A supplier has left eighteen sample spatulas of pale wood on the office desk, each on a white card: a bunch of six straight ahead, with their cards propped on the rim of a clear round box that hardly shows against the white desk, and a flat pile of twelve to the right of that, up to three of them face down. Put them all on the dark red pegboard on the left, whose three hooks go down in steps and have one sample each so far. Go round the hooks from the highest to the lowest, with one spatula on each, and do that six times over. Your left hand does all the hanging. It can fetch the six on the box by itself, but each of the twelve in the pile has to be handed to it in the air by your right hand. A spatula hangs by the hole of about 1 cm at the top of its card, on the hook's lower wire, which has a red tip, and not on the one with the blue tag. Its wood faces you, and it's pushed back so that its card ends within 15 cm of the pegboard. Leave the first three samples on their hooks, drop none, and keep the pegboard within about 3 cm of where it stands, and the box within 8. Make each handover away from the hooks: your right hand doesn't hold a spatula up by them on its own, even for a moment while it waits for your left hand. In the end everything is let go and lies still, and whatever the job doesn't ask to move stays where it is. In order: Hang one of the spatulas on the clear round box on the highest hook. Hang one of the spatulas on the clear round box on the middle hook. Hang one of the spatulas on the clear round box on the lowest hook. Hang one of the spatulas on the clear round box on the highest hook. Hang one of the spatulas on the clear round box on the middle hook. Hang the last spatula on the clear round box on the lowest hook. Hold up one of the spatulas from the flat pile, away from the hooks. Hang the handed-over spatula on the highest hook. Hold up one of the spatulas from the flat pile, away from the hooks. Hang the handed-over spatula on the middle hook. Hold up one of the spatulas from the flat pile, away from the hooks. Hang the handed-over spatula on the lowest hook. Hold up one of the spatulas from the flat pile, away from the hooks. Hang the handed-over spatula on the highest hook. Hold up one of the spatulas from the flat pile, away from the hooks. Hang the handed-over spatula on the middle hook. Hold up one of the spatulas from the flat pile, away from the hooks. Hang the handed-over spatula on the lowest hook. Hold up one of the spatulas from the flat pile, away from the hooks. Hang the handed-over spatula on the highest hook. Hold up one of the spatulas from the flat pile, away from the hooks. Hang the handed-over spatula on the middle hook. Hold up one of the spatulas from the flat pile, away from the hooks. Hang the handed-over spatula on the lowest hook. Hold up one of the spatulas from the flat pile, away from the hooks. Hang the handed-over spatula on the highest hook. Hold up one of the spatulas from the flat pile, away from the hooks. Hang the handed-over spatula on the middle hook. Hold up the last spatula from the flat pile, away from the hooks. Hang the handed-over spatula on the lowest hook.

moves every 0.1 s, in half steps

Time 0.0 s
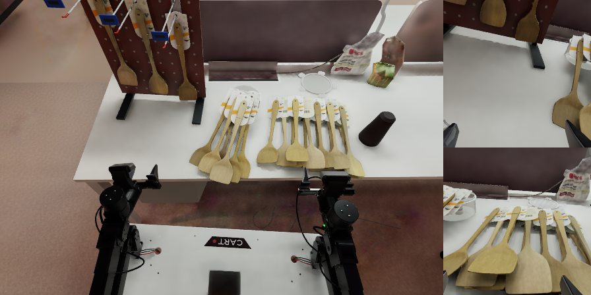C556 R580672347503508600600499497088 L432679354518519596595472488088

L522496509498502502500
L543492516496502506500
L557478525498502508492
L558466531502498506492
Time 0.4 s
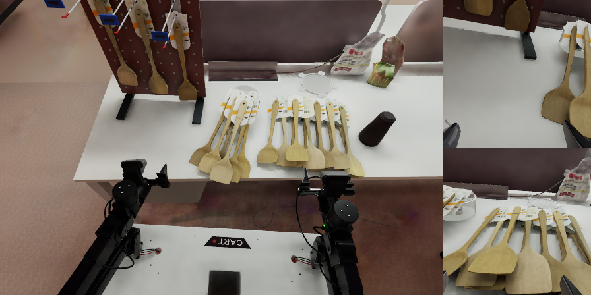C556 R580672347503508600600499497088 L442680357521527594596476485083

L562466533502498506491
L562466531502498506495
L564468532502500504493
L566470532500500504495
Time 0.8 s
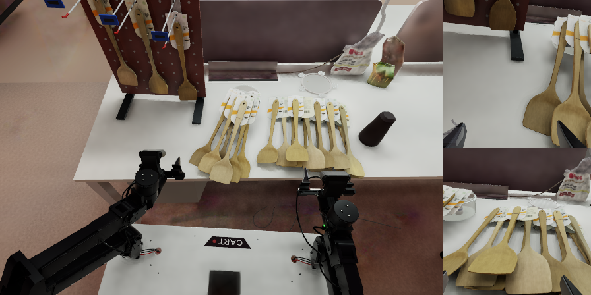C556 R580672347503508600600499497088 L453677361521531593597481485075

L568472532498502504493
L568472532498502506495
L569478530498502506493
L569478530496502506495
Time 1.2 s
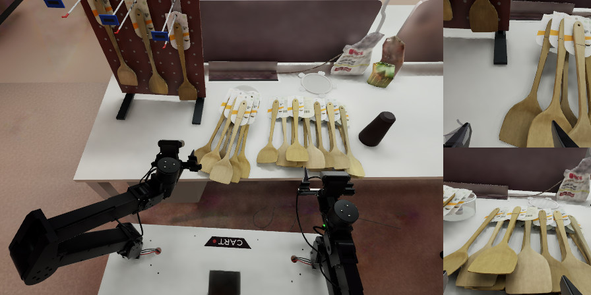C556 R580672347503508600600499497088 L468674368522535591597486482065

L569478530496502506493
L569480528496502508495
L567486526494502508493
L567486528494502508495
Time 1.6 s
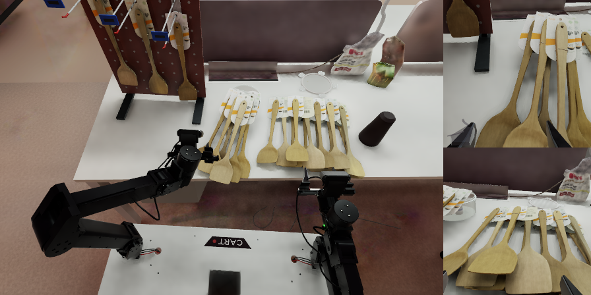C556 R580672347503508600600499497088 L481670373522540589597489480057

L567486528493502510493
L567486526493502510495
L567486526493502510493
L567486526493504510495
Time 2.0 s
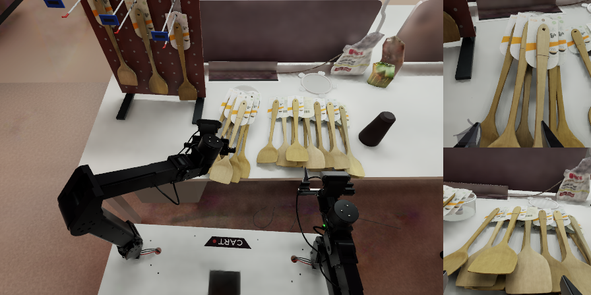C556 R580672347503508600600499497088 L495668379522545587597494478049

L567488526491504510493
L563488523491502510495
L541492512496502506500
L534494510496502506495
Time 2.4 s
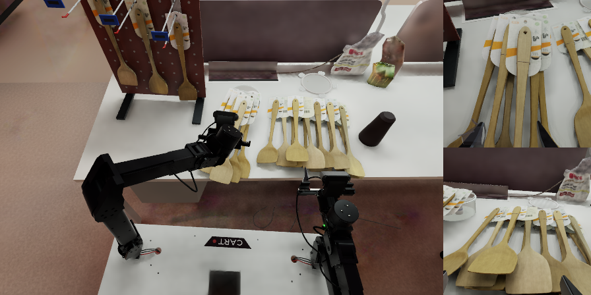C556 R580672347503508600600499497088 L505666383522549584597497476043

L533492514498502506500
L535490512498502506500
L528492509
L516494505
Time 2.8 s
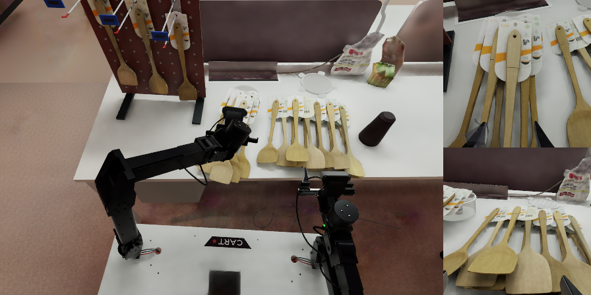C556 R580672347503508600600499497088 L511665385522551583597499475039

L512494505498500502500
L514492505
L516492505498500502500
L514494503
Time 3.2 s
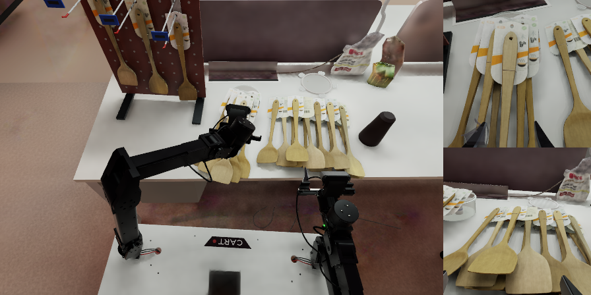C556 R580672347503508600600499497088 L514665387521553582597500475039

L514494503498500504500
L514494503
L510496503
L504496500
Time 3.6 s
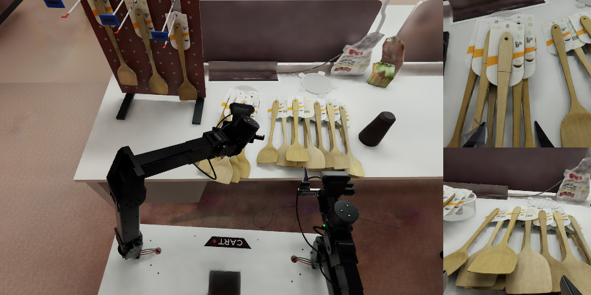C556 R580672347503508600600499497088 L516665387521554581597501475039

L500494500
L500494500
L500494500
L500494500
L500496500
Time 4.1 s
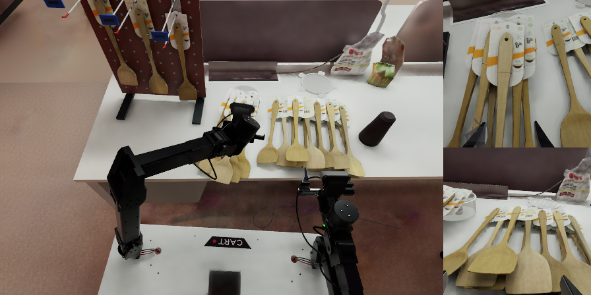C556 R580672347503508600600499497088 L516664387521554582597501475039

hold
hold
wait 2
L497520514494502504500
L496542530488504507500
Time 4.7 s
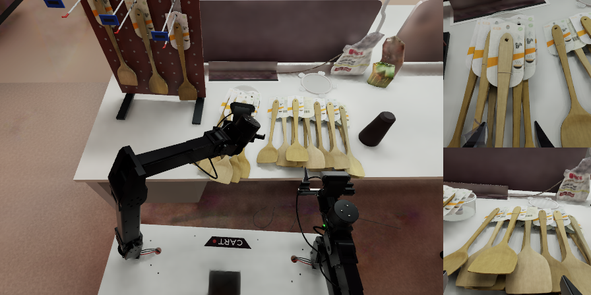C556 R580672347503508600600499497088 L516666389520555581597502475039

L494562540481506511500
L494568538479506511500
L496564536479506511500
L498564536479508511500
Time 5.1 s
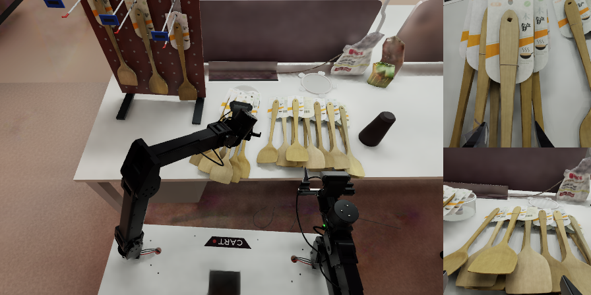C556 R580672347503508600600499497088 L515677397517565574596505474039

L496564536479508511500
L496558532481506509500
L499542522488504505500
L501532518492504504500
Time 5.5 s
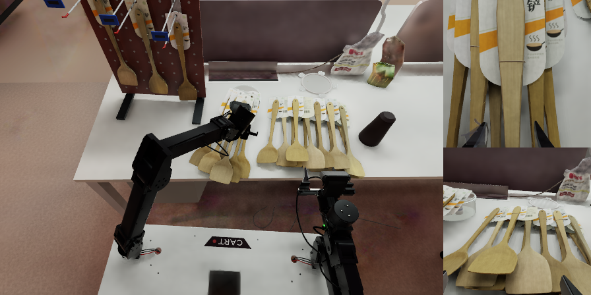C556 R580672347503508600600499497088 L514687403514573567596508472039

L505528516494504502500
L503526516494504502500
L501524514494504502500
L501516510
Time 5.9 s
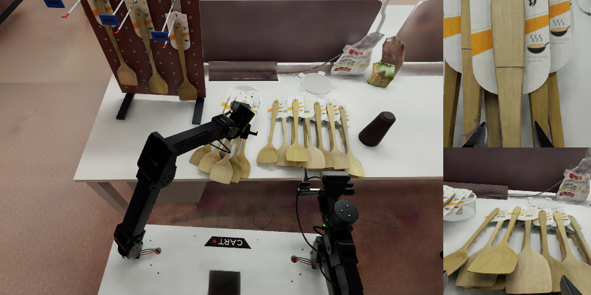C556 R580672347503508600600499497088 L514691406514575565595508471039

L504514508
L506512506
L506514508
L505512510
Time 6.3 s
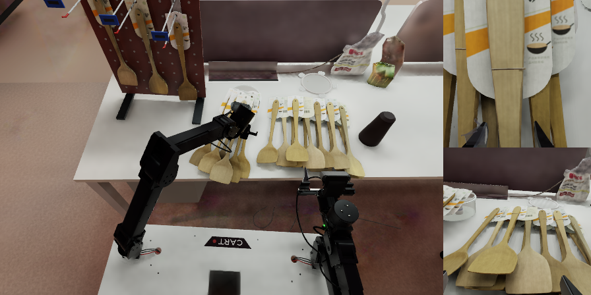C556 R580672347503508600600499497088 L514693407514575565595508470039

L503510510
L504506508
L504502504
L504500502500502498462
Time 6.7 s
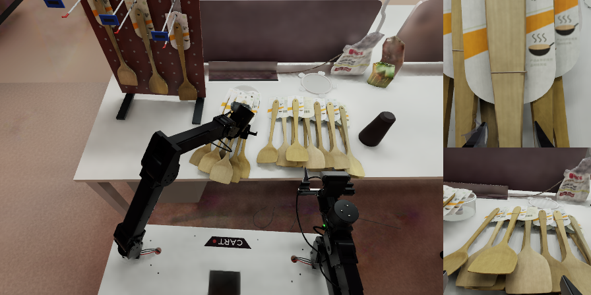C556 R580672347503508600600499497088 L514694408513575564595509470032

L504500502500502498462
L504500502500502498476
L504500502500502498483
L504500500500502498483
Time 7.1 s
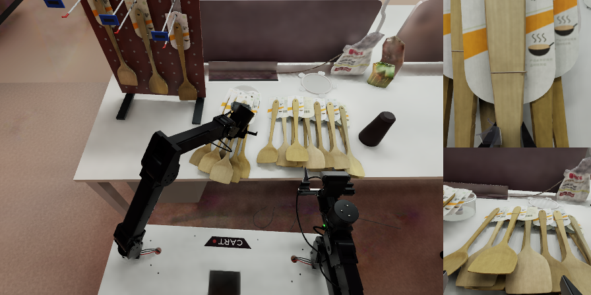C556 R580672347503508600600499497088 L514694408514575564595508470018

L504500500500502498483
hold
hold
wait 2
L498478498
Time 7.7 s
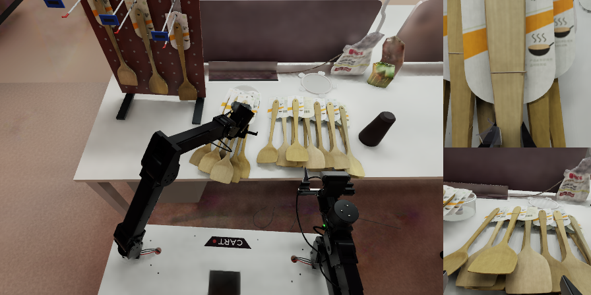C556 R580672347503508600600499497088 L515694408515575564595507469018

L498454496
L495418490
L491392483504498498490
L480382471512496497490
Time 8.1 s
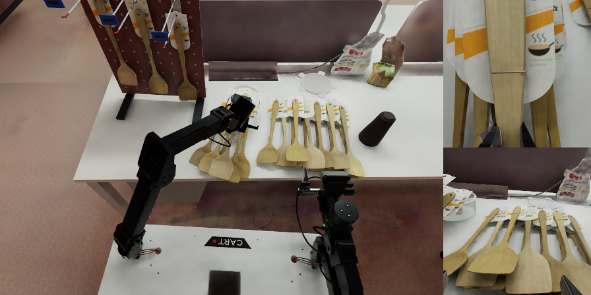C556 R580672347503508600600499497088 L514681407516574565595507469018

L466386462518494495490
L450406455524492495490
L444418455530490492490
L446430459533490490490
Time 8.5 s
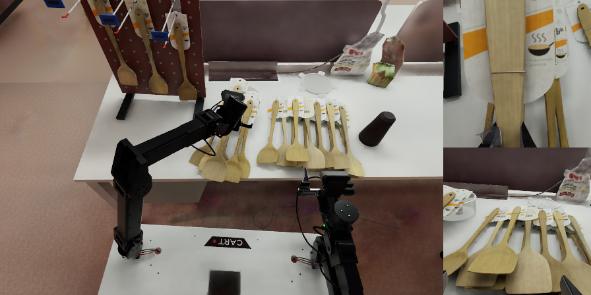C556 R580672347503508600600499497088 L505666398515564575596508474018

L452434465533492490490
L454438467533492490490
L452442465532492492490
L452442465532492492490
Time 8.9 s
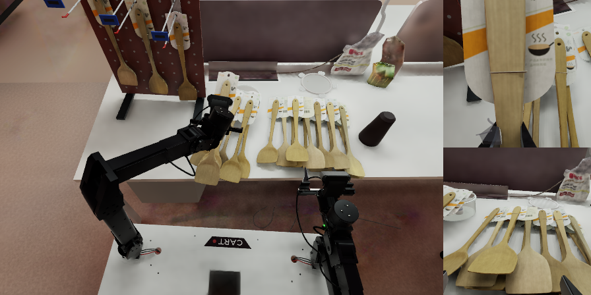C556 R580672347503508600600499497088 L497658392515550585597507478018

L452440465533492490490
L450442467531492490490
L448444467528492492490
L443446471526492491490
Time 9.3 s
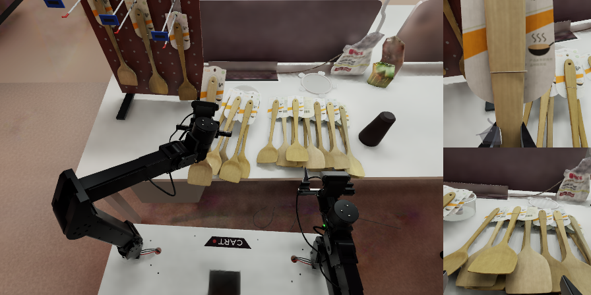C556 R580672347503508600600499497088 L486649384513532594599506484018

L443448473526492491490
L439452477526494493490
L435454478524494493490
L433456482522494495490
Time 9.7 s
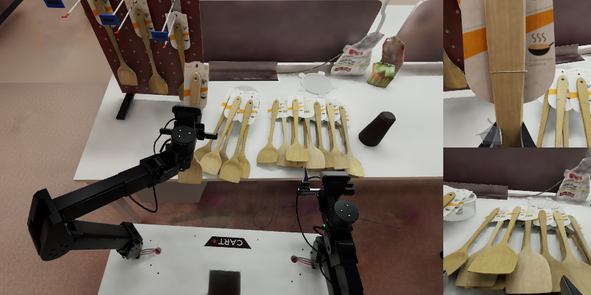C556 R580672347503508600600499497088 L475641379511517598599504488018

L435458486520494495490
L434464490516498495490
L434466492516500495490
L436468495514502497490
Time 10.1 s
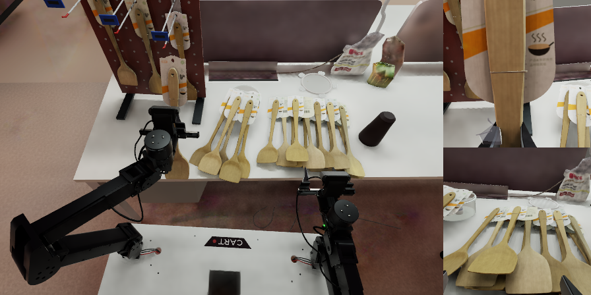C556 R580672347503508600600499497088 L461635377508507599600502492018

L436472497512502499490
L436474501510502499490
L438480503510504499490
L440484505508504500490
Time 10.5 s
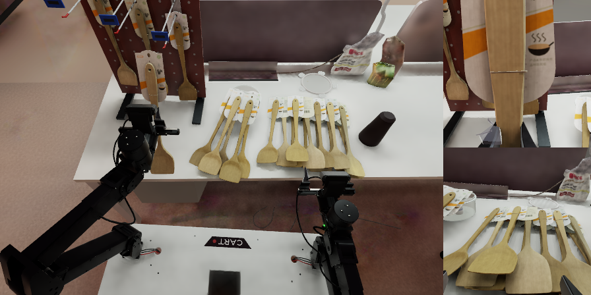C556 R580672347503508600600499497088 L447631378506500600600501494018

L440484507506506500490
L439482509506506500490
L439486509504506500490
L442486507504506500490
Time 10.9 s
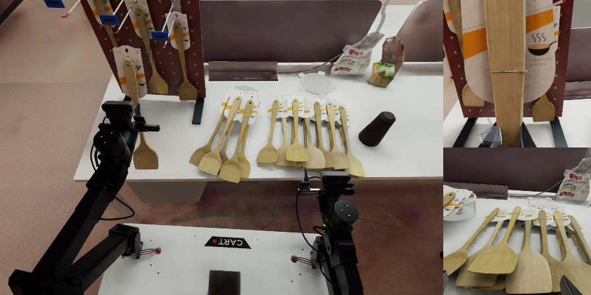C556 R580672347503508600600499497088 L433629380505497600600501495018

L440484507506508498490
L440480507508508498490
L441474509508508498490
L441472509510506499490
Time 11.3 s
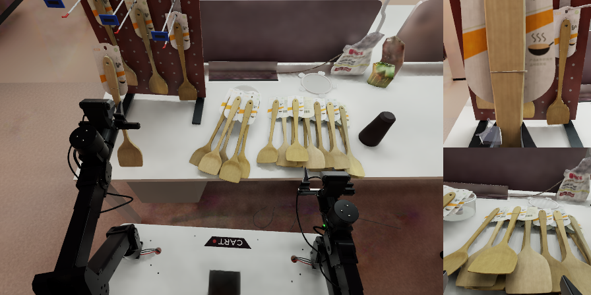C556 R580672347503508600600499497088 L419627381506495600600501494018

L441470509510506499490
L440470507510506499490
L440470507510506501490
L440470507510506501490
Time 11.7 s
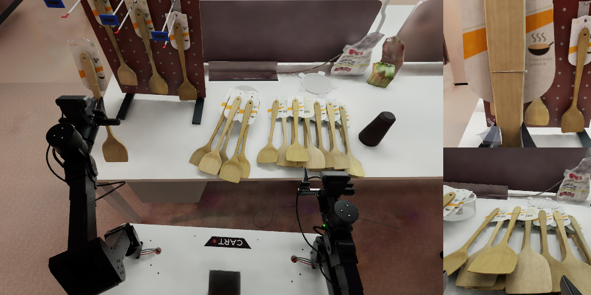C556 R580672347503508600600499497088 L405625383506491599600500494018

L439470509510506501490
L439472513512506501490
L441474515512504501490
L466478508508504500490
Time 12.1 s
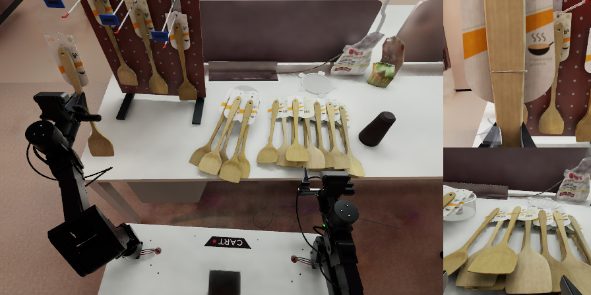C556 R580672347503508600600499497088 L392622386506486599600499493018

L477480517508504500490
L481482527508504502490
L474488531508502500490
L483486519506502500490
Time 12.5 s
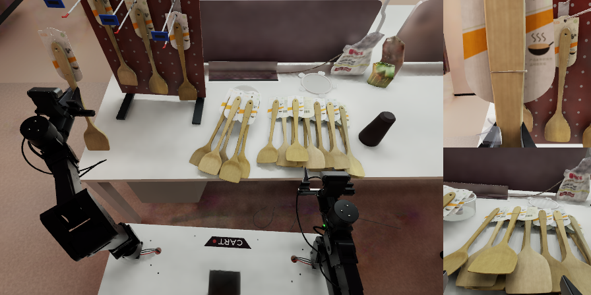C556 R580672347503508600600499497088 L388621390508484598600499492018

L493486518506502502490
L501488518
L501492520
L499490518504500500490
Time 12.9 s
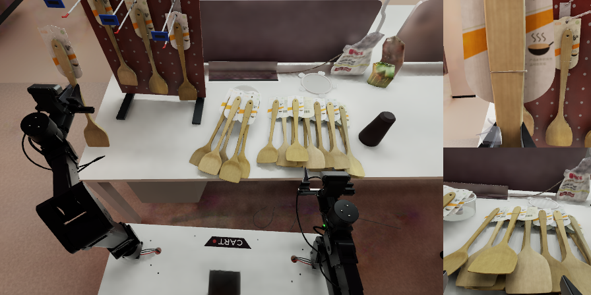C556 R580672347503508600600499497088 L387621394509483598600499491018

L497490516506498500490
L499490516506498500490
L499490516
L499488510
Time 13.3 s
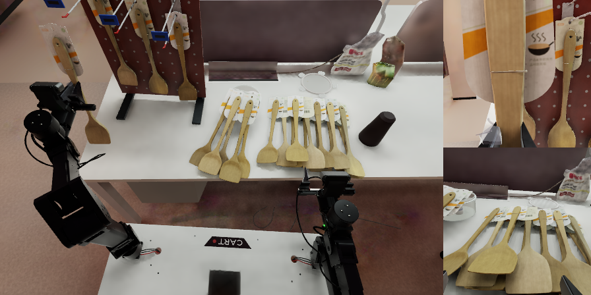C556 R580672347503508600600499497088 L387622396508481598600499491018

L500488504
L500490502
L500490502
L500490502
L500488500
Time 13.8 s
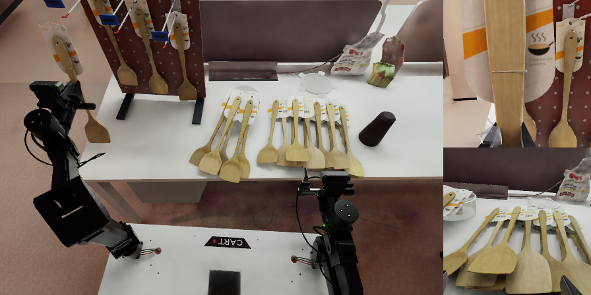C556 R580672347503508600600499497088 L387621397508481598600500492018

L500492500
hold
hold
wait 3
L506496506
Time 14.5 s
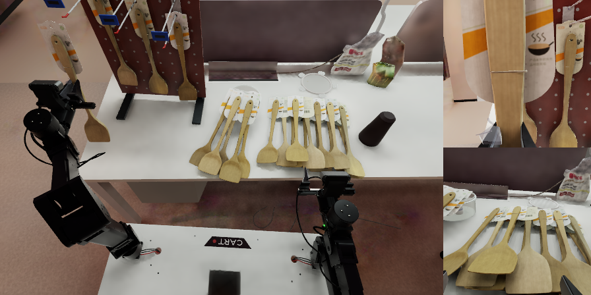C556 R580672347503508600600499497088 L387620397508480598600500492018

L511492513
L511494515
L505502512
L503504512
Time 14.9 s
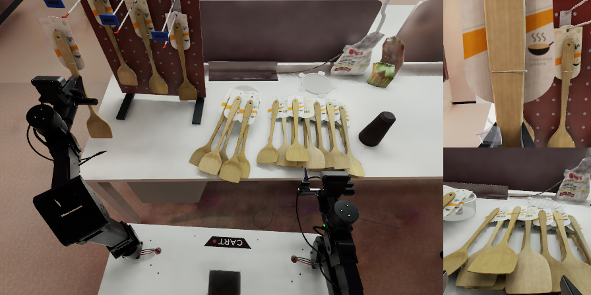C556 R580672347503508600600499497088 L389618399508479597600500491018

L503504514496498502490
L505504514
L503504514
L501506510
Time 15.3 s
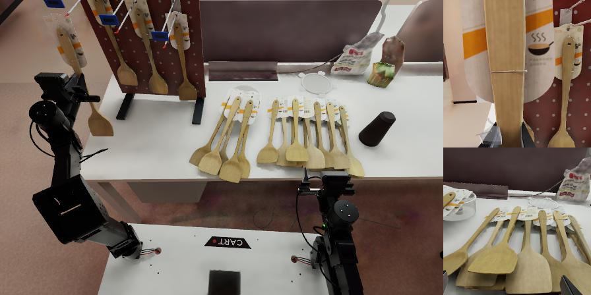C556 R580672347503508600600499497088 L390618402508480598600500492018

L500506504
L500504502
L500504500
L500504500
L498506500
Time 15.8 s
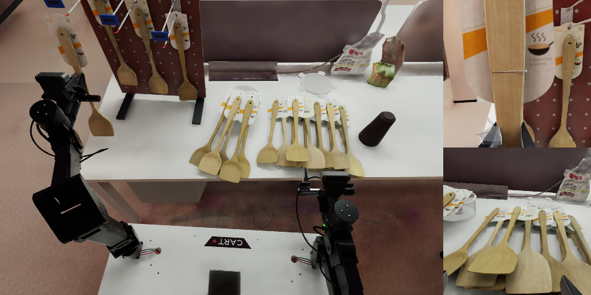C556 R580672347503508600600499497088 L390618402508480598600500492018

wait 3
L502502506
L503502512
L503502518
L501502522
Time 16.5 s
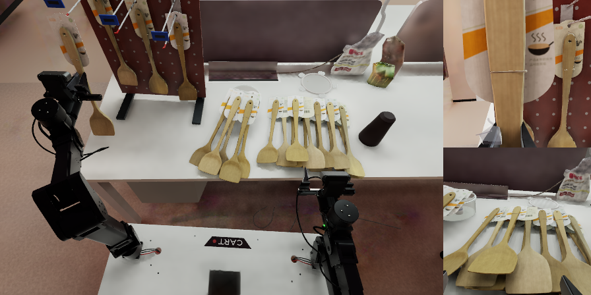C556 R580672347503508600600499497088 L390619404508481598600500492018

L501504524
L501506524
L501504524
L501500522
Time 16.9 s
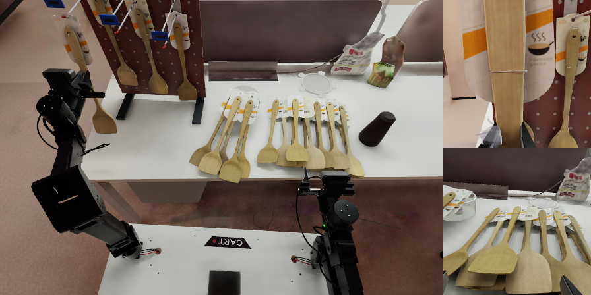C556 R580672347503508600600499497088 L391621409508482598600500492018

L501498520
L501496516
L501496516
L501496516
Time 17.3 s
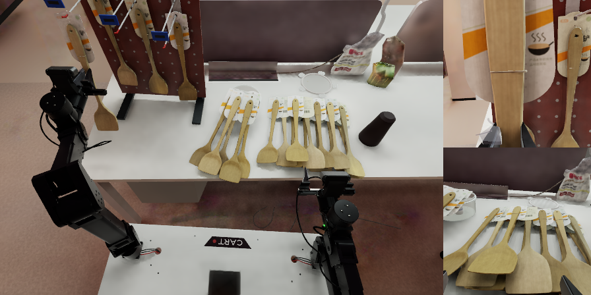C556 R580672347503508600600499497088 L391621412508482598600500492018

L501496516
L501496514
L500496508
L500496502
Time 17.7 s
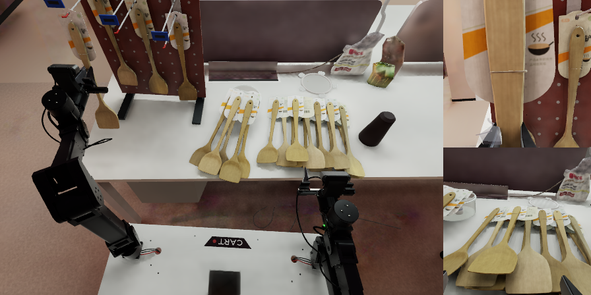C556 R580672347503508600600499497088 L391621414508482598600500492018

L498496500
L498496500
L500496500
L500496500
hold
L503498522506498500490
L504498544508496500490
L507502560508496498490
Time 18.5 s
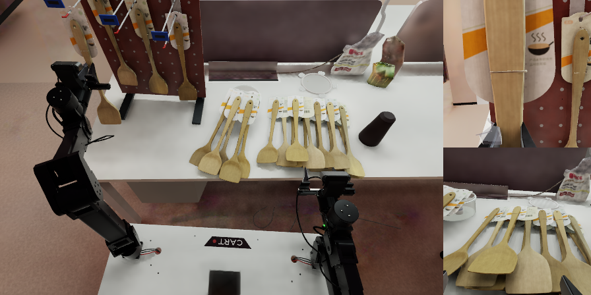C556 R580672347503508600600499497088 L392621420507479597600500493018

L505500564510496499490
L505498564512496501490
L505498564512496501490
L507496564512498499490
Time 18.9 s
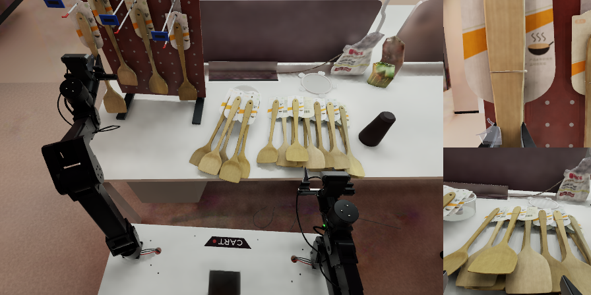C556 R580672347503508600600499497088 L392622431505473596600501495018

L506496566512498499490
L506496566512500499490
L507498564510500499490
L507498564510500499490
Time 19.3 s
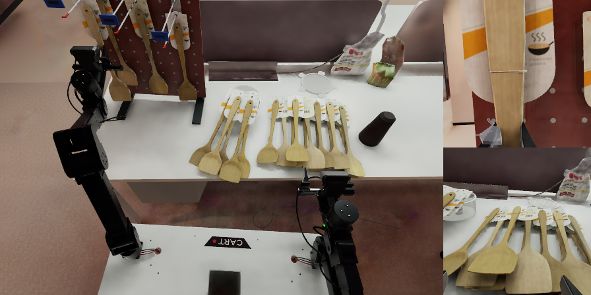C556 R580672347503508600600499497088 L394622446505465594600501496018

L507498560510500499490
L504500538508500498490
L504498530506500498490
L504492530506500498490
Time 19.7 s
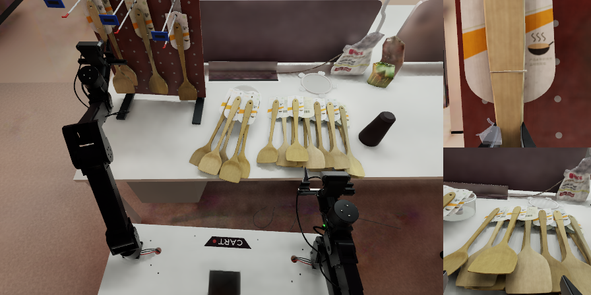C556 R580672347503508600600499497088 L394622454504461592600501496018

L504496530
L505502526502500498490
L501502520
L501502516502500498490
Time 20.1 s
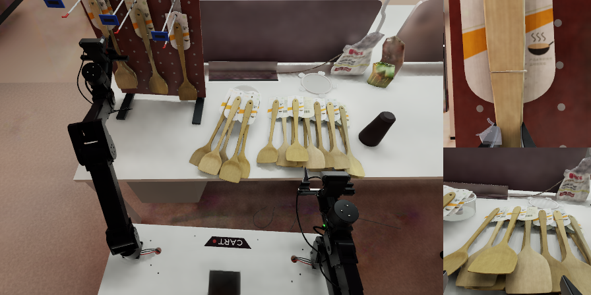C556 R580672347503508600600499497088 L395621459504458591600501496018

L501502516
L503502516
L503502516500502498490
L501502514
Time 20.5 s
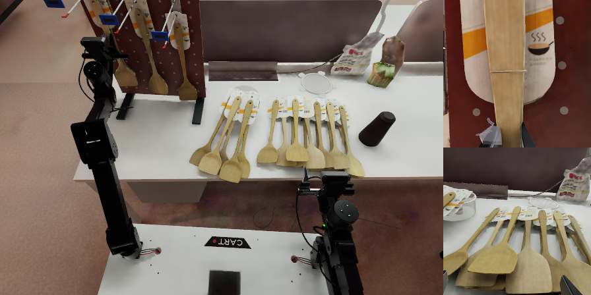C556 R580672347503508600600499497088 L395621462504457590600501496018

L502502508
L502502504
hold
hold
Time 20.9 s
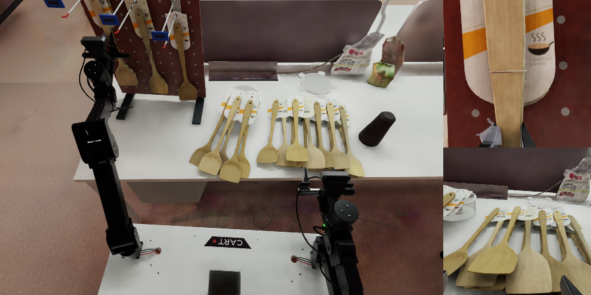C556 R580672347503508600600499497088 L395622462504457590600501496018

hold
hold
hold
hold
hold
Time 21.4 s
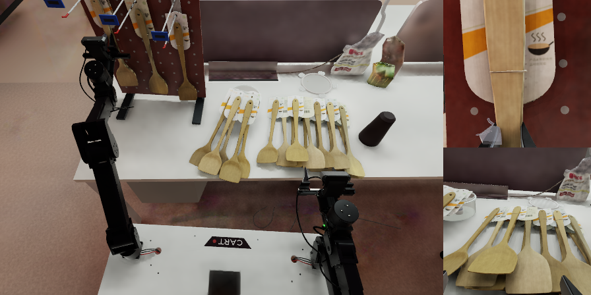C556 R580672347503508600600499497088 L395622463504457590600501496018

L500498498502500500517
L500498498502500500517
L500498498502500500514
hold
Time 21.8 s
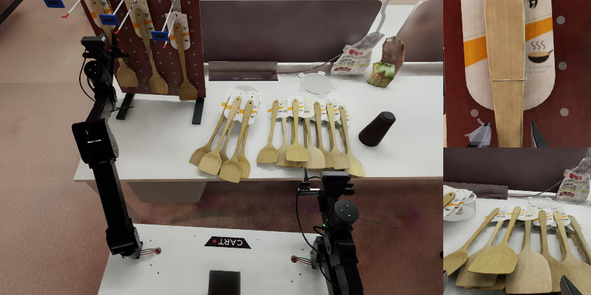C556 R580672347503508600600499497088 L395621462504456590600501496033

hold
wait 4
L497504478
L496502456
L496490434
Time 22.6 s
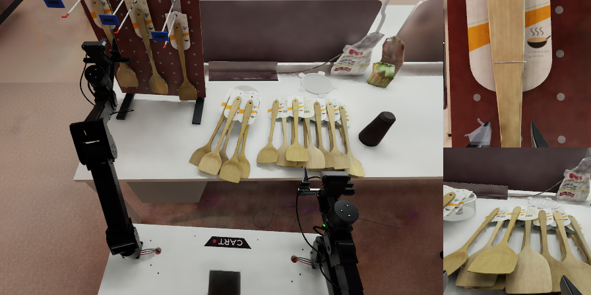C556 R580672347503508600600499497088 L395625458503459591600499496033

L494476422
L494480418
L496488422
L496490422
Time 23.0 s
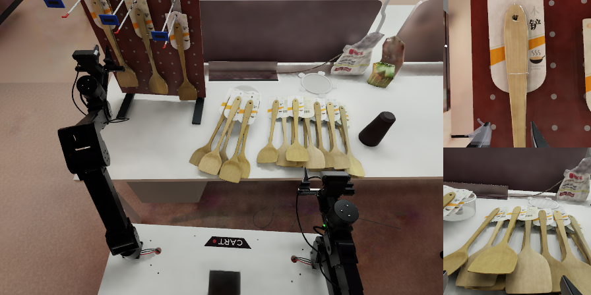C556 R580672347503508600600499497088 L394623443503457590600500497033

L496490422
L502492422500502502500
L506496422
L518502425498504502500
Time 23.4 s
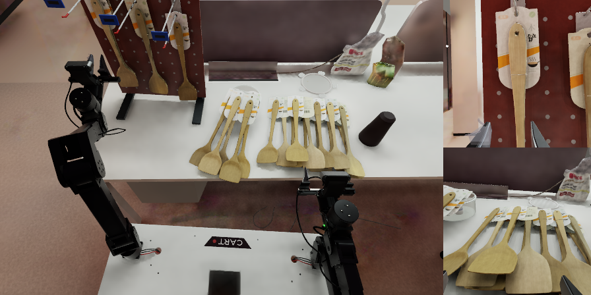C556 R580672347503508600600499497088 L394622429503458591600500497033

L524506427494504504500
L537512436492504504500
L547516444490504503500
L556528459484506503500
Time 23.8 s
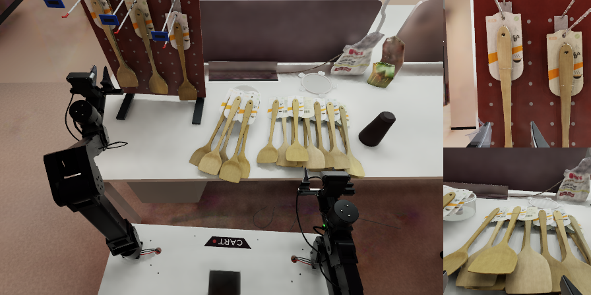C556 R580672347503508600600499497088 L399623417505461592600500495033

L562530467482506505500
L565534477482504505500
L567536486480502505500
L567538490480502505500
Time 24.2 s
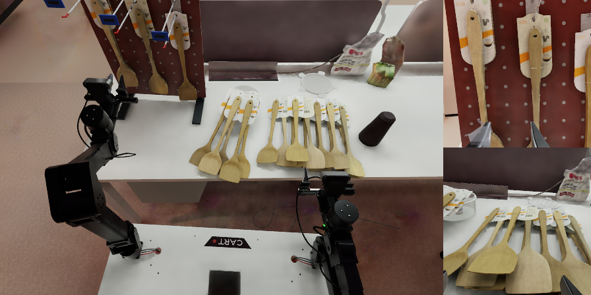C556 R580672347503508600600499497088 L414629412510472596599502490033

L565538491480502505500
L565538491480502505500
L567538492480502505500
L567538492480502505500
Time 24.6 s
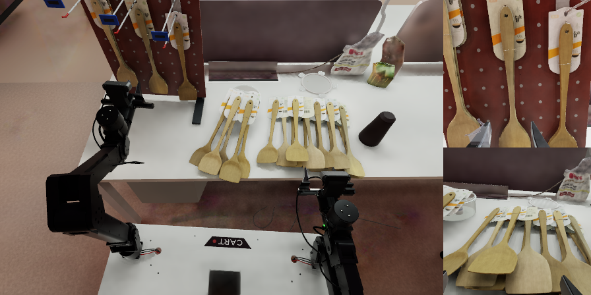C556 R580672347503508600600499497088 L427634410513483598599503487033

L567540492480502505500
L565538491480504505500
L565538491480504505500
L567538490480502505500
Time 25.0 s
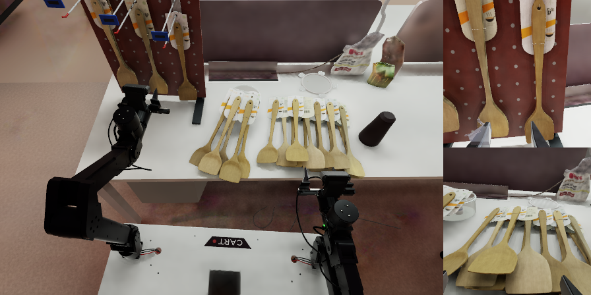C556 R580672347503508600600499497088 L441640408516495599599503484033

L567536490480502505500
L567534490482502505500
L565532491482504505500
L567532492482504505500
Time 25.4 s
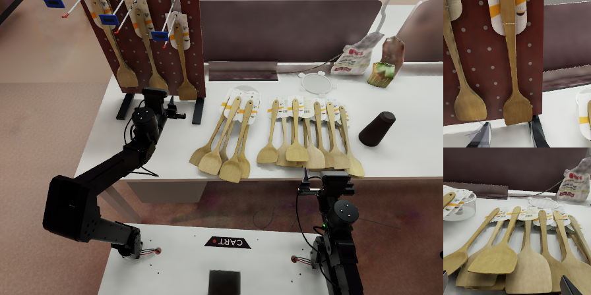C556 R580672347503508600600499497088 L454646406519506598598503481033

L567536492480502505500
L569538492480502505500
L567536492482502505500
L567536492482504505500
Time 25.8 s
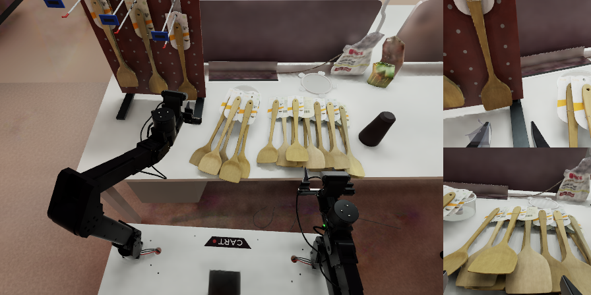C556 R580672347503508600600499497088 L467651404521517596597504478033

L567536490480504505500
L567536490480504505500
L567538490480502505500
L567538490480502505500
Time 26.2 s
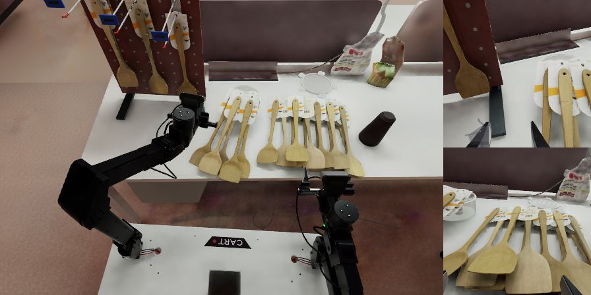C556 R580672347503508600600499497088 L479656402523527593597504475033

L565536489480502505500
L565536489482502503500
L565536489482502503500
L567538490480504505500
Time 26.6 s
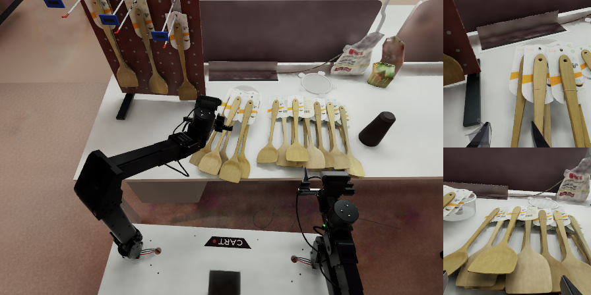C556 R580672347503508600600499497088 L494663400525539589596503471033

L563534489482504505500
L538526492486502503500
L530522492488500503500
L530520494490500503500
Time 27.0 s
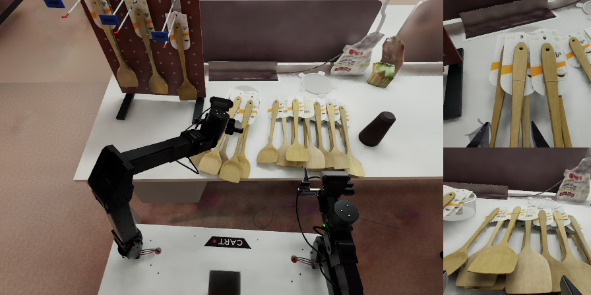C556 R580672347503508600600499497088 L502667399526546585595501470034

L534522494490500503500
L528520494490500503500
L514512497494500504500
L510510497
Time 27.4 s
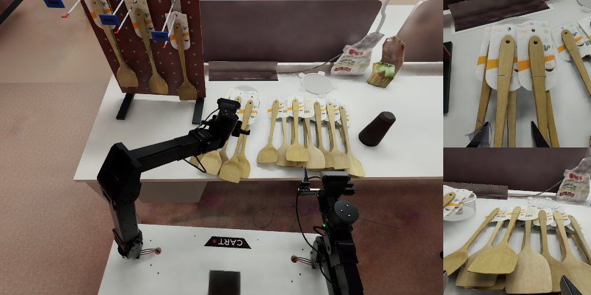C556 R580672347503508600600499497088 L507669398527550582595501469034

L510510499496500504500
L514510497494500502500
L514510497494500502500
L514512497
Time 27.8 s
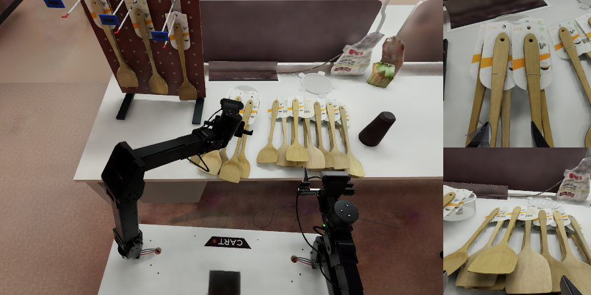C556 R580672347503508600600499497088 L510670398527552581595501468034

L514512497496502504500
L508510498
L502506498
L500504498
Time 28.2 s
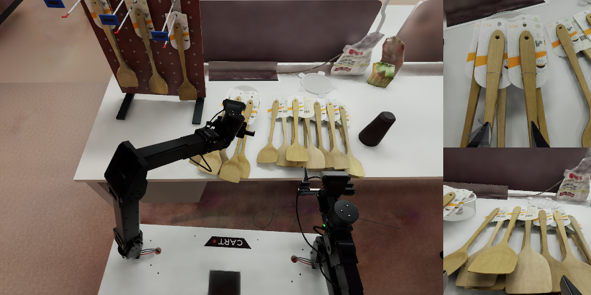C556 R580672347503508600600499497088 L512671397527553581595501468034

L500504498
L500504498
hold
hold
hold
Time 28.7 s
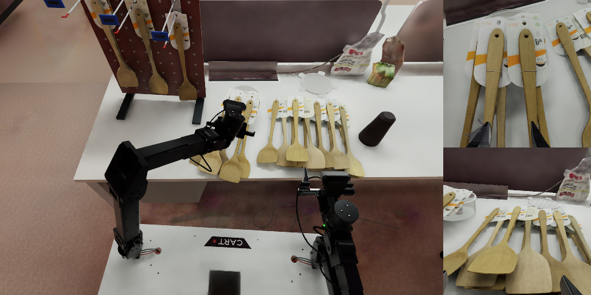C556 R580672347503508600600499497088 L512671397527553580595501468034

hold
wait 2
L509518511494498506500
L519536519487496509500
L523554521481494513500
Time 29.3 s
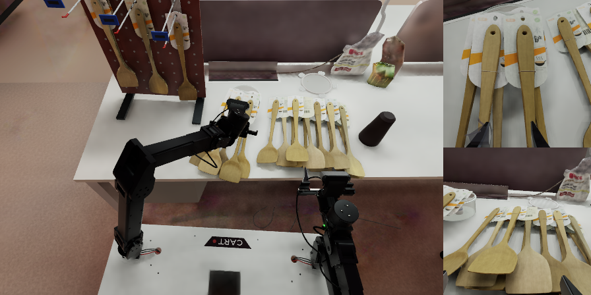C556 R580672347503508600600499497088 L514675400524558578595503469034

L523558521479494515500
L523556523481494517500
L521558521481494517500
L517556521483494515500
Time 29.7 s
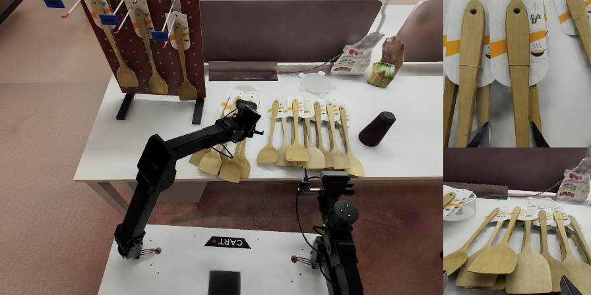C556 R580672347503508600600499497088 L519684404516567572595508471034

L513550519485496511500
L507536516489496509500
L503526516494498506500
L499522516496498504500
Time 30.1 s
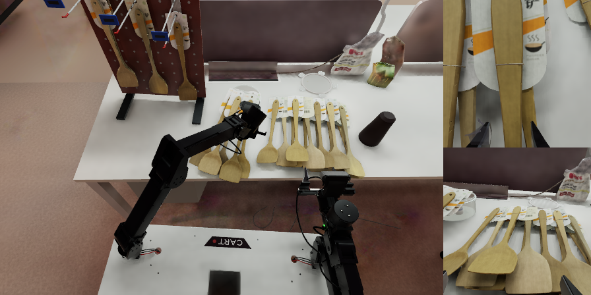C556 R580672347503508600600499497088 L522692408510573568595512472034

L499520516
L499518512
L502512508496500502500
L502510508
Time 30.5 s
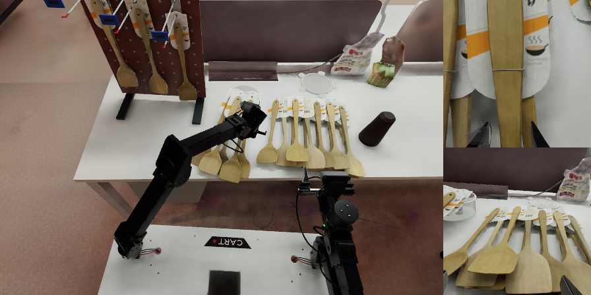C556 R580672347503508600600499497088 L523695410509573567595513473034

L500512508
L497514510
L499514510
L500508506
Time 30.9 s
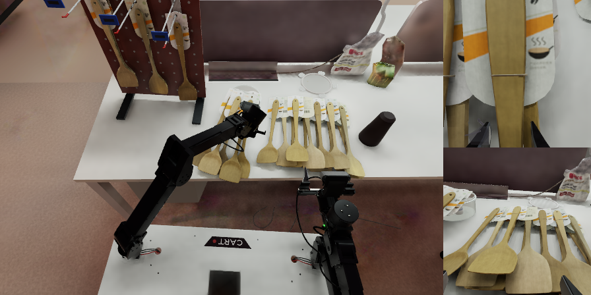C556 R580672347503508600600499497088 L522697412508574567596513474034

L500504502
L502500500500502498467
L502500500500502498467
L500500500500502498480
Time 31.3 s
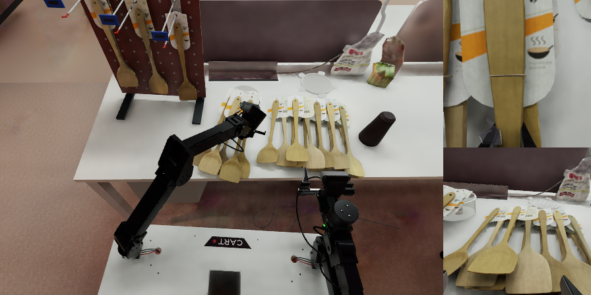C556 R580672347503508600600499497088 L523697412509574567595513473018

L500498500500500498483
L500500500498500500483
L500500500498500500483
hold
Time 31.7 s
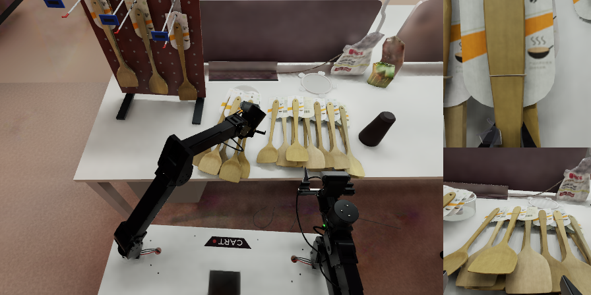C556 R580672347503508600600499497088 L523697412509574566595512473018

hold
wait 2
L498476498
L498452494
L497418490504500498490
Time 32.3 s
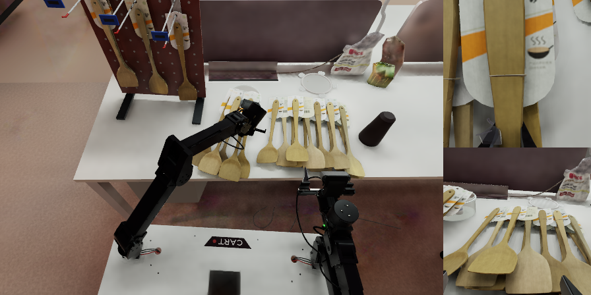C556 R580672347503508600600499497088 L522693412509575565595513472018

L493396484
L480380471512498495490
L464380462520496493490
L452400457526494491490
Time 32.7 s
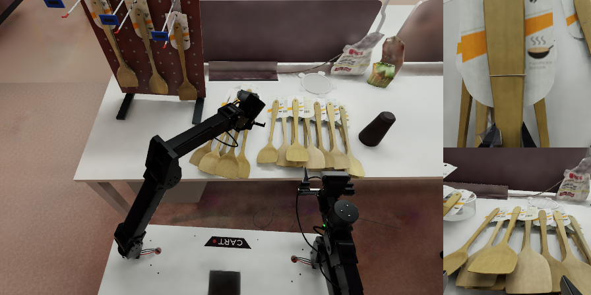C556 R580672347503508600600499497088 L517675405510571570596513473018

L450414459531494490490
L450428463533494488490
L454432465533494488490
L456436468531494488490
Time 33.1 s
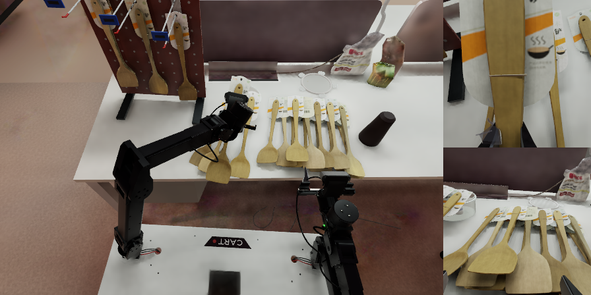C556 R580672347503508600600499497088 L509666398511560579597511478018

L456438468531494490490
L454438465531494490490
L452440465531494490490
L452440465531494488490
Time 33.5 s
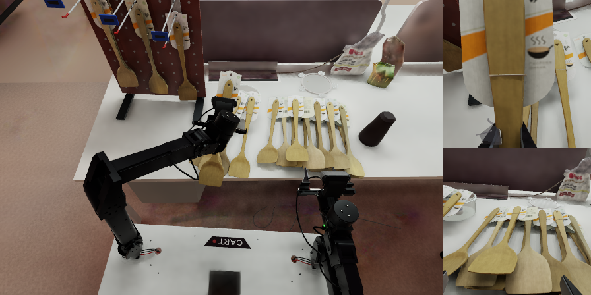C556 R580672347503508600600499497088 L499656389512544589598510482018

L450440465531494488490
L448440465529494490490
L446442467529496490490
L441446473527496489490
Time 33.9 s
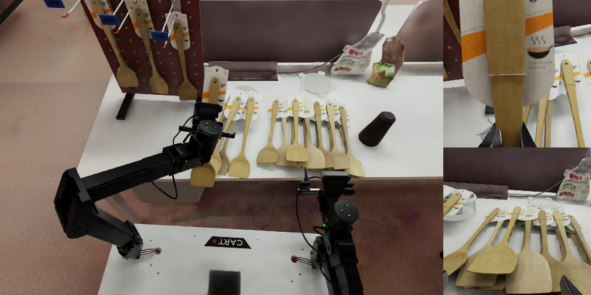C556 R580672347503508600600499497088 L489647383513529595599507485018

L439448475527496489490
L435450478526496491490
L433452482526494491490
L431456488525496491490
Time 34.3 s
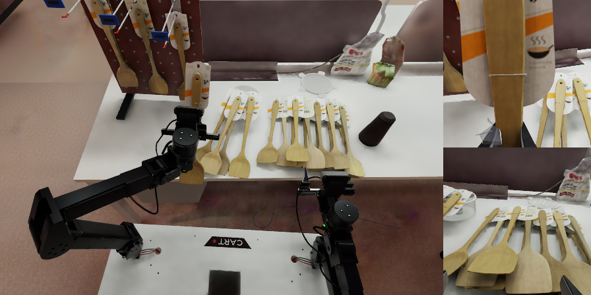C556 R580672347503508600600499497088 L476640378511514598599505488018

L430458492522498493490
L432462496520500493490
L436466501518502495490
L434472504518502495490
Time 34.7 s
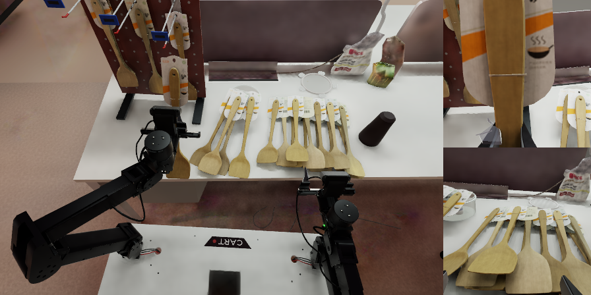C556 R580672347503508600600499497088 L463635378509505600600503491018

L433474508516502495490
L435474513516504497490
L437476515514506497490
L437478517514506497490
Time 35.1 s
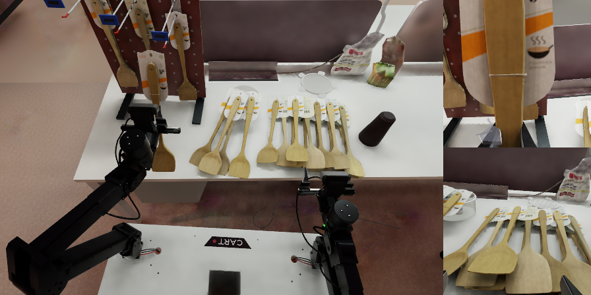C556 R580672347503508600600499497088 L449632381508497600600502492018

L439480517514506497490
L439480517514506499490
L439478517514506499490
L441476521516506497490
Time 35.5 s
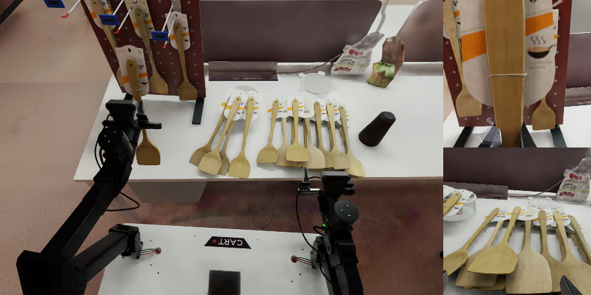C556 R580672347503508600600499497088 L433630385507491599600502493018

L443478525516506497490
L469484516512506499490
L481482521512506499490
L484480529512506499490
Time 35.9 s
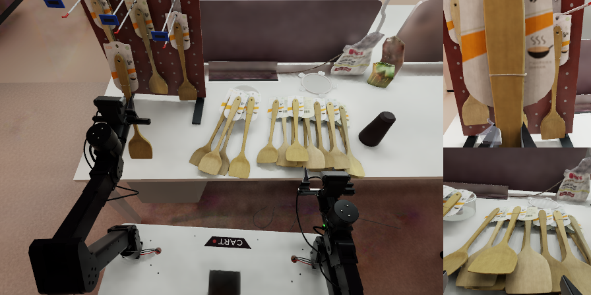C556 R580672347503508600600499497088 L426630389509487599600501491018

L478480531512504499490
L487476519512504501490
L497478516512502501490
L501480518510502501490
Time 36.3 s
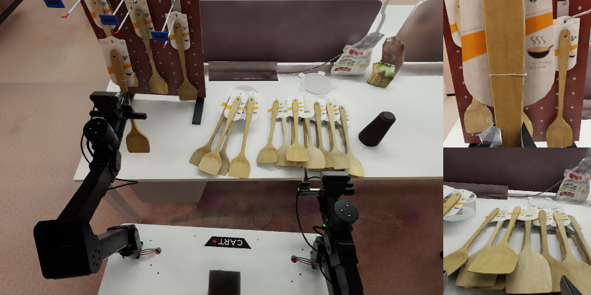C556 R580672347503508600600499497088 L422630395509484598600501491018

L501482518510502501490
L501482514510502499490
L501482512510502499490
L501482512508502500490
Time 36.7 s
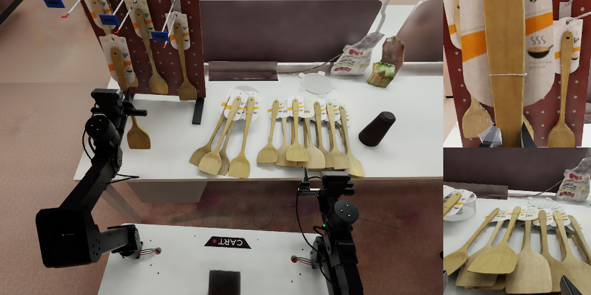C556 R580672347503508600600499497088 L422630398509483598600500491018

L501482512508502500490
L502484508508502500490
L504484504508502500490
L504482500508502500490
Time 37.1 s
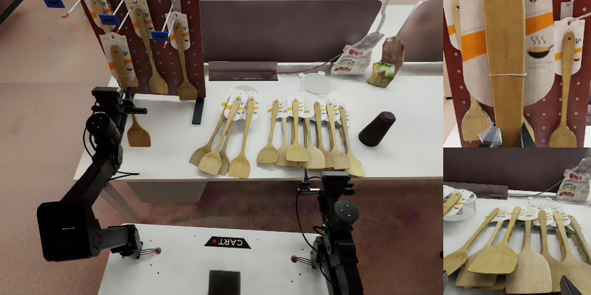C556 R580672347503508600600499497088 L422630400509482598600501491018

L504482498506502500490
L502484498506502500490
L502486498
L504488498
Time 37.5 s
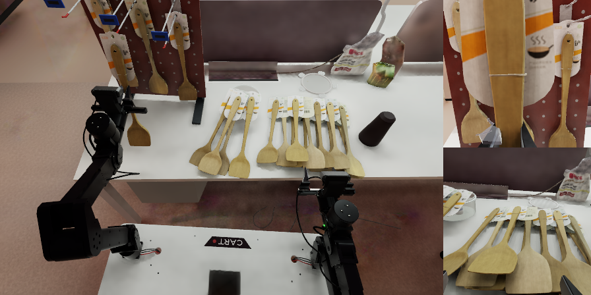C556 R580672347503508600600499497088 L422629400510481598600501490018

L502488498
L502492498
L502496498
hold
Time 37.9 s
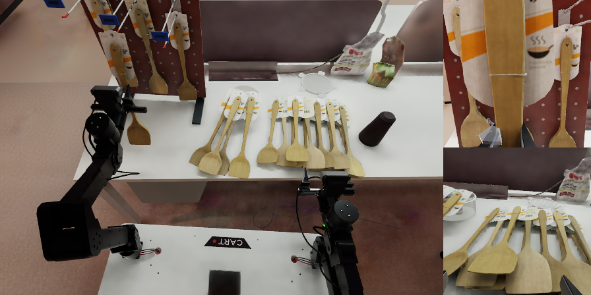C556 R580672347503508600600499497088 L422628400510480597600501490018

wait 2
L502502506
L503502514
L503504520
L503504520
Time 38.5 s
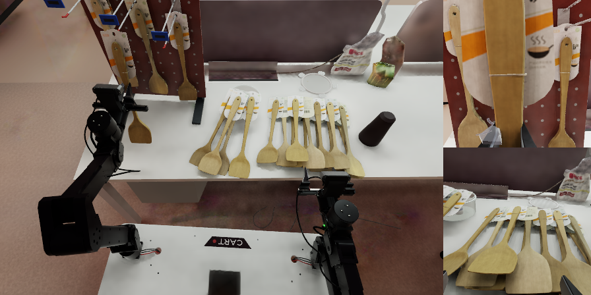C556 R580672347503508600600499497088 L423628402511479597599501489018

L501506522
L501508524
L499508526
L501506524
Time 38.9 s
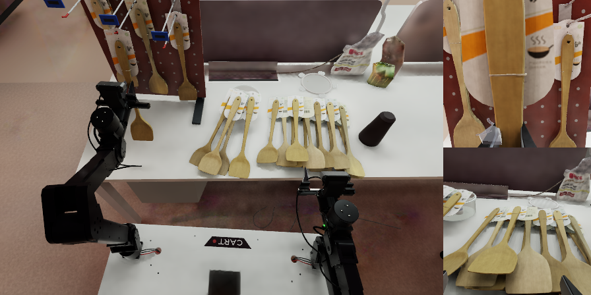C556 R580672347503508600600499497088 L424630407511480597599501489018

L499506520
L499504518
L499502518
L499500516
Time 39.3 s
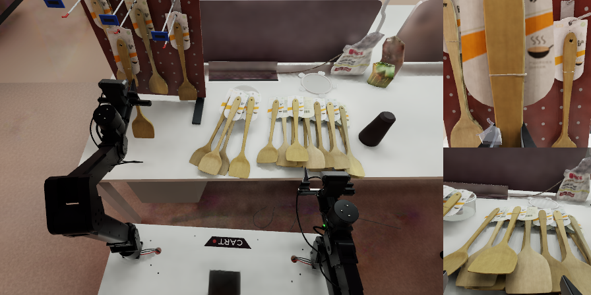C556 R580672347503508600600499497088 L424630410511479597599501489018

L499500516
L499500516
L497500510
L498500504
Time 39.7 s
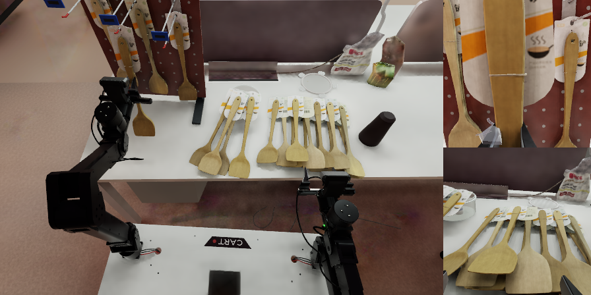C556 R580672347503508600600499497088 L424630412511479597599500489018

hold
hold
hold
L499502522504498500490
L502502544506498500490
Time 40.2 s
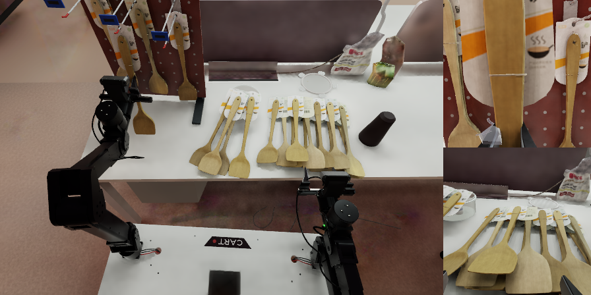C556 R580672347503508600600499497088 L424630413511478597599501489018

L503504560508498500490
L505500564510498501490
L504498566512498501490
L505498564512498499490
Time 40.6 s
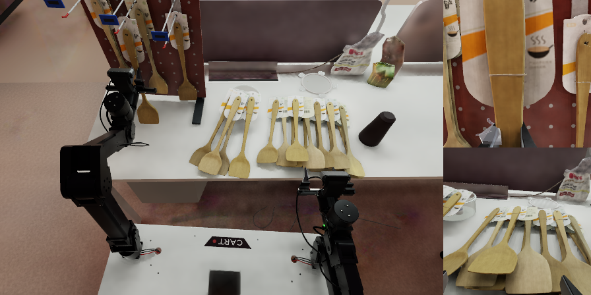C556 R580672347503508600600499497088 L425631427510473596599501490018

L503498564510498499490
L503498564510498499490
L504498566510500499490
L504500566510500499490
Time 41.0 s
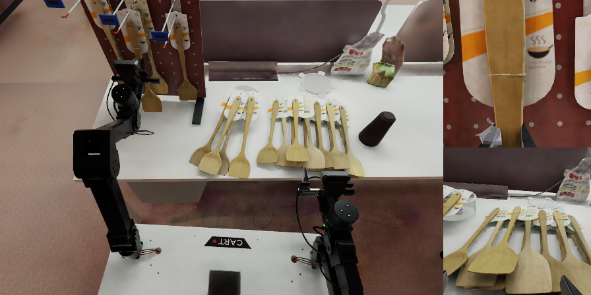C556 R580672347503508600600499497088 L426631441509466594600501491018

L505502564510500499490
L505500560510500499490
L504500540506500498490
L502500532504500500490
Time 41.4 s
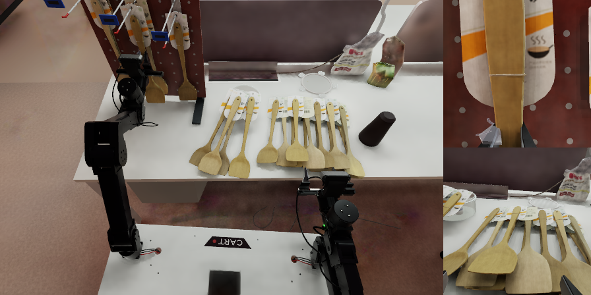C556 R580672347503508600600499497088 L427632450510462592600502490018

L502498530504498498490
L502504530504498498490
L503504526
L501504520
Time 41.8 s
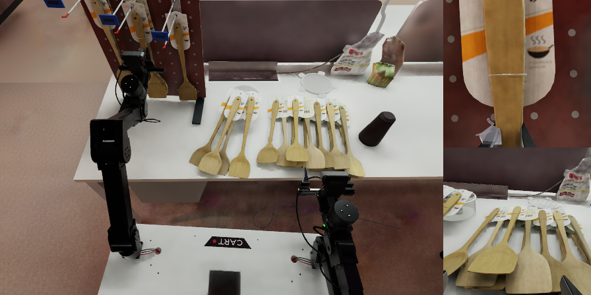C556 R580672347503508600600499497088 L427631456509458590600501491018

L499502518500500500490
L499504518
L501504518500500500490
L501504518
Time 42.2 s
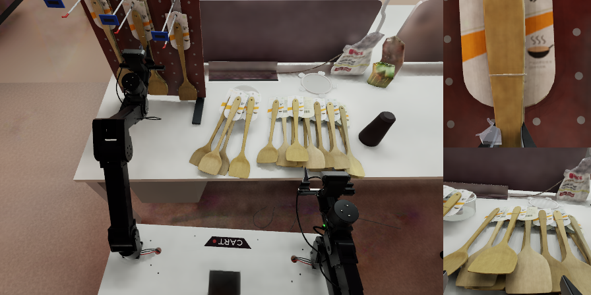C556 R580672347503508600600499497088 L427631458509457590600502491018

L501506514
L502506508
L500506504
L500504502
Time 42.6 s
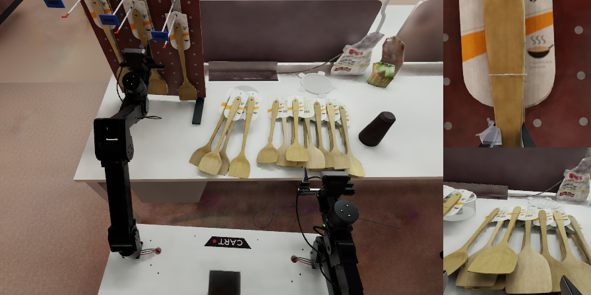C556 R580672347503508600600499497088 L427631460509456590600502491018

L500504502
hold
hold
hold
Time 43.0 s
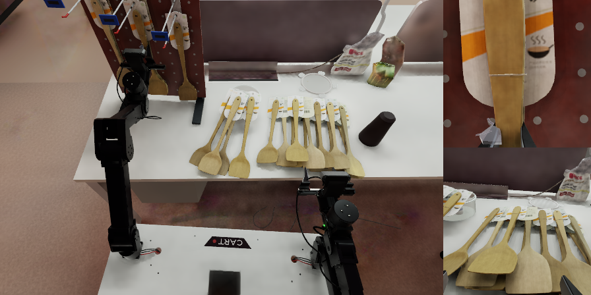C556 R580672347503508600600499497088 L427632460509457590600502491018

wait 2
L500500500502500500517
L500498500502500500517
L500498500502500500514
L500504502
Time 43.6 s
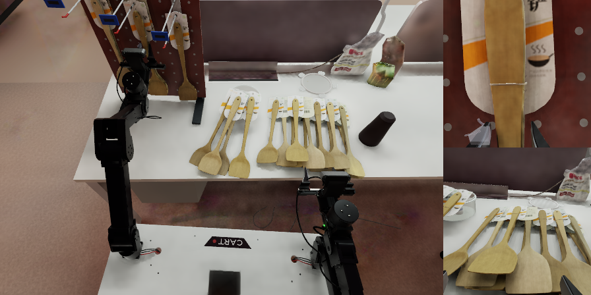C556 R580672347503508600600499497088 L427631460509456589600502491034

L500506502
L500506502
hold
hold
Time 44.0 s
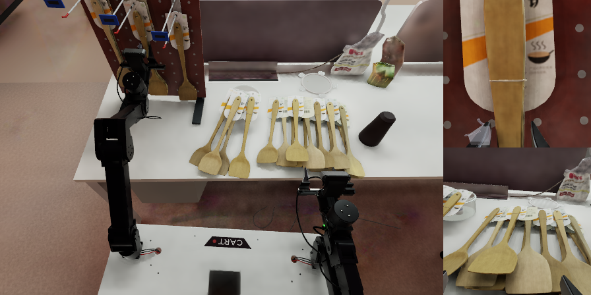C556 R580672347503508600600499497088 L427631460509457590600502491034

hold
L497500478
L496500454
L494492432
L492478421
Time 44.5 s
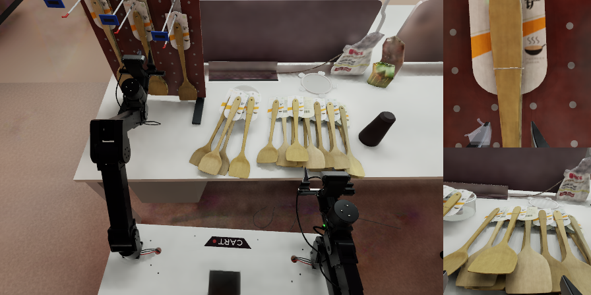C556 R580672347503508600600499497088 L427633452509458590600501491034

L490482419
L492488419
L496490420
L496488420
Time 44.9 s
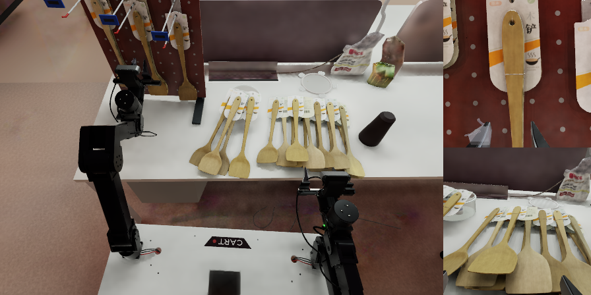C556 R580672347503508600600499497088 L425632437508457590600501492034

L500492420500502500500
L502496420
L514504425496504502500
L524510427492506504500
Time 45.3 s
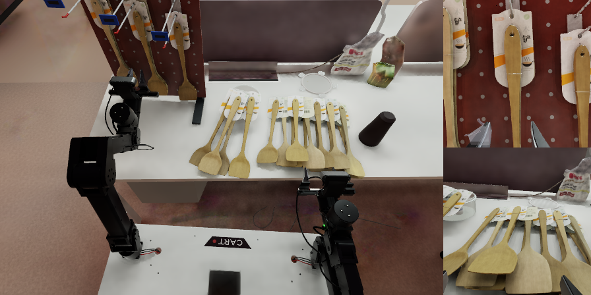C556 R580672347503508600600499497088 L426632423509459591600501491034

L539518438486506505500
L551526447480508505500
L558538463476506507500
L560544473474504507500
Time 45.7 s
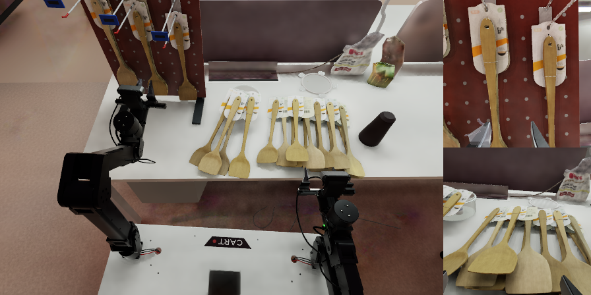C556 R580672347503508600600499497088 L434635414514467593599503486034

L563548483472504508500
L565546489472506508500
L564546493472506508500
L566548494472506508500
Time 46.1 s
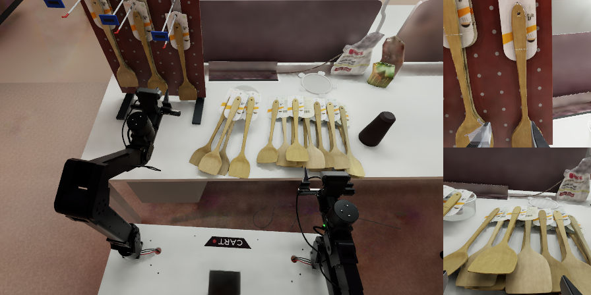C556 R580672347503508600600499497088 L449644411520486597598504480034

L566544496472504508500
L564540495472504506500
L564540495472504506500
L564542493474506507500
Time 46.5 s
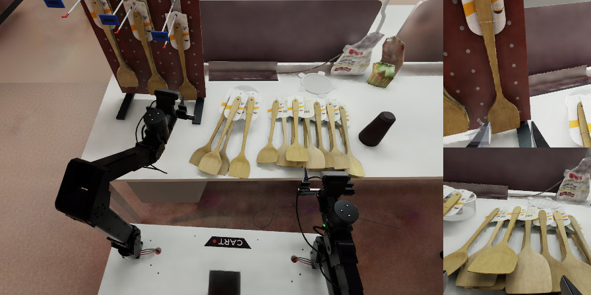C556 R580672347503508600600499497088 L461649410524501597597505476034

L564544493474506509500
L564548493472506508500
L564546493470504508500
L564546493470504506500
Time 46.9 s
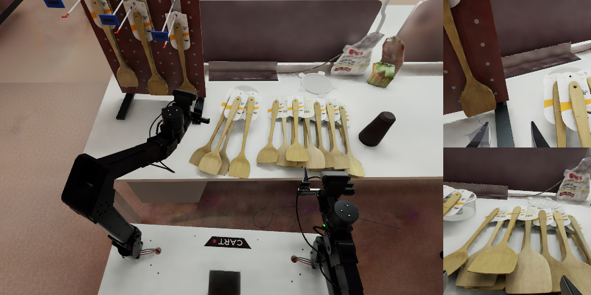C556 R580672347503508600600499497088 L475657409529519594595505470034

L564548493472506506500
L564550493472506506500
L565548491472506508500
L561544491474504509500
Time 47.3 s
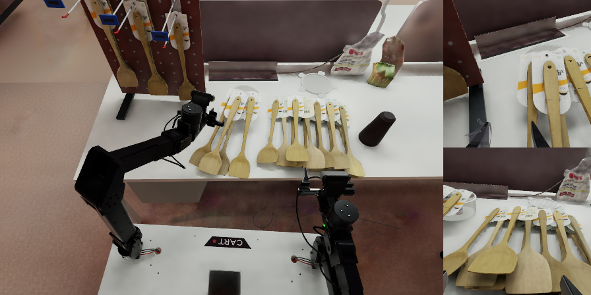C556 R580672347503508600600499497088 L489664408532535588593504465034

L536532492482502505500
L528528494484502505500
L530522498484502505500
L532524496484502505500
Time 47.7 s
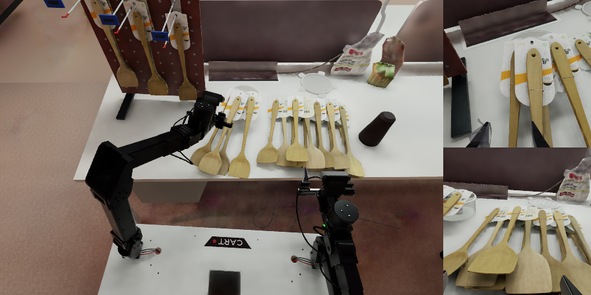C556 R580672347503508600600499497088 L496668407533545583593502462034

L526524493486502503500
L512518495492500502500
L510512497494500502500
L512510497494500502500
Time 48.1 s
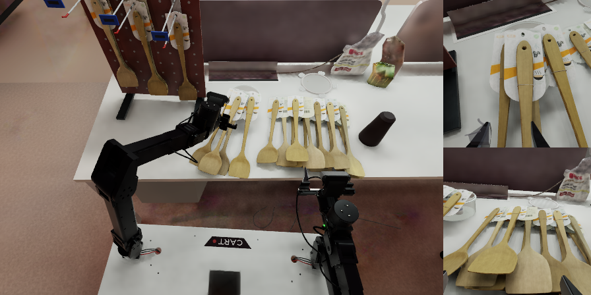C556 R580672347503508600600499497088 L499670407533549581592501461034

L514512497492500504500
L512512497492500504500
L510512497492500504500
L510512497494500504500
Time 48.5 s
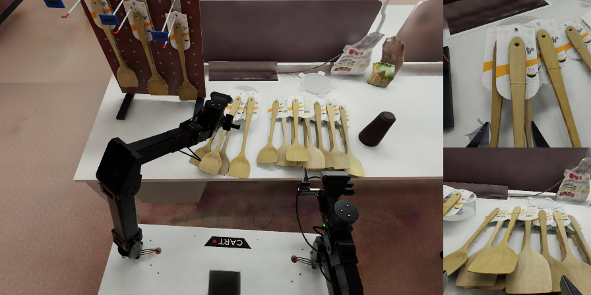C556 R580672347503508600600499497088 L502672407533552578592501460034

L506512496
L502508496
L498504498
L498504500
hold
L498502498
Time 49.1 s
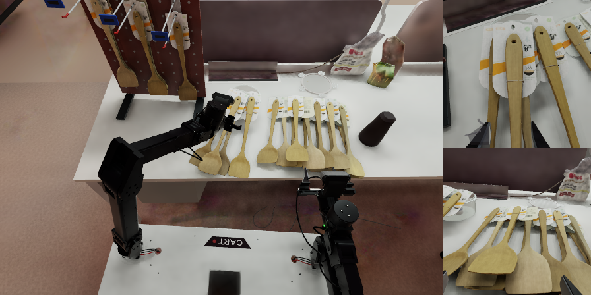C556 R580672347503508600600499497088 L503673406533553578592501460034

L498502498
hold
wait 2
L502516506492498506500
L505534512485498513500
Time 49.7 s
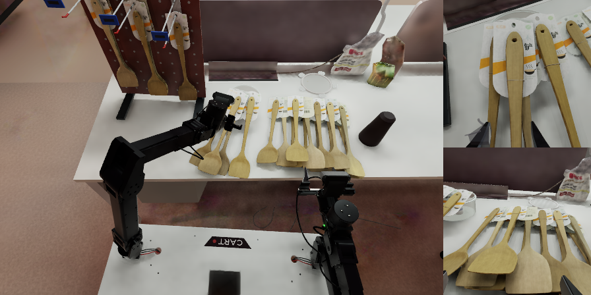C556 R580672347503508600600499497088 L503674407531556577592502461034

L507556516479496521500
L507568516475496525500
L507568518477496525500
L505560516479496521500
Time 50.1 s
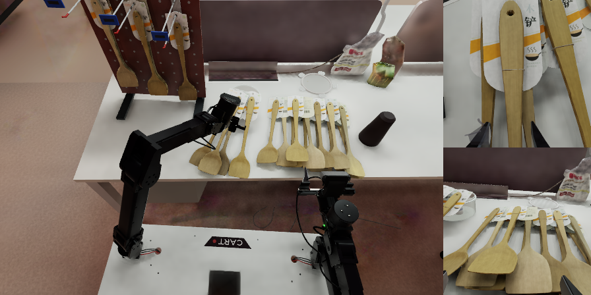C556 R580672347503508600600499497088 L505685411521569569592509462034

L501544510485496515500
L499534510491498510500
L501526514496498506500
L501524514
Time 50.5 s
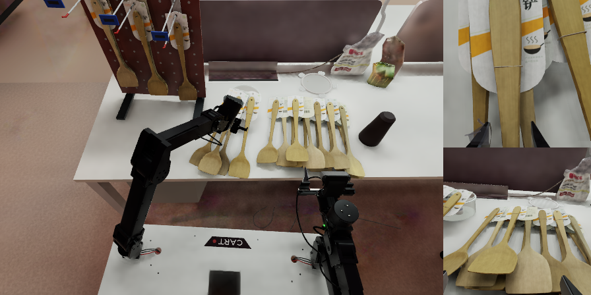C556 R580672347503508600600499497088 L507691414517574565592512463034

L497520514498498504500
L497514510
L497512510
L497514510
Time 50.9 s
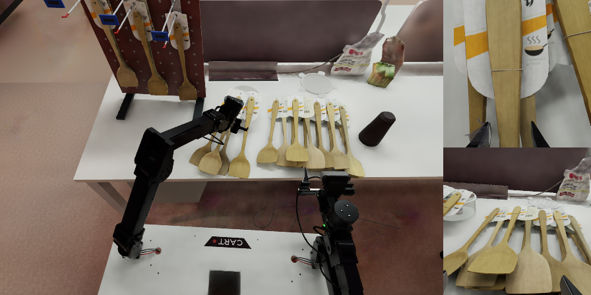C556 R580672347503508600600499497088 L507693415515575565592513463034

L497516512
L499514512
L501506510
L500502506
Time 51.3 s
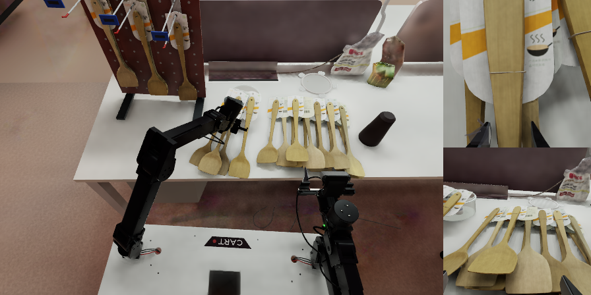C556 R580672347503508600600499497088 L507696417515575564592513464034

L500500504
L500500504500502500467
L500500504500502500467
L500502502500502500480
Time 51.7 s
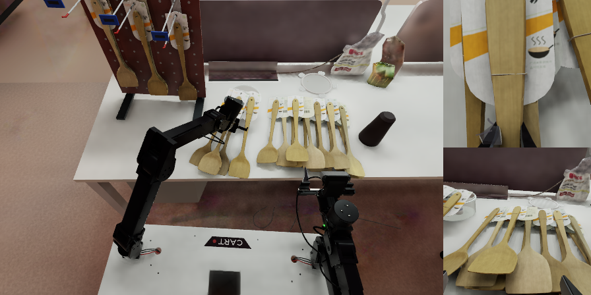C556 R580672347503508600600499497088 L507695417515575565592513463018

L500502502500500500483
L500502500500500500483
L500502500500500500483
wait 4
L500476498
L500452494
L495416488
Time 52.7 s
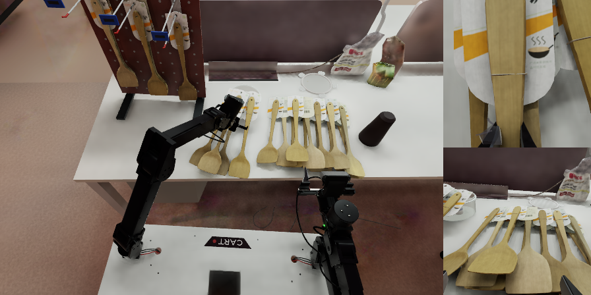C556 R580672347503508600600499497088 L507692417515575564592513463018

L493390480504500498490
L484376465512496495490
L475380453518494493490
L459396436527490489490
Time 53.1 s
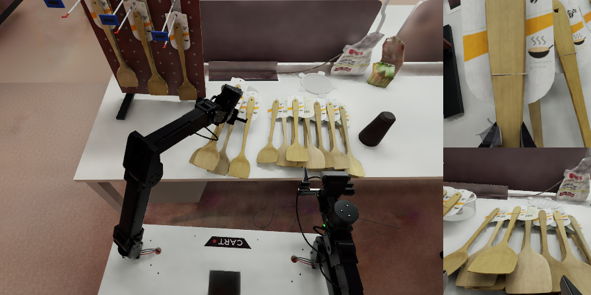C556 R580672347503508600600499497088 L504674411516571568592513464018

L452404429537488484490
L448406427543486480490
L448404429545486478490
L446406429545484478490
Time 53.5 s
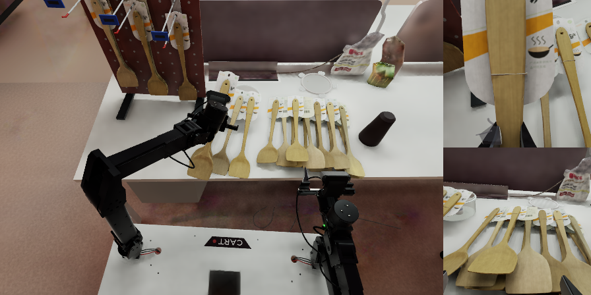C556 R580672347503508600600499497088 L493658395517550585596512473018

L446410429545484478490
L449420437541486480490
L451428447537488484490
L448438455535488486490
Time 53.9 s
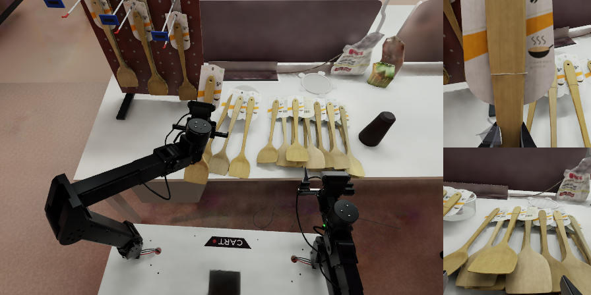C556 R580672347503508600600499497088 L484646383515527595598507482018

L448442459535490486490
L442446467537490486490
L435448474537492486490
L430460496535494488490
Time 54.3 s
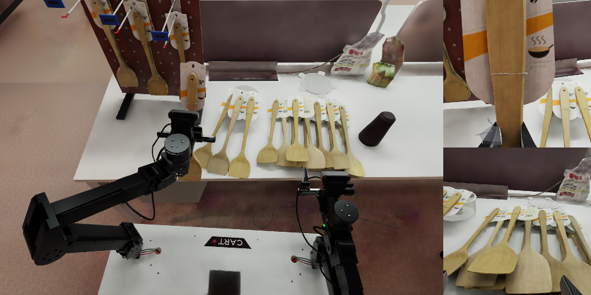C556 R580672347503508600600499497088 L473639377511506599599503489018

L429472514532496492490
L438484533528500494490
L448488539526504495490
L473488527518506497490
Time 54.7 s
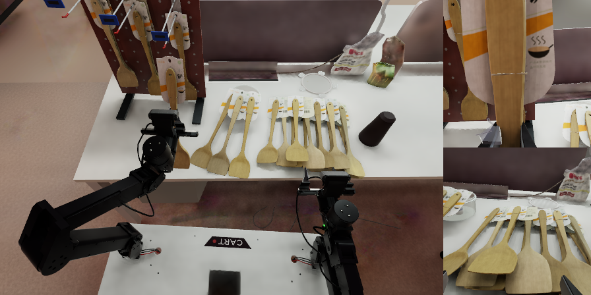C556 R580672347503508600600499497088 L460638383508490599600502492018

L485490527514506497490
L486490531512506497490
L482494535512502499490
L491492522510504497490
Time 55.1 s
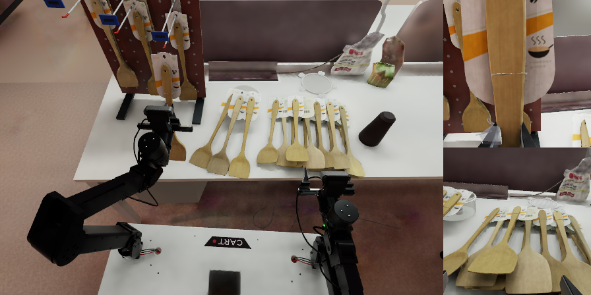C556 R580672347503508600600499497088 L457639389509485598600502491018

L497490518508504496490
L499490518506504498490
L499490518506502498490
L499486516506502496490
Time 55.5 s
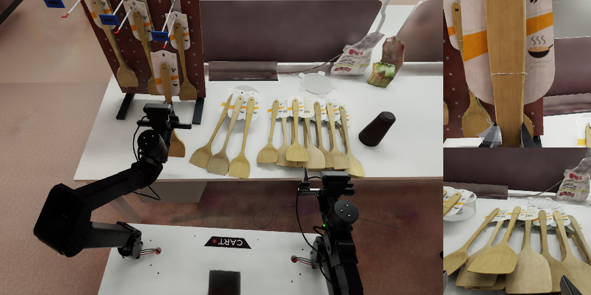C556 R580672347503508600600499497088 L455639393509483598600502491018

L499486514506504496490
L499488514506504498490
L501488514506504498490
L501486510506502496490
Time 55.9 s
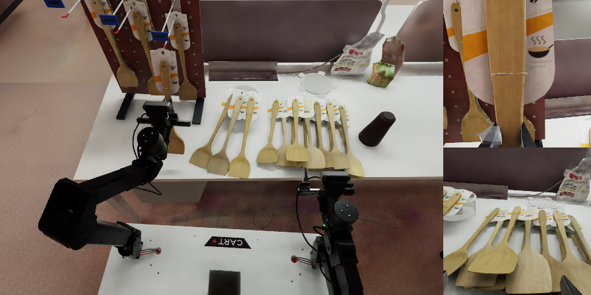C556 R580672347503508600600499497088 L455639396510482598600502491018

L502486504504502496490
L502488500
L502488500
L504488500
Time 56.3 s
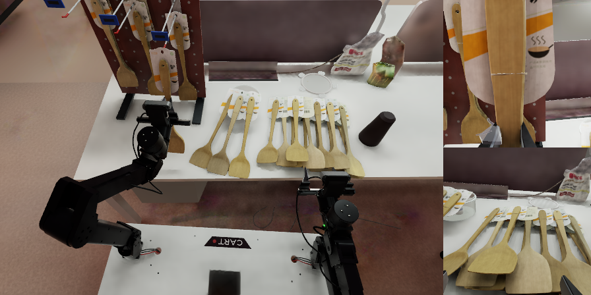C556 R580672347503508600600499497088 L455639396510481598600502491018

L504488498
L504494498
L502496498
hold
hold
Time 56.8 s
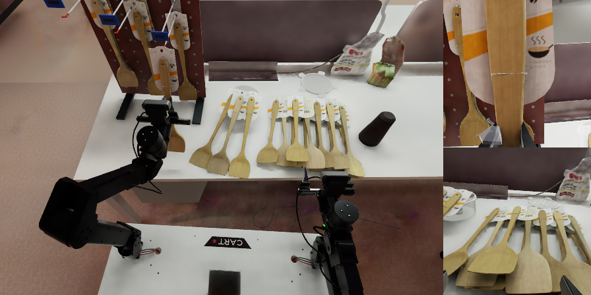C556 R580672347503508600600499497088 L455638396510480597599501490018

hold
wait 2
L498504508
L495506516
L497508524
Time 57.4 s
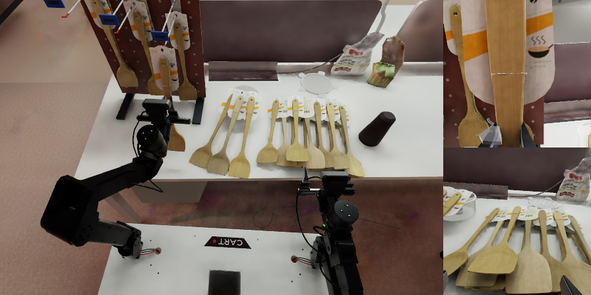C556 R580672347503508600600499497088 L455638397511480597599501489018

L499506526
L501506524
L501508524
L501508526
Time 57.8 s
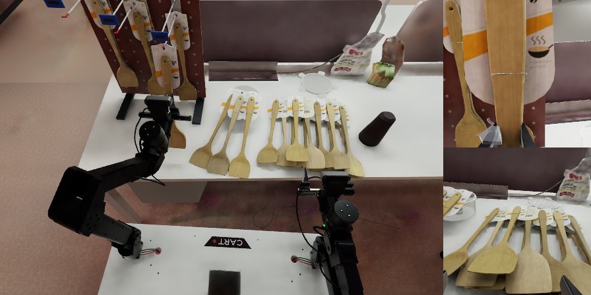C556 R580672347503508600600499497088 L455640402511480597599501489018

L501508524
L499506520
L499504518
L499500516
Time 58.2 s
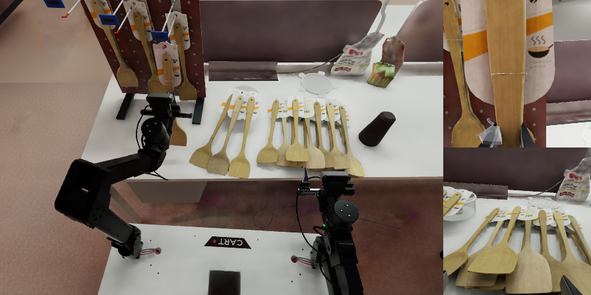C556 R580672347503508600600499497088 L455641406511480597599501489018

L499500516
L499502516
L499502516
L499502510
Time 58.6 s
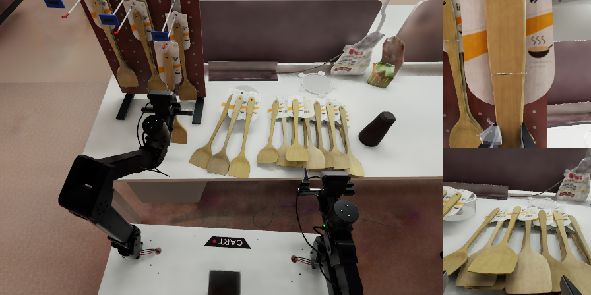C556 R580672347503508600600499497088 L456641409511480597599501489018

L498500504
hold
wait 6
L501502522504500500490
L504504544506500500490
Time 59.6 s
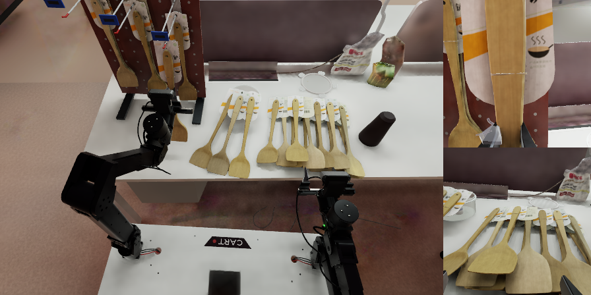C556 R580672347503508600600499497088 L456641412510479597599501490018

L505502560508498500490
L507498562510498501490
L507500564512500499490
L507498564512500501490
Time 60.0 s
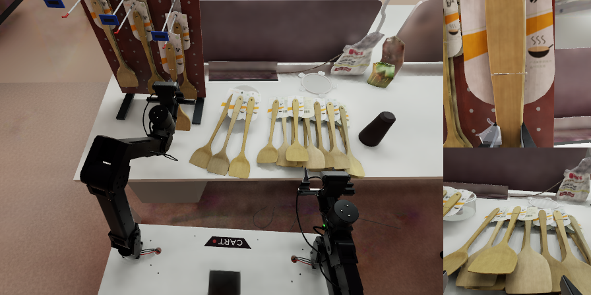C556 R580672347503508600600499497088 L457642424509473596600501490018

L506498566512500501490
L506498566510500501490
L507498564510500501490
L507498564512500501490
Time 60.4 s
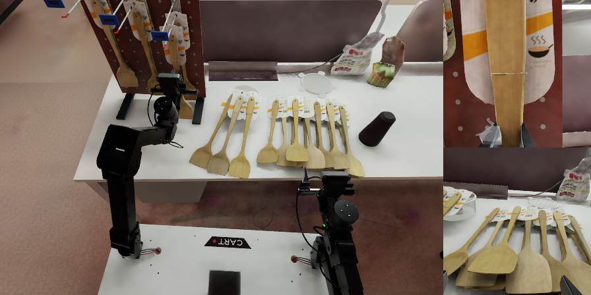C556 R580672347503508600600499497088 L458642438509466594600501491018

L507498564512500501490
L505500560510500501490
L504498540506500500490
L504498532504500500490
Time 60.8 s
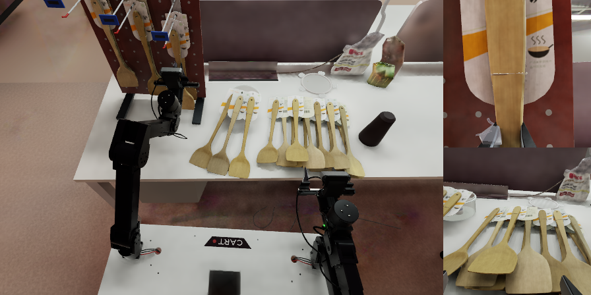C556 R580672347503508600600499497088 L458642447509461592600501491018

L504498532504500500490
L504504532
L502506528502500502490
L501504520
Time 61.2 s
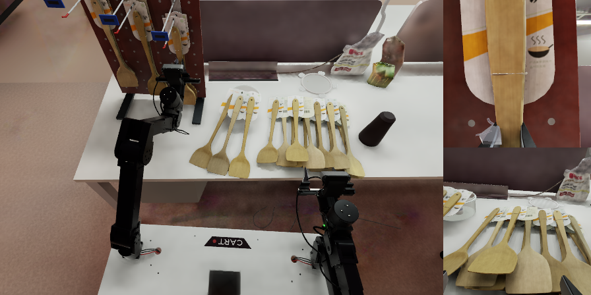C556 R580672347503508600600499497088 L459642453509458590600500491018

L501502516
L501500516
L503500518500500502490
L503502518502500502490
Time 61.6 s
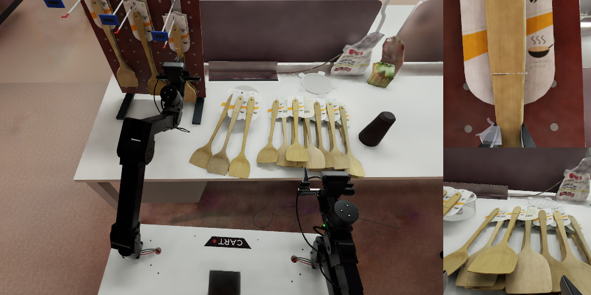C556 R580672347503508600600499497088 L459642456509456589600500490018

L503504516
L502504508
hold
hold
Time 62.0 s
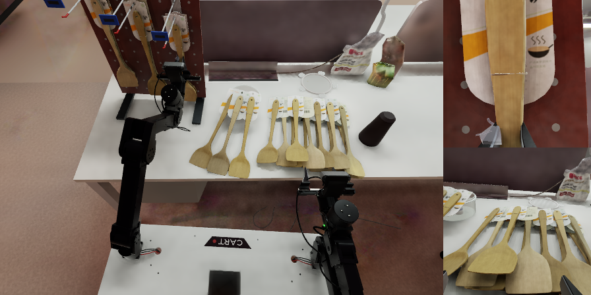C556 R580672347503508600600499497088 L459642457509456589600501491018

hold
L502500502498500502517
L502500502498500500517
L500498500500500500514
hold
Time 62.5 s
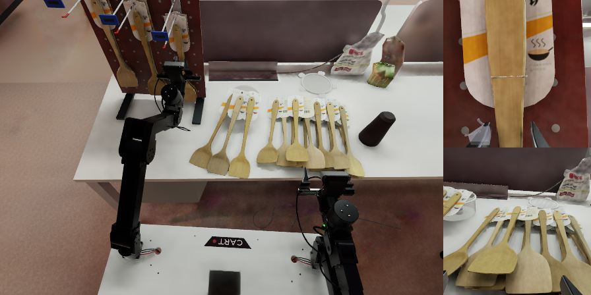C556 R580672347503508600600499497088 L460642457509456589600501490034

hold
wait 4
L499502478
L496500456
L493490436
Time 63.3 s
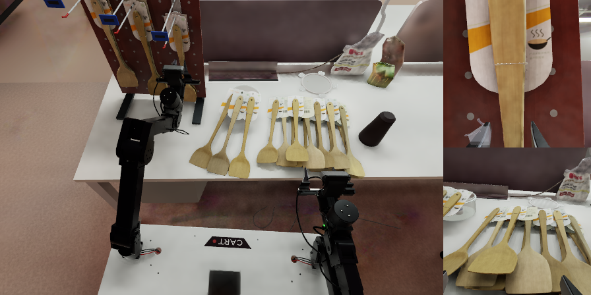C556 R580672347503508600600499497088 L459645453510459591600502490034

L494482426
L494484422
L492488423
L492490423
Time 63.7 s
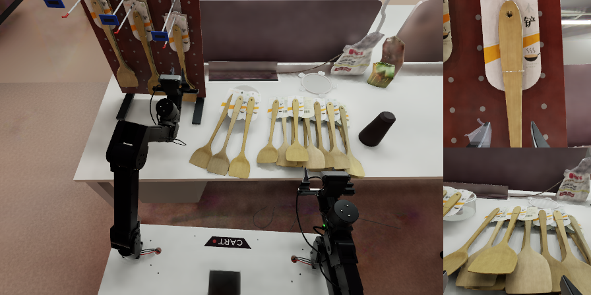C556 R580672347503508600600499497088 L458643438510458590599502490034

L492490423
L496492424502498498500
L498494424500498498500
L508500426496498500500
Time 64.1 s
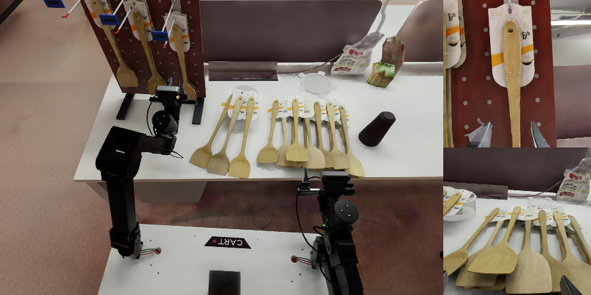C556 R580672347503508600600499497088 L458643424510459591599502490034

L516506429492500500500
L531514440486500501500
L541522448482500501500
L552534463476500505500
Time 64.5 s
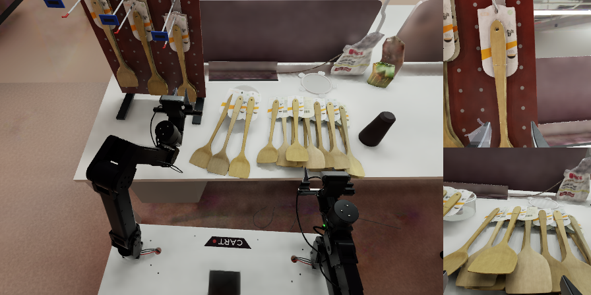C556 R580672347503508600600499497088 L463644413511465593599502488034

L557538475472500504500
L561542487470500504500
L562544495470500504500
L564540499470500504500
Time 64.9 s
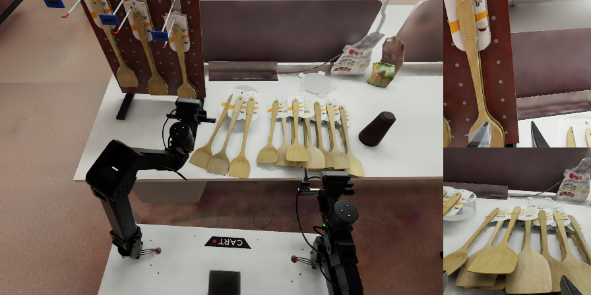C556 R580672347503508600600499497088 L477652409514484598599503486034

L564538499470500504500
L564540499470500504500
L564544499470500504500
L564548499468500504500
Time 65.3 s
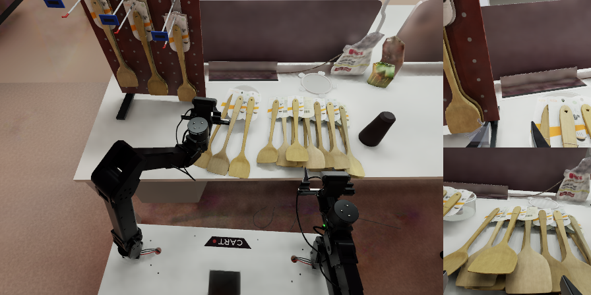C556 R580672347503508600600499497088 L488656409516499599599504484034

L564550499468500504500
L564548499468498504500
L564548497468498504500
L564548497468500506500
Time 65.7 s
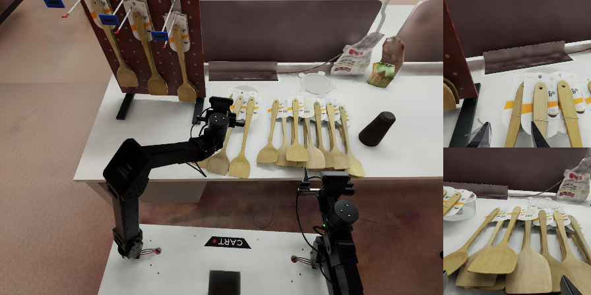C556 R580672347503508600600499497088 L503664409518521596598503481034

L562548497470500506500
L562548495470500506500
L558546495470498504500
L536534496480498503500
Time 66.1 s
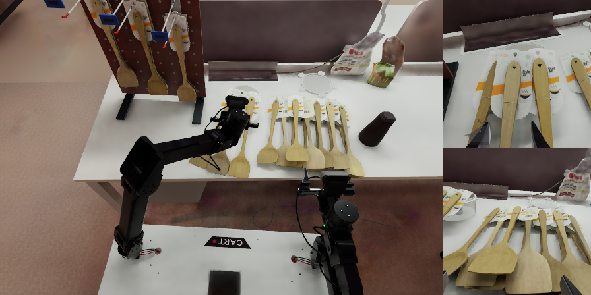C556 R580672347503508600600499497088 L515670408519538591598502479034

L528530498484498503500
L530526500484498503500
L534524496484500503500
L528524494486500503500
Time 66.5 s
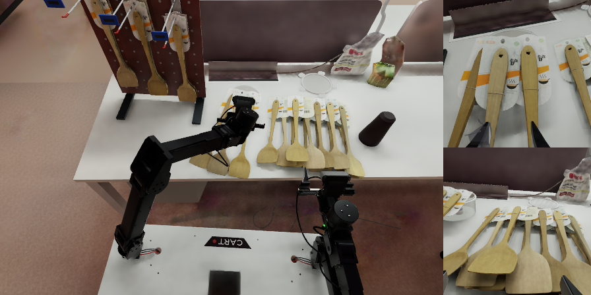C556 R580672347503508600600499497088 L520673408518546587598502479034

L518518497492500502500
L514514499494498502500
L516512501494498502500
L516512499492498502500
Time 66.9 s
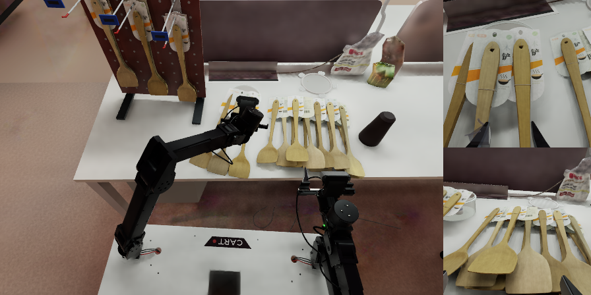C556 R580672347503508600600499497088 L523676408518550585598502479034

L514514497492500502500
L514514497494500502500
L514512499
L510510499
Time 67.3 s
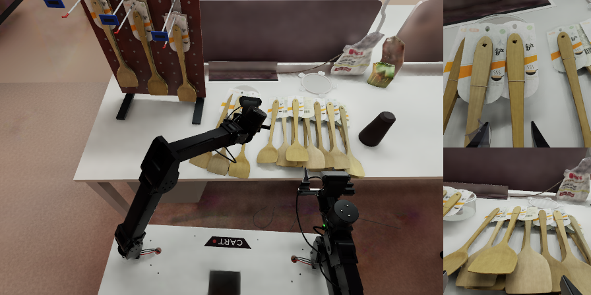C556 R580672347503508600600499497088 L525677407518553583598502478034

L504506500
L502504500
L502504500
hold
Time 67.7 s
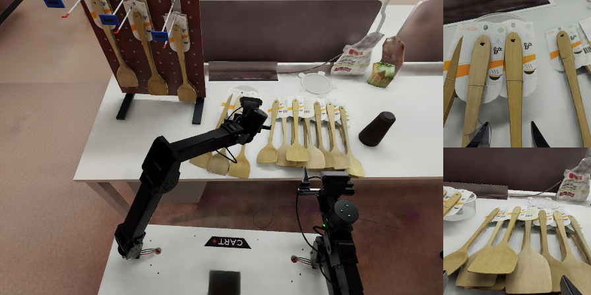C556 R580672347503508600600499497088 L526678407518554583598502478034

hold
hold
hold
hold
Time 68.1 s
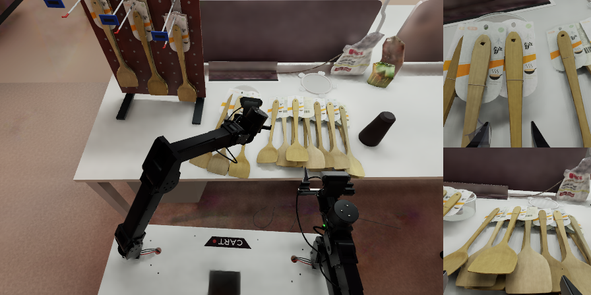C556 R580672347503508600600499497088 L526678407517553583598502478034

hold
hold
L483516509492502506500
L467534516483504511500
L453550523477506515500
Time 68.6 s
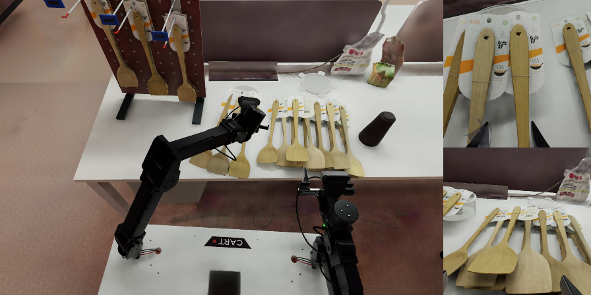C556 R580672347503508600600499497088 L522681409515558580597504478034

L449556523475508517500
L455554522475510517500
L465548518477510515500
L475536513483508511500
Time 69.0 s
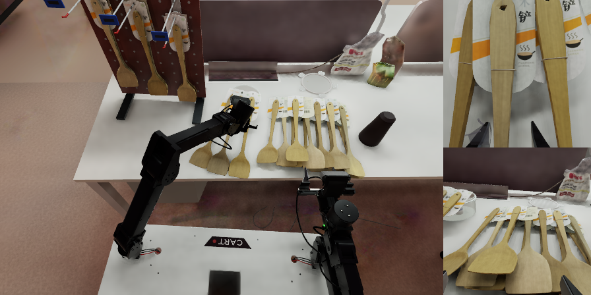C556 R580672347503508600600499497088 L513690414511570571596510474034

L485532511490506505500
L495528514494506504500
L497526516494504502500
L497520514496504502500
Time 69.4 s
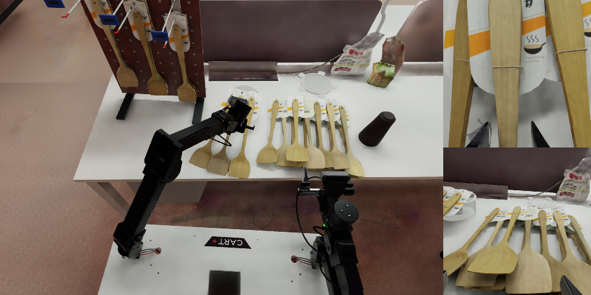C556 R580672347503508600600499497088 L512694416511573568595512473034

L497512510
L500512508
L502512508
L503512510
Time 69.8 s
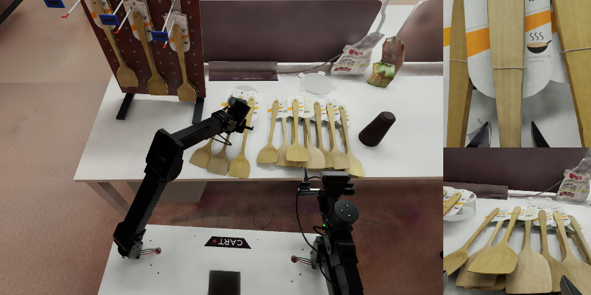C556 R580672347503508600600499497088 L511697418510574567595512472034

L505510512
L505508512
L504504508
L502500502
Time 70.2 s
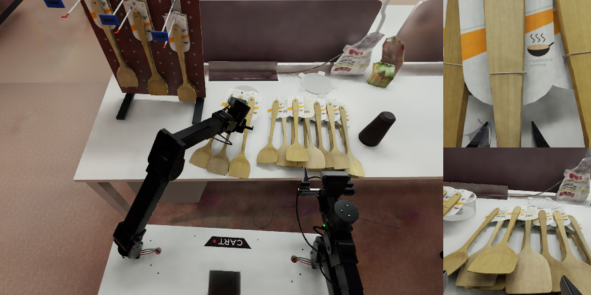C556 R580672347503508600600499497088 L511699420510574567595513472034

L502498502498502498467
L504498502498502498467
L502498500498502498480
L500500498500502500483
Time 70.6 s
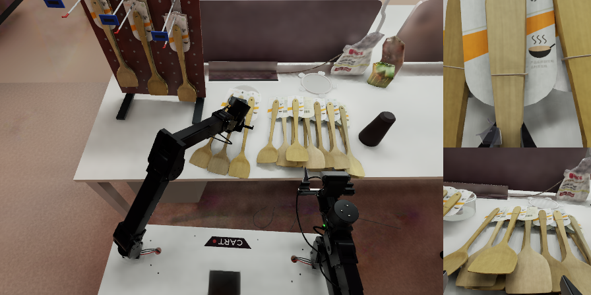C556 R580672347503508600600499497088 L512698420511574567595512471018

L500500500500502500483
L500500498498500500483
hold
hold
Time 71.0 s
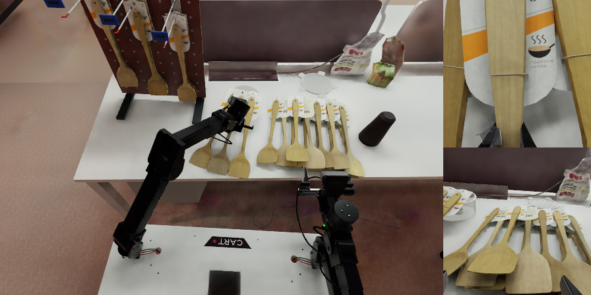C556 R580672347503508600600499497088 L512698420511574566595512471018

hold
hold
L500478498
L500454496
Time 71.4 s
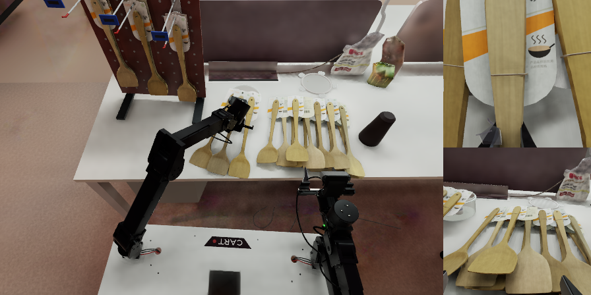C556 R580672347503508600600499497088 L512697419511575565595512471018

L499420490504500498490
L495394484506500498490
L485378473514498495490
L474382463520494493490
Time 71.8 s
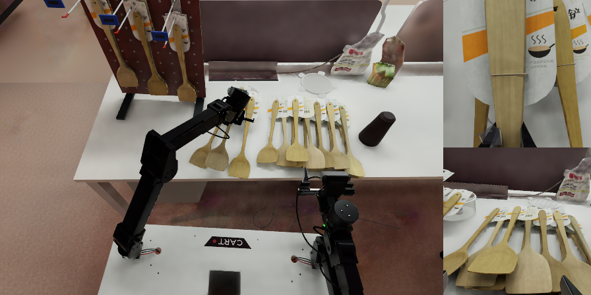C556 R580672347503508600600499497088 L510680415513573567595511470018

L457396448528492492490
L449404439537490490490
L445406435543488486490
L444404433547488482490
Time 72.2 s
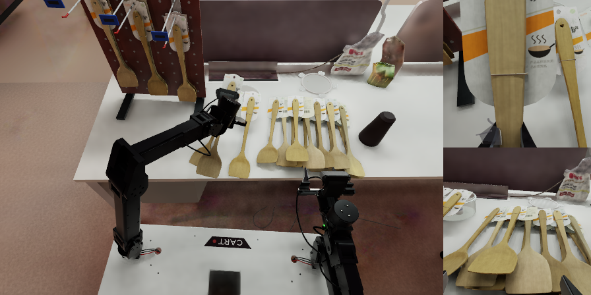C556 R580672347503508600600499497088 L500665401513558580596511476018

L441408435547488482490
L441410437545488484490
L447420447539490486490
L452432455535492488490
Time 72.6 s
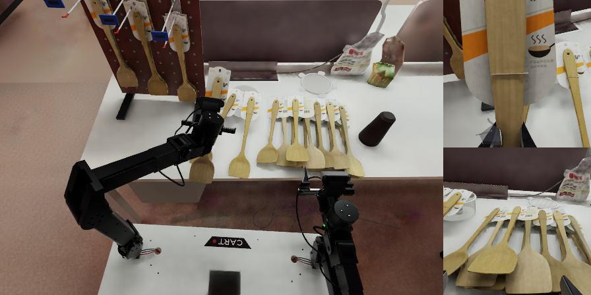C556 R580672347503508600600499497088 L491653390513539591598509482018

L452442463531492490490
L450444465528492492490
L444444469526492491490
L441446473525492491490
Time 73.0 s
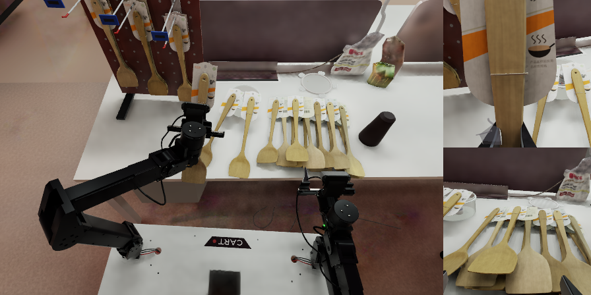C556 R580672347503508600600499497088 L480643382512522597599506486018

L437452479523494491490
L433454482523494491490
L433458486520496493490
L435458488520498495490
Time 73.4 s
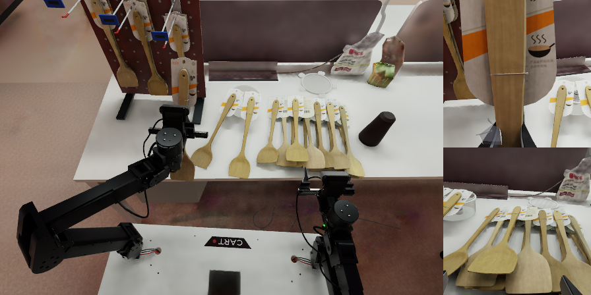C556 R580672347503508600600499497088 L467636378509510599599504490018

L434464496516498495490
L434466500514498495490
L434472504512500497490
L434474506512502497490
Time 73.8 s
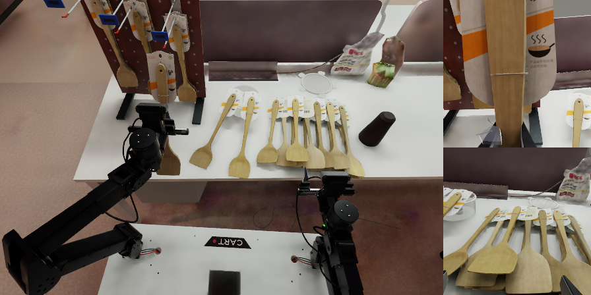C556 R580672347503508600600499497088 L455632378507503600600502493018

L433478510510504499490
L435480515510504499490
L437482515508504500490
L437482515508504500490
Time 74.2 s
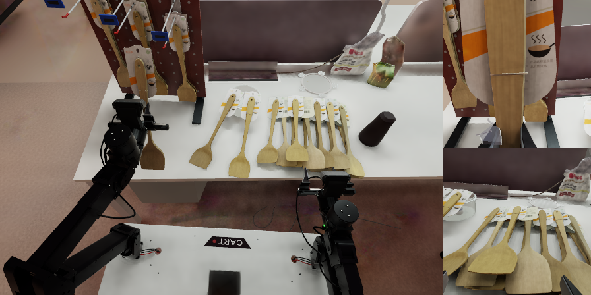C556 R580672347503508600600499497088 L441629380507499600600502493018

L437478515508504498490
L437476515510504499490
L437472515512504499490
L437468515512504499490
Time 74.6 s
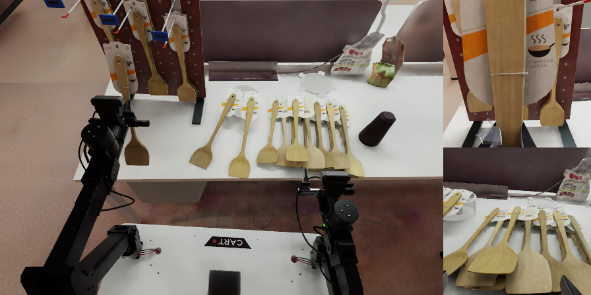C556 R580672347503508600600499497088 L425627384507496600600502493018

L437466515512504499490
L435466515512504499490
L435466515514504499490
L435466515514504499490
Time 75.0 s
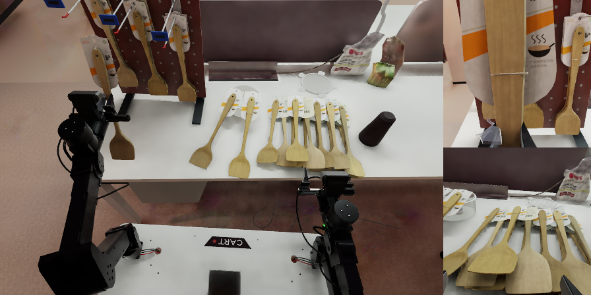C556 R580672347503508600600499497088 L413625386507493600600501493018

L435466515514504501490
L435466513514504501490
L435468517514504501490
L439468521512504501490
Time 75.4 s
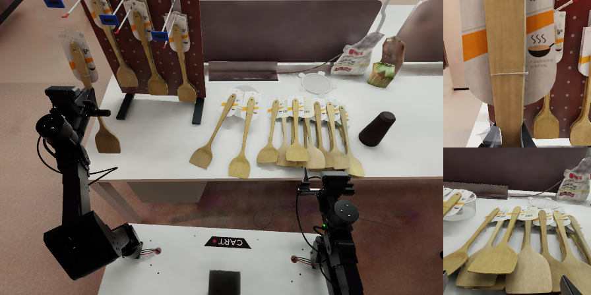C556 R580672347503508600600499497088 L400622389507488599600500493018

L463474514510502503490
L475476521510502503490
L476480529512502503490
L472482531510500503490
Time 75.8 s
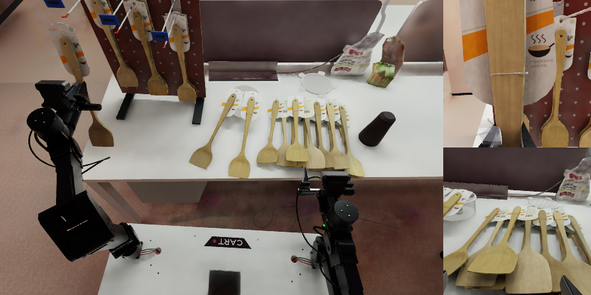C556 R580672347503508600600499497088 L392620395509485598600499491018

L481482519510500503490
L491480518510500503490
L497484518508500502490
L497488518506498502490
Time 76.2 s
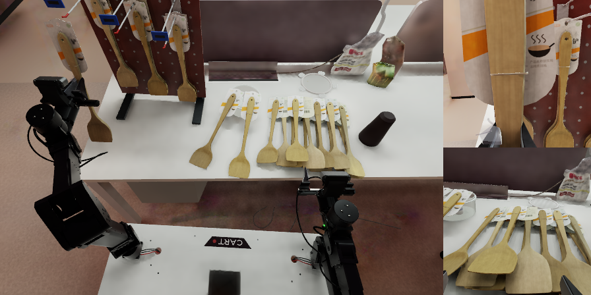C556 R580672347503508600600499497088 L390619398509483598600500490018

L497486518508498502490
L495486516508498502490
L495486516508498502490
L495486516508496502490
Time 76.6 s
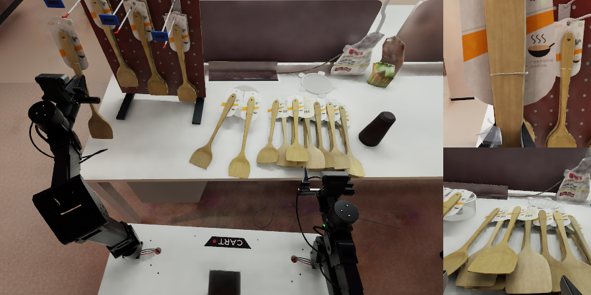C556 R580672347503508600600499497088 L390619401509482598600500490018

L495486512506496502490
L496486504506498502490
L496486500506498502490
L498490500
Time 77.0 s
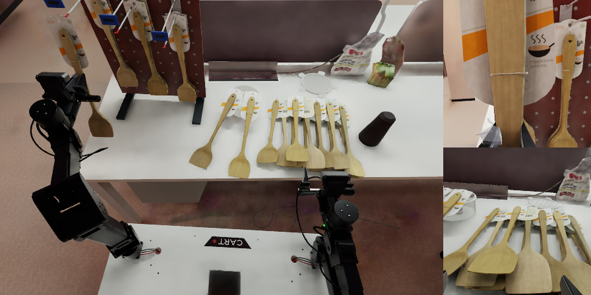C556 R580672347503508600600499497088 L390619402509481598600500491018

L498490500
L498490500
L498492500
L498494500
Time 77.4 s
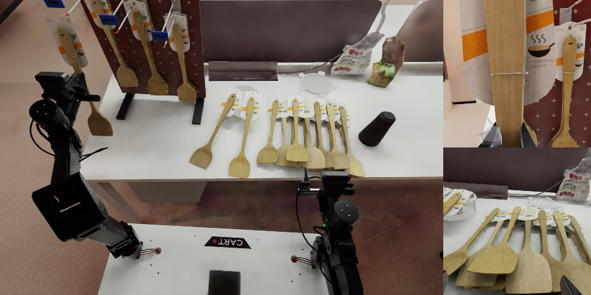C556 R580672347503508600600499497088 L390618402509480598600501491018

hold
hold
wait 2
L504502508
L507504514
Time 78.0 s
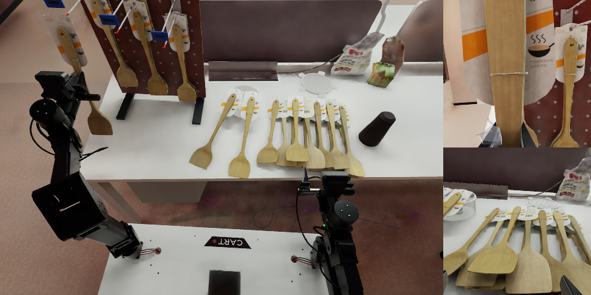C556 R580672347503508600600499497088 L390618403508479597600501492018

L507506520
L503506522
L501506524
L503506524
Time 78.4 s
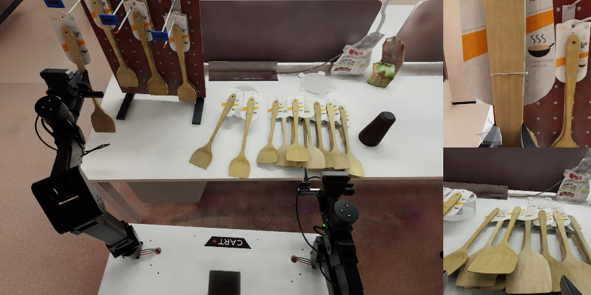C556 R580672347503508600600499497088 L390619408508480598600500491018

L505506524
L503506522
L501506518
L501502516
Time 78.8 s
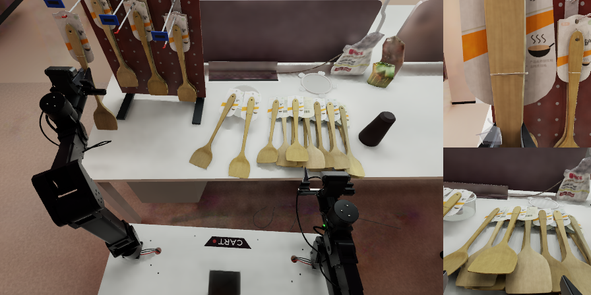C556 R580672347503508600600499497088 L391620411508480598600500492018

L503500516
L503500516
L503500514
L503500512
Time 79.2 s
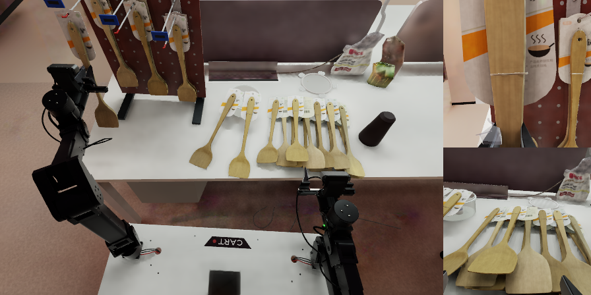C556 R580672347503508600600499497088 L391621415508479598600501492018

L502500506
hold
hold
hold
L503500524504500500490
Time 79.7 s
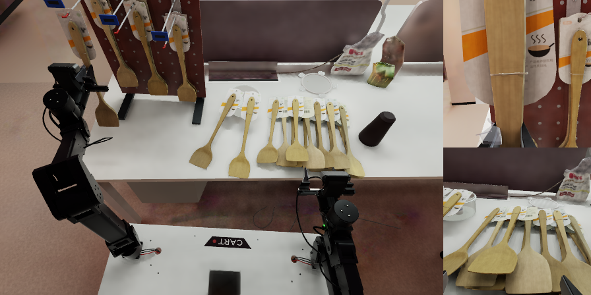C556 R580672347503508600600499497088 L391621415508479598600501492018

L506502546506500500490
L507504562510500499490
L506500566512500499490
L506496568512500499490
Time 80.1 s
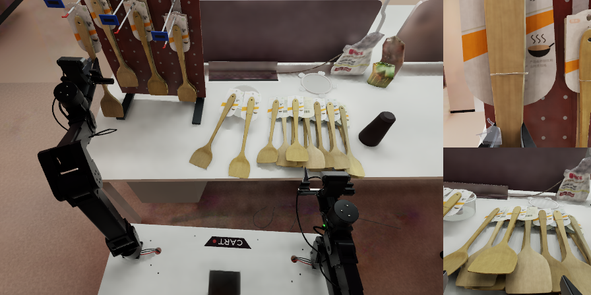C556 R580672347503508600600499497088 L392622428509474596600501492018

L506496566512500499490
L506498566512500499490
L506498566512498499490
L508498567512500499490
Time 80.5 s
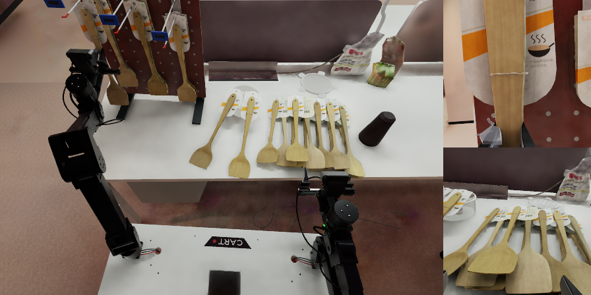C556 R580672347503508600600499497088 L393622442508467594600502492018

L509496563512500499490
L504498540508500498490
L502498532506500498490
L504494532506500498490
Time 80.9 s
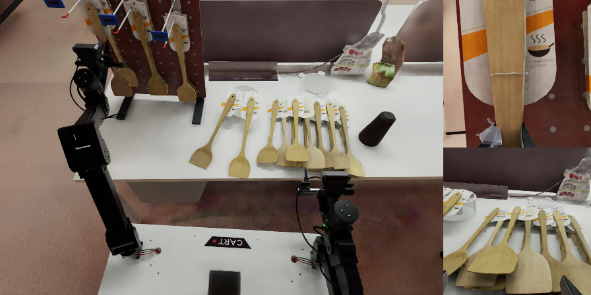C556 R580672347503508600600499497088 L394622450508461592600502492018

L502500532506500498490
L504502528
L503500518
L501498514502500498490
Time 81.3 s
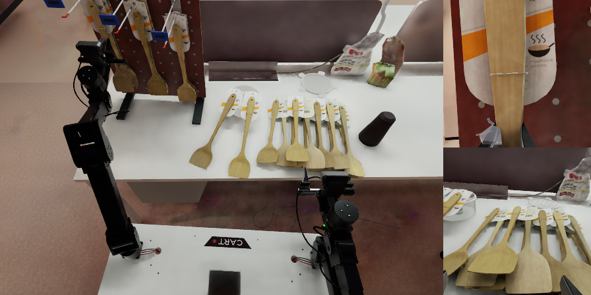C556 R580672347503508600600499497088 L395622455508459591600503492018

L503500516
L503504516
L503502516500500498490
L501500516
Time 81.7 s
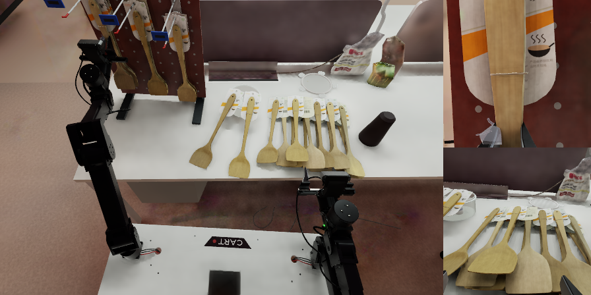C556 R580672347503508600600499497088 L395621458508457590600502493018

L501504512
L502504506
hold
hold
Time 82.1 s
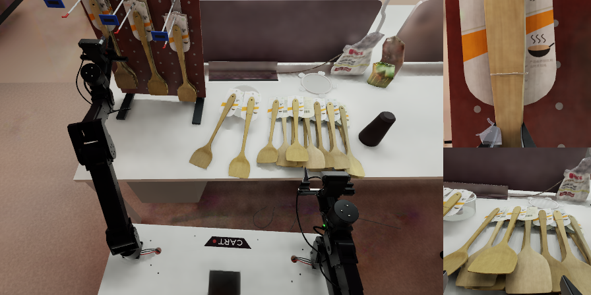C556 R580672347503508600600499497088 L395622459508457590600502493018

hold
hold
hold
hold
hold
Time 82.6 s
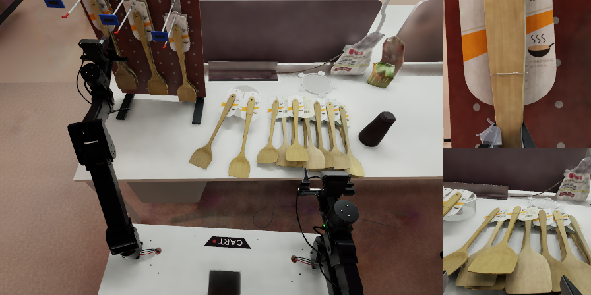C556 R580672347503508600600499497088 L395622459508458590600502492018

L500498498502500500517
L500498498502500500517
L500498498502500500514
hold
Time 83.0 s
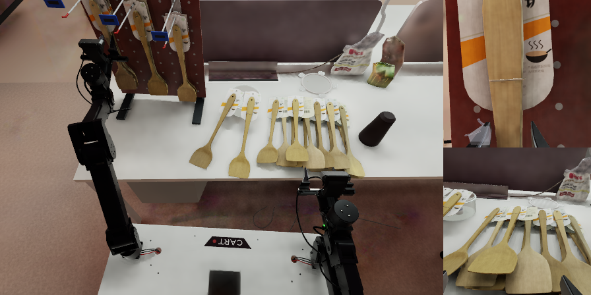C556 R580672347503508600600499497088 L395622459507457590600502493034

hold
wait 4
L499502478
L496502456
L496492434
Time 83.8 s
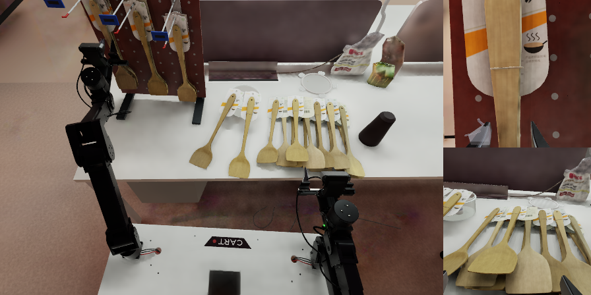C556 R580672347503508600600499497088 L395624454507459591600501493034

L492484421
L492488419
L494492424
L498494424
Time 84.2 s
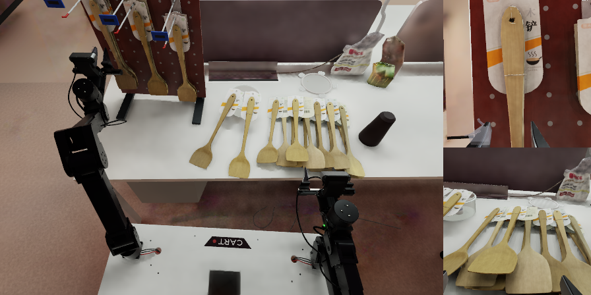C556 R580672347503508600600499497088 L393622439506458590600501493034

L502496422
L510500424498504502500
L516504427
L530512433494502502500
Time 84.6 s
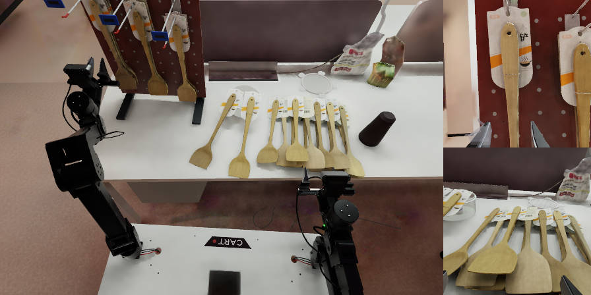C556 R580672347503508600600499497088 L395623425507459591600501493034

L541516440490502501500
L555522453488502503500
L560528465484502503500
L563536479482502503500
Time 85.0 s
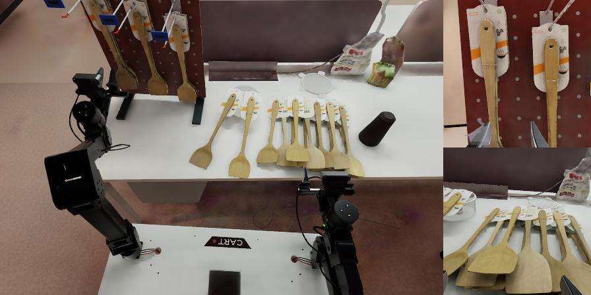C556 R580672347503508600600499497088 L406625416510465593599501490034

L565538487482500503500
L566540494482500503500
L566538498482500503500
L564538497482498505500
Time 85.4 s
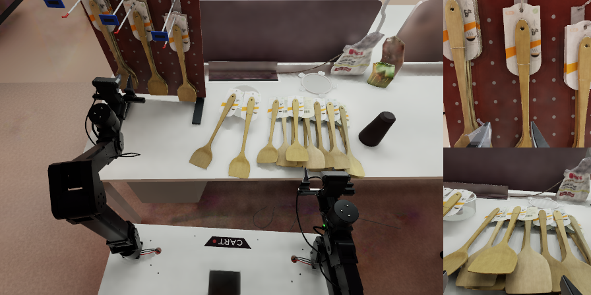C556 R580672347503508600600499497088 L418630414512473596599501488034

L564538497480498505500
L566540498480500505500
L566540498482500503500
L566542498482500503500
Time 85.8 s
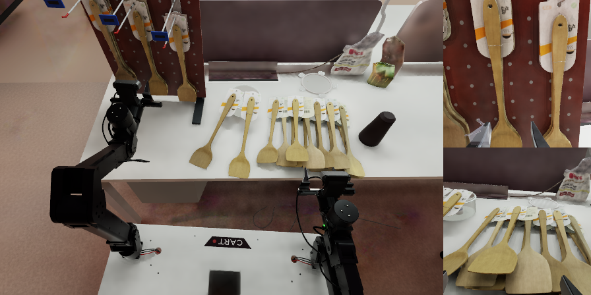C556 R580672347503508600600499497088 L433637413514485598599502487034

L566538498482500505500
L564536497482500505500
L566538498482500505500
L566534498482500505500
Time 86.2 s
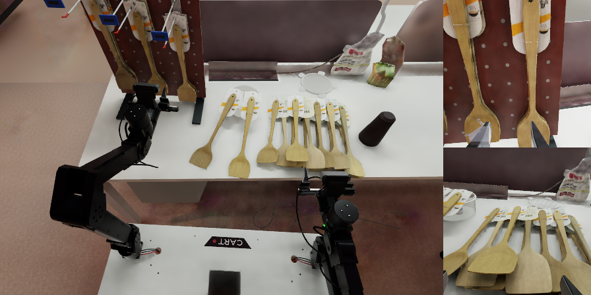C556 R580672347503508600600499497088 L447642412515495599599502485034

L566534498482500505500
L566538500482500505500
L566540500482500505500
L568540498482500503500
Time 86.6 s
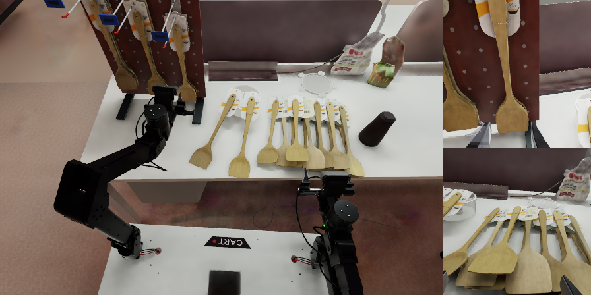C556 R580672347503508600600499497088 L460648411516505599599503484034

L568538498482500503500
L568538498480500503500
L566538498480500503500
L566540496482500505500
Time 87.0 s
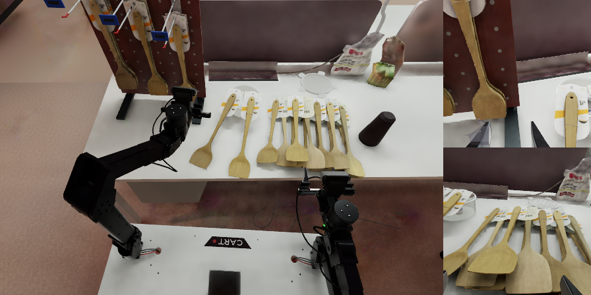C556 R580672347503508600600499497088 L474653410517516597598503482034

L566540496482500505500
L566540496482500503500
L566538498482500503500
L568538496482500503500
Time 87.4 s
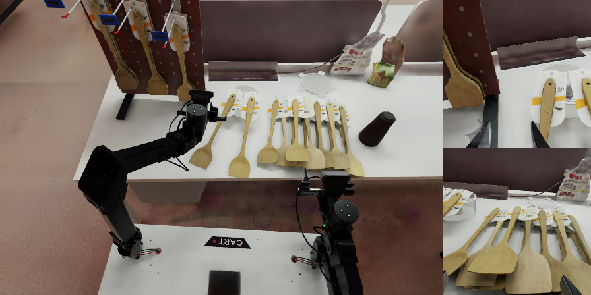C556 R580672347503508600600499497088 L485658410518524595598503481034

L568538496482500505500
L566540496482500505500
L564542495482500505500
L564540493480500505500
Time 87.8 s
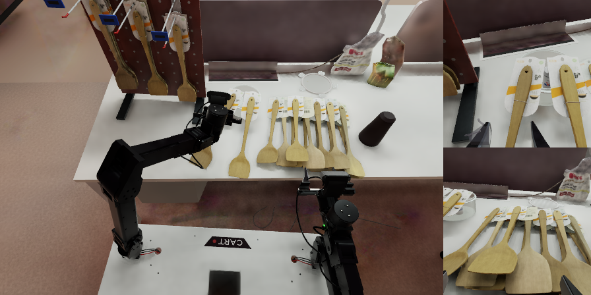C556 R580672347503508600600499497088 L501664409519535592598502479034

L566540494480500505500
L566540494482500505500
L560540493482500505500
L536530494488498503500
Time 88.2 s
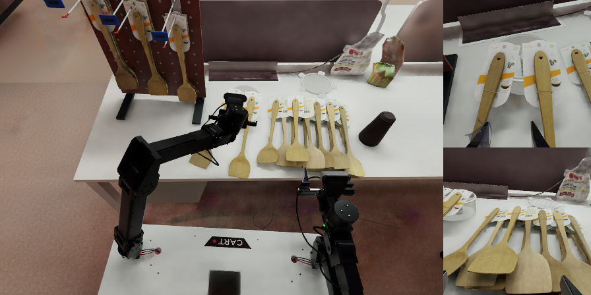C556 R580672347503508600600499497088 L513670408520544587597501477034

L530526496490498503500
L530522500490498503500
L532524496490500505500
L526522493490500505500
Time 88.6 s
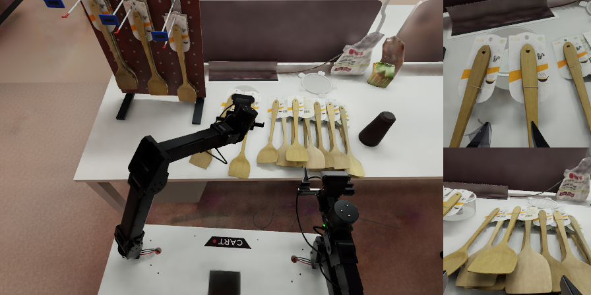C556 R580672347503508600600499497088 L520672407519549585597501477034

L512516497494498504500
L508514498496498504500
L510514501
L514514499496500504500
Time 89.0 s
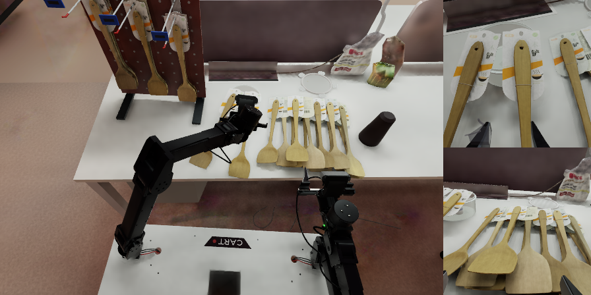C556 R580672347503508600600499497088 L522674407519551584597501478034

L512514497494500504500
L512514497494500504500
L512516497494500504500
L508514496
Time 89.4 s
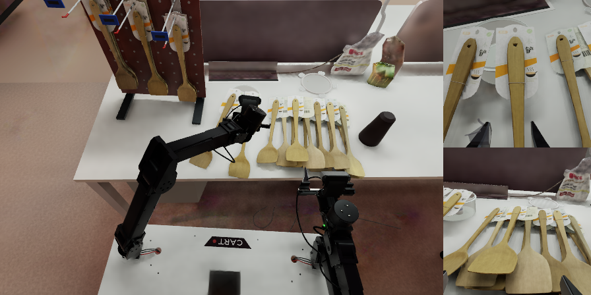C556 R580672347503508600600499497088 L525675407519553583597501477034

L502510498
L500508498
L500508500
L500508500
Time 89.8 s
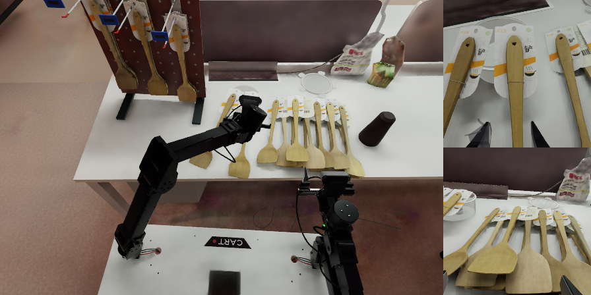C556 R580672347503508600600499497088 L525675407519553583597501477034

L498508498
L498506498
hold
hold
L478504507
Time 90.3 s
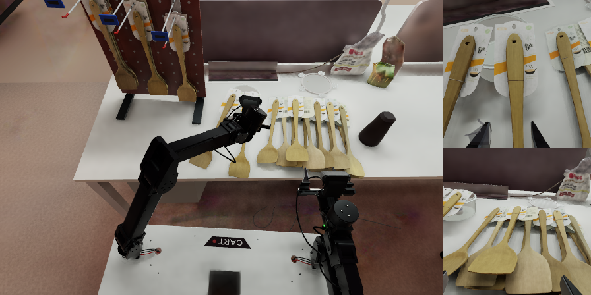C556 R580672347503508600600499497088 L525677407518554582597502477034

L455504514
L441496521
L438484527504500496500
L443484523504502496500
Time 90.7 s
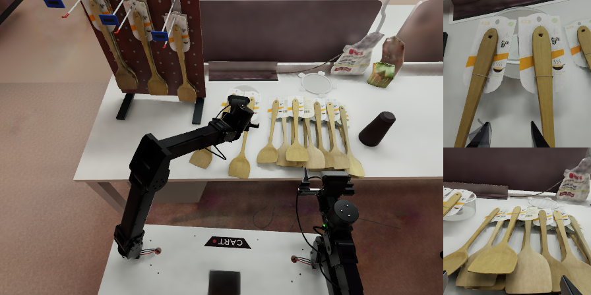C556 R580672347503508600600499497088 L513678410516555582598503479034

L449490519
L467488514
L473488511
L475490509
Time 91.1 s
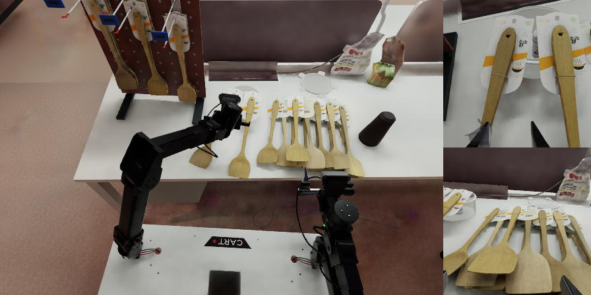C556 R580672347503508600600499497088 L506679412517555582598502478034

L473490511
L475488513
L486488507
L490488505
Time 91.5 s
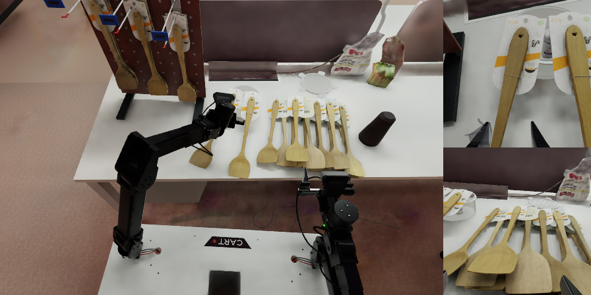C556 R580672347503508600600499497088 L502679414516555582598502479034

L490488505
L488488505
L486490507
L486490507
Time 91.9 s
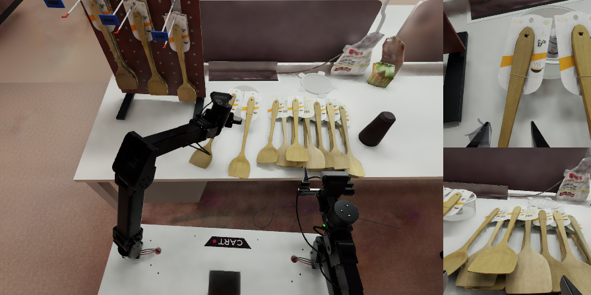C556 R580672347503508600600499497088 L499679414517555582598502479034

L492488506
L498488502
L502488500
L502488502
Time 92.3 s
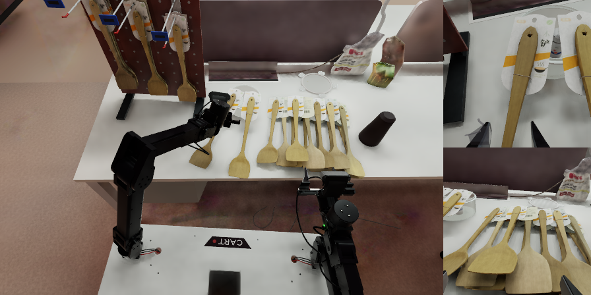C556 R580672347503508600600499497088 L498679415517555582598502479034

L502488502
L502488502
L502490502
L500494500
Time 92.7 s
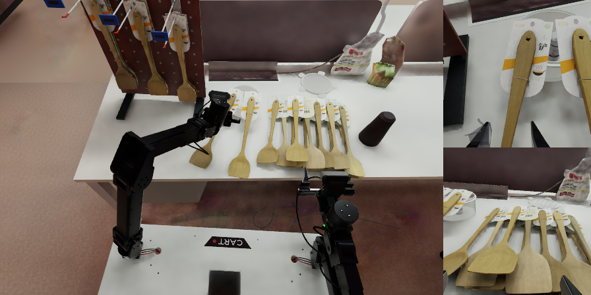C556 R580672347503508600600499497088 L498678415518554582597502478034

hold
hold
hold
hold
L522500493
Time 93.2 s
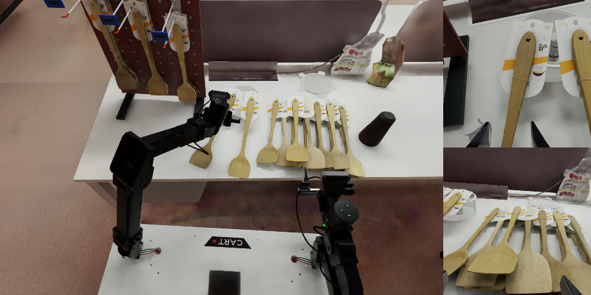C556 R580672347503508600600499497088 L499677415518554582597501478034

L543500488
L561500483
L559508479
L555510481
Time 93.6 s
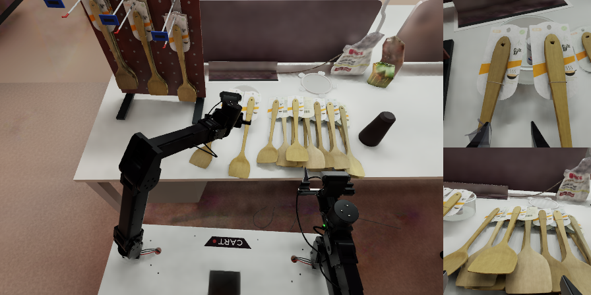C556 R580672347503508600600499497088 L510676412520553582597501476034

L553508483
L533508490
L525508491
L524508493
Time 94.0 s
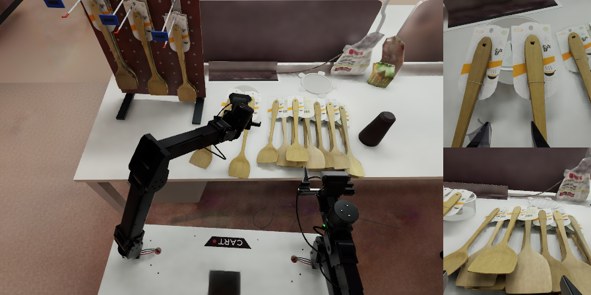C556 R580672347503508600600499497088 L517676410520553582597501476034

L526508491
L525510489
L512508495
L506508496
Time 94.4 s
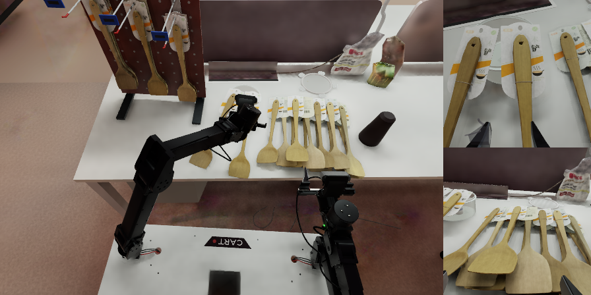C556 R580672347503508600600499497088 L522676408520553582597501476034

L508508496
L512508495
L514508495
L512508495
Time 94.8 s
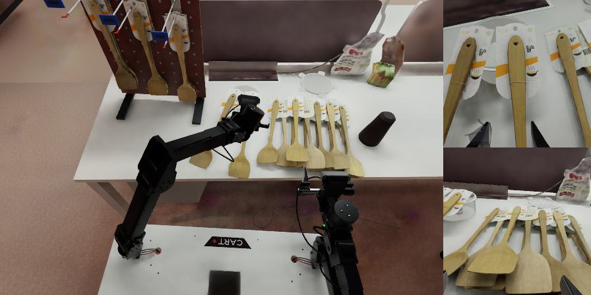C556 R580672347503508600600499497088 L524676408520553582597501476034

L506508496
L500508498
L498508500
L498508500
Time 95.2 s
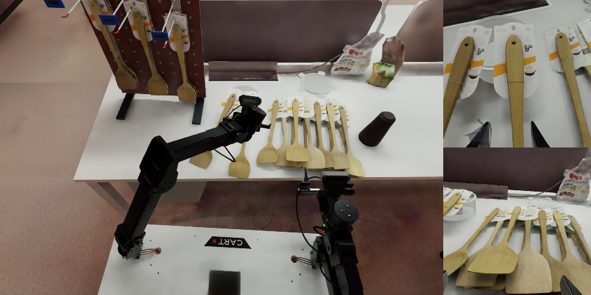C556 R580672347503508600600499497088 L525676407519554582597501477034

L498506500
hold
hold
hold
L478502507
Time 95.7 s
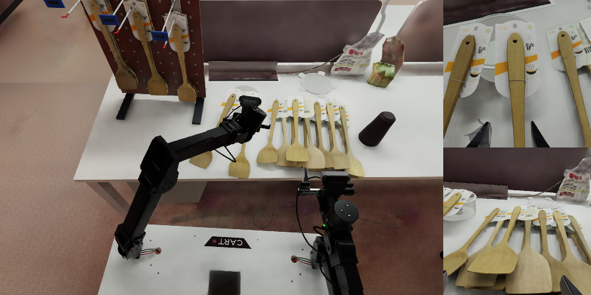C556 R580672347503508600600499497088 L525677407518554582597502477034

L457502512
L441498519
L441486523
L445486519502502494500
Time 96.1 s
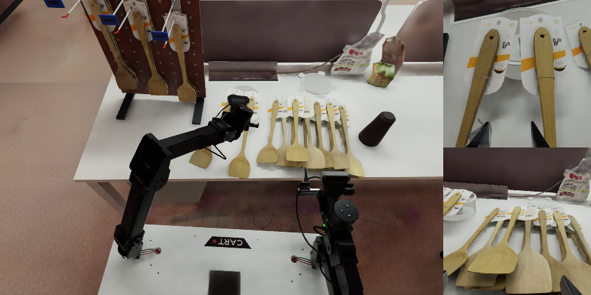C556 R580672347503508600600499497088 L513678410516555582598503480034

L449492515
L467492510
L475490511
L478490507502506498500
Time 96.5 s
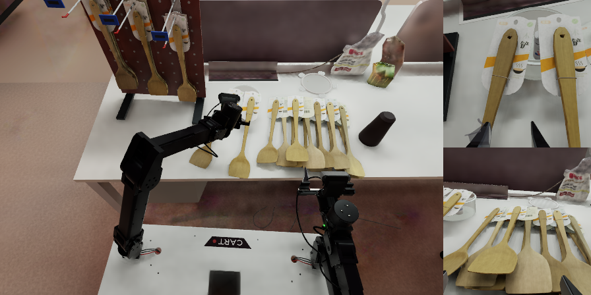C556 R580672347503508600600499497088 L506678412516555582598502479034

L474492509
L475492509
L488492505
L494490502
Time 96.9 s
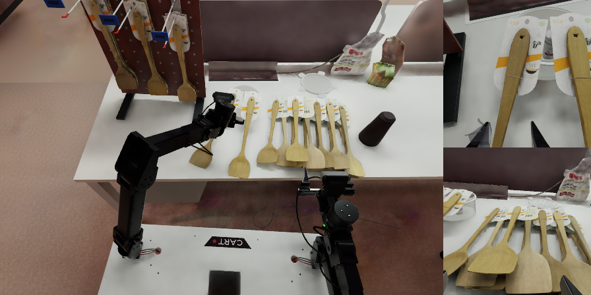C556 R580672347503508600600499497088 L502679414516555582598502479034

L492490504
L488492505
L486492505
L488492503
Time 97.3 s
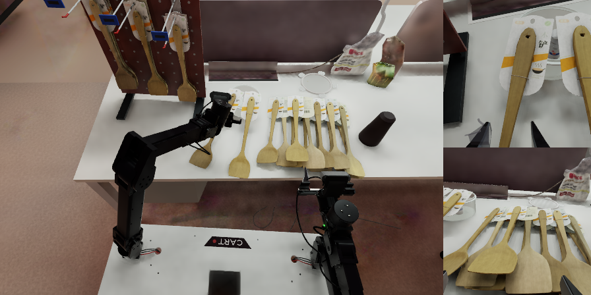C556 R580672347503508600600499497088 L499679415516555582598502479034

L494490502
L500490502
L502492500
L502492500
L502492500
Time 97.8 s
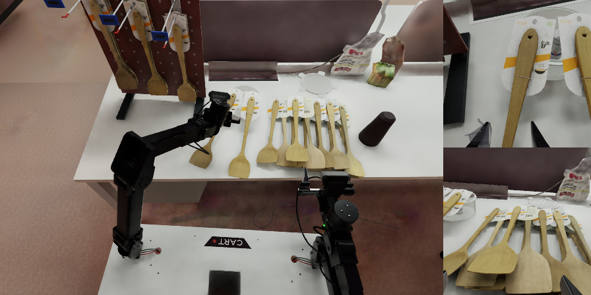C556 R580672347503508600600499497088 L498678415517555582598502479034

L502492500
L502494500
hold
hold
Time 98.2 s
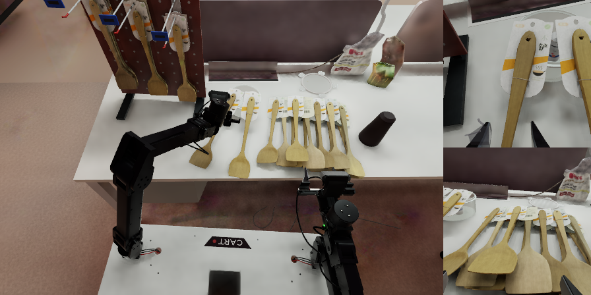C556 R580672347503508600600499497088 L498678415518554582597501478034

hold
L500514506492506500500
L499530514486514501500
L497550522476524503500
L497568524468530504500
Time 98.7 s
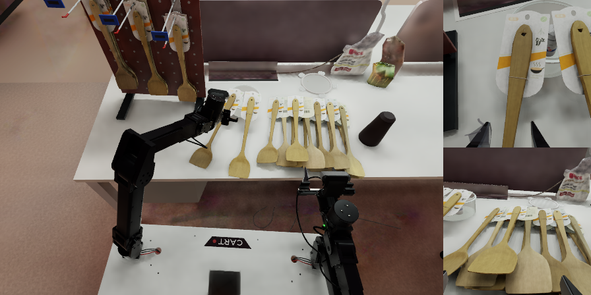C556 R580672347503508600600499497088 L498680418524559577596499471034

L499572522466532504500
L501566518468530504500
L504548506478520503500
L508540504486514501500
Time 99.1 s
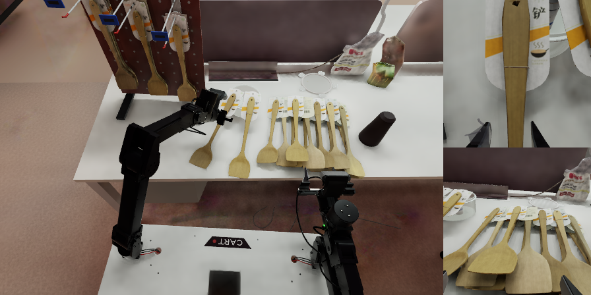C556 R580672347503508600600499497088 L497691423535572561590493457034

L512536509490508501500
L509536513492508502500
L506532508492506502500
L504524506494504502500
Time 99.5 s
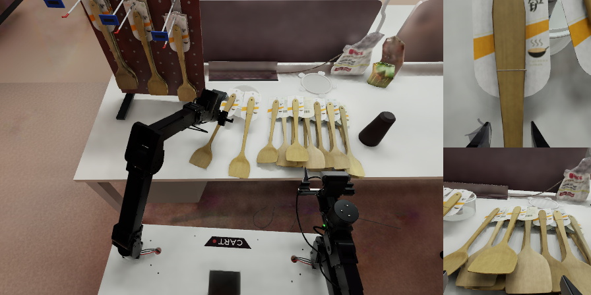C556 R580672347503508600600499497088 L499696425537574556588492453034

L506520504
L508520504
L508522504
L508522504
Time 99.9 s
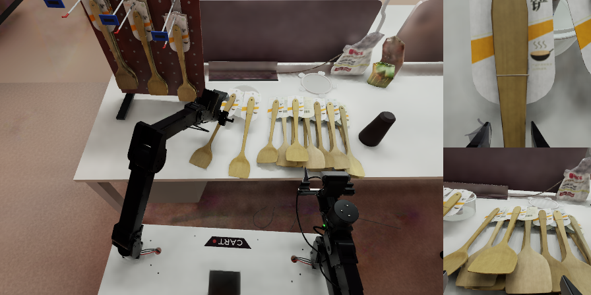C556 R580672347503508600600499497088 L499698427537574556588492453034

L508520504
L506514500
L504510498
L504508496498502500467
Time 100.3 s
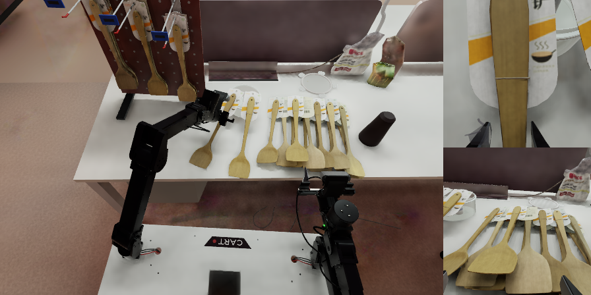C556 R580672347503508600600499497088 L500699427537574556588492453027

L504508496498502500467
L504510496498502500480
L504510498498500500483
L502508498498500500483
L502508498498500500483
L502508498
L502508496
L502506496
L502506496
L500506496
L500506496
L500506496
L500506496
L500506496
L500504496
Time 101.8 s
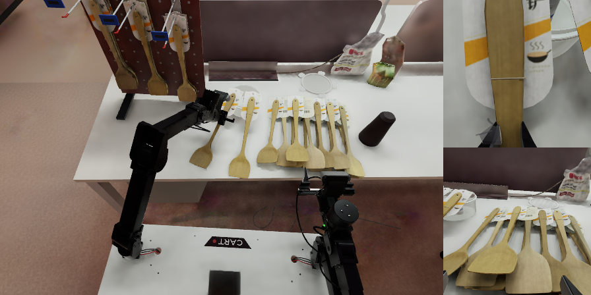C556 R580672347503508600600499497088 L500699428538574556587492452018

L500504496
L500504496
L500504496
L500504496
L500482494
L500458492
L497422484
L495386486504498498490
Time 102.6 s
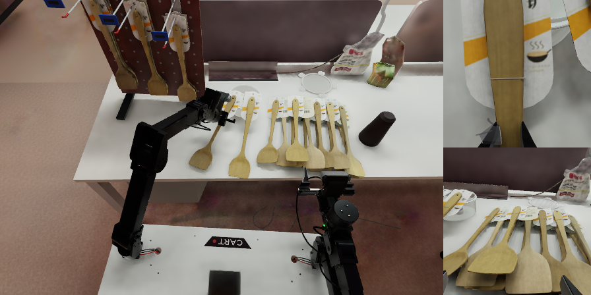C556 R580672347503508600600499497088 L500696424536578551587491452018

L485358481518494495490
L479352475526490493490
L468368456534484494490
L463378446542478492490
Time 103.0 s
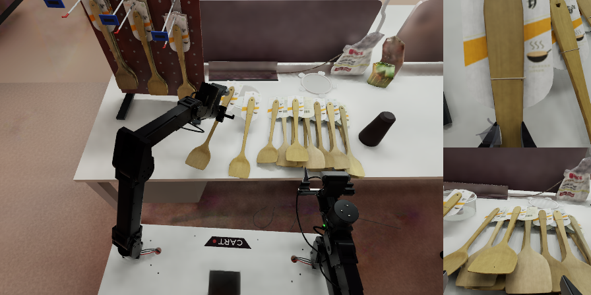C556 R580672347503508600600499497088 L497678414535572560589495454018

L459382440549476489490
L457380442553474487490
L455382442553474487490
L453382439553472487490
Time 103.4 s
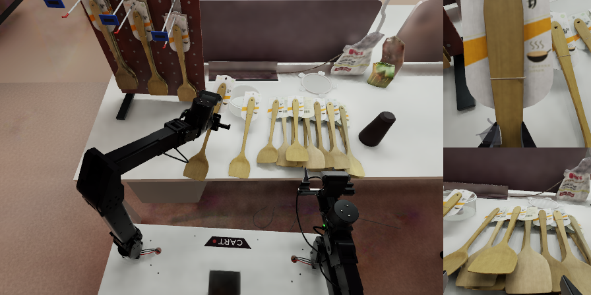C556 R580672347503508600600499497088 L491664398529553579593502464018

L451384437553472485490
L447384435553472485490
L441392445549474487490
L438398453545476486490
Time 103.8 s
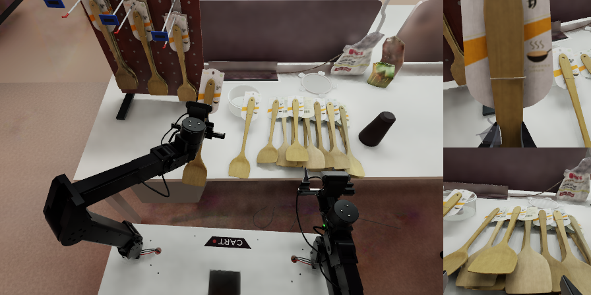C556 R580672347503508600600499497088 L485651386523532592597505474018

L434410464539478488490
L431418470535482488490
L425424480533484490490
L423428484533486490490
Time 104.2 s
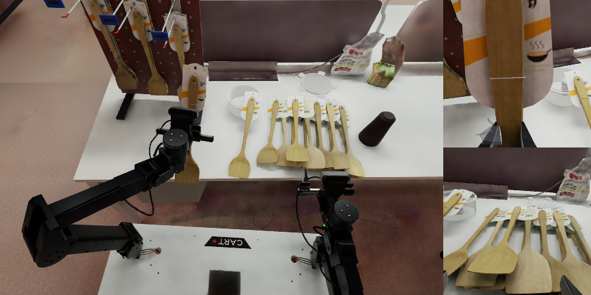C556 R580672347503508600600499497088 L473641379515513598598506484018

L418434494529486490490
L416438497527488489490
L418444502525492491490
L420448506524496493490
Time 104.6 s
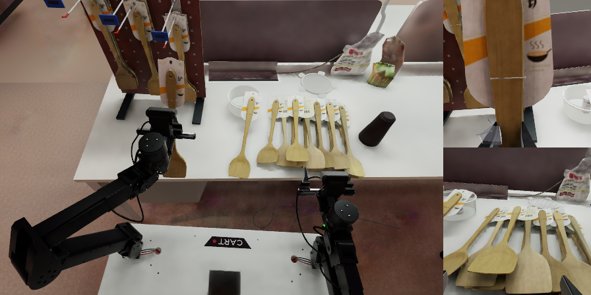C556 R580672347503508600600499497088 L458636379510502599599505490018

L421452510522498493490
L423452512520498493490
L425454514520500493490
L425456514520500495490
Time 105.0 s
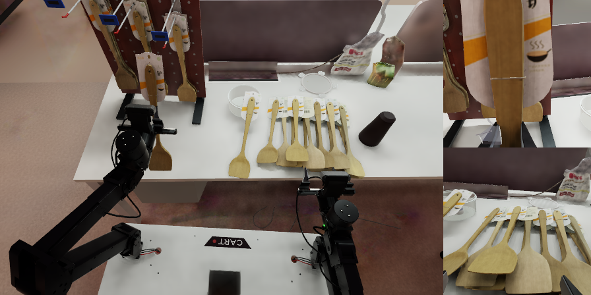C556 R580672347503508600600499497088 L446634382509496600600504491018

L425456514520500495490
L425452512520500495490
L427452516522500495490
L433454520522502497490
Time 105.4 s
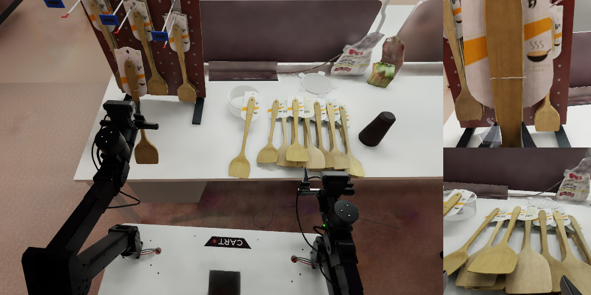C556 R580672347503508600600499497088 L432632386508491599600503492018

L457458512520502497490
L469456514520500499490
L473452523520500499490
L467454526520498499490
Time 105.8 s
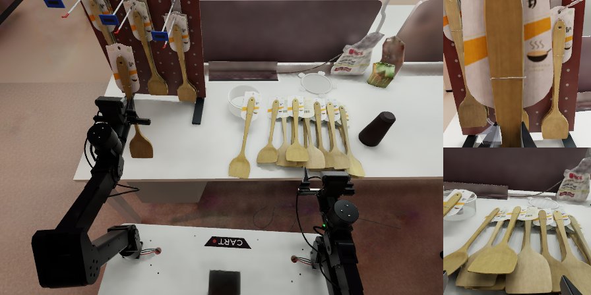C556 R580672347503508600600499497088 L425632392510487599600502490018

L477452515520498499490
L485452511518498499490
L489454511518496501490
L489456511516496501490
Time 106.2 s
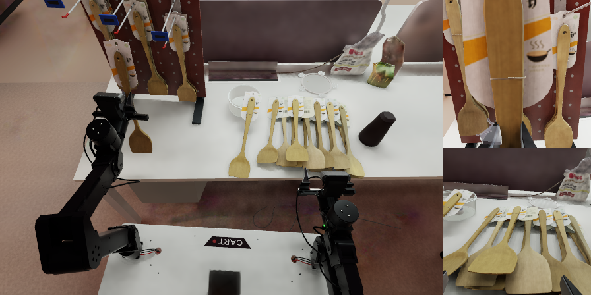C556 R580672347503508600600499497088 L424632396510485598599501490018

L487458509516496501490
L488456507516496501490
L488458507516496501490
L490456507516496501490
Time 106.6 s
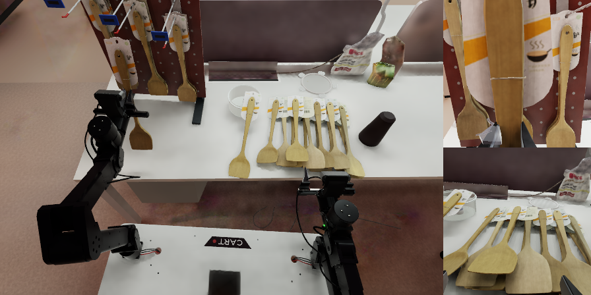C556 R580672347503508600600499497088 L423632398510484598599501490018

L490456503516496501490
L490456497516496501490
L488456493514496501490
L490458493514496501490
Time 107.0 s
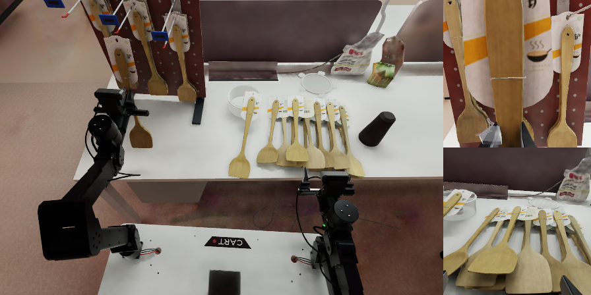C556 R580672347503508600600499497088 L423632400510483598599502490018

L490460493512496501490
L490460491512496501490
L492468494510496501490
L494480496508498500490
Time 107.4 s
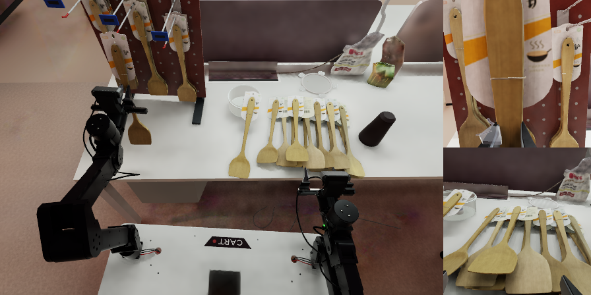C556 R580672347503508600600499497088 L423627399510478597600503491018

L496492498
L496496498
hold
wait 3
L502504508
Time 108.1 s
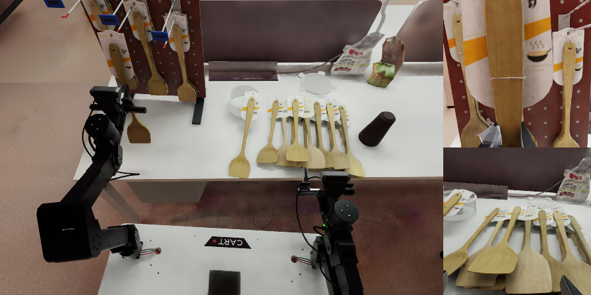C556 R580672347503508600600499497088 L422626399509477597600503491018

L503508514
L503508524
L504504528
L504502528
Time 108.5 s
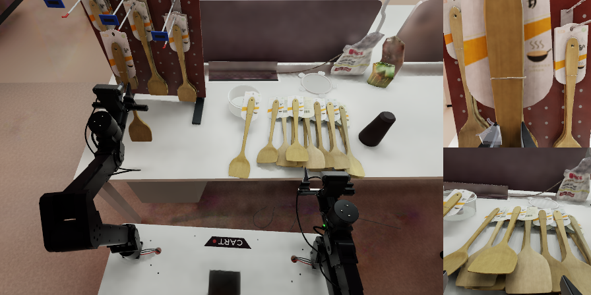C556 R580672347503508600600499497088 L422628403509478597600502491018

L503504526
L503504526
L505504524
L505504520
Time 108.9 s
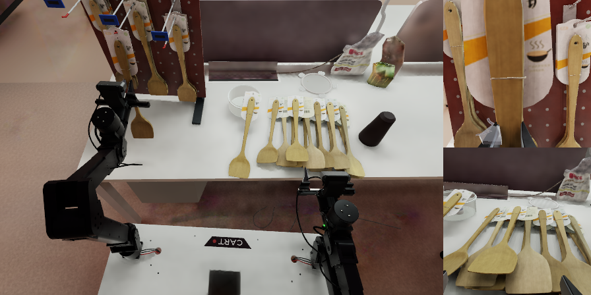C556 R580672347503508600600499497088 L423630408509478597600502491018

L503502518
L501500516
L503498516
L503498516
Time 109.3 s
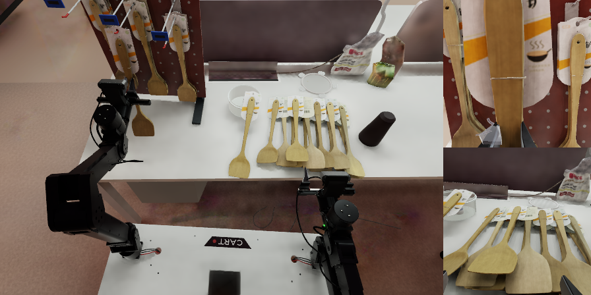C556 R580672347503508600600499497088 L423630411509477597600502491018

L503498516
L503500510
L504498504
hold
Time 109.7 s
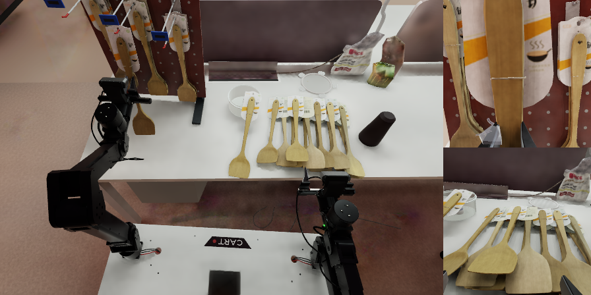C556 R580672347503508600600499497088 L423630412509477597600502491018

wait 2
L503500524504500500490
L504502546506500500490
L505504560508500500490
L507498564512500501490
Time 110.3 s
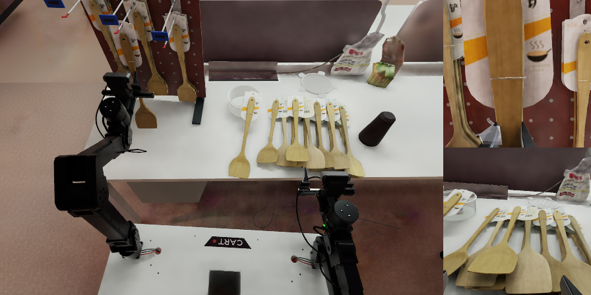C556 R580672347503508600600499497088 L423631419509475596600502491018

L508496567512500501490
L508498567512500501490
L508498569512500499490
L506500568512498499490
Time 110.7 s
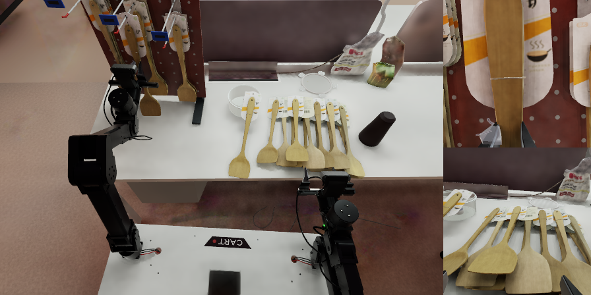C556 R580672347503508600600499497088 L425631435509467594600503491018

L506498566512498499490
L507498560512500499490
L506498540508500500490
L504500532506500500490
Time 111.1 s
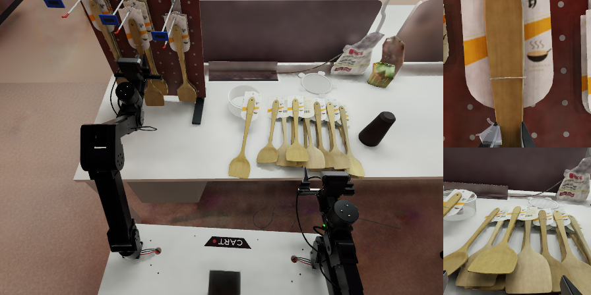C556 R580672347503508600600499497088 L426631445508461592600503492018

L504496532
L504500532504500500490
L505504526502500500490
L503504520
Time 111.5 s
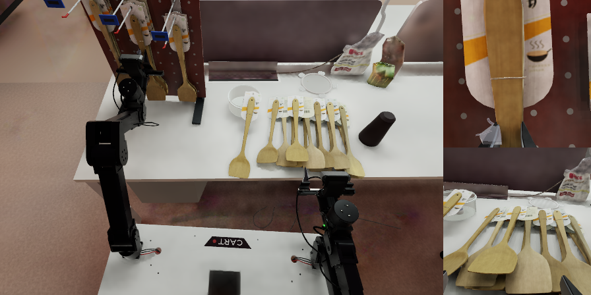C556 R580672347503508600600499497088 L427630450508458590600503492018

L503502516502500500490
L501502516
L503504516
L503502516502500500490
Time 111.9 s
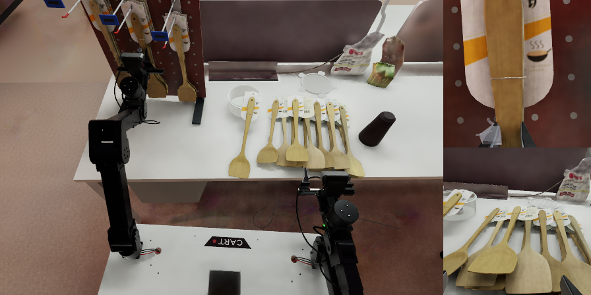C556 R580672347503508600600499497088 L427630453508457590600503492018

L503504516
L501504510
L502502504
hold
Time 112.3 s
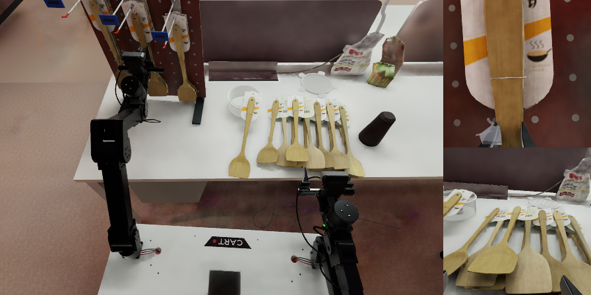C556 R580672347503508600600499497088 L427630455508456589600503492018

L502504502
L500504502
L502504502
L500504502
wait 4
L500500500500500500517
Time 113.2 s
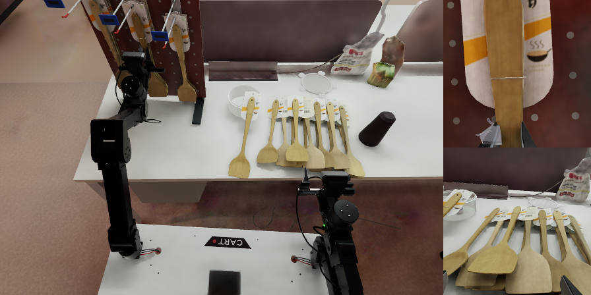C556 R580672347503508600600499497088 L427631455508456590600503492018

L500500500500500500517
L500500500500500500514
hold
hold
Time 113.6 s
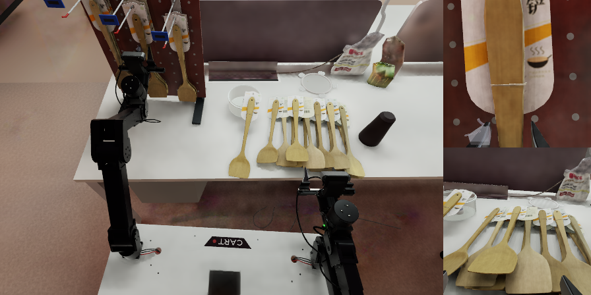C556 R580672347503508600600499497088 L427631455508456589600503492034

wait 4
L499502478
L496502454
L494490432
L492478421506500498500
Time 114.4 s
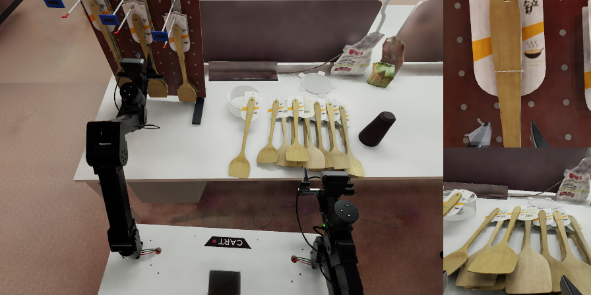C556 R580672347503508600600499497088 L427633446508458590600503492034

L490480419
L492488419
L496490420
L500492420502502500500
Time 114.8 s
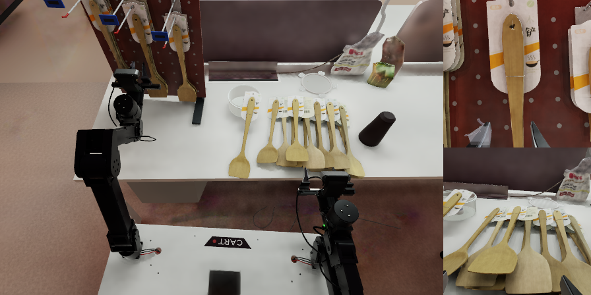C556 R580672347503508600600499497088 L426632432507457590600503493034

L512498423498504502500
L522502425496504502500
L537512436490504501500
L547518444488502501500
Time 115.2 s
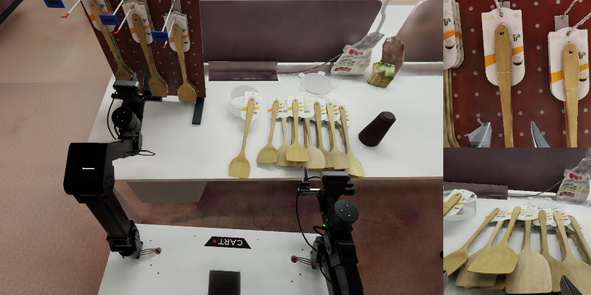C556 R580672347503508600600499497088 L431633418510461592599503490034

L554526459482500503500
L560532471480500503500
L565536483478502503500
L565540489476500503500
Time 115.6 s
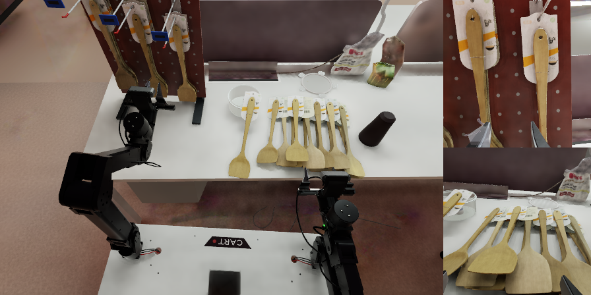C556 R580672347503508600600499497088 L443637413512472595599503488034

L566540494476500505500
L566538496476500505500
L566538498478500505500
L566534498478500503500
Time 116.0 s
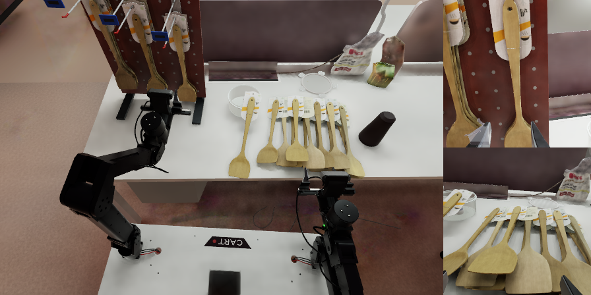C556 R580672347503508600600499497088 L455644411513484598599504487034

L566534498478500503500
L566538498476500503500
L568540498476502503500
L568540498476502503500
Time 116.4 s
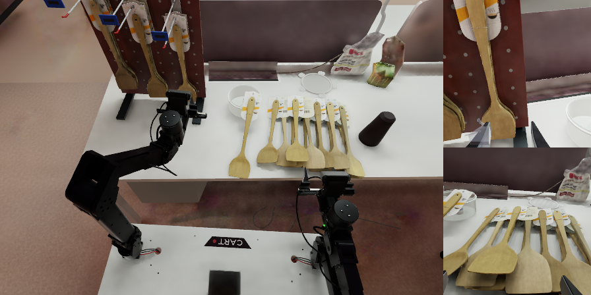C556 R580672347503508600600499497088 L468649411515497599599504485034

L568540498478500503500
L566540498478500503500
L566540498476500503500
L566538498476500503500
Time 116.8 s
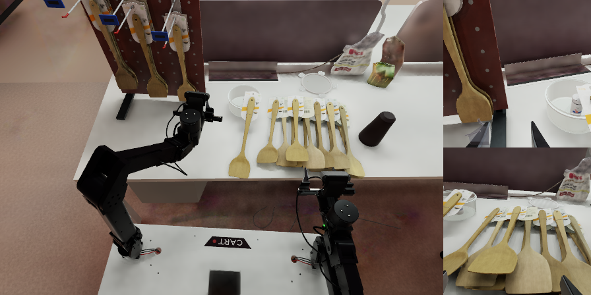C556 R580672347503508600600499497088 L483656410517513598598504482034

L568540496476500503500
L566540496476500503500
L566540496476502503500
L564540493478500503500
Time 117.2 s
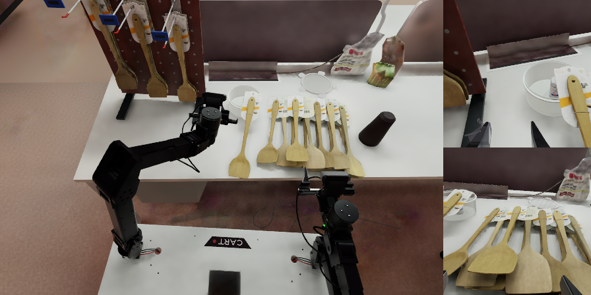C556 R580672347503508600600499497088 L497662409519526595598504480034

L566540494478500505500
L566540494476500505500
L564538493476500503500
L560538493478500503500
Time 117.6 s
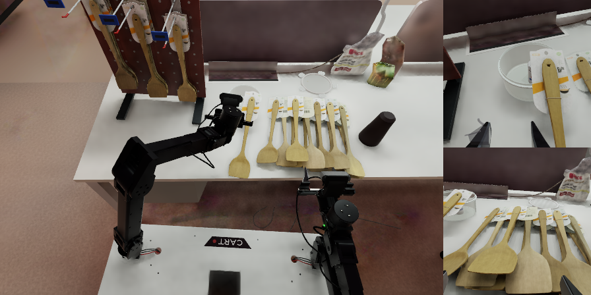C556 R580672347503508600600499497088 L509667409519538591597503478034

L536528494484498503500
L530524496486498503500
L530520498488498501500
L532522496488500501500
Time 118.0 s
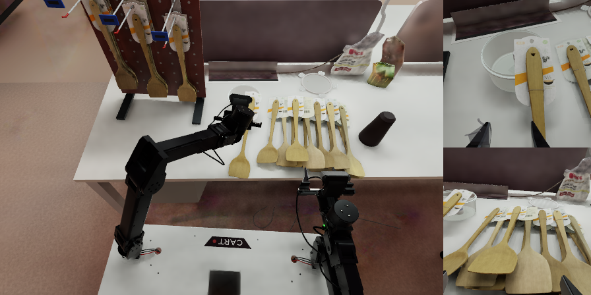C556 R580672347503508600600499497088 L517672408519546587597502477034

L526520493490500503500
L514512497494498502500
L512508497494498502500
L512508499494498502500
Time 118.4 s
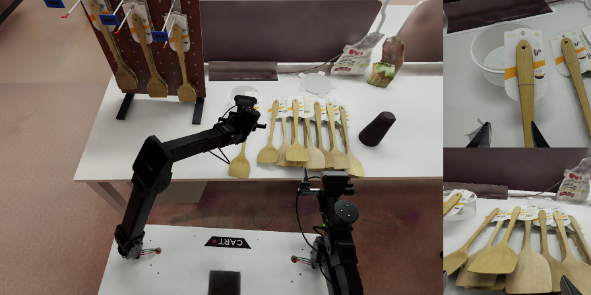C556 R580672347503508600600499497088 L521674408519550584597502477034

L512510499
L512512497494500502500
L512510499
L512508497494500500500
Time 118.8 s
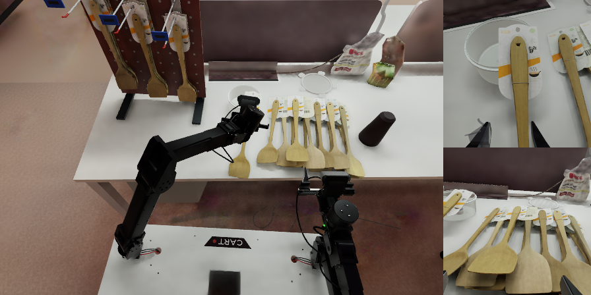C556 R580672347503508600600499497088 L524676408519552583597502477034

L510506497
L504506496
L502504498
hold
hold
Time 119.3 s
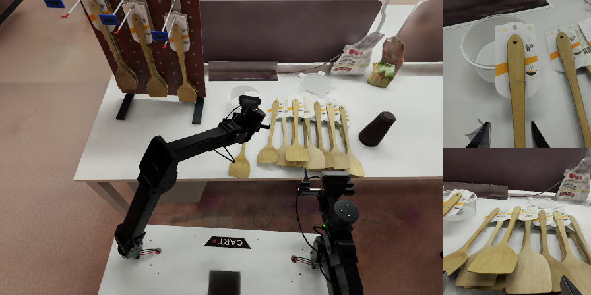C556 R580672347503508600600499497088 L525676407519553582597502477034

hold
hold
hold
L504522506492498504500
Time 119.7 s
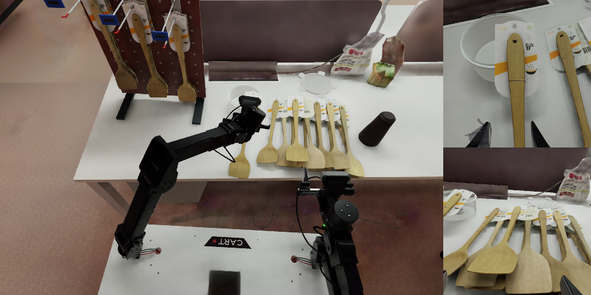C556 R580672347503508600600499497088 L525677408519554582597501477034

L505542514486498507500
L503562518477498509500
L501566520475498509500
L499562522479496509500
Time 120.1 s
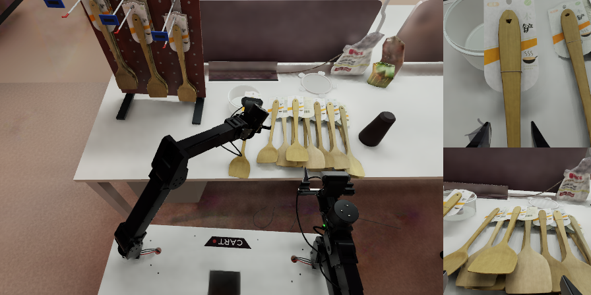C556 R580672347503508600600499497088 L527687411515564575597503478034

L499554520484496507500
L499540514488498505500
L499530514492500504500
L499522516
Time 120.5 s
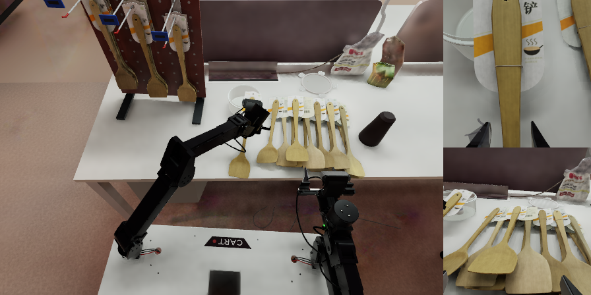C556 R580672347503508600600499497088 L527694414513570571598504478034

L499520516496500502500
L497518514
L495512510
L497510510
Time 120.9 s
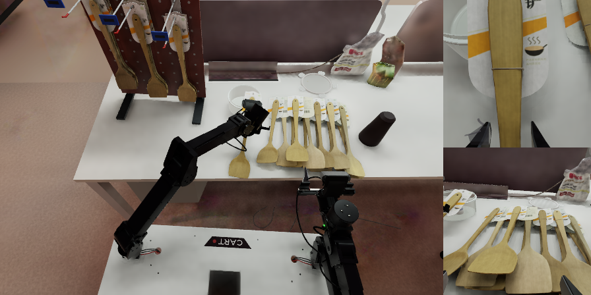C556 R580672347503508600600499497088 L528697416513571569598504479034

L499508512
L497512512
L497512512
L498508508
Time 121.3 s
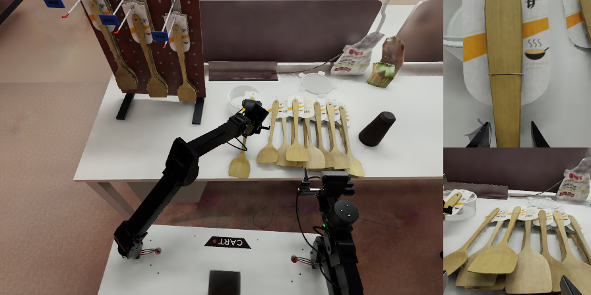C556 R580672347503508600600499497088 L528699418513571569598503479034

L498502504
L496498502500500502467
L496500502500500502467
L496500502500500502480
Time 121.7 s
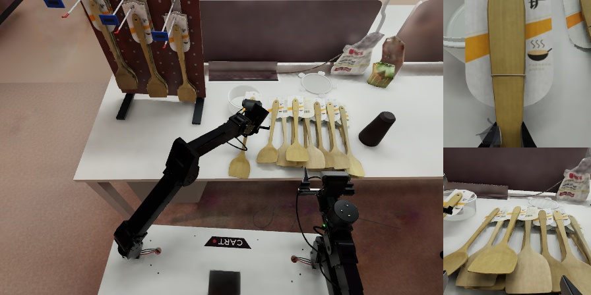C556 R580672347503508600600499497088 L528699418513571569598504479018

L496500502500500502483
L496500502500500502483
L496500502500500500483
hold
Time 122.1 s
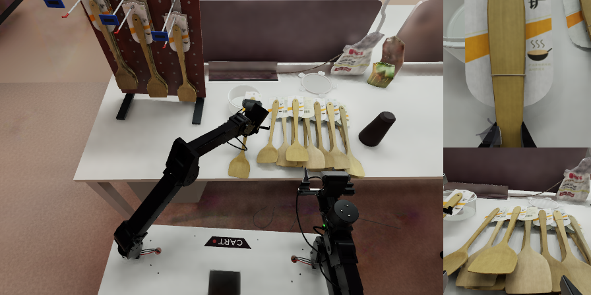C556 R580672347503508600600499497088 L528699418512571569598504478018

hold
hold
hold
R502498506496500500490 L498478498
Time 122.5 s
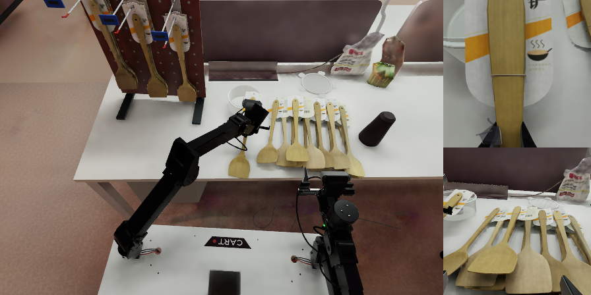C556 R580672348503509600600499497086 L528699418512571569598504478018

R503496510494502502490 L498454496
R503488512494502502494 L496428492
R505484512496502502500 L497412490504498498490
R503488510 L497418486
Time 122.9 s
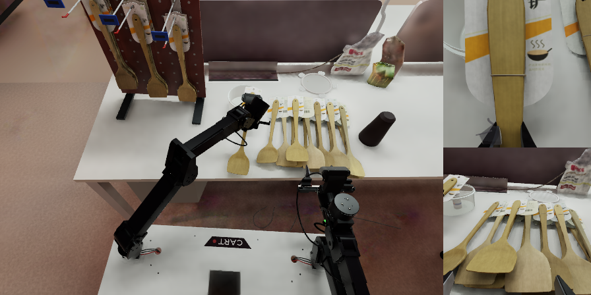C556 R580672350504515599600499496079 L527689417512572569597505478018

R504490508498500502500 L489418477510498499490
R503488510496500502500 L477420473514498497490
R503488510496500502500 L477416475516496495490
R503488512494500502500 L473416477523496491490
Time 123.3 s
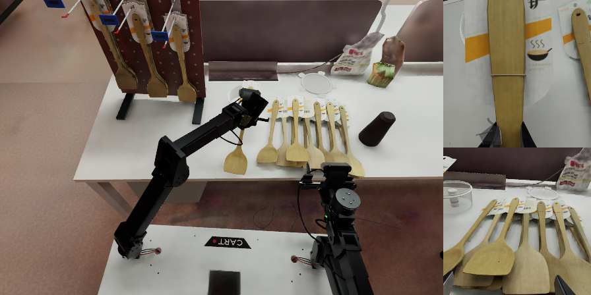C556 R581671351505518598600499495079 L522678412512568572598505479018

R505488516492502502500 L464426468524496493490
R503488514494502502500 L469440474522498493490
R505490514492502502492 L471440474525496491490
R507488518490502501492 L464444470526496491490
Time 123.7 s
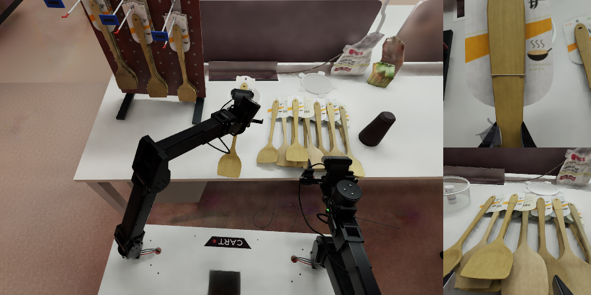C556 R582669354506524597600499494074 L515670405512560579598505481018

R509488521488502503492 L458440464528496494490
R509490519486502503500 L458434466530496492490
R507490518486502503494 L456436466530496492490
R505492518486502503500 L456438464528496492490
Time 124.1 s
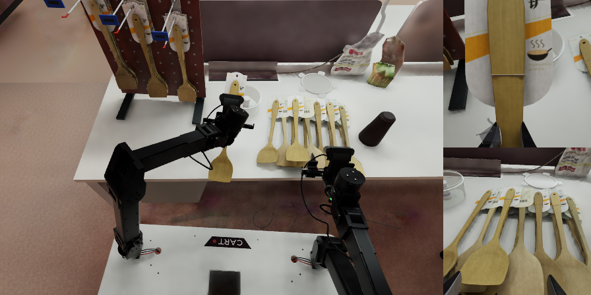C556 R584667358507533594600500493066 L506662397513547587598505483018

R507494518486502503494 L458438464528496492490
R509492519486504501500 L458438462528496492490
R507492520486502501494 L456440462528496492490
R507492518486502503500 L454442463528496492490
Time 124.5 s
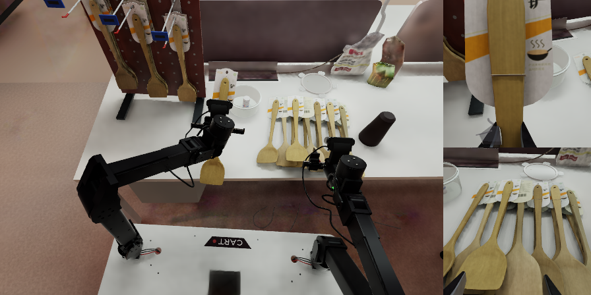C556 R585666362508541591600500491059 L497654390513534593599505485018

R509492519486504503494 L452442463529494490490
R509492519486504503500 L452442463526494491490
R509492519486504501494 L450442465528496492490
R509494517486504501500 L448444467528496492490
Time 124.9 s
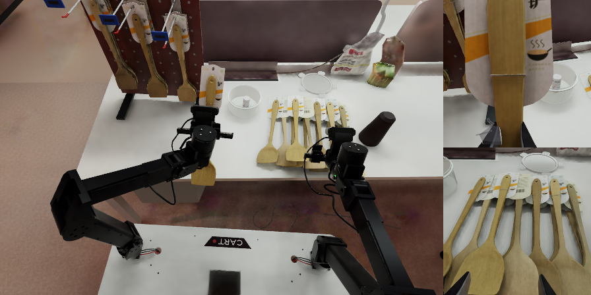C556 R586664366509548587599500490053 L488647383512521597599504487018

R509494517486504501494 L443448471530496492490
R509494515486504503500 L441448473530496492490
R509494515486504503494 L437454481530498492490
R509494513488502503500 L435456488530498492490
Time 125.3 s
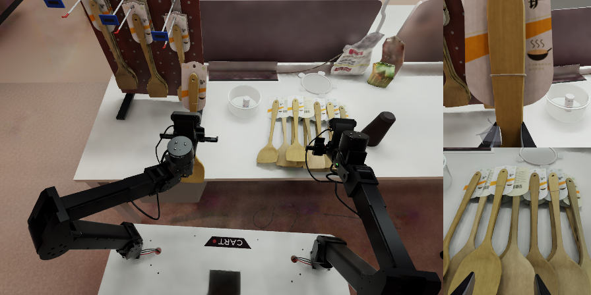C556 R588663370510556583599500488045 L474640378509502600600502491018

R507494512488502501494 L438468507530500494490
R507494512488502501500 L441476521530504494490
R505496510488502501494 L446484535528504494490
R504498508490502501500 L454484540526506493490
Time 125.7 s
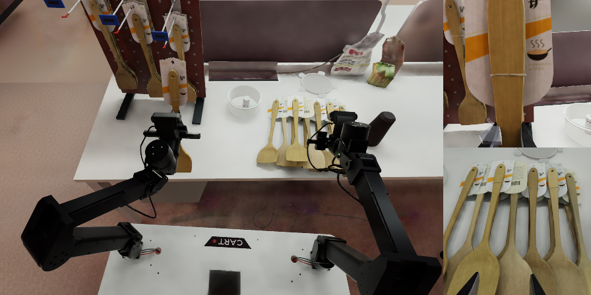C556 R589661373510561579599500487038 L461639383507487599600501493018

R504500502494502502500 L479484525518506495490
R504498500 L489486525516506497490
R504498502496502502500 L490486532514506497490
R504498502 L484490535514504499490
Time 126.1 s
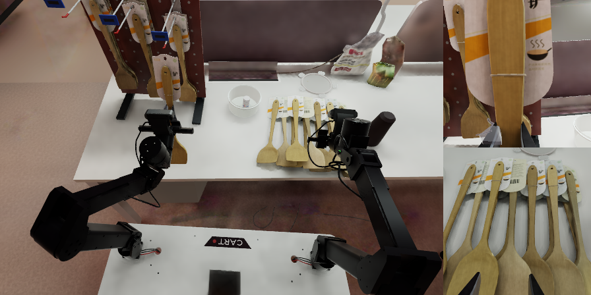C556 R589661374511563577599500486037 L457639388508481598600501492018

R502500500 L493484524512504497490
R502498500496502500493 L499480520512506497490
R502498502496502500493 L503480518510504497490
L503484518508504496490
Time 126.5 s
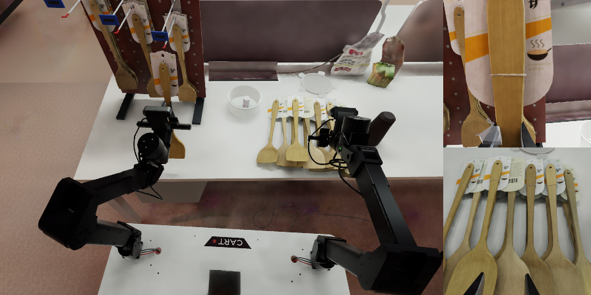C556 R590661374511564576599500485031 L455640393509478597600502492018

R500500498 L503484516508504496490
R500498500 L501484514508504496490
L501484514508504496490
R502500500498500502500 L503484514508504496490
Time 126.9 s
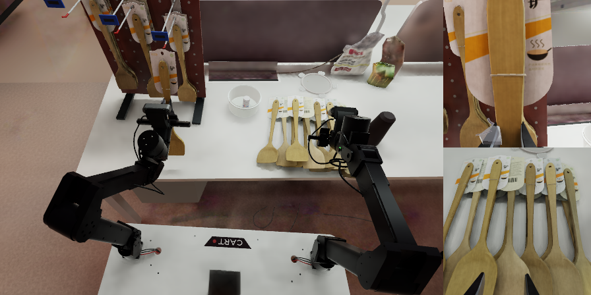C556 R590661374511565576599500485031 L454640396509476597600502492018

L503484510508504496490
L506484504506504496490
L506482500506504496490
L506484498506502498490
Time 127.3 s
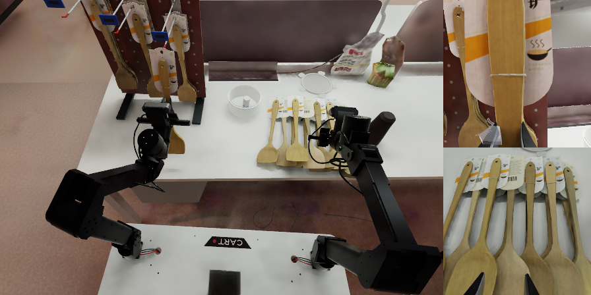C556 R590661374511565575599500485031 L454640397509475597600502491018

L506486498506502498490
L504486500506502498490
L504488500
L504494500
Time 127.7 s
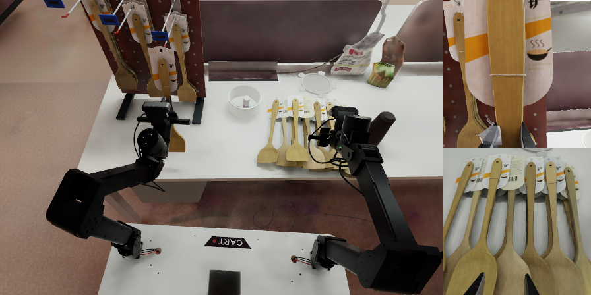C556 R590661374511565575599500485031 L454638397509473596600501491018

hold
hold
hold
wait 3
R491518520 L500500506
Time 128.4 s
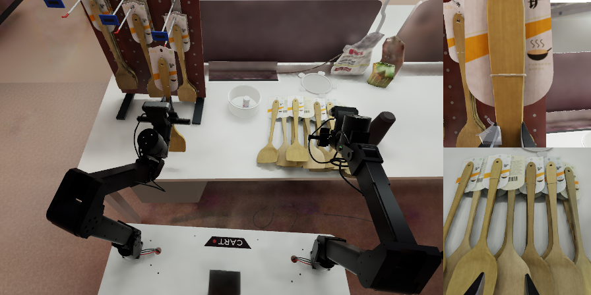C556 R590661375511565575599500485031 L454638397510473596600501490018

R482536537502502498500 L499502510
R477548549506504498500 L499504516
R477548551508504498500 L499504518
R479544555510506499500 L499504520
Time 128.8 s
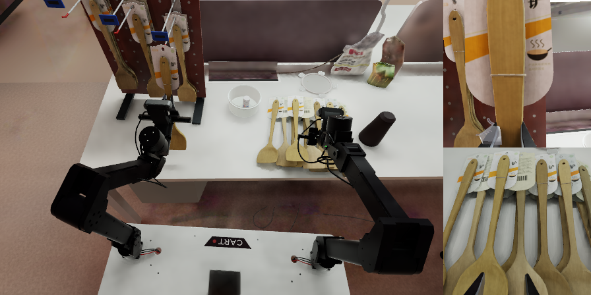C556 R585671383511564576599500486031 L455639400510473596599501490018

R479542551510506499500 L499506520
R488526533508504500500 L499504514
R490520530506504500500 L499504514
R490520530506504500500 L499502516
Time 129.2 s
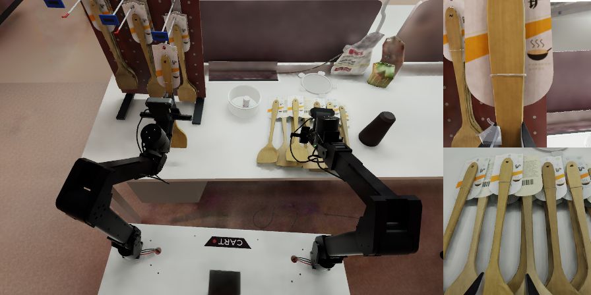C556 R582677389513562577599500484031 L455640403510473596599501490018

R489524527506504498500 L499506516
R489516523506502498500 L497504514
R495508514 L498502508
R497508510 L498500508
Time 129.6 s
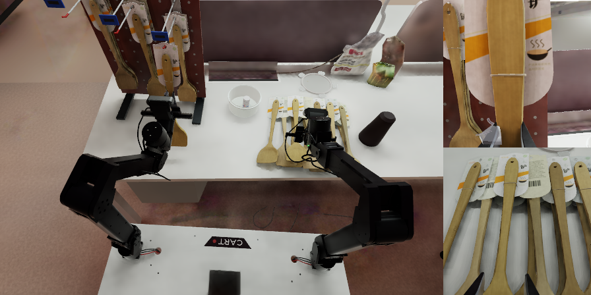C556 R580680393513561578599500484031 L455640406510473596599501490018

R497506512 L499500510
R497510512504504500500 L497500512
R497506512 L497500512
R497506512 L497500512
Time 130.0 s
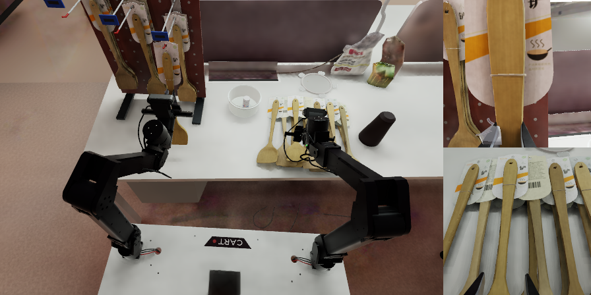C556 R580682395514560579599500483031 L456640408510473596599501490018

R495510512 L499502512
R498506508 L498502508
R500498506 L498502504
R502494504
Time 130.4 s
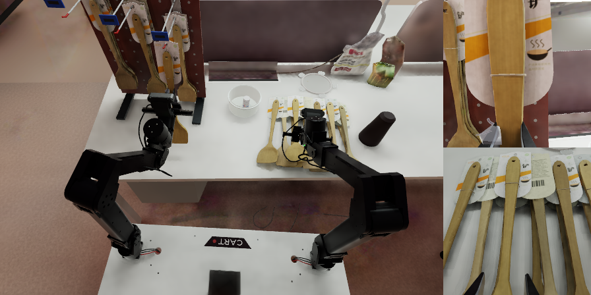C556 R579684396513561578599500483031 L456640409510473596599501490018

R502496502
hold
hold
hold
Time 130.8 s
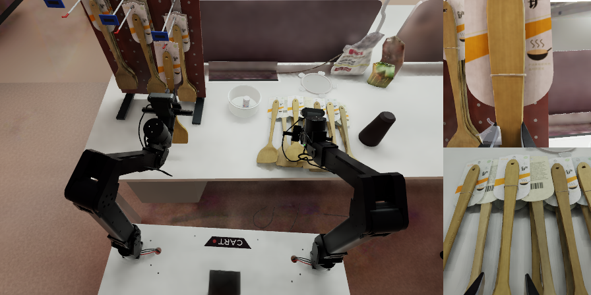C556 R579683396514560579598500482031 L456640409510473596599501490018

hold
hold
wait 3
R498510504492500498500 L501502524502500498490
R498522508484502495500 L504502546506500498490
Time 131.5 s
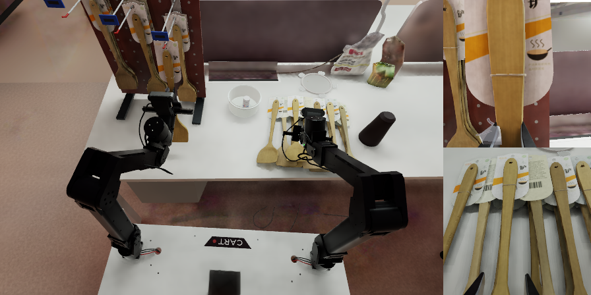C556 R579684397515561578598499482031 L456641412509472596600501491018

R499536512472502493500 L505502562510502499490
R499546512464502492500 L507498564514502501490
R501550510460502492500 L506498566514502501490
R502552506462502492500 L506496566514500499490
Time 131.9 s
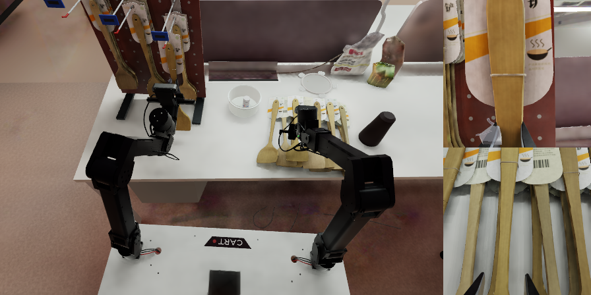C556 R579692400519574564598491481031 L457642425510466593600501490018

R504554506470500494500 L506496566514500499490
R504558508478500495500 L506496566514500499490
R504548506486500497500 L507496564514502501490
R504534506494500498500 L507496560512502501490
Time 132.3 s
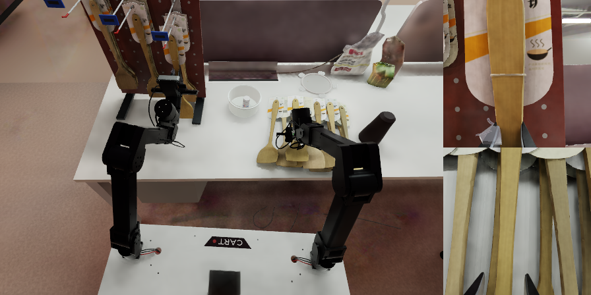C556 R579702402521581554598487482031 L457642439509458590600501490018

R504516504 L506496538508502500490
R502504504 L506498532508500500490
L504498532506500500490
L504500532506500500490
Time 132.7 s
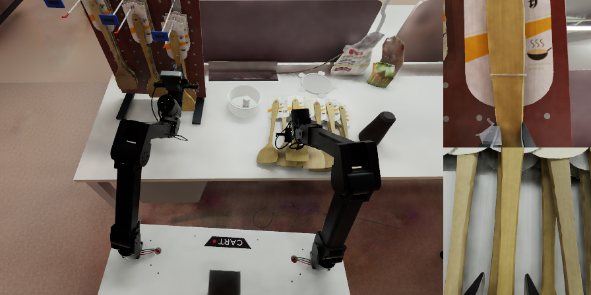C556 R579703403521581555598487482031 L458642445509455589599501490018

R502504498 L503498526
L503500518
R502502498498498500470 L503500516502500500490
R500502498498500500470 L503500514
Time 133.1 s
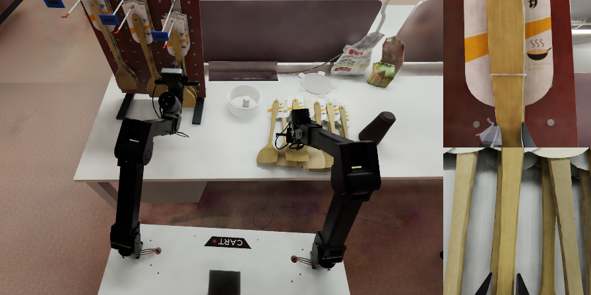C556 R579703402521581555598487483018 L458642449509452587600501490018

R500502498498500500483 L503502516502500500490
R500502498498500500486 L503500516
R500502498498500500486 L503500516502500502490
R500502498498500500486 L501500510
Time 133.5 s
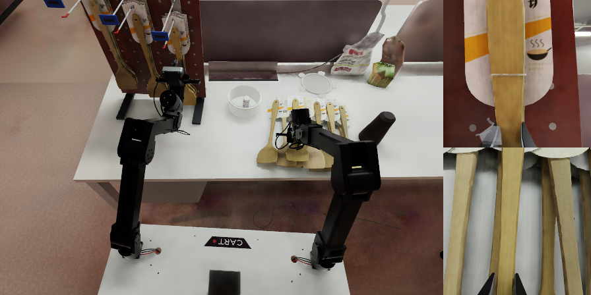C556 R579703402521581555598486483015 L459642452508451587600500490018

L502502504
hold
hold
hold
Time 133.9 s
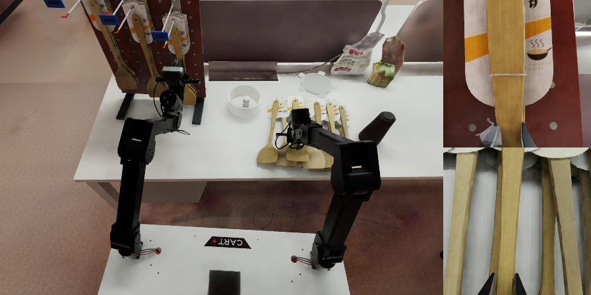C556 R579703402521581554598486483015 L459642453509451587600501490018

R500476498 L500500500500500500517
R500452498 L500500500500500500517
R496428500502500500490 L500500500500500500514
R492410506508500500490
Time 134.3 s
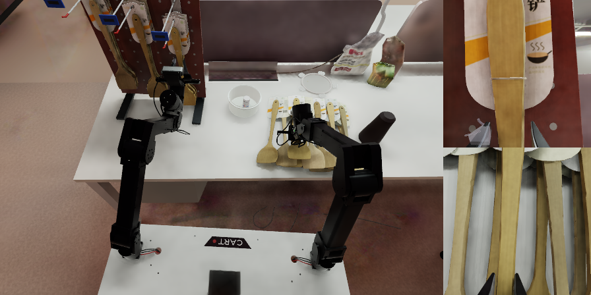C556 R579697401521583552598485483015 L459642453509451587600501490034

R492414508512500501490
R478422503518500499490 L499502482
R462424498522500499490 L498502466
R458430500524500499490 L496492462
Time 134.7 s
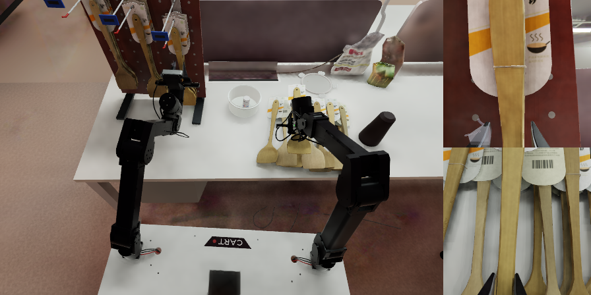C556 R574684401521579558598486484015 L458644450509452587600502490034

R462448502526502499490 L495482446
R460464502528502500490 L494488432
R458466502530504500490 L494490424
R456460506532504500490 L492488423
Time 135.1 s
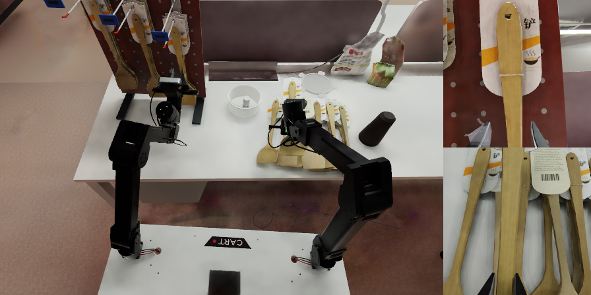C556 R568681399522572565597486483015 L458643439510452587599502490034

R454460506534502500490 L492488423
R456462504534502502490 L492490423
R456462504534502502490 L498490424500500498500
R456460504534504502490 L504490426496500500500
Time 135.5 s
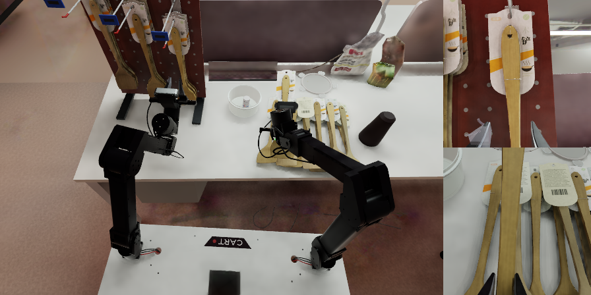C556 R558678398522561576597487482015 L457642423511452587599502489034

R454460504534504502490 L516488429490500499500
R454458502534504502490 L524490431488500501500
R456458502534502502490 L535494442480500503500
R456458500534502504490 L543498450474500505500
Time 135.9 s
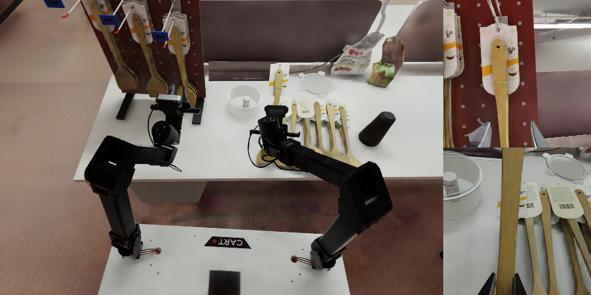C556 R549675397523548584597488481015 L463638410513459590599502487034

R456460500534502504490 L554498463470500504500
R454460500534504502490 L560502471466500506500
R454462500532504502490 L563502481464500508500
R454466496530502502490 L563498483464500508500
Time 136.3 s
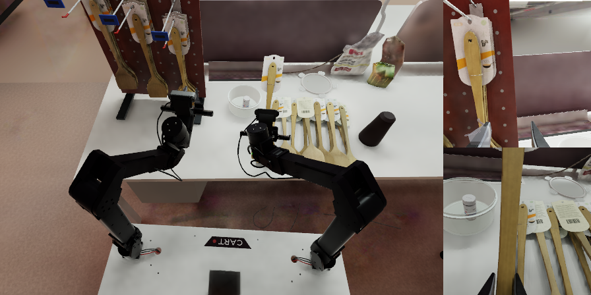C556 R540672396523535591597490479015 L476635405516476596599503484034

R456466496532502502490 L565500485462502508500
R456464496532502502490 L565502483462502508500
R456464496532502504490 L563502483464500508500
R456464494530502504490 L563502481464500508500
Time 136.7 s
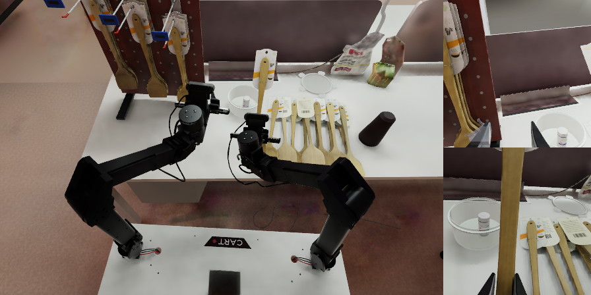C556 R533669395523522595597492479015 L487633402519495598598503481034

R454466492530502504490 L563500481464500506500
R454466492530500504490 L565504483462500508500
R456466492530500504490 L563508481461500510500
R460466492528500503490 L557508481466500508500
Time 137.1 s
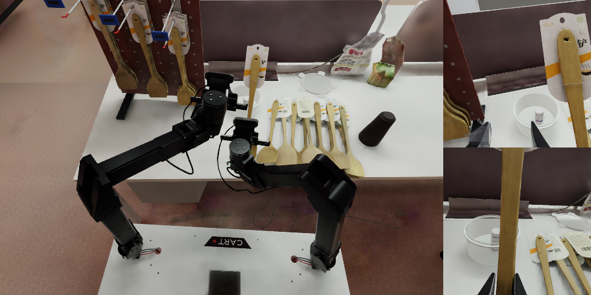C556 R523667393522506597597494478015 L503629398522518596597502477034

R474470495522502505490 L535512486476500507500
R480470495518500507490 L527512489480498507500
R484472495516500507490 L525506491482498505500
R484476495514500505490 L527504489482498505500
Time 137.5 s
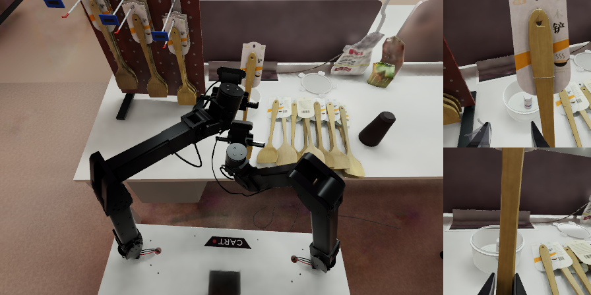C556 R520665392523499597597495477015 L509629396523529593597502476034

R486478497512500505490 L521506491484498503500
R486478497512498505490 L514508493488498503500
R490480497510498505490 L510506495492498504505
R488480495510498507490 L510504495492498504505
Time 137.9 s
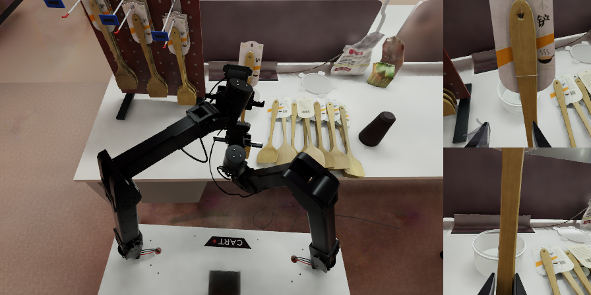C556 R518664392523495597597495477015 L513629395523537590597501475037

R488480495512498507490 L512502495492498504500
R486480495512498507490 L512504495492498504500
R488480497510500505490 L510506495492498504500
R492480498508500504490 L504506496494498504500
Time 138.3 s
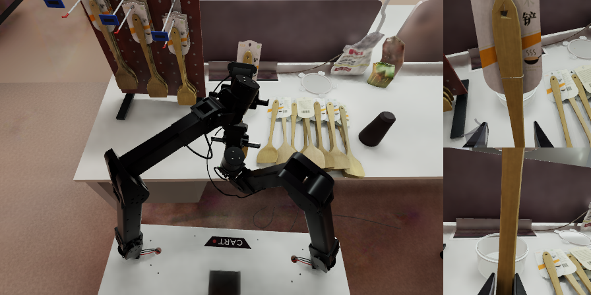C556 R516663392523493597597496477015 L515628395522541589597501475038

R496482498508498504490 L500506496
R498484498506498506490 L498506498
R498486498506498506490 L500504498
R498486498506498506490 L500504498
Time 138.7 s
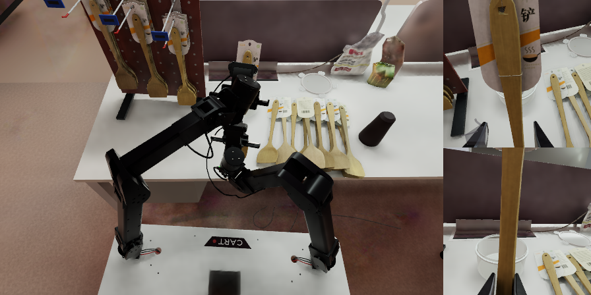C556 R515663392523492597597496476015 L516629394522542588597502475038

R498486498506498506490
R498488498504498504490
R496492500 L496500502
R498494500
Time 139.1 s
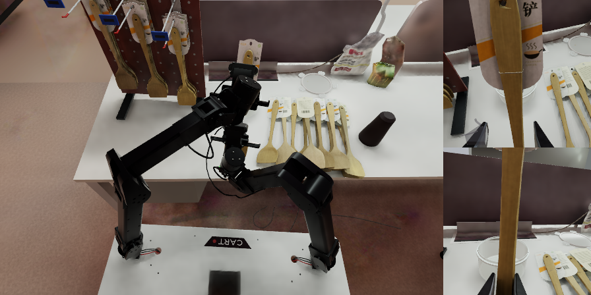C556 R515662391523491597597498477015 L516629394522542588597502475038

R498494500
R500494500
hold
hold
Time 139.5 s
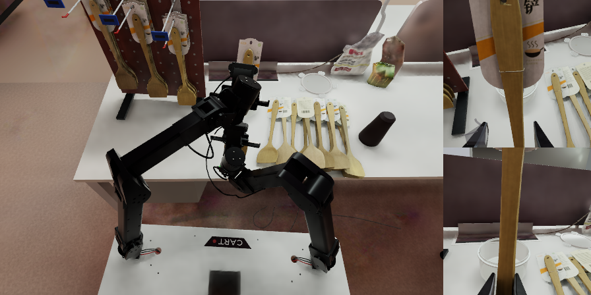C556 R515661391523491597597498477015 L515629394521542588597502476038

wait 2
L503520514500502496500
L507536526500502494500
L509532523498504494500
L511518523500504492500
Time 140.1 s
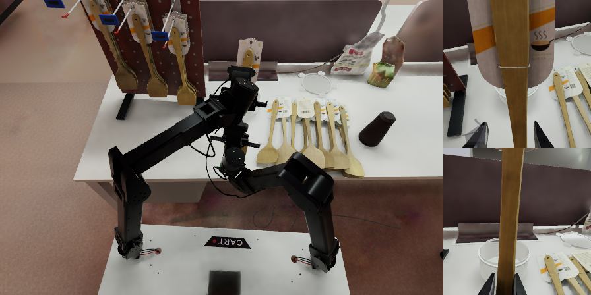C556 R515661391523491597597499477015 L515634398521542588597501476038

L515516521500504494500
L515520523
L511518519
L509508513
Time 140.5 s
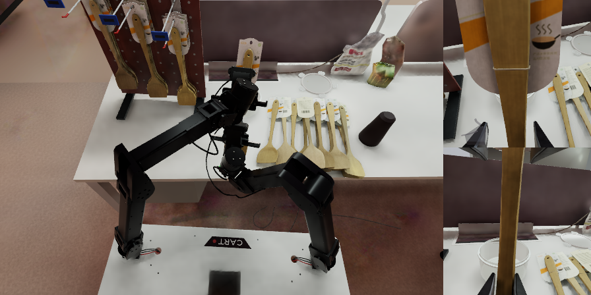C556 R515661391523491597597499477015 L516638402522543588597499476038

L509502511502504496500
L509502513
L509506513
L509506513
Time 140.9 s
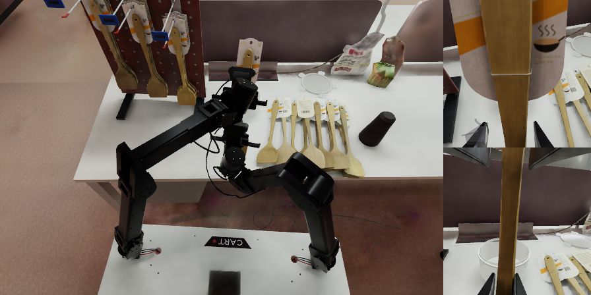C556 R515661391523491597597499477015 L517640404523542588597498476038

L509502511
L510498507
L508496502
L506496500500504498462
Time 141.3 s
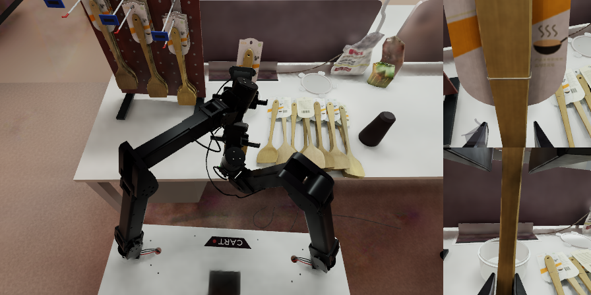C556 R515661391523491597597499477015 L517640405523542588597498476032

L506496500500504498462
L506496500500504498476
L504496500500502498483
L504496500500502498483
L504496500500502498483
L502496500
hold
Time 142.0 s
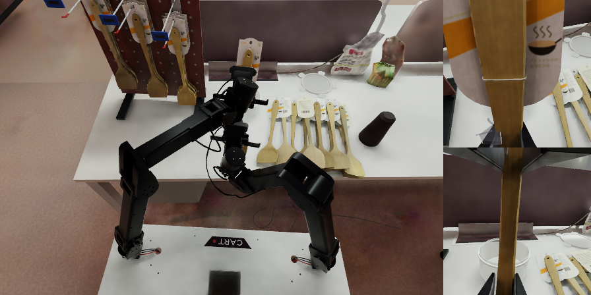C556 R515661391522491597597498477015 L518640405524542588597498475018

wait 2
R500500500500500500522
R500500500500500500522
R498500500500500500518
hold
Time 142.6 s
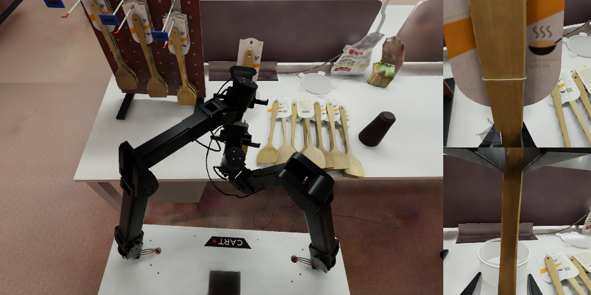C556 R515661391523491597597499477035 L519640405525542587596497474018

hold
hold
hold
R495504480
R492506462
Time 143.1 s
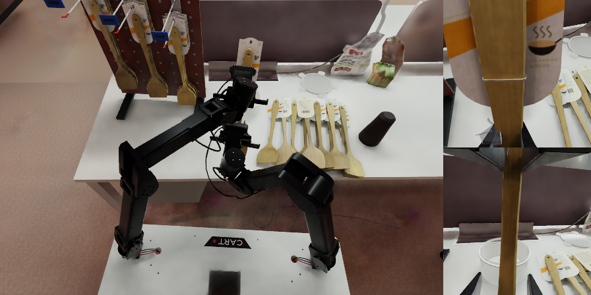C556 R514662389522491597597499477035 L518640405525542587597497474018

R493508440
R500504432498500500500
R525504439490500501500 L483498485502498500490
R549502453484500503500 L466498470502496502490
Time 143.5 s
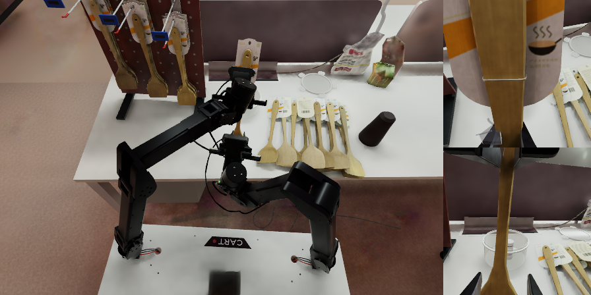C556 R515662377520494598598499479035 L516640404524542588597498475018

R567504478480502503500 L450494459502494502490
R572510494478500503500 L444494457502494500490
R562512503480498501500 L442498455502492500490
R544514504484498501500 L442498455502492500490
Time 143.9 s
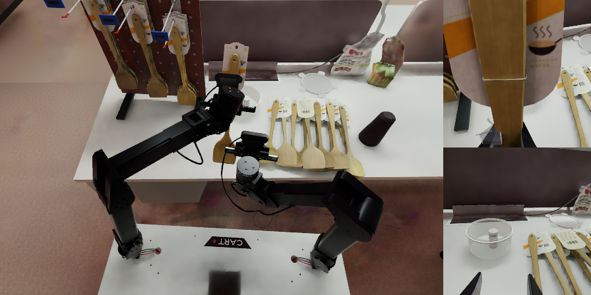C556 R527660375522504598598500478035 L507638396520541589598499478018

R536514504486496499500 L442500453502492502490
R538512504486498501500 L442500455502492502490
R540508504486498501500 L440500459502494502490
R540510502486498499500 L438500461502494502490
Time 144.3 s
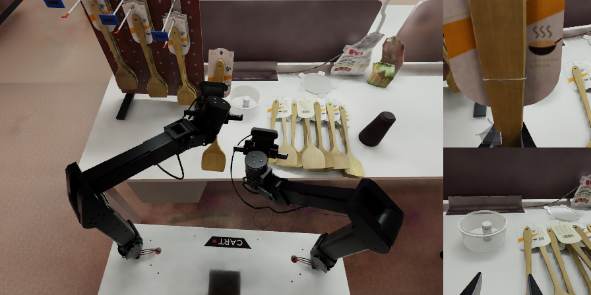C556 R535661376520512597598500480035 L494637387516539591598500483018

R540510502486498499500 L434500464504494502490
R540510502486498499500 L432500468504492502490
R540510504486498501500 L431500474502494502490
R540510502486498501500 L431500478502494504490
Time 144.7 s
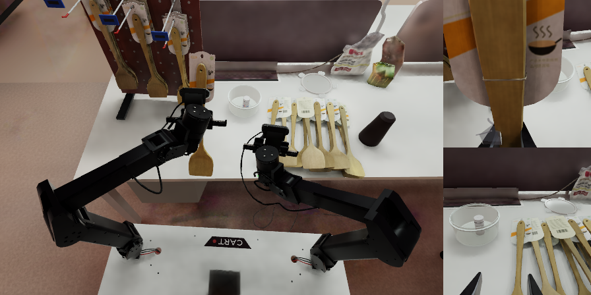C556 R542661377519519596598500481035 L481635380512536593599499487018

R538510502486500501500 L429500480502496504490
R538510502486500499500 L429502482502498504490
R540508504486498499500 L431502488502498504490
R540504504486498501500 L434502494
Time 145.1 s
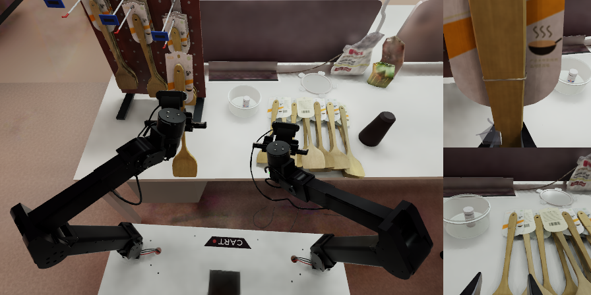C556 R549661377519526595598499481035 L468632377509533594600499491018

R538504504486498501500 L434500500502502504490
R538506502486498501500 L434500502
R538506502488498501500 L436500507502504504490
R538504504488498501500 L439498509502504502490
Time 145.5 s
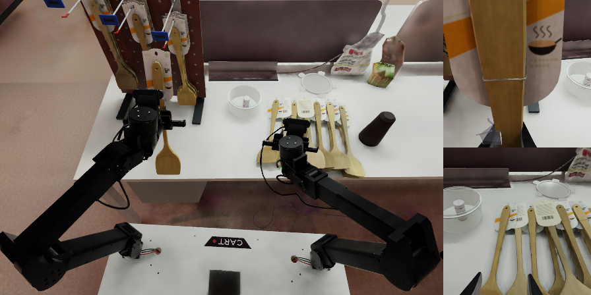C556 R557661378517533593598499482035 L454630378507530595600500493018

R538502504486498501500 L439498513504504502490
R538502502486498501500 L441496517504506502490
R538504502486498499500 L441494519504506502490
R538506502486498499500 L443494519504508500490
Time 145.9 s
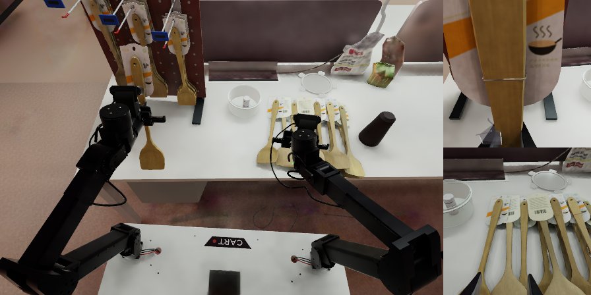C556 R565661379517541590598500482035 L438627380505526596600501494018

R536504502488496499500 L443496517504508500490
R536502502488496501500 L443494517504508500490
R538502504488496501500 L443494519504508500490
R538502504486498501500 L443492521504508500490
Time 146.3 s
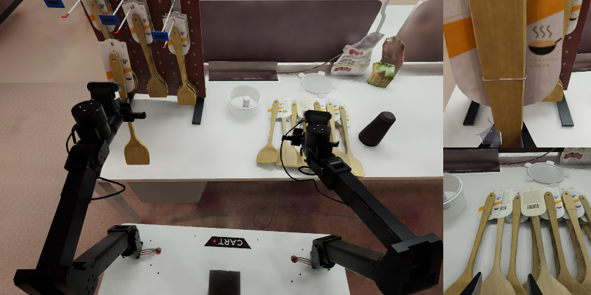C556 R573661380515547587598501483035 L424626383505523597600500494018

R538504502486498499500 L443488521504508500490
R536506502486496499500 L441486519506508500490
R538508502486496501500 L441486519506508500490
R536506504486496501500 L441488521506508500490
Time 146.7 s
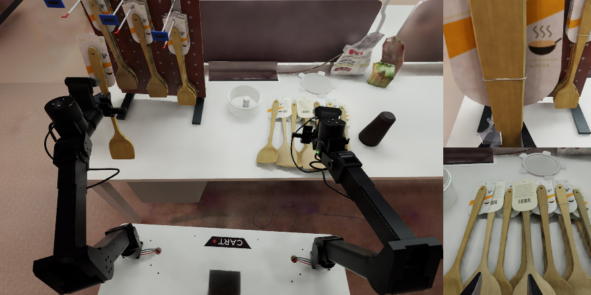C556 R580660380514553584599501483035 L411623386506520598600500494018

R536504504486498501500 L441486521506508498490
R536506502486498501500 L439486519506508498490
R538506502486496501496 L441486523506508500490
R538506502486496501500 L442488527506508500490
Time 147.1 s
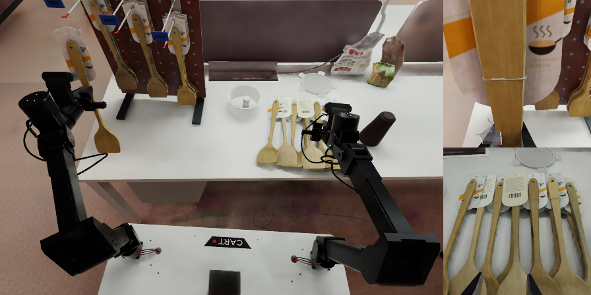C556 R588660381513559580599501483033 L398620390506516598600500494018

R522506501490496499500 L467494518504508500490
R514506499492496500500 L479498525504506498490
R514506501492498500500 L484496533506506498490
R516504501494498500500 L480498535504504498490
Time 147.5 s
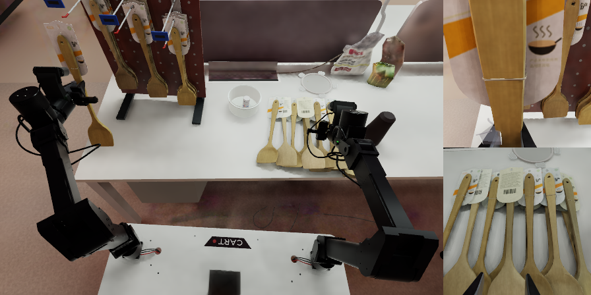C556 R591660381512562578599500484032 L392619394507513599600501493018

R510506501 L487498523
R508506500496498502500 L495498522502506500490
R508504502 L499502524504506498490
R508504502494498500500 L501504524
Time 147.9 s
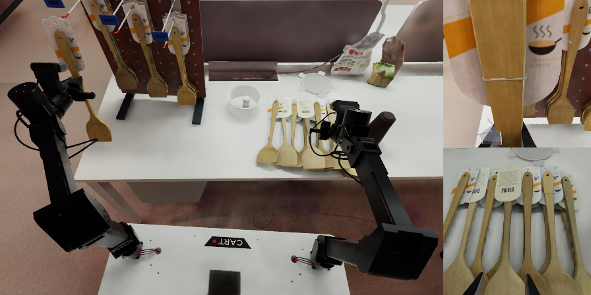C556 R593660381512563577599501484032 L390618399507511599600501493018

R508504500 L503504520
R508504500 L503502518
R508504500 L501504520
R506504500496500502500 L499504520502502500490
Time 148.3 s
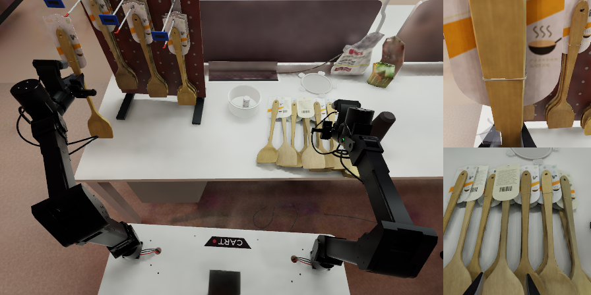C556 R594660381512564576599500485032 L390618401508511599600500492018

R504504500 L499506514
R502506500 L500504508
R500506500 L502506506
R500506500 L502508504
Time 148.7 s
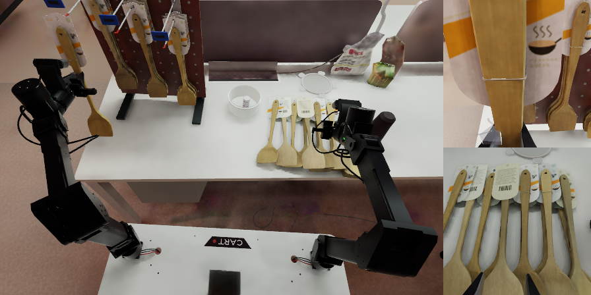C556 R594660381512565575599500484032 L390618403508509599600501492018

R500504500 L502508504
L500506504
L502506504
L502504502
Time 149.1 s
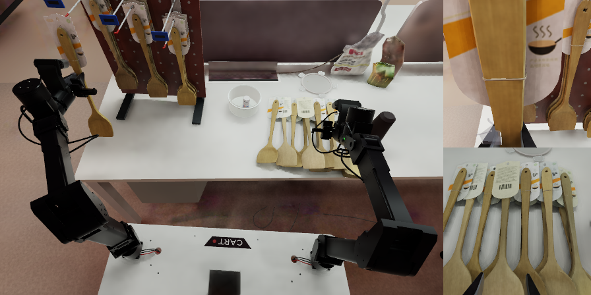C556 R594661381511565575599501484032 L389619403508510599600501492018

hold
hold
hold
hold
R499522512 L502498504
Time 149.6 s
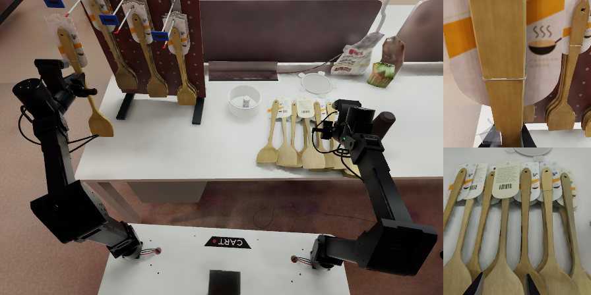C556 R594661381511565575599501484032 L390619403509510599600500491018

R499542526502498498500 L503496510
R496558534 L503498516
R496558538504498498500 L501502518
R496552538 L499506520
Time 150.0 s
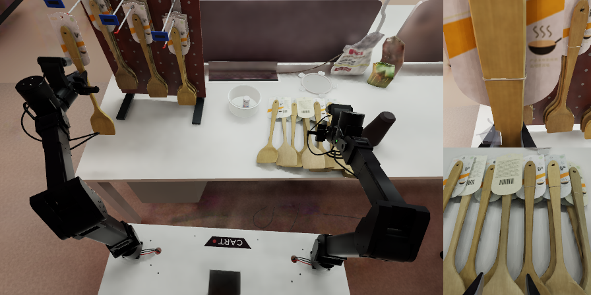C556 R594672387510566575599501486032 L391619406510510599599500490018

R498544532504498498500 L497504518
R499532524 L497502514
R499526520 L497502516
R499524518 L499502520
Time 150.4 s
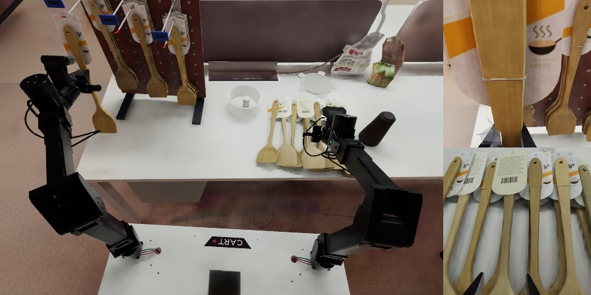C556 R594678391510565575599501487032 L391620409510510599599500490018

R499522514 L499502520
R499514510 L497500512
R500506506 L497498512
L497498514
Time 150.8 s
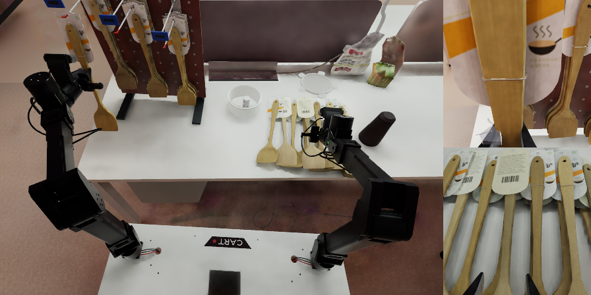C556 R593681393509565575599500487032 L391621412510510599599500490018

L499498516
L497498516
L497498514
L498498508
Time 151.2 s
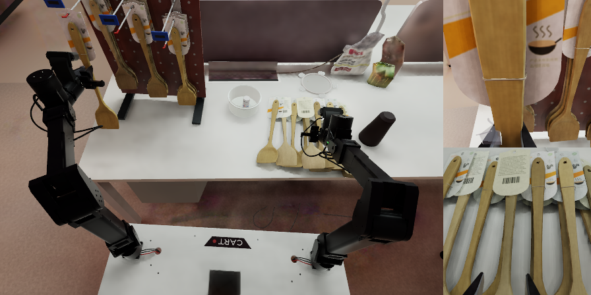C556 R593681393510565576599500487032 L391621415510510599599500490018

L498498502
L496496500
L496496500
L496496500
L496496500
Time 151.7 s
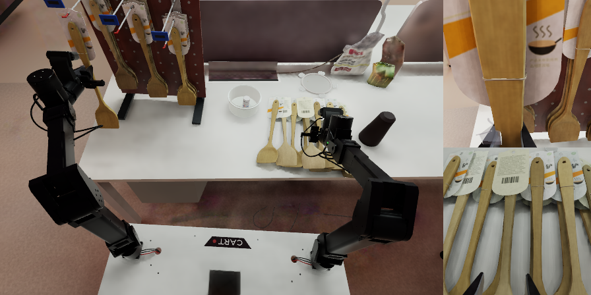C556 R593681393510565576599500487032 L391621415510510599600500490018

L498498500
hold
hold
hold
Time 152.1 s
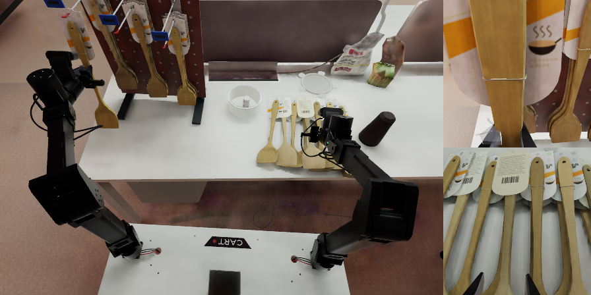C556 R593681393510565576599500487032 L391621415509510599600501491018

hold
R500512504492500498500 L501500520504498500490
R500526506484500495500 L504502542506498500490
R499540510472500493500 L503502560510496501490
R499548510466500490500 L503502564512496501490
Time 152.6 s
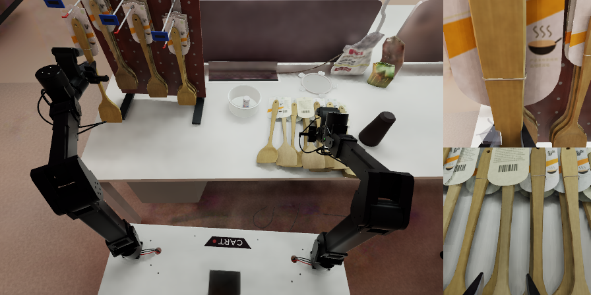C556 R593685394512570570599497486032 L392622422508507599600501492018

R499552510464500490500 L502498566514496501490
R502552506464500490500 L502496566514498501490
R504552506472500491500 L502496566514498499490
R504554506480500493500 L503496564514498499490
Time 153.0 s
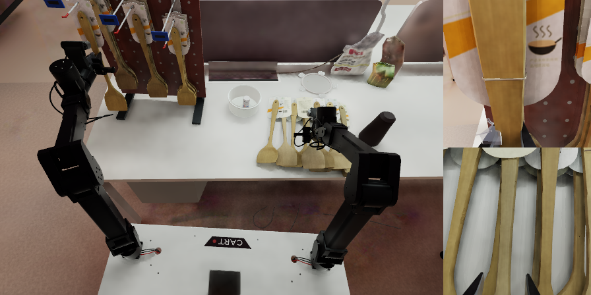C556 R593697397516583554599489488032 L393622436507499600600501493018

R504546506488498495500 L505496564514498499490
R506532506494498498500 L505496558514498501490
R504512508 L502496540510500501490
R504502506 L500496532508500500490
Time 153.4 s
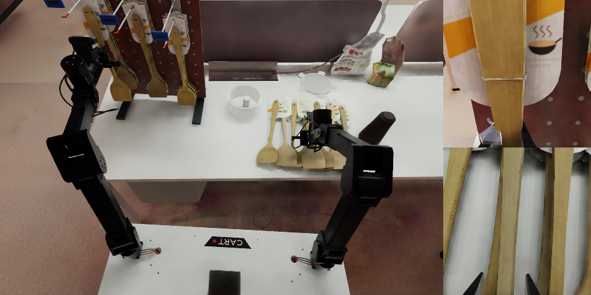C556 R593703398517585550599487489032 L394623446507492599600502493018

R504498502 L500494530508500498490
R502498502 L502498528506498498490
L505500524504500500490
L501498518504500500490
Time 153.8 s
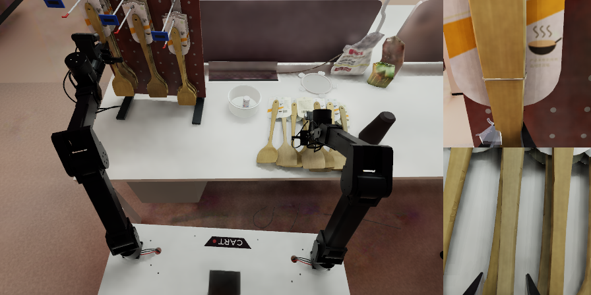C556 R593703398517585551599487489032 L394623451507489599600501493018

R502498500500500500468 L499496516
R502498498500500500468 L499498516504498500490
R502500498500500500482 L501500516
R502500498500500500486 L501502516504500500490
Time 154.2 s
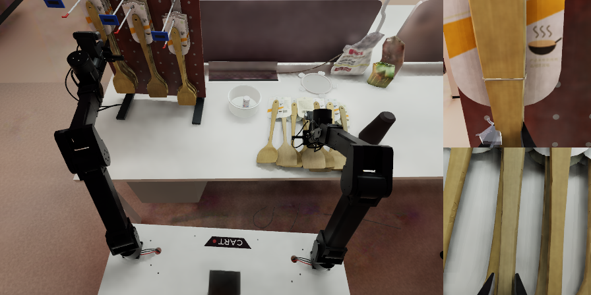C556 R593703398517584551599487489015 L394622454506487599600502494018

R502500498500500500486 L499500512
R500500498500500500486 L500498506
hold
hold
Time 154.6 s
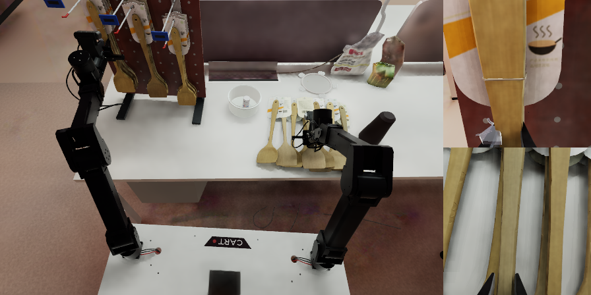C556 R593703398517584551599487489015 L394622455507486599600502494018

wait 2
R500476500 L500498500502500500517
R500450500 L498500500500500500517
R498426500 L498500500500500500514
R494414502504500502490 L500506500
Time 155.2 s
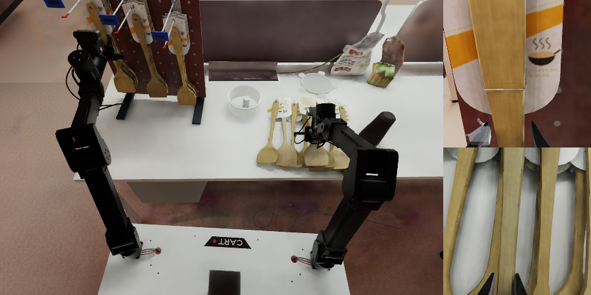C556 R593694398517585550599487489015 L394621455507485599600502494034

R492422500 L500508500
R478428493503498512490 L497508484
R463432488505496522490 L496506468
R457434488507494526490 L496496460
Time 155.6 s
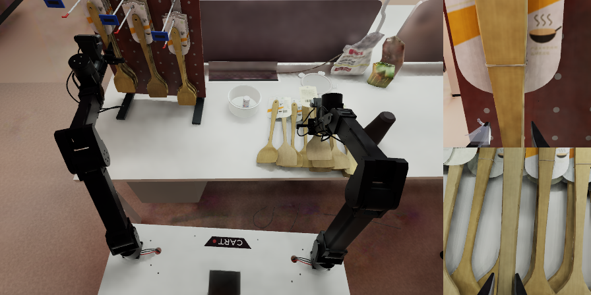C556 R591683396512585551599492490015 L394625453506488599600501494034

R456450490509494526490 L495480442
R457466488509496526490 L498486428
R455474486508496528490 L498488422
R453476485508494528490 L498488422
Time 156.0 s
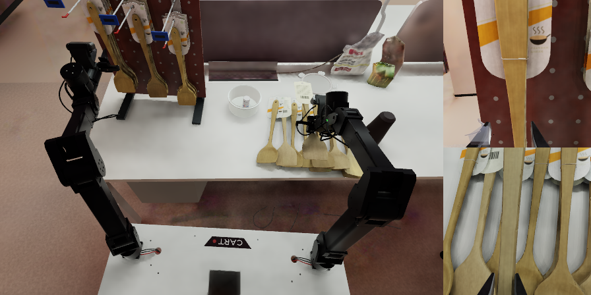C556 R583675393496583555599509493015 L393623439505487599600501495034

R451474487510494531490 L502490422502504500500
R451472489510494531490 L506492422500504498500
R452470491512494531490 L516492423498508496500
R452470491512494529490 L524496425496510494500
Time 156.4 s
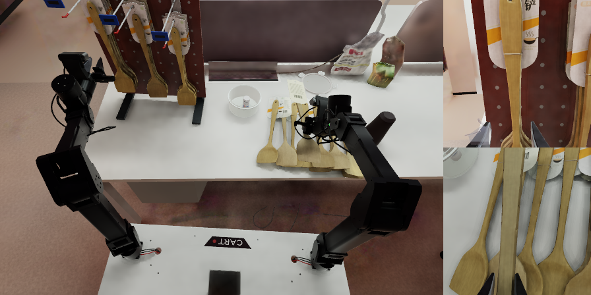C556 R575672389481579558596526496015 L394622425507487599600499493034

R451470489510494529490 L540500432493516490500
R451468489510494531490 L549504439489518487500
R449468489512492531490 L563508453485522483500
R449470489512492531490 L570512464483524481500
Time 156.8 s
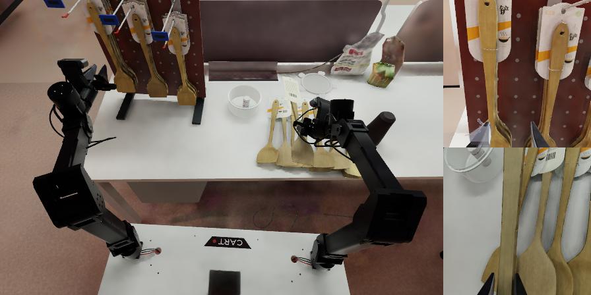C556 R569668386468572561591541499015 L403621414516491598598491483034

R448468491512492531490 L578516474481526479500
R449466489512492531490 L579516480481526479500
R449466489512492531490 L581514482481526479500
R449466489512492531490 L581514482479526479500
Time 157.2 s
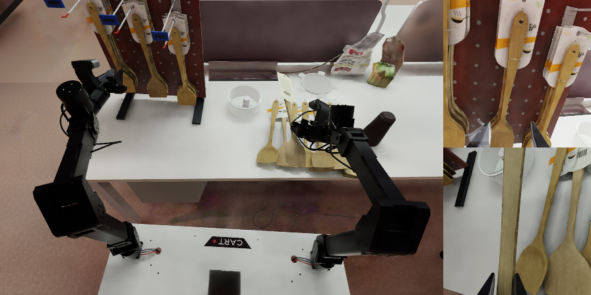C556 R561665383455562564583556503015 L417623411531498595592476470034

R449466489510492531490 L581514480479526479500
R449464487512490531490 L579512480481526479500
R449462487512490531490 L579508480483526479500
R449462485512490531490 L579506482483526479500
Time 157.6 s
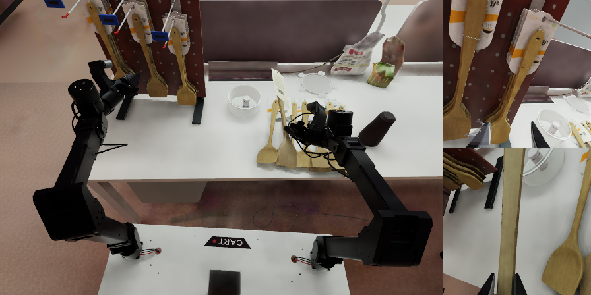C556 R553661380444551565572569509015 L432625408545504589583461460034

R451462485512492529490 L581506480481526479500
R451462485512492529490 L581504480481526481500
R451462485512492531490 L579504480483528481500
R451462485512490531490 L579504480483528479500
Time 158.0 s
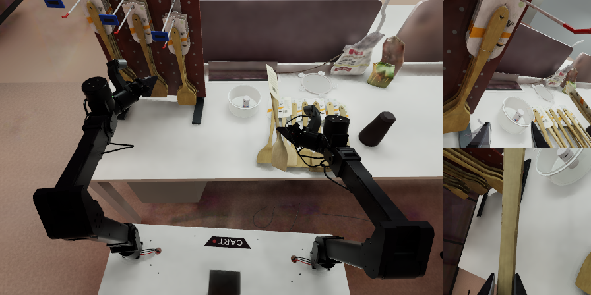C556 R546657376435538566560579514015 L446625405559506580570447452034

R451462485512490531490 L579508480481526479500
R453460483512490529490 L579506480481526479500
R453458483512490529490 L579506482483526479500
R453458483512492531490 L579506482483526479500
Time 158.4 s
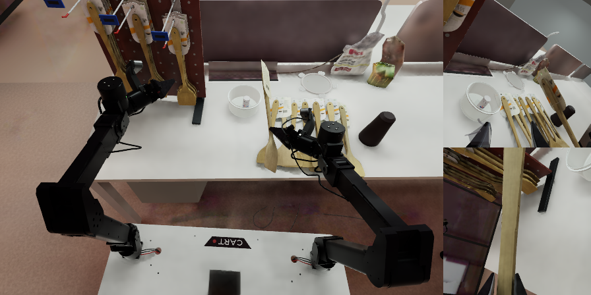C556 R538653373428523565545587519015 L461627402572506570554433450034

R453460481512492531490 L579504480483526479500
R455460482512492529490 L577502480483526481500
R459458484514494529490 L577502482483526481500
R459458484514494529490 L577500482485526479500
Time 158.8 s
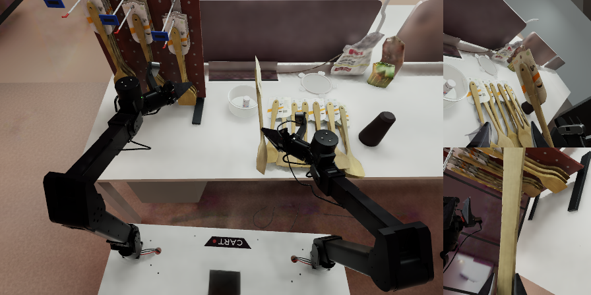C556 R531649370423510563531592524015 L474628399581504559540423450034

R459460484512494529490 L577500480485526479500
R461462484512494529490 L577500480485526479500
R463464484511494527490 L577500480483526479500
R467464486511496525490 L571500482485524481500
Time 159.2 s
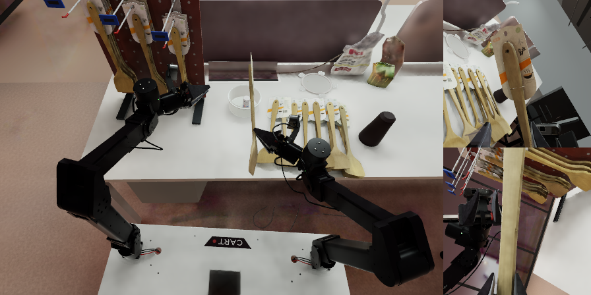C556 R523644366420493560514594530015 L490629396590498544520413455034

R476470491509498519490 L549496485491518485500
R484478493507498514490 L539496488493514488505
R486480495507498510490 L535496490495514490505
R488482495508498508490 L537498488494514492500
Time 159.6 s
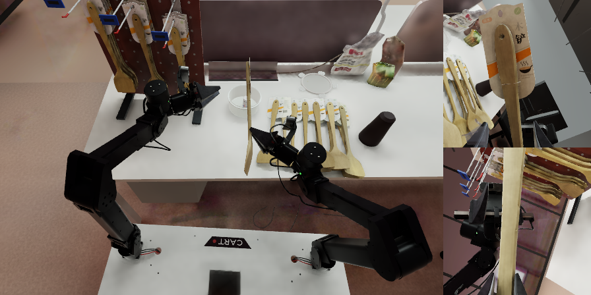C556 R520642365421486559507594532015 L498629394593493537510409459038

R490484495506498508490 L531498490494512492500
R490486495506498506490 L523498491496508494500
R492486496506498506490 L518498493496508496500
R492486496506498506490 L516498495498506496500
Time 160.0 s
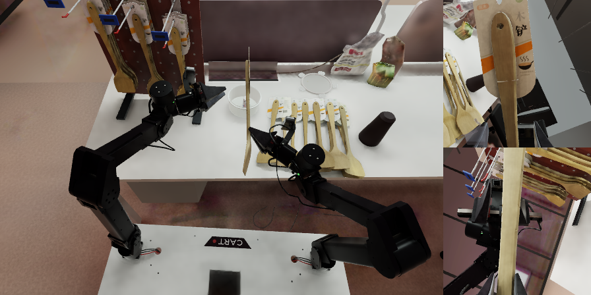C556 R519641365421483559504594534015 L502629393594491533505408461038

R490486495506498506490 L518500493498508496500
R490486495506498506490 L518500493498508496500
R490486495506498508490 L516500493496508496500
R494488496504498506490 L510500495
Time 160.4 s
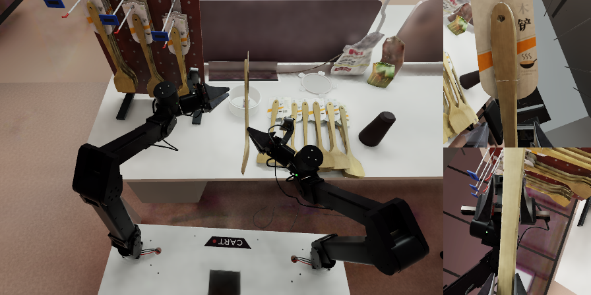C556 R518640364421480558502594534015 L505629393595490530501407463038

R496488496 L506498496
R498490498 L502498498
R498490498
R496490498 L502502496
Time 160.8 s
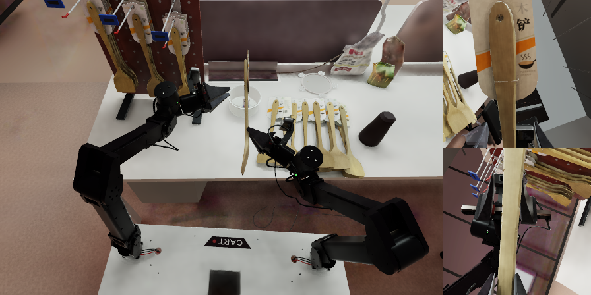C556 R518640364421480558501594534015 L505629393595489530501407464038

R496490496 L502502496
R498490498
R498494500
R500496500
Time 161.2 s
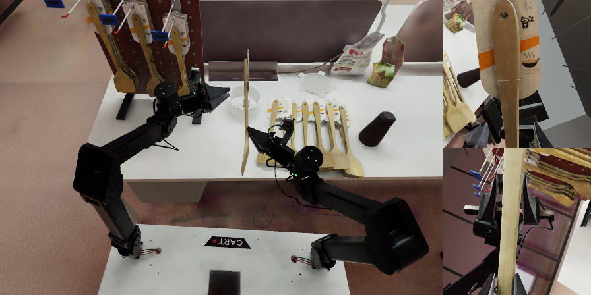C556 R517639364421478557500594535015 L505629392595489529500407463038

R500496500
hold
hold
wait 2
L521506491500502496500
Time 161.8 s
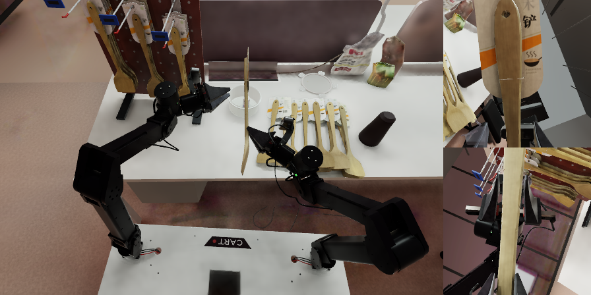C556 R517639364421478557500593536015 L505629392595489529500407463038

L539512484500506494500
L535510486498504494500
L526502497
L524496503500498496500
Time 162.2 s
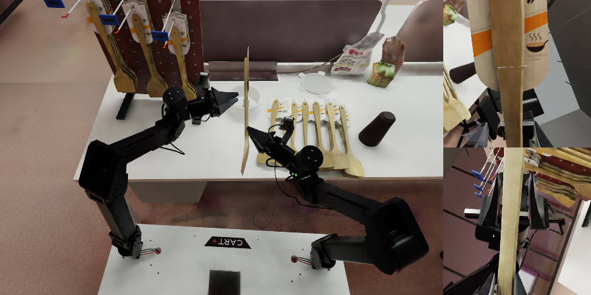C556 R517639364421478557500593536015 L513631389596486525496407463038

L526498503
L522496503500500496500
L514494505
L512492507
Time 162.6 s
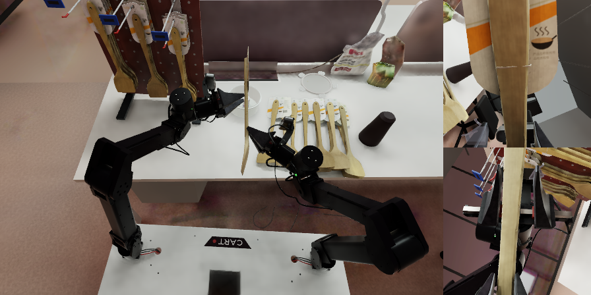C556 R517639364421478557500593536015 L517632389596485523495407463038

L512490507
L514492507
L514496507
L512498509
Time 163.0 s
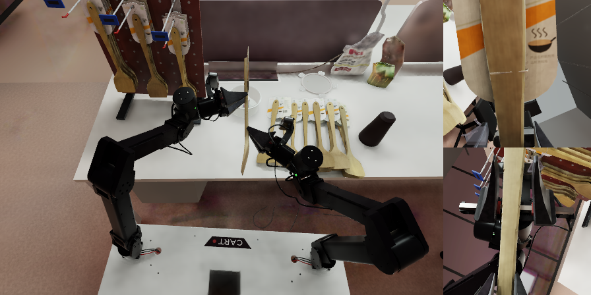C556 R517639364421478557500593536015 L519631389596485523494407463038

L506496506
L500498506
L500498506498498500462
L500496506498498500462
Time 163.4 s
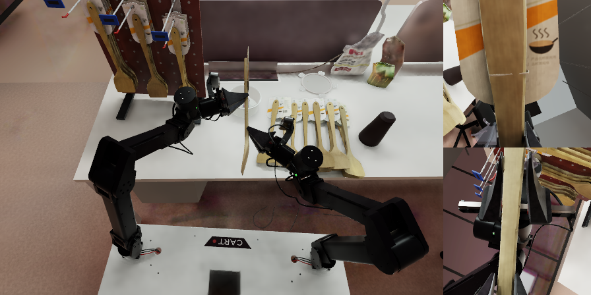C556 R517639364421478557500593536015 L520631390596485523494407463022

L498498506498498500476
L498498504498498500482
L498498504498498500482
L498498504500498500482
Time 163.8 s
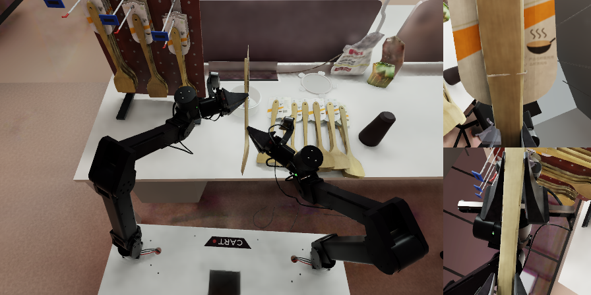C556 R517639364421478557500594535015 L520631390596485523494407463019

L498498504
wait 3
R500500500500502500522
R500500500500500500522
R500502500500500500518
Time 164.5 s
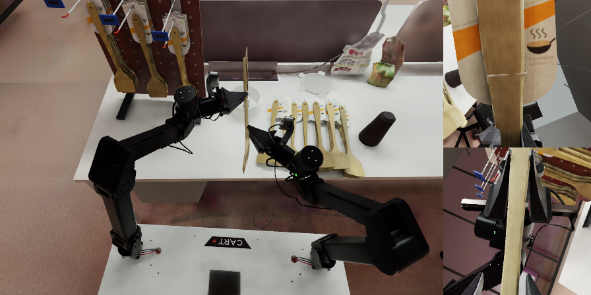C556 R517638364421477557500593536034 L519631391595485526495407464019

R500504502 L502498494
R498504502 L502498492
R498504500 L502500492
L502500494
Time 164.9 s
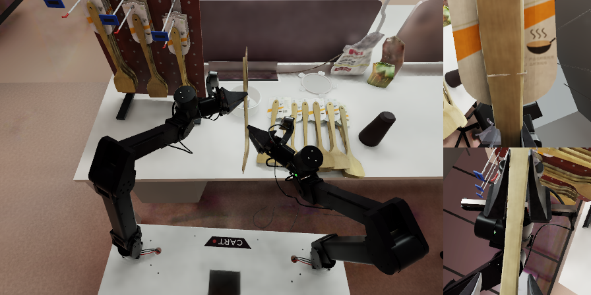C556 R517639364421478557500593536036 L519631391596485525495407464019

R517508491 L502500496
R531512478
R548512467500500498500
R554512461
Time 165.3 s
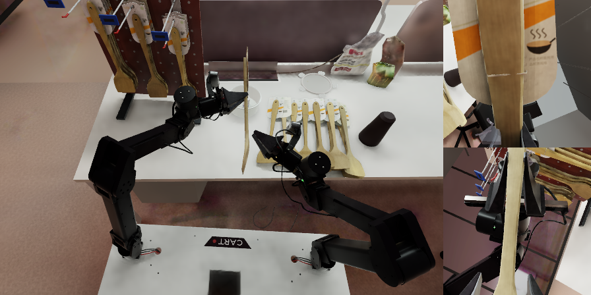C556 R524640359421478558501593536036 L520631390596485525495407463019

R560518467496502492500 L494502496502494504490
R561522475495504486500 L486504493505490510490
R560524493493508474500 L476504491509482521490
R558528509490510465500 L468506492513476527490
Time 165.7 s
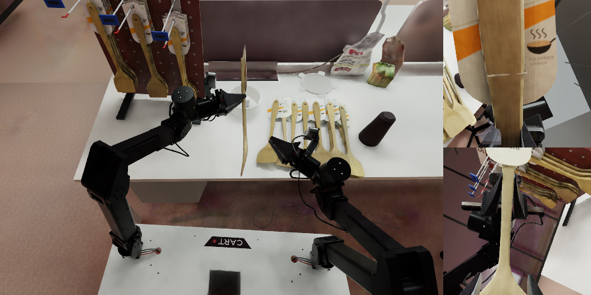C556 R535642356422485561510593536036 L518631389595489528501408460019

R545526514490510467500 L464510492514472531490
R533524514492508472500 L462516490514472533490
R529520512493506476500 L460518490514470535490
R529514512493506476500 L460516490514470535490
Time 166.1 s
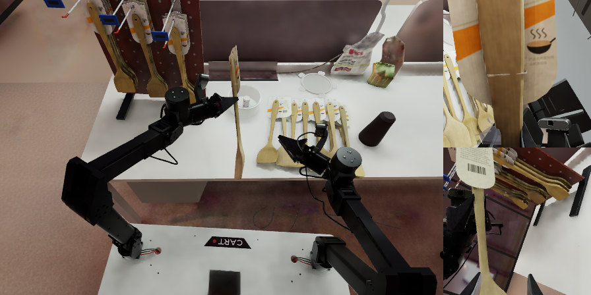C556 R543646360426503567531590530036 L510631386589504545528417453019

R529514512495506476500 L460518490514472535490
R529516512495506476500 L461518488514472535490
R532516510495508476500 L461518488514472535490
R532514510493508476500 L459516488514472535490
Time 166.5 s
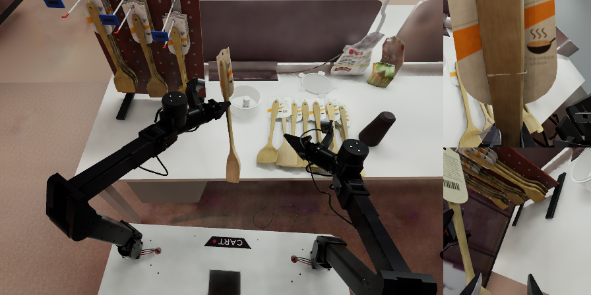C556 R548647362430514570543586526036 L504632383580515559549428451019

R531514512493508476500 L458516490514470535490
R531516514493508476500 L456516490514470535490
R533516514495508476500 L456516490514472535490
R533514512495508476500 L456514490514472535490
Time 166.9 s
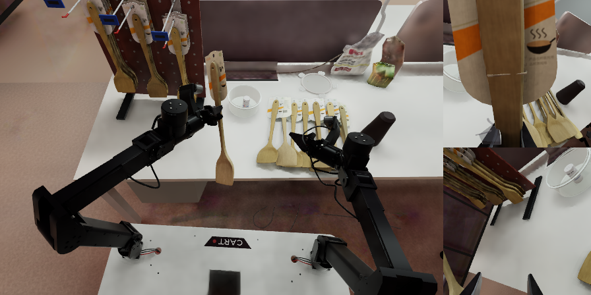C556 R555650365438527573559578521036 L496633380563524574572447456019

R533514512495510476500 L457512488514470535490
R533514512493510476500 L455514488514470535490
R535514512493508478500 L453512487516470535490
R535512512495508478500 L452512489516470535490
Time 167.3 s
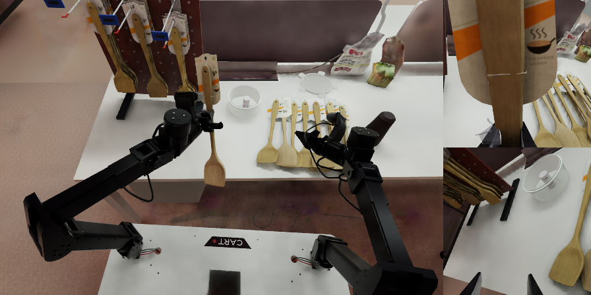C556 R561651367446537576569570516036 L490634377547526585586465463019

R533512512495508476500 L449510489516470535490
R533512512495508476500 L444510491516470535490
R533512512495510476500 L432506496516472531490
R533512512493510476500 L422502502518474529490
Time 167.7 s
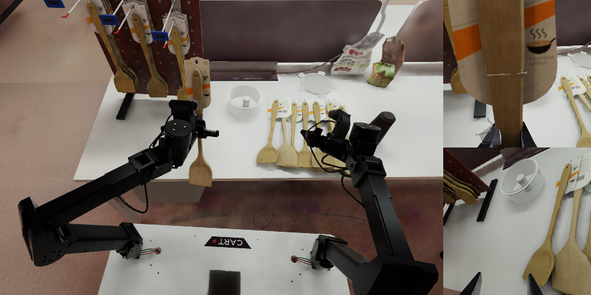C556 R568654370457547578581558509036 L480635375525523594597489477019

R533510512495510476500 L417494508517478521490
R533512512495508478500 L417492512517482517490
R533512512493508478500 L419490514515486513490
R535510512493508478500 L423492516513490511490
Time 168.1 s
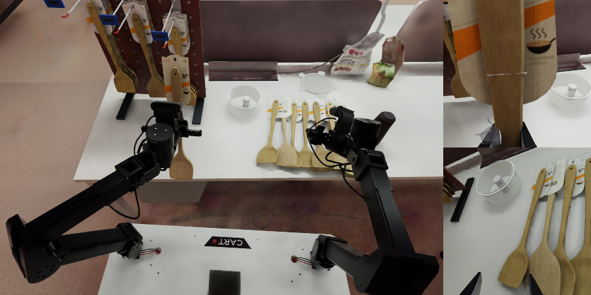C556 R573655373467553578588548504036 L466634376513516598599500487019

R536510510495510476500 L429490516512496507490
R536510510495510476500 L431492518510498505490
R533510512495510476500 L433492518510500503490
R533508512495508478500 L435492521510502501490
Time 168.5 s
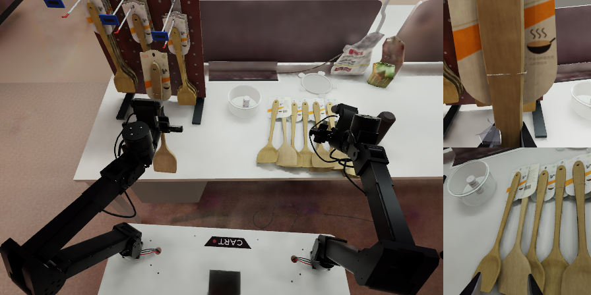C556 R580657375481559578594534497036 L451632380509510599600503491019

R535510512495508478500 L435492521510502501490
R533508512495508478500 L437490521508504498490
R531508512495508478496 L435490521508504498490
R532506510495508478500 L437490519510504499490
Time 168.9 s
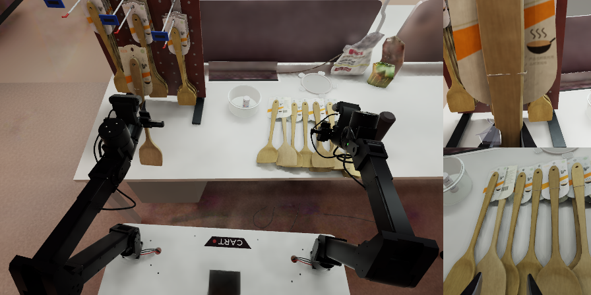C556 R587659378495563577598518491034 L436630384509503600600503491019

R532508510495508478500 L439490523510504501490
R530506510495508480500 L440492529510504501490
R518504507497506488500 L465496520506504500490
R514500505499504490500 L479492525508504498490
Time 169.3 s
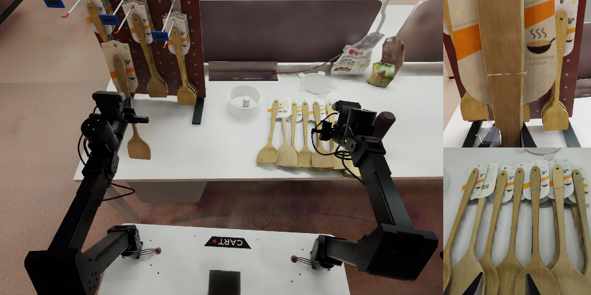C556 R591660379505565576599508487032 L426629388509499600600504491019

R512500505500504492500 L480492533508504498490
R512498505500504492500 L474492535506500498490
R508498504 L485488523506500498490
R506500502 L493488520506502498490
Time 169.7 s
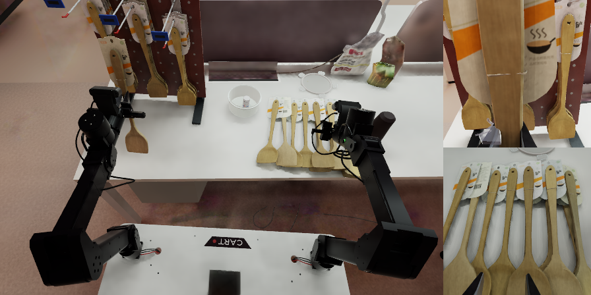C556 R593661380509566575599503485032 L422629394510496599599504490019

R504498504500500498500 L497494522
R504496504500500496500 L497496520
R504496502 L497494518504500498490
R504498502 L497494516
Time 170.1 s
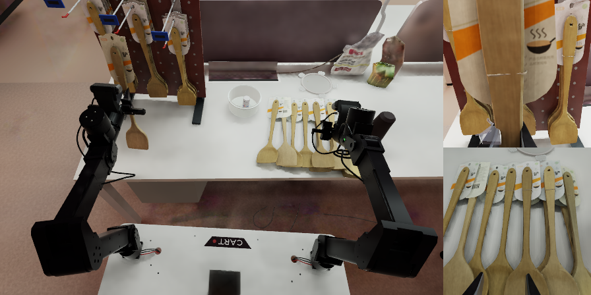C556 R594661380510566575599502486032 L422629398510495599599504490019

R504498502500502498500 L497494516
R502498502 L497494516
R502498502 L497494512504500498490
L498496508
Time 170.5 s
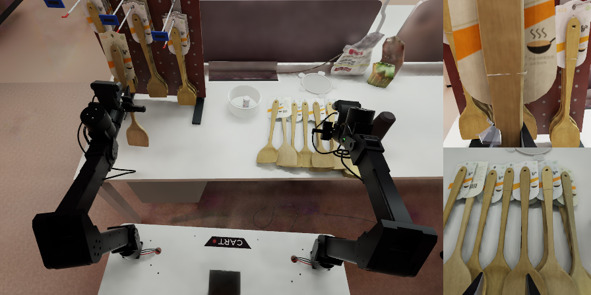C556 R594661381511566575599501485032 L422629400511493599599504490019

L498496504
hold
hold
hold
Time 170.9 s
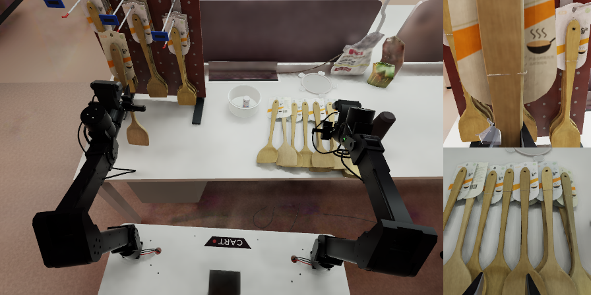C556 R594661381511566575599501485032 L422628400511493599599504490019

hold
R508520508502500498500 L504500506
R517540517504500498500 L507500512
R521560521506500498500 L507502516
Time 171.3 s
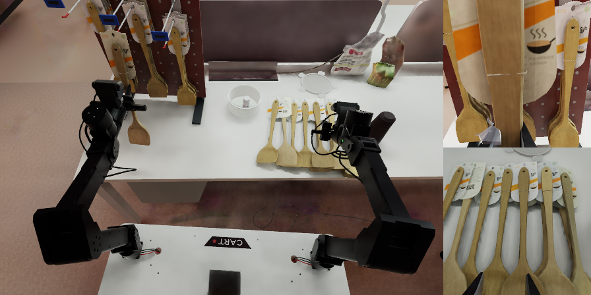C556 R596666383512564576599500484032 L423629402511493599599503489019

R523560523508500498500 L503500518
R521556527510498499500 L499502520
R519550525508498498500 L499502520
R511532517506498500500 L499500514
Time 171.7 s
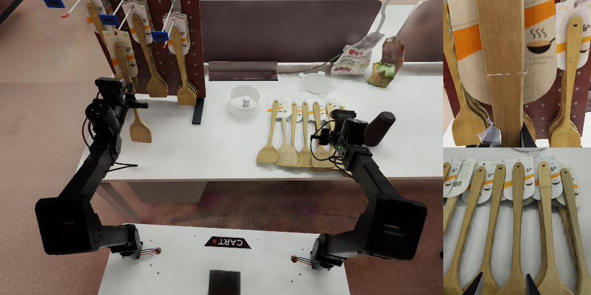C556 R600676387513561578599500484032 L423630405511493599599503489019

R509526515506498500500 L499500514
R509528513506498500500 L499500516
R509532511 L499502516
R508524508504498500500 L499502512
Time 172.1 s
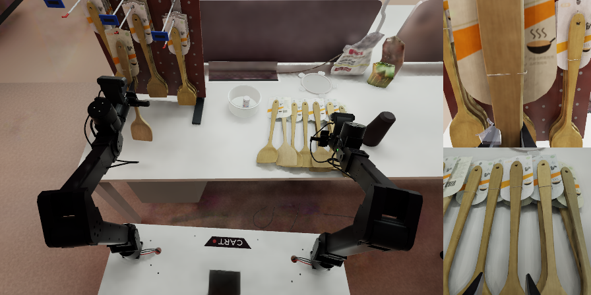C556 R602681389513559580599500484032 L423631408511493599599503489019

R506514506 L500498508
R504514504 L499496510
R502516504 L499496512
R502518502502498500500 L499498514
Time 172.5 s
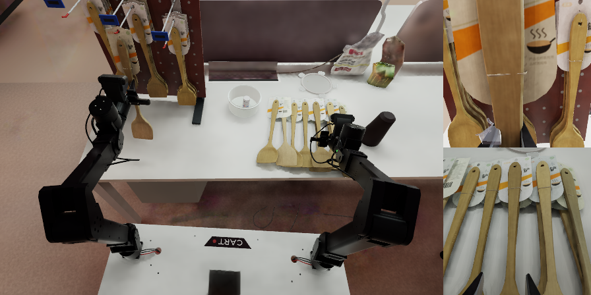C556 R603684391513558581599500484032 L423631410511493599599503489019

R504518502 L499498514
R504516504 L501496514
R502514502 L499496510
R500510500 L500498504
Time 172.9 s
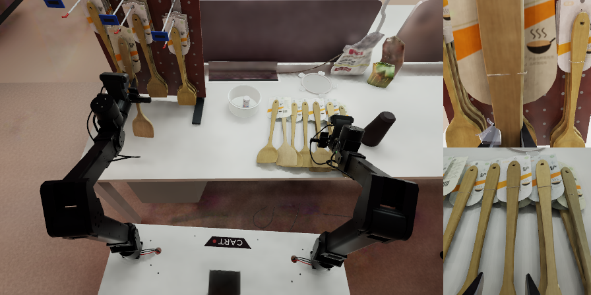C556 R603686391513557581599500484032 L424631412511493599599503489019

R500506498
R498504496
R498504496
R498504496
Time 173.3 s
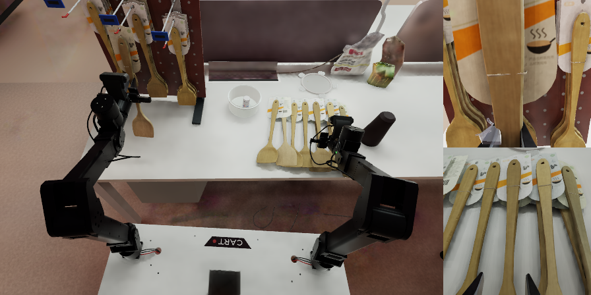C556 R604686391512557581599500485032 L424631412511493599599503489019

hold
hold
hold
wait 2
R502510504492500498500 L503500526504500500490
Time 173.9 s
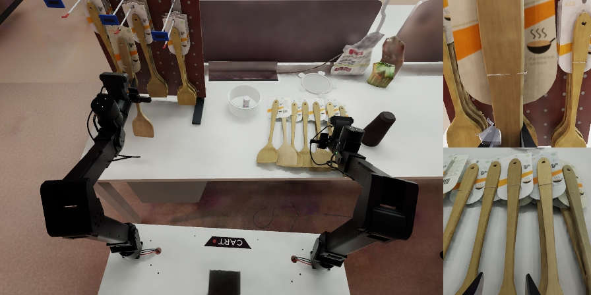C556 R603687391512558581599500485032 L424631413511492599599503490019

R501522510482500495500 L505500550508500498490
R503540514470502492500 L506502568512500499490
R503552512464504490500 L506500572514500499490
R503556510462504490500 L506496572516500499490
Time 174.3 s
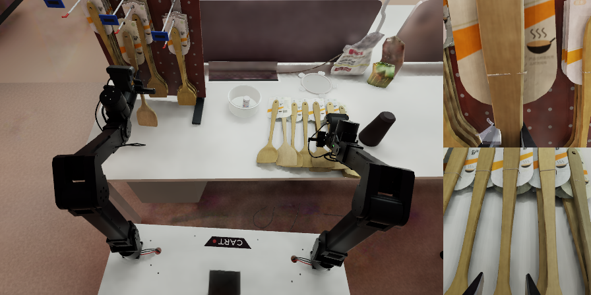C556 R604693394516569571599494485032 L425632426511486598599504490019

R505554510462504490500 L506494572516500499490
R505556510470502492500 L506496574516500497490
R506558508478502495500 L506496568514500497490
R506542504486502497500 L504498544510500499490
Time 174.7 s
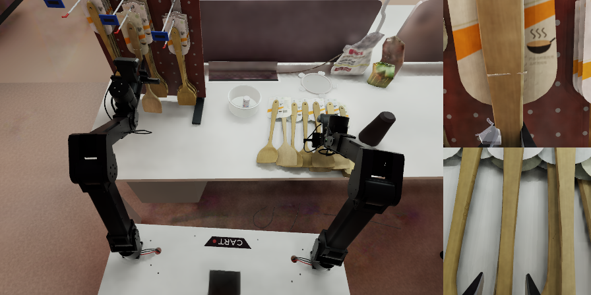C556 R604703396518579559598488486032 L426632439511477597599503490019

R504524504494502498500 L502496536508500498490
R504516504 L502494534508498498490
R504518504 L502498534506498498490
R502516502 L502502530504500500490
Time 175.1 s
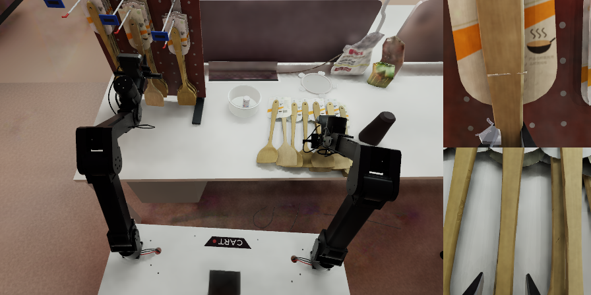C556 R605705397518579558598488486032 L427632445510473596600503491019

R502514500 L501500520
R502510500 L501500516504500500490
R502508498 L501498516
R500506498 L501500516
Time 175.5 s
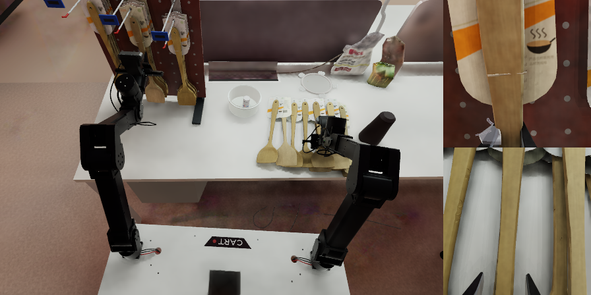C556 R605706398518579558598488486032 L427632450510470595600504491019

R500506498 L501502516502500500490
R500506498 L501504516
R502504498 L501502512502500498490
R500504498496500500468 L500500506
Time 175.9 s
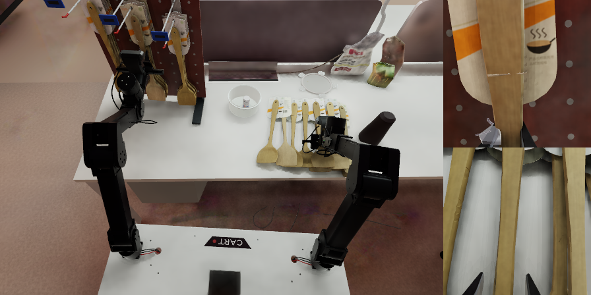C556 R605706398519579558598487486026 L427632452510469595600504491019

R500504498498500500468
R500502498498500500481
R500500500498500500486
R500500500498500500486
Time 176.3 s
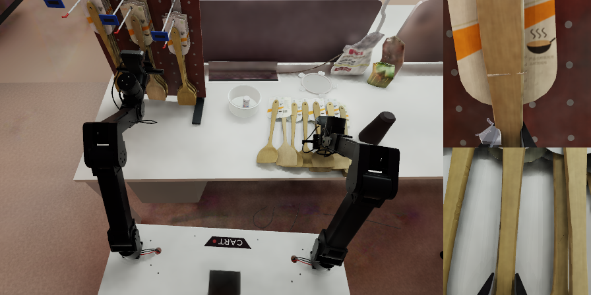C556 R605707398519580557598487486015 L427632452510468594600503491019

R500500498500500500486
hold
hold
hold
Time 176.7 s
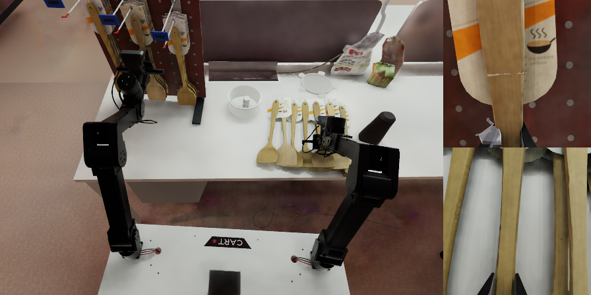C556 R605707398519580557598487486015 L427632452510468594600503491019

hold
R500476500 L500502500500500500517
R500450500 L500500500500500500517
R496426502 L500500500500500500514
R494412506506500498490
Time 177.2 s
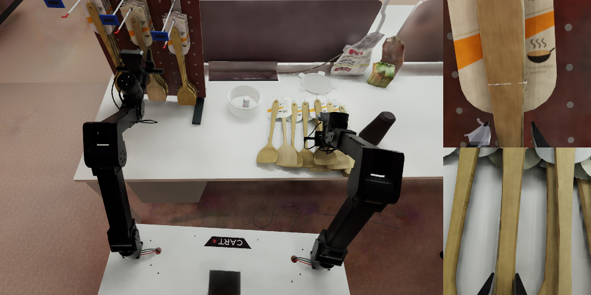C556 R605699397519580556598487486015 L427631452510468594600503491034

R490420505506500498490 L500504500
R472430502512500499490 L499504484
R456434502516502499490 L498504466
R456442502518502501490 L498496462
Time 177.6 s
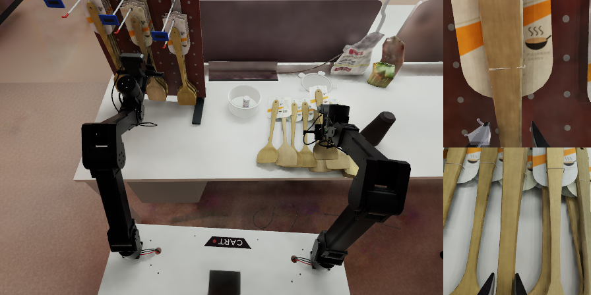C556 R601688397520577560598486486015 L427634450510470595600503491034

R458456502518502501490 L497486446
R458468502518502501490 L494490432
R454470506522502499490 L494490422
R447468509524502499490 L494488422
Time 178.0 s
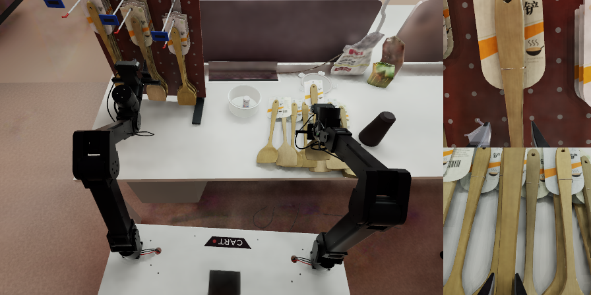C556 R591683395520572567598487485015 L426633437509469595600503492034

R449468509526502499490 L502492422500502502500
R450468507526504499490 L506494424
R450468507526504499490 L520494425498504502500
R452468507526504501490 L528496427494504502500
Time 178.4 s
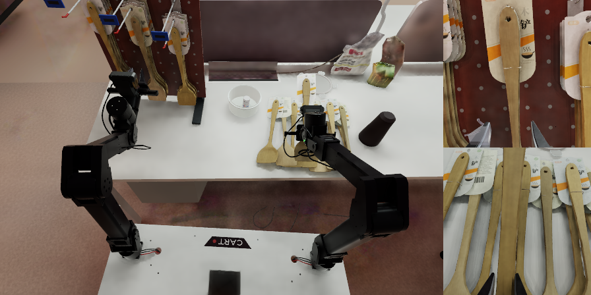C556 R580681395521563575598487484015 L427631422510470595600503491034

R450468507526502501490 L541496436490504501500
R450468505526502501490 L547502444486502503500
R450466505526504501490 L556508455484502505500
R450466505526504501490 L562510463482502505500
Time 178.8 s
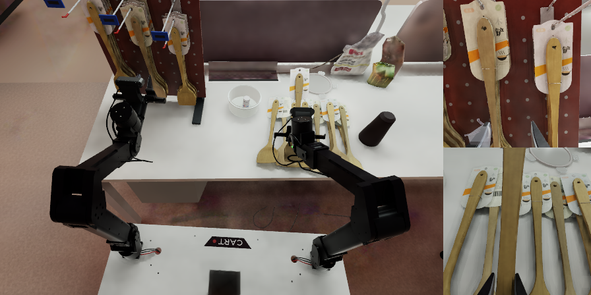C556 R572679394521556580598488483015 L435629413512475596599503488034

R450468505526504501490 L568512472480502505500
R450468505526504501490 L569512478478502505500
R450468503526504501490 L571510484478502505500
R450470503526504501490 L571506486480500505500
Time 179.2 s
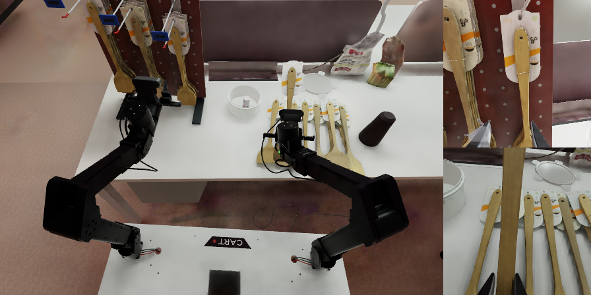C556 R560675394521544587598489482015 L451629407515488598599503485034

R450472503526504501490 L569506486480500505500
R450472503526504503490 L569506486480500505500
R450472503526504503490 L569504486480502505500
R450472501524504503490 L571506486480502505500
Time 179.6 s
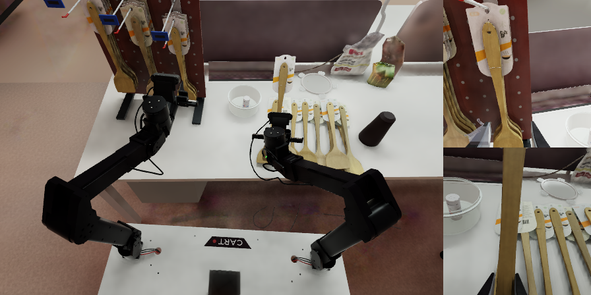C556 R551672394522533592598491480015 L465628405517499599599504483034

R450472501524504503490 L571510486478502505500
R448472499524502501490 L573512486478502505500
R448472501524502501490 L571510486478502505500
R448470499524502501490 L571512486478502505500
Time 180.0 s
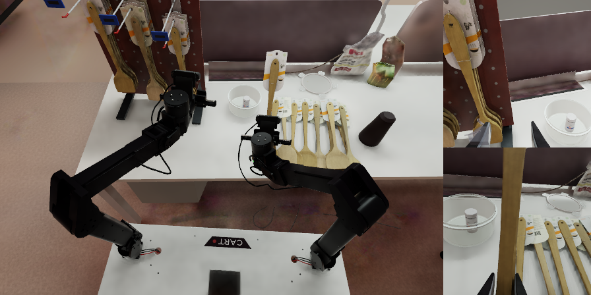C556 R542670393522523595598492480015 L477628402519509598598504481034

R450470499524502503490 L569512486478502505500
R448468499524502503490 L571512486480502505500
R446468499524502503490 L571510484480502505500
R446470499524502503490 L571510484480500505500
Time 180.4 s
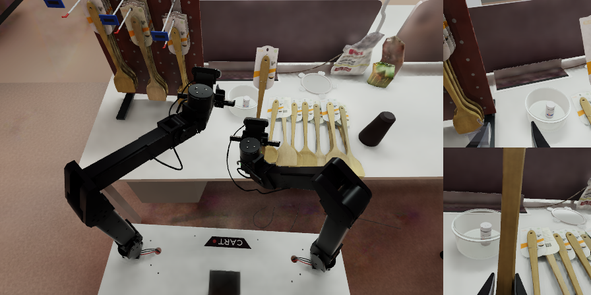C556 R531667392522510597598494479015 L493628399521522595598503478034

R446470499524502503490 L569510484480500505500
R450470497522502503490 L565512483480500505500
R468474498516502503490 L541512488484500505500
R474478499514502503490 L533510490488500503500
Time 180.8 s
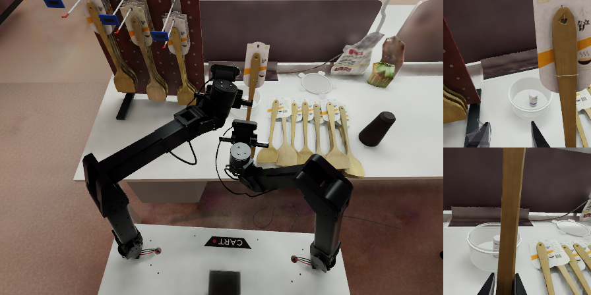C556 R522665391522501598597495478015 L505628397521532592597502477034

R474482499514500503490 L532508492488500503500
R476484499512500503490 L535506490490502503500
R476482499512498505490 L529510490490502505500
R484484501508500504490 L514508495494500504500
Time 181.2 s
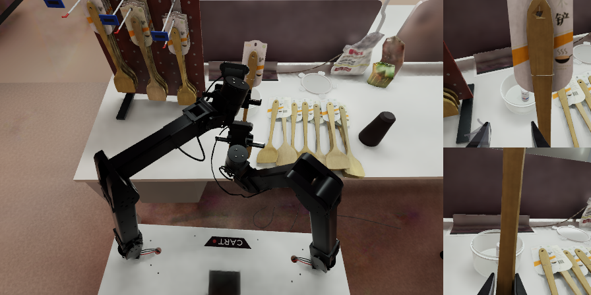C556 R519664391523496597597496477015 L510628396522536591597501476034

R486486499508500504490 L512508495494498504500
R486488499508500502490 L512506495494498504500
R484488499508498502490 L514506493494500504500
R484488499508498502490 L512506495494500504500
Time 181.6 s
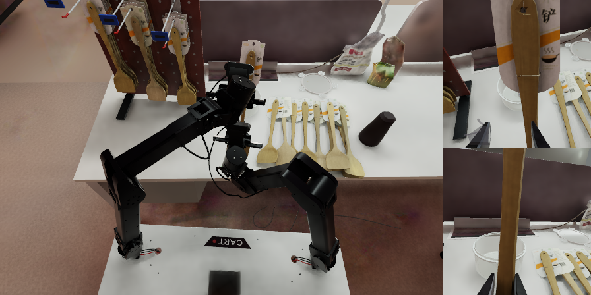C556 R517663391523493597597497476015 L513628395522539589597501476034

R484486499508498504490 L512506497
R484488499506498504490 L514506495
R490488499506498504490 L510506495496500504500
R494490500 L502506496
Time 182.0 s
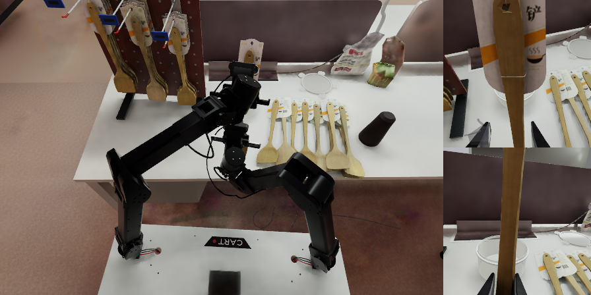C556 R516662391523492597597498477015 L516628395522541589597501475034

R494492502 L498506498
R494492502 L498506500
R494492500 L498506500
R496492500 L498504500
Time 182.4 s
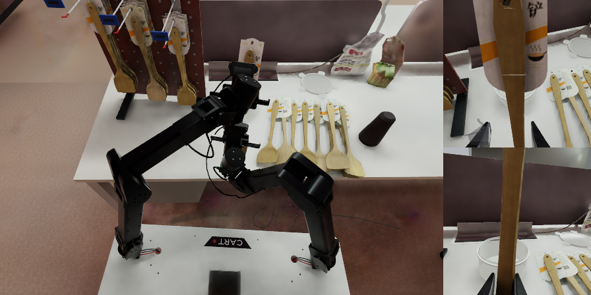C556 R515662391523491597597499477015 L516628395522541588597502475034

R496496500 L498504500
hold
hold
hold
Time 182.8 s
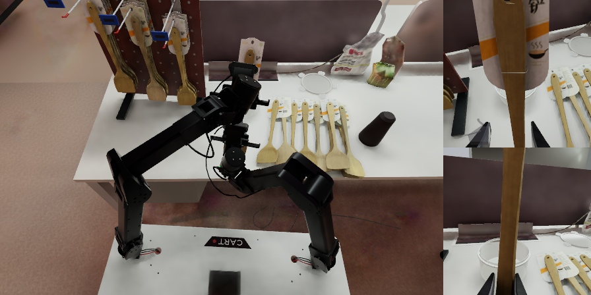C556 R515661391523490597597499477015 L516629395521542588597502475034

hold
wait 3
L501520512500508494500
L505536522503514488500
L507522518503512488500
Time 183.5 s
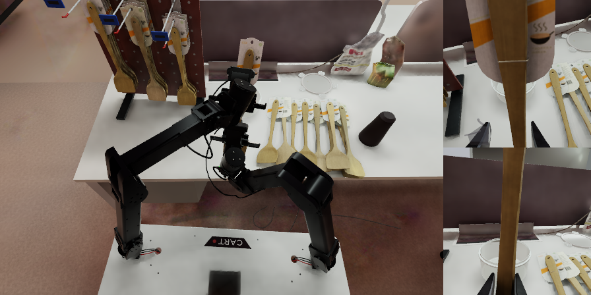C556 R515661391523490597597499477015 L515636397525543587596500472034

L511502519505510488500
L513496517505510490500
L511506521502508492500
L511508519502506494500
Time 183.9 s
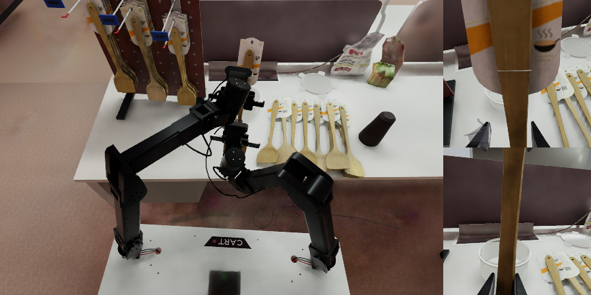C556 R515661391523490597597499477015 L516636401530540587595496469034

L513508511502506496500
L511506511502506496500
L511502511
L511504513
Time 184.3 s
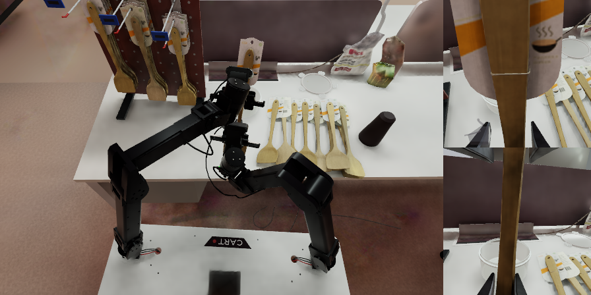C556 R515661391523490597597499477015 L517639403532540586594495468034

L509504513
L509498511
L510492507
L508492502
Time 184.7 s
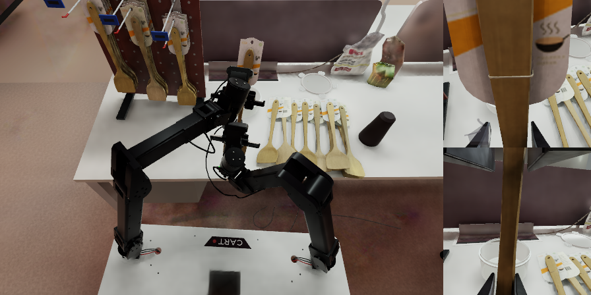C556 R515661391523490597597499477015 L518640405532540586594495468034

L506492500502504498466
L506492500502504498466
L504492500502502498480
L504492500502502498483
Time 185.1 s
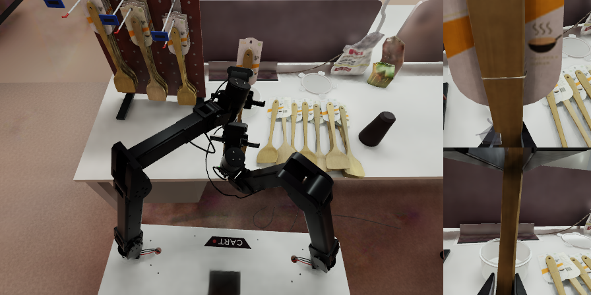C556 R515661391522490597597499478015 L518640405532540586594495467018

L504494500502502498483
L504494500502502498483
L502494500
L502494502
L502494502
L502494500
L502496500
L500496500
L500496500
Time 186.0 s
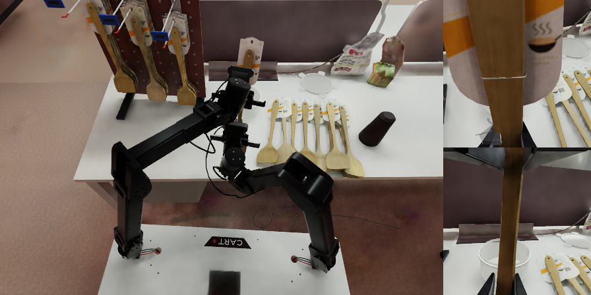C556 R515661391523490597597499477015 L518640405533539586594495466018

hold
hold
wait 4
R500500500500500500522
R500500500500500500522
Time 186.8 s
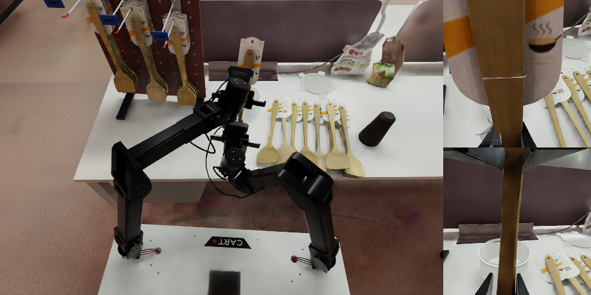C556 R515661391523490597597500477025 L519639405534538586594494466018

R500500500500500498518
L498508498
L498510498
L498508498
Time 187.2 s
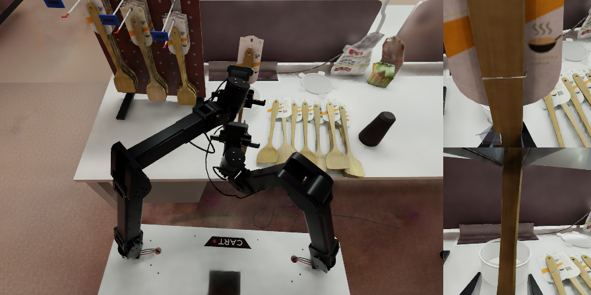C556 R515661391523490597597500477036 L518639405534538586594494466018

L500506500
R495502482
R490504463
R491504441498500500500
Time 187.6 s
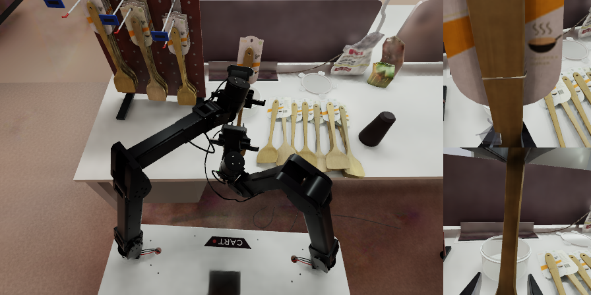C556 R514662388522490597597498478036 L518639405534538586594494466018

R500502430496502502500
R525498439492502506500 L483502487500496502490
R547498450486502505500 L465500472500494502490
R565498475482502505500 L448494459502490502490
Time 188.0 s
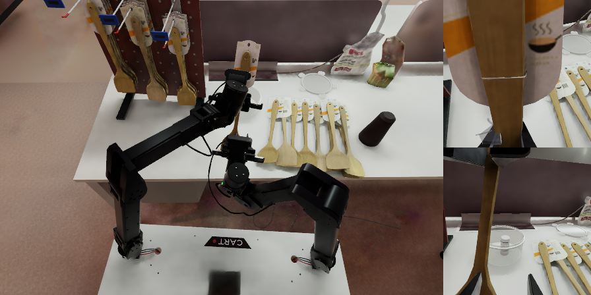C556 R518662376521497598598498479036 L514641402531540586595496468018

R572502494478500505500 L440486457504488500490
R576506506478498505500 L438486457504488500490
R572508506478498505500 L440490457504488500490
R570510506478498505500 L440492455504488502490
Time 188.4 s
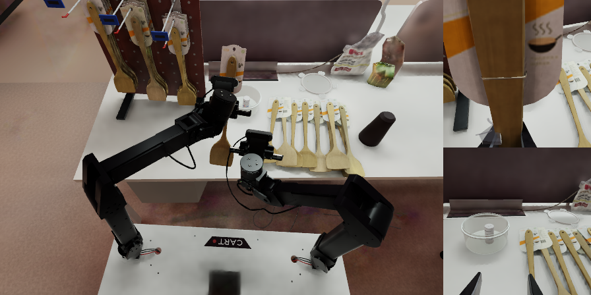C556 R531661376521508597598498479036 L505639394525540588596498473018

R572508506476498505500 L438494455504488502490
R574506506476496505500 L436494457504488502490
R572506506476496505500 L436496459504488502490
R572508504476498503500 L434498460506488502490
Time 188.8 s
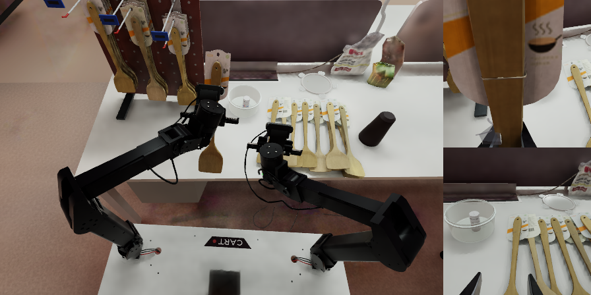C556 R546661378519524595598498481036 L492638385518537591598500481018

R572506504478498503500 L432500462506490504490
R572500506478498505500 L429500470508490502490
R570498506478498505500 L429498474508490502490
R570500504478496505500 L427500484512490503490
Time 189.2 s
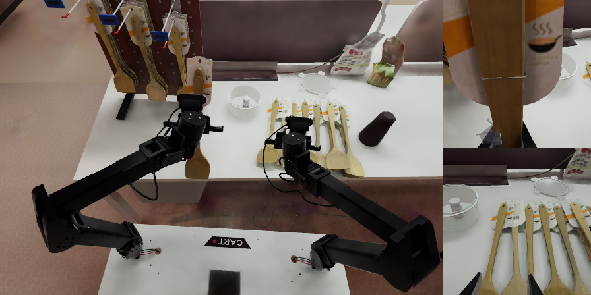C556 R561661379518537591598499481036 L479638378513534593599501486018

R570502504478496505500 L424500492514490501490
R570500504478496505500 L427502510518494501490
R568498506478496503500 L433500524520496499490
R568498504478496503500 L444500539520502499490
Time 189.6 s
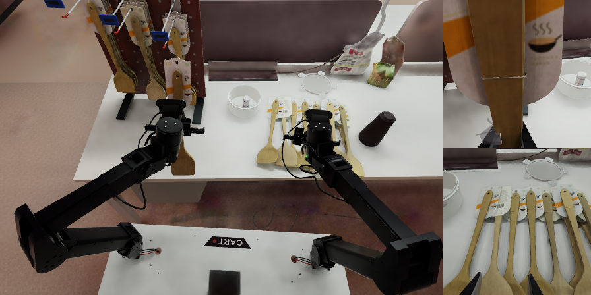C556 R575661380515549586598500482036 L465639381507525597600503492018

R568498504478496503500 L451500545522504499490
R542502502484496501500 L474496531516504499490
R534502502486496501495 L486494531512504499490
R536500502488496501495 L488496535510504499490
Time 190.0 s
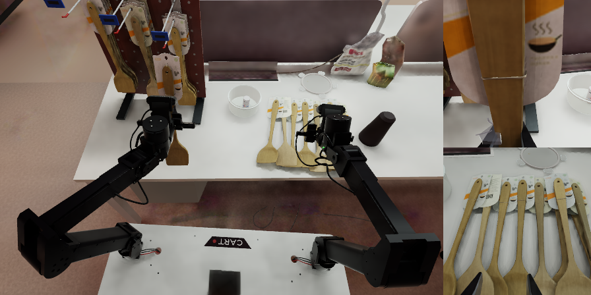C556 R584661381513558580599500484033 L458639387507516598600502492018

R542498502488498501500 L482504537510504501490
R528500502490498501500 L491502526508504500490
R518500501492498502500 L497498522506504500490
R516498501 L501498520506504500490
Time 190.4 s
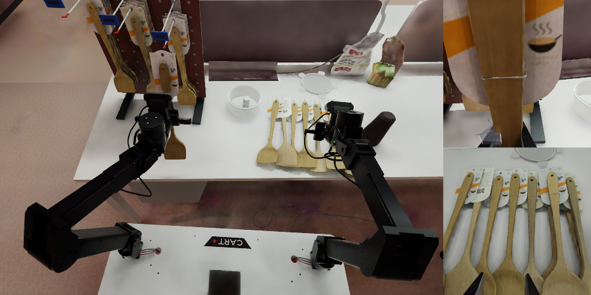C556 R589661381512562577599500484031 L455640392508513599600503492018

R516498501496498500500 L499498520
R514498501496498500500 L501494518506504498490
R512498501496500502500 L499494518
R512498501496500502500 L501494516
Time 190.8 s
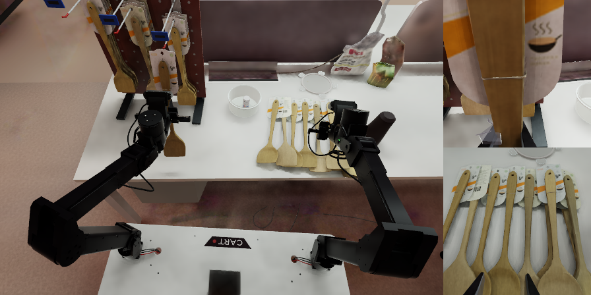C556 R592661381512564576599500485031 L455640396508512599600502492018

R512498501 L501494516
R510498501 L501494512
R504498500 L502494506
L504494502
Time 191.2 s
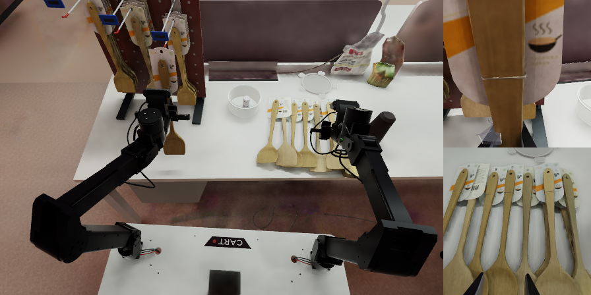C556 R593661381511565575599500485031 L454640397508512599600502491018

L504494502
L504494502
L504494502
L502496502
hold
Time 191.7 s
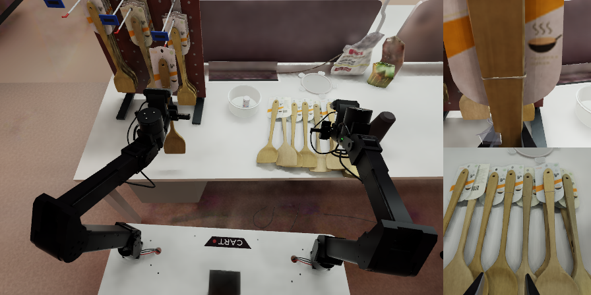C556 R593661381511565575599500485031 L455640397509511599600502490018

hold
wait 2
R518516505 L498500506
R536532510502500498500 L495498512
R545546514506500498500 L497500516
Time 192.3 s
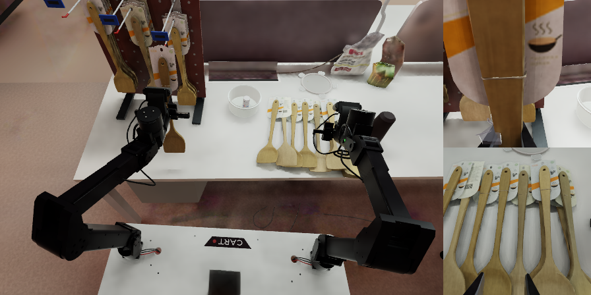C556 R598665382512565575599500484031 L454639399509511599600502491018

R545546516508500498500 L501502518
R545542518510500499500 L503506520
R547540519510500499500 L503506522
R545540518510498499500 L503506526
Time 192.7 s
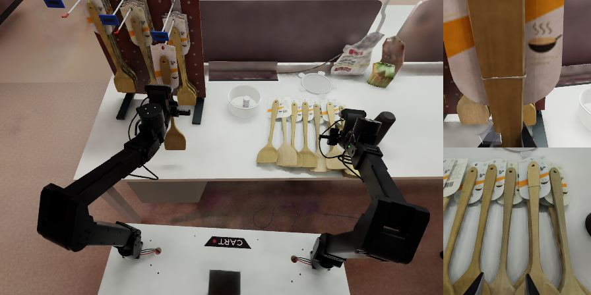C556 R607674385513562577599501483031 L455641403509511599600502490018

R543538518510498497500 L503508526
R527524513508498496500 L501504518
R521518511506500498500 L501502516
R521518511506500498500 L501498518
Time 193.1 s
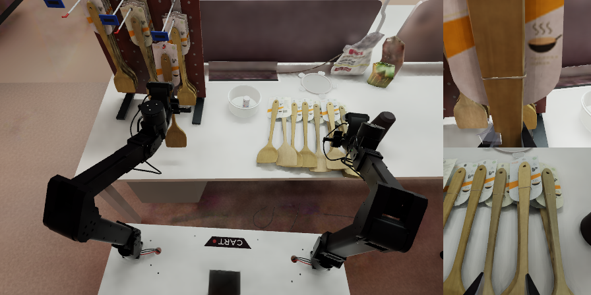C556 R612679387513559579599501483031 L455642407509511599600502490018

R524524507 L501500518
R518520507504498498500 L501500514
R510508505 L502498508
R508508504 L502498504
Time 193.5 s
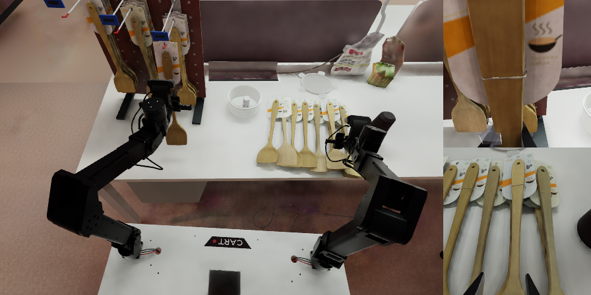C556 R616683388513558580599500483031 L455642410509511599600502490018

R508508504504500500500
R510512505
R510510503
R510510503
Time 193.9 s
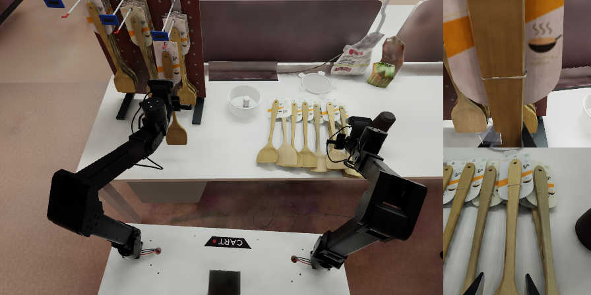C556 R618685389514557581599501483031 L455642410509511599600502490018

R508508502
R502506502
hold
hold
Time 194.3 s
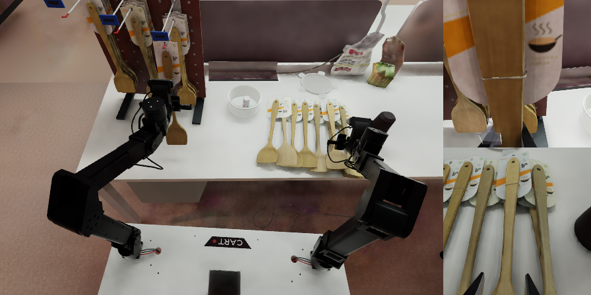C556 R619686389514557581599501483031 L455642410509511599600502490018

hold
hold
R500512504494500498500 L501500520506498500490
R500522508484500495500 L504502542508498500490
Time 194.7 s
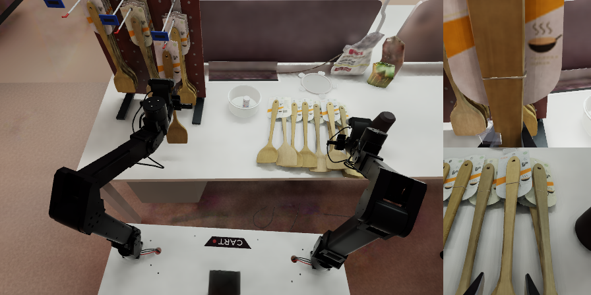C556 R619686389514557581599500483031 L455642411509510599600502490018

R503534512472502493500 L503502558510500499490
R503540514464504492500 L505498562512500499490
R503546512460506492500 L507496564514500499490
R504548508460506492500 L507498564514500499490
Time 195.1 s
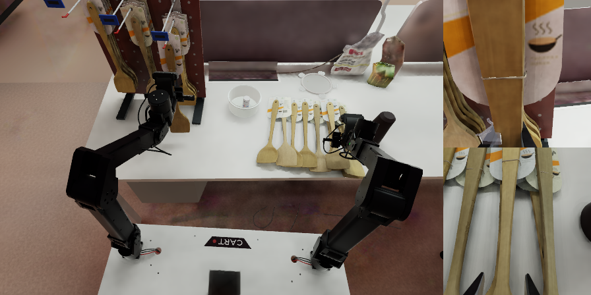C556 R619694393518572567598492483031 L456643424508502600600503492018

R506552508470504492500 L509496565514502499490
R508556508478502495500 L507496564514502499490
R510548507486502497500 L507496562514502499490
R506534506494502498500 L507498558514500499490
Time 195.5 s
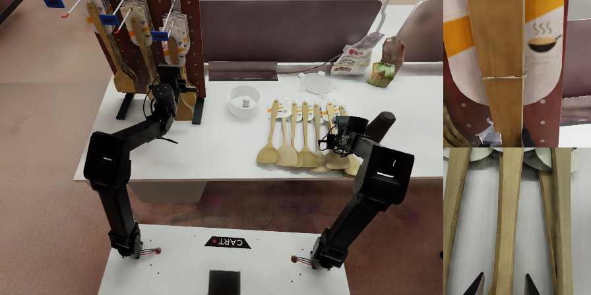C556 R619703395519580557598488484031 L458643436509495599600503491018

R504516506 L504496538510500499490
R504504504 L502496530508500498490
L502494530508502498490
L504498530506502500490
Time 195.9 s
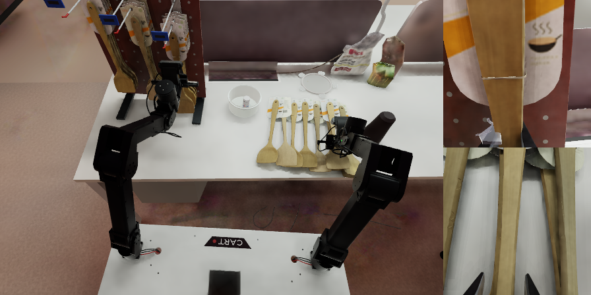C556 R619705396520580557598487484031 L458643444509488599600502491018

L503500524
L503498516504500500490
R502500498498500500469 L503500514
R500500500498500500469 L503502514
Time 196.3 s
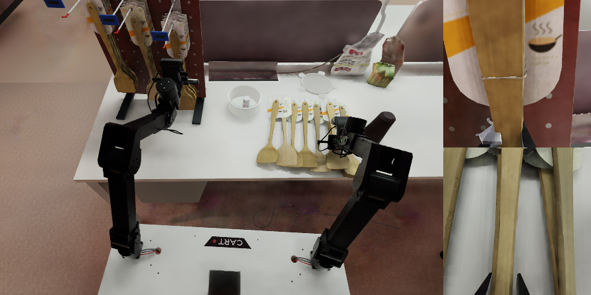C556 R620705395520580557598487484017 L459643448509486599600502492018

R500500500500500500482 L501500514504500500490
R500502498500500500486 L501500514
R500500498500500500486 L501502512
R500500500500500500486 L502500506
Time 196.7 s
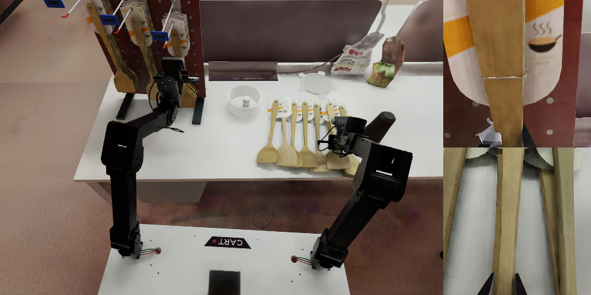C556 R620705396520580557598487484015 L459643450509484598600502492018

hold
hold
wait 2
R500476498 L500502500500500500517
R500452498 L500502500500500500517
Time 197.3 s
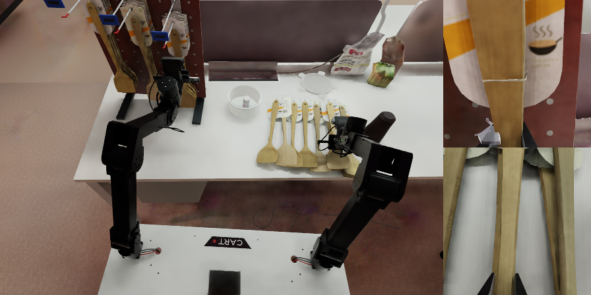C556 R619704395520581556598487484015 L459642450509484598600502492026

R496426500 L500502500500500500514
R494412506506500498490
R490420503
R472432500508500498490 L499502482
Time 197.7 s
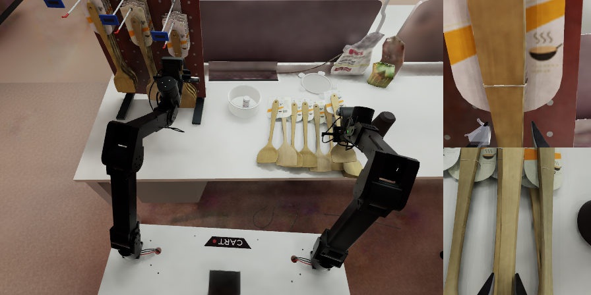C556 R619692395521579557598486484015 L459642450509484598600502492034

R454438500512502501490 L496504466
R454446502514500501490 L496496462
R448458501518500501490 L497486448
R440468499520502499490 L494488432
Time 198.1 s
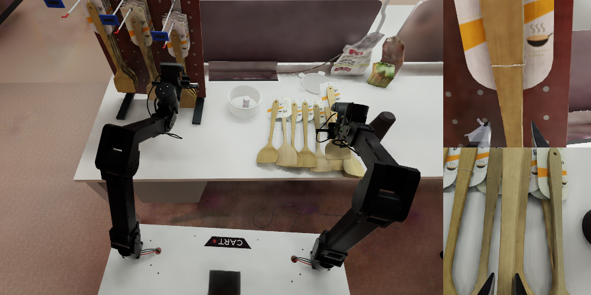C556 R609683394521575563598487483015 L458644442510485598600503491034

R430470502524502497490 L492490423
R425468508528502500490 L492488421
R430470506530502500490 L496490424
R430468506530502500490 L500492424500500500500
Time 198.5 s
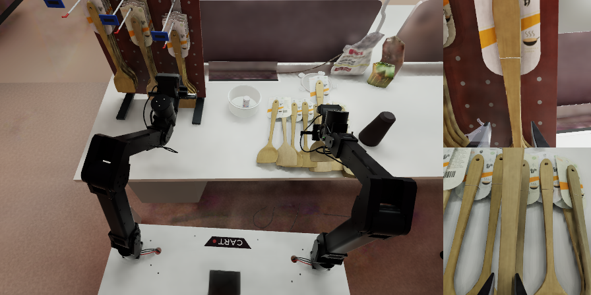C556 R594680394520566572598488483015 L458643427510485598600503490034

R432468506530504498490 L510490424496500500500
R430466506530504500490 L516490427494500500500
R430468504528504500490 L530492433488500501500
R430468504528504500490 L537496440484500503500
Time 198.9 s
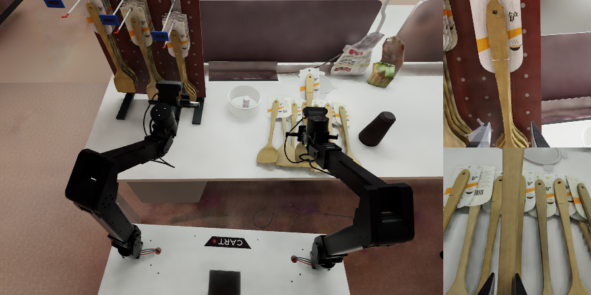C556 R580677393521555581598489482015 L462639414512488599599503489034

R432468504530504500490 L549496449480502503500
R430468504530504500490 L553500455478502503500
R430464504530504502490 L558498465476500505500
R430466502530504502490 L562494471478500505500
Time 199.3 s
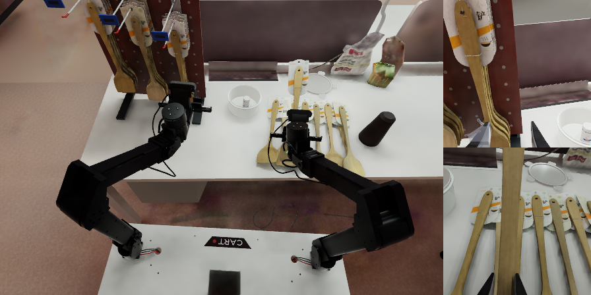C556 R568674393522544587598490481015 L473637407514498599599503486034

R430472502528504502490 L563494475476502505500
R432474500528504502490 L563494479476502503500
R430470500528504502490 L563496481476500503500
R430470500528504502490 L565502481474500505500
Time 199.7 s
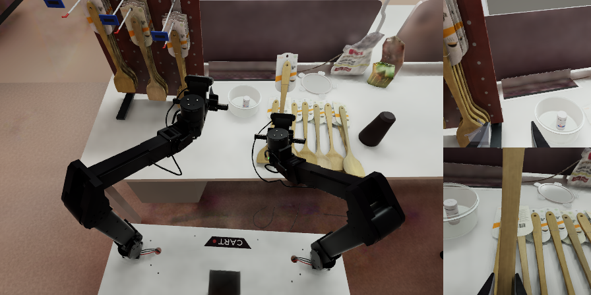C556 R552671393522529593598492480015 L488633402518512598598503481034

R430472500528504502490 L563502479474502507500
R430470500528504502490 L563500479476502507500
R430466500528504502490 L563500479476500507500
R428466500528502502490 L563500477476500507500
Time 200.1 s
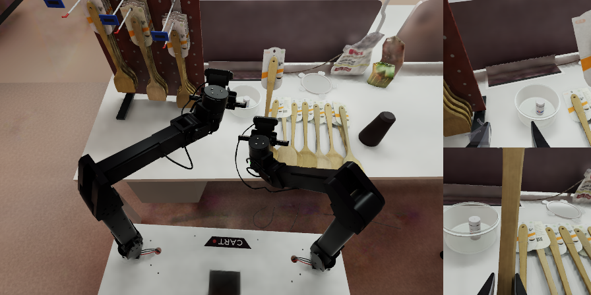C556 R539669392522517596597493479015 L500630399521524595598502478034

R428468498528502502490 L561500477476500507500
R432470496526502501490 L557500479476500507500
R456474498520502503490 L533506486484500505500
R464476498516502503490 L519508489488498505500
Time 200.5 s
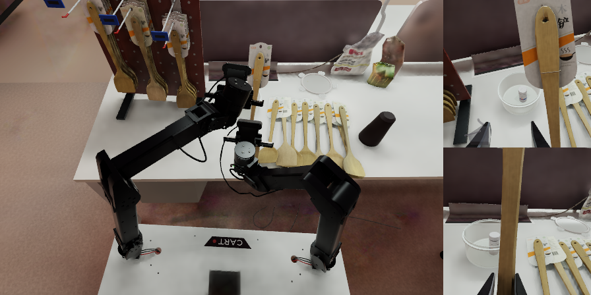C556 R526666391521504598598495479015 L512628396523536591597501475034

R464478500516502503490 L517504491490498503500
R464482498514502501490 L519502491490498503505
R466482498512500501490 L515504491492498504505
R480486499508500502490 L504508494494498504500
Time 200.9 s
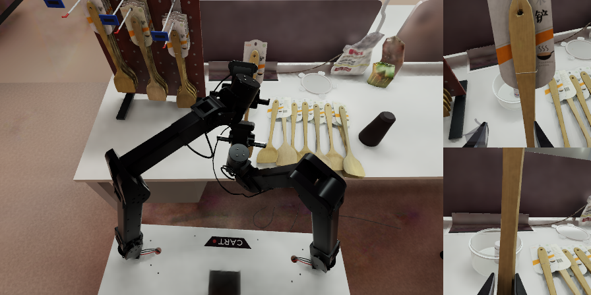C556 R520663392523497597597496477015 L516628395523541588597501474038

R484488499508500502490 L498506496
R484490499508500502490 L496504500
R480488499508498502490 L496504500
R482486499508498502490 L496506500
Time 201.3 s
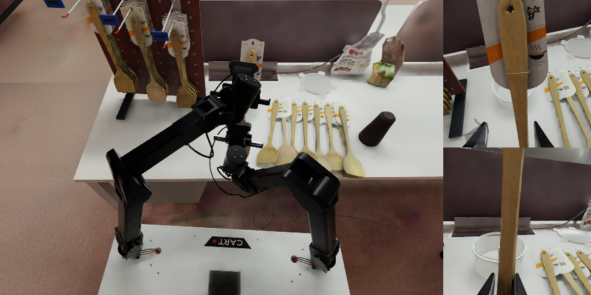C556 R518663392523494597597497477015 L516628394523541588597501474038

R482488499508500502490 L496506500
R482490499508500502490 L496504500
R486490497 L496504500
R492490498
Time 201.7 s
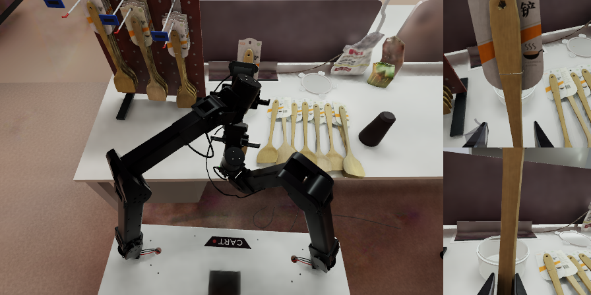C556 R515662391523491597597498476015 L516628394522542588597501475038

R496492500
R496494500
R496494500
R498494500
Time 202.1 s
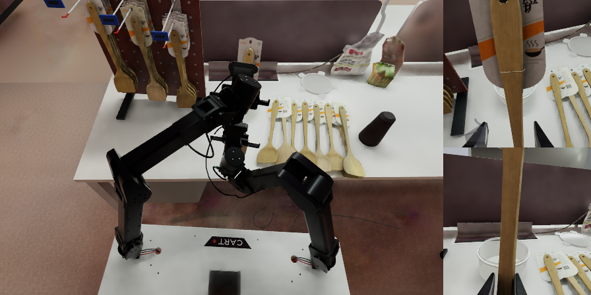C556 R515662391523491597597499476015 L516628394522542588597502475038

hold
hold
hold
L501516514502508494500
L503534526503514488500
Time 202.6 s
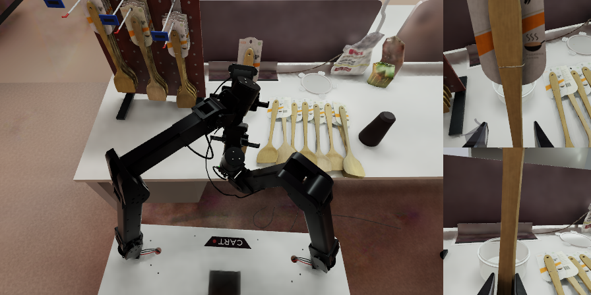C556 R515661391523491597597499477015 L516632395524542587596501473038

L505522524503514486500
L511504523503512486500
L515500521505512488500
L511508525502510492500
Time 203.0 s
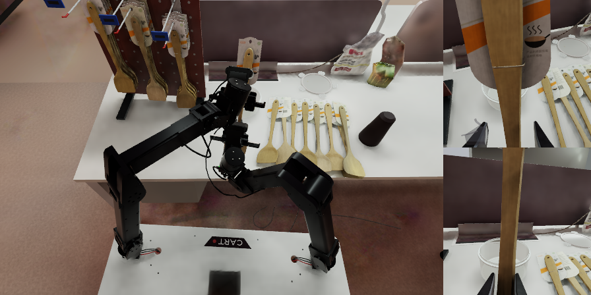C556 R515661391523491597597499477015 L516636400531540586595495468038

L509510523502508494500
L509506517502506494500
L511508513500506496500
L511506515
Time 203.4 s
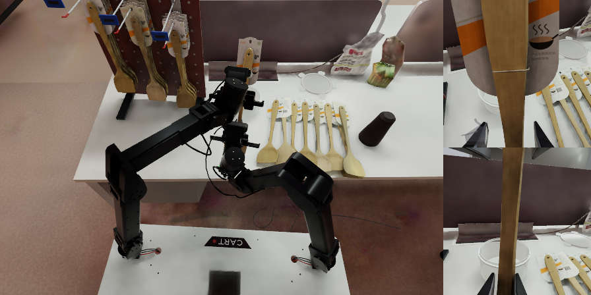C556 R515661391523491597597499477015 L517638403534539585594493466038

L511504515
L509500515
L509500515
L509498513
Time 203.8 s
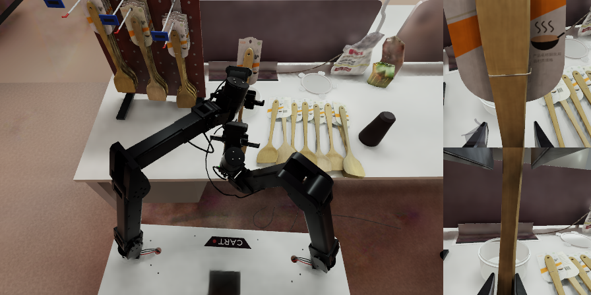C556 R515661391523491597597499477015 L518640405534540585594493466038

L508496508
L506492504
L504492502502504498462
L504494502502504498462
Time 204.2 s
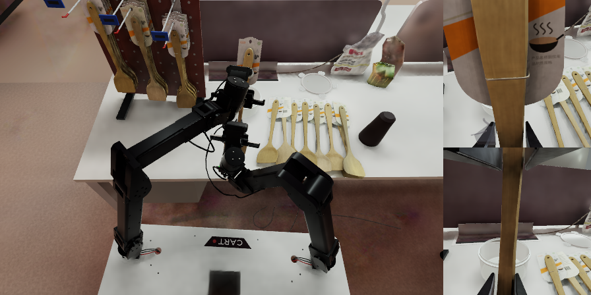C556 R515661391523491597597499477015 L518640405535540585594492465022

L504494502502502498476
L502496502502502498483
L502496502502500498483
L502496500502500498483
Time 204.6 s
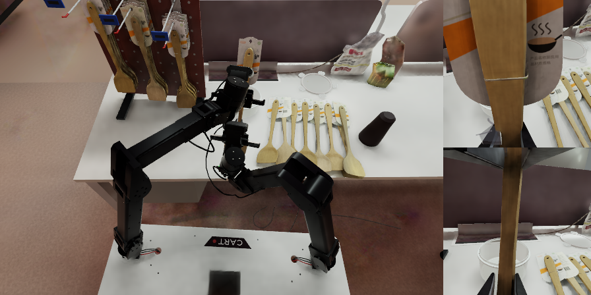C556 R515661391523490597597499477015 L519639406535539585593492465018

L500496500
hold
hold
hold
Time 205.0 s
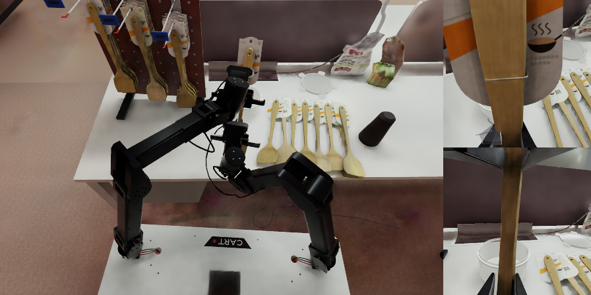C556 R515661392523490597597499477015 L519639406536539585593492465018

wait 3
R498500500500500500522
R498500500500500500522
R498500500500500500518
R506502502
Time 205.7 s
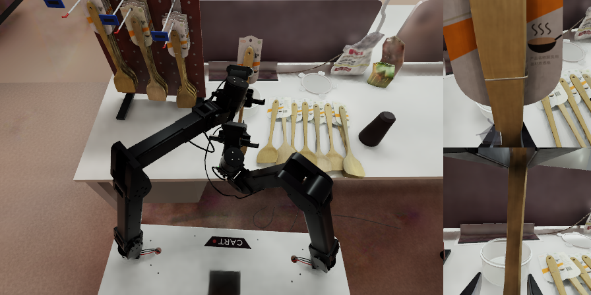C556 R514661391522490597597499478035 L519639406536538585593492465018

R504502502
hold
hold
R497504482
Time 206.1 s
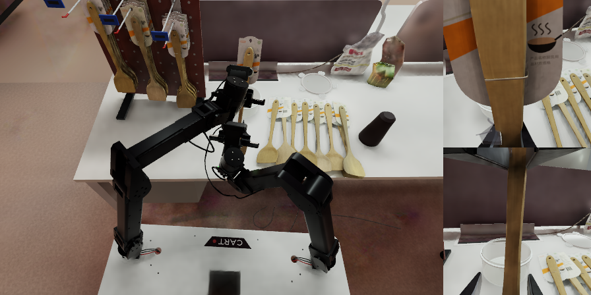C556 R514661391522490597597499477036 L519639406536538585593492465018

R492506462
R495508440496500498500
R500504428
R527502437490502501500 L483498487500498502490
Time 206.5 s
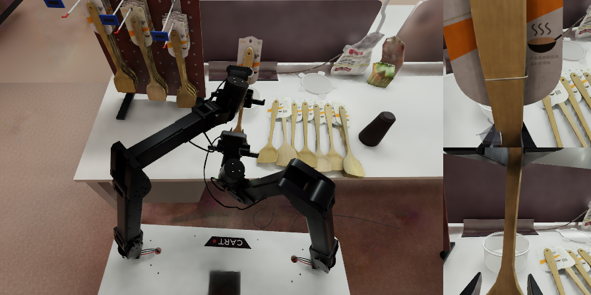C556 R513662380521492597598498479036 L518639405535539585593492465018

R551504451484502503500 L465498474502494504490
R567504478480502503500 L450494461502490504490
R572510494478500503500 L446494457504488502490
R562512503480498501500 L444494455504488502490
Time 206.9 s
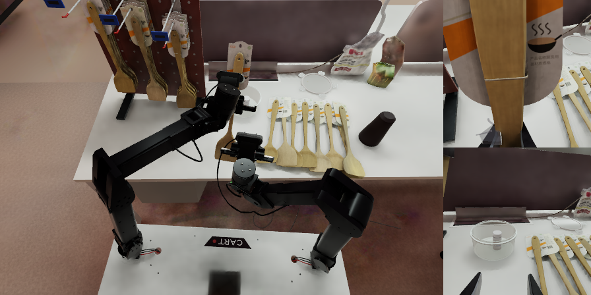C556 R525661375522503598598500479036 L509639398530539587595496470018

R546512502484498501500 L442494457504488502490
R538514502484498499500 L442494459504488502490
R538510502486498499500 L442494459504488504490
R540508502486500499500 L442496461504488504490
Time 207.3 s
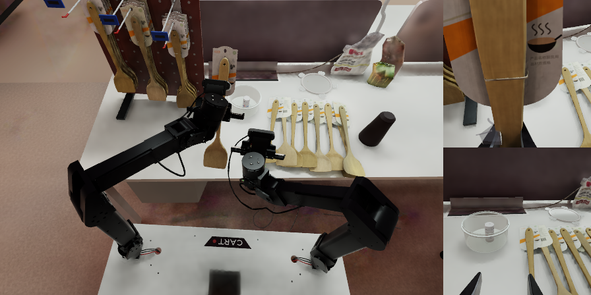C556 R533661376520511597598499480036 L497637389523537590597498476018

R540508502486500499500 L438498461502490504490
R542510502486500499500 L434500464502490504490
R542510502486498499500 L434500468502490504490
R540510502486498499500 L431498474502490504490
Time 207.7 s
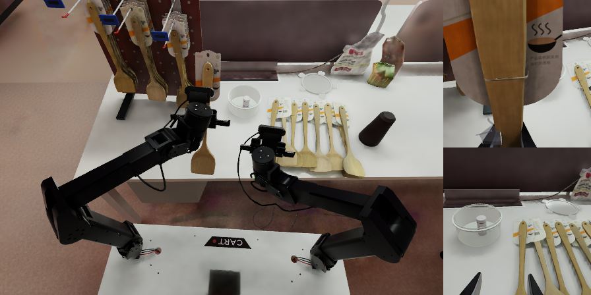C556 R540661377519518596598499481036 L485635382518536592598499481018

R540508500486500501500 L429498478502490506490
R540508500486500499500 L427498482504492506490
R540508502486500499500 L429500486504492506490
R540506502488500501500 L428496492504494504490
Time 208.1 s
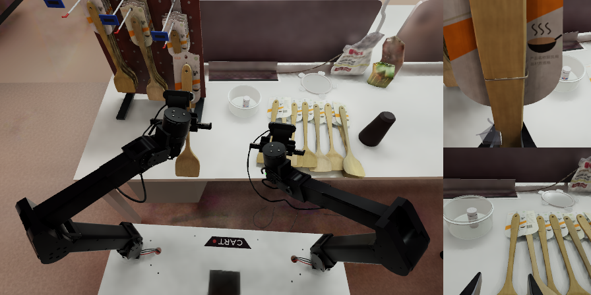C556 R547661377519525595598499481036 L473633378512534593599501486018

R540504502488498501500 L432496494504496504490
R540502502488498501500 L432496498
R538502502486498499500 L434496502502500504490
R538502502486500499500 L435494509504502502490
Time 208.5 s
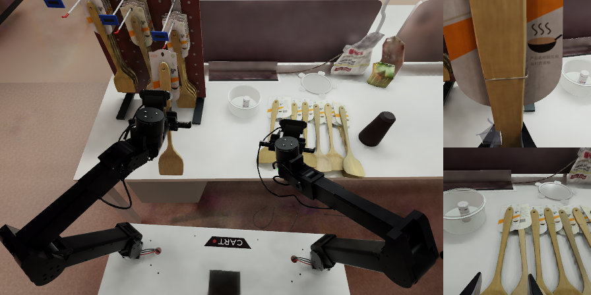C556 R555661378517533593598499482036 L456631377508530595600502491018

R540504502486500499500 L437496513
R540504502488498499500 L439492517504504502490
R538504502488498501500 L441490517506504502490
R538502502486498499500 L441490519506506500490
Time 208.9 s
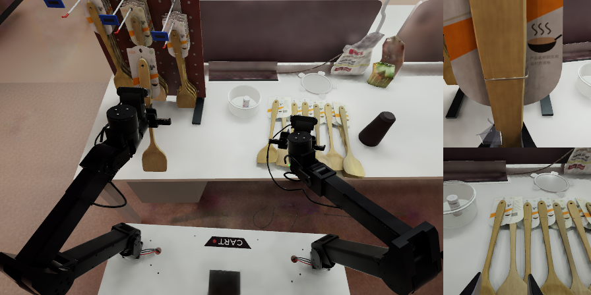C556 R562661379516539590598500482036 L442629379507528596600503492018

R538502502486498499500 L441488521506506500490
R538502502486498499500 L441486521506506500490
R538504502488498499500 L441486521506506500490
R538502502488498499500 L441484521508506500490
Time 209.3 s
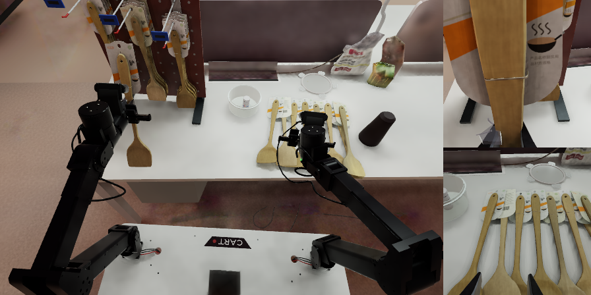C556 R569661379516545588598500482036 L430627382507526596600502492018

R538502500488498499500 L441480521508508500490
R538500502486498499500 L441480521508508500490
R538502502486496499500 L441480521508506500490
R540504502486496499500 L441480523508506500490
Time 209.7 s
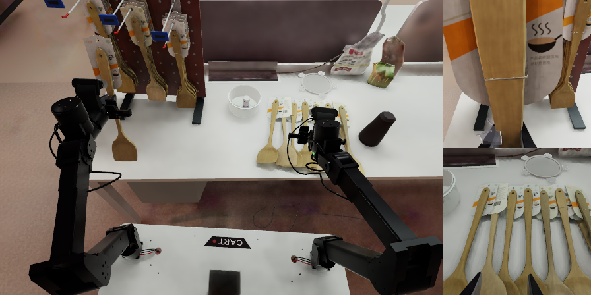C556 R577660380514552584599501483036 L415624385507522597600502492018

R538506500486498499500 L439480523508506500490
R538506502486498501496 L437480523508506500490
R538504502486498501500 L437480521508506500490
R538506502486496499500 L439480525510508501490
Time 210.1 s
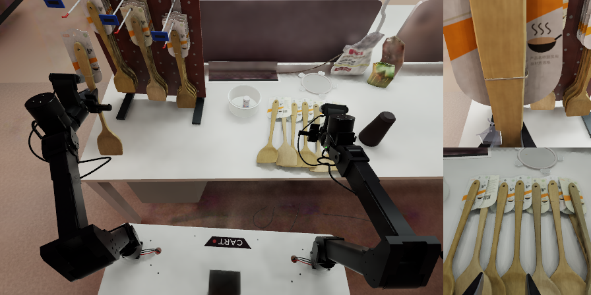C556 R585660380513558580599501483032 L401621388507518598600501492018

R536506500486496499500 L440482527510508501490
R522506499490496499500 L465488520506506500490
R516504499492498500500 L477490527506504502490
R514504501494498500500 L480490535508506500490
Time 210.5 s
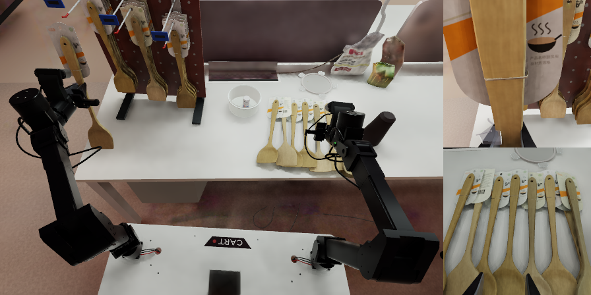C556 R589660380512562578599501484032 L394619393508514599600502491018

R518504501494498500500 L476492539506504500490
R512504501494498500500 L483494527
R508504500 L493492524506504500490
R508504500 L497496524506504500490
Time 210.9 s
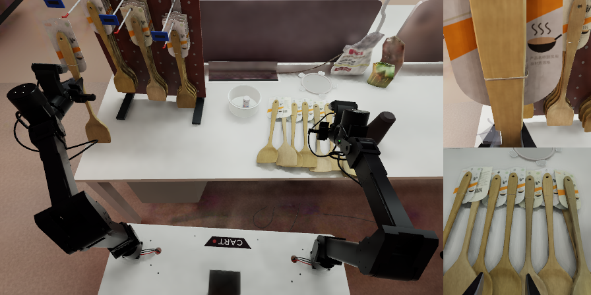C556 R591660381511563577599501484032 L390618397509512599600502491018

R510504499494500498500 L499498526
R508504500 L501496524
R508504500 L499496522
R510504499 L497498520
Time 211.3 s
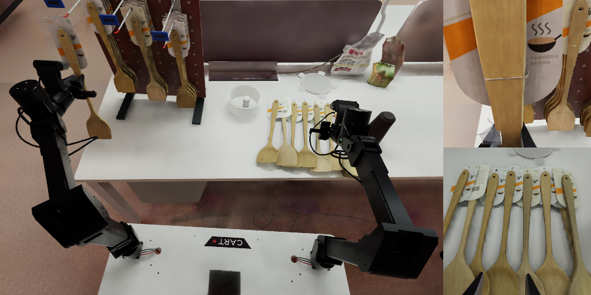C556 R593660381512564576599500484032 L390618401510511599599502490018

R508504498496498500500 L497500520504500500490
R506504500 L497500516
R502504500 L497500512
L498504508
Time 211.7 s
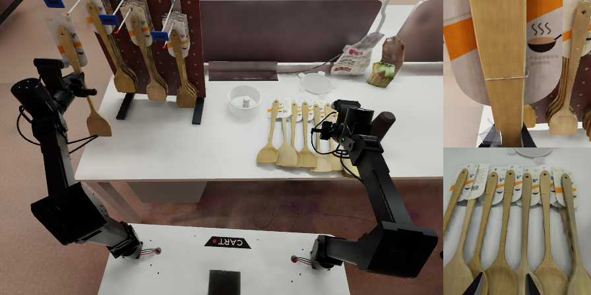C556 R593661381511565575599501485032 L390618402509509599600503491018

L500504506
L500504506
L500504506
L500502504
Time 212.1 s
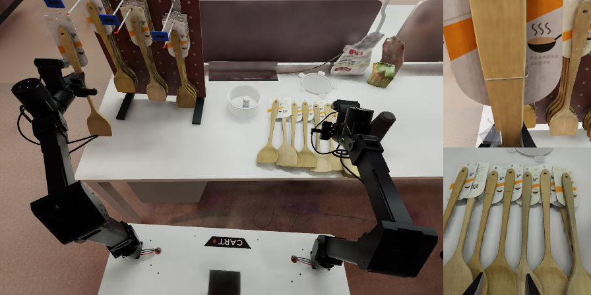C556 R593661381511565575599500485032 L390618403509509599600503490018

hold
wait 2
R483514509502502500500 L502502508
R465528516 L503502514
R453540523504504500500 L503502518
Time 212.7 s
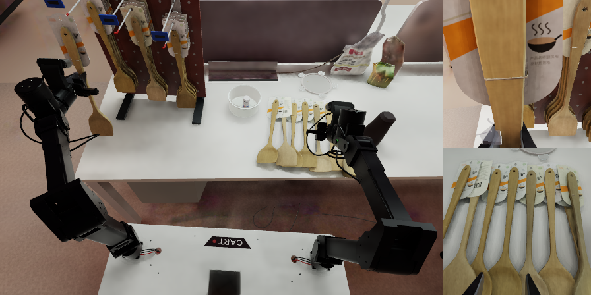C556 R589664382511565575599500486032 L391619405510510599599502490018

R453540525506508500500 L501500518
R455536526508508498500 L501502520
R455534526508508498500 L499504522
R455534526508508498500 L499504526
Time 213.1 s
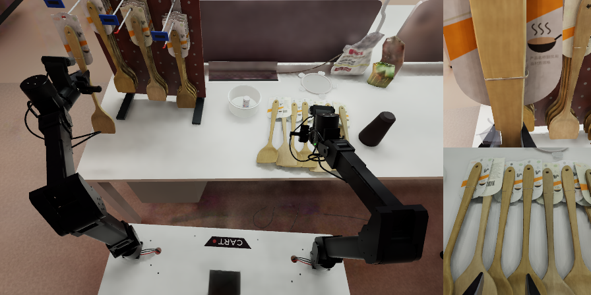C556 R579672387513564576599499484032 L391621409510510599599502489018

R455536526510510501500 L500504528
R455536524510508501500 L502500532
R457536524508508500500 L502496534
R455534526508508500500 L499494522
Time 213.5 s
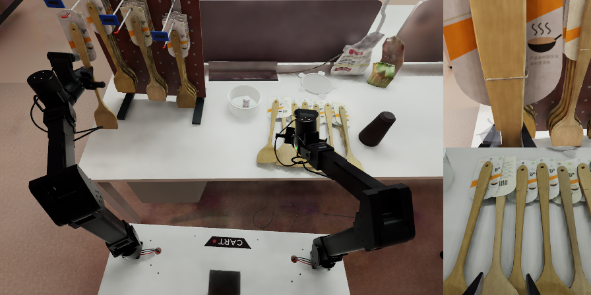C556 R571679390515561578598499482032 L392622414510510599599502489018

R455536526508508498500 L498496508
R455536524510508499500 L498496500
R459532522508508500500 L498494500
R475518515508508500500 L496494500
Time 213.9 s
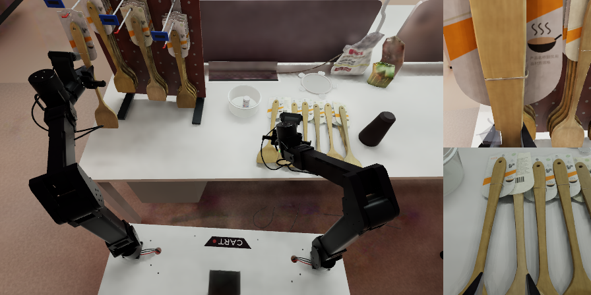C556 R560687395517559579598498480032 L392622415510510599599502490018

R479512513506508500500 L498496500
R479510515508508500500
R479514513506506500500
R481512511506504500500
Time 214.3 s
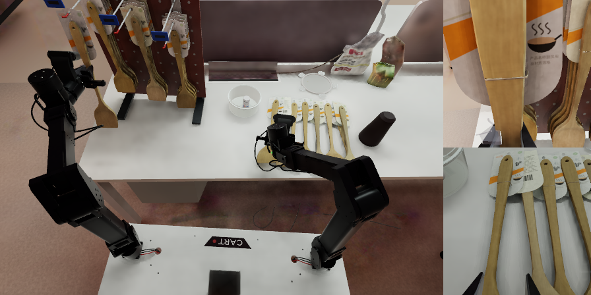C556 R556691397519557580598498478032 L392621415510510599599503490018

R491502510506504500500
R494502508504506500500
R492502506504506500500
R492504506504506500500
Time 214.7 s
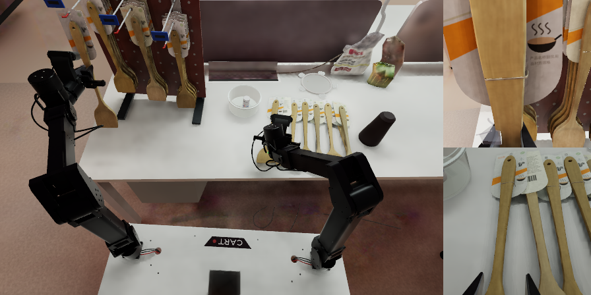C556 R554692398520556580597499477032 L391621415510510599599503490018

R490506505
R492504506504504500500
R494502506
R498498504
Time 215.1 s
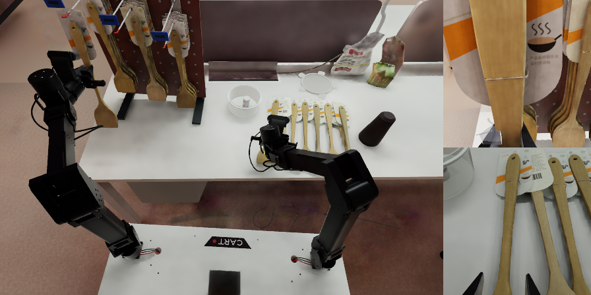C556 R552694399520556580597499477032 L391621415510510599599503490018

R502496502
R504496500
R504496500
R504498500
R504498500
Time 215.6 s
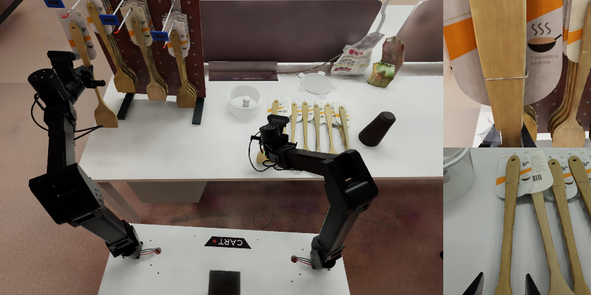C556 R552693399520555581597499476032 L391621415510509599599503490018

R502498498
hold
hold
hold
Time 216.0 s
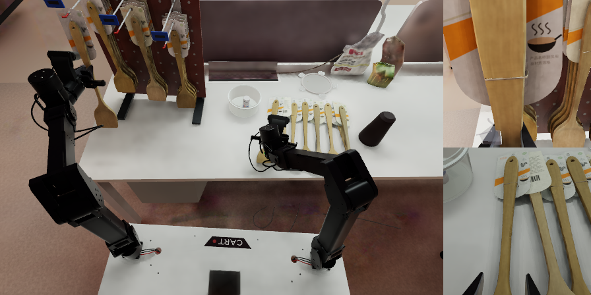C556 R553693399521555581597499475032 L391621415510509599599503490018

hold
R500508504492500500500 L501500522504500500490
R500518508484502497500 L502502544508498500490
R497534512472502497500 L505504562512498499490
R497546510462500496500 L504500568514498499490
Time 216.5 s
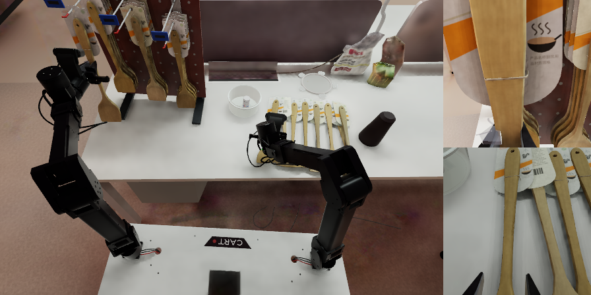C556 R552696401523562575597495475032 L392622424509505599600503491018

R499548510458500496500 L504496568516498499490
R502548508460502496500 L504496568516500499490
R504554506468500496500 L504494568516500499490
R506556504476500497500 L505496564516500499490
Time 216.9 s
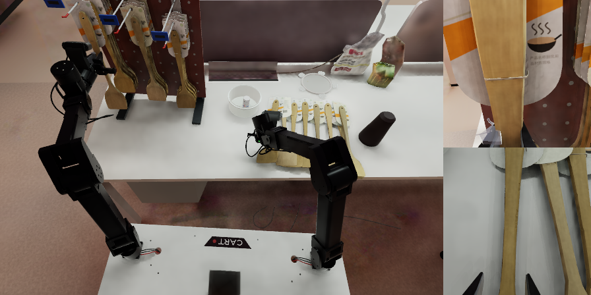C556 R552705404526575560596487475032 L393623437509496599600503491018

R504540502484500499500 L504494542512498501490
R502526504492500500500 L502494534510498501490
R500516504 L502494532508500500490
R502518504 L502498532508500498490
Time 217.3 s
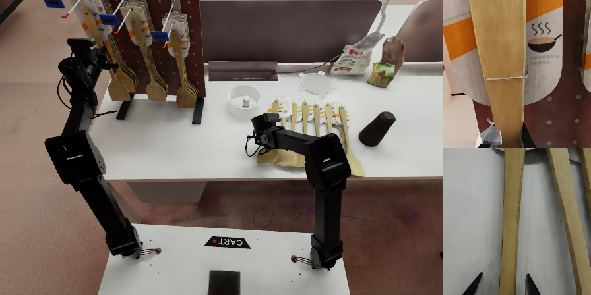C556 R552710405527578557596485476032 L394623444509490599600504491018

R502514504 L502500528
R502512502 L503496520
R500508500 L503494516504500500490
R500506500 L501496516
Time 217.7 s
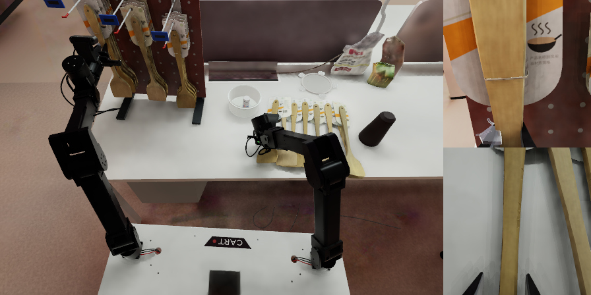C556 R553711405527578557596485475032 L394622448509487599600503491018

R500506498 L501500516504500500490
R500504498 L501500516
R500504498 L501498514504498500490
R500504498498498500468 L502498508
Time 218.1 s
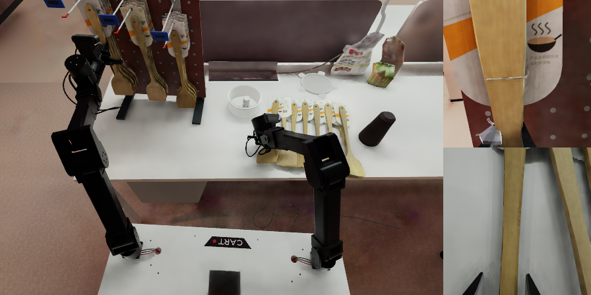C556 R553711405526578557596486475026 L394623451509486599600504492018

R500504498498498500468 L500498504
R500502498498498500481
R498502498498498500485
R498502498498500500485
R500502498498500500485
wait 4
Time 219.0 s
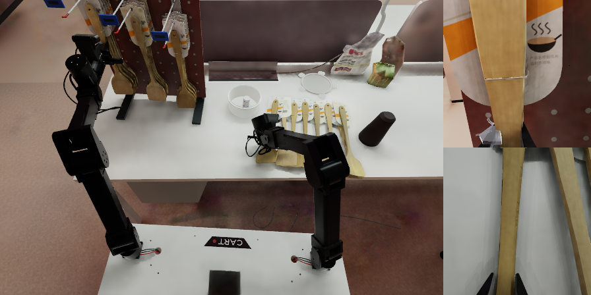C556 R553711405526578557596485476016 L394623451508485599600504492018

R500478498 L500498500500500500517
R500454498 L500500500500500500517
R498428500 L500500500500500500514
R496408506508500500490 L500506500
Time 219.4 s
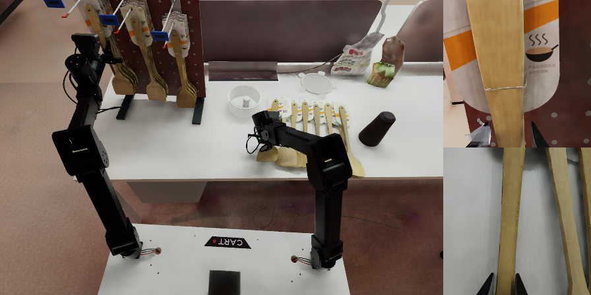C556 R552705404526580554596484478016 L394622451508484598600504492034

R496410508512502501490 L500506500
R488414501518502499490 L499506484
R478416497526502497490 L498506468
R474416497528500496490 L498496460
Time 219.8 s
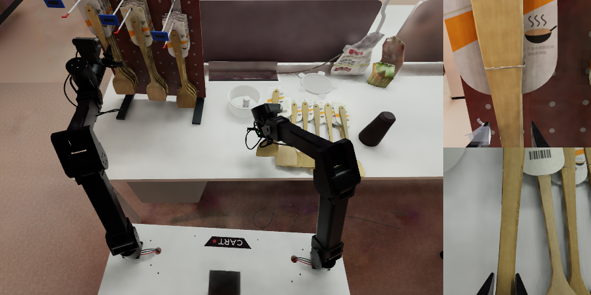C556 R549692403525576560596486478016 L394624448508486599600503493034

R480436503528502498490 L495484444
R486454503526504497490 L498488432
R488464503524504497490 L500490424
R486462503526504499490 L502490422
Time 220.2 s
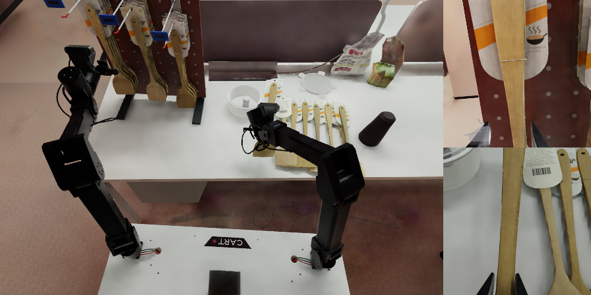C556 R546688401526570567596486478016 L393623436507486599600503493034

R484458505526504499490 L512492425500504500500
R484458505526504499490 L518494425
R486458503526504499490 L532496430498504502500
R486460503526504499490 L539498436496504502500
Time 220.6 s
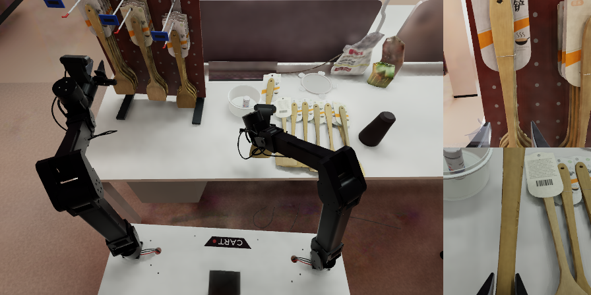C556 R542685400525563574597487478016 L396622422508486599600503493034

R486458503526504499490 L553502447492504502500
R486458503526504499490 L562508455490504501500
R486458501526504499490 L568512466488504501500
R484460501526504499490 L568512474488502501500
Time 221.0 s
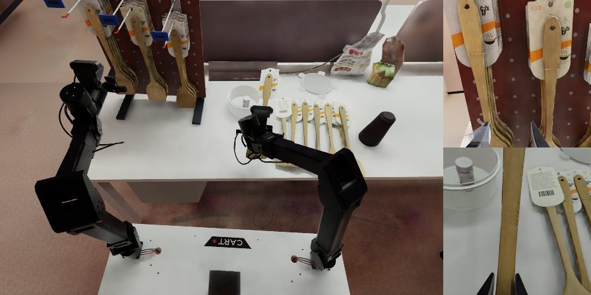C556 R538682399525555579597488477016 L409621414511491599599503489034

R484460501526504499490 L569512482486502501500
R486458501526502499490 L569514486486500503500
R486458499528504502490 L569514488486500503500
R486456499528504502490 L571514488486500503500
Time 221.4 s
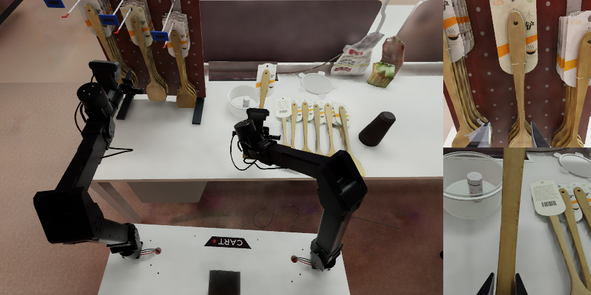C556 R535680398525547585597490477016 L423622411513498599599503487034

R484458499526504501490 L571514486486500503500
R486458499526504501490 L569510486488502503500
R486458497526504501490 L569506486490502501500
R486458495524504501490 L569506488490500501500
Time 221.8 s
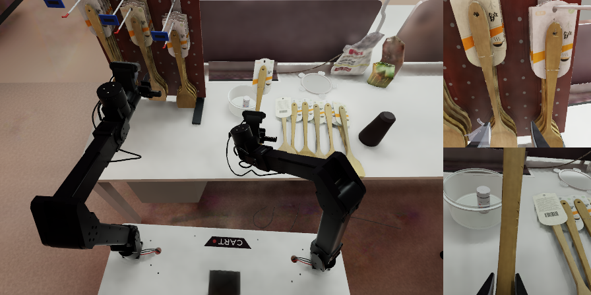C556 R531677397524538589597491477016 L437624409515505599599503485034

R486458497524504501490 L571506488488500503500
R486460497524504501490 L569506488488500503500
R486460495526504501490 L569508486488502501500
R484464495524504501490 L569512488488502501500
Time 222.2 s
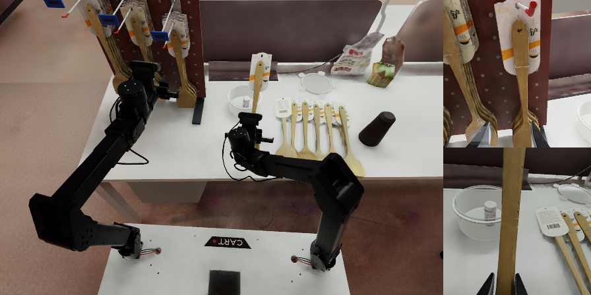C556 R528674396524528593597492477016 L451624406517511598598504483034

R484466493524504501490 L569512490486500503500
R486466493522504503490 L571510490486500503500
R486466493522504503490 L571512488486500501500
R486466493522502503490 L569514488488500501500
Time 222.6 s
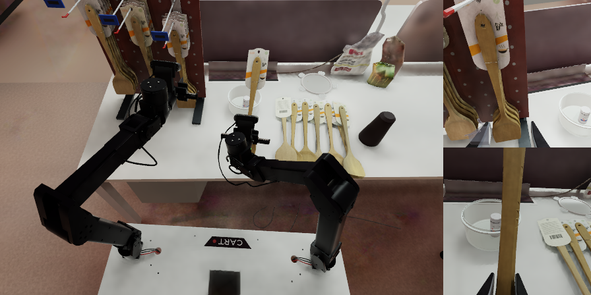C556 R524671395523520595597493477016 L464624404518517597598504481034

R486468493522502501490 L569512488488500501500
R486468493522504503490 L569510488488502503500
R486468491522504503490 L571510488488502503500
R486470491520502503490 L571512488486500503500
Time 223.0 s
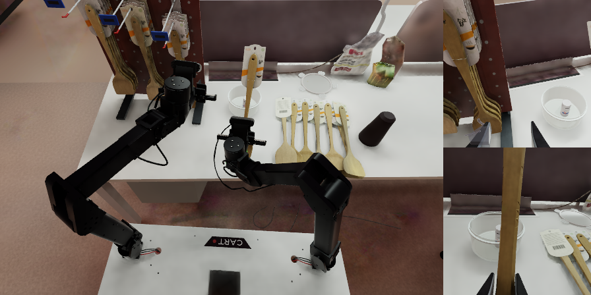C556 R520668394523509597597494478016 L480625401519524595598503479034

R488470491520502503490 L571514488486500503500
R488470491520502505490 L569514486488500503500
R488472491520502505490 L569512486488502503500
R487472489518502505490 L569512488488502501500
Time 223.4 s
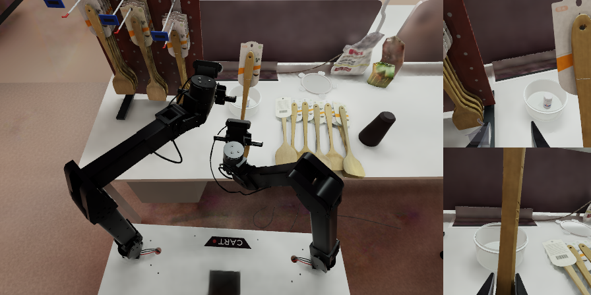C556 R517666393522501598597495478016 L494626399521530593597503477034

R490474491516502505490 L569512488488500501500
R494476494514502505490 L565512487488500503500
R498478496510502505490 L541512490490500503500
R498480496510502507490 L530510492492500504505
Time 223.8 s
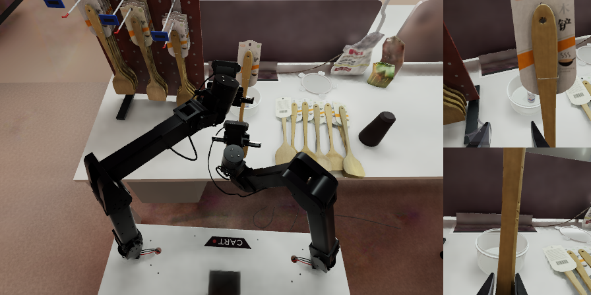C556 R516664392522496597597495478016 L505627397522536591597502476035

R498480496510502507490 L532508494494498504505
R498482496508502506490 L536508492494500504500
R500480496508502506490 L528512492492500504500
R500482496508502506490 L512508497494498504500
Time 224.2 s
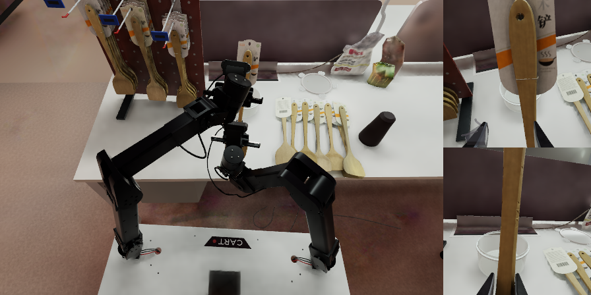C556 R516664392522494597597495477016 L511627396522539590597501475038

R500482496508500506490 L510506497
R498482496508500506490 L512506497
R498484496508500506490 L514508495496500502500
R498484496506500506490 L514508497
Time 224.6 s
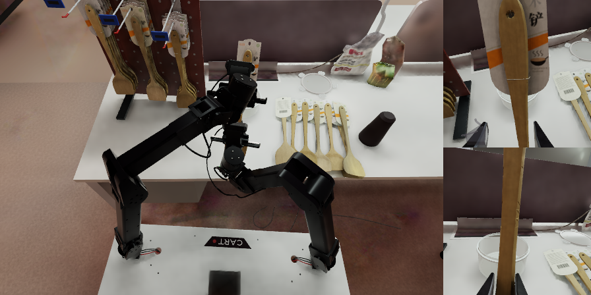C556 R515663392522493597597496477016 L514627396522540589597501476038

R498484496506500506490 L512506497
R498484496508500504490 L514506495496500504500
R498482496508500506490 L508506496
R500484498506500506490 L500508498
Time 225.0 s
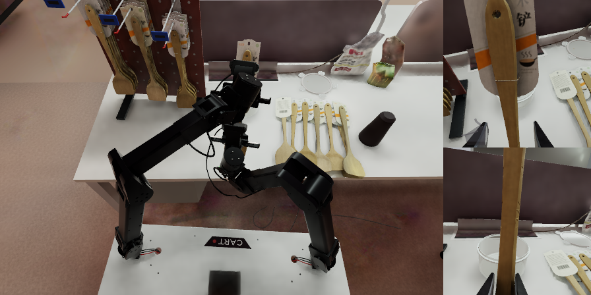C556 R515663392522492597597495477016 L516627395522541588597501475038

R500484498506500506490 L496508500
R500484498506500506490 L498506500
R500484498506500506490 L498506500
R500488498504500504490 L498506500
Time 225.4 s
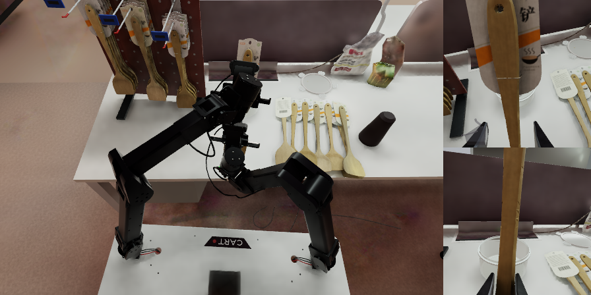C556 R515662392522491597597497477016 L516628395522541588597501475038

R500492498 L498504500
R500494498
R500494500
R502496500
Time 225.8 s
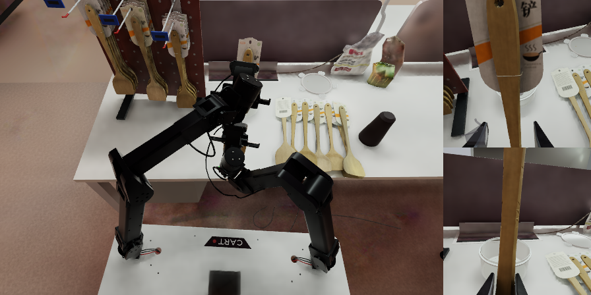C556 R515662391522491597597498478016 L516628395521542588597502476038

hold
hold
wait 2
L499520512500508494500
L499536522501514488500
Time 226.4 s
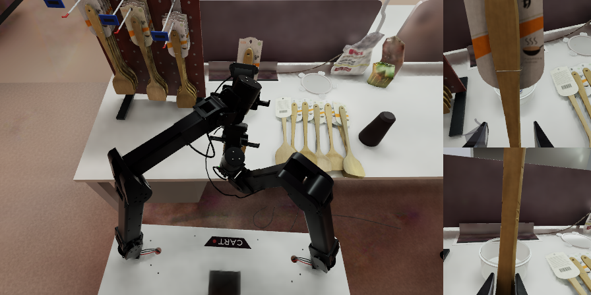C556 R515661391522491597597498478016 L516632396523543587597501474038

L501524520503514488500
L507504520505510488500
L511500519505510488500
L509508521503510490500
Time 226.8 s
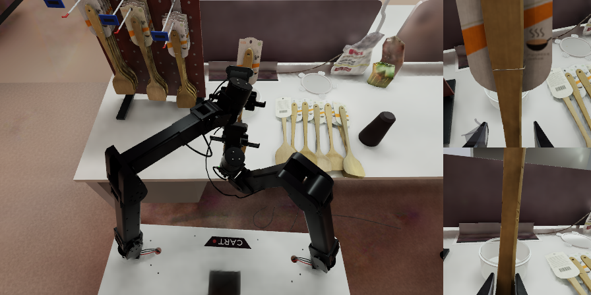C556 R515661391522491597597498478016 L516635400529541587595496470038

L505510520502508494500
L507504514502506496500
L509504511
L509508513
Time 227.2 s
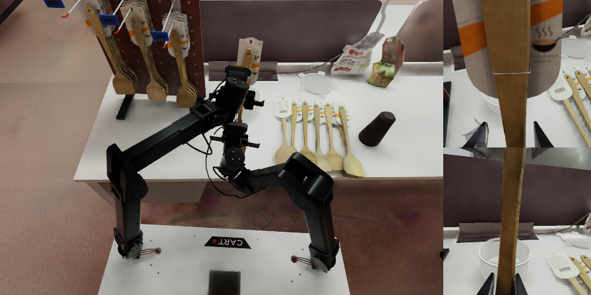C556 R515661391522491597597498478016 L516638403532540586594495468038

L509504515
L509500515
L509498513
L508496508
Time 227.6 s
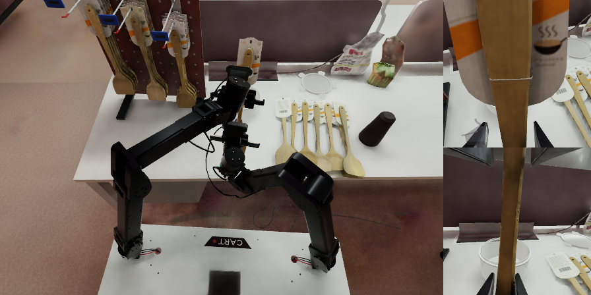C556 R515661391522491597597498478016 L517639405532540586594495468038

L506496504
L504494502502504496462
L504494502502504496462
L502496500500504498476
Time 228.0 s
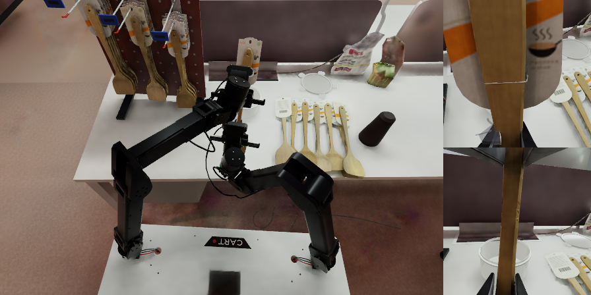C556 R515662391522491597597498478016 L518639405533540586594494467019

L500496500500502498482
L502496500500502498482
L500496500500502498482
hold
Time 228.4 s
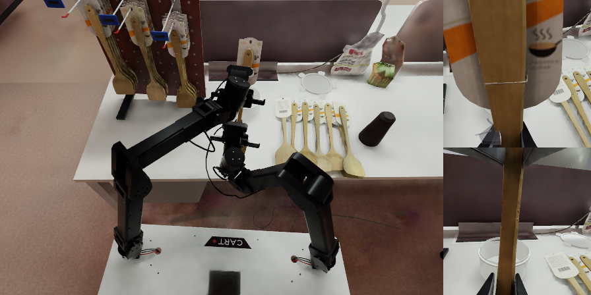C556 R515662391522491597597498477016 L518639405534540585594493466019

hold
hold
hold
hold
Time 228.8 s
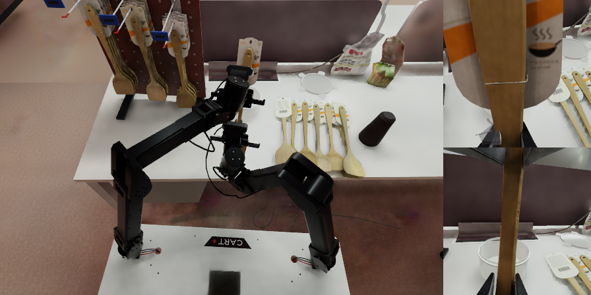C556 R515662391522491597597498477016 L518639405534540585594493466019

hold
R498498500500500502521
R498498500500500502521
R500500500500500500517
R500504500
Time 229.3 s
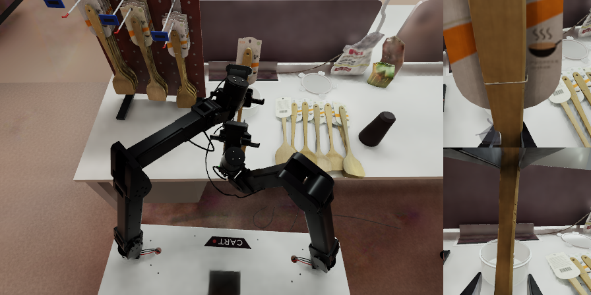C556 R515661391522490597597500477035 L518639406534539585594493466019

R500504500
R500504500
R500504500
R495506480
R490508459
R491506439
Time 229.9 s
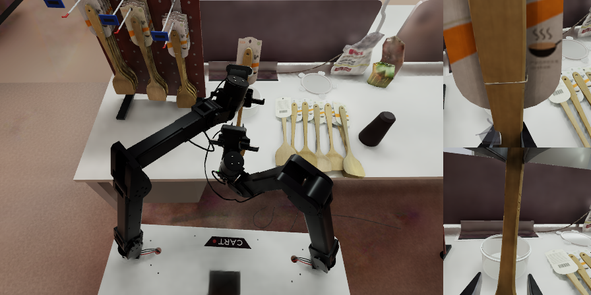C556 R513663387522491597598497478035 L518639406534539585594493466019

R500502432498502504500
R527498439492502506500 L483498485502496502490
R551498453486502505500 L463498472502494502490
R567500478482500505500 L448494461502490502490
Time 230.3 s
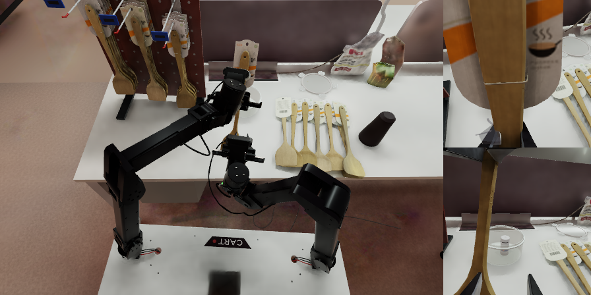C556 R518661376521497598598498479035 L514639402532540586594494467019

R572506494478500505500 L440492459504488502490
R566508504480498505500 L438494457504488504490
R554510505482498503500 L438496457502488504490
R550510505482498503500 L438498459502488504490
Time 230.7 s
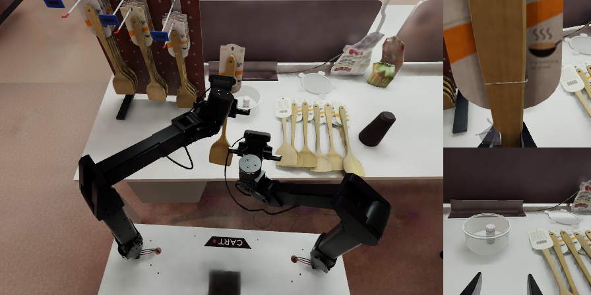C556 R530661376521507597598498479035 L504637394527538588596496472019

R552506505482498503500 L436500459502488504490
R554506505484498503500 L434502460502488504490
R552508505484498503500 L432500462502488504490
R552508505484498503500 L430500468502488504490
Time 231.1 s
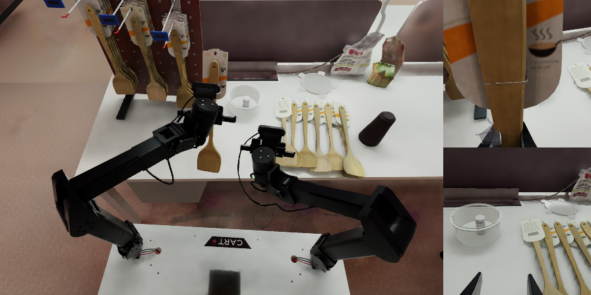C556 R541661377519518596598498480035 L491635385521536591598498479019

R552506503484498503500 L427502472502488506490
R552506503482498503500 L425504478504490506490
R552506503482498503500 L423502482504490506490
R552504505484498503500 L425498488506492504490
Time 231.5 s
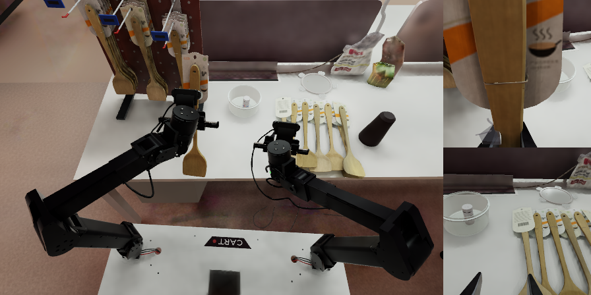C556 R551662378518529594598498481035 L477634380515534593599499484019

R550500505486498503500 L424496492506494504490
R550498505486498503500 L426498498506496504490
R550498505484498503500 L430498502506498502490
R550500505484498503500 L432498506506498502490
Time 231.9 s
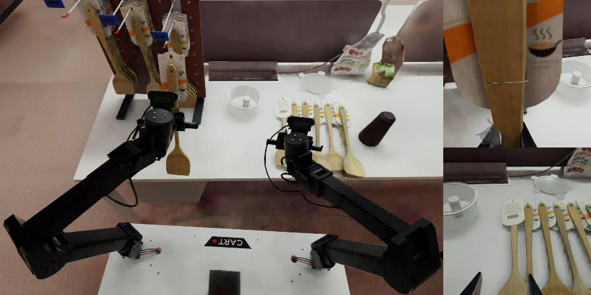C556 R560662378517536591598499482035 L463633379511530595599500488019

R550500505484498503500 L431496510506500502490
R550500505484496503500 L433496516508502502490
R550498503484496501500 L435496521508504502490
R550498503484496501500 L437494523508504502490
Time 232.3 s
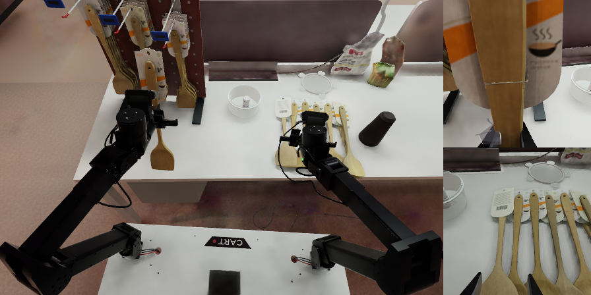C556 R571662379516547587598499483035 L447631381509524597600501490019

R550498505484496501500 L437494525508504500490
R550498505486498503500 L437494525508504500490
R550500505484498503500 L439494525508506500490
R550502505484496503500 L440492527508506500490
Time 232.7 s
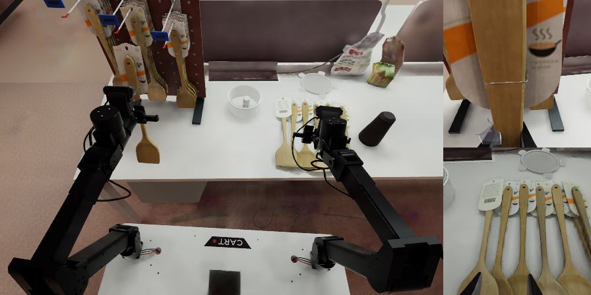C556 R582661380514555582599500483035 L433629385509518598600501491019

R550502505484496501500 L442494531510506501490
R530502502490496501500 L467500524506504500490
R522502501492496502496 L478500531504504500490
R522500503492498502500 L480498537504504500490
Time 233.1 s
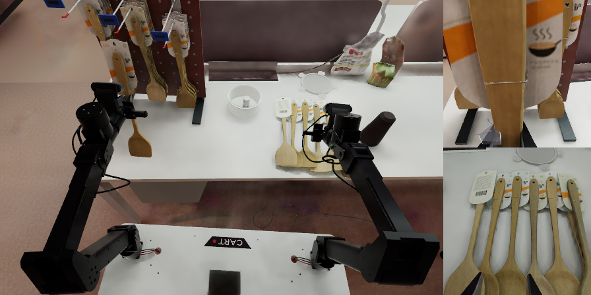C556 R588661380512561579599500484033 L425629390510515598600500490019

R526498503492500500500 L476498539506502500490
R518500503494498500500 L487494527506504500490
R514500503 L495494526506504500490
R512500503496498502500 L499496526
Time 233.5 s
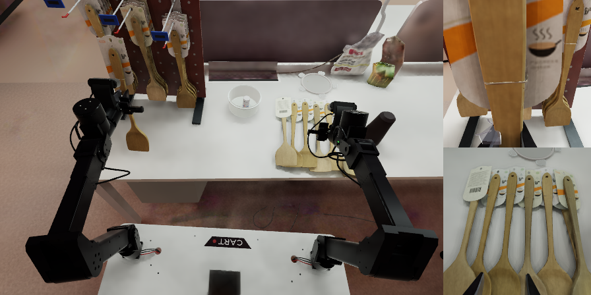C556 R592661381512563577599500485032 L423628395510512599599501489019

R510498503 L499498526
R510498503496500500500 L499496522
R510500503 L499498520502502500490
R510500503496500500500 L499498520
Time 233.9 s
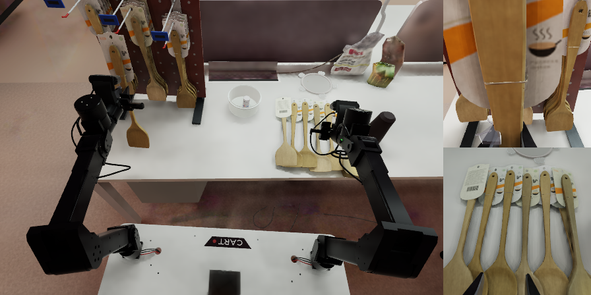C556 R593661381512565575599500484032 L422628398511511599599501489019

R508498502 L497500522502502500490
R506498502 L497498516
L499498510
L502498506
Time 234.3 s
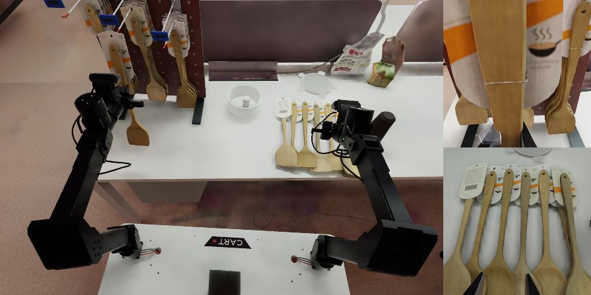C556 R594661381512565575599500485032 L422628400511510599599501489019

L502498506
L500500506
L500500506
hold
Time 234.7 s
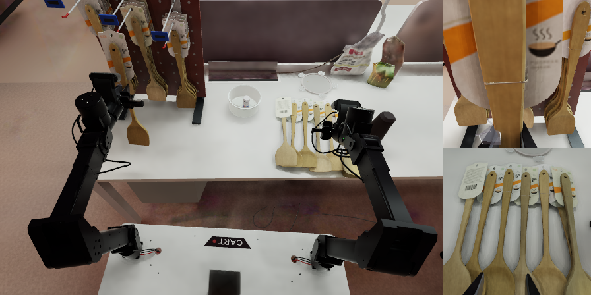C556 R594661381512565575599500485032 L422628401511510599599501489019

hold
hold
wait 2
R485516509 L504500506
R471532520 L509500511
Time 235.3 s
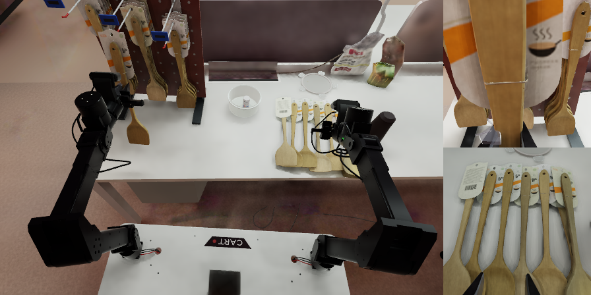C556 R593662382512566575599500485032 L422628401512510599599501488019

R462544528502500500500 L507502514
R462544530 L503504516
R464540530 L499506520
R464540530 L501508524
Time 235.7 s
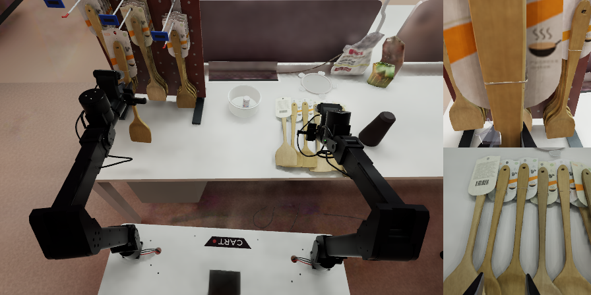C556 R585671387510566575599500487032 L423629405512511599599501488019

R462540530504502500500 L501508526
R462542532 L500508530
R462540532506502500500 L500504532
R466538528506504500500 L502502532
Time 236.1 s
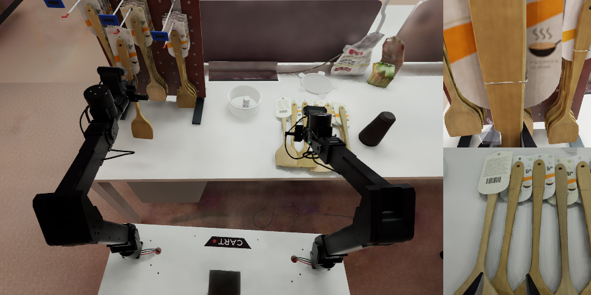C556 R577680393510565575599500488032 L424631411512511599599501488019

R479522519506504500500 L501498522
R483518517 L499498510
R483518517
R483522515
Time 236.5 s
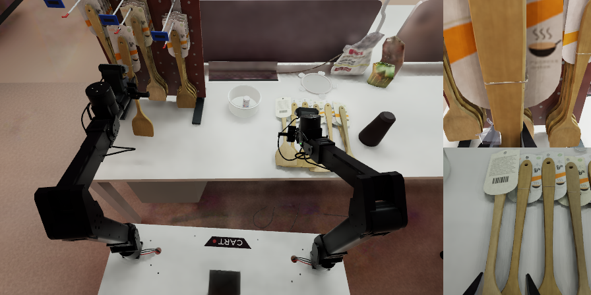C556 R573684396510564576599500487032 L424630413512510599599501488019

R485516511
R492508508
R494506508
R494508508
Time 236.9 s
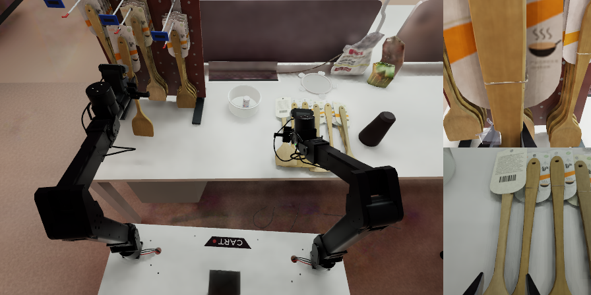C556 R570687397509564576599500488032 L424630413512510599599501488019

R494508508
R493506510
R491504510
R494502508
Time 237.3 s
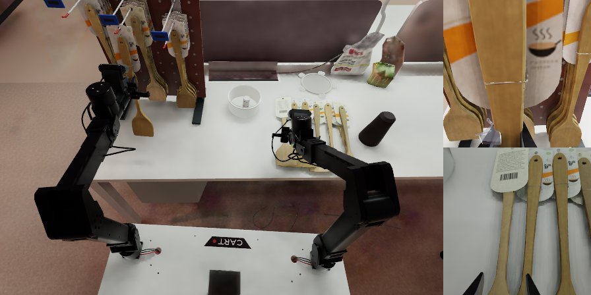C556 R569689398510565576599500487032 L424630413511510599599501488019

R498498504
R502496504
R502496502
R502496502
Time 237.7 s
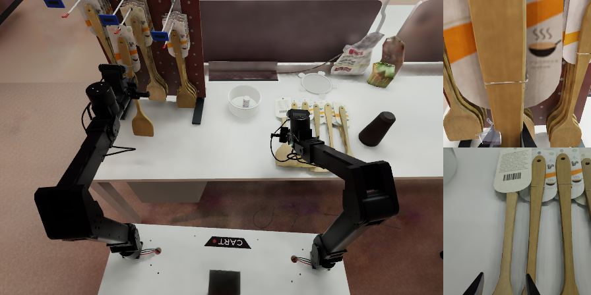C556 R568689398509564576599500488032 L424630413511510599599501488019

R502496502
hold
hold
hold
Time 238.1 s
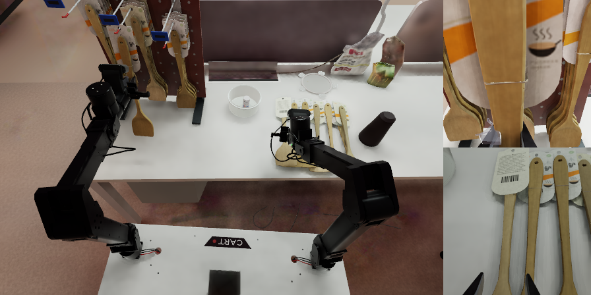C556 R569689399510564576599500487032 L424630413511510599599501488019

hold
R500512502492500498500 L503502522506500500490
R500524506484500495500 L504502544510500501490
R500540508472502493500 L505504560512498499490
R500550508464502490500 L504500566514498499490
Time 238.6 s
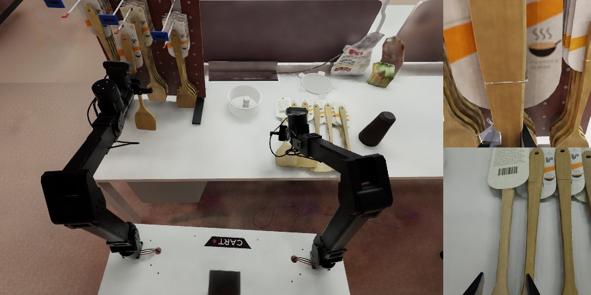C556 R569692401513569572599497486032 L424632420511506599599502489019

R500554506462502490500 L506496568516500499490
R500554502462502490500 L504496566516500499490
R502556502470502492500 L504496566516500499490
R504554502478500495500 L505494562516500499490
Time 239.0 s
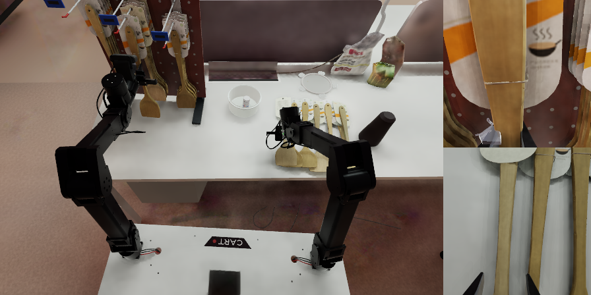C556 R569702403518581555598488486032 L426632435511496599599502489019

R504540500488500495500 L504494540512500499490
R502524500494500498500 L502494532510500499490
R504516500 L502494532508500498490
R502516502 L502498532508498498490
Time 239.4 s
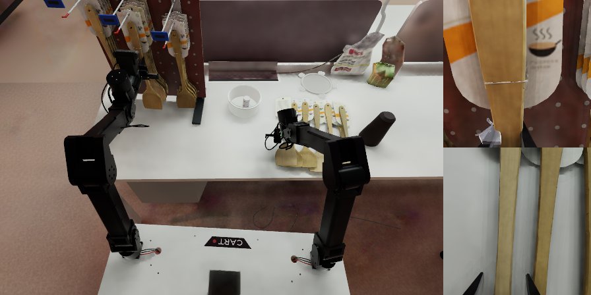C556 R569707404518583553598487486032 L426632442511490599599503489019

R502514502 L503500526506500498490
R502514498 L501498518
R502508496 L501496514504500498490
R502506496 L501496514
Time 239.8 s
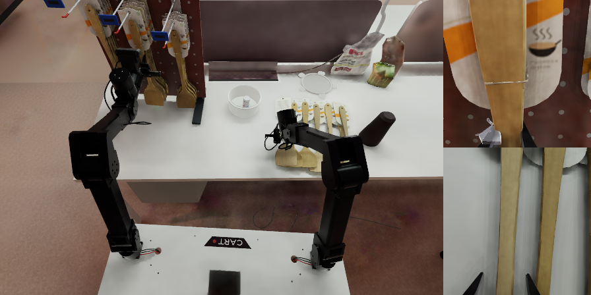C556 R568708405518583553598487486032 L427632446511487599599502489019

R502506496 L501498514504500500490
R502506496 L501500514
R502506496 L501500514504500500490
R502504496496498500468 L500500508
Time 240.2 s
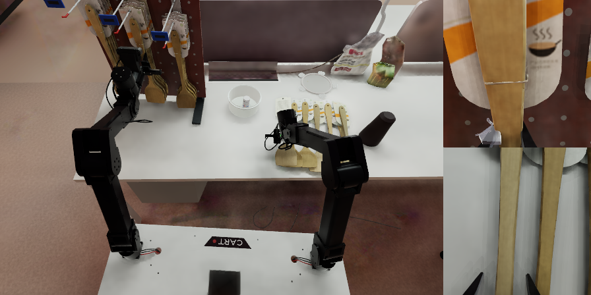C556 R569708404519583553598487487025 L427632448511486598599503489019

R500504496496498500468
R498502496498500500482
R500502496498500500486
R500502496498500500486
R500502496498500500486
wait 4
R500476498 L502498500500500500516
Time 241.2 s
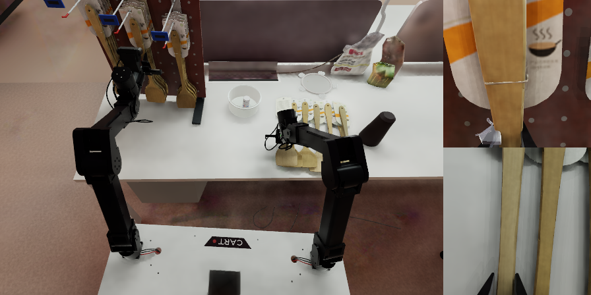C556 R569708404518583552598486487015 L427632449511485598599503489019

R500452498 L500498500500500500516
R498426500 L500500500500500500514
R494408508508500504490 L500506500
R493410512510500505490 L500506500
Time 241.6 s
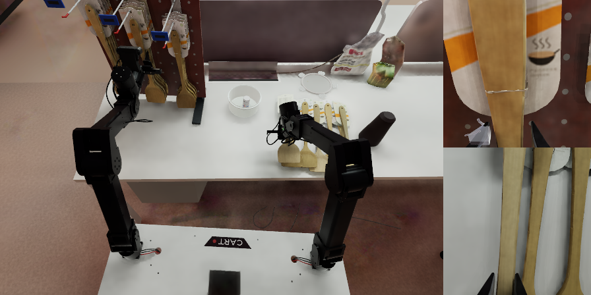C556 R569700402519585549598486488015 L427631448511484598599503489034

R484414503511498515490 L499506482
R476418493513496521490 L498506466
R472422493515496525490 L496498460
R470434494517496527490 L495490446
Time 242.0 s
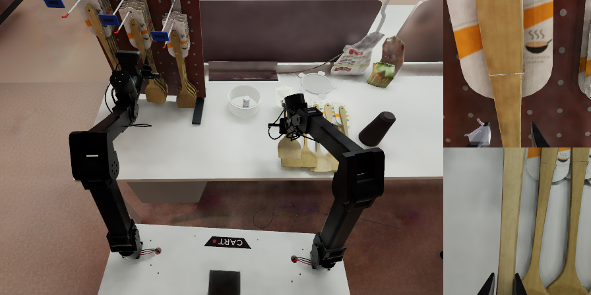C556 R565686399507585552600498490015 L426633443511486598599503490034

R466450490514496531490 L494494432
R463456486516494535490 L496494424
R463454488518494535490 L498492424502502498500
R462450492520494535490 L504496424498506496500
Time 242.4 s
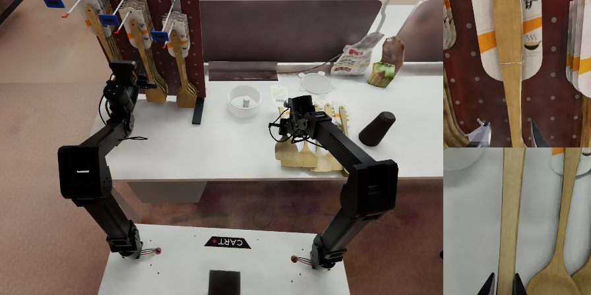C556 R559680394490583555598517494015 L425631428510485598599502490034

R460450494520494537490 L510498424496508494500
R458450492520494537490 L522500427492514492500
R460450492518494537490 L532506432487516487500
R458448492520494537490 L549508443481524483500
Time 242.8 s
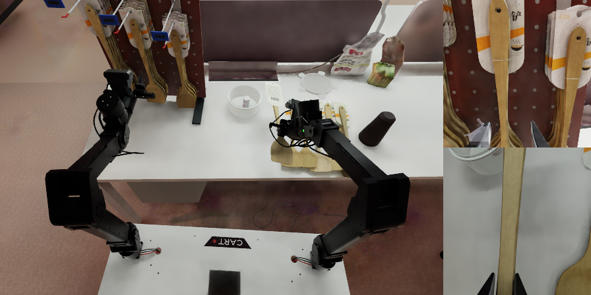C556 R553676390473577559594535497015 L428630416515487598599497484034

R460446492520494537490 L563510453477528479500
R458446490520494537490 L574514468473532475500
R460444490520494537490 L575516478471532474500
R459444488520492537490 L575510482473534473500
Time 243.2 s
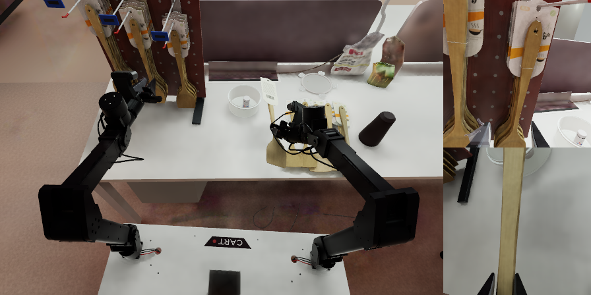C556 R547670385457566562585553502015 L440630409531496595593481469034

R459444488520492537490 L575504480475534473500
R459442488520492537490 L577502480475534473500
R459442488520492537490 L575502480473532475500
R459440486522492537490 L575504480473532475500
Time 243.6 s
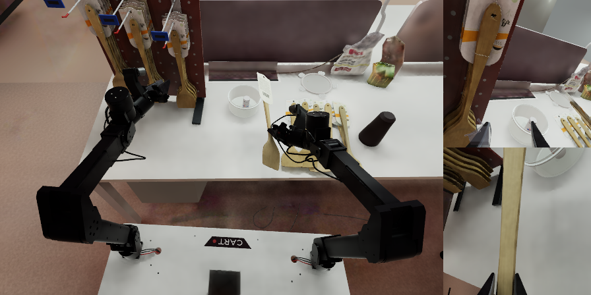C556 R541665381443552564572569507015 L453629406549502587580461456034

R459440484522492537490 L575508480473532475500
R459438482522490537490 L575510480473534475500
R459438482522490537490 L575504480473534475500
R459438482522492537490 L575502480473534475500
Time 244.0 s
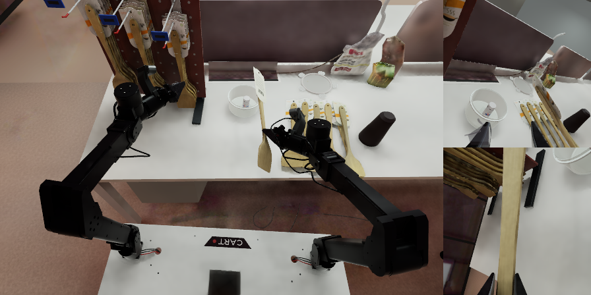C556 R534659376431533564553583515015 L469629402568504574561440448034

R461436480520492537490 L575502478473532475500
R463434478522492537490 L575504478473532475500
R463434476522492537490 L575500478475532475500
R463436476522492537490 L573498480477534473500
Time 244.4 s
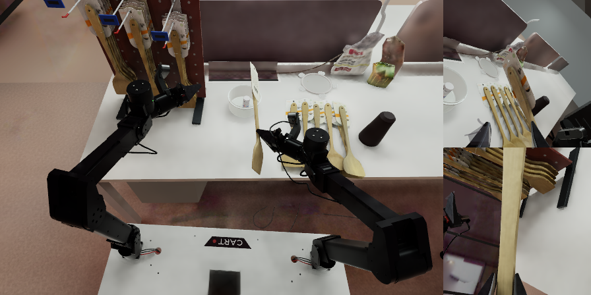C556 R527653372424514563535591521015 L482629399581503559540424449034

R463434474522492537490 L573494478477534473500
R467436476522492535490 L571494478477532475500
R473442481520494531490 L563492479479528477500
R483452485517496525490 L547496484485522483500
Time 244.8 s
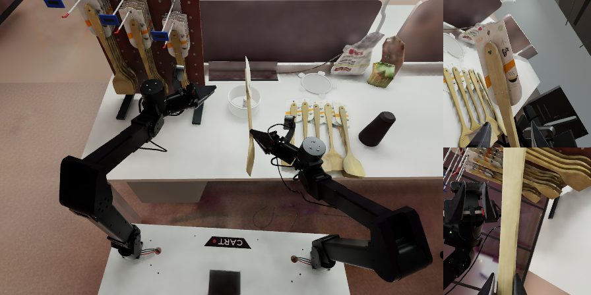C556 R521647367420497560517595528015 L495629395590497543519413454034

R489456487515498521490 L537496488489518485500
R491460489515500519490 L533496490489516487500
R491462489513500517490 L531496490491514489500
R494464492513500513490 L526498491492512492500
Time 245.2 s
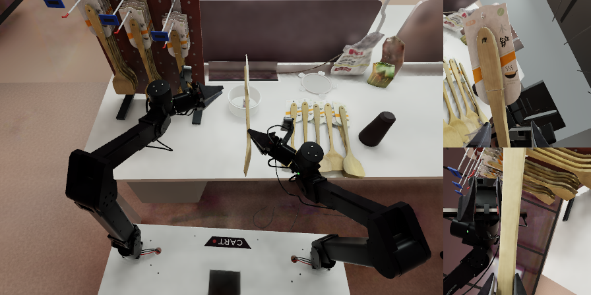C556 R519645366420489559509595530015 L500628394593493537509410458034

R496466492513500511490 L522498493494510494500
R498472494512500509490 L514500495496508496500
R496472494511498511490 L512500495496508496505
R496470494511498511490 L514500495496508496505
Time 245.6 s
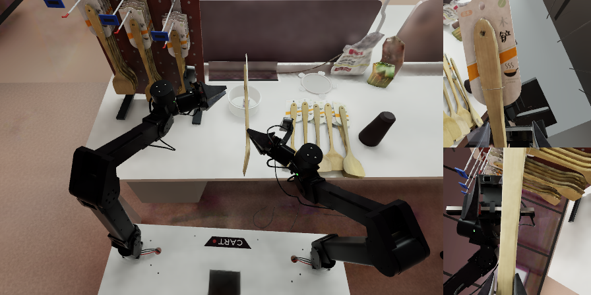C556 R518643365420486558506595531015 L502628393594490533504408460036

R494468492513500513490 L518502493494508496500
R495468490513500511490 L518502493494508496500
R498472492512500509490 L510502497496506498500
R502474496510500507490 L504500498
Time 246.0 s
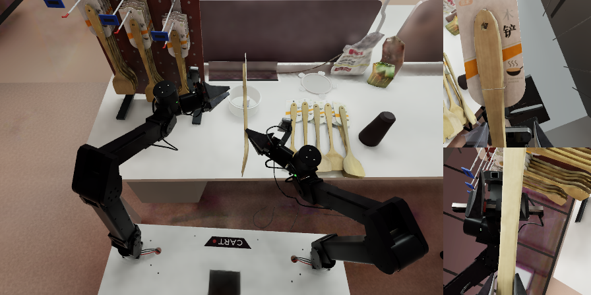C556 R517642364420482558502595532015 L505628392595489530501407463038

R502476496510500507490
R502476496510500505490
R502476496510500505490 L502504500
R502482496508500504490 L502504500
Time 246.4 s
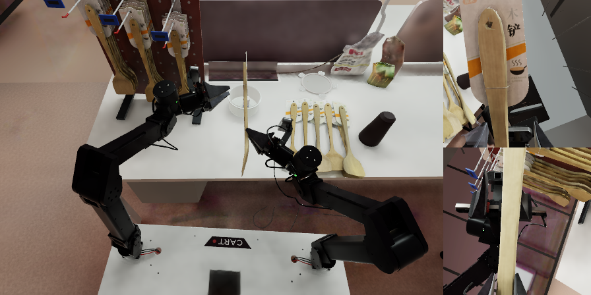C556 R517641364420480557501594534015 L505628392595489529500407463038

R500486498506500502490
R500492498
hold
hold
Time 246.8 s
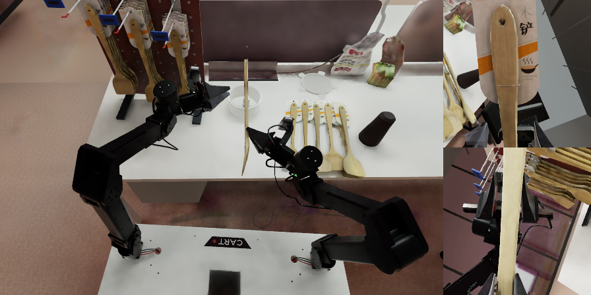C556 R517639363421478557500593536015 L505628392595489529500407463038

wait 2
L519510489500504492500
L533520478499510486500
L531518480499508488500
L527506489501504490500
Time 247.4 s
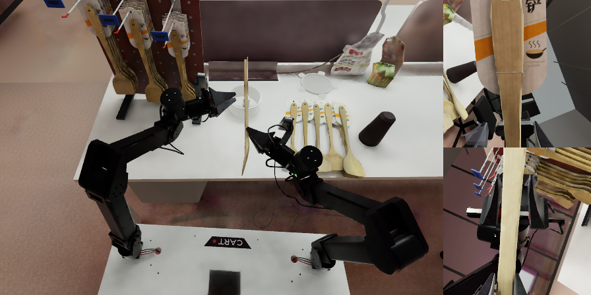C556 R517639364421478557500593536015 L510631389596485524494407464038

L526498495503502490500
L528502498500502492500
L524500497500500494500
L516496499
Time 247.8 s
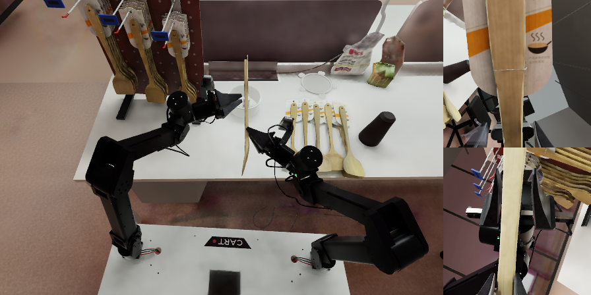C556 R517639364421478557500593536015 L515632388596480522489407464038

L514494503
L512494505
L514496507500498498500
L516498505
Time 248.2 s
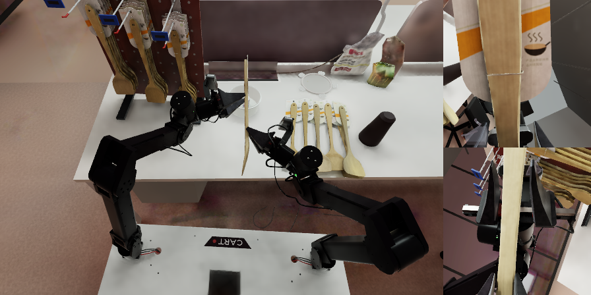C556 R517639364421478557500593536015 L517631388595479521488408464038

L514500505
L508500504
L502500504
L500500504500498500462
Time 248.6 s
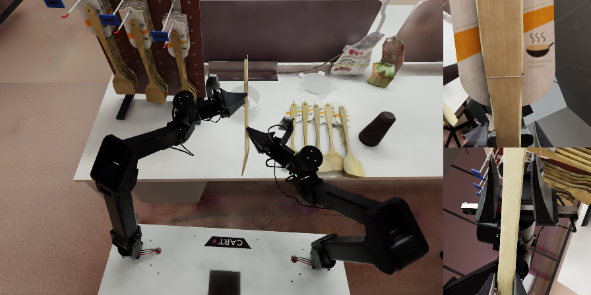C556 R517639364421478557500593536015 L519631389595479521488408464038

L500500504500498500462
L500500504500498500476
L500500502500498500483
L500500502500498500483
L500500502500498500483
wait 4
R500500500500500500522
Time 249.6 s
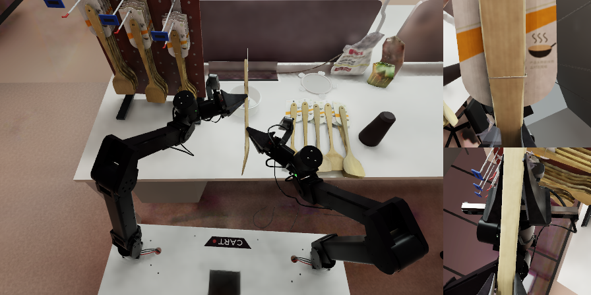C556 R517639364421478557500593536016 L519631389595479522488407464018

R500500500500500500522
R500500500500500500518
L500500496
L500500496
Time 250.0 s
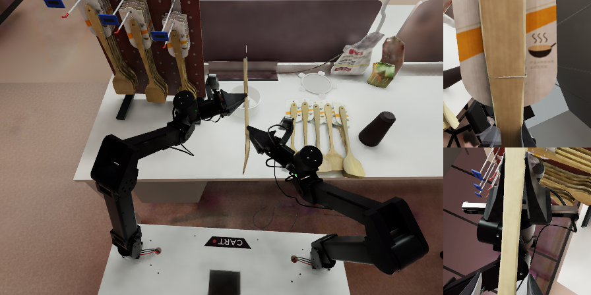C556 R517639364421478557500593536036 L519631390595479523489408464018

L500500496
hold
R515504489
R529510478
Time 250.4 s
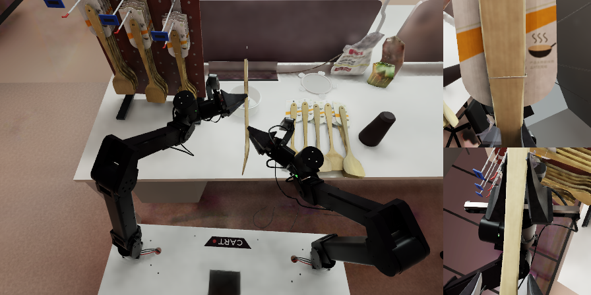C556 R518639363421478557500593536036 L519631389595479522488407464018

R546516468
R556520465498500498500
R562522469496502492500 L494500498504496504490
R563524475495504486500 L488500495505490510490
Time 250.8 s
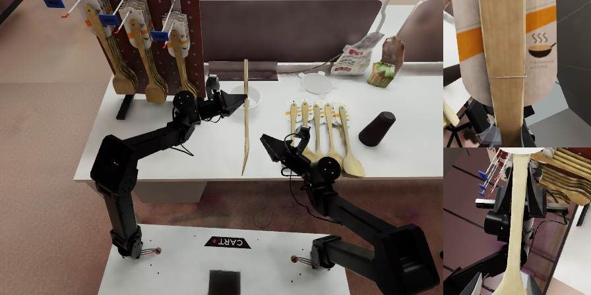C556 R530641357422479558503593538036 L519632389595481523490407463018

R562530493491508474500 L476502491511482521490
R560534507490510465500 L468502490515474527490
R551534517488510465500 L464506492516470531490
R545530516488510467500 L464512494516470533490
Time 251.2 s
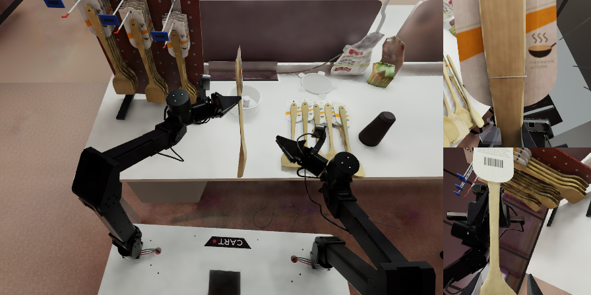C556 R540643358423493564520592534036 L514631387594491533506410457018

R541528516490510467500 L464514492514470535490
R541526516492510468500 L467514488514472535490
R543528516492510470500 L465514488516472535490
R543526514492508470500 L465514488516472537490
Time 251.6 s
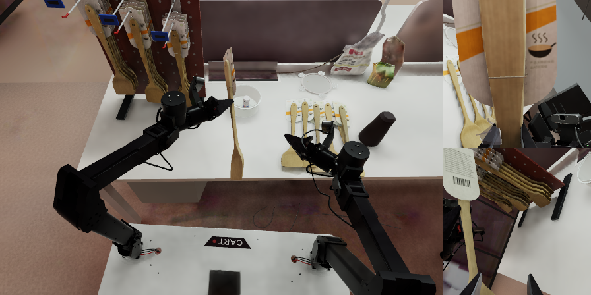C556 R549647362430512570542586528036 L506632384586507551535420452018

R543524514492508470500 L463514488516472537490
R541524514490508469500 L463512488516472535490
R543524514490510469500 L461512488516470535490
R545524516492512470500 L461512488514470535490
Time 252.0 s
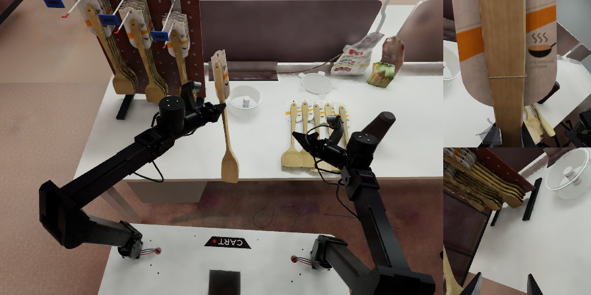C556 R557649365438527574559578521036 L500633381573517567559435453018

R545524516492510470500 L461510488514472535490
R547524517492510470500 L461510488514472535490
R547522515492510470500 L461510488516472537490
R547522513492512470500 L459510488516470537490
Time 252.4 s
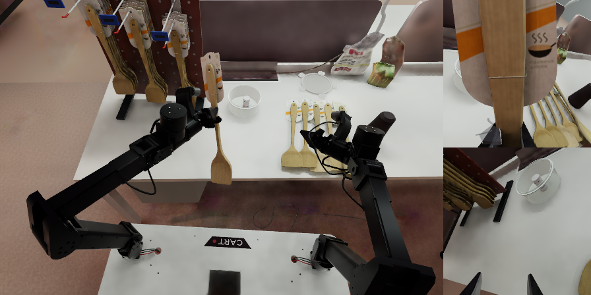C556 R565651368448539576572568515036 L494633379558523578576450458018

R545522514492512470500 L456510490516470537490
R547522515492510470500 L457508488514470535490
R547520515492510470500 L456508490516470535490
R547520515492510470500 L454506490516470535490
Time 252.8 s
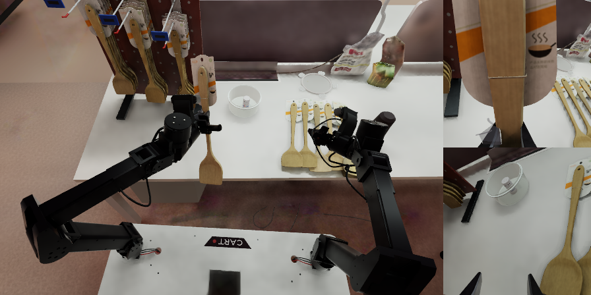C556 R574654372464551578586551507036 L486634376536525590592474470018

R547520515492512470500 L448506493518470535490
R547520513492512470500 L444504495520472533490
R547518513492512472500 L436504505522474529490
R547518515492510472500 L429502514527476525490
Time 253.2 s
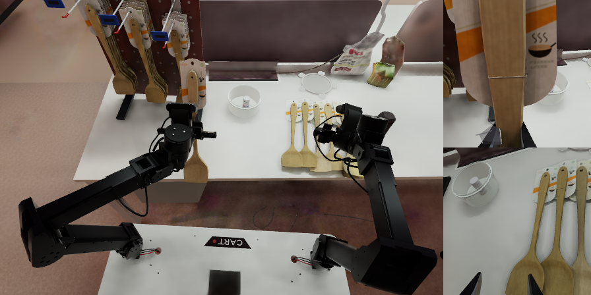C556 R582656375478558579593536500036 L478636375519520596598493482018

R549518515492510470500 L426498526527482515490
R549518513492512470500 L428496534528488507490
R547516513492512472496 L438496541526496501490
R543516512491510474500 L450496543524502499490
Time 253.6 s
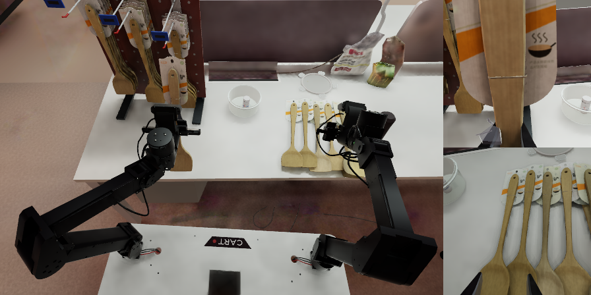C556 R592659378497564577598516491034 L462637382507504600600502492018

R526512507495506484500 L474494529516504499490
R520508505497504486500 L484494529512504501490
R518506507497504488500 L486498535510504501490
R520508507497504488500 L482502537510502501490
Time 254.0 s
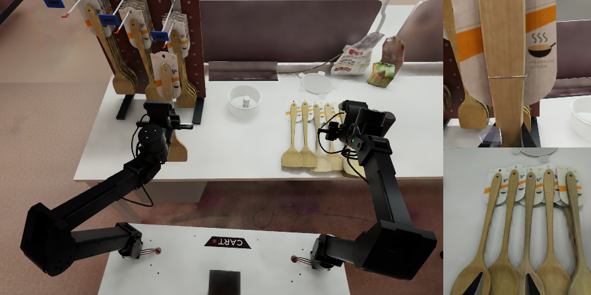C556 R596660379504565576599508487032 L457637388508498600600501492018

R514506505496504492500 L493500524508504500490
R510504503498502494500 L497496520506504500490
R508504502 L499498520
R506506502498502496500 L499498520
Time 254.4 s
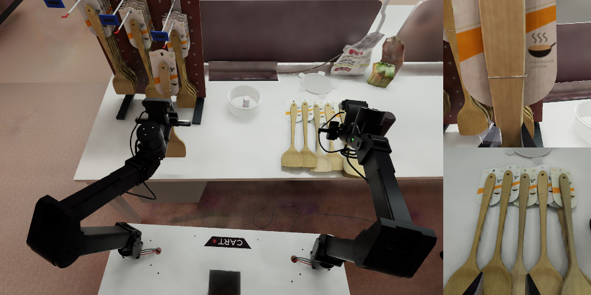C556 R598660380508565576599504486032 L455638393509495600600501491018

R506506502 L499494518504502500490
R506506500498502496500 L499492516506502500490
R506506500 L499494516
R506504502498500496500 L499492516
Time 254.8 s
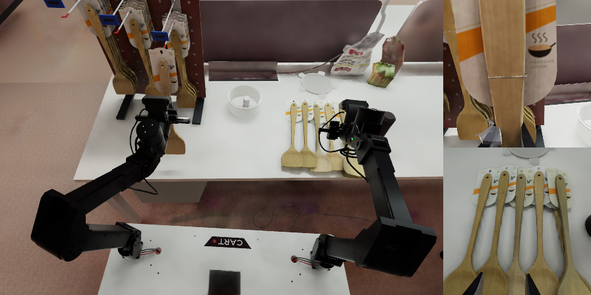C556 R599660380510565575599501485032 L454638396509494599600502491018

R504506500 L499492512
R502506500 L502494506
R500504500 L504494502
R500504500 L504494500
R500504500 L504494500
R500504500 L502494500
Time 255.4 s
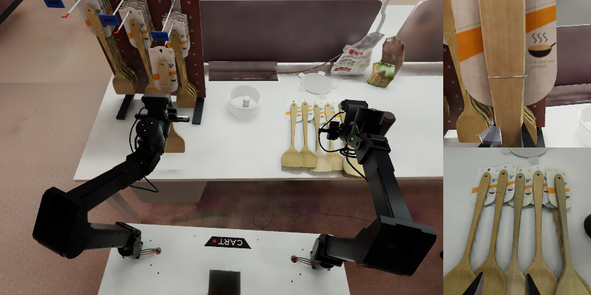C556 R599661381511565575599500485032 L454638397509493599600502491018

L502494502
L502496500
hold
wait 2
R488520507500502500500 L500502506
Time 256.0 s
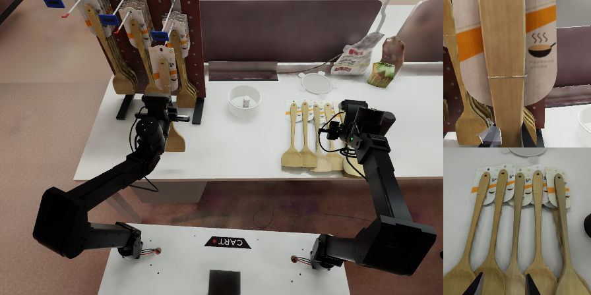C556 R599661381511565575599500485032 L454638397510493599600502491018

R475538515502502500500 L499502512
R465552520504504500500 L499504516
R467548524508504500500 L501504518
R469546526510506501500 L503506520
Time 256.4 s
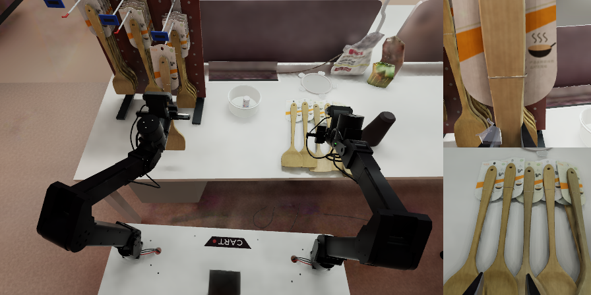C556 R592671384512564576599499485032 L454639400510493599600502491018

R466546528510506501500 L503506522
R469546526508506500500 L501506526
R469546526508506500500 L502508530
R469546526508506500500 L502506534
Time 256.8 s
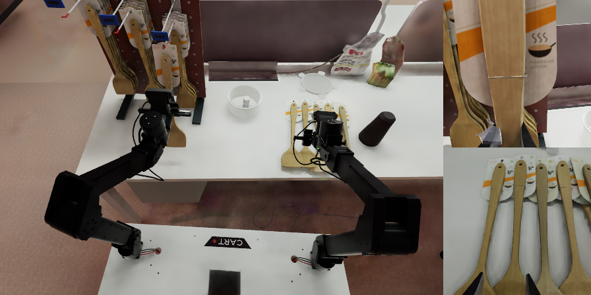C556 R586681389514562577599499484032 L455640405510493599600502491018

R471544522508506500500 L502502534
R481526515508504500500 L501498522
R485520513508504500500 L502498508
R485520515506504500500
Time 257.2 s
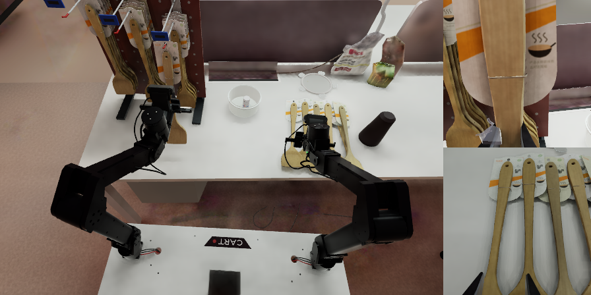C556 R581687392515559579598499482032 L455640409510493599600503491018

R485524513504504500500
R485520509
R494512506
R496510504
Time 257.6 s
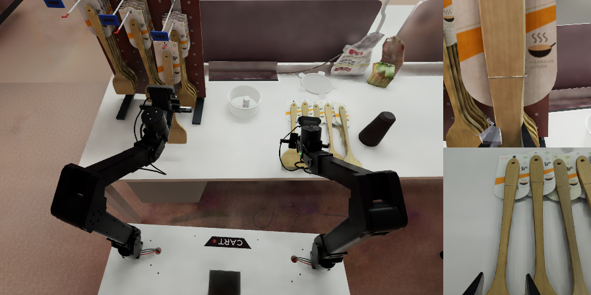C556 R578690393515558580598499483032 L455640409510493599600503491018

R496510504504504502500
R494512504
R494514504
R494512506
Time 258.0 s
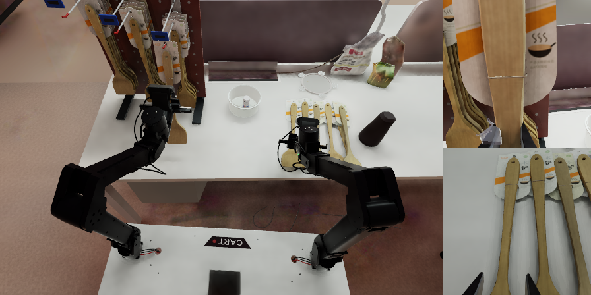C556 R577692394516557580598499481032 L455640409510493599600502491018

R496510504
R498504500
hold
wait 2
R502510504494504500500 L501502522506500500490
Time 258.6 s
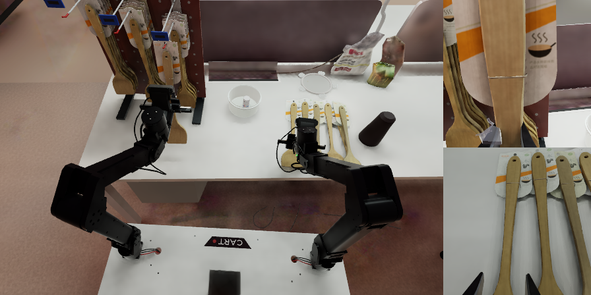C556 R577693395516558580598499481032 L455640410510492599600502491018

R502522508484504497500 L504502544510500499490
R499536512472502495500 L505504560512500499490
R501544510464502494500 L507498564514500499490
R501548510462502494500 L506498566516500499490
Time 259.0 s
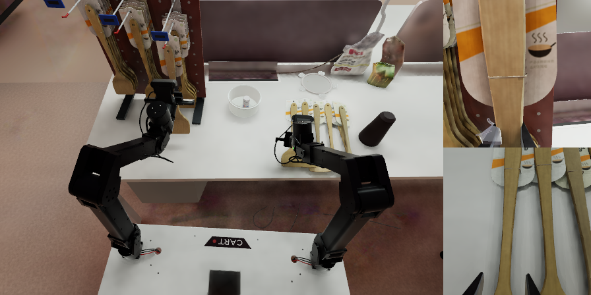C556 R576699398519569570598494480032 L456642421509485599600501491018

R502548508462504494500 L509498565516502501490
R504554506468504496500 L509496565516502501490
R504554506478502497500 L507496560516502501490
R504540502486500497500 L504498538510500501490
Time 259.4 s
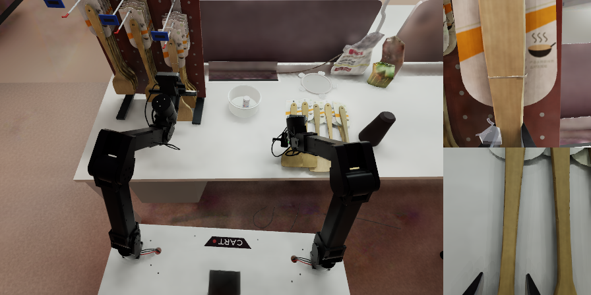C556 R576708400521579558597488481032 L457642434509477597600501491018

R502524502494500500500 L504498530508500500490
R502514504 L504494530508500500490
R502514504 L504500530508500500490
R504512504 L503500524
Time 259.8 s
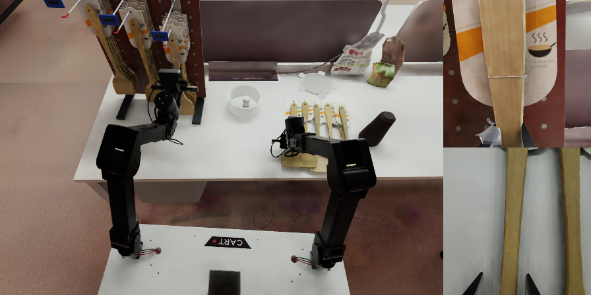C556 R576711401521580556597487481032 L458642439509472596600501491018

R504508502 L501498518
R502506500 L503498514504500502490
L503502514
R500504498 L503504516504502502490
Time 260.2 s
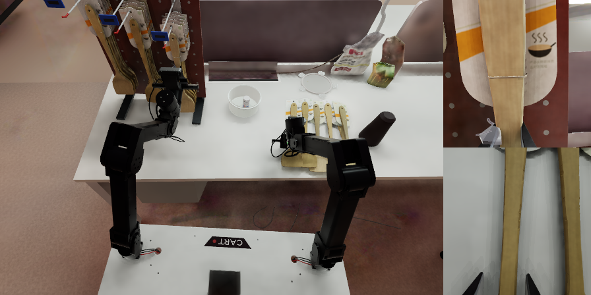C556 R576712401522579557597488480032 L458642443509470595600501491018

R500504498 L503500516
R500504498 L501498512
R500504498498500500468 L502498506
R500502498498500500468
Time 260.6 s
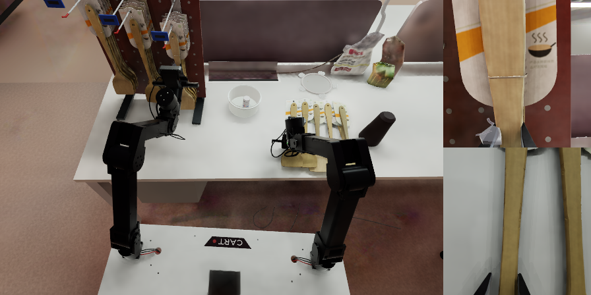C556 R576712401521580557597488480017 L458641445509468594600501491018

R500500498498500500481 L502504502
R500500498498500500486 L502504500
R500502498498500500486
R500502498498500500486
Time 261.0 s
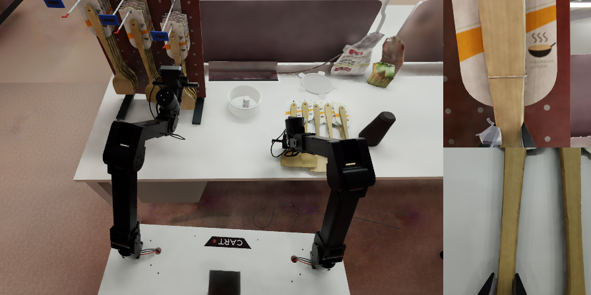C556 R576712401521580556597488481015 L458642445509468594600502491018

hold
hold
hold
hold
R500478498 L500500500502500500517
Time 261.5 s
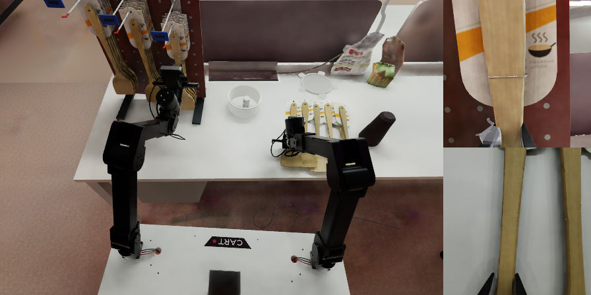C556 R576712401521580556597488481015 L458642445509469595600502491018

R500454498 L500498500502500500517
R498428500504500500490 L500498500502500500514
R494410508510500499490
R491414510510500499490
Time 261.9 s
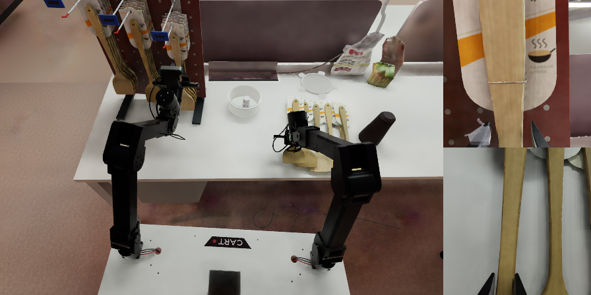C556 R576702400521581555597487481015 L458642445510468594600502491034

R480420505516500497490 L499502484
R466422500520500497490 L498502468
R462424502524502497490 L496498462
R460438502528504498490 L495488446
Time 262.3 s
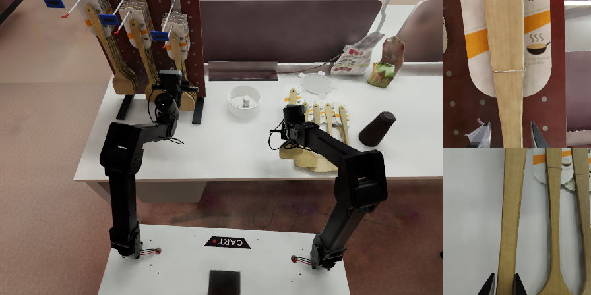C556 R570691400521576561598487482015 L458643440510469595599503490034

R458452498530504498490 L492490429
R454456502532502498490 L494490422500498498500
R454452506536502500490 L498488422
R450450505536504500490 L508490424496498500500
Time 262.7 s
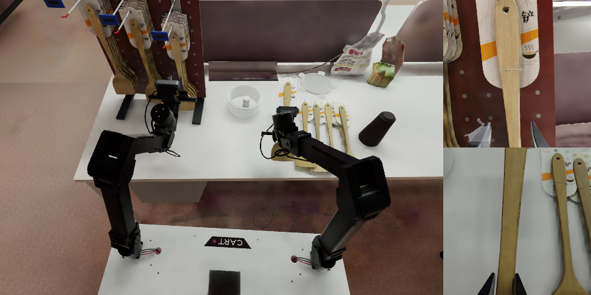C556 R562687397522567571597487481015 L458642427510469595599502490034

R452450503536504500490 L514490427494498500500
R452452503536504500490 L526490431488500501500
R452452501538504500490 L533494438482500503500
R452450501538504502490 L547496446476502505500
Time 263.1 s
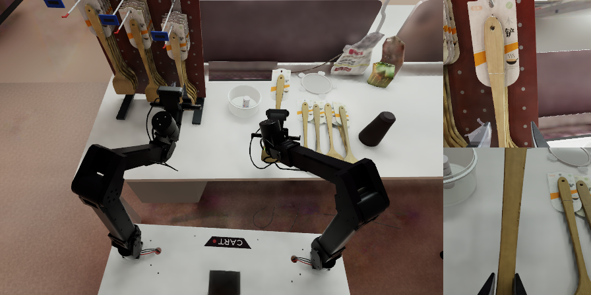C556 R551682396523553582597488480015 L464638412512475596599502488034

R452448499538504502490 L553498455474502505500
R452448499536504502490 L560502465472502506500
R452450499536504502490 L564498473470500506500
R452456497534504502490 L565494479470500504500
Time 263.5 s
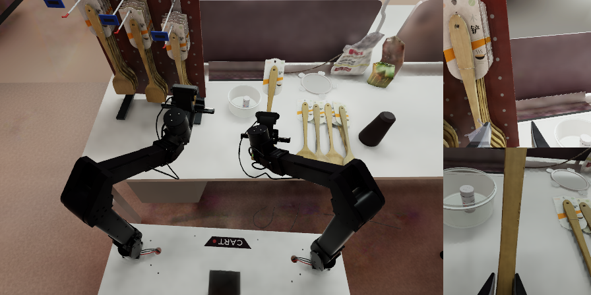C556 R541676395522537590597491479015 L477635405516491598599504484034

R452458495534504500490 L563496481470500504500
R452456495534504500490 L563498481468502506500
R452456495534502502490 L565496479468502506500
R452456493534502502490 L567500482468502506500
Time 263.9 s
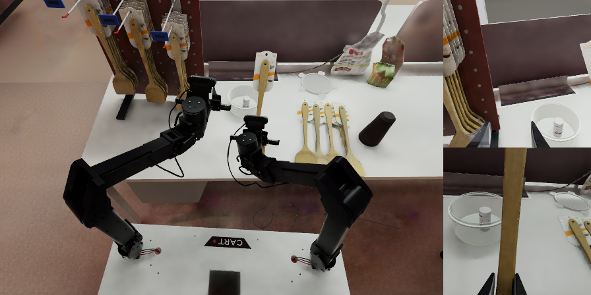C556 R531672394522521595597492479015 L490631401520507598598503480034

R454456492534502502490 L567506482468500508500
R452456491534504504490 L565504481468500508500
R456456492532504504490 L559502479470500506500
R472462495522502505490 L535508486480500505500
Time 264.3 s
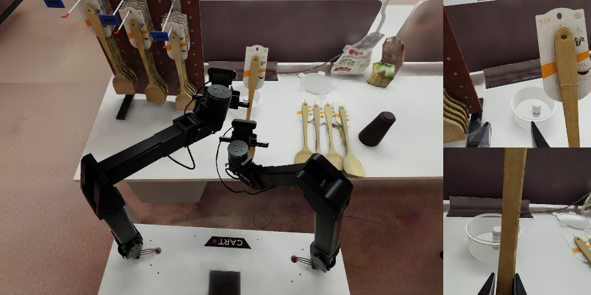C556 R522668393522506597597494478015 L503629398522524594597502477034

R480464495520502505490 L529510488482498505500
R478468495518502505490 L528504492484498505500
R480472495518502505490 L531500488484500505500
R480472493516500505490 L523502489486498505500
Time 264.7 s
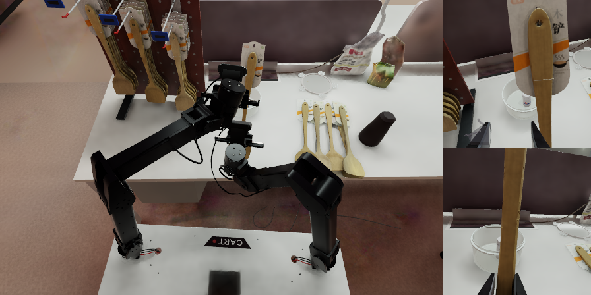C556 R519666392523499597597494477015 L509628397523532592597502476034

R490476495512500505490 L512506493490498503500
R494478498510500507490 L508506494492498504505
R492480498510500507490 L508504496494498504505
R490482495510500507490 L512502495494498504500
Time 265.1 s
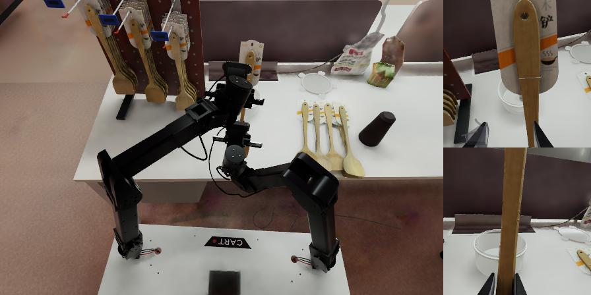C556 R517664392523496597597495477015 L513628396523537590597501475038

R490480495510500505490 L512504493494498504500
R492480496510500505490 L510504495494498504500
R492480498510500507490 L508504494494498504500
R494482498508500506490 L504504496494496504500
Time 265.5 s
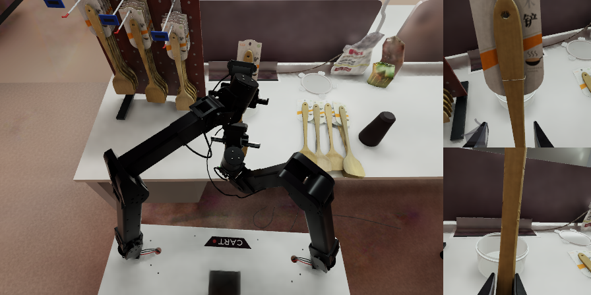C556 R515663392523493597597495477015 L515627395523540589597501474038

R496482498508500506490 L500504498
R498484496506500506490 L496506498
R498486496506500506490 L494506500
R498486498506500506490 L494504500
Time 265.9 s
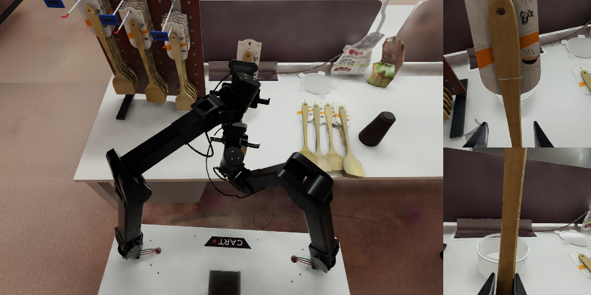C556 R515663391523493597597496477015 L516627395523541588597501474038

R500486498506500506490 L494504500
R500490498 L496504500
R500494498
R500496498
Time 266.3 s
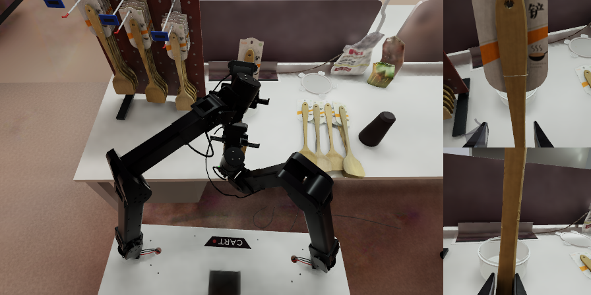C556 R515662391523491597597498477015 L515627395521542588597502476038

hold
hold
L505522512502500500500
L509540523
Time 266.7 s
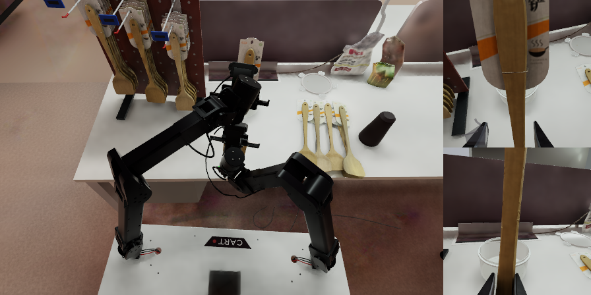C556 R515662391523491597597499477015 L516631395521542588597503476038

L507530522
L507516524504500496500
L509510525504502494500
L511514525
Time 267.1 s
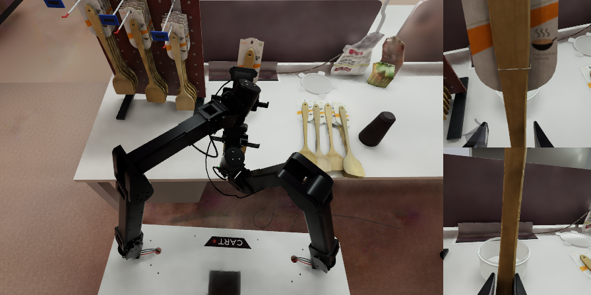C556 R515662391523491597597499477015 L516635399520541589597502477038

L511512521
L509506515
L507502512
L507500514
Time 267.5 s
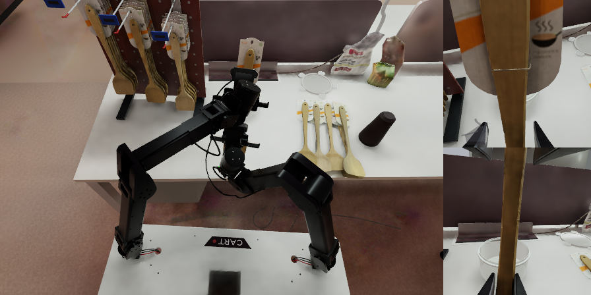C556 R515662391523491597597499477015 L517638402520541589597502477038

L507500516
L507498516
L505496514
L505492510
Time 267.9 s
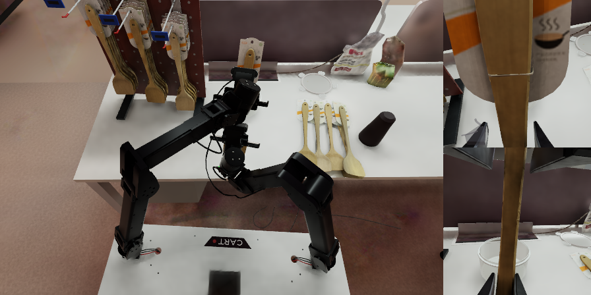C556 R515662391523491597597499477015 L518640405520541589597502477038

L506490506
L504490502504502498462
L504492502502502498462
L502492502502502498476
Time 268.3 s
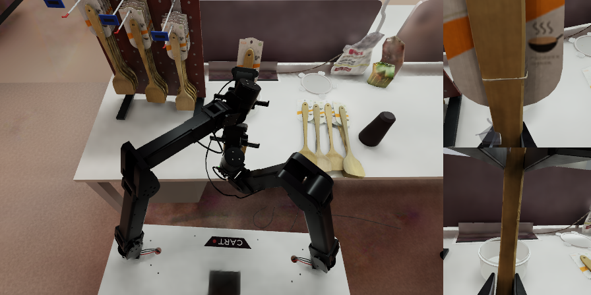C556 R515662391523491597597498477015 L518640405521541589597502477019

L500492502502502498482
L500492502502502498482
L502492500502502498482
L500492500
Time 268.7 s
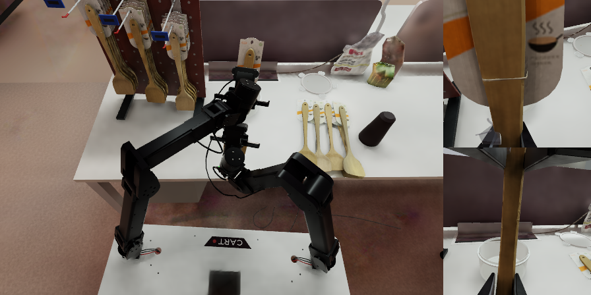C556 R515661391523491597597498477015 L519640405521541589597502476019

L500494500
L498494500
L498494500
L498494500
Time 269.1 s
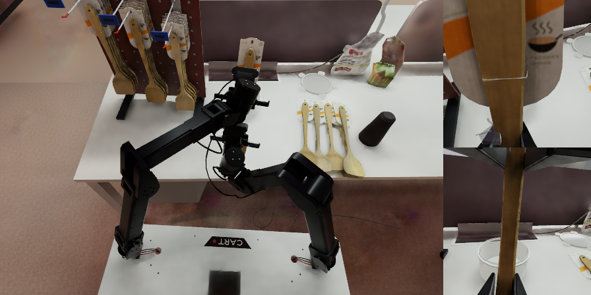C556 R515661391523491597597499477015 L519640405522540589597502475019

L498496500
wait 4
R500502500500500498522
R500502500500500500522
R500502500498500498518
L502506500
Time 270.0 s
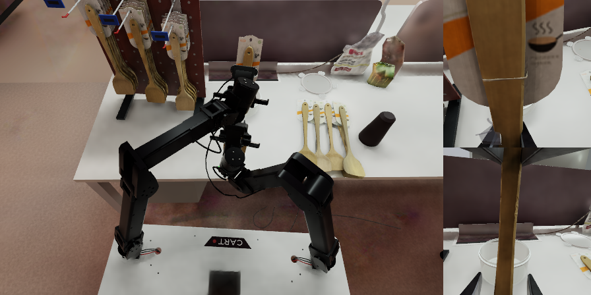C556 R515661391523491597597499477035 L518638405522539589597501476019

L502508500
L502506500
L502506500
R497502480 L502506500
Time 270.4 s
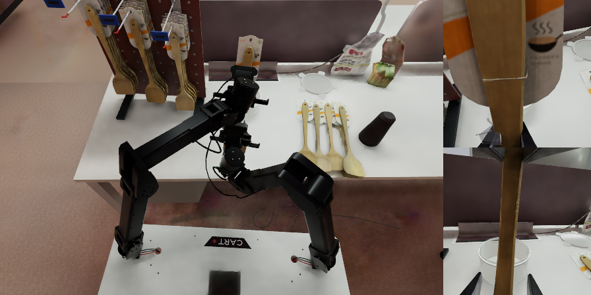C556 R515662391523491597597498477035 L518638405522539589597501476019

R492504462 L502506500
R491504439 L502504498
R498502430498500502500
R525500437492500504500 L483500487500498500490
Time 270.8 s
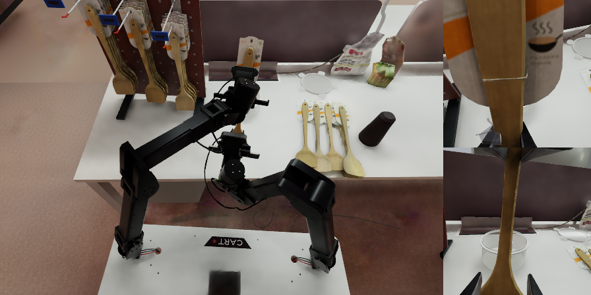C556 R514663381522492597597497478035 L518639405522540589597502476019

R549498453488500505500 L463498474
R567502478484500505500 L446492461502494500490
R574506494480500505500 L440480457504492496490
R562508503482498503500 L440482455504492496490
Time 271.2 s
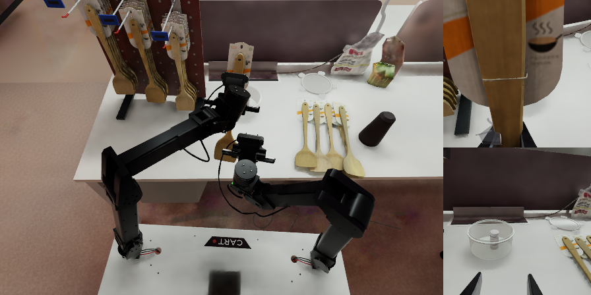C556 R527661375522502597597498478035 L509639397519541589598503478019

R546510504486496503500 L440488455504494496490
R538510504486496501500 L440490457504494496490
R540506504488498503500 L438490457504494496490
R542506504488498503500 L436490459504494498490
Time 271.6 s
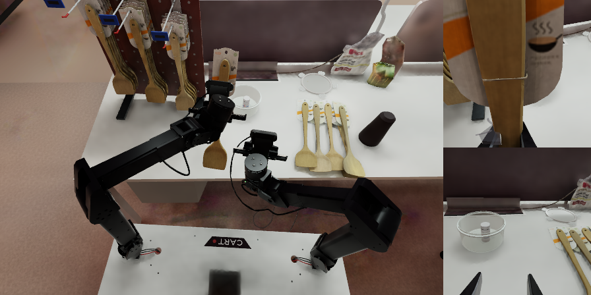C556 R534661375521509597598498479035 L499638390517540590598503481019

R542508504488498501500 L436490461504494498490
R542506504486498501500 L434490466504494498490
R542506504486498501500 L432490468504494498490
R542506502486498501500 L427490474504494498490
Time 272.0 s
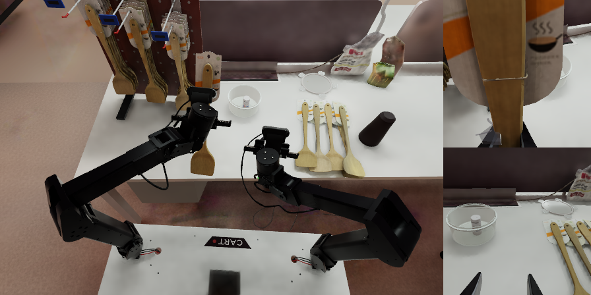C556 R542661376520517596598498480035 L487637382514538591599502483019

R542506502488496501500 L425490478504494498490
R542506502488496503500 L427492482
R540506504488498503500 L429494484502498500490
R540506504486498501500 L431496488502500502490
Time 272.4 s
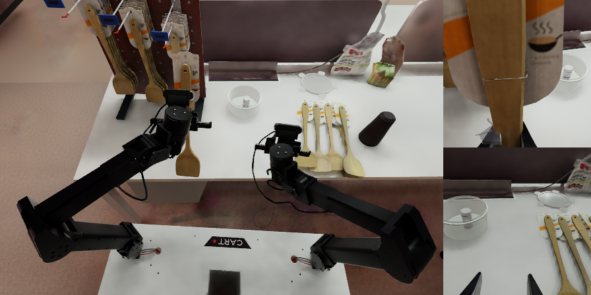C556 R551661376519524595598498481035 L472634379511535593599501488019

R540504504486498501500 L430496492504500502490
R540500504488498503500 L430494496
R540500504490498503500 L432490500504502500490
R540500504488498503500 L434490504506504500490
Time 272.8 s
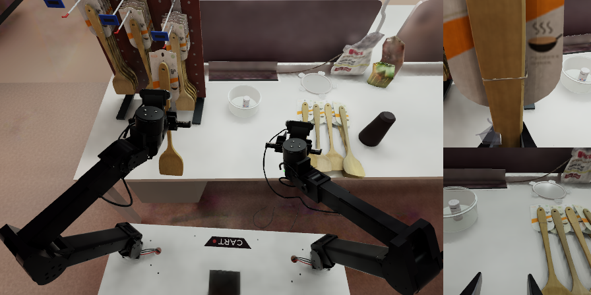C556 R560662377518533593598498481035 L456632378509532594599502490019

R540498504488498501500 L435492509506504500490
R540498504488496501500 L437488513506506500490
R540500504488496501500 L439484515506506500490
R540498504488496501500 L439486517506506500490
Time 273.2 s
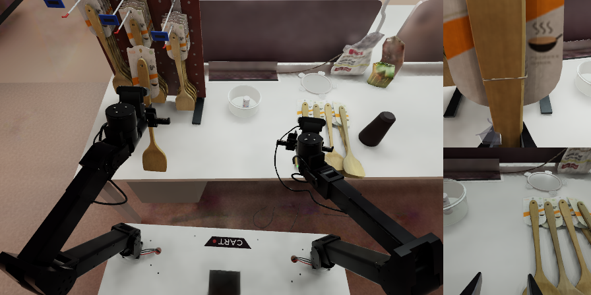C556 R569662377517540590598499482035 L442629380508530595600502491019

R540498504488496501500 L439486517508506498490
R540498504488496501500 L439484517508506498490
R540498504490496501500 L441482515508506498490
R540498504490496501500 L441482517508508500490
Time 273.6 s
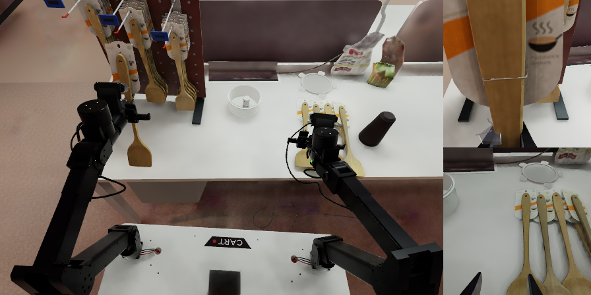C556 R577662378516546587598499482035 L428628383508527596600501492019

R540498506488496501500 L441478517510508501490
R540498506488496501500 L441476517510508501490
R540502504488496501500 L441476517510506501490
R540502504488496501500 L441476517510506501490
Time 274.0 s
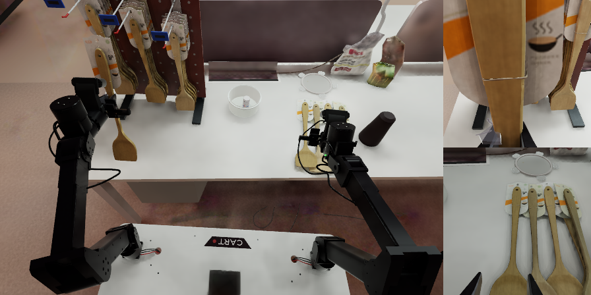C556 R586661378515552584598499482035 L414625386508523597600501491019

R540500506488496501500 L439478517510506501490
R540500506488496501500 L439476517510508501490
R540500504488496503500 L439476517510508501490
R540500504488496503496 L441478521510508501490
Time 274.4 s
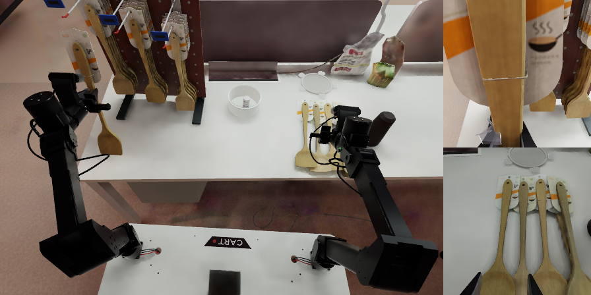C556 R594661379514558580599500483035 L401622390509519598600500491019

R540500504488496501500 L443478525510506501490
R524500503492496502500 L467484516508506502490
R518502503494496502500 L479486521508506502490
R516500505494496502500 L482486529508506502490
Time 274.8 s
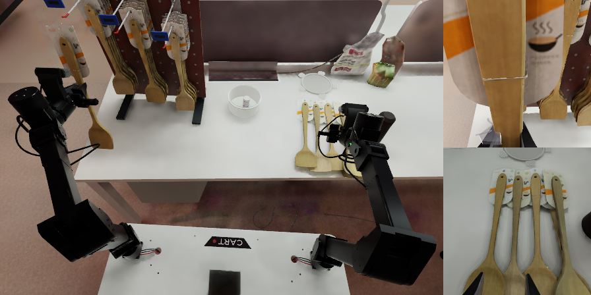C556 R600661379513562577599500484032 L393620394510516598600501490019

R518500505 L478488533508504500490
R510500505 L487490521506504500490
R508500502498498500500 L497488520506504500490
R510498505496498500500 L501490520506504500490
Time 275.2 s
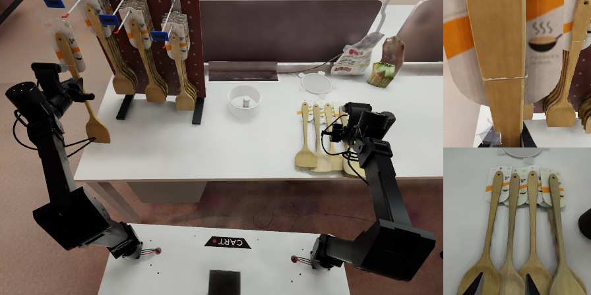C556 R602661379513564576599500484032 L390619398510514599599501490019

R510498505 L501494520506504500490
R508500504 L501494518
R506502502 L501492516
R506500504498498502500 L501492516
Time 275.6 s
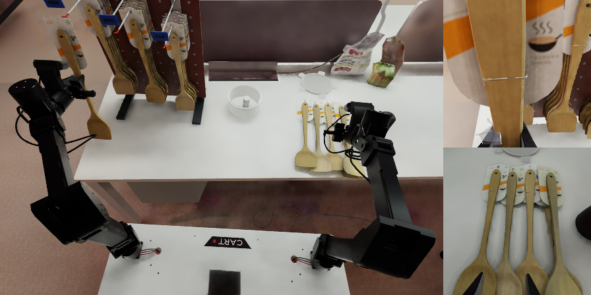C556 R604661379513565575599500484032 L390619402511513599599501489019

R506500504 L499494516504500500490
R504500504 L499494512
L500494506
R500500504 L502492502
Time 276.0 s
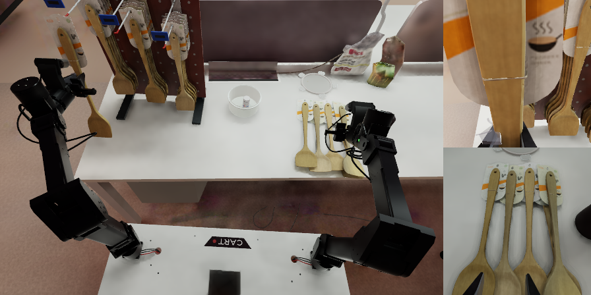C556 R604661379512566575599500484032 L389620404510512599599501490019

R500498504 L502494500
R500498504 L502494500
L502494500
L502496500
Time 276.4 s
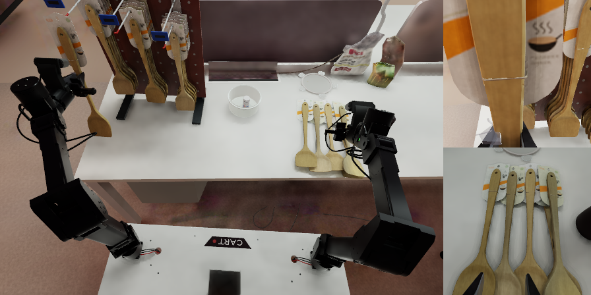C556 R604661379512566575599500485032 L389619404510512599599501490019

hold
hold
hold
hold
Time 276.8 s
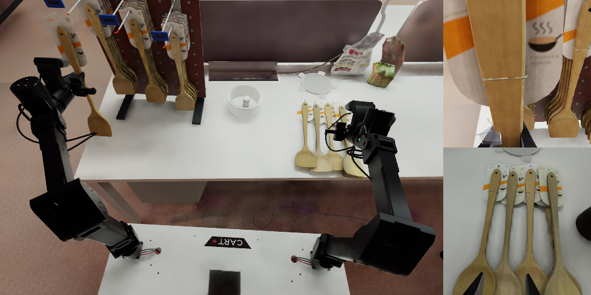C556 R604661379511566575599500485032 L389619404511511599599501489019

hold
hold
R491522512 L502502506
R483544521504500500500 L503504514
R479560527506504498500 L503504520
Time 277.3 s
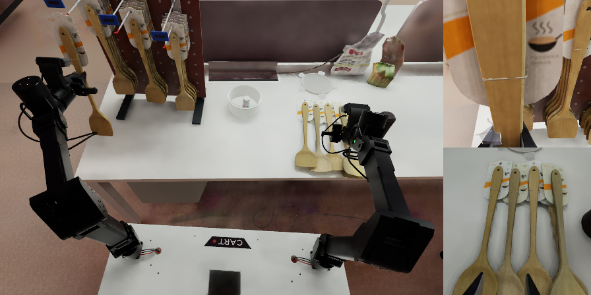C556 R602666381511566575599500485032 L390619405512511599599501488019

R476558531510506499500 L499502520
R478552535512506497500 L497504520
R480552535512506499500 L497506522
R480552533510506499500 L498508528
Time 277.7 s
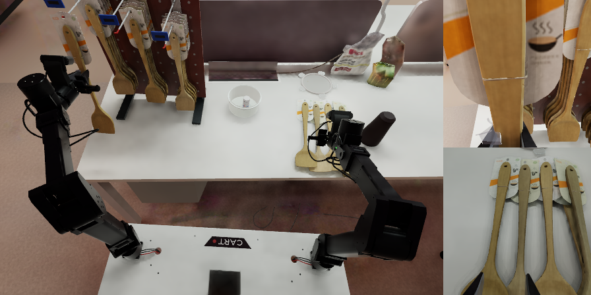C556 R597678387512562577599500485032 L391621409512512599599501488019

R482550531510506499500 L498506528
R489530521508506498500 L499502520
R491522518508504498500 L497498518
R491522518508504498500 L497496518
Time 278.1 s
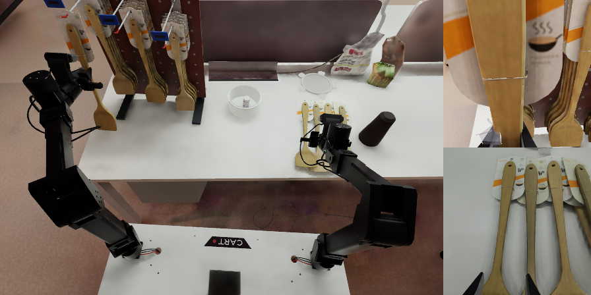C556 R594684390513559579599500484032 L391622413512512599599501488019

R491530516506504500500 L497498520
R493522514506504500500 L497500516
R495510510506504500500 L497500510
R498508506504504498500 L498498504
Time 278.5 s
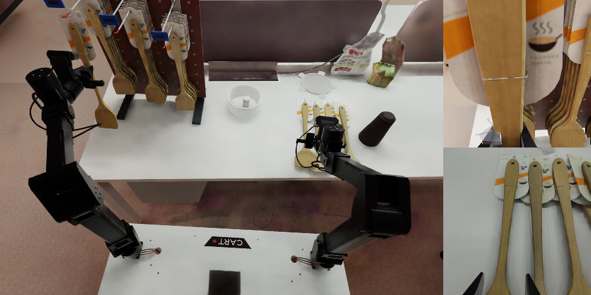C556 R592689393514558581599500483032 L391622416512512599599501488019

R498510506 L496496502
R496514506 L496496502
R496514506504504500500
R496512506504504500500
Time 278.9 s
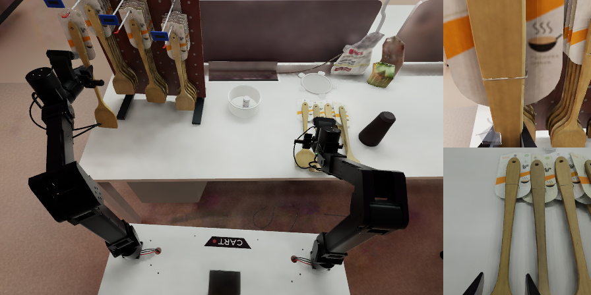C556 R591692394515557581598499483032 L391622416511511599599501488019

R498510504
R500506502
hold
hold
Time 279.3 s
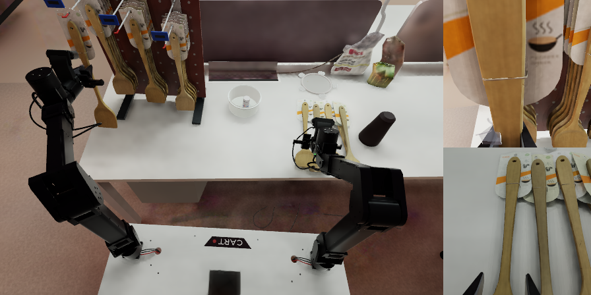C556 R591693395515557581598500482032 L391622416511511599599501489019

hold
hold
hold
hold
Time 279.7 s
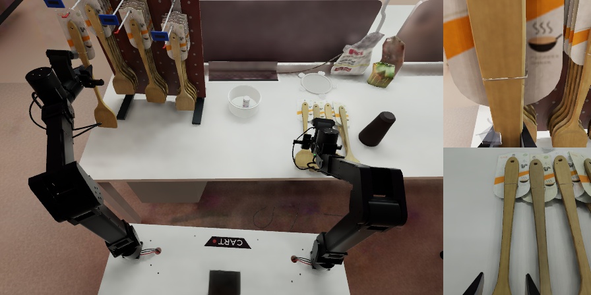C556 R591693394516556581598500481032 L391622416511511599599501489019

hold
hold
R500510506492500498500 L503502522506500500490
R499522510484502497500 L506502546512498501490
R499536514472502495500 L506502566516498501490
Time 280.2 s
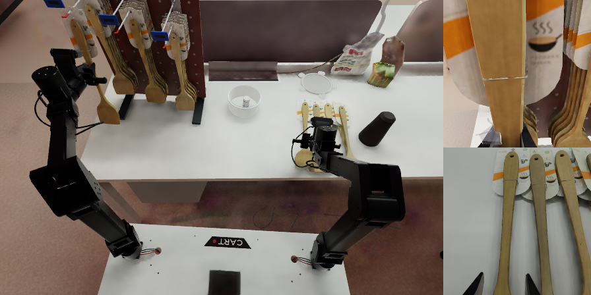C556 R591695396517560578598498480032 L391623422511508599599502489019

R499544514464502492500 L504498570518496501490
R501548512462502492500 L504498572518496501490
R502548508464502492500 L506496566518498499490
R502534502474502495500 L504496542512500499490
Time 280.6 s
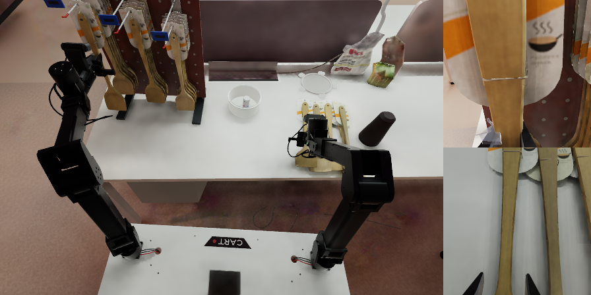C556 R590703399521574564598490480032 L393623435510498599599503490019

R502528502482500495500 L502494534510500499490
R504528504488500497500 L502496534510498501490
R504528504490500497500 L504498534510498501490
R502522504492500498500 L504496528508500500490
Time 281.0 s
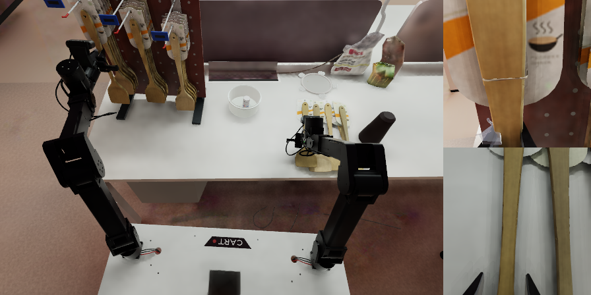C556 R591708400522578559597487481032 L394623442510492599600503491019

R502512504 L501496518506500498490
R502510502 L499496514
R502510502 L501494514506498500490
R502510504 L501496516
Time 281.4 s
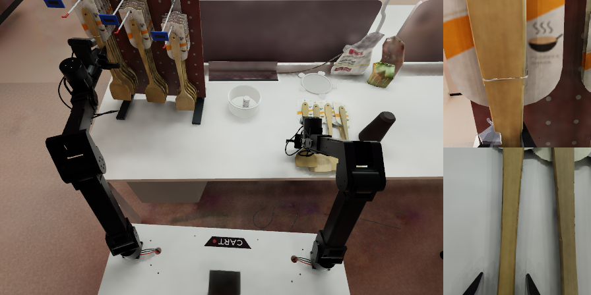C556 R591711401522579558597487481032 L394623445509490599600503491019

R502510504 L501496514506500500490
R502510504 L499496514
R502506504 L499496510
L502496504
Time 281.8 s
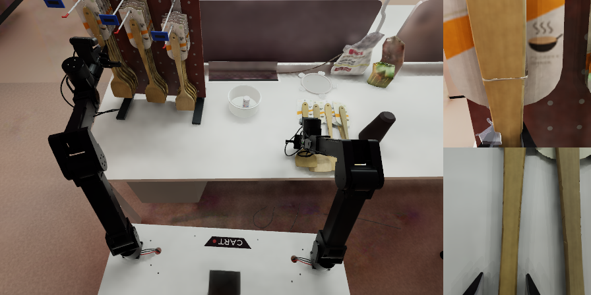C556 R591713401522579558597487481032 L394623447510488599600503491019

L500496500
R502498500498498498468 L498496500
R502498500498498498468 L498496500
R502500500498500500482
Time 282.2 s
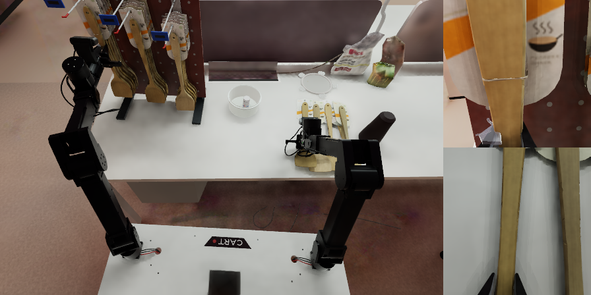C556 R591712402522579558597486481014 L394623447510488599600503491019

R502502498498500500486
R500502498500500500486
R500502498500500500486
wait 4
R500478498 L500500500502500500517
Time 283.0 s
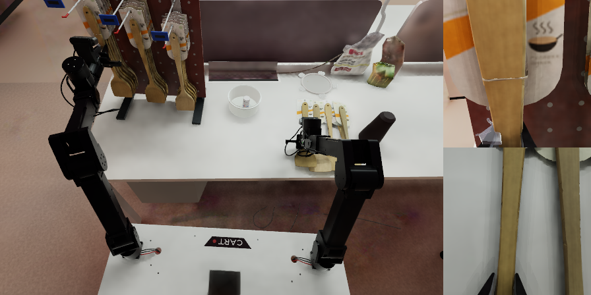C556 R591712402522578558597486481014 L394623447510487599600503491018

R500454498 L500500500502500500517
R496428500 L500502500500500500514
R494410508506500500490 L500508500
R492420506506500500490 L500510502
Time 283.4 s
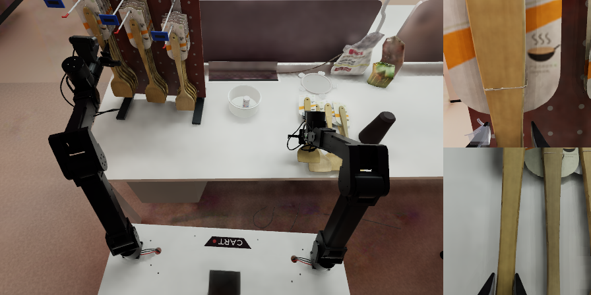C556 R591703401522579557597486481015 L394622447510486598600504491034

R476430501510500499490 L499508484
R462432496516500499490 L496506466
R456434500518500499490 L498496460
R464448502518502499490 L499482444
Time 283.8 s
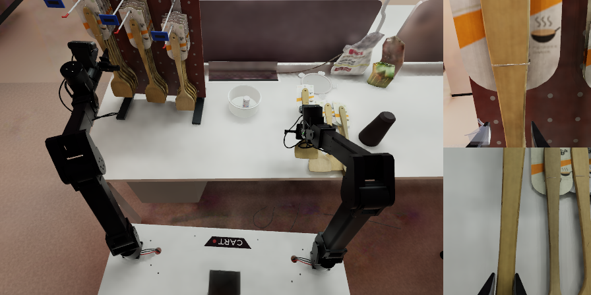C556 R584691400522575563597486482015 L393624442508488599600503492034

R466464500518502499490 L502486430
R466468500518504499490 L504488422
R464466504520502499490 L510490420
R464464504522502499490 L526492425500504502500
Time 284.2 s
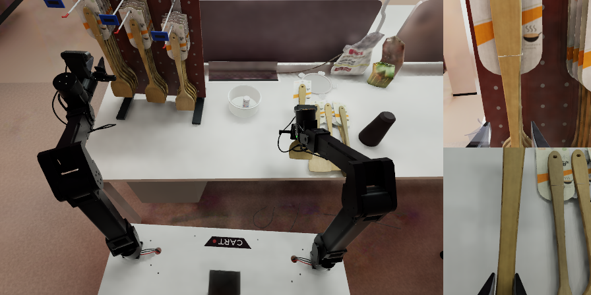C556 R579688399523570567597486481015 L393624430508488599600503492034

R462468504522502501490 L534492428498504502500
R464468504524502501490 L547496436494504502500
R464468504524502501490 L555504445492504502500
R462466504524504499490 L566508459490504501500
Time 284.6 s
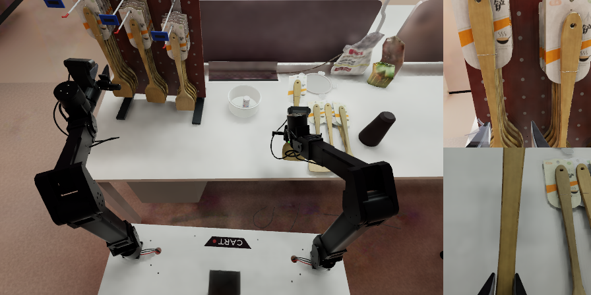C556 R572685398523564574597487481015 L401622417511490599599503490034

R462466504522504499490 L566508467490502501500
R462466502522502501490 L571508476488502501500
R464468502522502501490 L571510482488502501500
R462466502524502501490 L573512484488502503500
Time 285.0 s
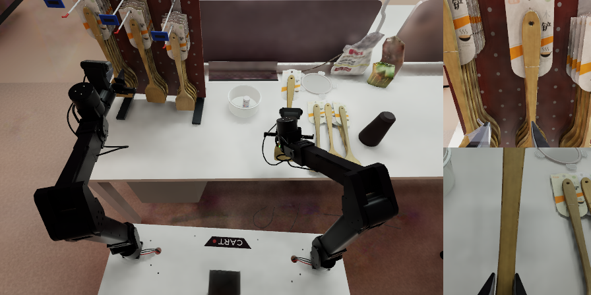C556 R563682397523555580597488480015 L417622412513496599599503487034

R464466502524504501490 L573514486488500503500
R462466502524504501490 L573512486488500503500
R462466502524502503490 L571512486488500503500
R462468500522502503490 L571510486488500503500
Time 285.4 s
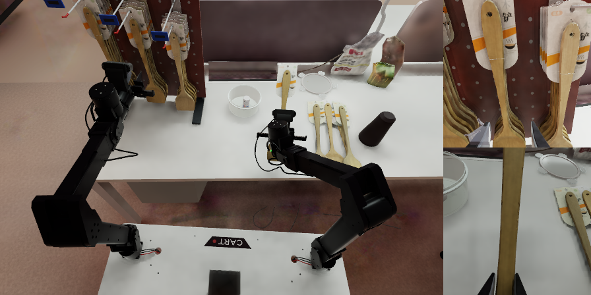C556 R556679396523546586597489479015 L432624409514504599599503485034

R462468500522502501490 L571506486488502501500
R462468500522504501490 L571502486490502501500
R462472500522504501490 L571502486490500501500
R464474498522502501490 L573504486490500503500
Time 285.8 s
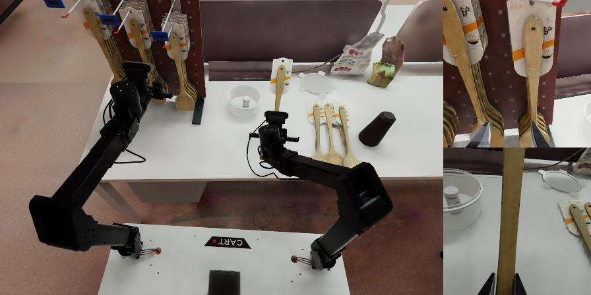C556 R549676396524537590597490479015 L446624407516510598599504483034

R464472498522502503490 L571504486490500501500
R462470498520502501490 L571508488488502501500
R460472498520502501490 L571510488488502501500
R462472498520502501490 L573510488488500501500
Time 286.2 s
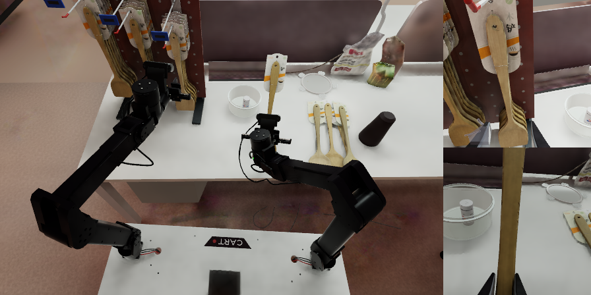C556 R542673395523528593597492478015 L460625404518516597598504481034

R462470498522502501490 L573508488488500501500
R462470498520502501490 L571508488488500501500
R460472496520502501490 L571508488488500501500
R462472496520502503490 L571510486488500503500
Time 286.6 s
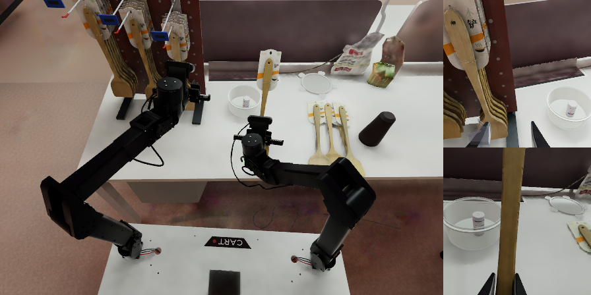C556 R535671394523519595597492478015 L475625402519523596598503480034

R460468498522502503490 L571510486488502503500
R460468498522500503490 L571508486488502501500
R460468496520500503490 L573510486488500501500
R460468496520500503490 L573510486488500501500
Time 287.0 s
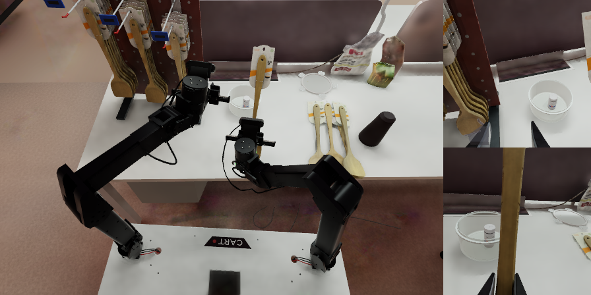C556 R528668393523509597597494478015 L490626399520529593597503478034

R460470496520500503490 L571512486488500503500
R460472494520500503490 L569510486488500503500
R462472494520500503490 L567510488490500503500
R472474497514500503490 L543510490492500502500
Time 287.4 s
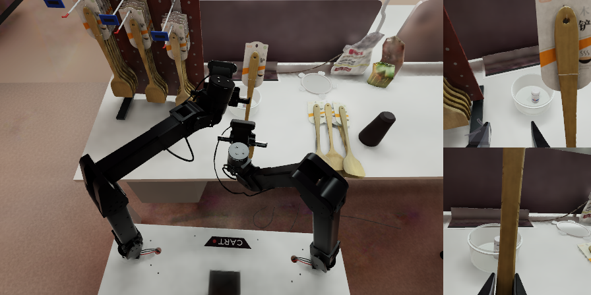C556 R521665392523501597597495477015 L502627397521534591597502477034

R480478497512500503490 L534508492492500502500
R482480497510500505490 L532504494494500502500
R484484497510500505490 L536506492494500502500
R484484497508498504490 L530510492494500504500
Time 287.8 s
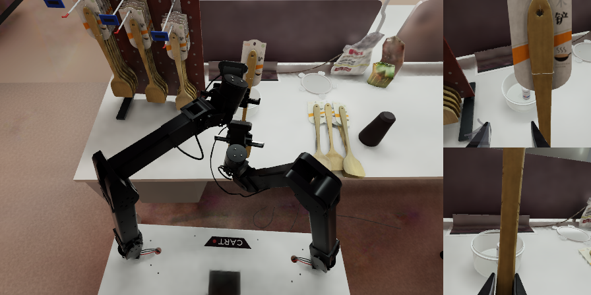C556 R519664392523496597597496476015 L510627396522538590597502475034

R488486497506498502490 L514506495
R488486499506500502490 L510504497
R488486499508500504490 L512502499
R486488497508498504490 L516504497498500502500
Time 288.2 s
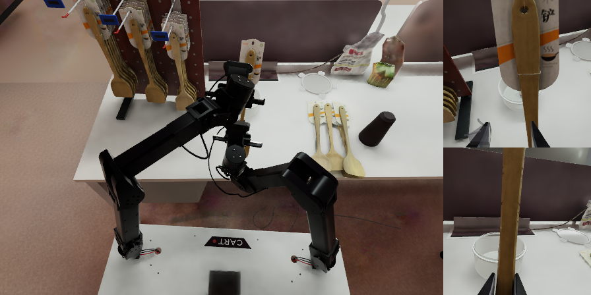C556 R517663392524494597597496476015 L513628395522539589597502475034

R488486497506498504490 L514506495
R486486497506498502490 L514504495496500502500
R486486497506498502490 L514504497
R488490497506498502490 L508506496
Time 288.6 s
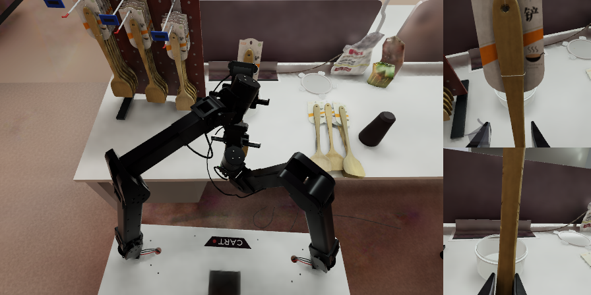C556 R516662391523492597597496476015 L516628395522540589597501475034

R492488500506498504490 L502506498
R496490500504498504490
R496490500
R494490500
R494490498
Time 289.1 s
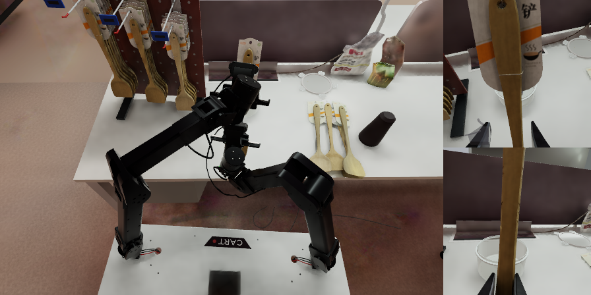C556 R515662391523492597597496476015 L516628394522541589597502475034

R496490500
R496492500
R498492500
R498494500
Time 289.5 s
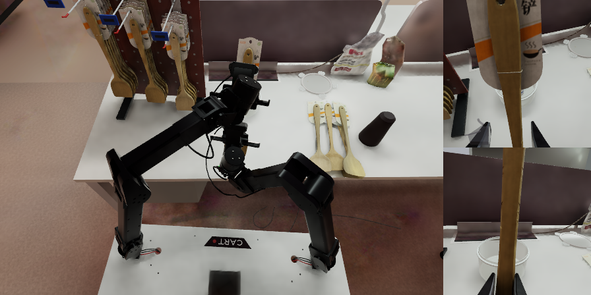C556 R515662392523491597597497477015 L516628394522541589597502475034

hold
hold
hold
L501518514498502496500
L503534526498504492500
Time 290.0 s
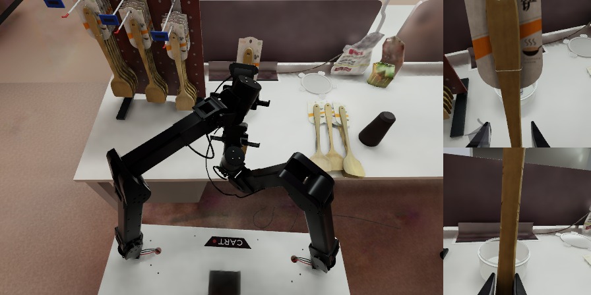C556 R515661392523491597597498477015 L516631395522542588597502475034

L505532526498504492500
L507518524502504492500
L511510523502504492500
L511516525500504496500
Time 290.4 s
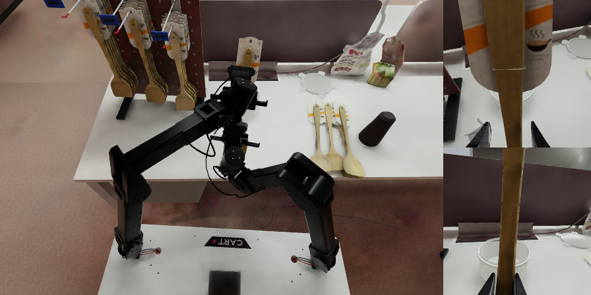C556 R515661392523491597597498477015 L516635400524541588597498475034

L507516522
L507508514
L507502510502504496500
L507502512
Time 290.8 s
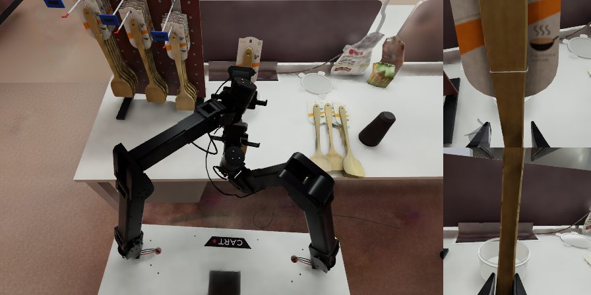C556 R515661392523491597597498477015 L517637403525541588597497474034

L507504516
L507508516
L507502512
L506498508
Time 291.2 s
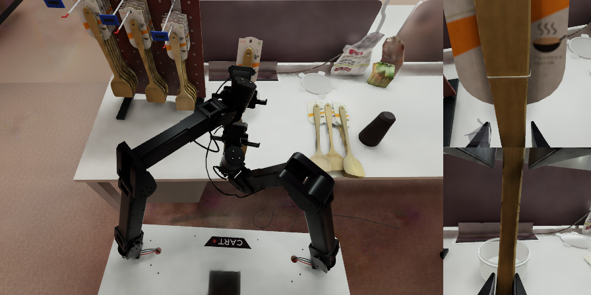C556 R515661392523491597597498477015 L517639405525541588597497474034

L506494504
L504496502502504498466
L504496502500504498466
L502496502500502498480
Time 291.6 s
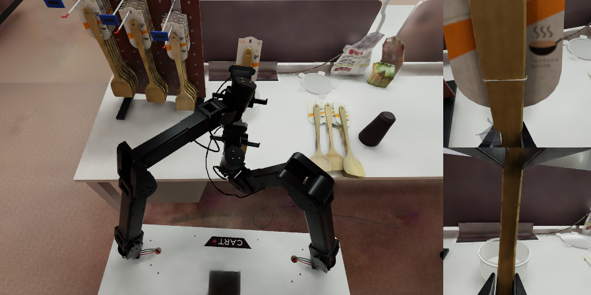C556 R515661392522491597597498477015 L518639405525541588596497474018

L502496500500502498483
L502498500500502498483
L502498500500502498483
hold
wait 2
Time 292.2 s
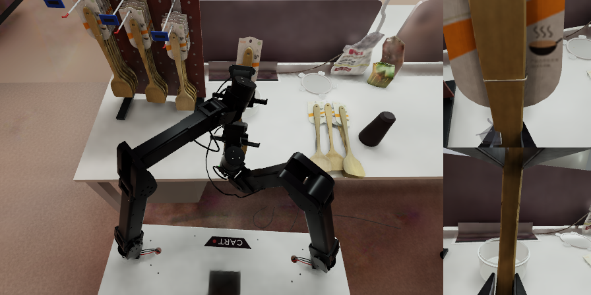C556 R515661392523491597597498477015 L518639405526541588596497473018

hold
R500500500500500500522
R500500500500500502522
R498500498500500500518
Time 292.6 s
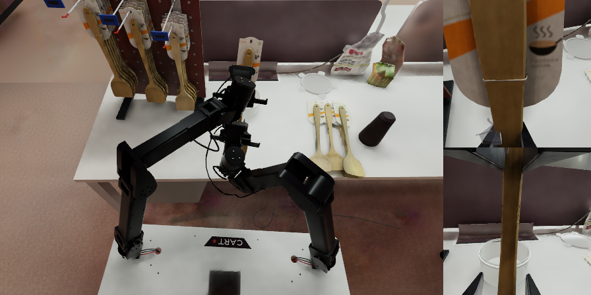C556 R515661391523491597597499477034 L518639406527541587596496472018

R500504500 L496496500
R500504500 L496496500
R502504500 L496496500
R502504500 L498496500
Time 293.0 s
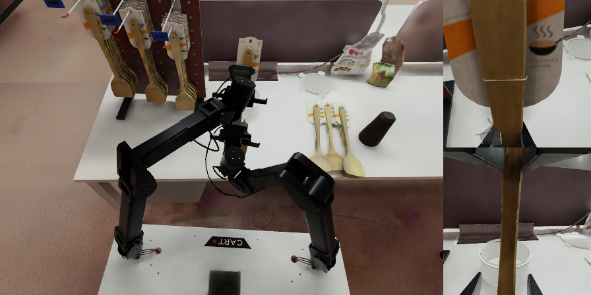C556 R515660391522491597597499477035 L518639406527541587596496473018

R497506480
R490508459
R493508438
R502504428498502502500
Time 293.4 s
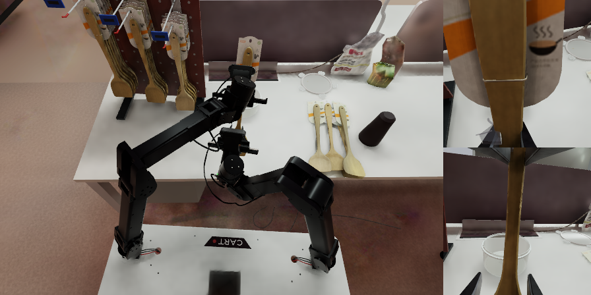C556 R513662385521491597598497478035 L518639406526540588596496473018

R531502438492502504500 L481500485500498502490
R553500451488502505500 L464500470502496502490
R571502476484502505500 L448496459504494502490
R577506492482500505500 L444492457504492500490
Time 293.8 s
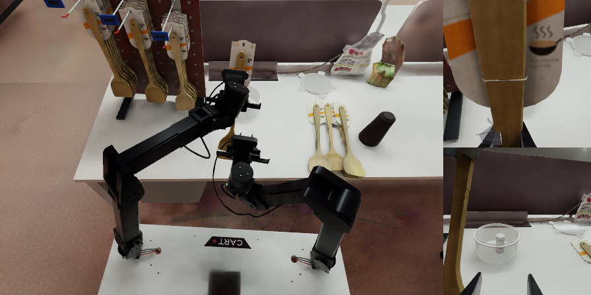C556 R520661375521497598598498479035 L512639401524541588597498475018

R574508502482500503500 L442496457504492500490
R564510503482498503500 L442498457504492500490
R562512503482498503500 L442500457502492500490
R564510501482498503500 L440498457502490500490
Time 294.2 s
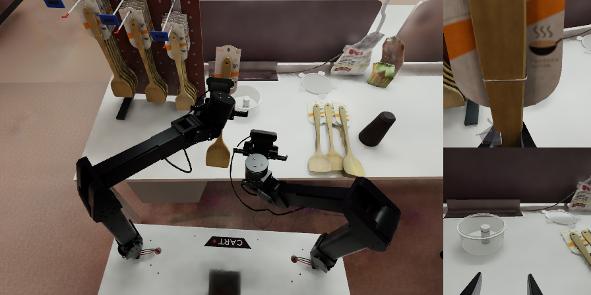C556 R534661375521508597598498479035 L501637392520539590598499479018

R566510502482498503500 L438500459504490502490
R566510502482498503500 L436502463504492502490
R566510502482498503500 L434502468504492502490
R564510501482498501500 L433500472504494502490
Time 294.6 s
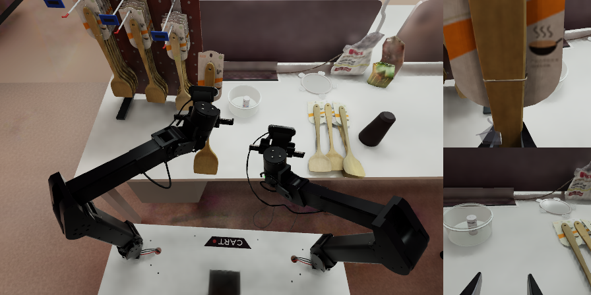C556 R548660376519519596598499480035 L487636383515536592599500484018

R564508501482498501500 L429498478504494502490
R564510501482498503500 L429498482506494502490
R564508501482498503500 L429500486506496502490
R564506501484498503500 L428500490506496502490
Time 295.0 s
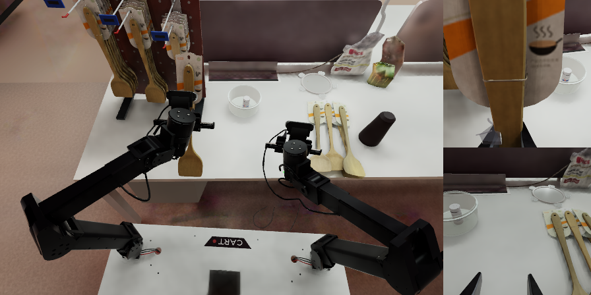C556 R561661377518530594598499481035 L472634379510532594599501489018

R564502503484498503500 L430498498506498500490
R564502503484498501500 L432498502506500500490
R562502503484496501500 L433498508506502502490
R562502501482496501500 L435498511508504502490
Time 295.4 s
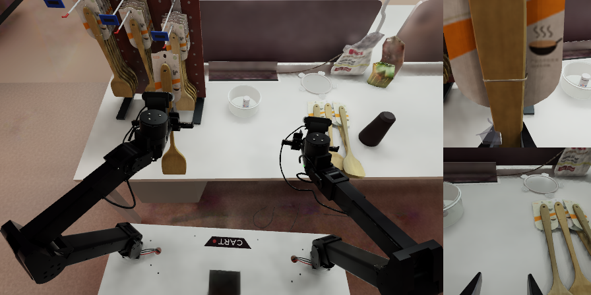C556 R574661377517539591598499482035 L457632379507528596600501492018

R562502501482496503500 L437498517508504500490
R562502501484498503500 L439496521508504500490
R560502501484496503500 L441494523508506500490
R562502503482496501500 L441494523508506500490
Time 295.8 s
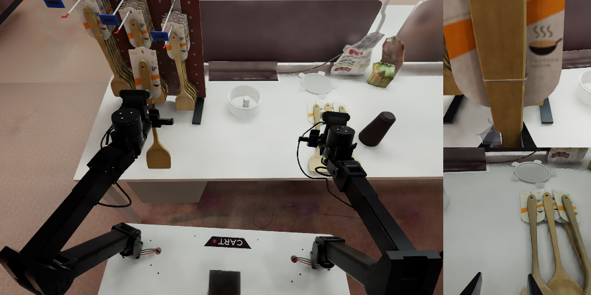C556 R586660378516548586598500482035 L443631382506523597600501494018

R562504503482496501500 L441494525510506501490
R562504501482496503500 L441494525510508501490
R562504501484496503496 L442494529510508501490
R558502503484496503500 L446494531510508501490
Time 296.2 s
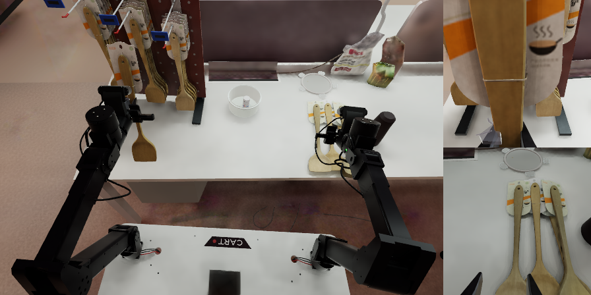C556 R599660378514556581599500483033 L429629386506516598600501494018

R536504502488496501500 L471500524506508500490
R530504500490496501500 L482500531506506500490
R530504500490496501500 L484500537506506500490
R536502502492498502500 L478500539506504500490
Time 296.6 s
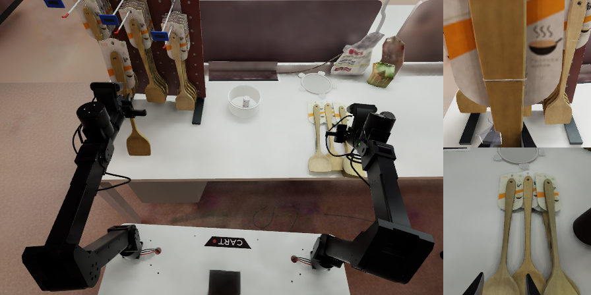C556 R606660378513561578599500484032 L423629392507514599600501493018

R522504501494498502500 L489494527506506500490
R516504501494498502500 L499492526506506500490
R514502501 L503496526504504500490
R514502501 L503498524
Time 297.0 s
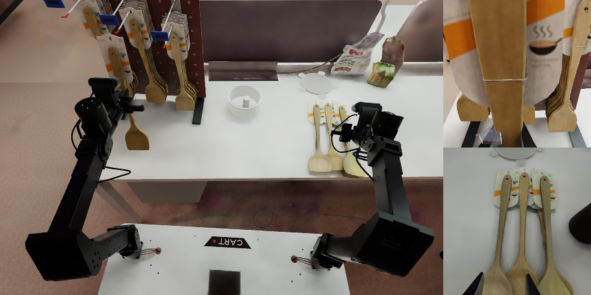C556 R609660379512563577599500485032 L422629395508512599600501492018

R512502501496500500500 L501498522504504500490
R510502503 L501498520
R512502501496500502500 L501500520
R512502501 L501498520504504498490
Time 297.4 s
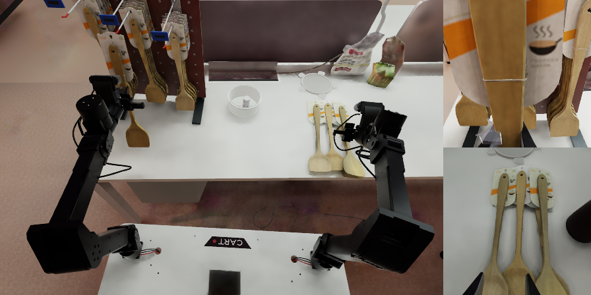C556 R611660379512565575599500484032 L422629399508511599600501492018

R508502500 L503498516
R504502500 L503498510
L504498506
L504498506
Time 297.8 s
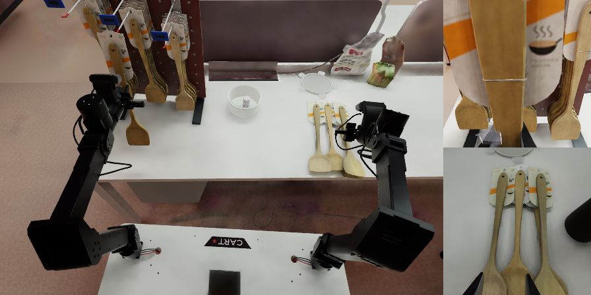C556 R612660379512565575599500485032 L421628400508510599600501492018

L504500506
L504500504
L504502502
hold
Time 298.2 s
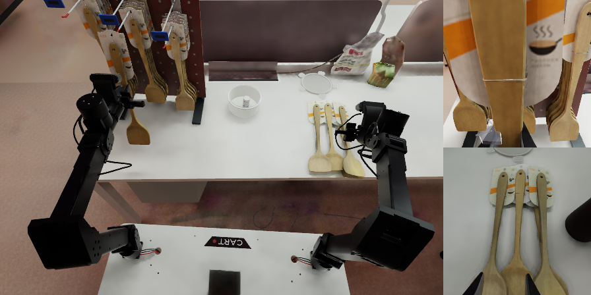C556 R612660379511565575599500485032 L422628400509509599600501490018

hold
hold
hold
R494522508 L502502506
R489542515504500498500 L505502512
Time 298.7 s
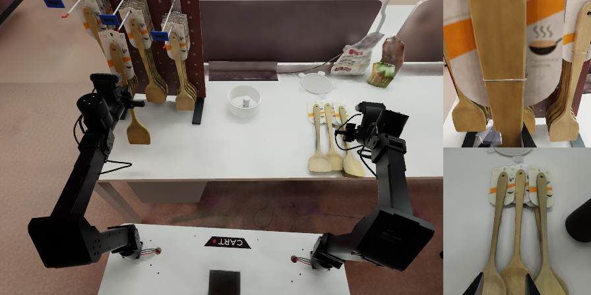C556 R612661379511565575599500485032 L422628401510509599600501490018

R487560521506502498500 L505502516
R489558523510504499500 L503498518
R491554526510506497500 L499500520
R491552526510506497500 L499502522
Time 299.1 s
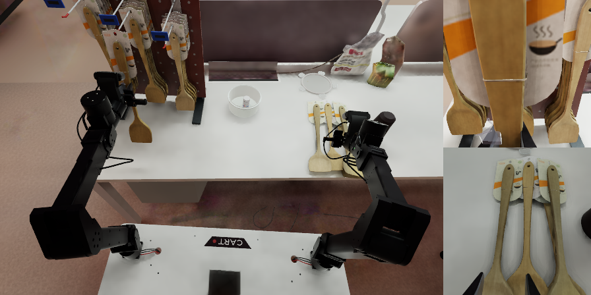C556 R608674382511563577599500485032 L423630404511510599599501489018

R491552526512506497500 L501504526
R491548524512504499500 L500502528
R497528518510504499500 L499500520
R497522516508504498500 L499496516
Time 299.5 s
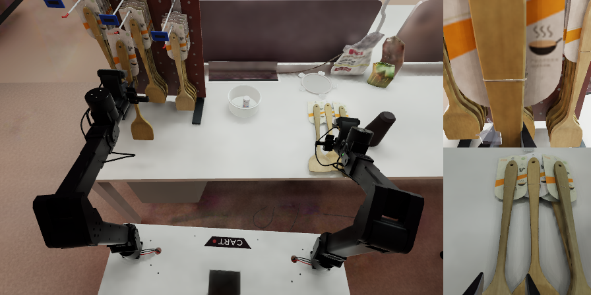C556 R606683386513559580599500484032 L423632409511510599599501489018

R495522516508504498500 L501492518
R495528512506504498500 L501494518
R495522510506504498500 L499496516
R500512508504504498500 L497496510
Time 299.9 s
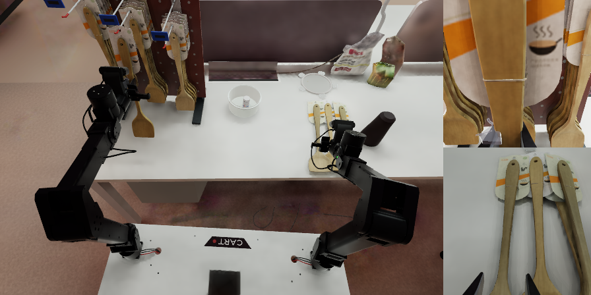C556 R605688388514557581599500484032 L424632412511510599599501489018

R500510506 L498494504
R500510504 L498494500
R500514504504504500500 L498494500
R500514504 L498496500
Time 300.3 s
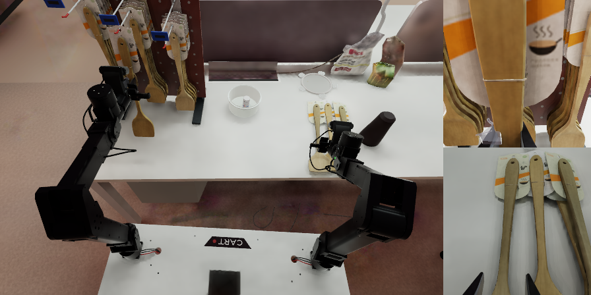C556 R605691389514556581599500483032 L424632412511510599599501489018

R498514506 L498496500
R498508504 L500496500
L500496500
hold
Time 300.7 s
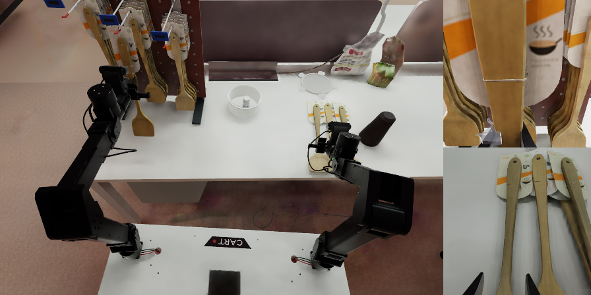C556 R604692390514556582599500483032 L424631413510509599599501490018

hold
hold
hold
hold
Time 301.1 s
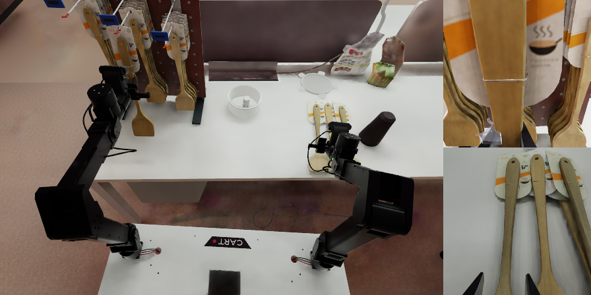C556 R604692390515555582598500482032 L423631413510509599600501490018

hold
hold
R500510504492500498500 L503500524506498500490
R501522510484502495500 L503502548510498501490
R501536514472502495500 L504504566514498499490
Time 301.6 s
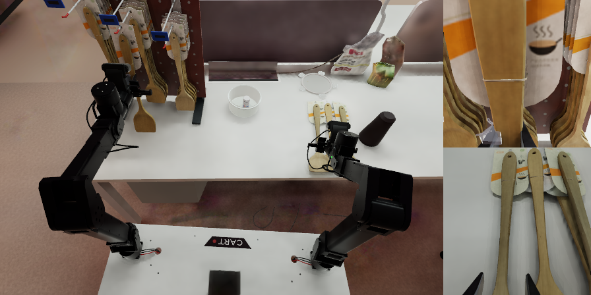C556 R605694391517558580598498480032 L424631417509507599600501491018

R501546516464502492500 L504502570518500499490
R501550514462502492500 L506498572520500499490
R501548510464502492500 L506498568520500499490
R502532502474502495500 L504496546514500499490
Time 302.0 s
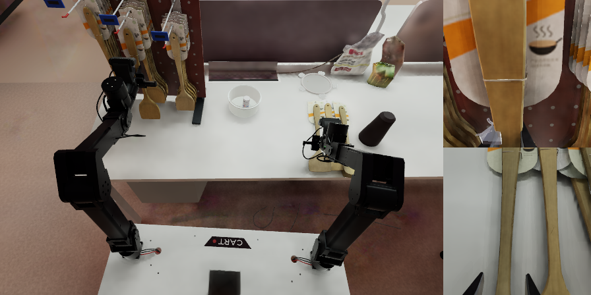C556 R604702395520573565598490481032 L425633431509495599600502491018

R502528502482500495500 L502494536512500499490
R504528504488500497500 L502494536510500499490
R504528506490500497500 L504500536508500498490
R504522504492500498500 L504504530506500498490
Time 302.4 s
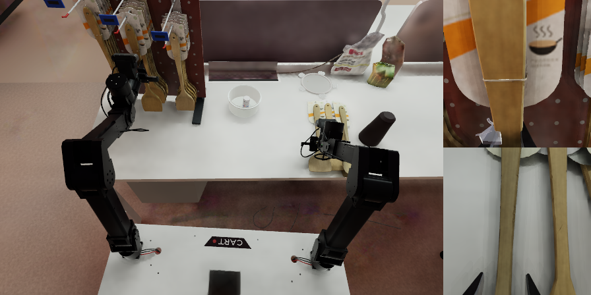C556 R604707396521577560597488481032 L425632437509490599600501491018

R502514502 L503500520
R502512502 L501500516504500500490
R502510504 L501500516504500500490
R502508504 L501504516504500500490
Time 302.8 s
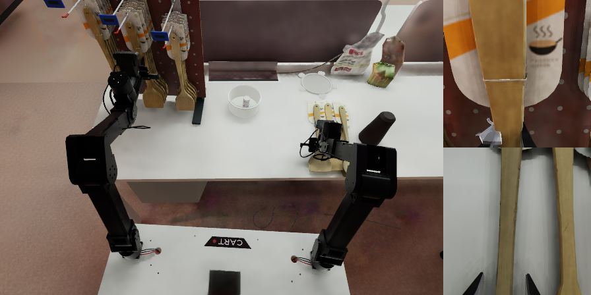C556 R604710396522578558597487481032 L426632441509487599600501491018

R504508506 L501504516
R504508506 L501502516504500500490
R504508504 L501502514
L502504508
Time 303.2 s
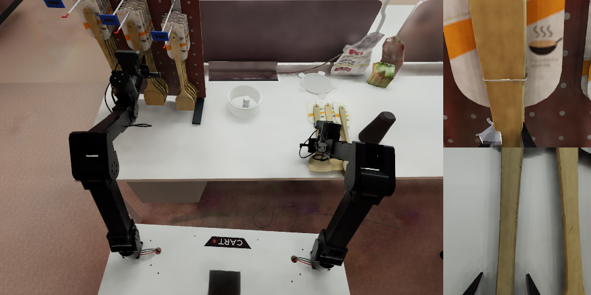C556 R605712397522578558597487481032 L426632444509485598600502491018

L500504502
R502498500498498498468
R502498500498498498468
R502500498498500500482 L500504502
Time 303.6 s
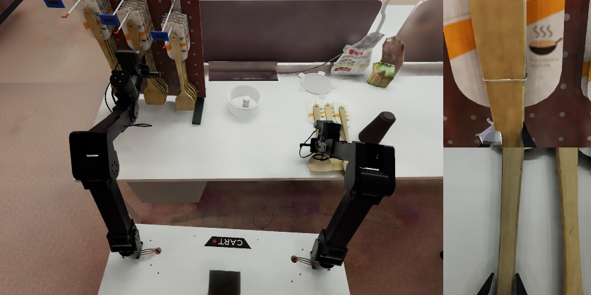C556 R605712397522578559597486482015 L426632444509484598600502491018

R502500498498500500486 L500504502
R500500498500500500486
R500502498500500500486
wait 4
R500474500 L500500500500500500517
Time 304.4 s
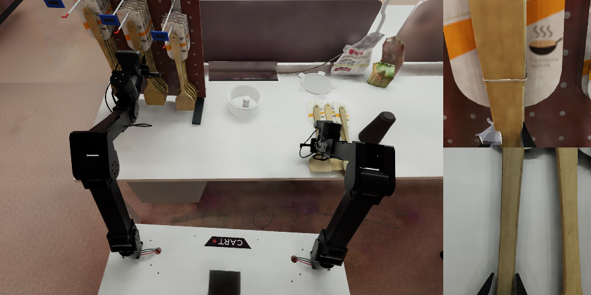C556 R605712397522578558597486482015 L426632444509485598600502491019

R500450500 L500500500500500500517
R496424502 L500500500500500500514
R490414505506500500490
R488420503
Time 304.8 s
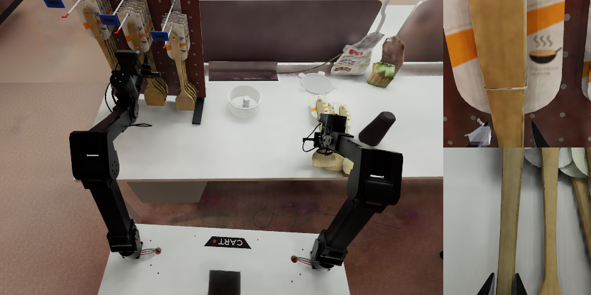C556 R605700397522578559597486482015 L426632444509484598600502491034

R472430500510500499490 L499504484
R456434500514500499490 L498504466
R452438501516500499490 L496498460
R452454499516502499490 L495490446
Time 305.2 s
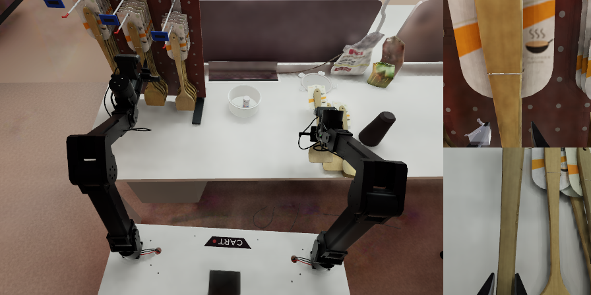C556 R597689396522573564597486482015 L426633438509485598600502491034

R452466497518502499490 L494494434
R450470499520502499490 L498494426
R448464505524502499490 L508494424
R446464507526502499490 L520494427498502500500
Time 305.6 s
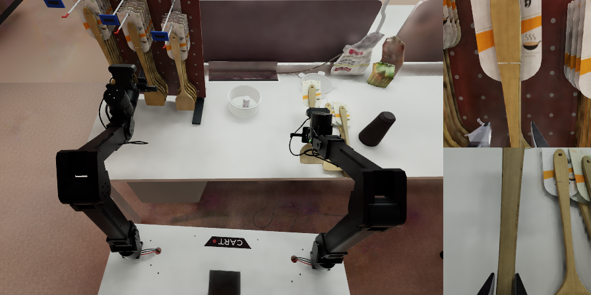C556 R589686395523568569597487481015 L425632427508485598600502492034

R446466505526502499490 L528496431494502502500
R446466503524502499490 L539500438490502501500
R448466505526502499490 L547508444486502501500
R448466505526502499490 L558510457484502503500
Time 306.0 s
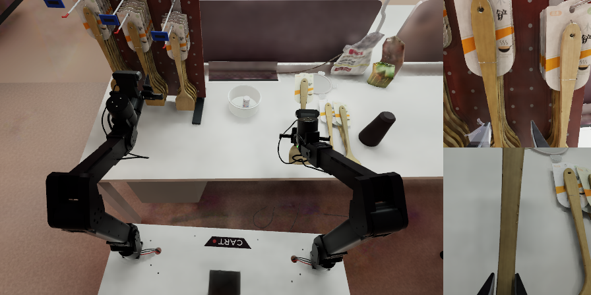C556 R577683395523558578597488481015 L435629413511488599599501489034

R446466503526504499490 L560510465484502503500
R446464503526504499490 L566512473482502503500
R448464503526502499490 L567510478482502503500
R448464503526502501490 L569506482484502505500
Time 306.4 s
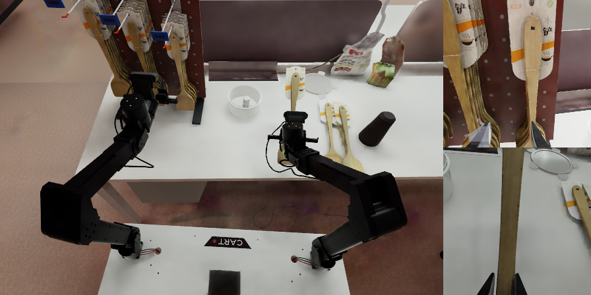C556 R565679394522548585597489480015 L448630408514498599599501486034

R448464501524504501490 L567504484484502505500
R448466501524504501490 L567504486484502505500
R448470499524504501490 L567506486484502503500
R444472499524502501490 L569510488482502503500
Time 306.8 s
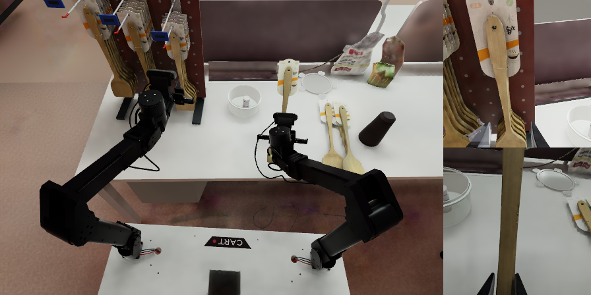C556 R556675394523537590597491479015 L462628405516506599599502484034

R446470501524502501490 L569512488482500505500
R446470499524502501490 L569510486482500505500
R448470499524504499490 L569510486482502503500
R446470499524502499490 L567508486482502503500
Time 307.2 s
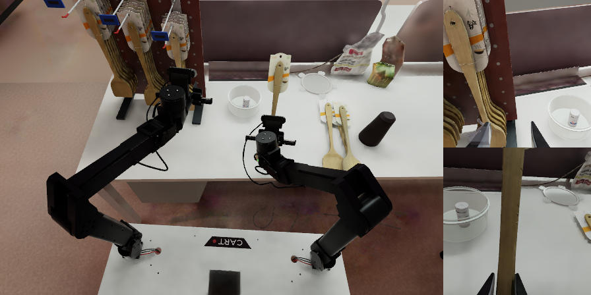C556 R546673393523527594597492478015 L474628403518514597598503482034

R446470499524502499490 L569508486482502503500
R444464499524502501490 L569510484482502505500
R444464497524502501490 L569510484484502505500
R446466497524502501490 L567510484484500505500
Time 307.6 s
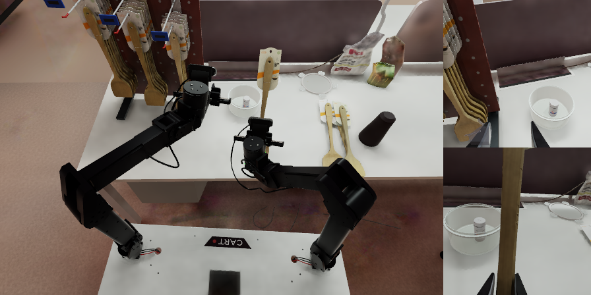C556 R534669393523514596597493478015 L490627400520524595598502479034

R446468497524502501490 L567510486484500503500
R444466497522502501490 L567510486482502503500
R446466497522500501490 L563510485482502505500
R464474498516500503490 L539512488488500505500
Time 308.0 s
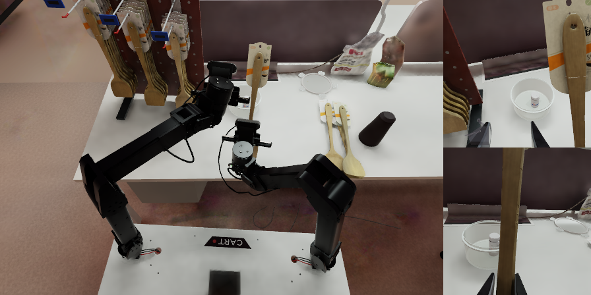C556 R524666392522502597597495478015 L503627398522532592597501476034

R472478497514500503490 L531512490490500505505
R472480497512500503490 L530508492490498503505
R474482499512500503490 L533506490490500503500
R474482497510500503490 L526510491492500504500
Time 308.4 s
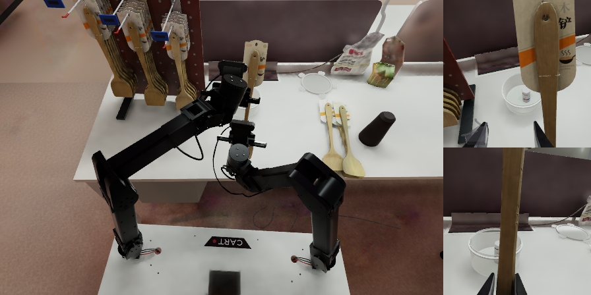C556 R520664392523497597597496477015 L510627396522537590597501476038

R484486497508500502490 L512510497494498504500
R486486497506500502490 L510508497496498504500
R486488499506500500490 L510508497496500504500
R482488499506498500490 L512508495
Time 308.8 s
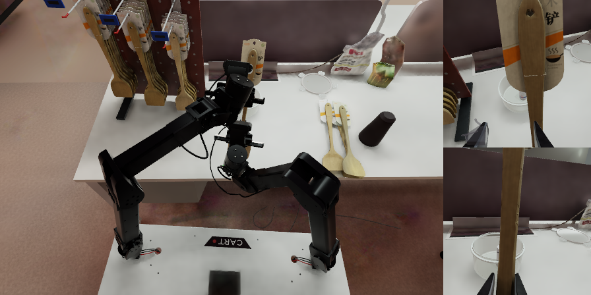C556 R518663392524494597597497476015 L513627396522538590597501475038

R482488497506498502490 L512508495494500504500
R482486497508498502490 L512506495494500502500
R484486499508498502490 L512508495494498504500
R488490499 L506508496
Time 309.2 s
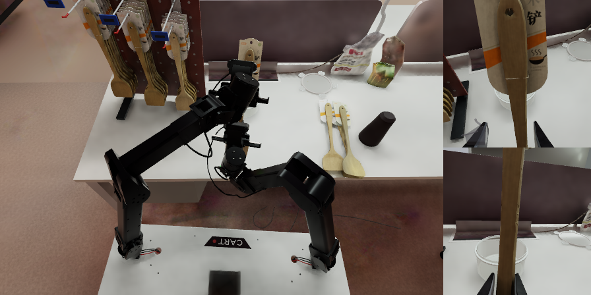C556 R516662392523492597597497476015 L515627395523540589597501475038

R492490500 L500510498
R492492498 L496508500
R494492498 L496506500
R494492500 L496506502
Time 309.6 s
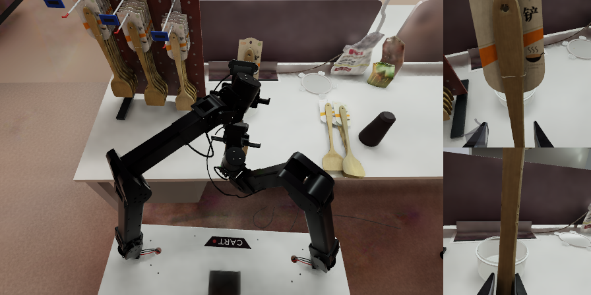C556 R516662392523491597597497477015 L516627395522541589597501475038

R494492500 L496506502
R494494500 L496506500
R496496500 L498502500
hold
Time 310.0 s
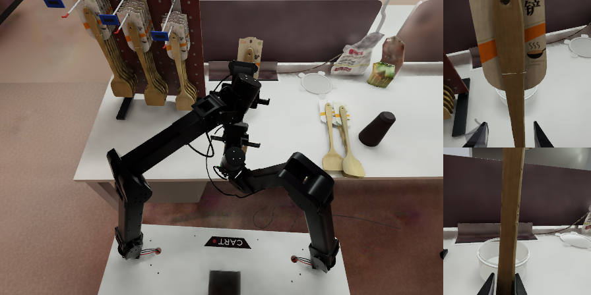C556 R515661391523491597597498477015 L515628395521542588597502476038

hold
hold
hold
L503520514500502496500
L507536524
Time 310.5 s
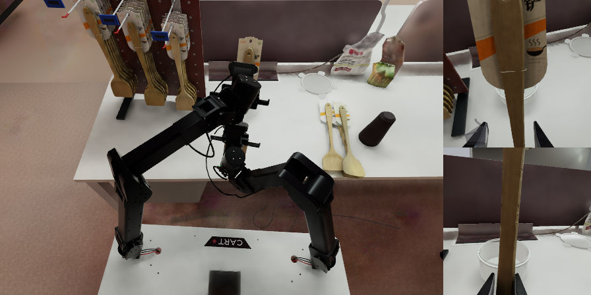C556 R515661392523490597597498477015 L515630396521542588597502476038

L509532523
L513518523502502494500
L515516521502504494500
L513520523
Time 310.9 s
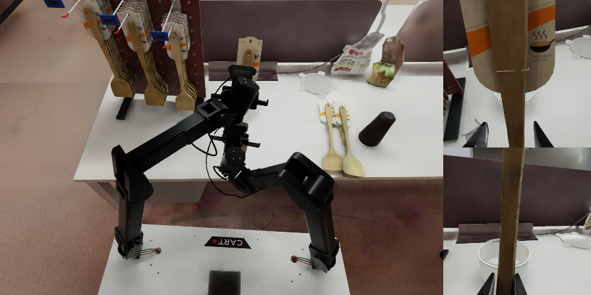C556 R515661392523490597597498477015 L516635400522541589597500476038

L511518519
L509510513
L511508511
L509508513
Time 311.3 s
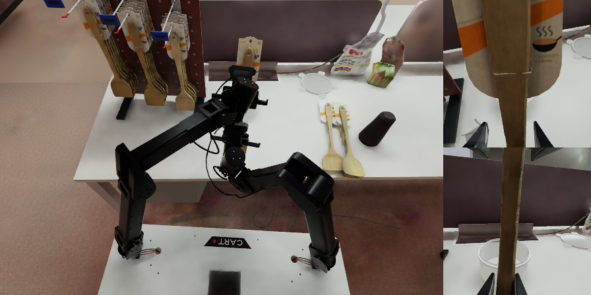C556 R515661392522490597597498477015 L517638403522541589597500476038

L509506513
L511502513
L509500513
L510500507
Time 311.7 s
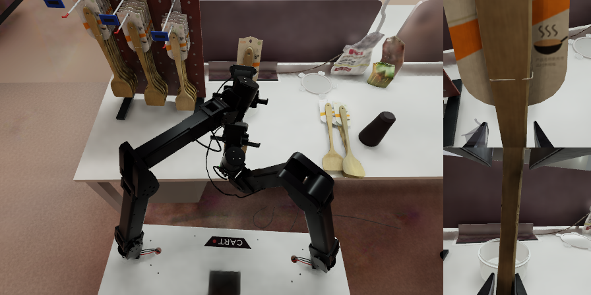C556 R515661392522490597597498477015 L517639405522541589597500477038

L508498502
L506494500502504496462
L506494500502504496462
L506496498500504498476
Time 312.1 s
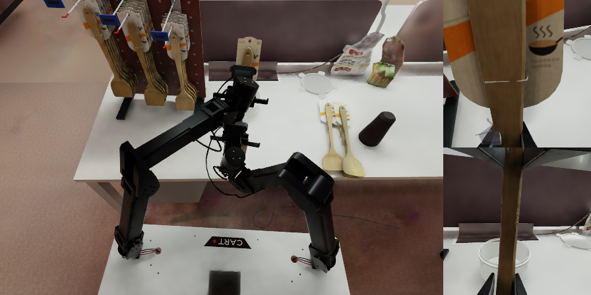C556 R515661392522491597597498478015 L518639406522541589597499476019

L504496498500502498482
L502496498500502500482
L502496498500502500482
L502496498
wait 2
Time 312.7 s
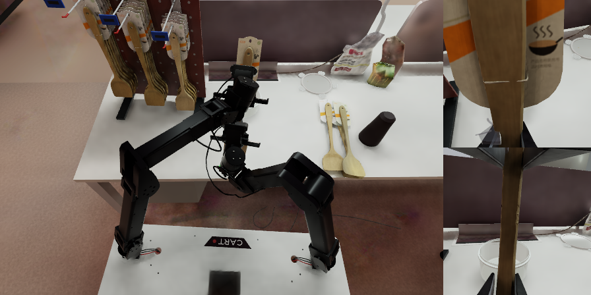C556 R515661392522490597597498477015 L518639406523541588597499475019

hold
hold
R502502498500502500522
R502502498500502500522
R500502500498500500518
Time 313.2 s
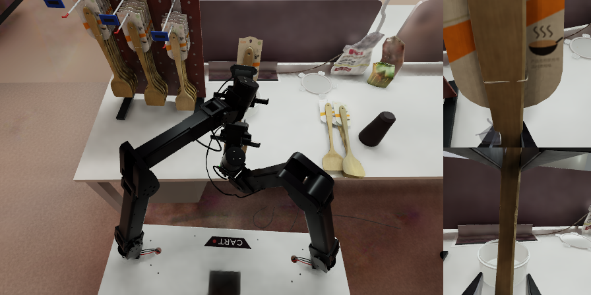C556 R515661391523490597597499477034 L518639406523541588597499475019

hold
hold
hold
hold
R495500480
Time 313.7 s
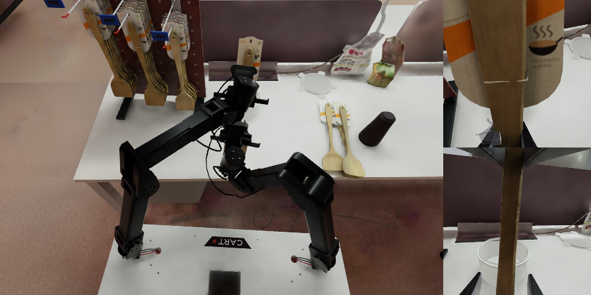C556 R515661391523491597597498477036 L518639406524541588597499475019

R490504459
R493506438
R502506430498502500500
R527502437494504502500 L483498487502498500490
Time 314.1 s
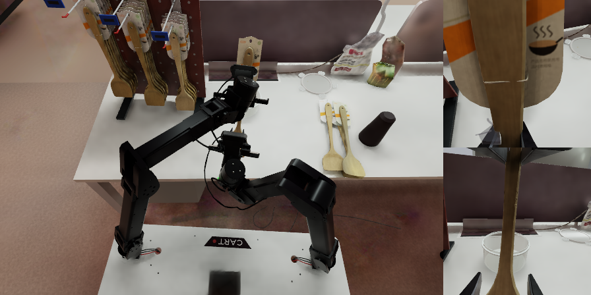C556 R514662380521492597598498479036 L518639405523541588597499475019

R551502449488502503500 L465498474502496500490
R570502472484502503500 L450494463502494500490
R575506490482502503500 L444492459504494498490
R576510502482500501500 L442494457502494498490
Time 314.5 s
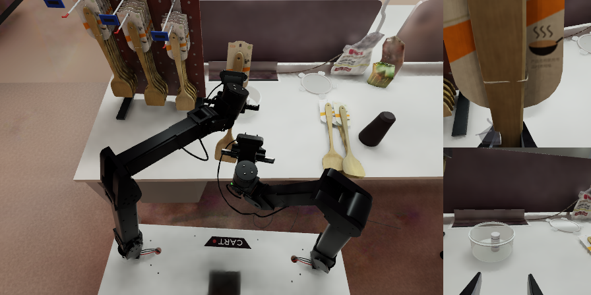C556 R526660374522501598598499478036 L508638398520540589597501478019

R574512504482498501500 L444496457502494500490
R574512504482496501500 L442498457502492500490
R574510502480496503500 L442500457502492500490
R574510502480498503500 L442500459504492500490
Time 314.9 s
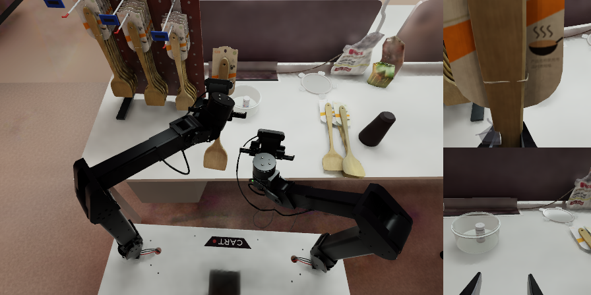C556 R539660375521510597598499479036 L499637390517539590598501481019

R574512502480498501500 L440500459504494500490
R574514502480498501500 L438502463504494500490
R574510502480498501500 L438502465504494500490
R574510500480498501500 L435502470506494500490
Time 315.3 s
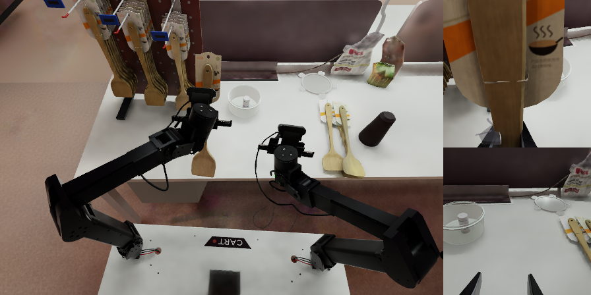C556 R555660376519522596598499480036 L486636381514536592599501485019

R574510500480496501500 L431504474506494500490
R572510502480496501500 L429506484510494501490
R572506502480496501500 L428506492512494501490
R570504502480496501500 L433508512516496501490
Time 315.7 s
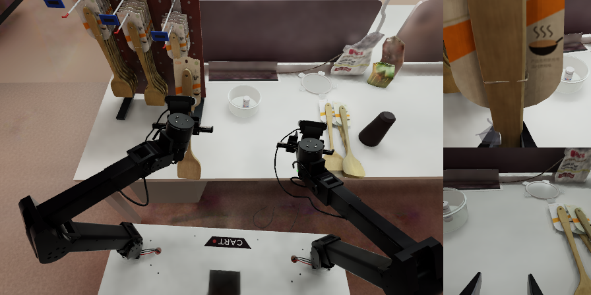C556 R568661376518532593598499481036 L473636378510531594599502489019

R572504502482496501500 L439508525518500501490
R572504502482496501500 L448508539520504499490
R572502502482496501500 L453506548520506499490
R570500502482494501500 L463502558518506499490
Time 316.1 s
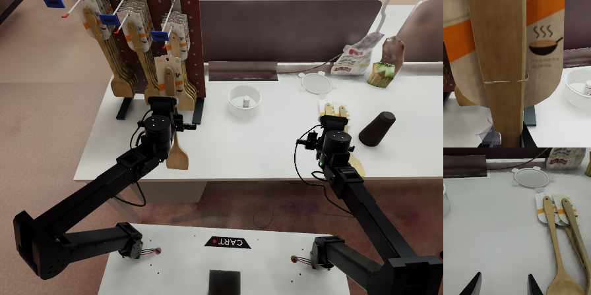C556 R585660376517543589598500481036 L459638385507519598600503492019

R570504504480494501500 L471502563518506499490
R570506504480494501500 L484504565514506499490
R570506502480494503500 L491506564510506499490
R572504502482494503496 L500502540506506498490
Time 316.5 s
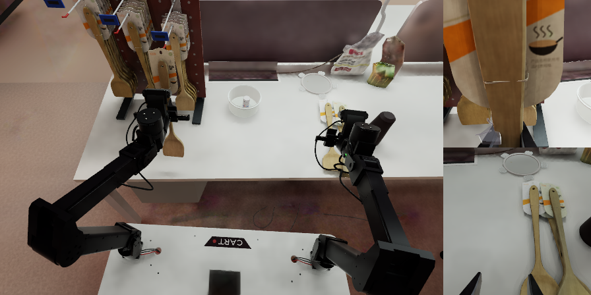C556 R599660377515553583598500482035 L454639396508512599600503492019

R568504502482494501500 L505494516504504498490
R542506502488496499500 L508494504
R534504502490496501500 L506500504
R536502502490496501500 L506502504
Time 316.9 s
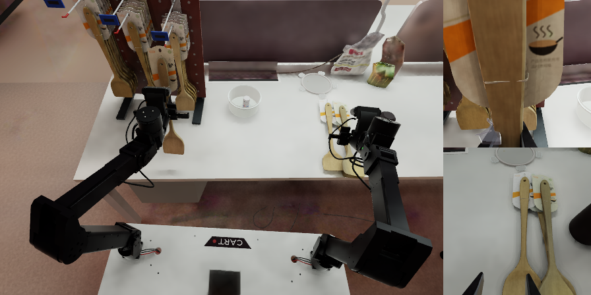C556 R608660377513559580599500483033 L454638397508511599600502491019

R540502500490498501500 L506502504
R530506500490496501500 L504500502
R516506501494496500500
R514504501496498500500
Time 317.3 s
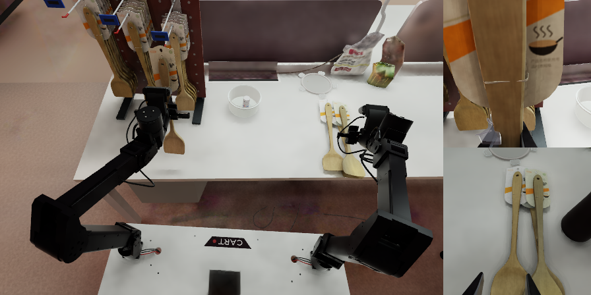C556 R614660377512562577599500484033 L455638398509511599600502490019

R514502503496498500500
R518502503
R516504501494498502500
R516504501494498502500
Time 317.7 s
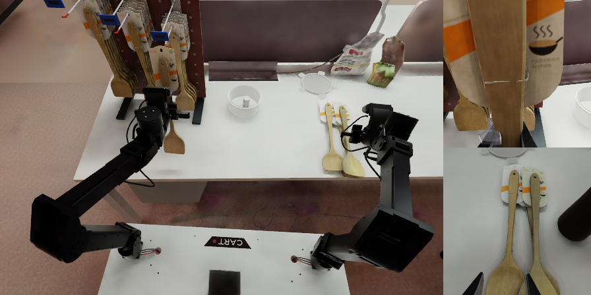C556 R617660377512564576599500484033 L455638398510511599599502490019

R516504501
R512504501
R506502502
hold
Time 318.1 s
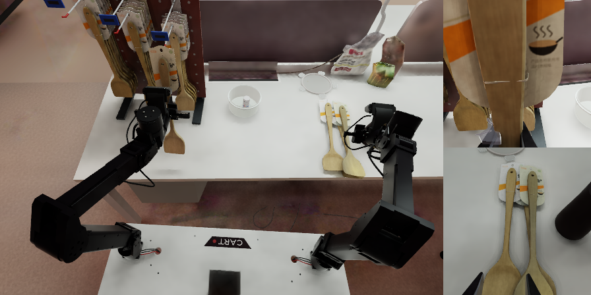C556 R618660377512565575599500484033 L455638398510511599599502490019

hold
hold
hold
hold
hold
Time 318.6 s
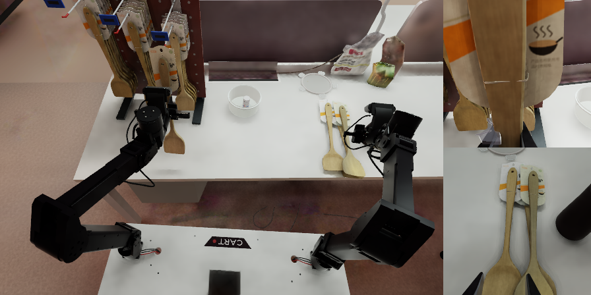C556 R618660377511565575599500485033 L455638398510511599599502490019

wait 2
R514524507502500500500 L500502508
R525546513504500498500 L497504516
R535562518506500498500 L497504520
R535560520510500497500 L499504520
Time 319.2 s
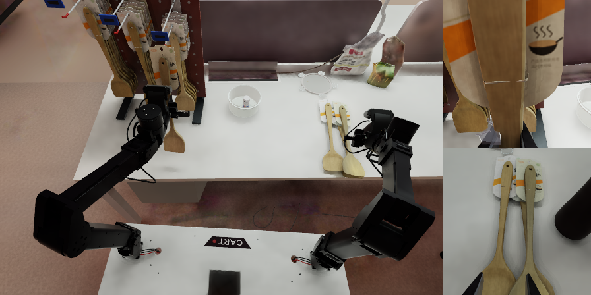C556 R623670379511564576599501484033 L454639400509511599599502490019

R537558522512500497500 L503504520
R533554522512500497500 L503506520
R523532517508500496500 L501502514
R519524515508500496500 L499502514
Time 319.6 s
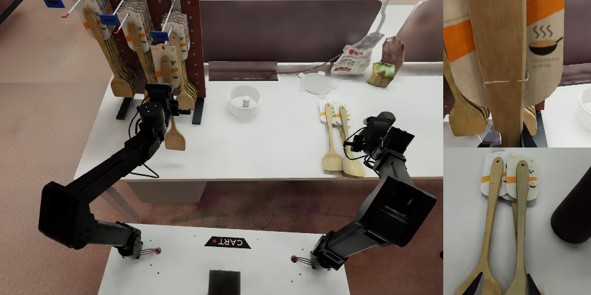C556 R628679382512561579599501484033 L455641404510511599599502490019

R519524513508500496500 L501502516
R517532511506500498500 L501504516
R514526509 L501502512
R508512506 L500498508
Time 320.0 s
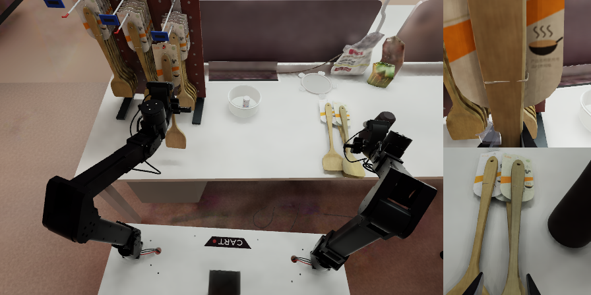C556 R631684384512559580599501484033 L455641406510511599599502490019

R508510504 L500498508
R508510504504500498500 L501500510
R508514504 L501500512
R506514504 L501500512
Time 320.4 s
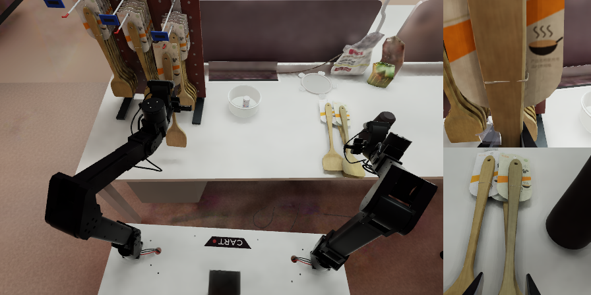C556 R632686384513558581599501484033 L455642408510511599599502490019

R506514504 L499498512
R508514504504500500500 L501500512
R506508502 L500500508
hold
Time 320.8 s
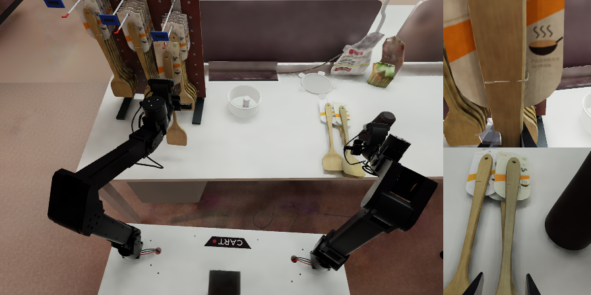C556 R634688385513557581599501484033 L455642410510511599599502490019

hold
hold
hold
hold
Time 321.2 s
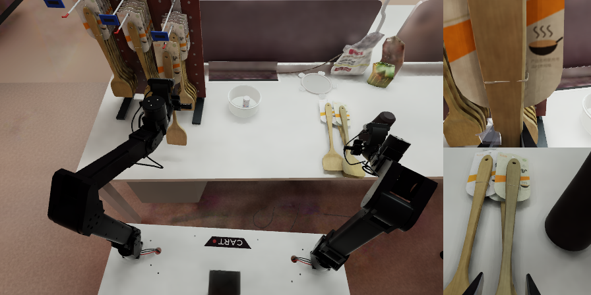C556 R634688385513556582599501484033 L455642410510511599599502490019

hold
hold
R500512504492500504500 L503500524506500500490
R502522508485500509500 L505500548512500501490
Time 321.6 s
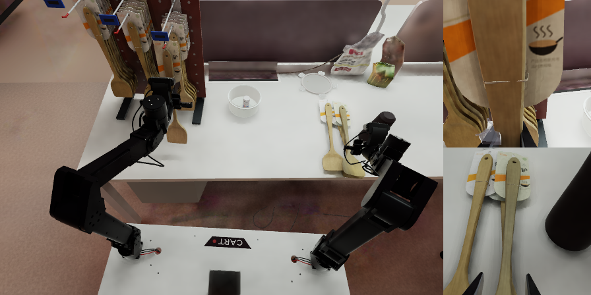C556 R634689386512558581599502484033 L456642413509509599599502490019

R501536512475500515500 L507502564516500499490
R501544512469500518500 L508498569518500499490
R499548512465498520500 L508498571518500499490
R500548508467498518500 L508496567518500499490
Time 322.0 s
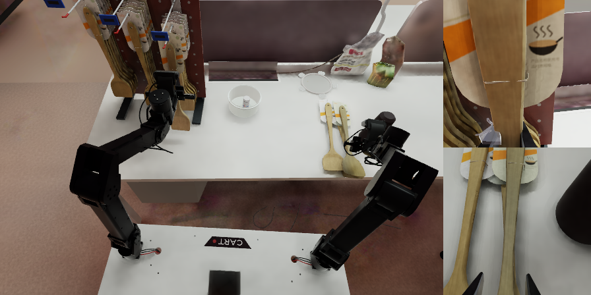C556 R634696389504571570598510484033 L457643427509499600600503491019

R498534502477500513500 L504496542512500499490
R496532500484500507500 L504496534510500499490
R498530504490500503500 L506494534510500499490
R500530506492500504500 L506498534510502501490
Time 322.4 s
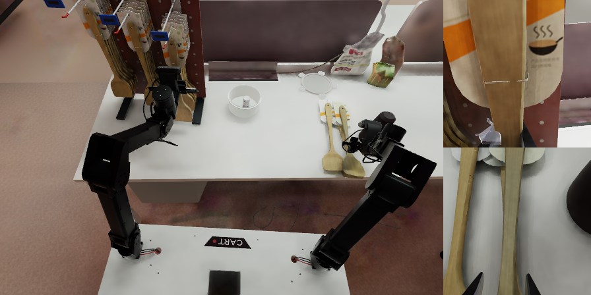C556 R634702390499577564598514484033 L458642434509492599600503491019

R500524504492500504500 L504500528508502500490
R502514504494500502500 L501498518506500500490
R500512502 L501496514
R498512502 L501496514504500498490
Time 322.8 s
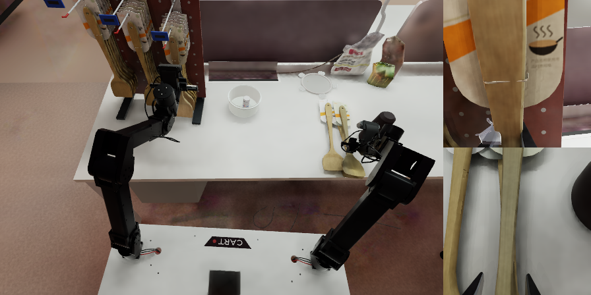C556 R634705391498578562598515484033 L458642438509489599600503491019

R500512502 L503500516
R500512504 L503502516504500500490
R502514502 L503500514
R500512502 L501498510504500500490
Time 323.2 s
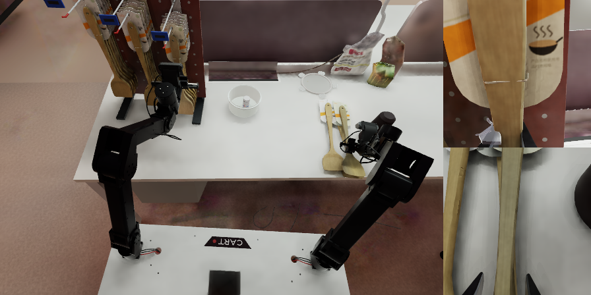C556 R634707392498579562598515484033 L459642441509487599600503492019

R500508500 L500500504
R500504500 L500500502
R500504498498502500468
R500504498498502500468
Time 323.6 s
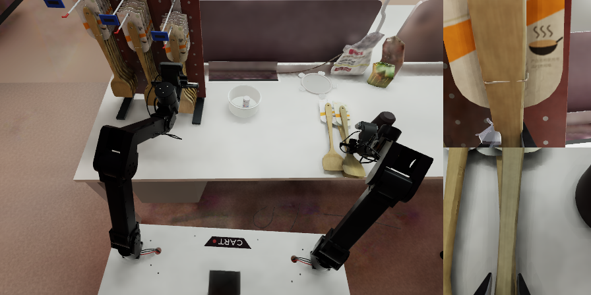C556 R634707392498579562598515484019 L458642442509486599600503492019

R500504498498500500481
R500502498498500500484
R500502498498500500484
R500502498498500500484
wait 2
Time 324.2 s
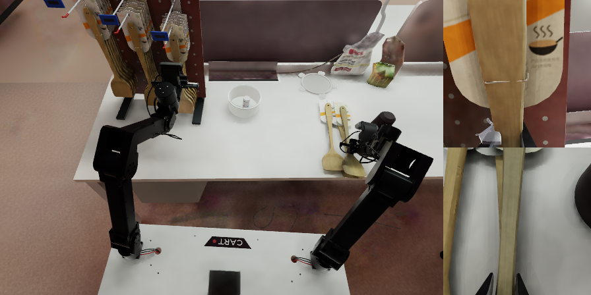C556 R634707392498579562598515484017 L458642442509486599600503491019

hold
hold
R500478498 L502500500500502500516
R498454498 L500500500500500500516
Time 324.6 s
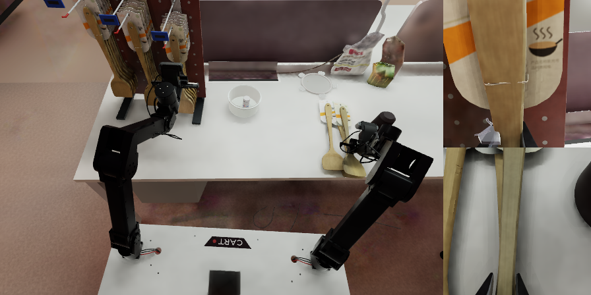C556 R634707391498580560597515483017 L459642442509485598600503491026

R494428500 L500500500500500500514
R490410505506500496490
R488412507508500496490
R472422506512500497490 L497504482
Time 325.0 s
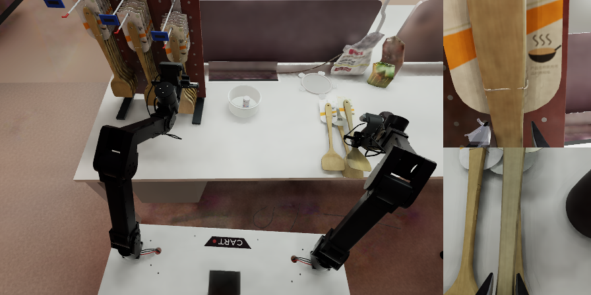C556 R632694391500580560598513483017 L459642441510485598600503491034

R456428506514500497490 L496504464
R458438506516500497490 L494498462
R449450509518502497490 L497490450
R437460509522502495490 L495494436
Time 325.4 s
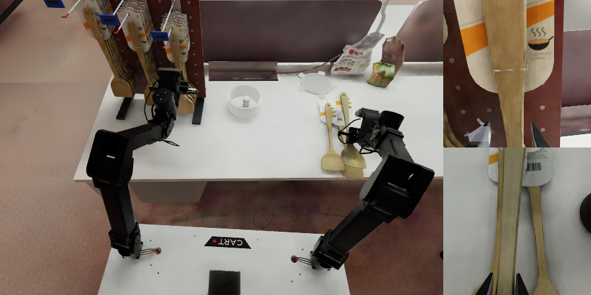C556 R624686390501577564598513483017 L458643435510486599600503491034

R431462508524504493490 L500492426500500498500
R431460512526504491490 L504490424498500498500
R431462514528504492490 L514490427496500500500
R431464514528502494490 L522494431492500502500
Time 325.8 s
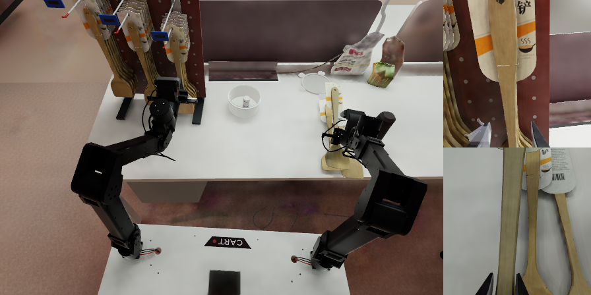C556 R608683390505569572598510483017 L459640419510487599599503490034

R433462514528502494490 L533496438486502501500
R433460512528504494490 L541498442484502503500
R431460512528506494490 L551498451480502503500
R431462510528506494490 L556502459478502505500
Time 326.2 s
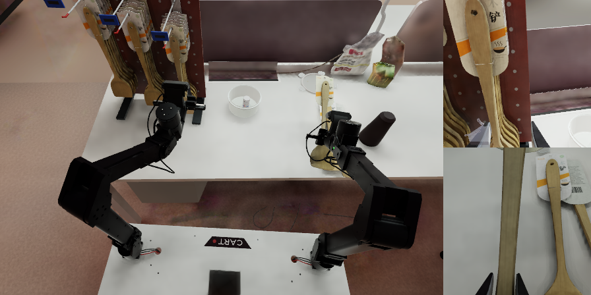C556 R595681390509560580598508483017 L469637409513495599599504487034

R431462510528504494490 L560498467478502505500
R431460510528504494490 L562494473478502503500
R431458510530504496490 L563494477478502503500
R431458510530506496490 L563494479476502503500
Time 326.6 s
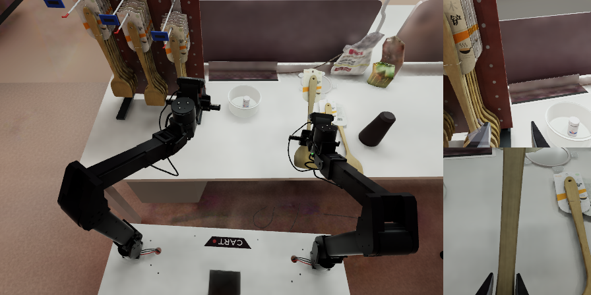C556 R580678390512550586599505484017 L481633404516506598599503484034

R429460510530506496490 L565500481476502505500
R431458508528506496490 L565502481474502507500
R431460508528506498490 L565502481476502507500
R432464506528506498490 L563502479476502505500
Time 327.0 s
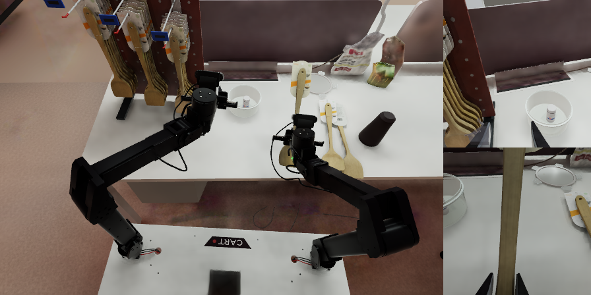C556 R566674391515538591599502483017 L495630401519519596598503480034

R432466504528506498490 L565502479476502505500
R430464504528506498490 L565500479476502507500
R430462504528506500490 L563500479476502507500
R432462504528506500490 L561502477476502507500
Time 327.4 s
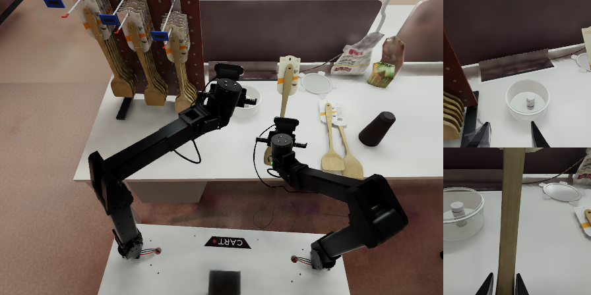C556 R552672391518527595598500482017 L509627398522532592597501476034

R430458506528506500490 L551504479478502507500
R430458504528504498490 L543506482482500507500
R430460502526504497490 L521510489488498505500
R430462502526504499490 L504512494494498504500
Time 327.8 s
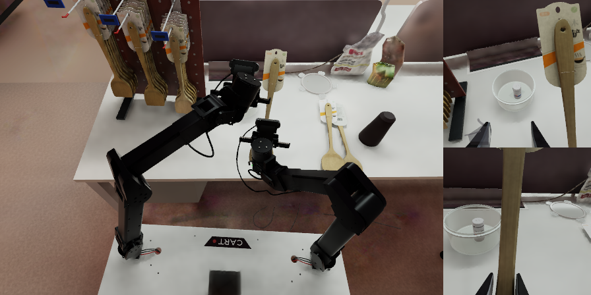C556 R538669391520514597598497481017 L516627395523540589597501474034

R430462502526504499490 L494510498
R432464500526504499490 L494506500
R458468500520504501490 L494504500
R466470500516504503490 L494502500
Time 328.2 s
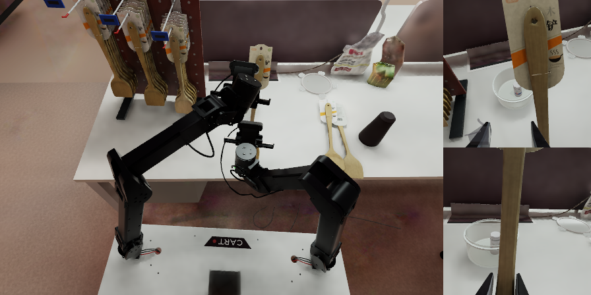C556 R526666391521503598598496479017 L516628395523541588597501474034

R466472500516504503490 L494500500
R464476500516502503490 L496500500
R466478498514500503490 L496498500500498500505
R484478499510500505490
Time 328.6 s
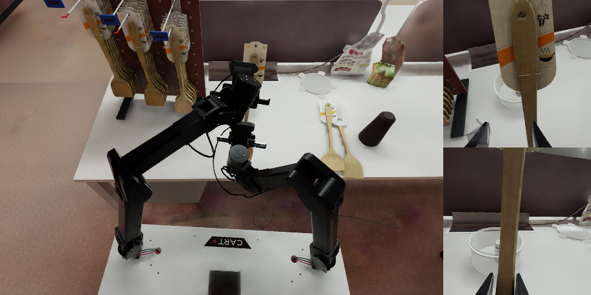C556 R520664391523497597597496477017 L516628395522541589597502475037

R488478499510500505490
R486480499510500503490
R482482499510500503490
R482482499508498502490
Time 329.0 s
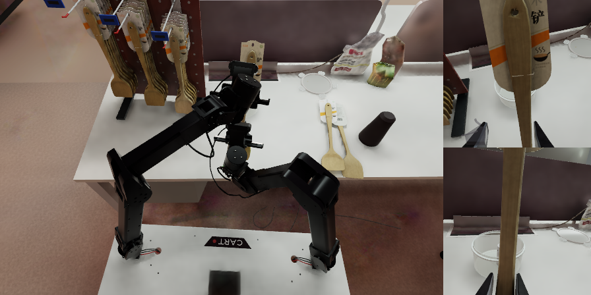C556 R518664391523495597597496476017 L516628395521541589597502476038

R484482499508498504490
R484482501510500505490
R488484499508500504490
R494484500506498504490
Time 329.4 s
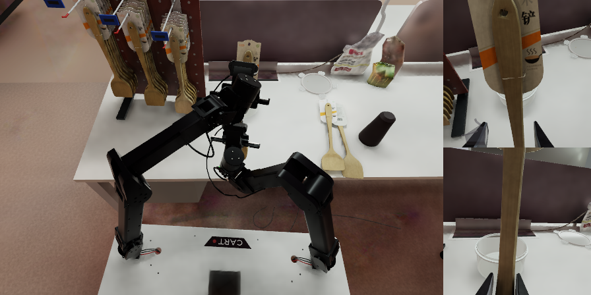C556 R515663391523493597597495476017 L516628395521541589597502476038

R500484500506498504490
R500484500506498504490
R498484500506498506490
R498484500506498506490
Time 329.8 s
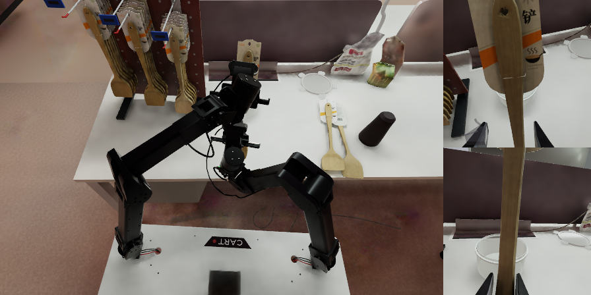C556 R515663391523492597597496476017 L516628395521541589597502476038

R498486500504498504490
R498490500
R498492500
R500496500
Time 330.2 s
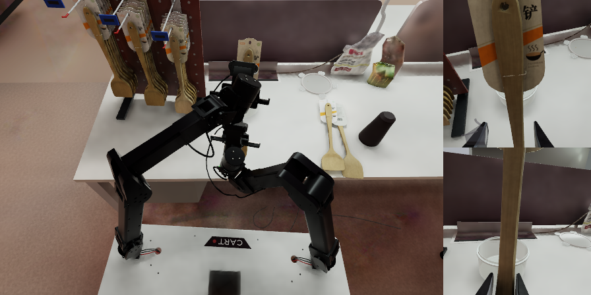C556 R515662391523491597597497477017 L516628395521541589597502476038

hold
hold
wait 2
L503522514
L507540524500498498500
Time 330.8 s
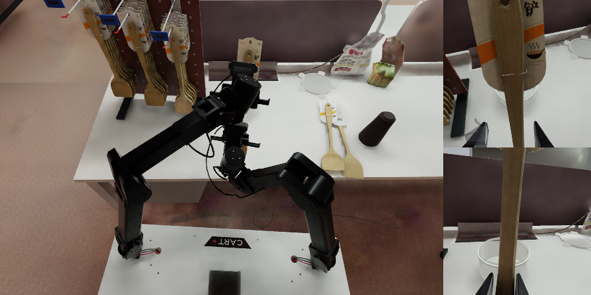C556 R515661391523491597597498477017 L515629396521541589597502476038

L509538523
L513530525
L515526525500500498500
L513530525
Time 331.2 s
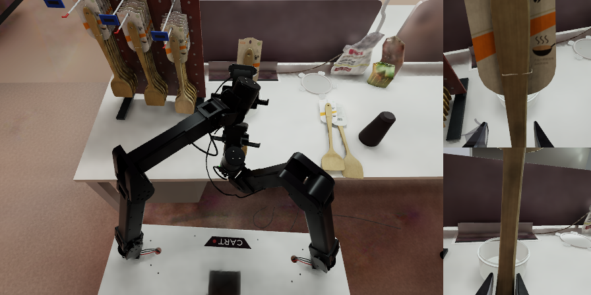C556 R515661391523491597597498477017 L516634400519541589598501478038

L511526521
L511516515
L511516513
L511516515
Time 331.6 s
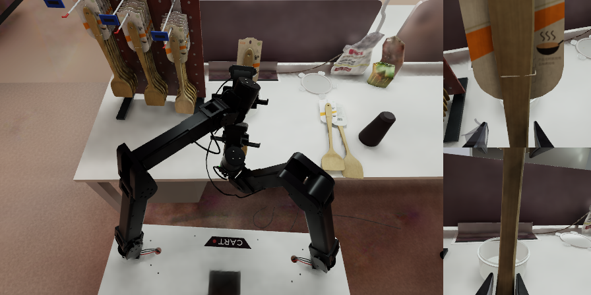C556 R515661391523491597597498477017 L516637403519541589598500479038

L511512517
L511512517
L511512515
L512510509
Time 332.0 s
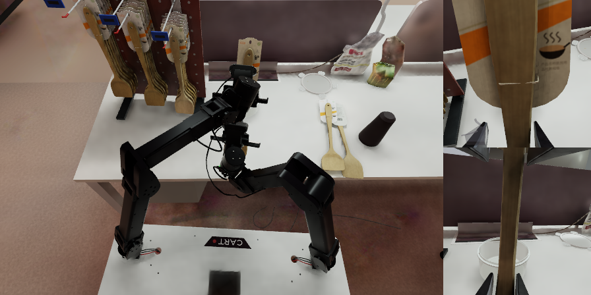C556 R515661391523491597597498477017 L517638406519541589598500479038

L510506505
L508504502498502498462
L508504502498502498462
L506508500498502500476
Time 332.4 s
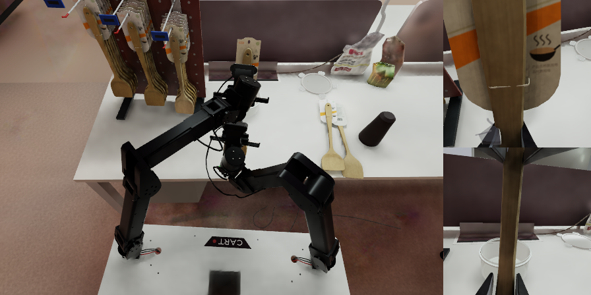C556 R515661391522491597598498478017 L518638406520541589598500478019

L504508500500502500482
L504508502500500500482
L502506502500500500482
hold
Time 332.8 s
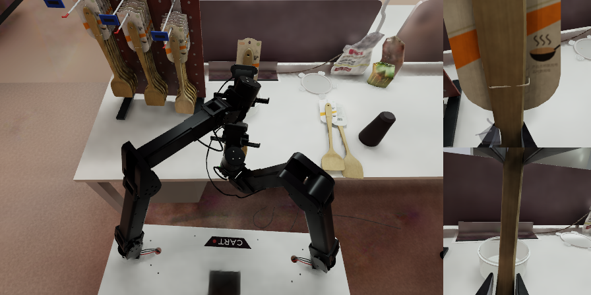C556 R515662391522491597597497477017 L518639406520541589597500478019

hold
hold
hold
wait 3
R500498500502500500520
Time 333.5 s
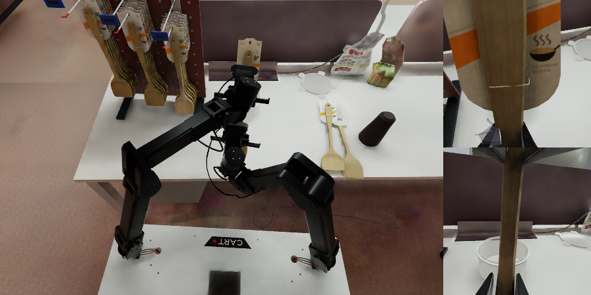C556 R515662391523491597597498477018 L518639406521541589597499478019

R498498500502500500520
R498498500502500500516
R498512500 L498492498
R498512502496500496500 L500488498
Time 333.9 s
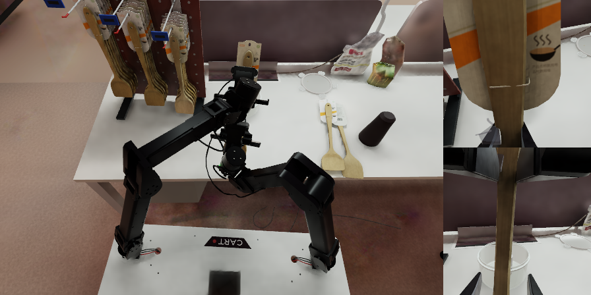C556 R516660391523489597597500476035 L518641406520542589598501478019

R498512500 L500488498
R498508500 L500490498
R495508480 L500490498
R490508459 L500492498
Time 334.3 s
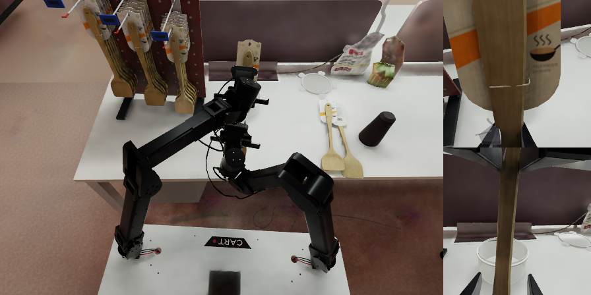C556 R515661391523491597597498476035 L518640406520541589598500478019

R491504437498498500500 L500494498
R500498430 L500496498
R527494439496502506500 L483496485
R549496451492502506500 L465496472502498500490
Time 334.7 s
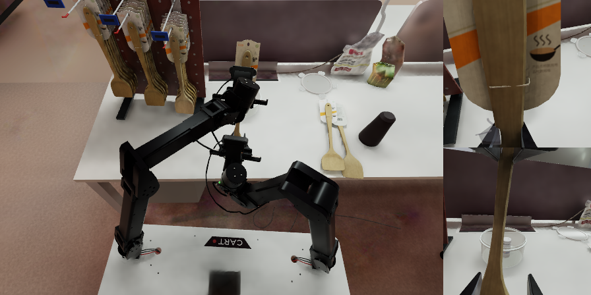C556 R516663377521494597598496478035 L516639404520542589598500478019

R566494471488500507500 L452492461
R573498488486500507500 L448492459504496500490
R566500502486498505500 L444494457504494500490
R556504503486496503500 L444496457504494500490
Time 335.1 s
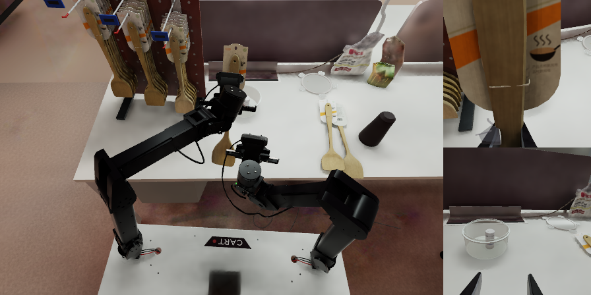C556 R528662374523501597597497477035 L507637397518540590598501480019

R550504503488496503500 L444496457504494500490
R552502501488498505500 L442496459504494500490
R554502501488498505500 L440496461504496500490
R554502501488498503500 L440498463504496500490
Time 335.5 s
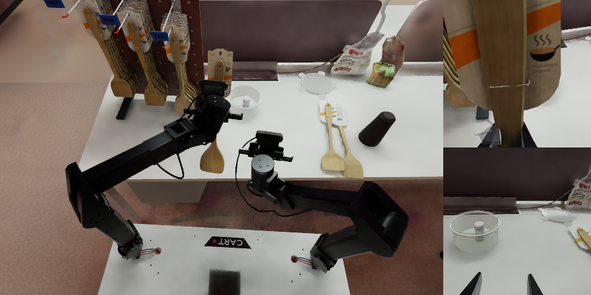C556 R540662375522510597598497479035 L494636387515538591599501483019

R554502503488498503500 L438496467
R552502503488498503500 L435496470504494500490
R554502501488498503500 L431496476504496502490
R554504501488498503500 L431500478504496504490
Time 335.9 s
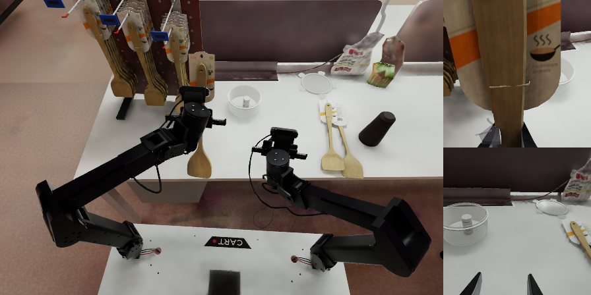C556 R550662375521518596598497480035 L481633381513535593599501486019

R554502501488496503500 L433498482
R552502501488496503500 L435498486504500502490
R552500499488498503500 L434498490
R552502501488498503500 L434498494504500502490
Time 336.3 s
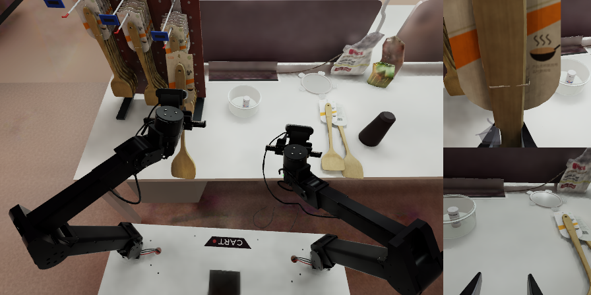C556 R561662375520525595598497480035 L467630378511531594599501489019

R552500501488498503500 L436498501
R550496503490496503500 L436498505504502502490
R550494503490496503500 L437496509504504502490
R550494501488496503500 L439494511504506502490
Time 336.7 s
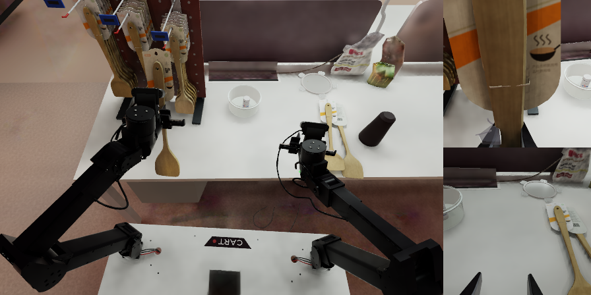C556 R572662376519533593598498481035 L452628378509528595600501491019

R552494501488496503500 L439494515504506502490
R552496501490496503500 L441494519504506502490
R550496503490496501500 L443494521504506502490
R550494503490496501500 L443492521506506500490
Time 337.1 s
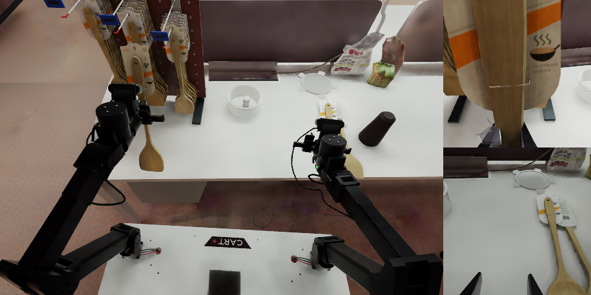C556 R581662376518539590598498481035 L440626380508526596600501491019

R550492503490496501500 L441492519506508500490
R550496503490496503500 L441490519506508500490
R550496503488496503500 L441490519506508500490
R550494503490496501500 L443488521506508500490
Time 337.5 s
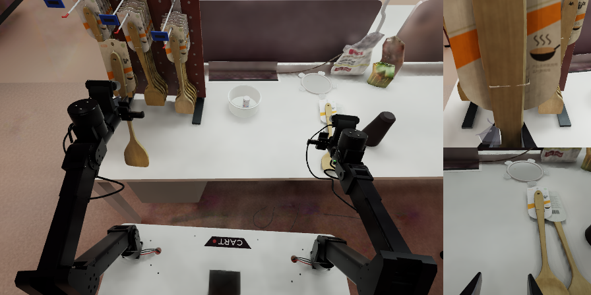C556 R593662376517547587598499482035 L425624383508523597600500491019

R550494503490496501500 L441486523508508500490
R550496503490496501500 L441484523508508500490
R550494503490496503500 L439484521508508500490
R550494501490496503500 L439482521508506502490
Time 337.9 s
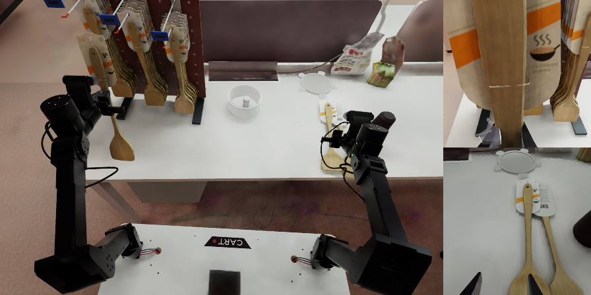C556 R602662376516552584598499482035 L413621386509519598600500491019

R550494501490496501500 L437484521508506502490
R550496501488496501500 L437484521508506500490
R552496503488494501496 L437486523508508500490
R550496503490494503500 L440486527508508500490
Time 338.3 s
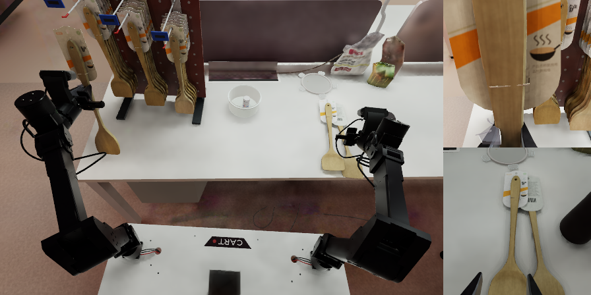C556 R615661376514560579599500483033 L398618389509515599600500491019

R528496502494496502500 L465492520506506500490
R520496501496496502500 L477494527506506500490
R522494501496496502500 L480492533506506500490
R528494502496498502500 L474496537504504500490
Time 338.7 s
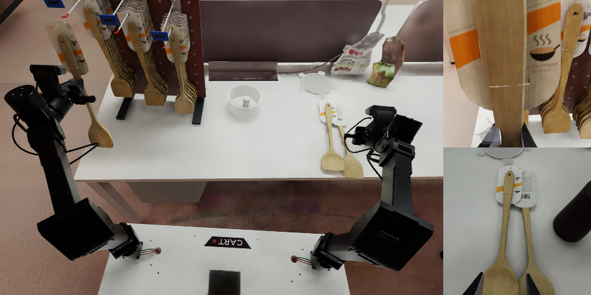C556 R620661376513563577599500484032 L392617394510512599600501490019

R516496501 L483498525
R510496501498498502500 L493500524504504500490
R510494503 L497500524504504500490
R510494503498498500500 L499502524
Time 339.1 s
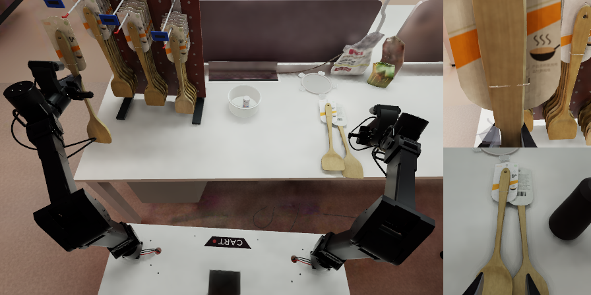C556 R623661376512564575599500484032 L390616398510510599600501490019

R508494500 L499502522
R508494500 L497500520504502500490
R508496502 L497502522
R508496502500498502500 L497502522
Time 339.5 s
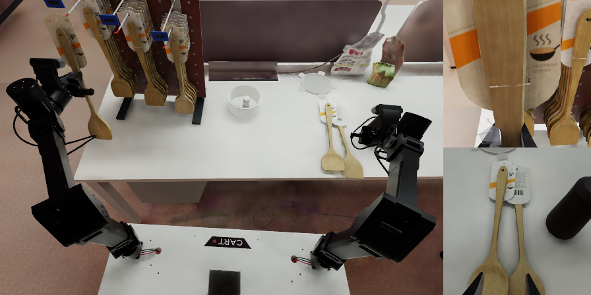C556 R625661376512566575599500484032 L390616401510509599599501490019

R504494502 L497504516
R502492502 L497502510
R498494502 L498502506
R498494502 L500502506
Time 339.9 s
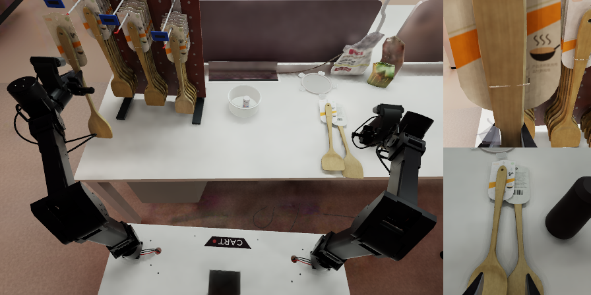C556 R625661376512566574599500484032 L390616402510509599599501490019

R498496502 L500504506
R498496502 L500504504
R500496502 L500504502
R500496500
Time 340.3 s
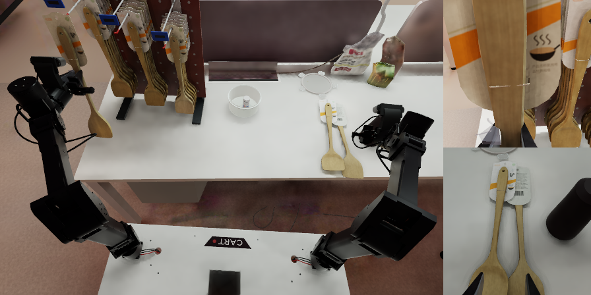C556 R625661377511565575599500485032 L389616403510508599599502490019

hold
hold
hold
hold
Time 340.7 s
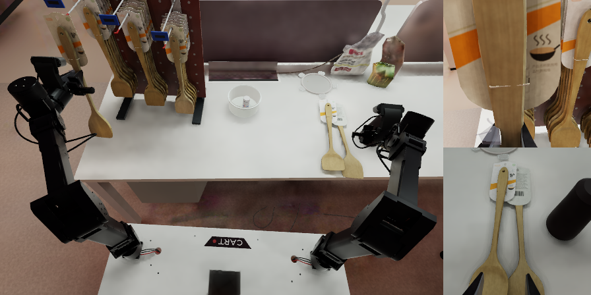C556 R625661377511565575599501485032 L390616403511508599599502489019

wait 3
R495522510502500498500 L502500506
R491542518506500498500 L505502514
R489558523508502498500 L505502518
R490558530512504497500 L501498518
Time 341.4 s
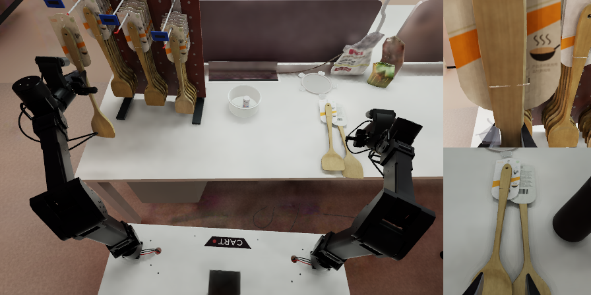C556 R623669379511563577599501486032 L391618405512509599599501488019

R492558530512506497500 L497496520
R494556530512506497500 L497498522
R494554530512506497500 L499502526
R495552528512504497500 L500502528
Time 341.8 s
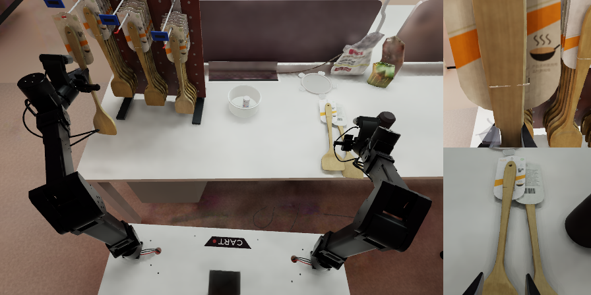C556 R620681384512559580599500485032 L391619409512509599599501488019

R499532520510504499500 L499498520
R499526518508504498500 L497494518
R499524516508504496500 L497492518
R497532514506504498500 L499494520
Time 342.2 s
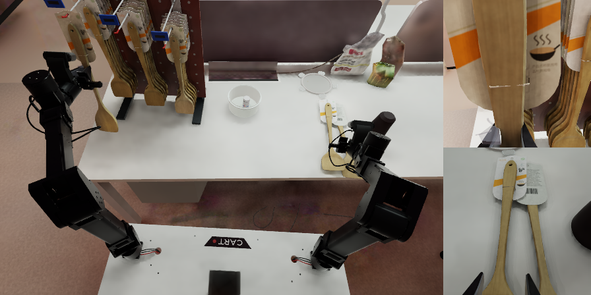C556 R619687387513555582599500484032 L391620413512509599599501488019

R497524512506504498500 L499494516
R500514508504504498500 L497494510
R500512506 L496494504
R502514506504504500500 L496494502
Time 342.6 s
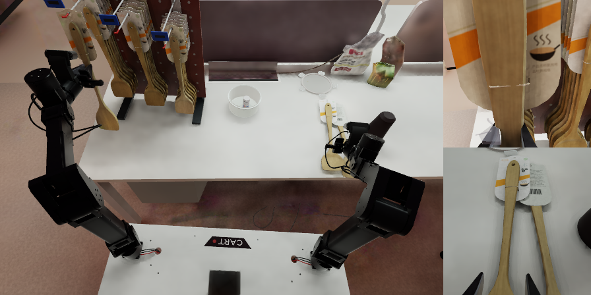C556 R618690388514553583599500484032 L391620415512509599599501488019

R500516506 L496492500
R500516506 L496494500
R500514506504504498500 L498496500
R500512504
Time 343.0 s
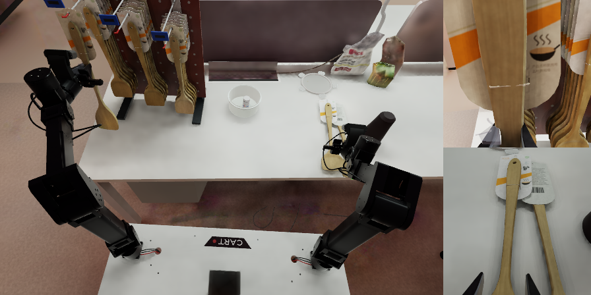C556 R618692389514552584599500484032 L391619415511509599599501489019

R500506502
hold
R502504500
R502504500
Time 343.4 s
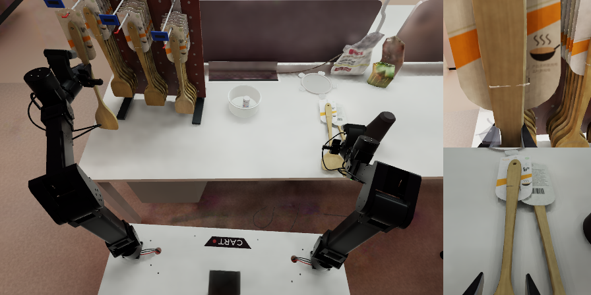C556 R617693390515551585599500483032 L391619415511509599599501489019

R502504498
hold
hold
hold
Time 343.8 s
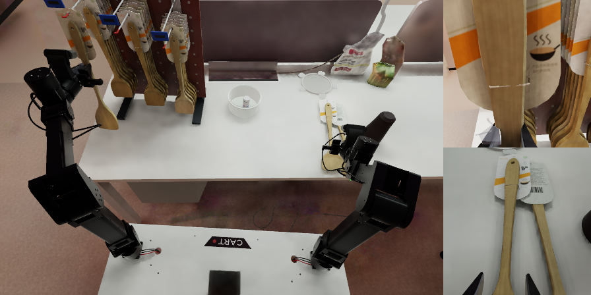C556 R618693390515551584598500482032 L391619415511509599599501489019

hold
R500510506490500499500 L503500520506500500490
R501520510482502497500 L504502540512498501490
R501534514470502494500 L505504558516498499490
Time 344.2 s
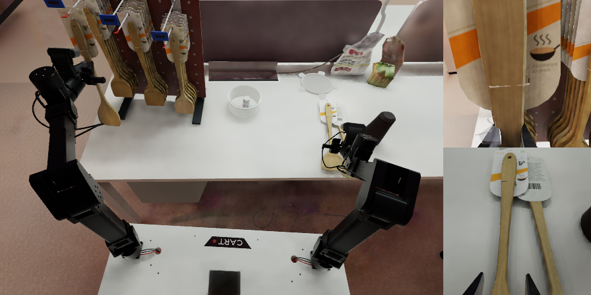C556 R619695391517556581598498480032 L392620420511505599599502489019

R501544514464502492500 L503502562518498499490
R501548514460502492500 L503498564520498499490
R501546510464502492500 L503496558518498499490
R502532504474502495500 L502494538514498501490
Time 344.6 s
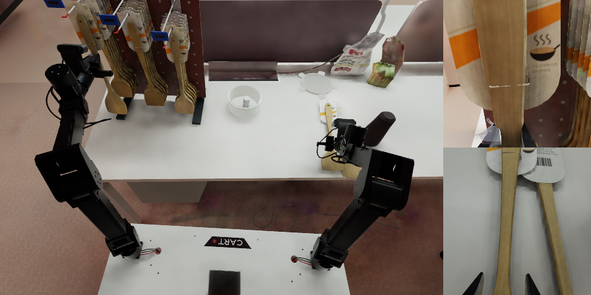C556 R618703395521571568598490481032 L393621431510495599599502490019

R504528502484502497500 L500494530512498501490
R504528504488500497500 L500494530510500501490
R502528506490500497500 L502498530510500499490
R502522506492500498500 L503500524508500498490
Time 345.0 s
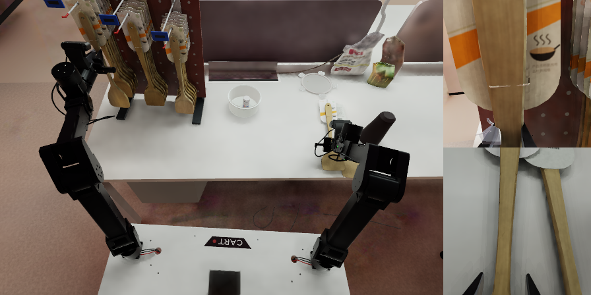C556 R618708396522575562597487481032 L394621436510490599599502490019

R502514504 L499498518506498500490
R502512502 L499496516506498500490
R502512504 L499498516
R504512506 L501500516506500500490
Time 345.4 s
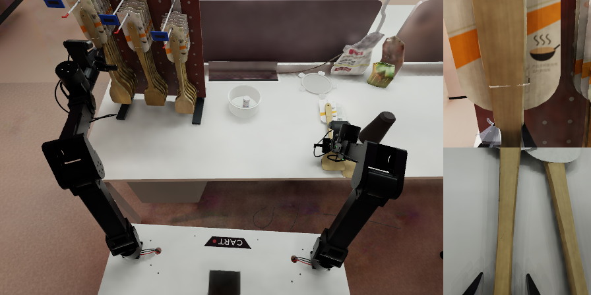C556 R618710396522576561597487481032 L394620439510487599599502490019

R502512506 L499500516
R504506506 L499498512
R502502504 L498498506
R502498504
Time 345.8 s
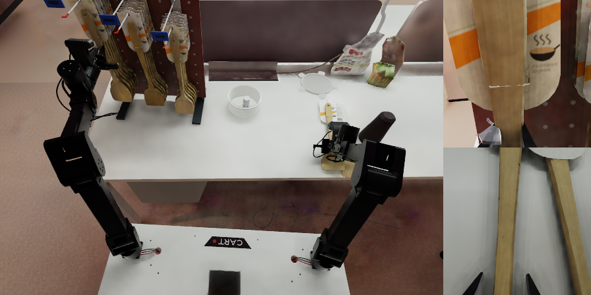C556 R619712397522576561597487481032 L394620441510485598599503490019

R502498502498498500468
R502498502498498500468
R500500500498500500481
R500502498498500500486
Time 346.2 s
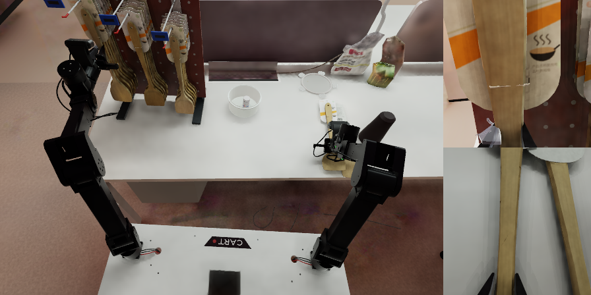C556 R619712397522576561597487481015 L394621441510485598599503490019

R500500498498500500486
R500500498498500500486
hold
hold
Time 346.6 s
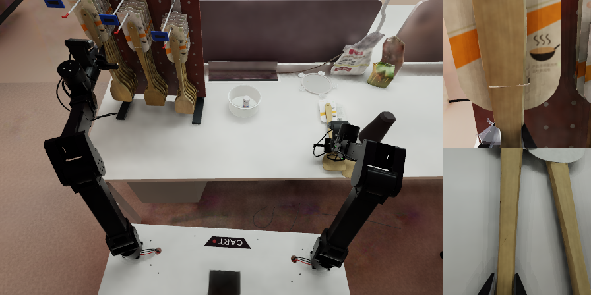C556 R619712397522576561597486481015 L394620441510485598599503490019

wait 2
R500478500 L500500500502500500516
R500452498 L502502500502500500516
R494428500 L500502500500500500514
R492412506508500498490 L500508500
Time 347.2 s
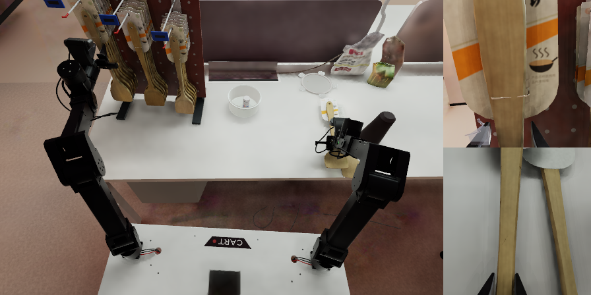C556 R618704396522578559597486481015 L394619441510483598599504491034

R492418508508500498490 L500510500
R474428505512500499490 L499508482
R458430504514500499490 L498506464
R458440504516500499490 L498494460
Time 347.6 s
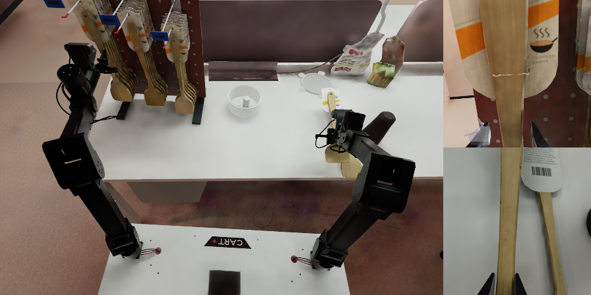C556 R613692396522574563597486482015 L393622438509486599600502491034

R458454504516500501490 L505484444
R456468502518502501490 L512490431
R452468503520502499490 L520490425500504502500
R450464507522502497490 L528490427
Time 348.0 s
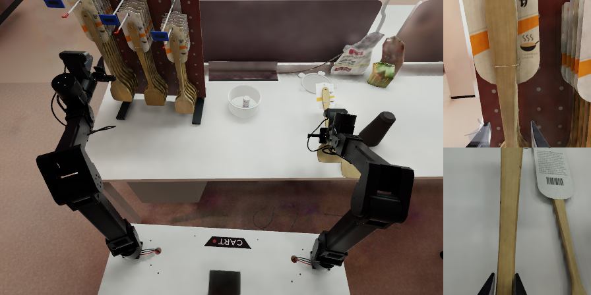C556 R605689395522571567597487481015 L394621427509486599600502491034

R449464509524502497490 L545494436496504502500
R450466507524502499490 L553502443492504502500
R450468507524502499490 L564504455490504501500
R452466507524504499490 L566508465490502501500
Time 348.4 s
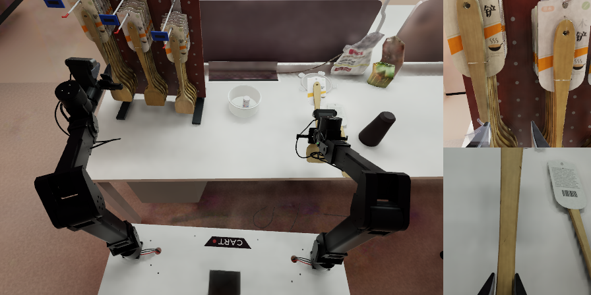C556 R593685395522563575598488482015 L406620415512490599599502488034

R452466507524504499490 L569510476488500501500
R450466505524504499490 L571510482488500503500
R450466505524502499490 L571510484488500503500
R450466505524502501490 L571512486488500503500
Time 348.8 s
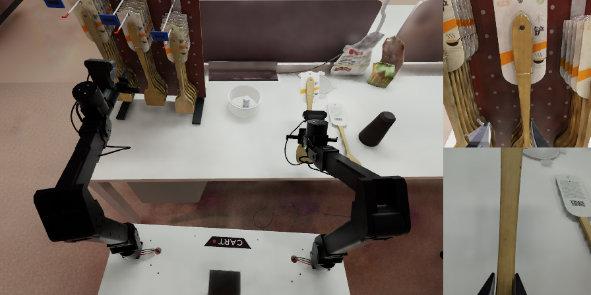C556 R583683394523555580597488481015 L420621412514496599599502486034

R450466505526502501490 L571512486488500503500
R450466505526504501490 L571510488488502503500
R450464505524504501490 L571510488488502503500
R450464505524504501490 L571506486488500503500
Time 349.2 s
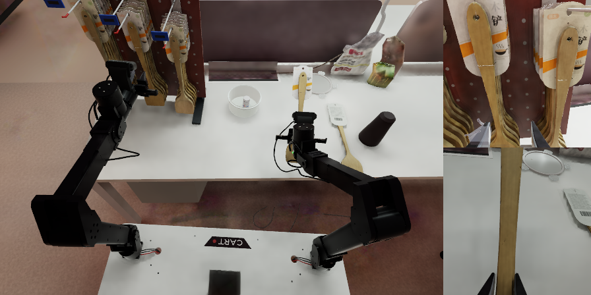C556 R573679394523547585597489480015 L435623409516504599599503484034

R448466503524502501490 L573502486490500501500
R450468501524504501490 L571502486490500501500
R450468503524504501490 L571504486490500501500
R450470501524504503490 L571504488490500503500
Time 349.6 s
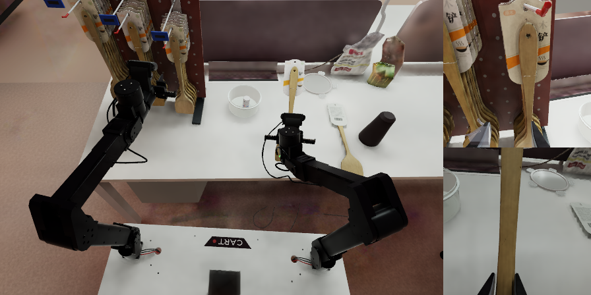C556 R562676394523537590597490479015 L449623406517510598598503483034

R450470501524504503490 L571506488488500503500
R450472501522504503490 L571510488488500501500
R450472501522502503490 L571510488488500501500
R448470501522502503490 L571510490488500501500
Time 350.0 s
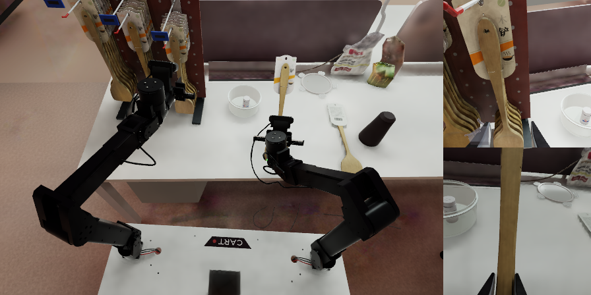C556 R552674393523528593597491479015 L464624404518517597598503481034

R448466501524502503490 L571508488488500501500
R448466501524504503490 L571508488488502501500
R448466501524504503490 L571508488488502501500
R448466499522502503490 L571510488488500501500
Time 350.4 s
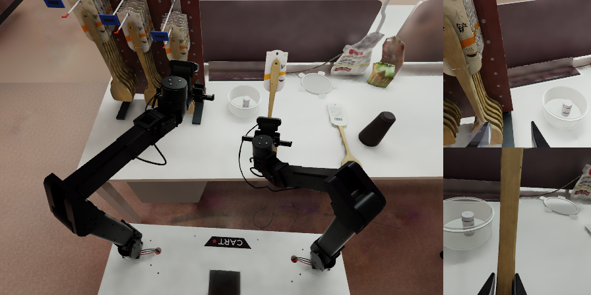C556 R542671393523518596597493478015 L478625402520524595598503479034

R448466499522502503490 L573510488488500503500
R448466499522502503490 L573510488488500503500
R448468497522502503490 L571510488488500501500
R448468497522502503490 L571510486488500501500
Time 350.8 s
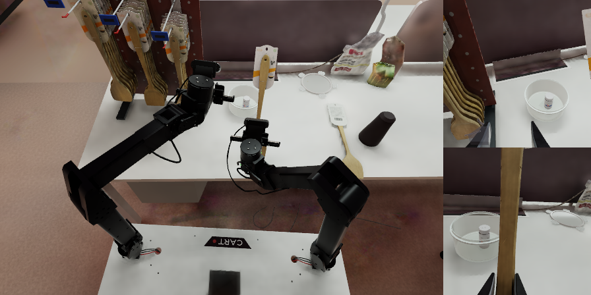C556 R531667392523508597597494478015 L493626399521530593597502477034

R448470497522502503490 L571510486488500501500
R450470497520502503490 L567508486488500503500
R468476496516500503490 L540508492492500504500
R476478497514500503490 L532508494494500504500
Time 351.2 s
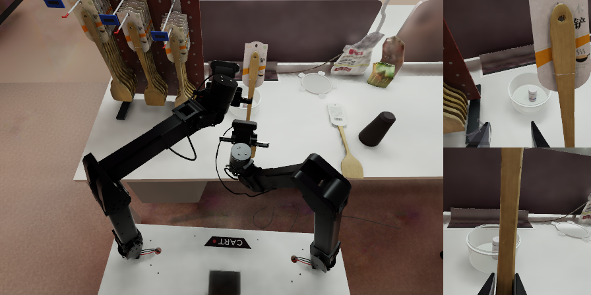C556 R522665392522499598597495478015 L504627397522536591597502476034

R476480499512500505490 L532506494494498502500
R476480499510500505490 L536506492494500502500
R478482497510500505490 L530508492494500502500
R488486497508500504490 L514504497
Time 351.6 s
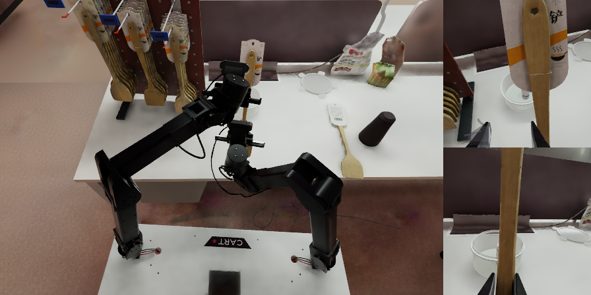C556 R519663392523496597597496477015 L510628396522539589597502475034

R490488499508500504490 L512502497
R490486499508500504490 L512502499
R488486499508500502490 L516504497498500502500
R486486497508500502490 L514504497496500502505
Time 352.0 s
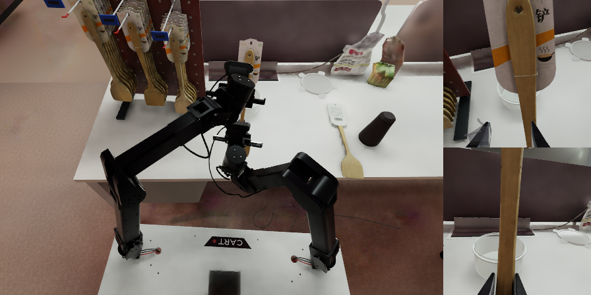C556 R517663392523494597597496476015 L513628396522539589597502475035

R488486497508500504490 L514504497
R488486497508498504490 L514504497
R492488500506498504490 L510504497
R494490500504498504490 L502502498
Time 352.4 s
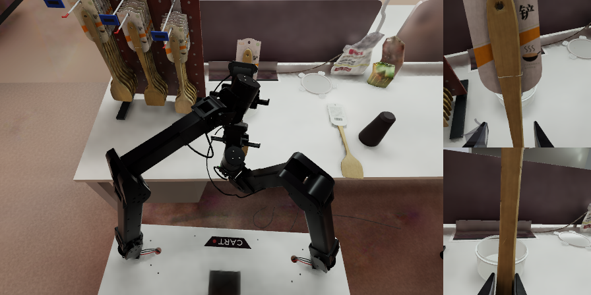C556 R516662392523492597597496476015 L516628395522540589597501475038

R496490500
R496492500
R498490500
R498490500504500504490
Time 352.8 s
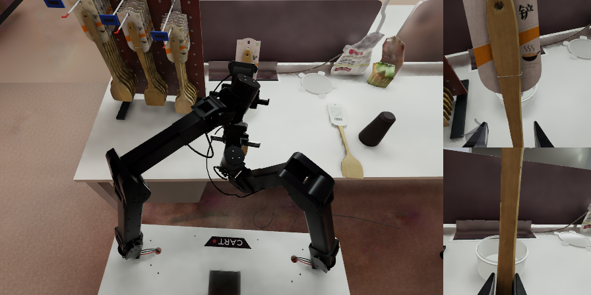C556 R515662392523492597597496476015 L515628395522540589597502475038

R498492498
R498494498
hold
hold
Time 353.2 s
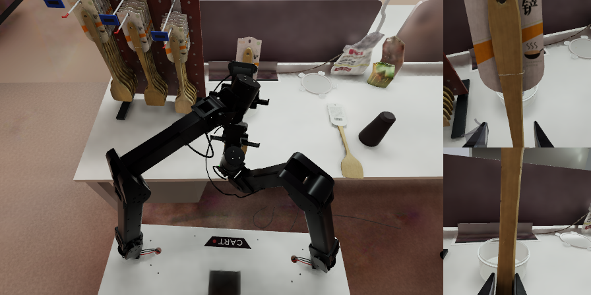C556 R515661391523491597597498477015 L515628395522541589597502476038

hold
L503520512498498498500
L505534522498496498500
L505534522
L505526524502498498500
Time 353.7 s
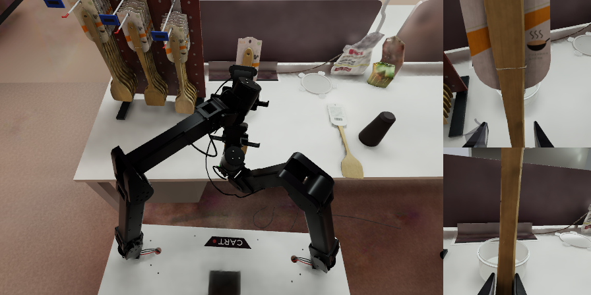C556 R515661391523491597597498476015 L516634398520542589597502478038

L505516524502498496500
L507516524
L505516520
L505506514502500496500
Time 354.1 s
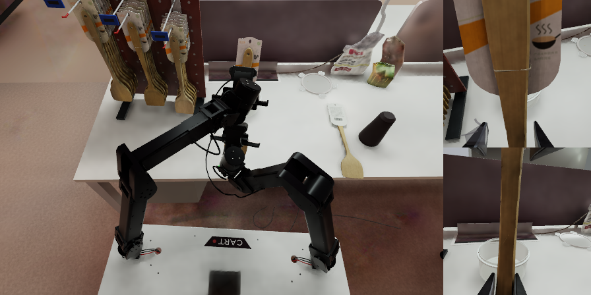C556 R515661391523491597597498476015 L516637402518541589598501479038

L507500512
L507502514
L505506516
L505504516
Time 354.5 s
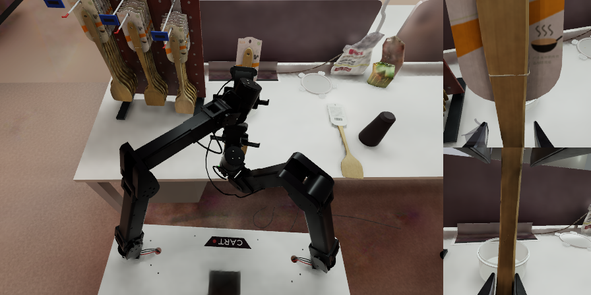C556 R515661391523491597597498476015 L517638404518541589598501480038

L505500512
L504498506
L504498502
L504496502500504498462
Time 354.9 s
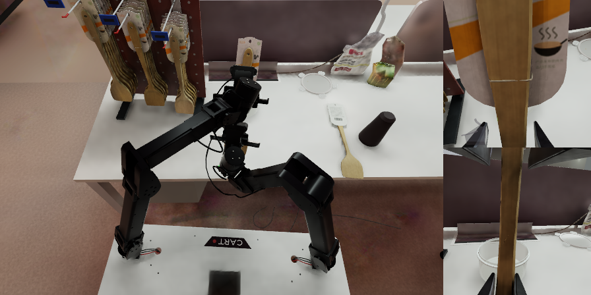C556 R515661391523491597597498476015 L517639405518541590598500480032

L504496502500504498462
L502498502500502498476
L500496500500502500482
L502496500500502500482
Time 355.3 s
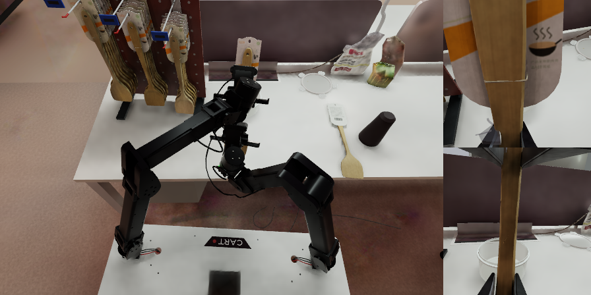C556 R515661391523491597597498476015 L518639405519541589598500479019

L500498500500500500482
hold
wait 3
R500500500500498500522
R500500500500498500522
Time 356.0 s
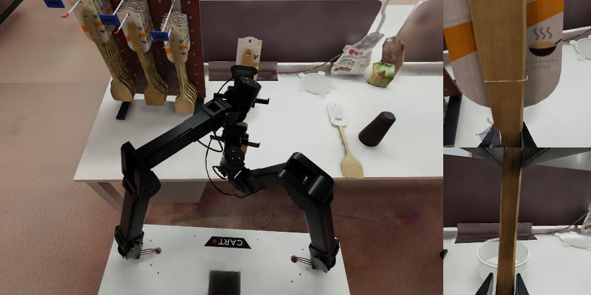C556 R515661391523491597597498477025 L518638405520541589598500479019

R500500500500498500518
hold
hold
hold
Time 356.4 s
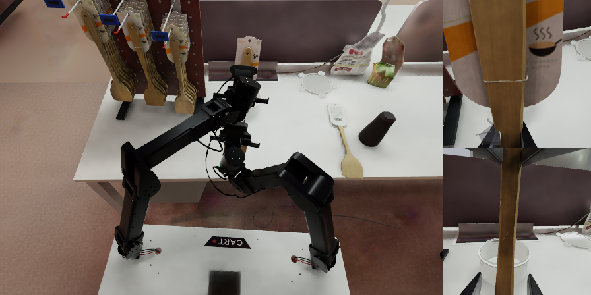C556 R515661391522491597597498477035 L517638405519541589598500479019

hold
R495502480
R490506461
R493506440
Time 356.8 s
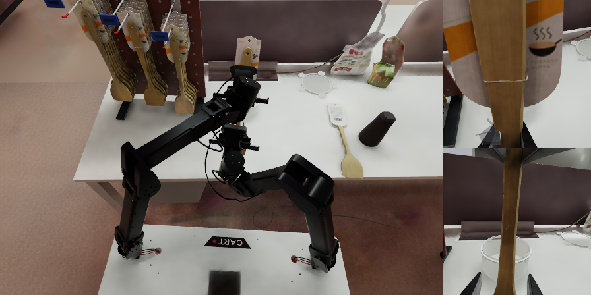C556 R514662387521491597598498479035 L517638405519541589598500479019

R500504430498504500500
R527502437494504502500 L483500487
R549500449490502503500 L465498472502498500490
R568502472486502503500 L448490459
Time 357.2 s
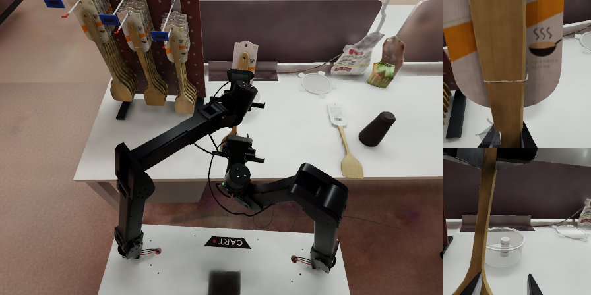C556 R518661375521495598598498479035 L513641402518542589598502479019

R573504488484502503500 L442478457506494496490
R574508500482502503500 L440480455506494496490
R572508502482498503500 L442486455504494496490
R572510504482498501500 L440488455504496496490
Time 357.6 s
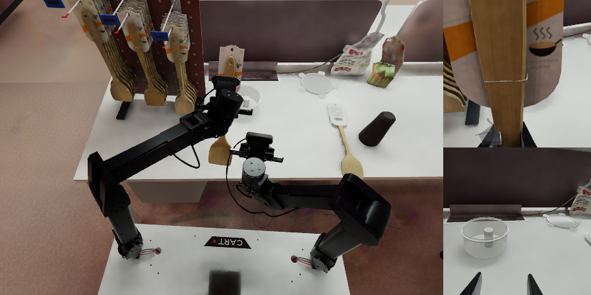C556 R531661375521504598598499479035 L503639394516541590598502482019

R572510504482498501500 L438488457504494496490
R572508502482498501500 L436488461506494498490
R574508502482498503500 L436490463506494498490
R574508502482500501500 L434490466506496498490
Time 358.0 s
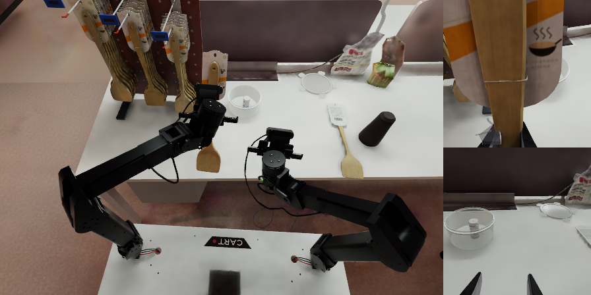C556 R547660375520515597598499480035 L490637385513538592599502485019

R572510502482500501500 L431490470506496498490
R572508502482498501500 L429488476506496498490
R572508502482498501500 L429490480506498500490
R572508500482498501500 L429490486506498500490
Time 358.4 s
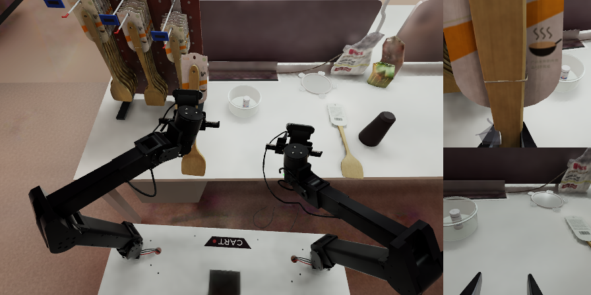C556 R559661376519524595598499481035 L478635380510535593599502489019

R572506500482498501500 L431490488506500498490
R572502502482498501500 L432490494508502498490
R570500504482496501500 L432490498508502498490
R570502504482496501500 L434490504510502499490
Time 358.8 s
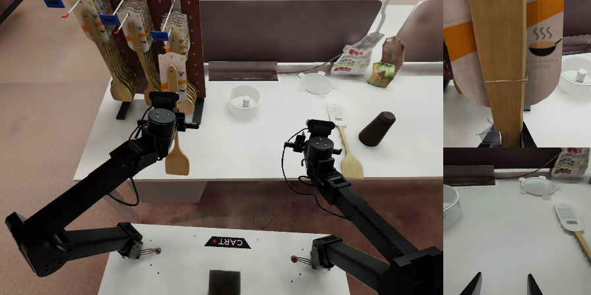C556 R576661376518536592598500481035 L461633379508531595600502491019

R570500504484496501500 L433490508510504499490
R570500504484496501500 L435488515510504499490
R570498502484496501500 L437486517510506499490
R570500504482496499500 L439486521510506499490
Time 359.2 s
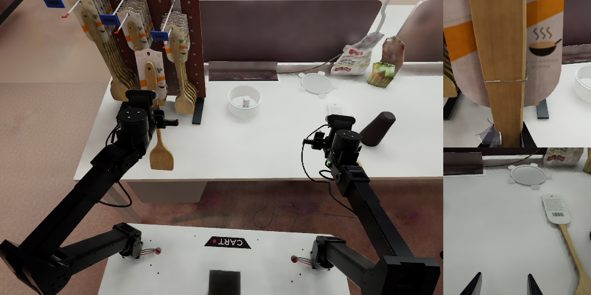C556 R590661376516545588598500481035 L446632381506526596600502493019

R570502504482496499500 L441486521510508499490
R572502504482494501500 L441486521512508499490
R572500502484494501500 L441486521512508499490
R572500502484494501500 L443484525514508501490
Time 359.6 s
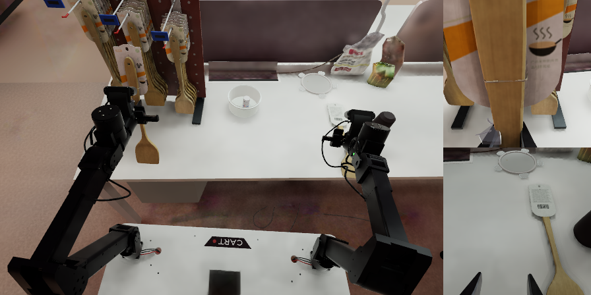C556 R604660376515554583598500482035 L432630385507520598600501493019

R568502504484496501500 L444484527514508501490
R542504502488496499500 L471490520510508501490
R536504502490496499495 L483490525508506498490
R540500502490496501500 L486492533508506498490
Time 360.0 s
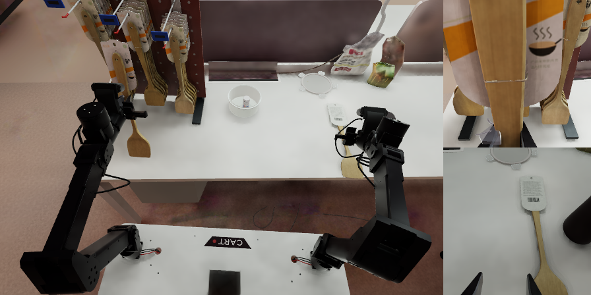C556 R613661376513560579599501484033 L425629390508517598600501492019

R546500502490498501500 L480490535510504501490
R528502502492498500500 L489484525510506501490
R520502501494496500500 L497482522510506501490
R518500503 L503486522508506500490
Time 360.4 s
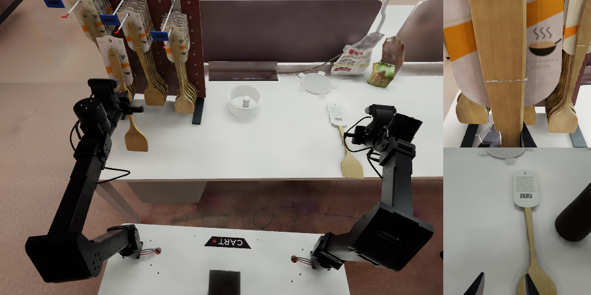C556 R618660376512563577599501484031 L422629394508514599600501492019

R518502503496498500500 L505488520506504500490
R514502503 L503488518506504500490
R514502503 L501488518506504500490
R514500503496498500500 L503490518506504500490
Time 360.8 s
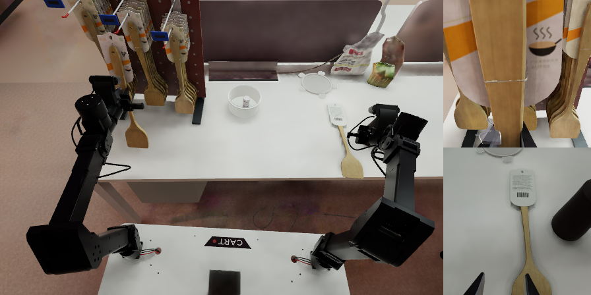C556 R621660377511564576599501484031 L421629398508513599600501492019

R514500503 L503488516506504500490
R512500501 L503488512506504500490
R508502500 L504488506506504500490
R504502502 L506490502506504500490
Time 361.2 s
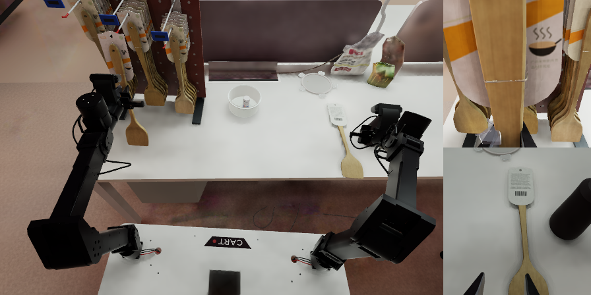C556 R623660376511565575599501485031 L421629400508512599600501492019

L506490502504504500490
L504492500
L504494500
L504494500
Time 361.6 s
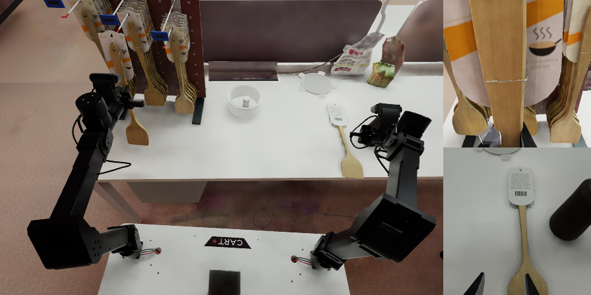C556 R623661377511565575599501485031 L422629400509511599600501490019

L502494500
L502496500
hold
hold
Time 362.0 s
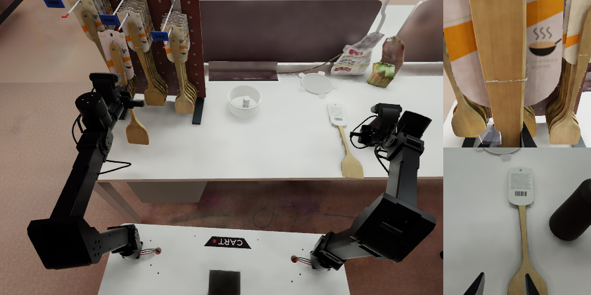C556 R623661377511565575599501485031 L422628400510510599599501490019

hold
R510524509 L504502508
R517548515502496500500 L505502514
R525566521504496498500 L505504518
R525568523506494498500 L501504518
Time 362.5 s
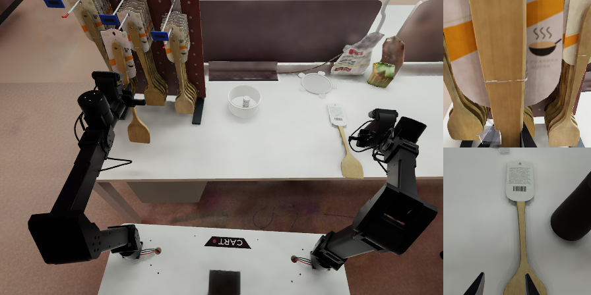C556 R626669379509566575599501486031 L423628402511511599599501489019

R527562525508494496500 L499504520
R525558523508494496500 L499506522
R517536517506496496500 L499504514
R513530515506496498500 L499504514
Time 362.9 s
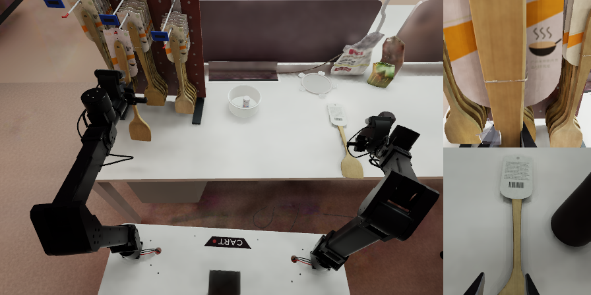C556 R630680383507563577599501490031 L423630406511511599599501489019

R513528515506496498500 L499502516
R513536511 L501504518
R510528509 L499504514
R506514506 L500500508
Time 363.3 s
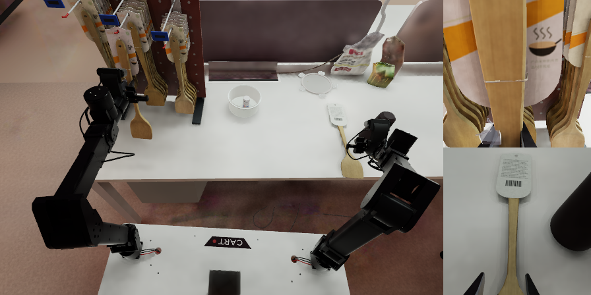C556 R632686385507562578600501491031 L423631409511511599599501489019

R504512506502498498500 L498500508
R504514504 L499498510
R504518504 L499500512
R504516504502498500500 L499500512
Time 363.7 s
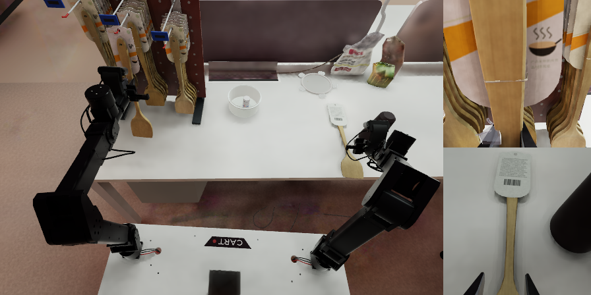C556 R633688385506561579600500491031 L424631410511511599599501489019

R504516504 L499500512
R504516504 L499500512
R502512502 L500500508
R500506500 L498500504
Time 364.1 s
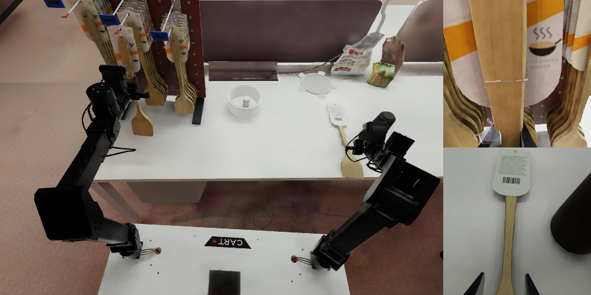C556 R634690386506561579600501492031 L424631412511511599599501489019

hold
hold
hold
hold
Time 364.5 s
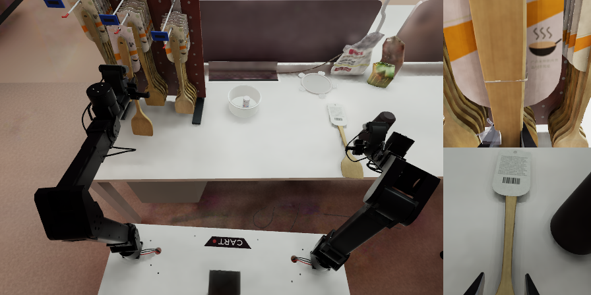C556 R634690386506561579600501492031 L423631412510511599599502490019

hold
hold
hold
R500512504492500500500 L501500522506500498490
R502524508484500499500 L504502542512500499490
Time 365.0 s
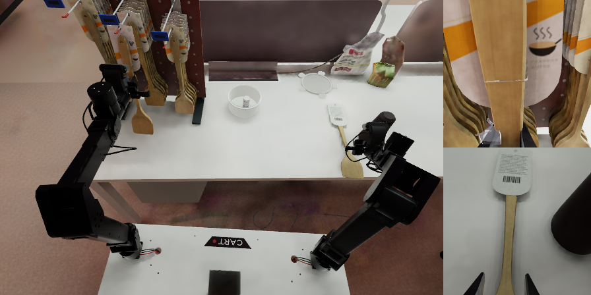C556 R634691387506562578600500492031 L424631415510509599599502490019

R501540512472500498500 L505504556516502499490
R501548512464502500500 L505498560520502497490
R499554510462502500500 L505496564520500497490
R502550506466502498500 L505494558518500497490
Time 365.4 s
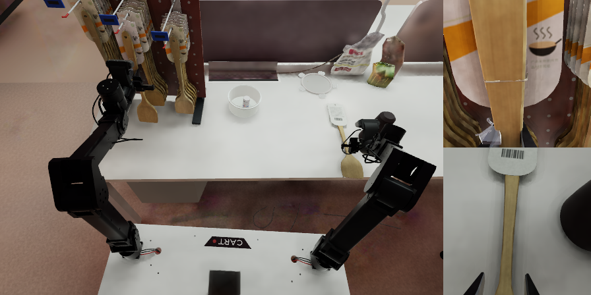C556 R634698390505574567600499493031 L424632426511499599599502489019

R500536500476502499500 L504494538514500499490
R502528500486502499500 L500494530512500499490
R502526504490500499500 L502494528510500499490
R502528504492500500500 L502496528510500499490
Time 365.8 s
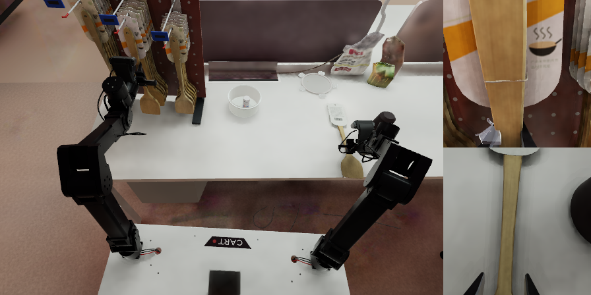C556 R634705391505581559600498493031 L425632433511492599599502489019

R502522504492502498500 L503498522508500498490
R502516504494502498500 L501496516506500498490
R504512504 L499496514506500498490
R502512504 L501496514
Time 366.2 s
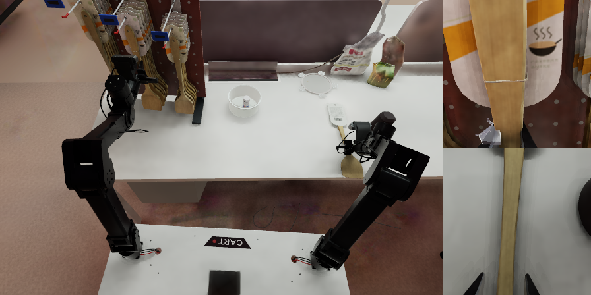C556 R634709391505582556600498494031 L425632437511487599599502489019

R504512504 L501500514504500500490
R504512504 L501498514504500500490
R502510502 L501500512
R502506502 L500498506
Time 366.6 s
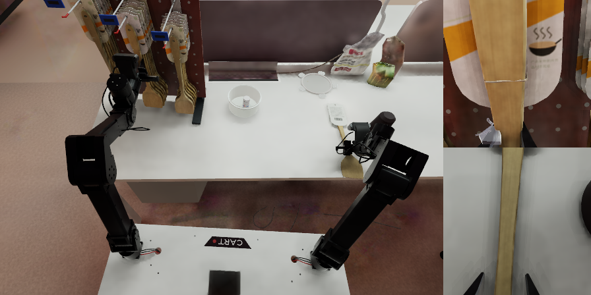C556 R634710392505582557600498494031 L425632440511485598599502489019

hold
R502502498498502500469
R502502498498502500469
R500502498498502500483
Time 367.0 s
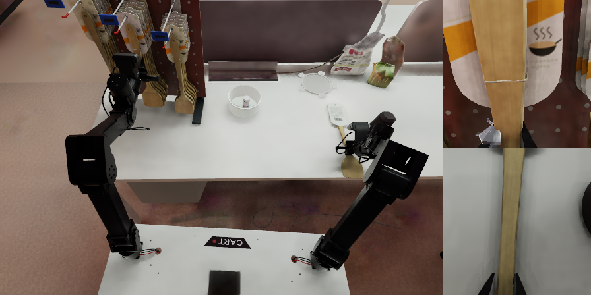C556 R634711392505582557600498494014 L426632440511485598599502489019

R500502498498502500487
R502502498498502500487
R502502498498502500487
hold
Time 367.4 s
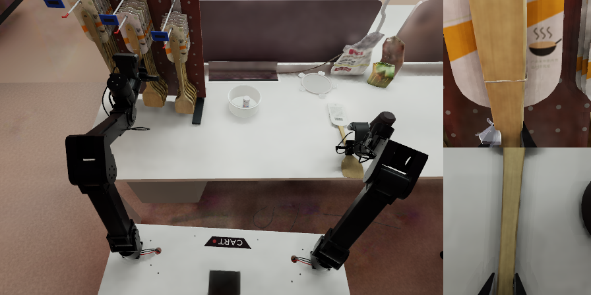C556 R634711392506582556600498493014 L426632440511485598599502489019

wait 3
R500476498 L500500500502500500516
R500454498 L500500500502500500516
R496428498 L500500500500500500514
R492410504506496502490 L500508500
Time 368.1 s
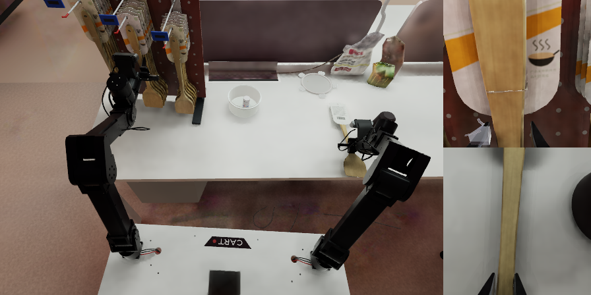C556 R635706391506584553600498492014 L426631440511483598599502489033

R490414507508496502490 L500508500
R472422502507494510490 L499506484
R456426498509494517490 L498506466
R450428497511492519490 L498500462
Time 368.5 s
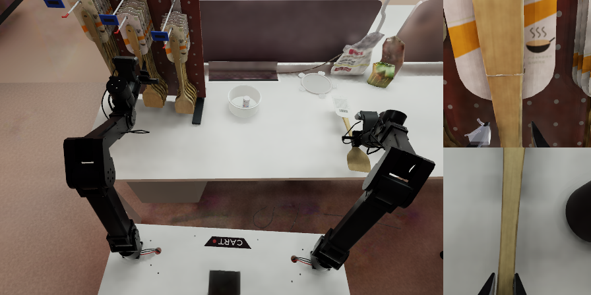C556 R631691390502584555600503493014 L425633436511486598599502489034

R440436499513492521490 L497492448
R430446494513492525490 L498494432502502498500
R422452492512490529490 L506492424500506496500
R418458492512490531490 L512492425498510494500
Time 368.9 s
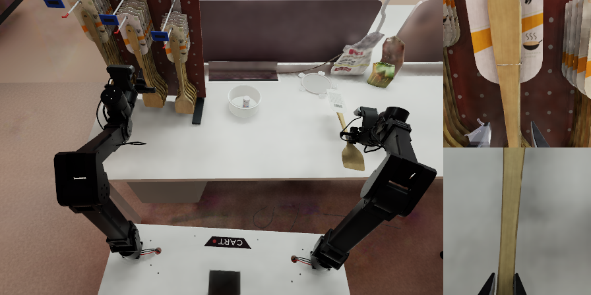C556 R620683387489581558598517495014 L425632424512485598599501488034

R416460491514490533490 L526496429493514490500
R416458490514490533490 L536502434487518485500
R418456490514490531490 L553506449481524481500
R418456490514490531490 L566508459477530477500
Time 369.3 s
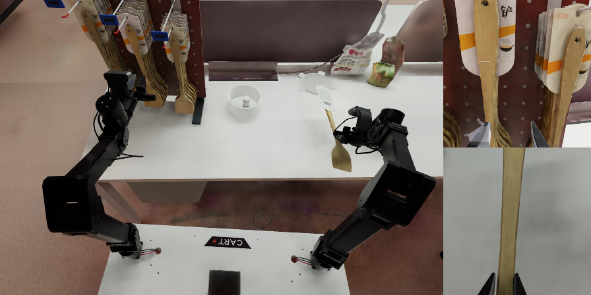C556 R606678384473575561594534499014 L432630412521490597597490478034

R416456490514490533490 L574510472475532475500
R416456490514490533490 L575510478473532475500
R418456490516490533490 L575506482475532475500
R420454492516490531490 L573502480475532475500
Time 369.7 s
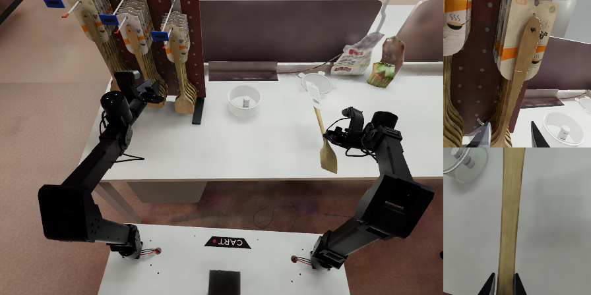C556 R594674381460567562587549503014 L444631409536498593590474464034

R420452492516490531490 L575500480475534475500
R418452490516490531490 L575498480475534475500
R419452488516490533490 L575500480475532475500
R421452488516490533490 L575504480475532475500
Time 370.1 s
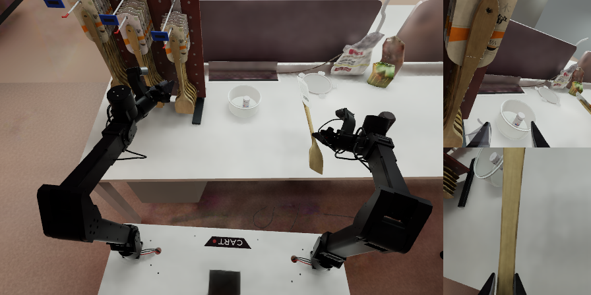C556 R579668378447555565576565507014 L459629405556504583574453452034

R421450488516490533490 L575506480475532475500
R421450488516488533490 L575502480475532475500
R421450488516488533490 L573500480475532475500
R421450486516488531490 L573500478475534475500
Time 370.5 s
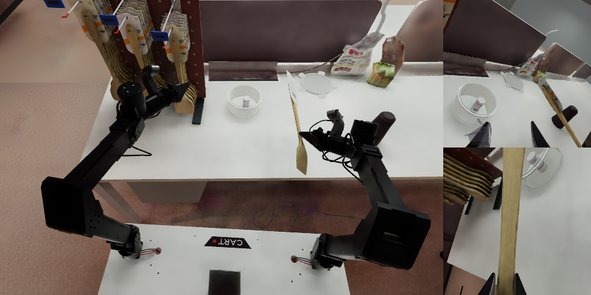C556 R567663376437543565564576512014 L470629402570505572558437448034

R423448484518490531490 L573500478475534475500
R423448484518490531490 L575496478475532473500
R423448484516490531490 L573492478477532473500
R425448484516490531490 L573492478479532475500
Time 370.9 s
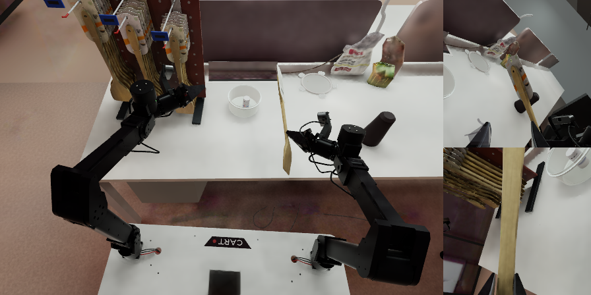C556 R552656372428525565546587519014 L486630398584502554533420450034

R427448482516490529490 L571492478479532475500
R431450484516492529490 L571492478477532475500
R431448484516494529490 L567490480479532475500
R431448482516494529490 L565490479481530475500
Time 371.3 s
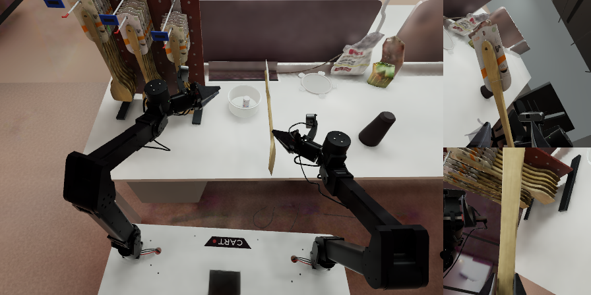C556 R538651370422509563530592524014 L499629395592494538512410458034

R431446480518494529490 L551492483485524481505
R437450483516494529490 L537492486489518485505
R459462488515496521490 L518492493494510492500
R467464488513498517490 L508496496498504496500
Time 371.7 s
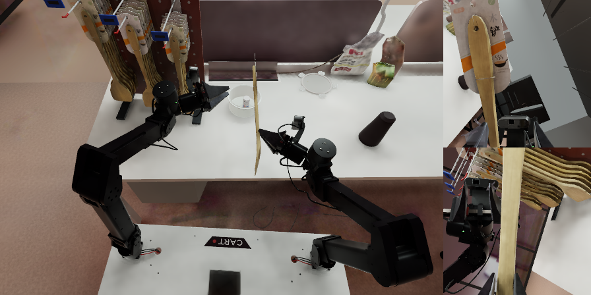C556 R527646367420494560515595529014 L504628393595489530501407463038

R466466490513498515490 L502498498
R467468488513496515490
R473472489511496513490
R482474491512498509490
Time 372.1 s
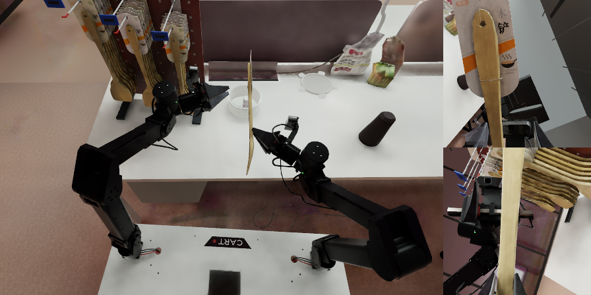C556 R522643366420487559507595531014 L505628393595488530500407463038

R486476491512500509490
R486478491512498507490
R486478491510498507490
R485478489510498507490
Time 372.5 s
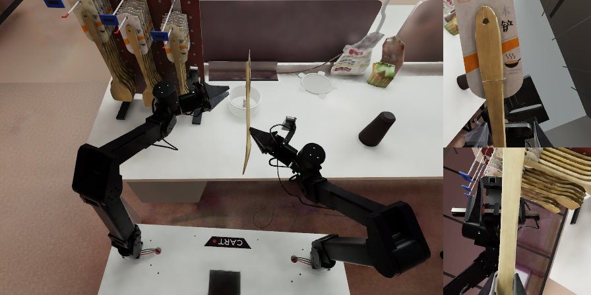C556 R520642365421484559505595531014 L505628393595488530500407463038

R484476491512498509490
R488476491512498509490
R494478492510498505490
R498480492510498503490
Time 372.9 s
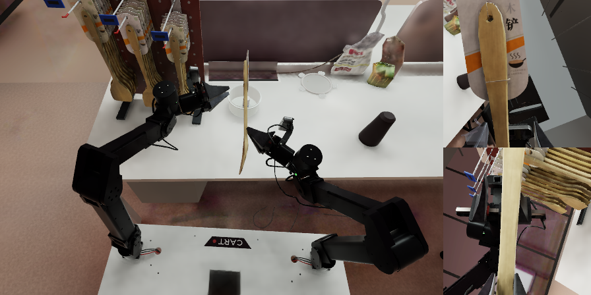C556 R518641365421481558501595532014 L505628393595488529500407463038

R498484494510500503490
R498482492510500503490
R500482492510498503490
R500484492508498500490
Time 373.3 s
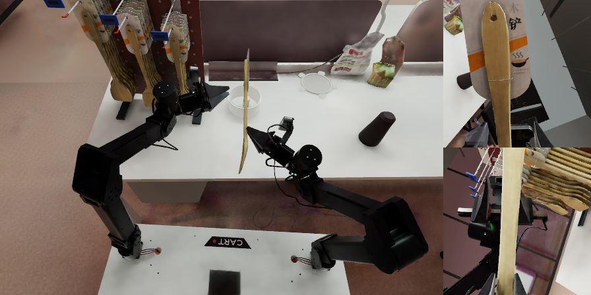C556 R517640365421480558501594534014 L505628393595488529500407463038

R498486494508498500490
R498492496
R498496498
hold
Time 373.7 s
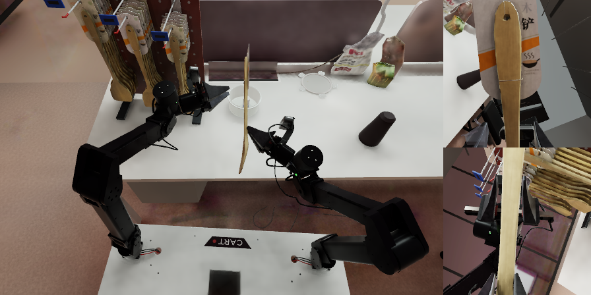C556 R517639364421478557500593536014 L505628393595488529500407463038

hold
hold
L521506491500504500500
L537512484500506502500
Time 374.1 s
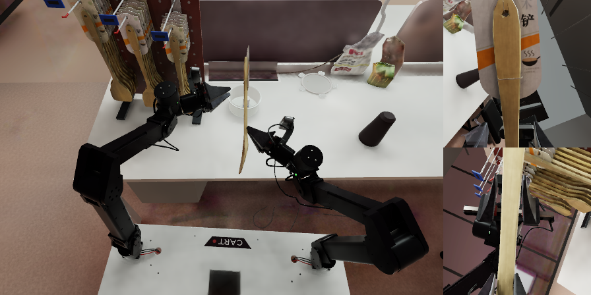C556 R517639364421478557501593536014 L507629391595489527499407463038

L535512486
L528504496502502500500
L526502503
L526502503
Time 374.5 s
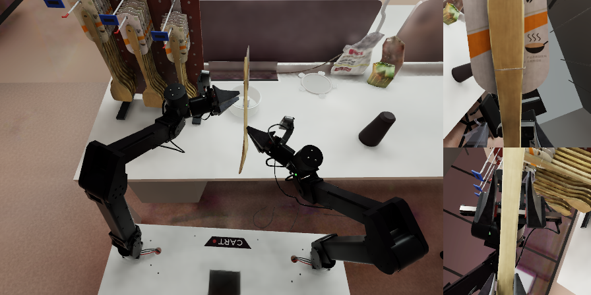C556 R517639364421478557501593536014 L513630389596489524498407463038

L520500503
L512498505502498500500
L512498507
L514498507
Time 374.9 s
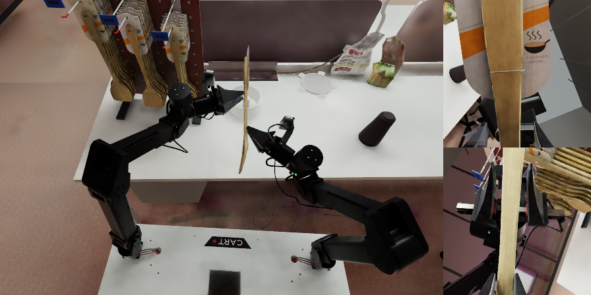C556 R517639364421478557501593536014 L516630389596488524498407463038

L516500507
L514502507
L510502507
L504500506
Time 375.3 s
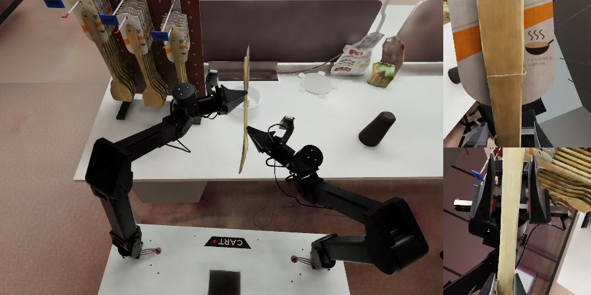C556 R517639364421478557501593536014 L519630390597488523498407463038

L500500506
L498500504500498502462
L498502504500498502462
L498502504500498502476
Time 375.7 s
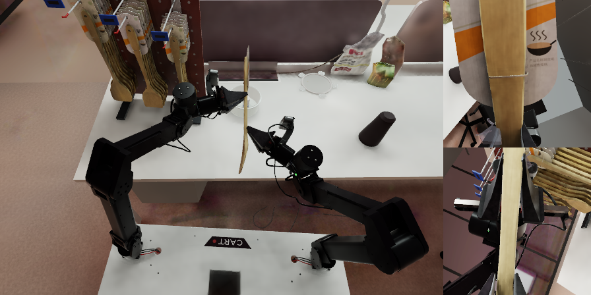C556 R517639364421478557501593536014 L519630390597489524498407463018

L498500504502498500483
L498500504502498500483
L498500504502498500483
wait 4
R500500500498500500523
R500500500498500500523
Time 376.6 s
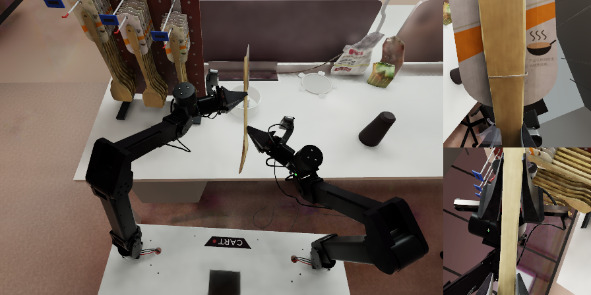C556 R517639364421478557501593537017 L519630390596489524499408462018

R500500500498500500518
R500506500 L502498494
R500506500 L502498494
R500504500 L502498494
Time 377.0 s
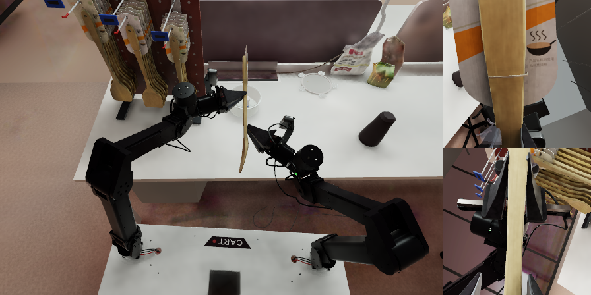C556 R517638364421478557501593537035 L518630391596489526500408462018

R500504500 L502498494
R517508489 L502498494
R533512478 L502498496
R548514467
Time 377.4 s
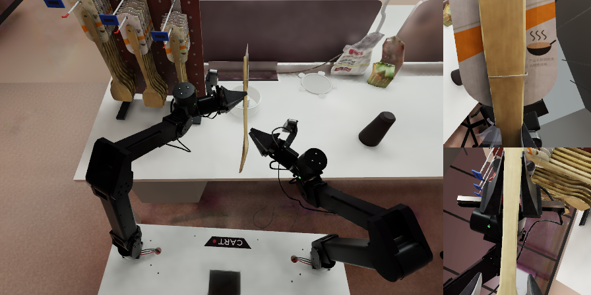C556 R521640361421479558501594535035 L519630391596489525499407462018

R554514461502500498500
R556516463505506490500 L492500496502496506490
R556520467505510484500 L486502493505490512490
R547524484503516474500 L474504491511480521490
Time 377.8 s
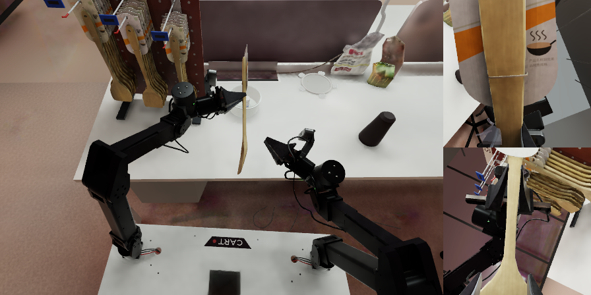C556 R531642355423480560506592538035 L518630389596492526502408461018

R538528498504520468500 L466508490517474527490
R530528506504520466500 L462512490518472533490
R528524507504520466500 L460514490518470535490
R526518509504522468500 L460516490518470535490
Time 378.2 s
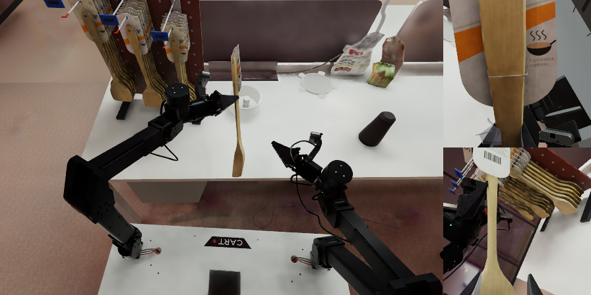C556 R537646355428494569530588538035 L510630386590506543528416454018

R528518509506522468500 L458516490518470535490
R528520509506522468500 L458516490516470535490
R526518509506520468500 L459516488516470535490
R528516509506520470500 L459516488518470535490
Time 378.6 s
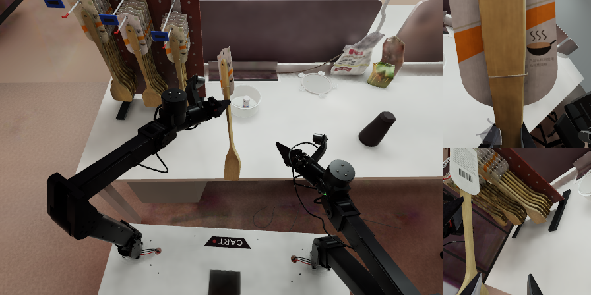C556 R542649356438504578550579535035 L503632383579517559552429452018

R528516507506520470500 L456516490518470537490
R528514507506520468500 L456514490518470537490
R526512507506520468500 L454512490516470535490
R528514507506520468500 L455512488516470535490
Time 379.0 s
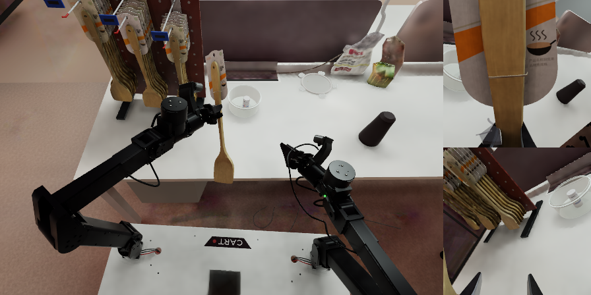C556 R547652357449512585567568530035 L496633380563525574573447456018

R528514507506520470500 L454512490518470535490
R528512507506520470500 L454512490518470537490
R528510507506520468500 L452512489518470537490
R528510507506520468500 L451510489518468537490
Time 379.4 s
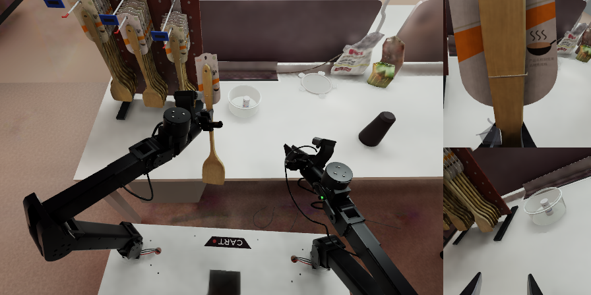C556 R552654358462517591581553523035 L489634377544526586588468465018

R530510508506520468500 L451510489518468535490
R530510508506522470500 L446510493518468535490
R530512506506522470500 L442508495520468533490
R530514506506520470500 L432504506524470529490
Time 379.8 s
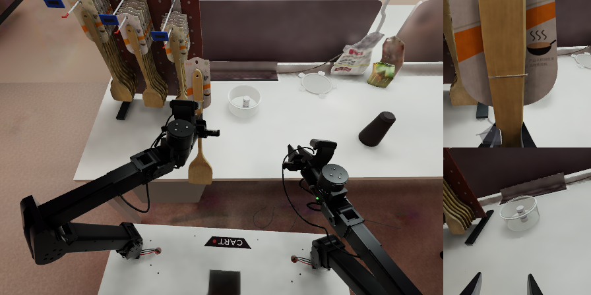C556 R556656359475519595591539516035 L481636375525524594597488477018

R530514506506520468500 L423502514529474526490
R530512506506520468500 L422500526529482518490
R530510508506520470500 L424498534528488509490
R530510508506520470500 L434498542526494503490
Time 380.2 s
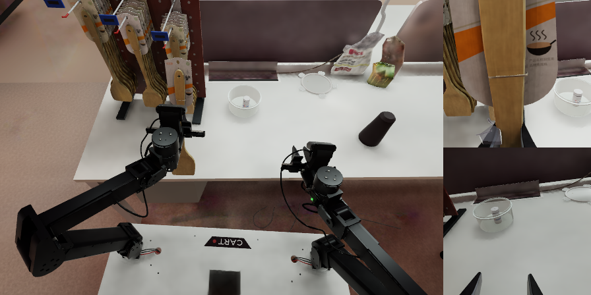C556 R561659360490520597597522506035 L467637379510510599599502489018

R528508505507520472500 L445498545524500499490
R518502503505514482500 L470496530516502499490
R514500503505510486495 L480496531512504501490
R512500505505508486495 L482498535510504501490
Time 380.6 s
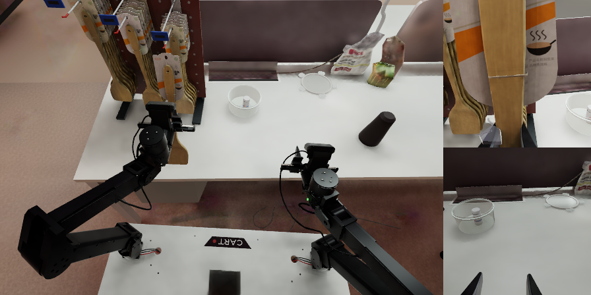C556 R565660360502518598600508497033 L458637387510499600599502490018

R512502505503508486500 L478504539510500501490
R510502503503508490500 L489502527508502500490
R508500500502506494500 L493498522506502500490
R506500500502504494500 L495498522
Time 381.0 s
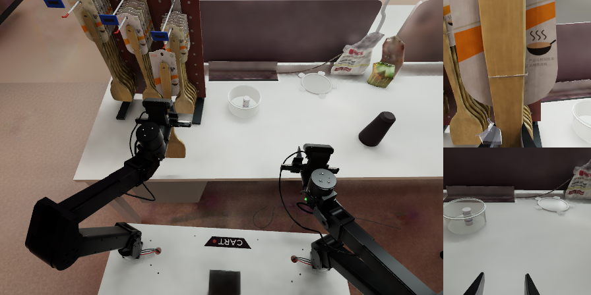C556 R567661361506516598600503493031 L456638392510495599599502490018

R504500502 L497498522504500502490
R504500502500502496500 L497496518
R504500502500504496500 L497494516
R504500502 L495494518504500500490
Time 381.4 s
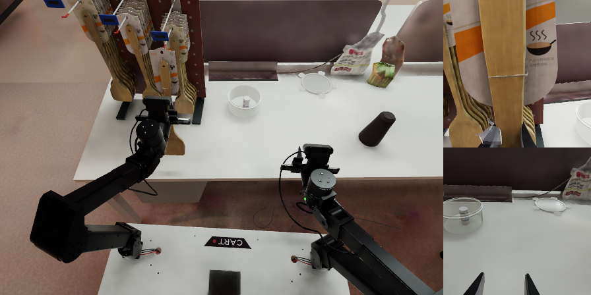C556 R567661361508516598600501492031 L455639395510494599599503490018

R504500502 L497496518
R502498500502502496500 L497496514
L500494508
L500494504
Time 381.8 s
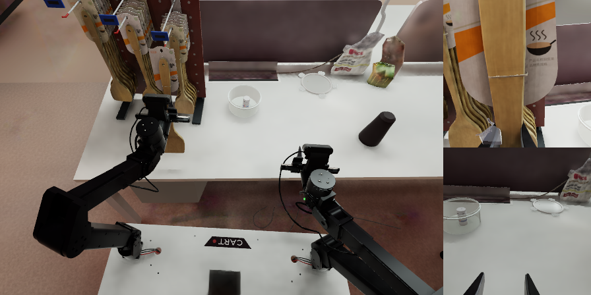C556 R568661361509515598600499491031 L455639397510494599599503490018

L500496502
L500496502
L500496502
L500496502
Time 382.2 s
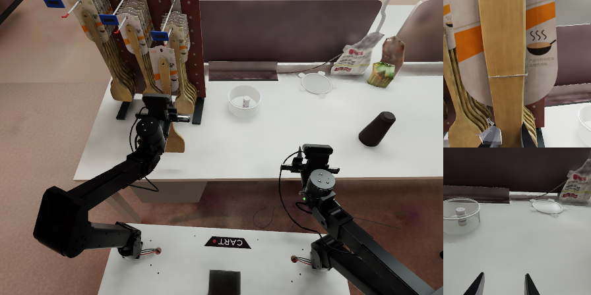C556 R568661361509515598600499491031 L455638397510493599599503490018

hold
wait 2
L498502506
L497502510
L499504514
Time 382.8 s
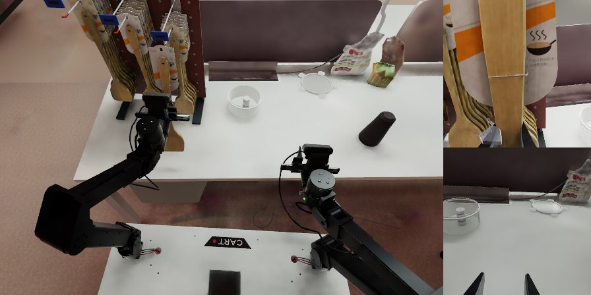C556 R568661361510515598600499490031 L454638399510493599599503490018

L503504516
L503504520
L503506522
L501506524
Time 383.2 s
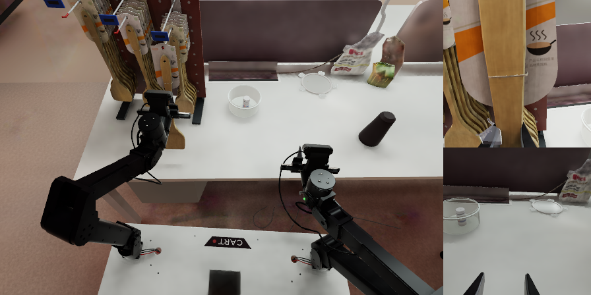C556 R568661361510515598600499490031 L455640403510493599599503490018

L501506522
L501504518
L503502516
L503500516
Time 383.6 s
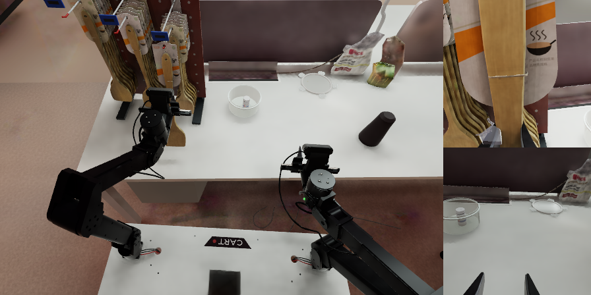C556 R568661361510515598600499490031 L455641407510493599599504490018

L501500516
L501500514
L501500512
L502500506
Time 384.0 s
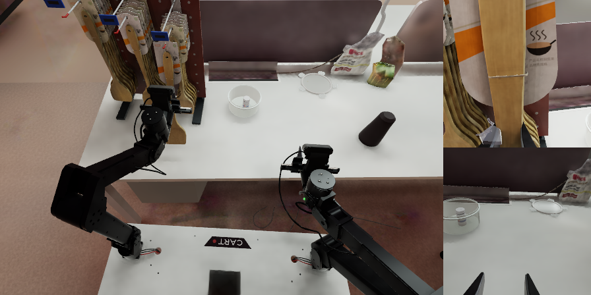C556 R568661361510515598600499490031 L455641409510493599599504490018

hold
hold
hold
L501500522508502498490
L504502542512504499490
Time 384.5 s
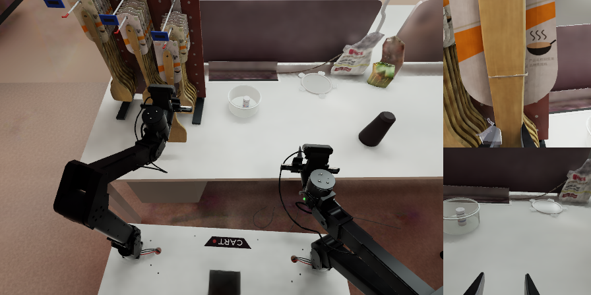C556 R568661361510515598600499490031 L455641412511491599599503490018

L505504556516504499490
L507498558518504497490
L507496560520502499490
L505496556518500499490
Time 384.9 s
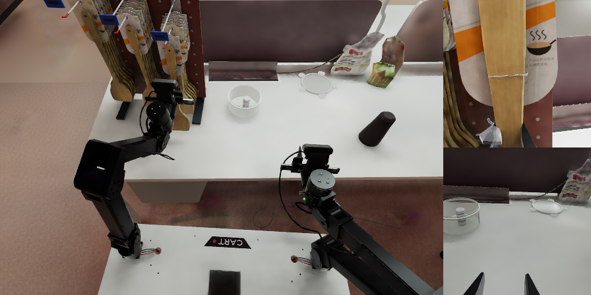C556 R568661361510515598600499490031 L457642424512481597599503488018

L504494536514500499490
L502494528512500499490
L502494528510500499490
L502500528508500500490
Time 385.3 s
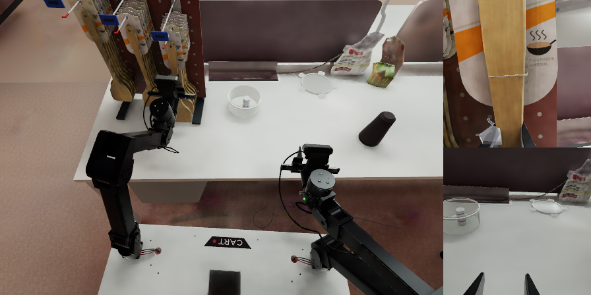C556 R568661361510515598600499490031 L457642430512474596599503489018

L503500522506500500490
L503498516506500500490
L501498512
L501500514504500500490
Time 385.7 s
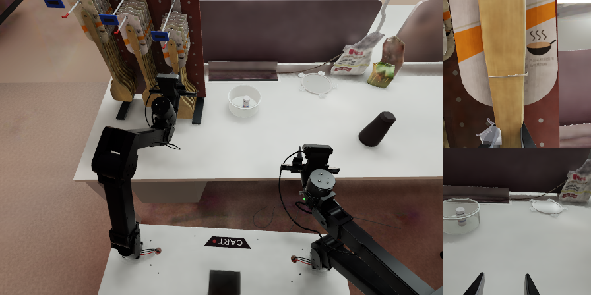C556 R568661361510515598600499490031 L458642434512471595599503489018

L501500514506500500490
L501500514
L501498510
L500498506
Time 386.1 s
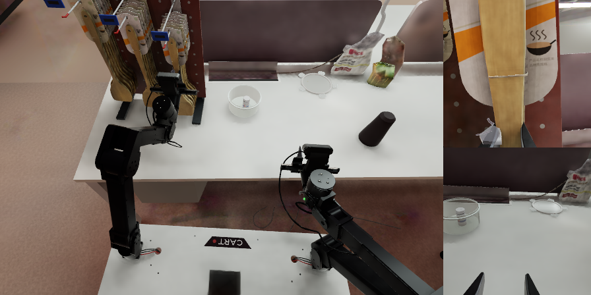C556 R568661361510515598600499490031 L458642436512468594599503489018

hold
hold
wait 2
L500502500500500502517
L500502500500500500517
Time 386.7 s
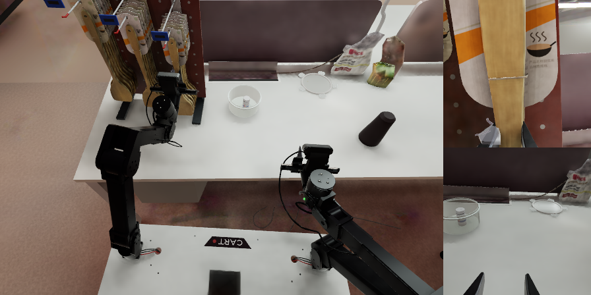C556 R568661361510515598600499490031 L458642436512468594599503489026

L500502500500500500515
hold
L500504500
L500504500
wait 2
L500504500
L499504482
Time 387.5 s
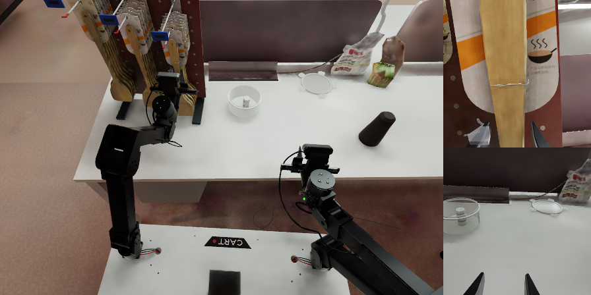C556 R568661361510515598600499490031 L458642436512468594599503489034

L496504462
L493492444
L494480434506500498500
L494482432
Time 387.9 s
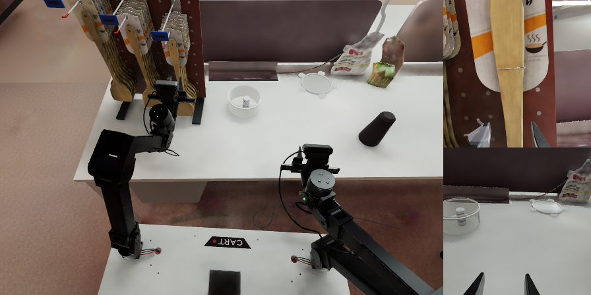C556 R568661361510515598600499490031 L457643426513469594599503488034

L493486436
L494488458
L496488464
L494492464
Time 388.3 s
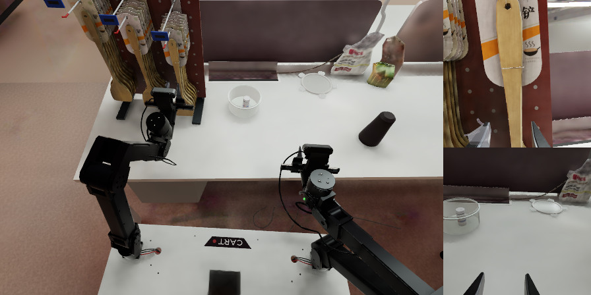C556 R568661361510515598600499490031 L456643418513469594599503488034

L496490464
L496490470
L497492480
L497492484
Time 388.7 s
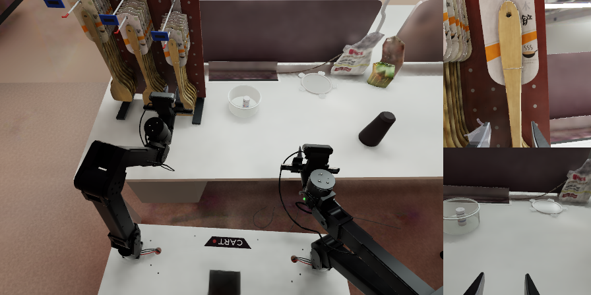C556 R568661361510515598600499490031 L456642413513469594599503488034

L497494484
L497494482
L497492480
L497492480
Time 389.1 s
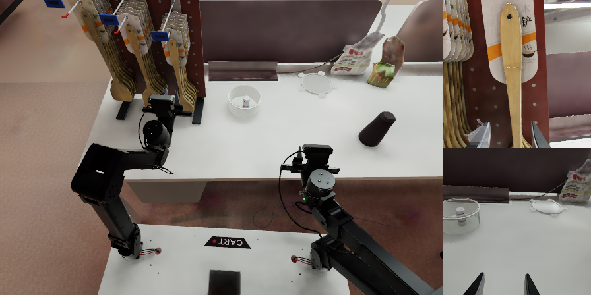C556 R568661361510515598600499490031 L455642410513469594599503488034

L499492486
L498492494
L498494496
L498494496
L498494496
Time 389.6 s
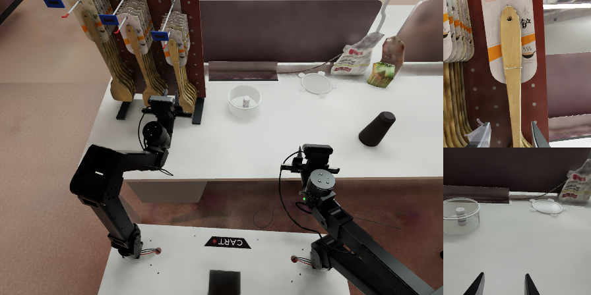C556 R568661361510515598600499490031 L455642409513468594599503488034

L498494498
L498496498
hold
hold
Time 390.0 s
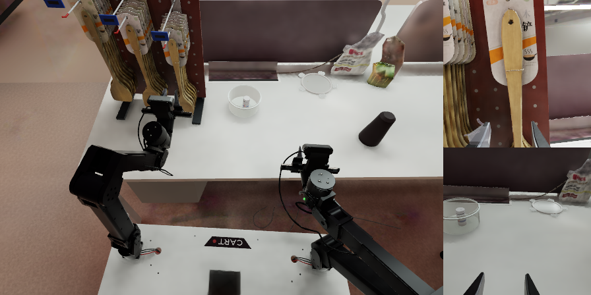C556 R568661361510515598600499490031 L455642409512468594599503488034

hold
hold
hold
hold
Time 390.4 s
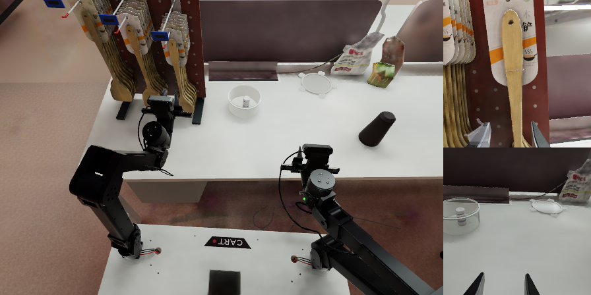C556 R568661361510515598600499490031 L455641409512468594599503488034

hold
hold
hold
hold
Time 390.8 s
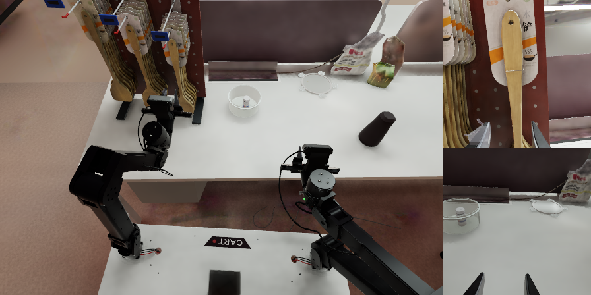C556 R568661361510515598600499490031 L455641409512468594599503488034

hold
hold
hold
hold
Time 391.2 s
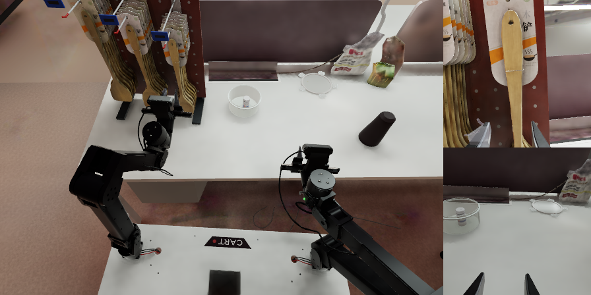C556 R568661361510515598600499490031 L455641409512468594599503488034

done
